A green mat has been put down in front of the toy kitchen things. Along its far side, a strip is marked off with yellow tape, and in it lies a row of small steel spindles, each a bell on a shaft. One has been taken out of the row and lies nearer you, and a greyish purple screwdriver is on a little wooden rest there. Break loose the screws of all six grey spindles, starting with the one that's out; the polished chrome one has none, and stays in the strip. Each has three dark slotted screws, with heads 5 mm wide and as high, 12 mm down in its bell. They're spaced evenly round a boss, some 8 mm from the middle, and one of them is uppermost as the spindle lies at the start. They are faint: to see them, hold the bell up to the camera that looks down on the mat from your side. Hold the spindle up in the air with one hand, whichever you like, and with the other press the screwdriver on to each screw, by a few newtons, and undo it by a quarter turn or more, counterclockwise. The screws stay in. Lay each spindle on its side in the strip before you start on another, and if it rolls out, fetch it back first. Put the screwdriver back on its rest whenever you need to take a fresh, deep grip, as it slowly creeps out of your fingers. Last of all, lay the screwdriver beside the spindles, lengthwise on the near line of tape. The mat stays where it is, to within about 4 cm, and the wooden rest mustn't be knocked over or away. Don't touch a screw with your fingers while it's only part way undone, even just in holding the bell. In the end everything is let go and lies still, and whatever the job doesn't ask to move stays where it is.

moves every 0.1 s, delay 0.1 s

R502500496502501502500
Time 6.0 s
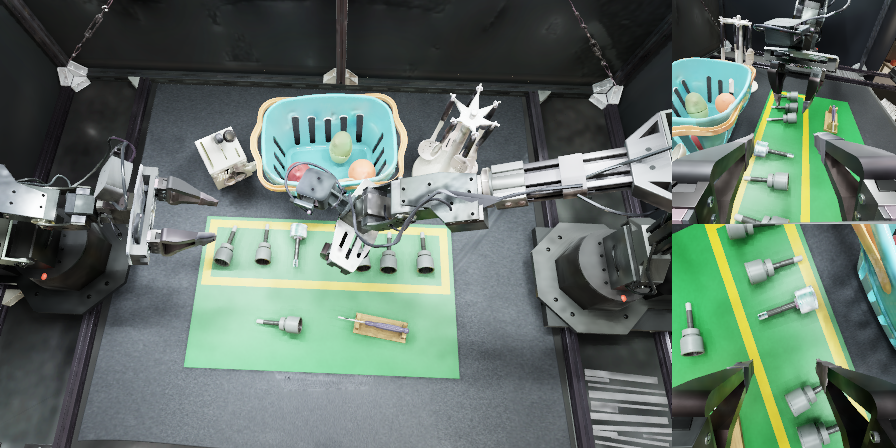C569 R500676310456590507462488408054 L458654313595530503493514599053

R505500491503501504500
R508497480506502510494
R510492471509503515494
R513489464512502519493
R514491465513500518500
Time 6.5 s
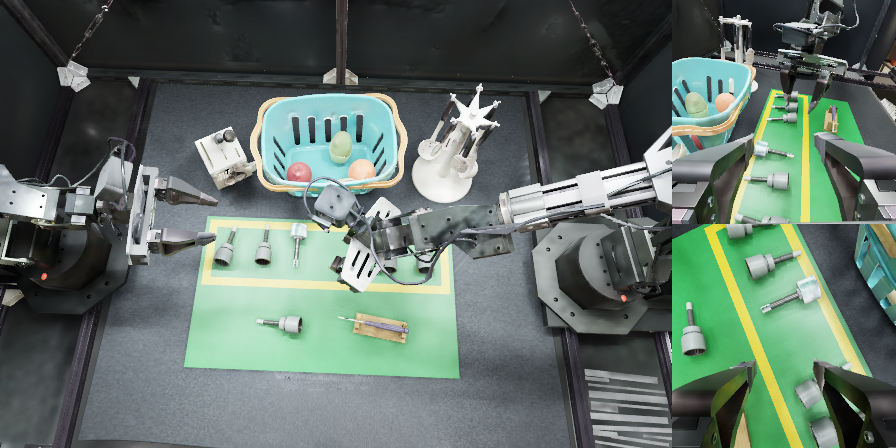C569 R504677304449584517456491411048 L458654313595530503493514599053

R510492475511498513500
R510492475512498513500
R513493474512502516500
R516493467514502518494
R516492463516501519494
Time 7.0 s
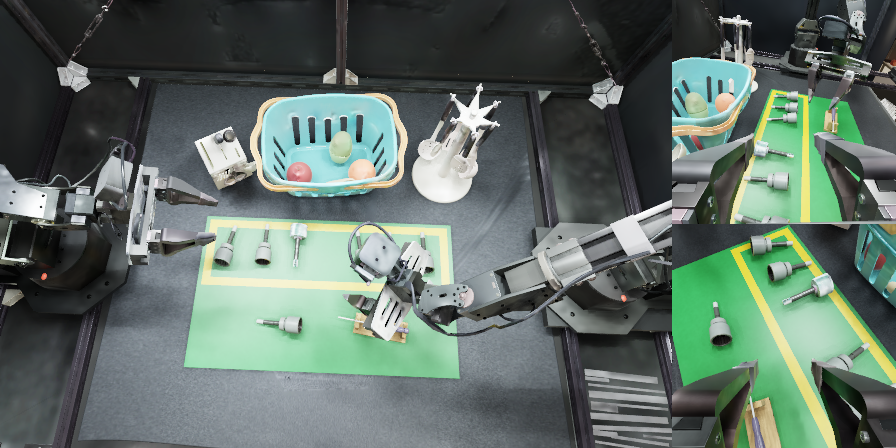C569 R509675291433568532452494412044 L458654313595530503493514599053

R517494466516503518493
R517495467516504518500
R518496468515505518495
R518495468515505519500
R517493467513505519495
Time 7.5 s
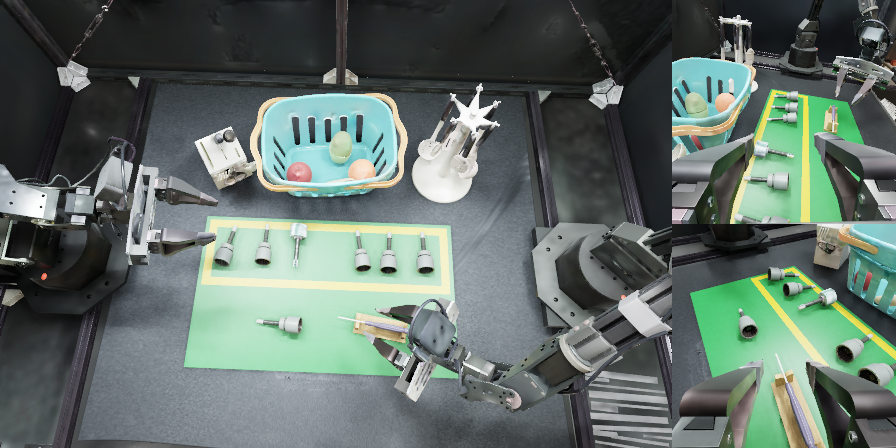C569 R517675276422540548447501415035 L458654313595530503493514599053

R515492470512504518500
R511493477508504514500
R509494482507504512500
R508495485505503510500
R507495486505503509500
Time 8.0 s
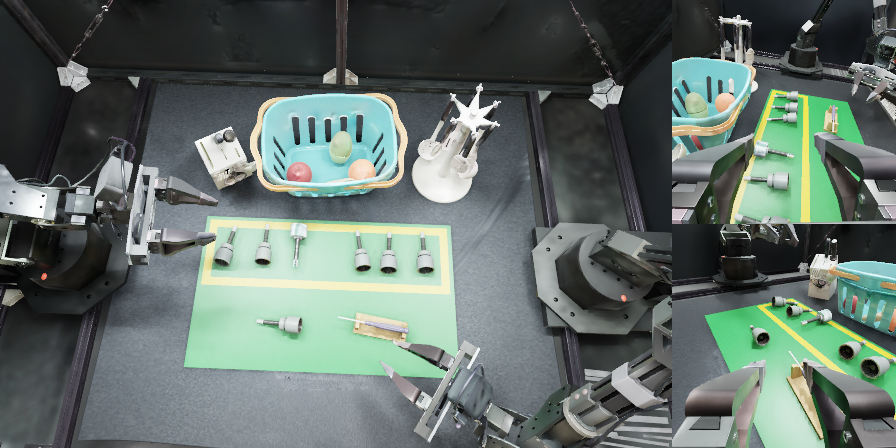C569 R522673265420516557442503418032 L458654313595530503493514599053

R507496487504502508500
R505496489503502507500
R504496493502501506500
R504495492502501505500
R504495492502501505500
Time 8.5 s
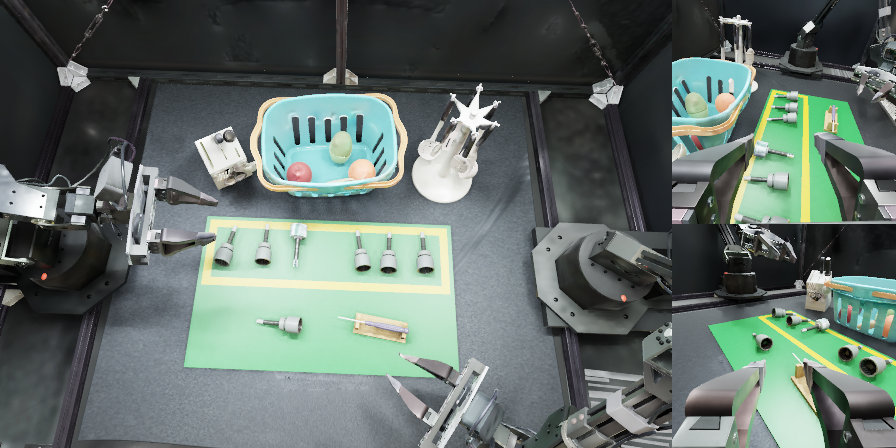C569 R524673260420506560440503420032 L458654313595530503493514599053

R505496491502501506500
R504496493501500505500
R502496496501500504500
R501496497
R501496498
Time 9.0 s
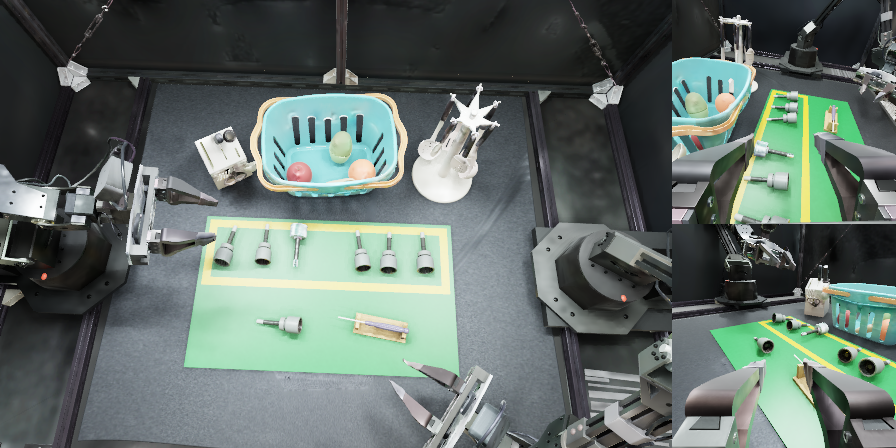C569 R525673258421501561439503421032 L458654313595530503493514599053

R500496498
R501496498
R500497498
R501498499
hold
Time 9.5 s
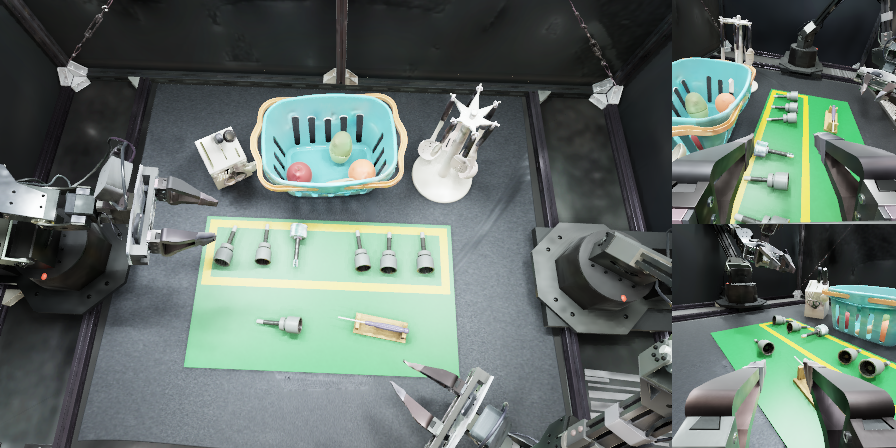C569 R525672258421500561439502421032 L458654313595530503493514599053

L502500500
L506498500500500502500
L513496499501501504500
L522492498501502506500
L531488497501502508500
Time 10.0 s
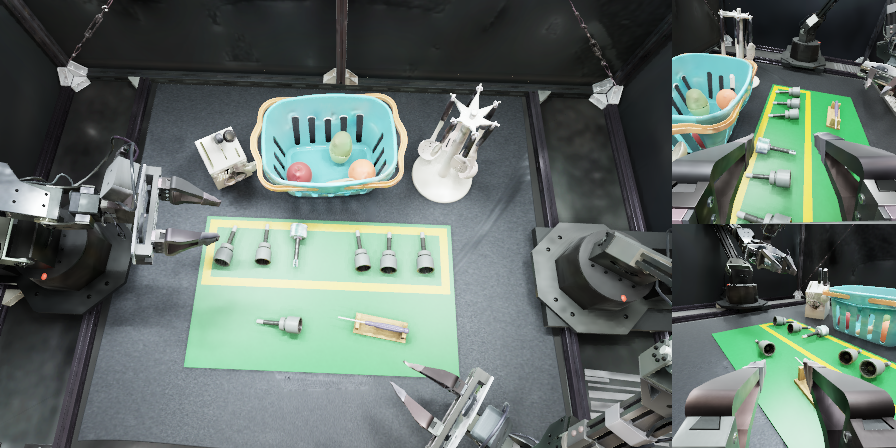C569 R525672258421500561439502421032 L459655314594534503492512599053

L537488494501503510500
L543488492502504511500
L548489489502504512500
L552491487502505513500
L554493482503506514500
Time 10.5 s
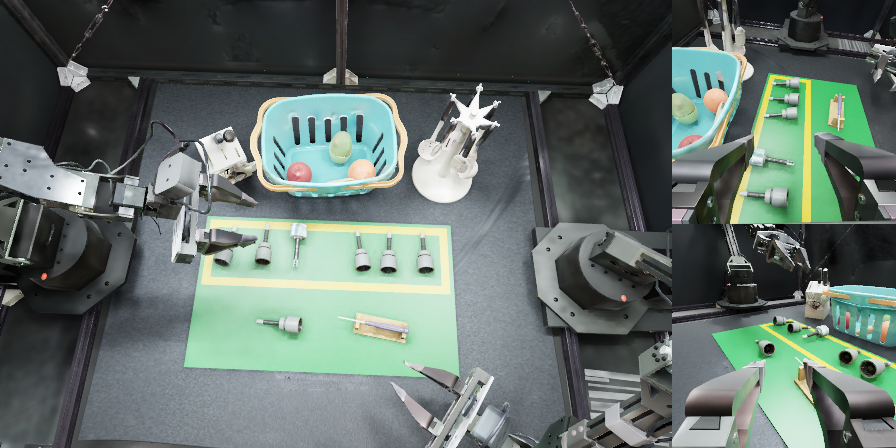C569 R525672258421500561439502421031 L475653312586552501494508599053

L555496479502506515500
L555499476502506515500
L554502473502507515500
L552506468502508515500
L548509466502507515500
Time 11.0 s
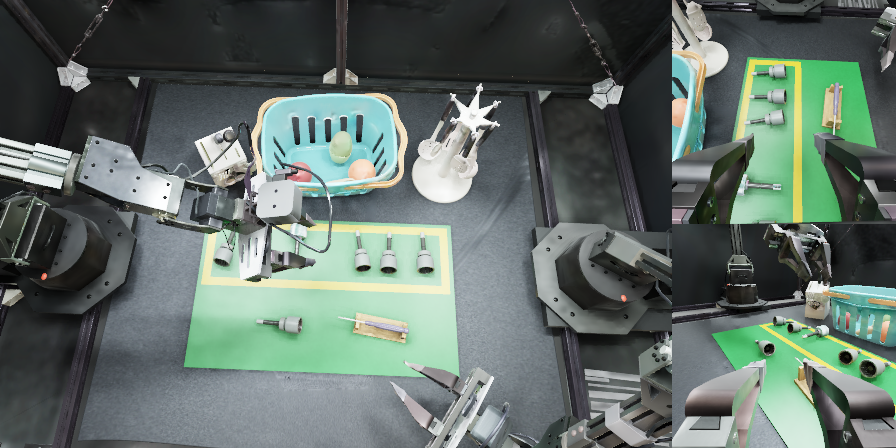C569 R525672258421500561439502421031 L497658303568573498501502600053

L544510464501507514500
L540511463501508513500
L535511464501508512500
L530510466501507510500
L525508468501507508500
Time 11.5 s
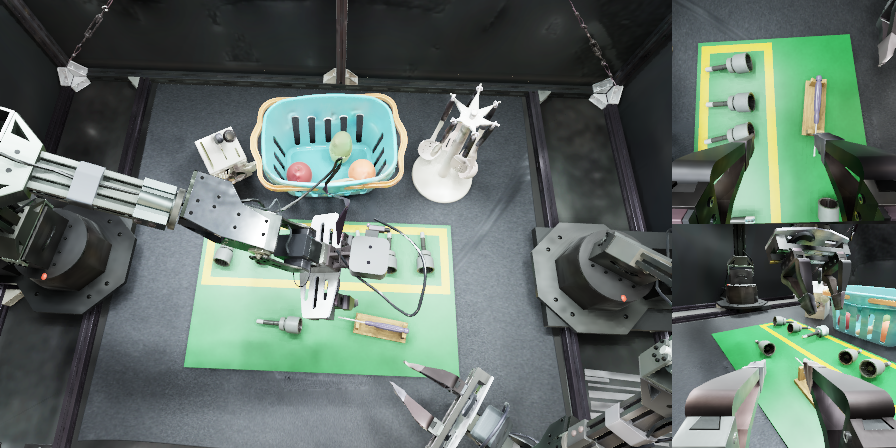C569 R525672258421500561439502421031 L513670290547588495511500599053

L521505470501506507500
L517502474500505505500
L514495479500504502500
L510490484499503500500
L508485489499502498500
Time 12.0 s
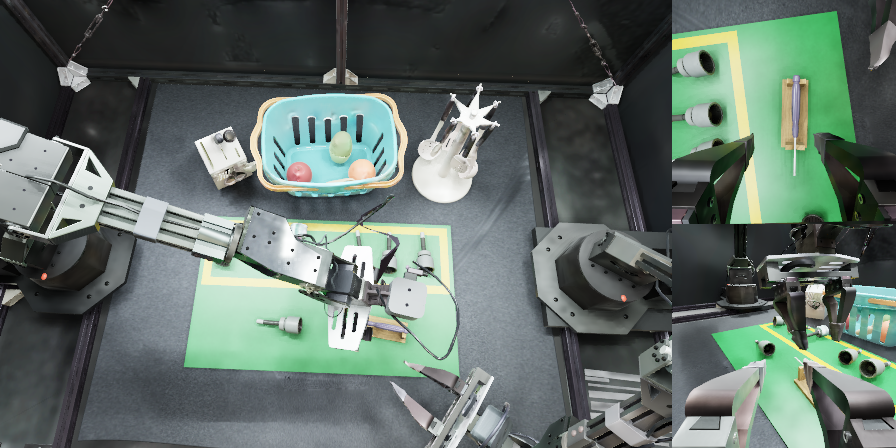C569 R525672258421500561439502421031 L518679281533594495518499598053

L507482491499501496500
L506481492499501496500
L505481493499501496500
L505481493499501496500
L506480492498501495500
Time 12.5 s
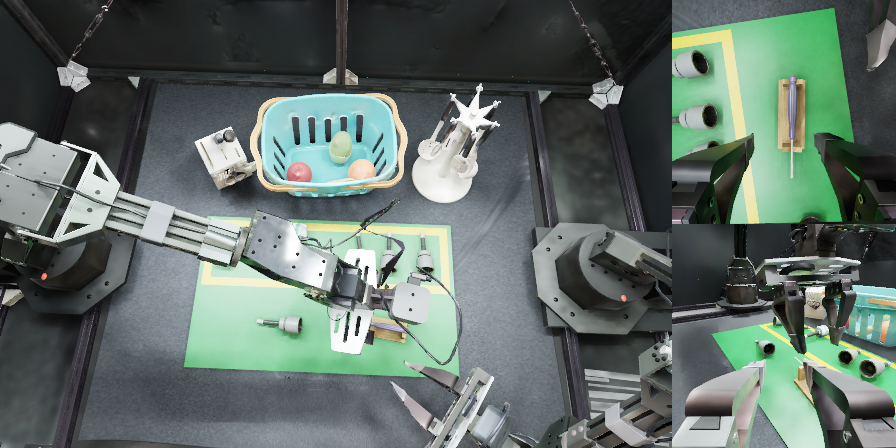C569 R525672258421500561439502421031 L518680280532595494519499598053

L505483494499501496500
L504484496499500496500
L502488498
L501492499
L501497500
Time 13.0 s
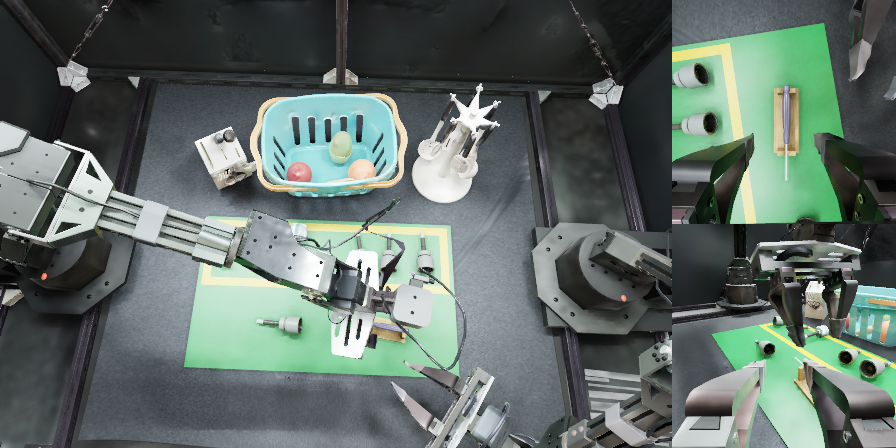C569 R525672258421500561439502421031 L520676278535593493520500598053

hold
hold
hold
L499506500500500501479
L499512500500500501480
L499523501500500501485
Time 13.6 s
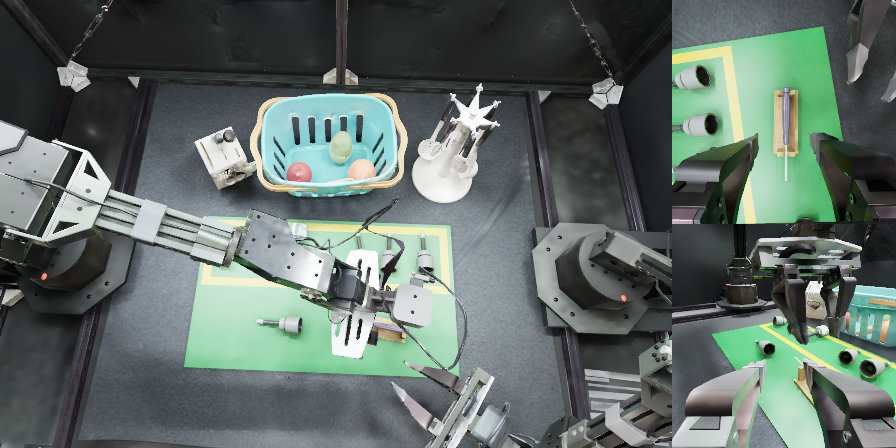C569 R525672258421500561439502421031 L520675278536593493520500598040

L497531500500500501495
L494536501
L493536501501500504500
L494531502501500504500
L493530501501500504500
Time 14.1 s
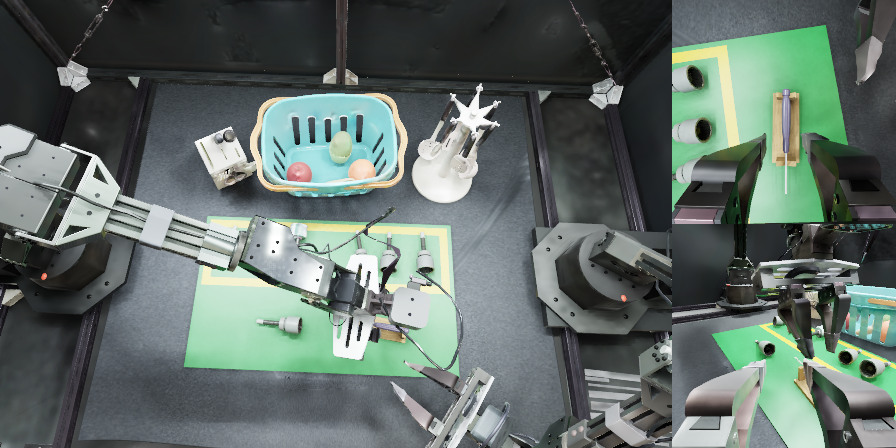C569 R525672258421500561439502421031 L521681278539592492520500598030

L493528502501500504500
L493523502501500503500
L492523501501500504500
L493523502501500504500
L493525501501500504500
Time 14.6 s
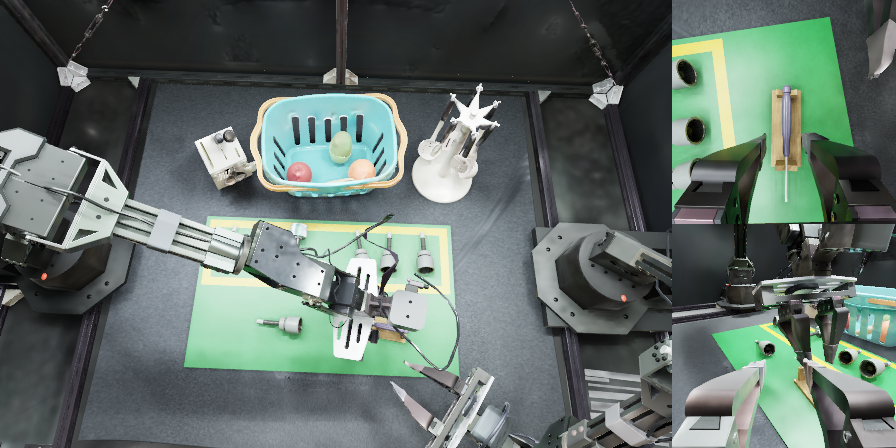C569 R525672258421500561439502421031 L521685278539592492519500598030

L492523502501500504500
L492521501501501504500
L492519501501501504500
L493518501501500504500
L493517502501500504500
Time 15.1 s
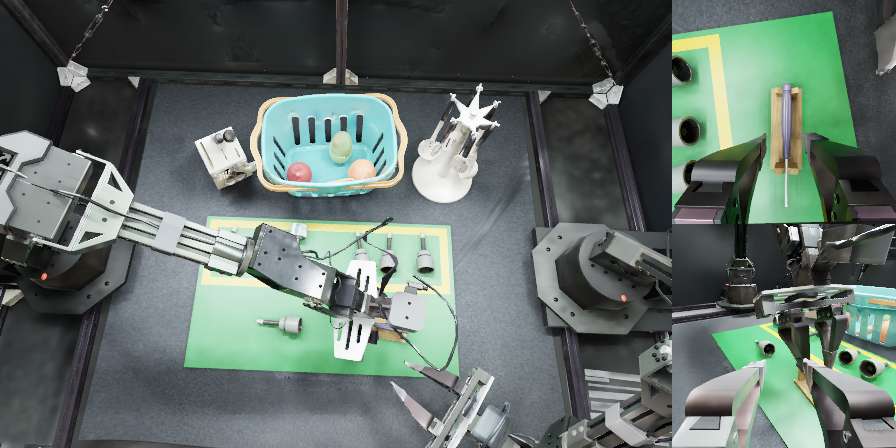C569 R525672258421500561439502421031 L521688278538592492519500598030

L493517502501500503500
L493516502501501503500
L493515502501500503500
L494511500
L496507501
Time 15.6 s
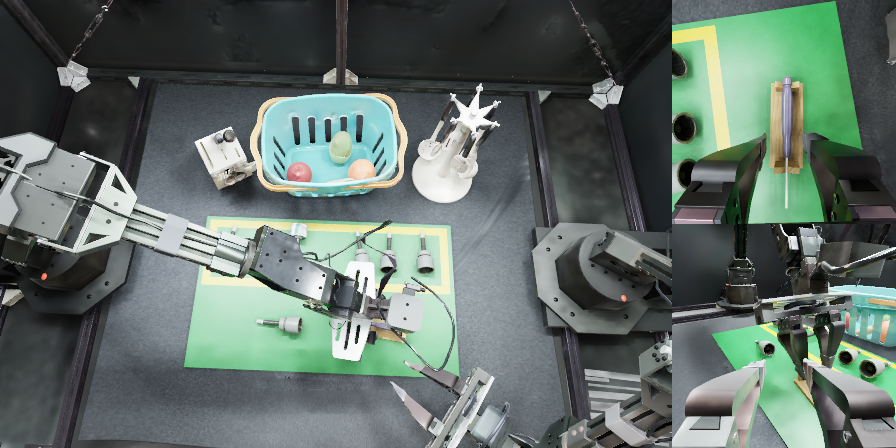C569 R525672258421500561439502421031 L520690278537593493519500598030

L498505500
L499502500
hold
hold
L500500500500500500470
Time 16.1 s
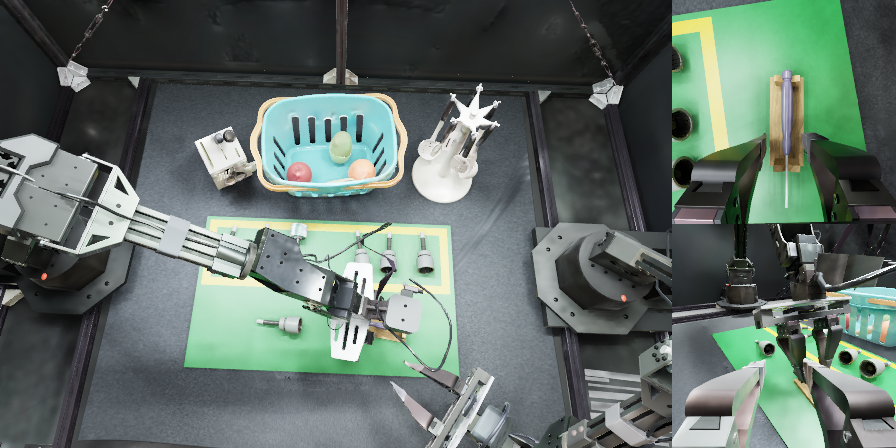C569 R525672258421500561439502421031 L519692278536593493520499598030

L500500500500500500470
L500500500500500500484
L500500500500500500493
L500500500500500500493
L500500501500500500493
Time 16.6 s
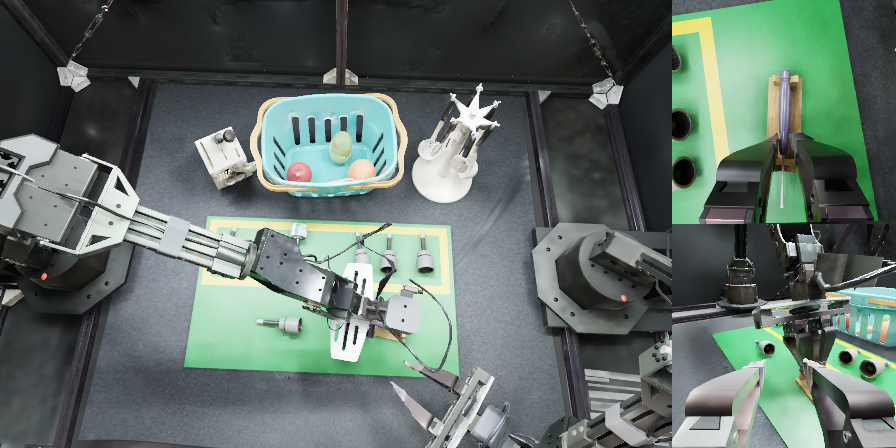C569 R525672258421500561439502421031 L519692278536593493520499598008

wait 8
R500500500 L499493501
R499500500 L500486500
R497499501 L497477499500504500493
R497499502 L495467497500507500493
R497500502 L492462495499512498493
R496499503 L489463494499515497493
R496499504500501500505 L485467494498517497493
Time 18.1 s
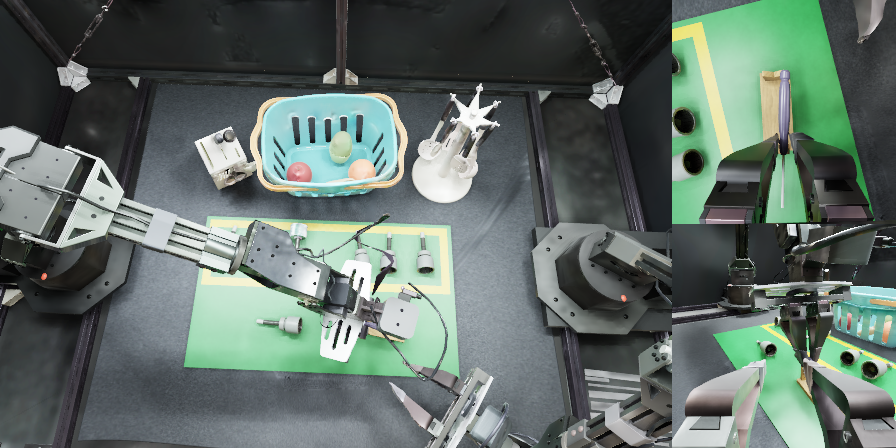C569 R525672258420499560440502420031 L515685277533594490531499595008

R495498505499501500505 L483470494498518498493
R495499505 L483472494499517499493
R495499504 L483474495499516499493
R496499504 L487479497499512499493
R497499503 L492482498498509499493
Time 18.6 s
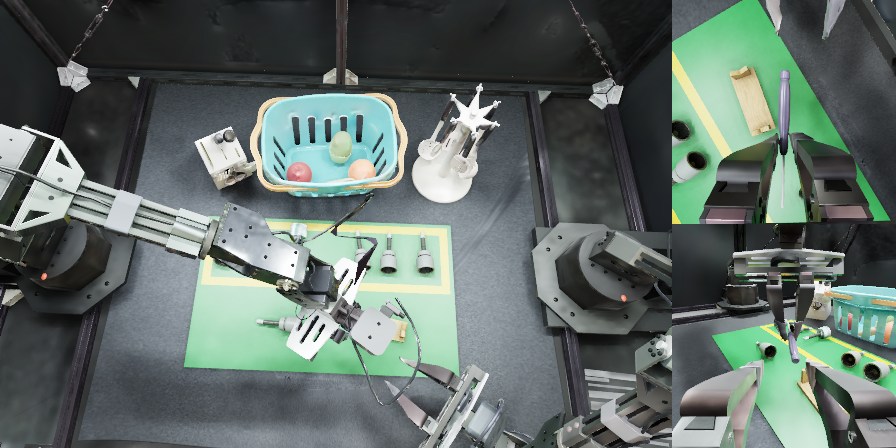C569 R523672259420500561439501420036 L507677273529594481557500582008

R495499505 L496487500499504499493
R492499507 L500490502
R486499512 L501491501
R482499514 L501492501
R485499513 L501492501
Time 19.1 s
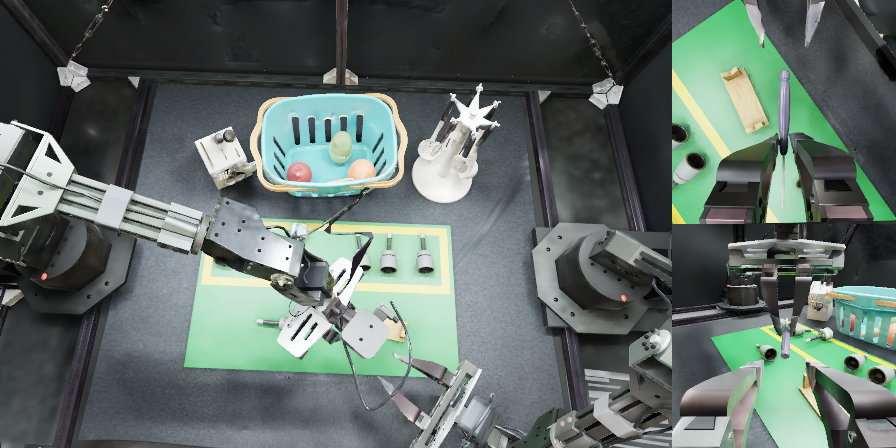C569 R520672261420500560440501420036 L505675273527594478561501579008

R487499512 L502491502
R488499509 L502493501
R489499508 L502496501
R491499508 L502497501
R492499507 L502498501
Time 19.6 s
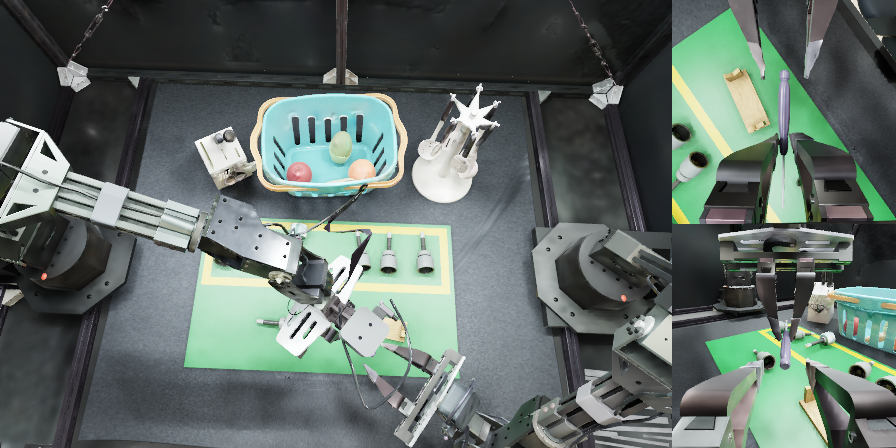C569 R515672265420500561439501421036 L505673273528594478561500579008

R494499505 L501498500
R494500505
R493499506
R493499506 L501498499
R495499505
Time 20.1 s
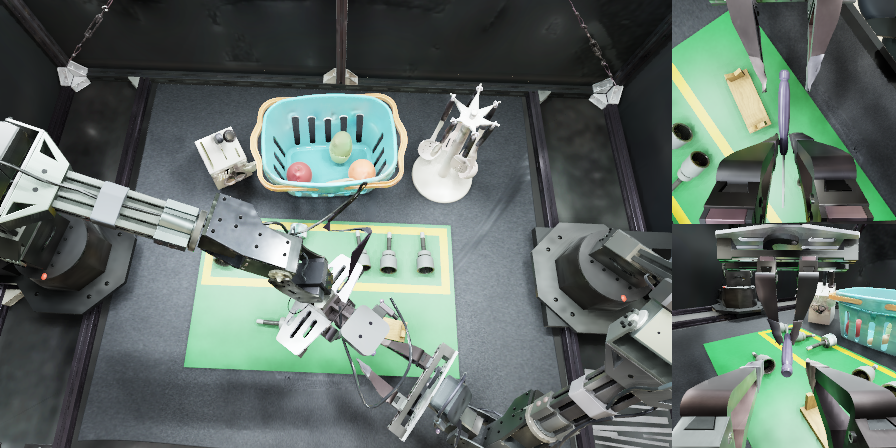C569 R513672267420500561440501420036 L505673273528593478561500579008

R497499503
R498499502
hold
R499499502
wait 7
R499500500
R498500501
R496498503
R493498504
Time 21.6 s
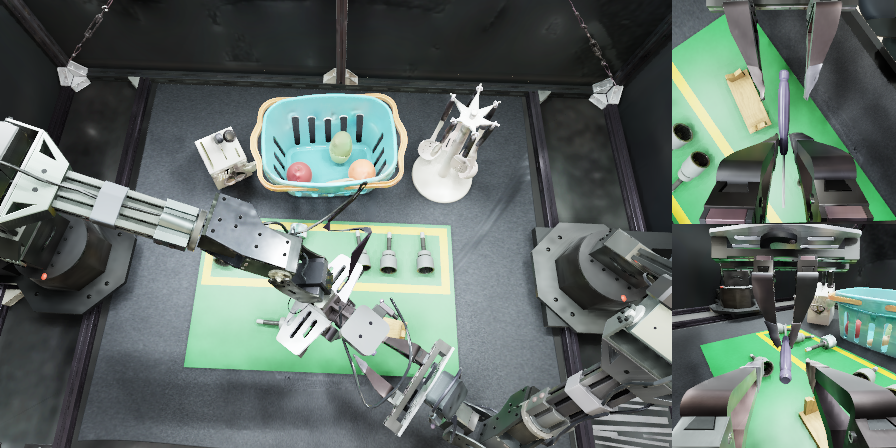C569 R512671268421500561439502421036 L506673273528593478561500579008

R494498503
R496498502
R496498500
R497498500
R498499499
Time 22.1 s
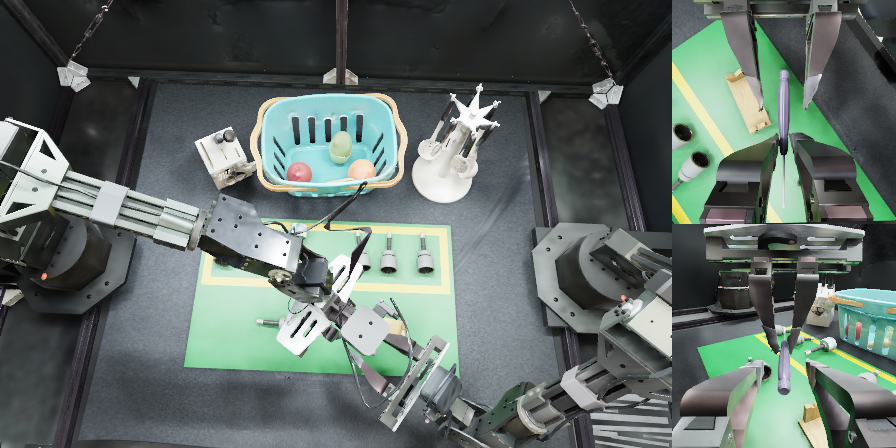C569 R510671270421500561439502421036 L506673273528593478561500579008

R498499499
R498498498
hold
R499500499500500500464
R499500499500500500464
R500500500500500500477
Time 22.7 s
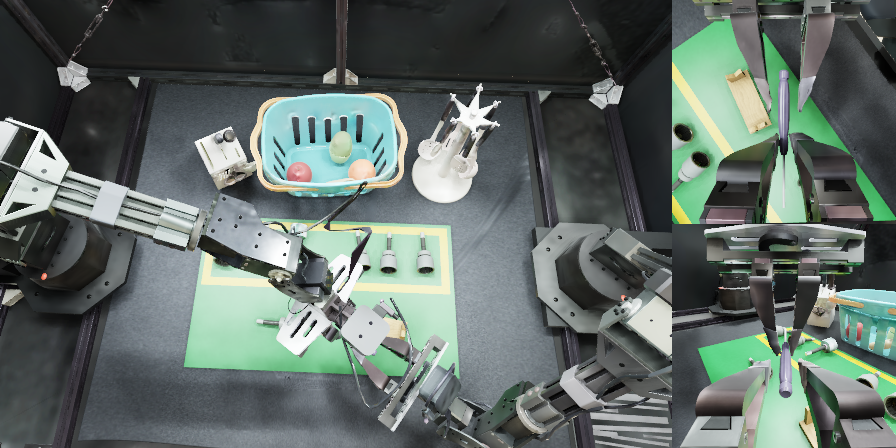C569 R510671270421500561439502421016 L506673273528593478561500579008

R500500499500499500492
R500500499500500500492
R500500500500500500492
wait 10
L500500500500500500520
L501500500499500500520
L500501501500500500515
hold
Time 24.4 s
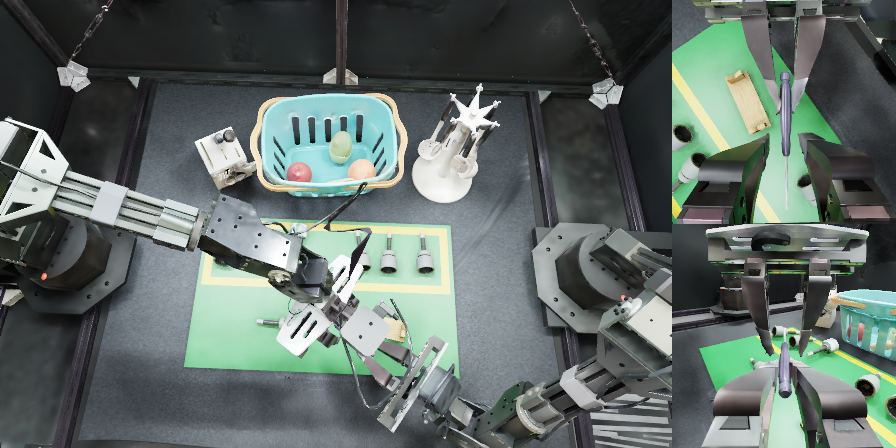C569 R509671269420500561440502420008 L506673273529593478561500579025

hold
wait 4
L497494502
L495487503
L489482505500498501500
L484479507500495501500
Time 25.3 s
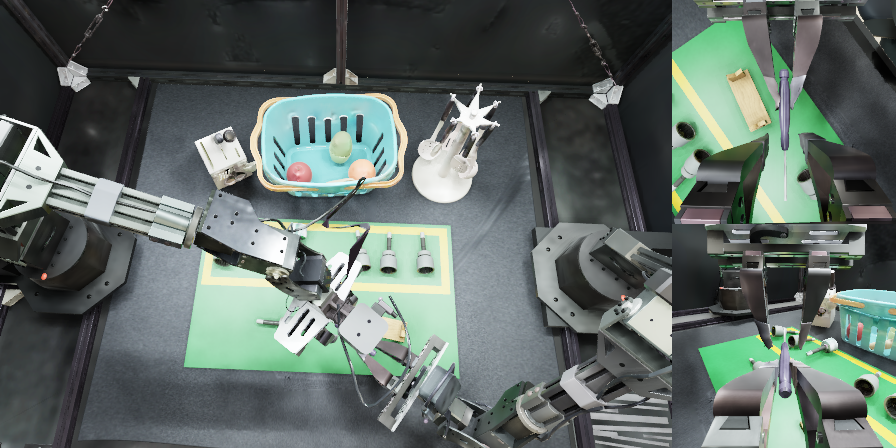C569 R509671270421500561439502421008 L505670274528593478561500579026

R503498499498500498492 L474493506501490504500
R505497498496501496492 L468507506502486506500
R511494495491502492492 L463521504503484508500
R516492493488503489492 L462525500503483508500
R521490490485503486492 L461528499504483508508
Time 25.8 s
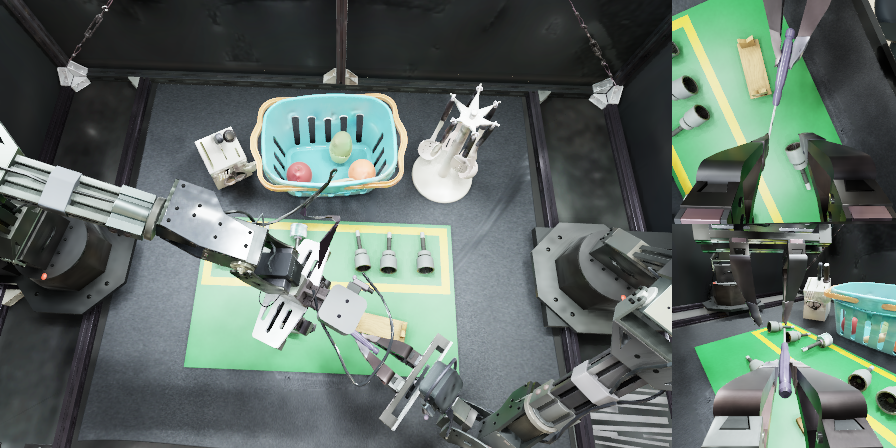C569 R511668270423509563436499423008 L495668278527595485543502590026

R523491490484503485492 L461529500504483508508
R523490490483503485492 L466530500504484508524
R523490490483503485492 L472532501503485508521
R522489488482503485492 L481529500503489507512
R521488486482503485492 L488526500503492506500
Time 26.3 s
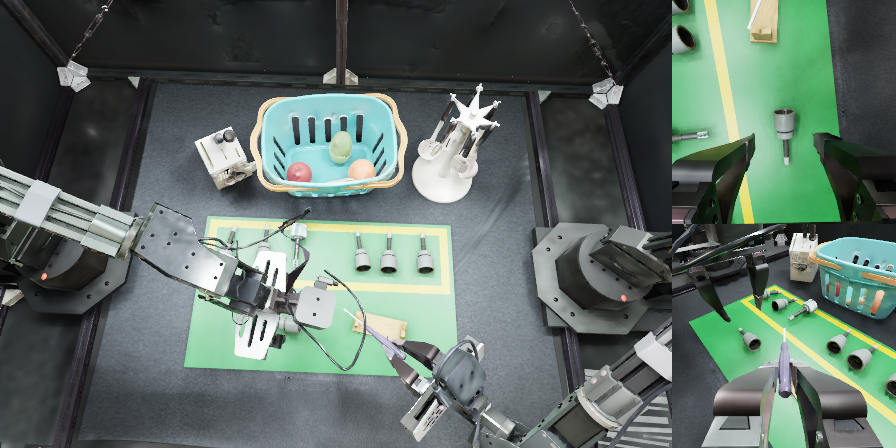C569 R521663268433540562431496428008 L482678279521598495516501599052

R520486486482504486492 L492520499502496505500
R518486487482504486492 L493516499502499504500
R516483489482504486492 L493513499501501503500
R514482491482504486492 L493513499501501503500
R513480493482505486492 L493512499501501503500
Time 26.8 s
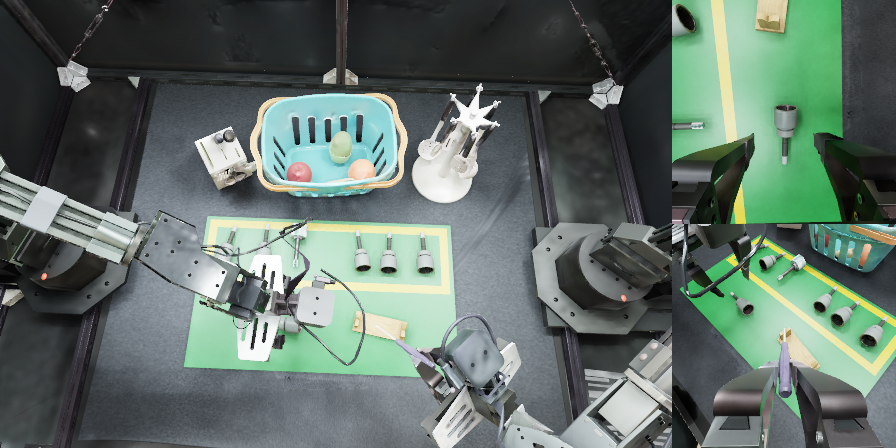C569 R530656263448568551425493434008 L482681279519598497510501599053

R512480491483505485492 L494511500502501503500
R512480491483505485492 L495509499501501503500
R512480491483505485492 L496506499
R511479491482505486492 L498503500
R511478491482505486492
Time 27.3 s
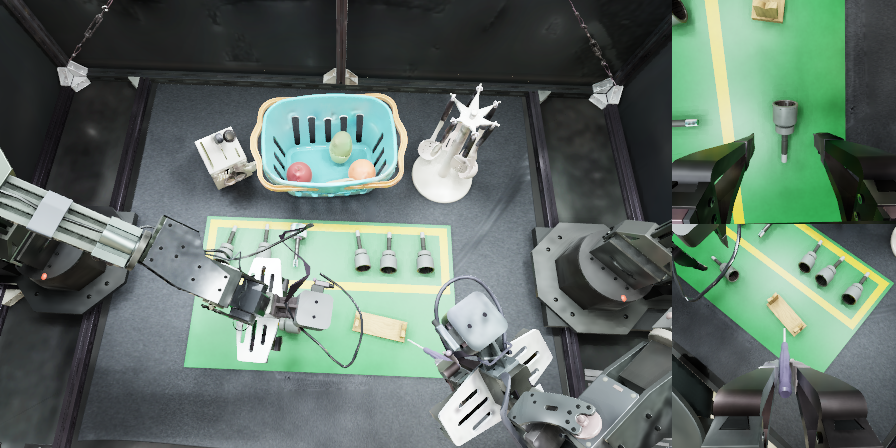C569 R537647261470589534419495442008 L480683279516599498511500599053

R511479491483505486492
R509481492485504488492
R506486493488503491492
R504488493490502493492
R503490493492502494492
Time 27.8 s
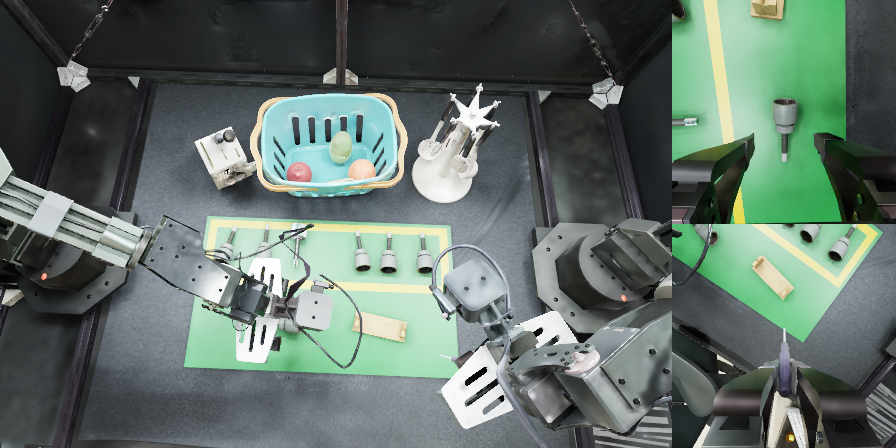C569 R542639259488598515414498448008 L480684279516599498511500599053

R502492493493502494492
R501493494493501495492
R500494495494501496492
R499494495494501496492
R500493495494501496492
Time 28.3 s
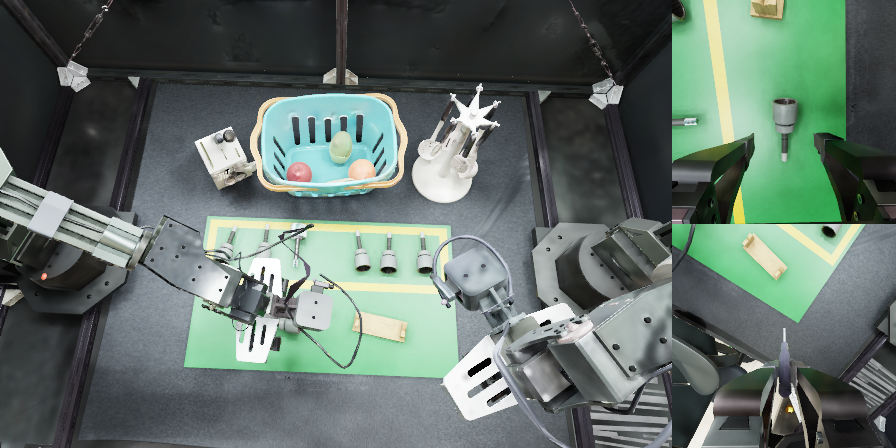C569 R545635258497600505413500451008 L480684279516599498512500599053

R498495496496501497492
R496498497
R496500496
R495501496
R495501496
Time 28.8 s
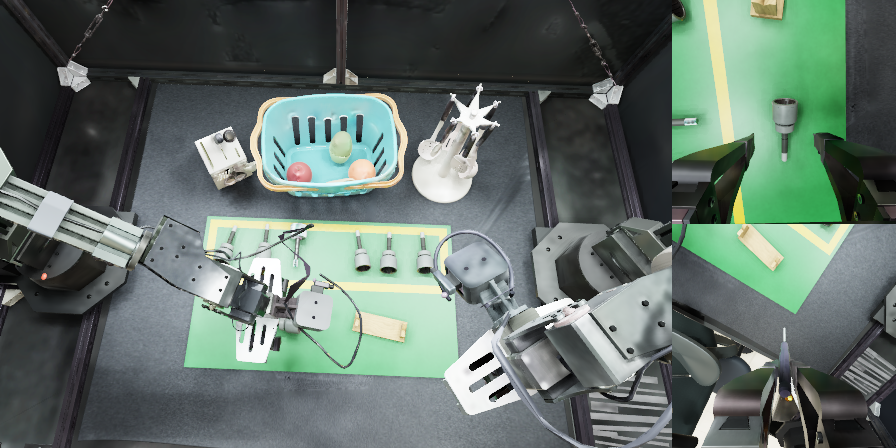C569 R546633258501600501412501452008 L480684279516599498512500599053

R495501497
R496503497
R497503498
R497501499
hold
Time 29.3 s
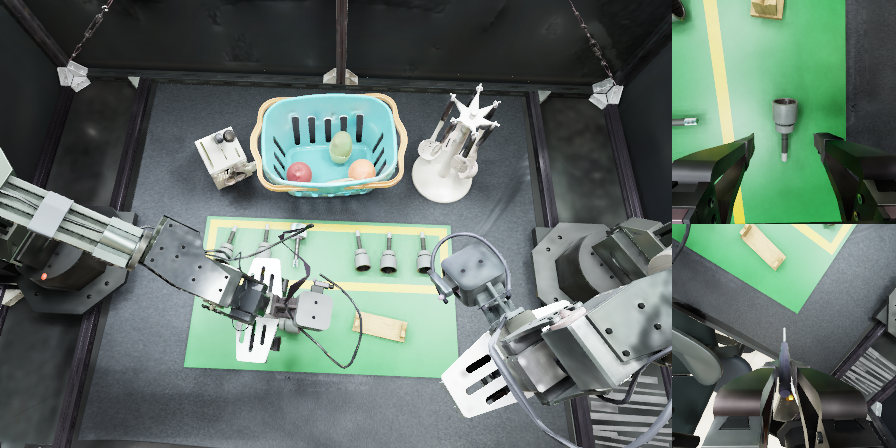C569 R545633257500600501412501452008 L480684279516599498512500599053

hold
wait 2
L504502499
L507503499
L510505500
L511506500
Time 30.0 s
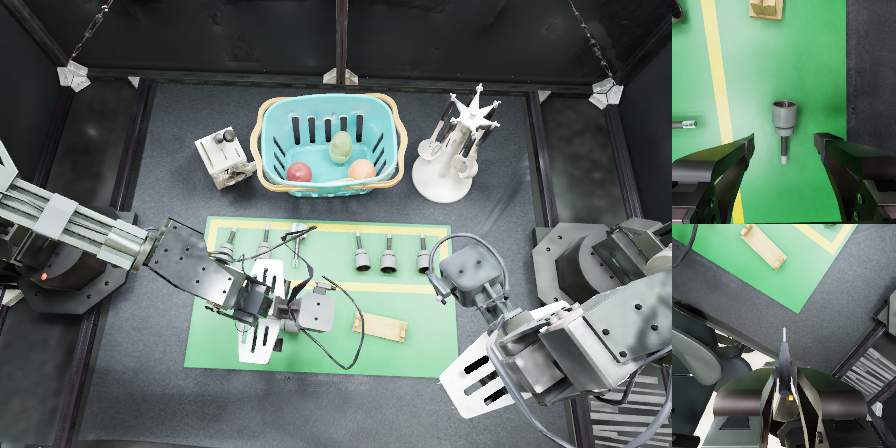C569 R545633257500600501412501452008 L481685279515599498512500599053

L508508501
L506508501
L505511501
L504513501
L503513501
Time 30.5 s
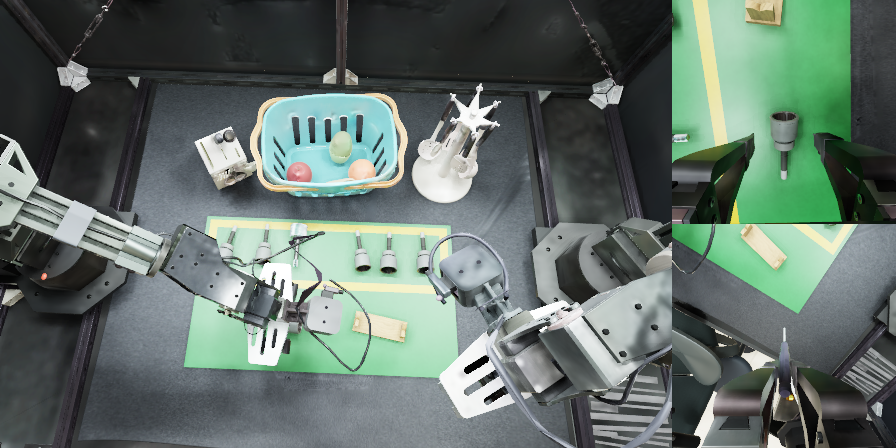C569 R545633257500600501412501452008 L483689278516599498512500599053

L502508501
L501507502
L501508502
L501509502
L500509502
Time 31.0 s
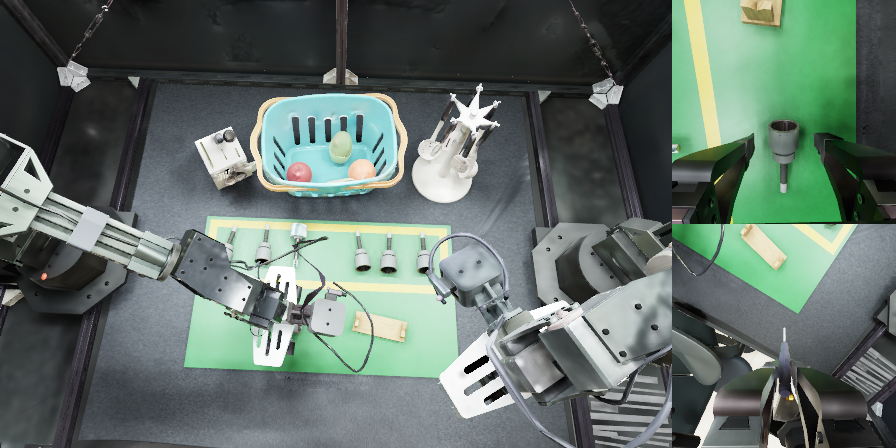C569 R545633257500600501412501452008 L484693278516599498512500599053

L500507501
L499505502
L499505502
L499503502
L498503502
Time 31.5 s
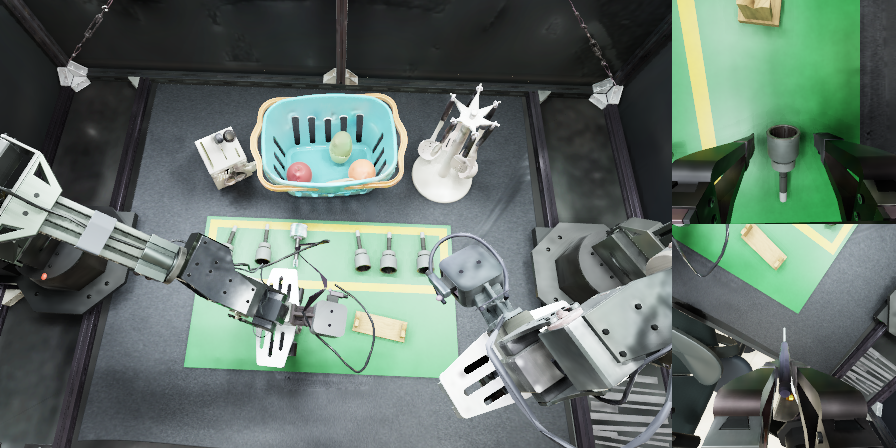C569 R545633257500600500412501452008 L485695278516599498512500599053

L498501502
L498502502
L498502502
L498501502
L498502503
L498501502
L498501501
hold
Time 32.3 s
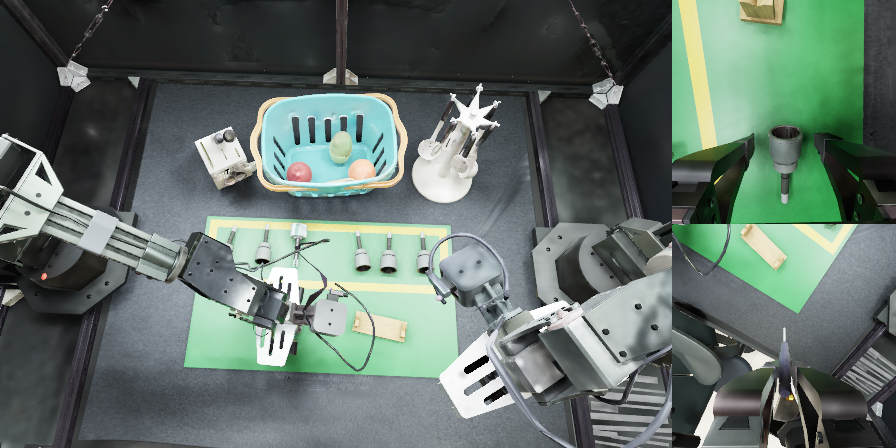C569 R545633257500600500412501452008 L485696278516599498512500599053

hold
L500499500500499500460
L499499501500500500460
L500499500500500499461
L500500500500500499471
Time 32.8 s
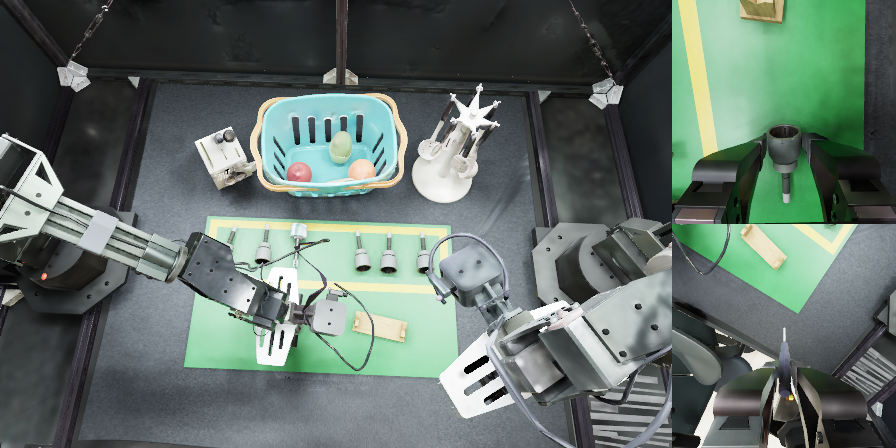C569 R545633257500600501412501452008 L485696278516599498512500599030

L500499500500500499471
L500499500501500500471
hold
hold
hold
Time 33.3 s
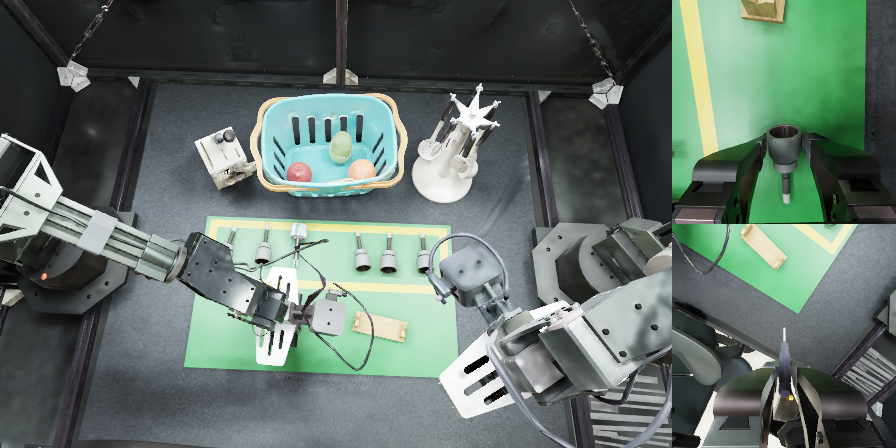C569 R545633257500600501412501452008 L485696279516599499511500599030

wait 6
L500493500
L499486499
L500476499497502496490
L503469498495504492490
L506471498493506487490
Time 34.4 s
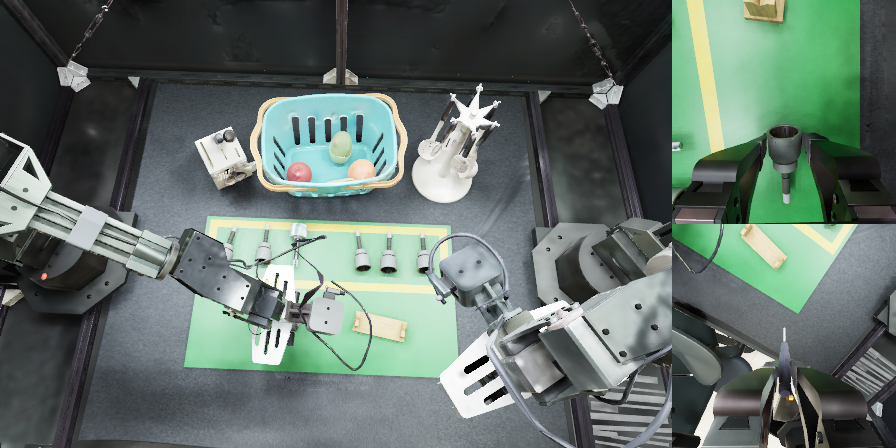C569 R545633257500600501412501452008 L484691278517598498513500599030

L508478500491507485490
L509481500490508483490
L510482501489507483490
L510482499489507482490
L510483499489507482490
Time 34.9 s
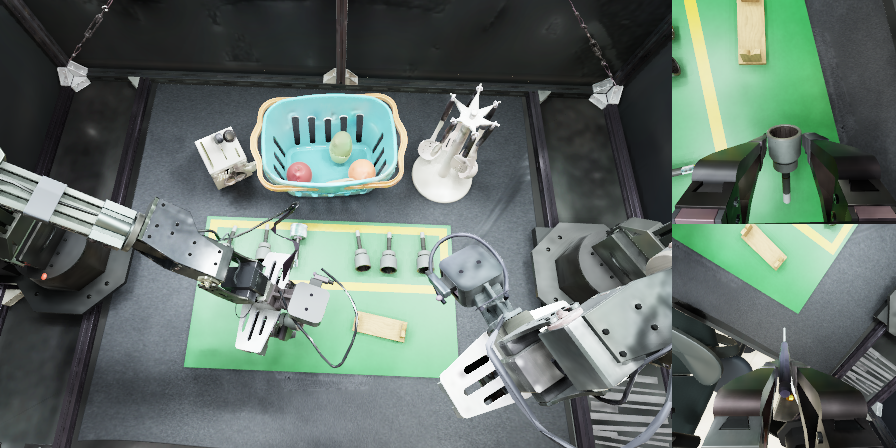C569 R545633257500600501412501452008 L487681277537591481529509595030

L510483500489506483490
L510482501488505483490
L511482502488504484490
L510483502487504484490
L510482501487504484490
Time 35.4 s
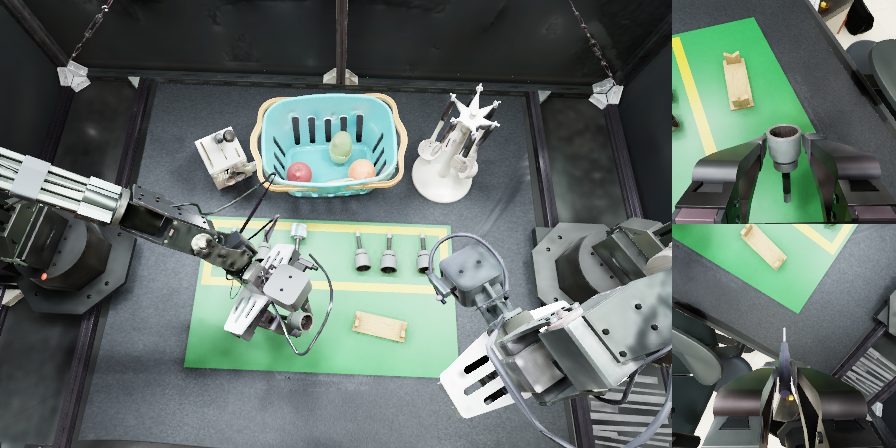C569 R545633257500600501412501452008 L491673275554574460548512587030

L509483502486504485490
L510483501486504485490
L511486500486506485490
R495499503 L512490500487506486490
R488496506 L513492500487507486490
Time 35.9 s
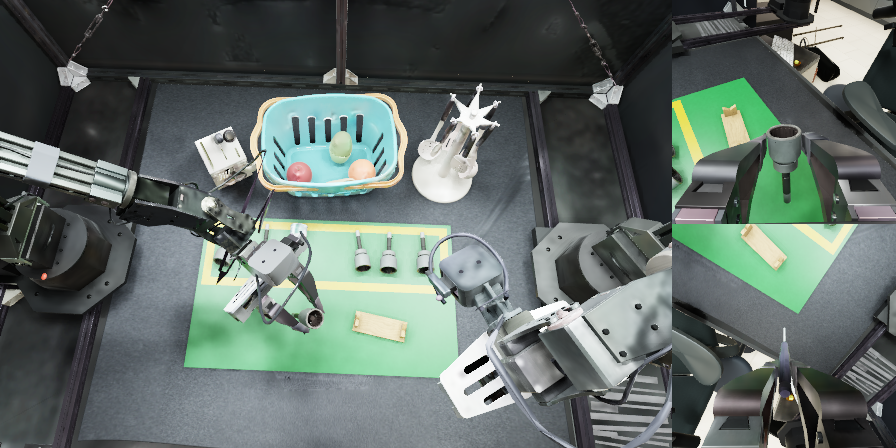C569 R544633257500600500412500452008 L496664275564549441562512578030

R477493512 L513493500488507486490
R469491517 L515491500489507486490
R473493516 L514492500492505489490
R472492517 L515492501492504489490
R469490517 L515492501492505488490
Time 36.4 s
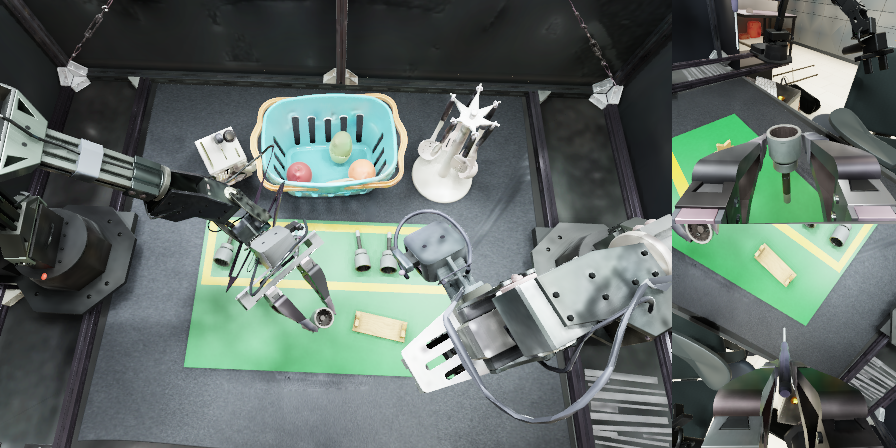C569 R535630263500600500412500452008 L500661274564528428573510568030

R469490517 L514492501492505489490
R467491517 L514492502492505489490
R466491517 L514491502492505487490
R472493514 L512492502493504489490
R472496511 L510494503494502492490
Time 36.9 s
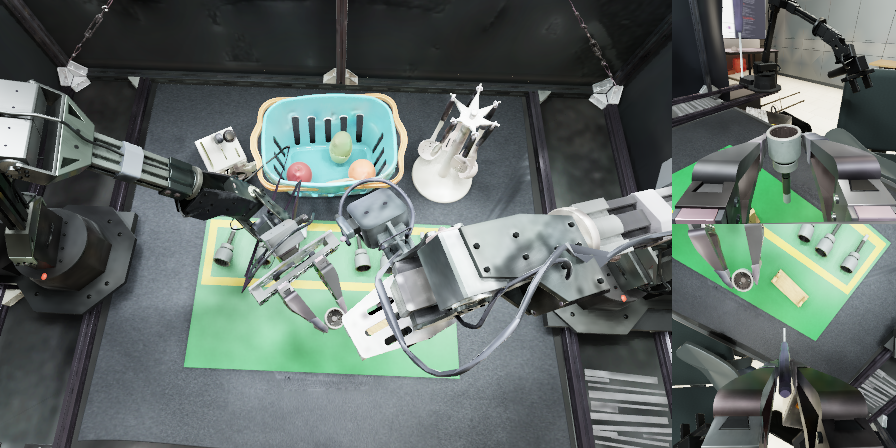C569 R521626270500600500412501452008 L504658273559509420580504560030

R472498507 L509495502496502494490
R476499506 L508496502496501495490
R480499505 L506498503498500497490
R483500503 L504499503
R485500502 L503499503
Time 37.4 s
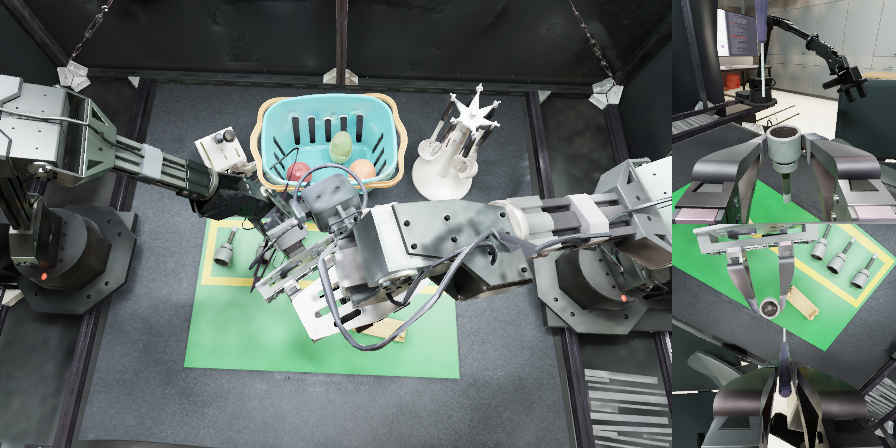C569 R510627273501600500412501452008 L505657273557502418582502557030

R488500502 L503499503
R491500502 L504499503
R494500502 L503500503
R495502501 L502499502
R495503501
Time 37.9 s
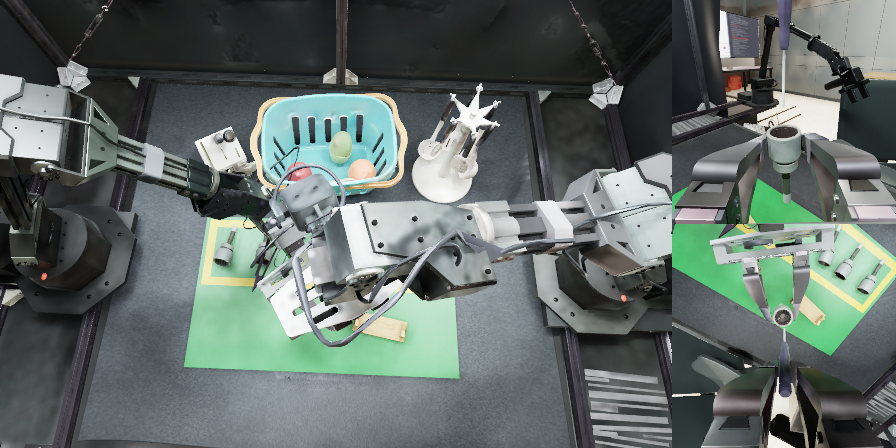C569 R506628274501600500412501452008 L506656274557501418582501557030

R497502501
R498501501
hold
hold
hold
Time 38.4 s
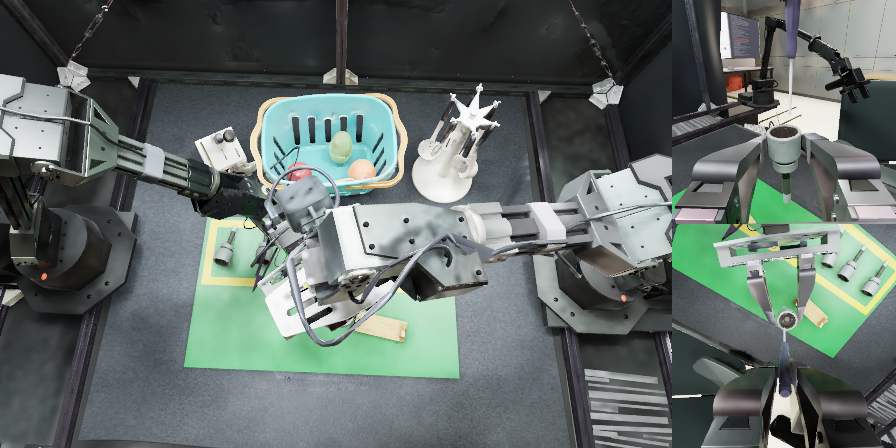C569 R504629274501600500412501452008 L506656274558501418582501558030

hold
R501499501
R501498500
R501497500
R501497500
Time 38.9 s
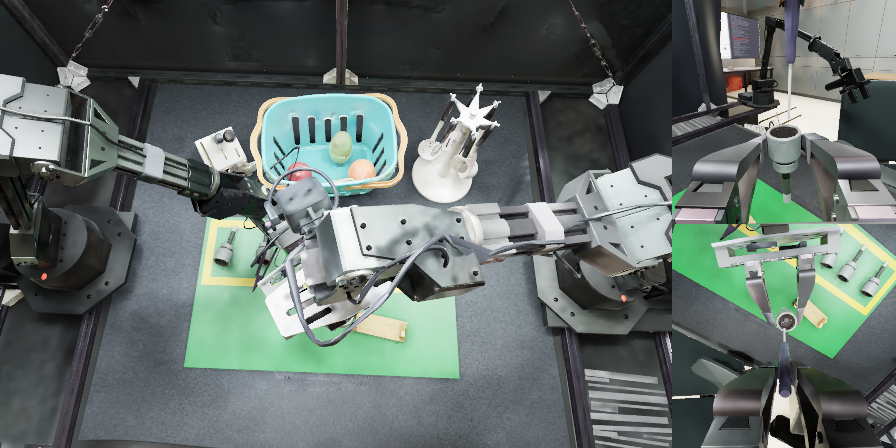C569 R504630275501600501412501452008 L506656274558501418582501558030

R501497500
R501497500
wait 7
R499500502500508500492
R498500504500517500492
R498500504500537500492
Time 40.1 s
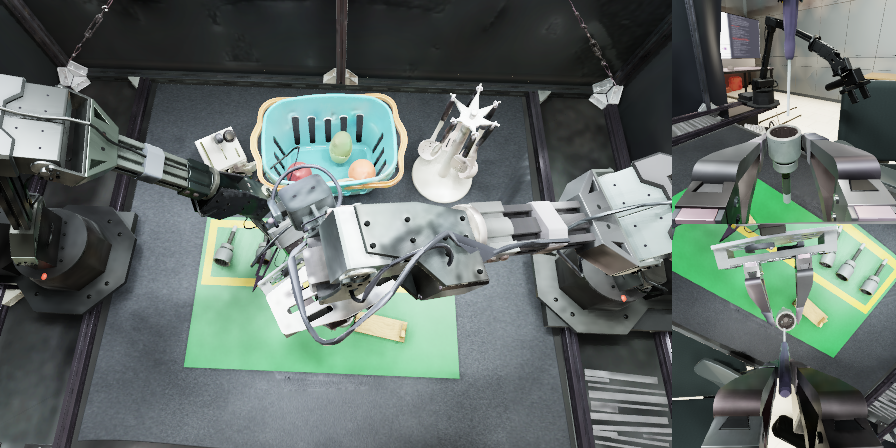C569 R504629275501600501410501456008 L506656274558501418582501558030

R498500503500553500492
R499499501500560500492
R499500500500561500492
R500501499500561500492
R499501499500561500492
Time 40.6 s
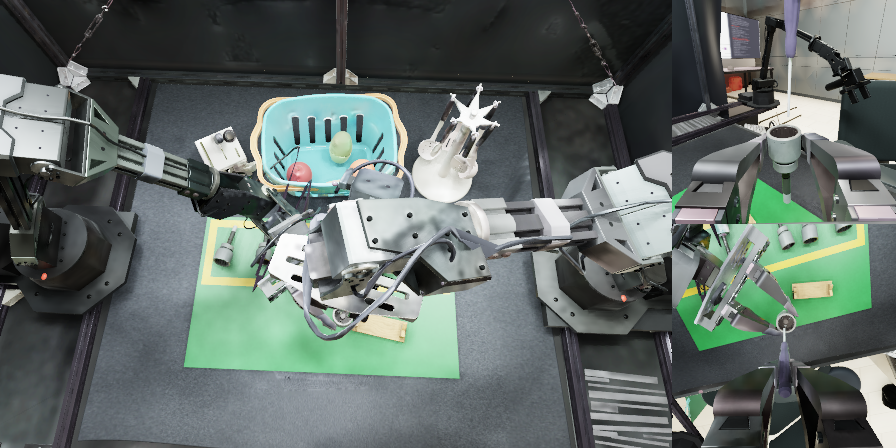C569 R504629276501600500408500540008 L506656274558501418582501558030

R500501499500561500492
R500501498500561500492
R500501497500538499492
R501501496500514499492
R500502496
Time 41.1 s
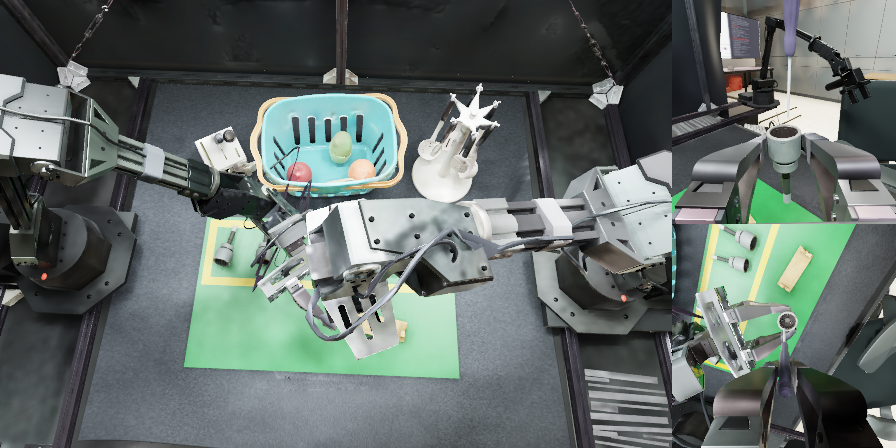C569 R503629277500600500467500594008 L506656274558501418582501558030

R500503496
R500503496
R500503496
R500503496
R499503497
R499502498
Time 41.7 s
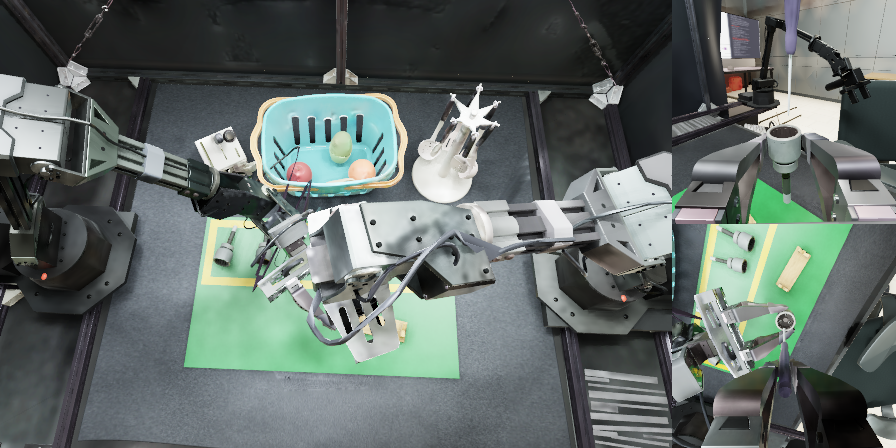C569 R503629276500600500468500595008 L506656274558501418582501558030

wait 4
R499502503
R499502506
R499502507
R500501507
R500501507
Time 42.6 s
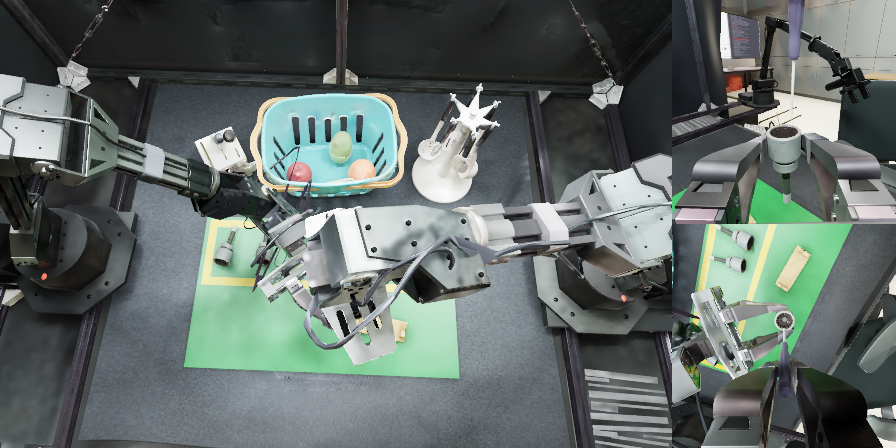C569 R503629276501600500467500594008 L506656274558501418582501558030

R500499506
R500499506
R500499506
R501499506
R501500505
R501498503
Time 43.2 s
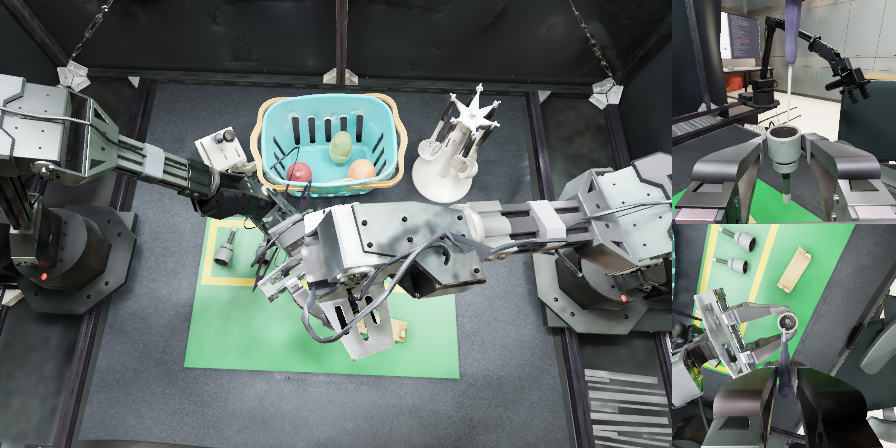C569 R503630277502600501467500595008 L506656274558501418582501558030

R500496500
R501496500
R500497500
hold
hold
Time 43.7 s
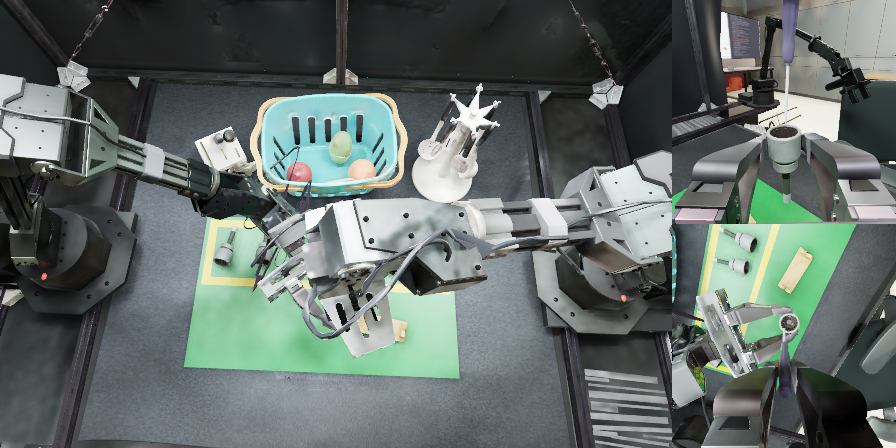C569 R503630278501600501468500595008 L506656274558501418582501558030

hold
L500497499500500499490
L500494499
L500493499500500498490
L500491499
L500488500500500497490
L499486499500500496490
L499485500500500496490
L500487500500500496490
L499487500501500497490
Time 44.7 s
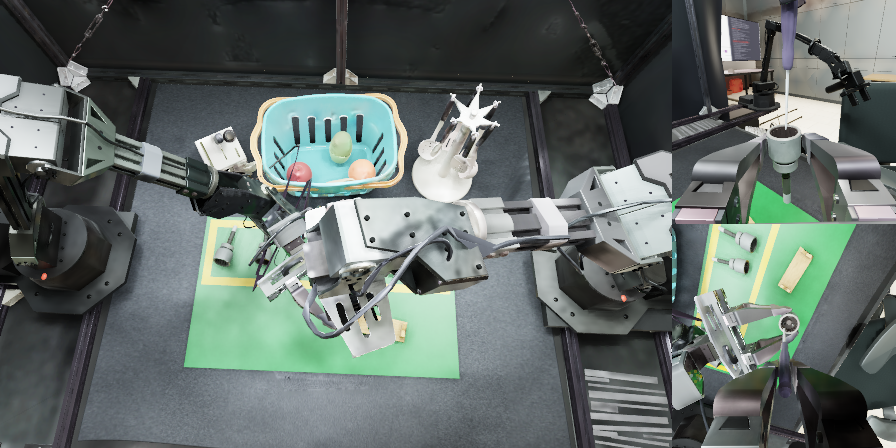C569 R503629278501600500467500595008 L506655274558500418582500558030

L499488499501500497490
L499487499501500497490
L499489499
L499489499500500497490
L499490499500500497490
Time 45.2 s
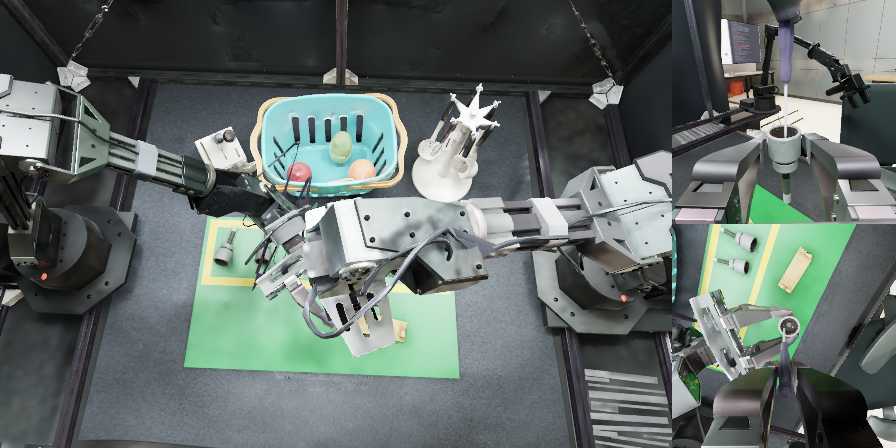C569 R503629278501600500467500595008 L506652274558499418582498558030

L499488499500500497490
L499488499501500497490
L498488498501500497490
L499488499501500497490
L499489499500500497490
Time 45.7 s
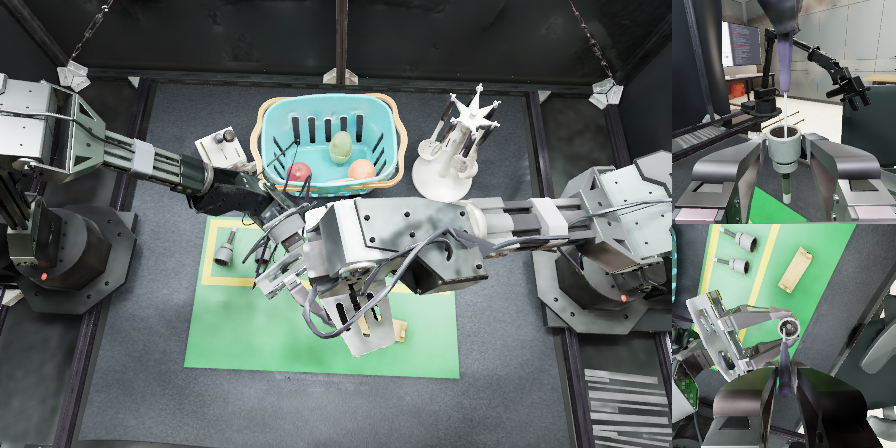C569 R503629278501600500467500595008 L506650274558499419581497558030

L498489499
L498487499500501496490
L498486499500500496490
L498485498500500496490
R500502500 L498485499500500496490
R500502500 L500500500500500500490
R500503500 L500500500
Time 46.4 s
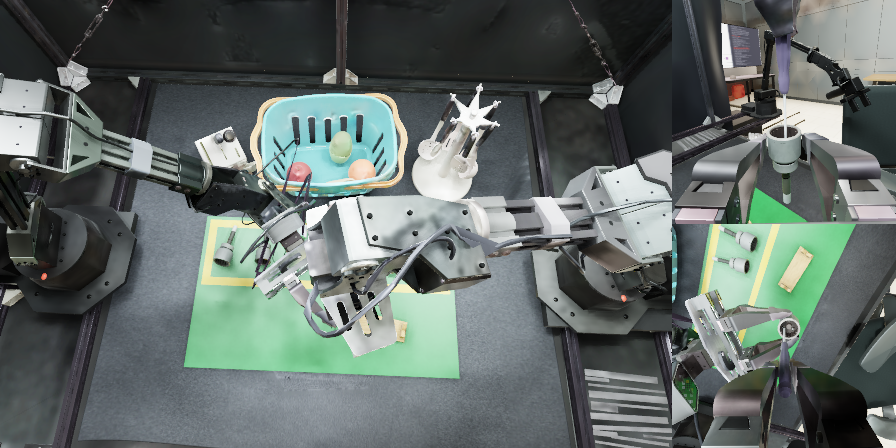C569 R503629278500600500467500595008 L506650274558498419581496558030

R500502500
R500502499 L500498499
R500502499 L500497499
R500502500 L499495499500500498490
L499495498
L499495499
L499495499
L499495499
L499495499
L500495500
L500496500
L500496500
L500497500
R500501501500492500492 L500496500
R500501503500483500492 L500497500
R500501503500466500492 L500497499
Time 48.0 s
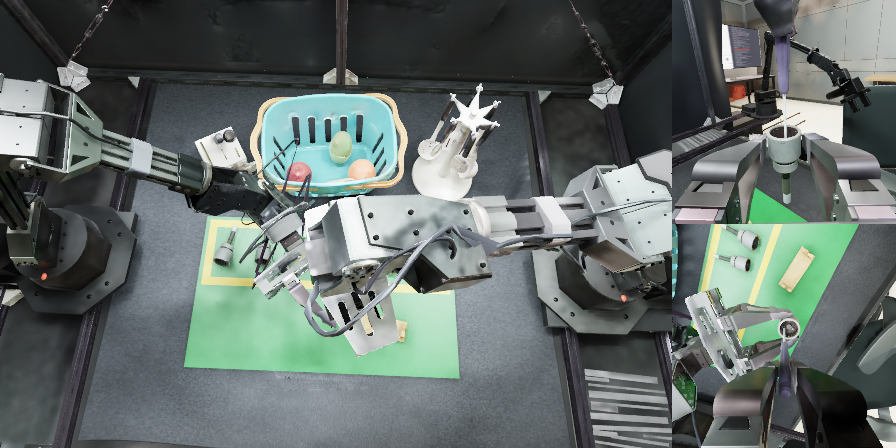C569 R503629278500600500462500592008 L506649274558498419581495558030

R500502503500453499492 L500497500
R500502502500447499492
R499502502500446499492 L500498500
R499503502500445500492 L500497500
R499503502501445499492 L500498500
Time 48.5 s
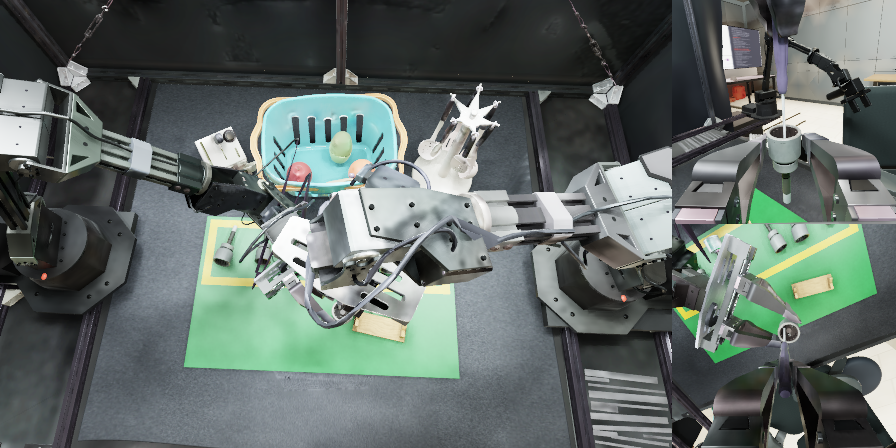C569 R503628278500600500408500539008 L506649274558498419581495558030

R499503502501445499492
R498503501501445499492
R498504502500445500492
R498504502501445499492
R497504502501466499492
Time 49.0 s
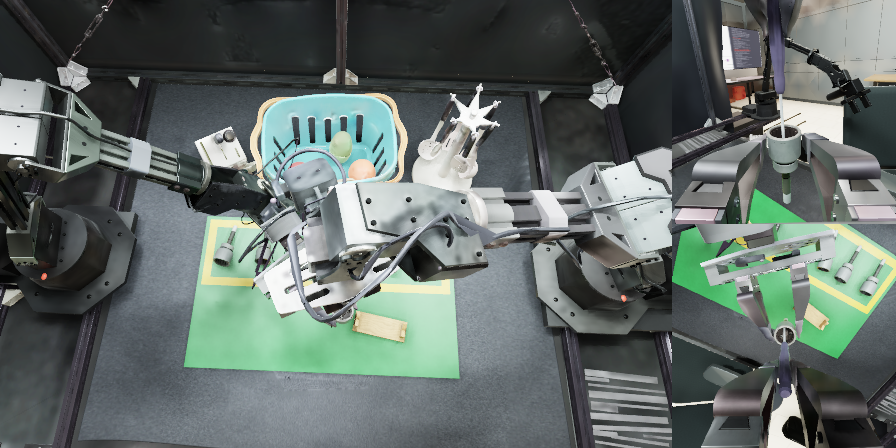C569 R504628278499600500413499451008 L506649274558497419581495558030

R497504501500487499492
R497504501
R498504502
R498505502
R498505502
R498505502
R498504501
R498505502
R498505502501478499492
R498505501501456500492
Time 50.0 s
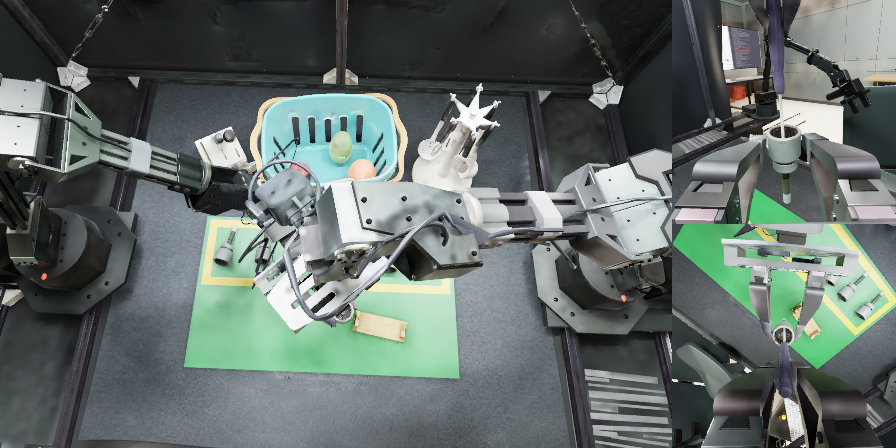C569 R504628278499600500427499431008 L506649274558498419581495558030

R498504501501466500492 L500514500500500504490
R497504501501486499492 L501526499499500507490
R497504500 L501534499499500508490
R497503501 L501538498499501509490
R498498501 L500532498499501508490
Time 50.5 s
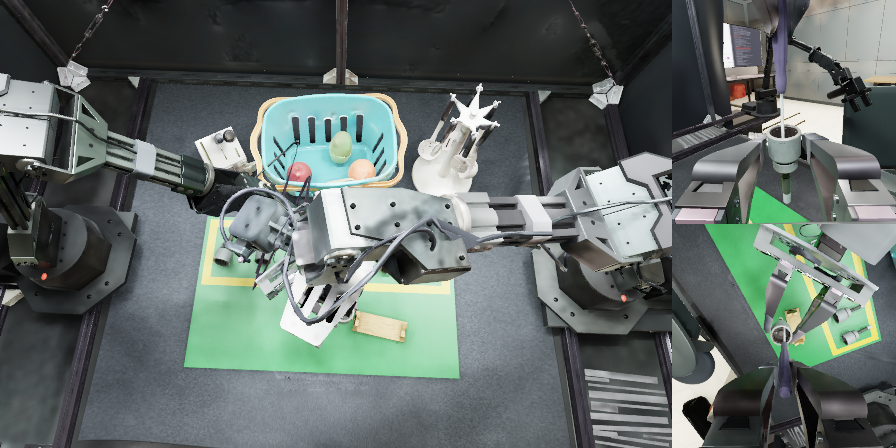C569 R504630278502600500454501411008 L507652274558498419581498558030

R498496500 L500525498500501506490
R498496500 L499521498501501505490
R499497500 L500518499501500504490
R500500497499508501492 L500519499501500505490
R501502494500517501492 L499519498501501505490
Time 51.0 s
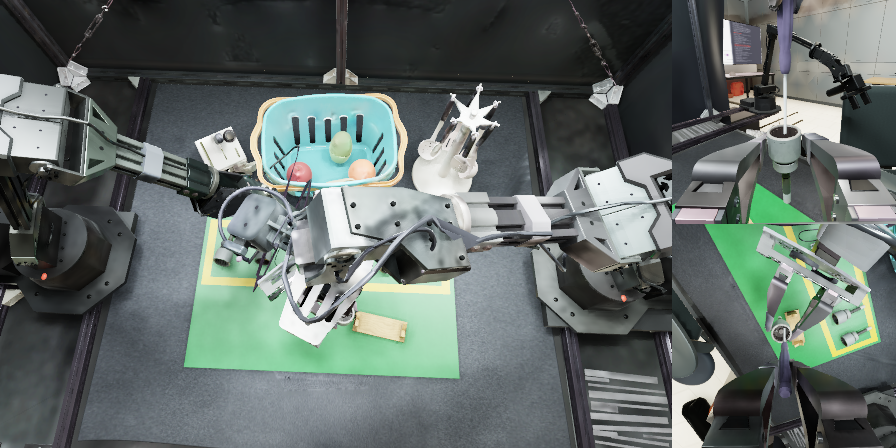C569 R503630279500600501453501412008 L507655274558498419581501558030

R503502492500522500492 L499515498501501504490
R505499490500522500492 L499510499
R507497488500522501492 L500505499
R507497488499522501492
R506496491499514501492
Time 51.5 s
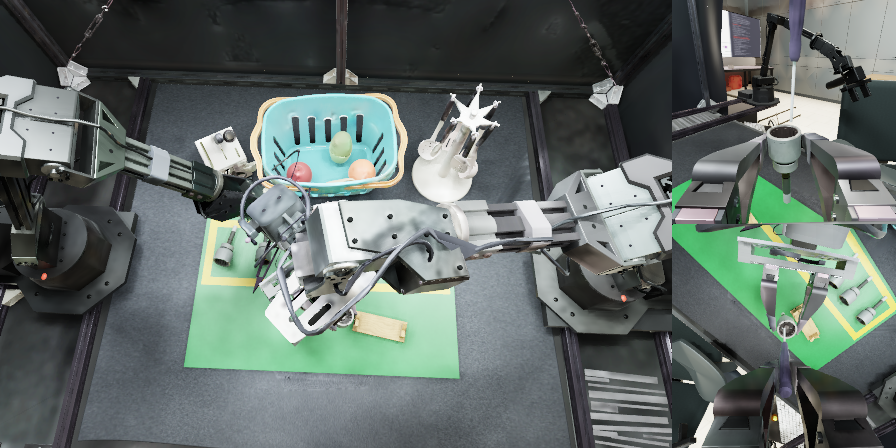C569 R503632276501600501426501433008 L506659274558501418582503558030

R505496494500527501492
R504496497500544500492
R504495498500555501492 L499498500
R504496498500558500492 L500496500500500499490
R504496498500558500492 L500493500
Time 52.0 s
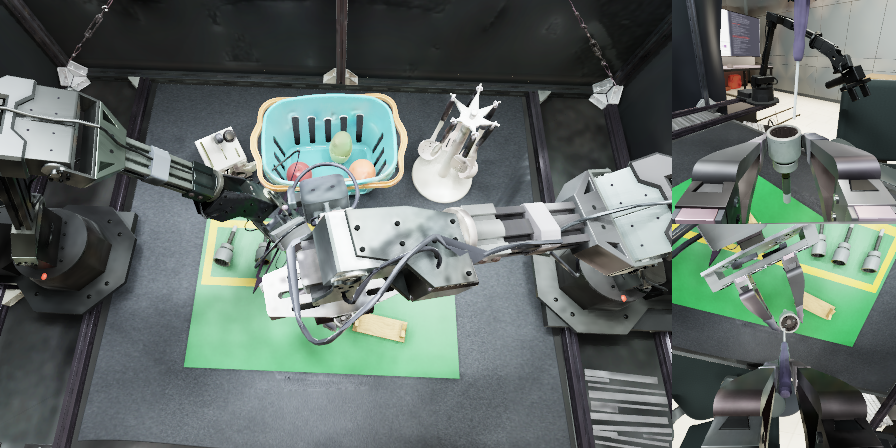C569 R503632275501600501401501489008 L506659274557501418582503557030

R504496497500557500492 L500492500501500498490
R505496497500557500492 L500491500
R505495497500558501492 L500489500501500497490
R505496497500558500492 L500489500500499497490
R505497498500558500492 L500490500
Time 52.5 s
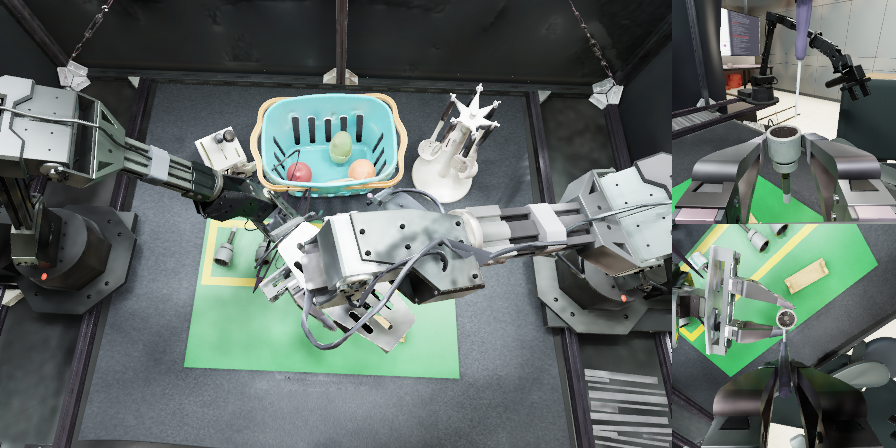C569 R502632275501600500433500574008 L506659274558502418582503558030

R505497497500536500492 L500491501
R505497497500514500492 L500492501
R505497497 L499492501
R504497498 L499492500
R504497498 L499494501
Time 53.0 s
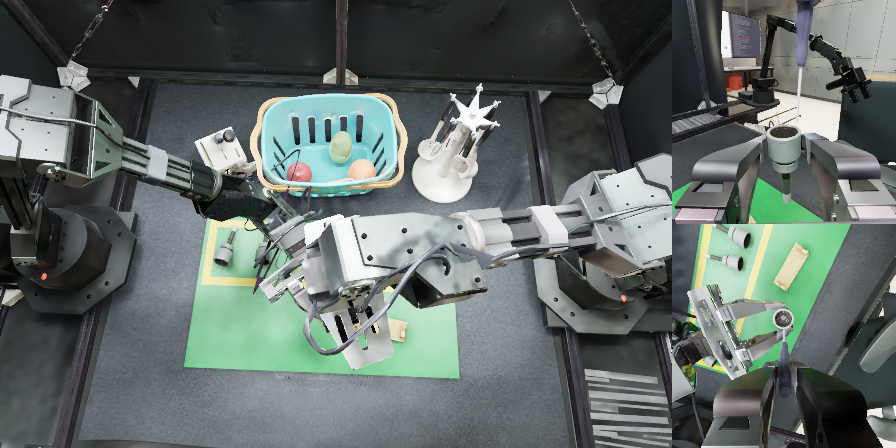C569 R502632275500600500468500595008 L507657274558501418582502558030

R505497497 L499498501
R505498498
R503499499
hold
hold
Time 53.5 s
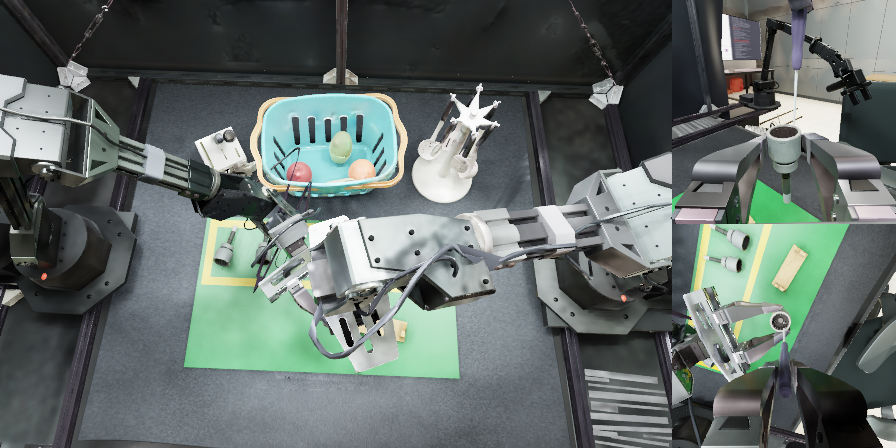C569 R504631274500600500468500595008 L507656274558500419581501558030

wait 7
L500496500501500499490
L500491500501500498490
L500490500501500497490
L500490500
L500490500500501498490
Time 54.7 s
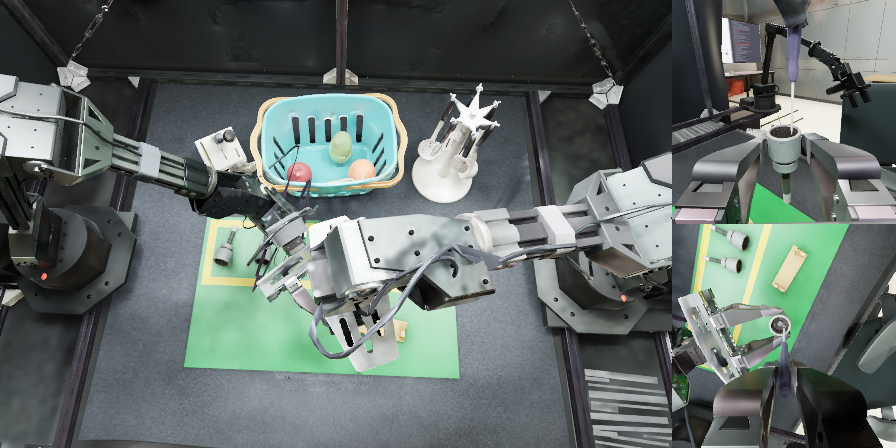C569 R504631274501600500468500595008 L506653274558499419581499558030

L499490500500501498490
L500493499
L501494499
L501496500
L501496501
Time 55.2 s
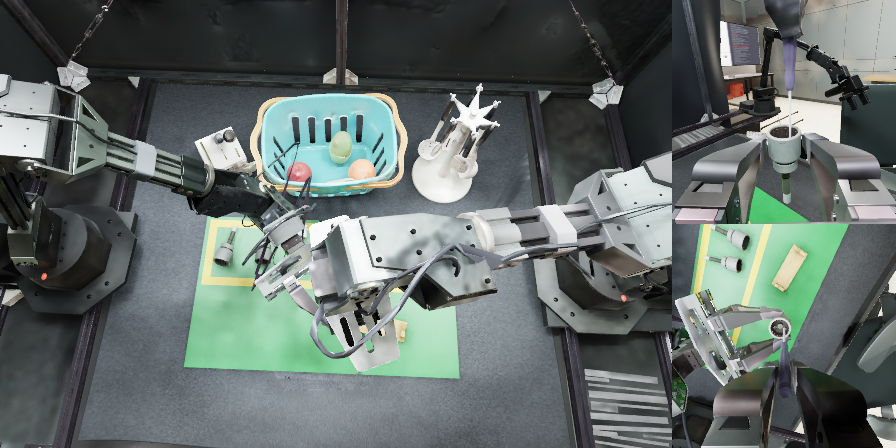C569 R504631274500600500468500595008 L506652274558499418582497558030

L501496500
L501495500
L501496499
L501497500
L501497500
L501497500
L501497500
L501497500
L501497501
L501497500
L501497500
L501497500
L501498501
hold
L501498500
R499501501500491499492
R499501502500483499492
R499502503500466499492
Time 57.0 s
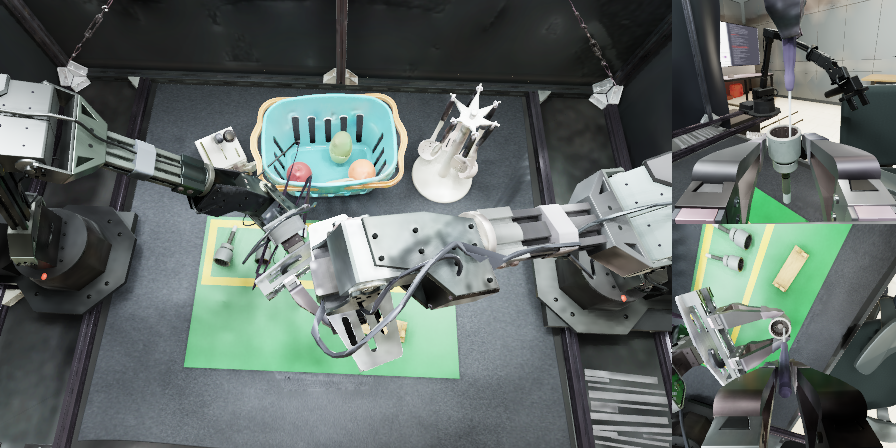C569 R504630275500600500462500592008 L506651274557498418582497557030

R498504502500453499492
R498504502500446500492
R498504501500445500492
R499503501500445500492
R499503501500445499492
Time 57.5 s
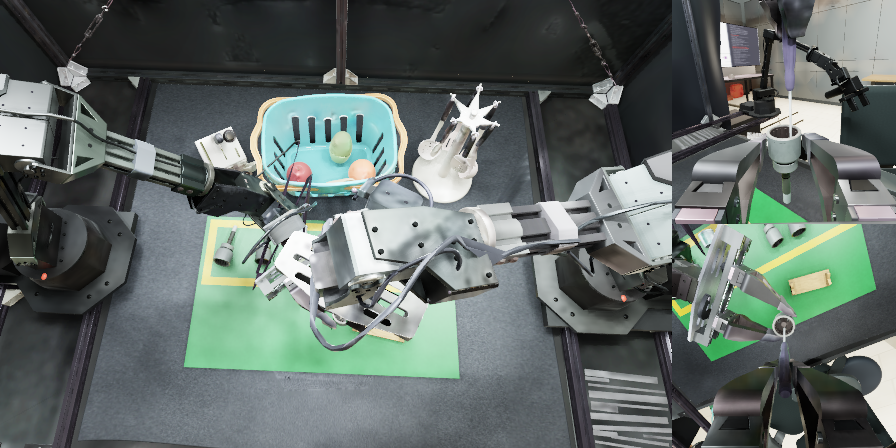C569 R504630274499600501408499539008 L506651274557498418582497557030

R498503501500445499492
R498504501500445499492
R497504501500445499492
R497505501501445499492 L499501499
R498504501500466499492
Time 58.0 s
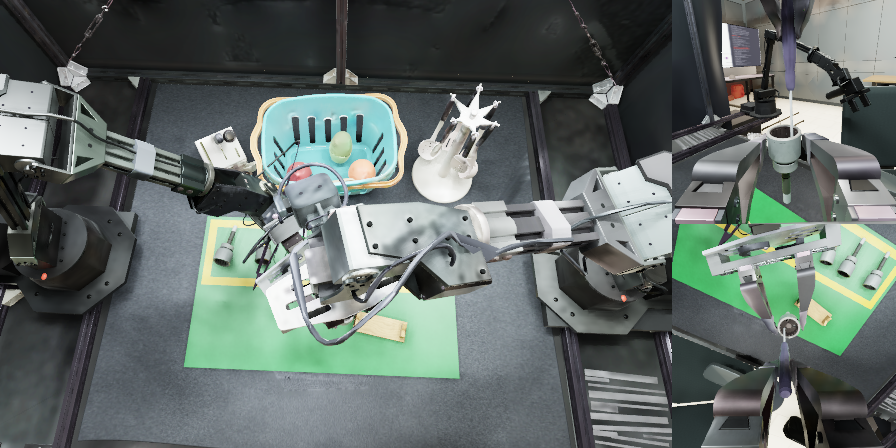C569 R504630274499600500412499452008 L506650274558498418582497558030

R498504501500486499492
R497504501 L499502499
R497504501
R498505501
R498505502
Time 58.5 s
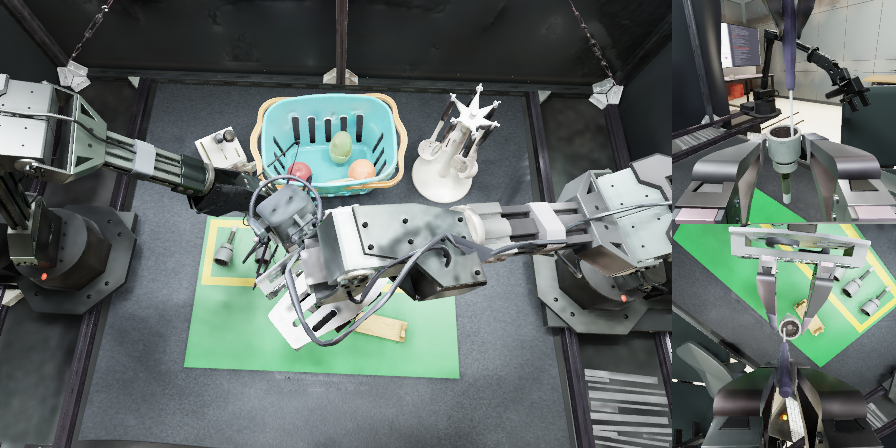C569 R504630274499600500424500435008 L506650274558498418582497558030

R498504502
R498504502
R498504501
R498504501
R498504501
R498504501500478500492
R498504501500457500492
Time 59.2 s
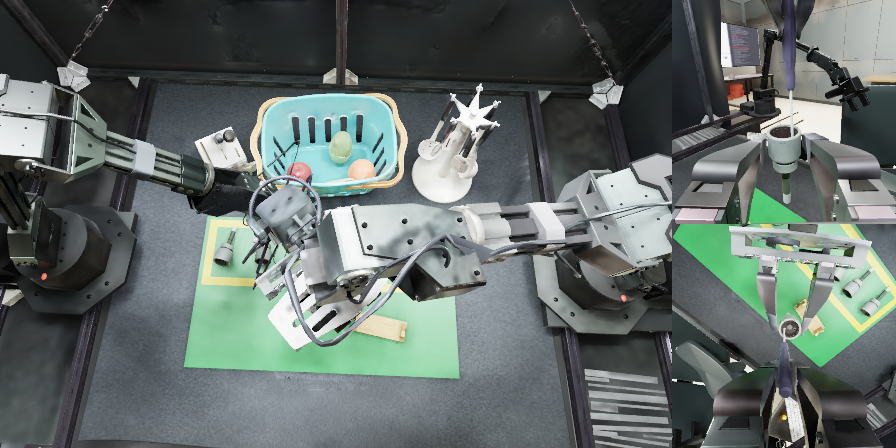C569 R504630274499600500428500431008 L506651274557498418582497557030

R498504501500467499492 L500513500500500503490
R498504501500486499492 L501522500500499505490
R498503502 L501527500499500506490
R498500501 L500528500499500507490
R498499502 L500523500500500505490
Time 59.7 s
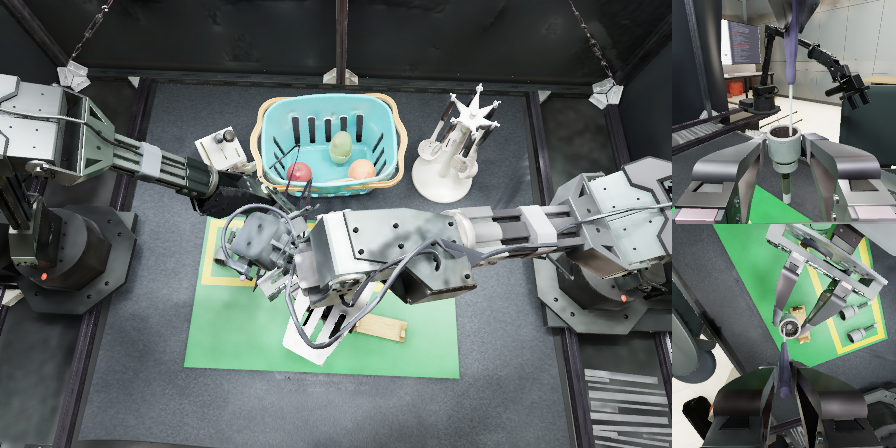C569 R504631274501600500455501411008 L506654274557499418582500557030

R498498501 L500516500501499504490
R497498501 L500512500501499503490
R498498501 L500511500501500503490
R501498502500509501492 L499511500502500503490
R505497503500518501492 L499512500502500503490
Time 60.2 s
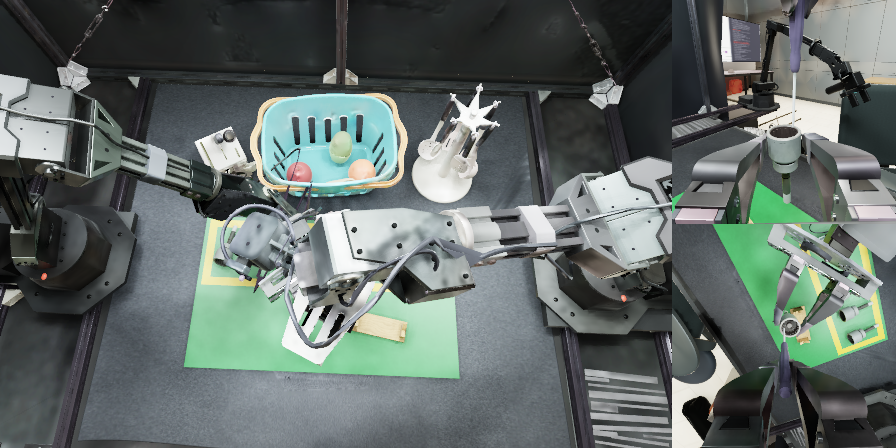C569 R504632275501600500454501411008 L507656274558499418582502558030

R509497504500522501492 L500510500
R511494505500522501492 L499506500
R509494504500515501492 L499504500
R506495503500530501492 L499503500
R503496501500549501492
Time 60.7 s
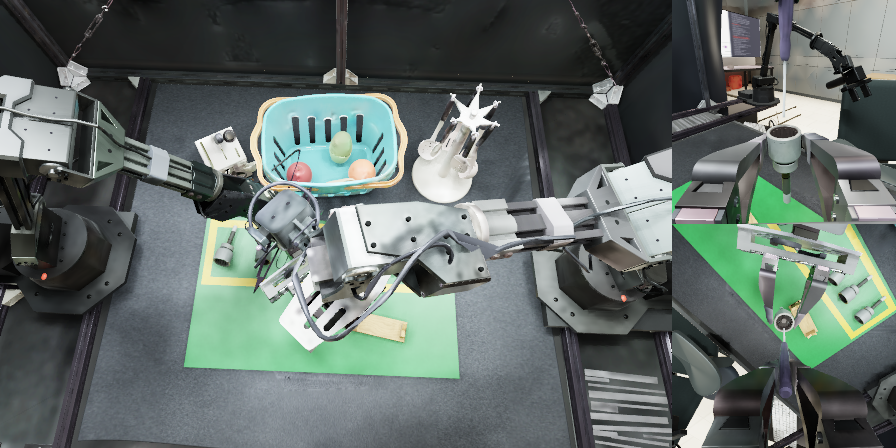C569 R506632276501600500428501430008 L507658274558501418582503558030

R502496501500561500492 L499500500
R503497501500563500492 L499497500500500499490
R503497501500563500492 L500494500
R504496501500562500492 L500492500
R503497500500562500492 L499491500500500498490
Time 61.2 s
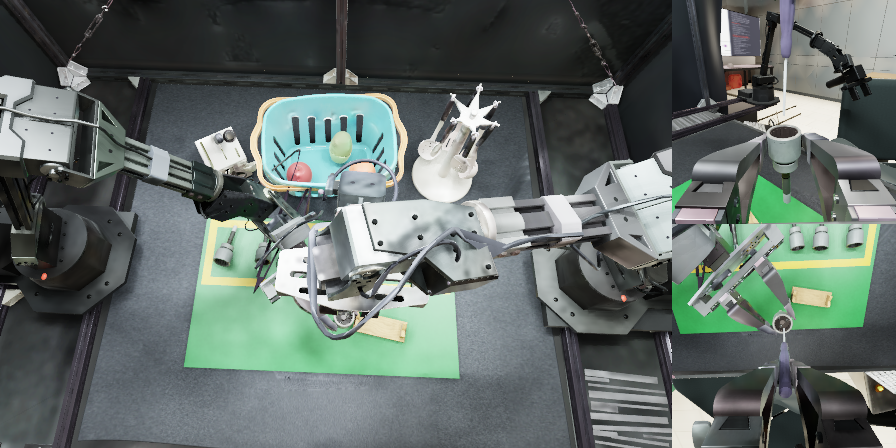C569 R505631276501600500402501519008 L507659274558502418582503558030

R504498499501562500492 L499489500
R504497499501562500492 L499490500
R505497498500562500492 L499490500
R504497498500539500492 L500492500
R505497496500515500492 L500492500
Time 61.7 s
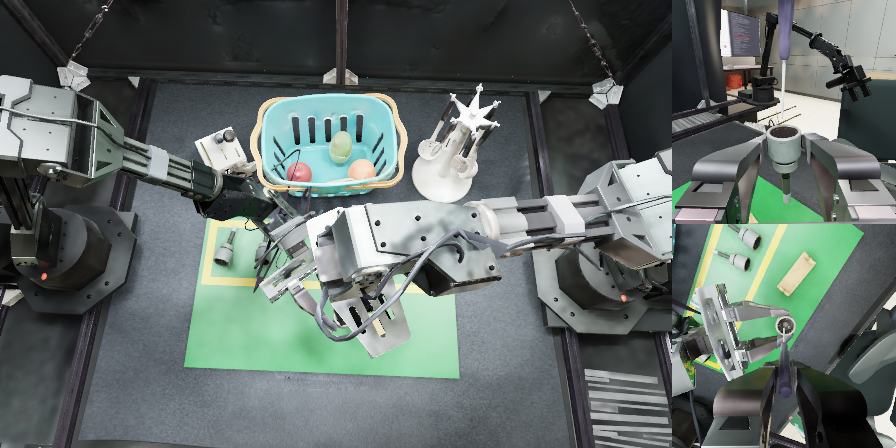C569 R505631277500600500461500592008 L507658274558502418582502558030

R505497497 L499492500
R504498497 L500492500
R505498497 L500493500
R505498497 L499496500
R504498498 L500498500
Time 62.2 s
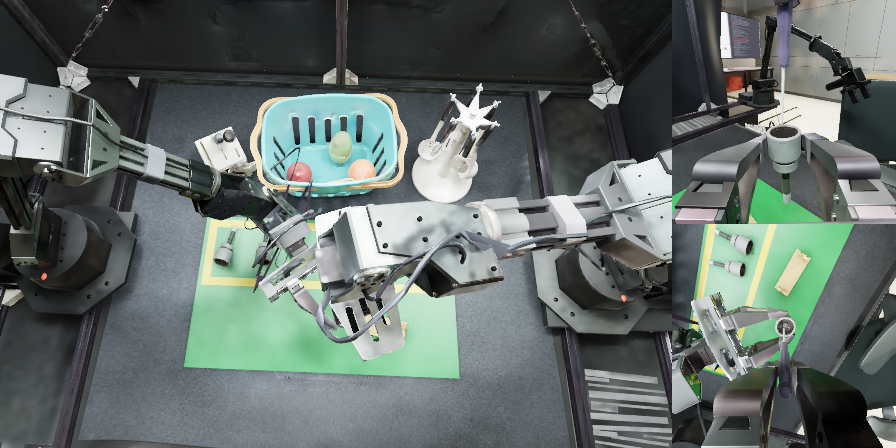C569 R505631277500600500468500595008 L507656274558501418582501558030

R502500498
R501500499
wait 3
R501500501
R502500502
hold
hold
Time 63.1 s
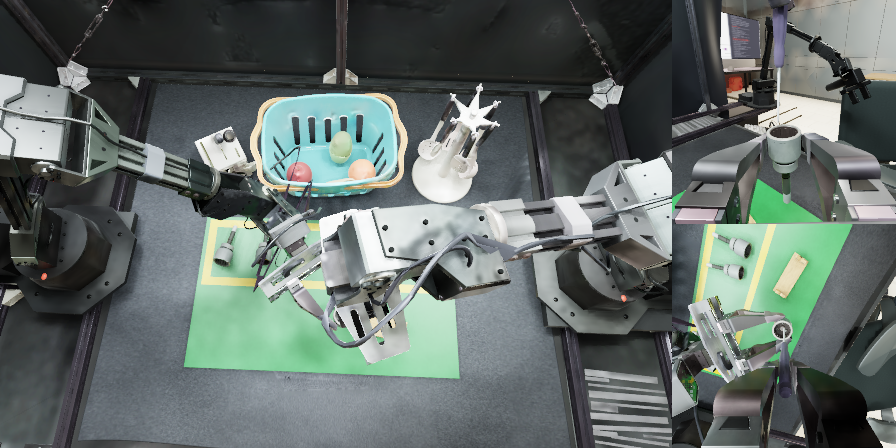C569 R507631276501600500468500595008 L507656274558501418582501558030

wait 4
L500495500500500498490
L499489500500500497490
L499487500500500497490
L500488500501500496490
L500488501501500497490
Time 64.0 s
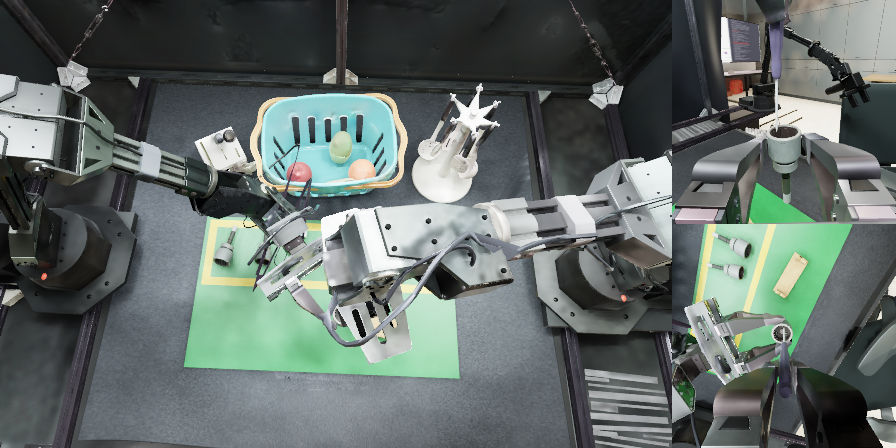C569 R507631276501600500468500595008 L506653274558499418582499558030

L500488500501500497490
L500492500
L500496500
L500497499
L500496499
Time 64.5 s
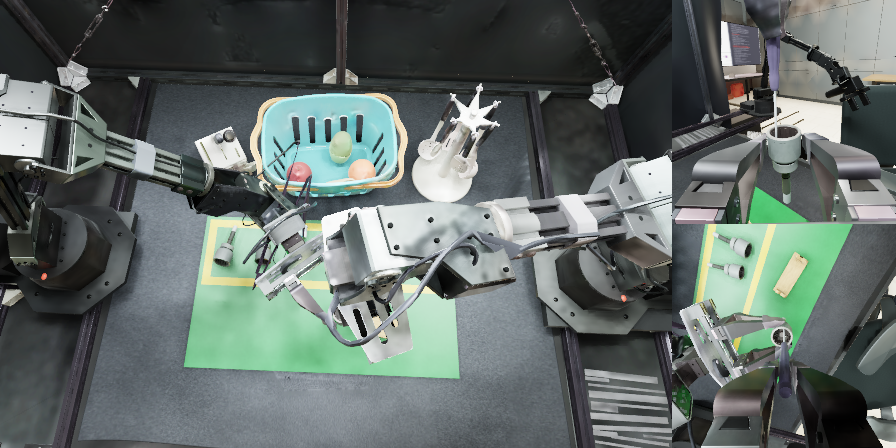C569 R507630276500600500468500595008 L506651274558499418582497558030

L500497499
L500497500
L500497499
L500497500
L500497500
L500497499
L500497500
R499501501500491500492 L500498500
R499502502500483499492 L500497500
R499501503500466499492
R500501503500453499492 L500498500
R499502503500447500492
R499502503500446500492
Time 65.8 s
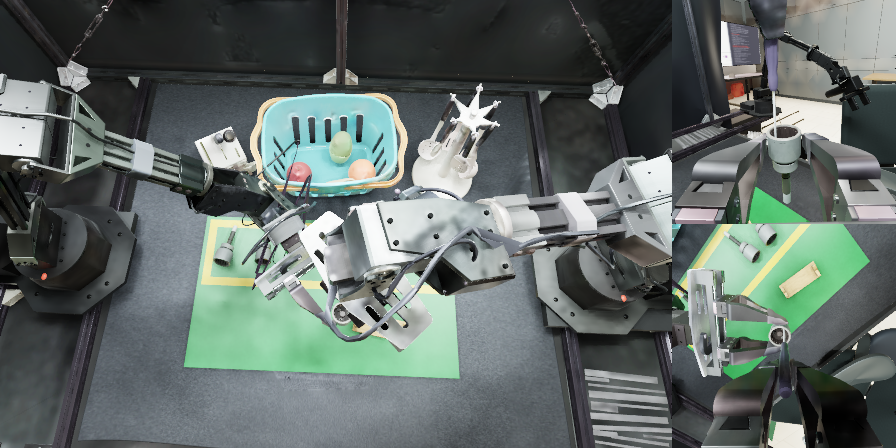C569 R507630276500600500427500568008 L506651274558499418582497558030

R499502502500446500492
R499502502501445500492
R499502502501445500492
R498502502501445500492
R497503503501446499492
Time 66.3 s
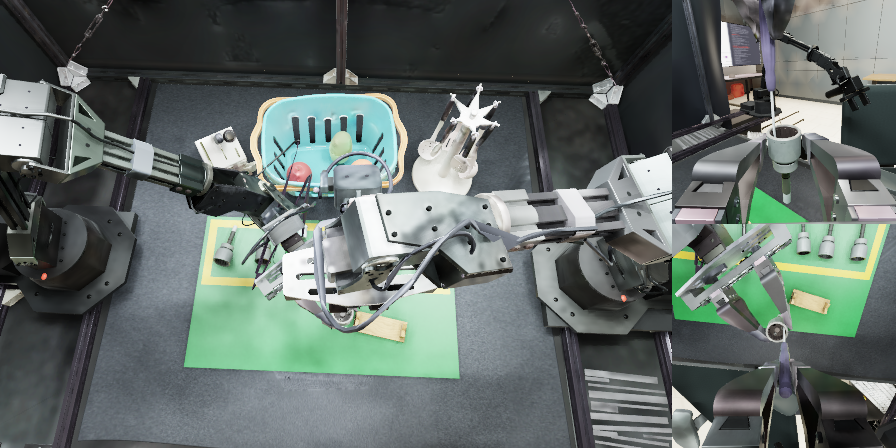C569 R507630277499600500401499485008 L506650274558499418582497558030

R497503502501446499492
R498503501500466499492
R498503501500487499492
R498504501
R498504501
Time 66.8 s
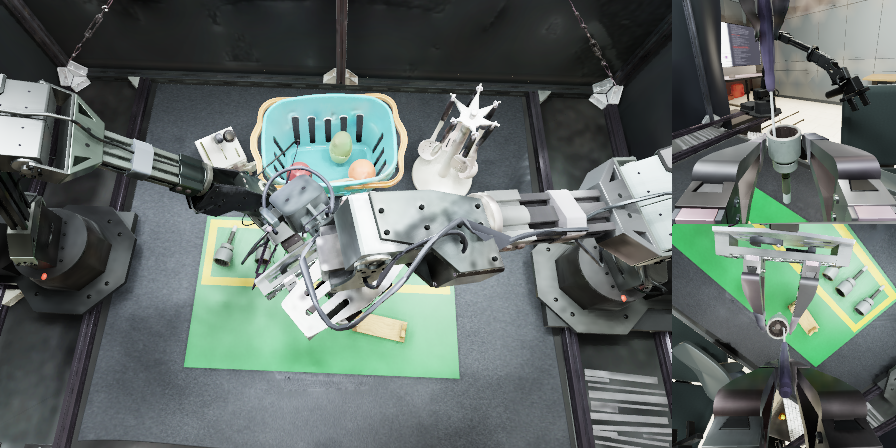C569 R507629277499600500424500435008 L506650274558499418582497558030

R498503502
R498504501
R498504501
R498503502
R498503501
R498503501
R498504502
R498504502500478500492
R498504501500455500492
R498503501500466500492 L501515500499500504490
R498504501501486499492 L501531500499500507490
R498503500 L501536500498500508490
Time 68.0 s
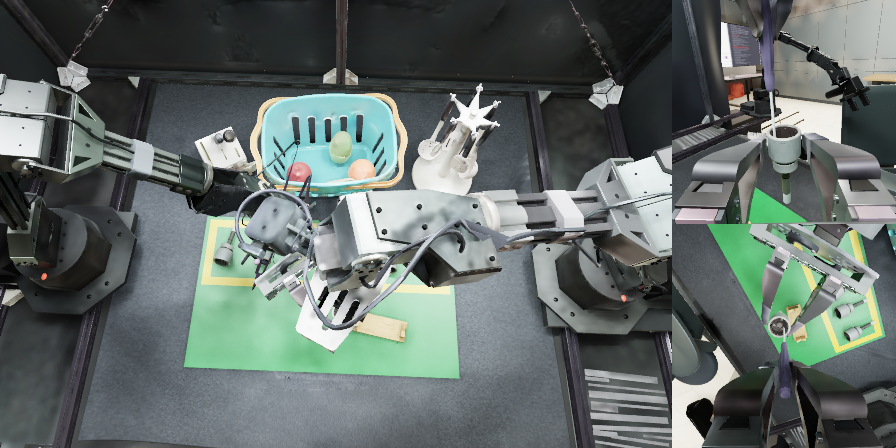C569 R507630277499600500453500412008 L506651274558498418582497558030

R498499501 L501537500499500509490
R497495500 L500533500500500508490
R497494500 L499527503503501508490
R498495500 L498522505506502507490
R507496500500503501492 L497520512511503508490
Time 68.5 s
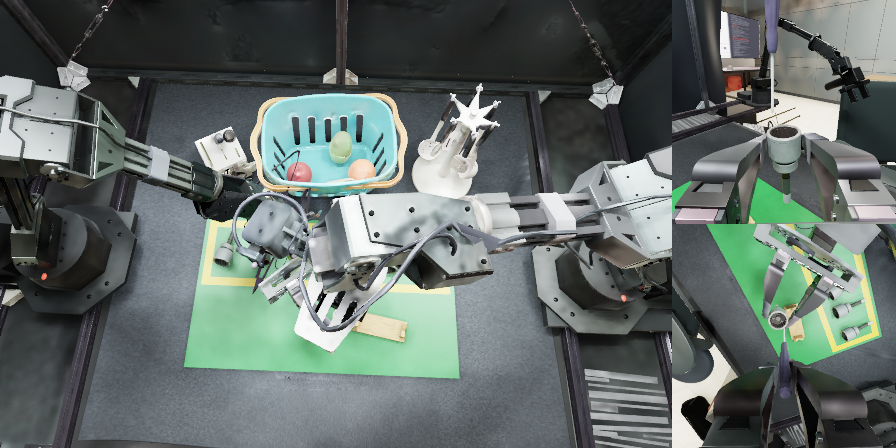C569 R507630277501600501454501411008 L506659274557502418582503557030

R515496500500506501492 L497517518516505508490
R528494499500510501492 L498514522518504507490
R538491499499512502492 L498512522518504506490
R539491496499511502492 L498512518516504506490
R539493495500514502492 L497512520517505506490
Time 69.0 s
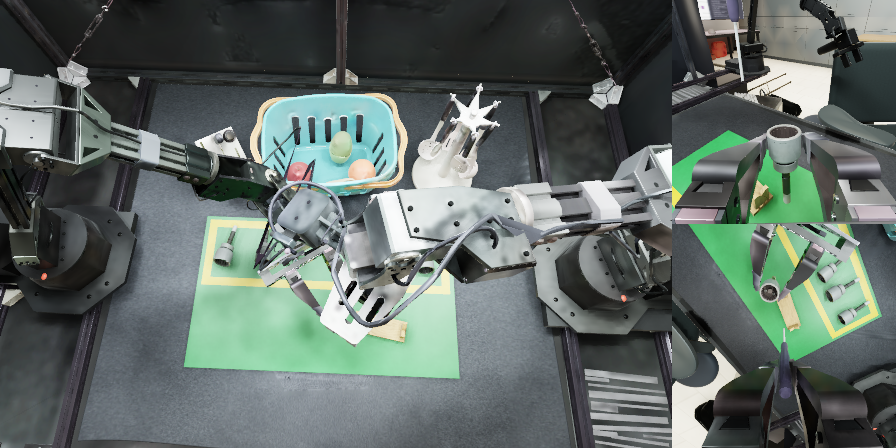C569 R516630278502600501443502418008 L504664278549524416586500551030

R540495493500517502492 L497513523520505507490
R531498491500519501492 L497514526522506507490
R522500490500520501492 L497513527522506507490
R513502490500521500492 L497516527522506507490
R511502489500520501492 L498517526522505507490
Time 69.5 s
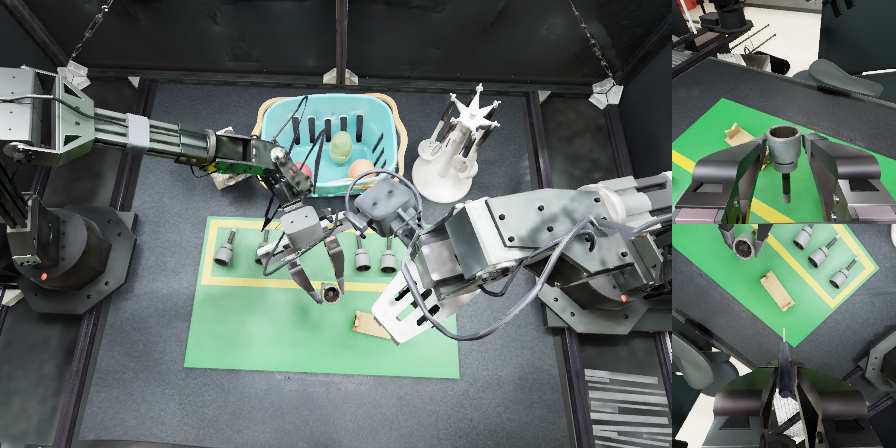C569 R529629275501600501421501438008 L501667285537550421592496540030

R510502488500520501492 L499519524523505507490
R510502488500520501492 L500520523523506507490
R510503489500520500492 L500520521523507506490
R510503489500520500492 L500522519522507506490
R510503489500520501492 L499524518522507507490
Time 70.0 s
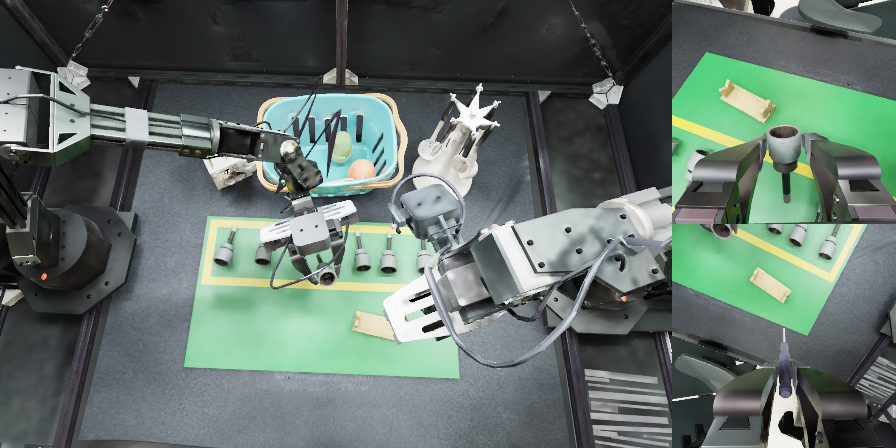C569 R533630271501600501405501468008 L499673294523575438596494529030

R510503489500520501492 L499526519522506508490
R510503489500520500492 L499527519522507508490
R510503489500520500492 L500526519522507507490
R510504489500520500492 L500526519521507507490
R510503489500520500492 L500526520521506507490
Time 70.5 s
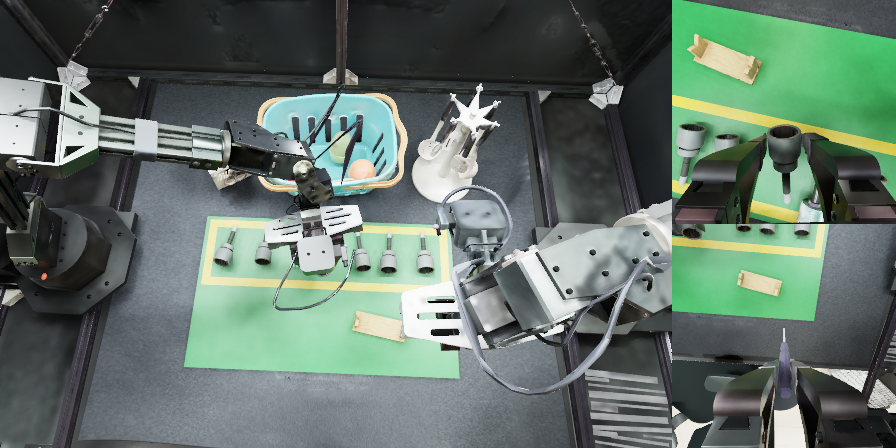C569 R536631266500600500400500501008 L497681300509592462599497516030

R510504489500520500492 L501529516518505506490
R510504489500520500492 L502532512514504504490
R507502492500512500492 L504524508509502502490
R507503493500512500492 L505523505505501501490
R507504493501514499492 L505522504503500500490
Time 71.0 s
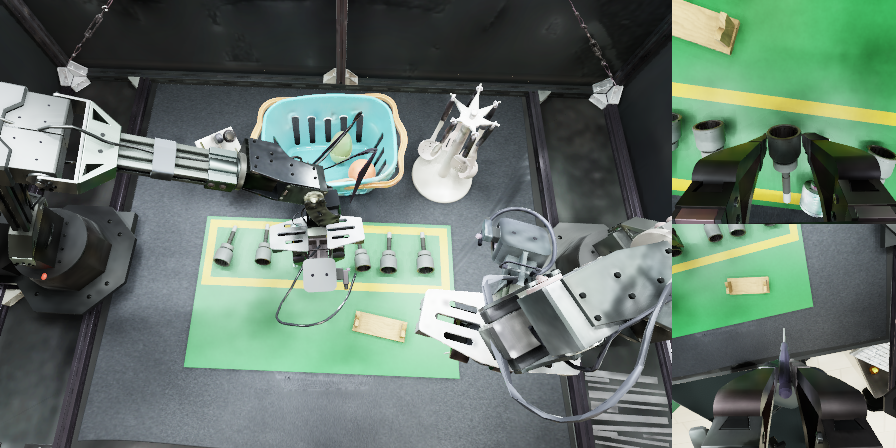C569 R539631263500600500404500529008 L495689304500598480600501509030

R507503493500512499492 L506520503
R507504492500512499492 L505516503
R508504493500514500492 L503515503
R507503493501512500492 L503513503
R507503492501511500492 L502512503
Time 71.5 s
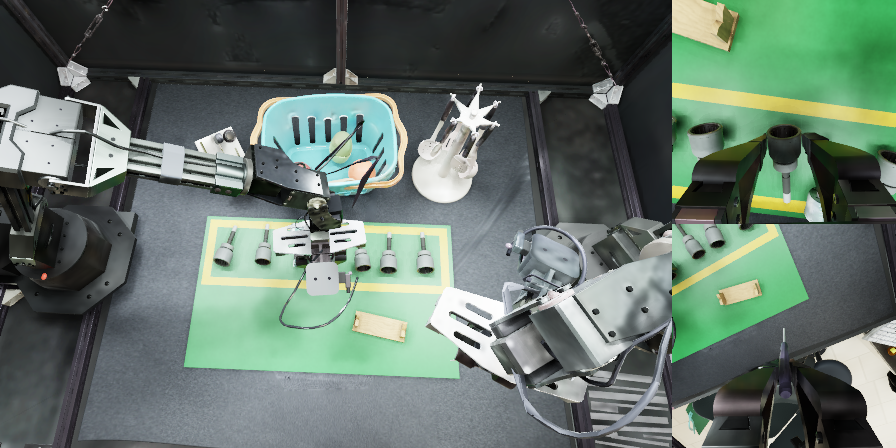C569 R542632260500600500413500549008 L496692304501598481600501509030

R507504493501512499492 L501511503
R507504493500512499492 L502511503
R506503495500510499492 L502510503
R505503495500508500492 L502511503
R504503497501504500492 L501508502
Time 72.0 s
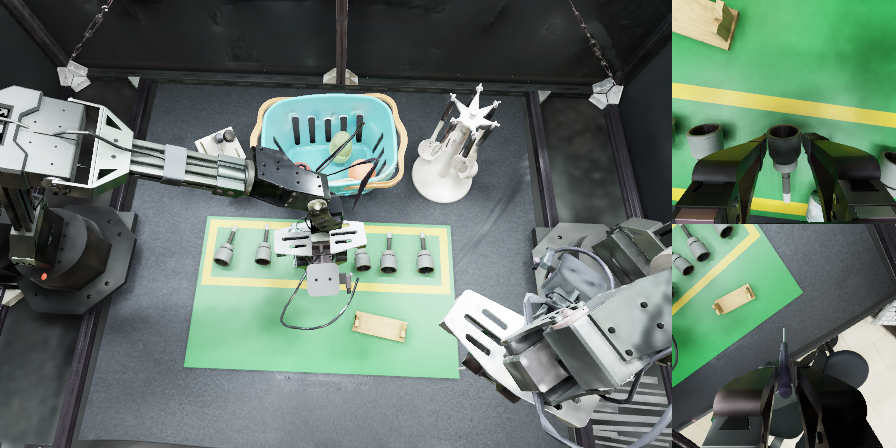C569 R543633258500600500423500564008 L497694304501598481600501509030

R503502497 L501504502
R503502498 L501502501
R502502499
R502502499
R502502499
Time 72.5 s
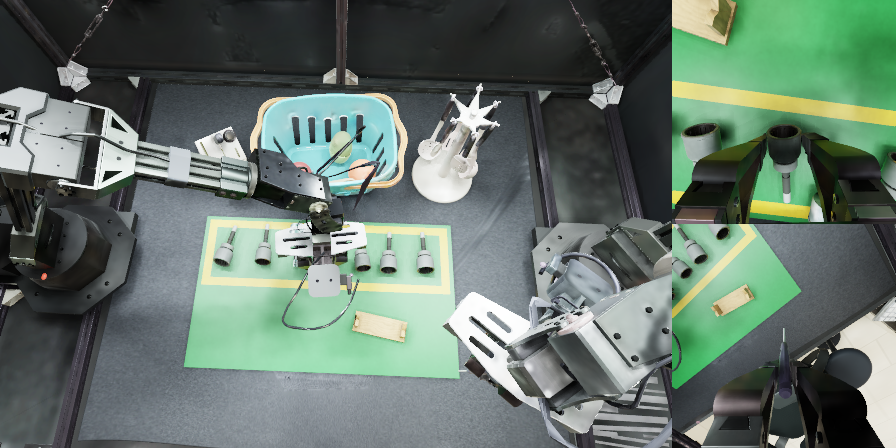C569 R544633257500600500425500566008 L497695304501598482600501509030

R502501499
hold
hold
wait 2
L500499501501500500514
L500500500500500500512
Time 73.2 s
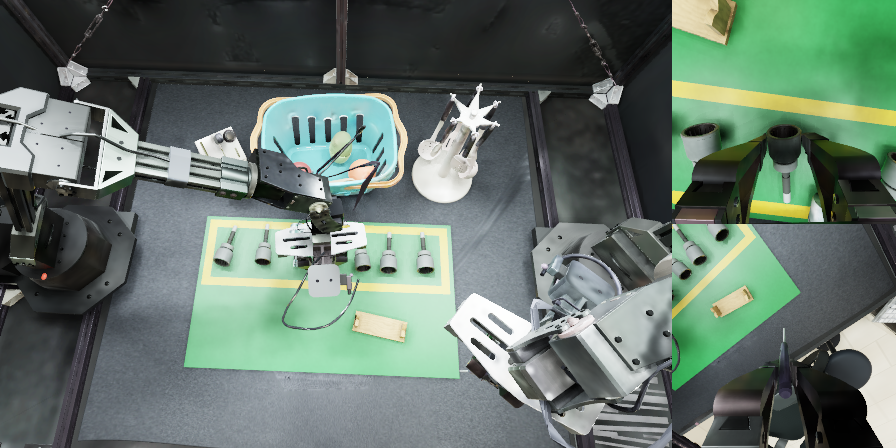C569 R544633257500600501424500565008 L497695304501598483600501509030

L500499500500500500510
hold
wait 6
L500493501
L500487501
L502473504
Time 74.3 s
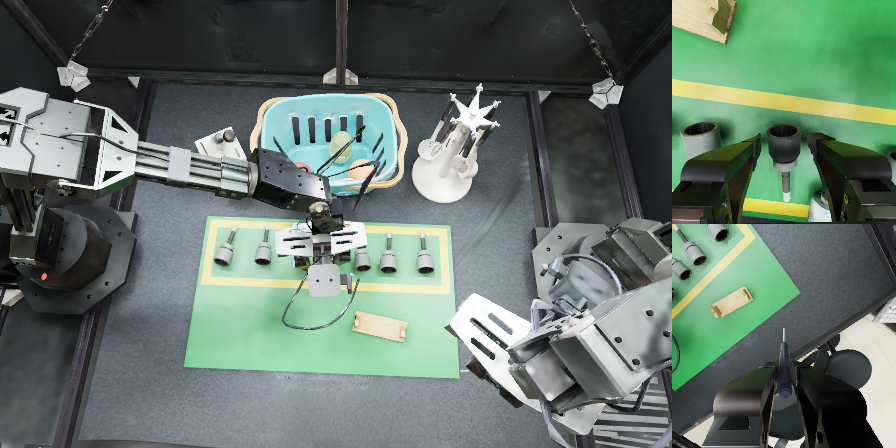C569 R545633257500600501424500566008 L497695304500598483600502509040

L506460507500500497500
L518462508500500495500
L528470508501500493500
L537482507501500491500
L541493505500500491500
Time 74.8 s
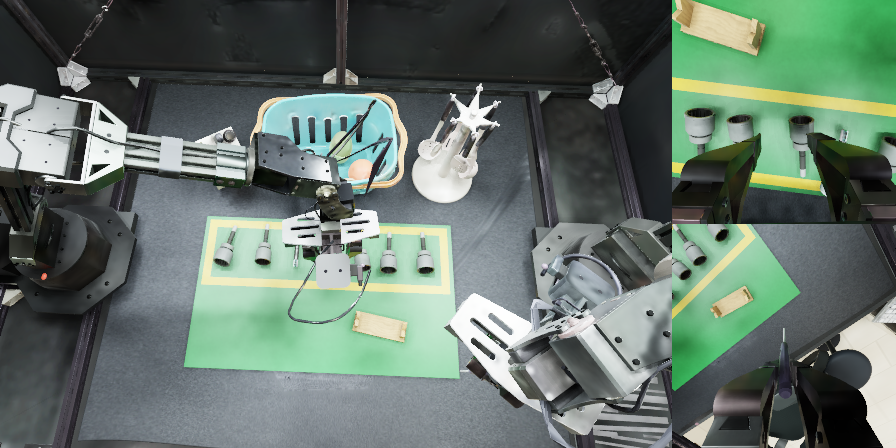C569 R545633257500600501424500566008 L503683305505598483600496508040

L534500504500500494500
L535501504500501493500
L539500504500501492500
L535499503500500493500
L536499503500500493500
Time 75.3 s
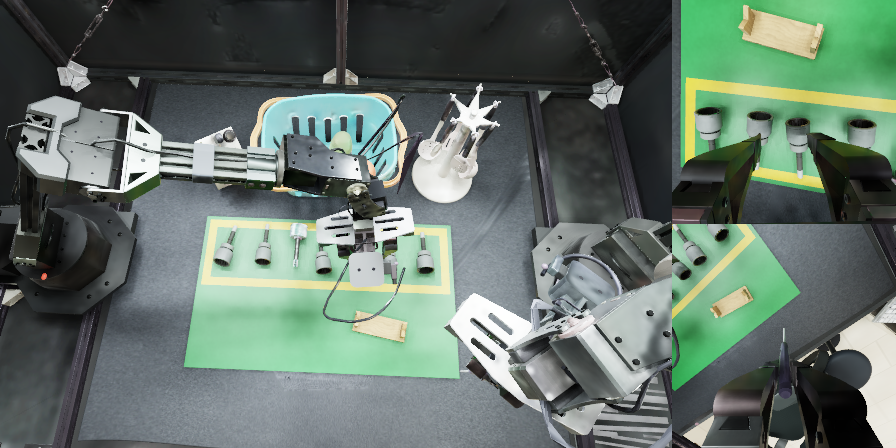C569 R545633257500600501424500566008 L519682305515597482599485506040

L538499503500501492500
L535499502500501493500
L531498502500501494505
L527497502500500494505
L523498503500500495500
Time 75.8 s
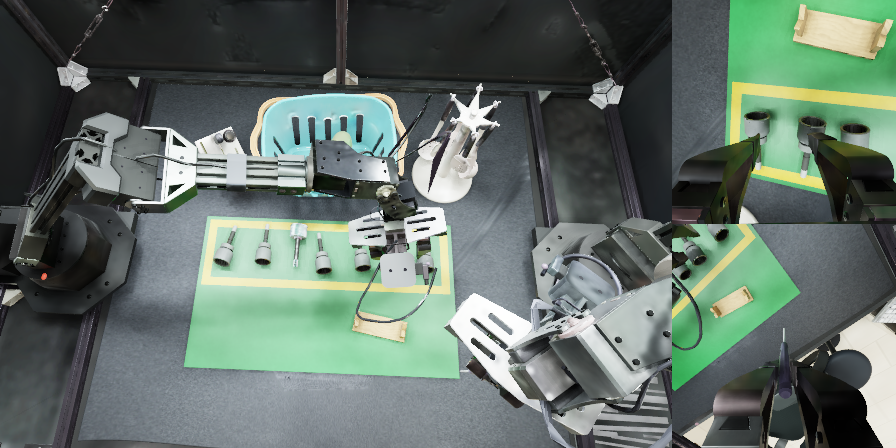C569 R545633257500600501424500566008 L534683305524595482597476505043

L519497504500500496500
L515497502500500497500
L511497502
L510498503500500497500
L510496504
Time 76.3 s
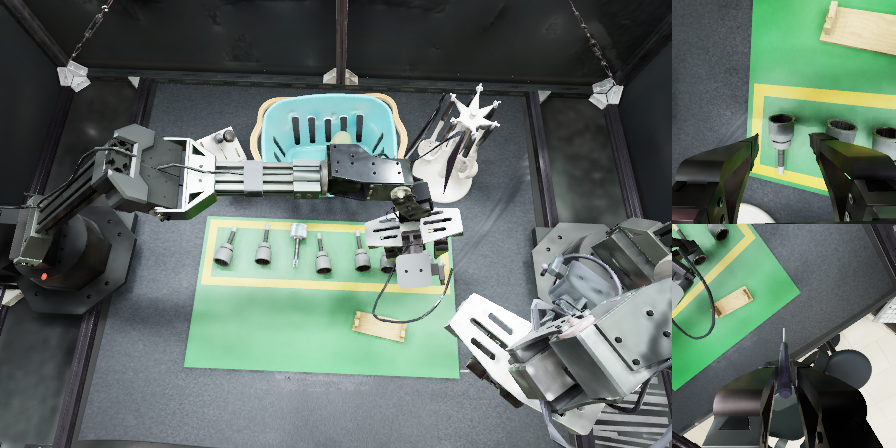C569 R545633257500600501424500566008 L541683305528594482596472504045

L510496504500500497500
L510497503
L508496503
L505496503
L503496503
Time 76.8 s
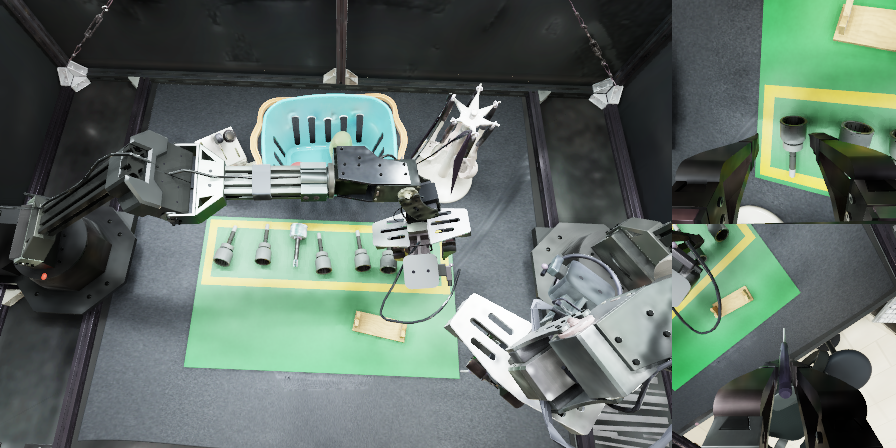C569 R545633257500600501424500566008 L544683305530594481595470503045

L502496503
L501497503
L501497504
L501496504
L501496502
L501496502
L501497502
L501498502
L500497501
hold
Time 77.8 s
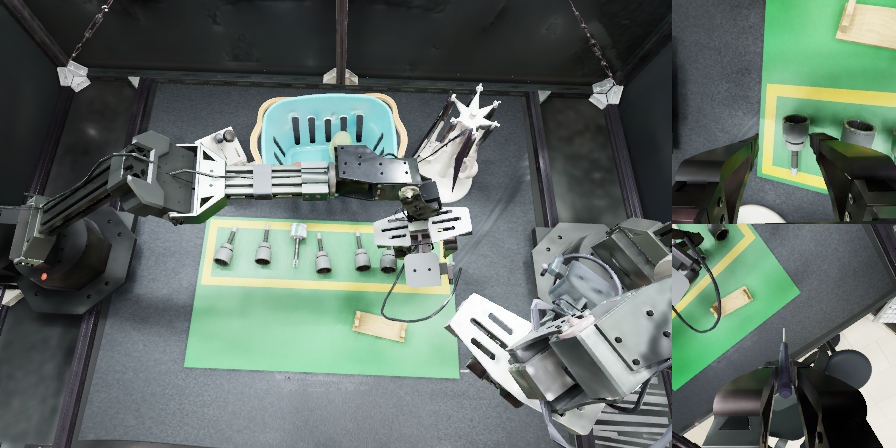C569 R545633257500600501424500566008 L544683305530593482595470503045

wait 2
L497501502
L493503504
L491505505
L490506506
L494507503
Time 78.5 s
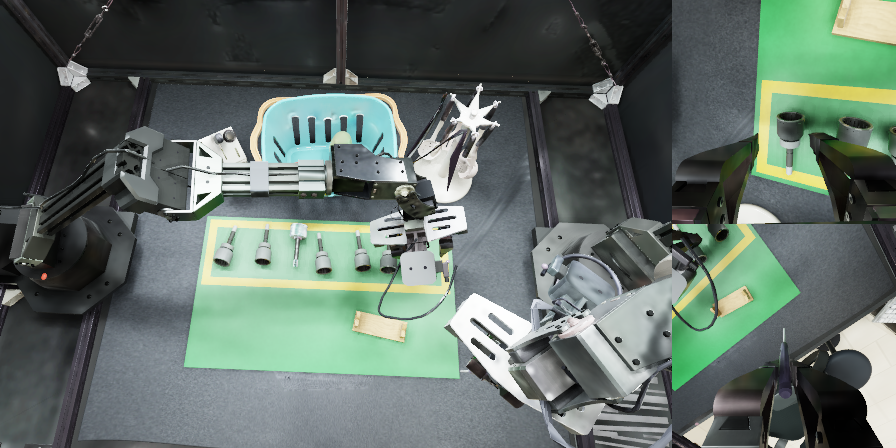C569 R545633257500600501424500566008 L543685306530593481595470504045

L498508500
L502510497
L503514495
L503519496
L503518495
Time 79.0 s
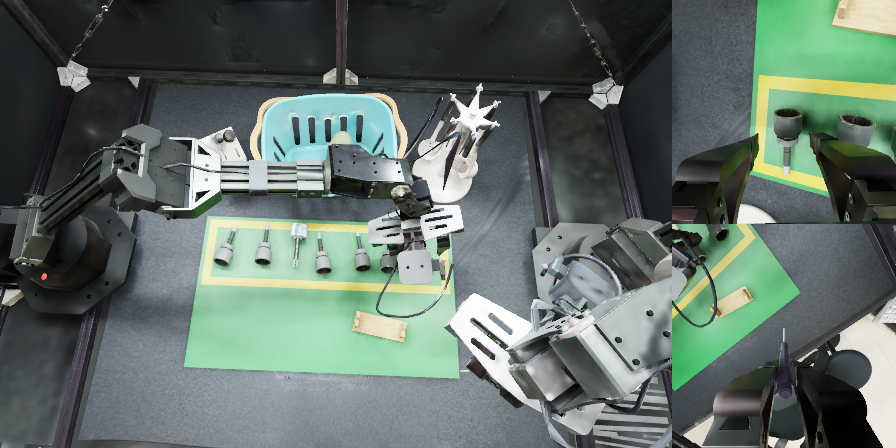C569 R545633257500600501424500566008 L543687307531593482595469505045

L502516496
L503515494
L503515494
L502512494
L501511494
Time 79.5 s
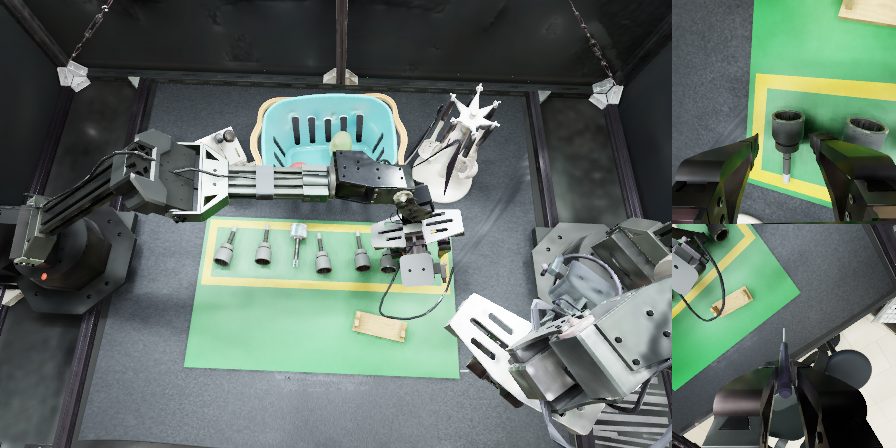C569 R545633257500600501424500566008 L544691307531593482595469505045

L501511494
L500510494
L500508494
L500507492
L500506493
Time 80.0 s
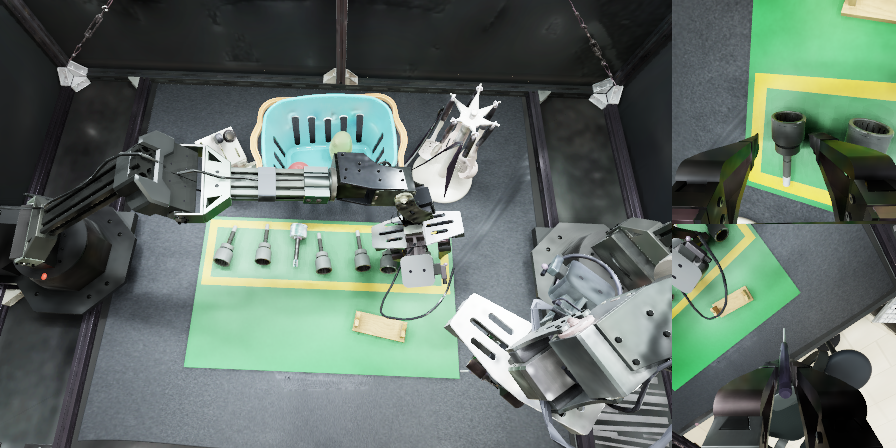C569 R545633257500600501424500566008 L545692307532593482595469505045

L499506493
L499507492
L500505494
L499504497
hold
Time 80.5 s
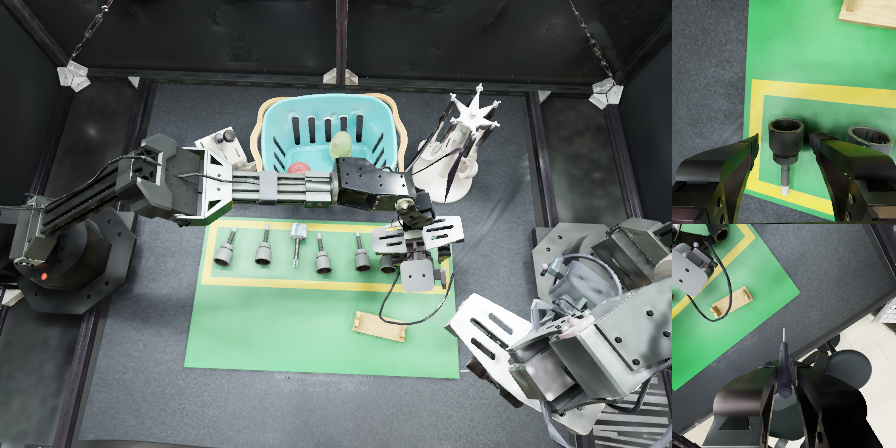C569 R545633257500600501424500566008 L545694305531593481595469504045

hold
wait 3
L500501501500500499460
L500501501500500499460
L499500501500500500469
L499500500499499500470
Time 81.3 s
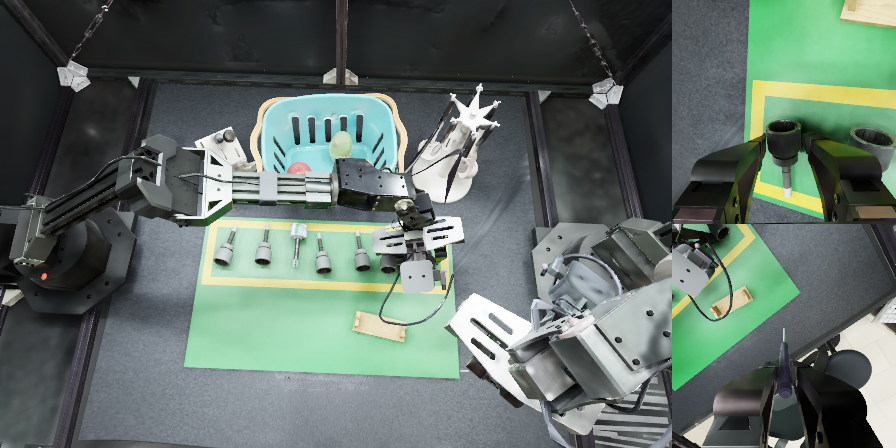C569 R545633257500600501424500566008 L545694305532593482595469504031

L498501500499499501470
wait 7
L496494501
L494487502
L490476501496499499490
L489465498492499497490
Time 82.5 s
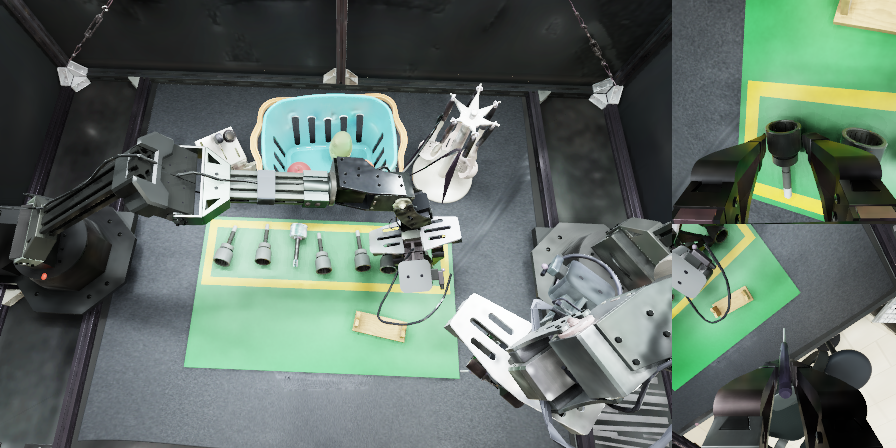C569 R545633257500600501424500566008 L543694305530593480596471505031

L489458494486498494490
L489459491482496493490
L488462488479495493490
L488463486478495493490
L488464484478495493490
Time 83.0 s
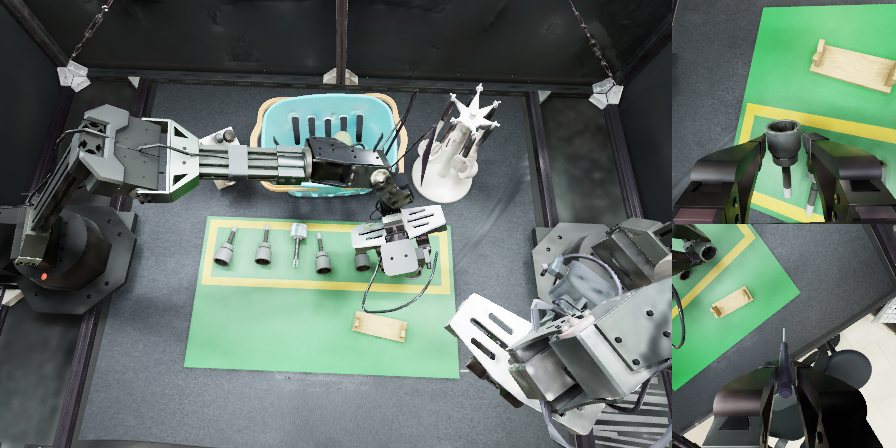C569 R545633257500600501424500566008 L535682300533585459594472517031

L488465485478495493490
L487465485478495493490
L487465485478495493490
L485470484478495494490
L484472484478495494490
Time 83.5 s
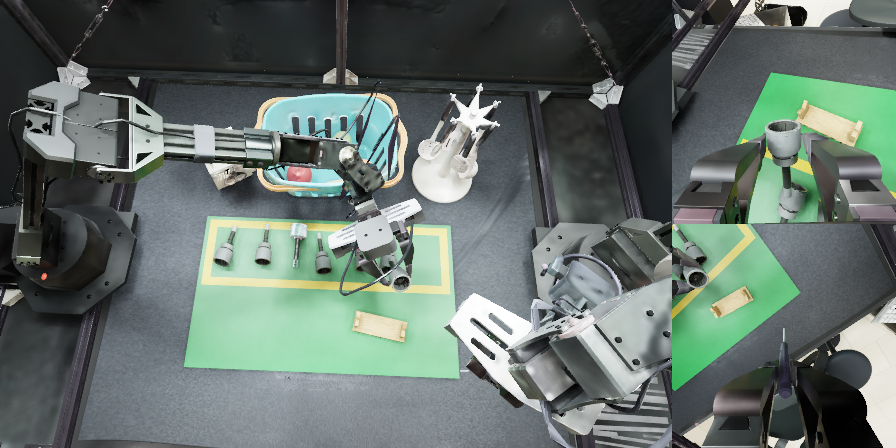C569 R545633257500600501424500566008 L528671292541565436591475533031

R494499503499503500492 L482476484477494494490
R488497507500505500492 L479480483477494494490
R476493514500510500492 L479482484478495495490
R468490520500515500492 L481483484480496495490
R472490519499514500492 L486486489485497496490
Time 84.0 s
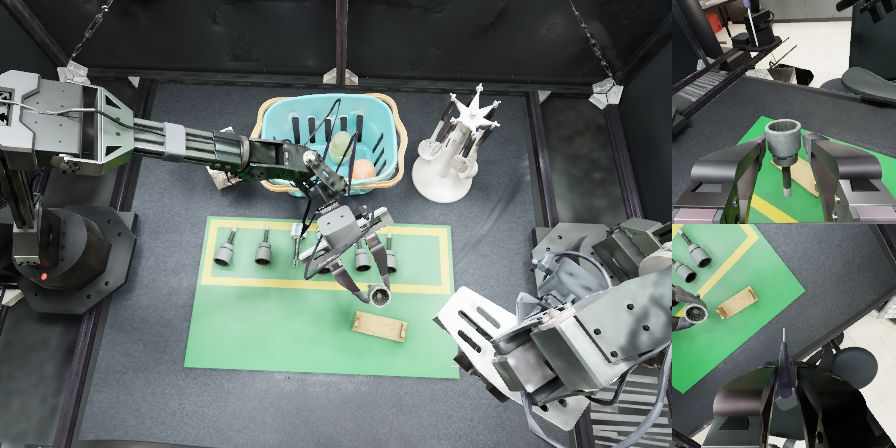C569 R540633259501600501429500570008 L518664284549538422587485547031

R471489519499513501492 L487487490486497496490
R469488520500514501492 L485488489485496496490
R470489519500514500492 L486488488486497495490
R467490520500514500492 L485488486485497496490
R465489520499515501492 L483489484484498496490
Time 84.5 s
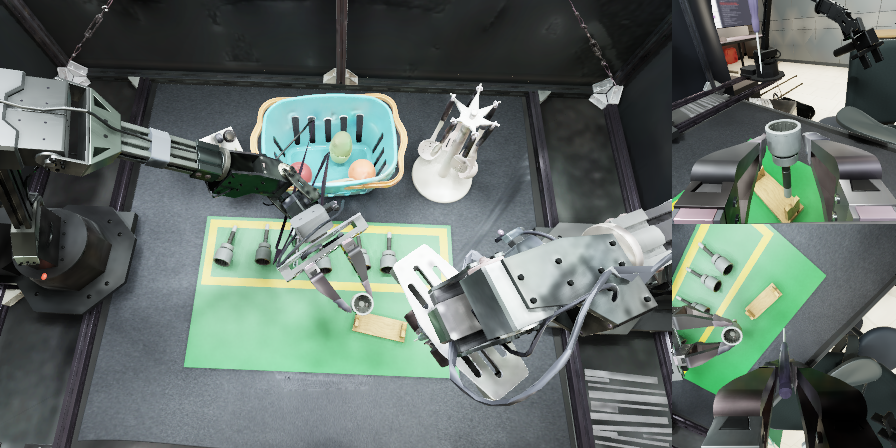C569 R527629267501600501444500583008 L512660280555518419583494555031

R471490517500513501492 L486489485487499496490
R471493514500511501492 L490491489490499496490
R472496510500509501492 L492494491493499497490
R475497508500508501492 L494495494495500497490
R478497508500507501492 L497495495498501497490
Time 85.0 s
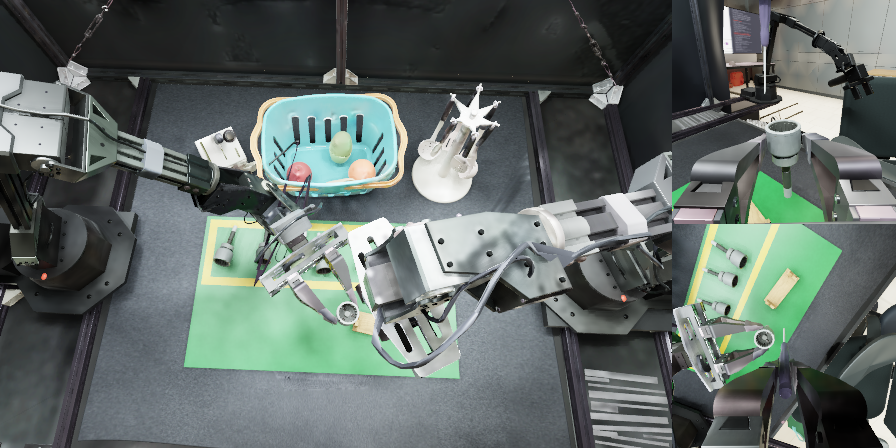C569 R514628273501600501458500591008 L507657276558503419581502558031

R483497506499506501492 L499497497
R485498505499505501492 L499498497
R488497505500505501492 L499498497
R491497504500504501492 L499498497
R493498504499503501492 L499499497
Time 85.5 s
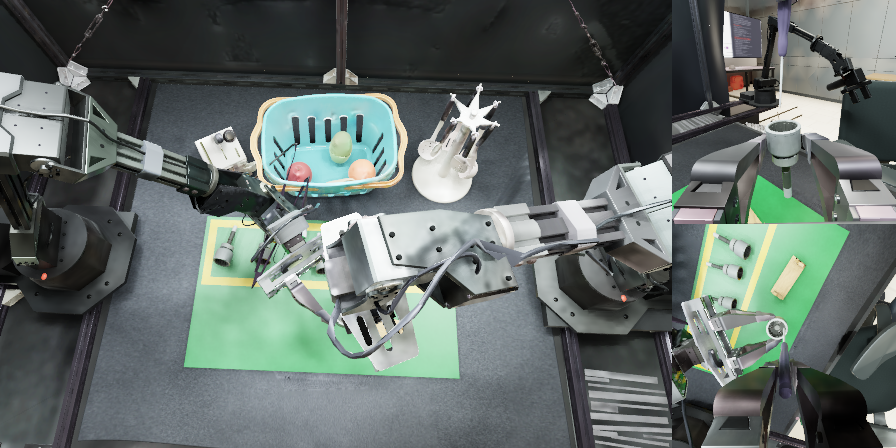C569 R507629275502600501464500593008 L506656276558501419581502558031

R494499504 L500499498
R494499504500503502492
R496499503
R498499502
R499498502
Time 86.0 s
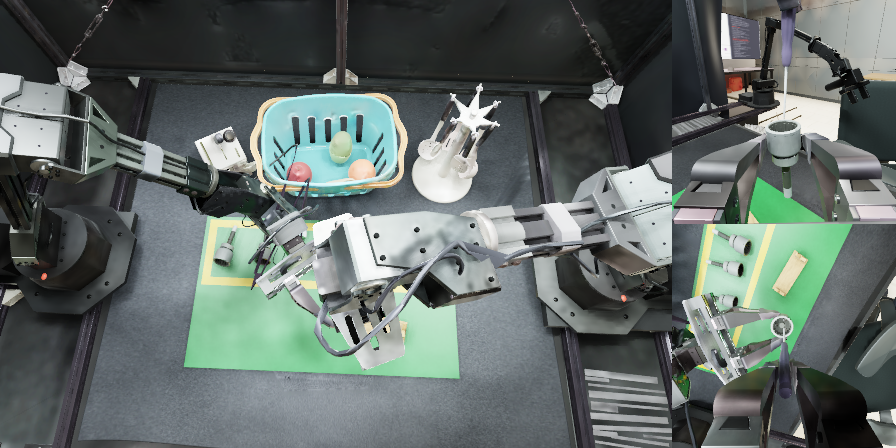C569 R505631275501600501467500594008 L506656275558501418582501558031

R501497503
R501496502
R501495502
R501495503
R501495502
R501495503
R501495502
R501496501
R501496502
R501497501
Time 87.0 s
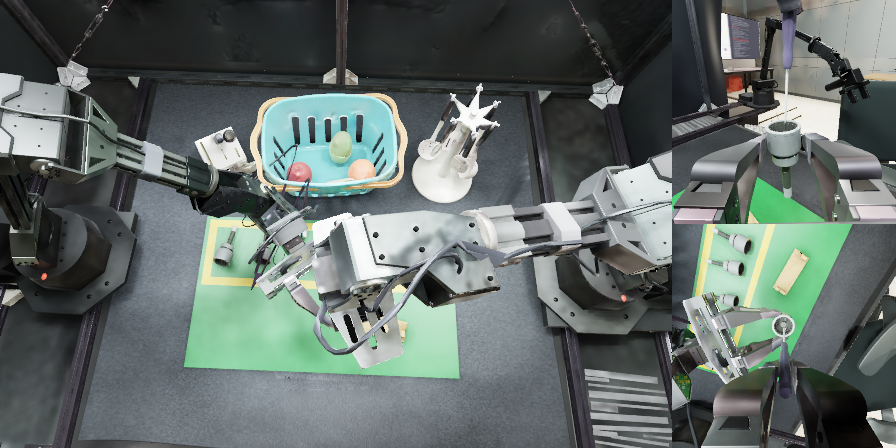C569 R505631275501600501467500595008 L506656275558501418582501558031

hold
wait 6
R499499502
R497500505
R497499507
R496499505
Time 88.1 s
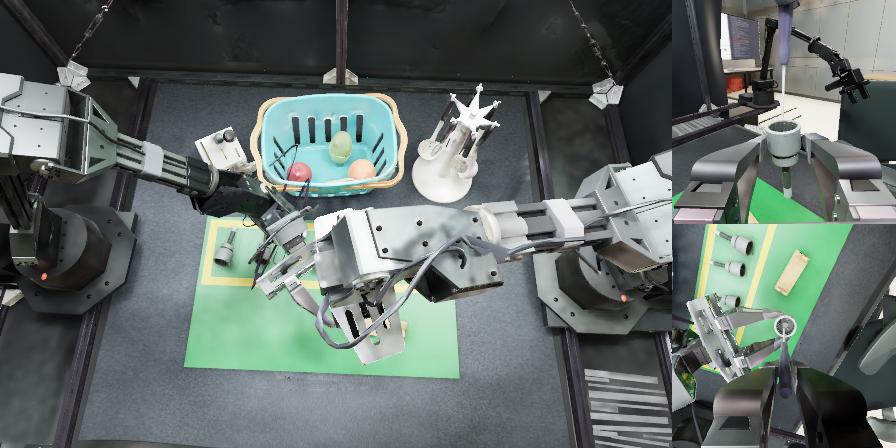C569 R505630277501600501468500595008 L506656275558501418582501558031

R497500503
R498502500
R498503499
R498503499
R498503499
R498503499
R498502499
R498503500
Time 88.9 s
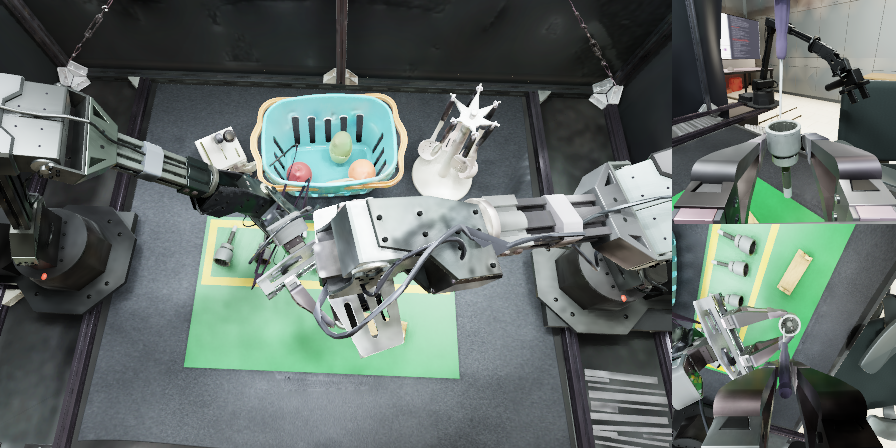C569 R505629278500600500468500595008 L506656275558501418582501558031

hold
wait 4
L500495501500499499490
L499490500500500498490
L499486501500500497490
L499484500500500496490
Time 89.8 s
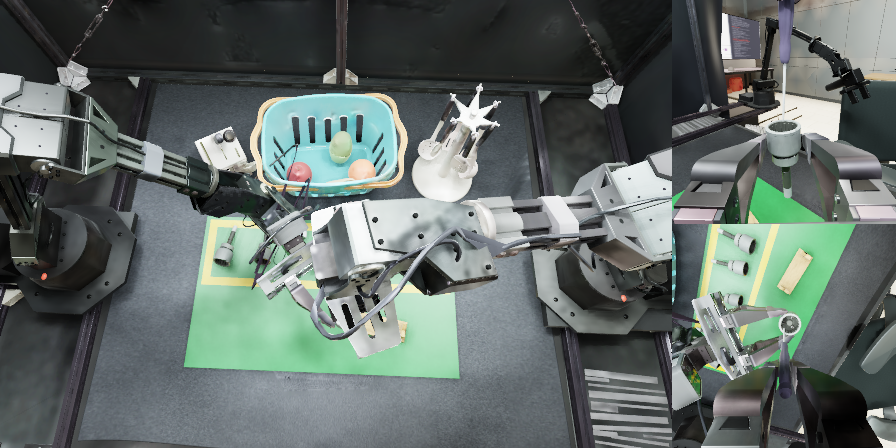C569 R504630278500600501468500595008 L506656275558501418582501558031

L499482500501500495490
L498481500501500495490
L498484500500500496490
L498489499
L499492500
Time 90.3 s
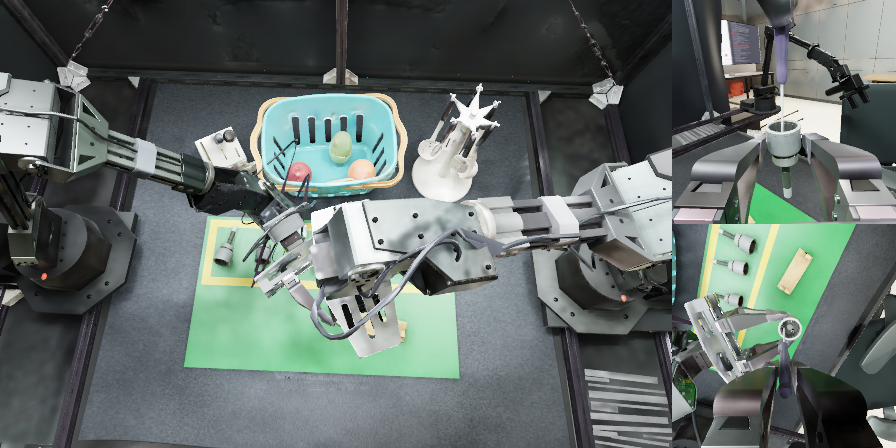C569 R504630278500600501468500595008 L506652275558499418582498558031

L499492500
L499492499
L499492499
L499494500
L499496500
L499496500
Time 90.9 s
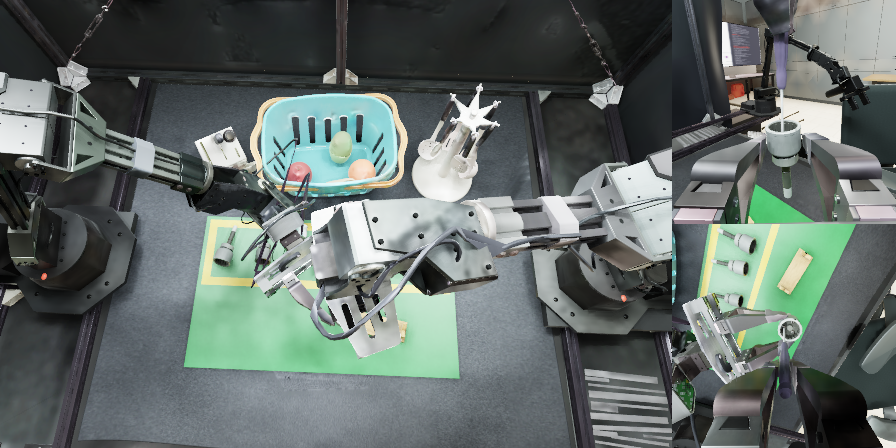C569 R504630278500600501468500595008 L506651275558498418582497558031

L499497500
L500496500
L499497500
L499497499
L500498500
L500498500
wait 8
R500501501500491499492
R500501502500483499492
R500502502500466499492
R500504503500454498492
R499504502500447499492
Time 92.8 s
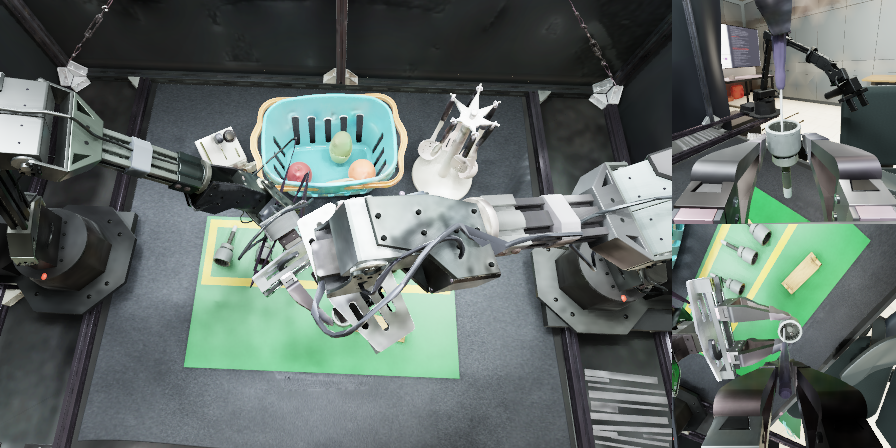C569 R504629277499600500440499580008 L505650275557498418582496557031

R500504502500446499492
R499503503501446499492
R500504502501446499492
R499504503501445499492
R499503502500445499492
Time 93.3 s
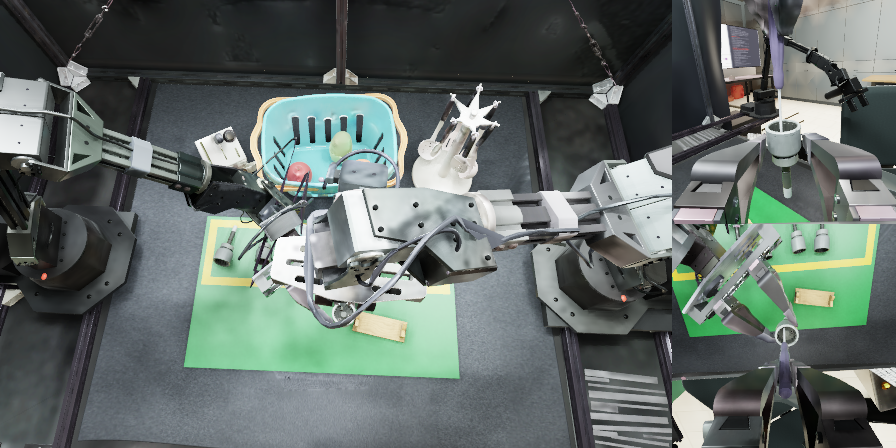C569 R504629277499600500400499503008 L505650275558498418582496558031

R498503502500446499492
R498504503501446499492
R498504502501466499492
R498504502500487499492
R499504502
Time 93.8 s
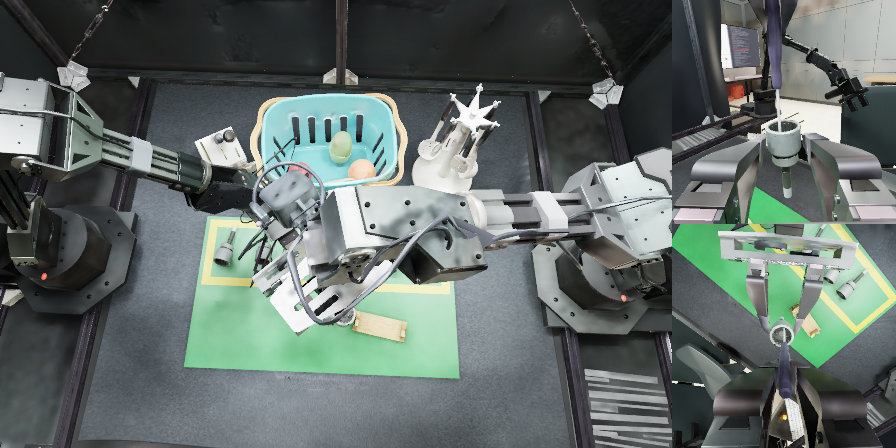C569 R504629278500600500424500435008 L505650275558498418582496558031

R498504502
R498503502
R499504502
R499504502
R498503502
R498503502
R498504502501479500492
R499503501500456500492
R498503502500466500492 L500513500500500503490
R498503501500486500492 L501523500499500506490
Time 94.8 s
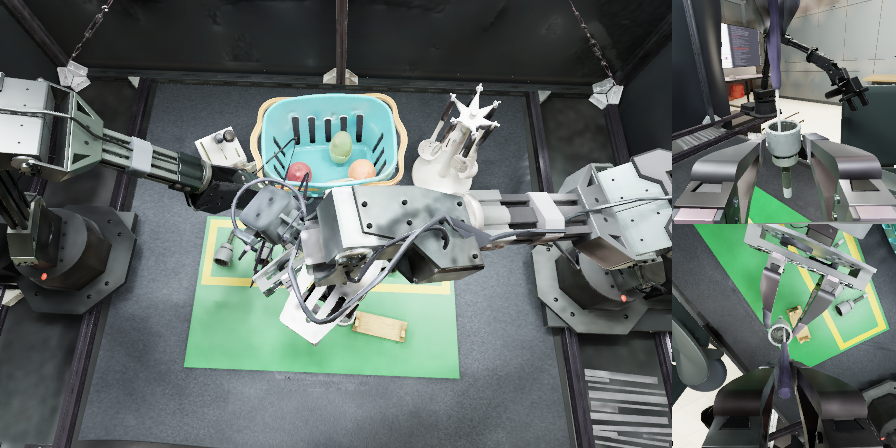C569 R504629278500600500449500414008 L505650275558498418582496558031

R498502500 L501530500499500508490
L500530500499500507490
L500522500500500505490
L499515499500500504490
R499498501 L499511499
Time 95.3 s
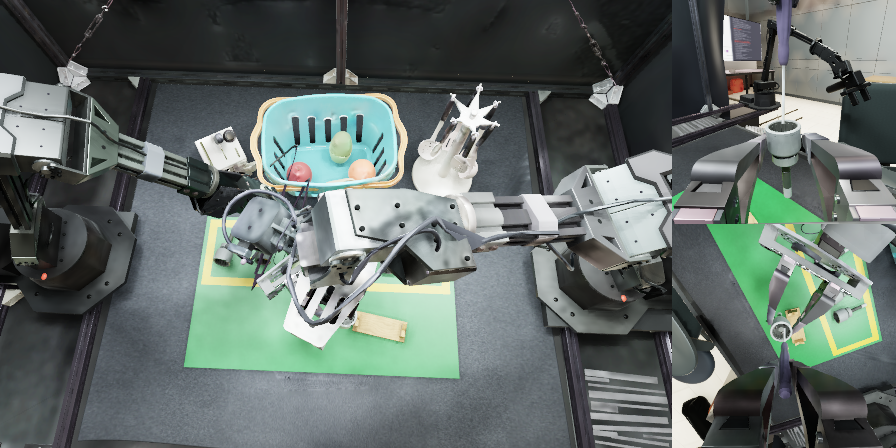C569 R504630278501600500455500411008 L506656275558500419581502558031

L499512499
R500498496500509501492 L499511499
R500498492500517500492 L499511499
R501499488500521500492 L498509499
R501499486500519500492 L498506499
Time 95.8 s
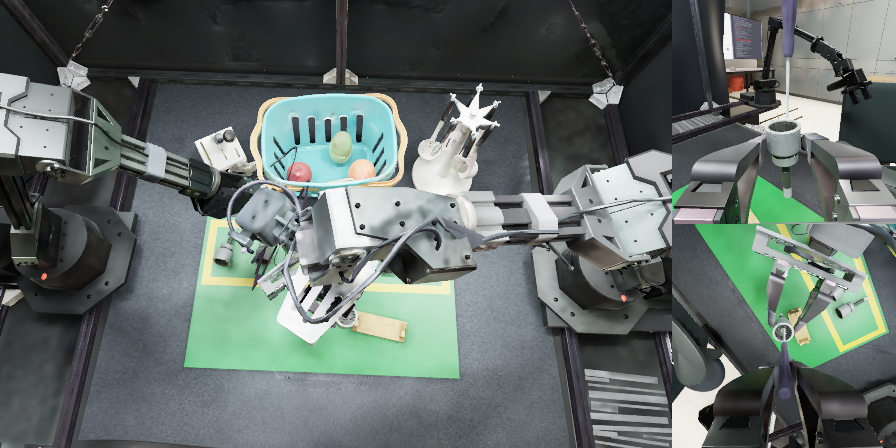C569 R503630278500600500443500418008 L506657275558500419581503558031

R502500486500514500492 L499504499
R501500489500530500492 L499502499
R501500494500549500492
R501500496500560500492 L499499499500501499490
R503500496500561499492 L499497499
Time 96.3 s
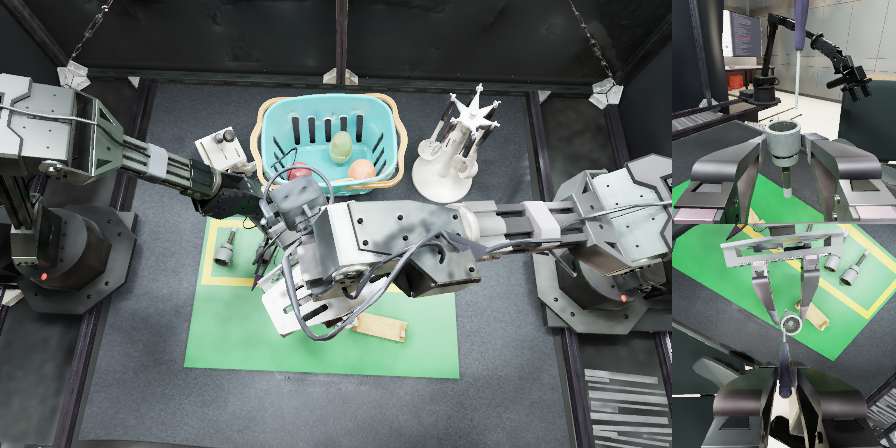C569 R503630275500600500409500459008 L506659275558501419581503558031

R504497496500562500492 L500495500
R505495496500562500492 L501492500501500498490
R505495496500562500492 L500492501
R505496495500561500492 L501489501501500497490
R505496495500561500492 L501489501500500497490
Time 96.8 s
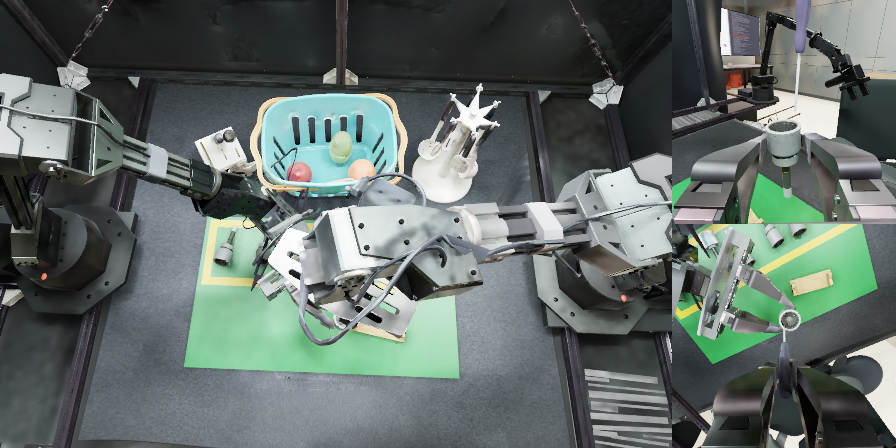C569 R502631275501600500418501557008 L506659275557502418582503557031

R506497495500561500492 L501490501
R506497495500538500492 L501490501
R506496495500515500492 L501491501
R505497496 L501490501
R504497497 L501492502
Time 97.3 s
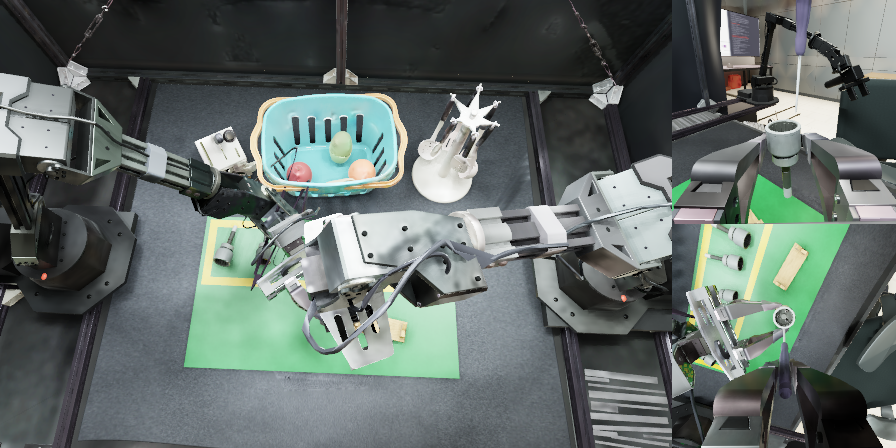C569 R502631275501600500468500595008 L506658275557502418582503557031

R505497497 L501493501
R505497497 L501497500
R504497496 L501498500
R503498498
hold
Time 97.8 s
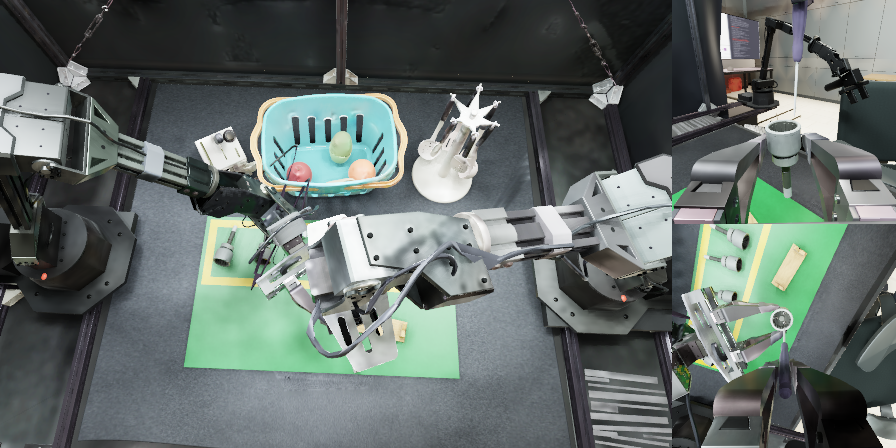C569 R503630274500600500468500595008 L506656275557501418582502557031

hold
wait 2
L500495499500500498490
L499490500501500497490
L499487500501500497490
L499488500501500497490
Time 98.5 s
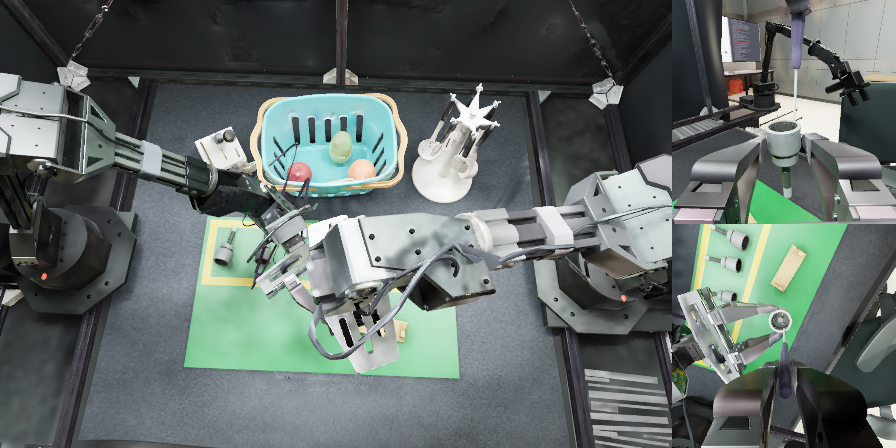C569 R504630274501600500468500595008 L506654275558499418582499558031

L499490500
L499491499501500498490
L499494499
L499496499
L499497499
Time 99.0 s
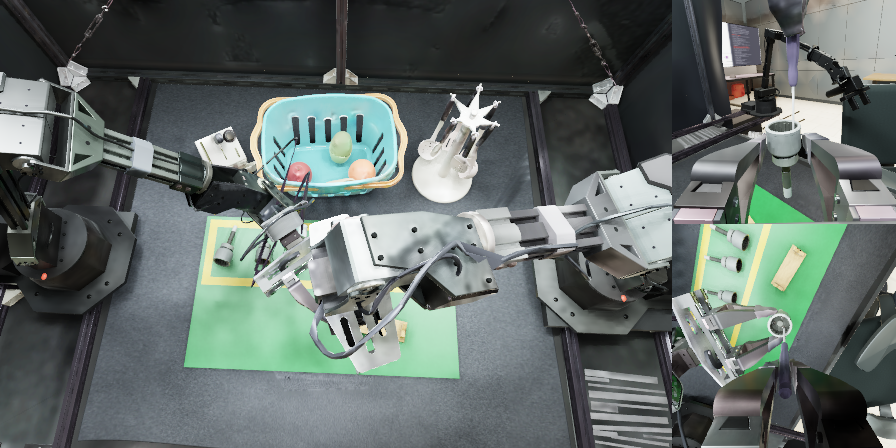C569 R504629274500600500468500595008 L506651275558499418581496558031

L499498499
L499497499
L499497499
L499497499
L499497499
L499497499
R499502500 L499498499
R499502500
R499502500
R500503500
R500503500
R500503500
R500503500
R500504500
R500503500
R500504500
R499504501501491499492
R499505503501483499492
R500504502501466499492
R499503503501453499492
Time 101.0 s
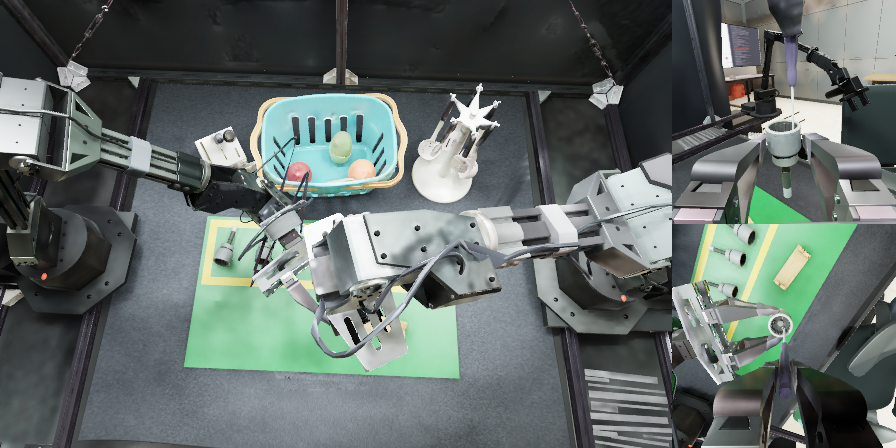C569 R504629274499600500453500588008 L505650275558498418582496558031

R500503502501446499492
R500503503500445499492 L501500502
R499504504500445499492
R499504503501445499492
R499504503501445499492
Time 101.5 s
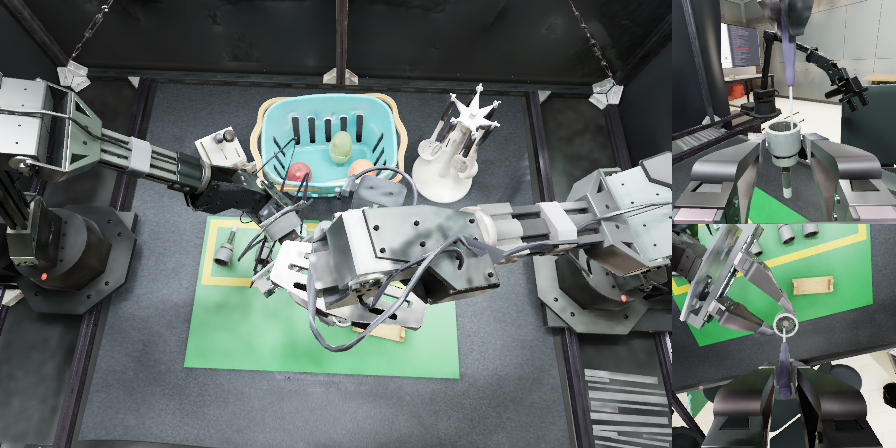C569 R504629274499600500402499522008 L505650275558498418582496558031

R498504502501445499492
R498504502500445499492
R498505502501445499492
R497505502501465499492
R497505502500486499492
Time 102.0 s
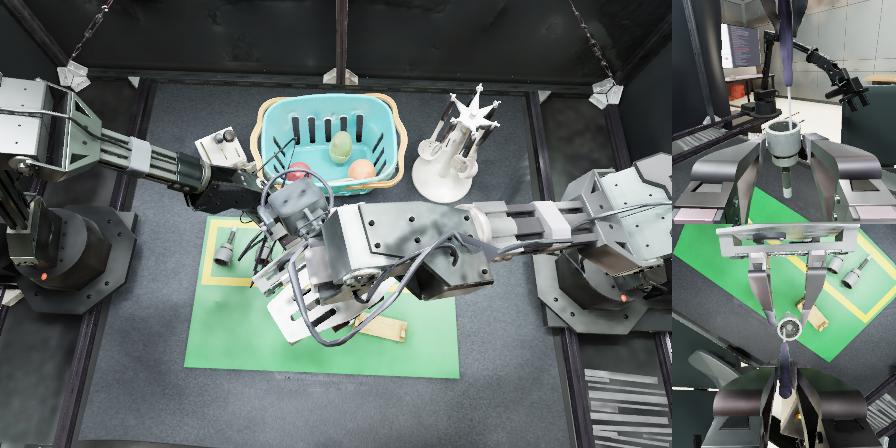C569 R504628274499600500420499440008 L505650275558498418582496558031

R498504502
R498504502
R498504503
R498504502
R498504501
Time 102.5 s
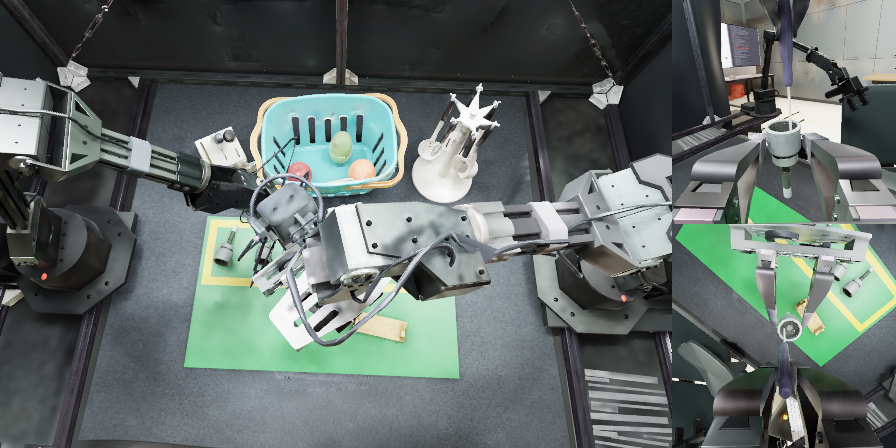C569 R504629274499600500424499434008 L505650275558498418582496558031

R498503501
R499503501
R499503501
R498503501
R499503501
R499503501
R499503501
R499503501
R499503501
R498503501
R499503501
R499503501
R498503501500478499492
R499503501501456499492
R498503501501466499492 L500513500499500503490
R498503500500486500492 L501523500499500506490
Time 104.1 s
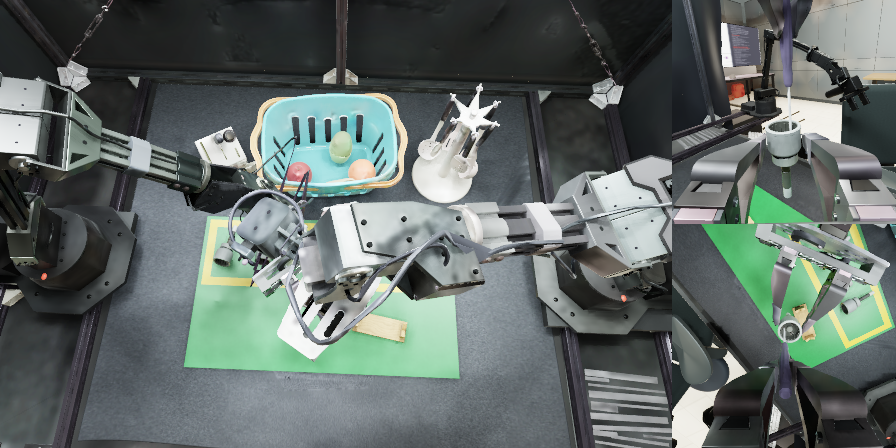C569 R504629274499600500448500414008 L505650275558499418581496558031

R499503500 L501530500498500507490
L500533499499500508490
R498499501 L499529499500501507490
R498498500 L498523498501501505490
R499497500 L498519499502501504490
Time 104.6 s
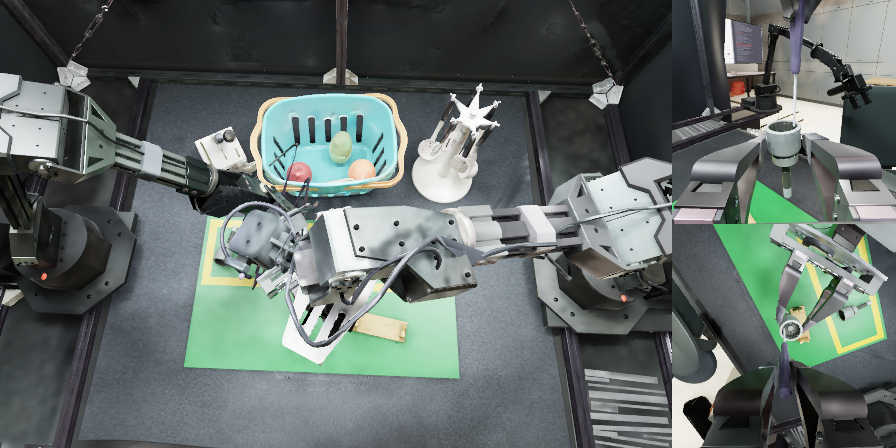C569 R504630275501600500455501411008 L506654275559498419581501559031

R499498500 L497517498502501503490
R503498501500509501492 L498517498502501503490
R507499502500517500492 L497517498502501504490
R511498503500522500492 L497514499502501503490
R512495503500521501492 L498509500
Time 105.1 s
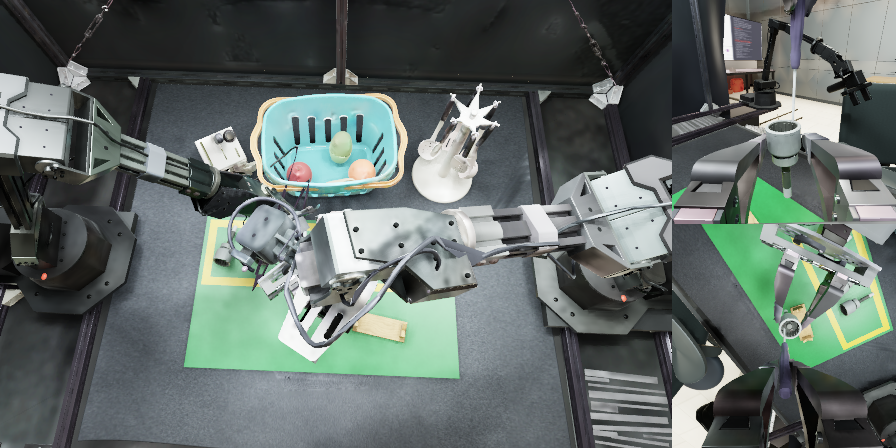C569 R504632275501600500444501417008 L506657275558500419581503558031

R509495502500515501492 L498506500
R506495501500531501492 L499503500
R504496502500550501492
R504495501500560501492 L499499500
R504495500500562501492 L500497500500500499490
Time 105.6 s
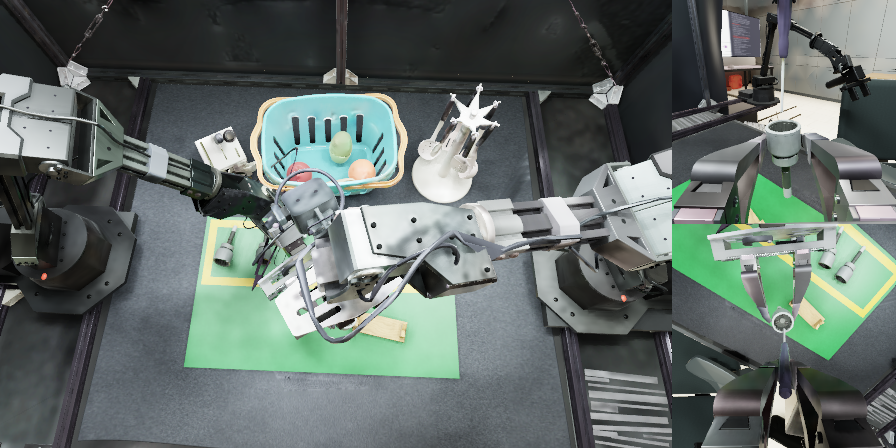C569 R506631275501600500409501458008 L506659275558502418582503558031

R504496500500563500492 L500494501
R504496500500563500492 L499493501
R503496500500563500492 L499492501
R504496499501562500492 L500490500500500498490
R504496498501562500492 L500490501
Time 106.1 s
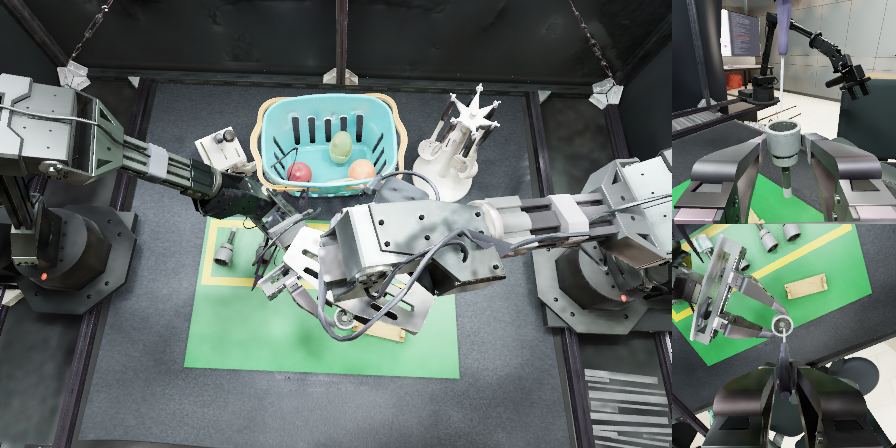C569 R506631276501600500417501556008 L506659275558502418582503558031

R504496497501562500492 L500490500
R504496497500538500492 L500490500
R504496498500515500492 L500493501
R503497498 L500492500
R503497498 L500492501
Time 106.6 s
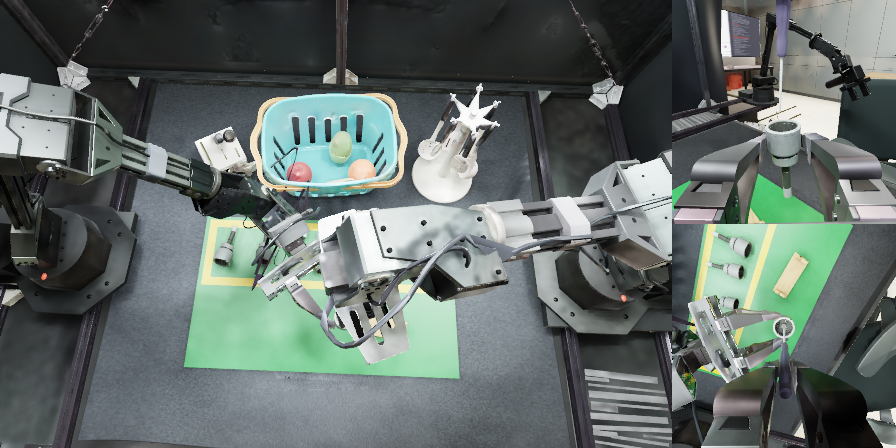C569 R506631276501600500467500594008 L506658275558502418582502558031

R503497498 L500493500
R503497498 L500497501
R503497498
R502498498
R501498498
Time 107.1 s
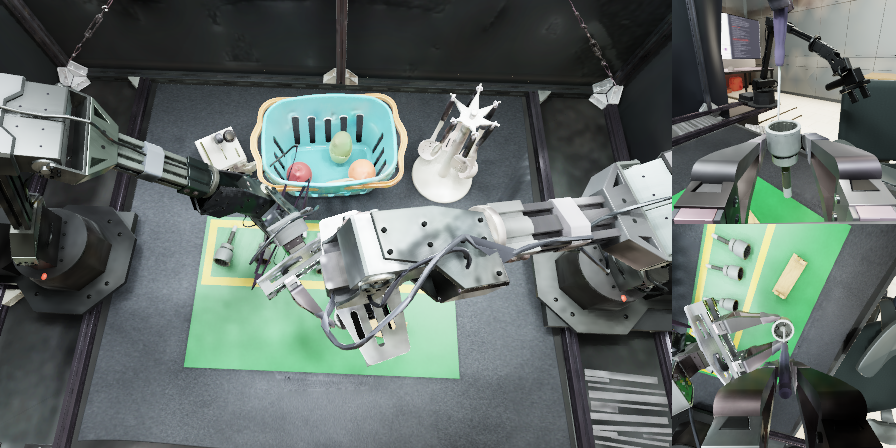C569 R507631276502600500468500595008 L506656275558501418582501558031

R501498499
hold
hold
hold
hold
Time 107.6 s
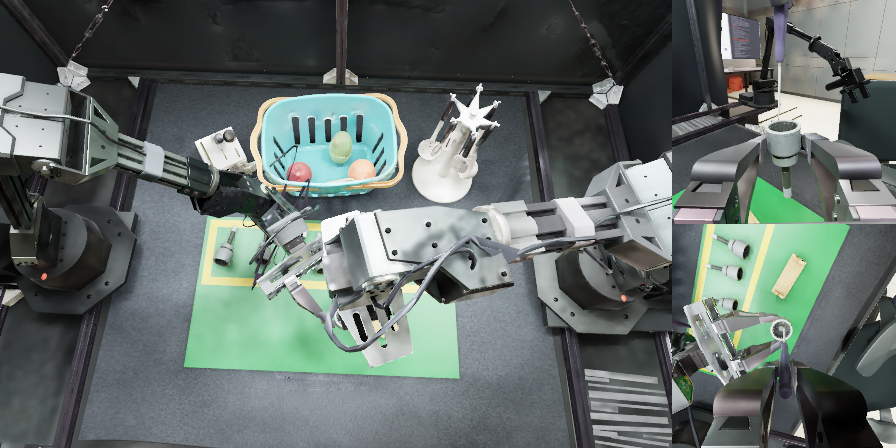C569 R507630275501600500468500595008 L506656275558501418582501558031

hold
L499494500500500498490
L499489500500500497490
L499487499501500497490
L499489500501500497490
L499491500
L499491500501500498490
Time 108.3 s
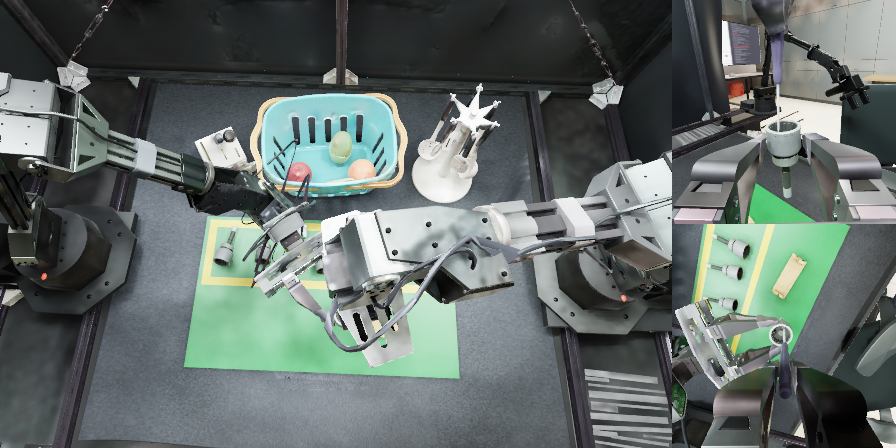C569 R507630275501600500468500595008 L506652275558499418582498558031

L499494499
L499496500
R500503499 L500498500
R500504500 L500498500
R500504501 L500498500
R500503500 L500498500
R500502500 L500498500
R500502500 L500498500
R500503500 L499498499
R500502501
R500502500
R500502500
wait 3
R500502501500492500492
R500501502500483500492 L500498500
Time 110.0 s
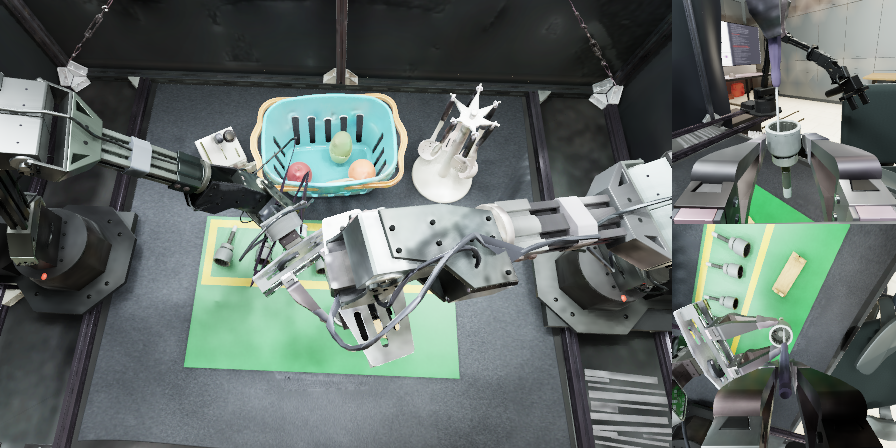C569 R507629275500600500467500594008 L505651275558499418582496558031

R500501503500466500492 L501498500
R500502503500453500492 L501498500
R500501502500446500492 L501498500
R499502502500445499492 L501498500
R499501502500445499492
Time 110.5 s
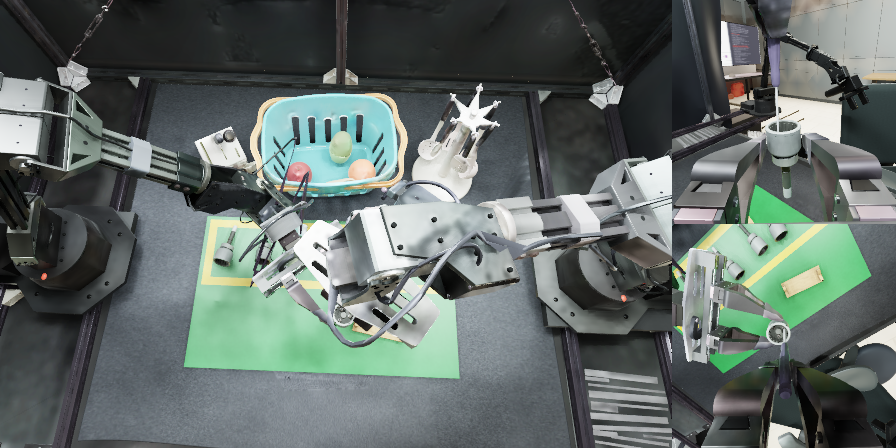C569 R507629275499600500416499555008 L505651275558499418582497558031

R499502503500445499492
R499502503500445500492
R498502503500445500492
R499503502501445499492
R498502503501445499492
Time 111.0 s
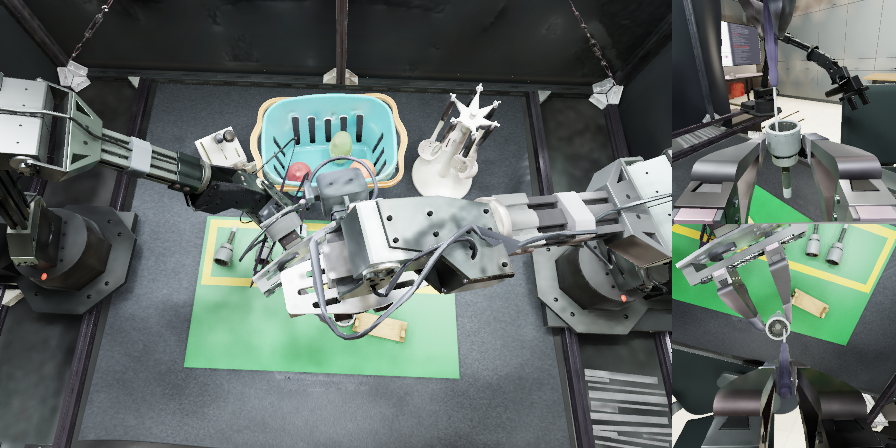C569 R507629275499600500405499468008 L505650275558499418582497558031

R498503501501465499492
R498502502500486500492
R498502502
R498502502
R498502502
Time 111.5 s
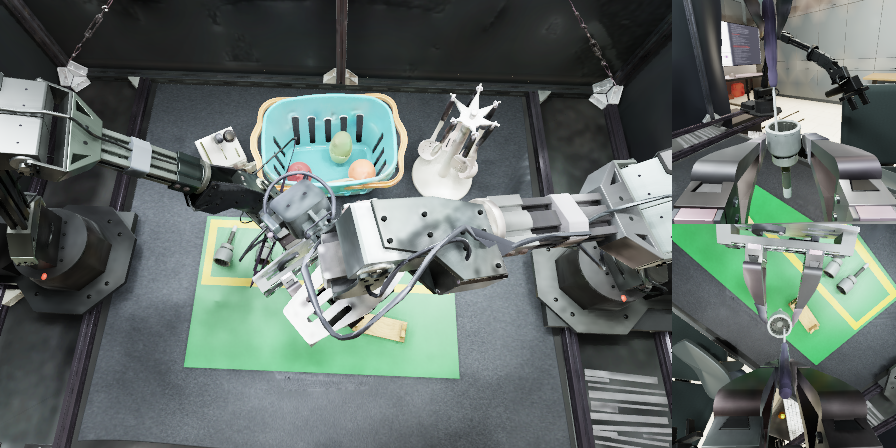C569 R507629275499600500424500435008 L505650275558499418582497558031

R498502502
R498502502
R498502502
R498502502
R498502502
R498502503
R498502502
R498502503500478500492
R498502502500456500492
R498502502500466499492 L500514500499500503490
R497503502500486499492 L501530501498500507490
R497503502 L501537500498500509490
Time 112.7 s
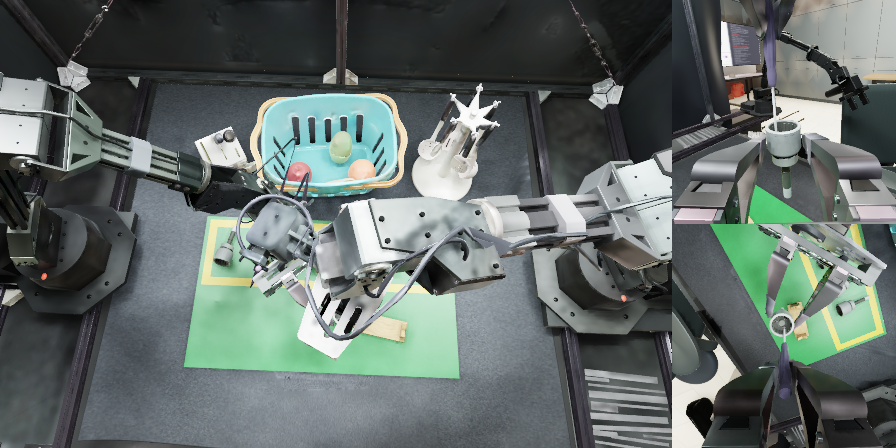C569 R507629275500600500453500412008 L506651275558499418582497558031

R497499502 L500539500499500509490
R498494502 L498541501500500510490
R498491501 L499536502503501509490
R497490502500500503492 L501532503506501508490
R505491502500503503492 L507531509512502508490
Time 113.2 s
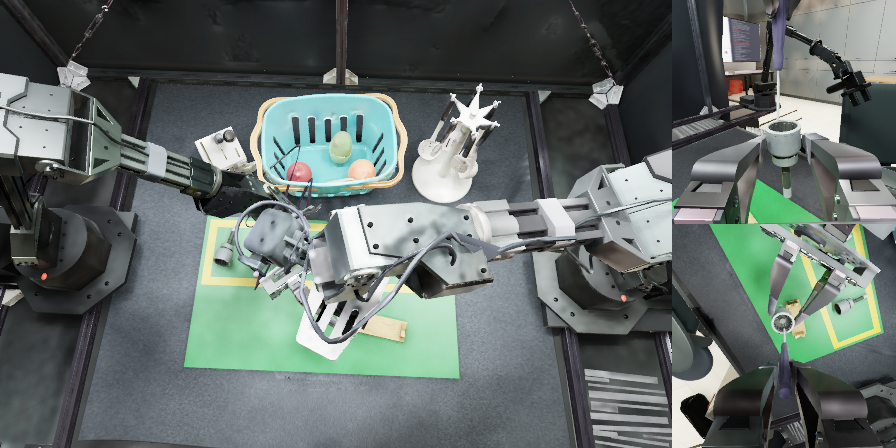C569 R508631275503600501454502411008 L507656275557500418582500557031

R514492502500505503492 L512532512517503509490
R527489501499509504492 L514531516518503509490
R536486500499512504492 L514530517518503508490
R537486498499512504492 L512529516516502507490
R538489497499514504492 L514530517518502508490
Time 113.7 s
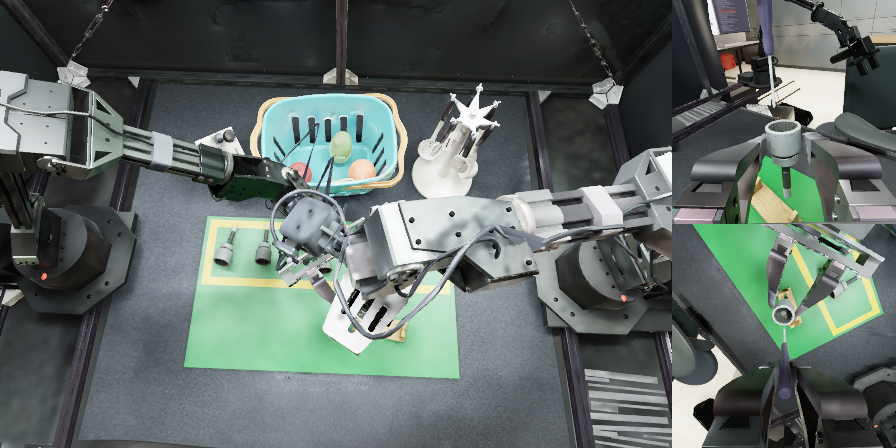C569 R517630276503600501443502418008 L514658278553519417585491553031

R538492496500518503492 L516532519521503508490
R529493494500520503492 L518534521523503508490
R519495492500520503492 L520534523523503508490
R512498491499520502492 L520534523523503507490
R508498491499520503492 L519535523523503507490
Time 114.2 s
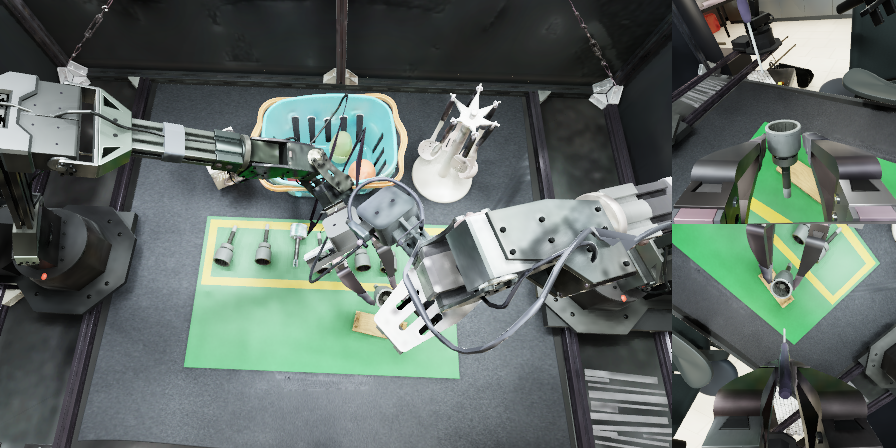C569 R530629273502600501421502438008 L522661284547544424588481544031

R507498491500520503492 L518537523523503507490
R507498492500520502492 L518537522524503507490
R508498491500520502492 L517540520524504506490
R508499492500520502492 L516541518523504506490
R508499491500520502492 L515542518523504506490
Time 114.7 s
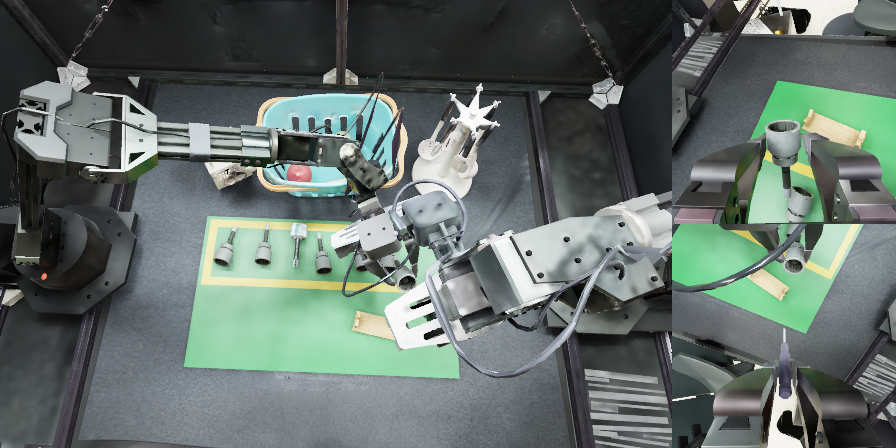C569 R533630269502600501405502468008 L531668292541569440591472531031

R507499491500520502492 L515541519523504506490
R507499492499520502492 L515540519523504506490
R507499492499520502492 L515539520523504505490
R508499491500520502492 L515540520523504505490
R508499491500520502492 L516539520523504505490
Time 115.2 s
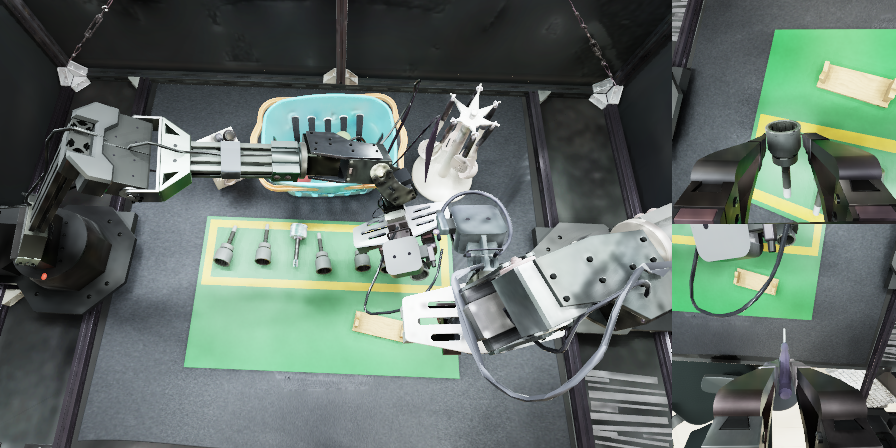C569 R537632266502600501400502500008 L538677299535586462594469515031

R508499490500520502492 L514542516519503504490
R507499492500519502492 L513541511514502503490
R504499494500512502492 L509535508509501503490
R504499495500513501492 L506532505505500502490
R505499494500515501492 L505532504504499502490
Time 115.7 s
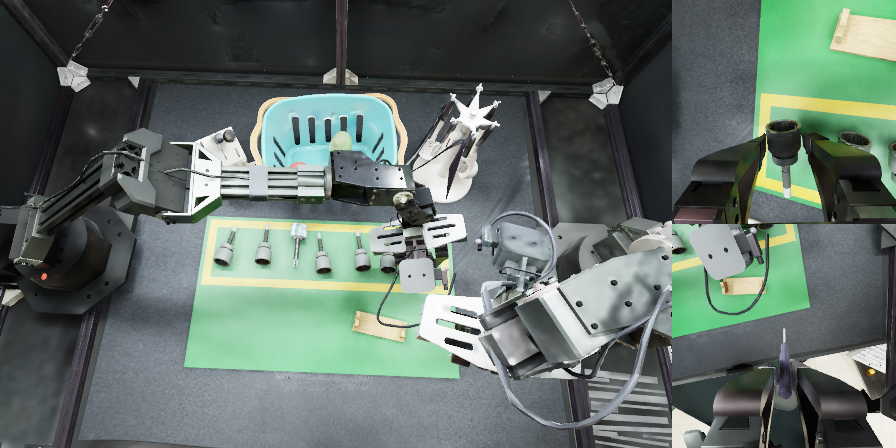C569 R540632262502600501404501528008 L543685302531593479595469504031

R504499495500512501492 L504530503503499501490
R505499494499512502492 L502527501
R505500495500514502492 L502522503
R505499494500512502492 L500522503
R505499494500512501492 L500520503
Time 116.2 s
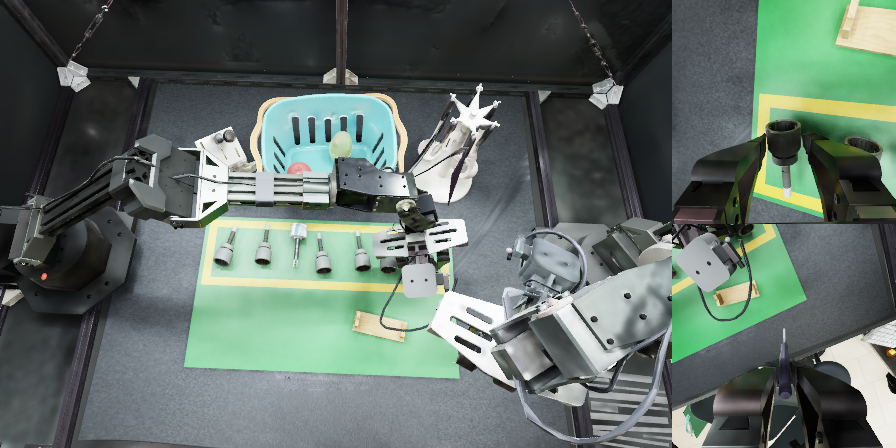C569 R542633259501600501413501549008 L545689302531593480595469504031

R504499495500513501492 L500519503
R503498495499512501492 L499520503
R503499496499509501492 L499520503
R502499496499507501492 L499515502
R502499498500504501492 L498511501
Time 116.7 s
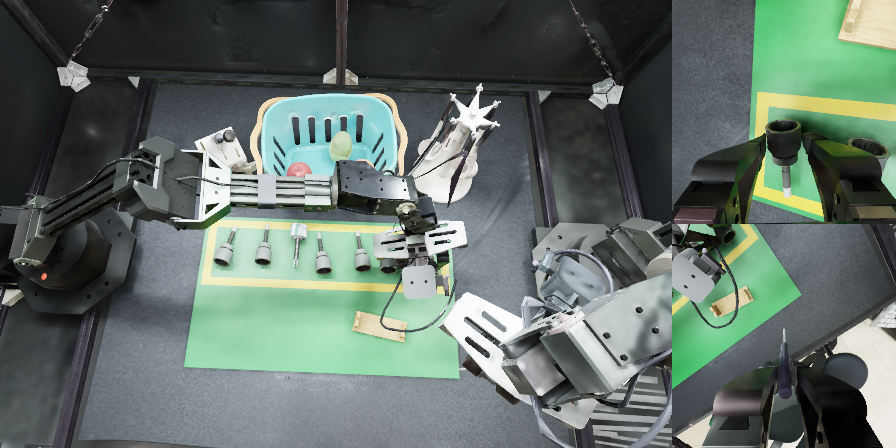C569 R544634258501600501423501564008 L545692302531593481595469504031

R501498498 L498507501
R500498498 L498505500
R499497499 L498504500
R499498500
R499497500
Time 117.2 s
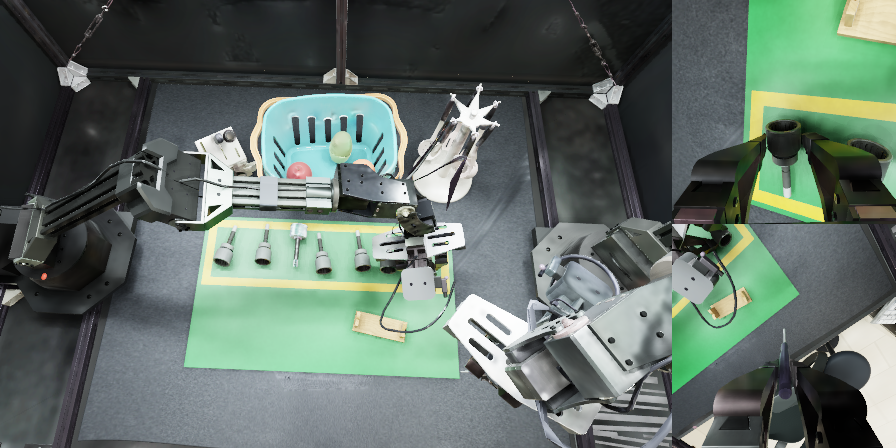C569 R545634257501600501424500565008 L545694303530593482595470504031

R499498500
R499498499
R499498499
hold
R499498499
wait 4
L500501501500500501514
L499501500500500501513
L500499501500500500511
L502498500
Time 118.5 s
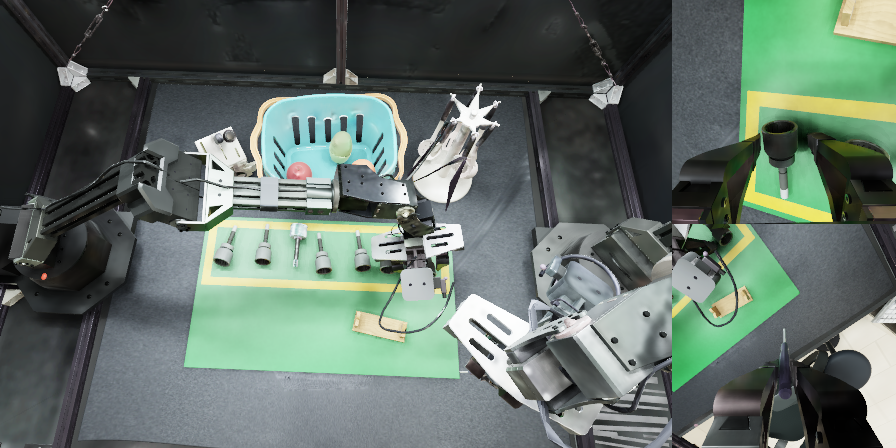C569 R544634257501600501424500566008 L544695303529594481596471504042

L502498500
L501498500
L501497501
L502498500
L501497500
L501498501
L498493502
L496486502
L488475504500501502500
L480465505500502504500
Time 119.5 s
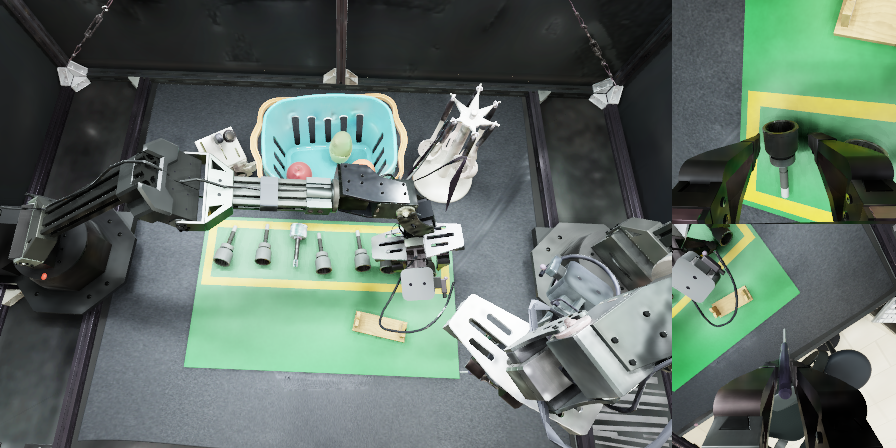C569 R544634257501600501424500566008 L544693302529594481596471504042

L471469506500504508500
L467478506501505511500
L471488504501505510500
L475491503500504509500
L478493502500504508500
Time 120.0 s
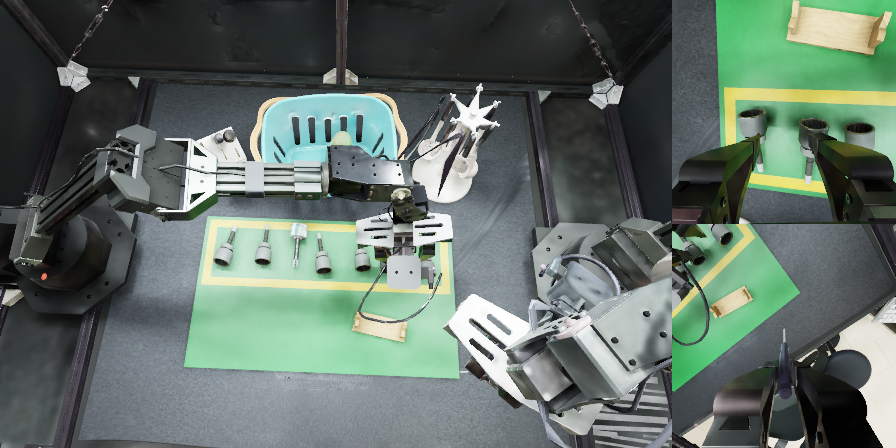C569 R544634257501600501424500566008 L533685304516597481599484498042

L479494502500503508500
L482494503500503506500
L485494502500503505500
L489493503500502504500
L489494502501501504500
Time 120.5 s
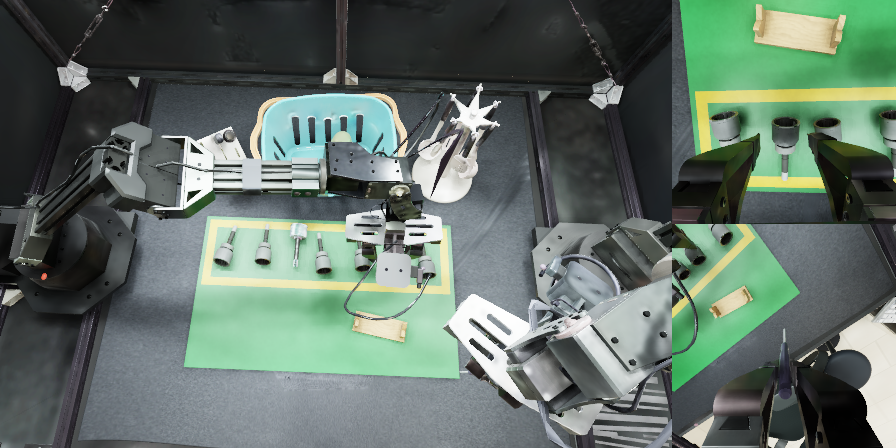C569 R544634257501600501424500566008 L526685305505598480600494493042

L490494502501502503500
L490493502500502503500
L490494501500502503500
L493493501
L496494501
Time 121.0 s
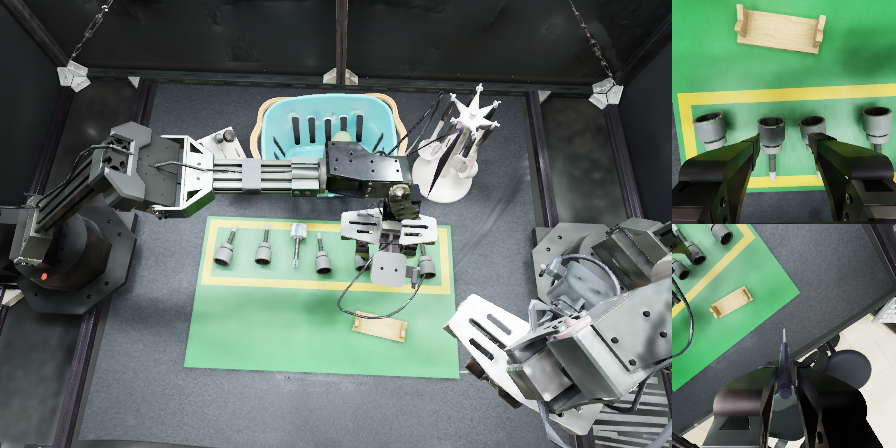C569 R544634257501600501424500566008 L523685305499598481600499491042

L497494500
L497494501
L498494501
L498495501
L498498500
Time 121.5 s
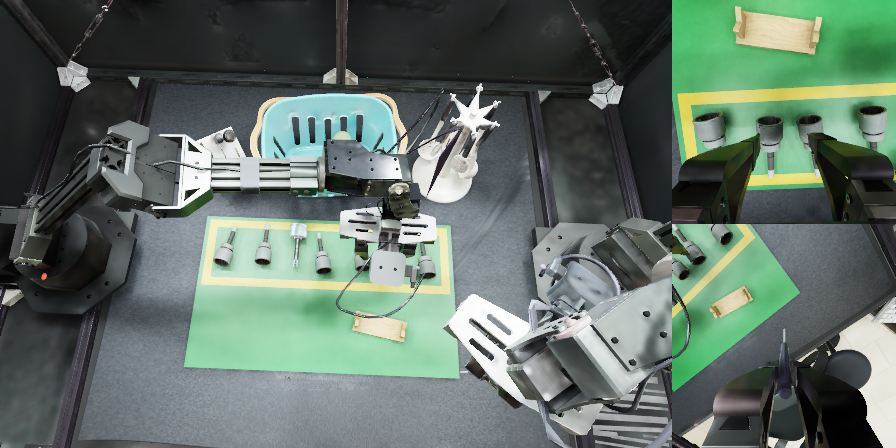C569 R544634257501600501424500566008 L523684305499598481600499491042

hold
hold
hold
hold
L505501502
L510503504
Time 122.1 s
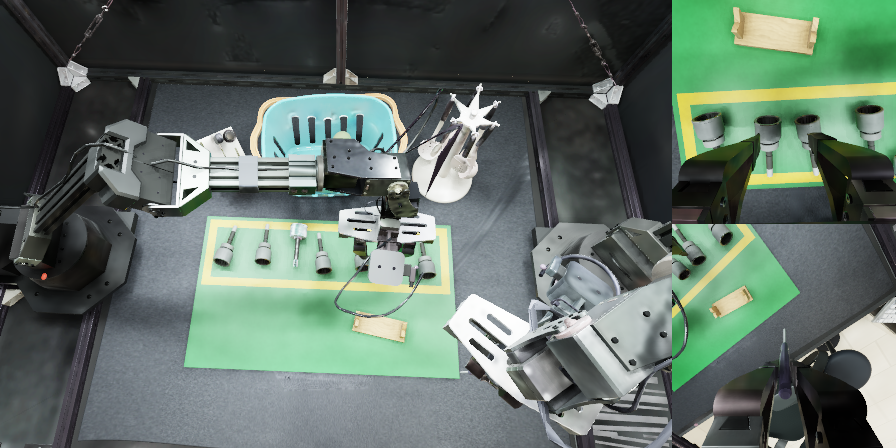C569 R544634257501600501424500566008 L522683305499598481600499490042

L514507506
L515515506
L511517503
L507517500
L503520498
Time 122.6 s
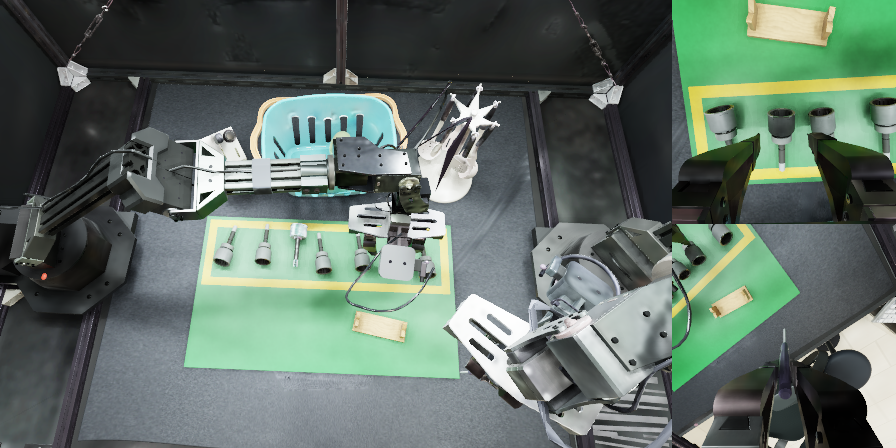C569 R544634257501600501424500566008 L526684307499598481599499490042

L503522496
L500524496
L499524495
L498522495
L498522495
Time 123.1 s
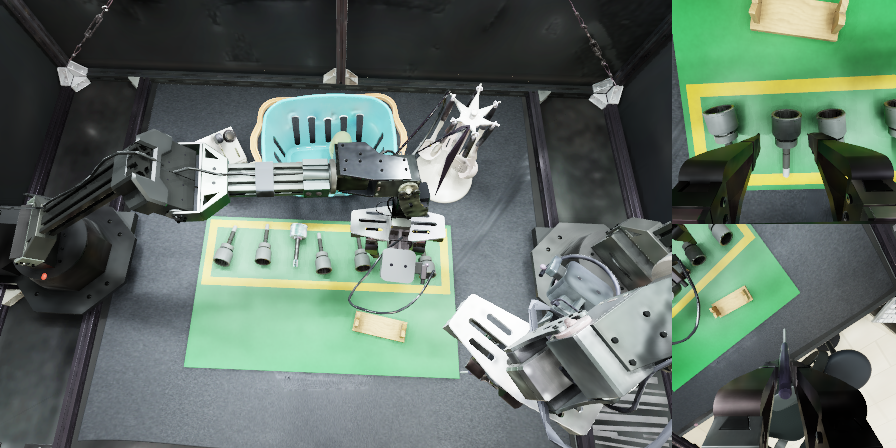C569 R544634257501600501424500566008 L528688307501598481600497491042

L498521494
L498521494
L498519493
L498517493
L498516493
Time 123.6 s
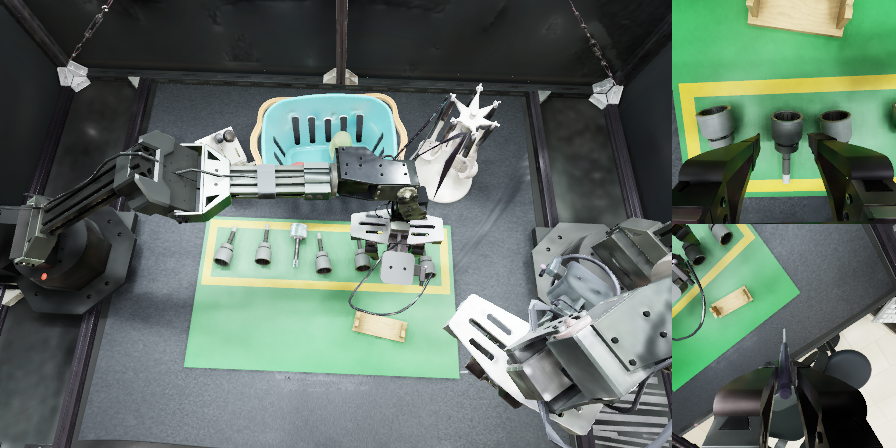C569 R544634257501600501424500566008 L528691307501598481600497492042

L498515494
L498513494
L498512494
L498512494
L498513493
L499509495
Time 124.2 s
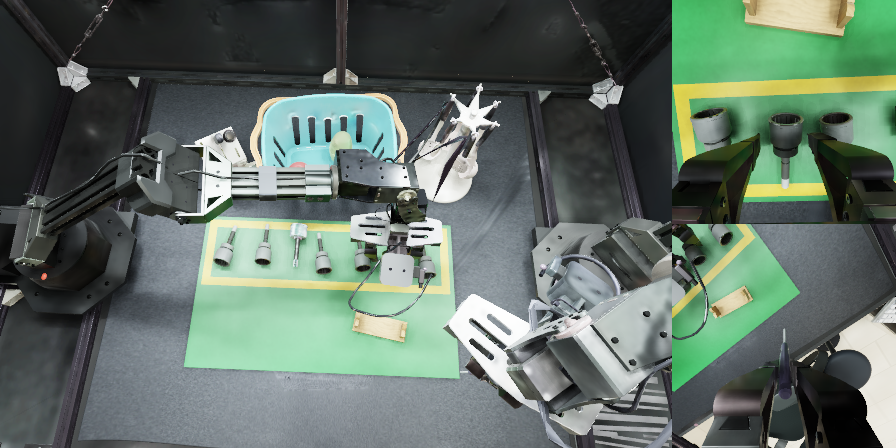C569 R544634257501600501424500566008 L527693307500598481600498491042

L499505497
hold
hold
hold
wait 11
L500500500500500500460
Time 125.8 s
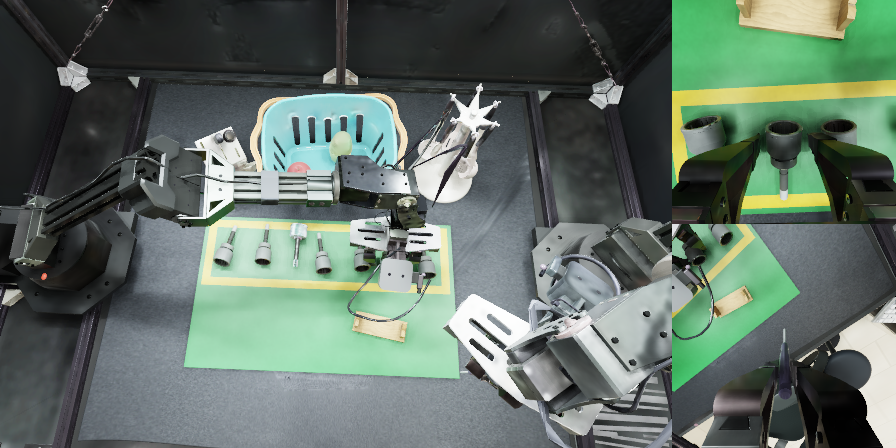C569 R544634257501600501424500566008 L527695306499598481600499491042

L500500500500500500460
L501499500500500500469
L501499500500500500469
L500500500500500500469
hold
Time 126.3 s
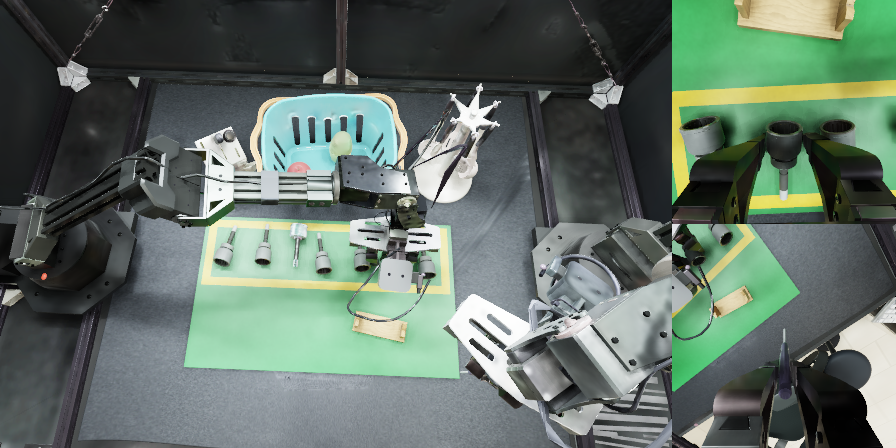C569 R544634257501600501424500566008 L527695305499598481600500491032

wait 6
L500493501
L500487502
L500475502496498498490
L499467499492496496490
L497462495487493494490
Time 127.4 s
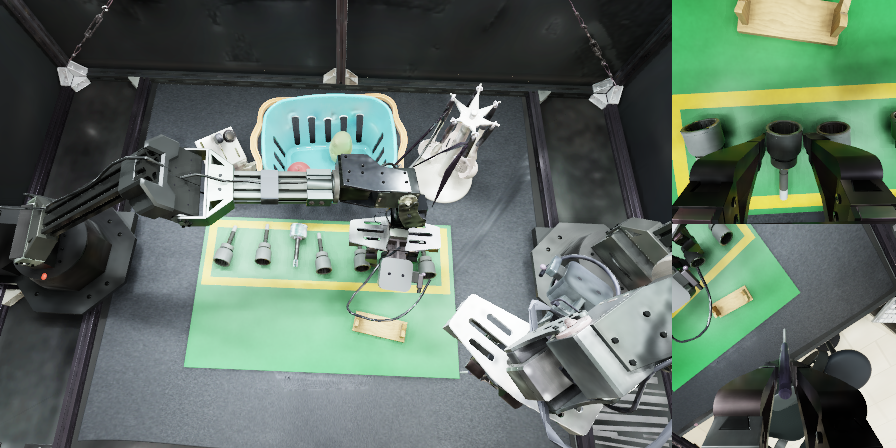C569 R544634257500600501424500566008 L526693304498598478600500491032

L494464492483491493490
L492468489480490493490
L491471486480490493490
L492471485480490493490
L491471485479490494490
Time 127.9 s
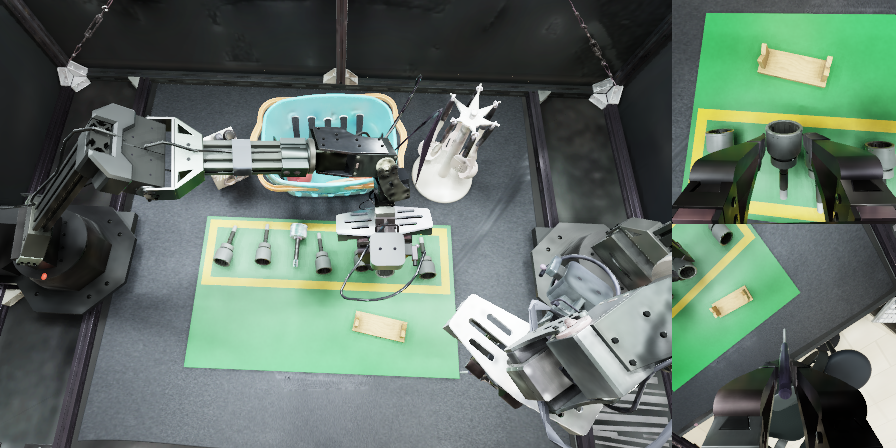C569 R544634257500600501424500566008 L523682300510588454600492504032

L491472485479490494490
L491471486479490493490
L491472486479490494490
L491473485479490494490
L490475484479490494490
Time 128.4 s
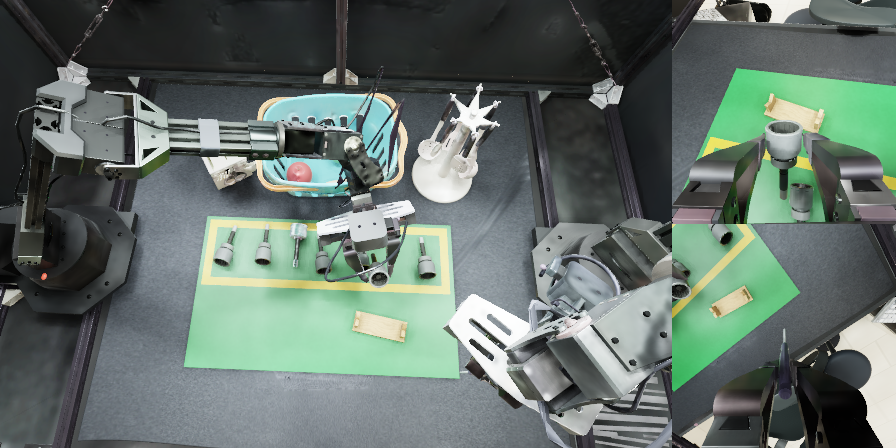C569 R544634257500600501424500566008 L520672293523569432597487521032

L489477483478490494490
R495498504500503500492 L488480482478489494490
R488496508500505500492 L487482481478489495490
R477494515500510500492 L487484483480490495490
R468493521500515500492 L487486483480491496490
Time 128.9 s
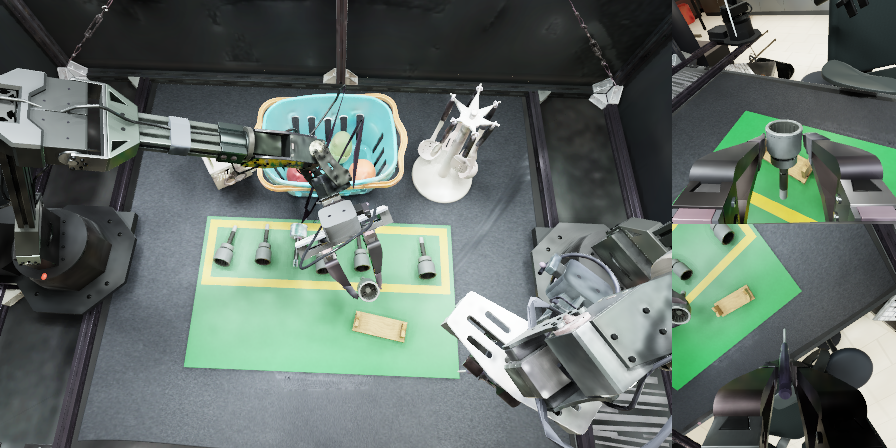C569 R543632258500600500426500567008 L515664285539543418592488538032

R471493519500513500492 L489489487485493497490
R471493520500513499492 L490490486485494497490
R468492520500514499492 L489489484485494497490
R469492521500514500492 L489489483485495497490
R467493522500515500492 L488489483485495497490
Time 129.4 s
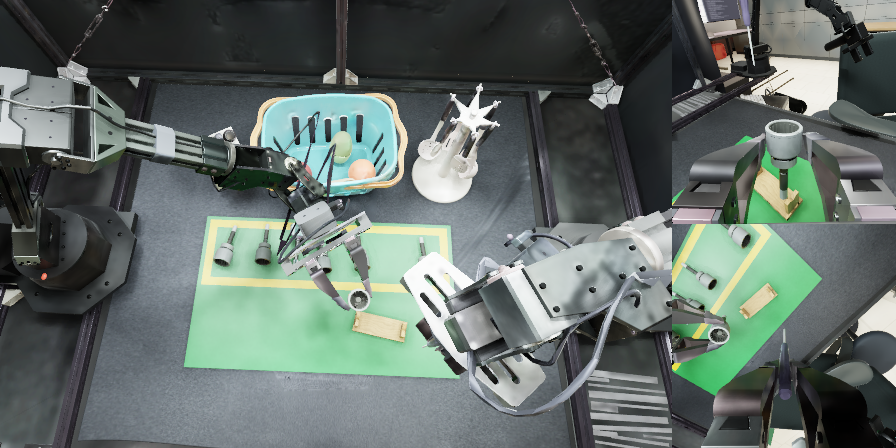C569 R530629266500600500440500580008 L511660280550522416586493550032

R465493521500515500492 L487489483484494497490
R470495518500513499492 L489491486487495497490
R471497514500511499492 L491493489490496498490
R471499511500510500492 L493495492492497499490
R474501509500508500492 L493495493493499499490
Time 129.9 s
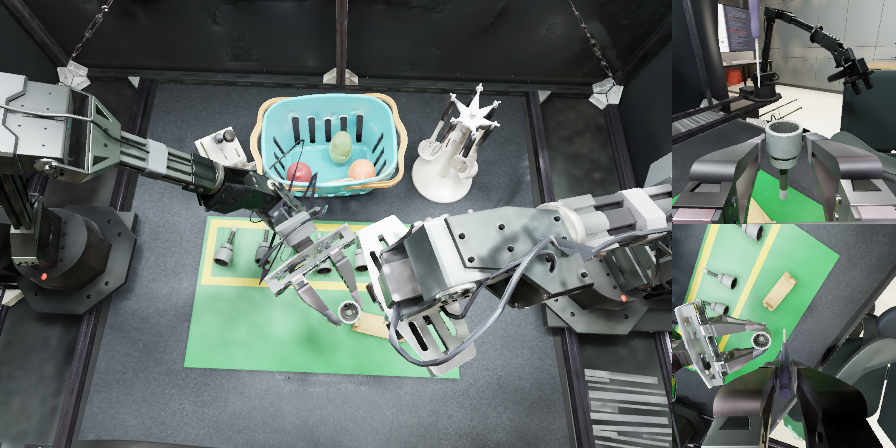C569 R517626273501600500456500590008 L508657276557505418582499557032

R478502507500507500492 L494496495496500499490
R481502506500506500492 L495499496
R484501506500505500492 L496500497
R487501505500504500492 L496500497
R490501505500504500492 L495500497
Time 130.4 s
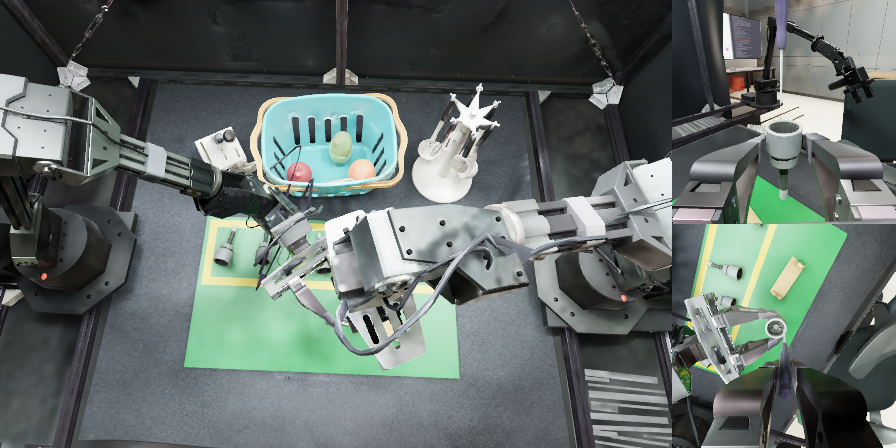C569 R508628275501600500463500593008 L507656275558501419581500558032

R492502505500504500492 L497500497
R493503504500503501492 L498500498
R494504505
R495504505
R498505505
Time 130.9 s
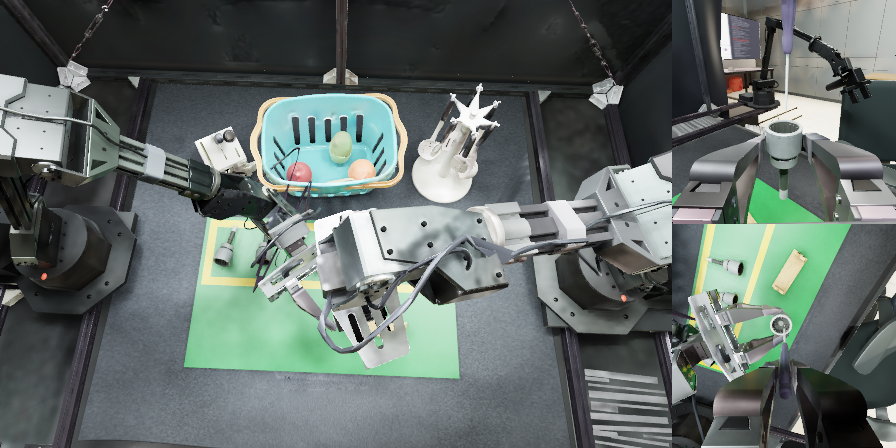C569 R505629275500600500466500594008 L506656274558501418582501558032

R499504504
R500503504
R500501504
R500501504
R500501504
R500501504
R500501504
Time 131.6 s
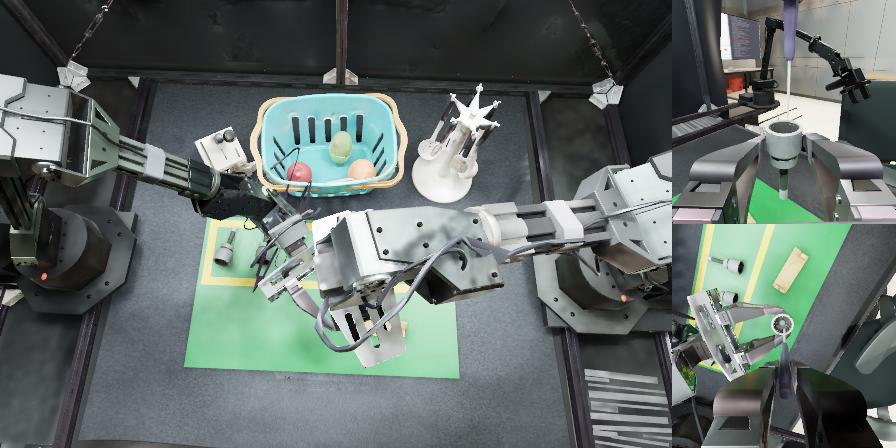C569 R505630275500600500466500594008 L506656274558501418582501558032

R500500502
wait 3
R498500502
R496499504
R495499504
R496499503
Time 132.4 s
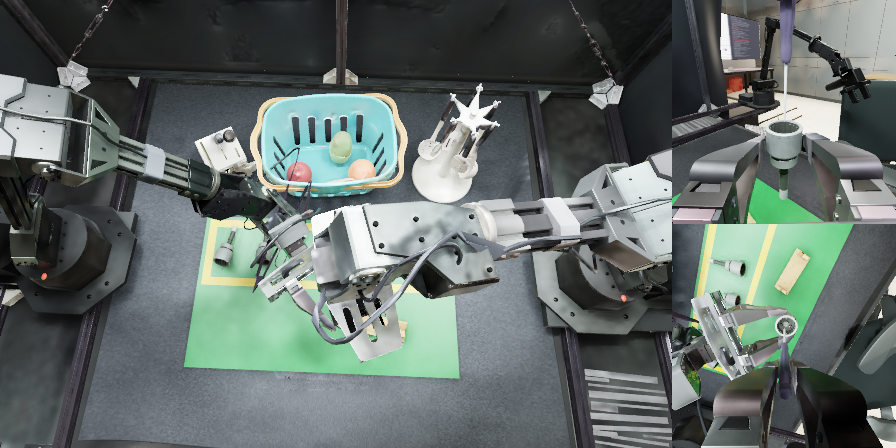C569 R504630277501600500468500595008 L506656274558501418582501558032

R497499502
hold
hold
R498498500
hold
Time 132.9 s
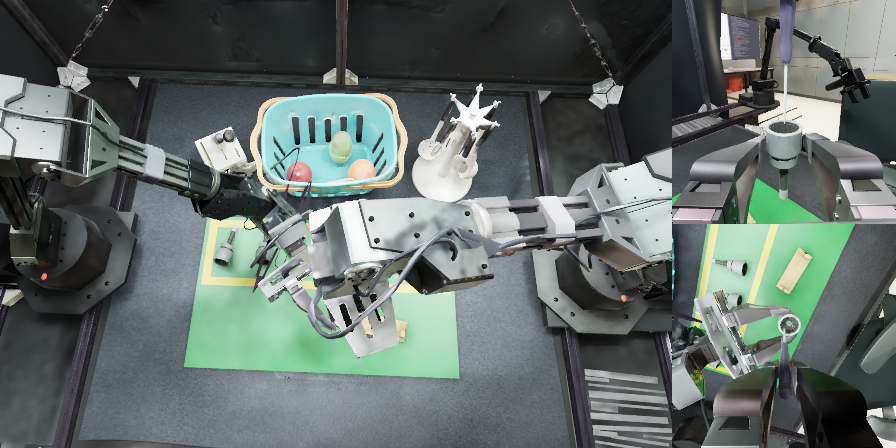C569 R504630278501600500468500595008 L506656274558501418582501558032

hold
hold
hold
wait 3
L500495500
L500490501500500498490
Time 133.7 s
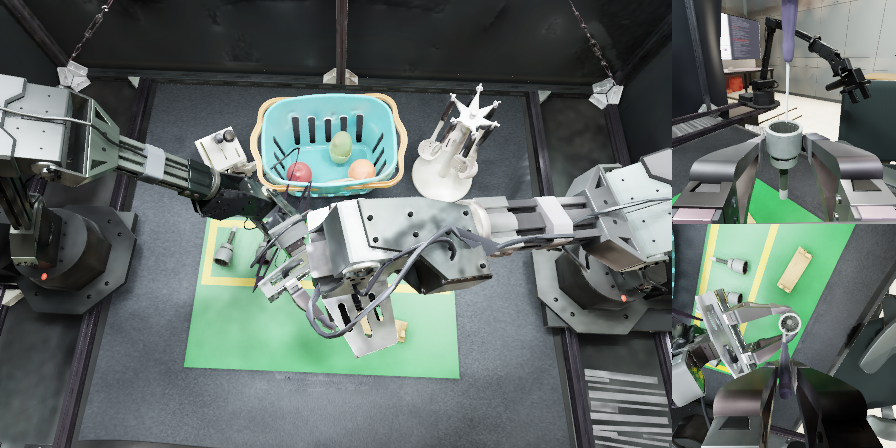C569 R503630278500600500467500594008 L506656274558501418582501558032

L500489500
L500490500500500498490
L500489500500500497490
L500489501
L500493500
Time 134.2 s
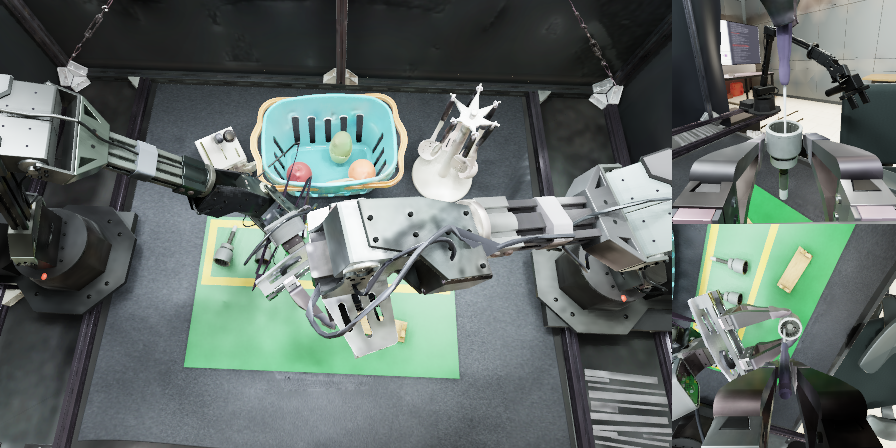C569 R503630278500600500467500594008 L506652274558499418582497558032

L500496500
L501497501
L501496501
L501497500
L501497500
L501497501
L501497501
L501497500
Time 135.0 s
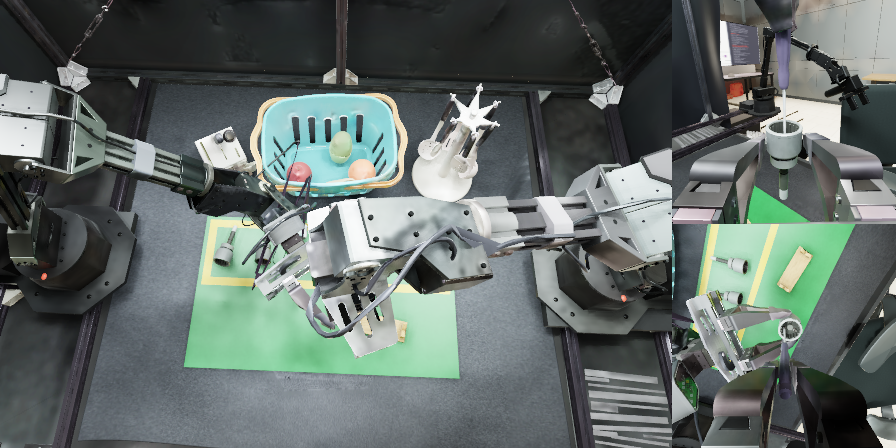C569 R503630278500600500467500594008 L506651274557499418582497557032

L501497500
L501497500
L501497501
L500497500
hold
R500501501500492500492
R500500504500484500492 L501498500
R500501502500466499492 L501498501
R500500503500453500492
R500501503500447499492
R500501503500446500492
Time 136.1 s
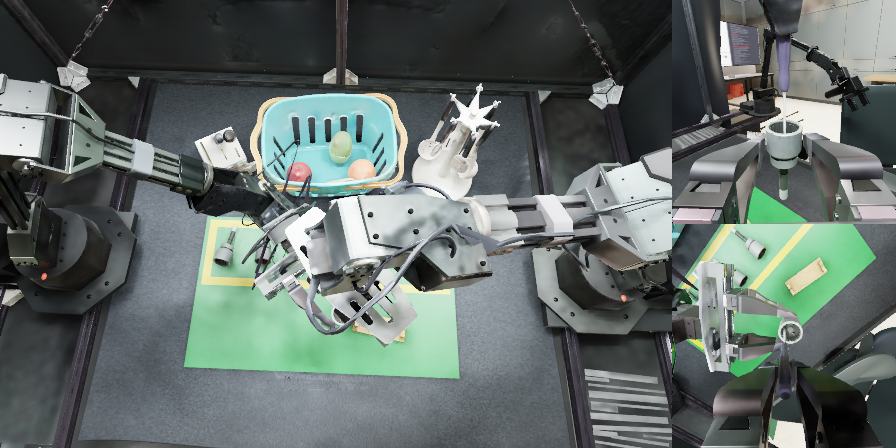C569 R503630277500600500427500568008 L506651274558499418582497558032

R500501503500446500492
R500501502500446500492
R499501503500446500492
R499502502501445500492
R499501502501445500492
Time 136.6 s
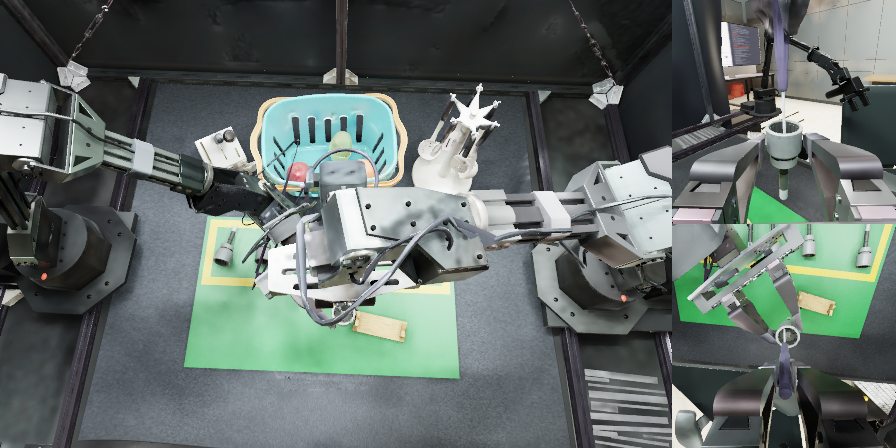C569 R503629278499600500401499485008 L506650274558498418582497558032

R499502502501446499492
R499501502500466499492
R498501502500487500492
R498501502
R499502502
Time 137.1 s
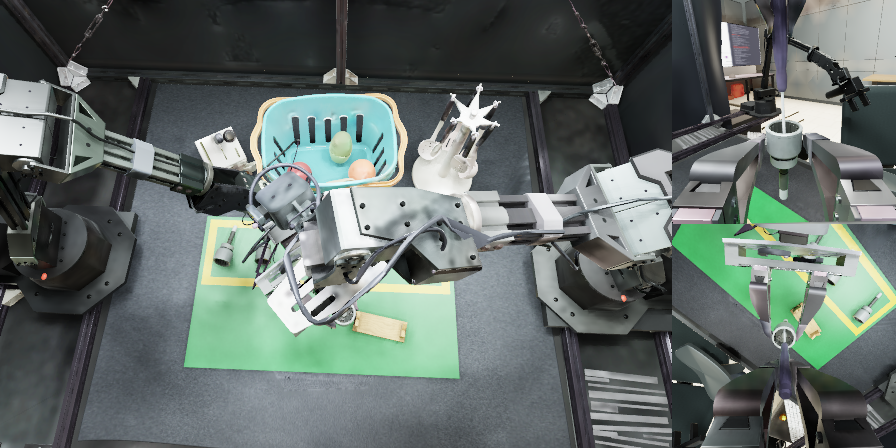C569 R504629278500600500424500435008 L506650274558498418582497558032

R499502502
R499501502
R499502502
R499501502
R499501502500478499492
R499501502500456500492
R498501503500466500492 L500514499500500503490
R498501503500487500492 L501523500499500505490
R498501502 L501531501499499507490
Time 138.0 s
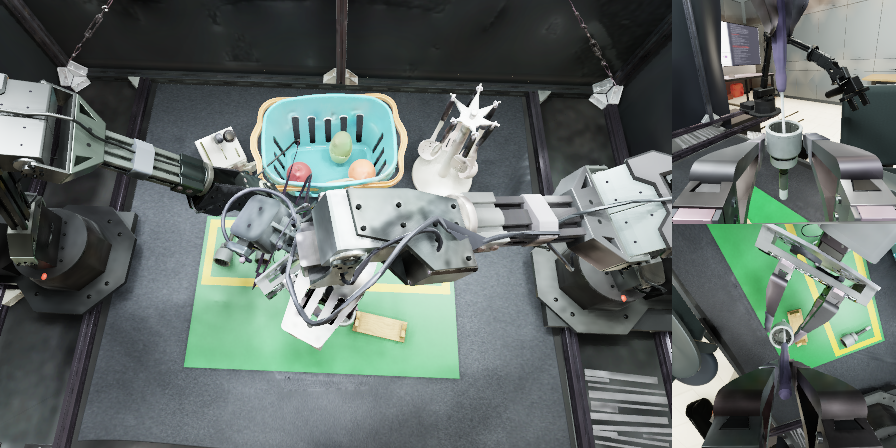C569 R503630278500600500454500411008 L506651274558499418582498558032

R499498502 L500530500500500507490
R499495501 L499524499501500506490
R500495499 L498518499501500504490
R499496499 L498515500501500503490
R500495499 L498515500501500503490
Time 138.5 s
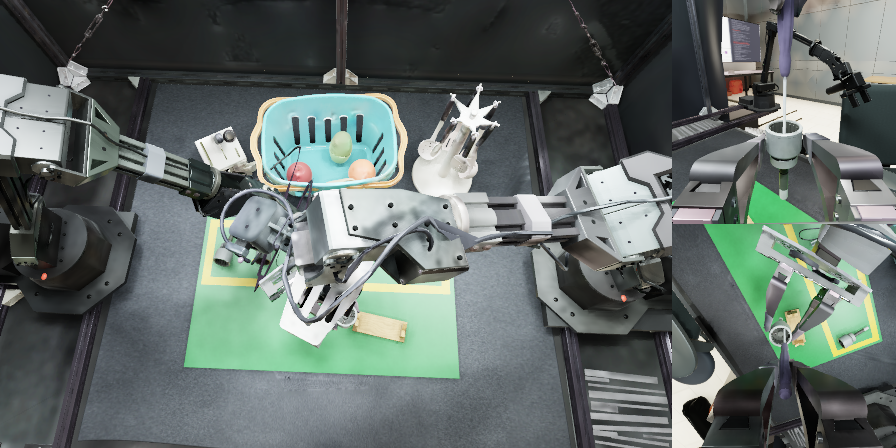C569 R503631279501600500454501411008 L507655274558499418582501558032

R500496496500508501492 L498516499501500504490
R501497493500516501492 L499515500501500504490
R503498491500521501492 L498512499501500503490
R504498488500522501492 L498508499
R505497487500522500492 L498504500
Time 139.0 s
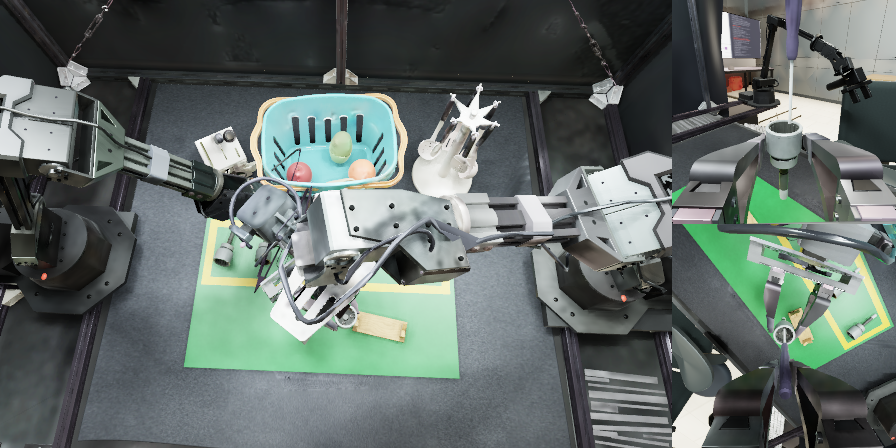C569 R503631278500600500437500422008 L507658274558501418582503558032

R506497487500521500492 L498504499
R506496490500514500492 L498503499
R505497493500527500492 L498502499
R504497496500544500492
R504497497500555500492 L500498501
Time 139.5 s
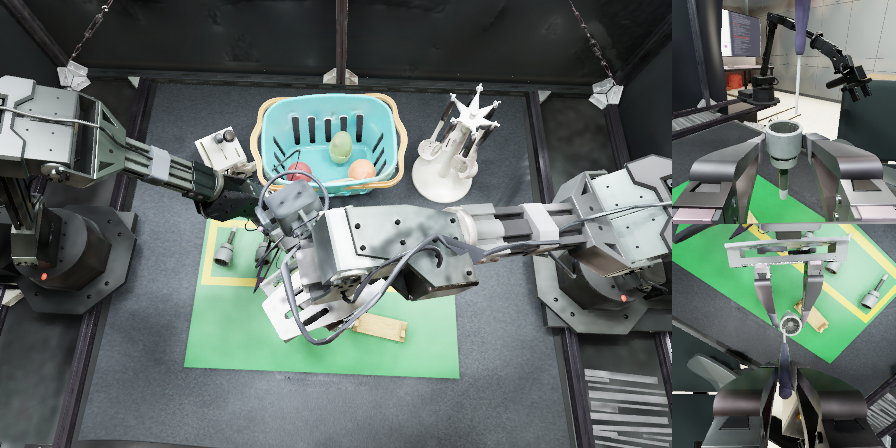C569 R503631275500600500412501453008 L507659274558501418582503558032

R504496498500558500492 L500496500501500499490
R505496497500558500492 L499494500
R505498497500557500492 L500491501500500498490
R505498496500557500492 L500489501
R505498495500557500492 L500488500500500497490
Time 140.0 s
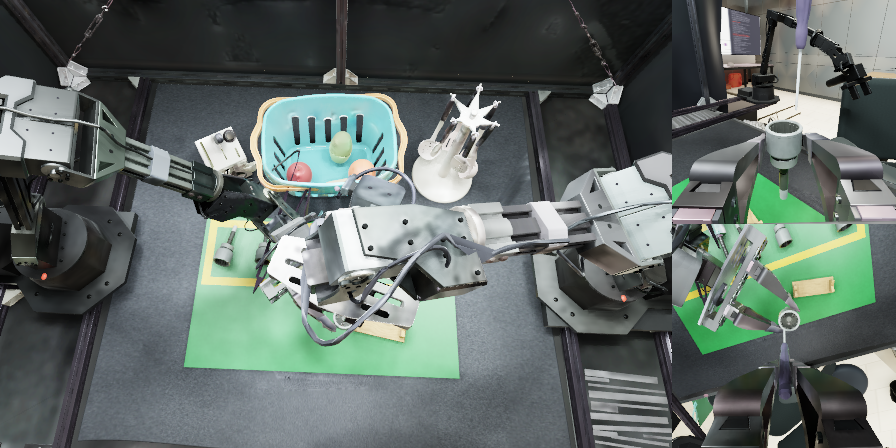C569 R503631275500600500410500544008 L507659274558502418582503558032

R505498496500557500492 L500488501500500497490
R506499496500557499492 L500489500500500497490
R506499497500536499492 L500489500
R505499496500514499492 L500489500
R505499496 L500490500
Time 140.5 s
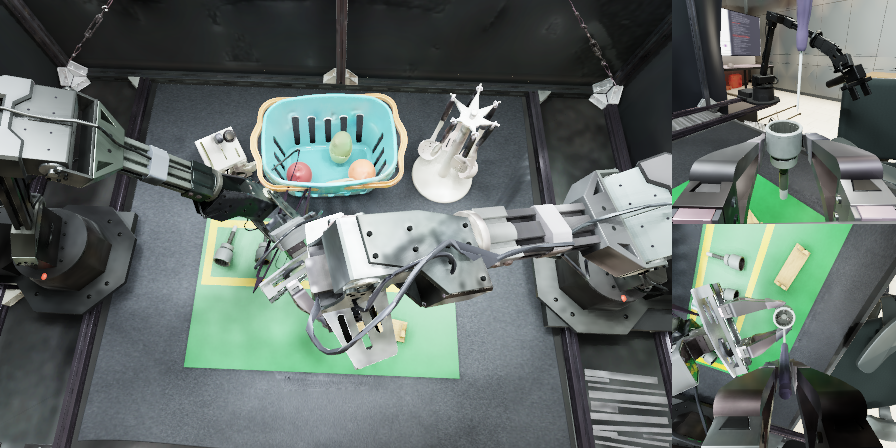C569 R503630275500600500467500594008 L507658274558502418582502558032

R505500496 L500493500
R505499496 L500496501
R505499496 L500498500
R504500497
R503499499
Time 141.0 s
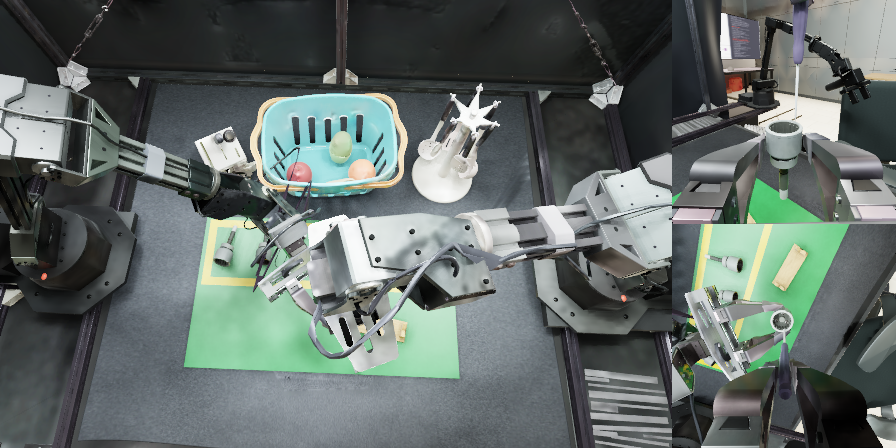C569 R503630274500600500468500595008 L506656274558501418582501558032

hold
hold
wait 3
R501500500
R502501499
hold
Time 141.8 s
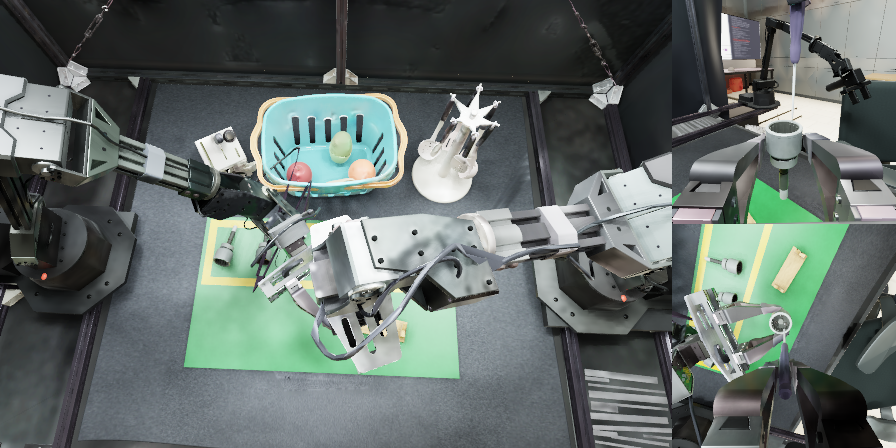C569 R504630274501600500468500595008 L506656274558501418582501558032

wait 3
L500495501500500499490
L500490500500500498490
L500487501501500497490
L500487501
L500488501501500497490
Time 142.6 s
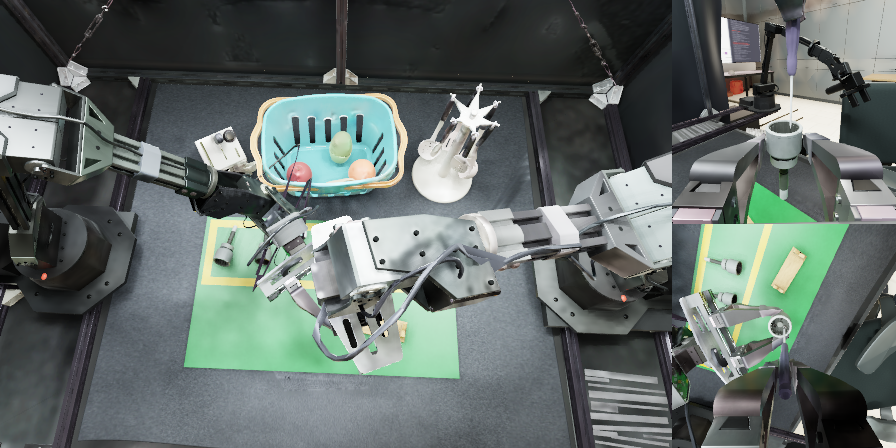C569 R504630274501600500467500595008 L506653274558499418582499558032

L500489500
L500493501
L500495501
R499503500 L500496501
R499503500 L500496501
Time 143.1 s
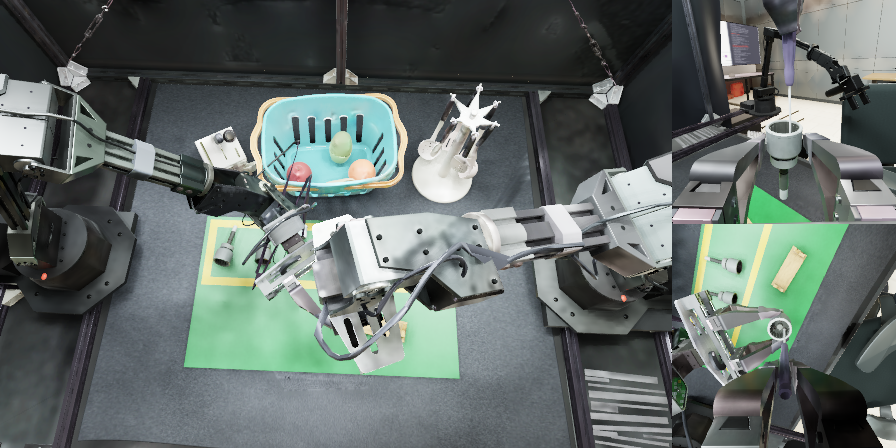C569 R504629274500600500468500595008 L506651274558499418582497558032

L500496500
R499502500 L500497501
L500496500
R499502501 L500497501
L500497500
L500498500
R500502500 L501498500
hold
R500502500 L501498501
R500502500 L501498501
R500502500 L501498500
R500502500 L501498501
R500502500 L501498500
R500503500 L501498500
R499502502500492499492
R499502503500483499492
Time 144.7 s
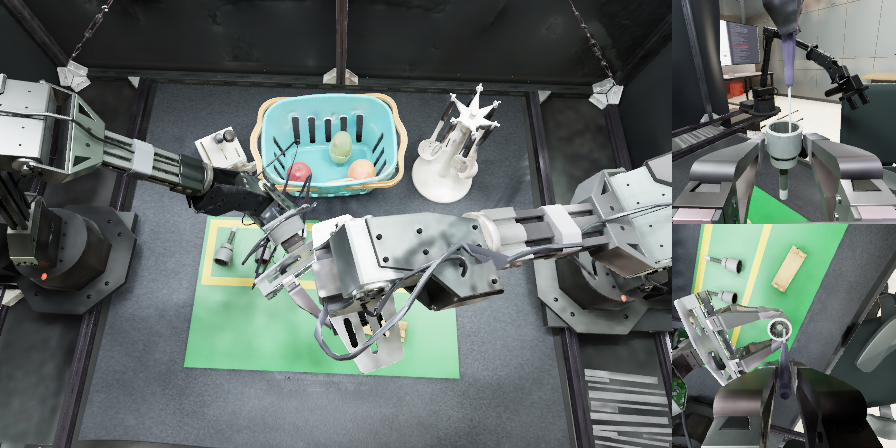C569 R504629274500600500466500594008 L506651274557499418582497557032

R499502503500466499492
R498502502500453500492
R499502501500446499492
R498502502500445500492
R498502502500445500492
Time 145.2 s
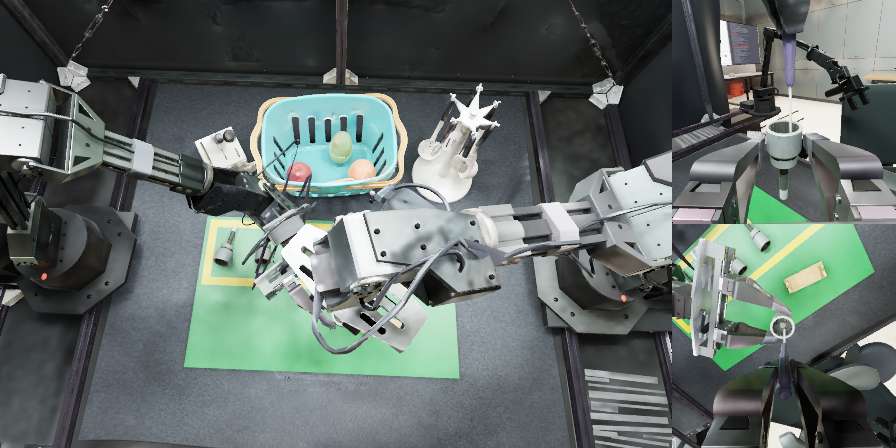C569 R504629274500600501416500555008 L506651274558499418582497558032

R499503501500445500492
R498502501500445499492
R498502501500445499492
R498503501500445500492
R499503501500445500492
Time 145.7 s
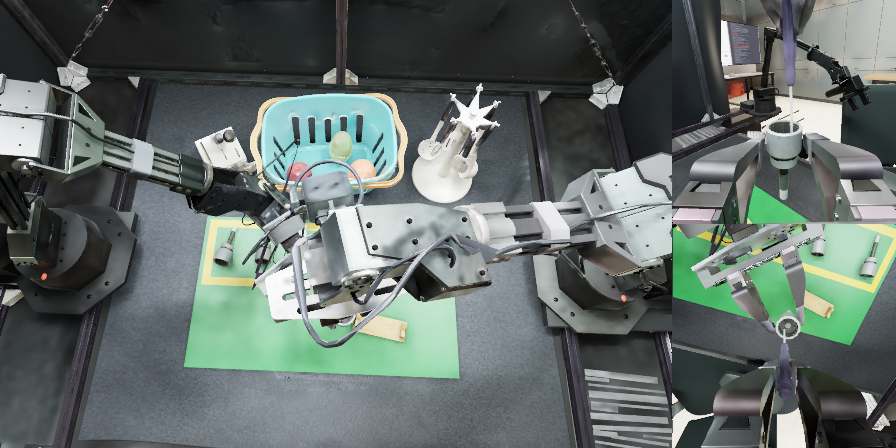C569 R504629274500600500405500468008 L506651274558499418582497558032

R499502501500466500492
R498502501500486500492
R499503502
R499502502
R499502501
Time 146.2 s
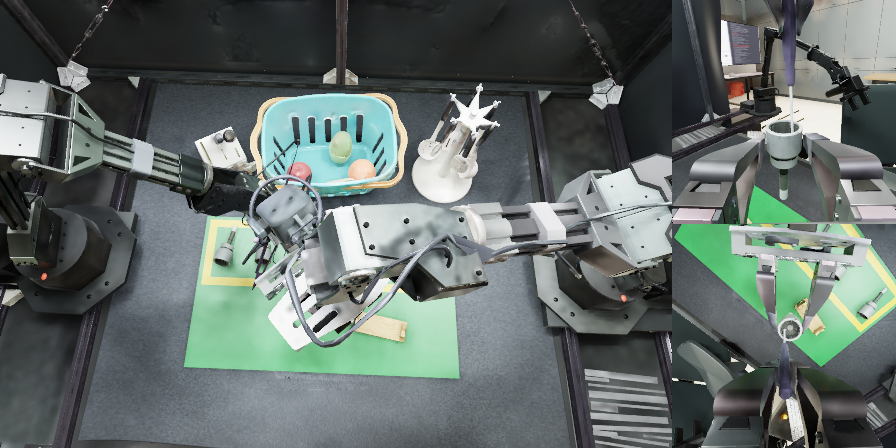C569 R504629274499600500424499434008 L506651274558499418582497558032

R498503501
R499502502
R499502501
R498502501501478500492
R498502501501456500492
R498503502500466499492 L500513501499500502490
R498503502500486500492 L500523500499500505490
R498503502 L501530501499500507490
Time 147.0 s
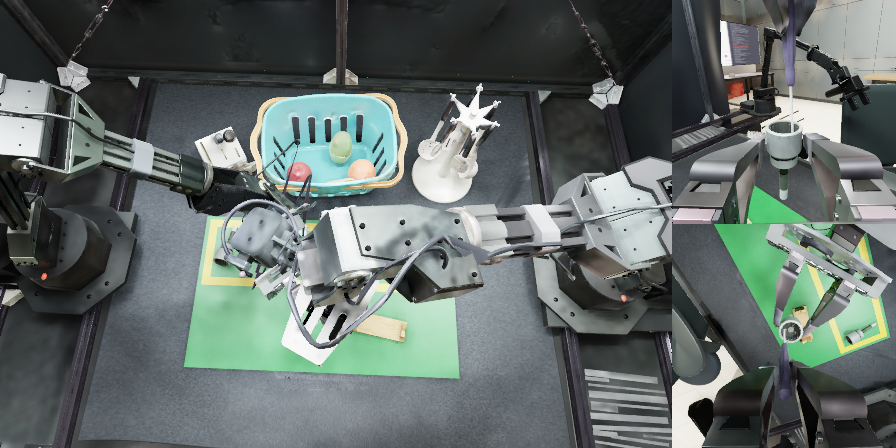C569 R504629274499600500453500412008 L506651274558499418582497558032

R498501501 L501534501499499508490
L499531500500500507490
R499498502 L499527500500500506490
R499497501 L498526500501500506490
R499496502 L498525500501500506490
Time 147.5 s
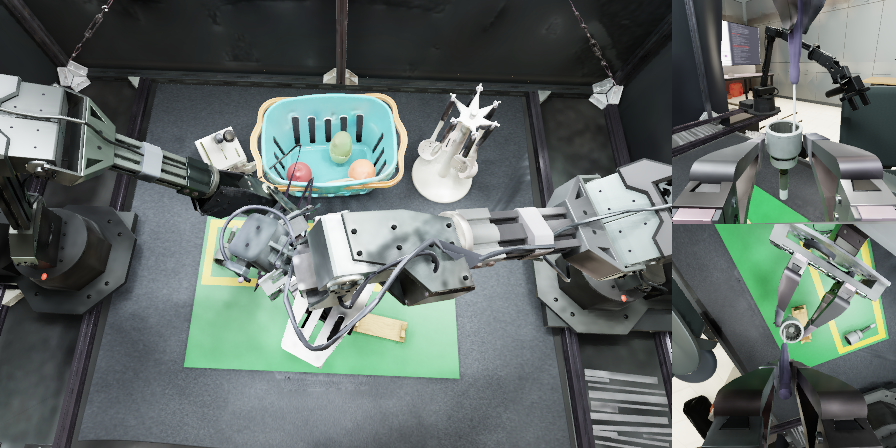C569 R504631274501600500455501411008 L507653274557498418582500557032

R504495504500509501492 L498524500501499506490
R507496505500517501492 L498525500501499506490
R510495507500522501492 L498520500501500505490
R510495507500521502492 L497514500501500504490
R508495506500515501492 L497508500
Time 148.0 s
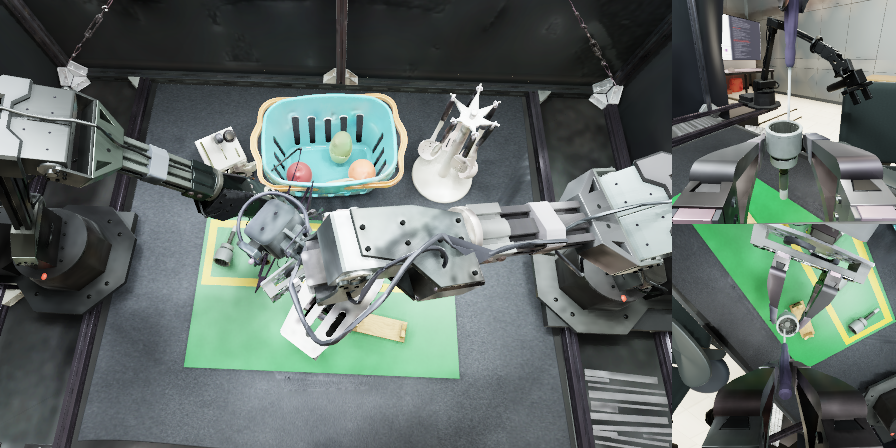C569 R506631275501600500439501421008 L507657274558500418582502558032

R505495504500532501492 L498505500
R502496502500550501492 L498503500
R501496501500561501492 L499500500
R501496502500563501492 L500496500500500499490
R502496501500563501492 L500493500
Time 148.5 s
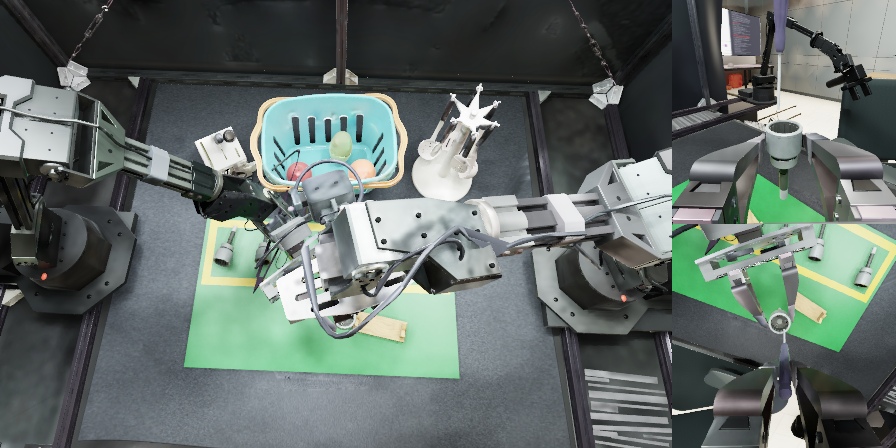C569 R507631276501600500403501477008 L507659274558502418582503558032

R502497501500563501492 L500491500
R502498500500562500492 L500490500500500497490
R502497500500563500492 L500489500500500497490
R503497499500563500492 L500489500
R503498498500562500492 L500489500
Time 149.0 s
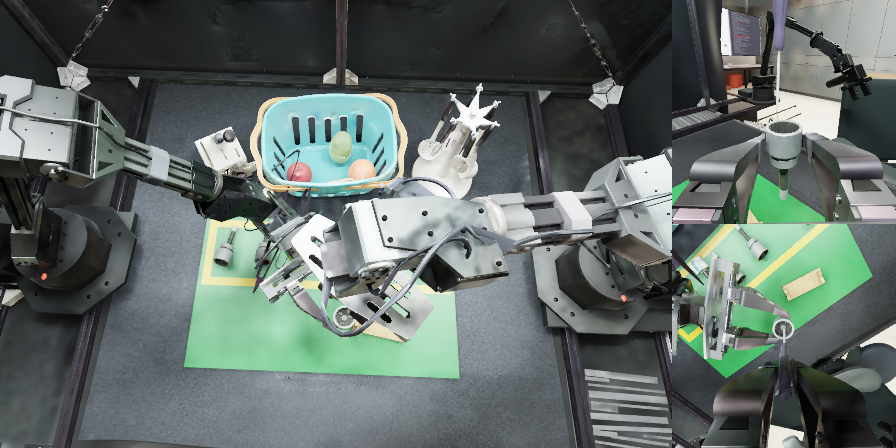C569 R506631277501600500430500572008 L507659274558502418582503558032

R503498497500539500492 L500490500
R503497496500515500492 L500491500
R502498496 L501492500
R502497497 L500495500
R503497497 L500497500
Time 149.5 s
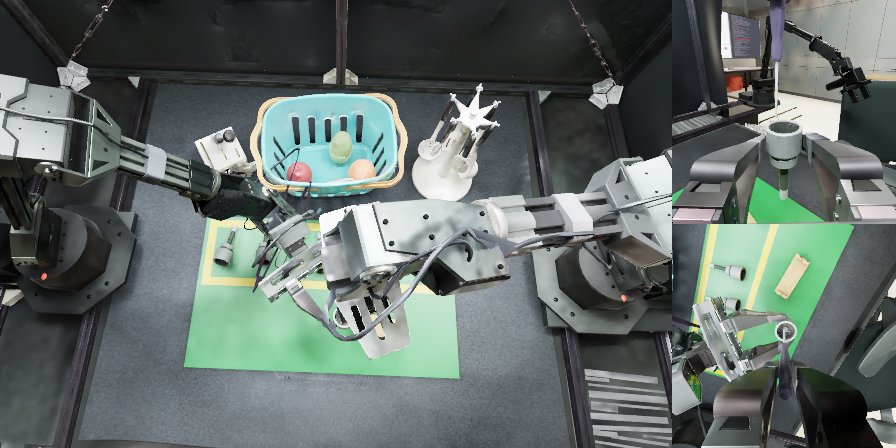C569 R507631277501600500467500595008 L506657274558501418582502558032

R502498497
R502498497
R501497498
R500498499
hold
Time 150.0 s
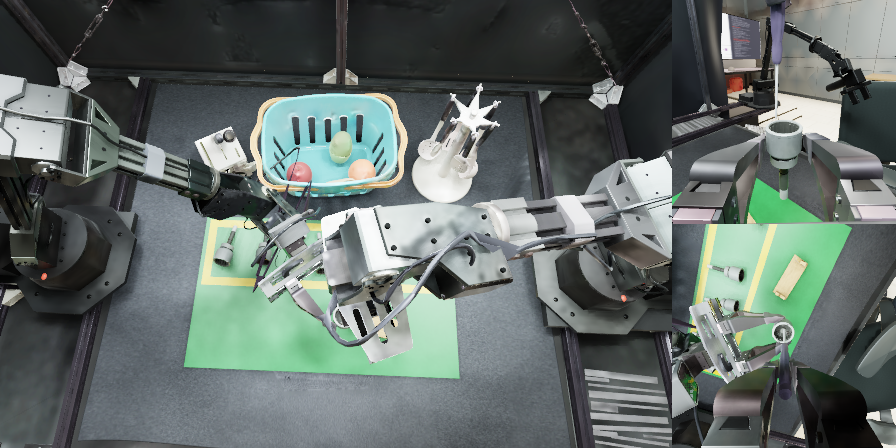C569 R507630276501600500467500595008 L507656274558501418582501558032

hold
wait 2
L500495500500500499490
L500490500501500498490
L500488500501500497490
L500489501
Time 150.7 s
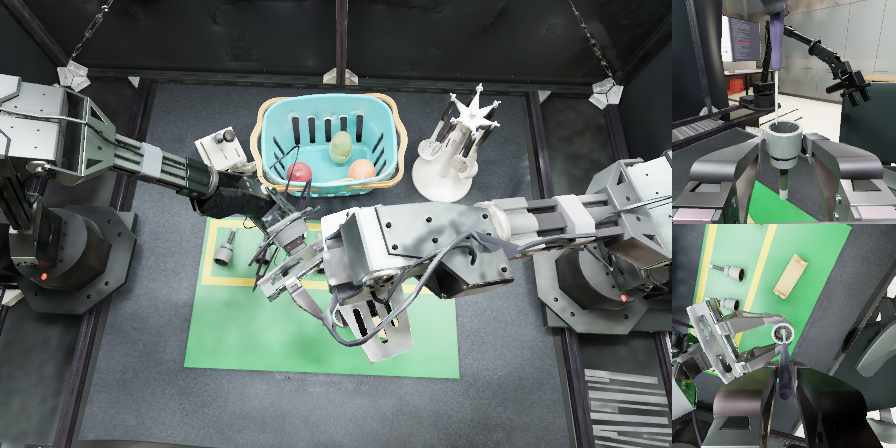C569 R507630276501600500467500595008 L506654274558500418582500558032

L500491500501500498490
L500491500501500497490
L500495500
L500496500
L500496500
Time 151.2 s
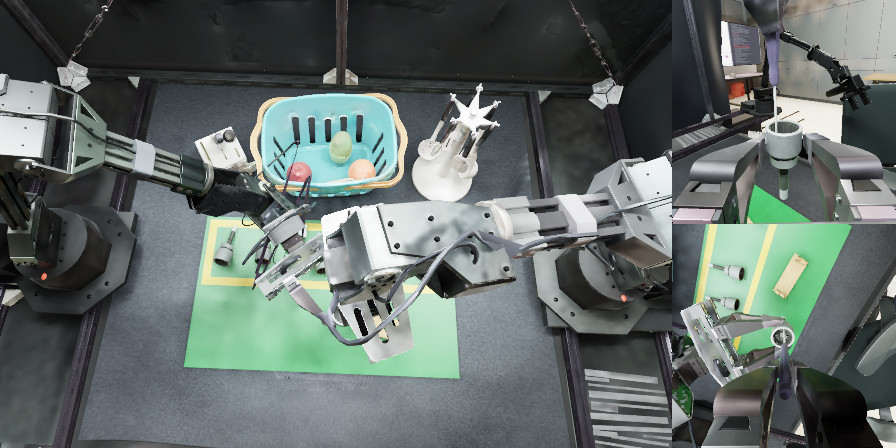C569 R507629276501600500467500595008 L506651274558499419581497558032

R500502501 L500496500
R501502501 L500496500
R501502501 L500497500
R500502500 L500497500
R500503500 L501498500
R500503500 L501498500
R500502501 L501497500
L501498500
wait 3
L500498500
hold
L501498500
R500501502500492500492 L501498500
R499501503500483500492 L501498500
R499501502500466500492
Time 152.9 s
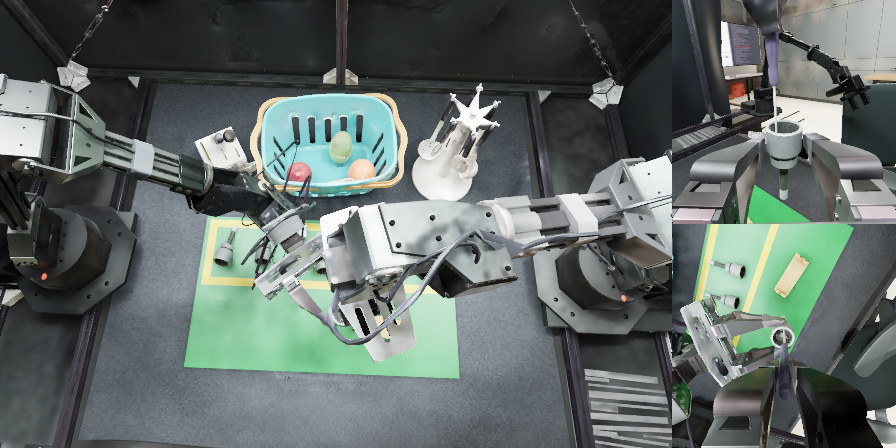C569 R507629276500600500461500592008 L506651274558499419581496558032

R500500502500453500492
R499501503500447500492 L501497500
R499501503500446500492
R499501502500445500492 L501498501
R499500502500445500492 L500498500
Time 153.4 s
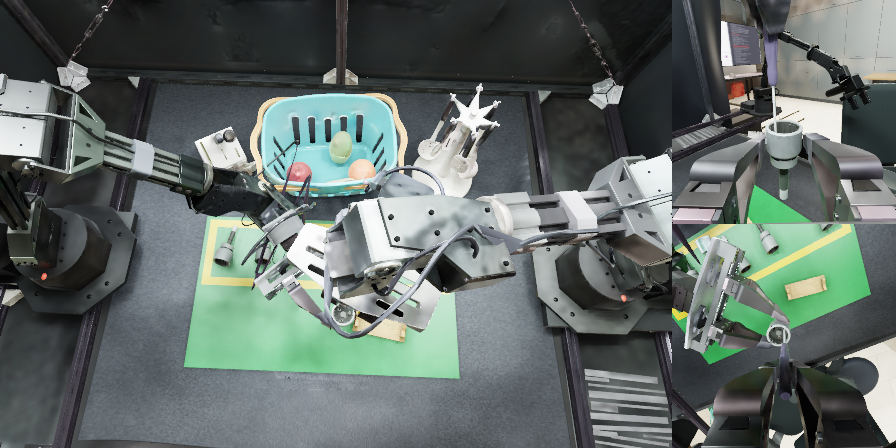C569 R507629276500600500408500539008 L506651274558499418581496558032

R499501502500445500492
R498501502501446500492 L500498500
R498501501500445500492
R498501501500445500492
R498502501500465500492
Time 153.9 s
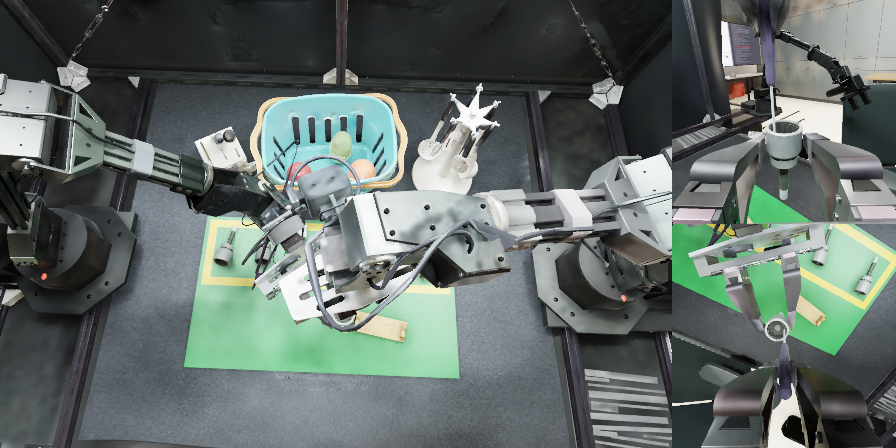C569 R507629277499600500412499452008 L506651274558499419581496558032

R498501502500487500492
R498502502
R498501501
R498501501
R498501501
R498502501
R498502501
R498502501501477500492
R498502501501455500492
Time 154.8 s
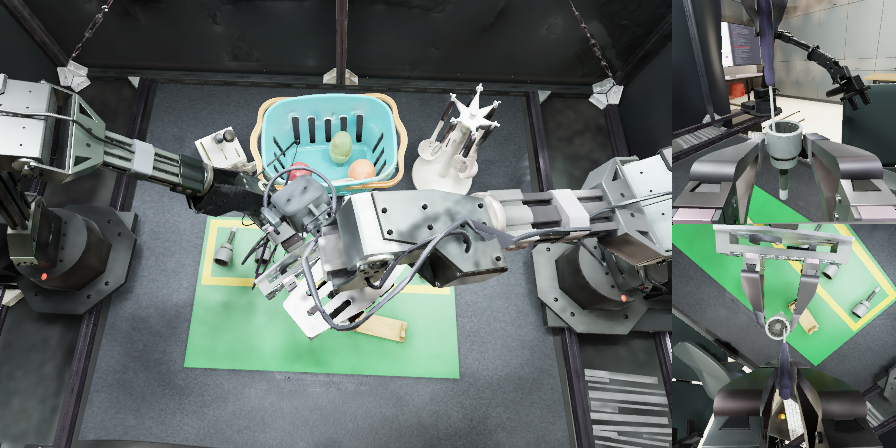C569 R507629277499600500427499432008 L506651274558499419581496558032

R498502501500466499492 L501514500499500504490
R498502502500486499492 L501530500498500508490
R498502501 L501535500498500509490
R498499501 L500538500499500509490
R498495501 L499541500500500510490
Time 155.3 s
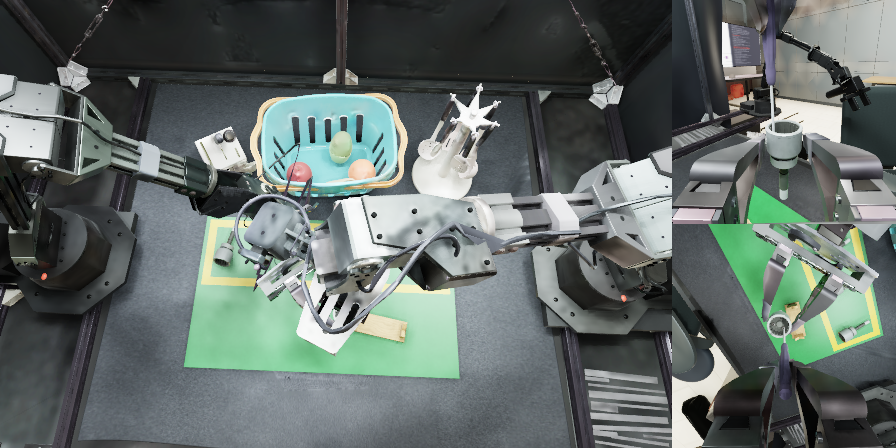C569 R507631277502600500454501411008 L507653274558498418582499558032

R497492501 L500537502503501510490
R496490501500500503492 L502533505506502509490
R505491501500503503492 L506532511512504510490
R513491500500505503492 L509533516517505510490
R526489500500509504492 L511532520519505510490
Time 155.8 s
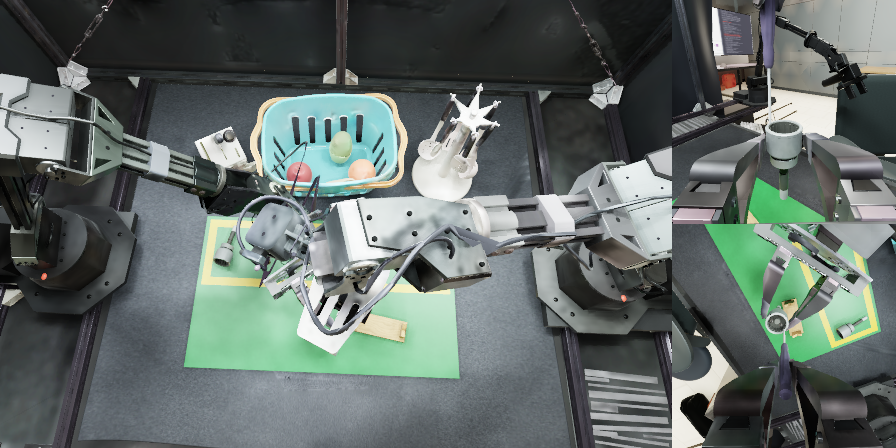C569 R509631277504600501453503412008 L508657274553506416585499553032

R536486499499512505492 L510531520519505509490
R537487497499512505492 L509529517517504508490
R537488495499514504492 L510530520518504509490
R537491494500517504492 L512531522520505509490
R528493491499519503492 L514532525522506509490
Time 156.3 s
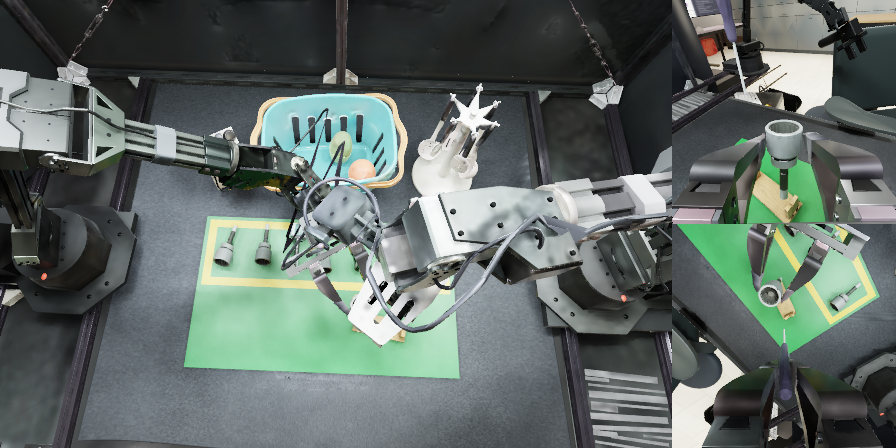C569 R524629277503600501435503424008 L513660279544530415590491543032

R519495490499520503492 L515533526523506509490
R511497489500520503492 L515534526523506509490
R508498489500520503492 L514536525523506509490
R507498488500520503492 L512537524523506508490
R507498489499520503492 L511538523522506508490
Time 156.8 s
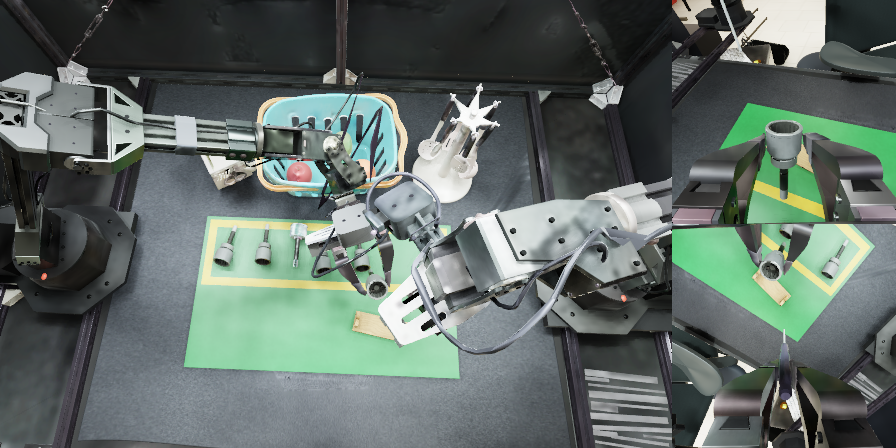C569 R532630273503600501414503449008 L519665288532558425595485529032

R507498489499520503492 L511539520522507508490
R506498489500520503492 L511539517522507508490
R507498489500520502492 L511539517523507507490
R507498489500520502492 L511538518522507506490
R507499489499520502492 L511538519522507506490
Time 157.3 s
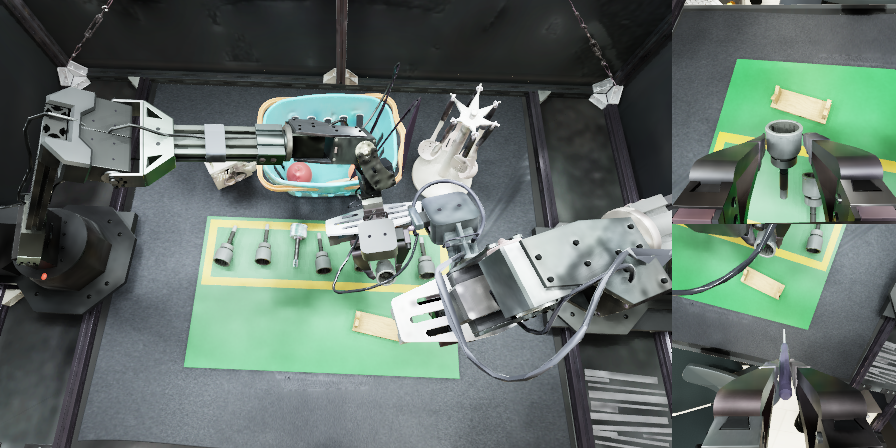C569 R535631269502600501402503481008 L523673295519581445598485512032

R507499489499520503492 L511537520522507507490
R507499489499520503492 L512537520522507506490
R507498488500520502492 L512537518522507506490
R507499489500519502492 L510540514518505505490
R507500489500519502492 L508541511515504504490
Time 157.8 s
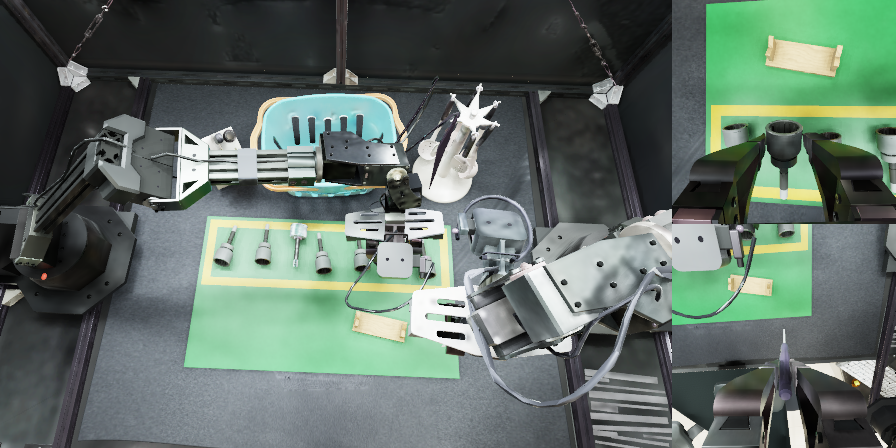C569 R539632265502600501401502514008 L528681302508595470599490495032

R504499492500512502492 L506534507509502503490
R504498492500512502492 L504533505505500502490
R503498492499514502492 L503532503503499501490
R503498493499512502492 L503530502503499501490
R504499492499513502492 L501529501
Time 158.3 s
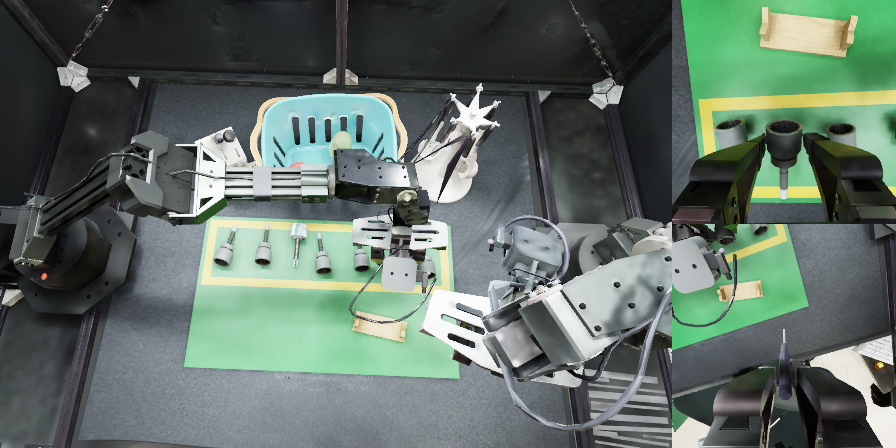C569 R541633262502600501407502537008 L530688303506598479599492491032

R505499492500514502492 L500527502502499502490
R504498492500512502492 L501523502
R504498492499511502492 L500522503
R504499493499512501492 L500521503
R504498493499512501492 L499521503
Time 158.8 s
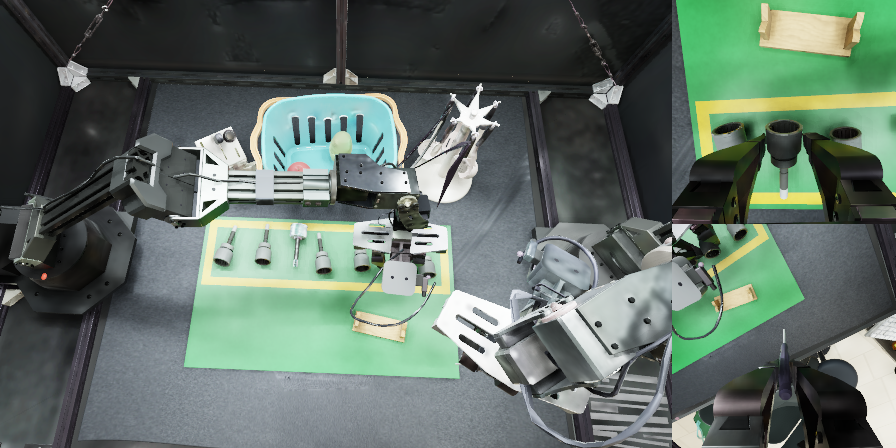C569 R543634259502600501417501556008 L530690302505598479599493490032

R503499493500509501492 L499521504
R503498494500507502492 L499517502
R501498495499504502492 L498511502
R500497497 L498506501
R499497498 L499503500
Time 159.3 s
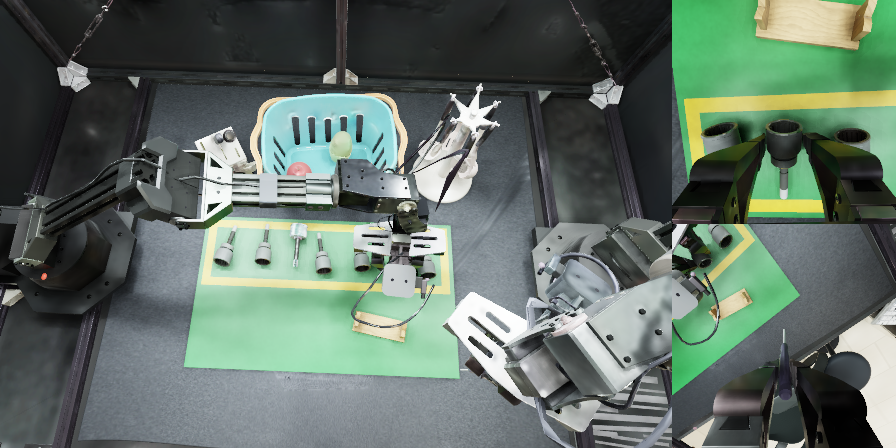C569 R545634257502600501425501566008 L530694303505598481599494491032

R499497498
R499497498
R499497498
R499497498
R499498498
R499497498
R499498499
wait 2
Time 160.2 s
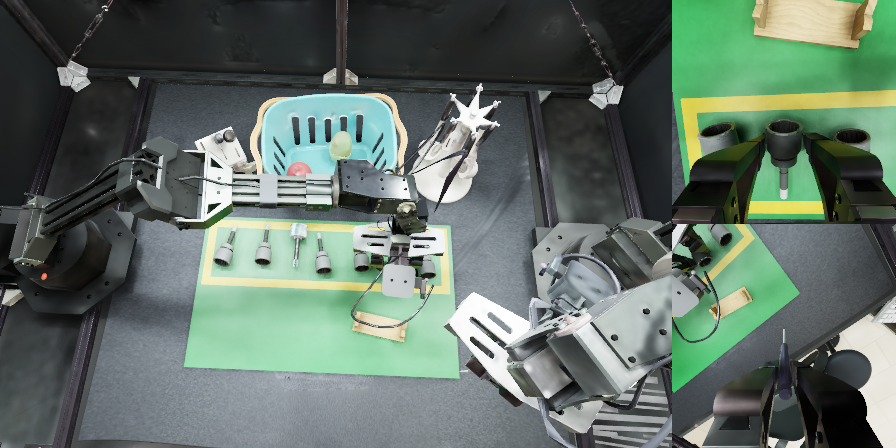C569 R545634257500600500425500566008 L530695303504598481599494491032

hold
hold
hold
hold
L500500500500500500514
L500500501500500500513
L500500501500500500511
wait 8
L500492502
L500485503
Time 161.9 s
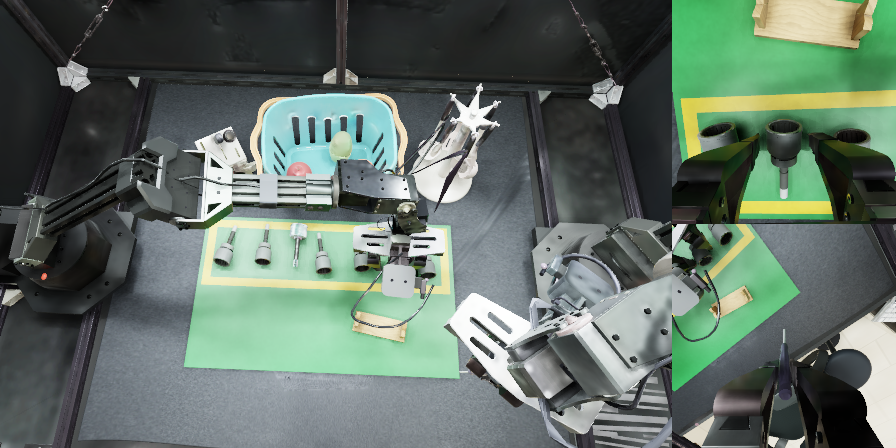C569 R544634257500600500425500566008 L530695303504598481599494491043

L493472506500497500500
L489462509500495500500
L483463508501492500500
L481473507501491500500
L482483506501492501500
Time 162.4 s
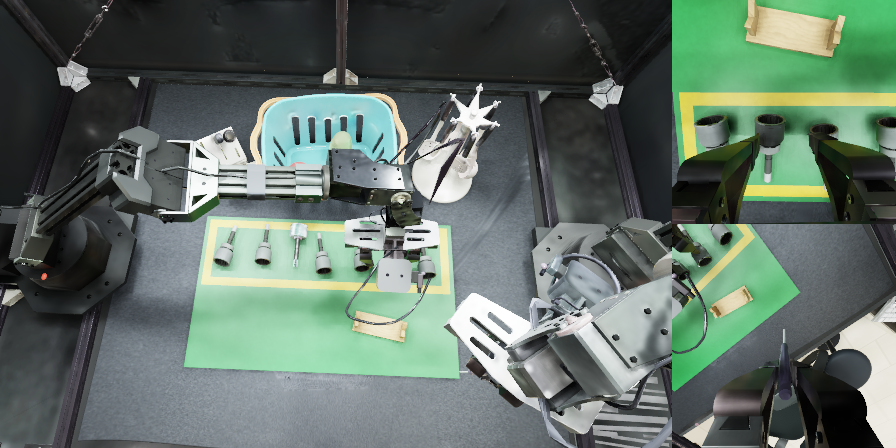C569 R544634257500600500425500566008 L524688304501598481600498497043

L485486505501493500500
L487487505501494500500
L492489505500496499500
L494489504500497499500
L493491504500497500500
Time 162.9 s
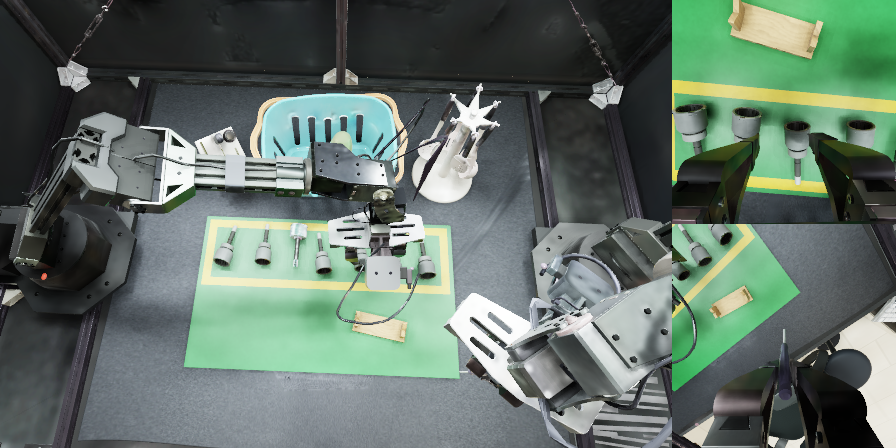C569 R544634257500600500425500566008 L518686305500598482600501505043

L493491505500496499500
L492490504500496499500
L493491504500496499500
L497491504500497499500
L499492503
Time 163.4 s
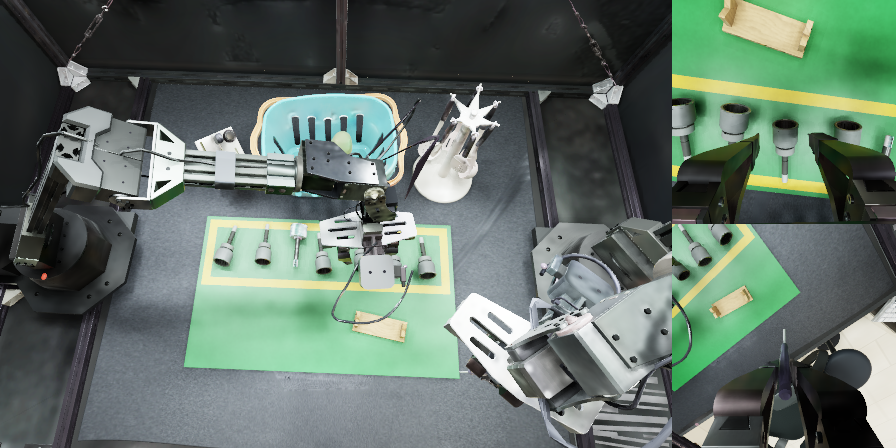C569 R544634257500600500425500566008 L515685305500598482600502509043

L500492504
L501492504
L500493504
L501492504
L501493503
L500496502
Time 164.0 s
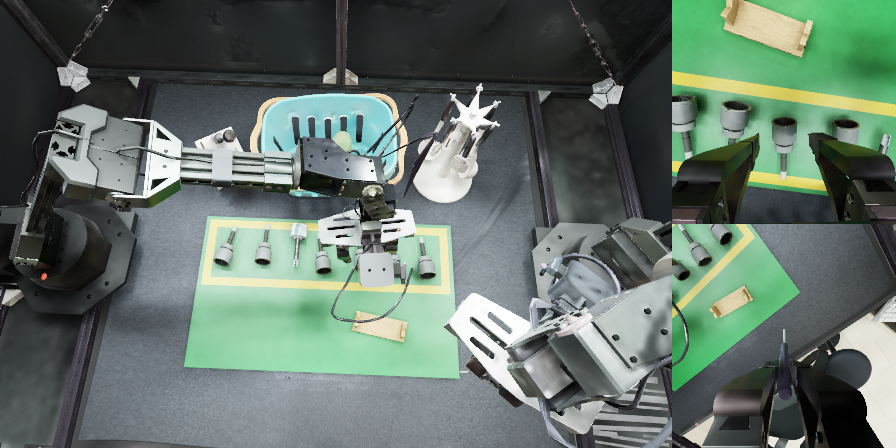C569 R544634257500600500425500566008 L515684305501598482599501510043

L500498501
hold
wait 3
L499502502
L499503504
L499507505
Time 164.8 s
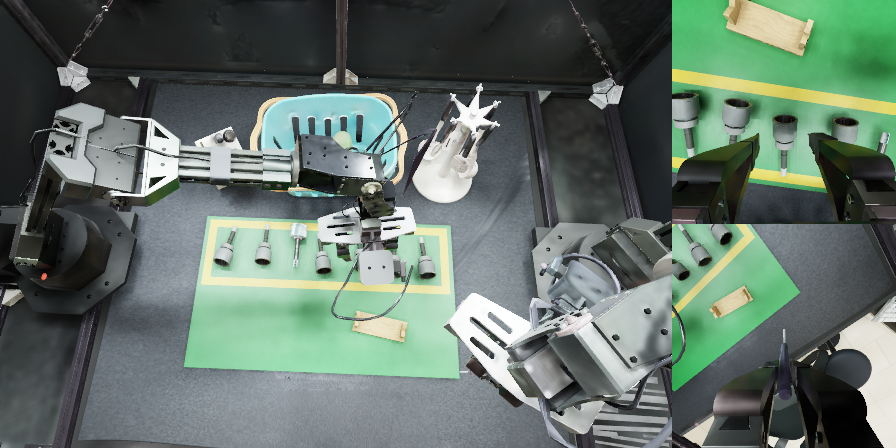C569 R544634257500600500425500566008 L515684306501598482599501511043

L499509505
L500510503
L500513500
L500517498
L499521496
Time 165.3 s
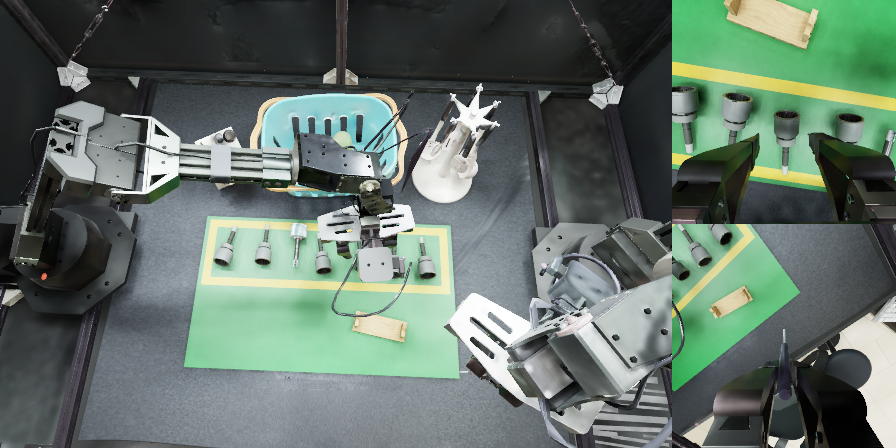C569 R544634257500600500425500566008 L515685308503598483599499512043

L498522495
L498520496
L498519496
L498519496
L498520496
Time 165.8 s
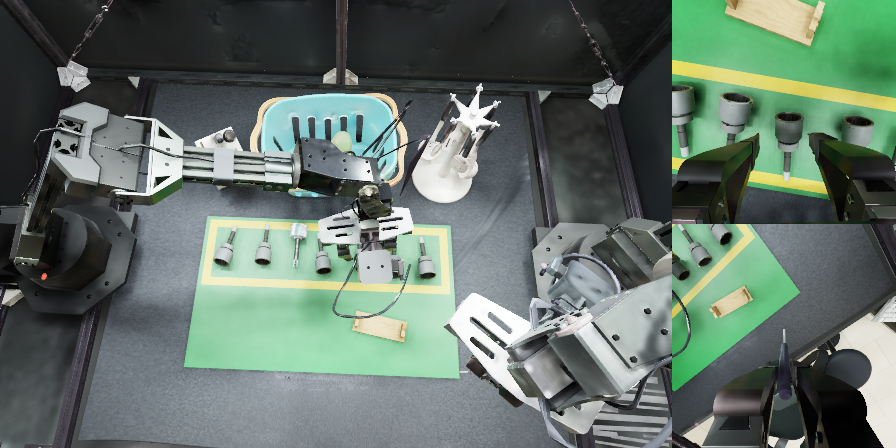C569 R544634257500600500425500566008 L516689308504598483599499512043

L497521495500502503500
L498517495
L497516494
L498514494
L497515494
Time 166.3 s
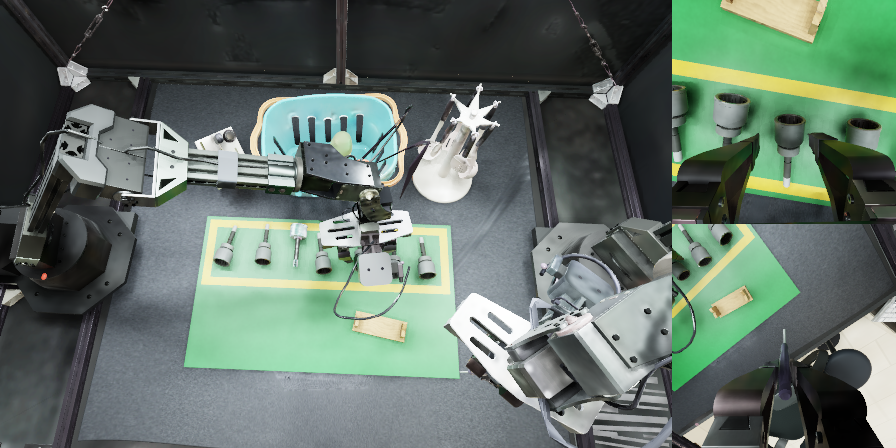C569 R544634257500600500425500566008 L516692308503598483599499513043

L497513495
L497512495
L497512495
L497512495
L498509496
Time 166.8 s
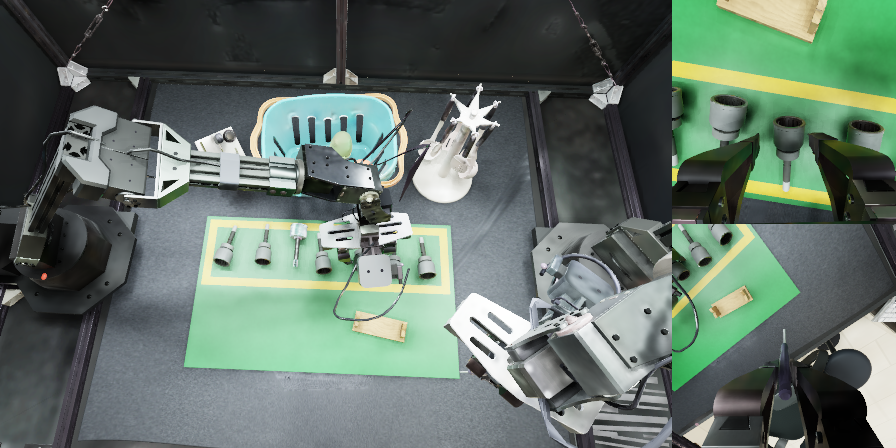C569 R544634257500600500425500566008 L516694307502598483599500512043

L499505497
hold
hold
hold
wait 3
L500500500500500500460
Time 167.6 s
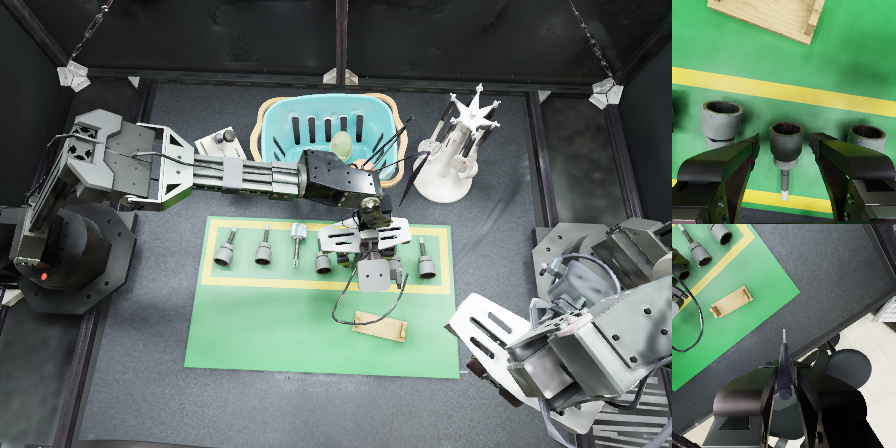C569 R544634257500600500425500566008 L515695306501598483599501511043

L500500500500499500460
L500500499500499500471
L500499500500499500472
L500499499500500500472
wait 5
L500493502
L499487502499500500490
L499476501496498498490
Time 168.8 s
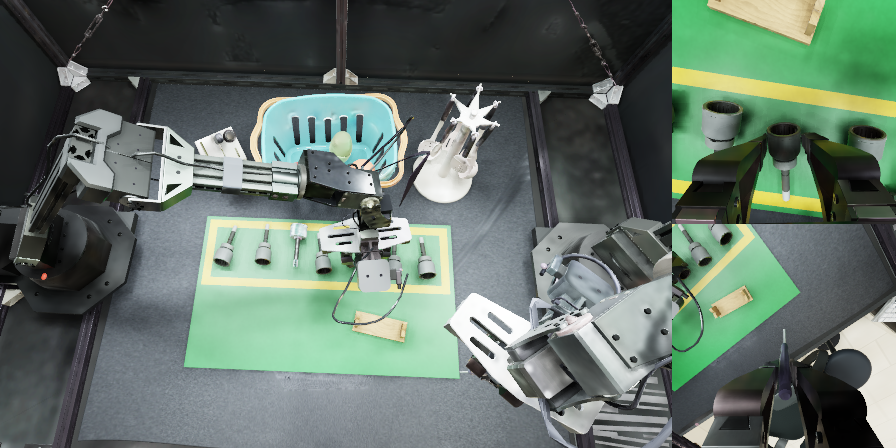C569 R544634257500600500425500566008 L515695306500598483599501511030

L501464499492497495490
L502460496487495492490
L500463494483494491490
L500467492481492490490
L501468490480492489490
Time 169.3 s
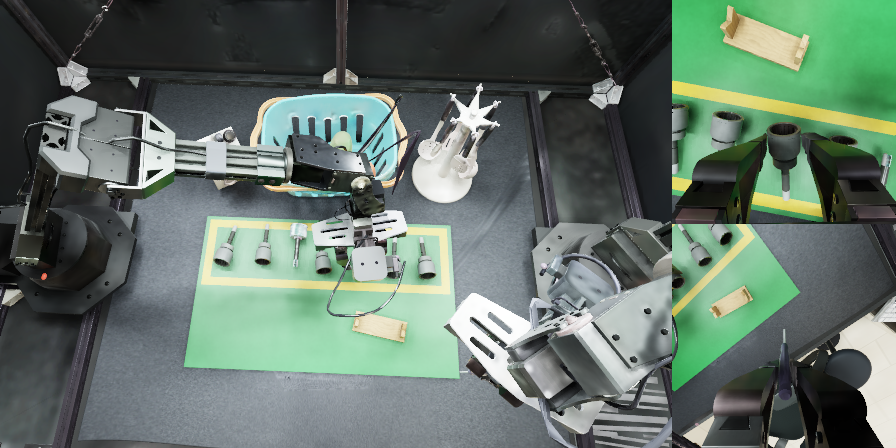C569 R544634257500600500425500566008 L513686302506594467599499515030

L501469489480492489490
L501469488480492489490
L501469489480492490490
L500469489480492490490
L500468489479492490490
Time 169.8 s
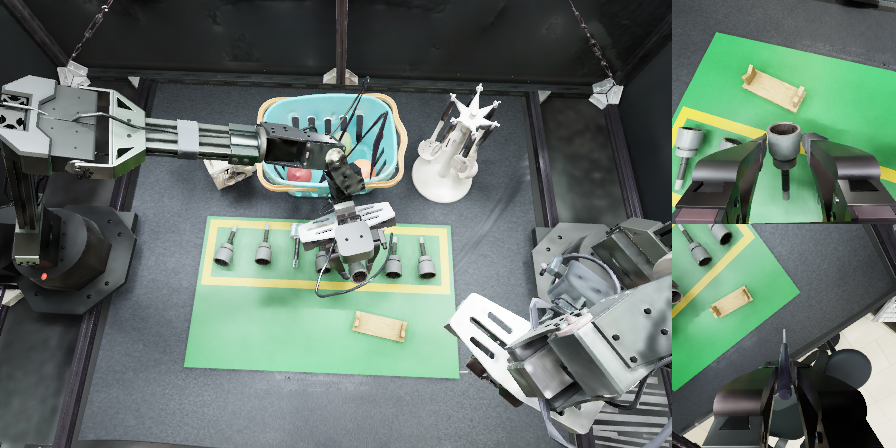C569 R544634257500600500425500566008 L512677295520579442596494526030

L500468489479491490490
L500471489479491490490
L500472488480491489490
R494499504500503500492 L499475486480491490490
R489496507500505500492 L498477485479491491490
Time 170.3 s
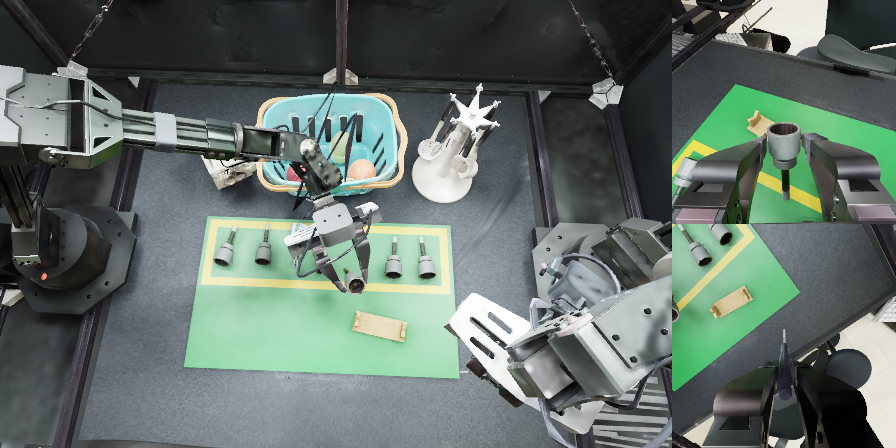C569 R544633257500600500425500566008 L510668288535556425592493538030

R477492514500510500492 L498479486480492491490
R469491520501514499492 L498480486481492491490
R471492519500513500492 L499483490485494493490
R471492520500513500492 L498484488486495493490
R468490520500514500492 L498484487486495493490
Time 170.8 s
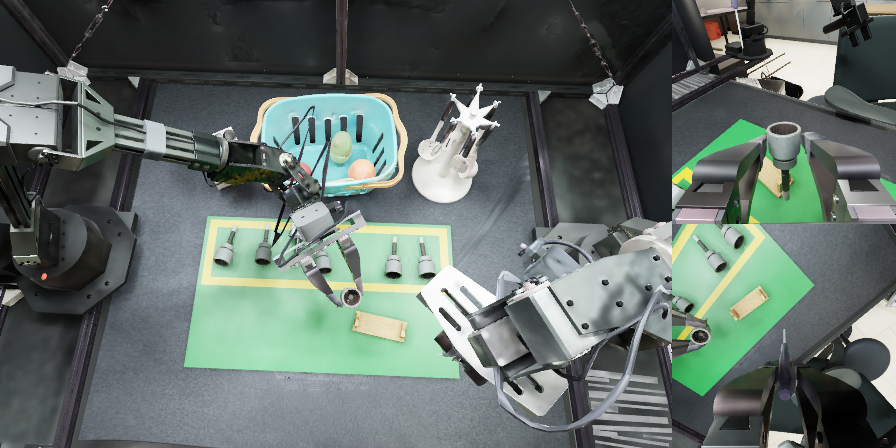C569 R535630263500600500435500576008 L509663282548531418587496549030

R470491520500513499492 L498485487486495493490
R468492521500514500492 L498484487486495493490
R465491521500514500492 L497485487485495493490
R470493517500512500492 L498489489487496494490
R471496514500511500492 L498493492490497496490
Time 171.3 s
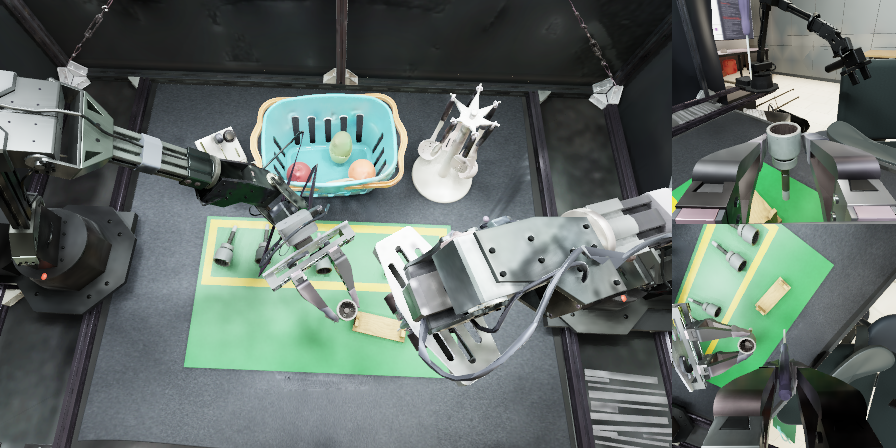C569 R522627271501600500451500587008 L507658276555510417583498555030

R472498511500510500492 L499497496492497498490
R475499509501508500492 L500497497494498498490
R478499507500506500492 L500499499496499499490
R482500506500505501492
R485501505500505501492
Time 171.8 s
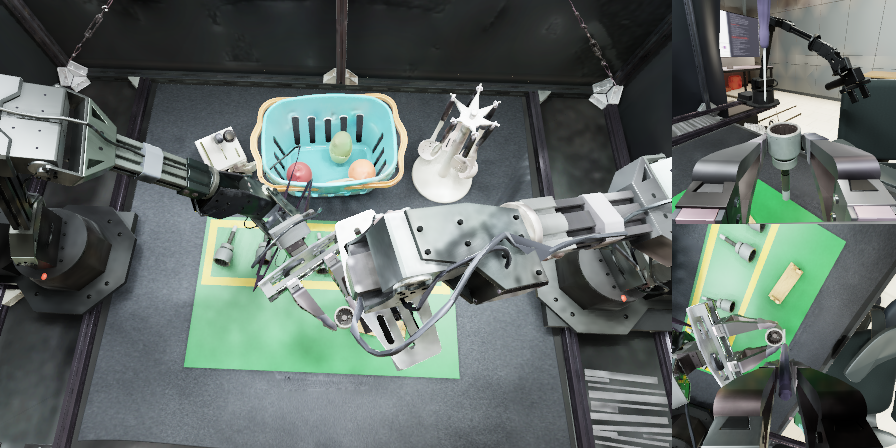C569 R511627275501600500461500592008 L506656274557502418582501557030

R487500505500505500492 L501501502
R490499504500504500492
R493501504
R494502504
R494502504500502501492
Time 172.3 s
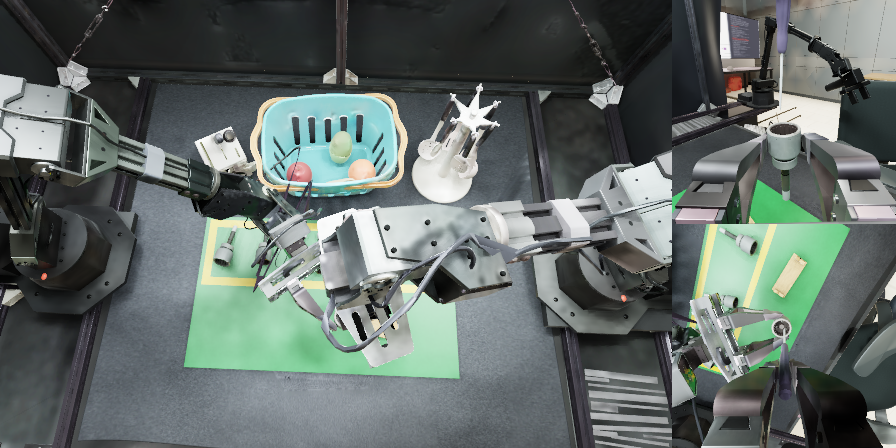C569 R506629275502600500465500594008 L506656274557501418582501557030

R495502504
R497502503
R498501503
R500500503
R501500504
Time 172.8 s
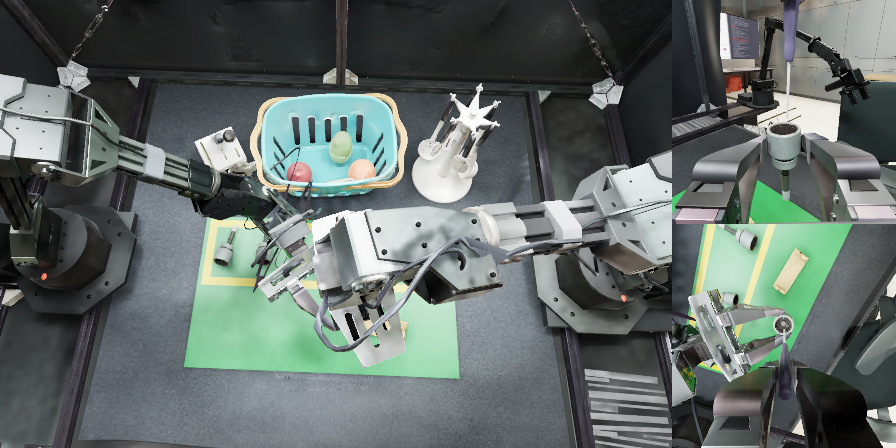C569 R505630275501600500466500594008 L506656274557501418582501557030

R501499504
R501499504
R501499503
R500498504
R500497502
R501497501
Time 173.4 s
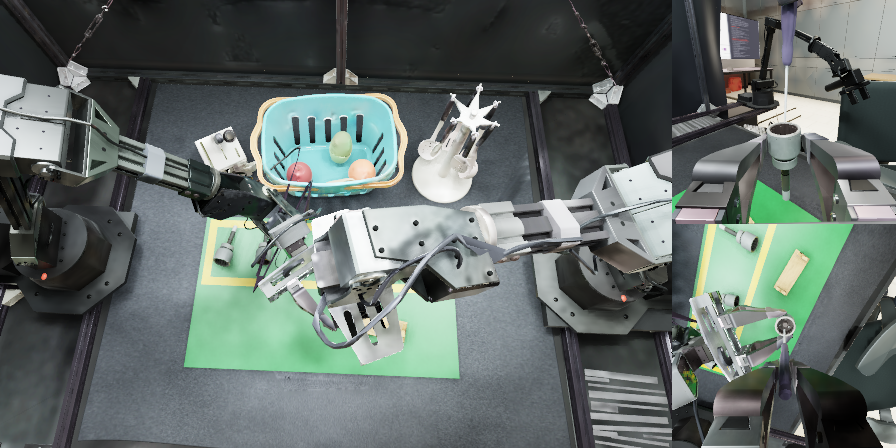C569 R505630276501600500467500594008 L506656274557501418582501557030

R501497500
R501497500
R501498499
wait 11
R498502501
R495503503
R495504504
R496504503
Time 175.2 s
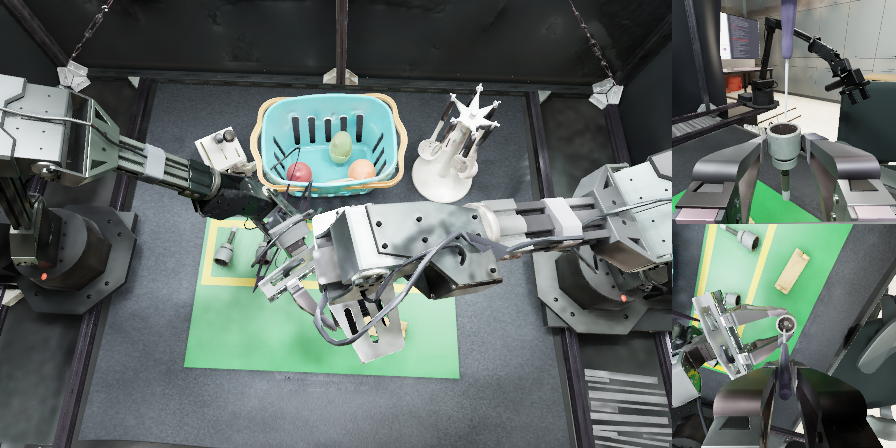C569 R505629276500600500467500594008 L506656274557501418582501557030

R497506502
R497506502
R498507501
R498507501
R499506501
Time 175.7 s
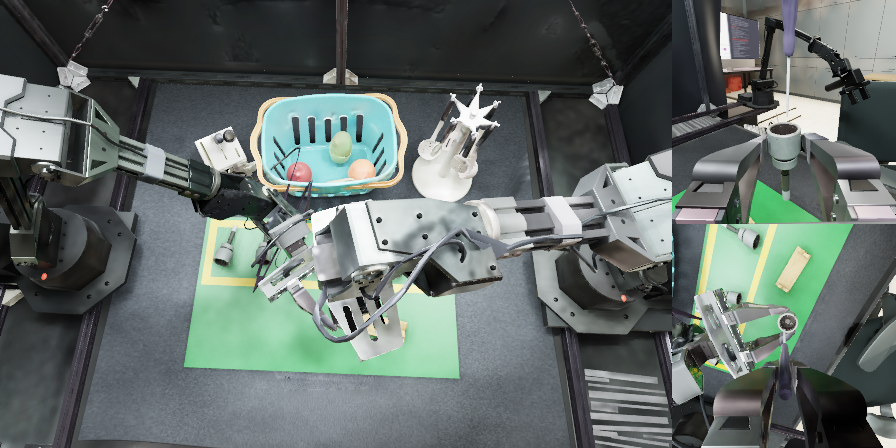C569 R504629277500600500467500594008 L506656274557501418582501557030

R499506501
R499503501
hold
hold
hold
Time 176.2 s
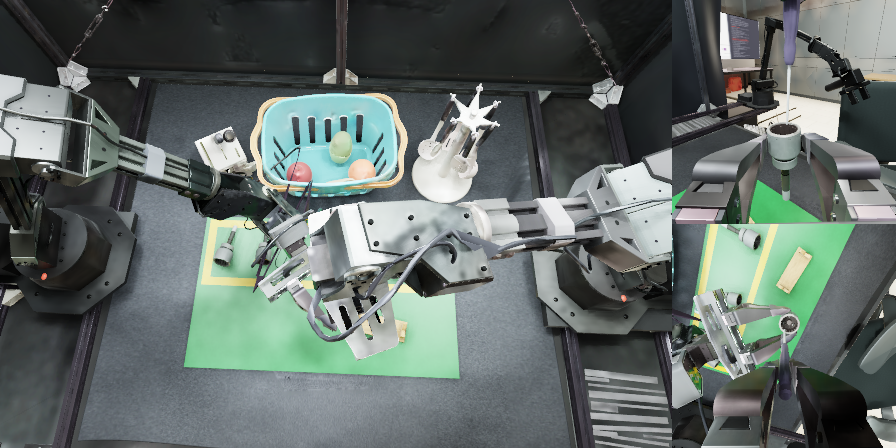C569 R504630277501600500467500594008 L506656274557501418582501557030

hold
L500495500500500498490
L500491500501500497490
L499488500501500497490
L499485500501500496490
L499482499501500496490
L499482499501500496490
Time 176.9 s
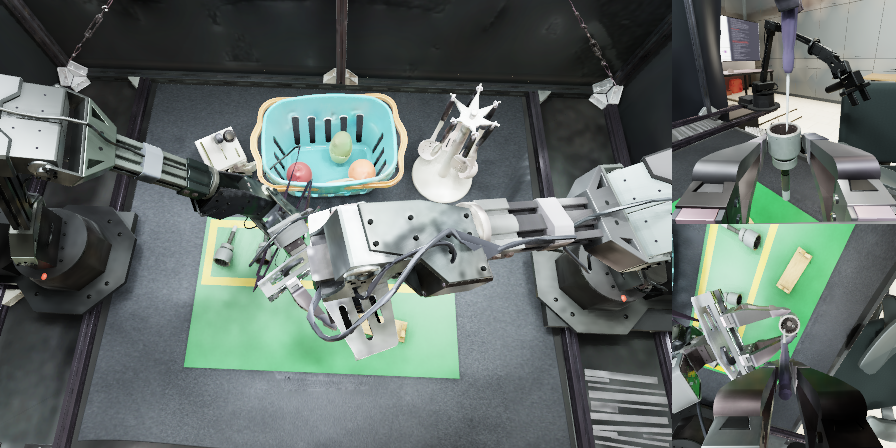C569 R504630277501600500467500594008 L506654274558500418582500558030

L499486499500500497490
L499489501
L499492500
L499492500
L499492499
L499492499
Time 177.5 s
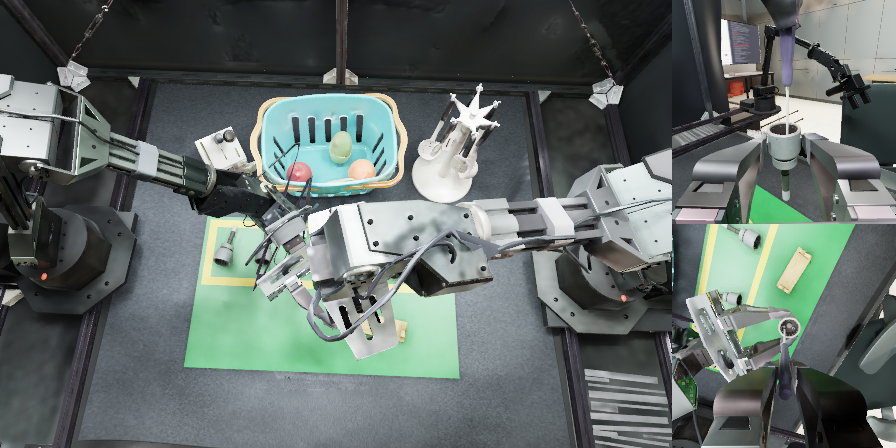C569 R504630277501600500467500594008 L507652274558499418582498558030

L499494500
L499496500
L499496500
L499496500
L499497499
L500497500
L500497500
L500498500
R500500501500492500492 L500498500
R500501503500484500492 L500498500
R500501502500467500492
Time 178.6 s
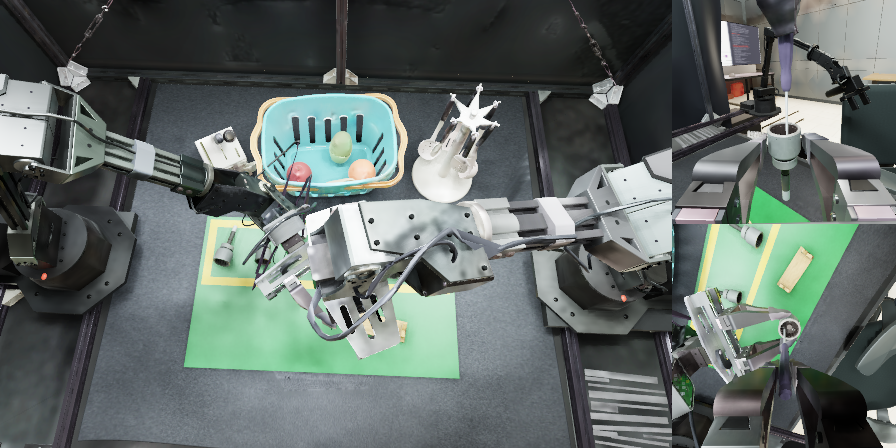C569 R503630277500600500461500592008 L506651274558499418582497558030

R500500503500454500492
R500501502501447499492
R500503502501446499492
R499502503501446499492
R499503502501445499492
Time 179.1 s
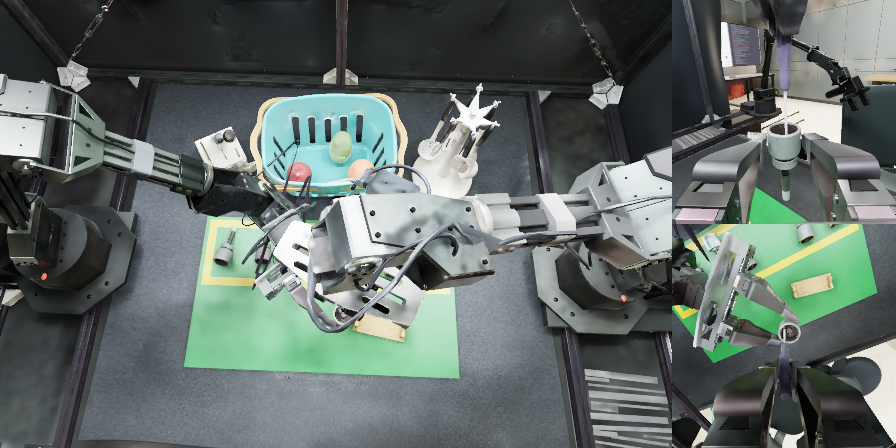C569 R504630277500600500408500538008 L506650274558498418582497558030

R499503502500445499492
R499503502500446499492
R499503502501446499492
R499503502501445500492
R499503502501466500492
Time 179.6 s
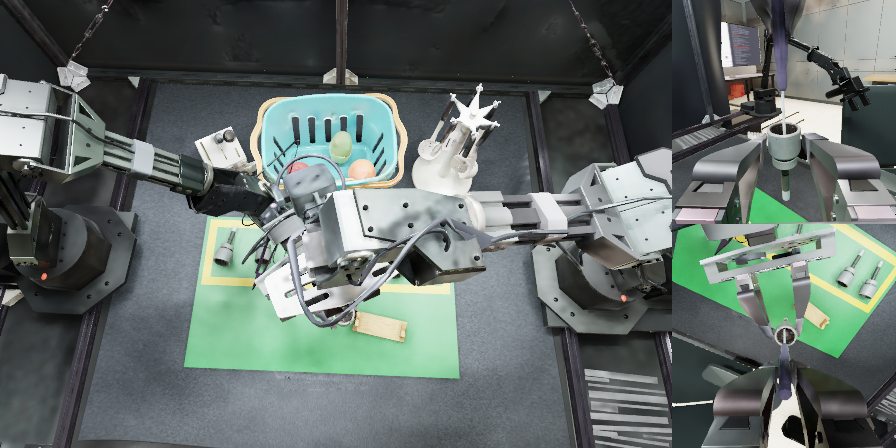C569 R504630277500600500413500451008 L506650274558498418582497558030

R498503502501487500492
R498503502
R498502502
R498503502
R498504502
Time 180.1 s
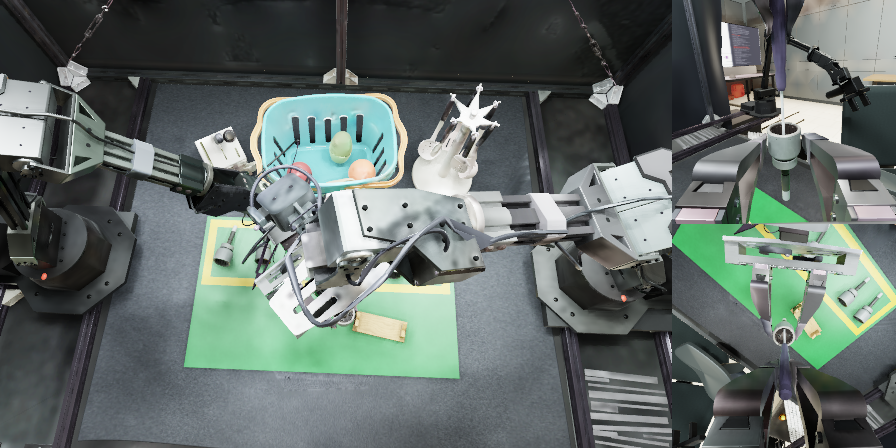C569 R504629277499600500425499434008 L506650274558498418581497558030

R498503502
R498504502
R498504502
R498503502
R499503501
R498503502500478499492
R498504502501456499492
R498504502501467500492 L501513500500500503490
R498504501500487500492 L501523500499500505490
R498503502 L501531501499500507490
R498501501 L501530501500500507490
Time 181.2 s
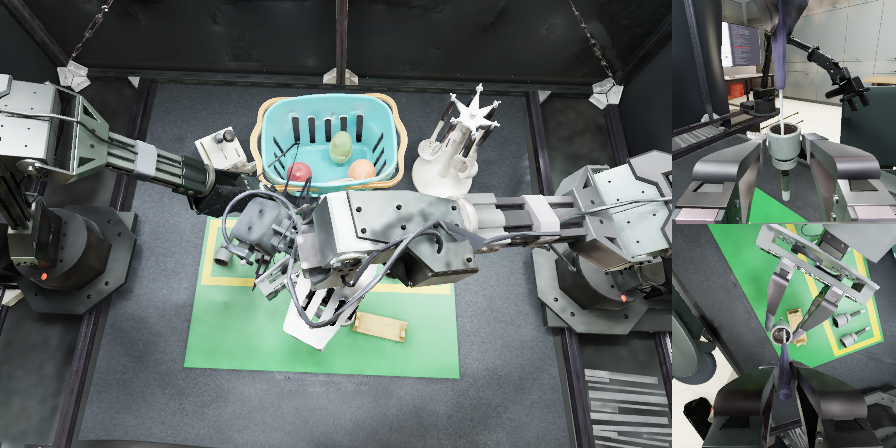C569 R504630278500600500454500411008 L506652274558498418582499558030

L501522501501500505490
L501516501501500504490
L501514501501500503490
L500513500501500503490
R500499497500508501492 L501512501501500503490
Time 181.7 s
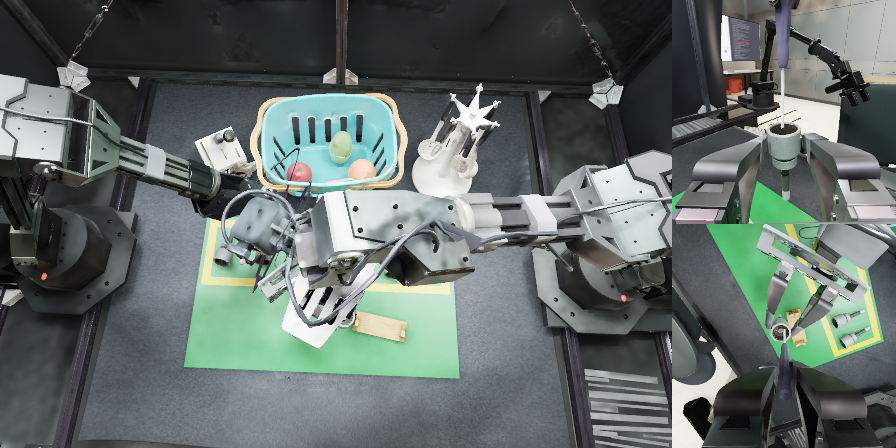C569 R504631278500600500454500411008 L506656274558499418582502558030

R501499494500516500492 L501512500501500503490
R503498491500521500492 L501509501
R504498490500522500492 L501506501
R505498488500522500492 L501502501
R506497488500522500492
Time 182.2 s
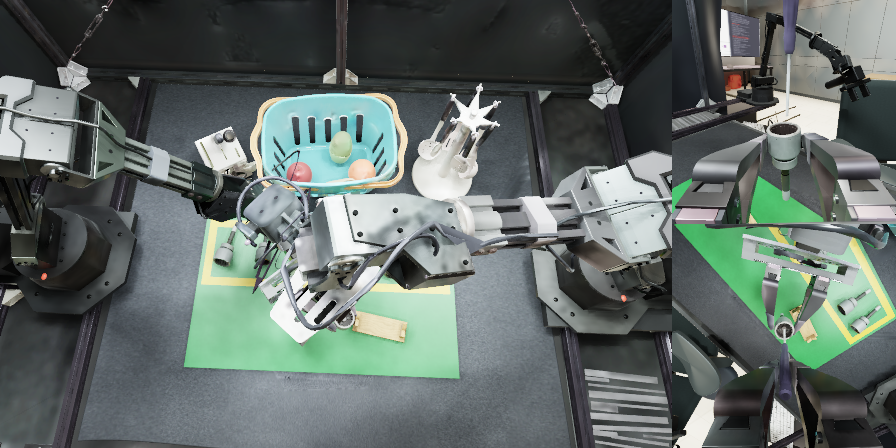C569 R503631277501600500431500427008 L506659274557501418582503557030

R505496490500514501492
R505495493500527501492
R504494496500544501492
R504493497500555501492 L500497500
R505494497500557501492 L500495501500500499490
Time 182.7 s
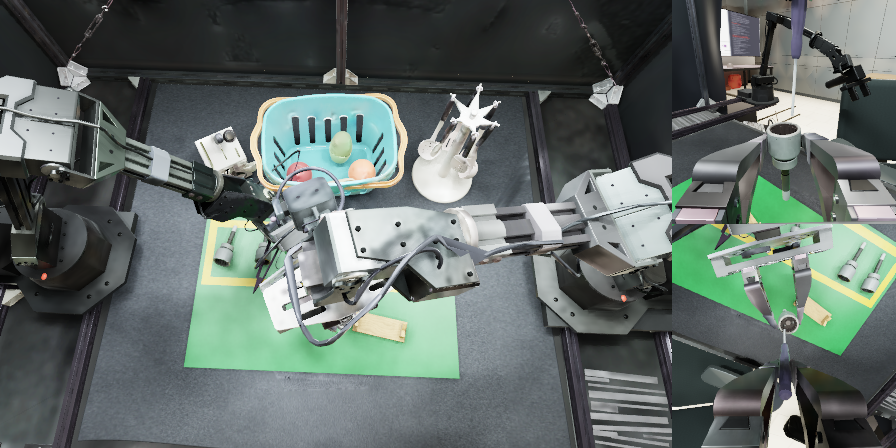C569 R504632275501600500405501470008 L506659274557502418582503558030

R504494497501557501492 L500494501501500498490
R504494496500557501492 L500492501
R505495497501558501492 L500490500
R505495497500558501492 L500489500
R505495497500557501492 L500489500
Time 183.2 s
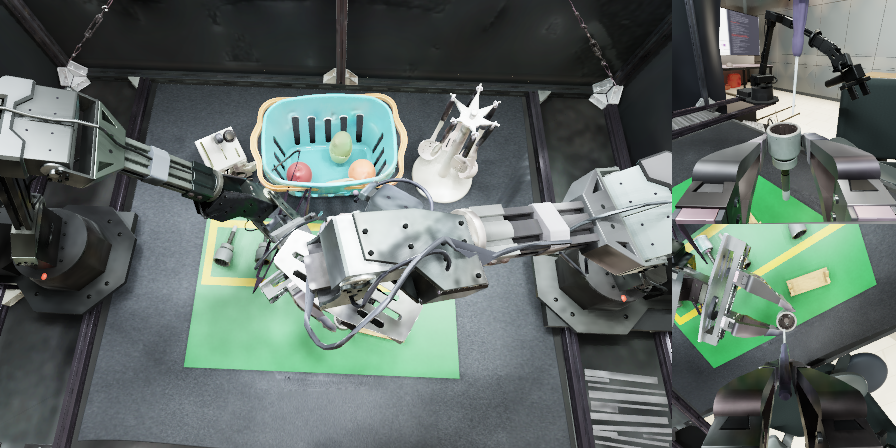C569 R503632275501600500420501560008 L506659274557502418582503557030

R505495496500557500492 L500491500
R505495497500536500492 L500491501
R505495496500513500492 L500492500
R504495496 L501491501
R504496496 L500495500
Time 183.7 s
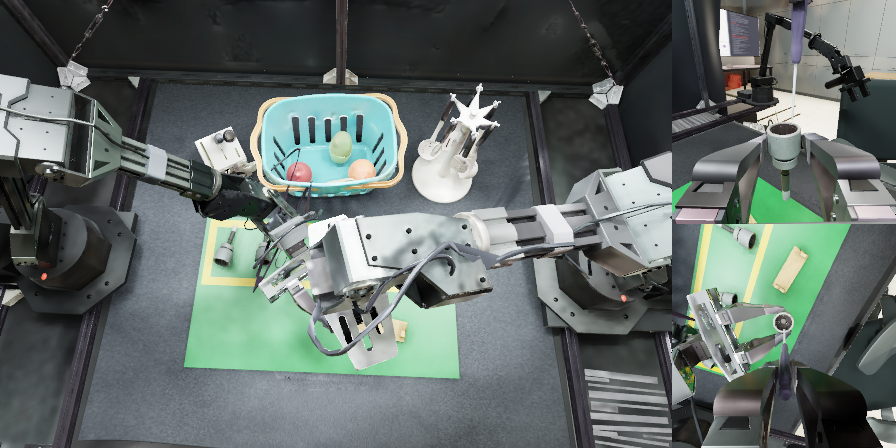C569 R504632275501600500467500595008 L506657274557502418582502557030

R504495496 L500497500
R504495497
R503496496
R502496498
R501497500
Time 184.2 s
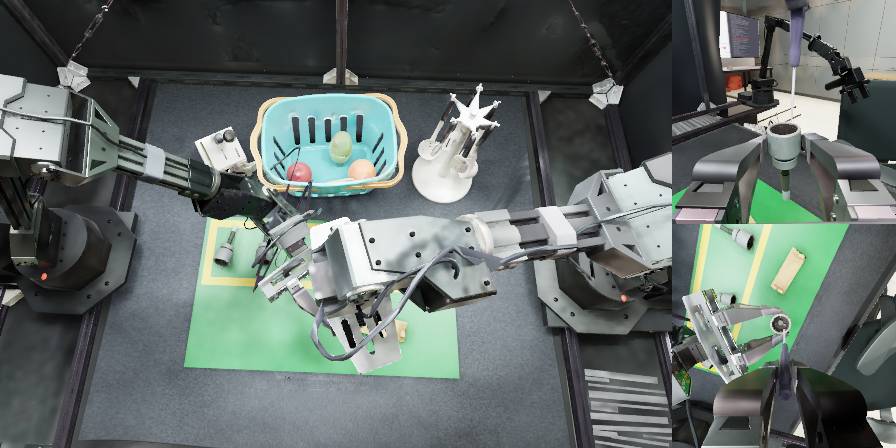C569 R504631274501600500467500594008 L506657274557501418582501557030

hold
hold
hold
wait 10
L500495500500499498490
L499490500500500497490
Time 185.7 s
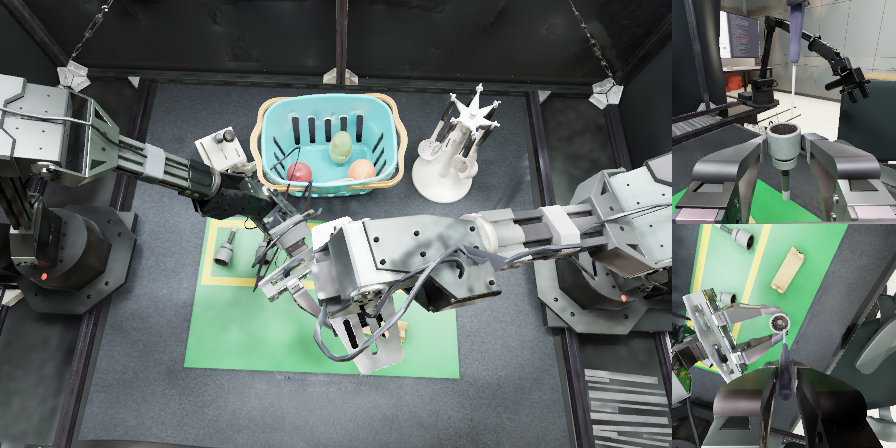C569 R505630274501600500467500594008 L507656274557501418582501557030

L499487499500500496490
L498488500500500497490
L498488499501500497490
L499488500
L499494500
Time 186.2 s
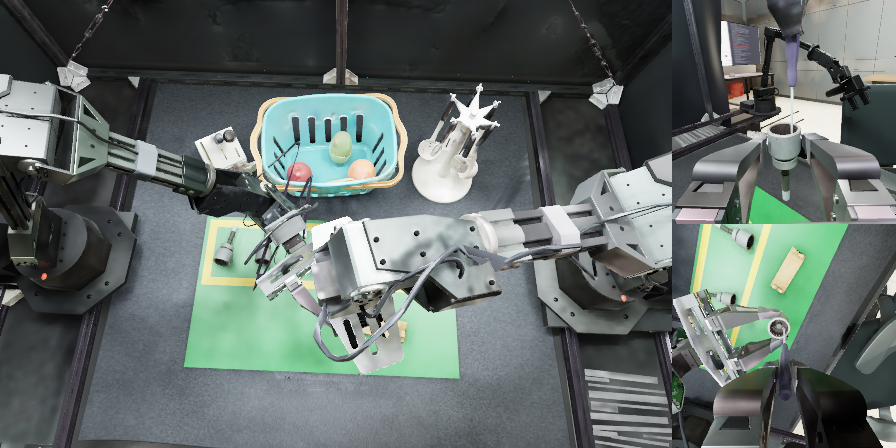C569 R505630274501600500467500594008 L507651274558499418582497558030

L499496500
L499497500
R499502500 L499496500
L499497499
L499497500
L499497500
L499497500
R499501501500492500492 L499497499
R500502503500484500492 L499497499
R500502502500466499492 L499497500
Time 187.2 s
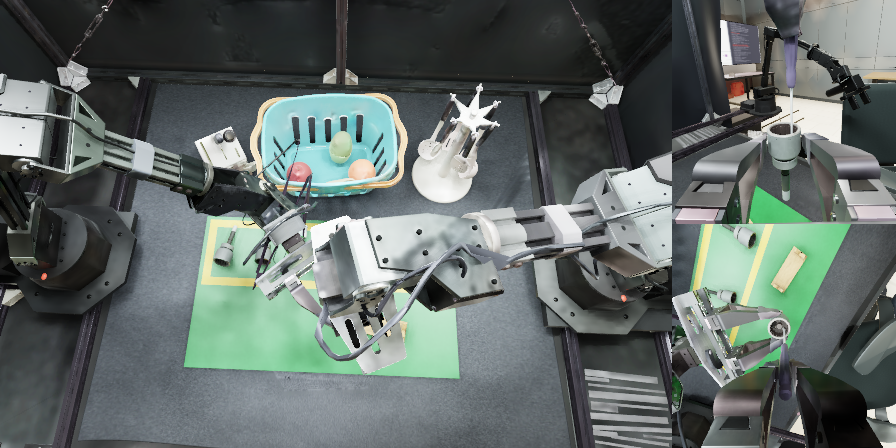C569 R505630274500600500462500592008 L506651274558499418582497558030

R500502502500453499492
R499503502500446499492
R500503502501445499492
R500502502501445499492
R500503501501445499492
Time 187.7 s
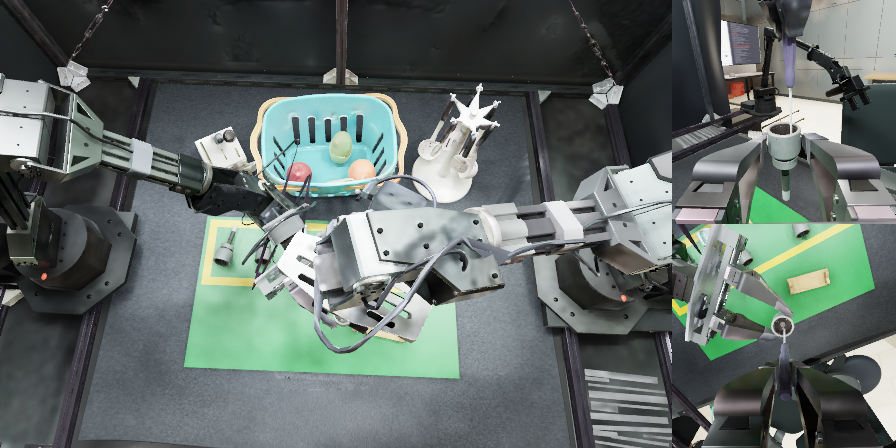C569 R505629274499600500408499539008 L506650274558499418581497558030

R499504501500445499492
R499504502500444499492
R499504502501444499492
R498505501501445498492
R498504501501466498492
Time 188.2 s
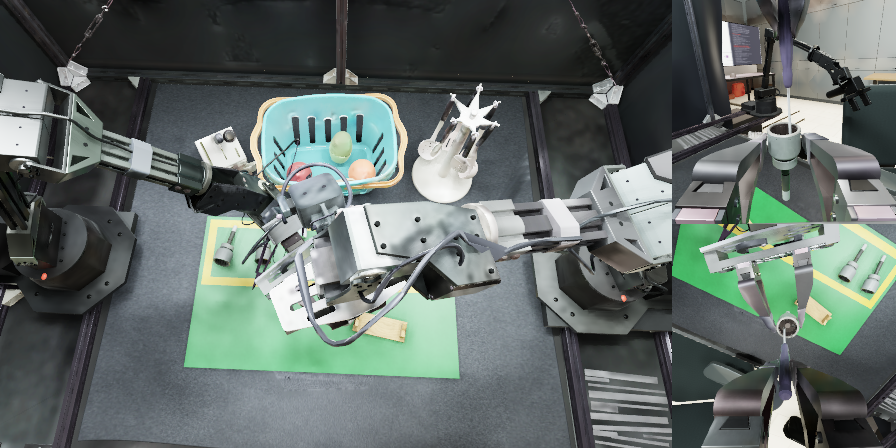C569 R505629274498600500412499452008 L506650274558499419581497558030

R499504501500486499492
R499504502
R499505501
R499504501
R499503501
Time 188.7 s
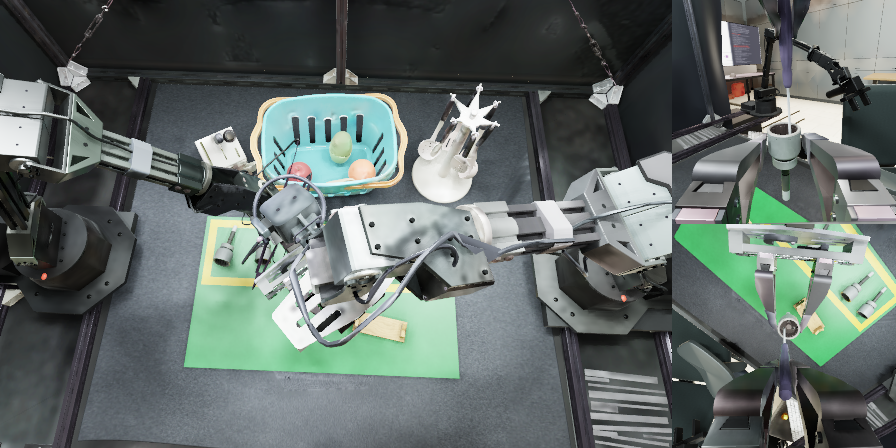C569 R505629274499600500424499435008 L506650274558499419581497558030

R499503502
R499504502
R499503502500478499492
R499504502501456499492
R499504502501466499492 L501512500499500502490
R499504500500485499492 L501523500499500504490
R499504500500497499492 L501529501499500506490
R499503501 L501533500500500508490
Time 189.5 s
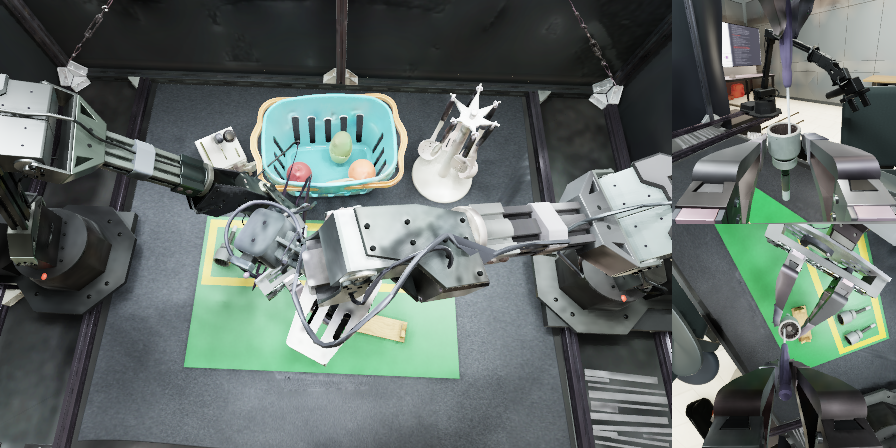C569 R505630274499600500454500411008 L506651274558498418582498558030

R499501501 L501528500501500507490
R498501502 L501523501501500505490
L501519501501499504490
R499500502 L501517501501500504490
R499498501 L501517501501500504490
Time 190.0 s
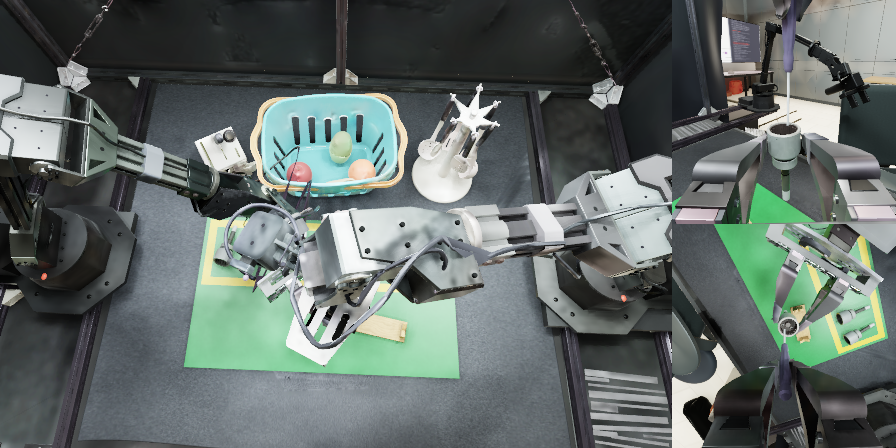C569 R505631274500600500455500411008 L506655274558499418582501558030

R502499502500508500492 L501517500502500504490
R505499502500517500492 L501512501
R508499505500522501492 L501506501
R509495505500523502492 L501503501
R507493504500515502492 L501502500
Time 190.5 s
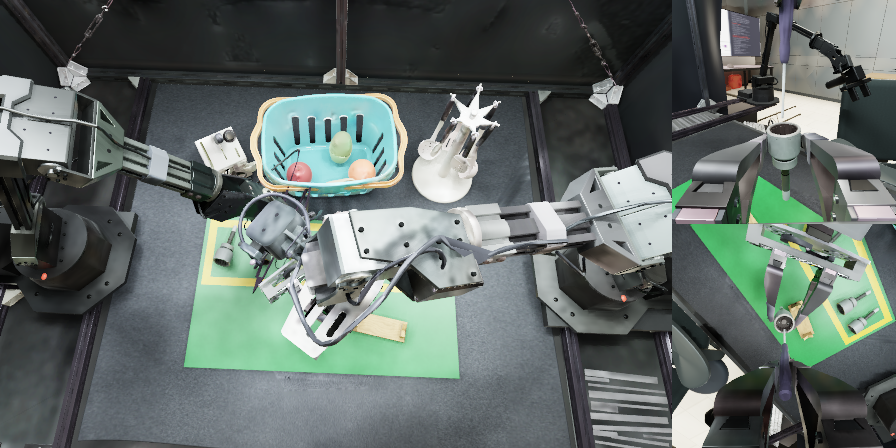C569 R506632275502600501438502421008 L506659274558502418582503558030

R504493502500530501492
R502495501500549501492
R502494502500561502492 L500497500
R503494502500563502492 L500495500500500499490
R503494501500563501492 L500494500
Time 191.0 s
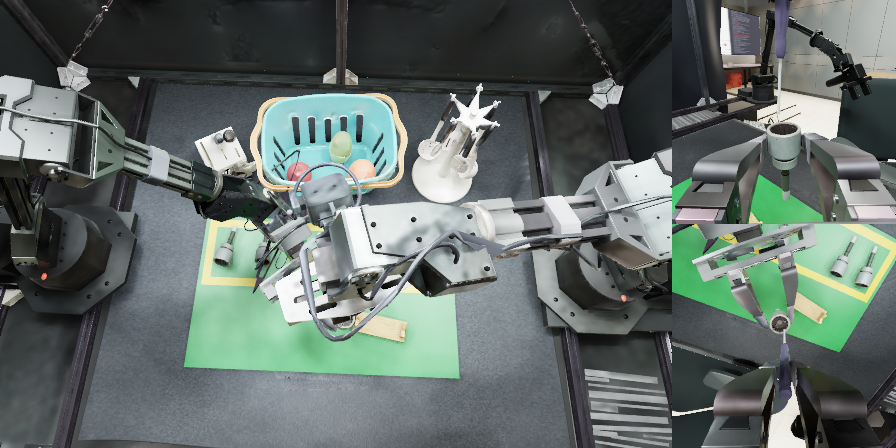C569 R507632276501600501403502477008 L506659274558502418582503558030

R502494501500563501492 L500491501500500497490
R502495500500562501492 L500490500
R504496499500562501492 L500489500
R504495499500563501492 L500489500
R504496498500563500492 L500490501
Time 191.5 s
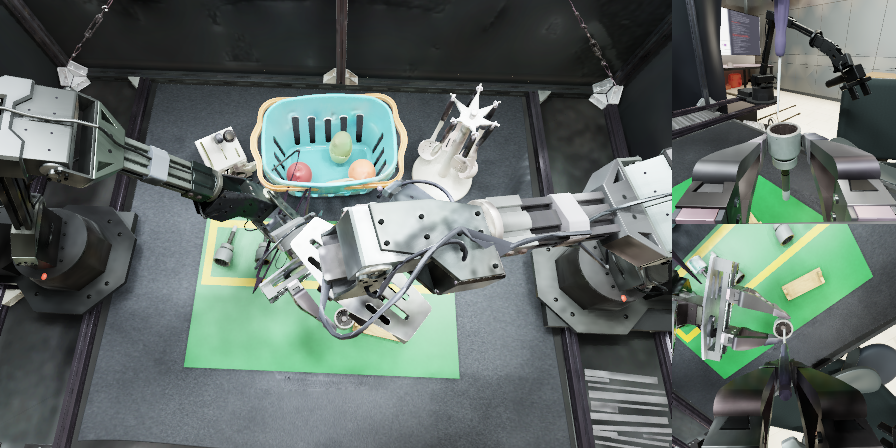C569 R506632277501600500430501572008 L506659274558502418582503558030

R504496497500538500492 L500490501
R504496496500514500492 L500490501
R504495496 L500490500
R503496496 L500493500
R503496496 L500496500
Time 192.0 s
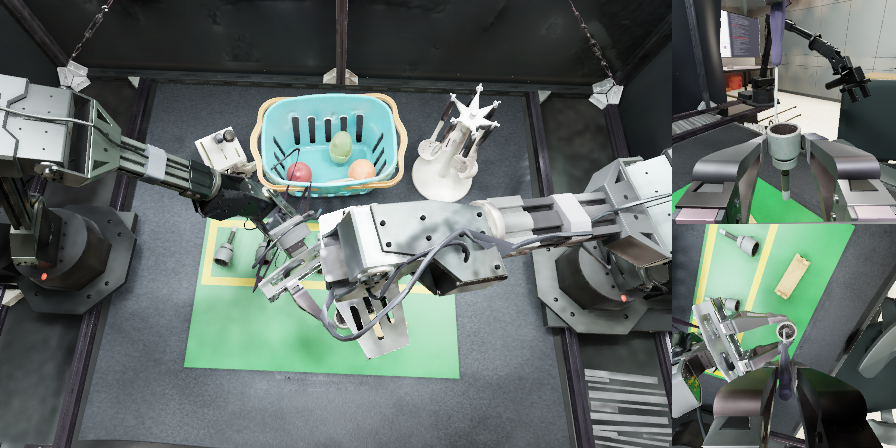C569 R506632277501600500467500594008 L506657274558501418582502558030

R503495496 L500498500
R502496497
R502496499
R501496499
R500498500
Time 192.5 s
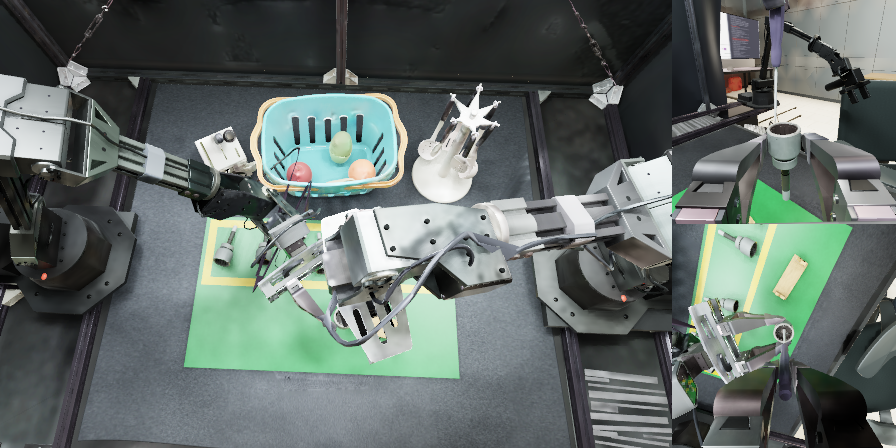C569 R507631276501600500467500594008 L506656274557501418582501557030

hold
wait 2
L501495500500500499490
L500490500500500497490
L500488500500500497490
L500489500501500497490
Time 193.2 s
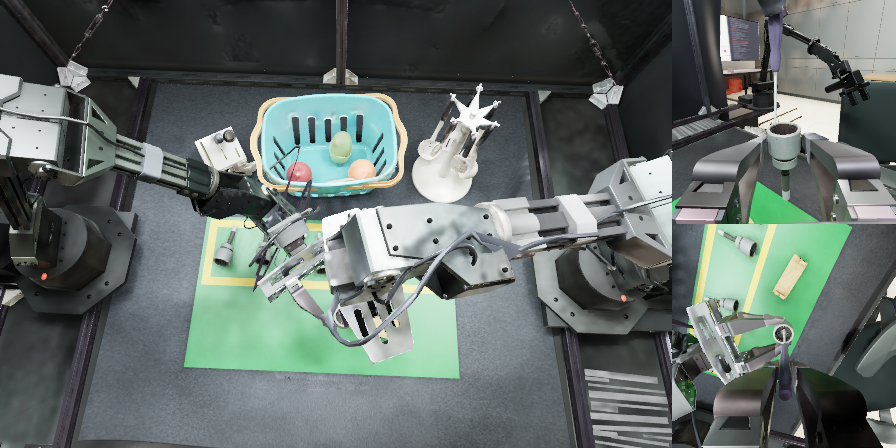C569 R507631276501600500467500594008 L506654274557500418582500557030

L500490500
L500491500500500498490
L500495499
L500496500
L500496500
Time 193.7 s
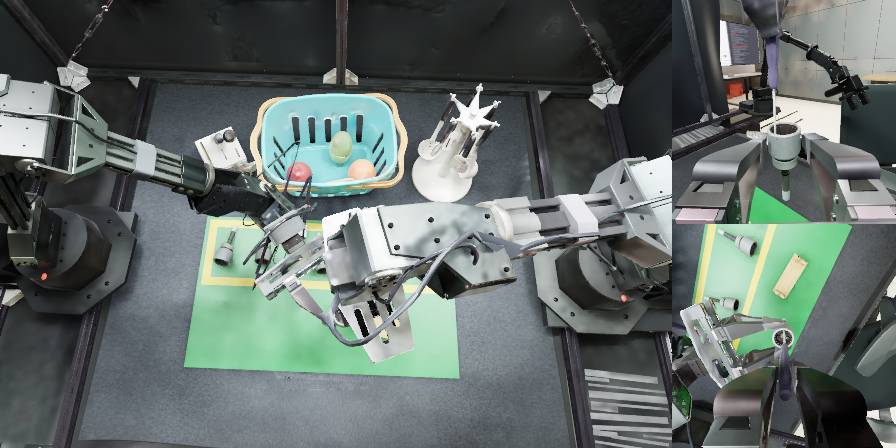C569 R507630276501600500467500594008 L506651274557499418582497557030

L500496500
L500497501
L500498500
L500497501
L500498500
L500497500
L500498500
L500497500
R500501501500492500492 L500498500
R500501503501484500492
R500502503501466499492 L501498500
R500502502500453499492
R500503503500447499492
R499503503500446499492
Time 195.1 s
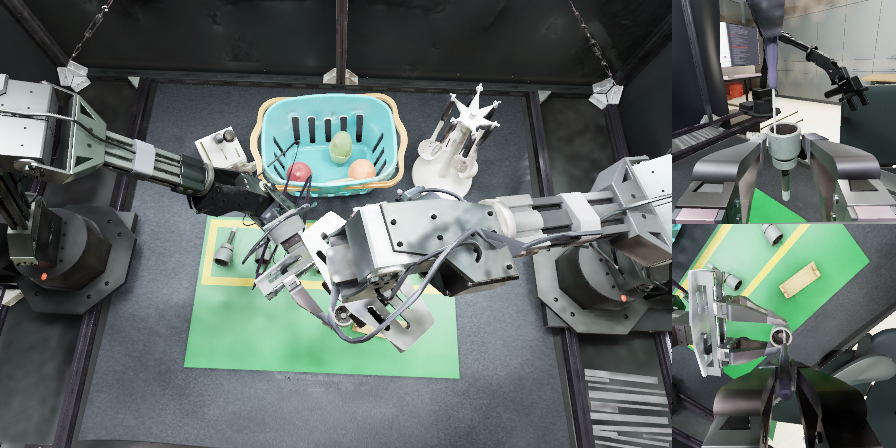C569 R507630276500600500427500569008 L506651274557498418582497557030

R499503502501445499492
R499503501501445499492
R498504501501445499492
R498504501500445499492
R498504501500445499492
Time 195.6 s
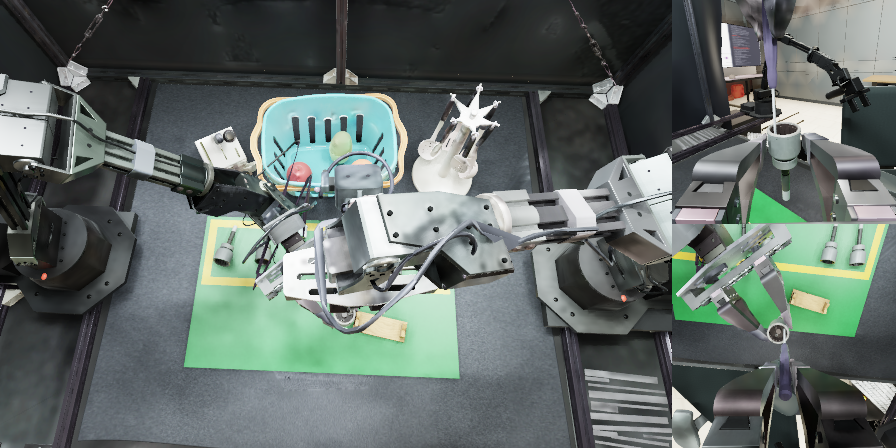C569 R507629277499600500401499485008 L506650274558498418582497558030

R499504500500445499492
R498504501500466499492
R499504501500487499492
R499505501
R499504502
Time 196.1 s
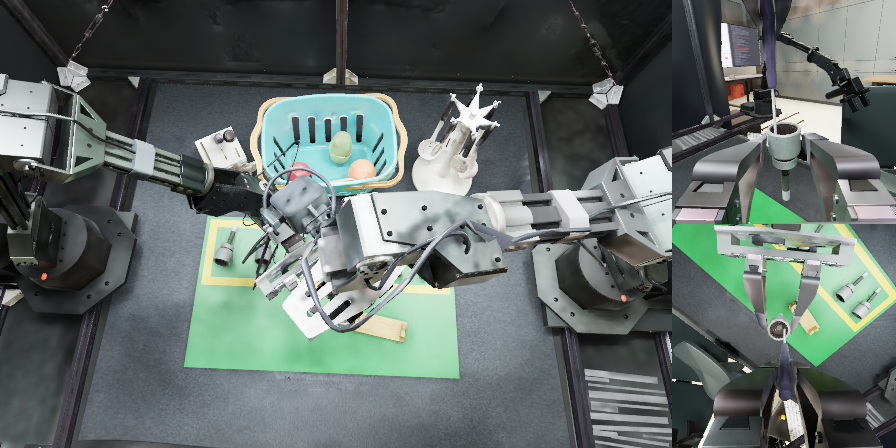C569 R507629277499600500424499435008 L506650274558498418582497558030

R500504502
R499504502
R499504501
R500503501
R500503501
R500503501
R500503501
R500502501
R500503501
R500502501
R500503502
R500503501501478499492
R499503501501456499492
R499503501501466499492 L500515501500500503490
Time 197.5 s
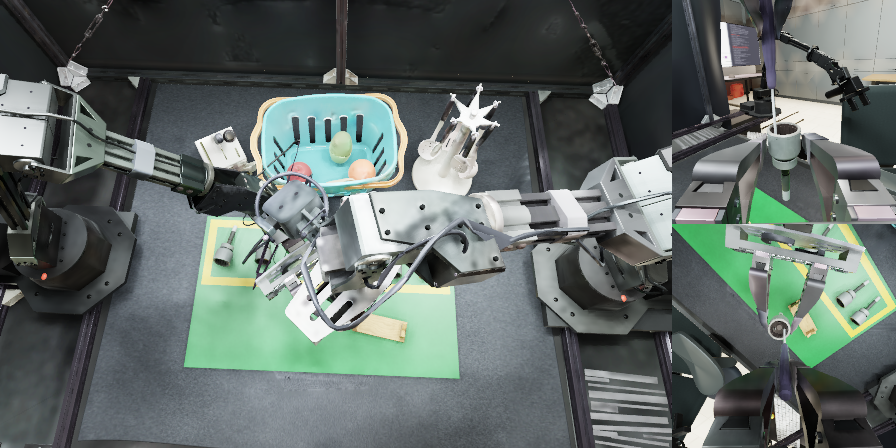C569 R507630277499600500437499422008 L506651274558499418582497558030

R499502501501486499492 L501530500499500507490
L500532500499500508490
R499495500 L499533500499500508490
R499492500 L498530500500500507490
R499491500 L499525502503501507490
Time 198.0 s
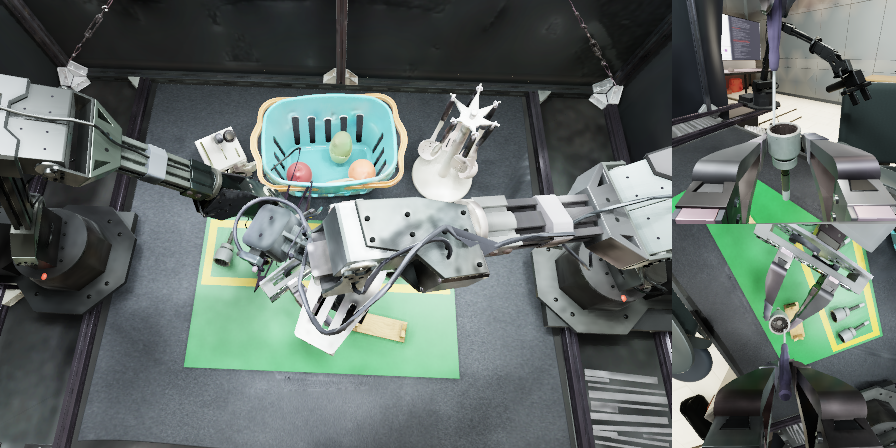C569 R507632277502600500455501411008 L507657274558500418582502558030

R499491500 L499519504506502506490
R507491499500503503492 L501518510511504507490
R515492499500506503492 L503517516516505508490
R529489498499510503492 L503515518517505507490
R538487498499512503492 L503511518517505506490
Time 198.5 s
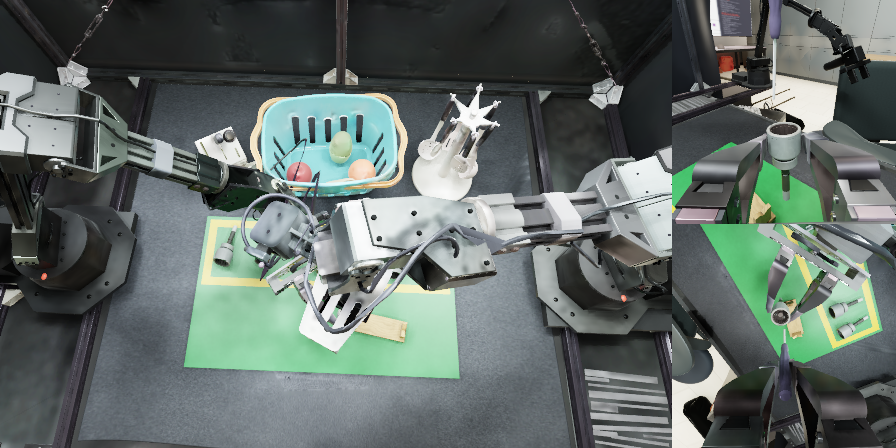C569 R510632278503600501450502413008 L508663277553515416584503554030

R540487496499511503492 L502510515516505505490
R540489493500514503492 L503511516518505506490
R540491492500517503492 L503511520520506507490
R532494490500519502492 L505511522521507507490
R522496489500520502492 L505511524522507506490
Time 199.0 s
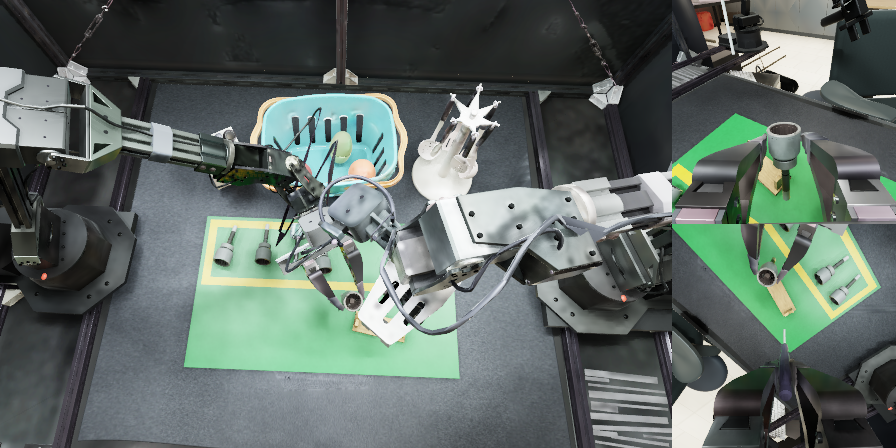C569 R526629276502600501431502428008 L510666283542539418589498545030

R514499489500520502492 L505514523522507506490
R511499488500520502492 L504517522522507507490
R510498488499520502492 L504522520522506508490
R510498489499520502492 L502526518522507508490
R510498489500520502492 L503527516522507508490
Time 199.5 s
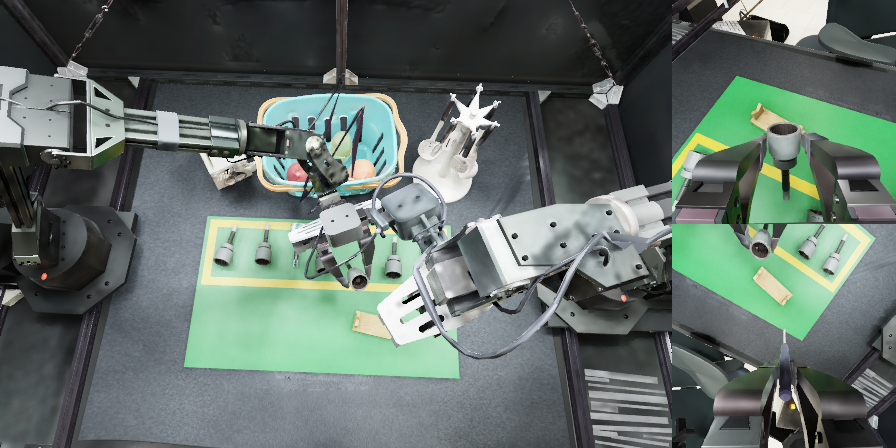C569 R531630272502600501411502455008 L512670292530566431593494535030

R511499488500520501492 L503526514521508508490
R510499488500520501492 L502527514521508508490
R510499488500520502492 L503525514521508508490
R510500489500520502492 L503526515521508508490
R510499489500520502492 L503525515521508507490
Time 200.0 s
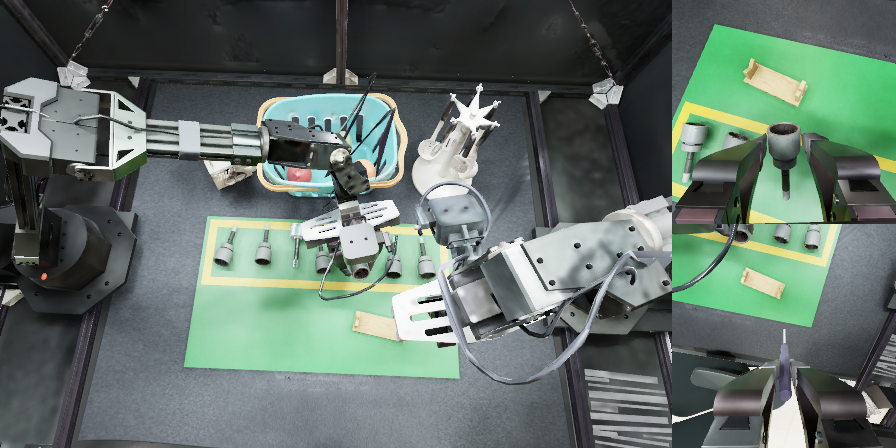C569 R535631268501600501401501487008 L513678298515586452597495522030

R510500489500520501492 L504524515521508507490
R511500489500520501492 L504524514521507507490
R510500489500520501492 L504527511518506506490
R510500489500519501492 L504529507514505504490
R508499492500512501492 L502523504509503502490
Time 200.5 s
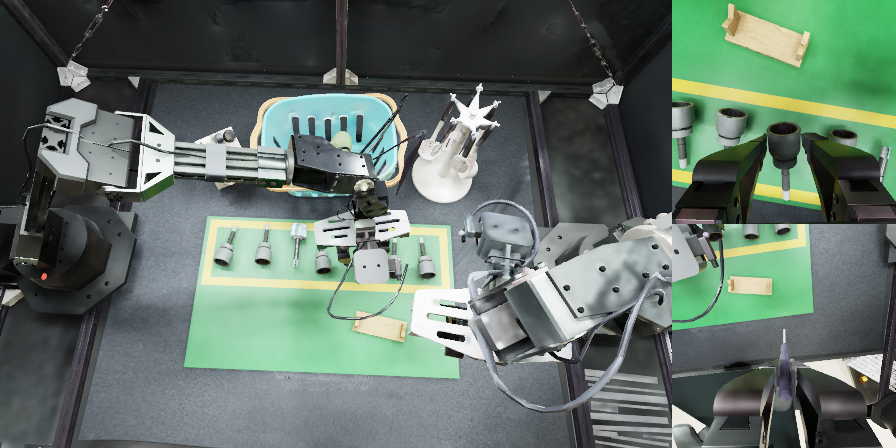C569 R538632264501600501402501520008 L514686304503597476599500512030

R508500491500512501492 L502520502505502501490
R508500492500514501492 L502520501
R507499493500512501492 L502518499
R508499492500513501492 L502514499
R507499492500514501492 L501512499
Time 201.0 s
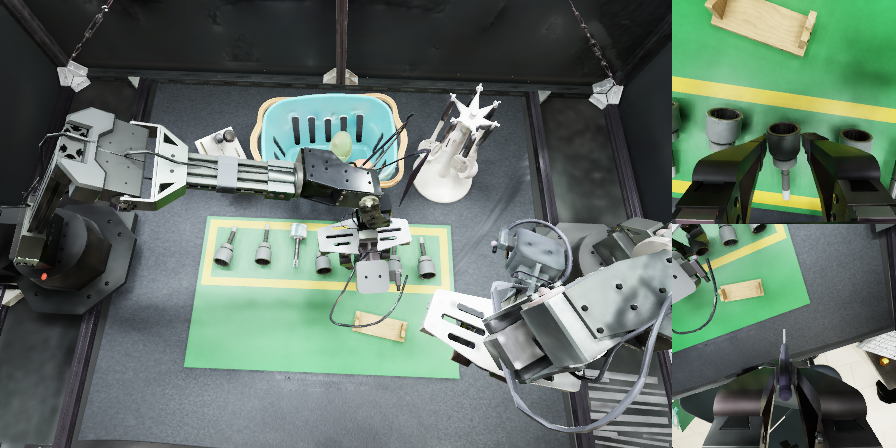C569 R541633261501600501409501541008 L515692304501598481599501510030

R507500492500512501492 L500511500
R507500493500511501492 L500510500
R508500493500512500492 L500509500
R507500493500512500492 L499509500
R506500493500509500492 L499509500
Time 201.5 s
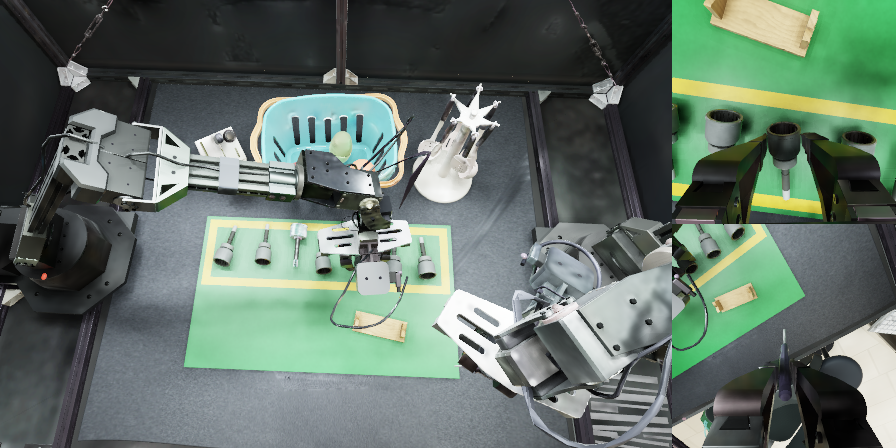C569 R543634259501600501419500559008 L515693304501598481599501510030

R506499494500508501492 L499506500
R505499495500504501492 L498505500
R503499497 L497504500
R502498498 L498502500
R502498499
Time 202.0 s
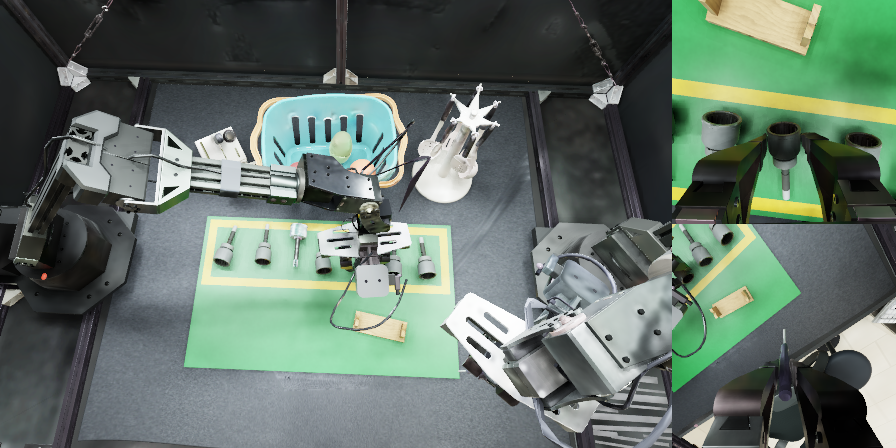C569 R544634257501600501424500565008 L515695304501598482600501509030

R502498499
R502499499
hold
hold
hold
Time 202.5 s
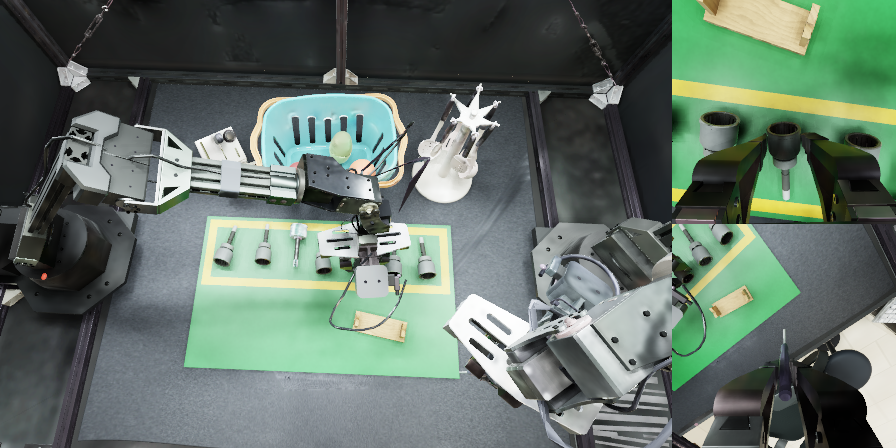C569 R544634257500600501424500565008 L515695304501598482600501509030

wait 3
L500501500500500500514
L501500501500500500513
L499501500500500500511
hold
hold
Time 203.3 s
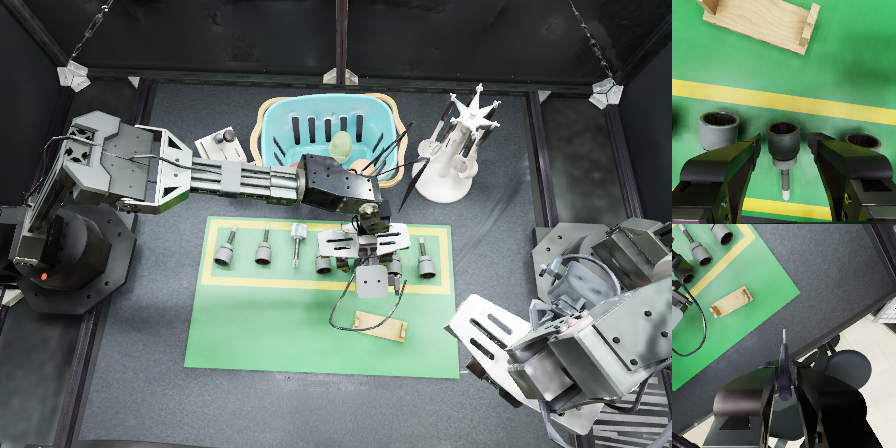C569 R545634257500600501424500565008 L515695304501598482600501509041

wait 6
L501492501
L500485502
L496474506
L495461508
L482463509500501498500
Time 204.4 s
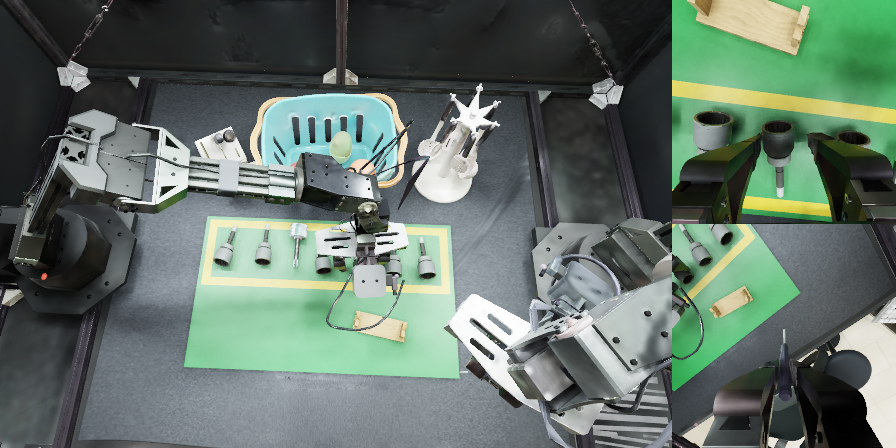C569 R545634257500600501424500565008 L513692304499598482600502509041

L469473509500502498505
L474484507500502499505
L473490506500502499505
L467494506
L467495505500502499500
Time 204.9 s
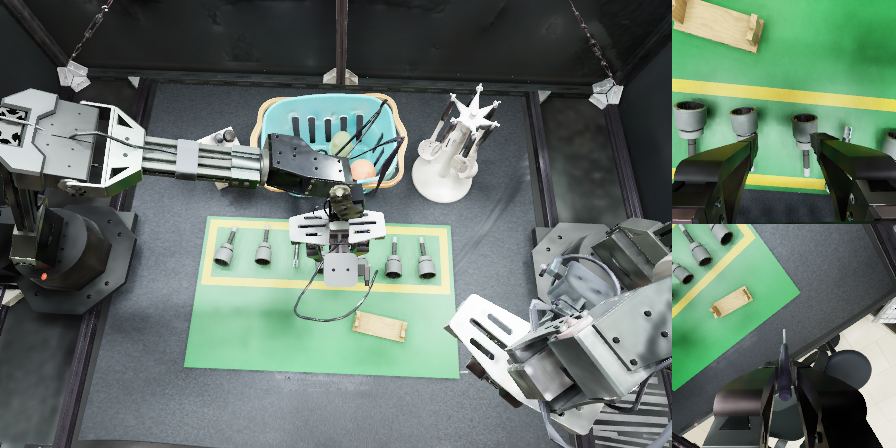C569 R545634257500600501424500565008 L501685306499598482600502504047

L465496505
L462497504500502499500
L466496504
L465497505500502499505
L463498505500502499505
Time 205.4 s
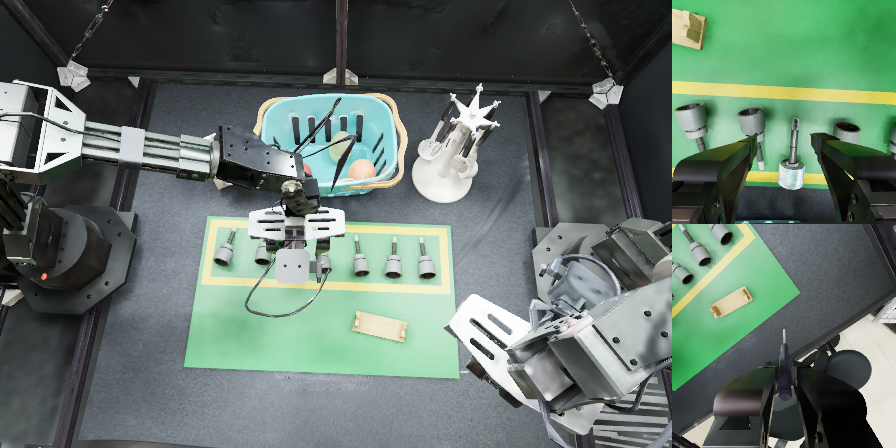C569 R545634257500600501424500565008 L486684307499599483600501500048

L465499505
L469500504500501500500
L473500504
L477501503500501501500
L481501503
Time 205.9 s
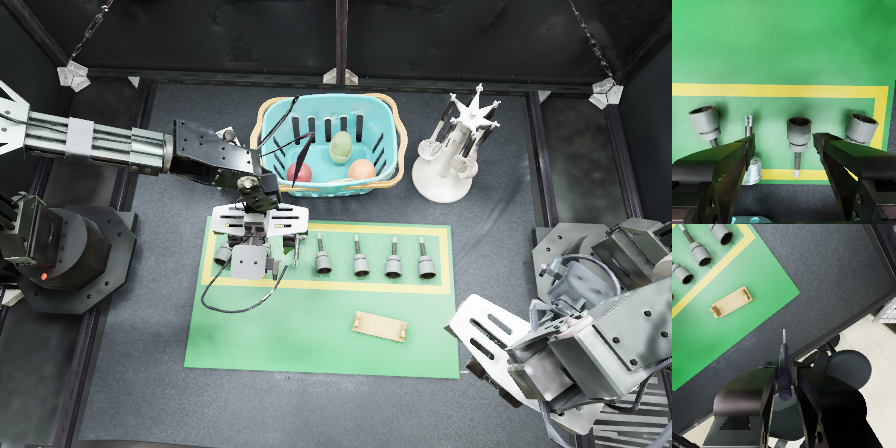C569 R545634257500600501424500565008 L472683308499599483600500497052

L485502503500501500500
L488502504
L490501503
L490502503
L491502503
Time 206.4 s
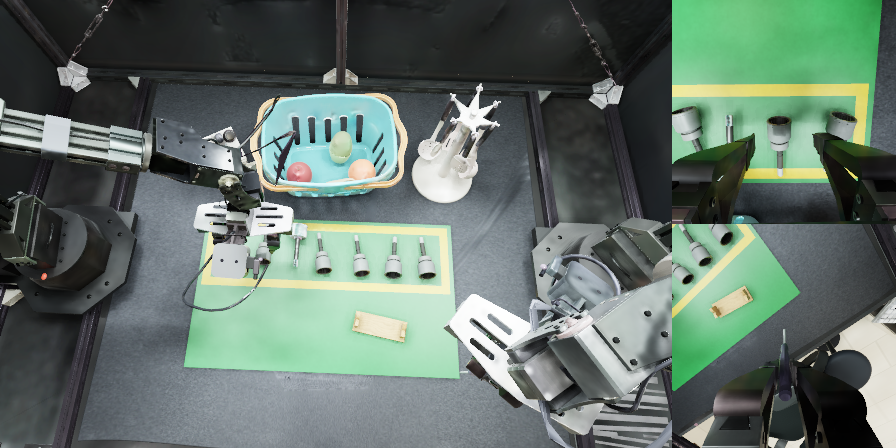C569 R545634257500600501424500565008 L467683309500599483600500495052

L491502503500500501500
L491502503
L494502503
L496503503
L498502503
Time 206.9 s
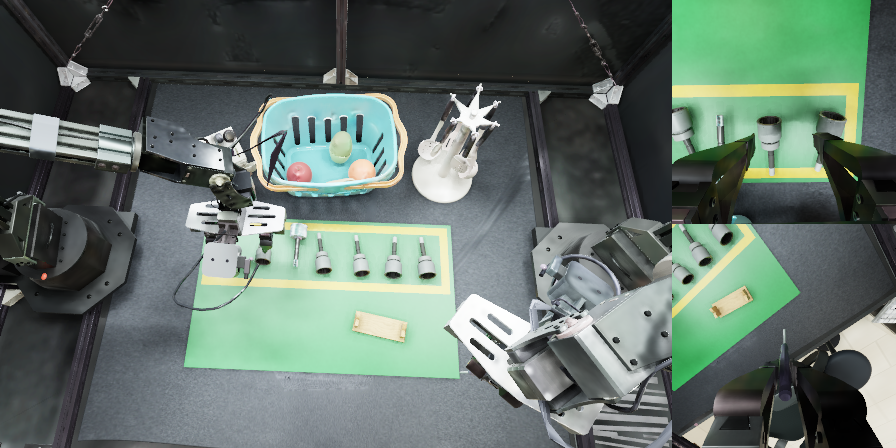C569 R545634257500600501424500565008 L464682309500599483600500494052

L498503503
L498503503
L498503503
L499502502
L499502501
L499502500
L499502500
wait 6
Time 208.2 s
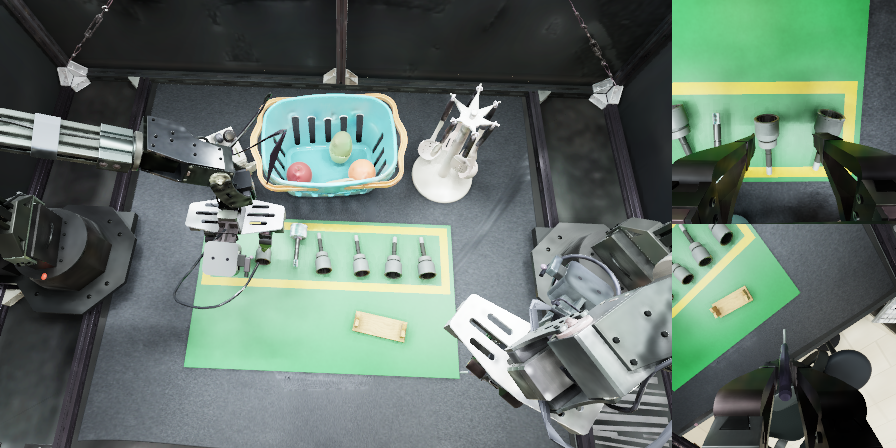C569 R545634257500600501424500565008 L464683310499599483600500495052

L505501502
L510503504
L516504504
L520504505
L516505503
L512505501
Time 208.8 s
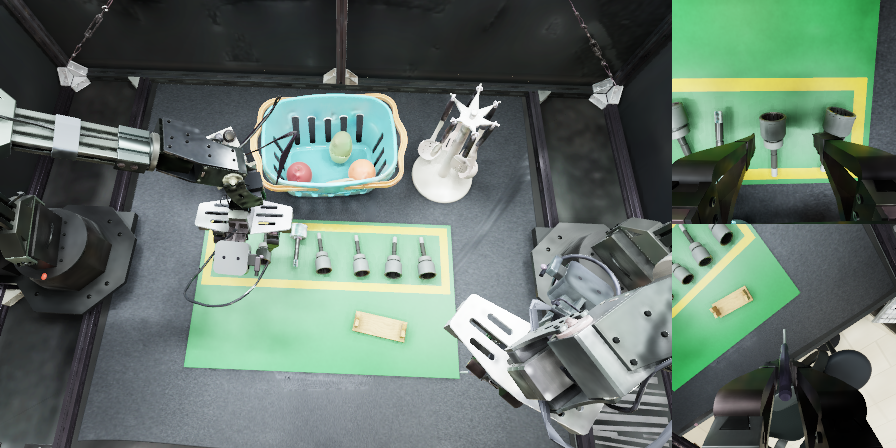C569 R545634257500600501424500565008 L466686311497598483600503495052

L508508499
L507511498
L505511497
L503510497
L502509496
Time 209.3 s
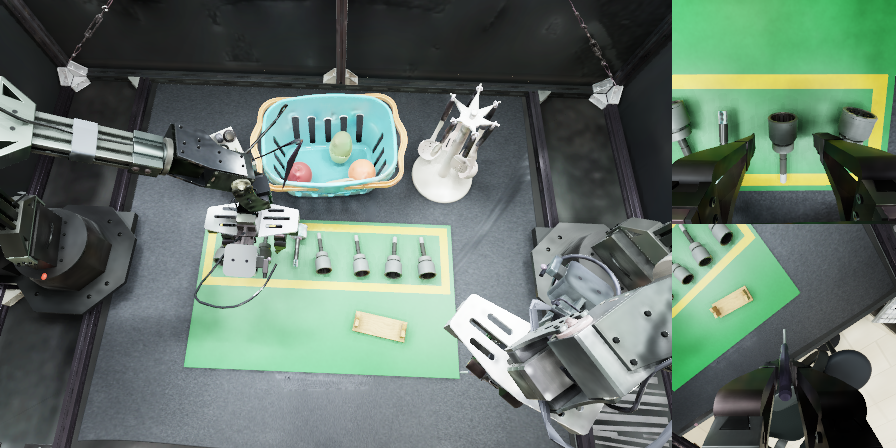C569 R545634257500600501424500565008 L468691311498599483600501495052

L501508496
L500508495
L500506495
L501505495
L501504495
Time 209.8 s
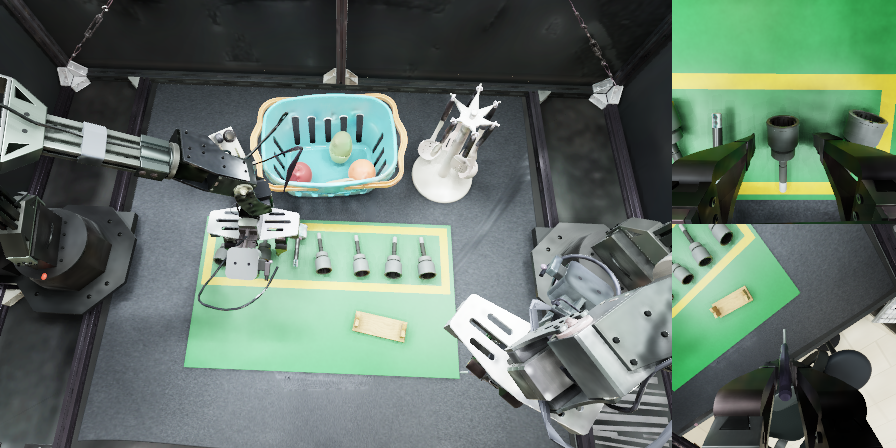C569 R545634257500600501424500565008 L468694311499599483600501496052

L501502495
L500501495
L500500496
L501499496
L500499497
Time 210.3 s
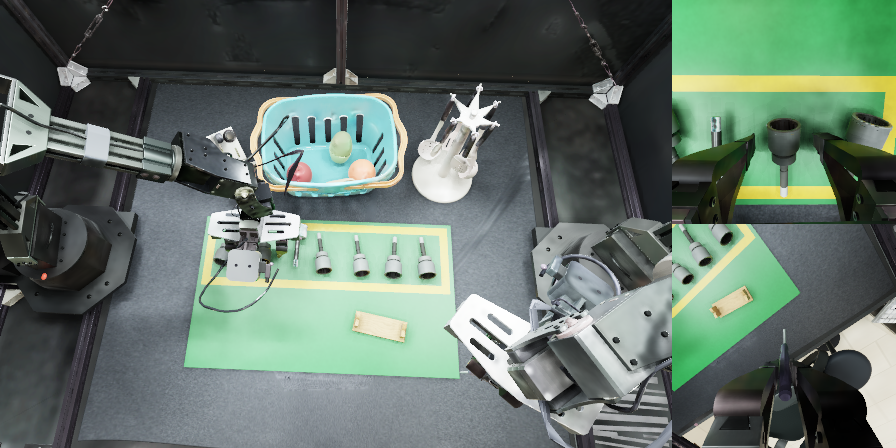C569 R545634257500600501424500565008 L469695310499599483600501496052

hold
hold
L500500499499500500460
L501499500499500500460
L500499500500500500462
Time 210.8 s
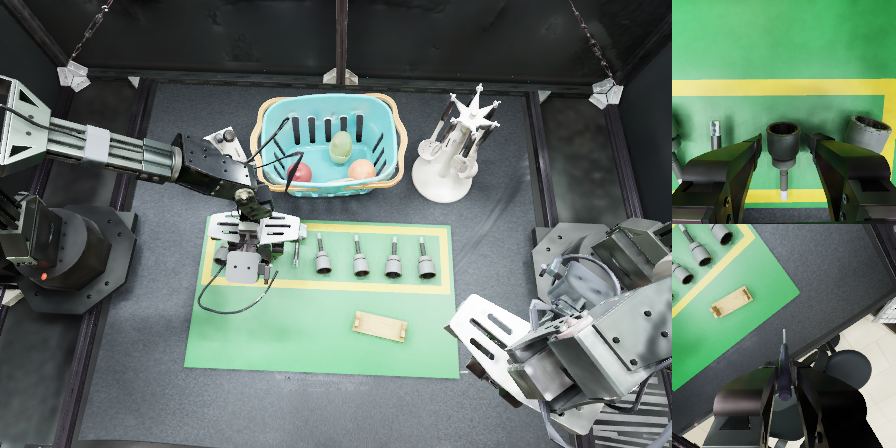C569 R545634257500600501424500565008 L468695310499598483600501495034

L500499501500500500471
L500500501500500500471
L501500501500500500471
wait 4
L502492501
L502486502
L506475501496498497490
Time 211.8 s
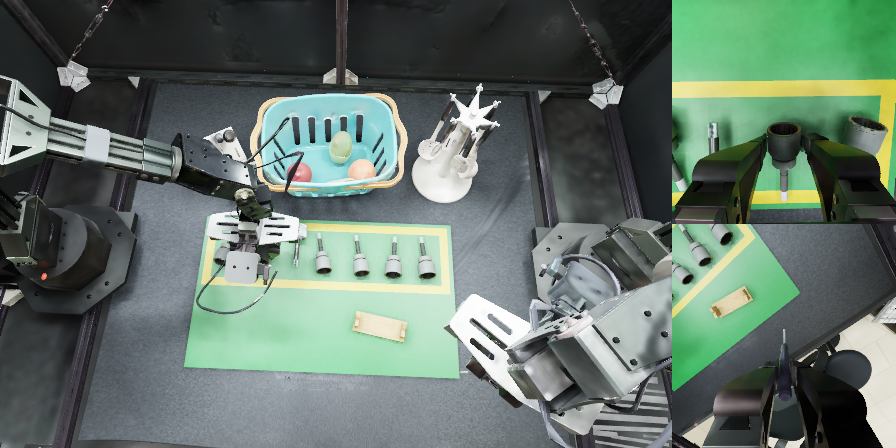C569 R545634257500600501424500565008 L468695309497598482600502494030

L511466498492496495490
L516465493487493494490
L519469488483492493490
L521471485481491492490
L522471484480490491490
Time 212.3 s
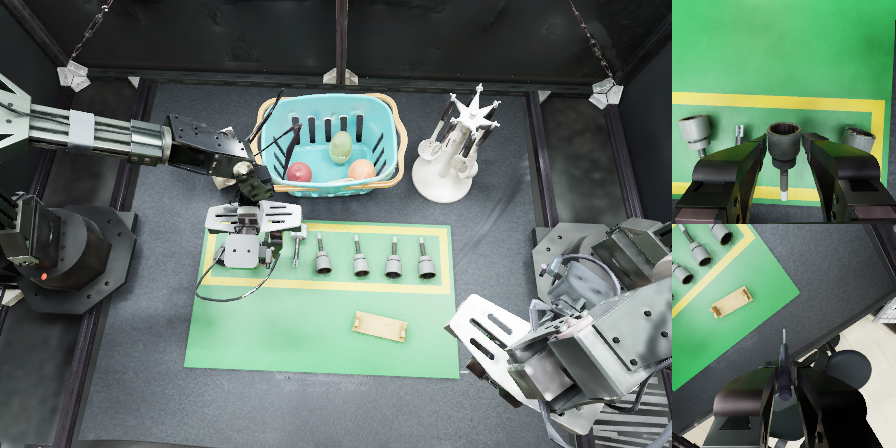C569 R545634257500600501424500565008 L471684306503594466600497501030

L522471483479490491490
L523471483479490491490
L523470483479490492490
L522471483479490492490
L522473483479490492490
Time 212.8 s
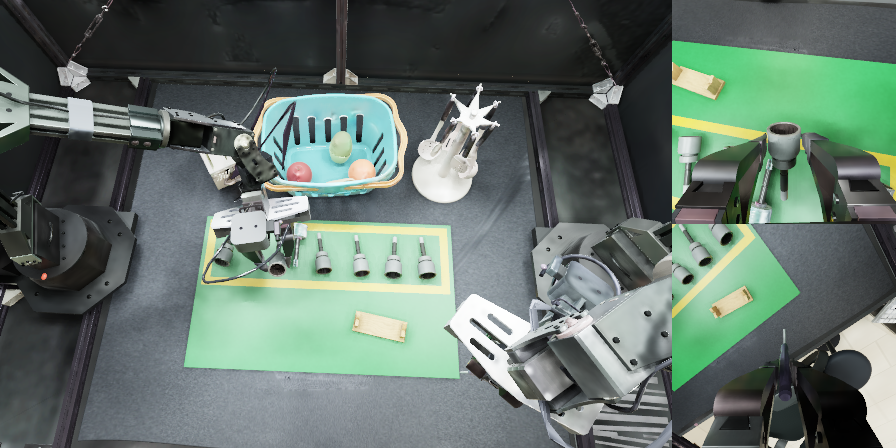C569 R545634257500600501424500565008 L479674298518578441598490516030

L522475483479490493490
L522480481479490494490
L521484480478491494490
R494498504500503500492 L521488479478491494490
R488496507500505500492 L522489478477491495490
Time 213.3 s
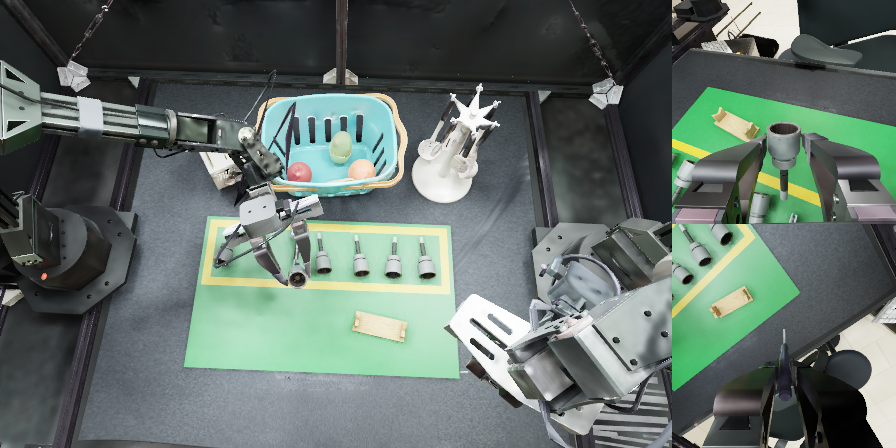C569 R545634257500600501424500565008 L489664290534555424594487533030

R477492514500510500492 L521490479479491495490
R468490520500514500492 L519491478480492496490
R471490518499513500492 L514492483485494497490
R469490518499513501492 L513493483485495497490
R467489519500514501492 L514493484484494496490
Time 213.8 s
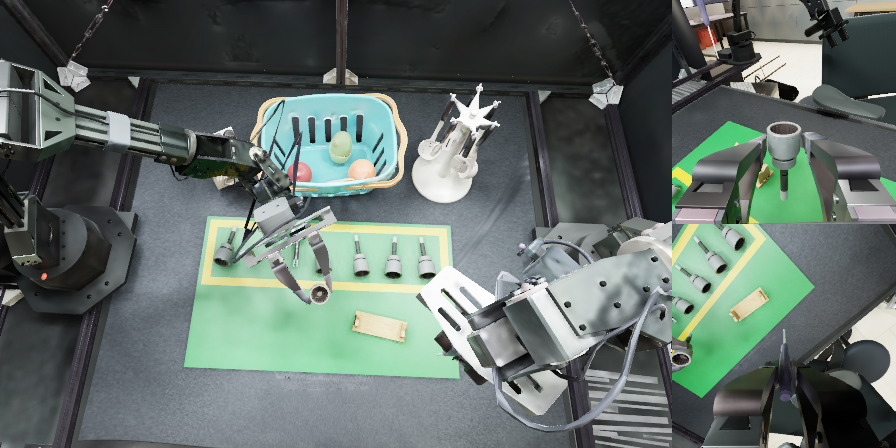C569 R535631263501600501434500576008 L498660283547530417588491546030

R468489519500514500492 L513494484485494497490
R467489520500514500492 L513493483485495497490
R464489521500515501492 L514493484485494497490
R469491517500512501492 L511494486487495497490
R470494513500511501492 L508495489490496498490
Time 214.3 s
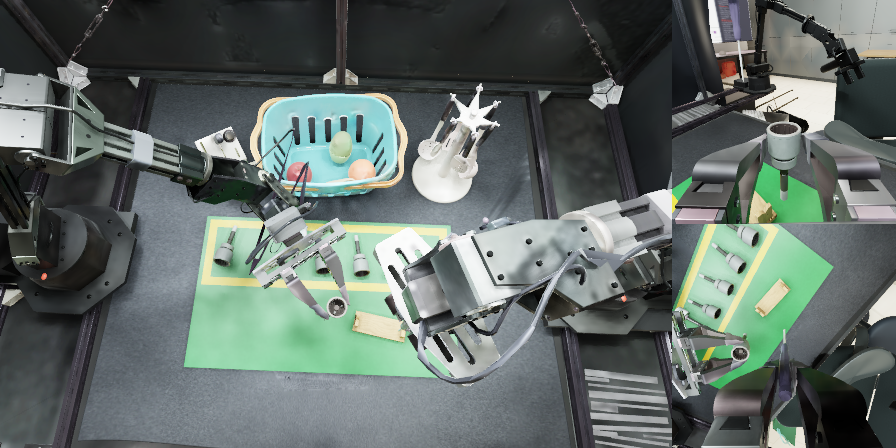C569 R522627271501600500451500587008 L504658277555510417583497555030

R471497510500510501492 L506496492492498498490
R474498508500508501492 L504498493493499499490
R477498507500507501492 L502498495496499499490
R481498506500506501492 L501496496
R484499505500505501492 L500496497
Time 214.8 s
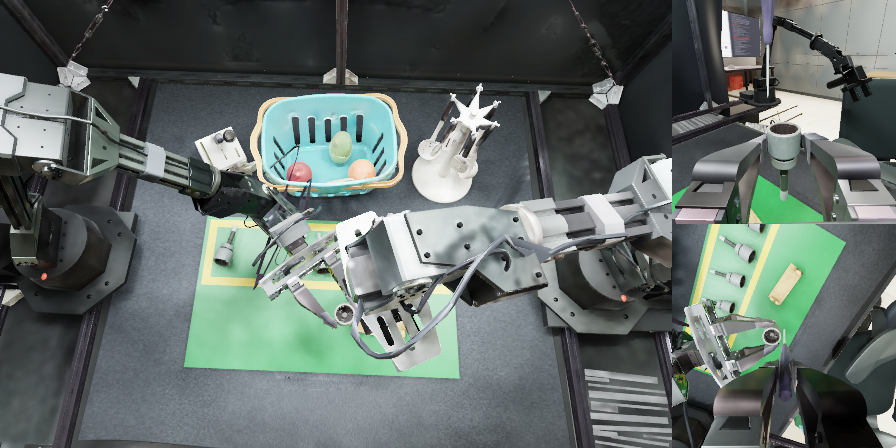C569 R511628274502600501462500592008 L507657275558502419581501558030

R486499504499504501492 L499497497
R489498504499503501492 L499497497
R491499504500503501493 L499497498
R493501503 L499498498
R494501503 L498498498
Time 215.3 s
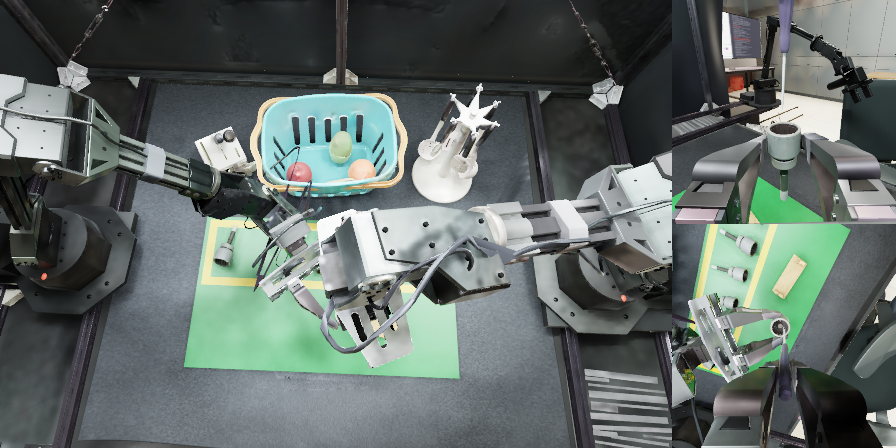C569 R506629275502600501465500594008 L507657274558501419581501558030

R495500503 L499498499
R496500503 L499499499
R497498504
R499498503
R499497503
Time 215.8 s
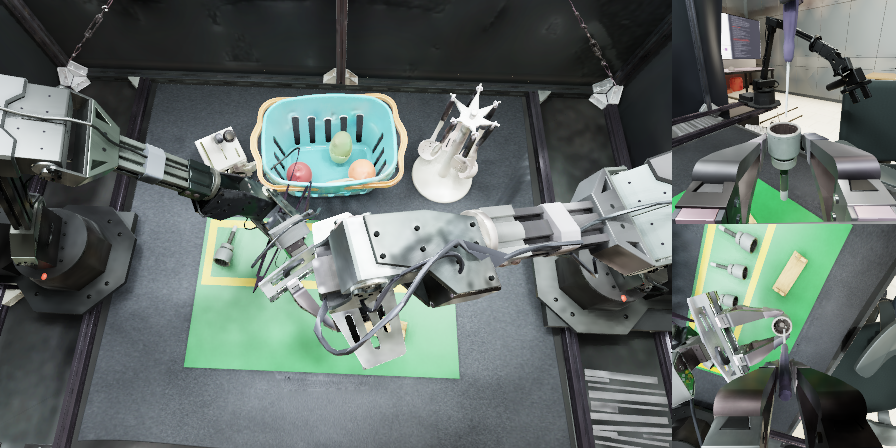C569 R505630275502600501466500594008 L507656274558501418582501558030

R500498504
R500498504
R499498504
R500497503
R500497501
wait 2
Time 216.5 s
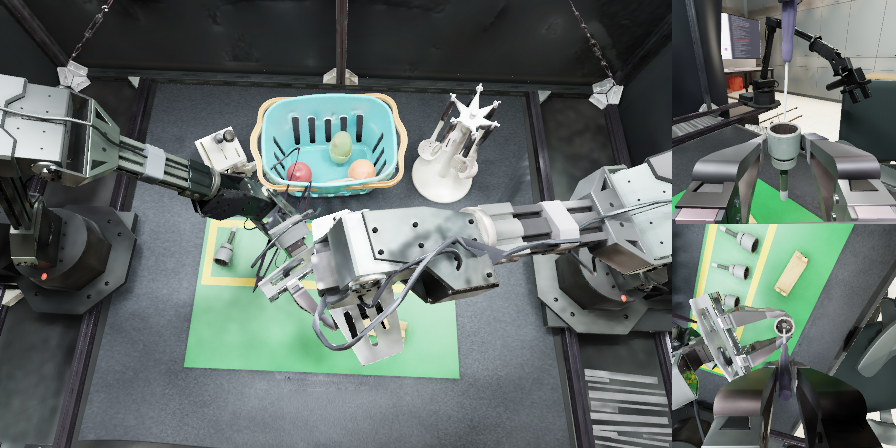C569 R505630276502600501467500594008 L507656274558501418582501558030

R501498500
R501497500
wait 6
R498501502
R496503504
R496503504
R496503502
R497502500
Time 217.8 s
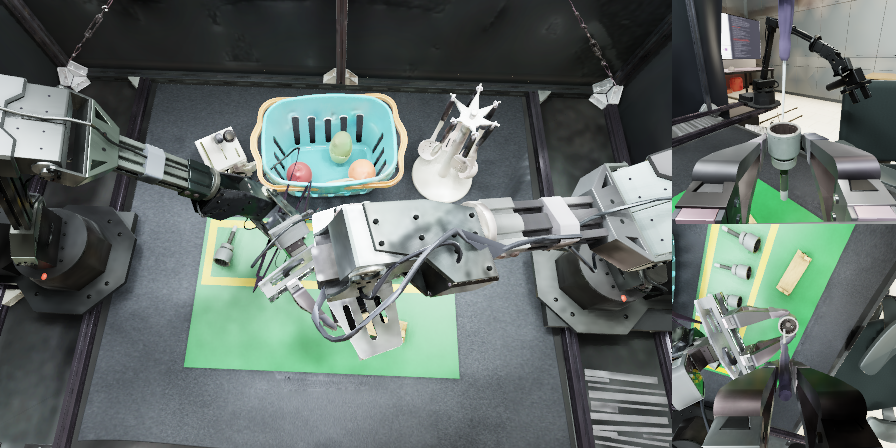C569 R505630277501600500468500595008 L507656274558501418582501558030

R498503499
R498503499
R498503499
R498503499
R498502499
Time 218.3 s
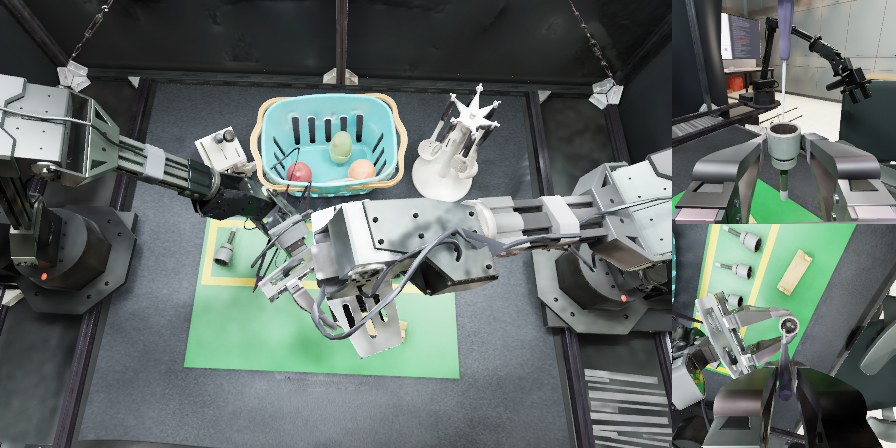C569 R504630278501600500467500594008 L507656274558501418582501558030

R498502499
hold
hold
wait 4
L500495500500500499490
L500489500500500498490
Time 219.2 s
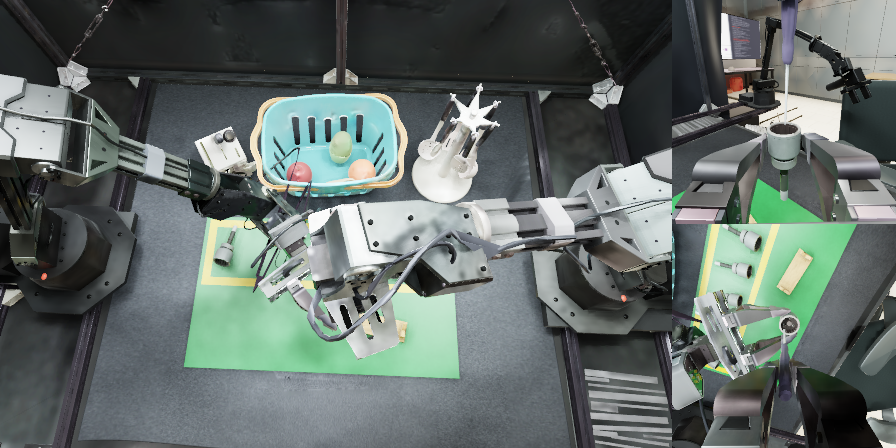C569 R504630277501600501467500594008 L507656274558501418582501558030

L499487500500500497490
L500488500500500497490
L500490500501500497490
L499489499
L500492499
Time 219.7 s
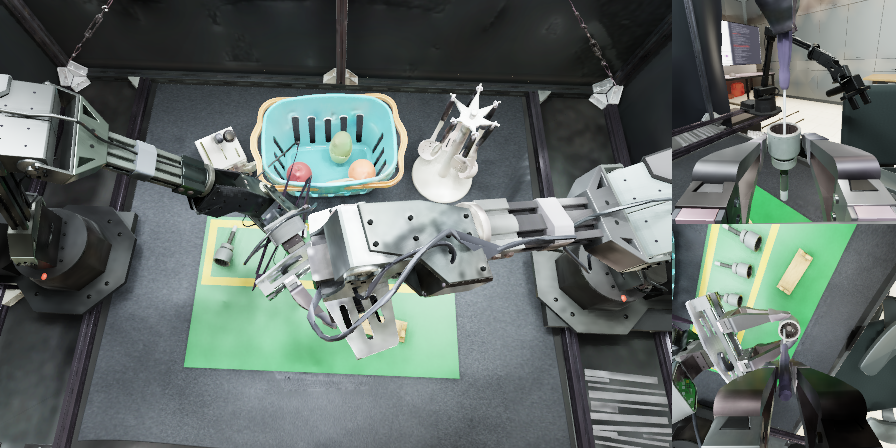C569 R504630277501600501467500594008 L506652274558499419581497558030

L500496500
L500496499
L500496500
L500496500
L500496499
L501496500
L500496499
L501496500
R500501502500492500492 L500496500
R499501502500484500492 L500496500
R499501503500467500492 L501497500
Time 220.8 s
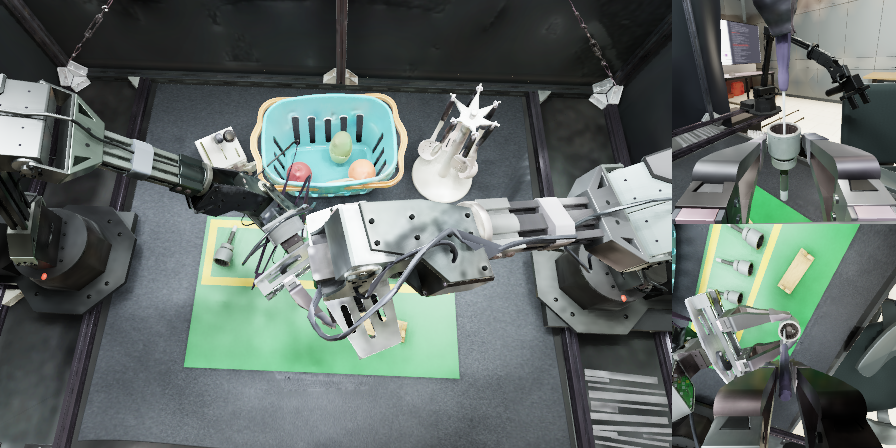C569 R504630277500600501461500592008 L506651274558500418582497558030

R499502503500454500492 L501498500
R499502503500447500492 L501498501
R499502503500446499493 L501498501
R499502503500446499492
R498502502500446500492
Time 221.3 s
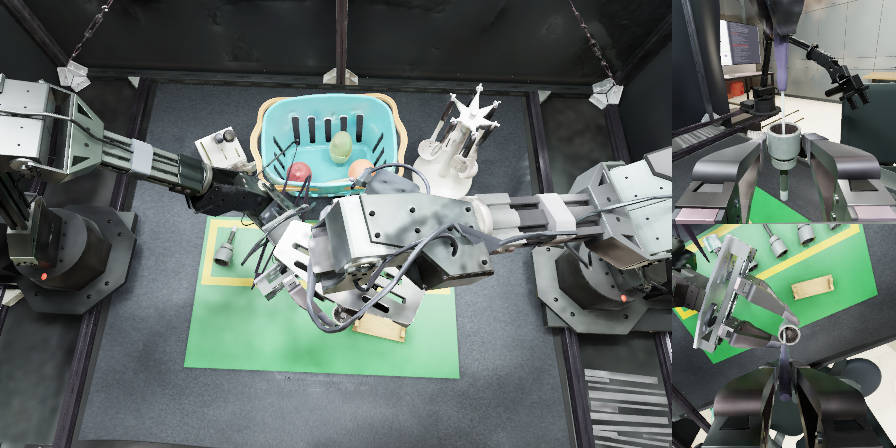C569 R504630278500600501408499538008 L506651274558499418582497558030

R498504502500446499492
R498504501500446499492
R498504502500445499492
R498503501500445499492
R498504501500466499492
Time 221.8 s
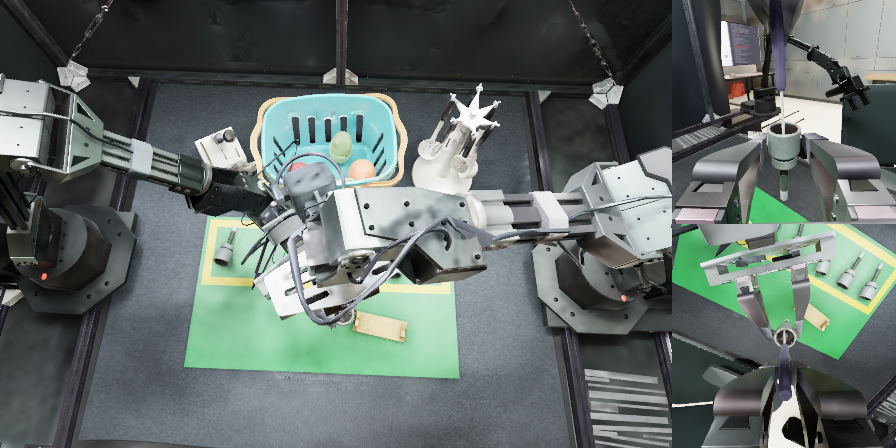C569 R503629278499600500413499451008 L506650274558499418581497558030

R498504501500487499492
R499504501
R499503501
R499504502
R498504501
R498504502
R499504501
R499503502
R498503501
R498504502
R499504501
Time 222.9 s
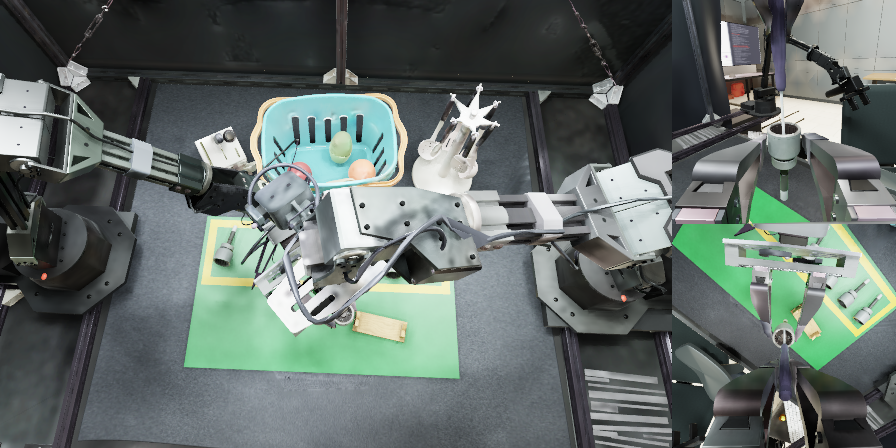C569 R503629278499600500425499434008 L506650274558499418582497558030

R499504501
R499504501
R499503502
R499504501
R498504502
R499503501
R499505502
R499503501
R498504502
R499504502
R499503501
R499503502
R499503502
R498504501501479500492
R498503501501457500492
R498503501500466500492 L501513500499500503490
R498504501500486499493 L501524499499500505490
R498504501 L501531499498500507490
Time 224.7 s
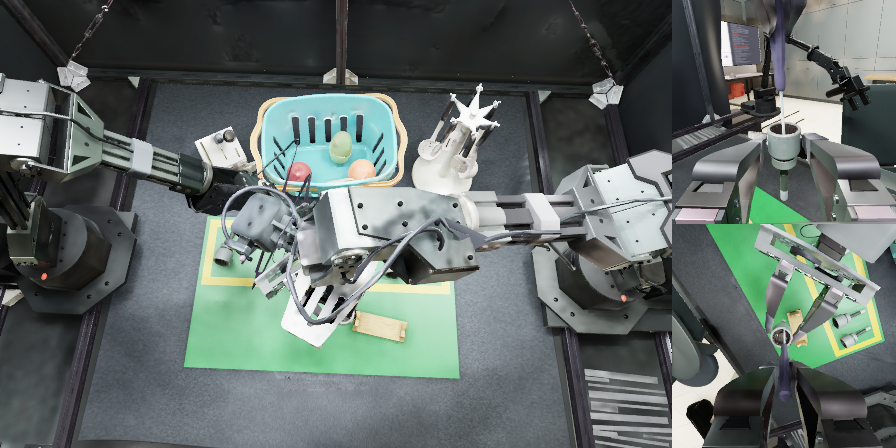C569 R503630278499600500454500411008 L506651274558499418581497558030

R498501500 L500532499499500508490
R498498501 L499527499500500506490
R497496500 L498522499501501505490
R497497501 L497519499501501504490
R498498500 L497518499501500504490
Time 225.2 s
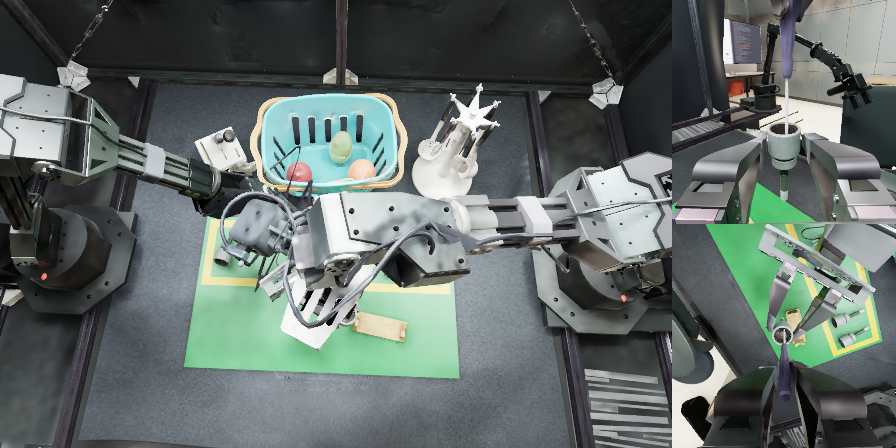C569 R503631278501600500455501411008 L507654274558498419581501558030

R500500498500509501492 L497518499501500504490
R502500495500517501492 L497519499502500505490
R505500492500522500492 L497516499502500504490
R506497491500522500493 L497511499501500503490
R508494489500522500493 L497507499
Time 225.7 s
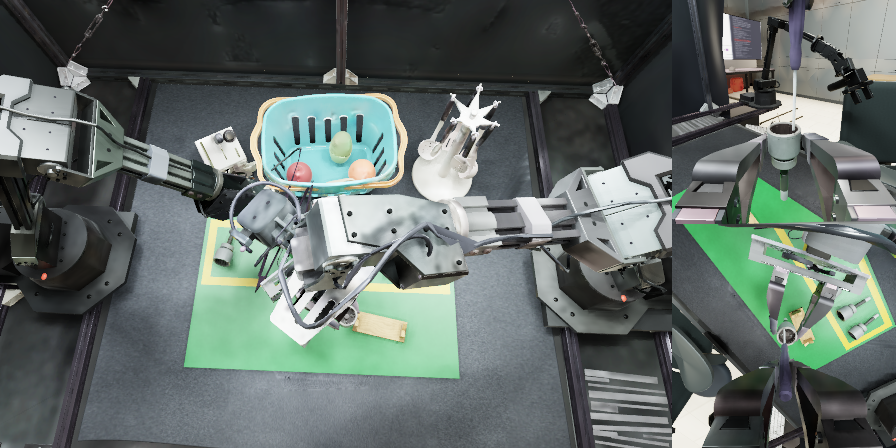C569 R503632277501600500437501422008 L507657274558501419581502558030

R508494489500522501493 L498504499
R507495491500514500493 L498502499
R506495495500527501492 L499501499
R505496497500544500492
R505495497500555500492 L500498499
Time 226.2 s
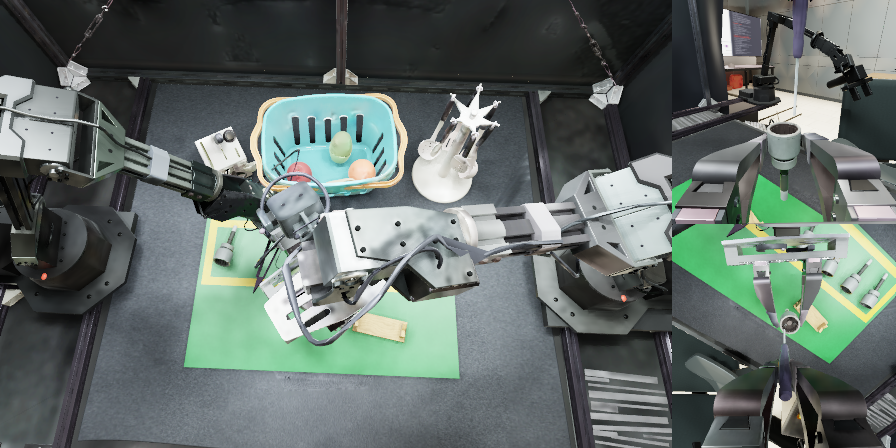C569 R504632275501600500412501453008 L507659274558502419581503558030

R504496498500557500492 L500496499500500499490
R505496498500557500493 L500494500
R505495497500557501492 L500491499500501498490
R506496496501558500493 L500490499
R505496497501558500492 L500489499
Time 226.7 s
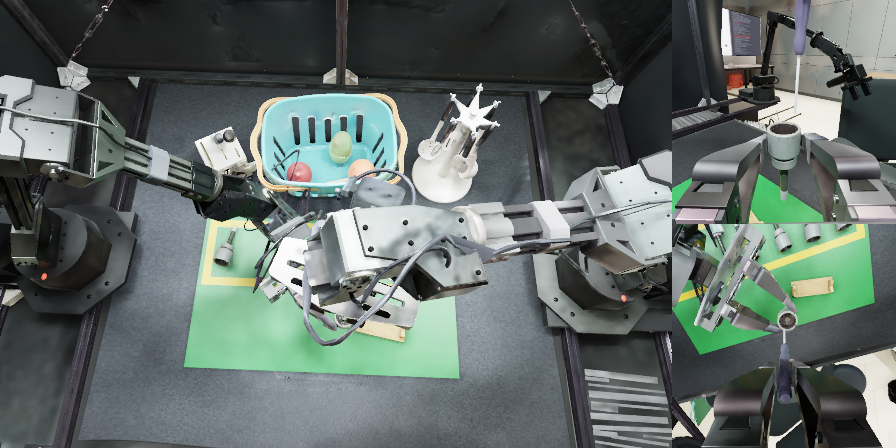C569 R503631275501600500410501544008 L506659274558502418581503558030

R506497497500557500493 L500489500
R505496498500558500492 L501489500500500497490
R505497497500536500492 L501490500
R505497496500514500493 L501490501
R505497497 L501490500
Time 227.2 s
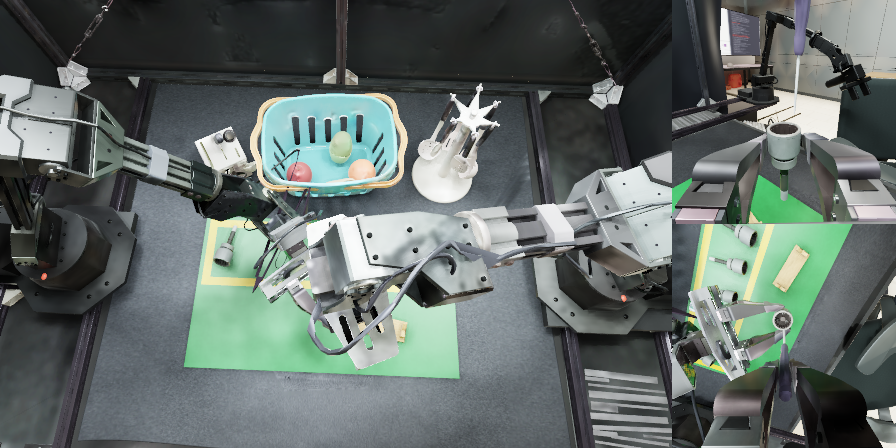C569 R503631275500600500466500594008 L506659274558502418582503558030

R505497498 L501492500
R505497498 L501495500
R505497498 L501496500
R504498498 L501498501
R503499498 L501498500
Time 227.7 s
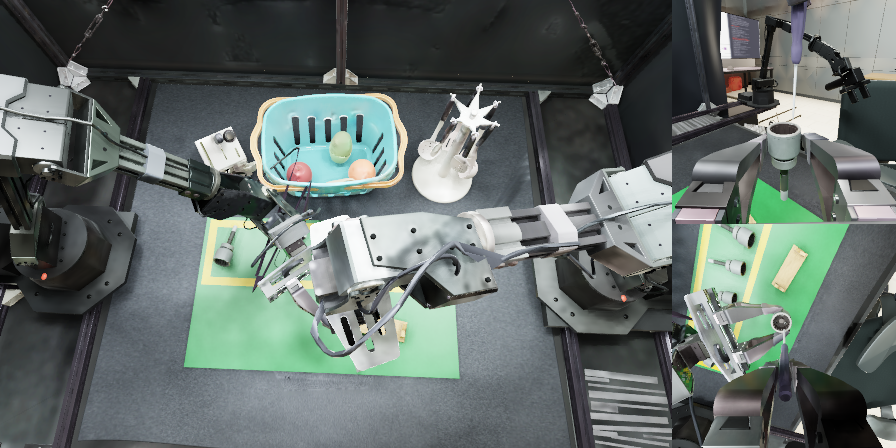C569 R504631274500600500468500595008 L506657274558501418582501558030

hold
hold
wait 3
L500495500500500499490
L500491501500500498490
L500488500501500497490
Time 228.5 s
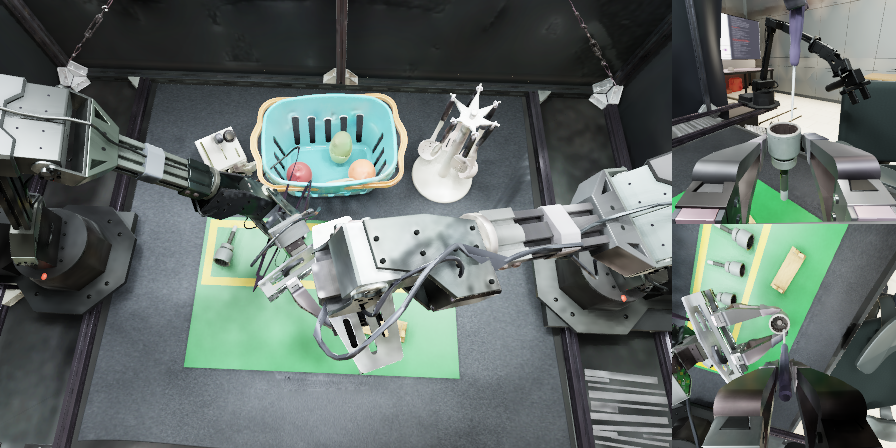C569 R505631274501600500468500595008 L506656274558500418582501558030

L500489500
L499489499501500497490
L499490500
L499494499
L499497499
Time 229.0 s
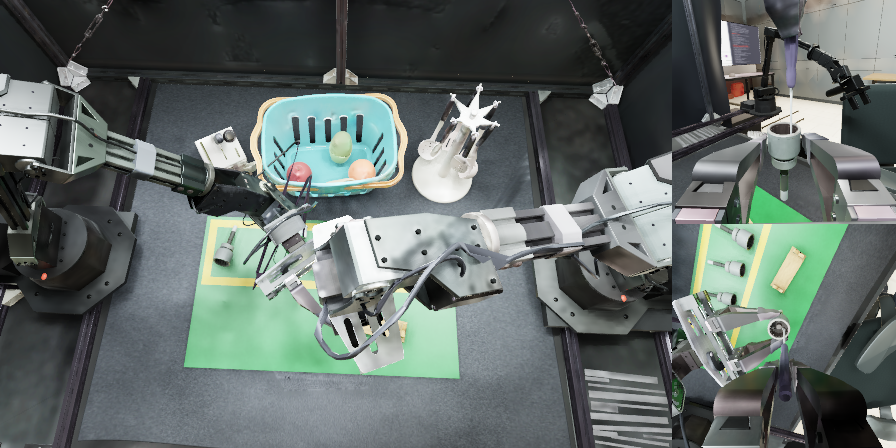C569 R505630274500600500468500595008 L506651274558499418582497558030

R499503500 L499497499
R500502500 L500497500
R500502500 L499498499
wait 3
L500498500
L500498499
L500498500
hold
hold
R499502500
R499502500
R499503500
R500503501500491499493
R500503503500483499493
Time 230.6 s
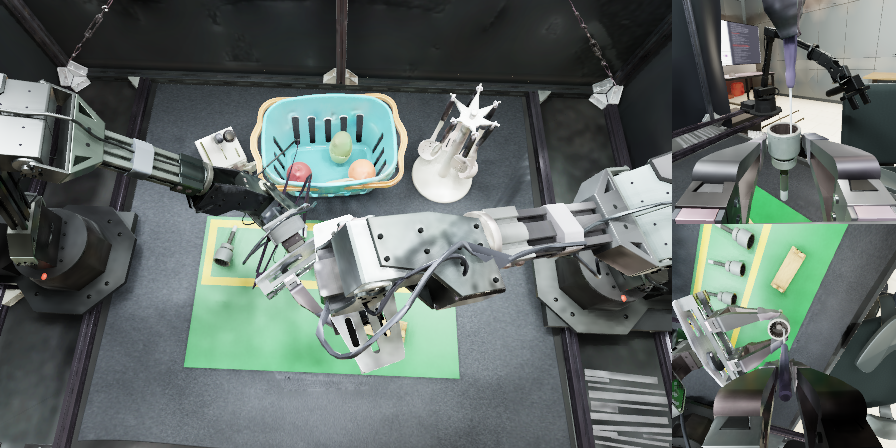C569 R505630274500600500466500594008 L506651274558499418582497558030

R499502503500466499493
R499503502500453499492
R499502502500447499493
R500502503500445499493
R500503502500445499493
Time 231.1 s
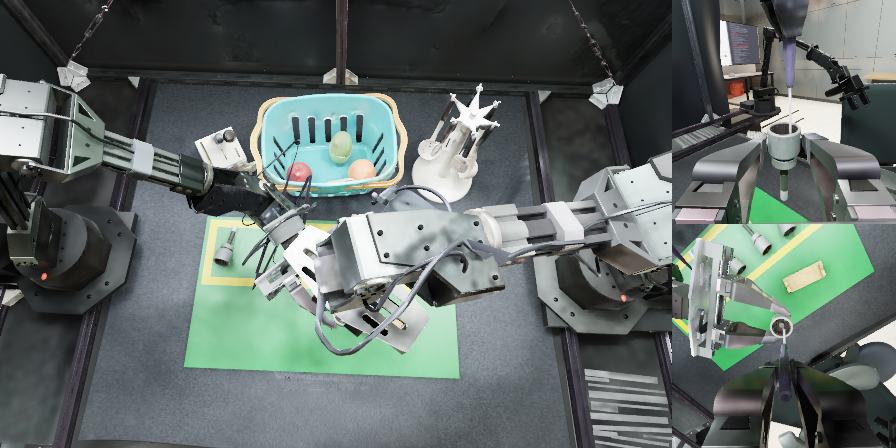C569 R505630274499600500416499555008 L506651274558499418582497558030

R499503502500445499492
R499503502500445499493
R499503502501445499493
R499504501501445499493
R499504502501445499493
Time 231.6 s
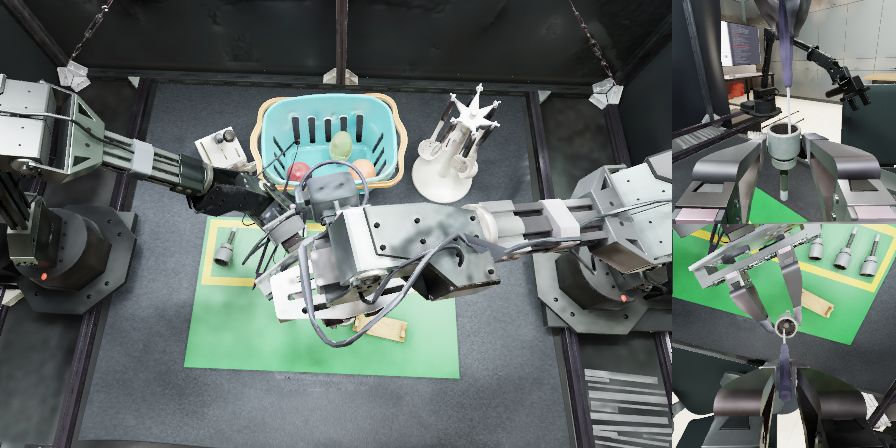C569 R505629274499600500405499468008 L506650274558499418582497558030

R499504503500466498493
R499504502500486498493
R498504502
R499503501
R499503501
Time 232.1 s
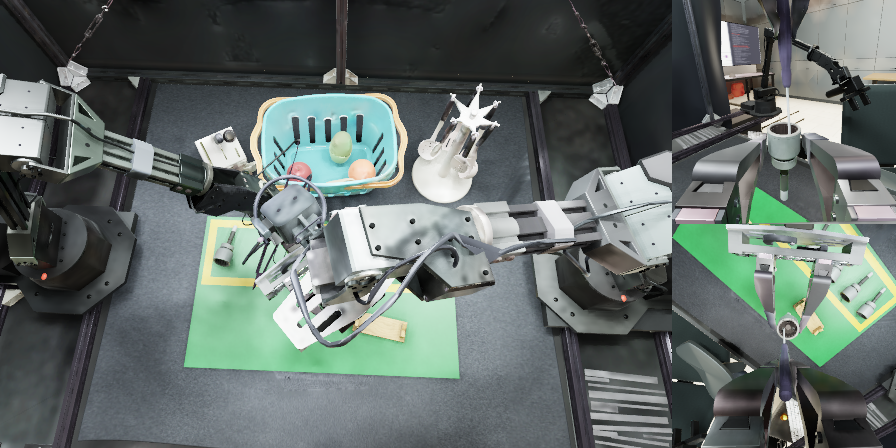C569 R505629274499600500424499435008 L506650274558499418582497558030

R499504501
R498504502
R499504501
R499504502
R499503501
R499504501
R499504501500478499493
R499503501500456499493
R498503501500466499493 L500512500499500502490
R498504501500485499492 L501521500499500504490
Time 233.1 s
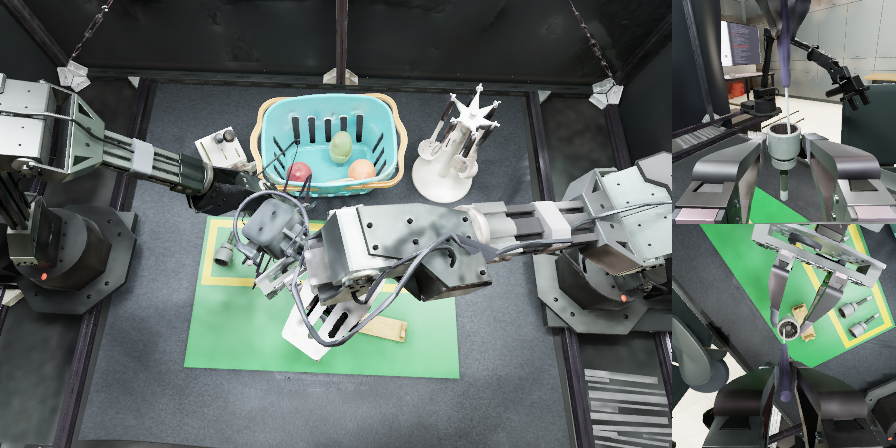C569 R505629274499600500448500415008 L506650274558499418582497558030

R498504502 L501529500499500506490
R499502501 L502532501499499507490
L502528501500499507490
R498500501 L501521500501499505490
R498500501 L501517501501499504490
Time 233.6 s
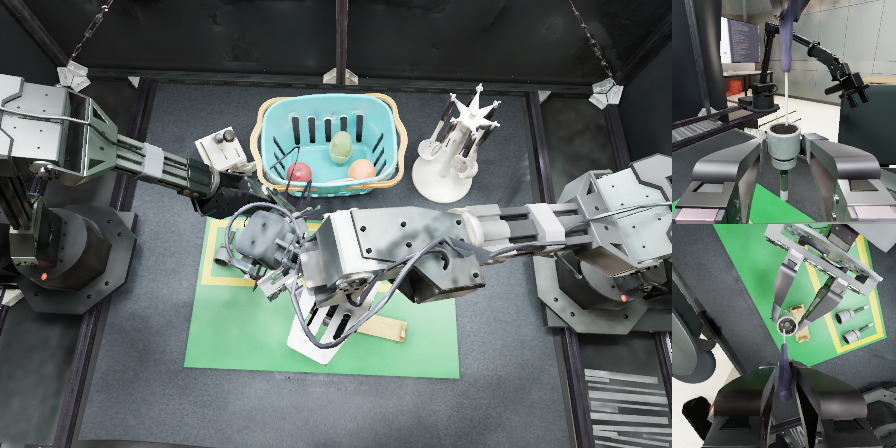C569 R505630274501600501455501411008 L506655274557499418582501557030

L501517501501499504490
R498500501 L501517500501499504490
R501498502500509501493 L501517501501499504490
R505499505500517501493 L500512500
R507498506500522501493 L499508499
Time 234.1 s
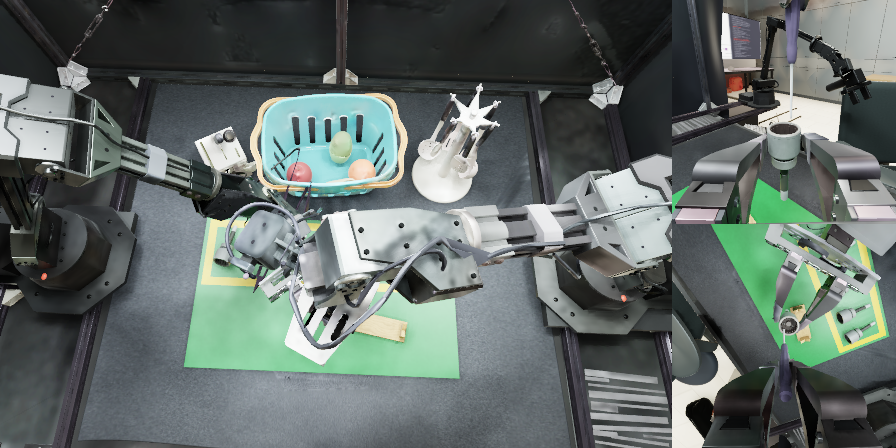C569 R505632274501600500450501413008 L507657274558501418582502558030

R509493507500523501492 L500504500
R507492505500516501492 L500503500
R504493503500531501493 L499502499
R503494501500549502492
R503493501500561502492 L499498499
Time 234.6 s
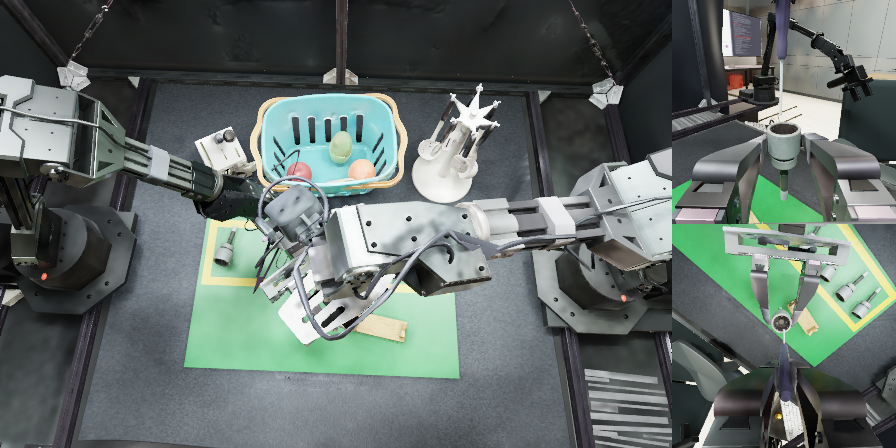C569 R506632276502600501419502441008 L507659274558502419581503558030

R503493501500562502492 L499496500500500499490
R503494501500563501492 L500494500
R502494501500563501492 L500491500500500498490
R503495500500563501492 L500490499
R504495499501562501492 L500488500501501497490
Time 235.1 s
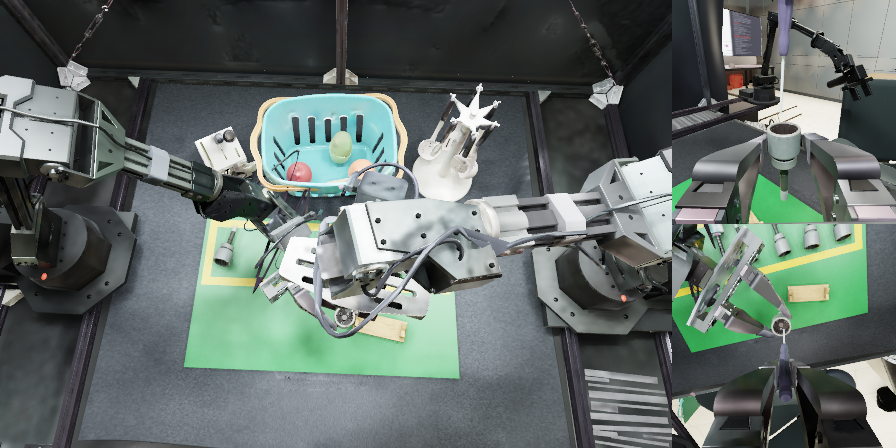C569 R506632277501600500407501538008 L507659274558502419581503558030

R504495500501562500493 L500489499
R504495498501562500493 L500490500
R504495497500539500492 L501490500
R503496496500515501492 L501490500
R502496497 L500490500
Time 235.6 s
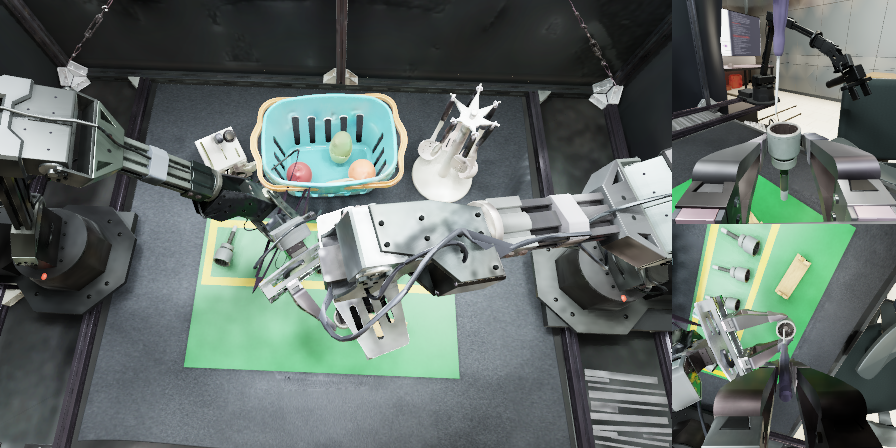C569 R506631277501600500466500594008 L506659274558502418582502558030

R502496498 L501492500
R503495497 L501495501
R503496497 L501497501
R503496498 L501497501
R503497499 L501498501
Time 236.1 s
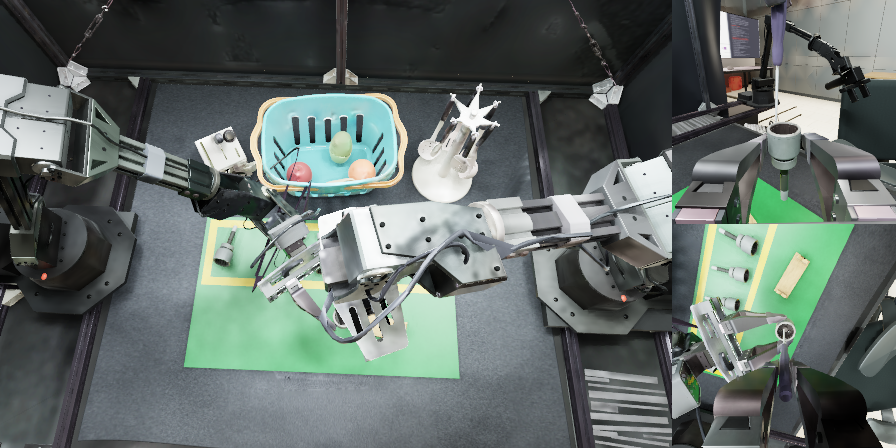C569 R506631277501600500468500595008 L506657274557501418582501558030

R502498499
hold
hold
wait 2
L500495500500499499490
L500489500500500498490
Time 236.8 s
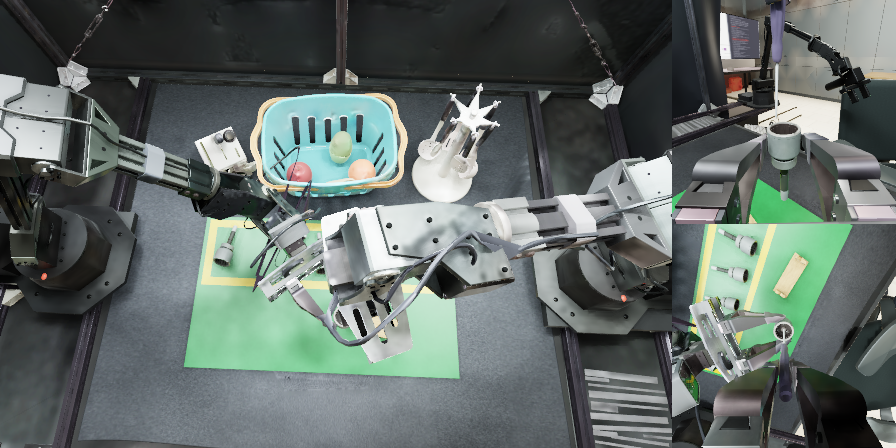C569 R507630276501600500468500595008 L506656274557501418582500557030

L500488501500499497490
L499490500
L500489499500500498490
L499491500500500498490
L499495499
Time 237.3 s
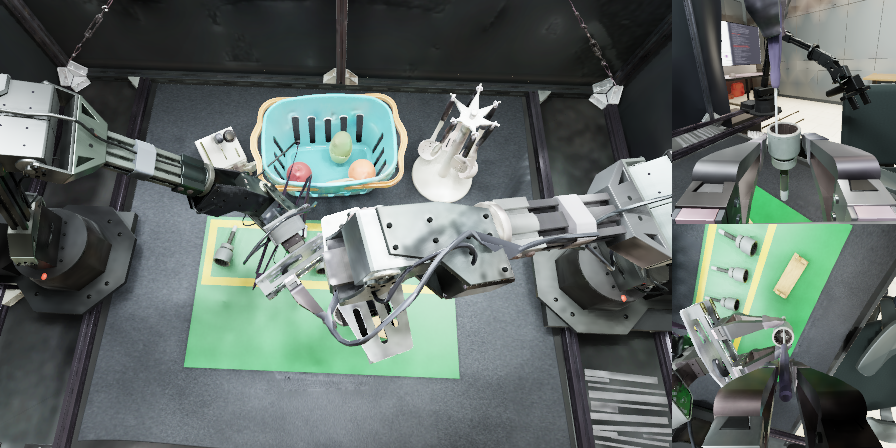C569 R507630276500600500468500595008 L506651274558499418582497558030

R499502500 L500496500
R499503501 L499497499
R499502500 L500497499
R499503500 L500497500
R499502500 L500497500
R500502501 L500497500
R499502500 L499497499
L500497499
R499502500 L500498500
R499502501500492499493 L500497500
R499502501500483499493 L500498499
R499502502500466499493
R499502502500453499493
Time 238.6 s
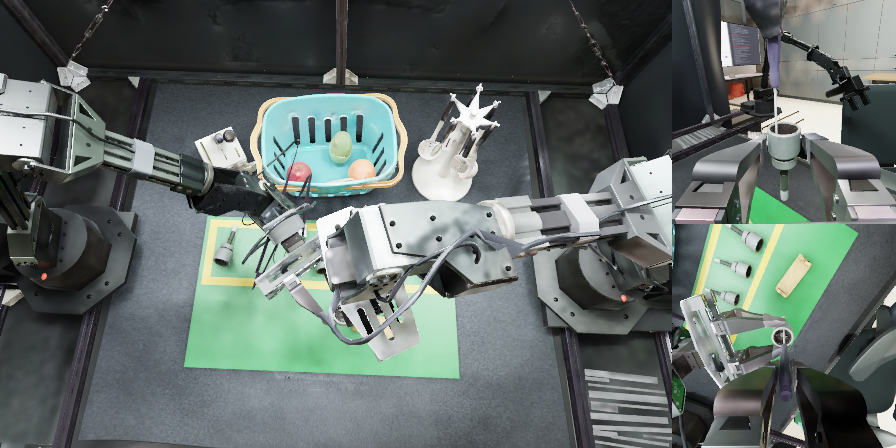C569 R507630276500600500453500588008 L506651274558499418582497558030

R499503501500446499493
R499502502500445500493
R499502502500445500493 L500498500
R499502501500445499493
R498502502500445499493
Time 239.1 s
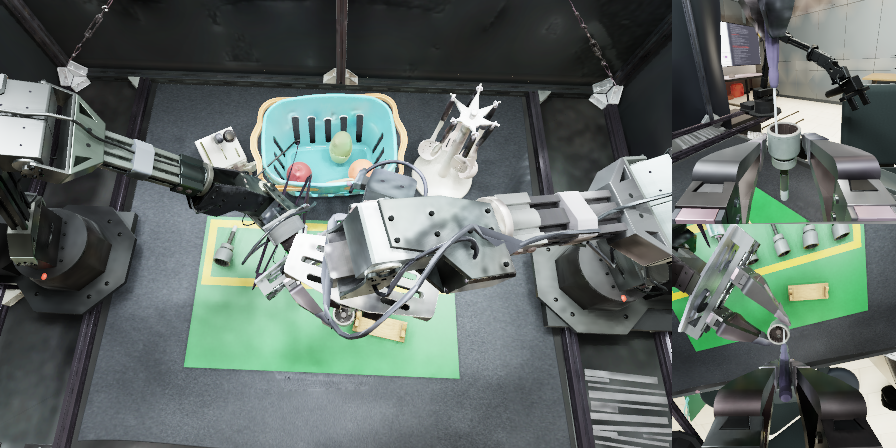C569 R507630276499600500402499521008 L506651274558499418582497558030

R498502502500445499493
R498502502500445500493
R498503502500445500493
R498503501500466500493
R498503501500487500493
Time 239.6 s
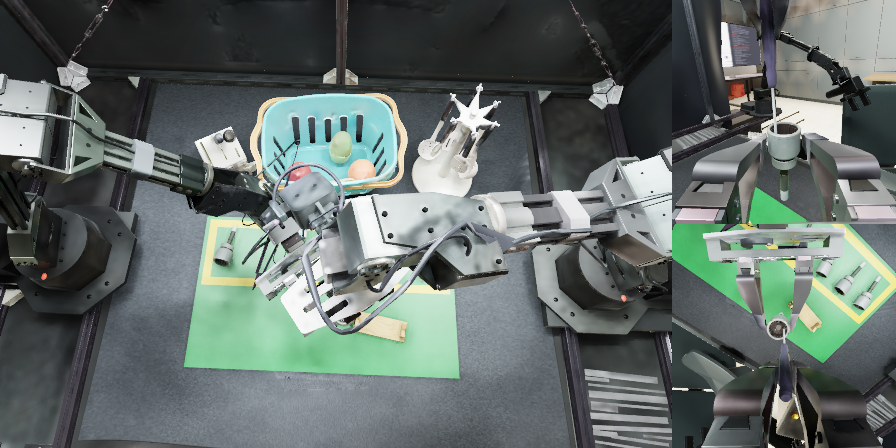C569 R507629276499600500420499440008 L506650274558499418581497558030

R498503501
R498503501
R498502501
R499503501
R498503501
R498502501
R498504501
R498504501500478499493
R498503501500456499493
R498503501500466499493 L500515500500500503490
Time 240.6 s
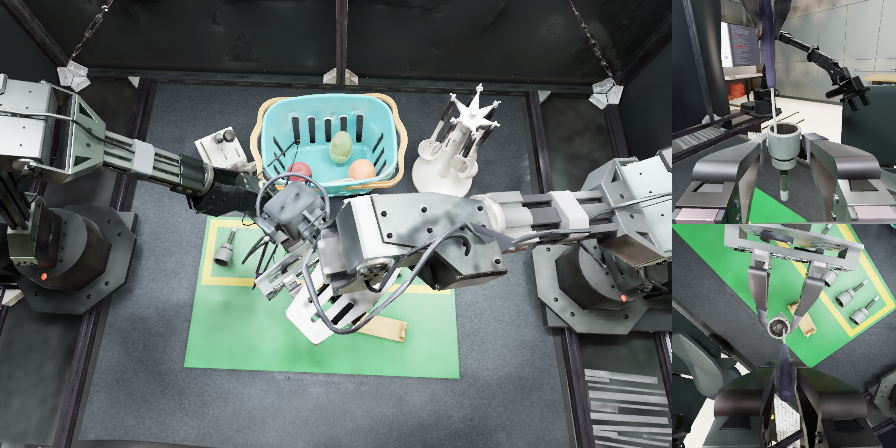C569 R507629276499600500437499422008 L506650274558498418582497558030

R498503501500486499493 L501530500499500507490
R498504501 L501537501499500509490
R498500501 L501539500499500509490
R498494501 L501540500500500509490
R498493501 L497534502504501509490
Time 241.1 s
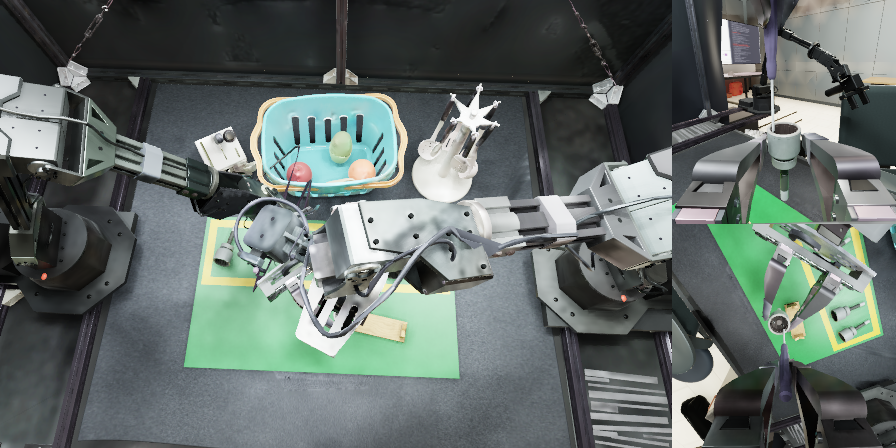C569 R507631276502600501454501411008 L506655274558499418582501558030

R497492501 L495529505507502508490
R506492501499502503493 L488527510512504508490
R514493501499505503493 L483524515517506508490
R527490501499510503493 L481522518518506508490
R537488500500512503493 L481522517518506508490
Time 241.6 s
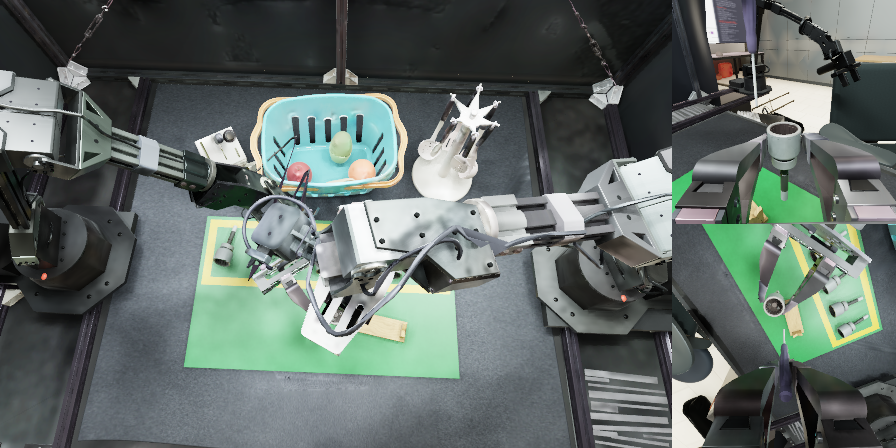C569 R510631277503600501450502413008 L502659276552512416585499552030

R538488498499511503493 L483523514516505508490
R537491496499514503493 L481523516518506509490
R538493496499518503493 L478523518520507509490
R529495493500520503493 L478523522523508509490
R520497491500520502493 L479522524523508508490
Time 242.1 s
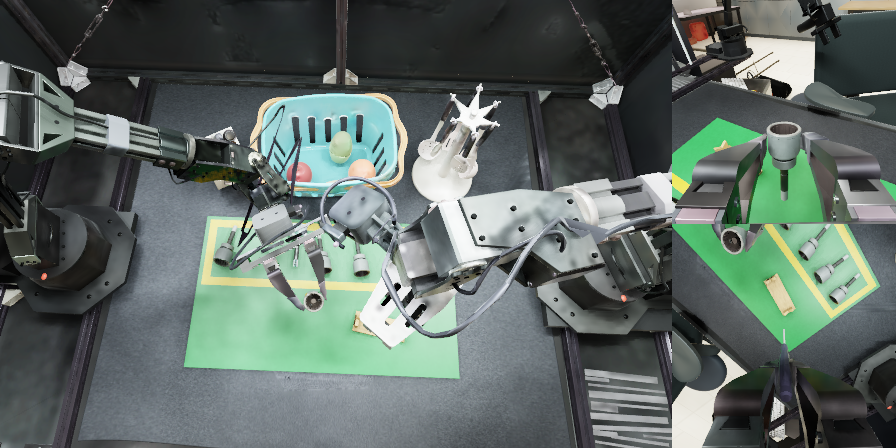C569 R526629276502600501431502428008 L494663282541537417591494542030

R512499489499520502493 L479522523523508508490
R509500491499521502493 L480522523523508507490
R508499491499520502493 L482525524523507507490
R508499490500520502493 L483528523523508507490
R508499490500520502493 L484529523523508507490
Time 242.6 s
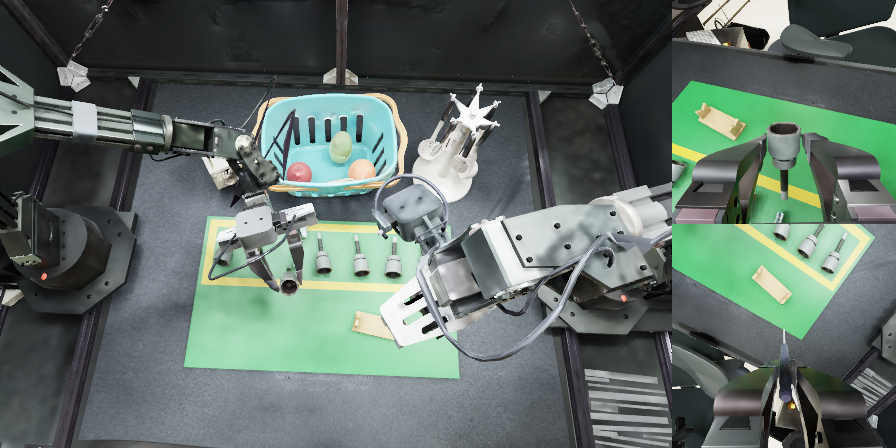C569 R532630272502600501411502455008 L484668290526565428596490526030

R508499489500520502493 L485529522523508507490
R508500490500520502493 L486530520523508507490
R508500491499520501493 L486530520523509506490
R508500491499520501493 L486529520523509506490
R508500490500520501493 L485529520523509506490
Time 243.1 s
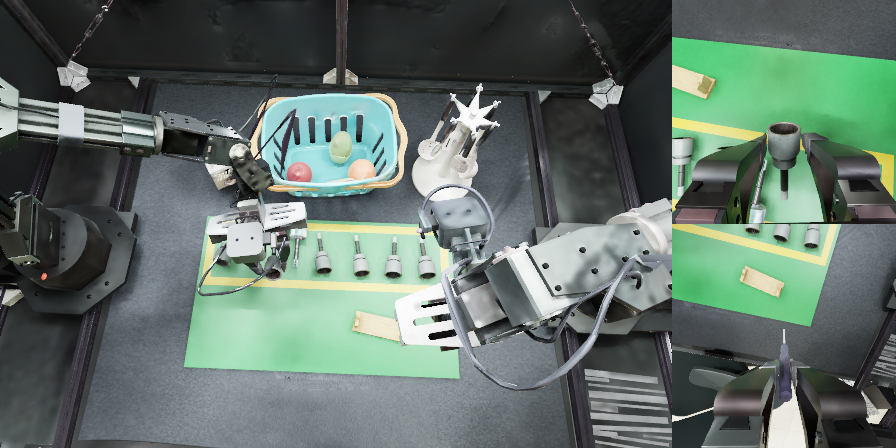C569 R535631267502600501401502487008 L476676298512586450599492511030

R508500490500521502493 L485529520522509506490
R508500490500520502493 L483530520522510507490
R508501491500520501493 L484534516518508507490
R508501491499520501493 L487537511515507506490
R505500494500513501493 L492532507510504504490
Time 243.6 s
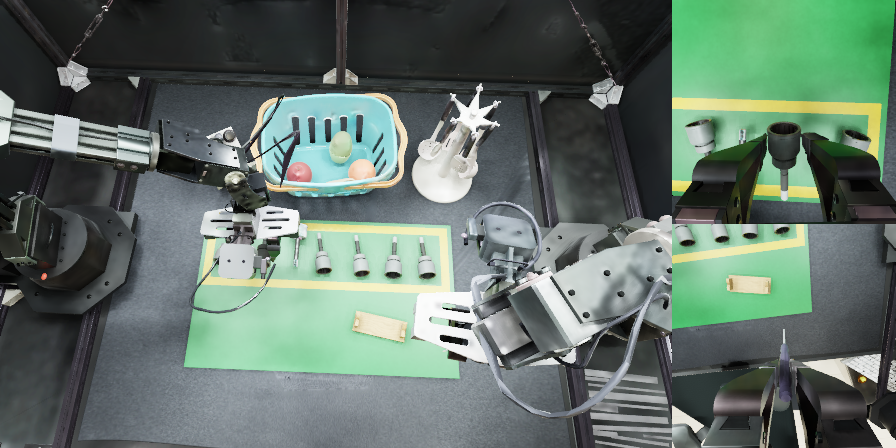C569 R539632263501600501402501520008 L470684305503597476600497498030

R505500493500512501493 L494533503506502504490
R505501493500514501493 L495532502503501504490
R505500494500512501493 L495529501502501504490
R505500494499513501493 L496525501502501503490
R505501494500514501493 L495523501502501503490
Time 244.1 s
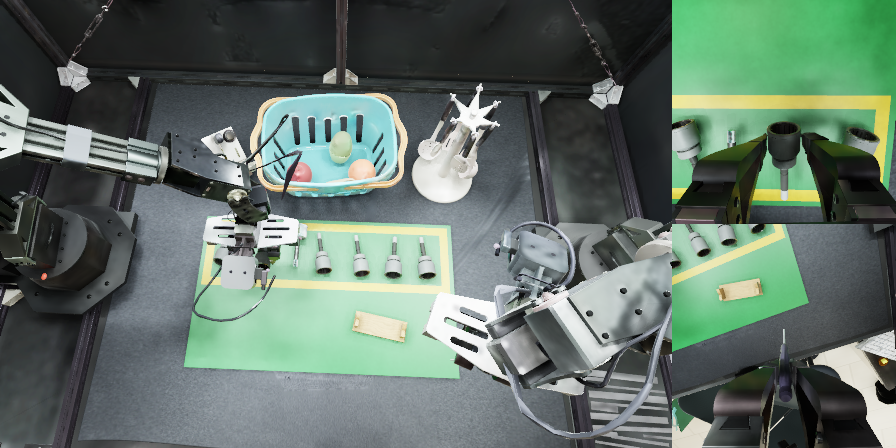C569 R541633261501600501409501541008 L469690306501598481600498496030

R505501494500512501493 L495521501502501503490
R506501493499512501493 L495519502501501503490
R505500493499513501493 L495518501501501503490
R505500494500512500493 L496518502501501503490
R504500495500509500493 L496518503502501503490
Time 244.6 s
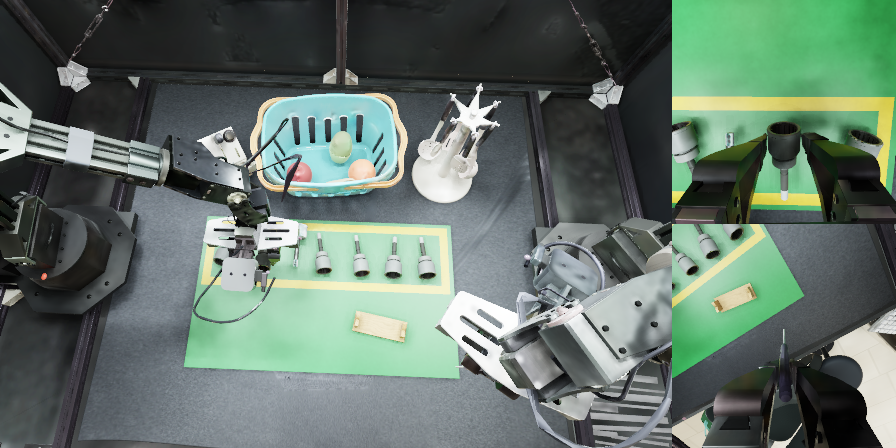C569 R543633258501600501419500559008 L469691305502598481600497496030

R504500496500508500493 L496517503502501503490
R503500497500504500493 L496513502501501503490
R501500498 L497507501
L499504500
hold
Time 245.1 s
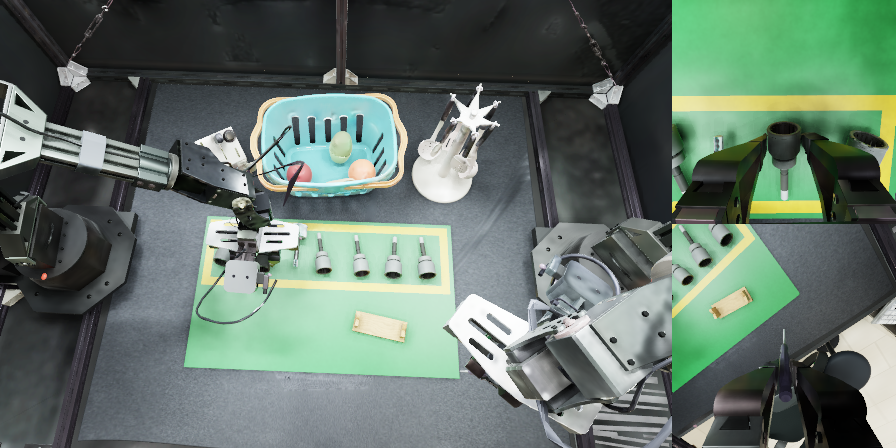C569 R545634257501600501424500565008 L468695306499598482600500495030

hold
hold
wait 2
L500500500500500500514
L500500500500500500513
L500500500500500500511
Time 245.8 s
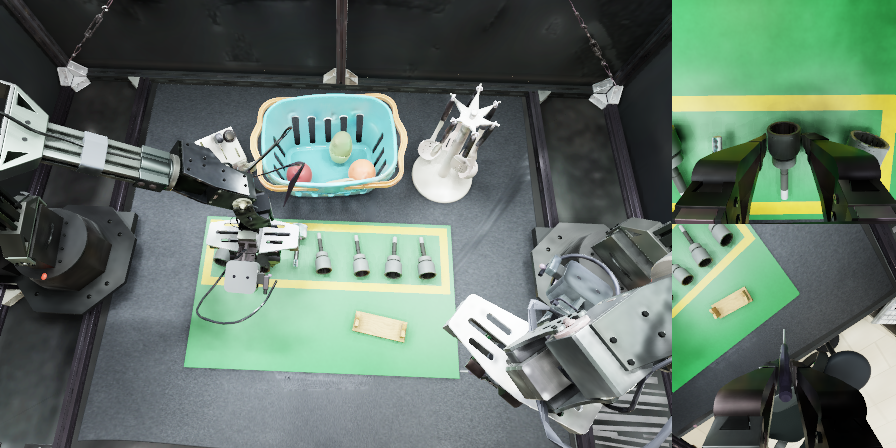C569 R545634257501600501424500565008 L468695306498598483600501495035

hold
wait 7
L500493501
L500486503
L497473506500501499508
L495462508500503498508
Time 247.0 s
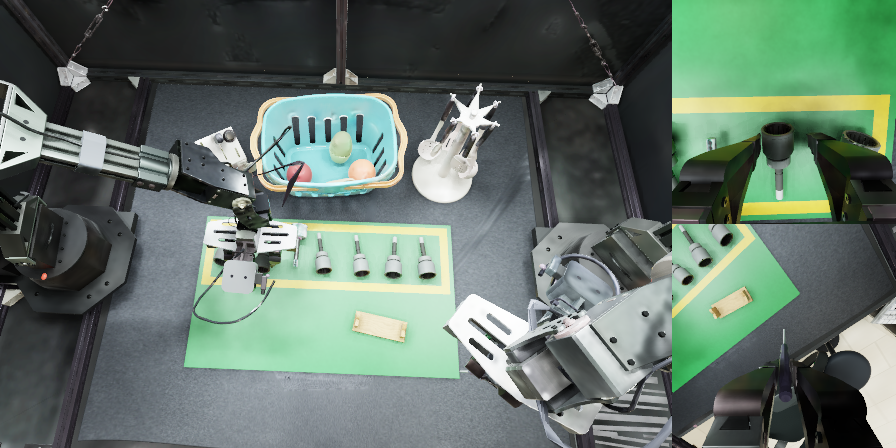C569 R545634257501600501424500565008 L466694306496598482600503494043

L490467508500505497509
L487478508500506497506
L486487507500506498500
L485492506500504499500
L487494505500503499500
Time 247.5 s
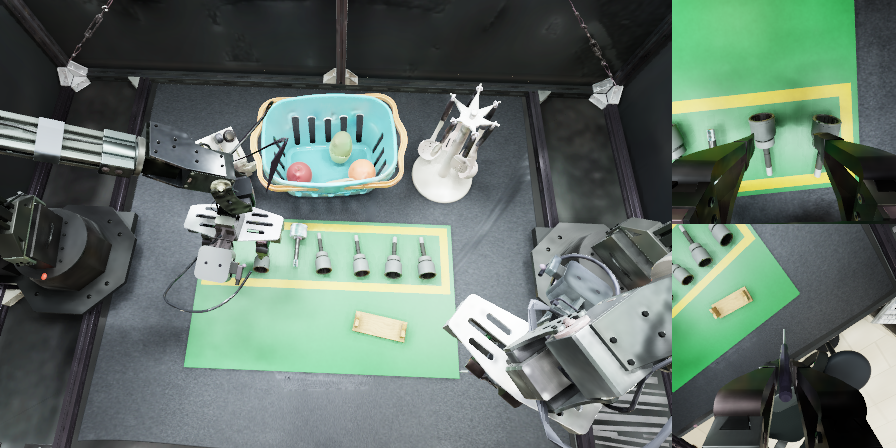C569 R545634257501600501424500565008 L461684308496598482599501484053

L492496503
L493497503500501500500
L492498503500501500500
L491499503500502500500
L491499503500502500500
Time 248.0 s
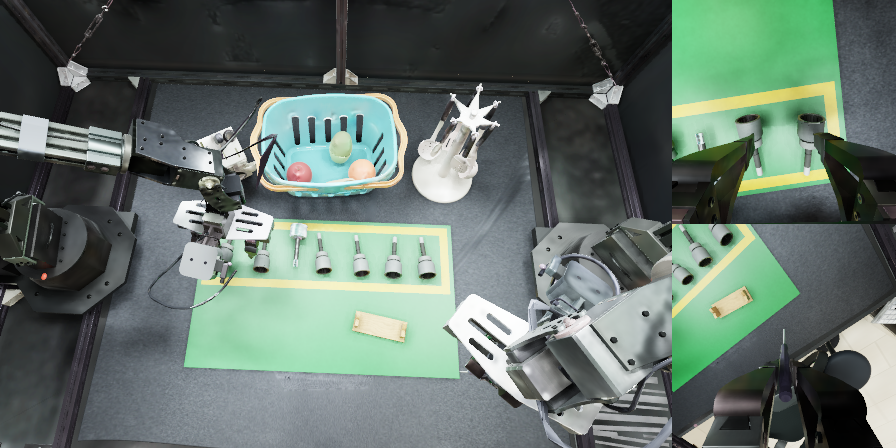C569 R544634257501600501424500565008 L458683308495598482598501480053

L491499504500502500500
L494498504
L497498503
L499499503
L499499503
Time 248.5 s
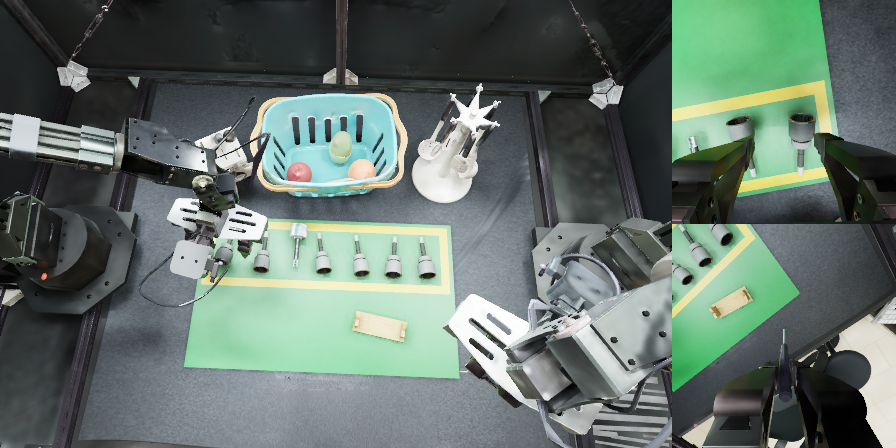C569 R544634257501600501424500565008 L455683308495598482597501477053

L499499503
L499499502
hold
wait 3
L496502502
L491503504
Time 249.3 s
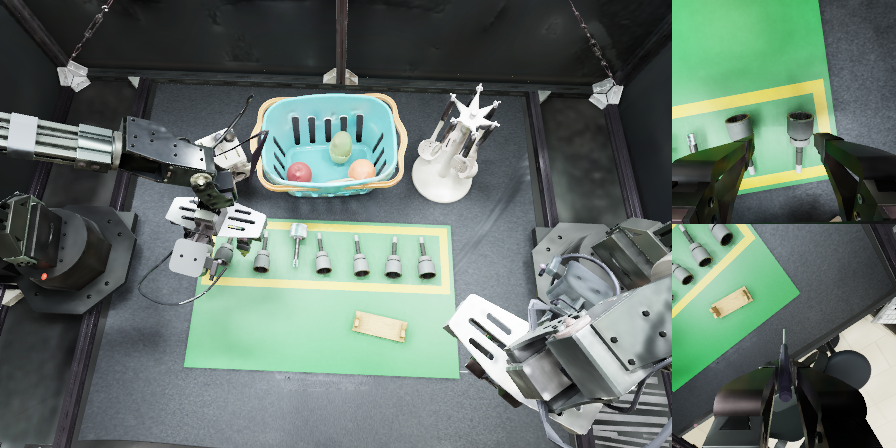C569 R544634257501600501424500565008 L455683309495598482597501478053

L489505506
L488507506
L492509503
L497510500
L499514498
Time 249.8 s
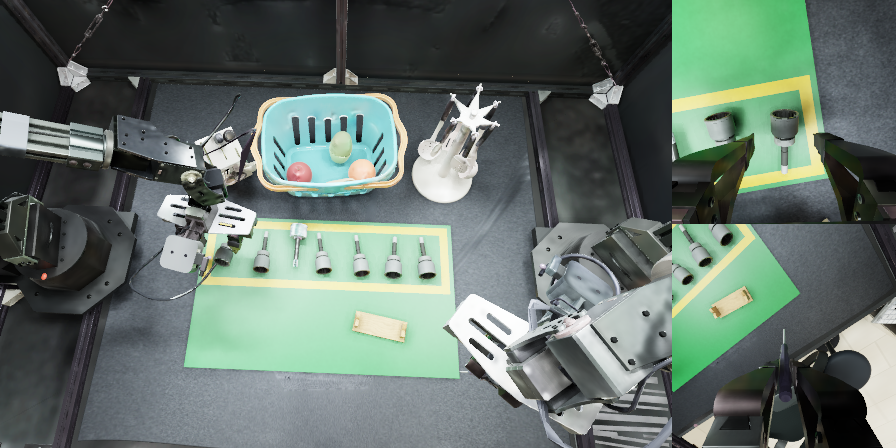C569 R544634257501600501424500565008 L451685311495598482598501478053

L500516497
L499517496
L499515496
L499513496
L499512495
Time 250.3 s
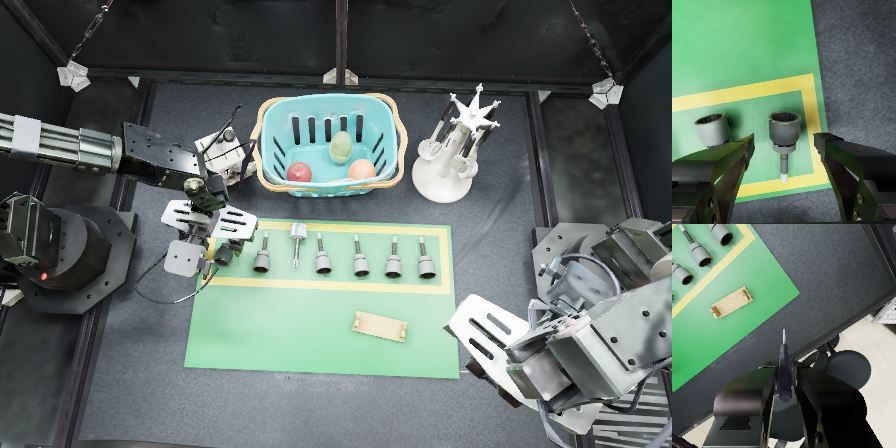C569 R544634257501600501424500565008 L450690311496598482598500479053

L499511495
L499509495
L500508495
L499508496
L499507496
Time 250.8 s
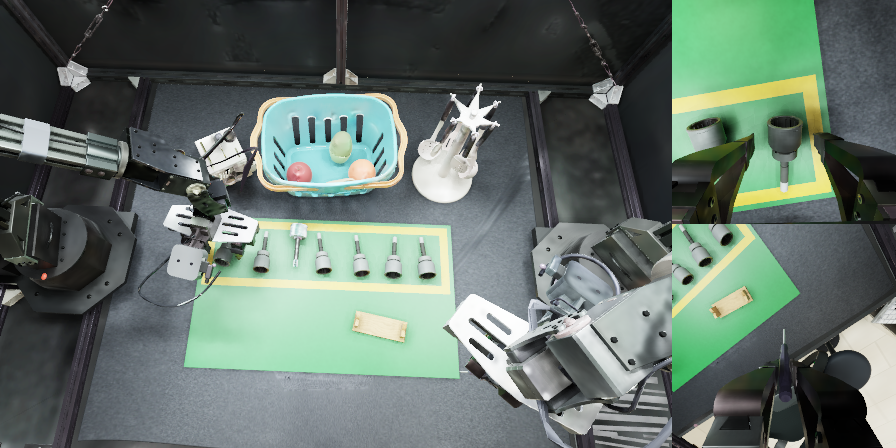C569 R544634257501600501424500565008 L450693310496598482598500479053

L499505496
L499503496
L499503497
L499503497
L499503497
L499502497
L499501498
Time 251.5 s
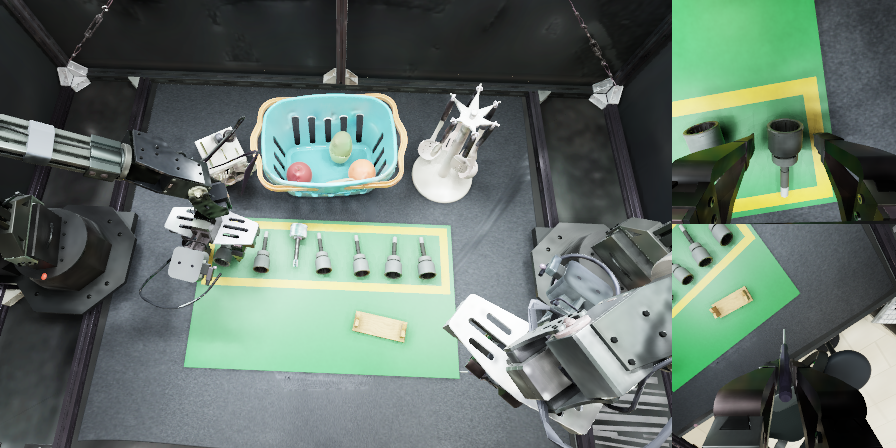C569 R544634257501600501424500565008 L450695310496598482598500478053

L500501499
L500501500500500500460
L500500500500500500460
L500500500500500500460
L500500500500500500469
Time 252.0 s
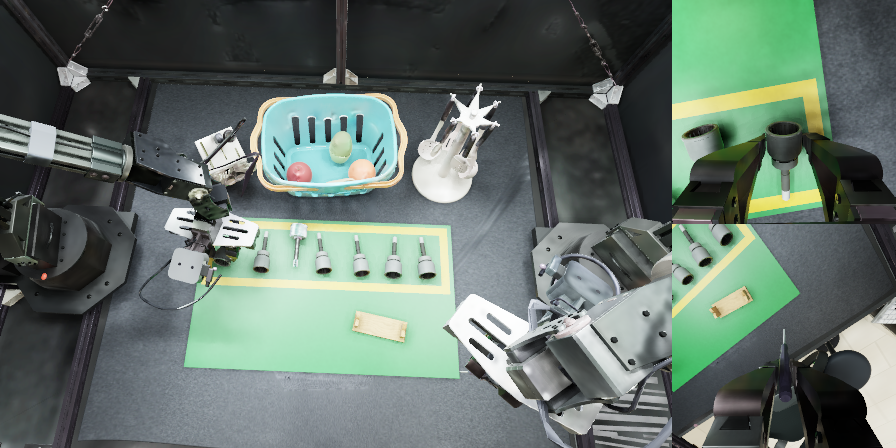C569 R544634257501600501424500565008 L450695309495598482598501478032

L500500500500500500469
L500500501500500500469
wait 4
L501493501
L501486502
L508475501496498498490
L515467500493495496490
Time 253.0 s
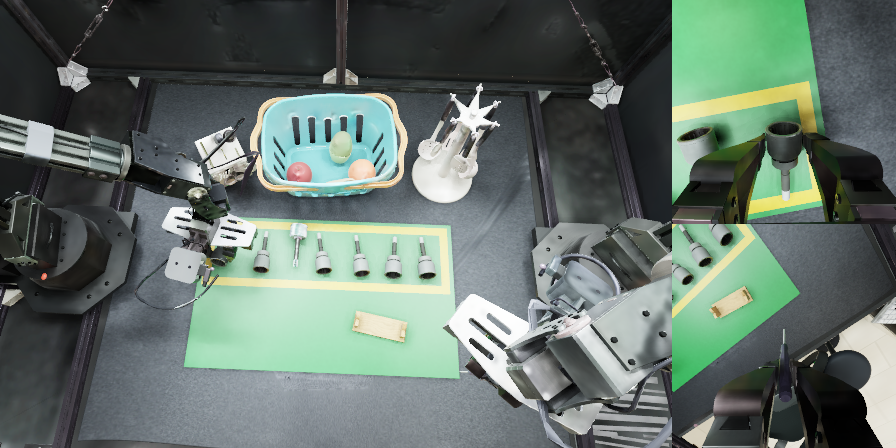C569 R544634257501600501424500565008 L449693309493598481597502477032

L522467495488492495490
L527469490485491494490
L531472487483490493490
L531473486482489493490
L531474486481488494490
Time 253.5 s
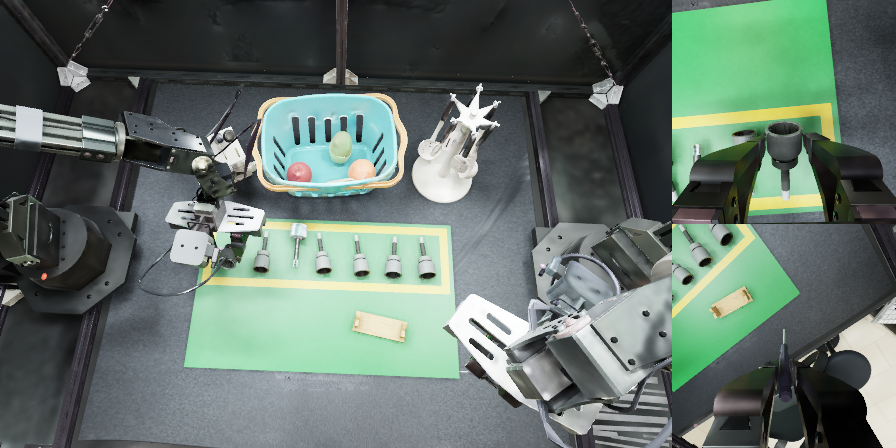C569 R544634257501600501424500565008 L457682304501592461599494488032

L531474486481489494490
L531474486481489494490
L531474486480489494490
L532474486480489494490
L532473486480489494490
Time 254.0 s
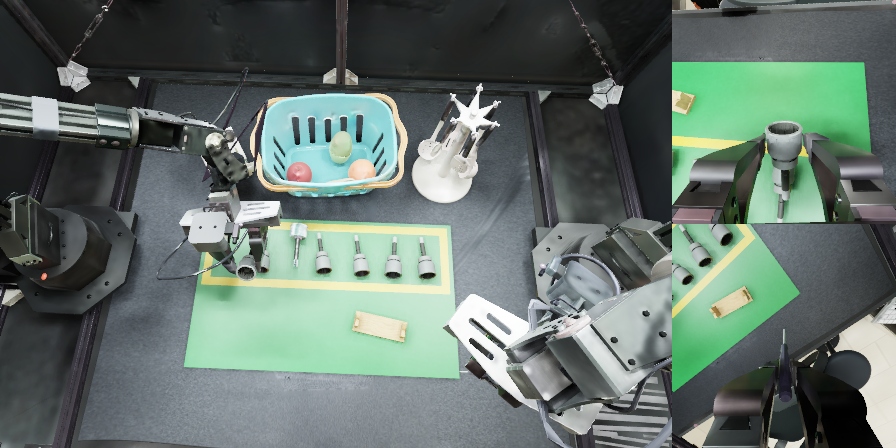C569 R544634257501600501424500565008 L467673296513577437599488506032

L533475486481489494490
L534478486481489494490
L535481486481489494490
L536483485480489494490
R495498503500503500493 L536483484480489494490
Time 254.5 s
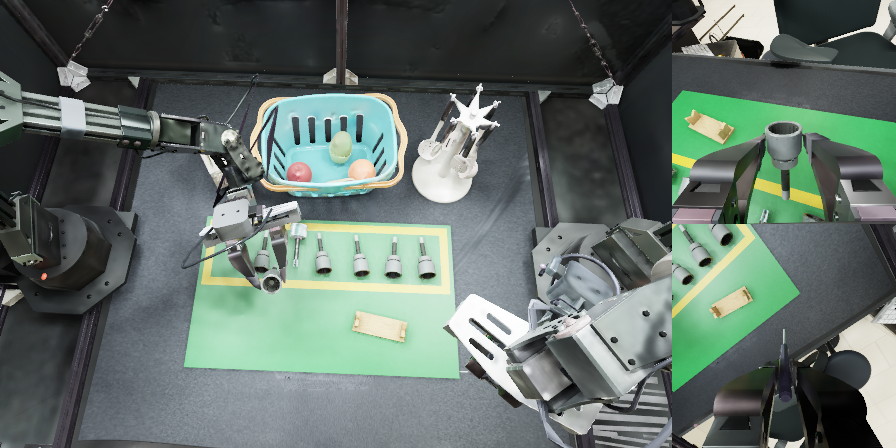C569 R544634257501600501424500565008 L479666289528555421596488525032

R489496507500505500493 L536483483480489493490
R477494514500510500493 L534484483482490493490
R468492520500514500493 L532485485483491494490
R471494519500513500493 L525486488486493496490
R471493519500513499493 L524486489487493495490
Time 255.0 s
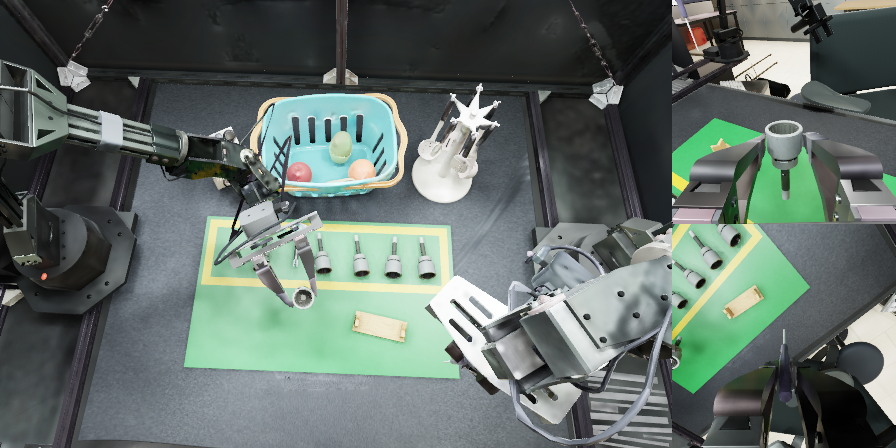C569 R538631261500600500432500573008 L492663282543531415590492542032

R468491520500514499493 L524486489487493495490
R469492521500514499493 L523486489487494495490
R467492521500514500493 L524484489487494494490
R465492520500515500493 L525485488486493494490
R470494517501513500493 L522485490488494495490
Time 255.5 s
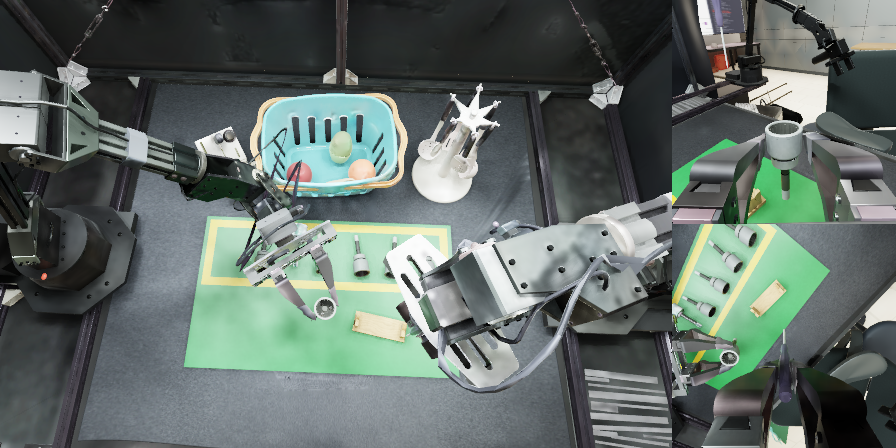C569 R525627269500600500447500585008 L500660277552514416585498552032

R470497515500511499493 L517486492491496496490
R472500511500509499493 L514487495493497496490
R474501510500509500493 L511487496495498496490
R479501508500507500493 L508488498497498496490
R482501505500506500493 L505489498499499496490
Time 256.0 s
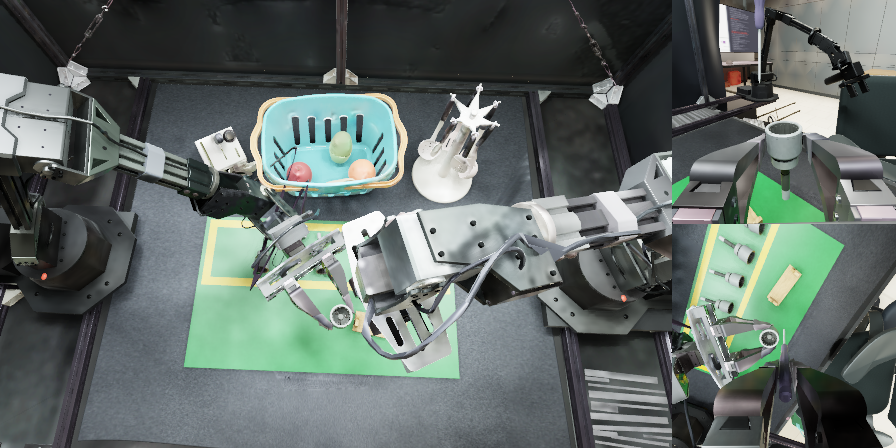C569 R513627274501600500460500592008 L505659274558504418582503558032

R484502504500505500493 L504489499499500496490
R487501505500504500493 L503491499
R490500505500503500493 L503491499
R492501505500503500493 L503491499
R493504504500503500493 L502491500
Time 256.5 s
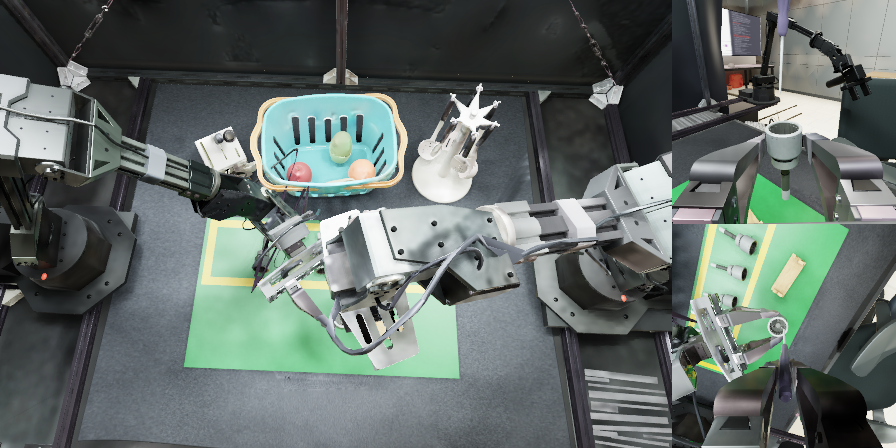C569 R507628275501600500464500593008 L506658274558502419581502558032

R493505504 L501493500
R496504504 L501495500
R497503504 L501495500
R499502504 L500496500
R500502504 L499497499
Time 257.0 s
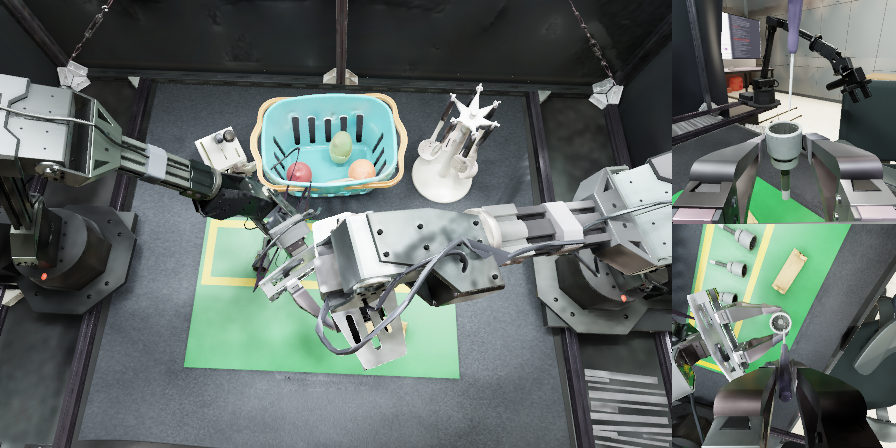C569 R505630275501600500466500594008 L507657274558501418582501558032

R500500504 L499498500
R501499504
R501500503
R501500502
hold
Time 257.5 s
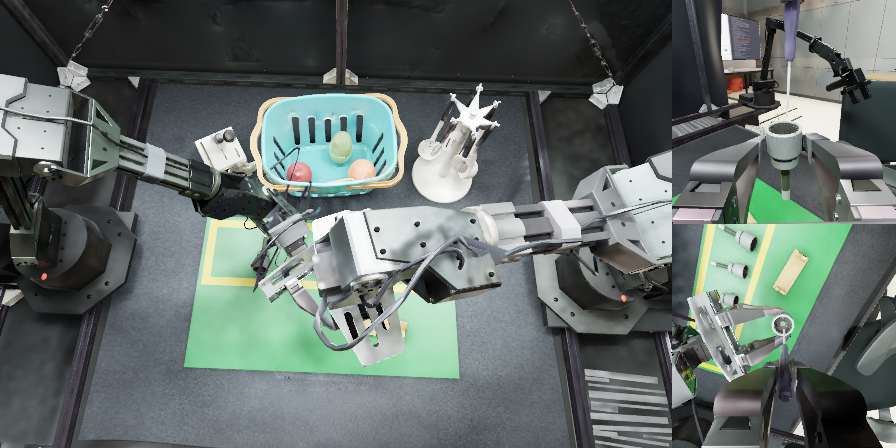C569 R505630276501600500467500594008 L507656274558500418582501558032

R500498500
hold
R500497500
R500498500
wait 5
R500498500
R500498500
hold
hold
hold
R499500503
R497501505
R495501507
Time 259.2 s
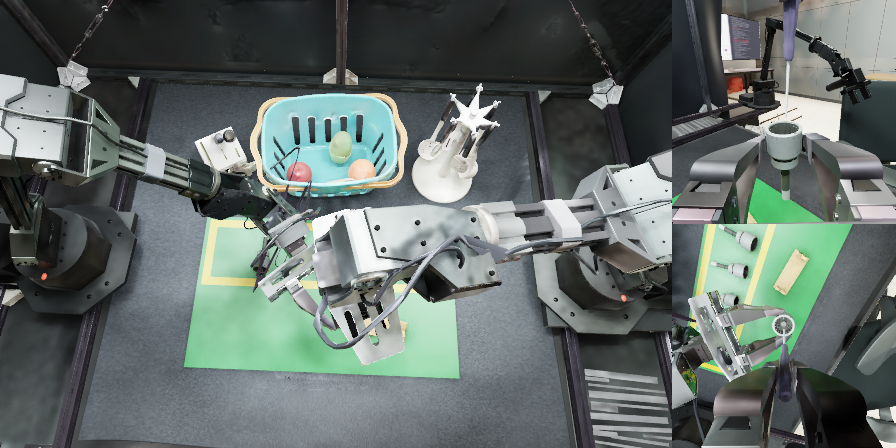C569 R505630276501600500467500594008 L506656274558500418582501558032

R496501505
R498504502
R498507500
R498507499
R498507499
R498507499
R498506499
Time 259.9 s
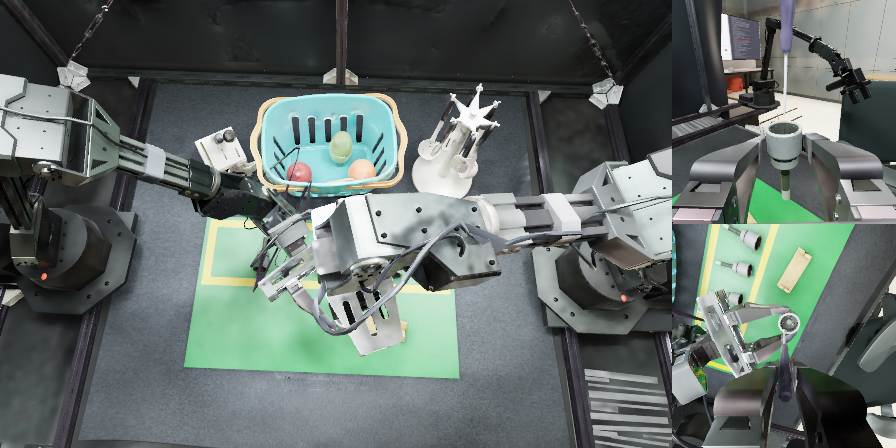C569 R504629278500600500467500595008 L506656274558501418582501558032

R499504500
R499502500
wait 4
L500495500500500499490
L500490500501500498490
L500487500501500497490
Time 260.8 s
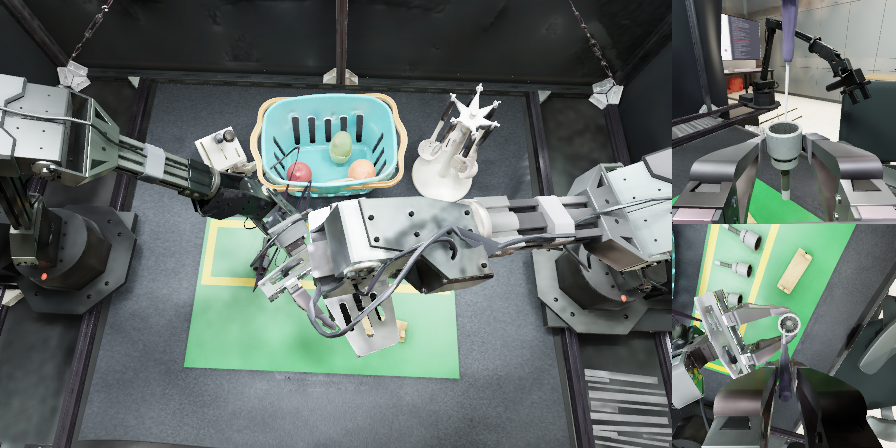C569 R504630278501600500467500594008 L506656274558500418582500558032

L500487500
L500489500500500498490
L500490500500500498490
L500494499
L500496500
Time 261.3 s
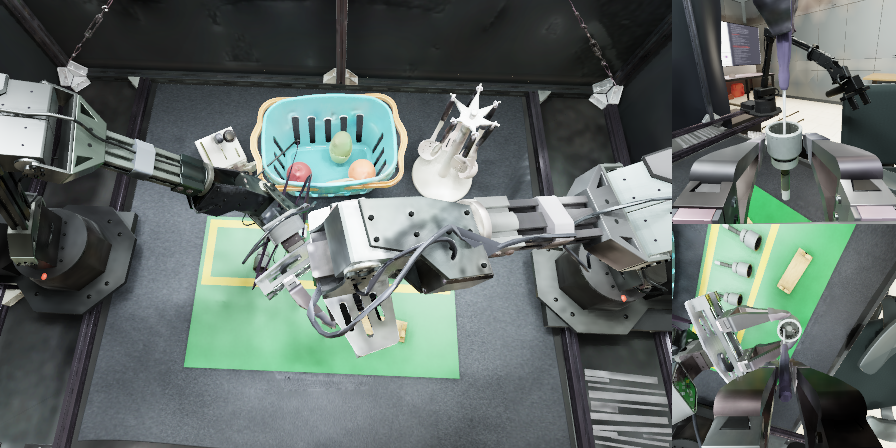C569 R504630278501600500467500594008 L506651274558499418582497558032

L500497499
L501497499
L501497500
L501497500
L501497499
L501497499
L500497499
L500497499
L501498500
R500501501500492500493 L501497500
R500501501500484500493 L500497499
R500501502500467500493 L500498500
R500500502500454500493
R501500502500447500493 L501498501
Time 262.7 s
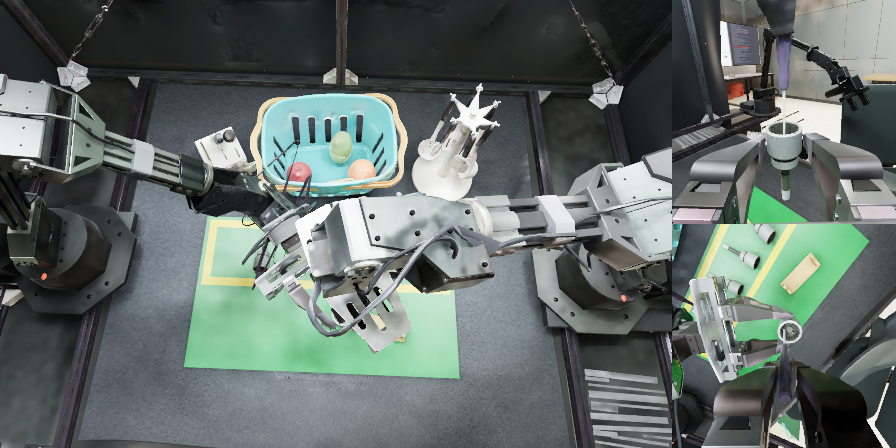C569 R504630277500600500440500580008 L506651274558499418582497558032

R501500503500446500493 L501498501
R500501503500445500493
R500501503500446500493
R500502502501446500493
R499502502501446499493
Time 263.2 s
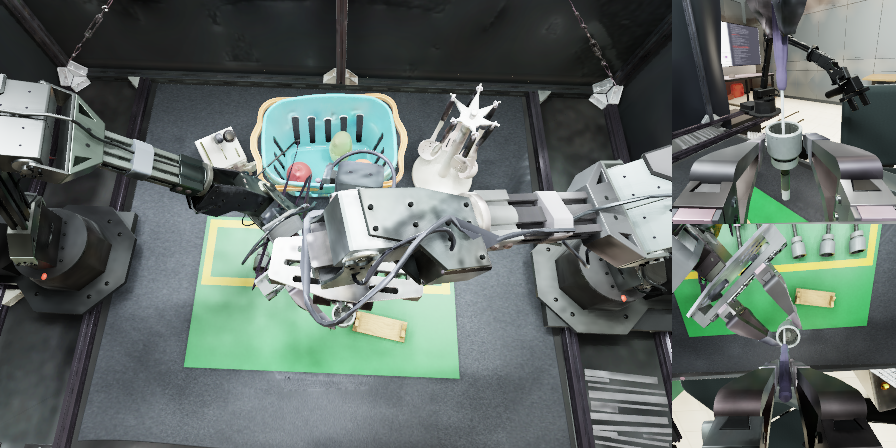C569 R504629278499600500400499503008 L506650274558499418582497558032

R499502502501445499493
R499502501500445499493
R499503501500466499493
R500503502500487499493
R500503501
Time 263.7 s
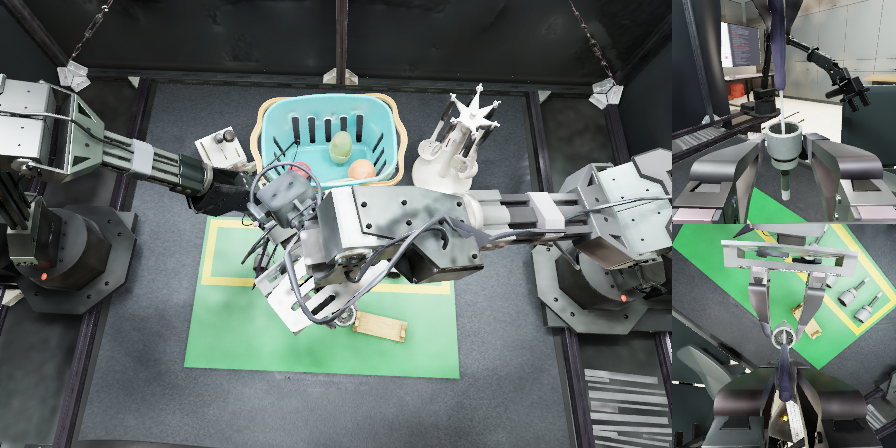C569 R503629278499600500424499435008 L506650274558498418582497558032

R500503501
R500502502
R500503502
R500502502
R499502501
R499502500
R500503500
R500502500
R500502500
R500502500
R500503501
R500502500501478500493
R500502500501456500493
R499502500501466499493 L501514501500500503490
R500502500501486499493 L501524500499500505490
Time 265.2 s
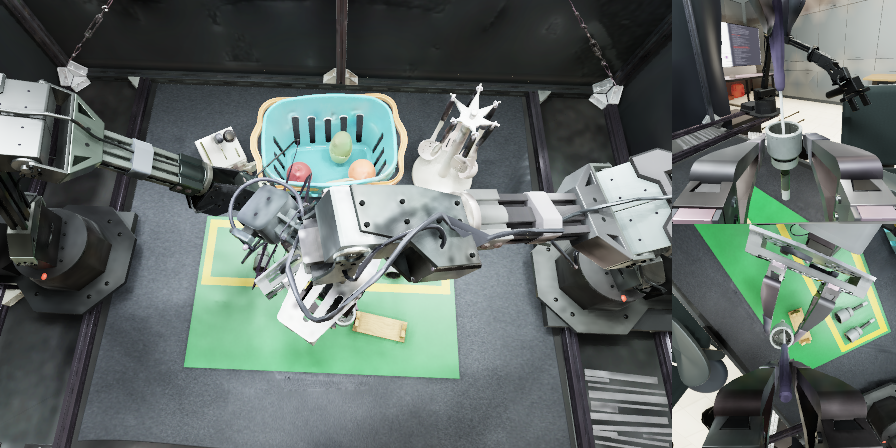C569 R503629278499600500449499414008 L506650274558499418582497558032

L501531500499500507490
L500531500499500507490
R499498499 L499525500500500506490
R500497499 L498519500501500505490
R499498498 L498515500501500504490
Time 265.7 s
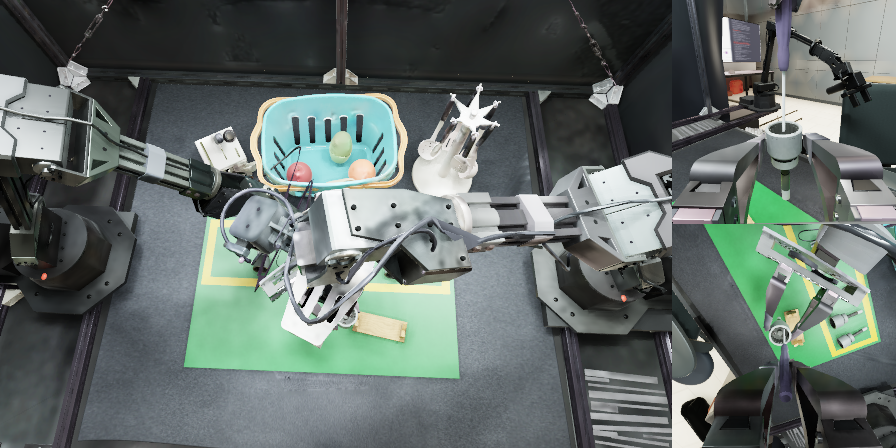C569 R504631279501600501455501411008 L507655274558499418582501558032

R500498498 L498515500501500504490
R501498495499508501493 L498515500501500504490
R502499493499517501493 L498516500501500504490
R503499492500522500493 L498512500
R504497489500522501493 L498509500
R506496487500522501493 L498506499
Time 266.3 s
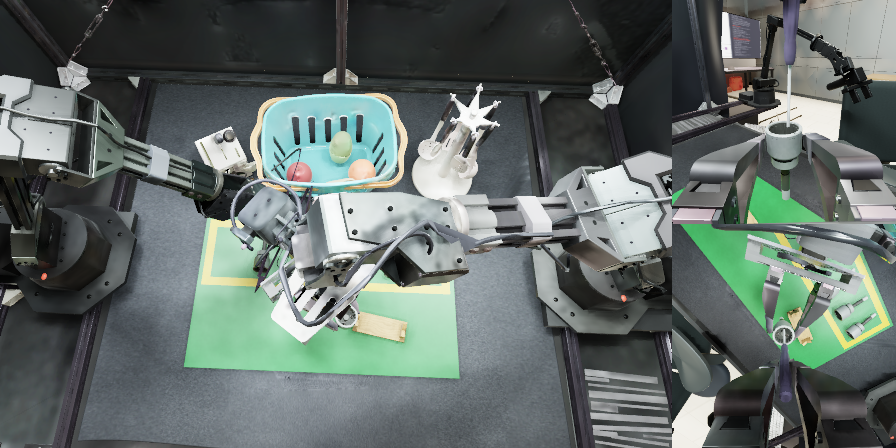C569 R503632278501600501437501423008 L507658274558501418582502558032

R506496487500522501493 L498504500
R505495492500535501493 L498503500
R504494495500548501493 L498502500
R504494498500557502493 L499499501
R503495497500558502493 L500496501500500499490
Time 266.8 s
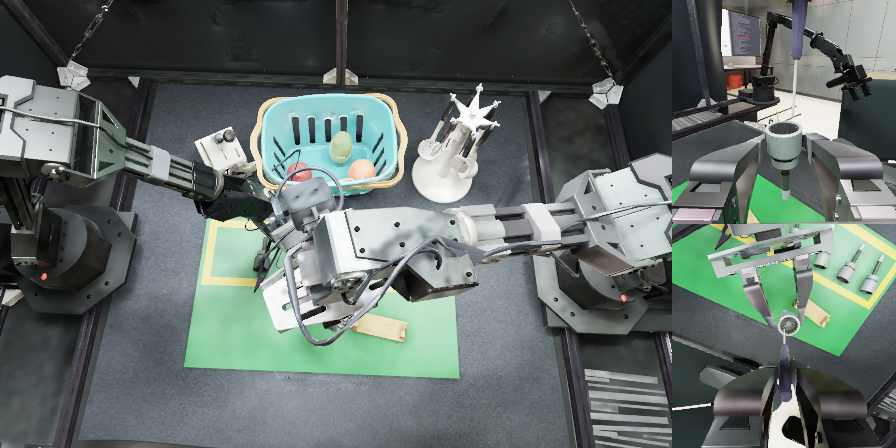C569 R504632275502600501405502470008 L507659274558502418582503558032

R503494497500558502493 L500494500
R504495497500557501493 L500492500500500498490
R505495497500557501493 L499491500
R505495496500557500493 L500489501
R504496497500557500493 L500490500
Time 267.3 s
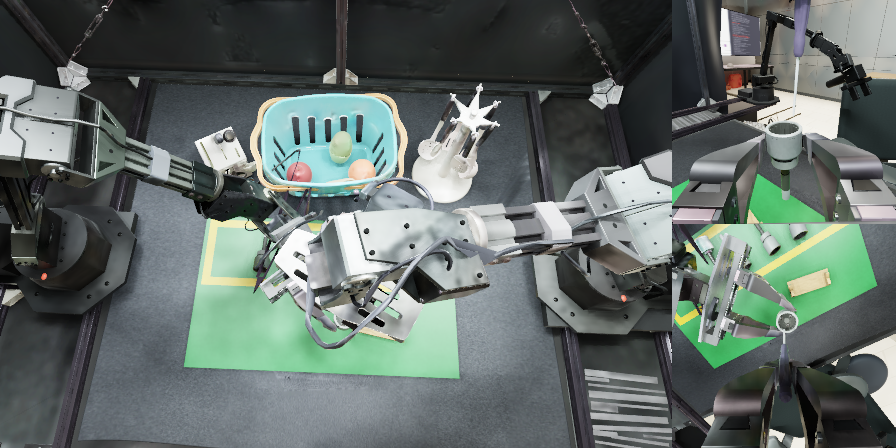C569 R504632275501600501420500560008 L507659274558502418582503558032

R504496497500557500493 L500490501
R503495496500536501493 L500491500
R503496495500514501493 L500491500
R503496496 L500493501
R503495496 L500497501
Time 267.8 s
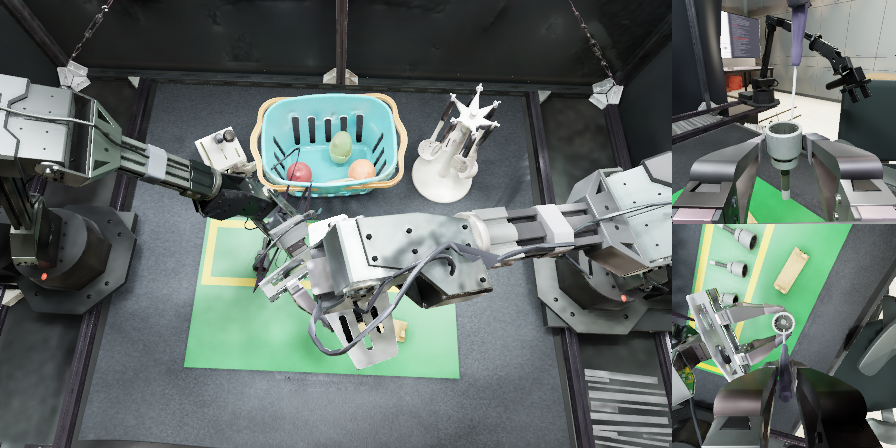C569 R504632275501600501467500595008 L507657274558501418582502558032

R503497496 L500498501
R503496497
R503496498
R502497498
R502498499
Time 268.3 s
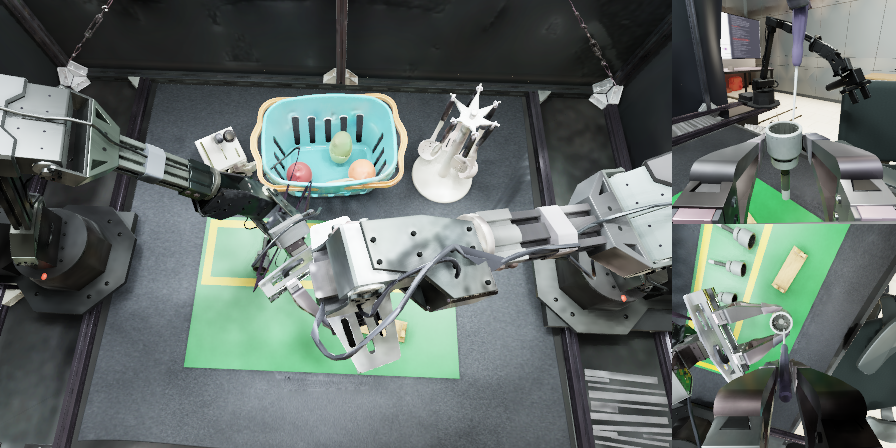C569 R504631274501600501467500595008 L507656274558501418582501558032

R501500500
hold
hold
hold
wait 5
L501495500501500498490
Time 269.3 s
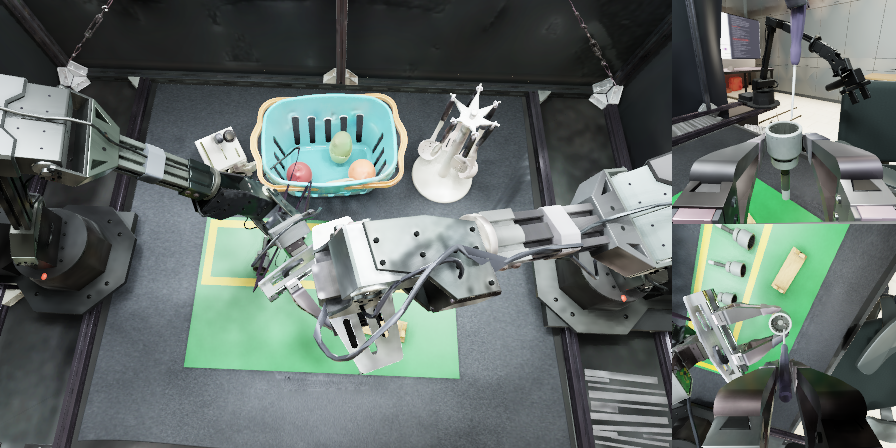C569 R505631274501600501467500595008 L506656274558501418582501558032

L500490499501500497490
L500488499501500496490
L500489501501500497490
L500490500501500497490
L500490500
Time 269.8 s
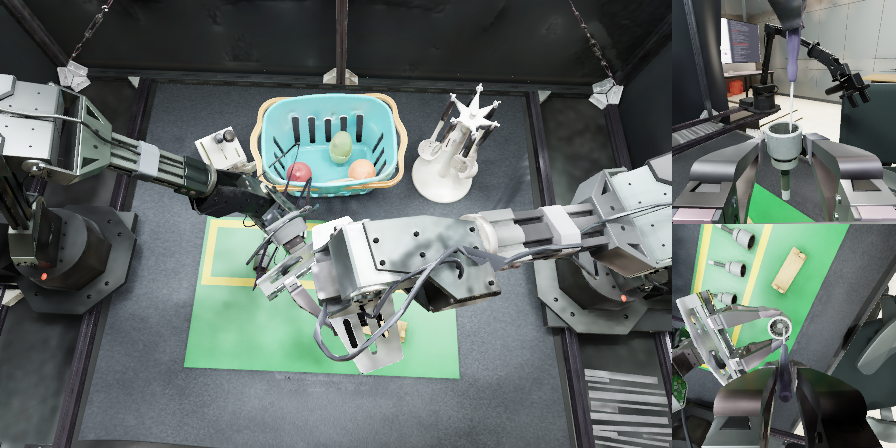C569 R505631274501600501467500595008 L506653274558499418582498558032

L500493500
L500496500
L500497500
L500496500
L500497500
L501497500
L501497500
L500498500
L501497501
L500497500
R499501501500492499493 L500497500
R499501501500483499493 L500498500
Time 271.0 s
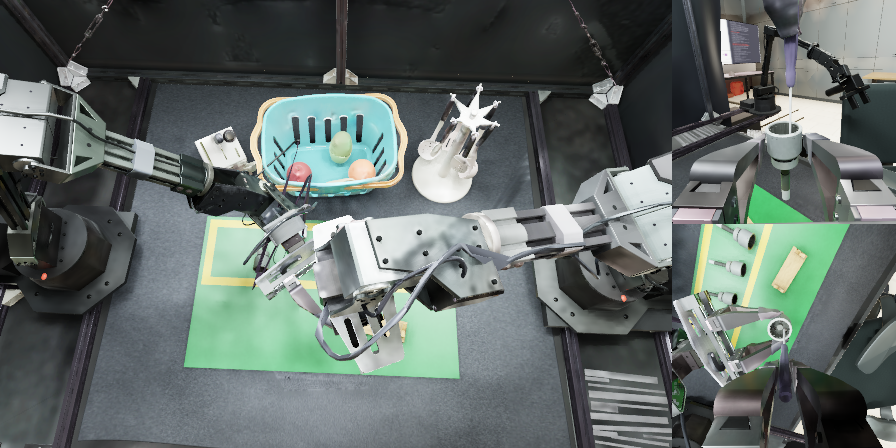C569 R505630274500600501466499594008 L506651274558500418582497558032

R499502502500466499493
R499503502500453499493
R498503501500446499493
R499503501500445499493
R499503500500445499493
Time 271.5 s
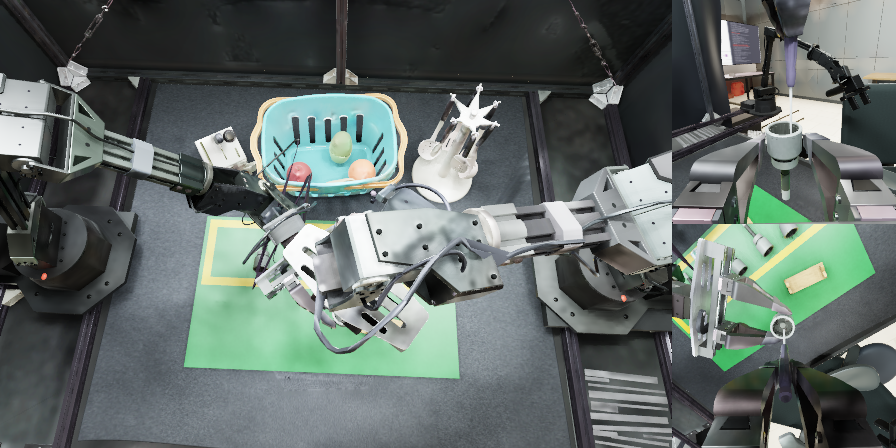C569 R504630274500600501416499554008 L506651274558499418582497558032

R499503499500445499493
R499503499500445499493
R499503499500445499493
R498503500500445499493
R498503499500445499493
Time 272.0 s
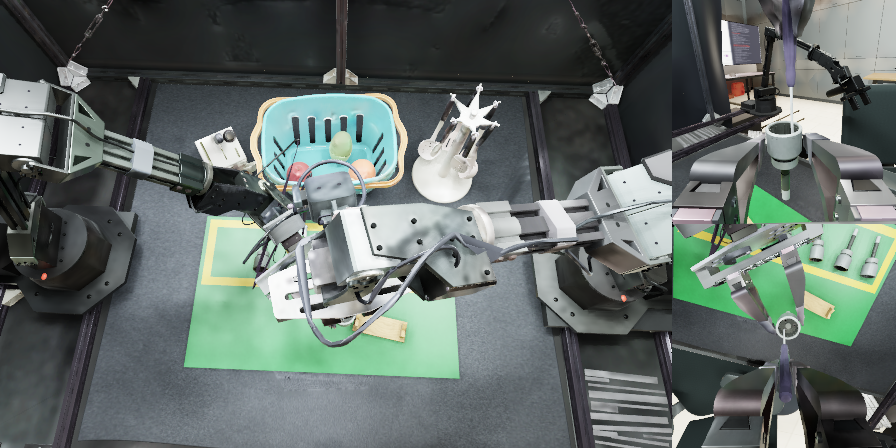C569 R504630274499600501405499468008 L506651274558499419581497558032

R499503499500465499493
R499503500500486499493
R499503500
R500504501
R499504501
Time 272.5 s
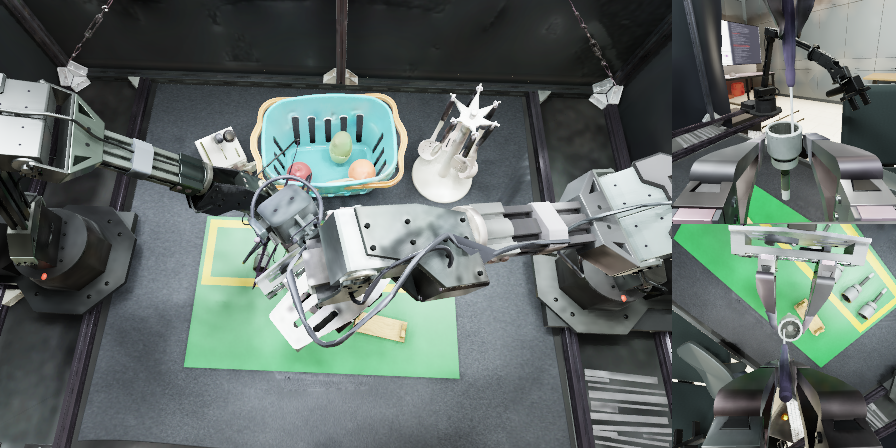C569 R504630274499600500424499435008 L506651274558499418581497558032

R499503500
R499504501
R499504501
R499504500500478499493
R500504500500456499493
R499504500500466499493 L501512499500500502490
R499503500500485499493 L501524500499500505490
R499504501501497499493 L501530499499500507490
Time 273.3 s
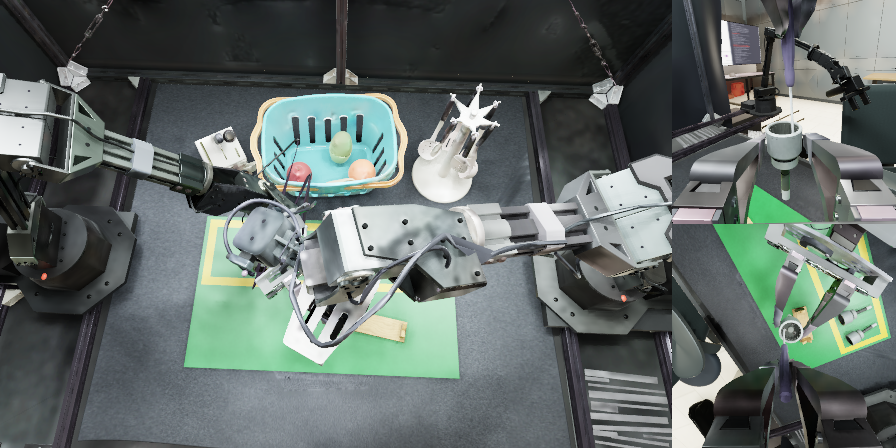C569 R504630274499600500453500412008 L506651274558499418582497558032

L502530500499500507490
R498499500 L502525500500500505490
L502519500501500504490
L502515501501499503490
L502514501501499503490
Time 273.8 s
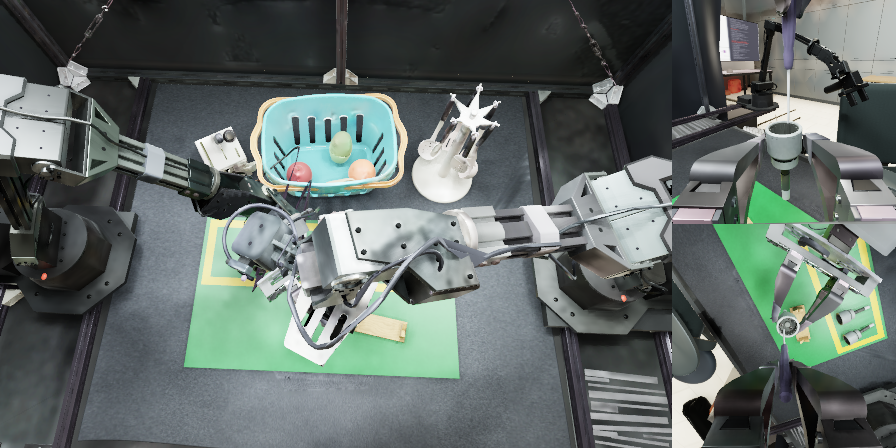C569 R504631274501600501455501411008 L506656274557500418582501557032

R502498501500508501493 L502515501501499503490
R506498504500517501493 L502514501501499503490
R510498506500522501493 L501511501
R511494506499521501493 L501507501
R508494506499515501493 L501503500
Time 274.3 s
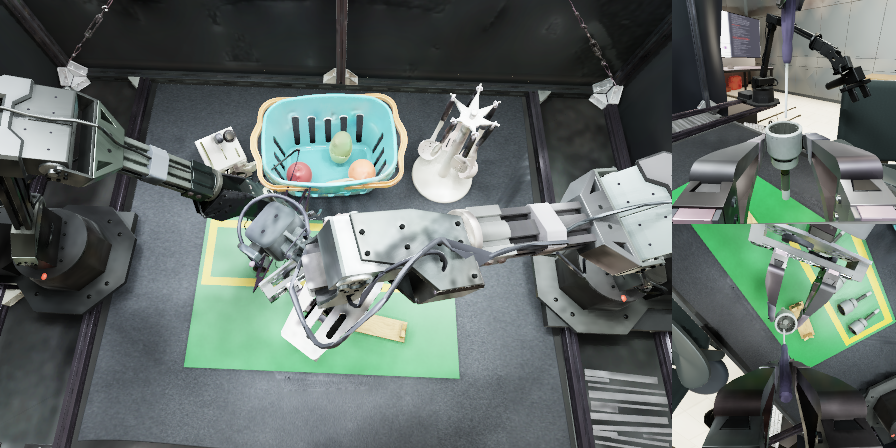C569 R506632275501600501439501421008 L506658274558501418582503558032

R505494504500531501493
R503495504500550501493
R503495503500561501493 L500498500
R503495503500563501493 L500496500501500499490
R503495503500564501493 L500495500
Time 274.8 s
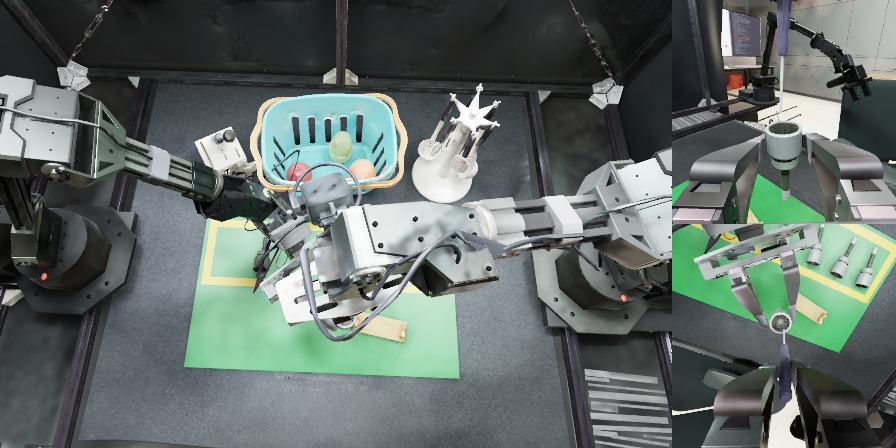C569 R507632276501600501403501476008 L507659274558502419581503558032

R503495502500564501493 L500492500
R503496501500563501493 L499490499500501498490
R504496500500562501493 L499488499500501497490
R504497501500563500493 L500488499500500497490
R504496499500563500493 L500489500
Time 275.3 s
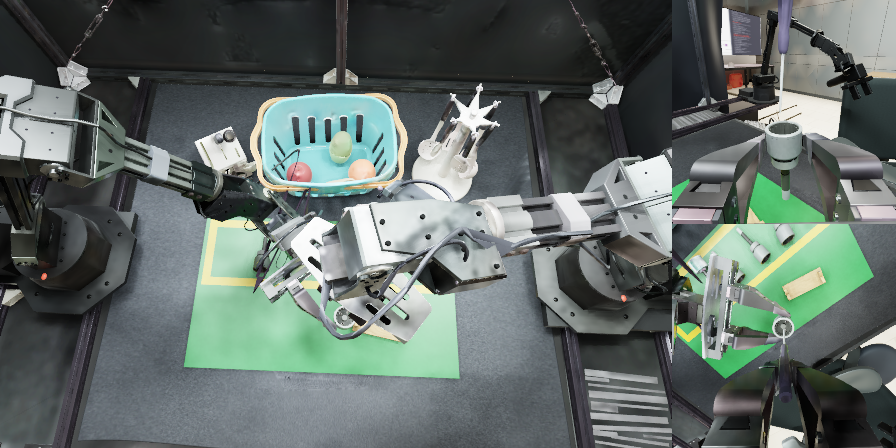C569 R506631277501600500430500571008 L507659274558502419581503558032

R504497499500539500493 L500490500
R504496498500515500493 L499491499
R504497498 L499491499
R504496499 L499492499
R503497499 L500494500
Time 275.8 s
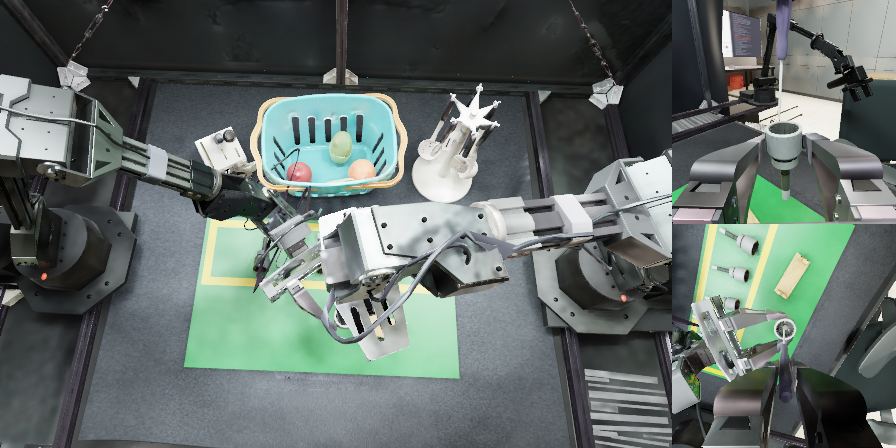C569 R506631277501600500467500594008 L507658274558501419581502558032

R503496499 L500497500
R503496499
R502498499
R501499500
R500499499
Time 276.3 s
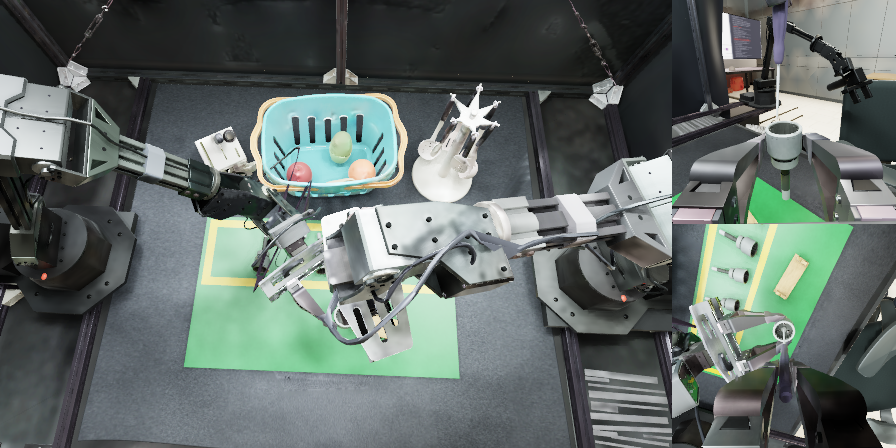C569 R507631277501600500467500594008 L507656274558501419581501558032

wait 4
L500495500500500499490
L499490500501501498490
L499488500501500497490
L499489500
L500489499500500498490
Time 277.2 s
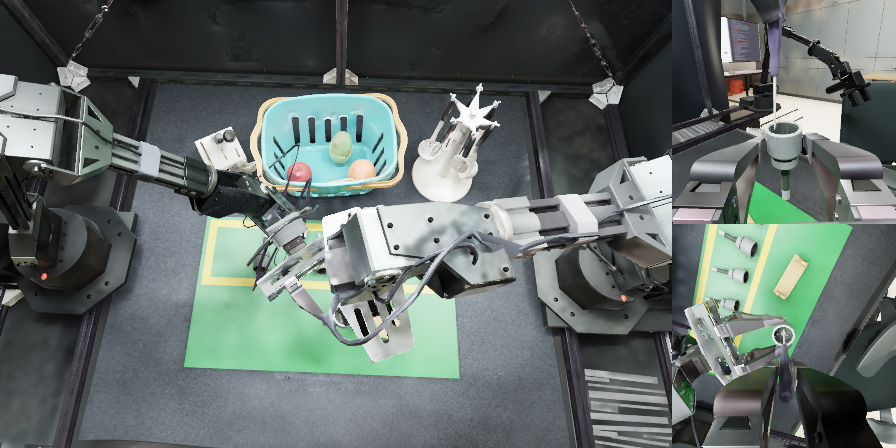C569 R507630276501600500467500595008 L506653274558500418582498558032

L500490500500500498490
L500494500
L501496501
R500502501 L501497501
L501497501
R500502501 L500496501
L501497501
R500502501 L500497500
L500497500
R501502501 L500498501
R500502500 L500498501
hold
L501498501
L500498500
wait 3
R500502501500492500493
R500502502500483500493
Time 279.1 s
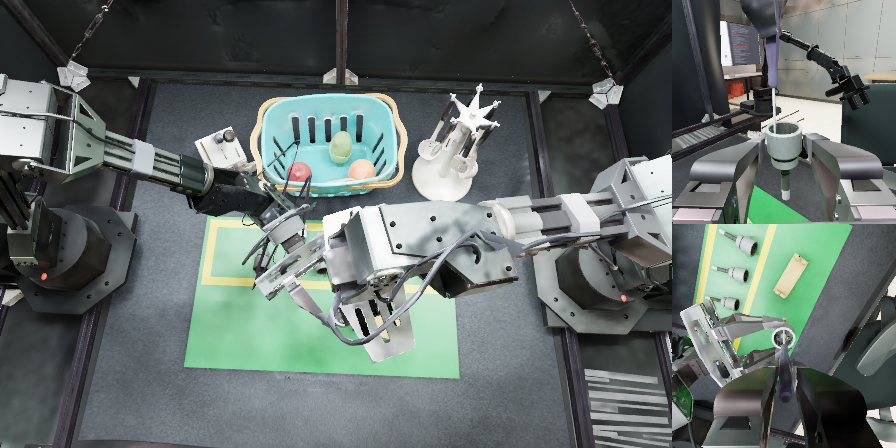C569 R507630276500600500466500594008 L506651274558499418582497558032

R499502502500466499493
R499502502501453499493
R499503501500446499493
R499503501500445499493
R499503502500445499493
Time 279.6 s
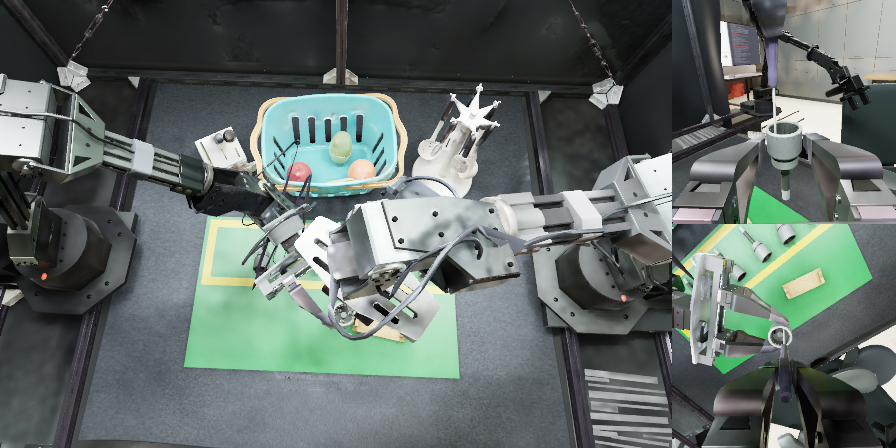C569 R507630276499600500416499554008 L506651274558499418582496558032

R499503501501445499493
R498503500501445499493
R498504500501445499493
R498503500500445499493
R499503500500445499493
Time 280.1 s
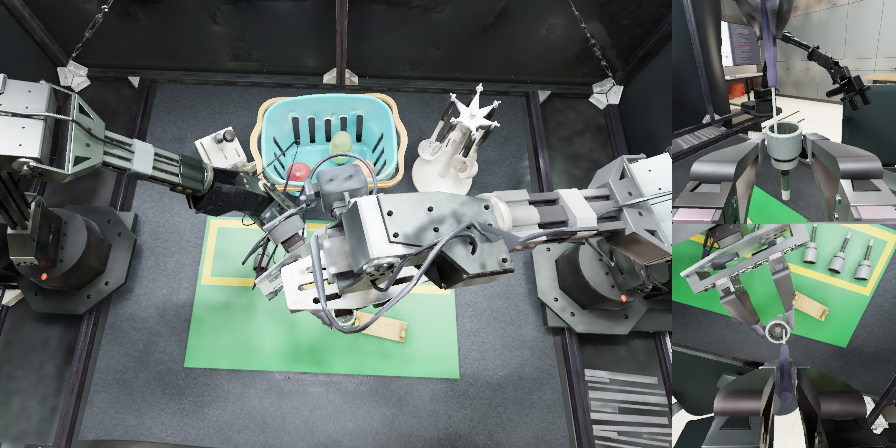C569 R507629276499600500405499468008 L506651274558499419581496558032

R498503501500466499493
R499503501500486499493
R498503501
R499504500
R499503500
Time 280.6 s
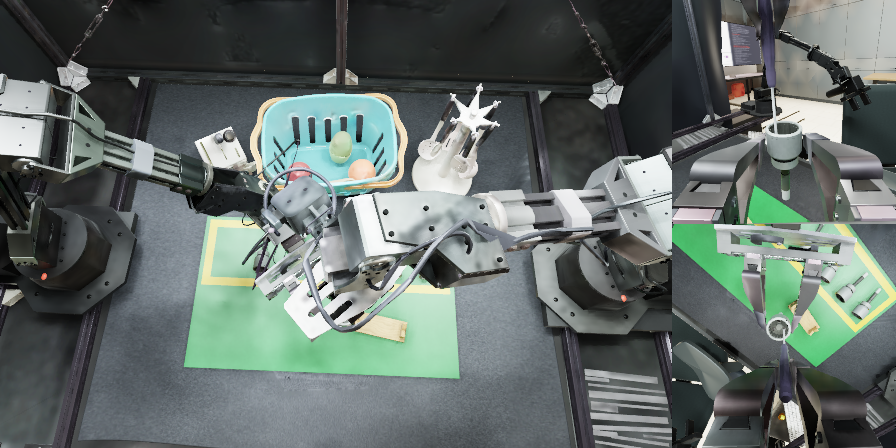C569 R507629276499600500425499434008 L506651274558499419581496558032

R498503501
R499503501
R499503501
R499503501
R498503501501478499493
R498503501501456499493
R499504500501466499493 L501515500500500503490
R498503501500486499493 L501530500499500507490
R498503500 L501536499499500509490
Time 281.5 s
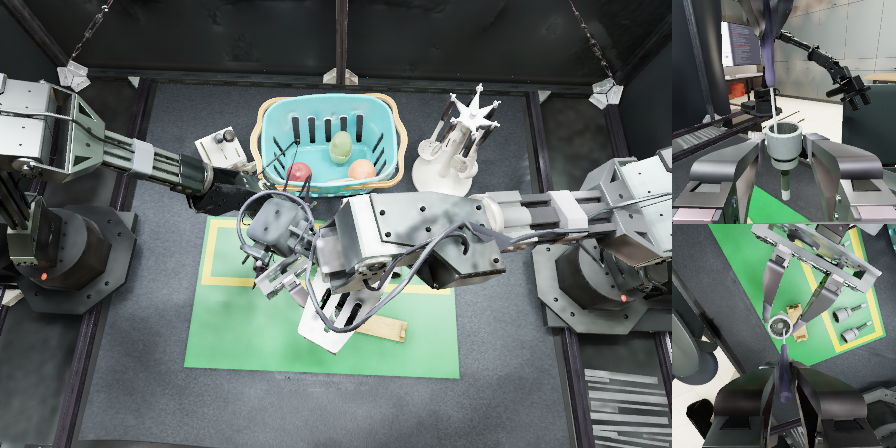C569 R507630277499600500453499412008 L506651274558499419581497558032

R499500500 L501539500499500509490
R498495501 L501538500500500509490
R498493501 L497532502503501508490
R497492501 L493526504506502507490
R505493500500502502493 L485525508511505507490
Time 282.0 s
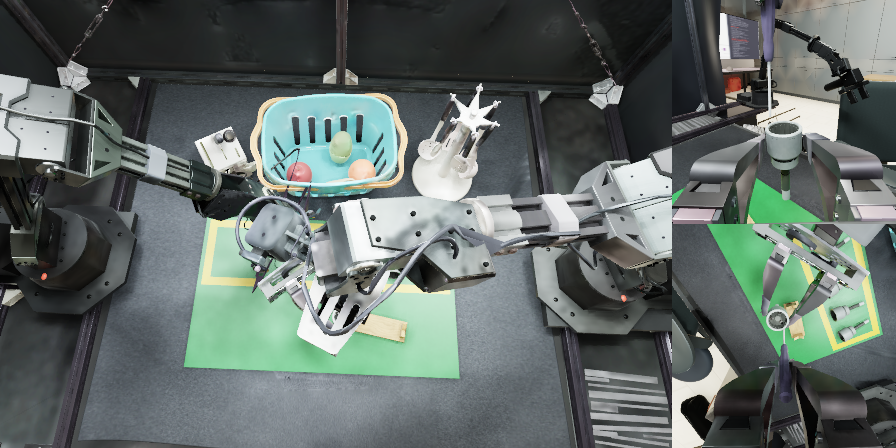C569 R508631277502600500454501411008 L506658274557501418582502557032

R514494500500505502493 L478523514515507507490
R527492500500509503493 L475521516517507507490
R537488498499512503493 L475521515517506507490
R538487497499512503493 L478520513515505507490
R538491496500514502493 L476521514516507507490
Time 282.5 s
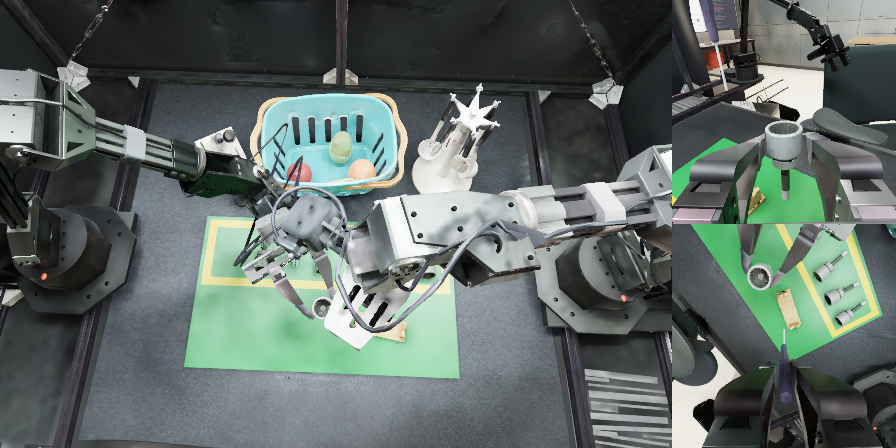C569 R517630277502600501444502418008 L498661278548520414588495548032

R538493494500517502493 L472522516519508507490
R529495492500520503493 L469523518520508508490
R520497490500520502493 L468522519521508508490
R512498490500520502493 L469522520521508508490
R509499490500520502493 L469522520521509507490
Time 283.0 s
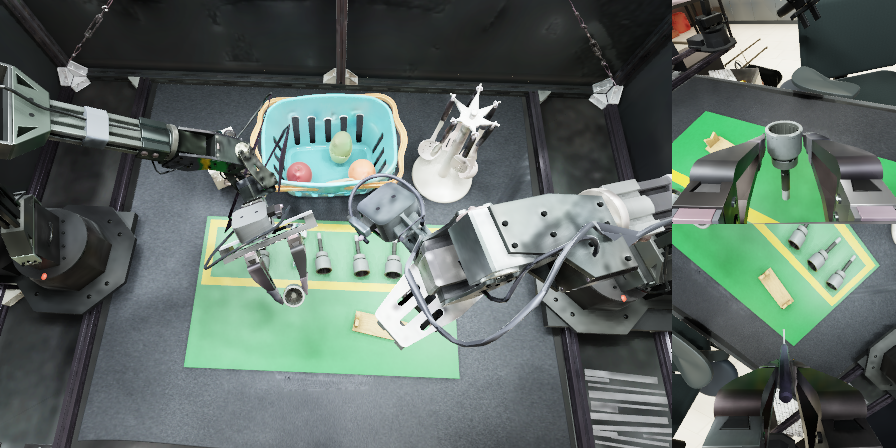C569 R530629274502600501422502438008 L486663284535545418594489533032

R507500490500520502493 L470523521521509507490
R508499490499520502493 L470525521521508507490
R508499490500520501493 L471528520521508507490
R508499490500520501493 L472529520520508507490
R508500489500520501493 L473531520520508507490
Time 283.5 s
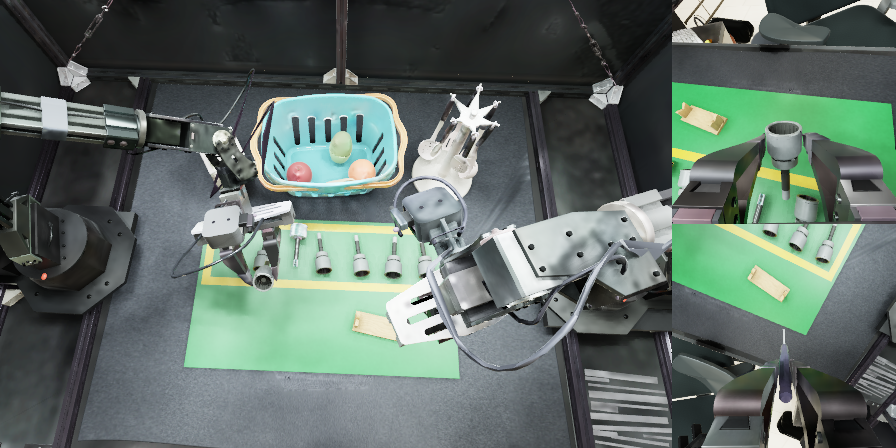C569 R533630270501600501406502467008 L473668292521569431598486516032

R508501489500520501493 L474532520521508507490
R508500489499520502493 L474531518521509507490
R509500489500520502493 L473531517521510507490
R508500489500520502493 L473531518521510507490
R508500489500520501493 L472531518520510507490
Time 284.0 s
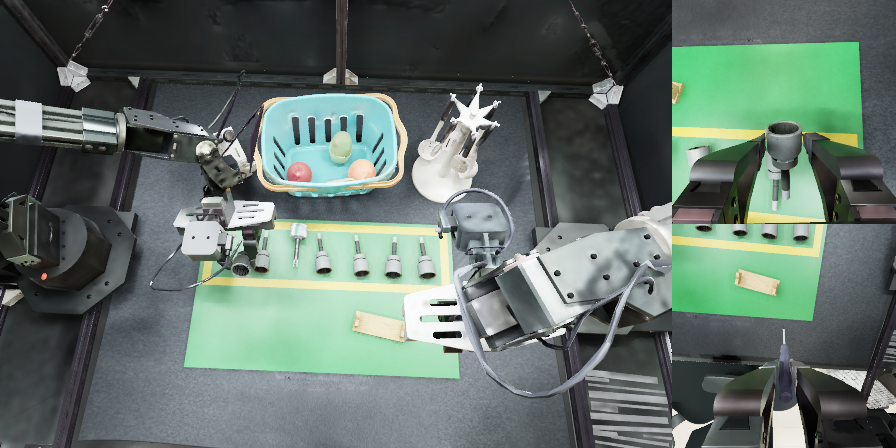C569 R537631266501600501400501500008 L462676300509588452599489499032

R507501490500520501493 L474530518520510507490
R508501490500520501493 L475530518520509506490
R505500493500512501493 L483524512513507505490
R505500493500511501493 L487525508510505504490
R504500493500513500493 L489528507508503504490
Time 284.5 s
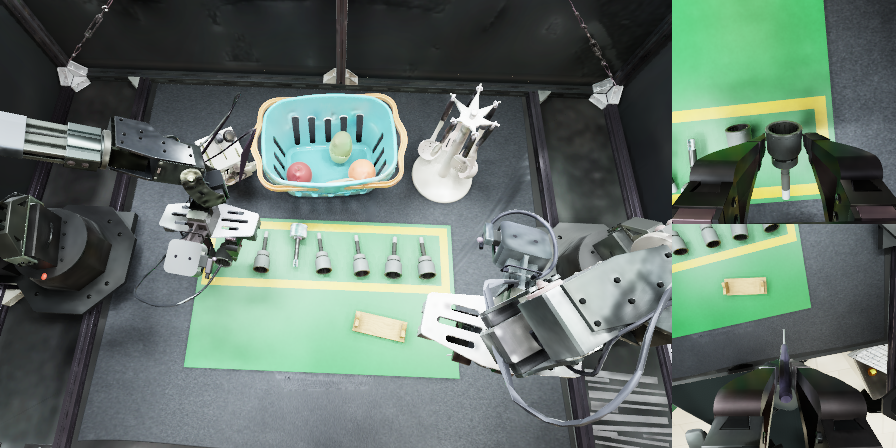C569 R540632262501600501404501528008 L453683306500597475599496485032

R504500493500513500493 L490528505507503503490
R505500494500512500493 L493527502504503503490
R505500493500512501493 L494527501502501504490
R505500493500511501493 L495525500502501504490
R504500494500508501493 L495523500502501503490
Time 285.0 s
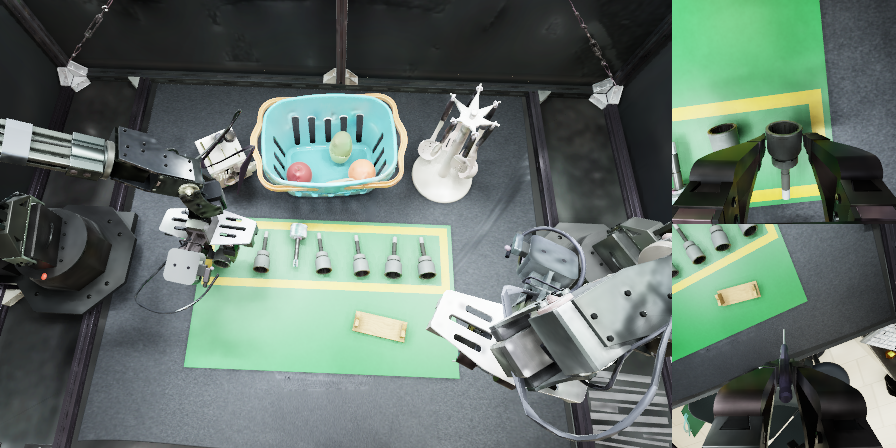C569 R542633260501600501412500547008 L452689307499598481598497482032

R503500494500509501493 L496520500501501503490
R504500494500512500493 L496518501501501503490
R504500494500512500493 L495517501501501503490
R504500494500509500493 L495516501501501503490
R504500495500507500493 L495515501501501504490
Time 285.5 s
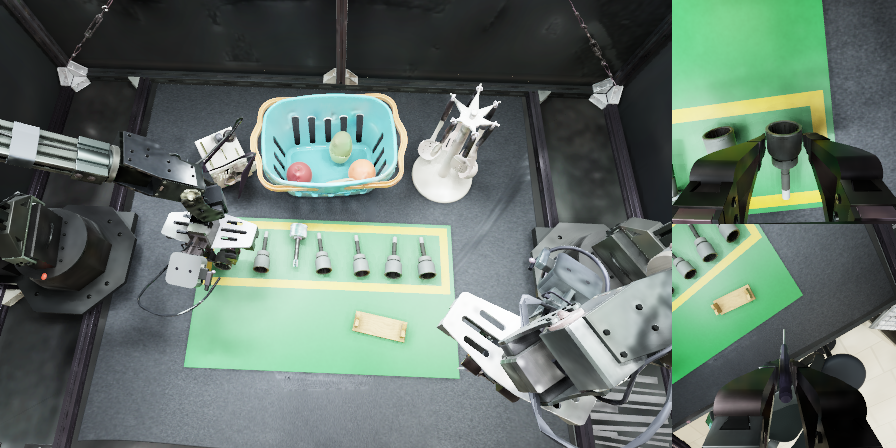C569 R544634258501600501421500562008 L452691307499598481598497482032

R502500496500504501493 L495514501501501504490
R501500497 L496514501501501503490
R501499498 L496513501501501503490
R500498499 L497510501
R500498499 L497507500
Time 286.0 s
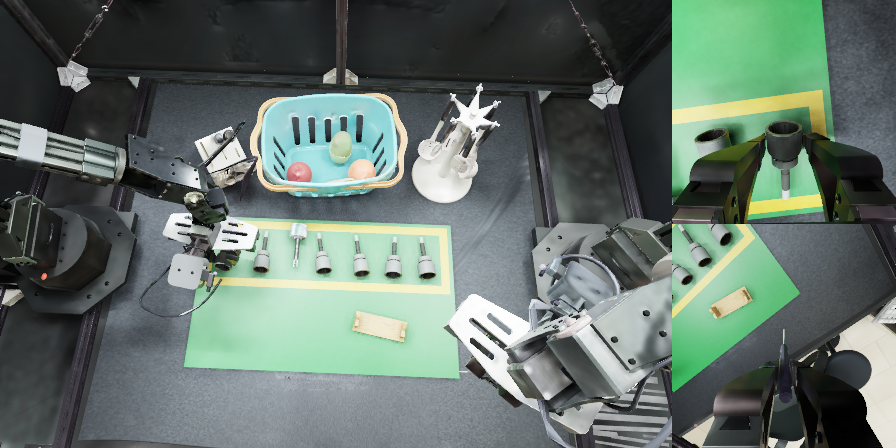C569 R545634257500600501424500565008 L451693307497598481598499482032

L499504501
L499501500
hold
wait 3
R496500501500497500493 L500500500500500500514
R493503503501495500493 L500500500500500500513
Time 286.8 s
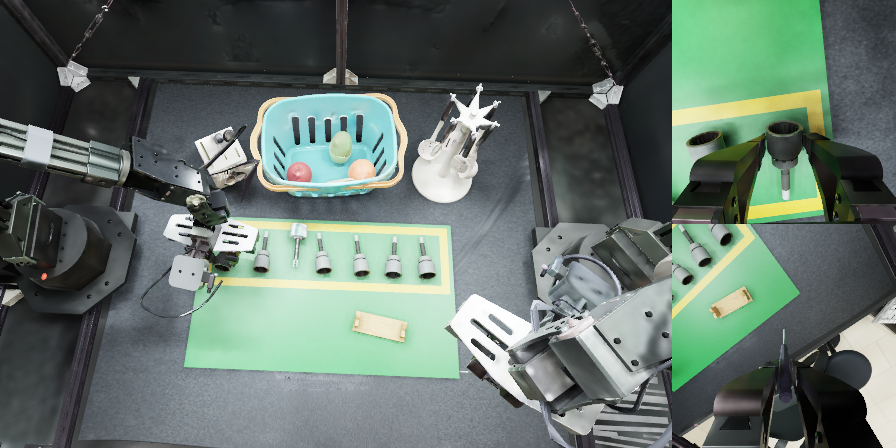C569 R545634257500600501424500565008 L450695307496598482598501481032

R486507507503489501493 L501500500500500500511
R479511511505485502493
R474513515506483503493
R472514516507482503493
R472514516507481503493 L501493501
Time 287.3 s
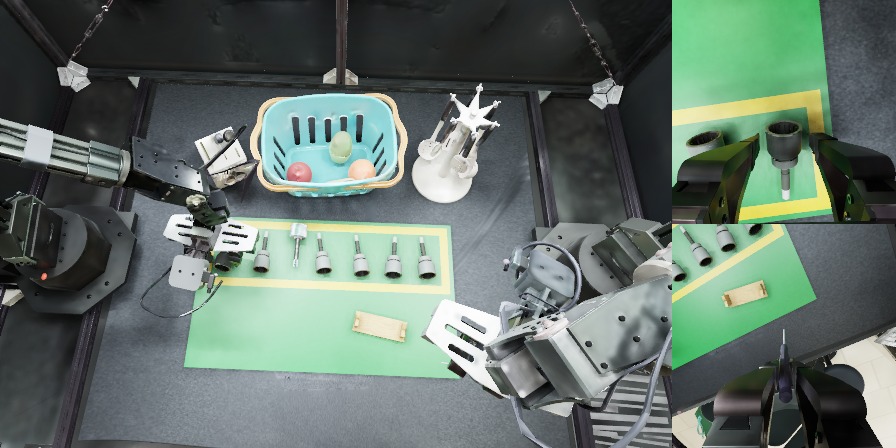C569 R539637260497600506412494547008 L450695307496598482598501481043

R471514517507480503493 L501487503
R471513517507481503493 L500473505501500498500
R472514516507481503493 L501461508501498496500
R480510512504488502493 L502468508501498497500
R481509512504488502493 L494471508503497495506
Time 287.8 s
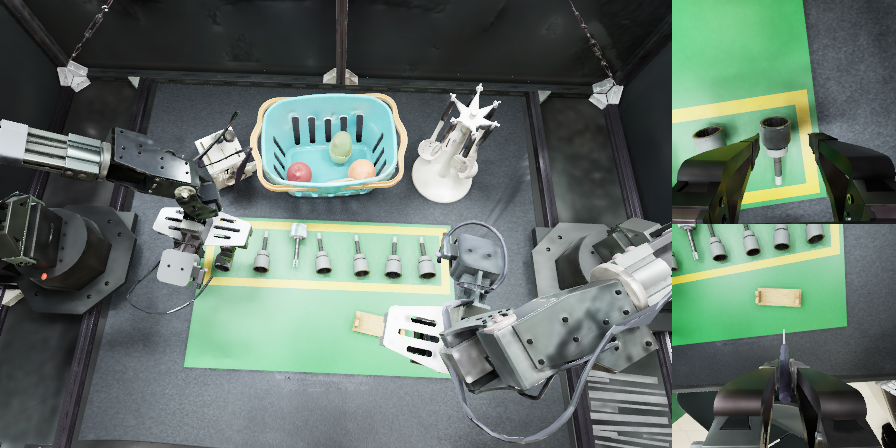C569 R528642265490599514402487518008 L448687308495598482598501481043

R479511513505486502493 L485470508505495493506
R481510513505488502493 L483475506504495494500
R481509513505488502493 L477479506505495494500
R481511513505486502493 L471480506506494493500
R482511513505488502493 L472481505506495493500
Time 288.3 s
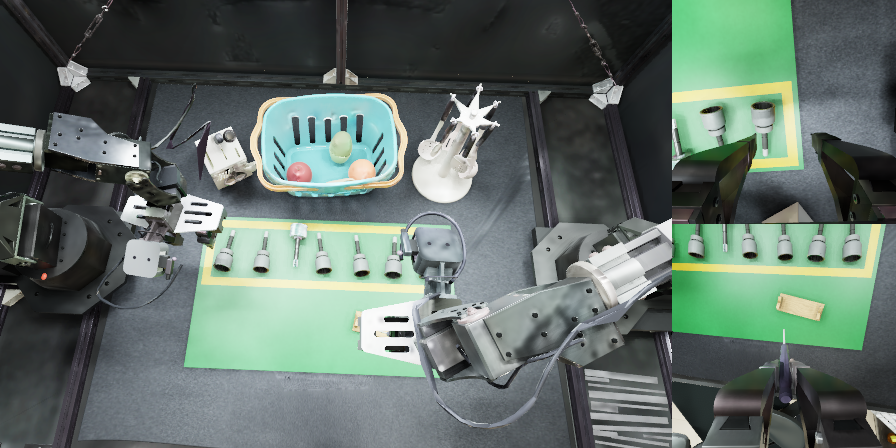C569 R521645269484597517401484497008 L441676310505599489599493487049

R481512515505487502493 L471482504506495493505
R479513515506484502493 L469481504506494493505
R483512514505488501493 L475484503505496494500
R481513515505487502493 L481489503504497496500
R478515516506483502493 L484492502503497498500
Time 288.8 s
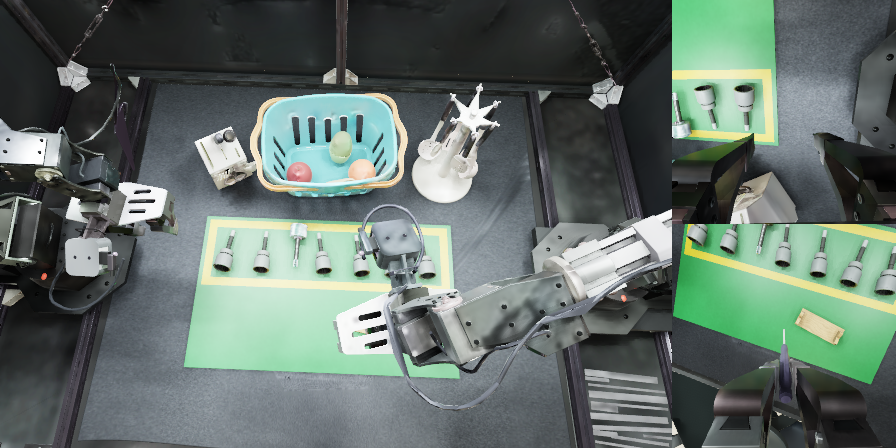C569 R513648273476595519405482474008 L430667312518598498598482494053

R474515519507480503493 L490495502
R474516520508481503493 L496499501
R474516519507481503493
R474516518507480503493
R474515518507480503493
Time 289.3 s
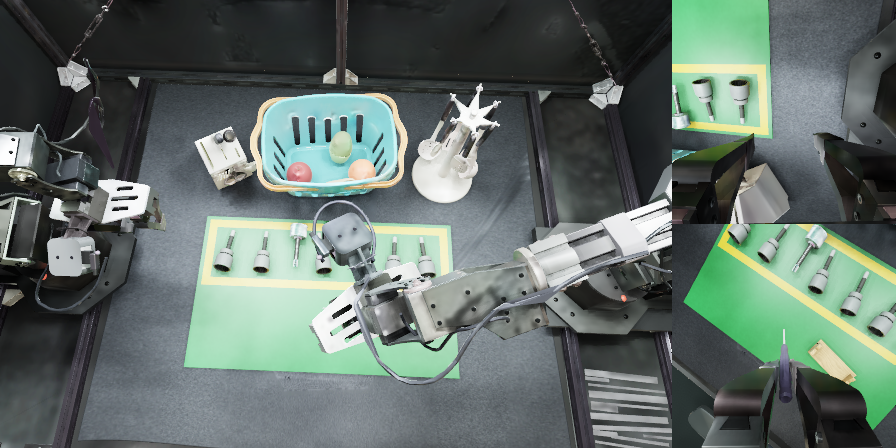C569 R503654279467592519418482445008 L426665313520598500598480495053

R474515519507480503493
R474515519507480503493
R473514518507480503493
R473514518507480503493
R473513516506480504493
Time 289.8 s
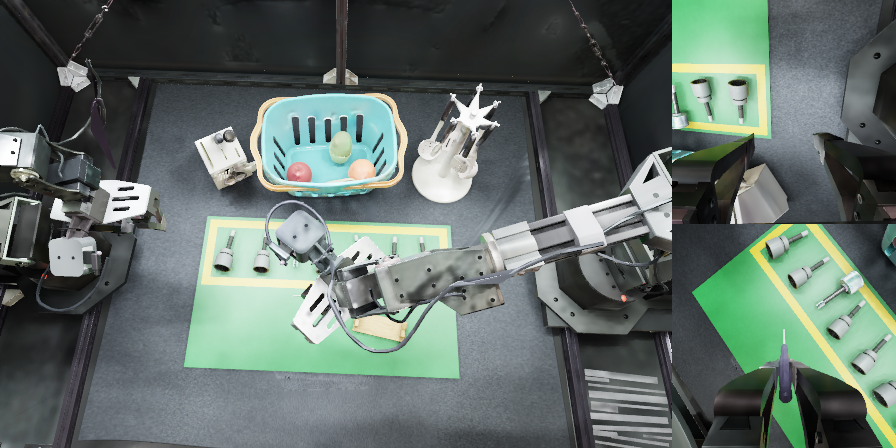C569 R492660286458589517441487420008 L426666313519598500598481496053

R472511517506480504493
R471509516505481505493
R471509517505481505493
R471508516505480505493
R471509515505481505493
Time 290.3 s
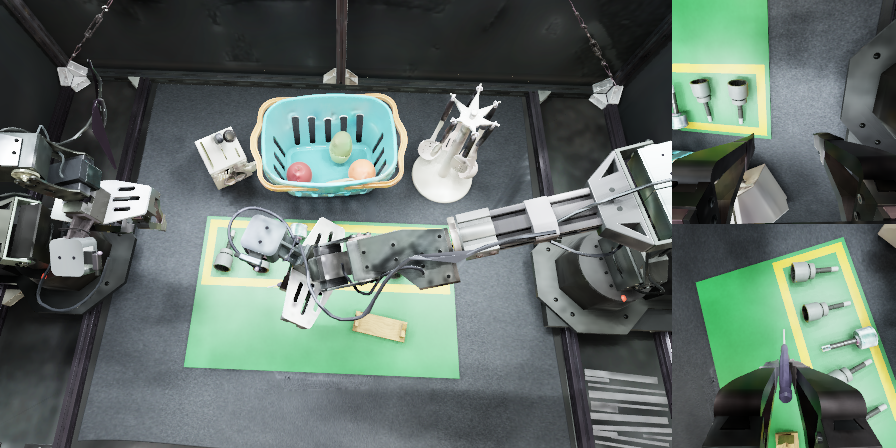C569 R482666292451586510471495404008 L426666313519598500598481496053

R472508516504482505493
R481503512502489504493
R485505510501493504493
R487507507501494504493
R489507506501495503493
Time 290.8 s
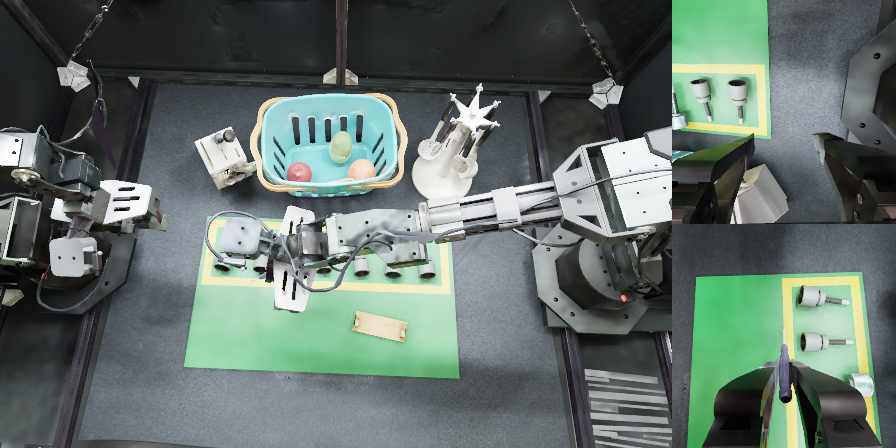C569 R474672296446584503493500400008 L426666313519598500598481496053

R492505507500498503493
R494504505
R496505505
R498507504
R499508505
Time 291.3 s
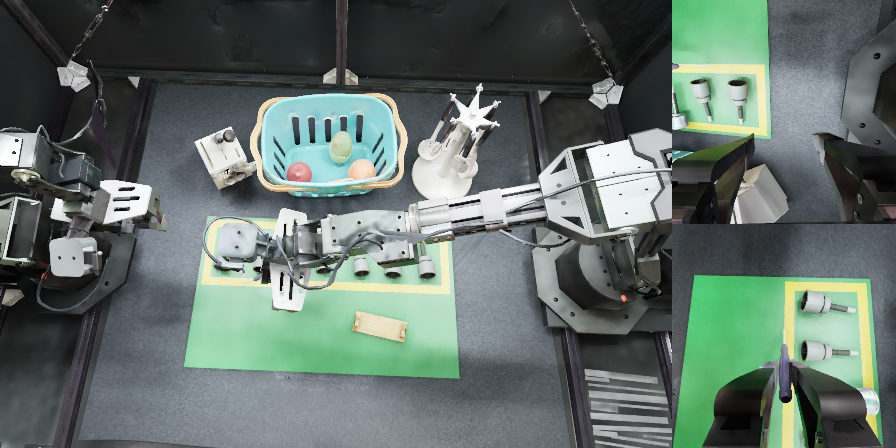C569 R472675296445583502497500400008 L426666313519598500598481496053

R500508505
R499507505
R500506505
R500503505
R500501505
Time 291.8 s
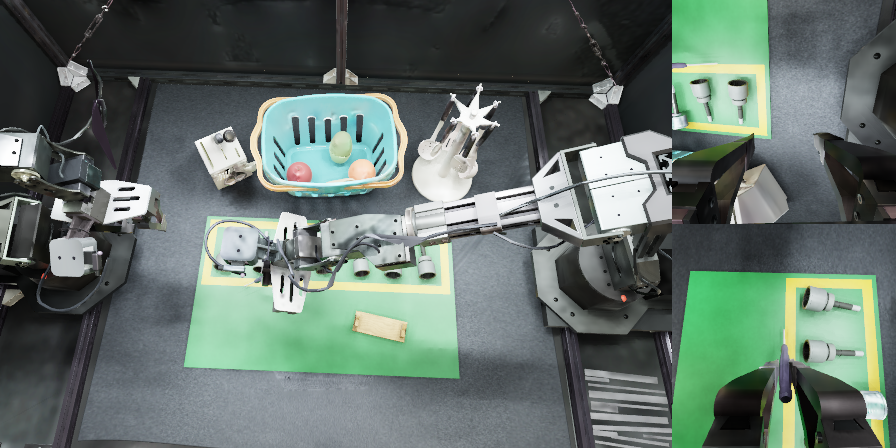C569 R471678296445583502498500400008 L426666313519598500598481496053

R500499506
R500499506
R500499505
R499498502
R500498500
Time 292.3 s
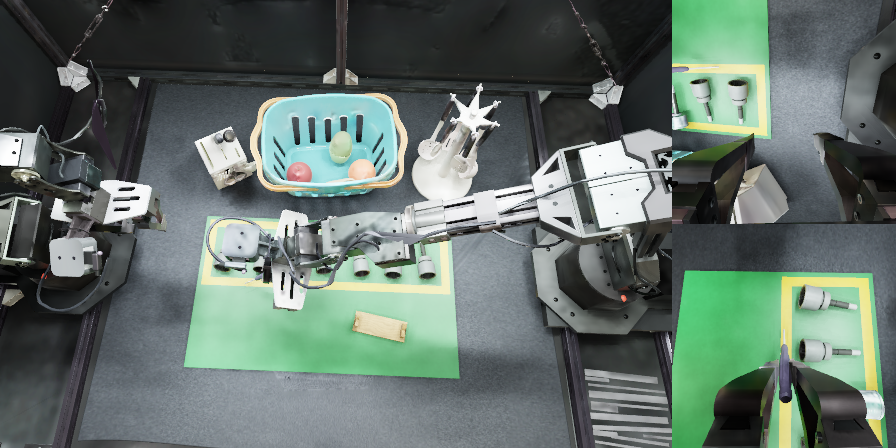C569 R472679298444583502497500400008 L426666313519598500598481496053

R500498500
R500499500
R499498500
R500498500
R499497500
R500498500
R499498500
R499497500
R499498500
R500498500
R499498500
R500498500
hold
R501501500500500500508
R502503500
R506508500
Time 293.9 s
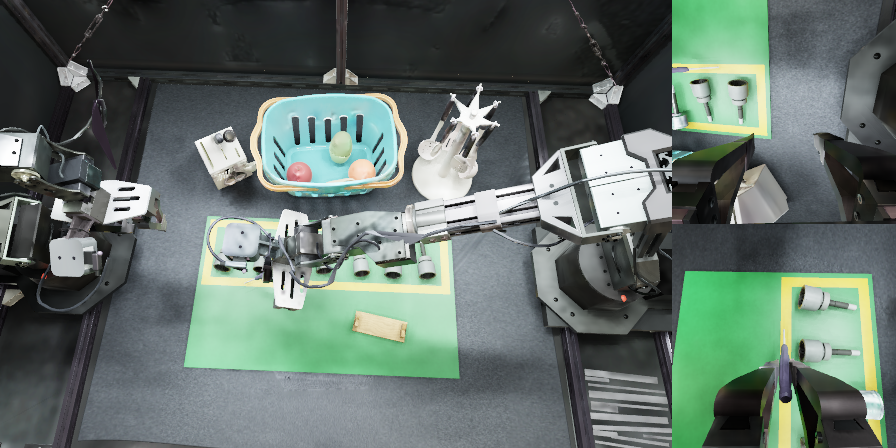C569 R472679298444583502497500400008 L426666313519598500598481496053

R510512500
R513515500
R515518500
R516521500
R516525499
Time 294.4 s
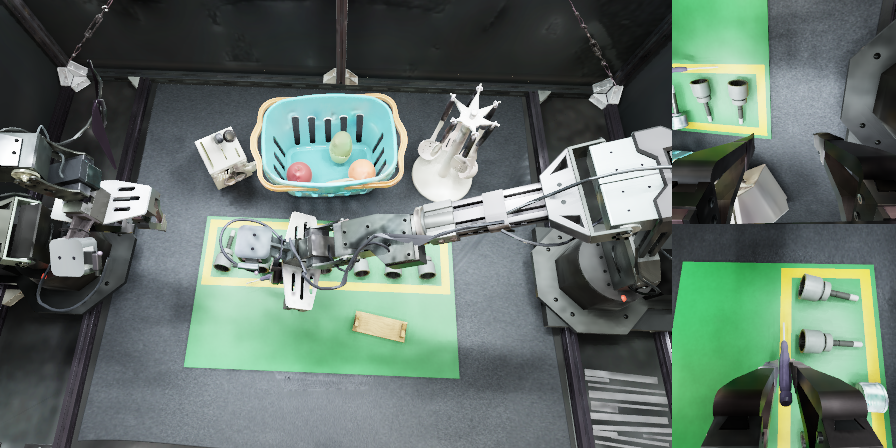C569 R475682298443582502497500400009 L426666313519598500598481496053

R514524499
R512523499
R509519498
R508518498
R508519498
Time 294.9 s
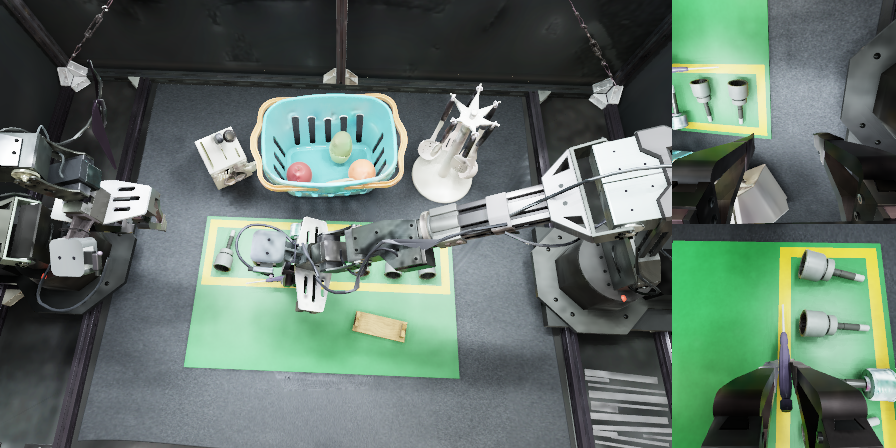C569 R479687298442582502497500400009 L426666313519598500598481496053

R508519498
R508520498
R508521498500500497500
R508522498500500497500
R507520498500500497500
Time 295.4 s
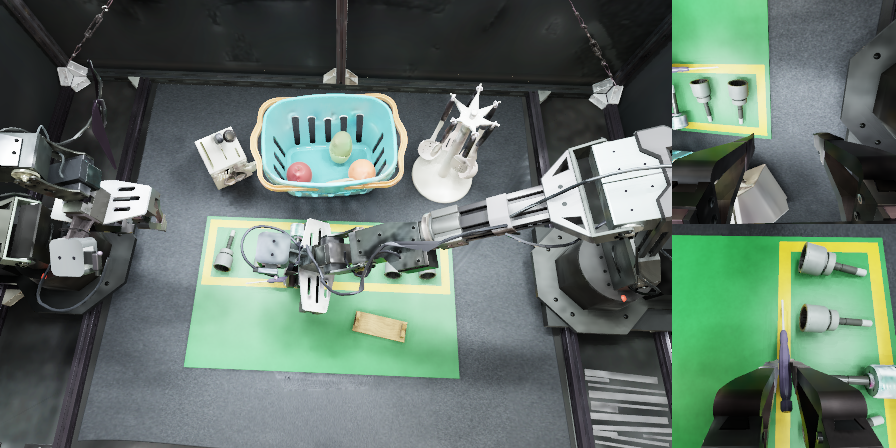C569 R480689298442581502496500400009 L426666313519598500598481496053

R507519498501500496500
R506516498501500496500
R506515497500499497500
R506515498500499497500
R505515497500499497500
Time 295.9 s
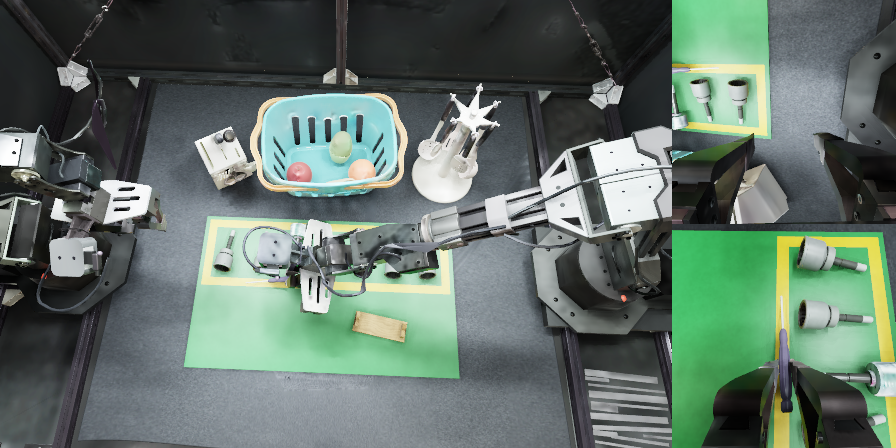C569 R480691298442581503496500400008 L426666313519598500598481496053

R504512498
R503508498
R502503499
R501502498
hold
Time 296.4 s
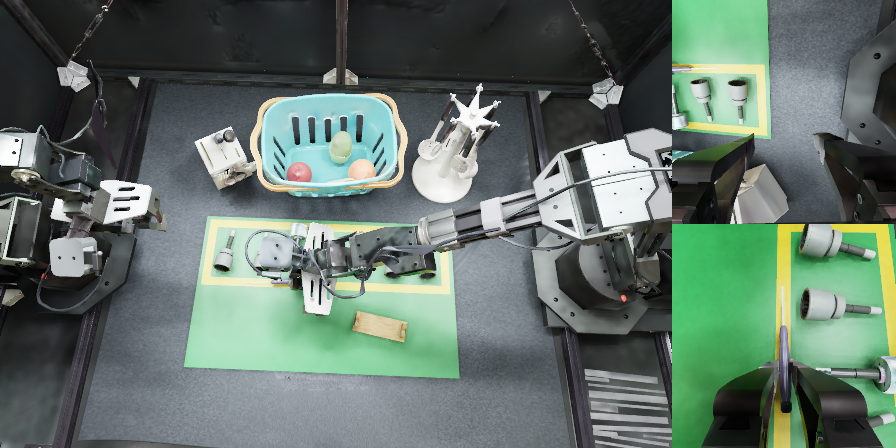C569 R481694298444583502496500400008 L426666313519598500598481496053

hold
hold
hold
hold
hold
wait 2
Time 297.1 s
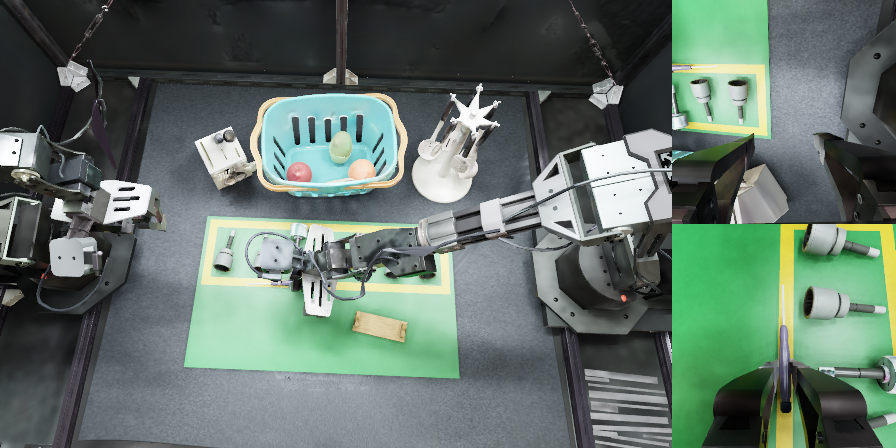C569 R481694297444583502497500400008 L426666313519598500598481496053

R500499501500500500514
R500499501500500500509
R499499501500501500505
R499498501
hold
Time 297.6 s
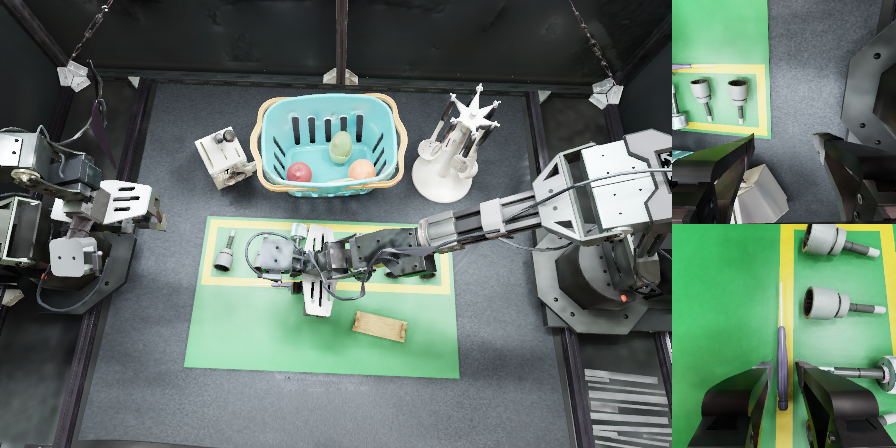C569 R481694297444583502497501400018 L426666313519598500598481496053

hold
hold
hold
R501494500
R502489500
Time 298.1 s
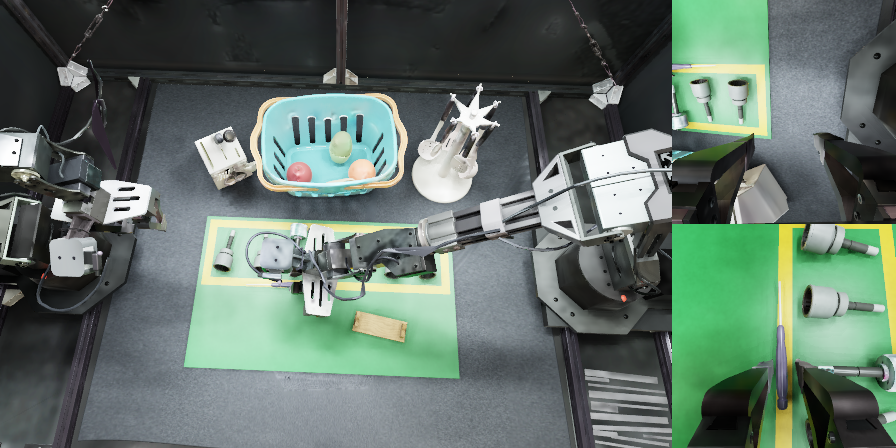C569 R482694298444583503496501400018 L426666313519598500598481496053

R509478499
R515467498
R526462494
R536463490
R539468488500499501535
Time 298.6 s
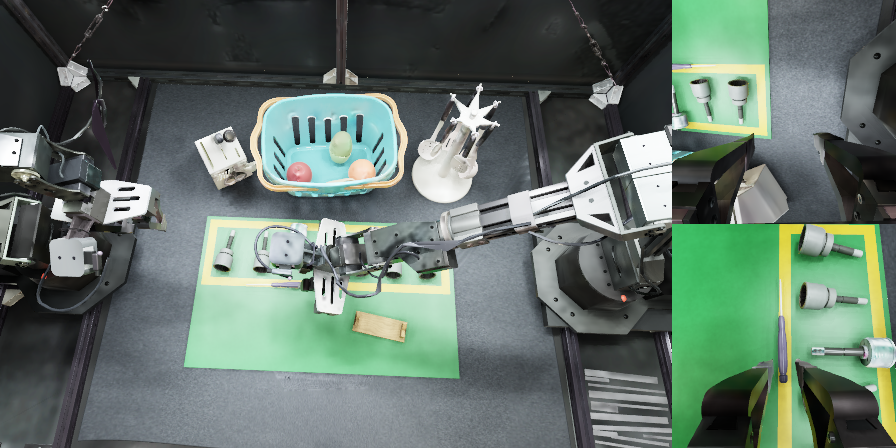C569 R488685297445583503496500400018 L426666313519598500598481496053

R539473488500499501535
R535478490500499500523
R536481491501499500505
R537481491
R536482491
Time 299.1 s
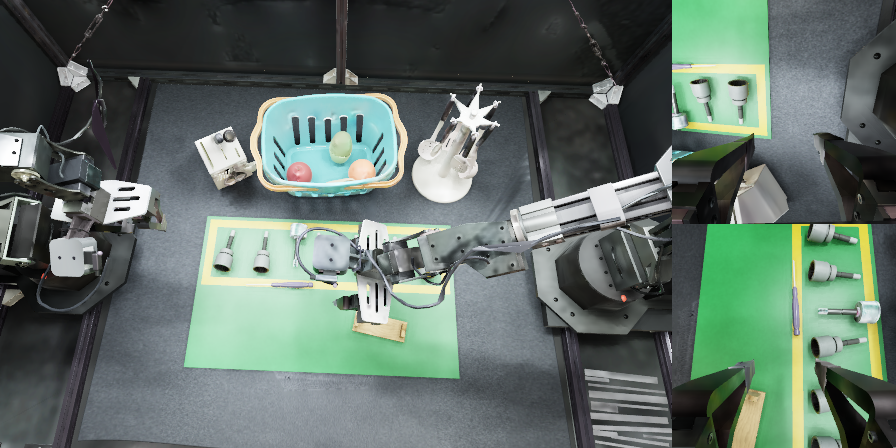C569 R503674291444583502496500400052 L426666313519598500598481496053

R535481491
R537482492
R535483492
R531486492
R527490494
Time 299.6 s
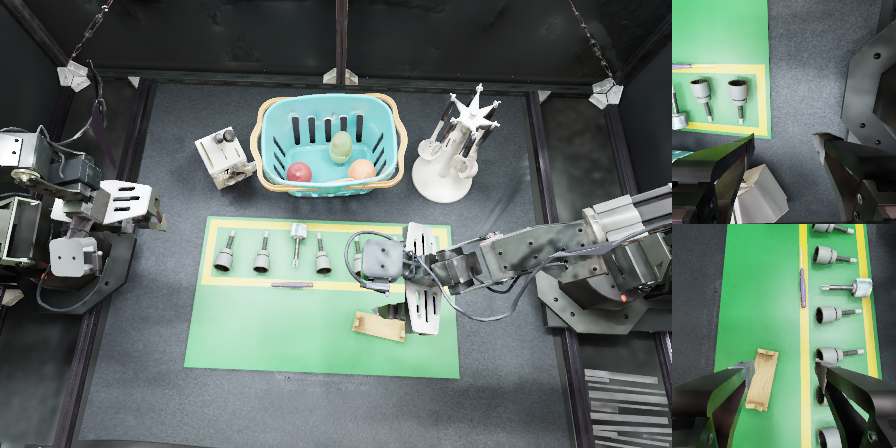C569 R518664286443582502496500400052 L426666313519598500598481496053

R523492496
R519495497
R515497497
R511499498
R509501499
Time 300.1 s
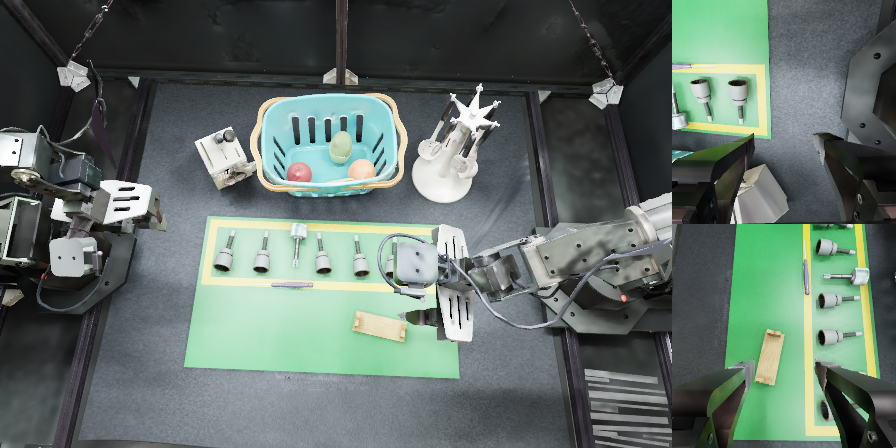C569 R526659284443582502497500400052 L426666313519598500598481496053

R508501499
R509501499
R509500498
R509500499
R506503499
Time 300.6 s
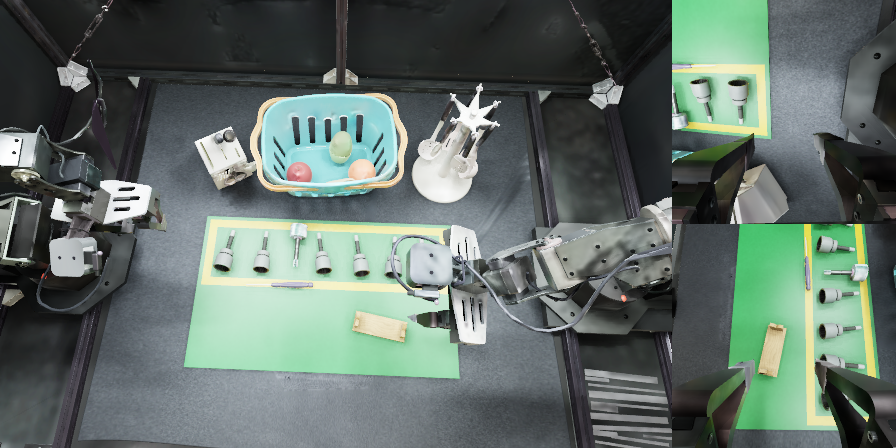C569 R529658283443582502497500400052 L426666313519598500598481496053

R503504500
R501505501
R501505501
R501505501
R501504501
R500504501
R500503500
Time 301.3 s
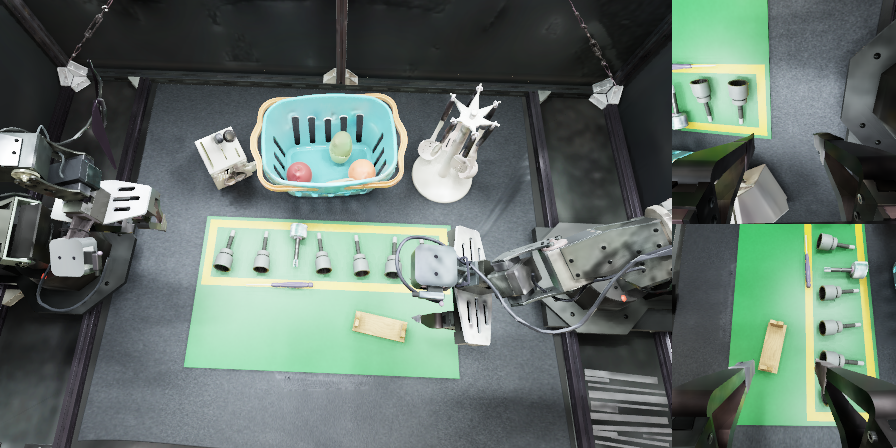C569 R530658283443582502497501400052 L426666313519598500598481496053

hold
hold
hold
hold
hold
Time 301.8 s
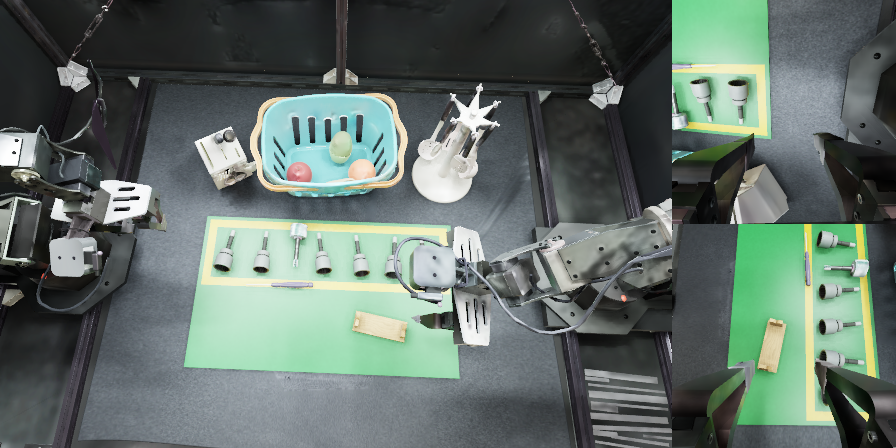C569 R530658283444583503497501400052 L426666313519598500598481496053

hold
hold
hold
hold
hold
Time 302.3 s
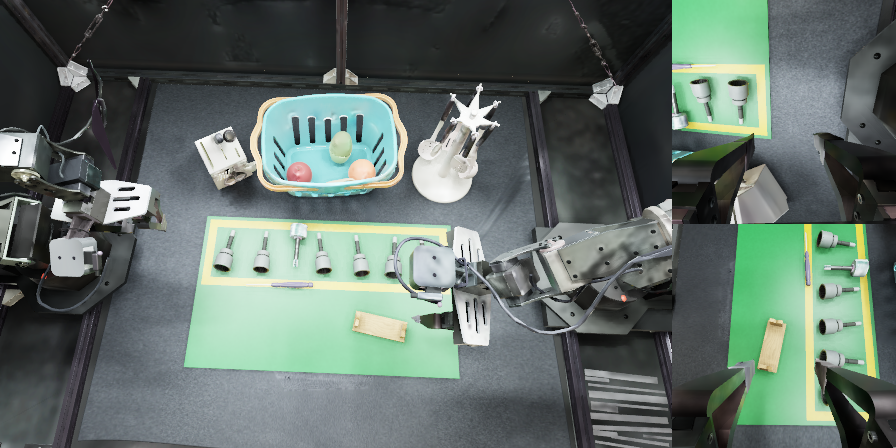C569 R530658283444583503497501400052 L426666313519598500598481496053

hold
hold
hold
hold
hold
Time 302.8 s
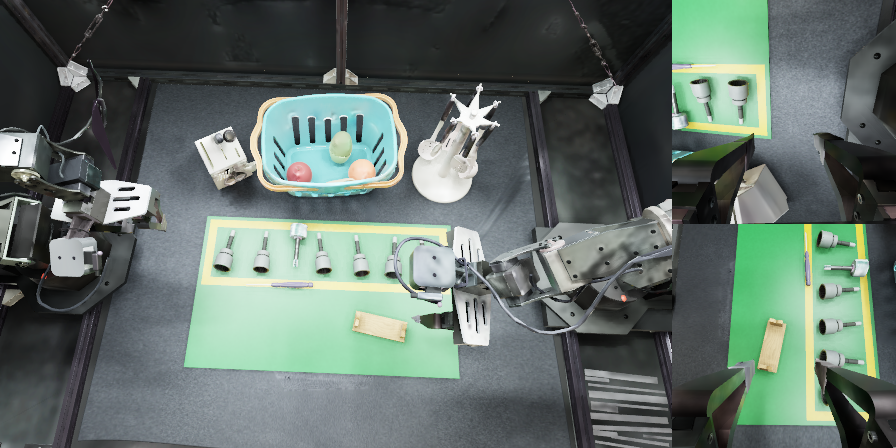C569 R530658283444583503497501400052 L426666313519598500598481496053

done
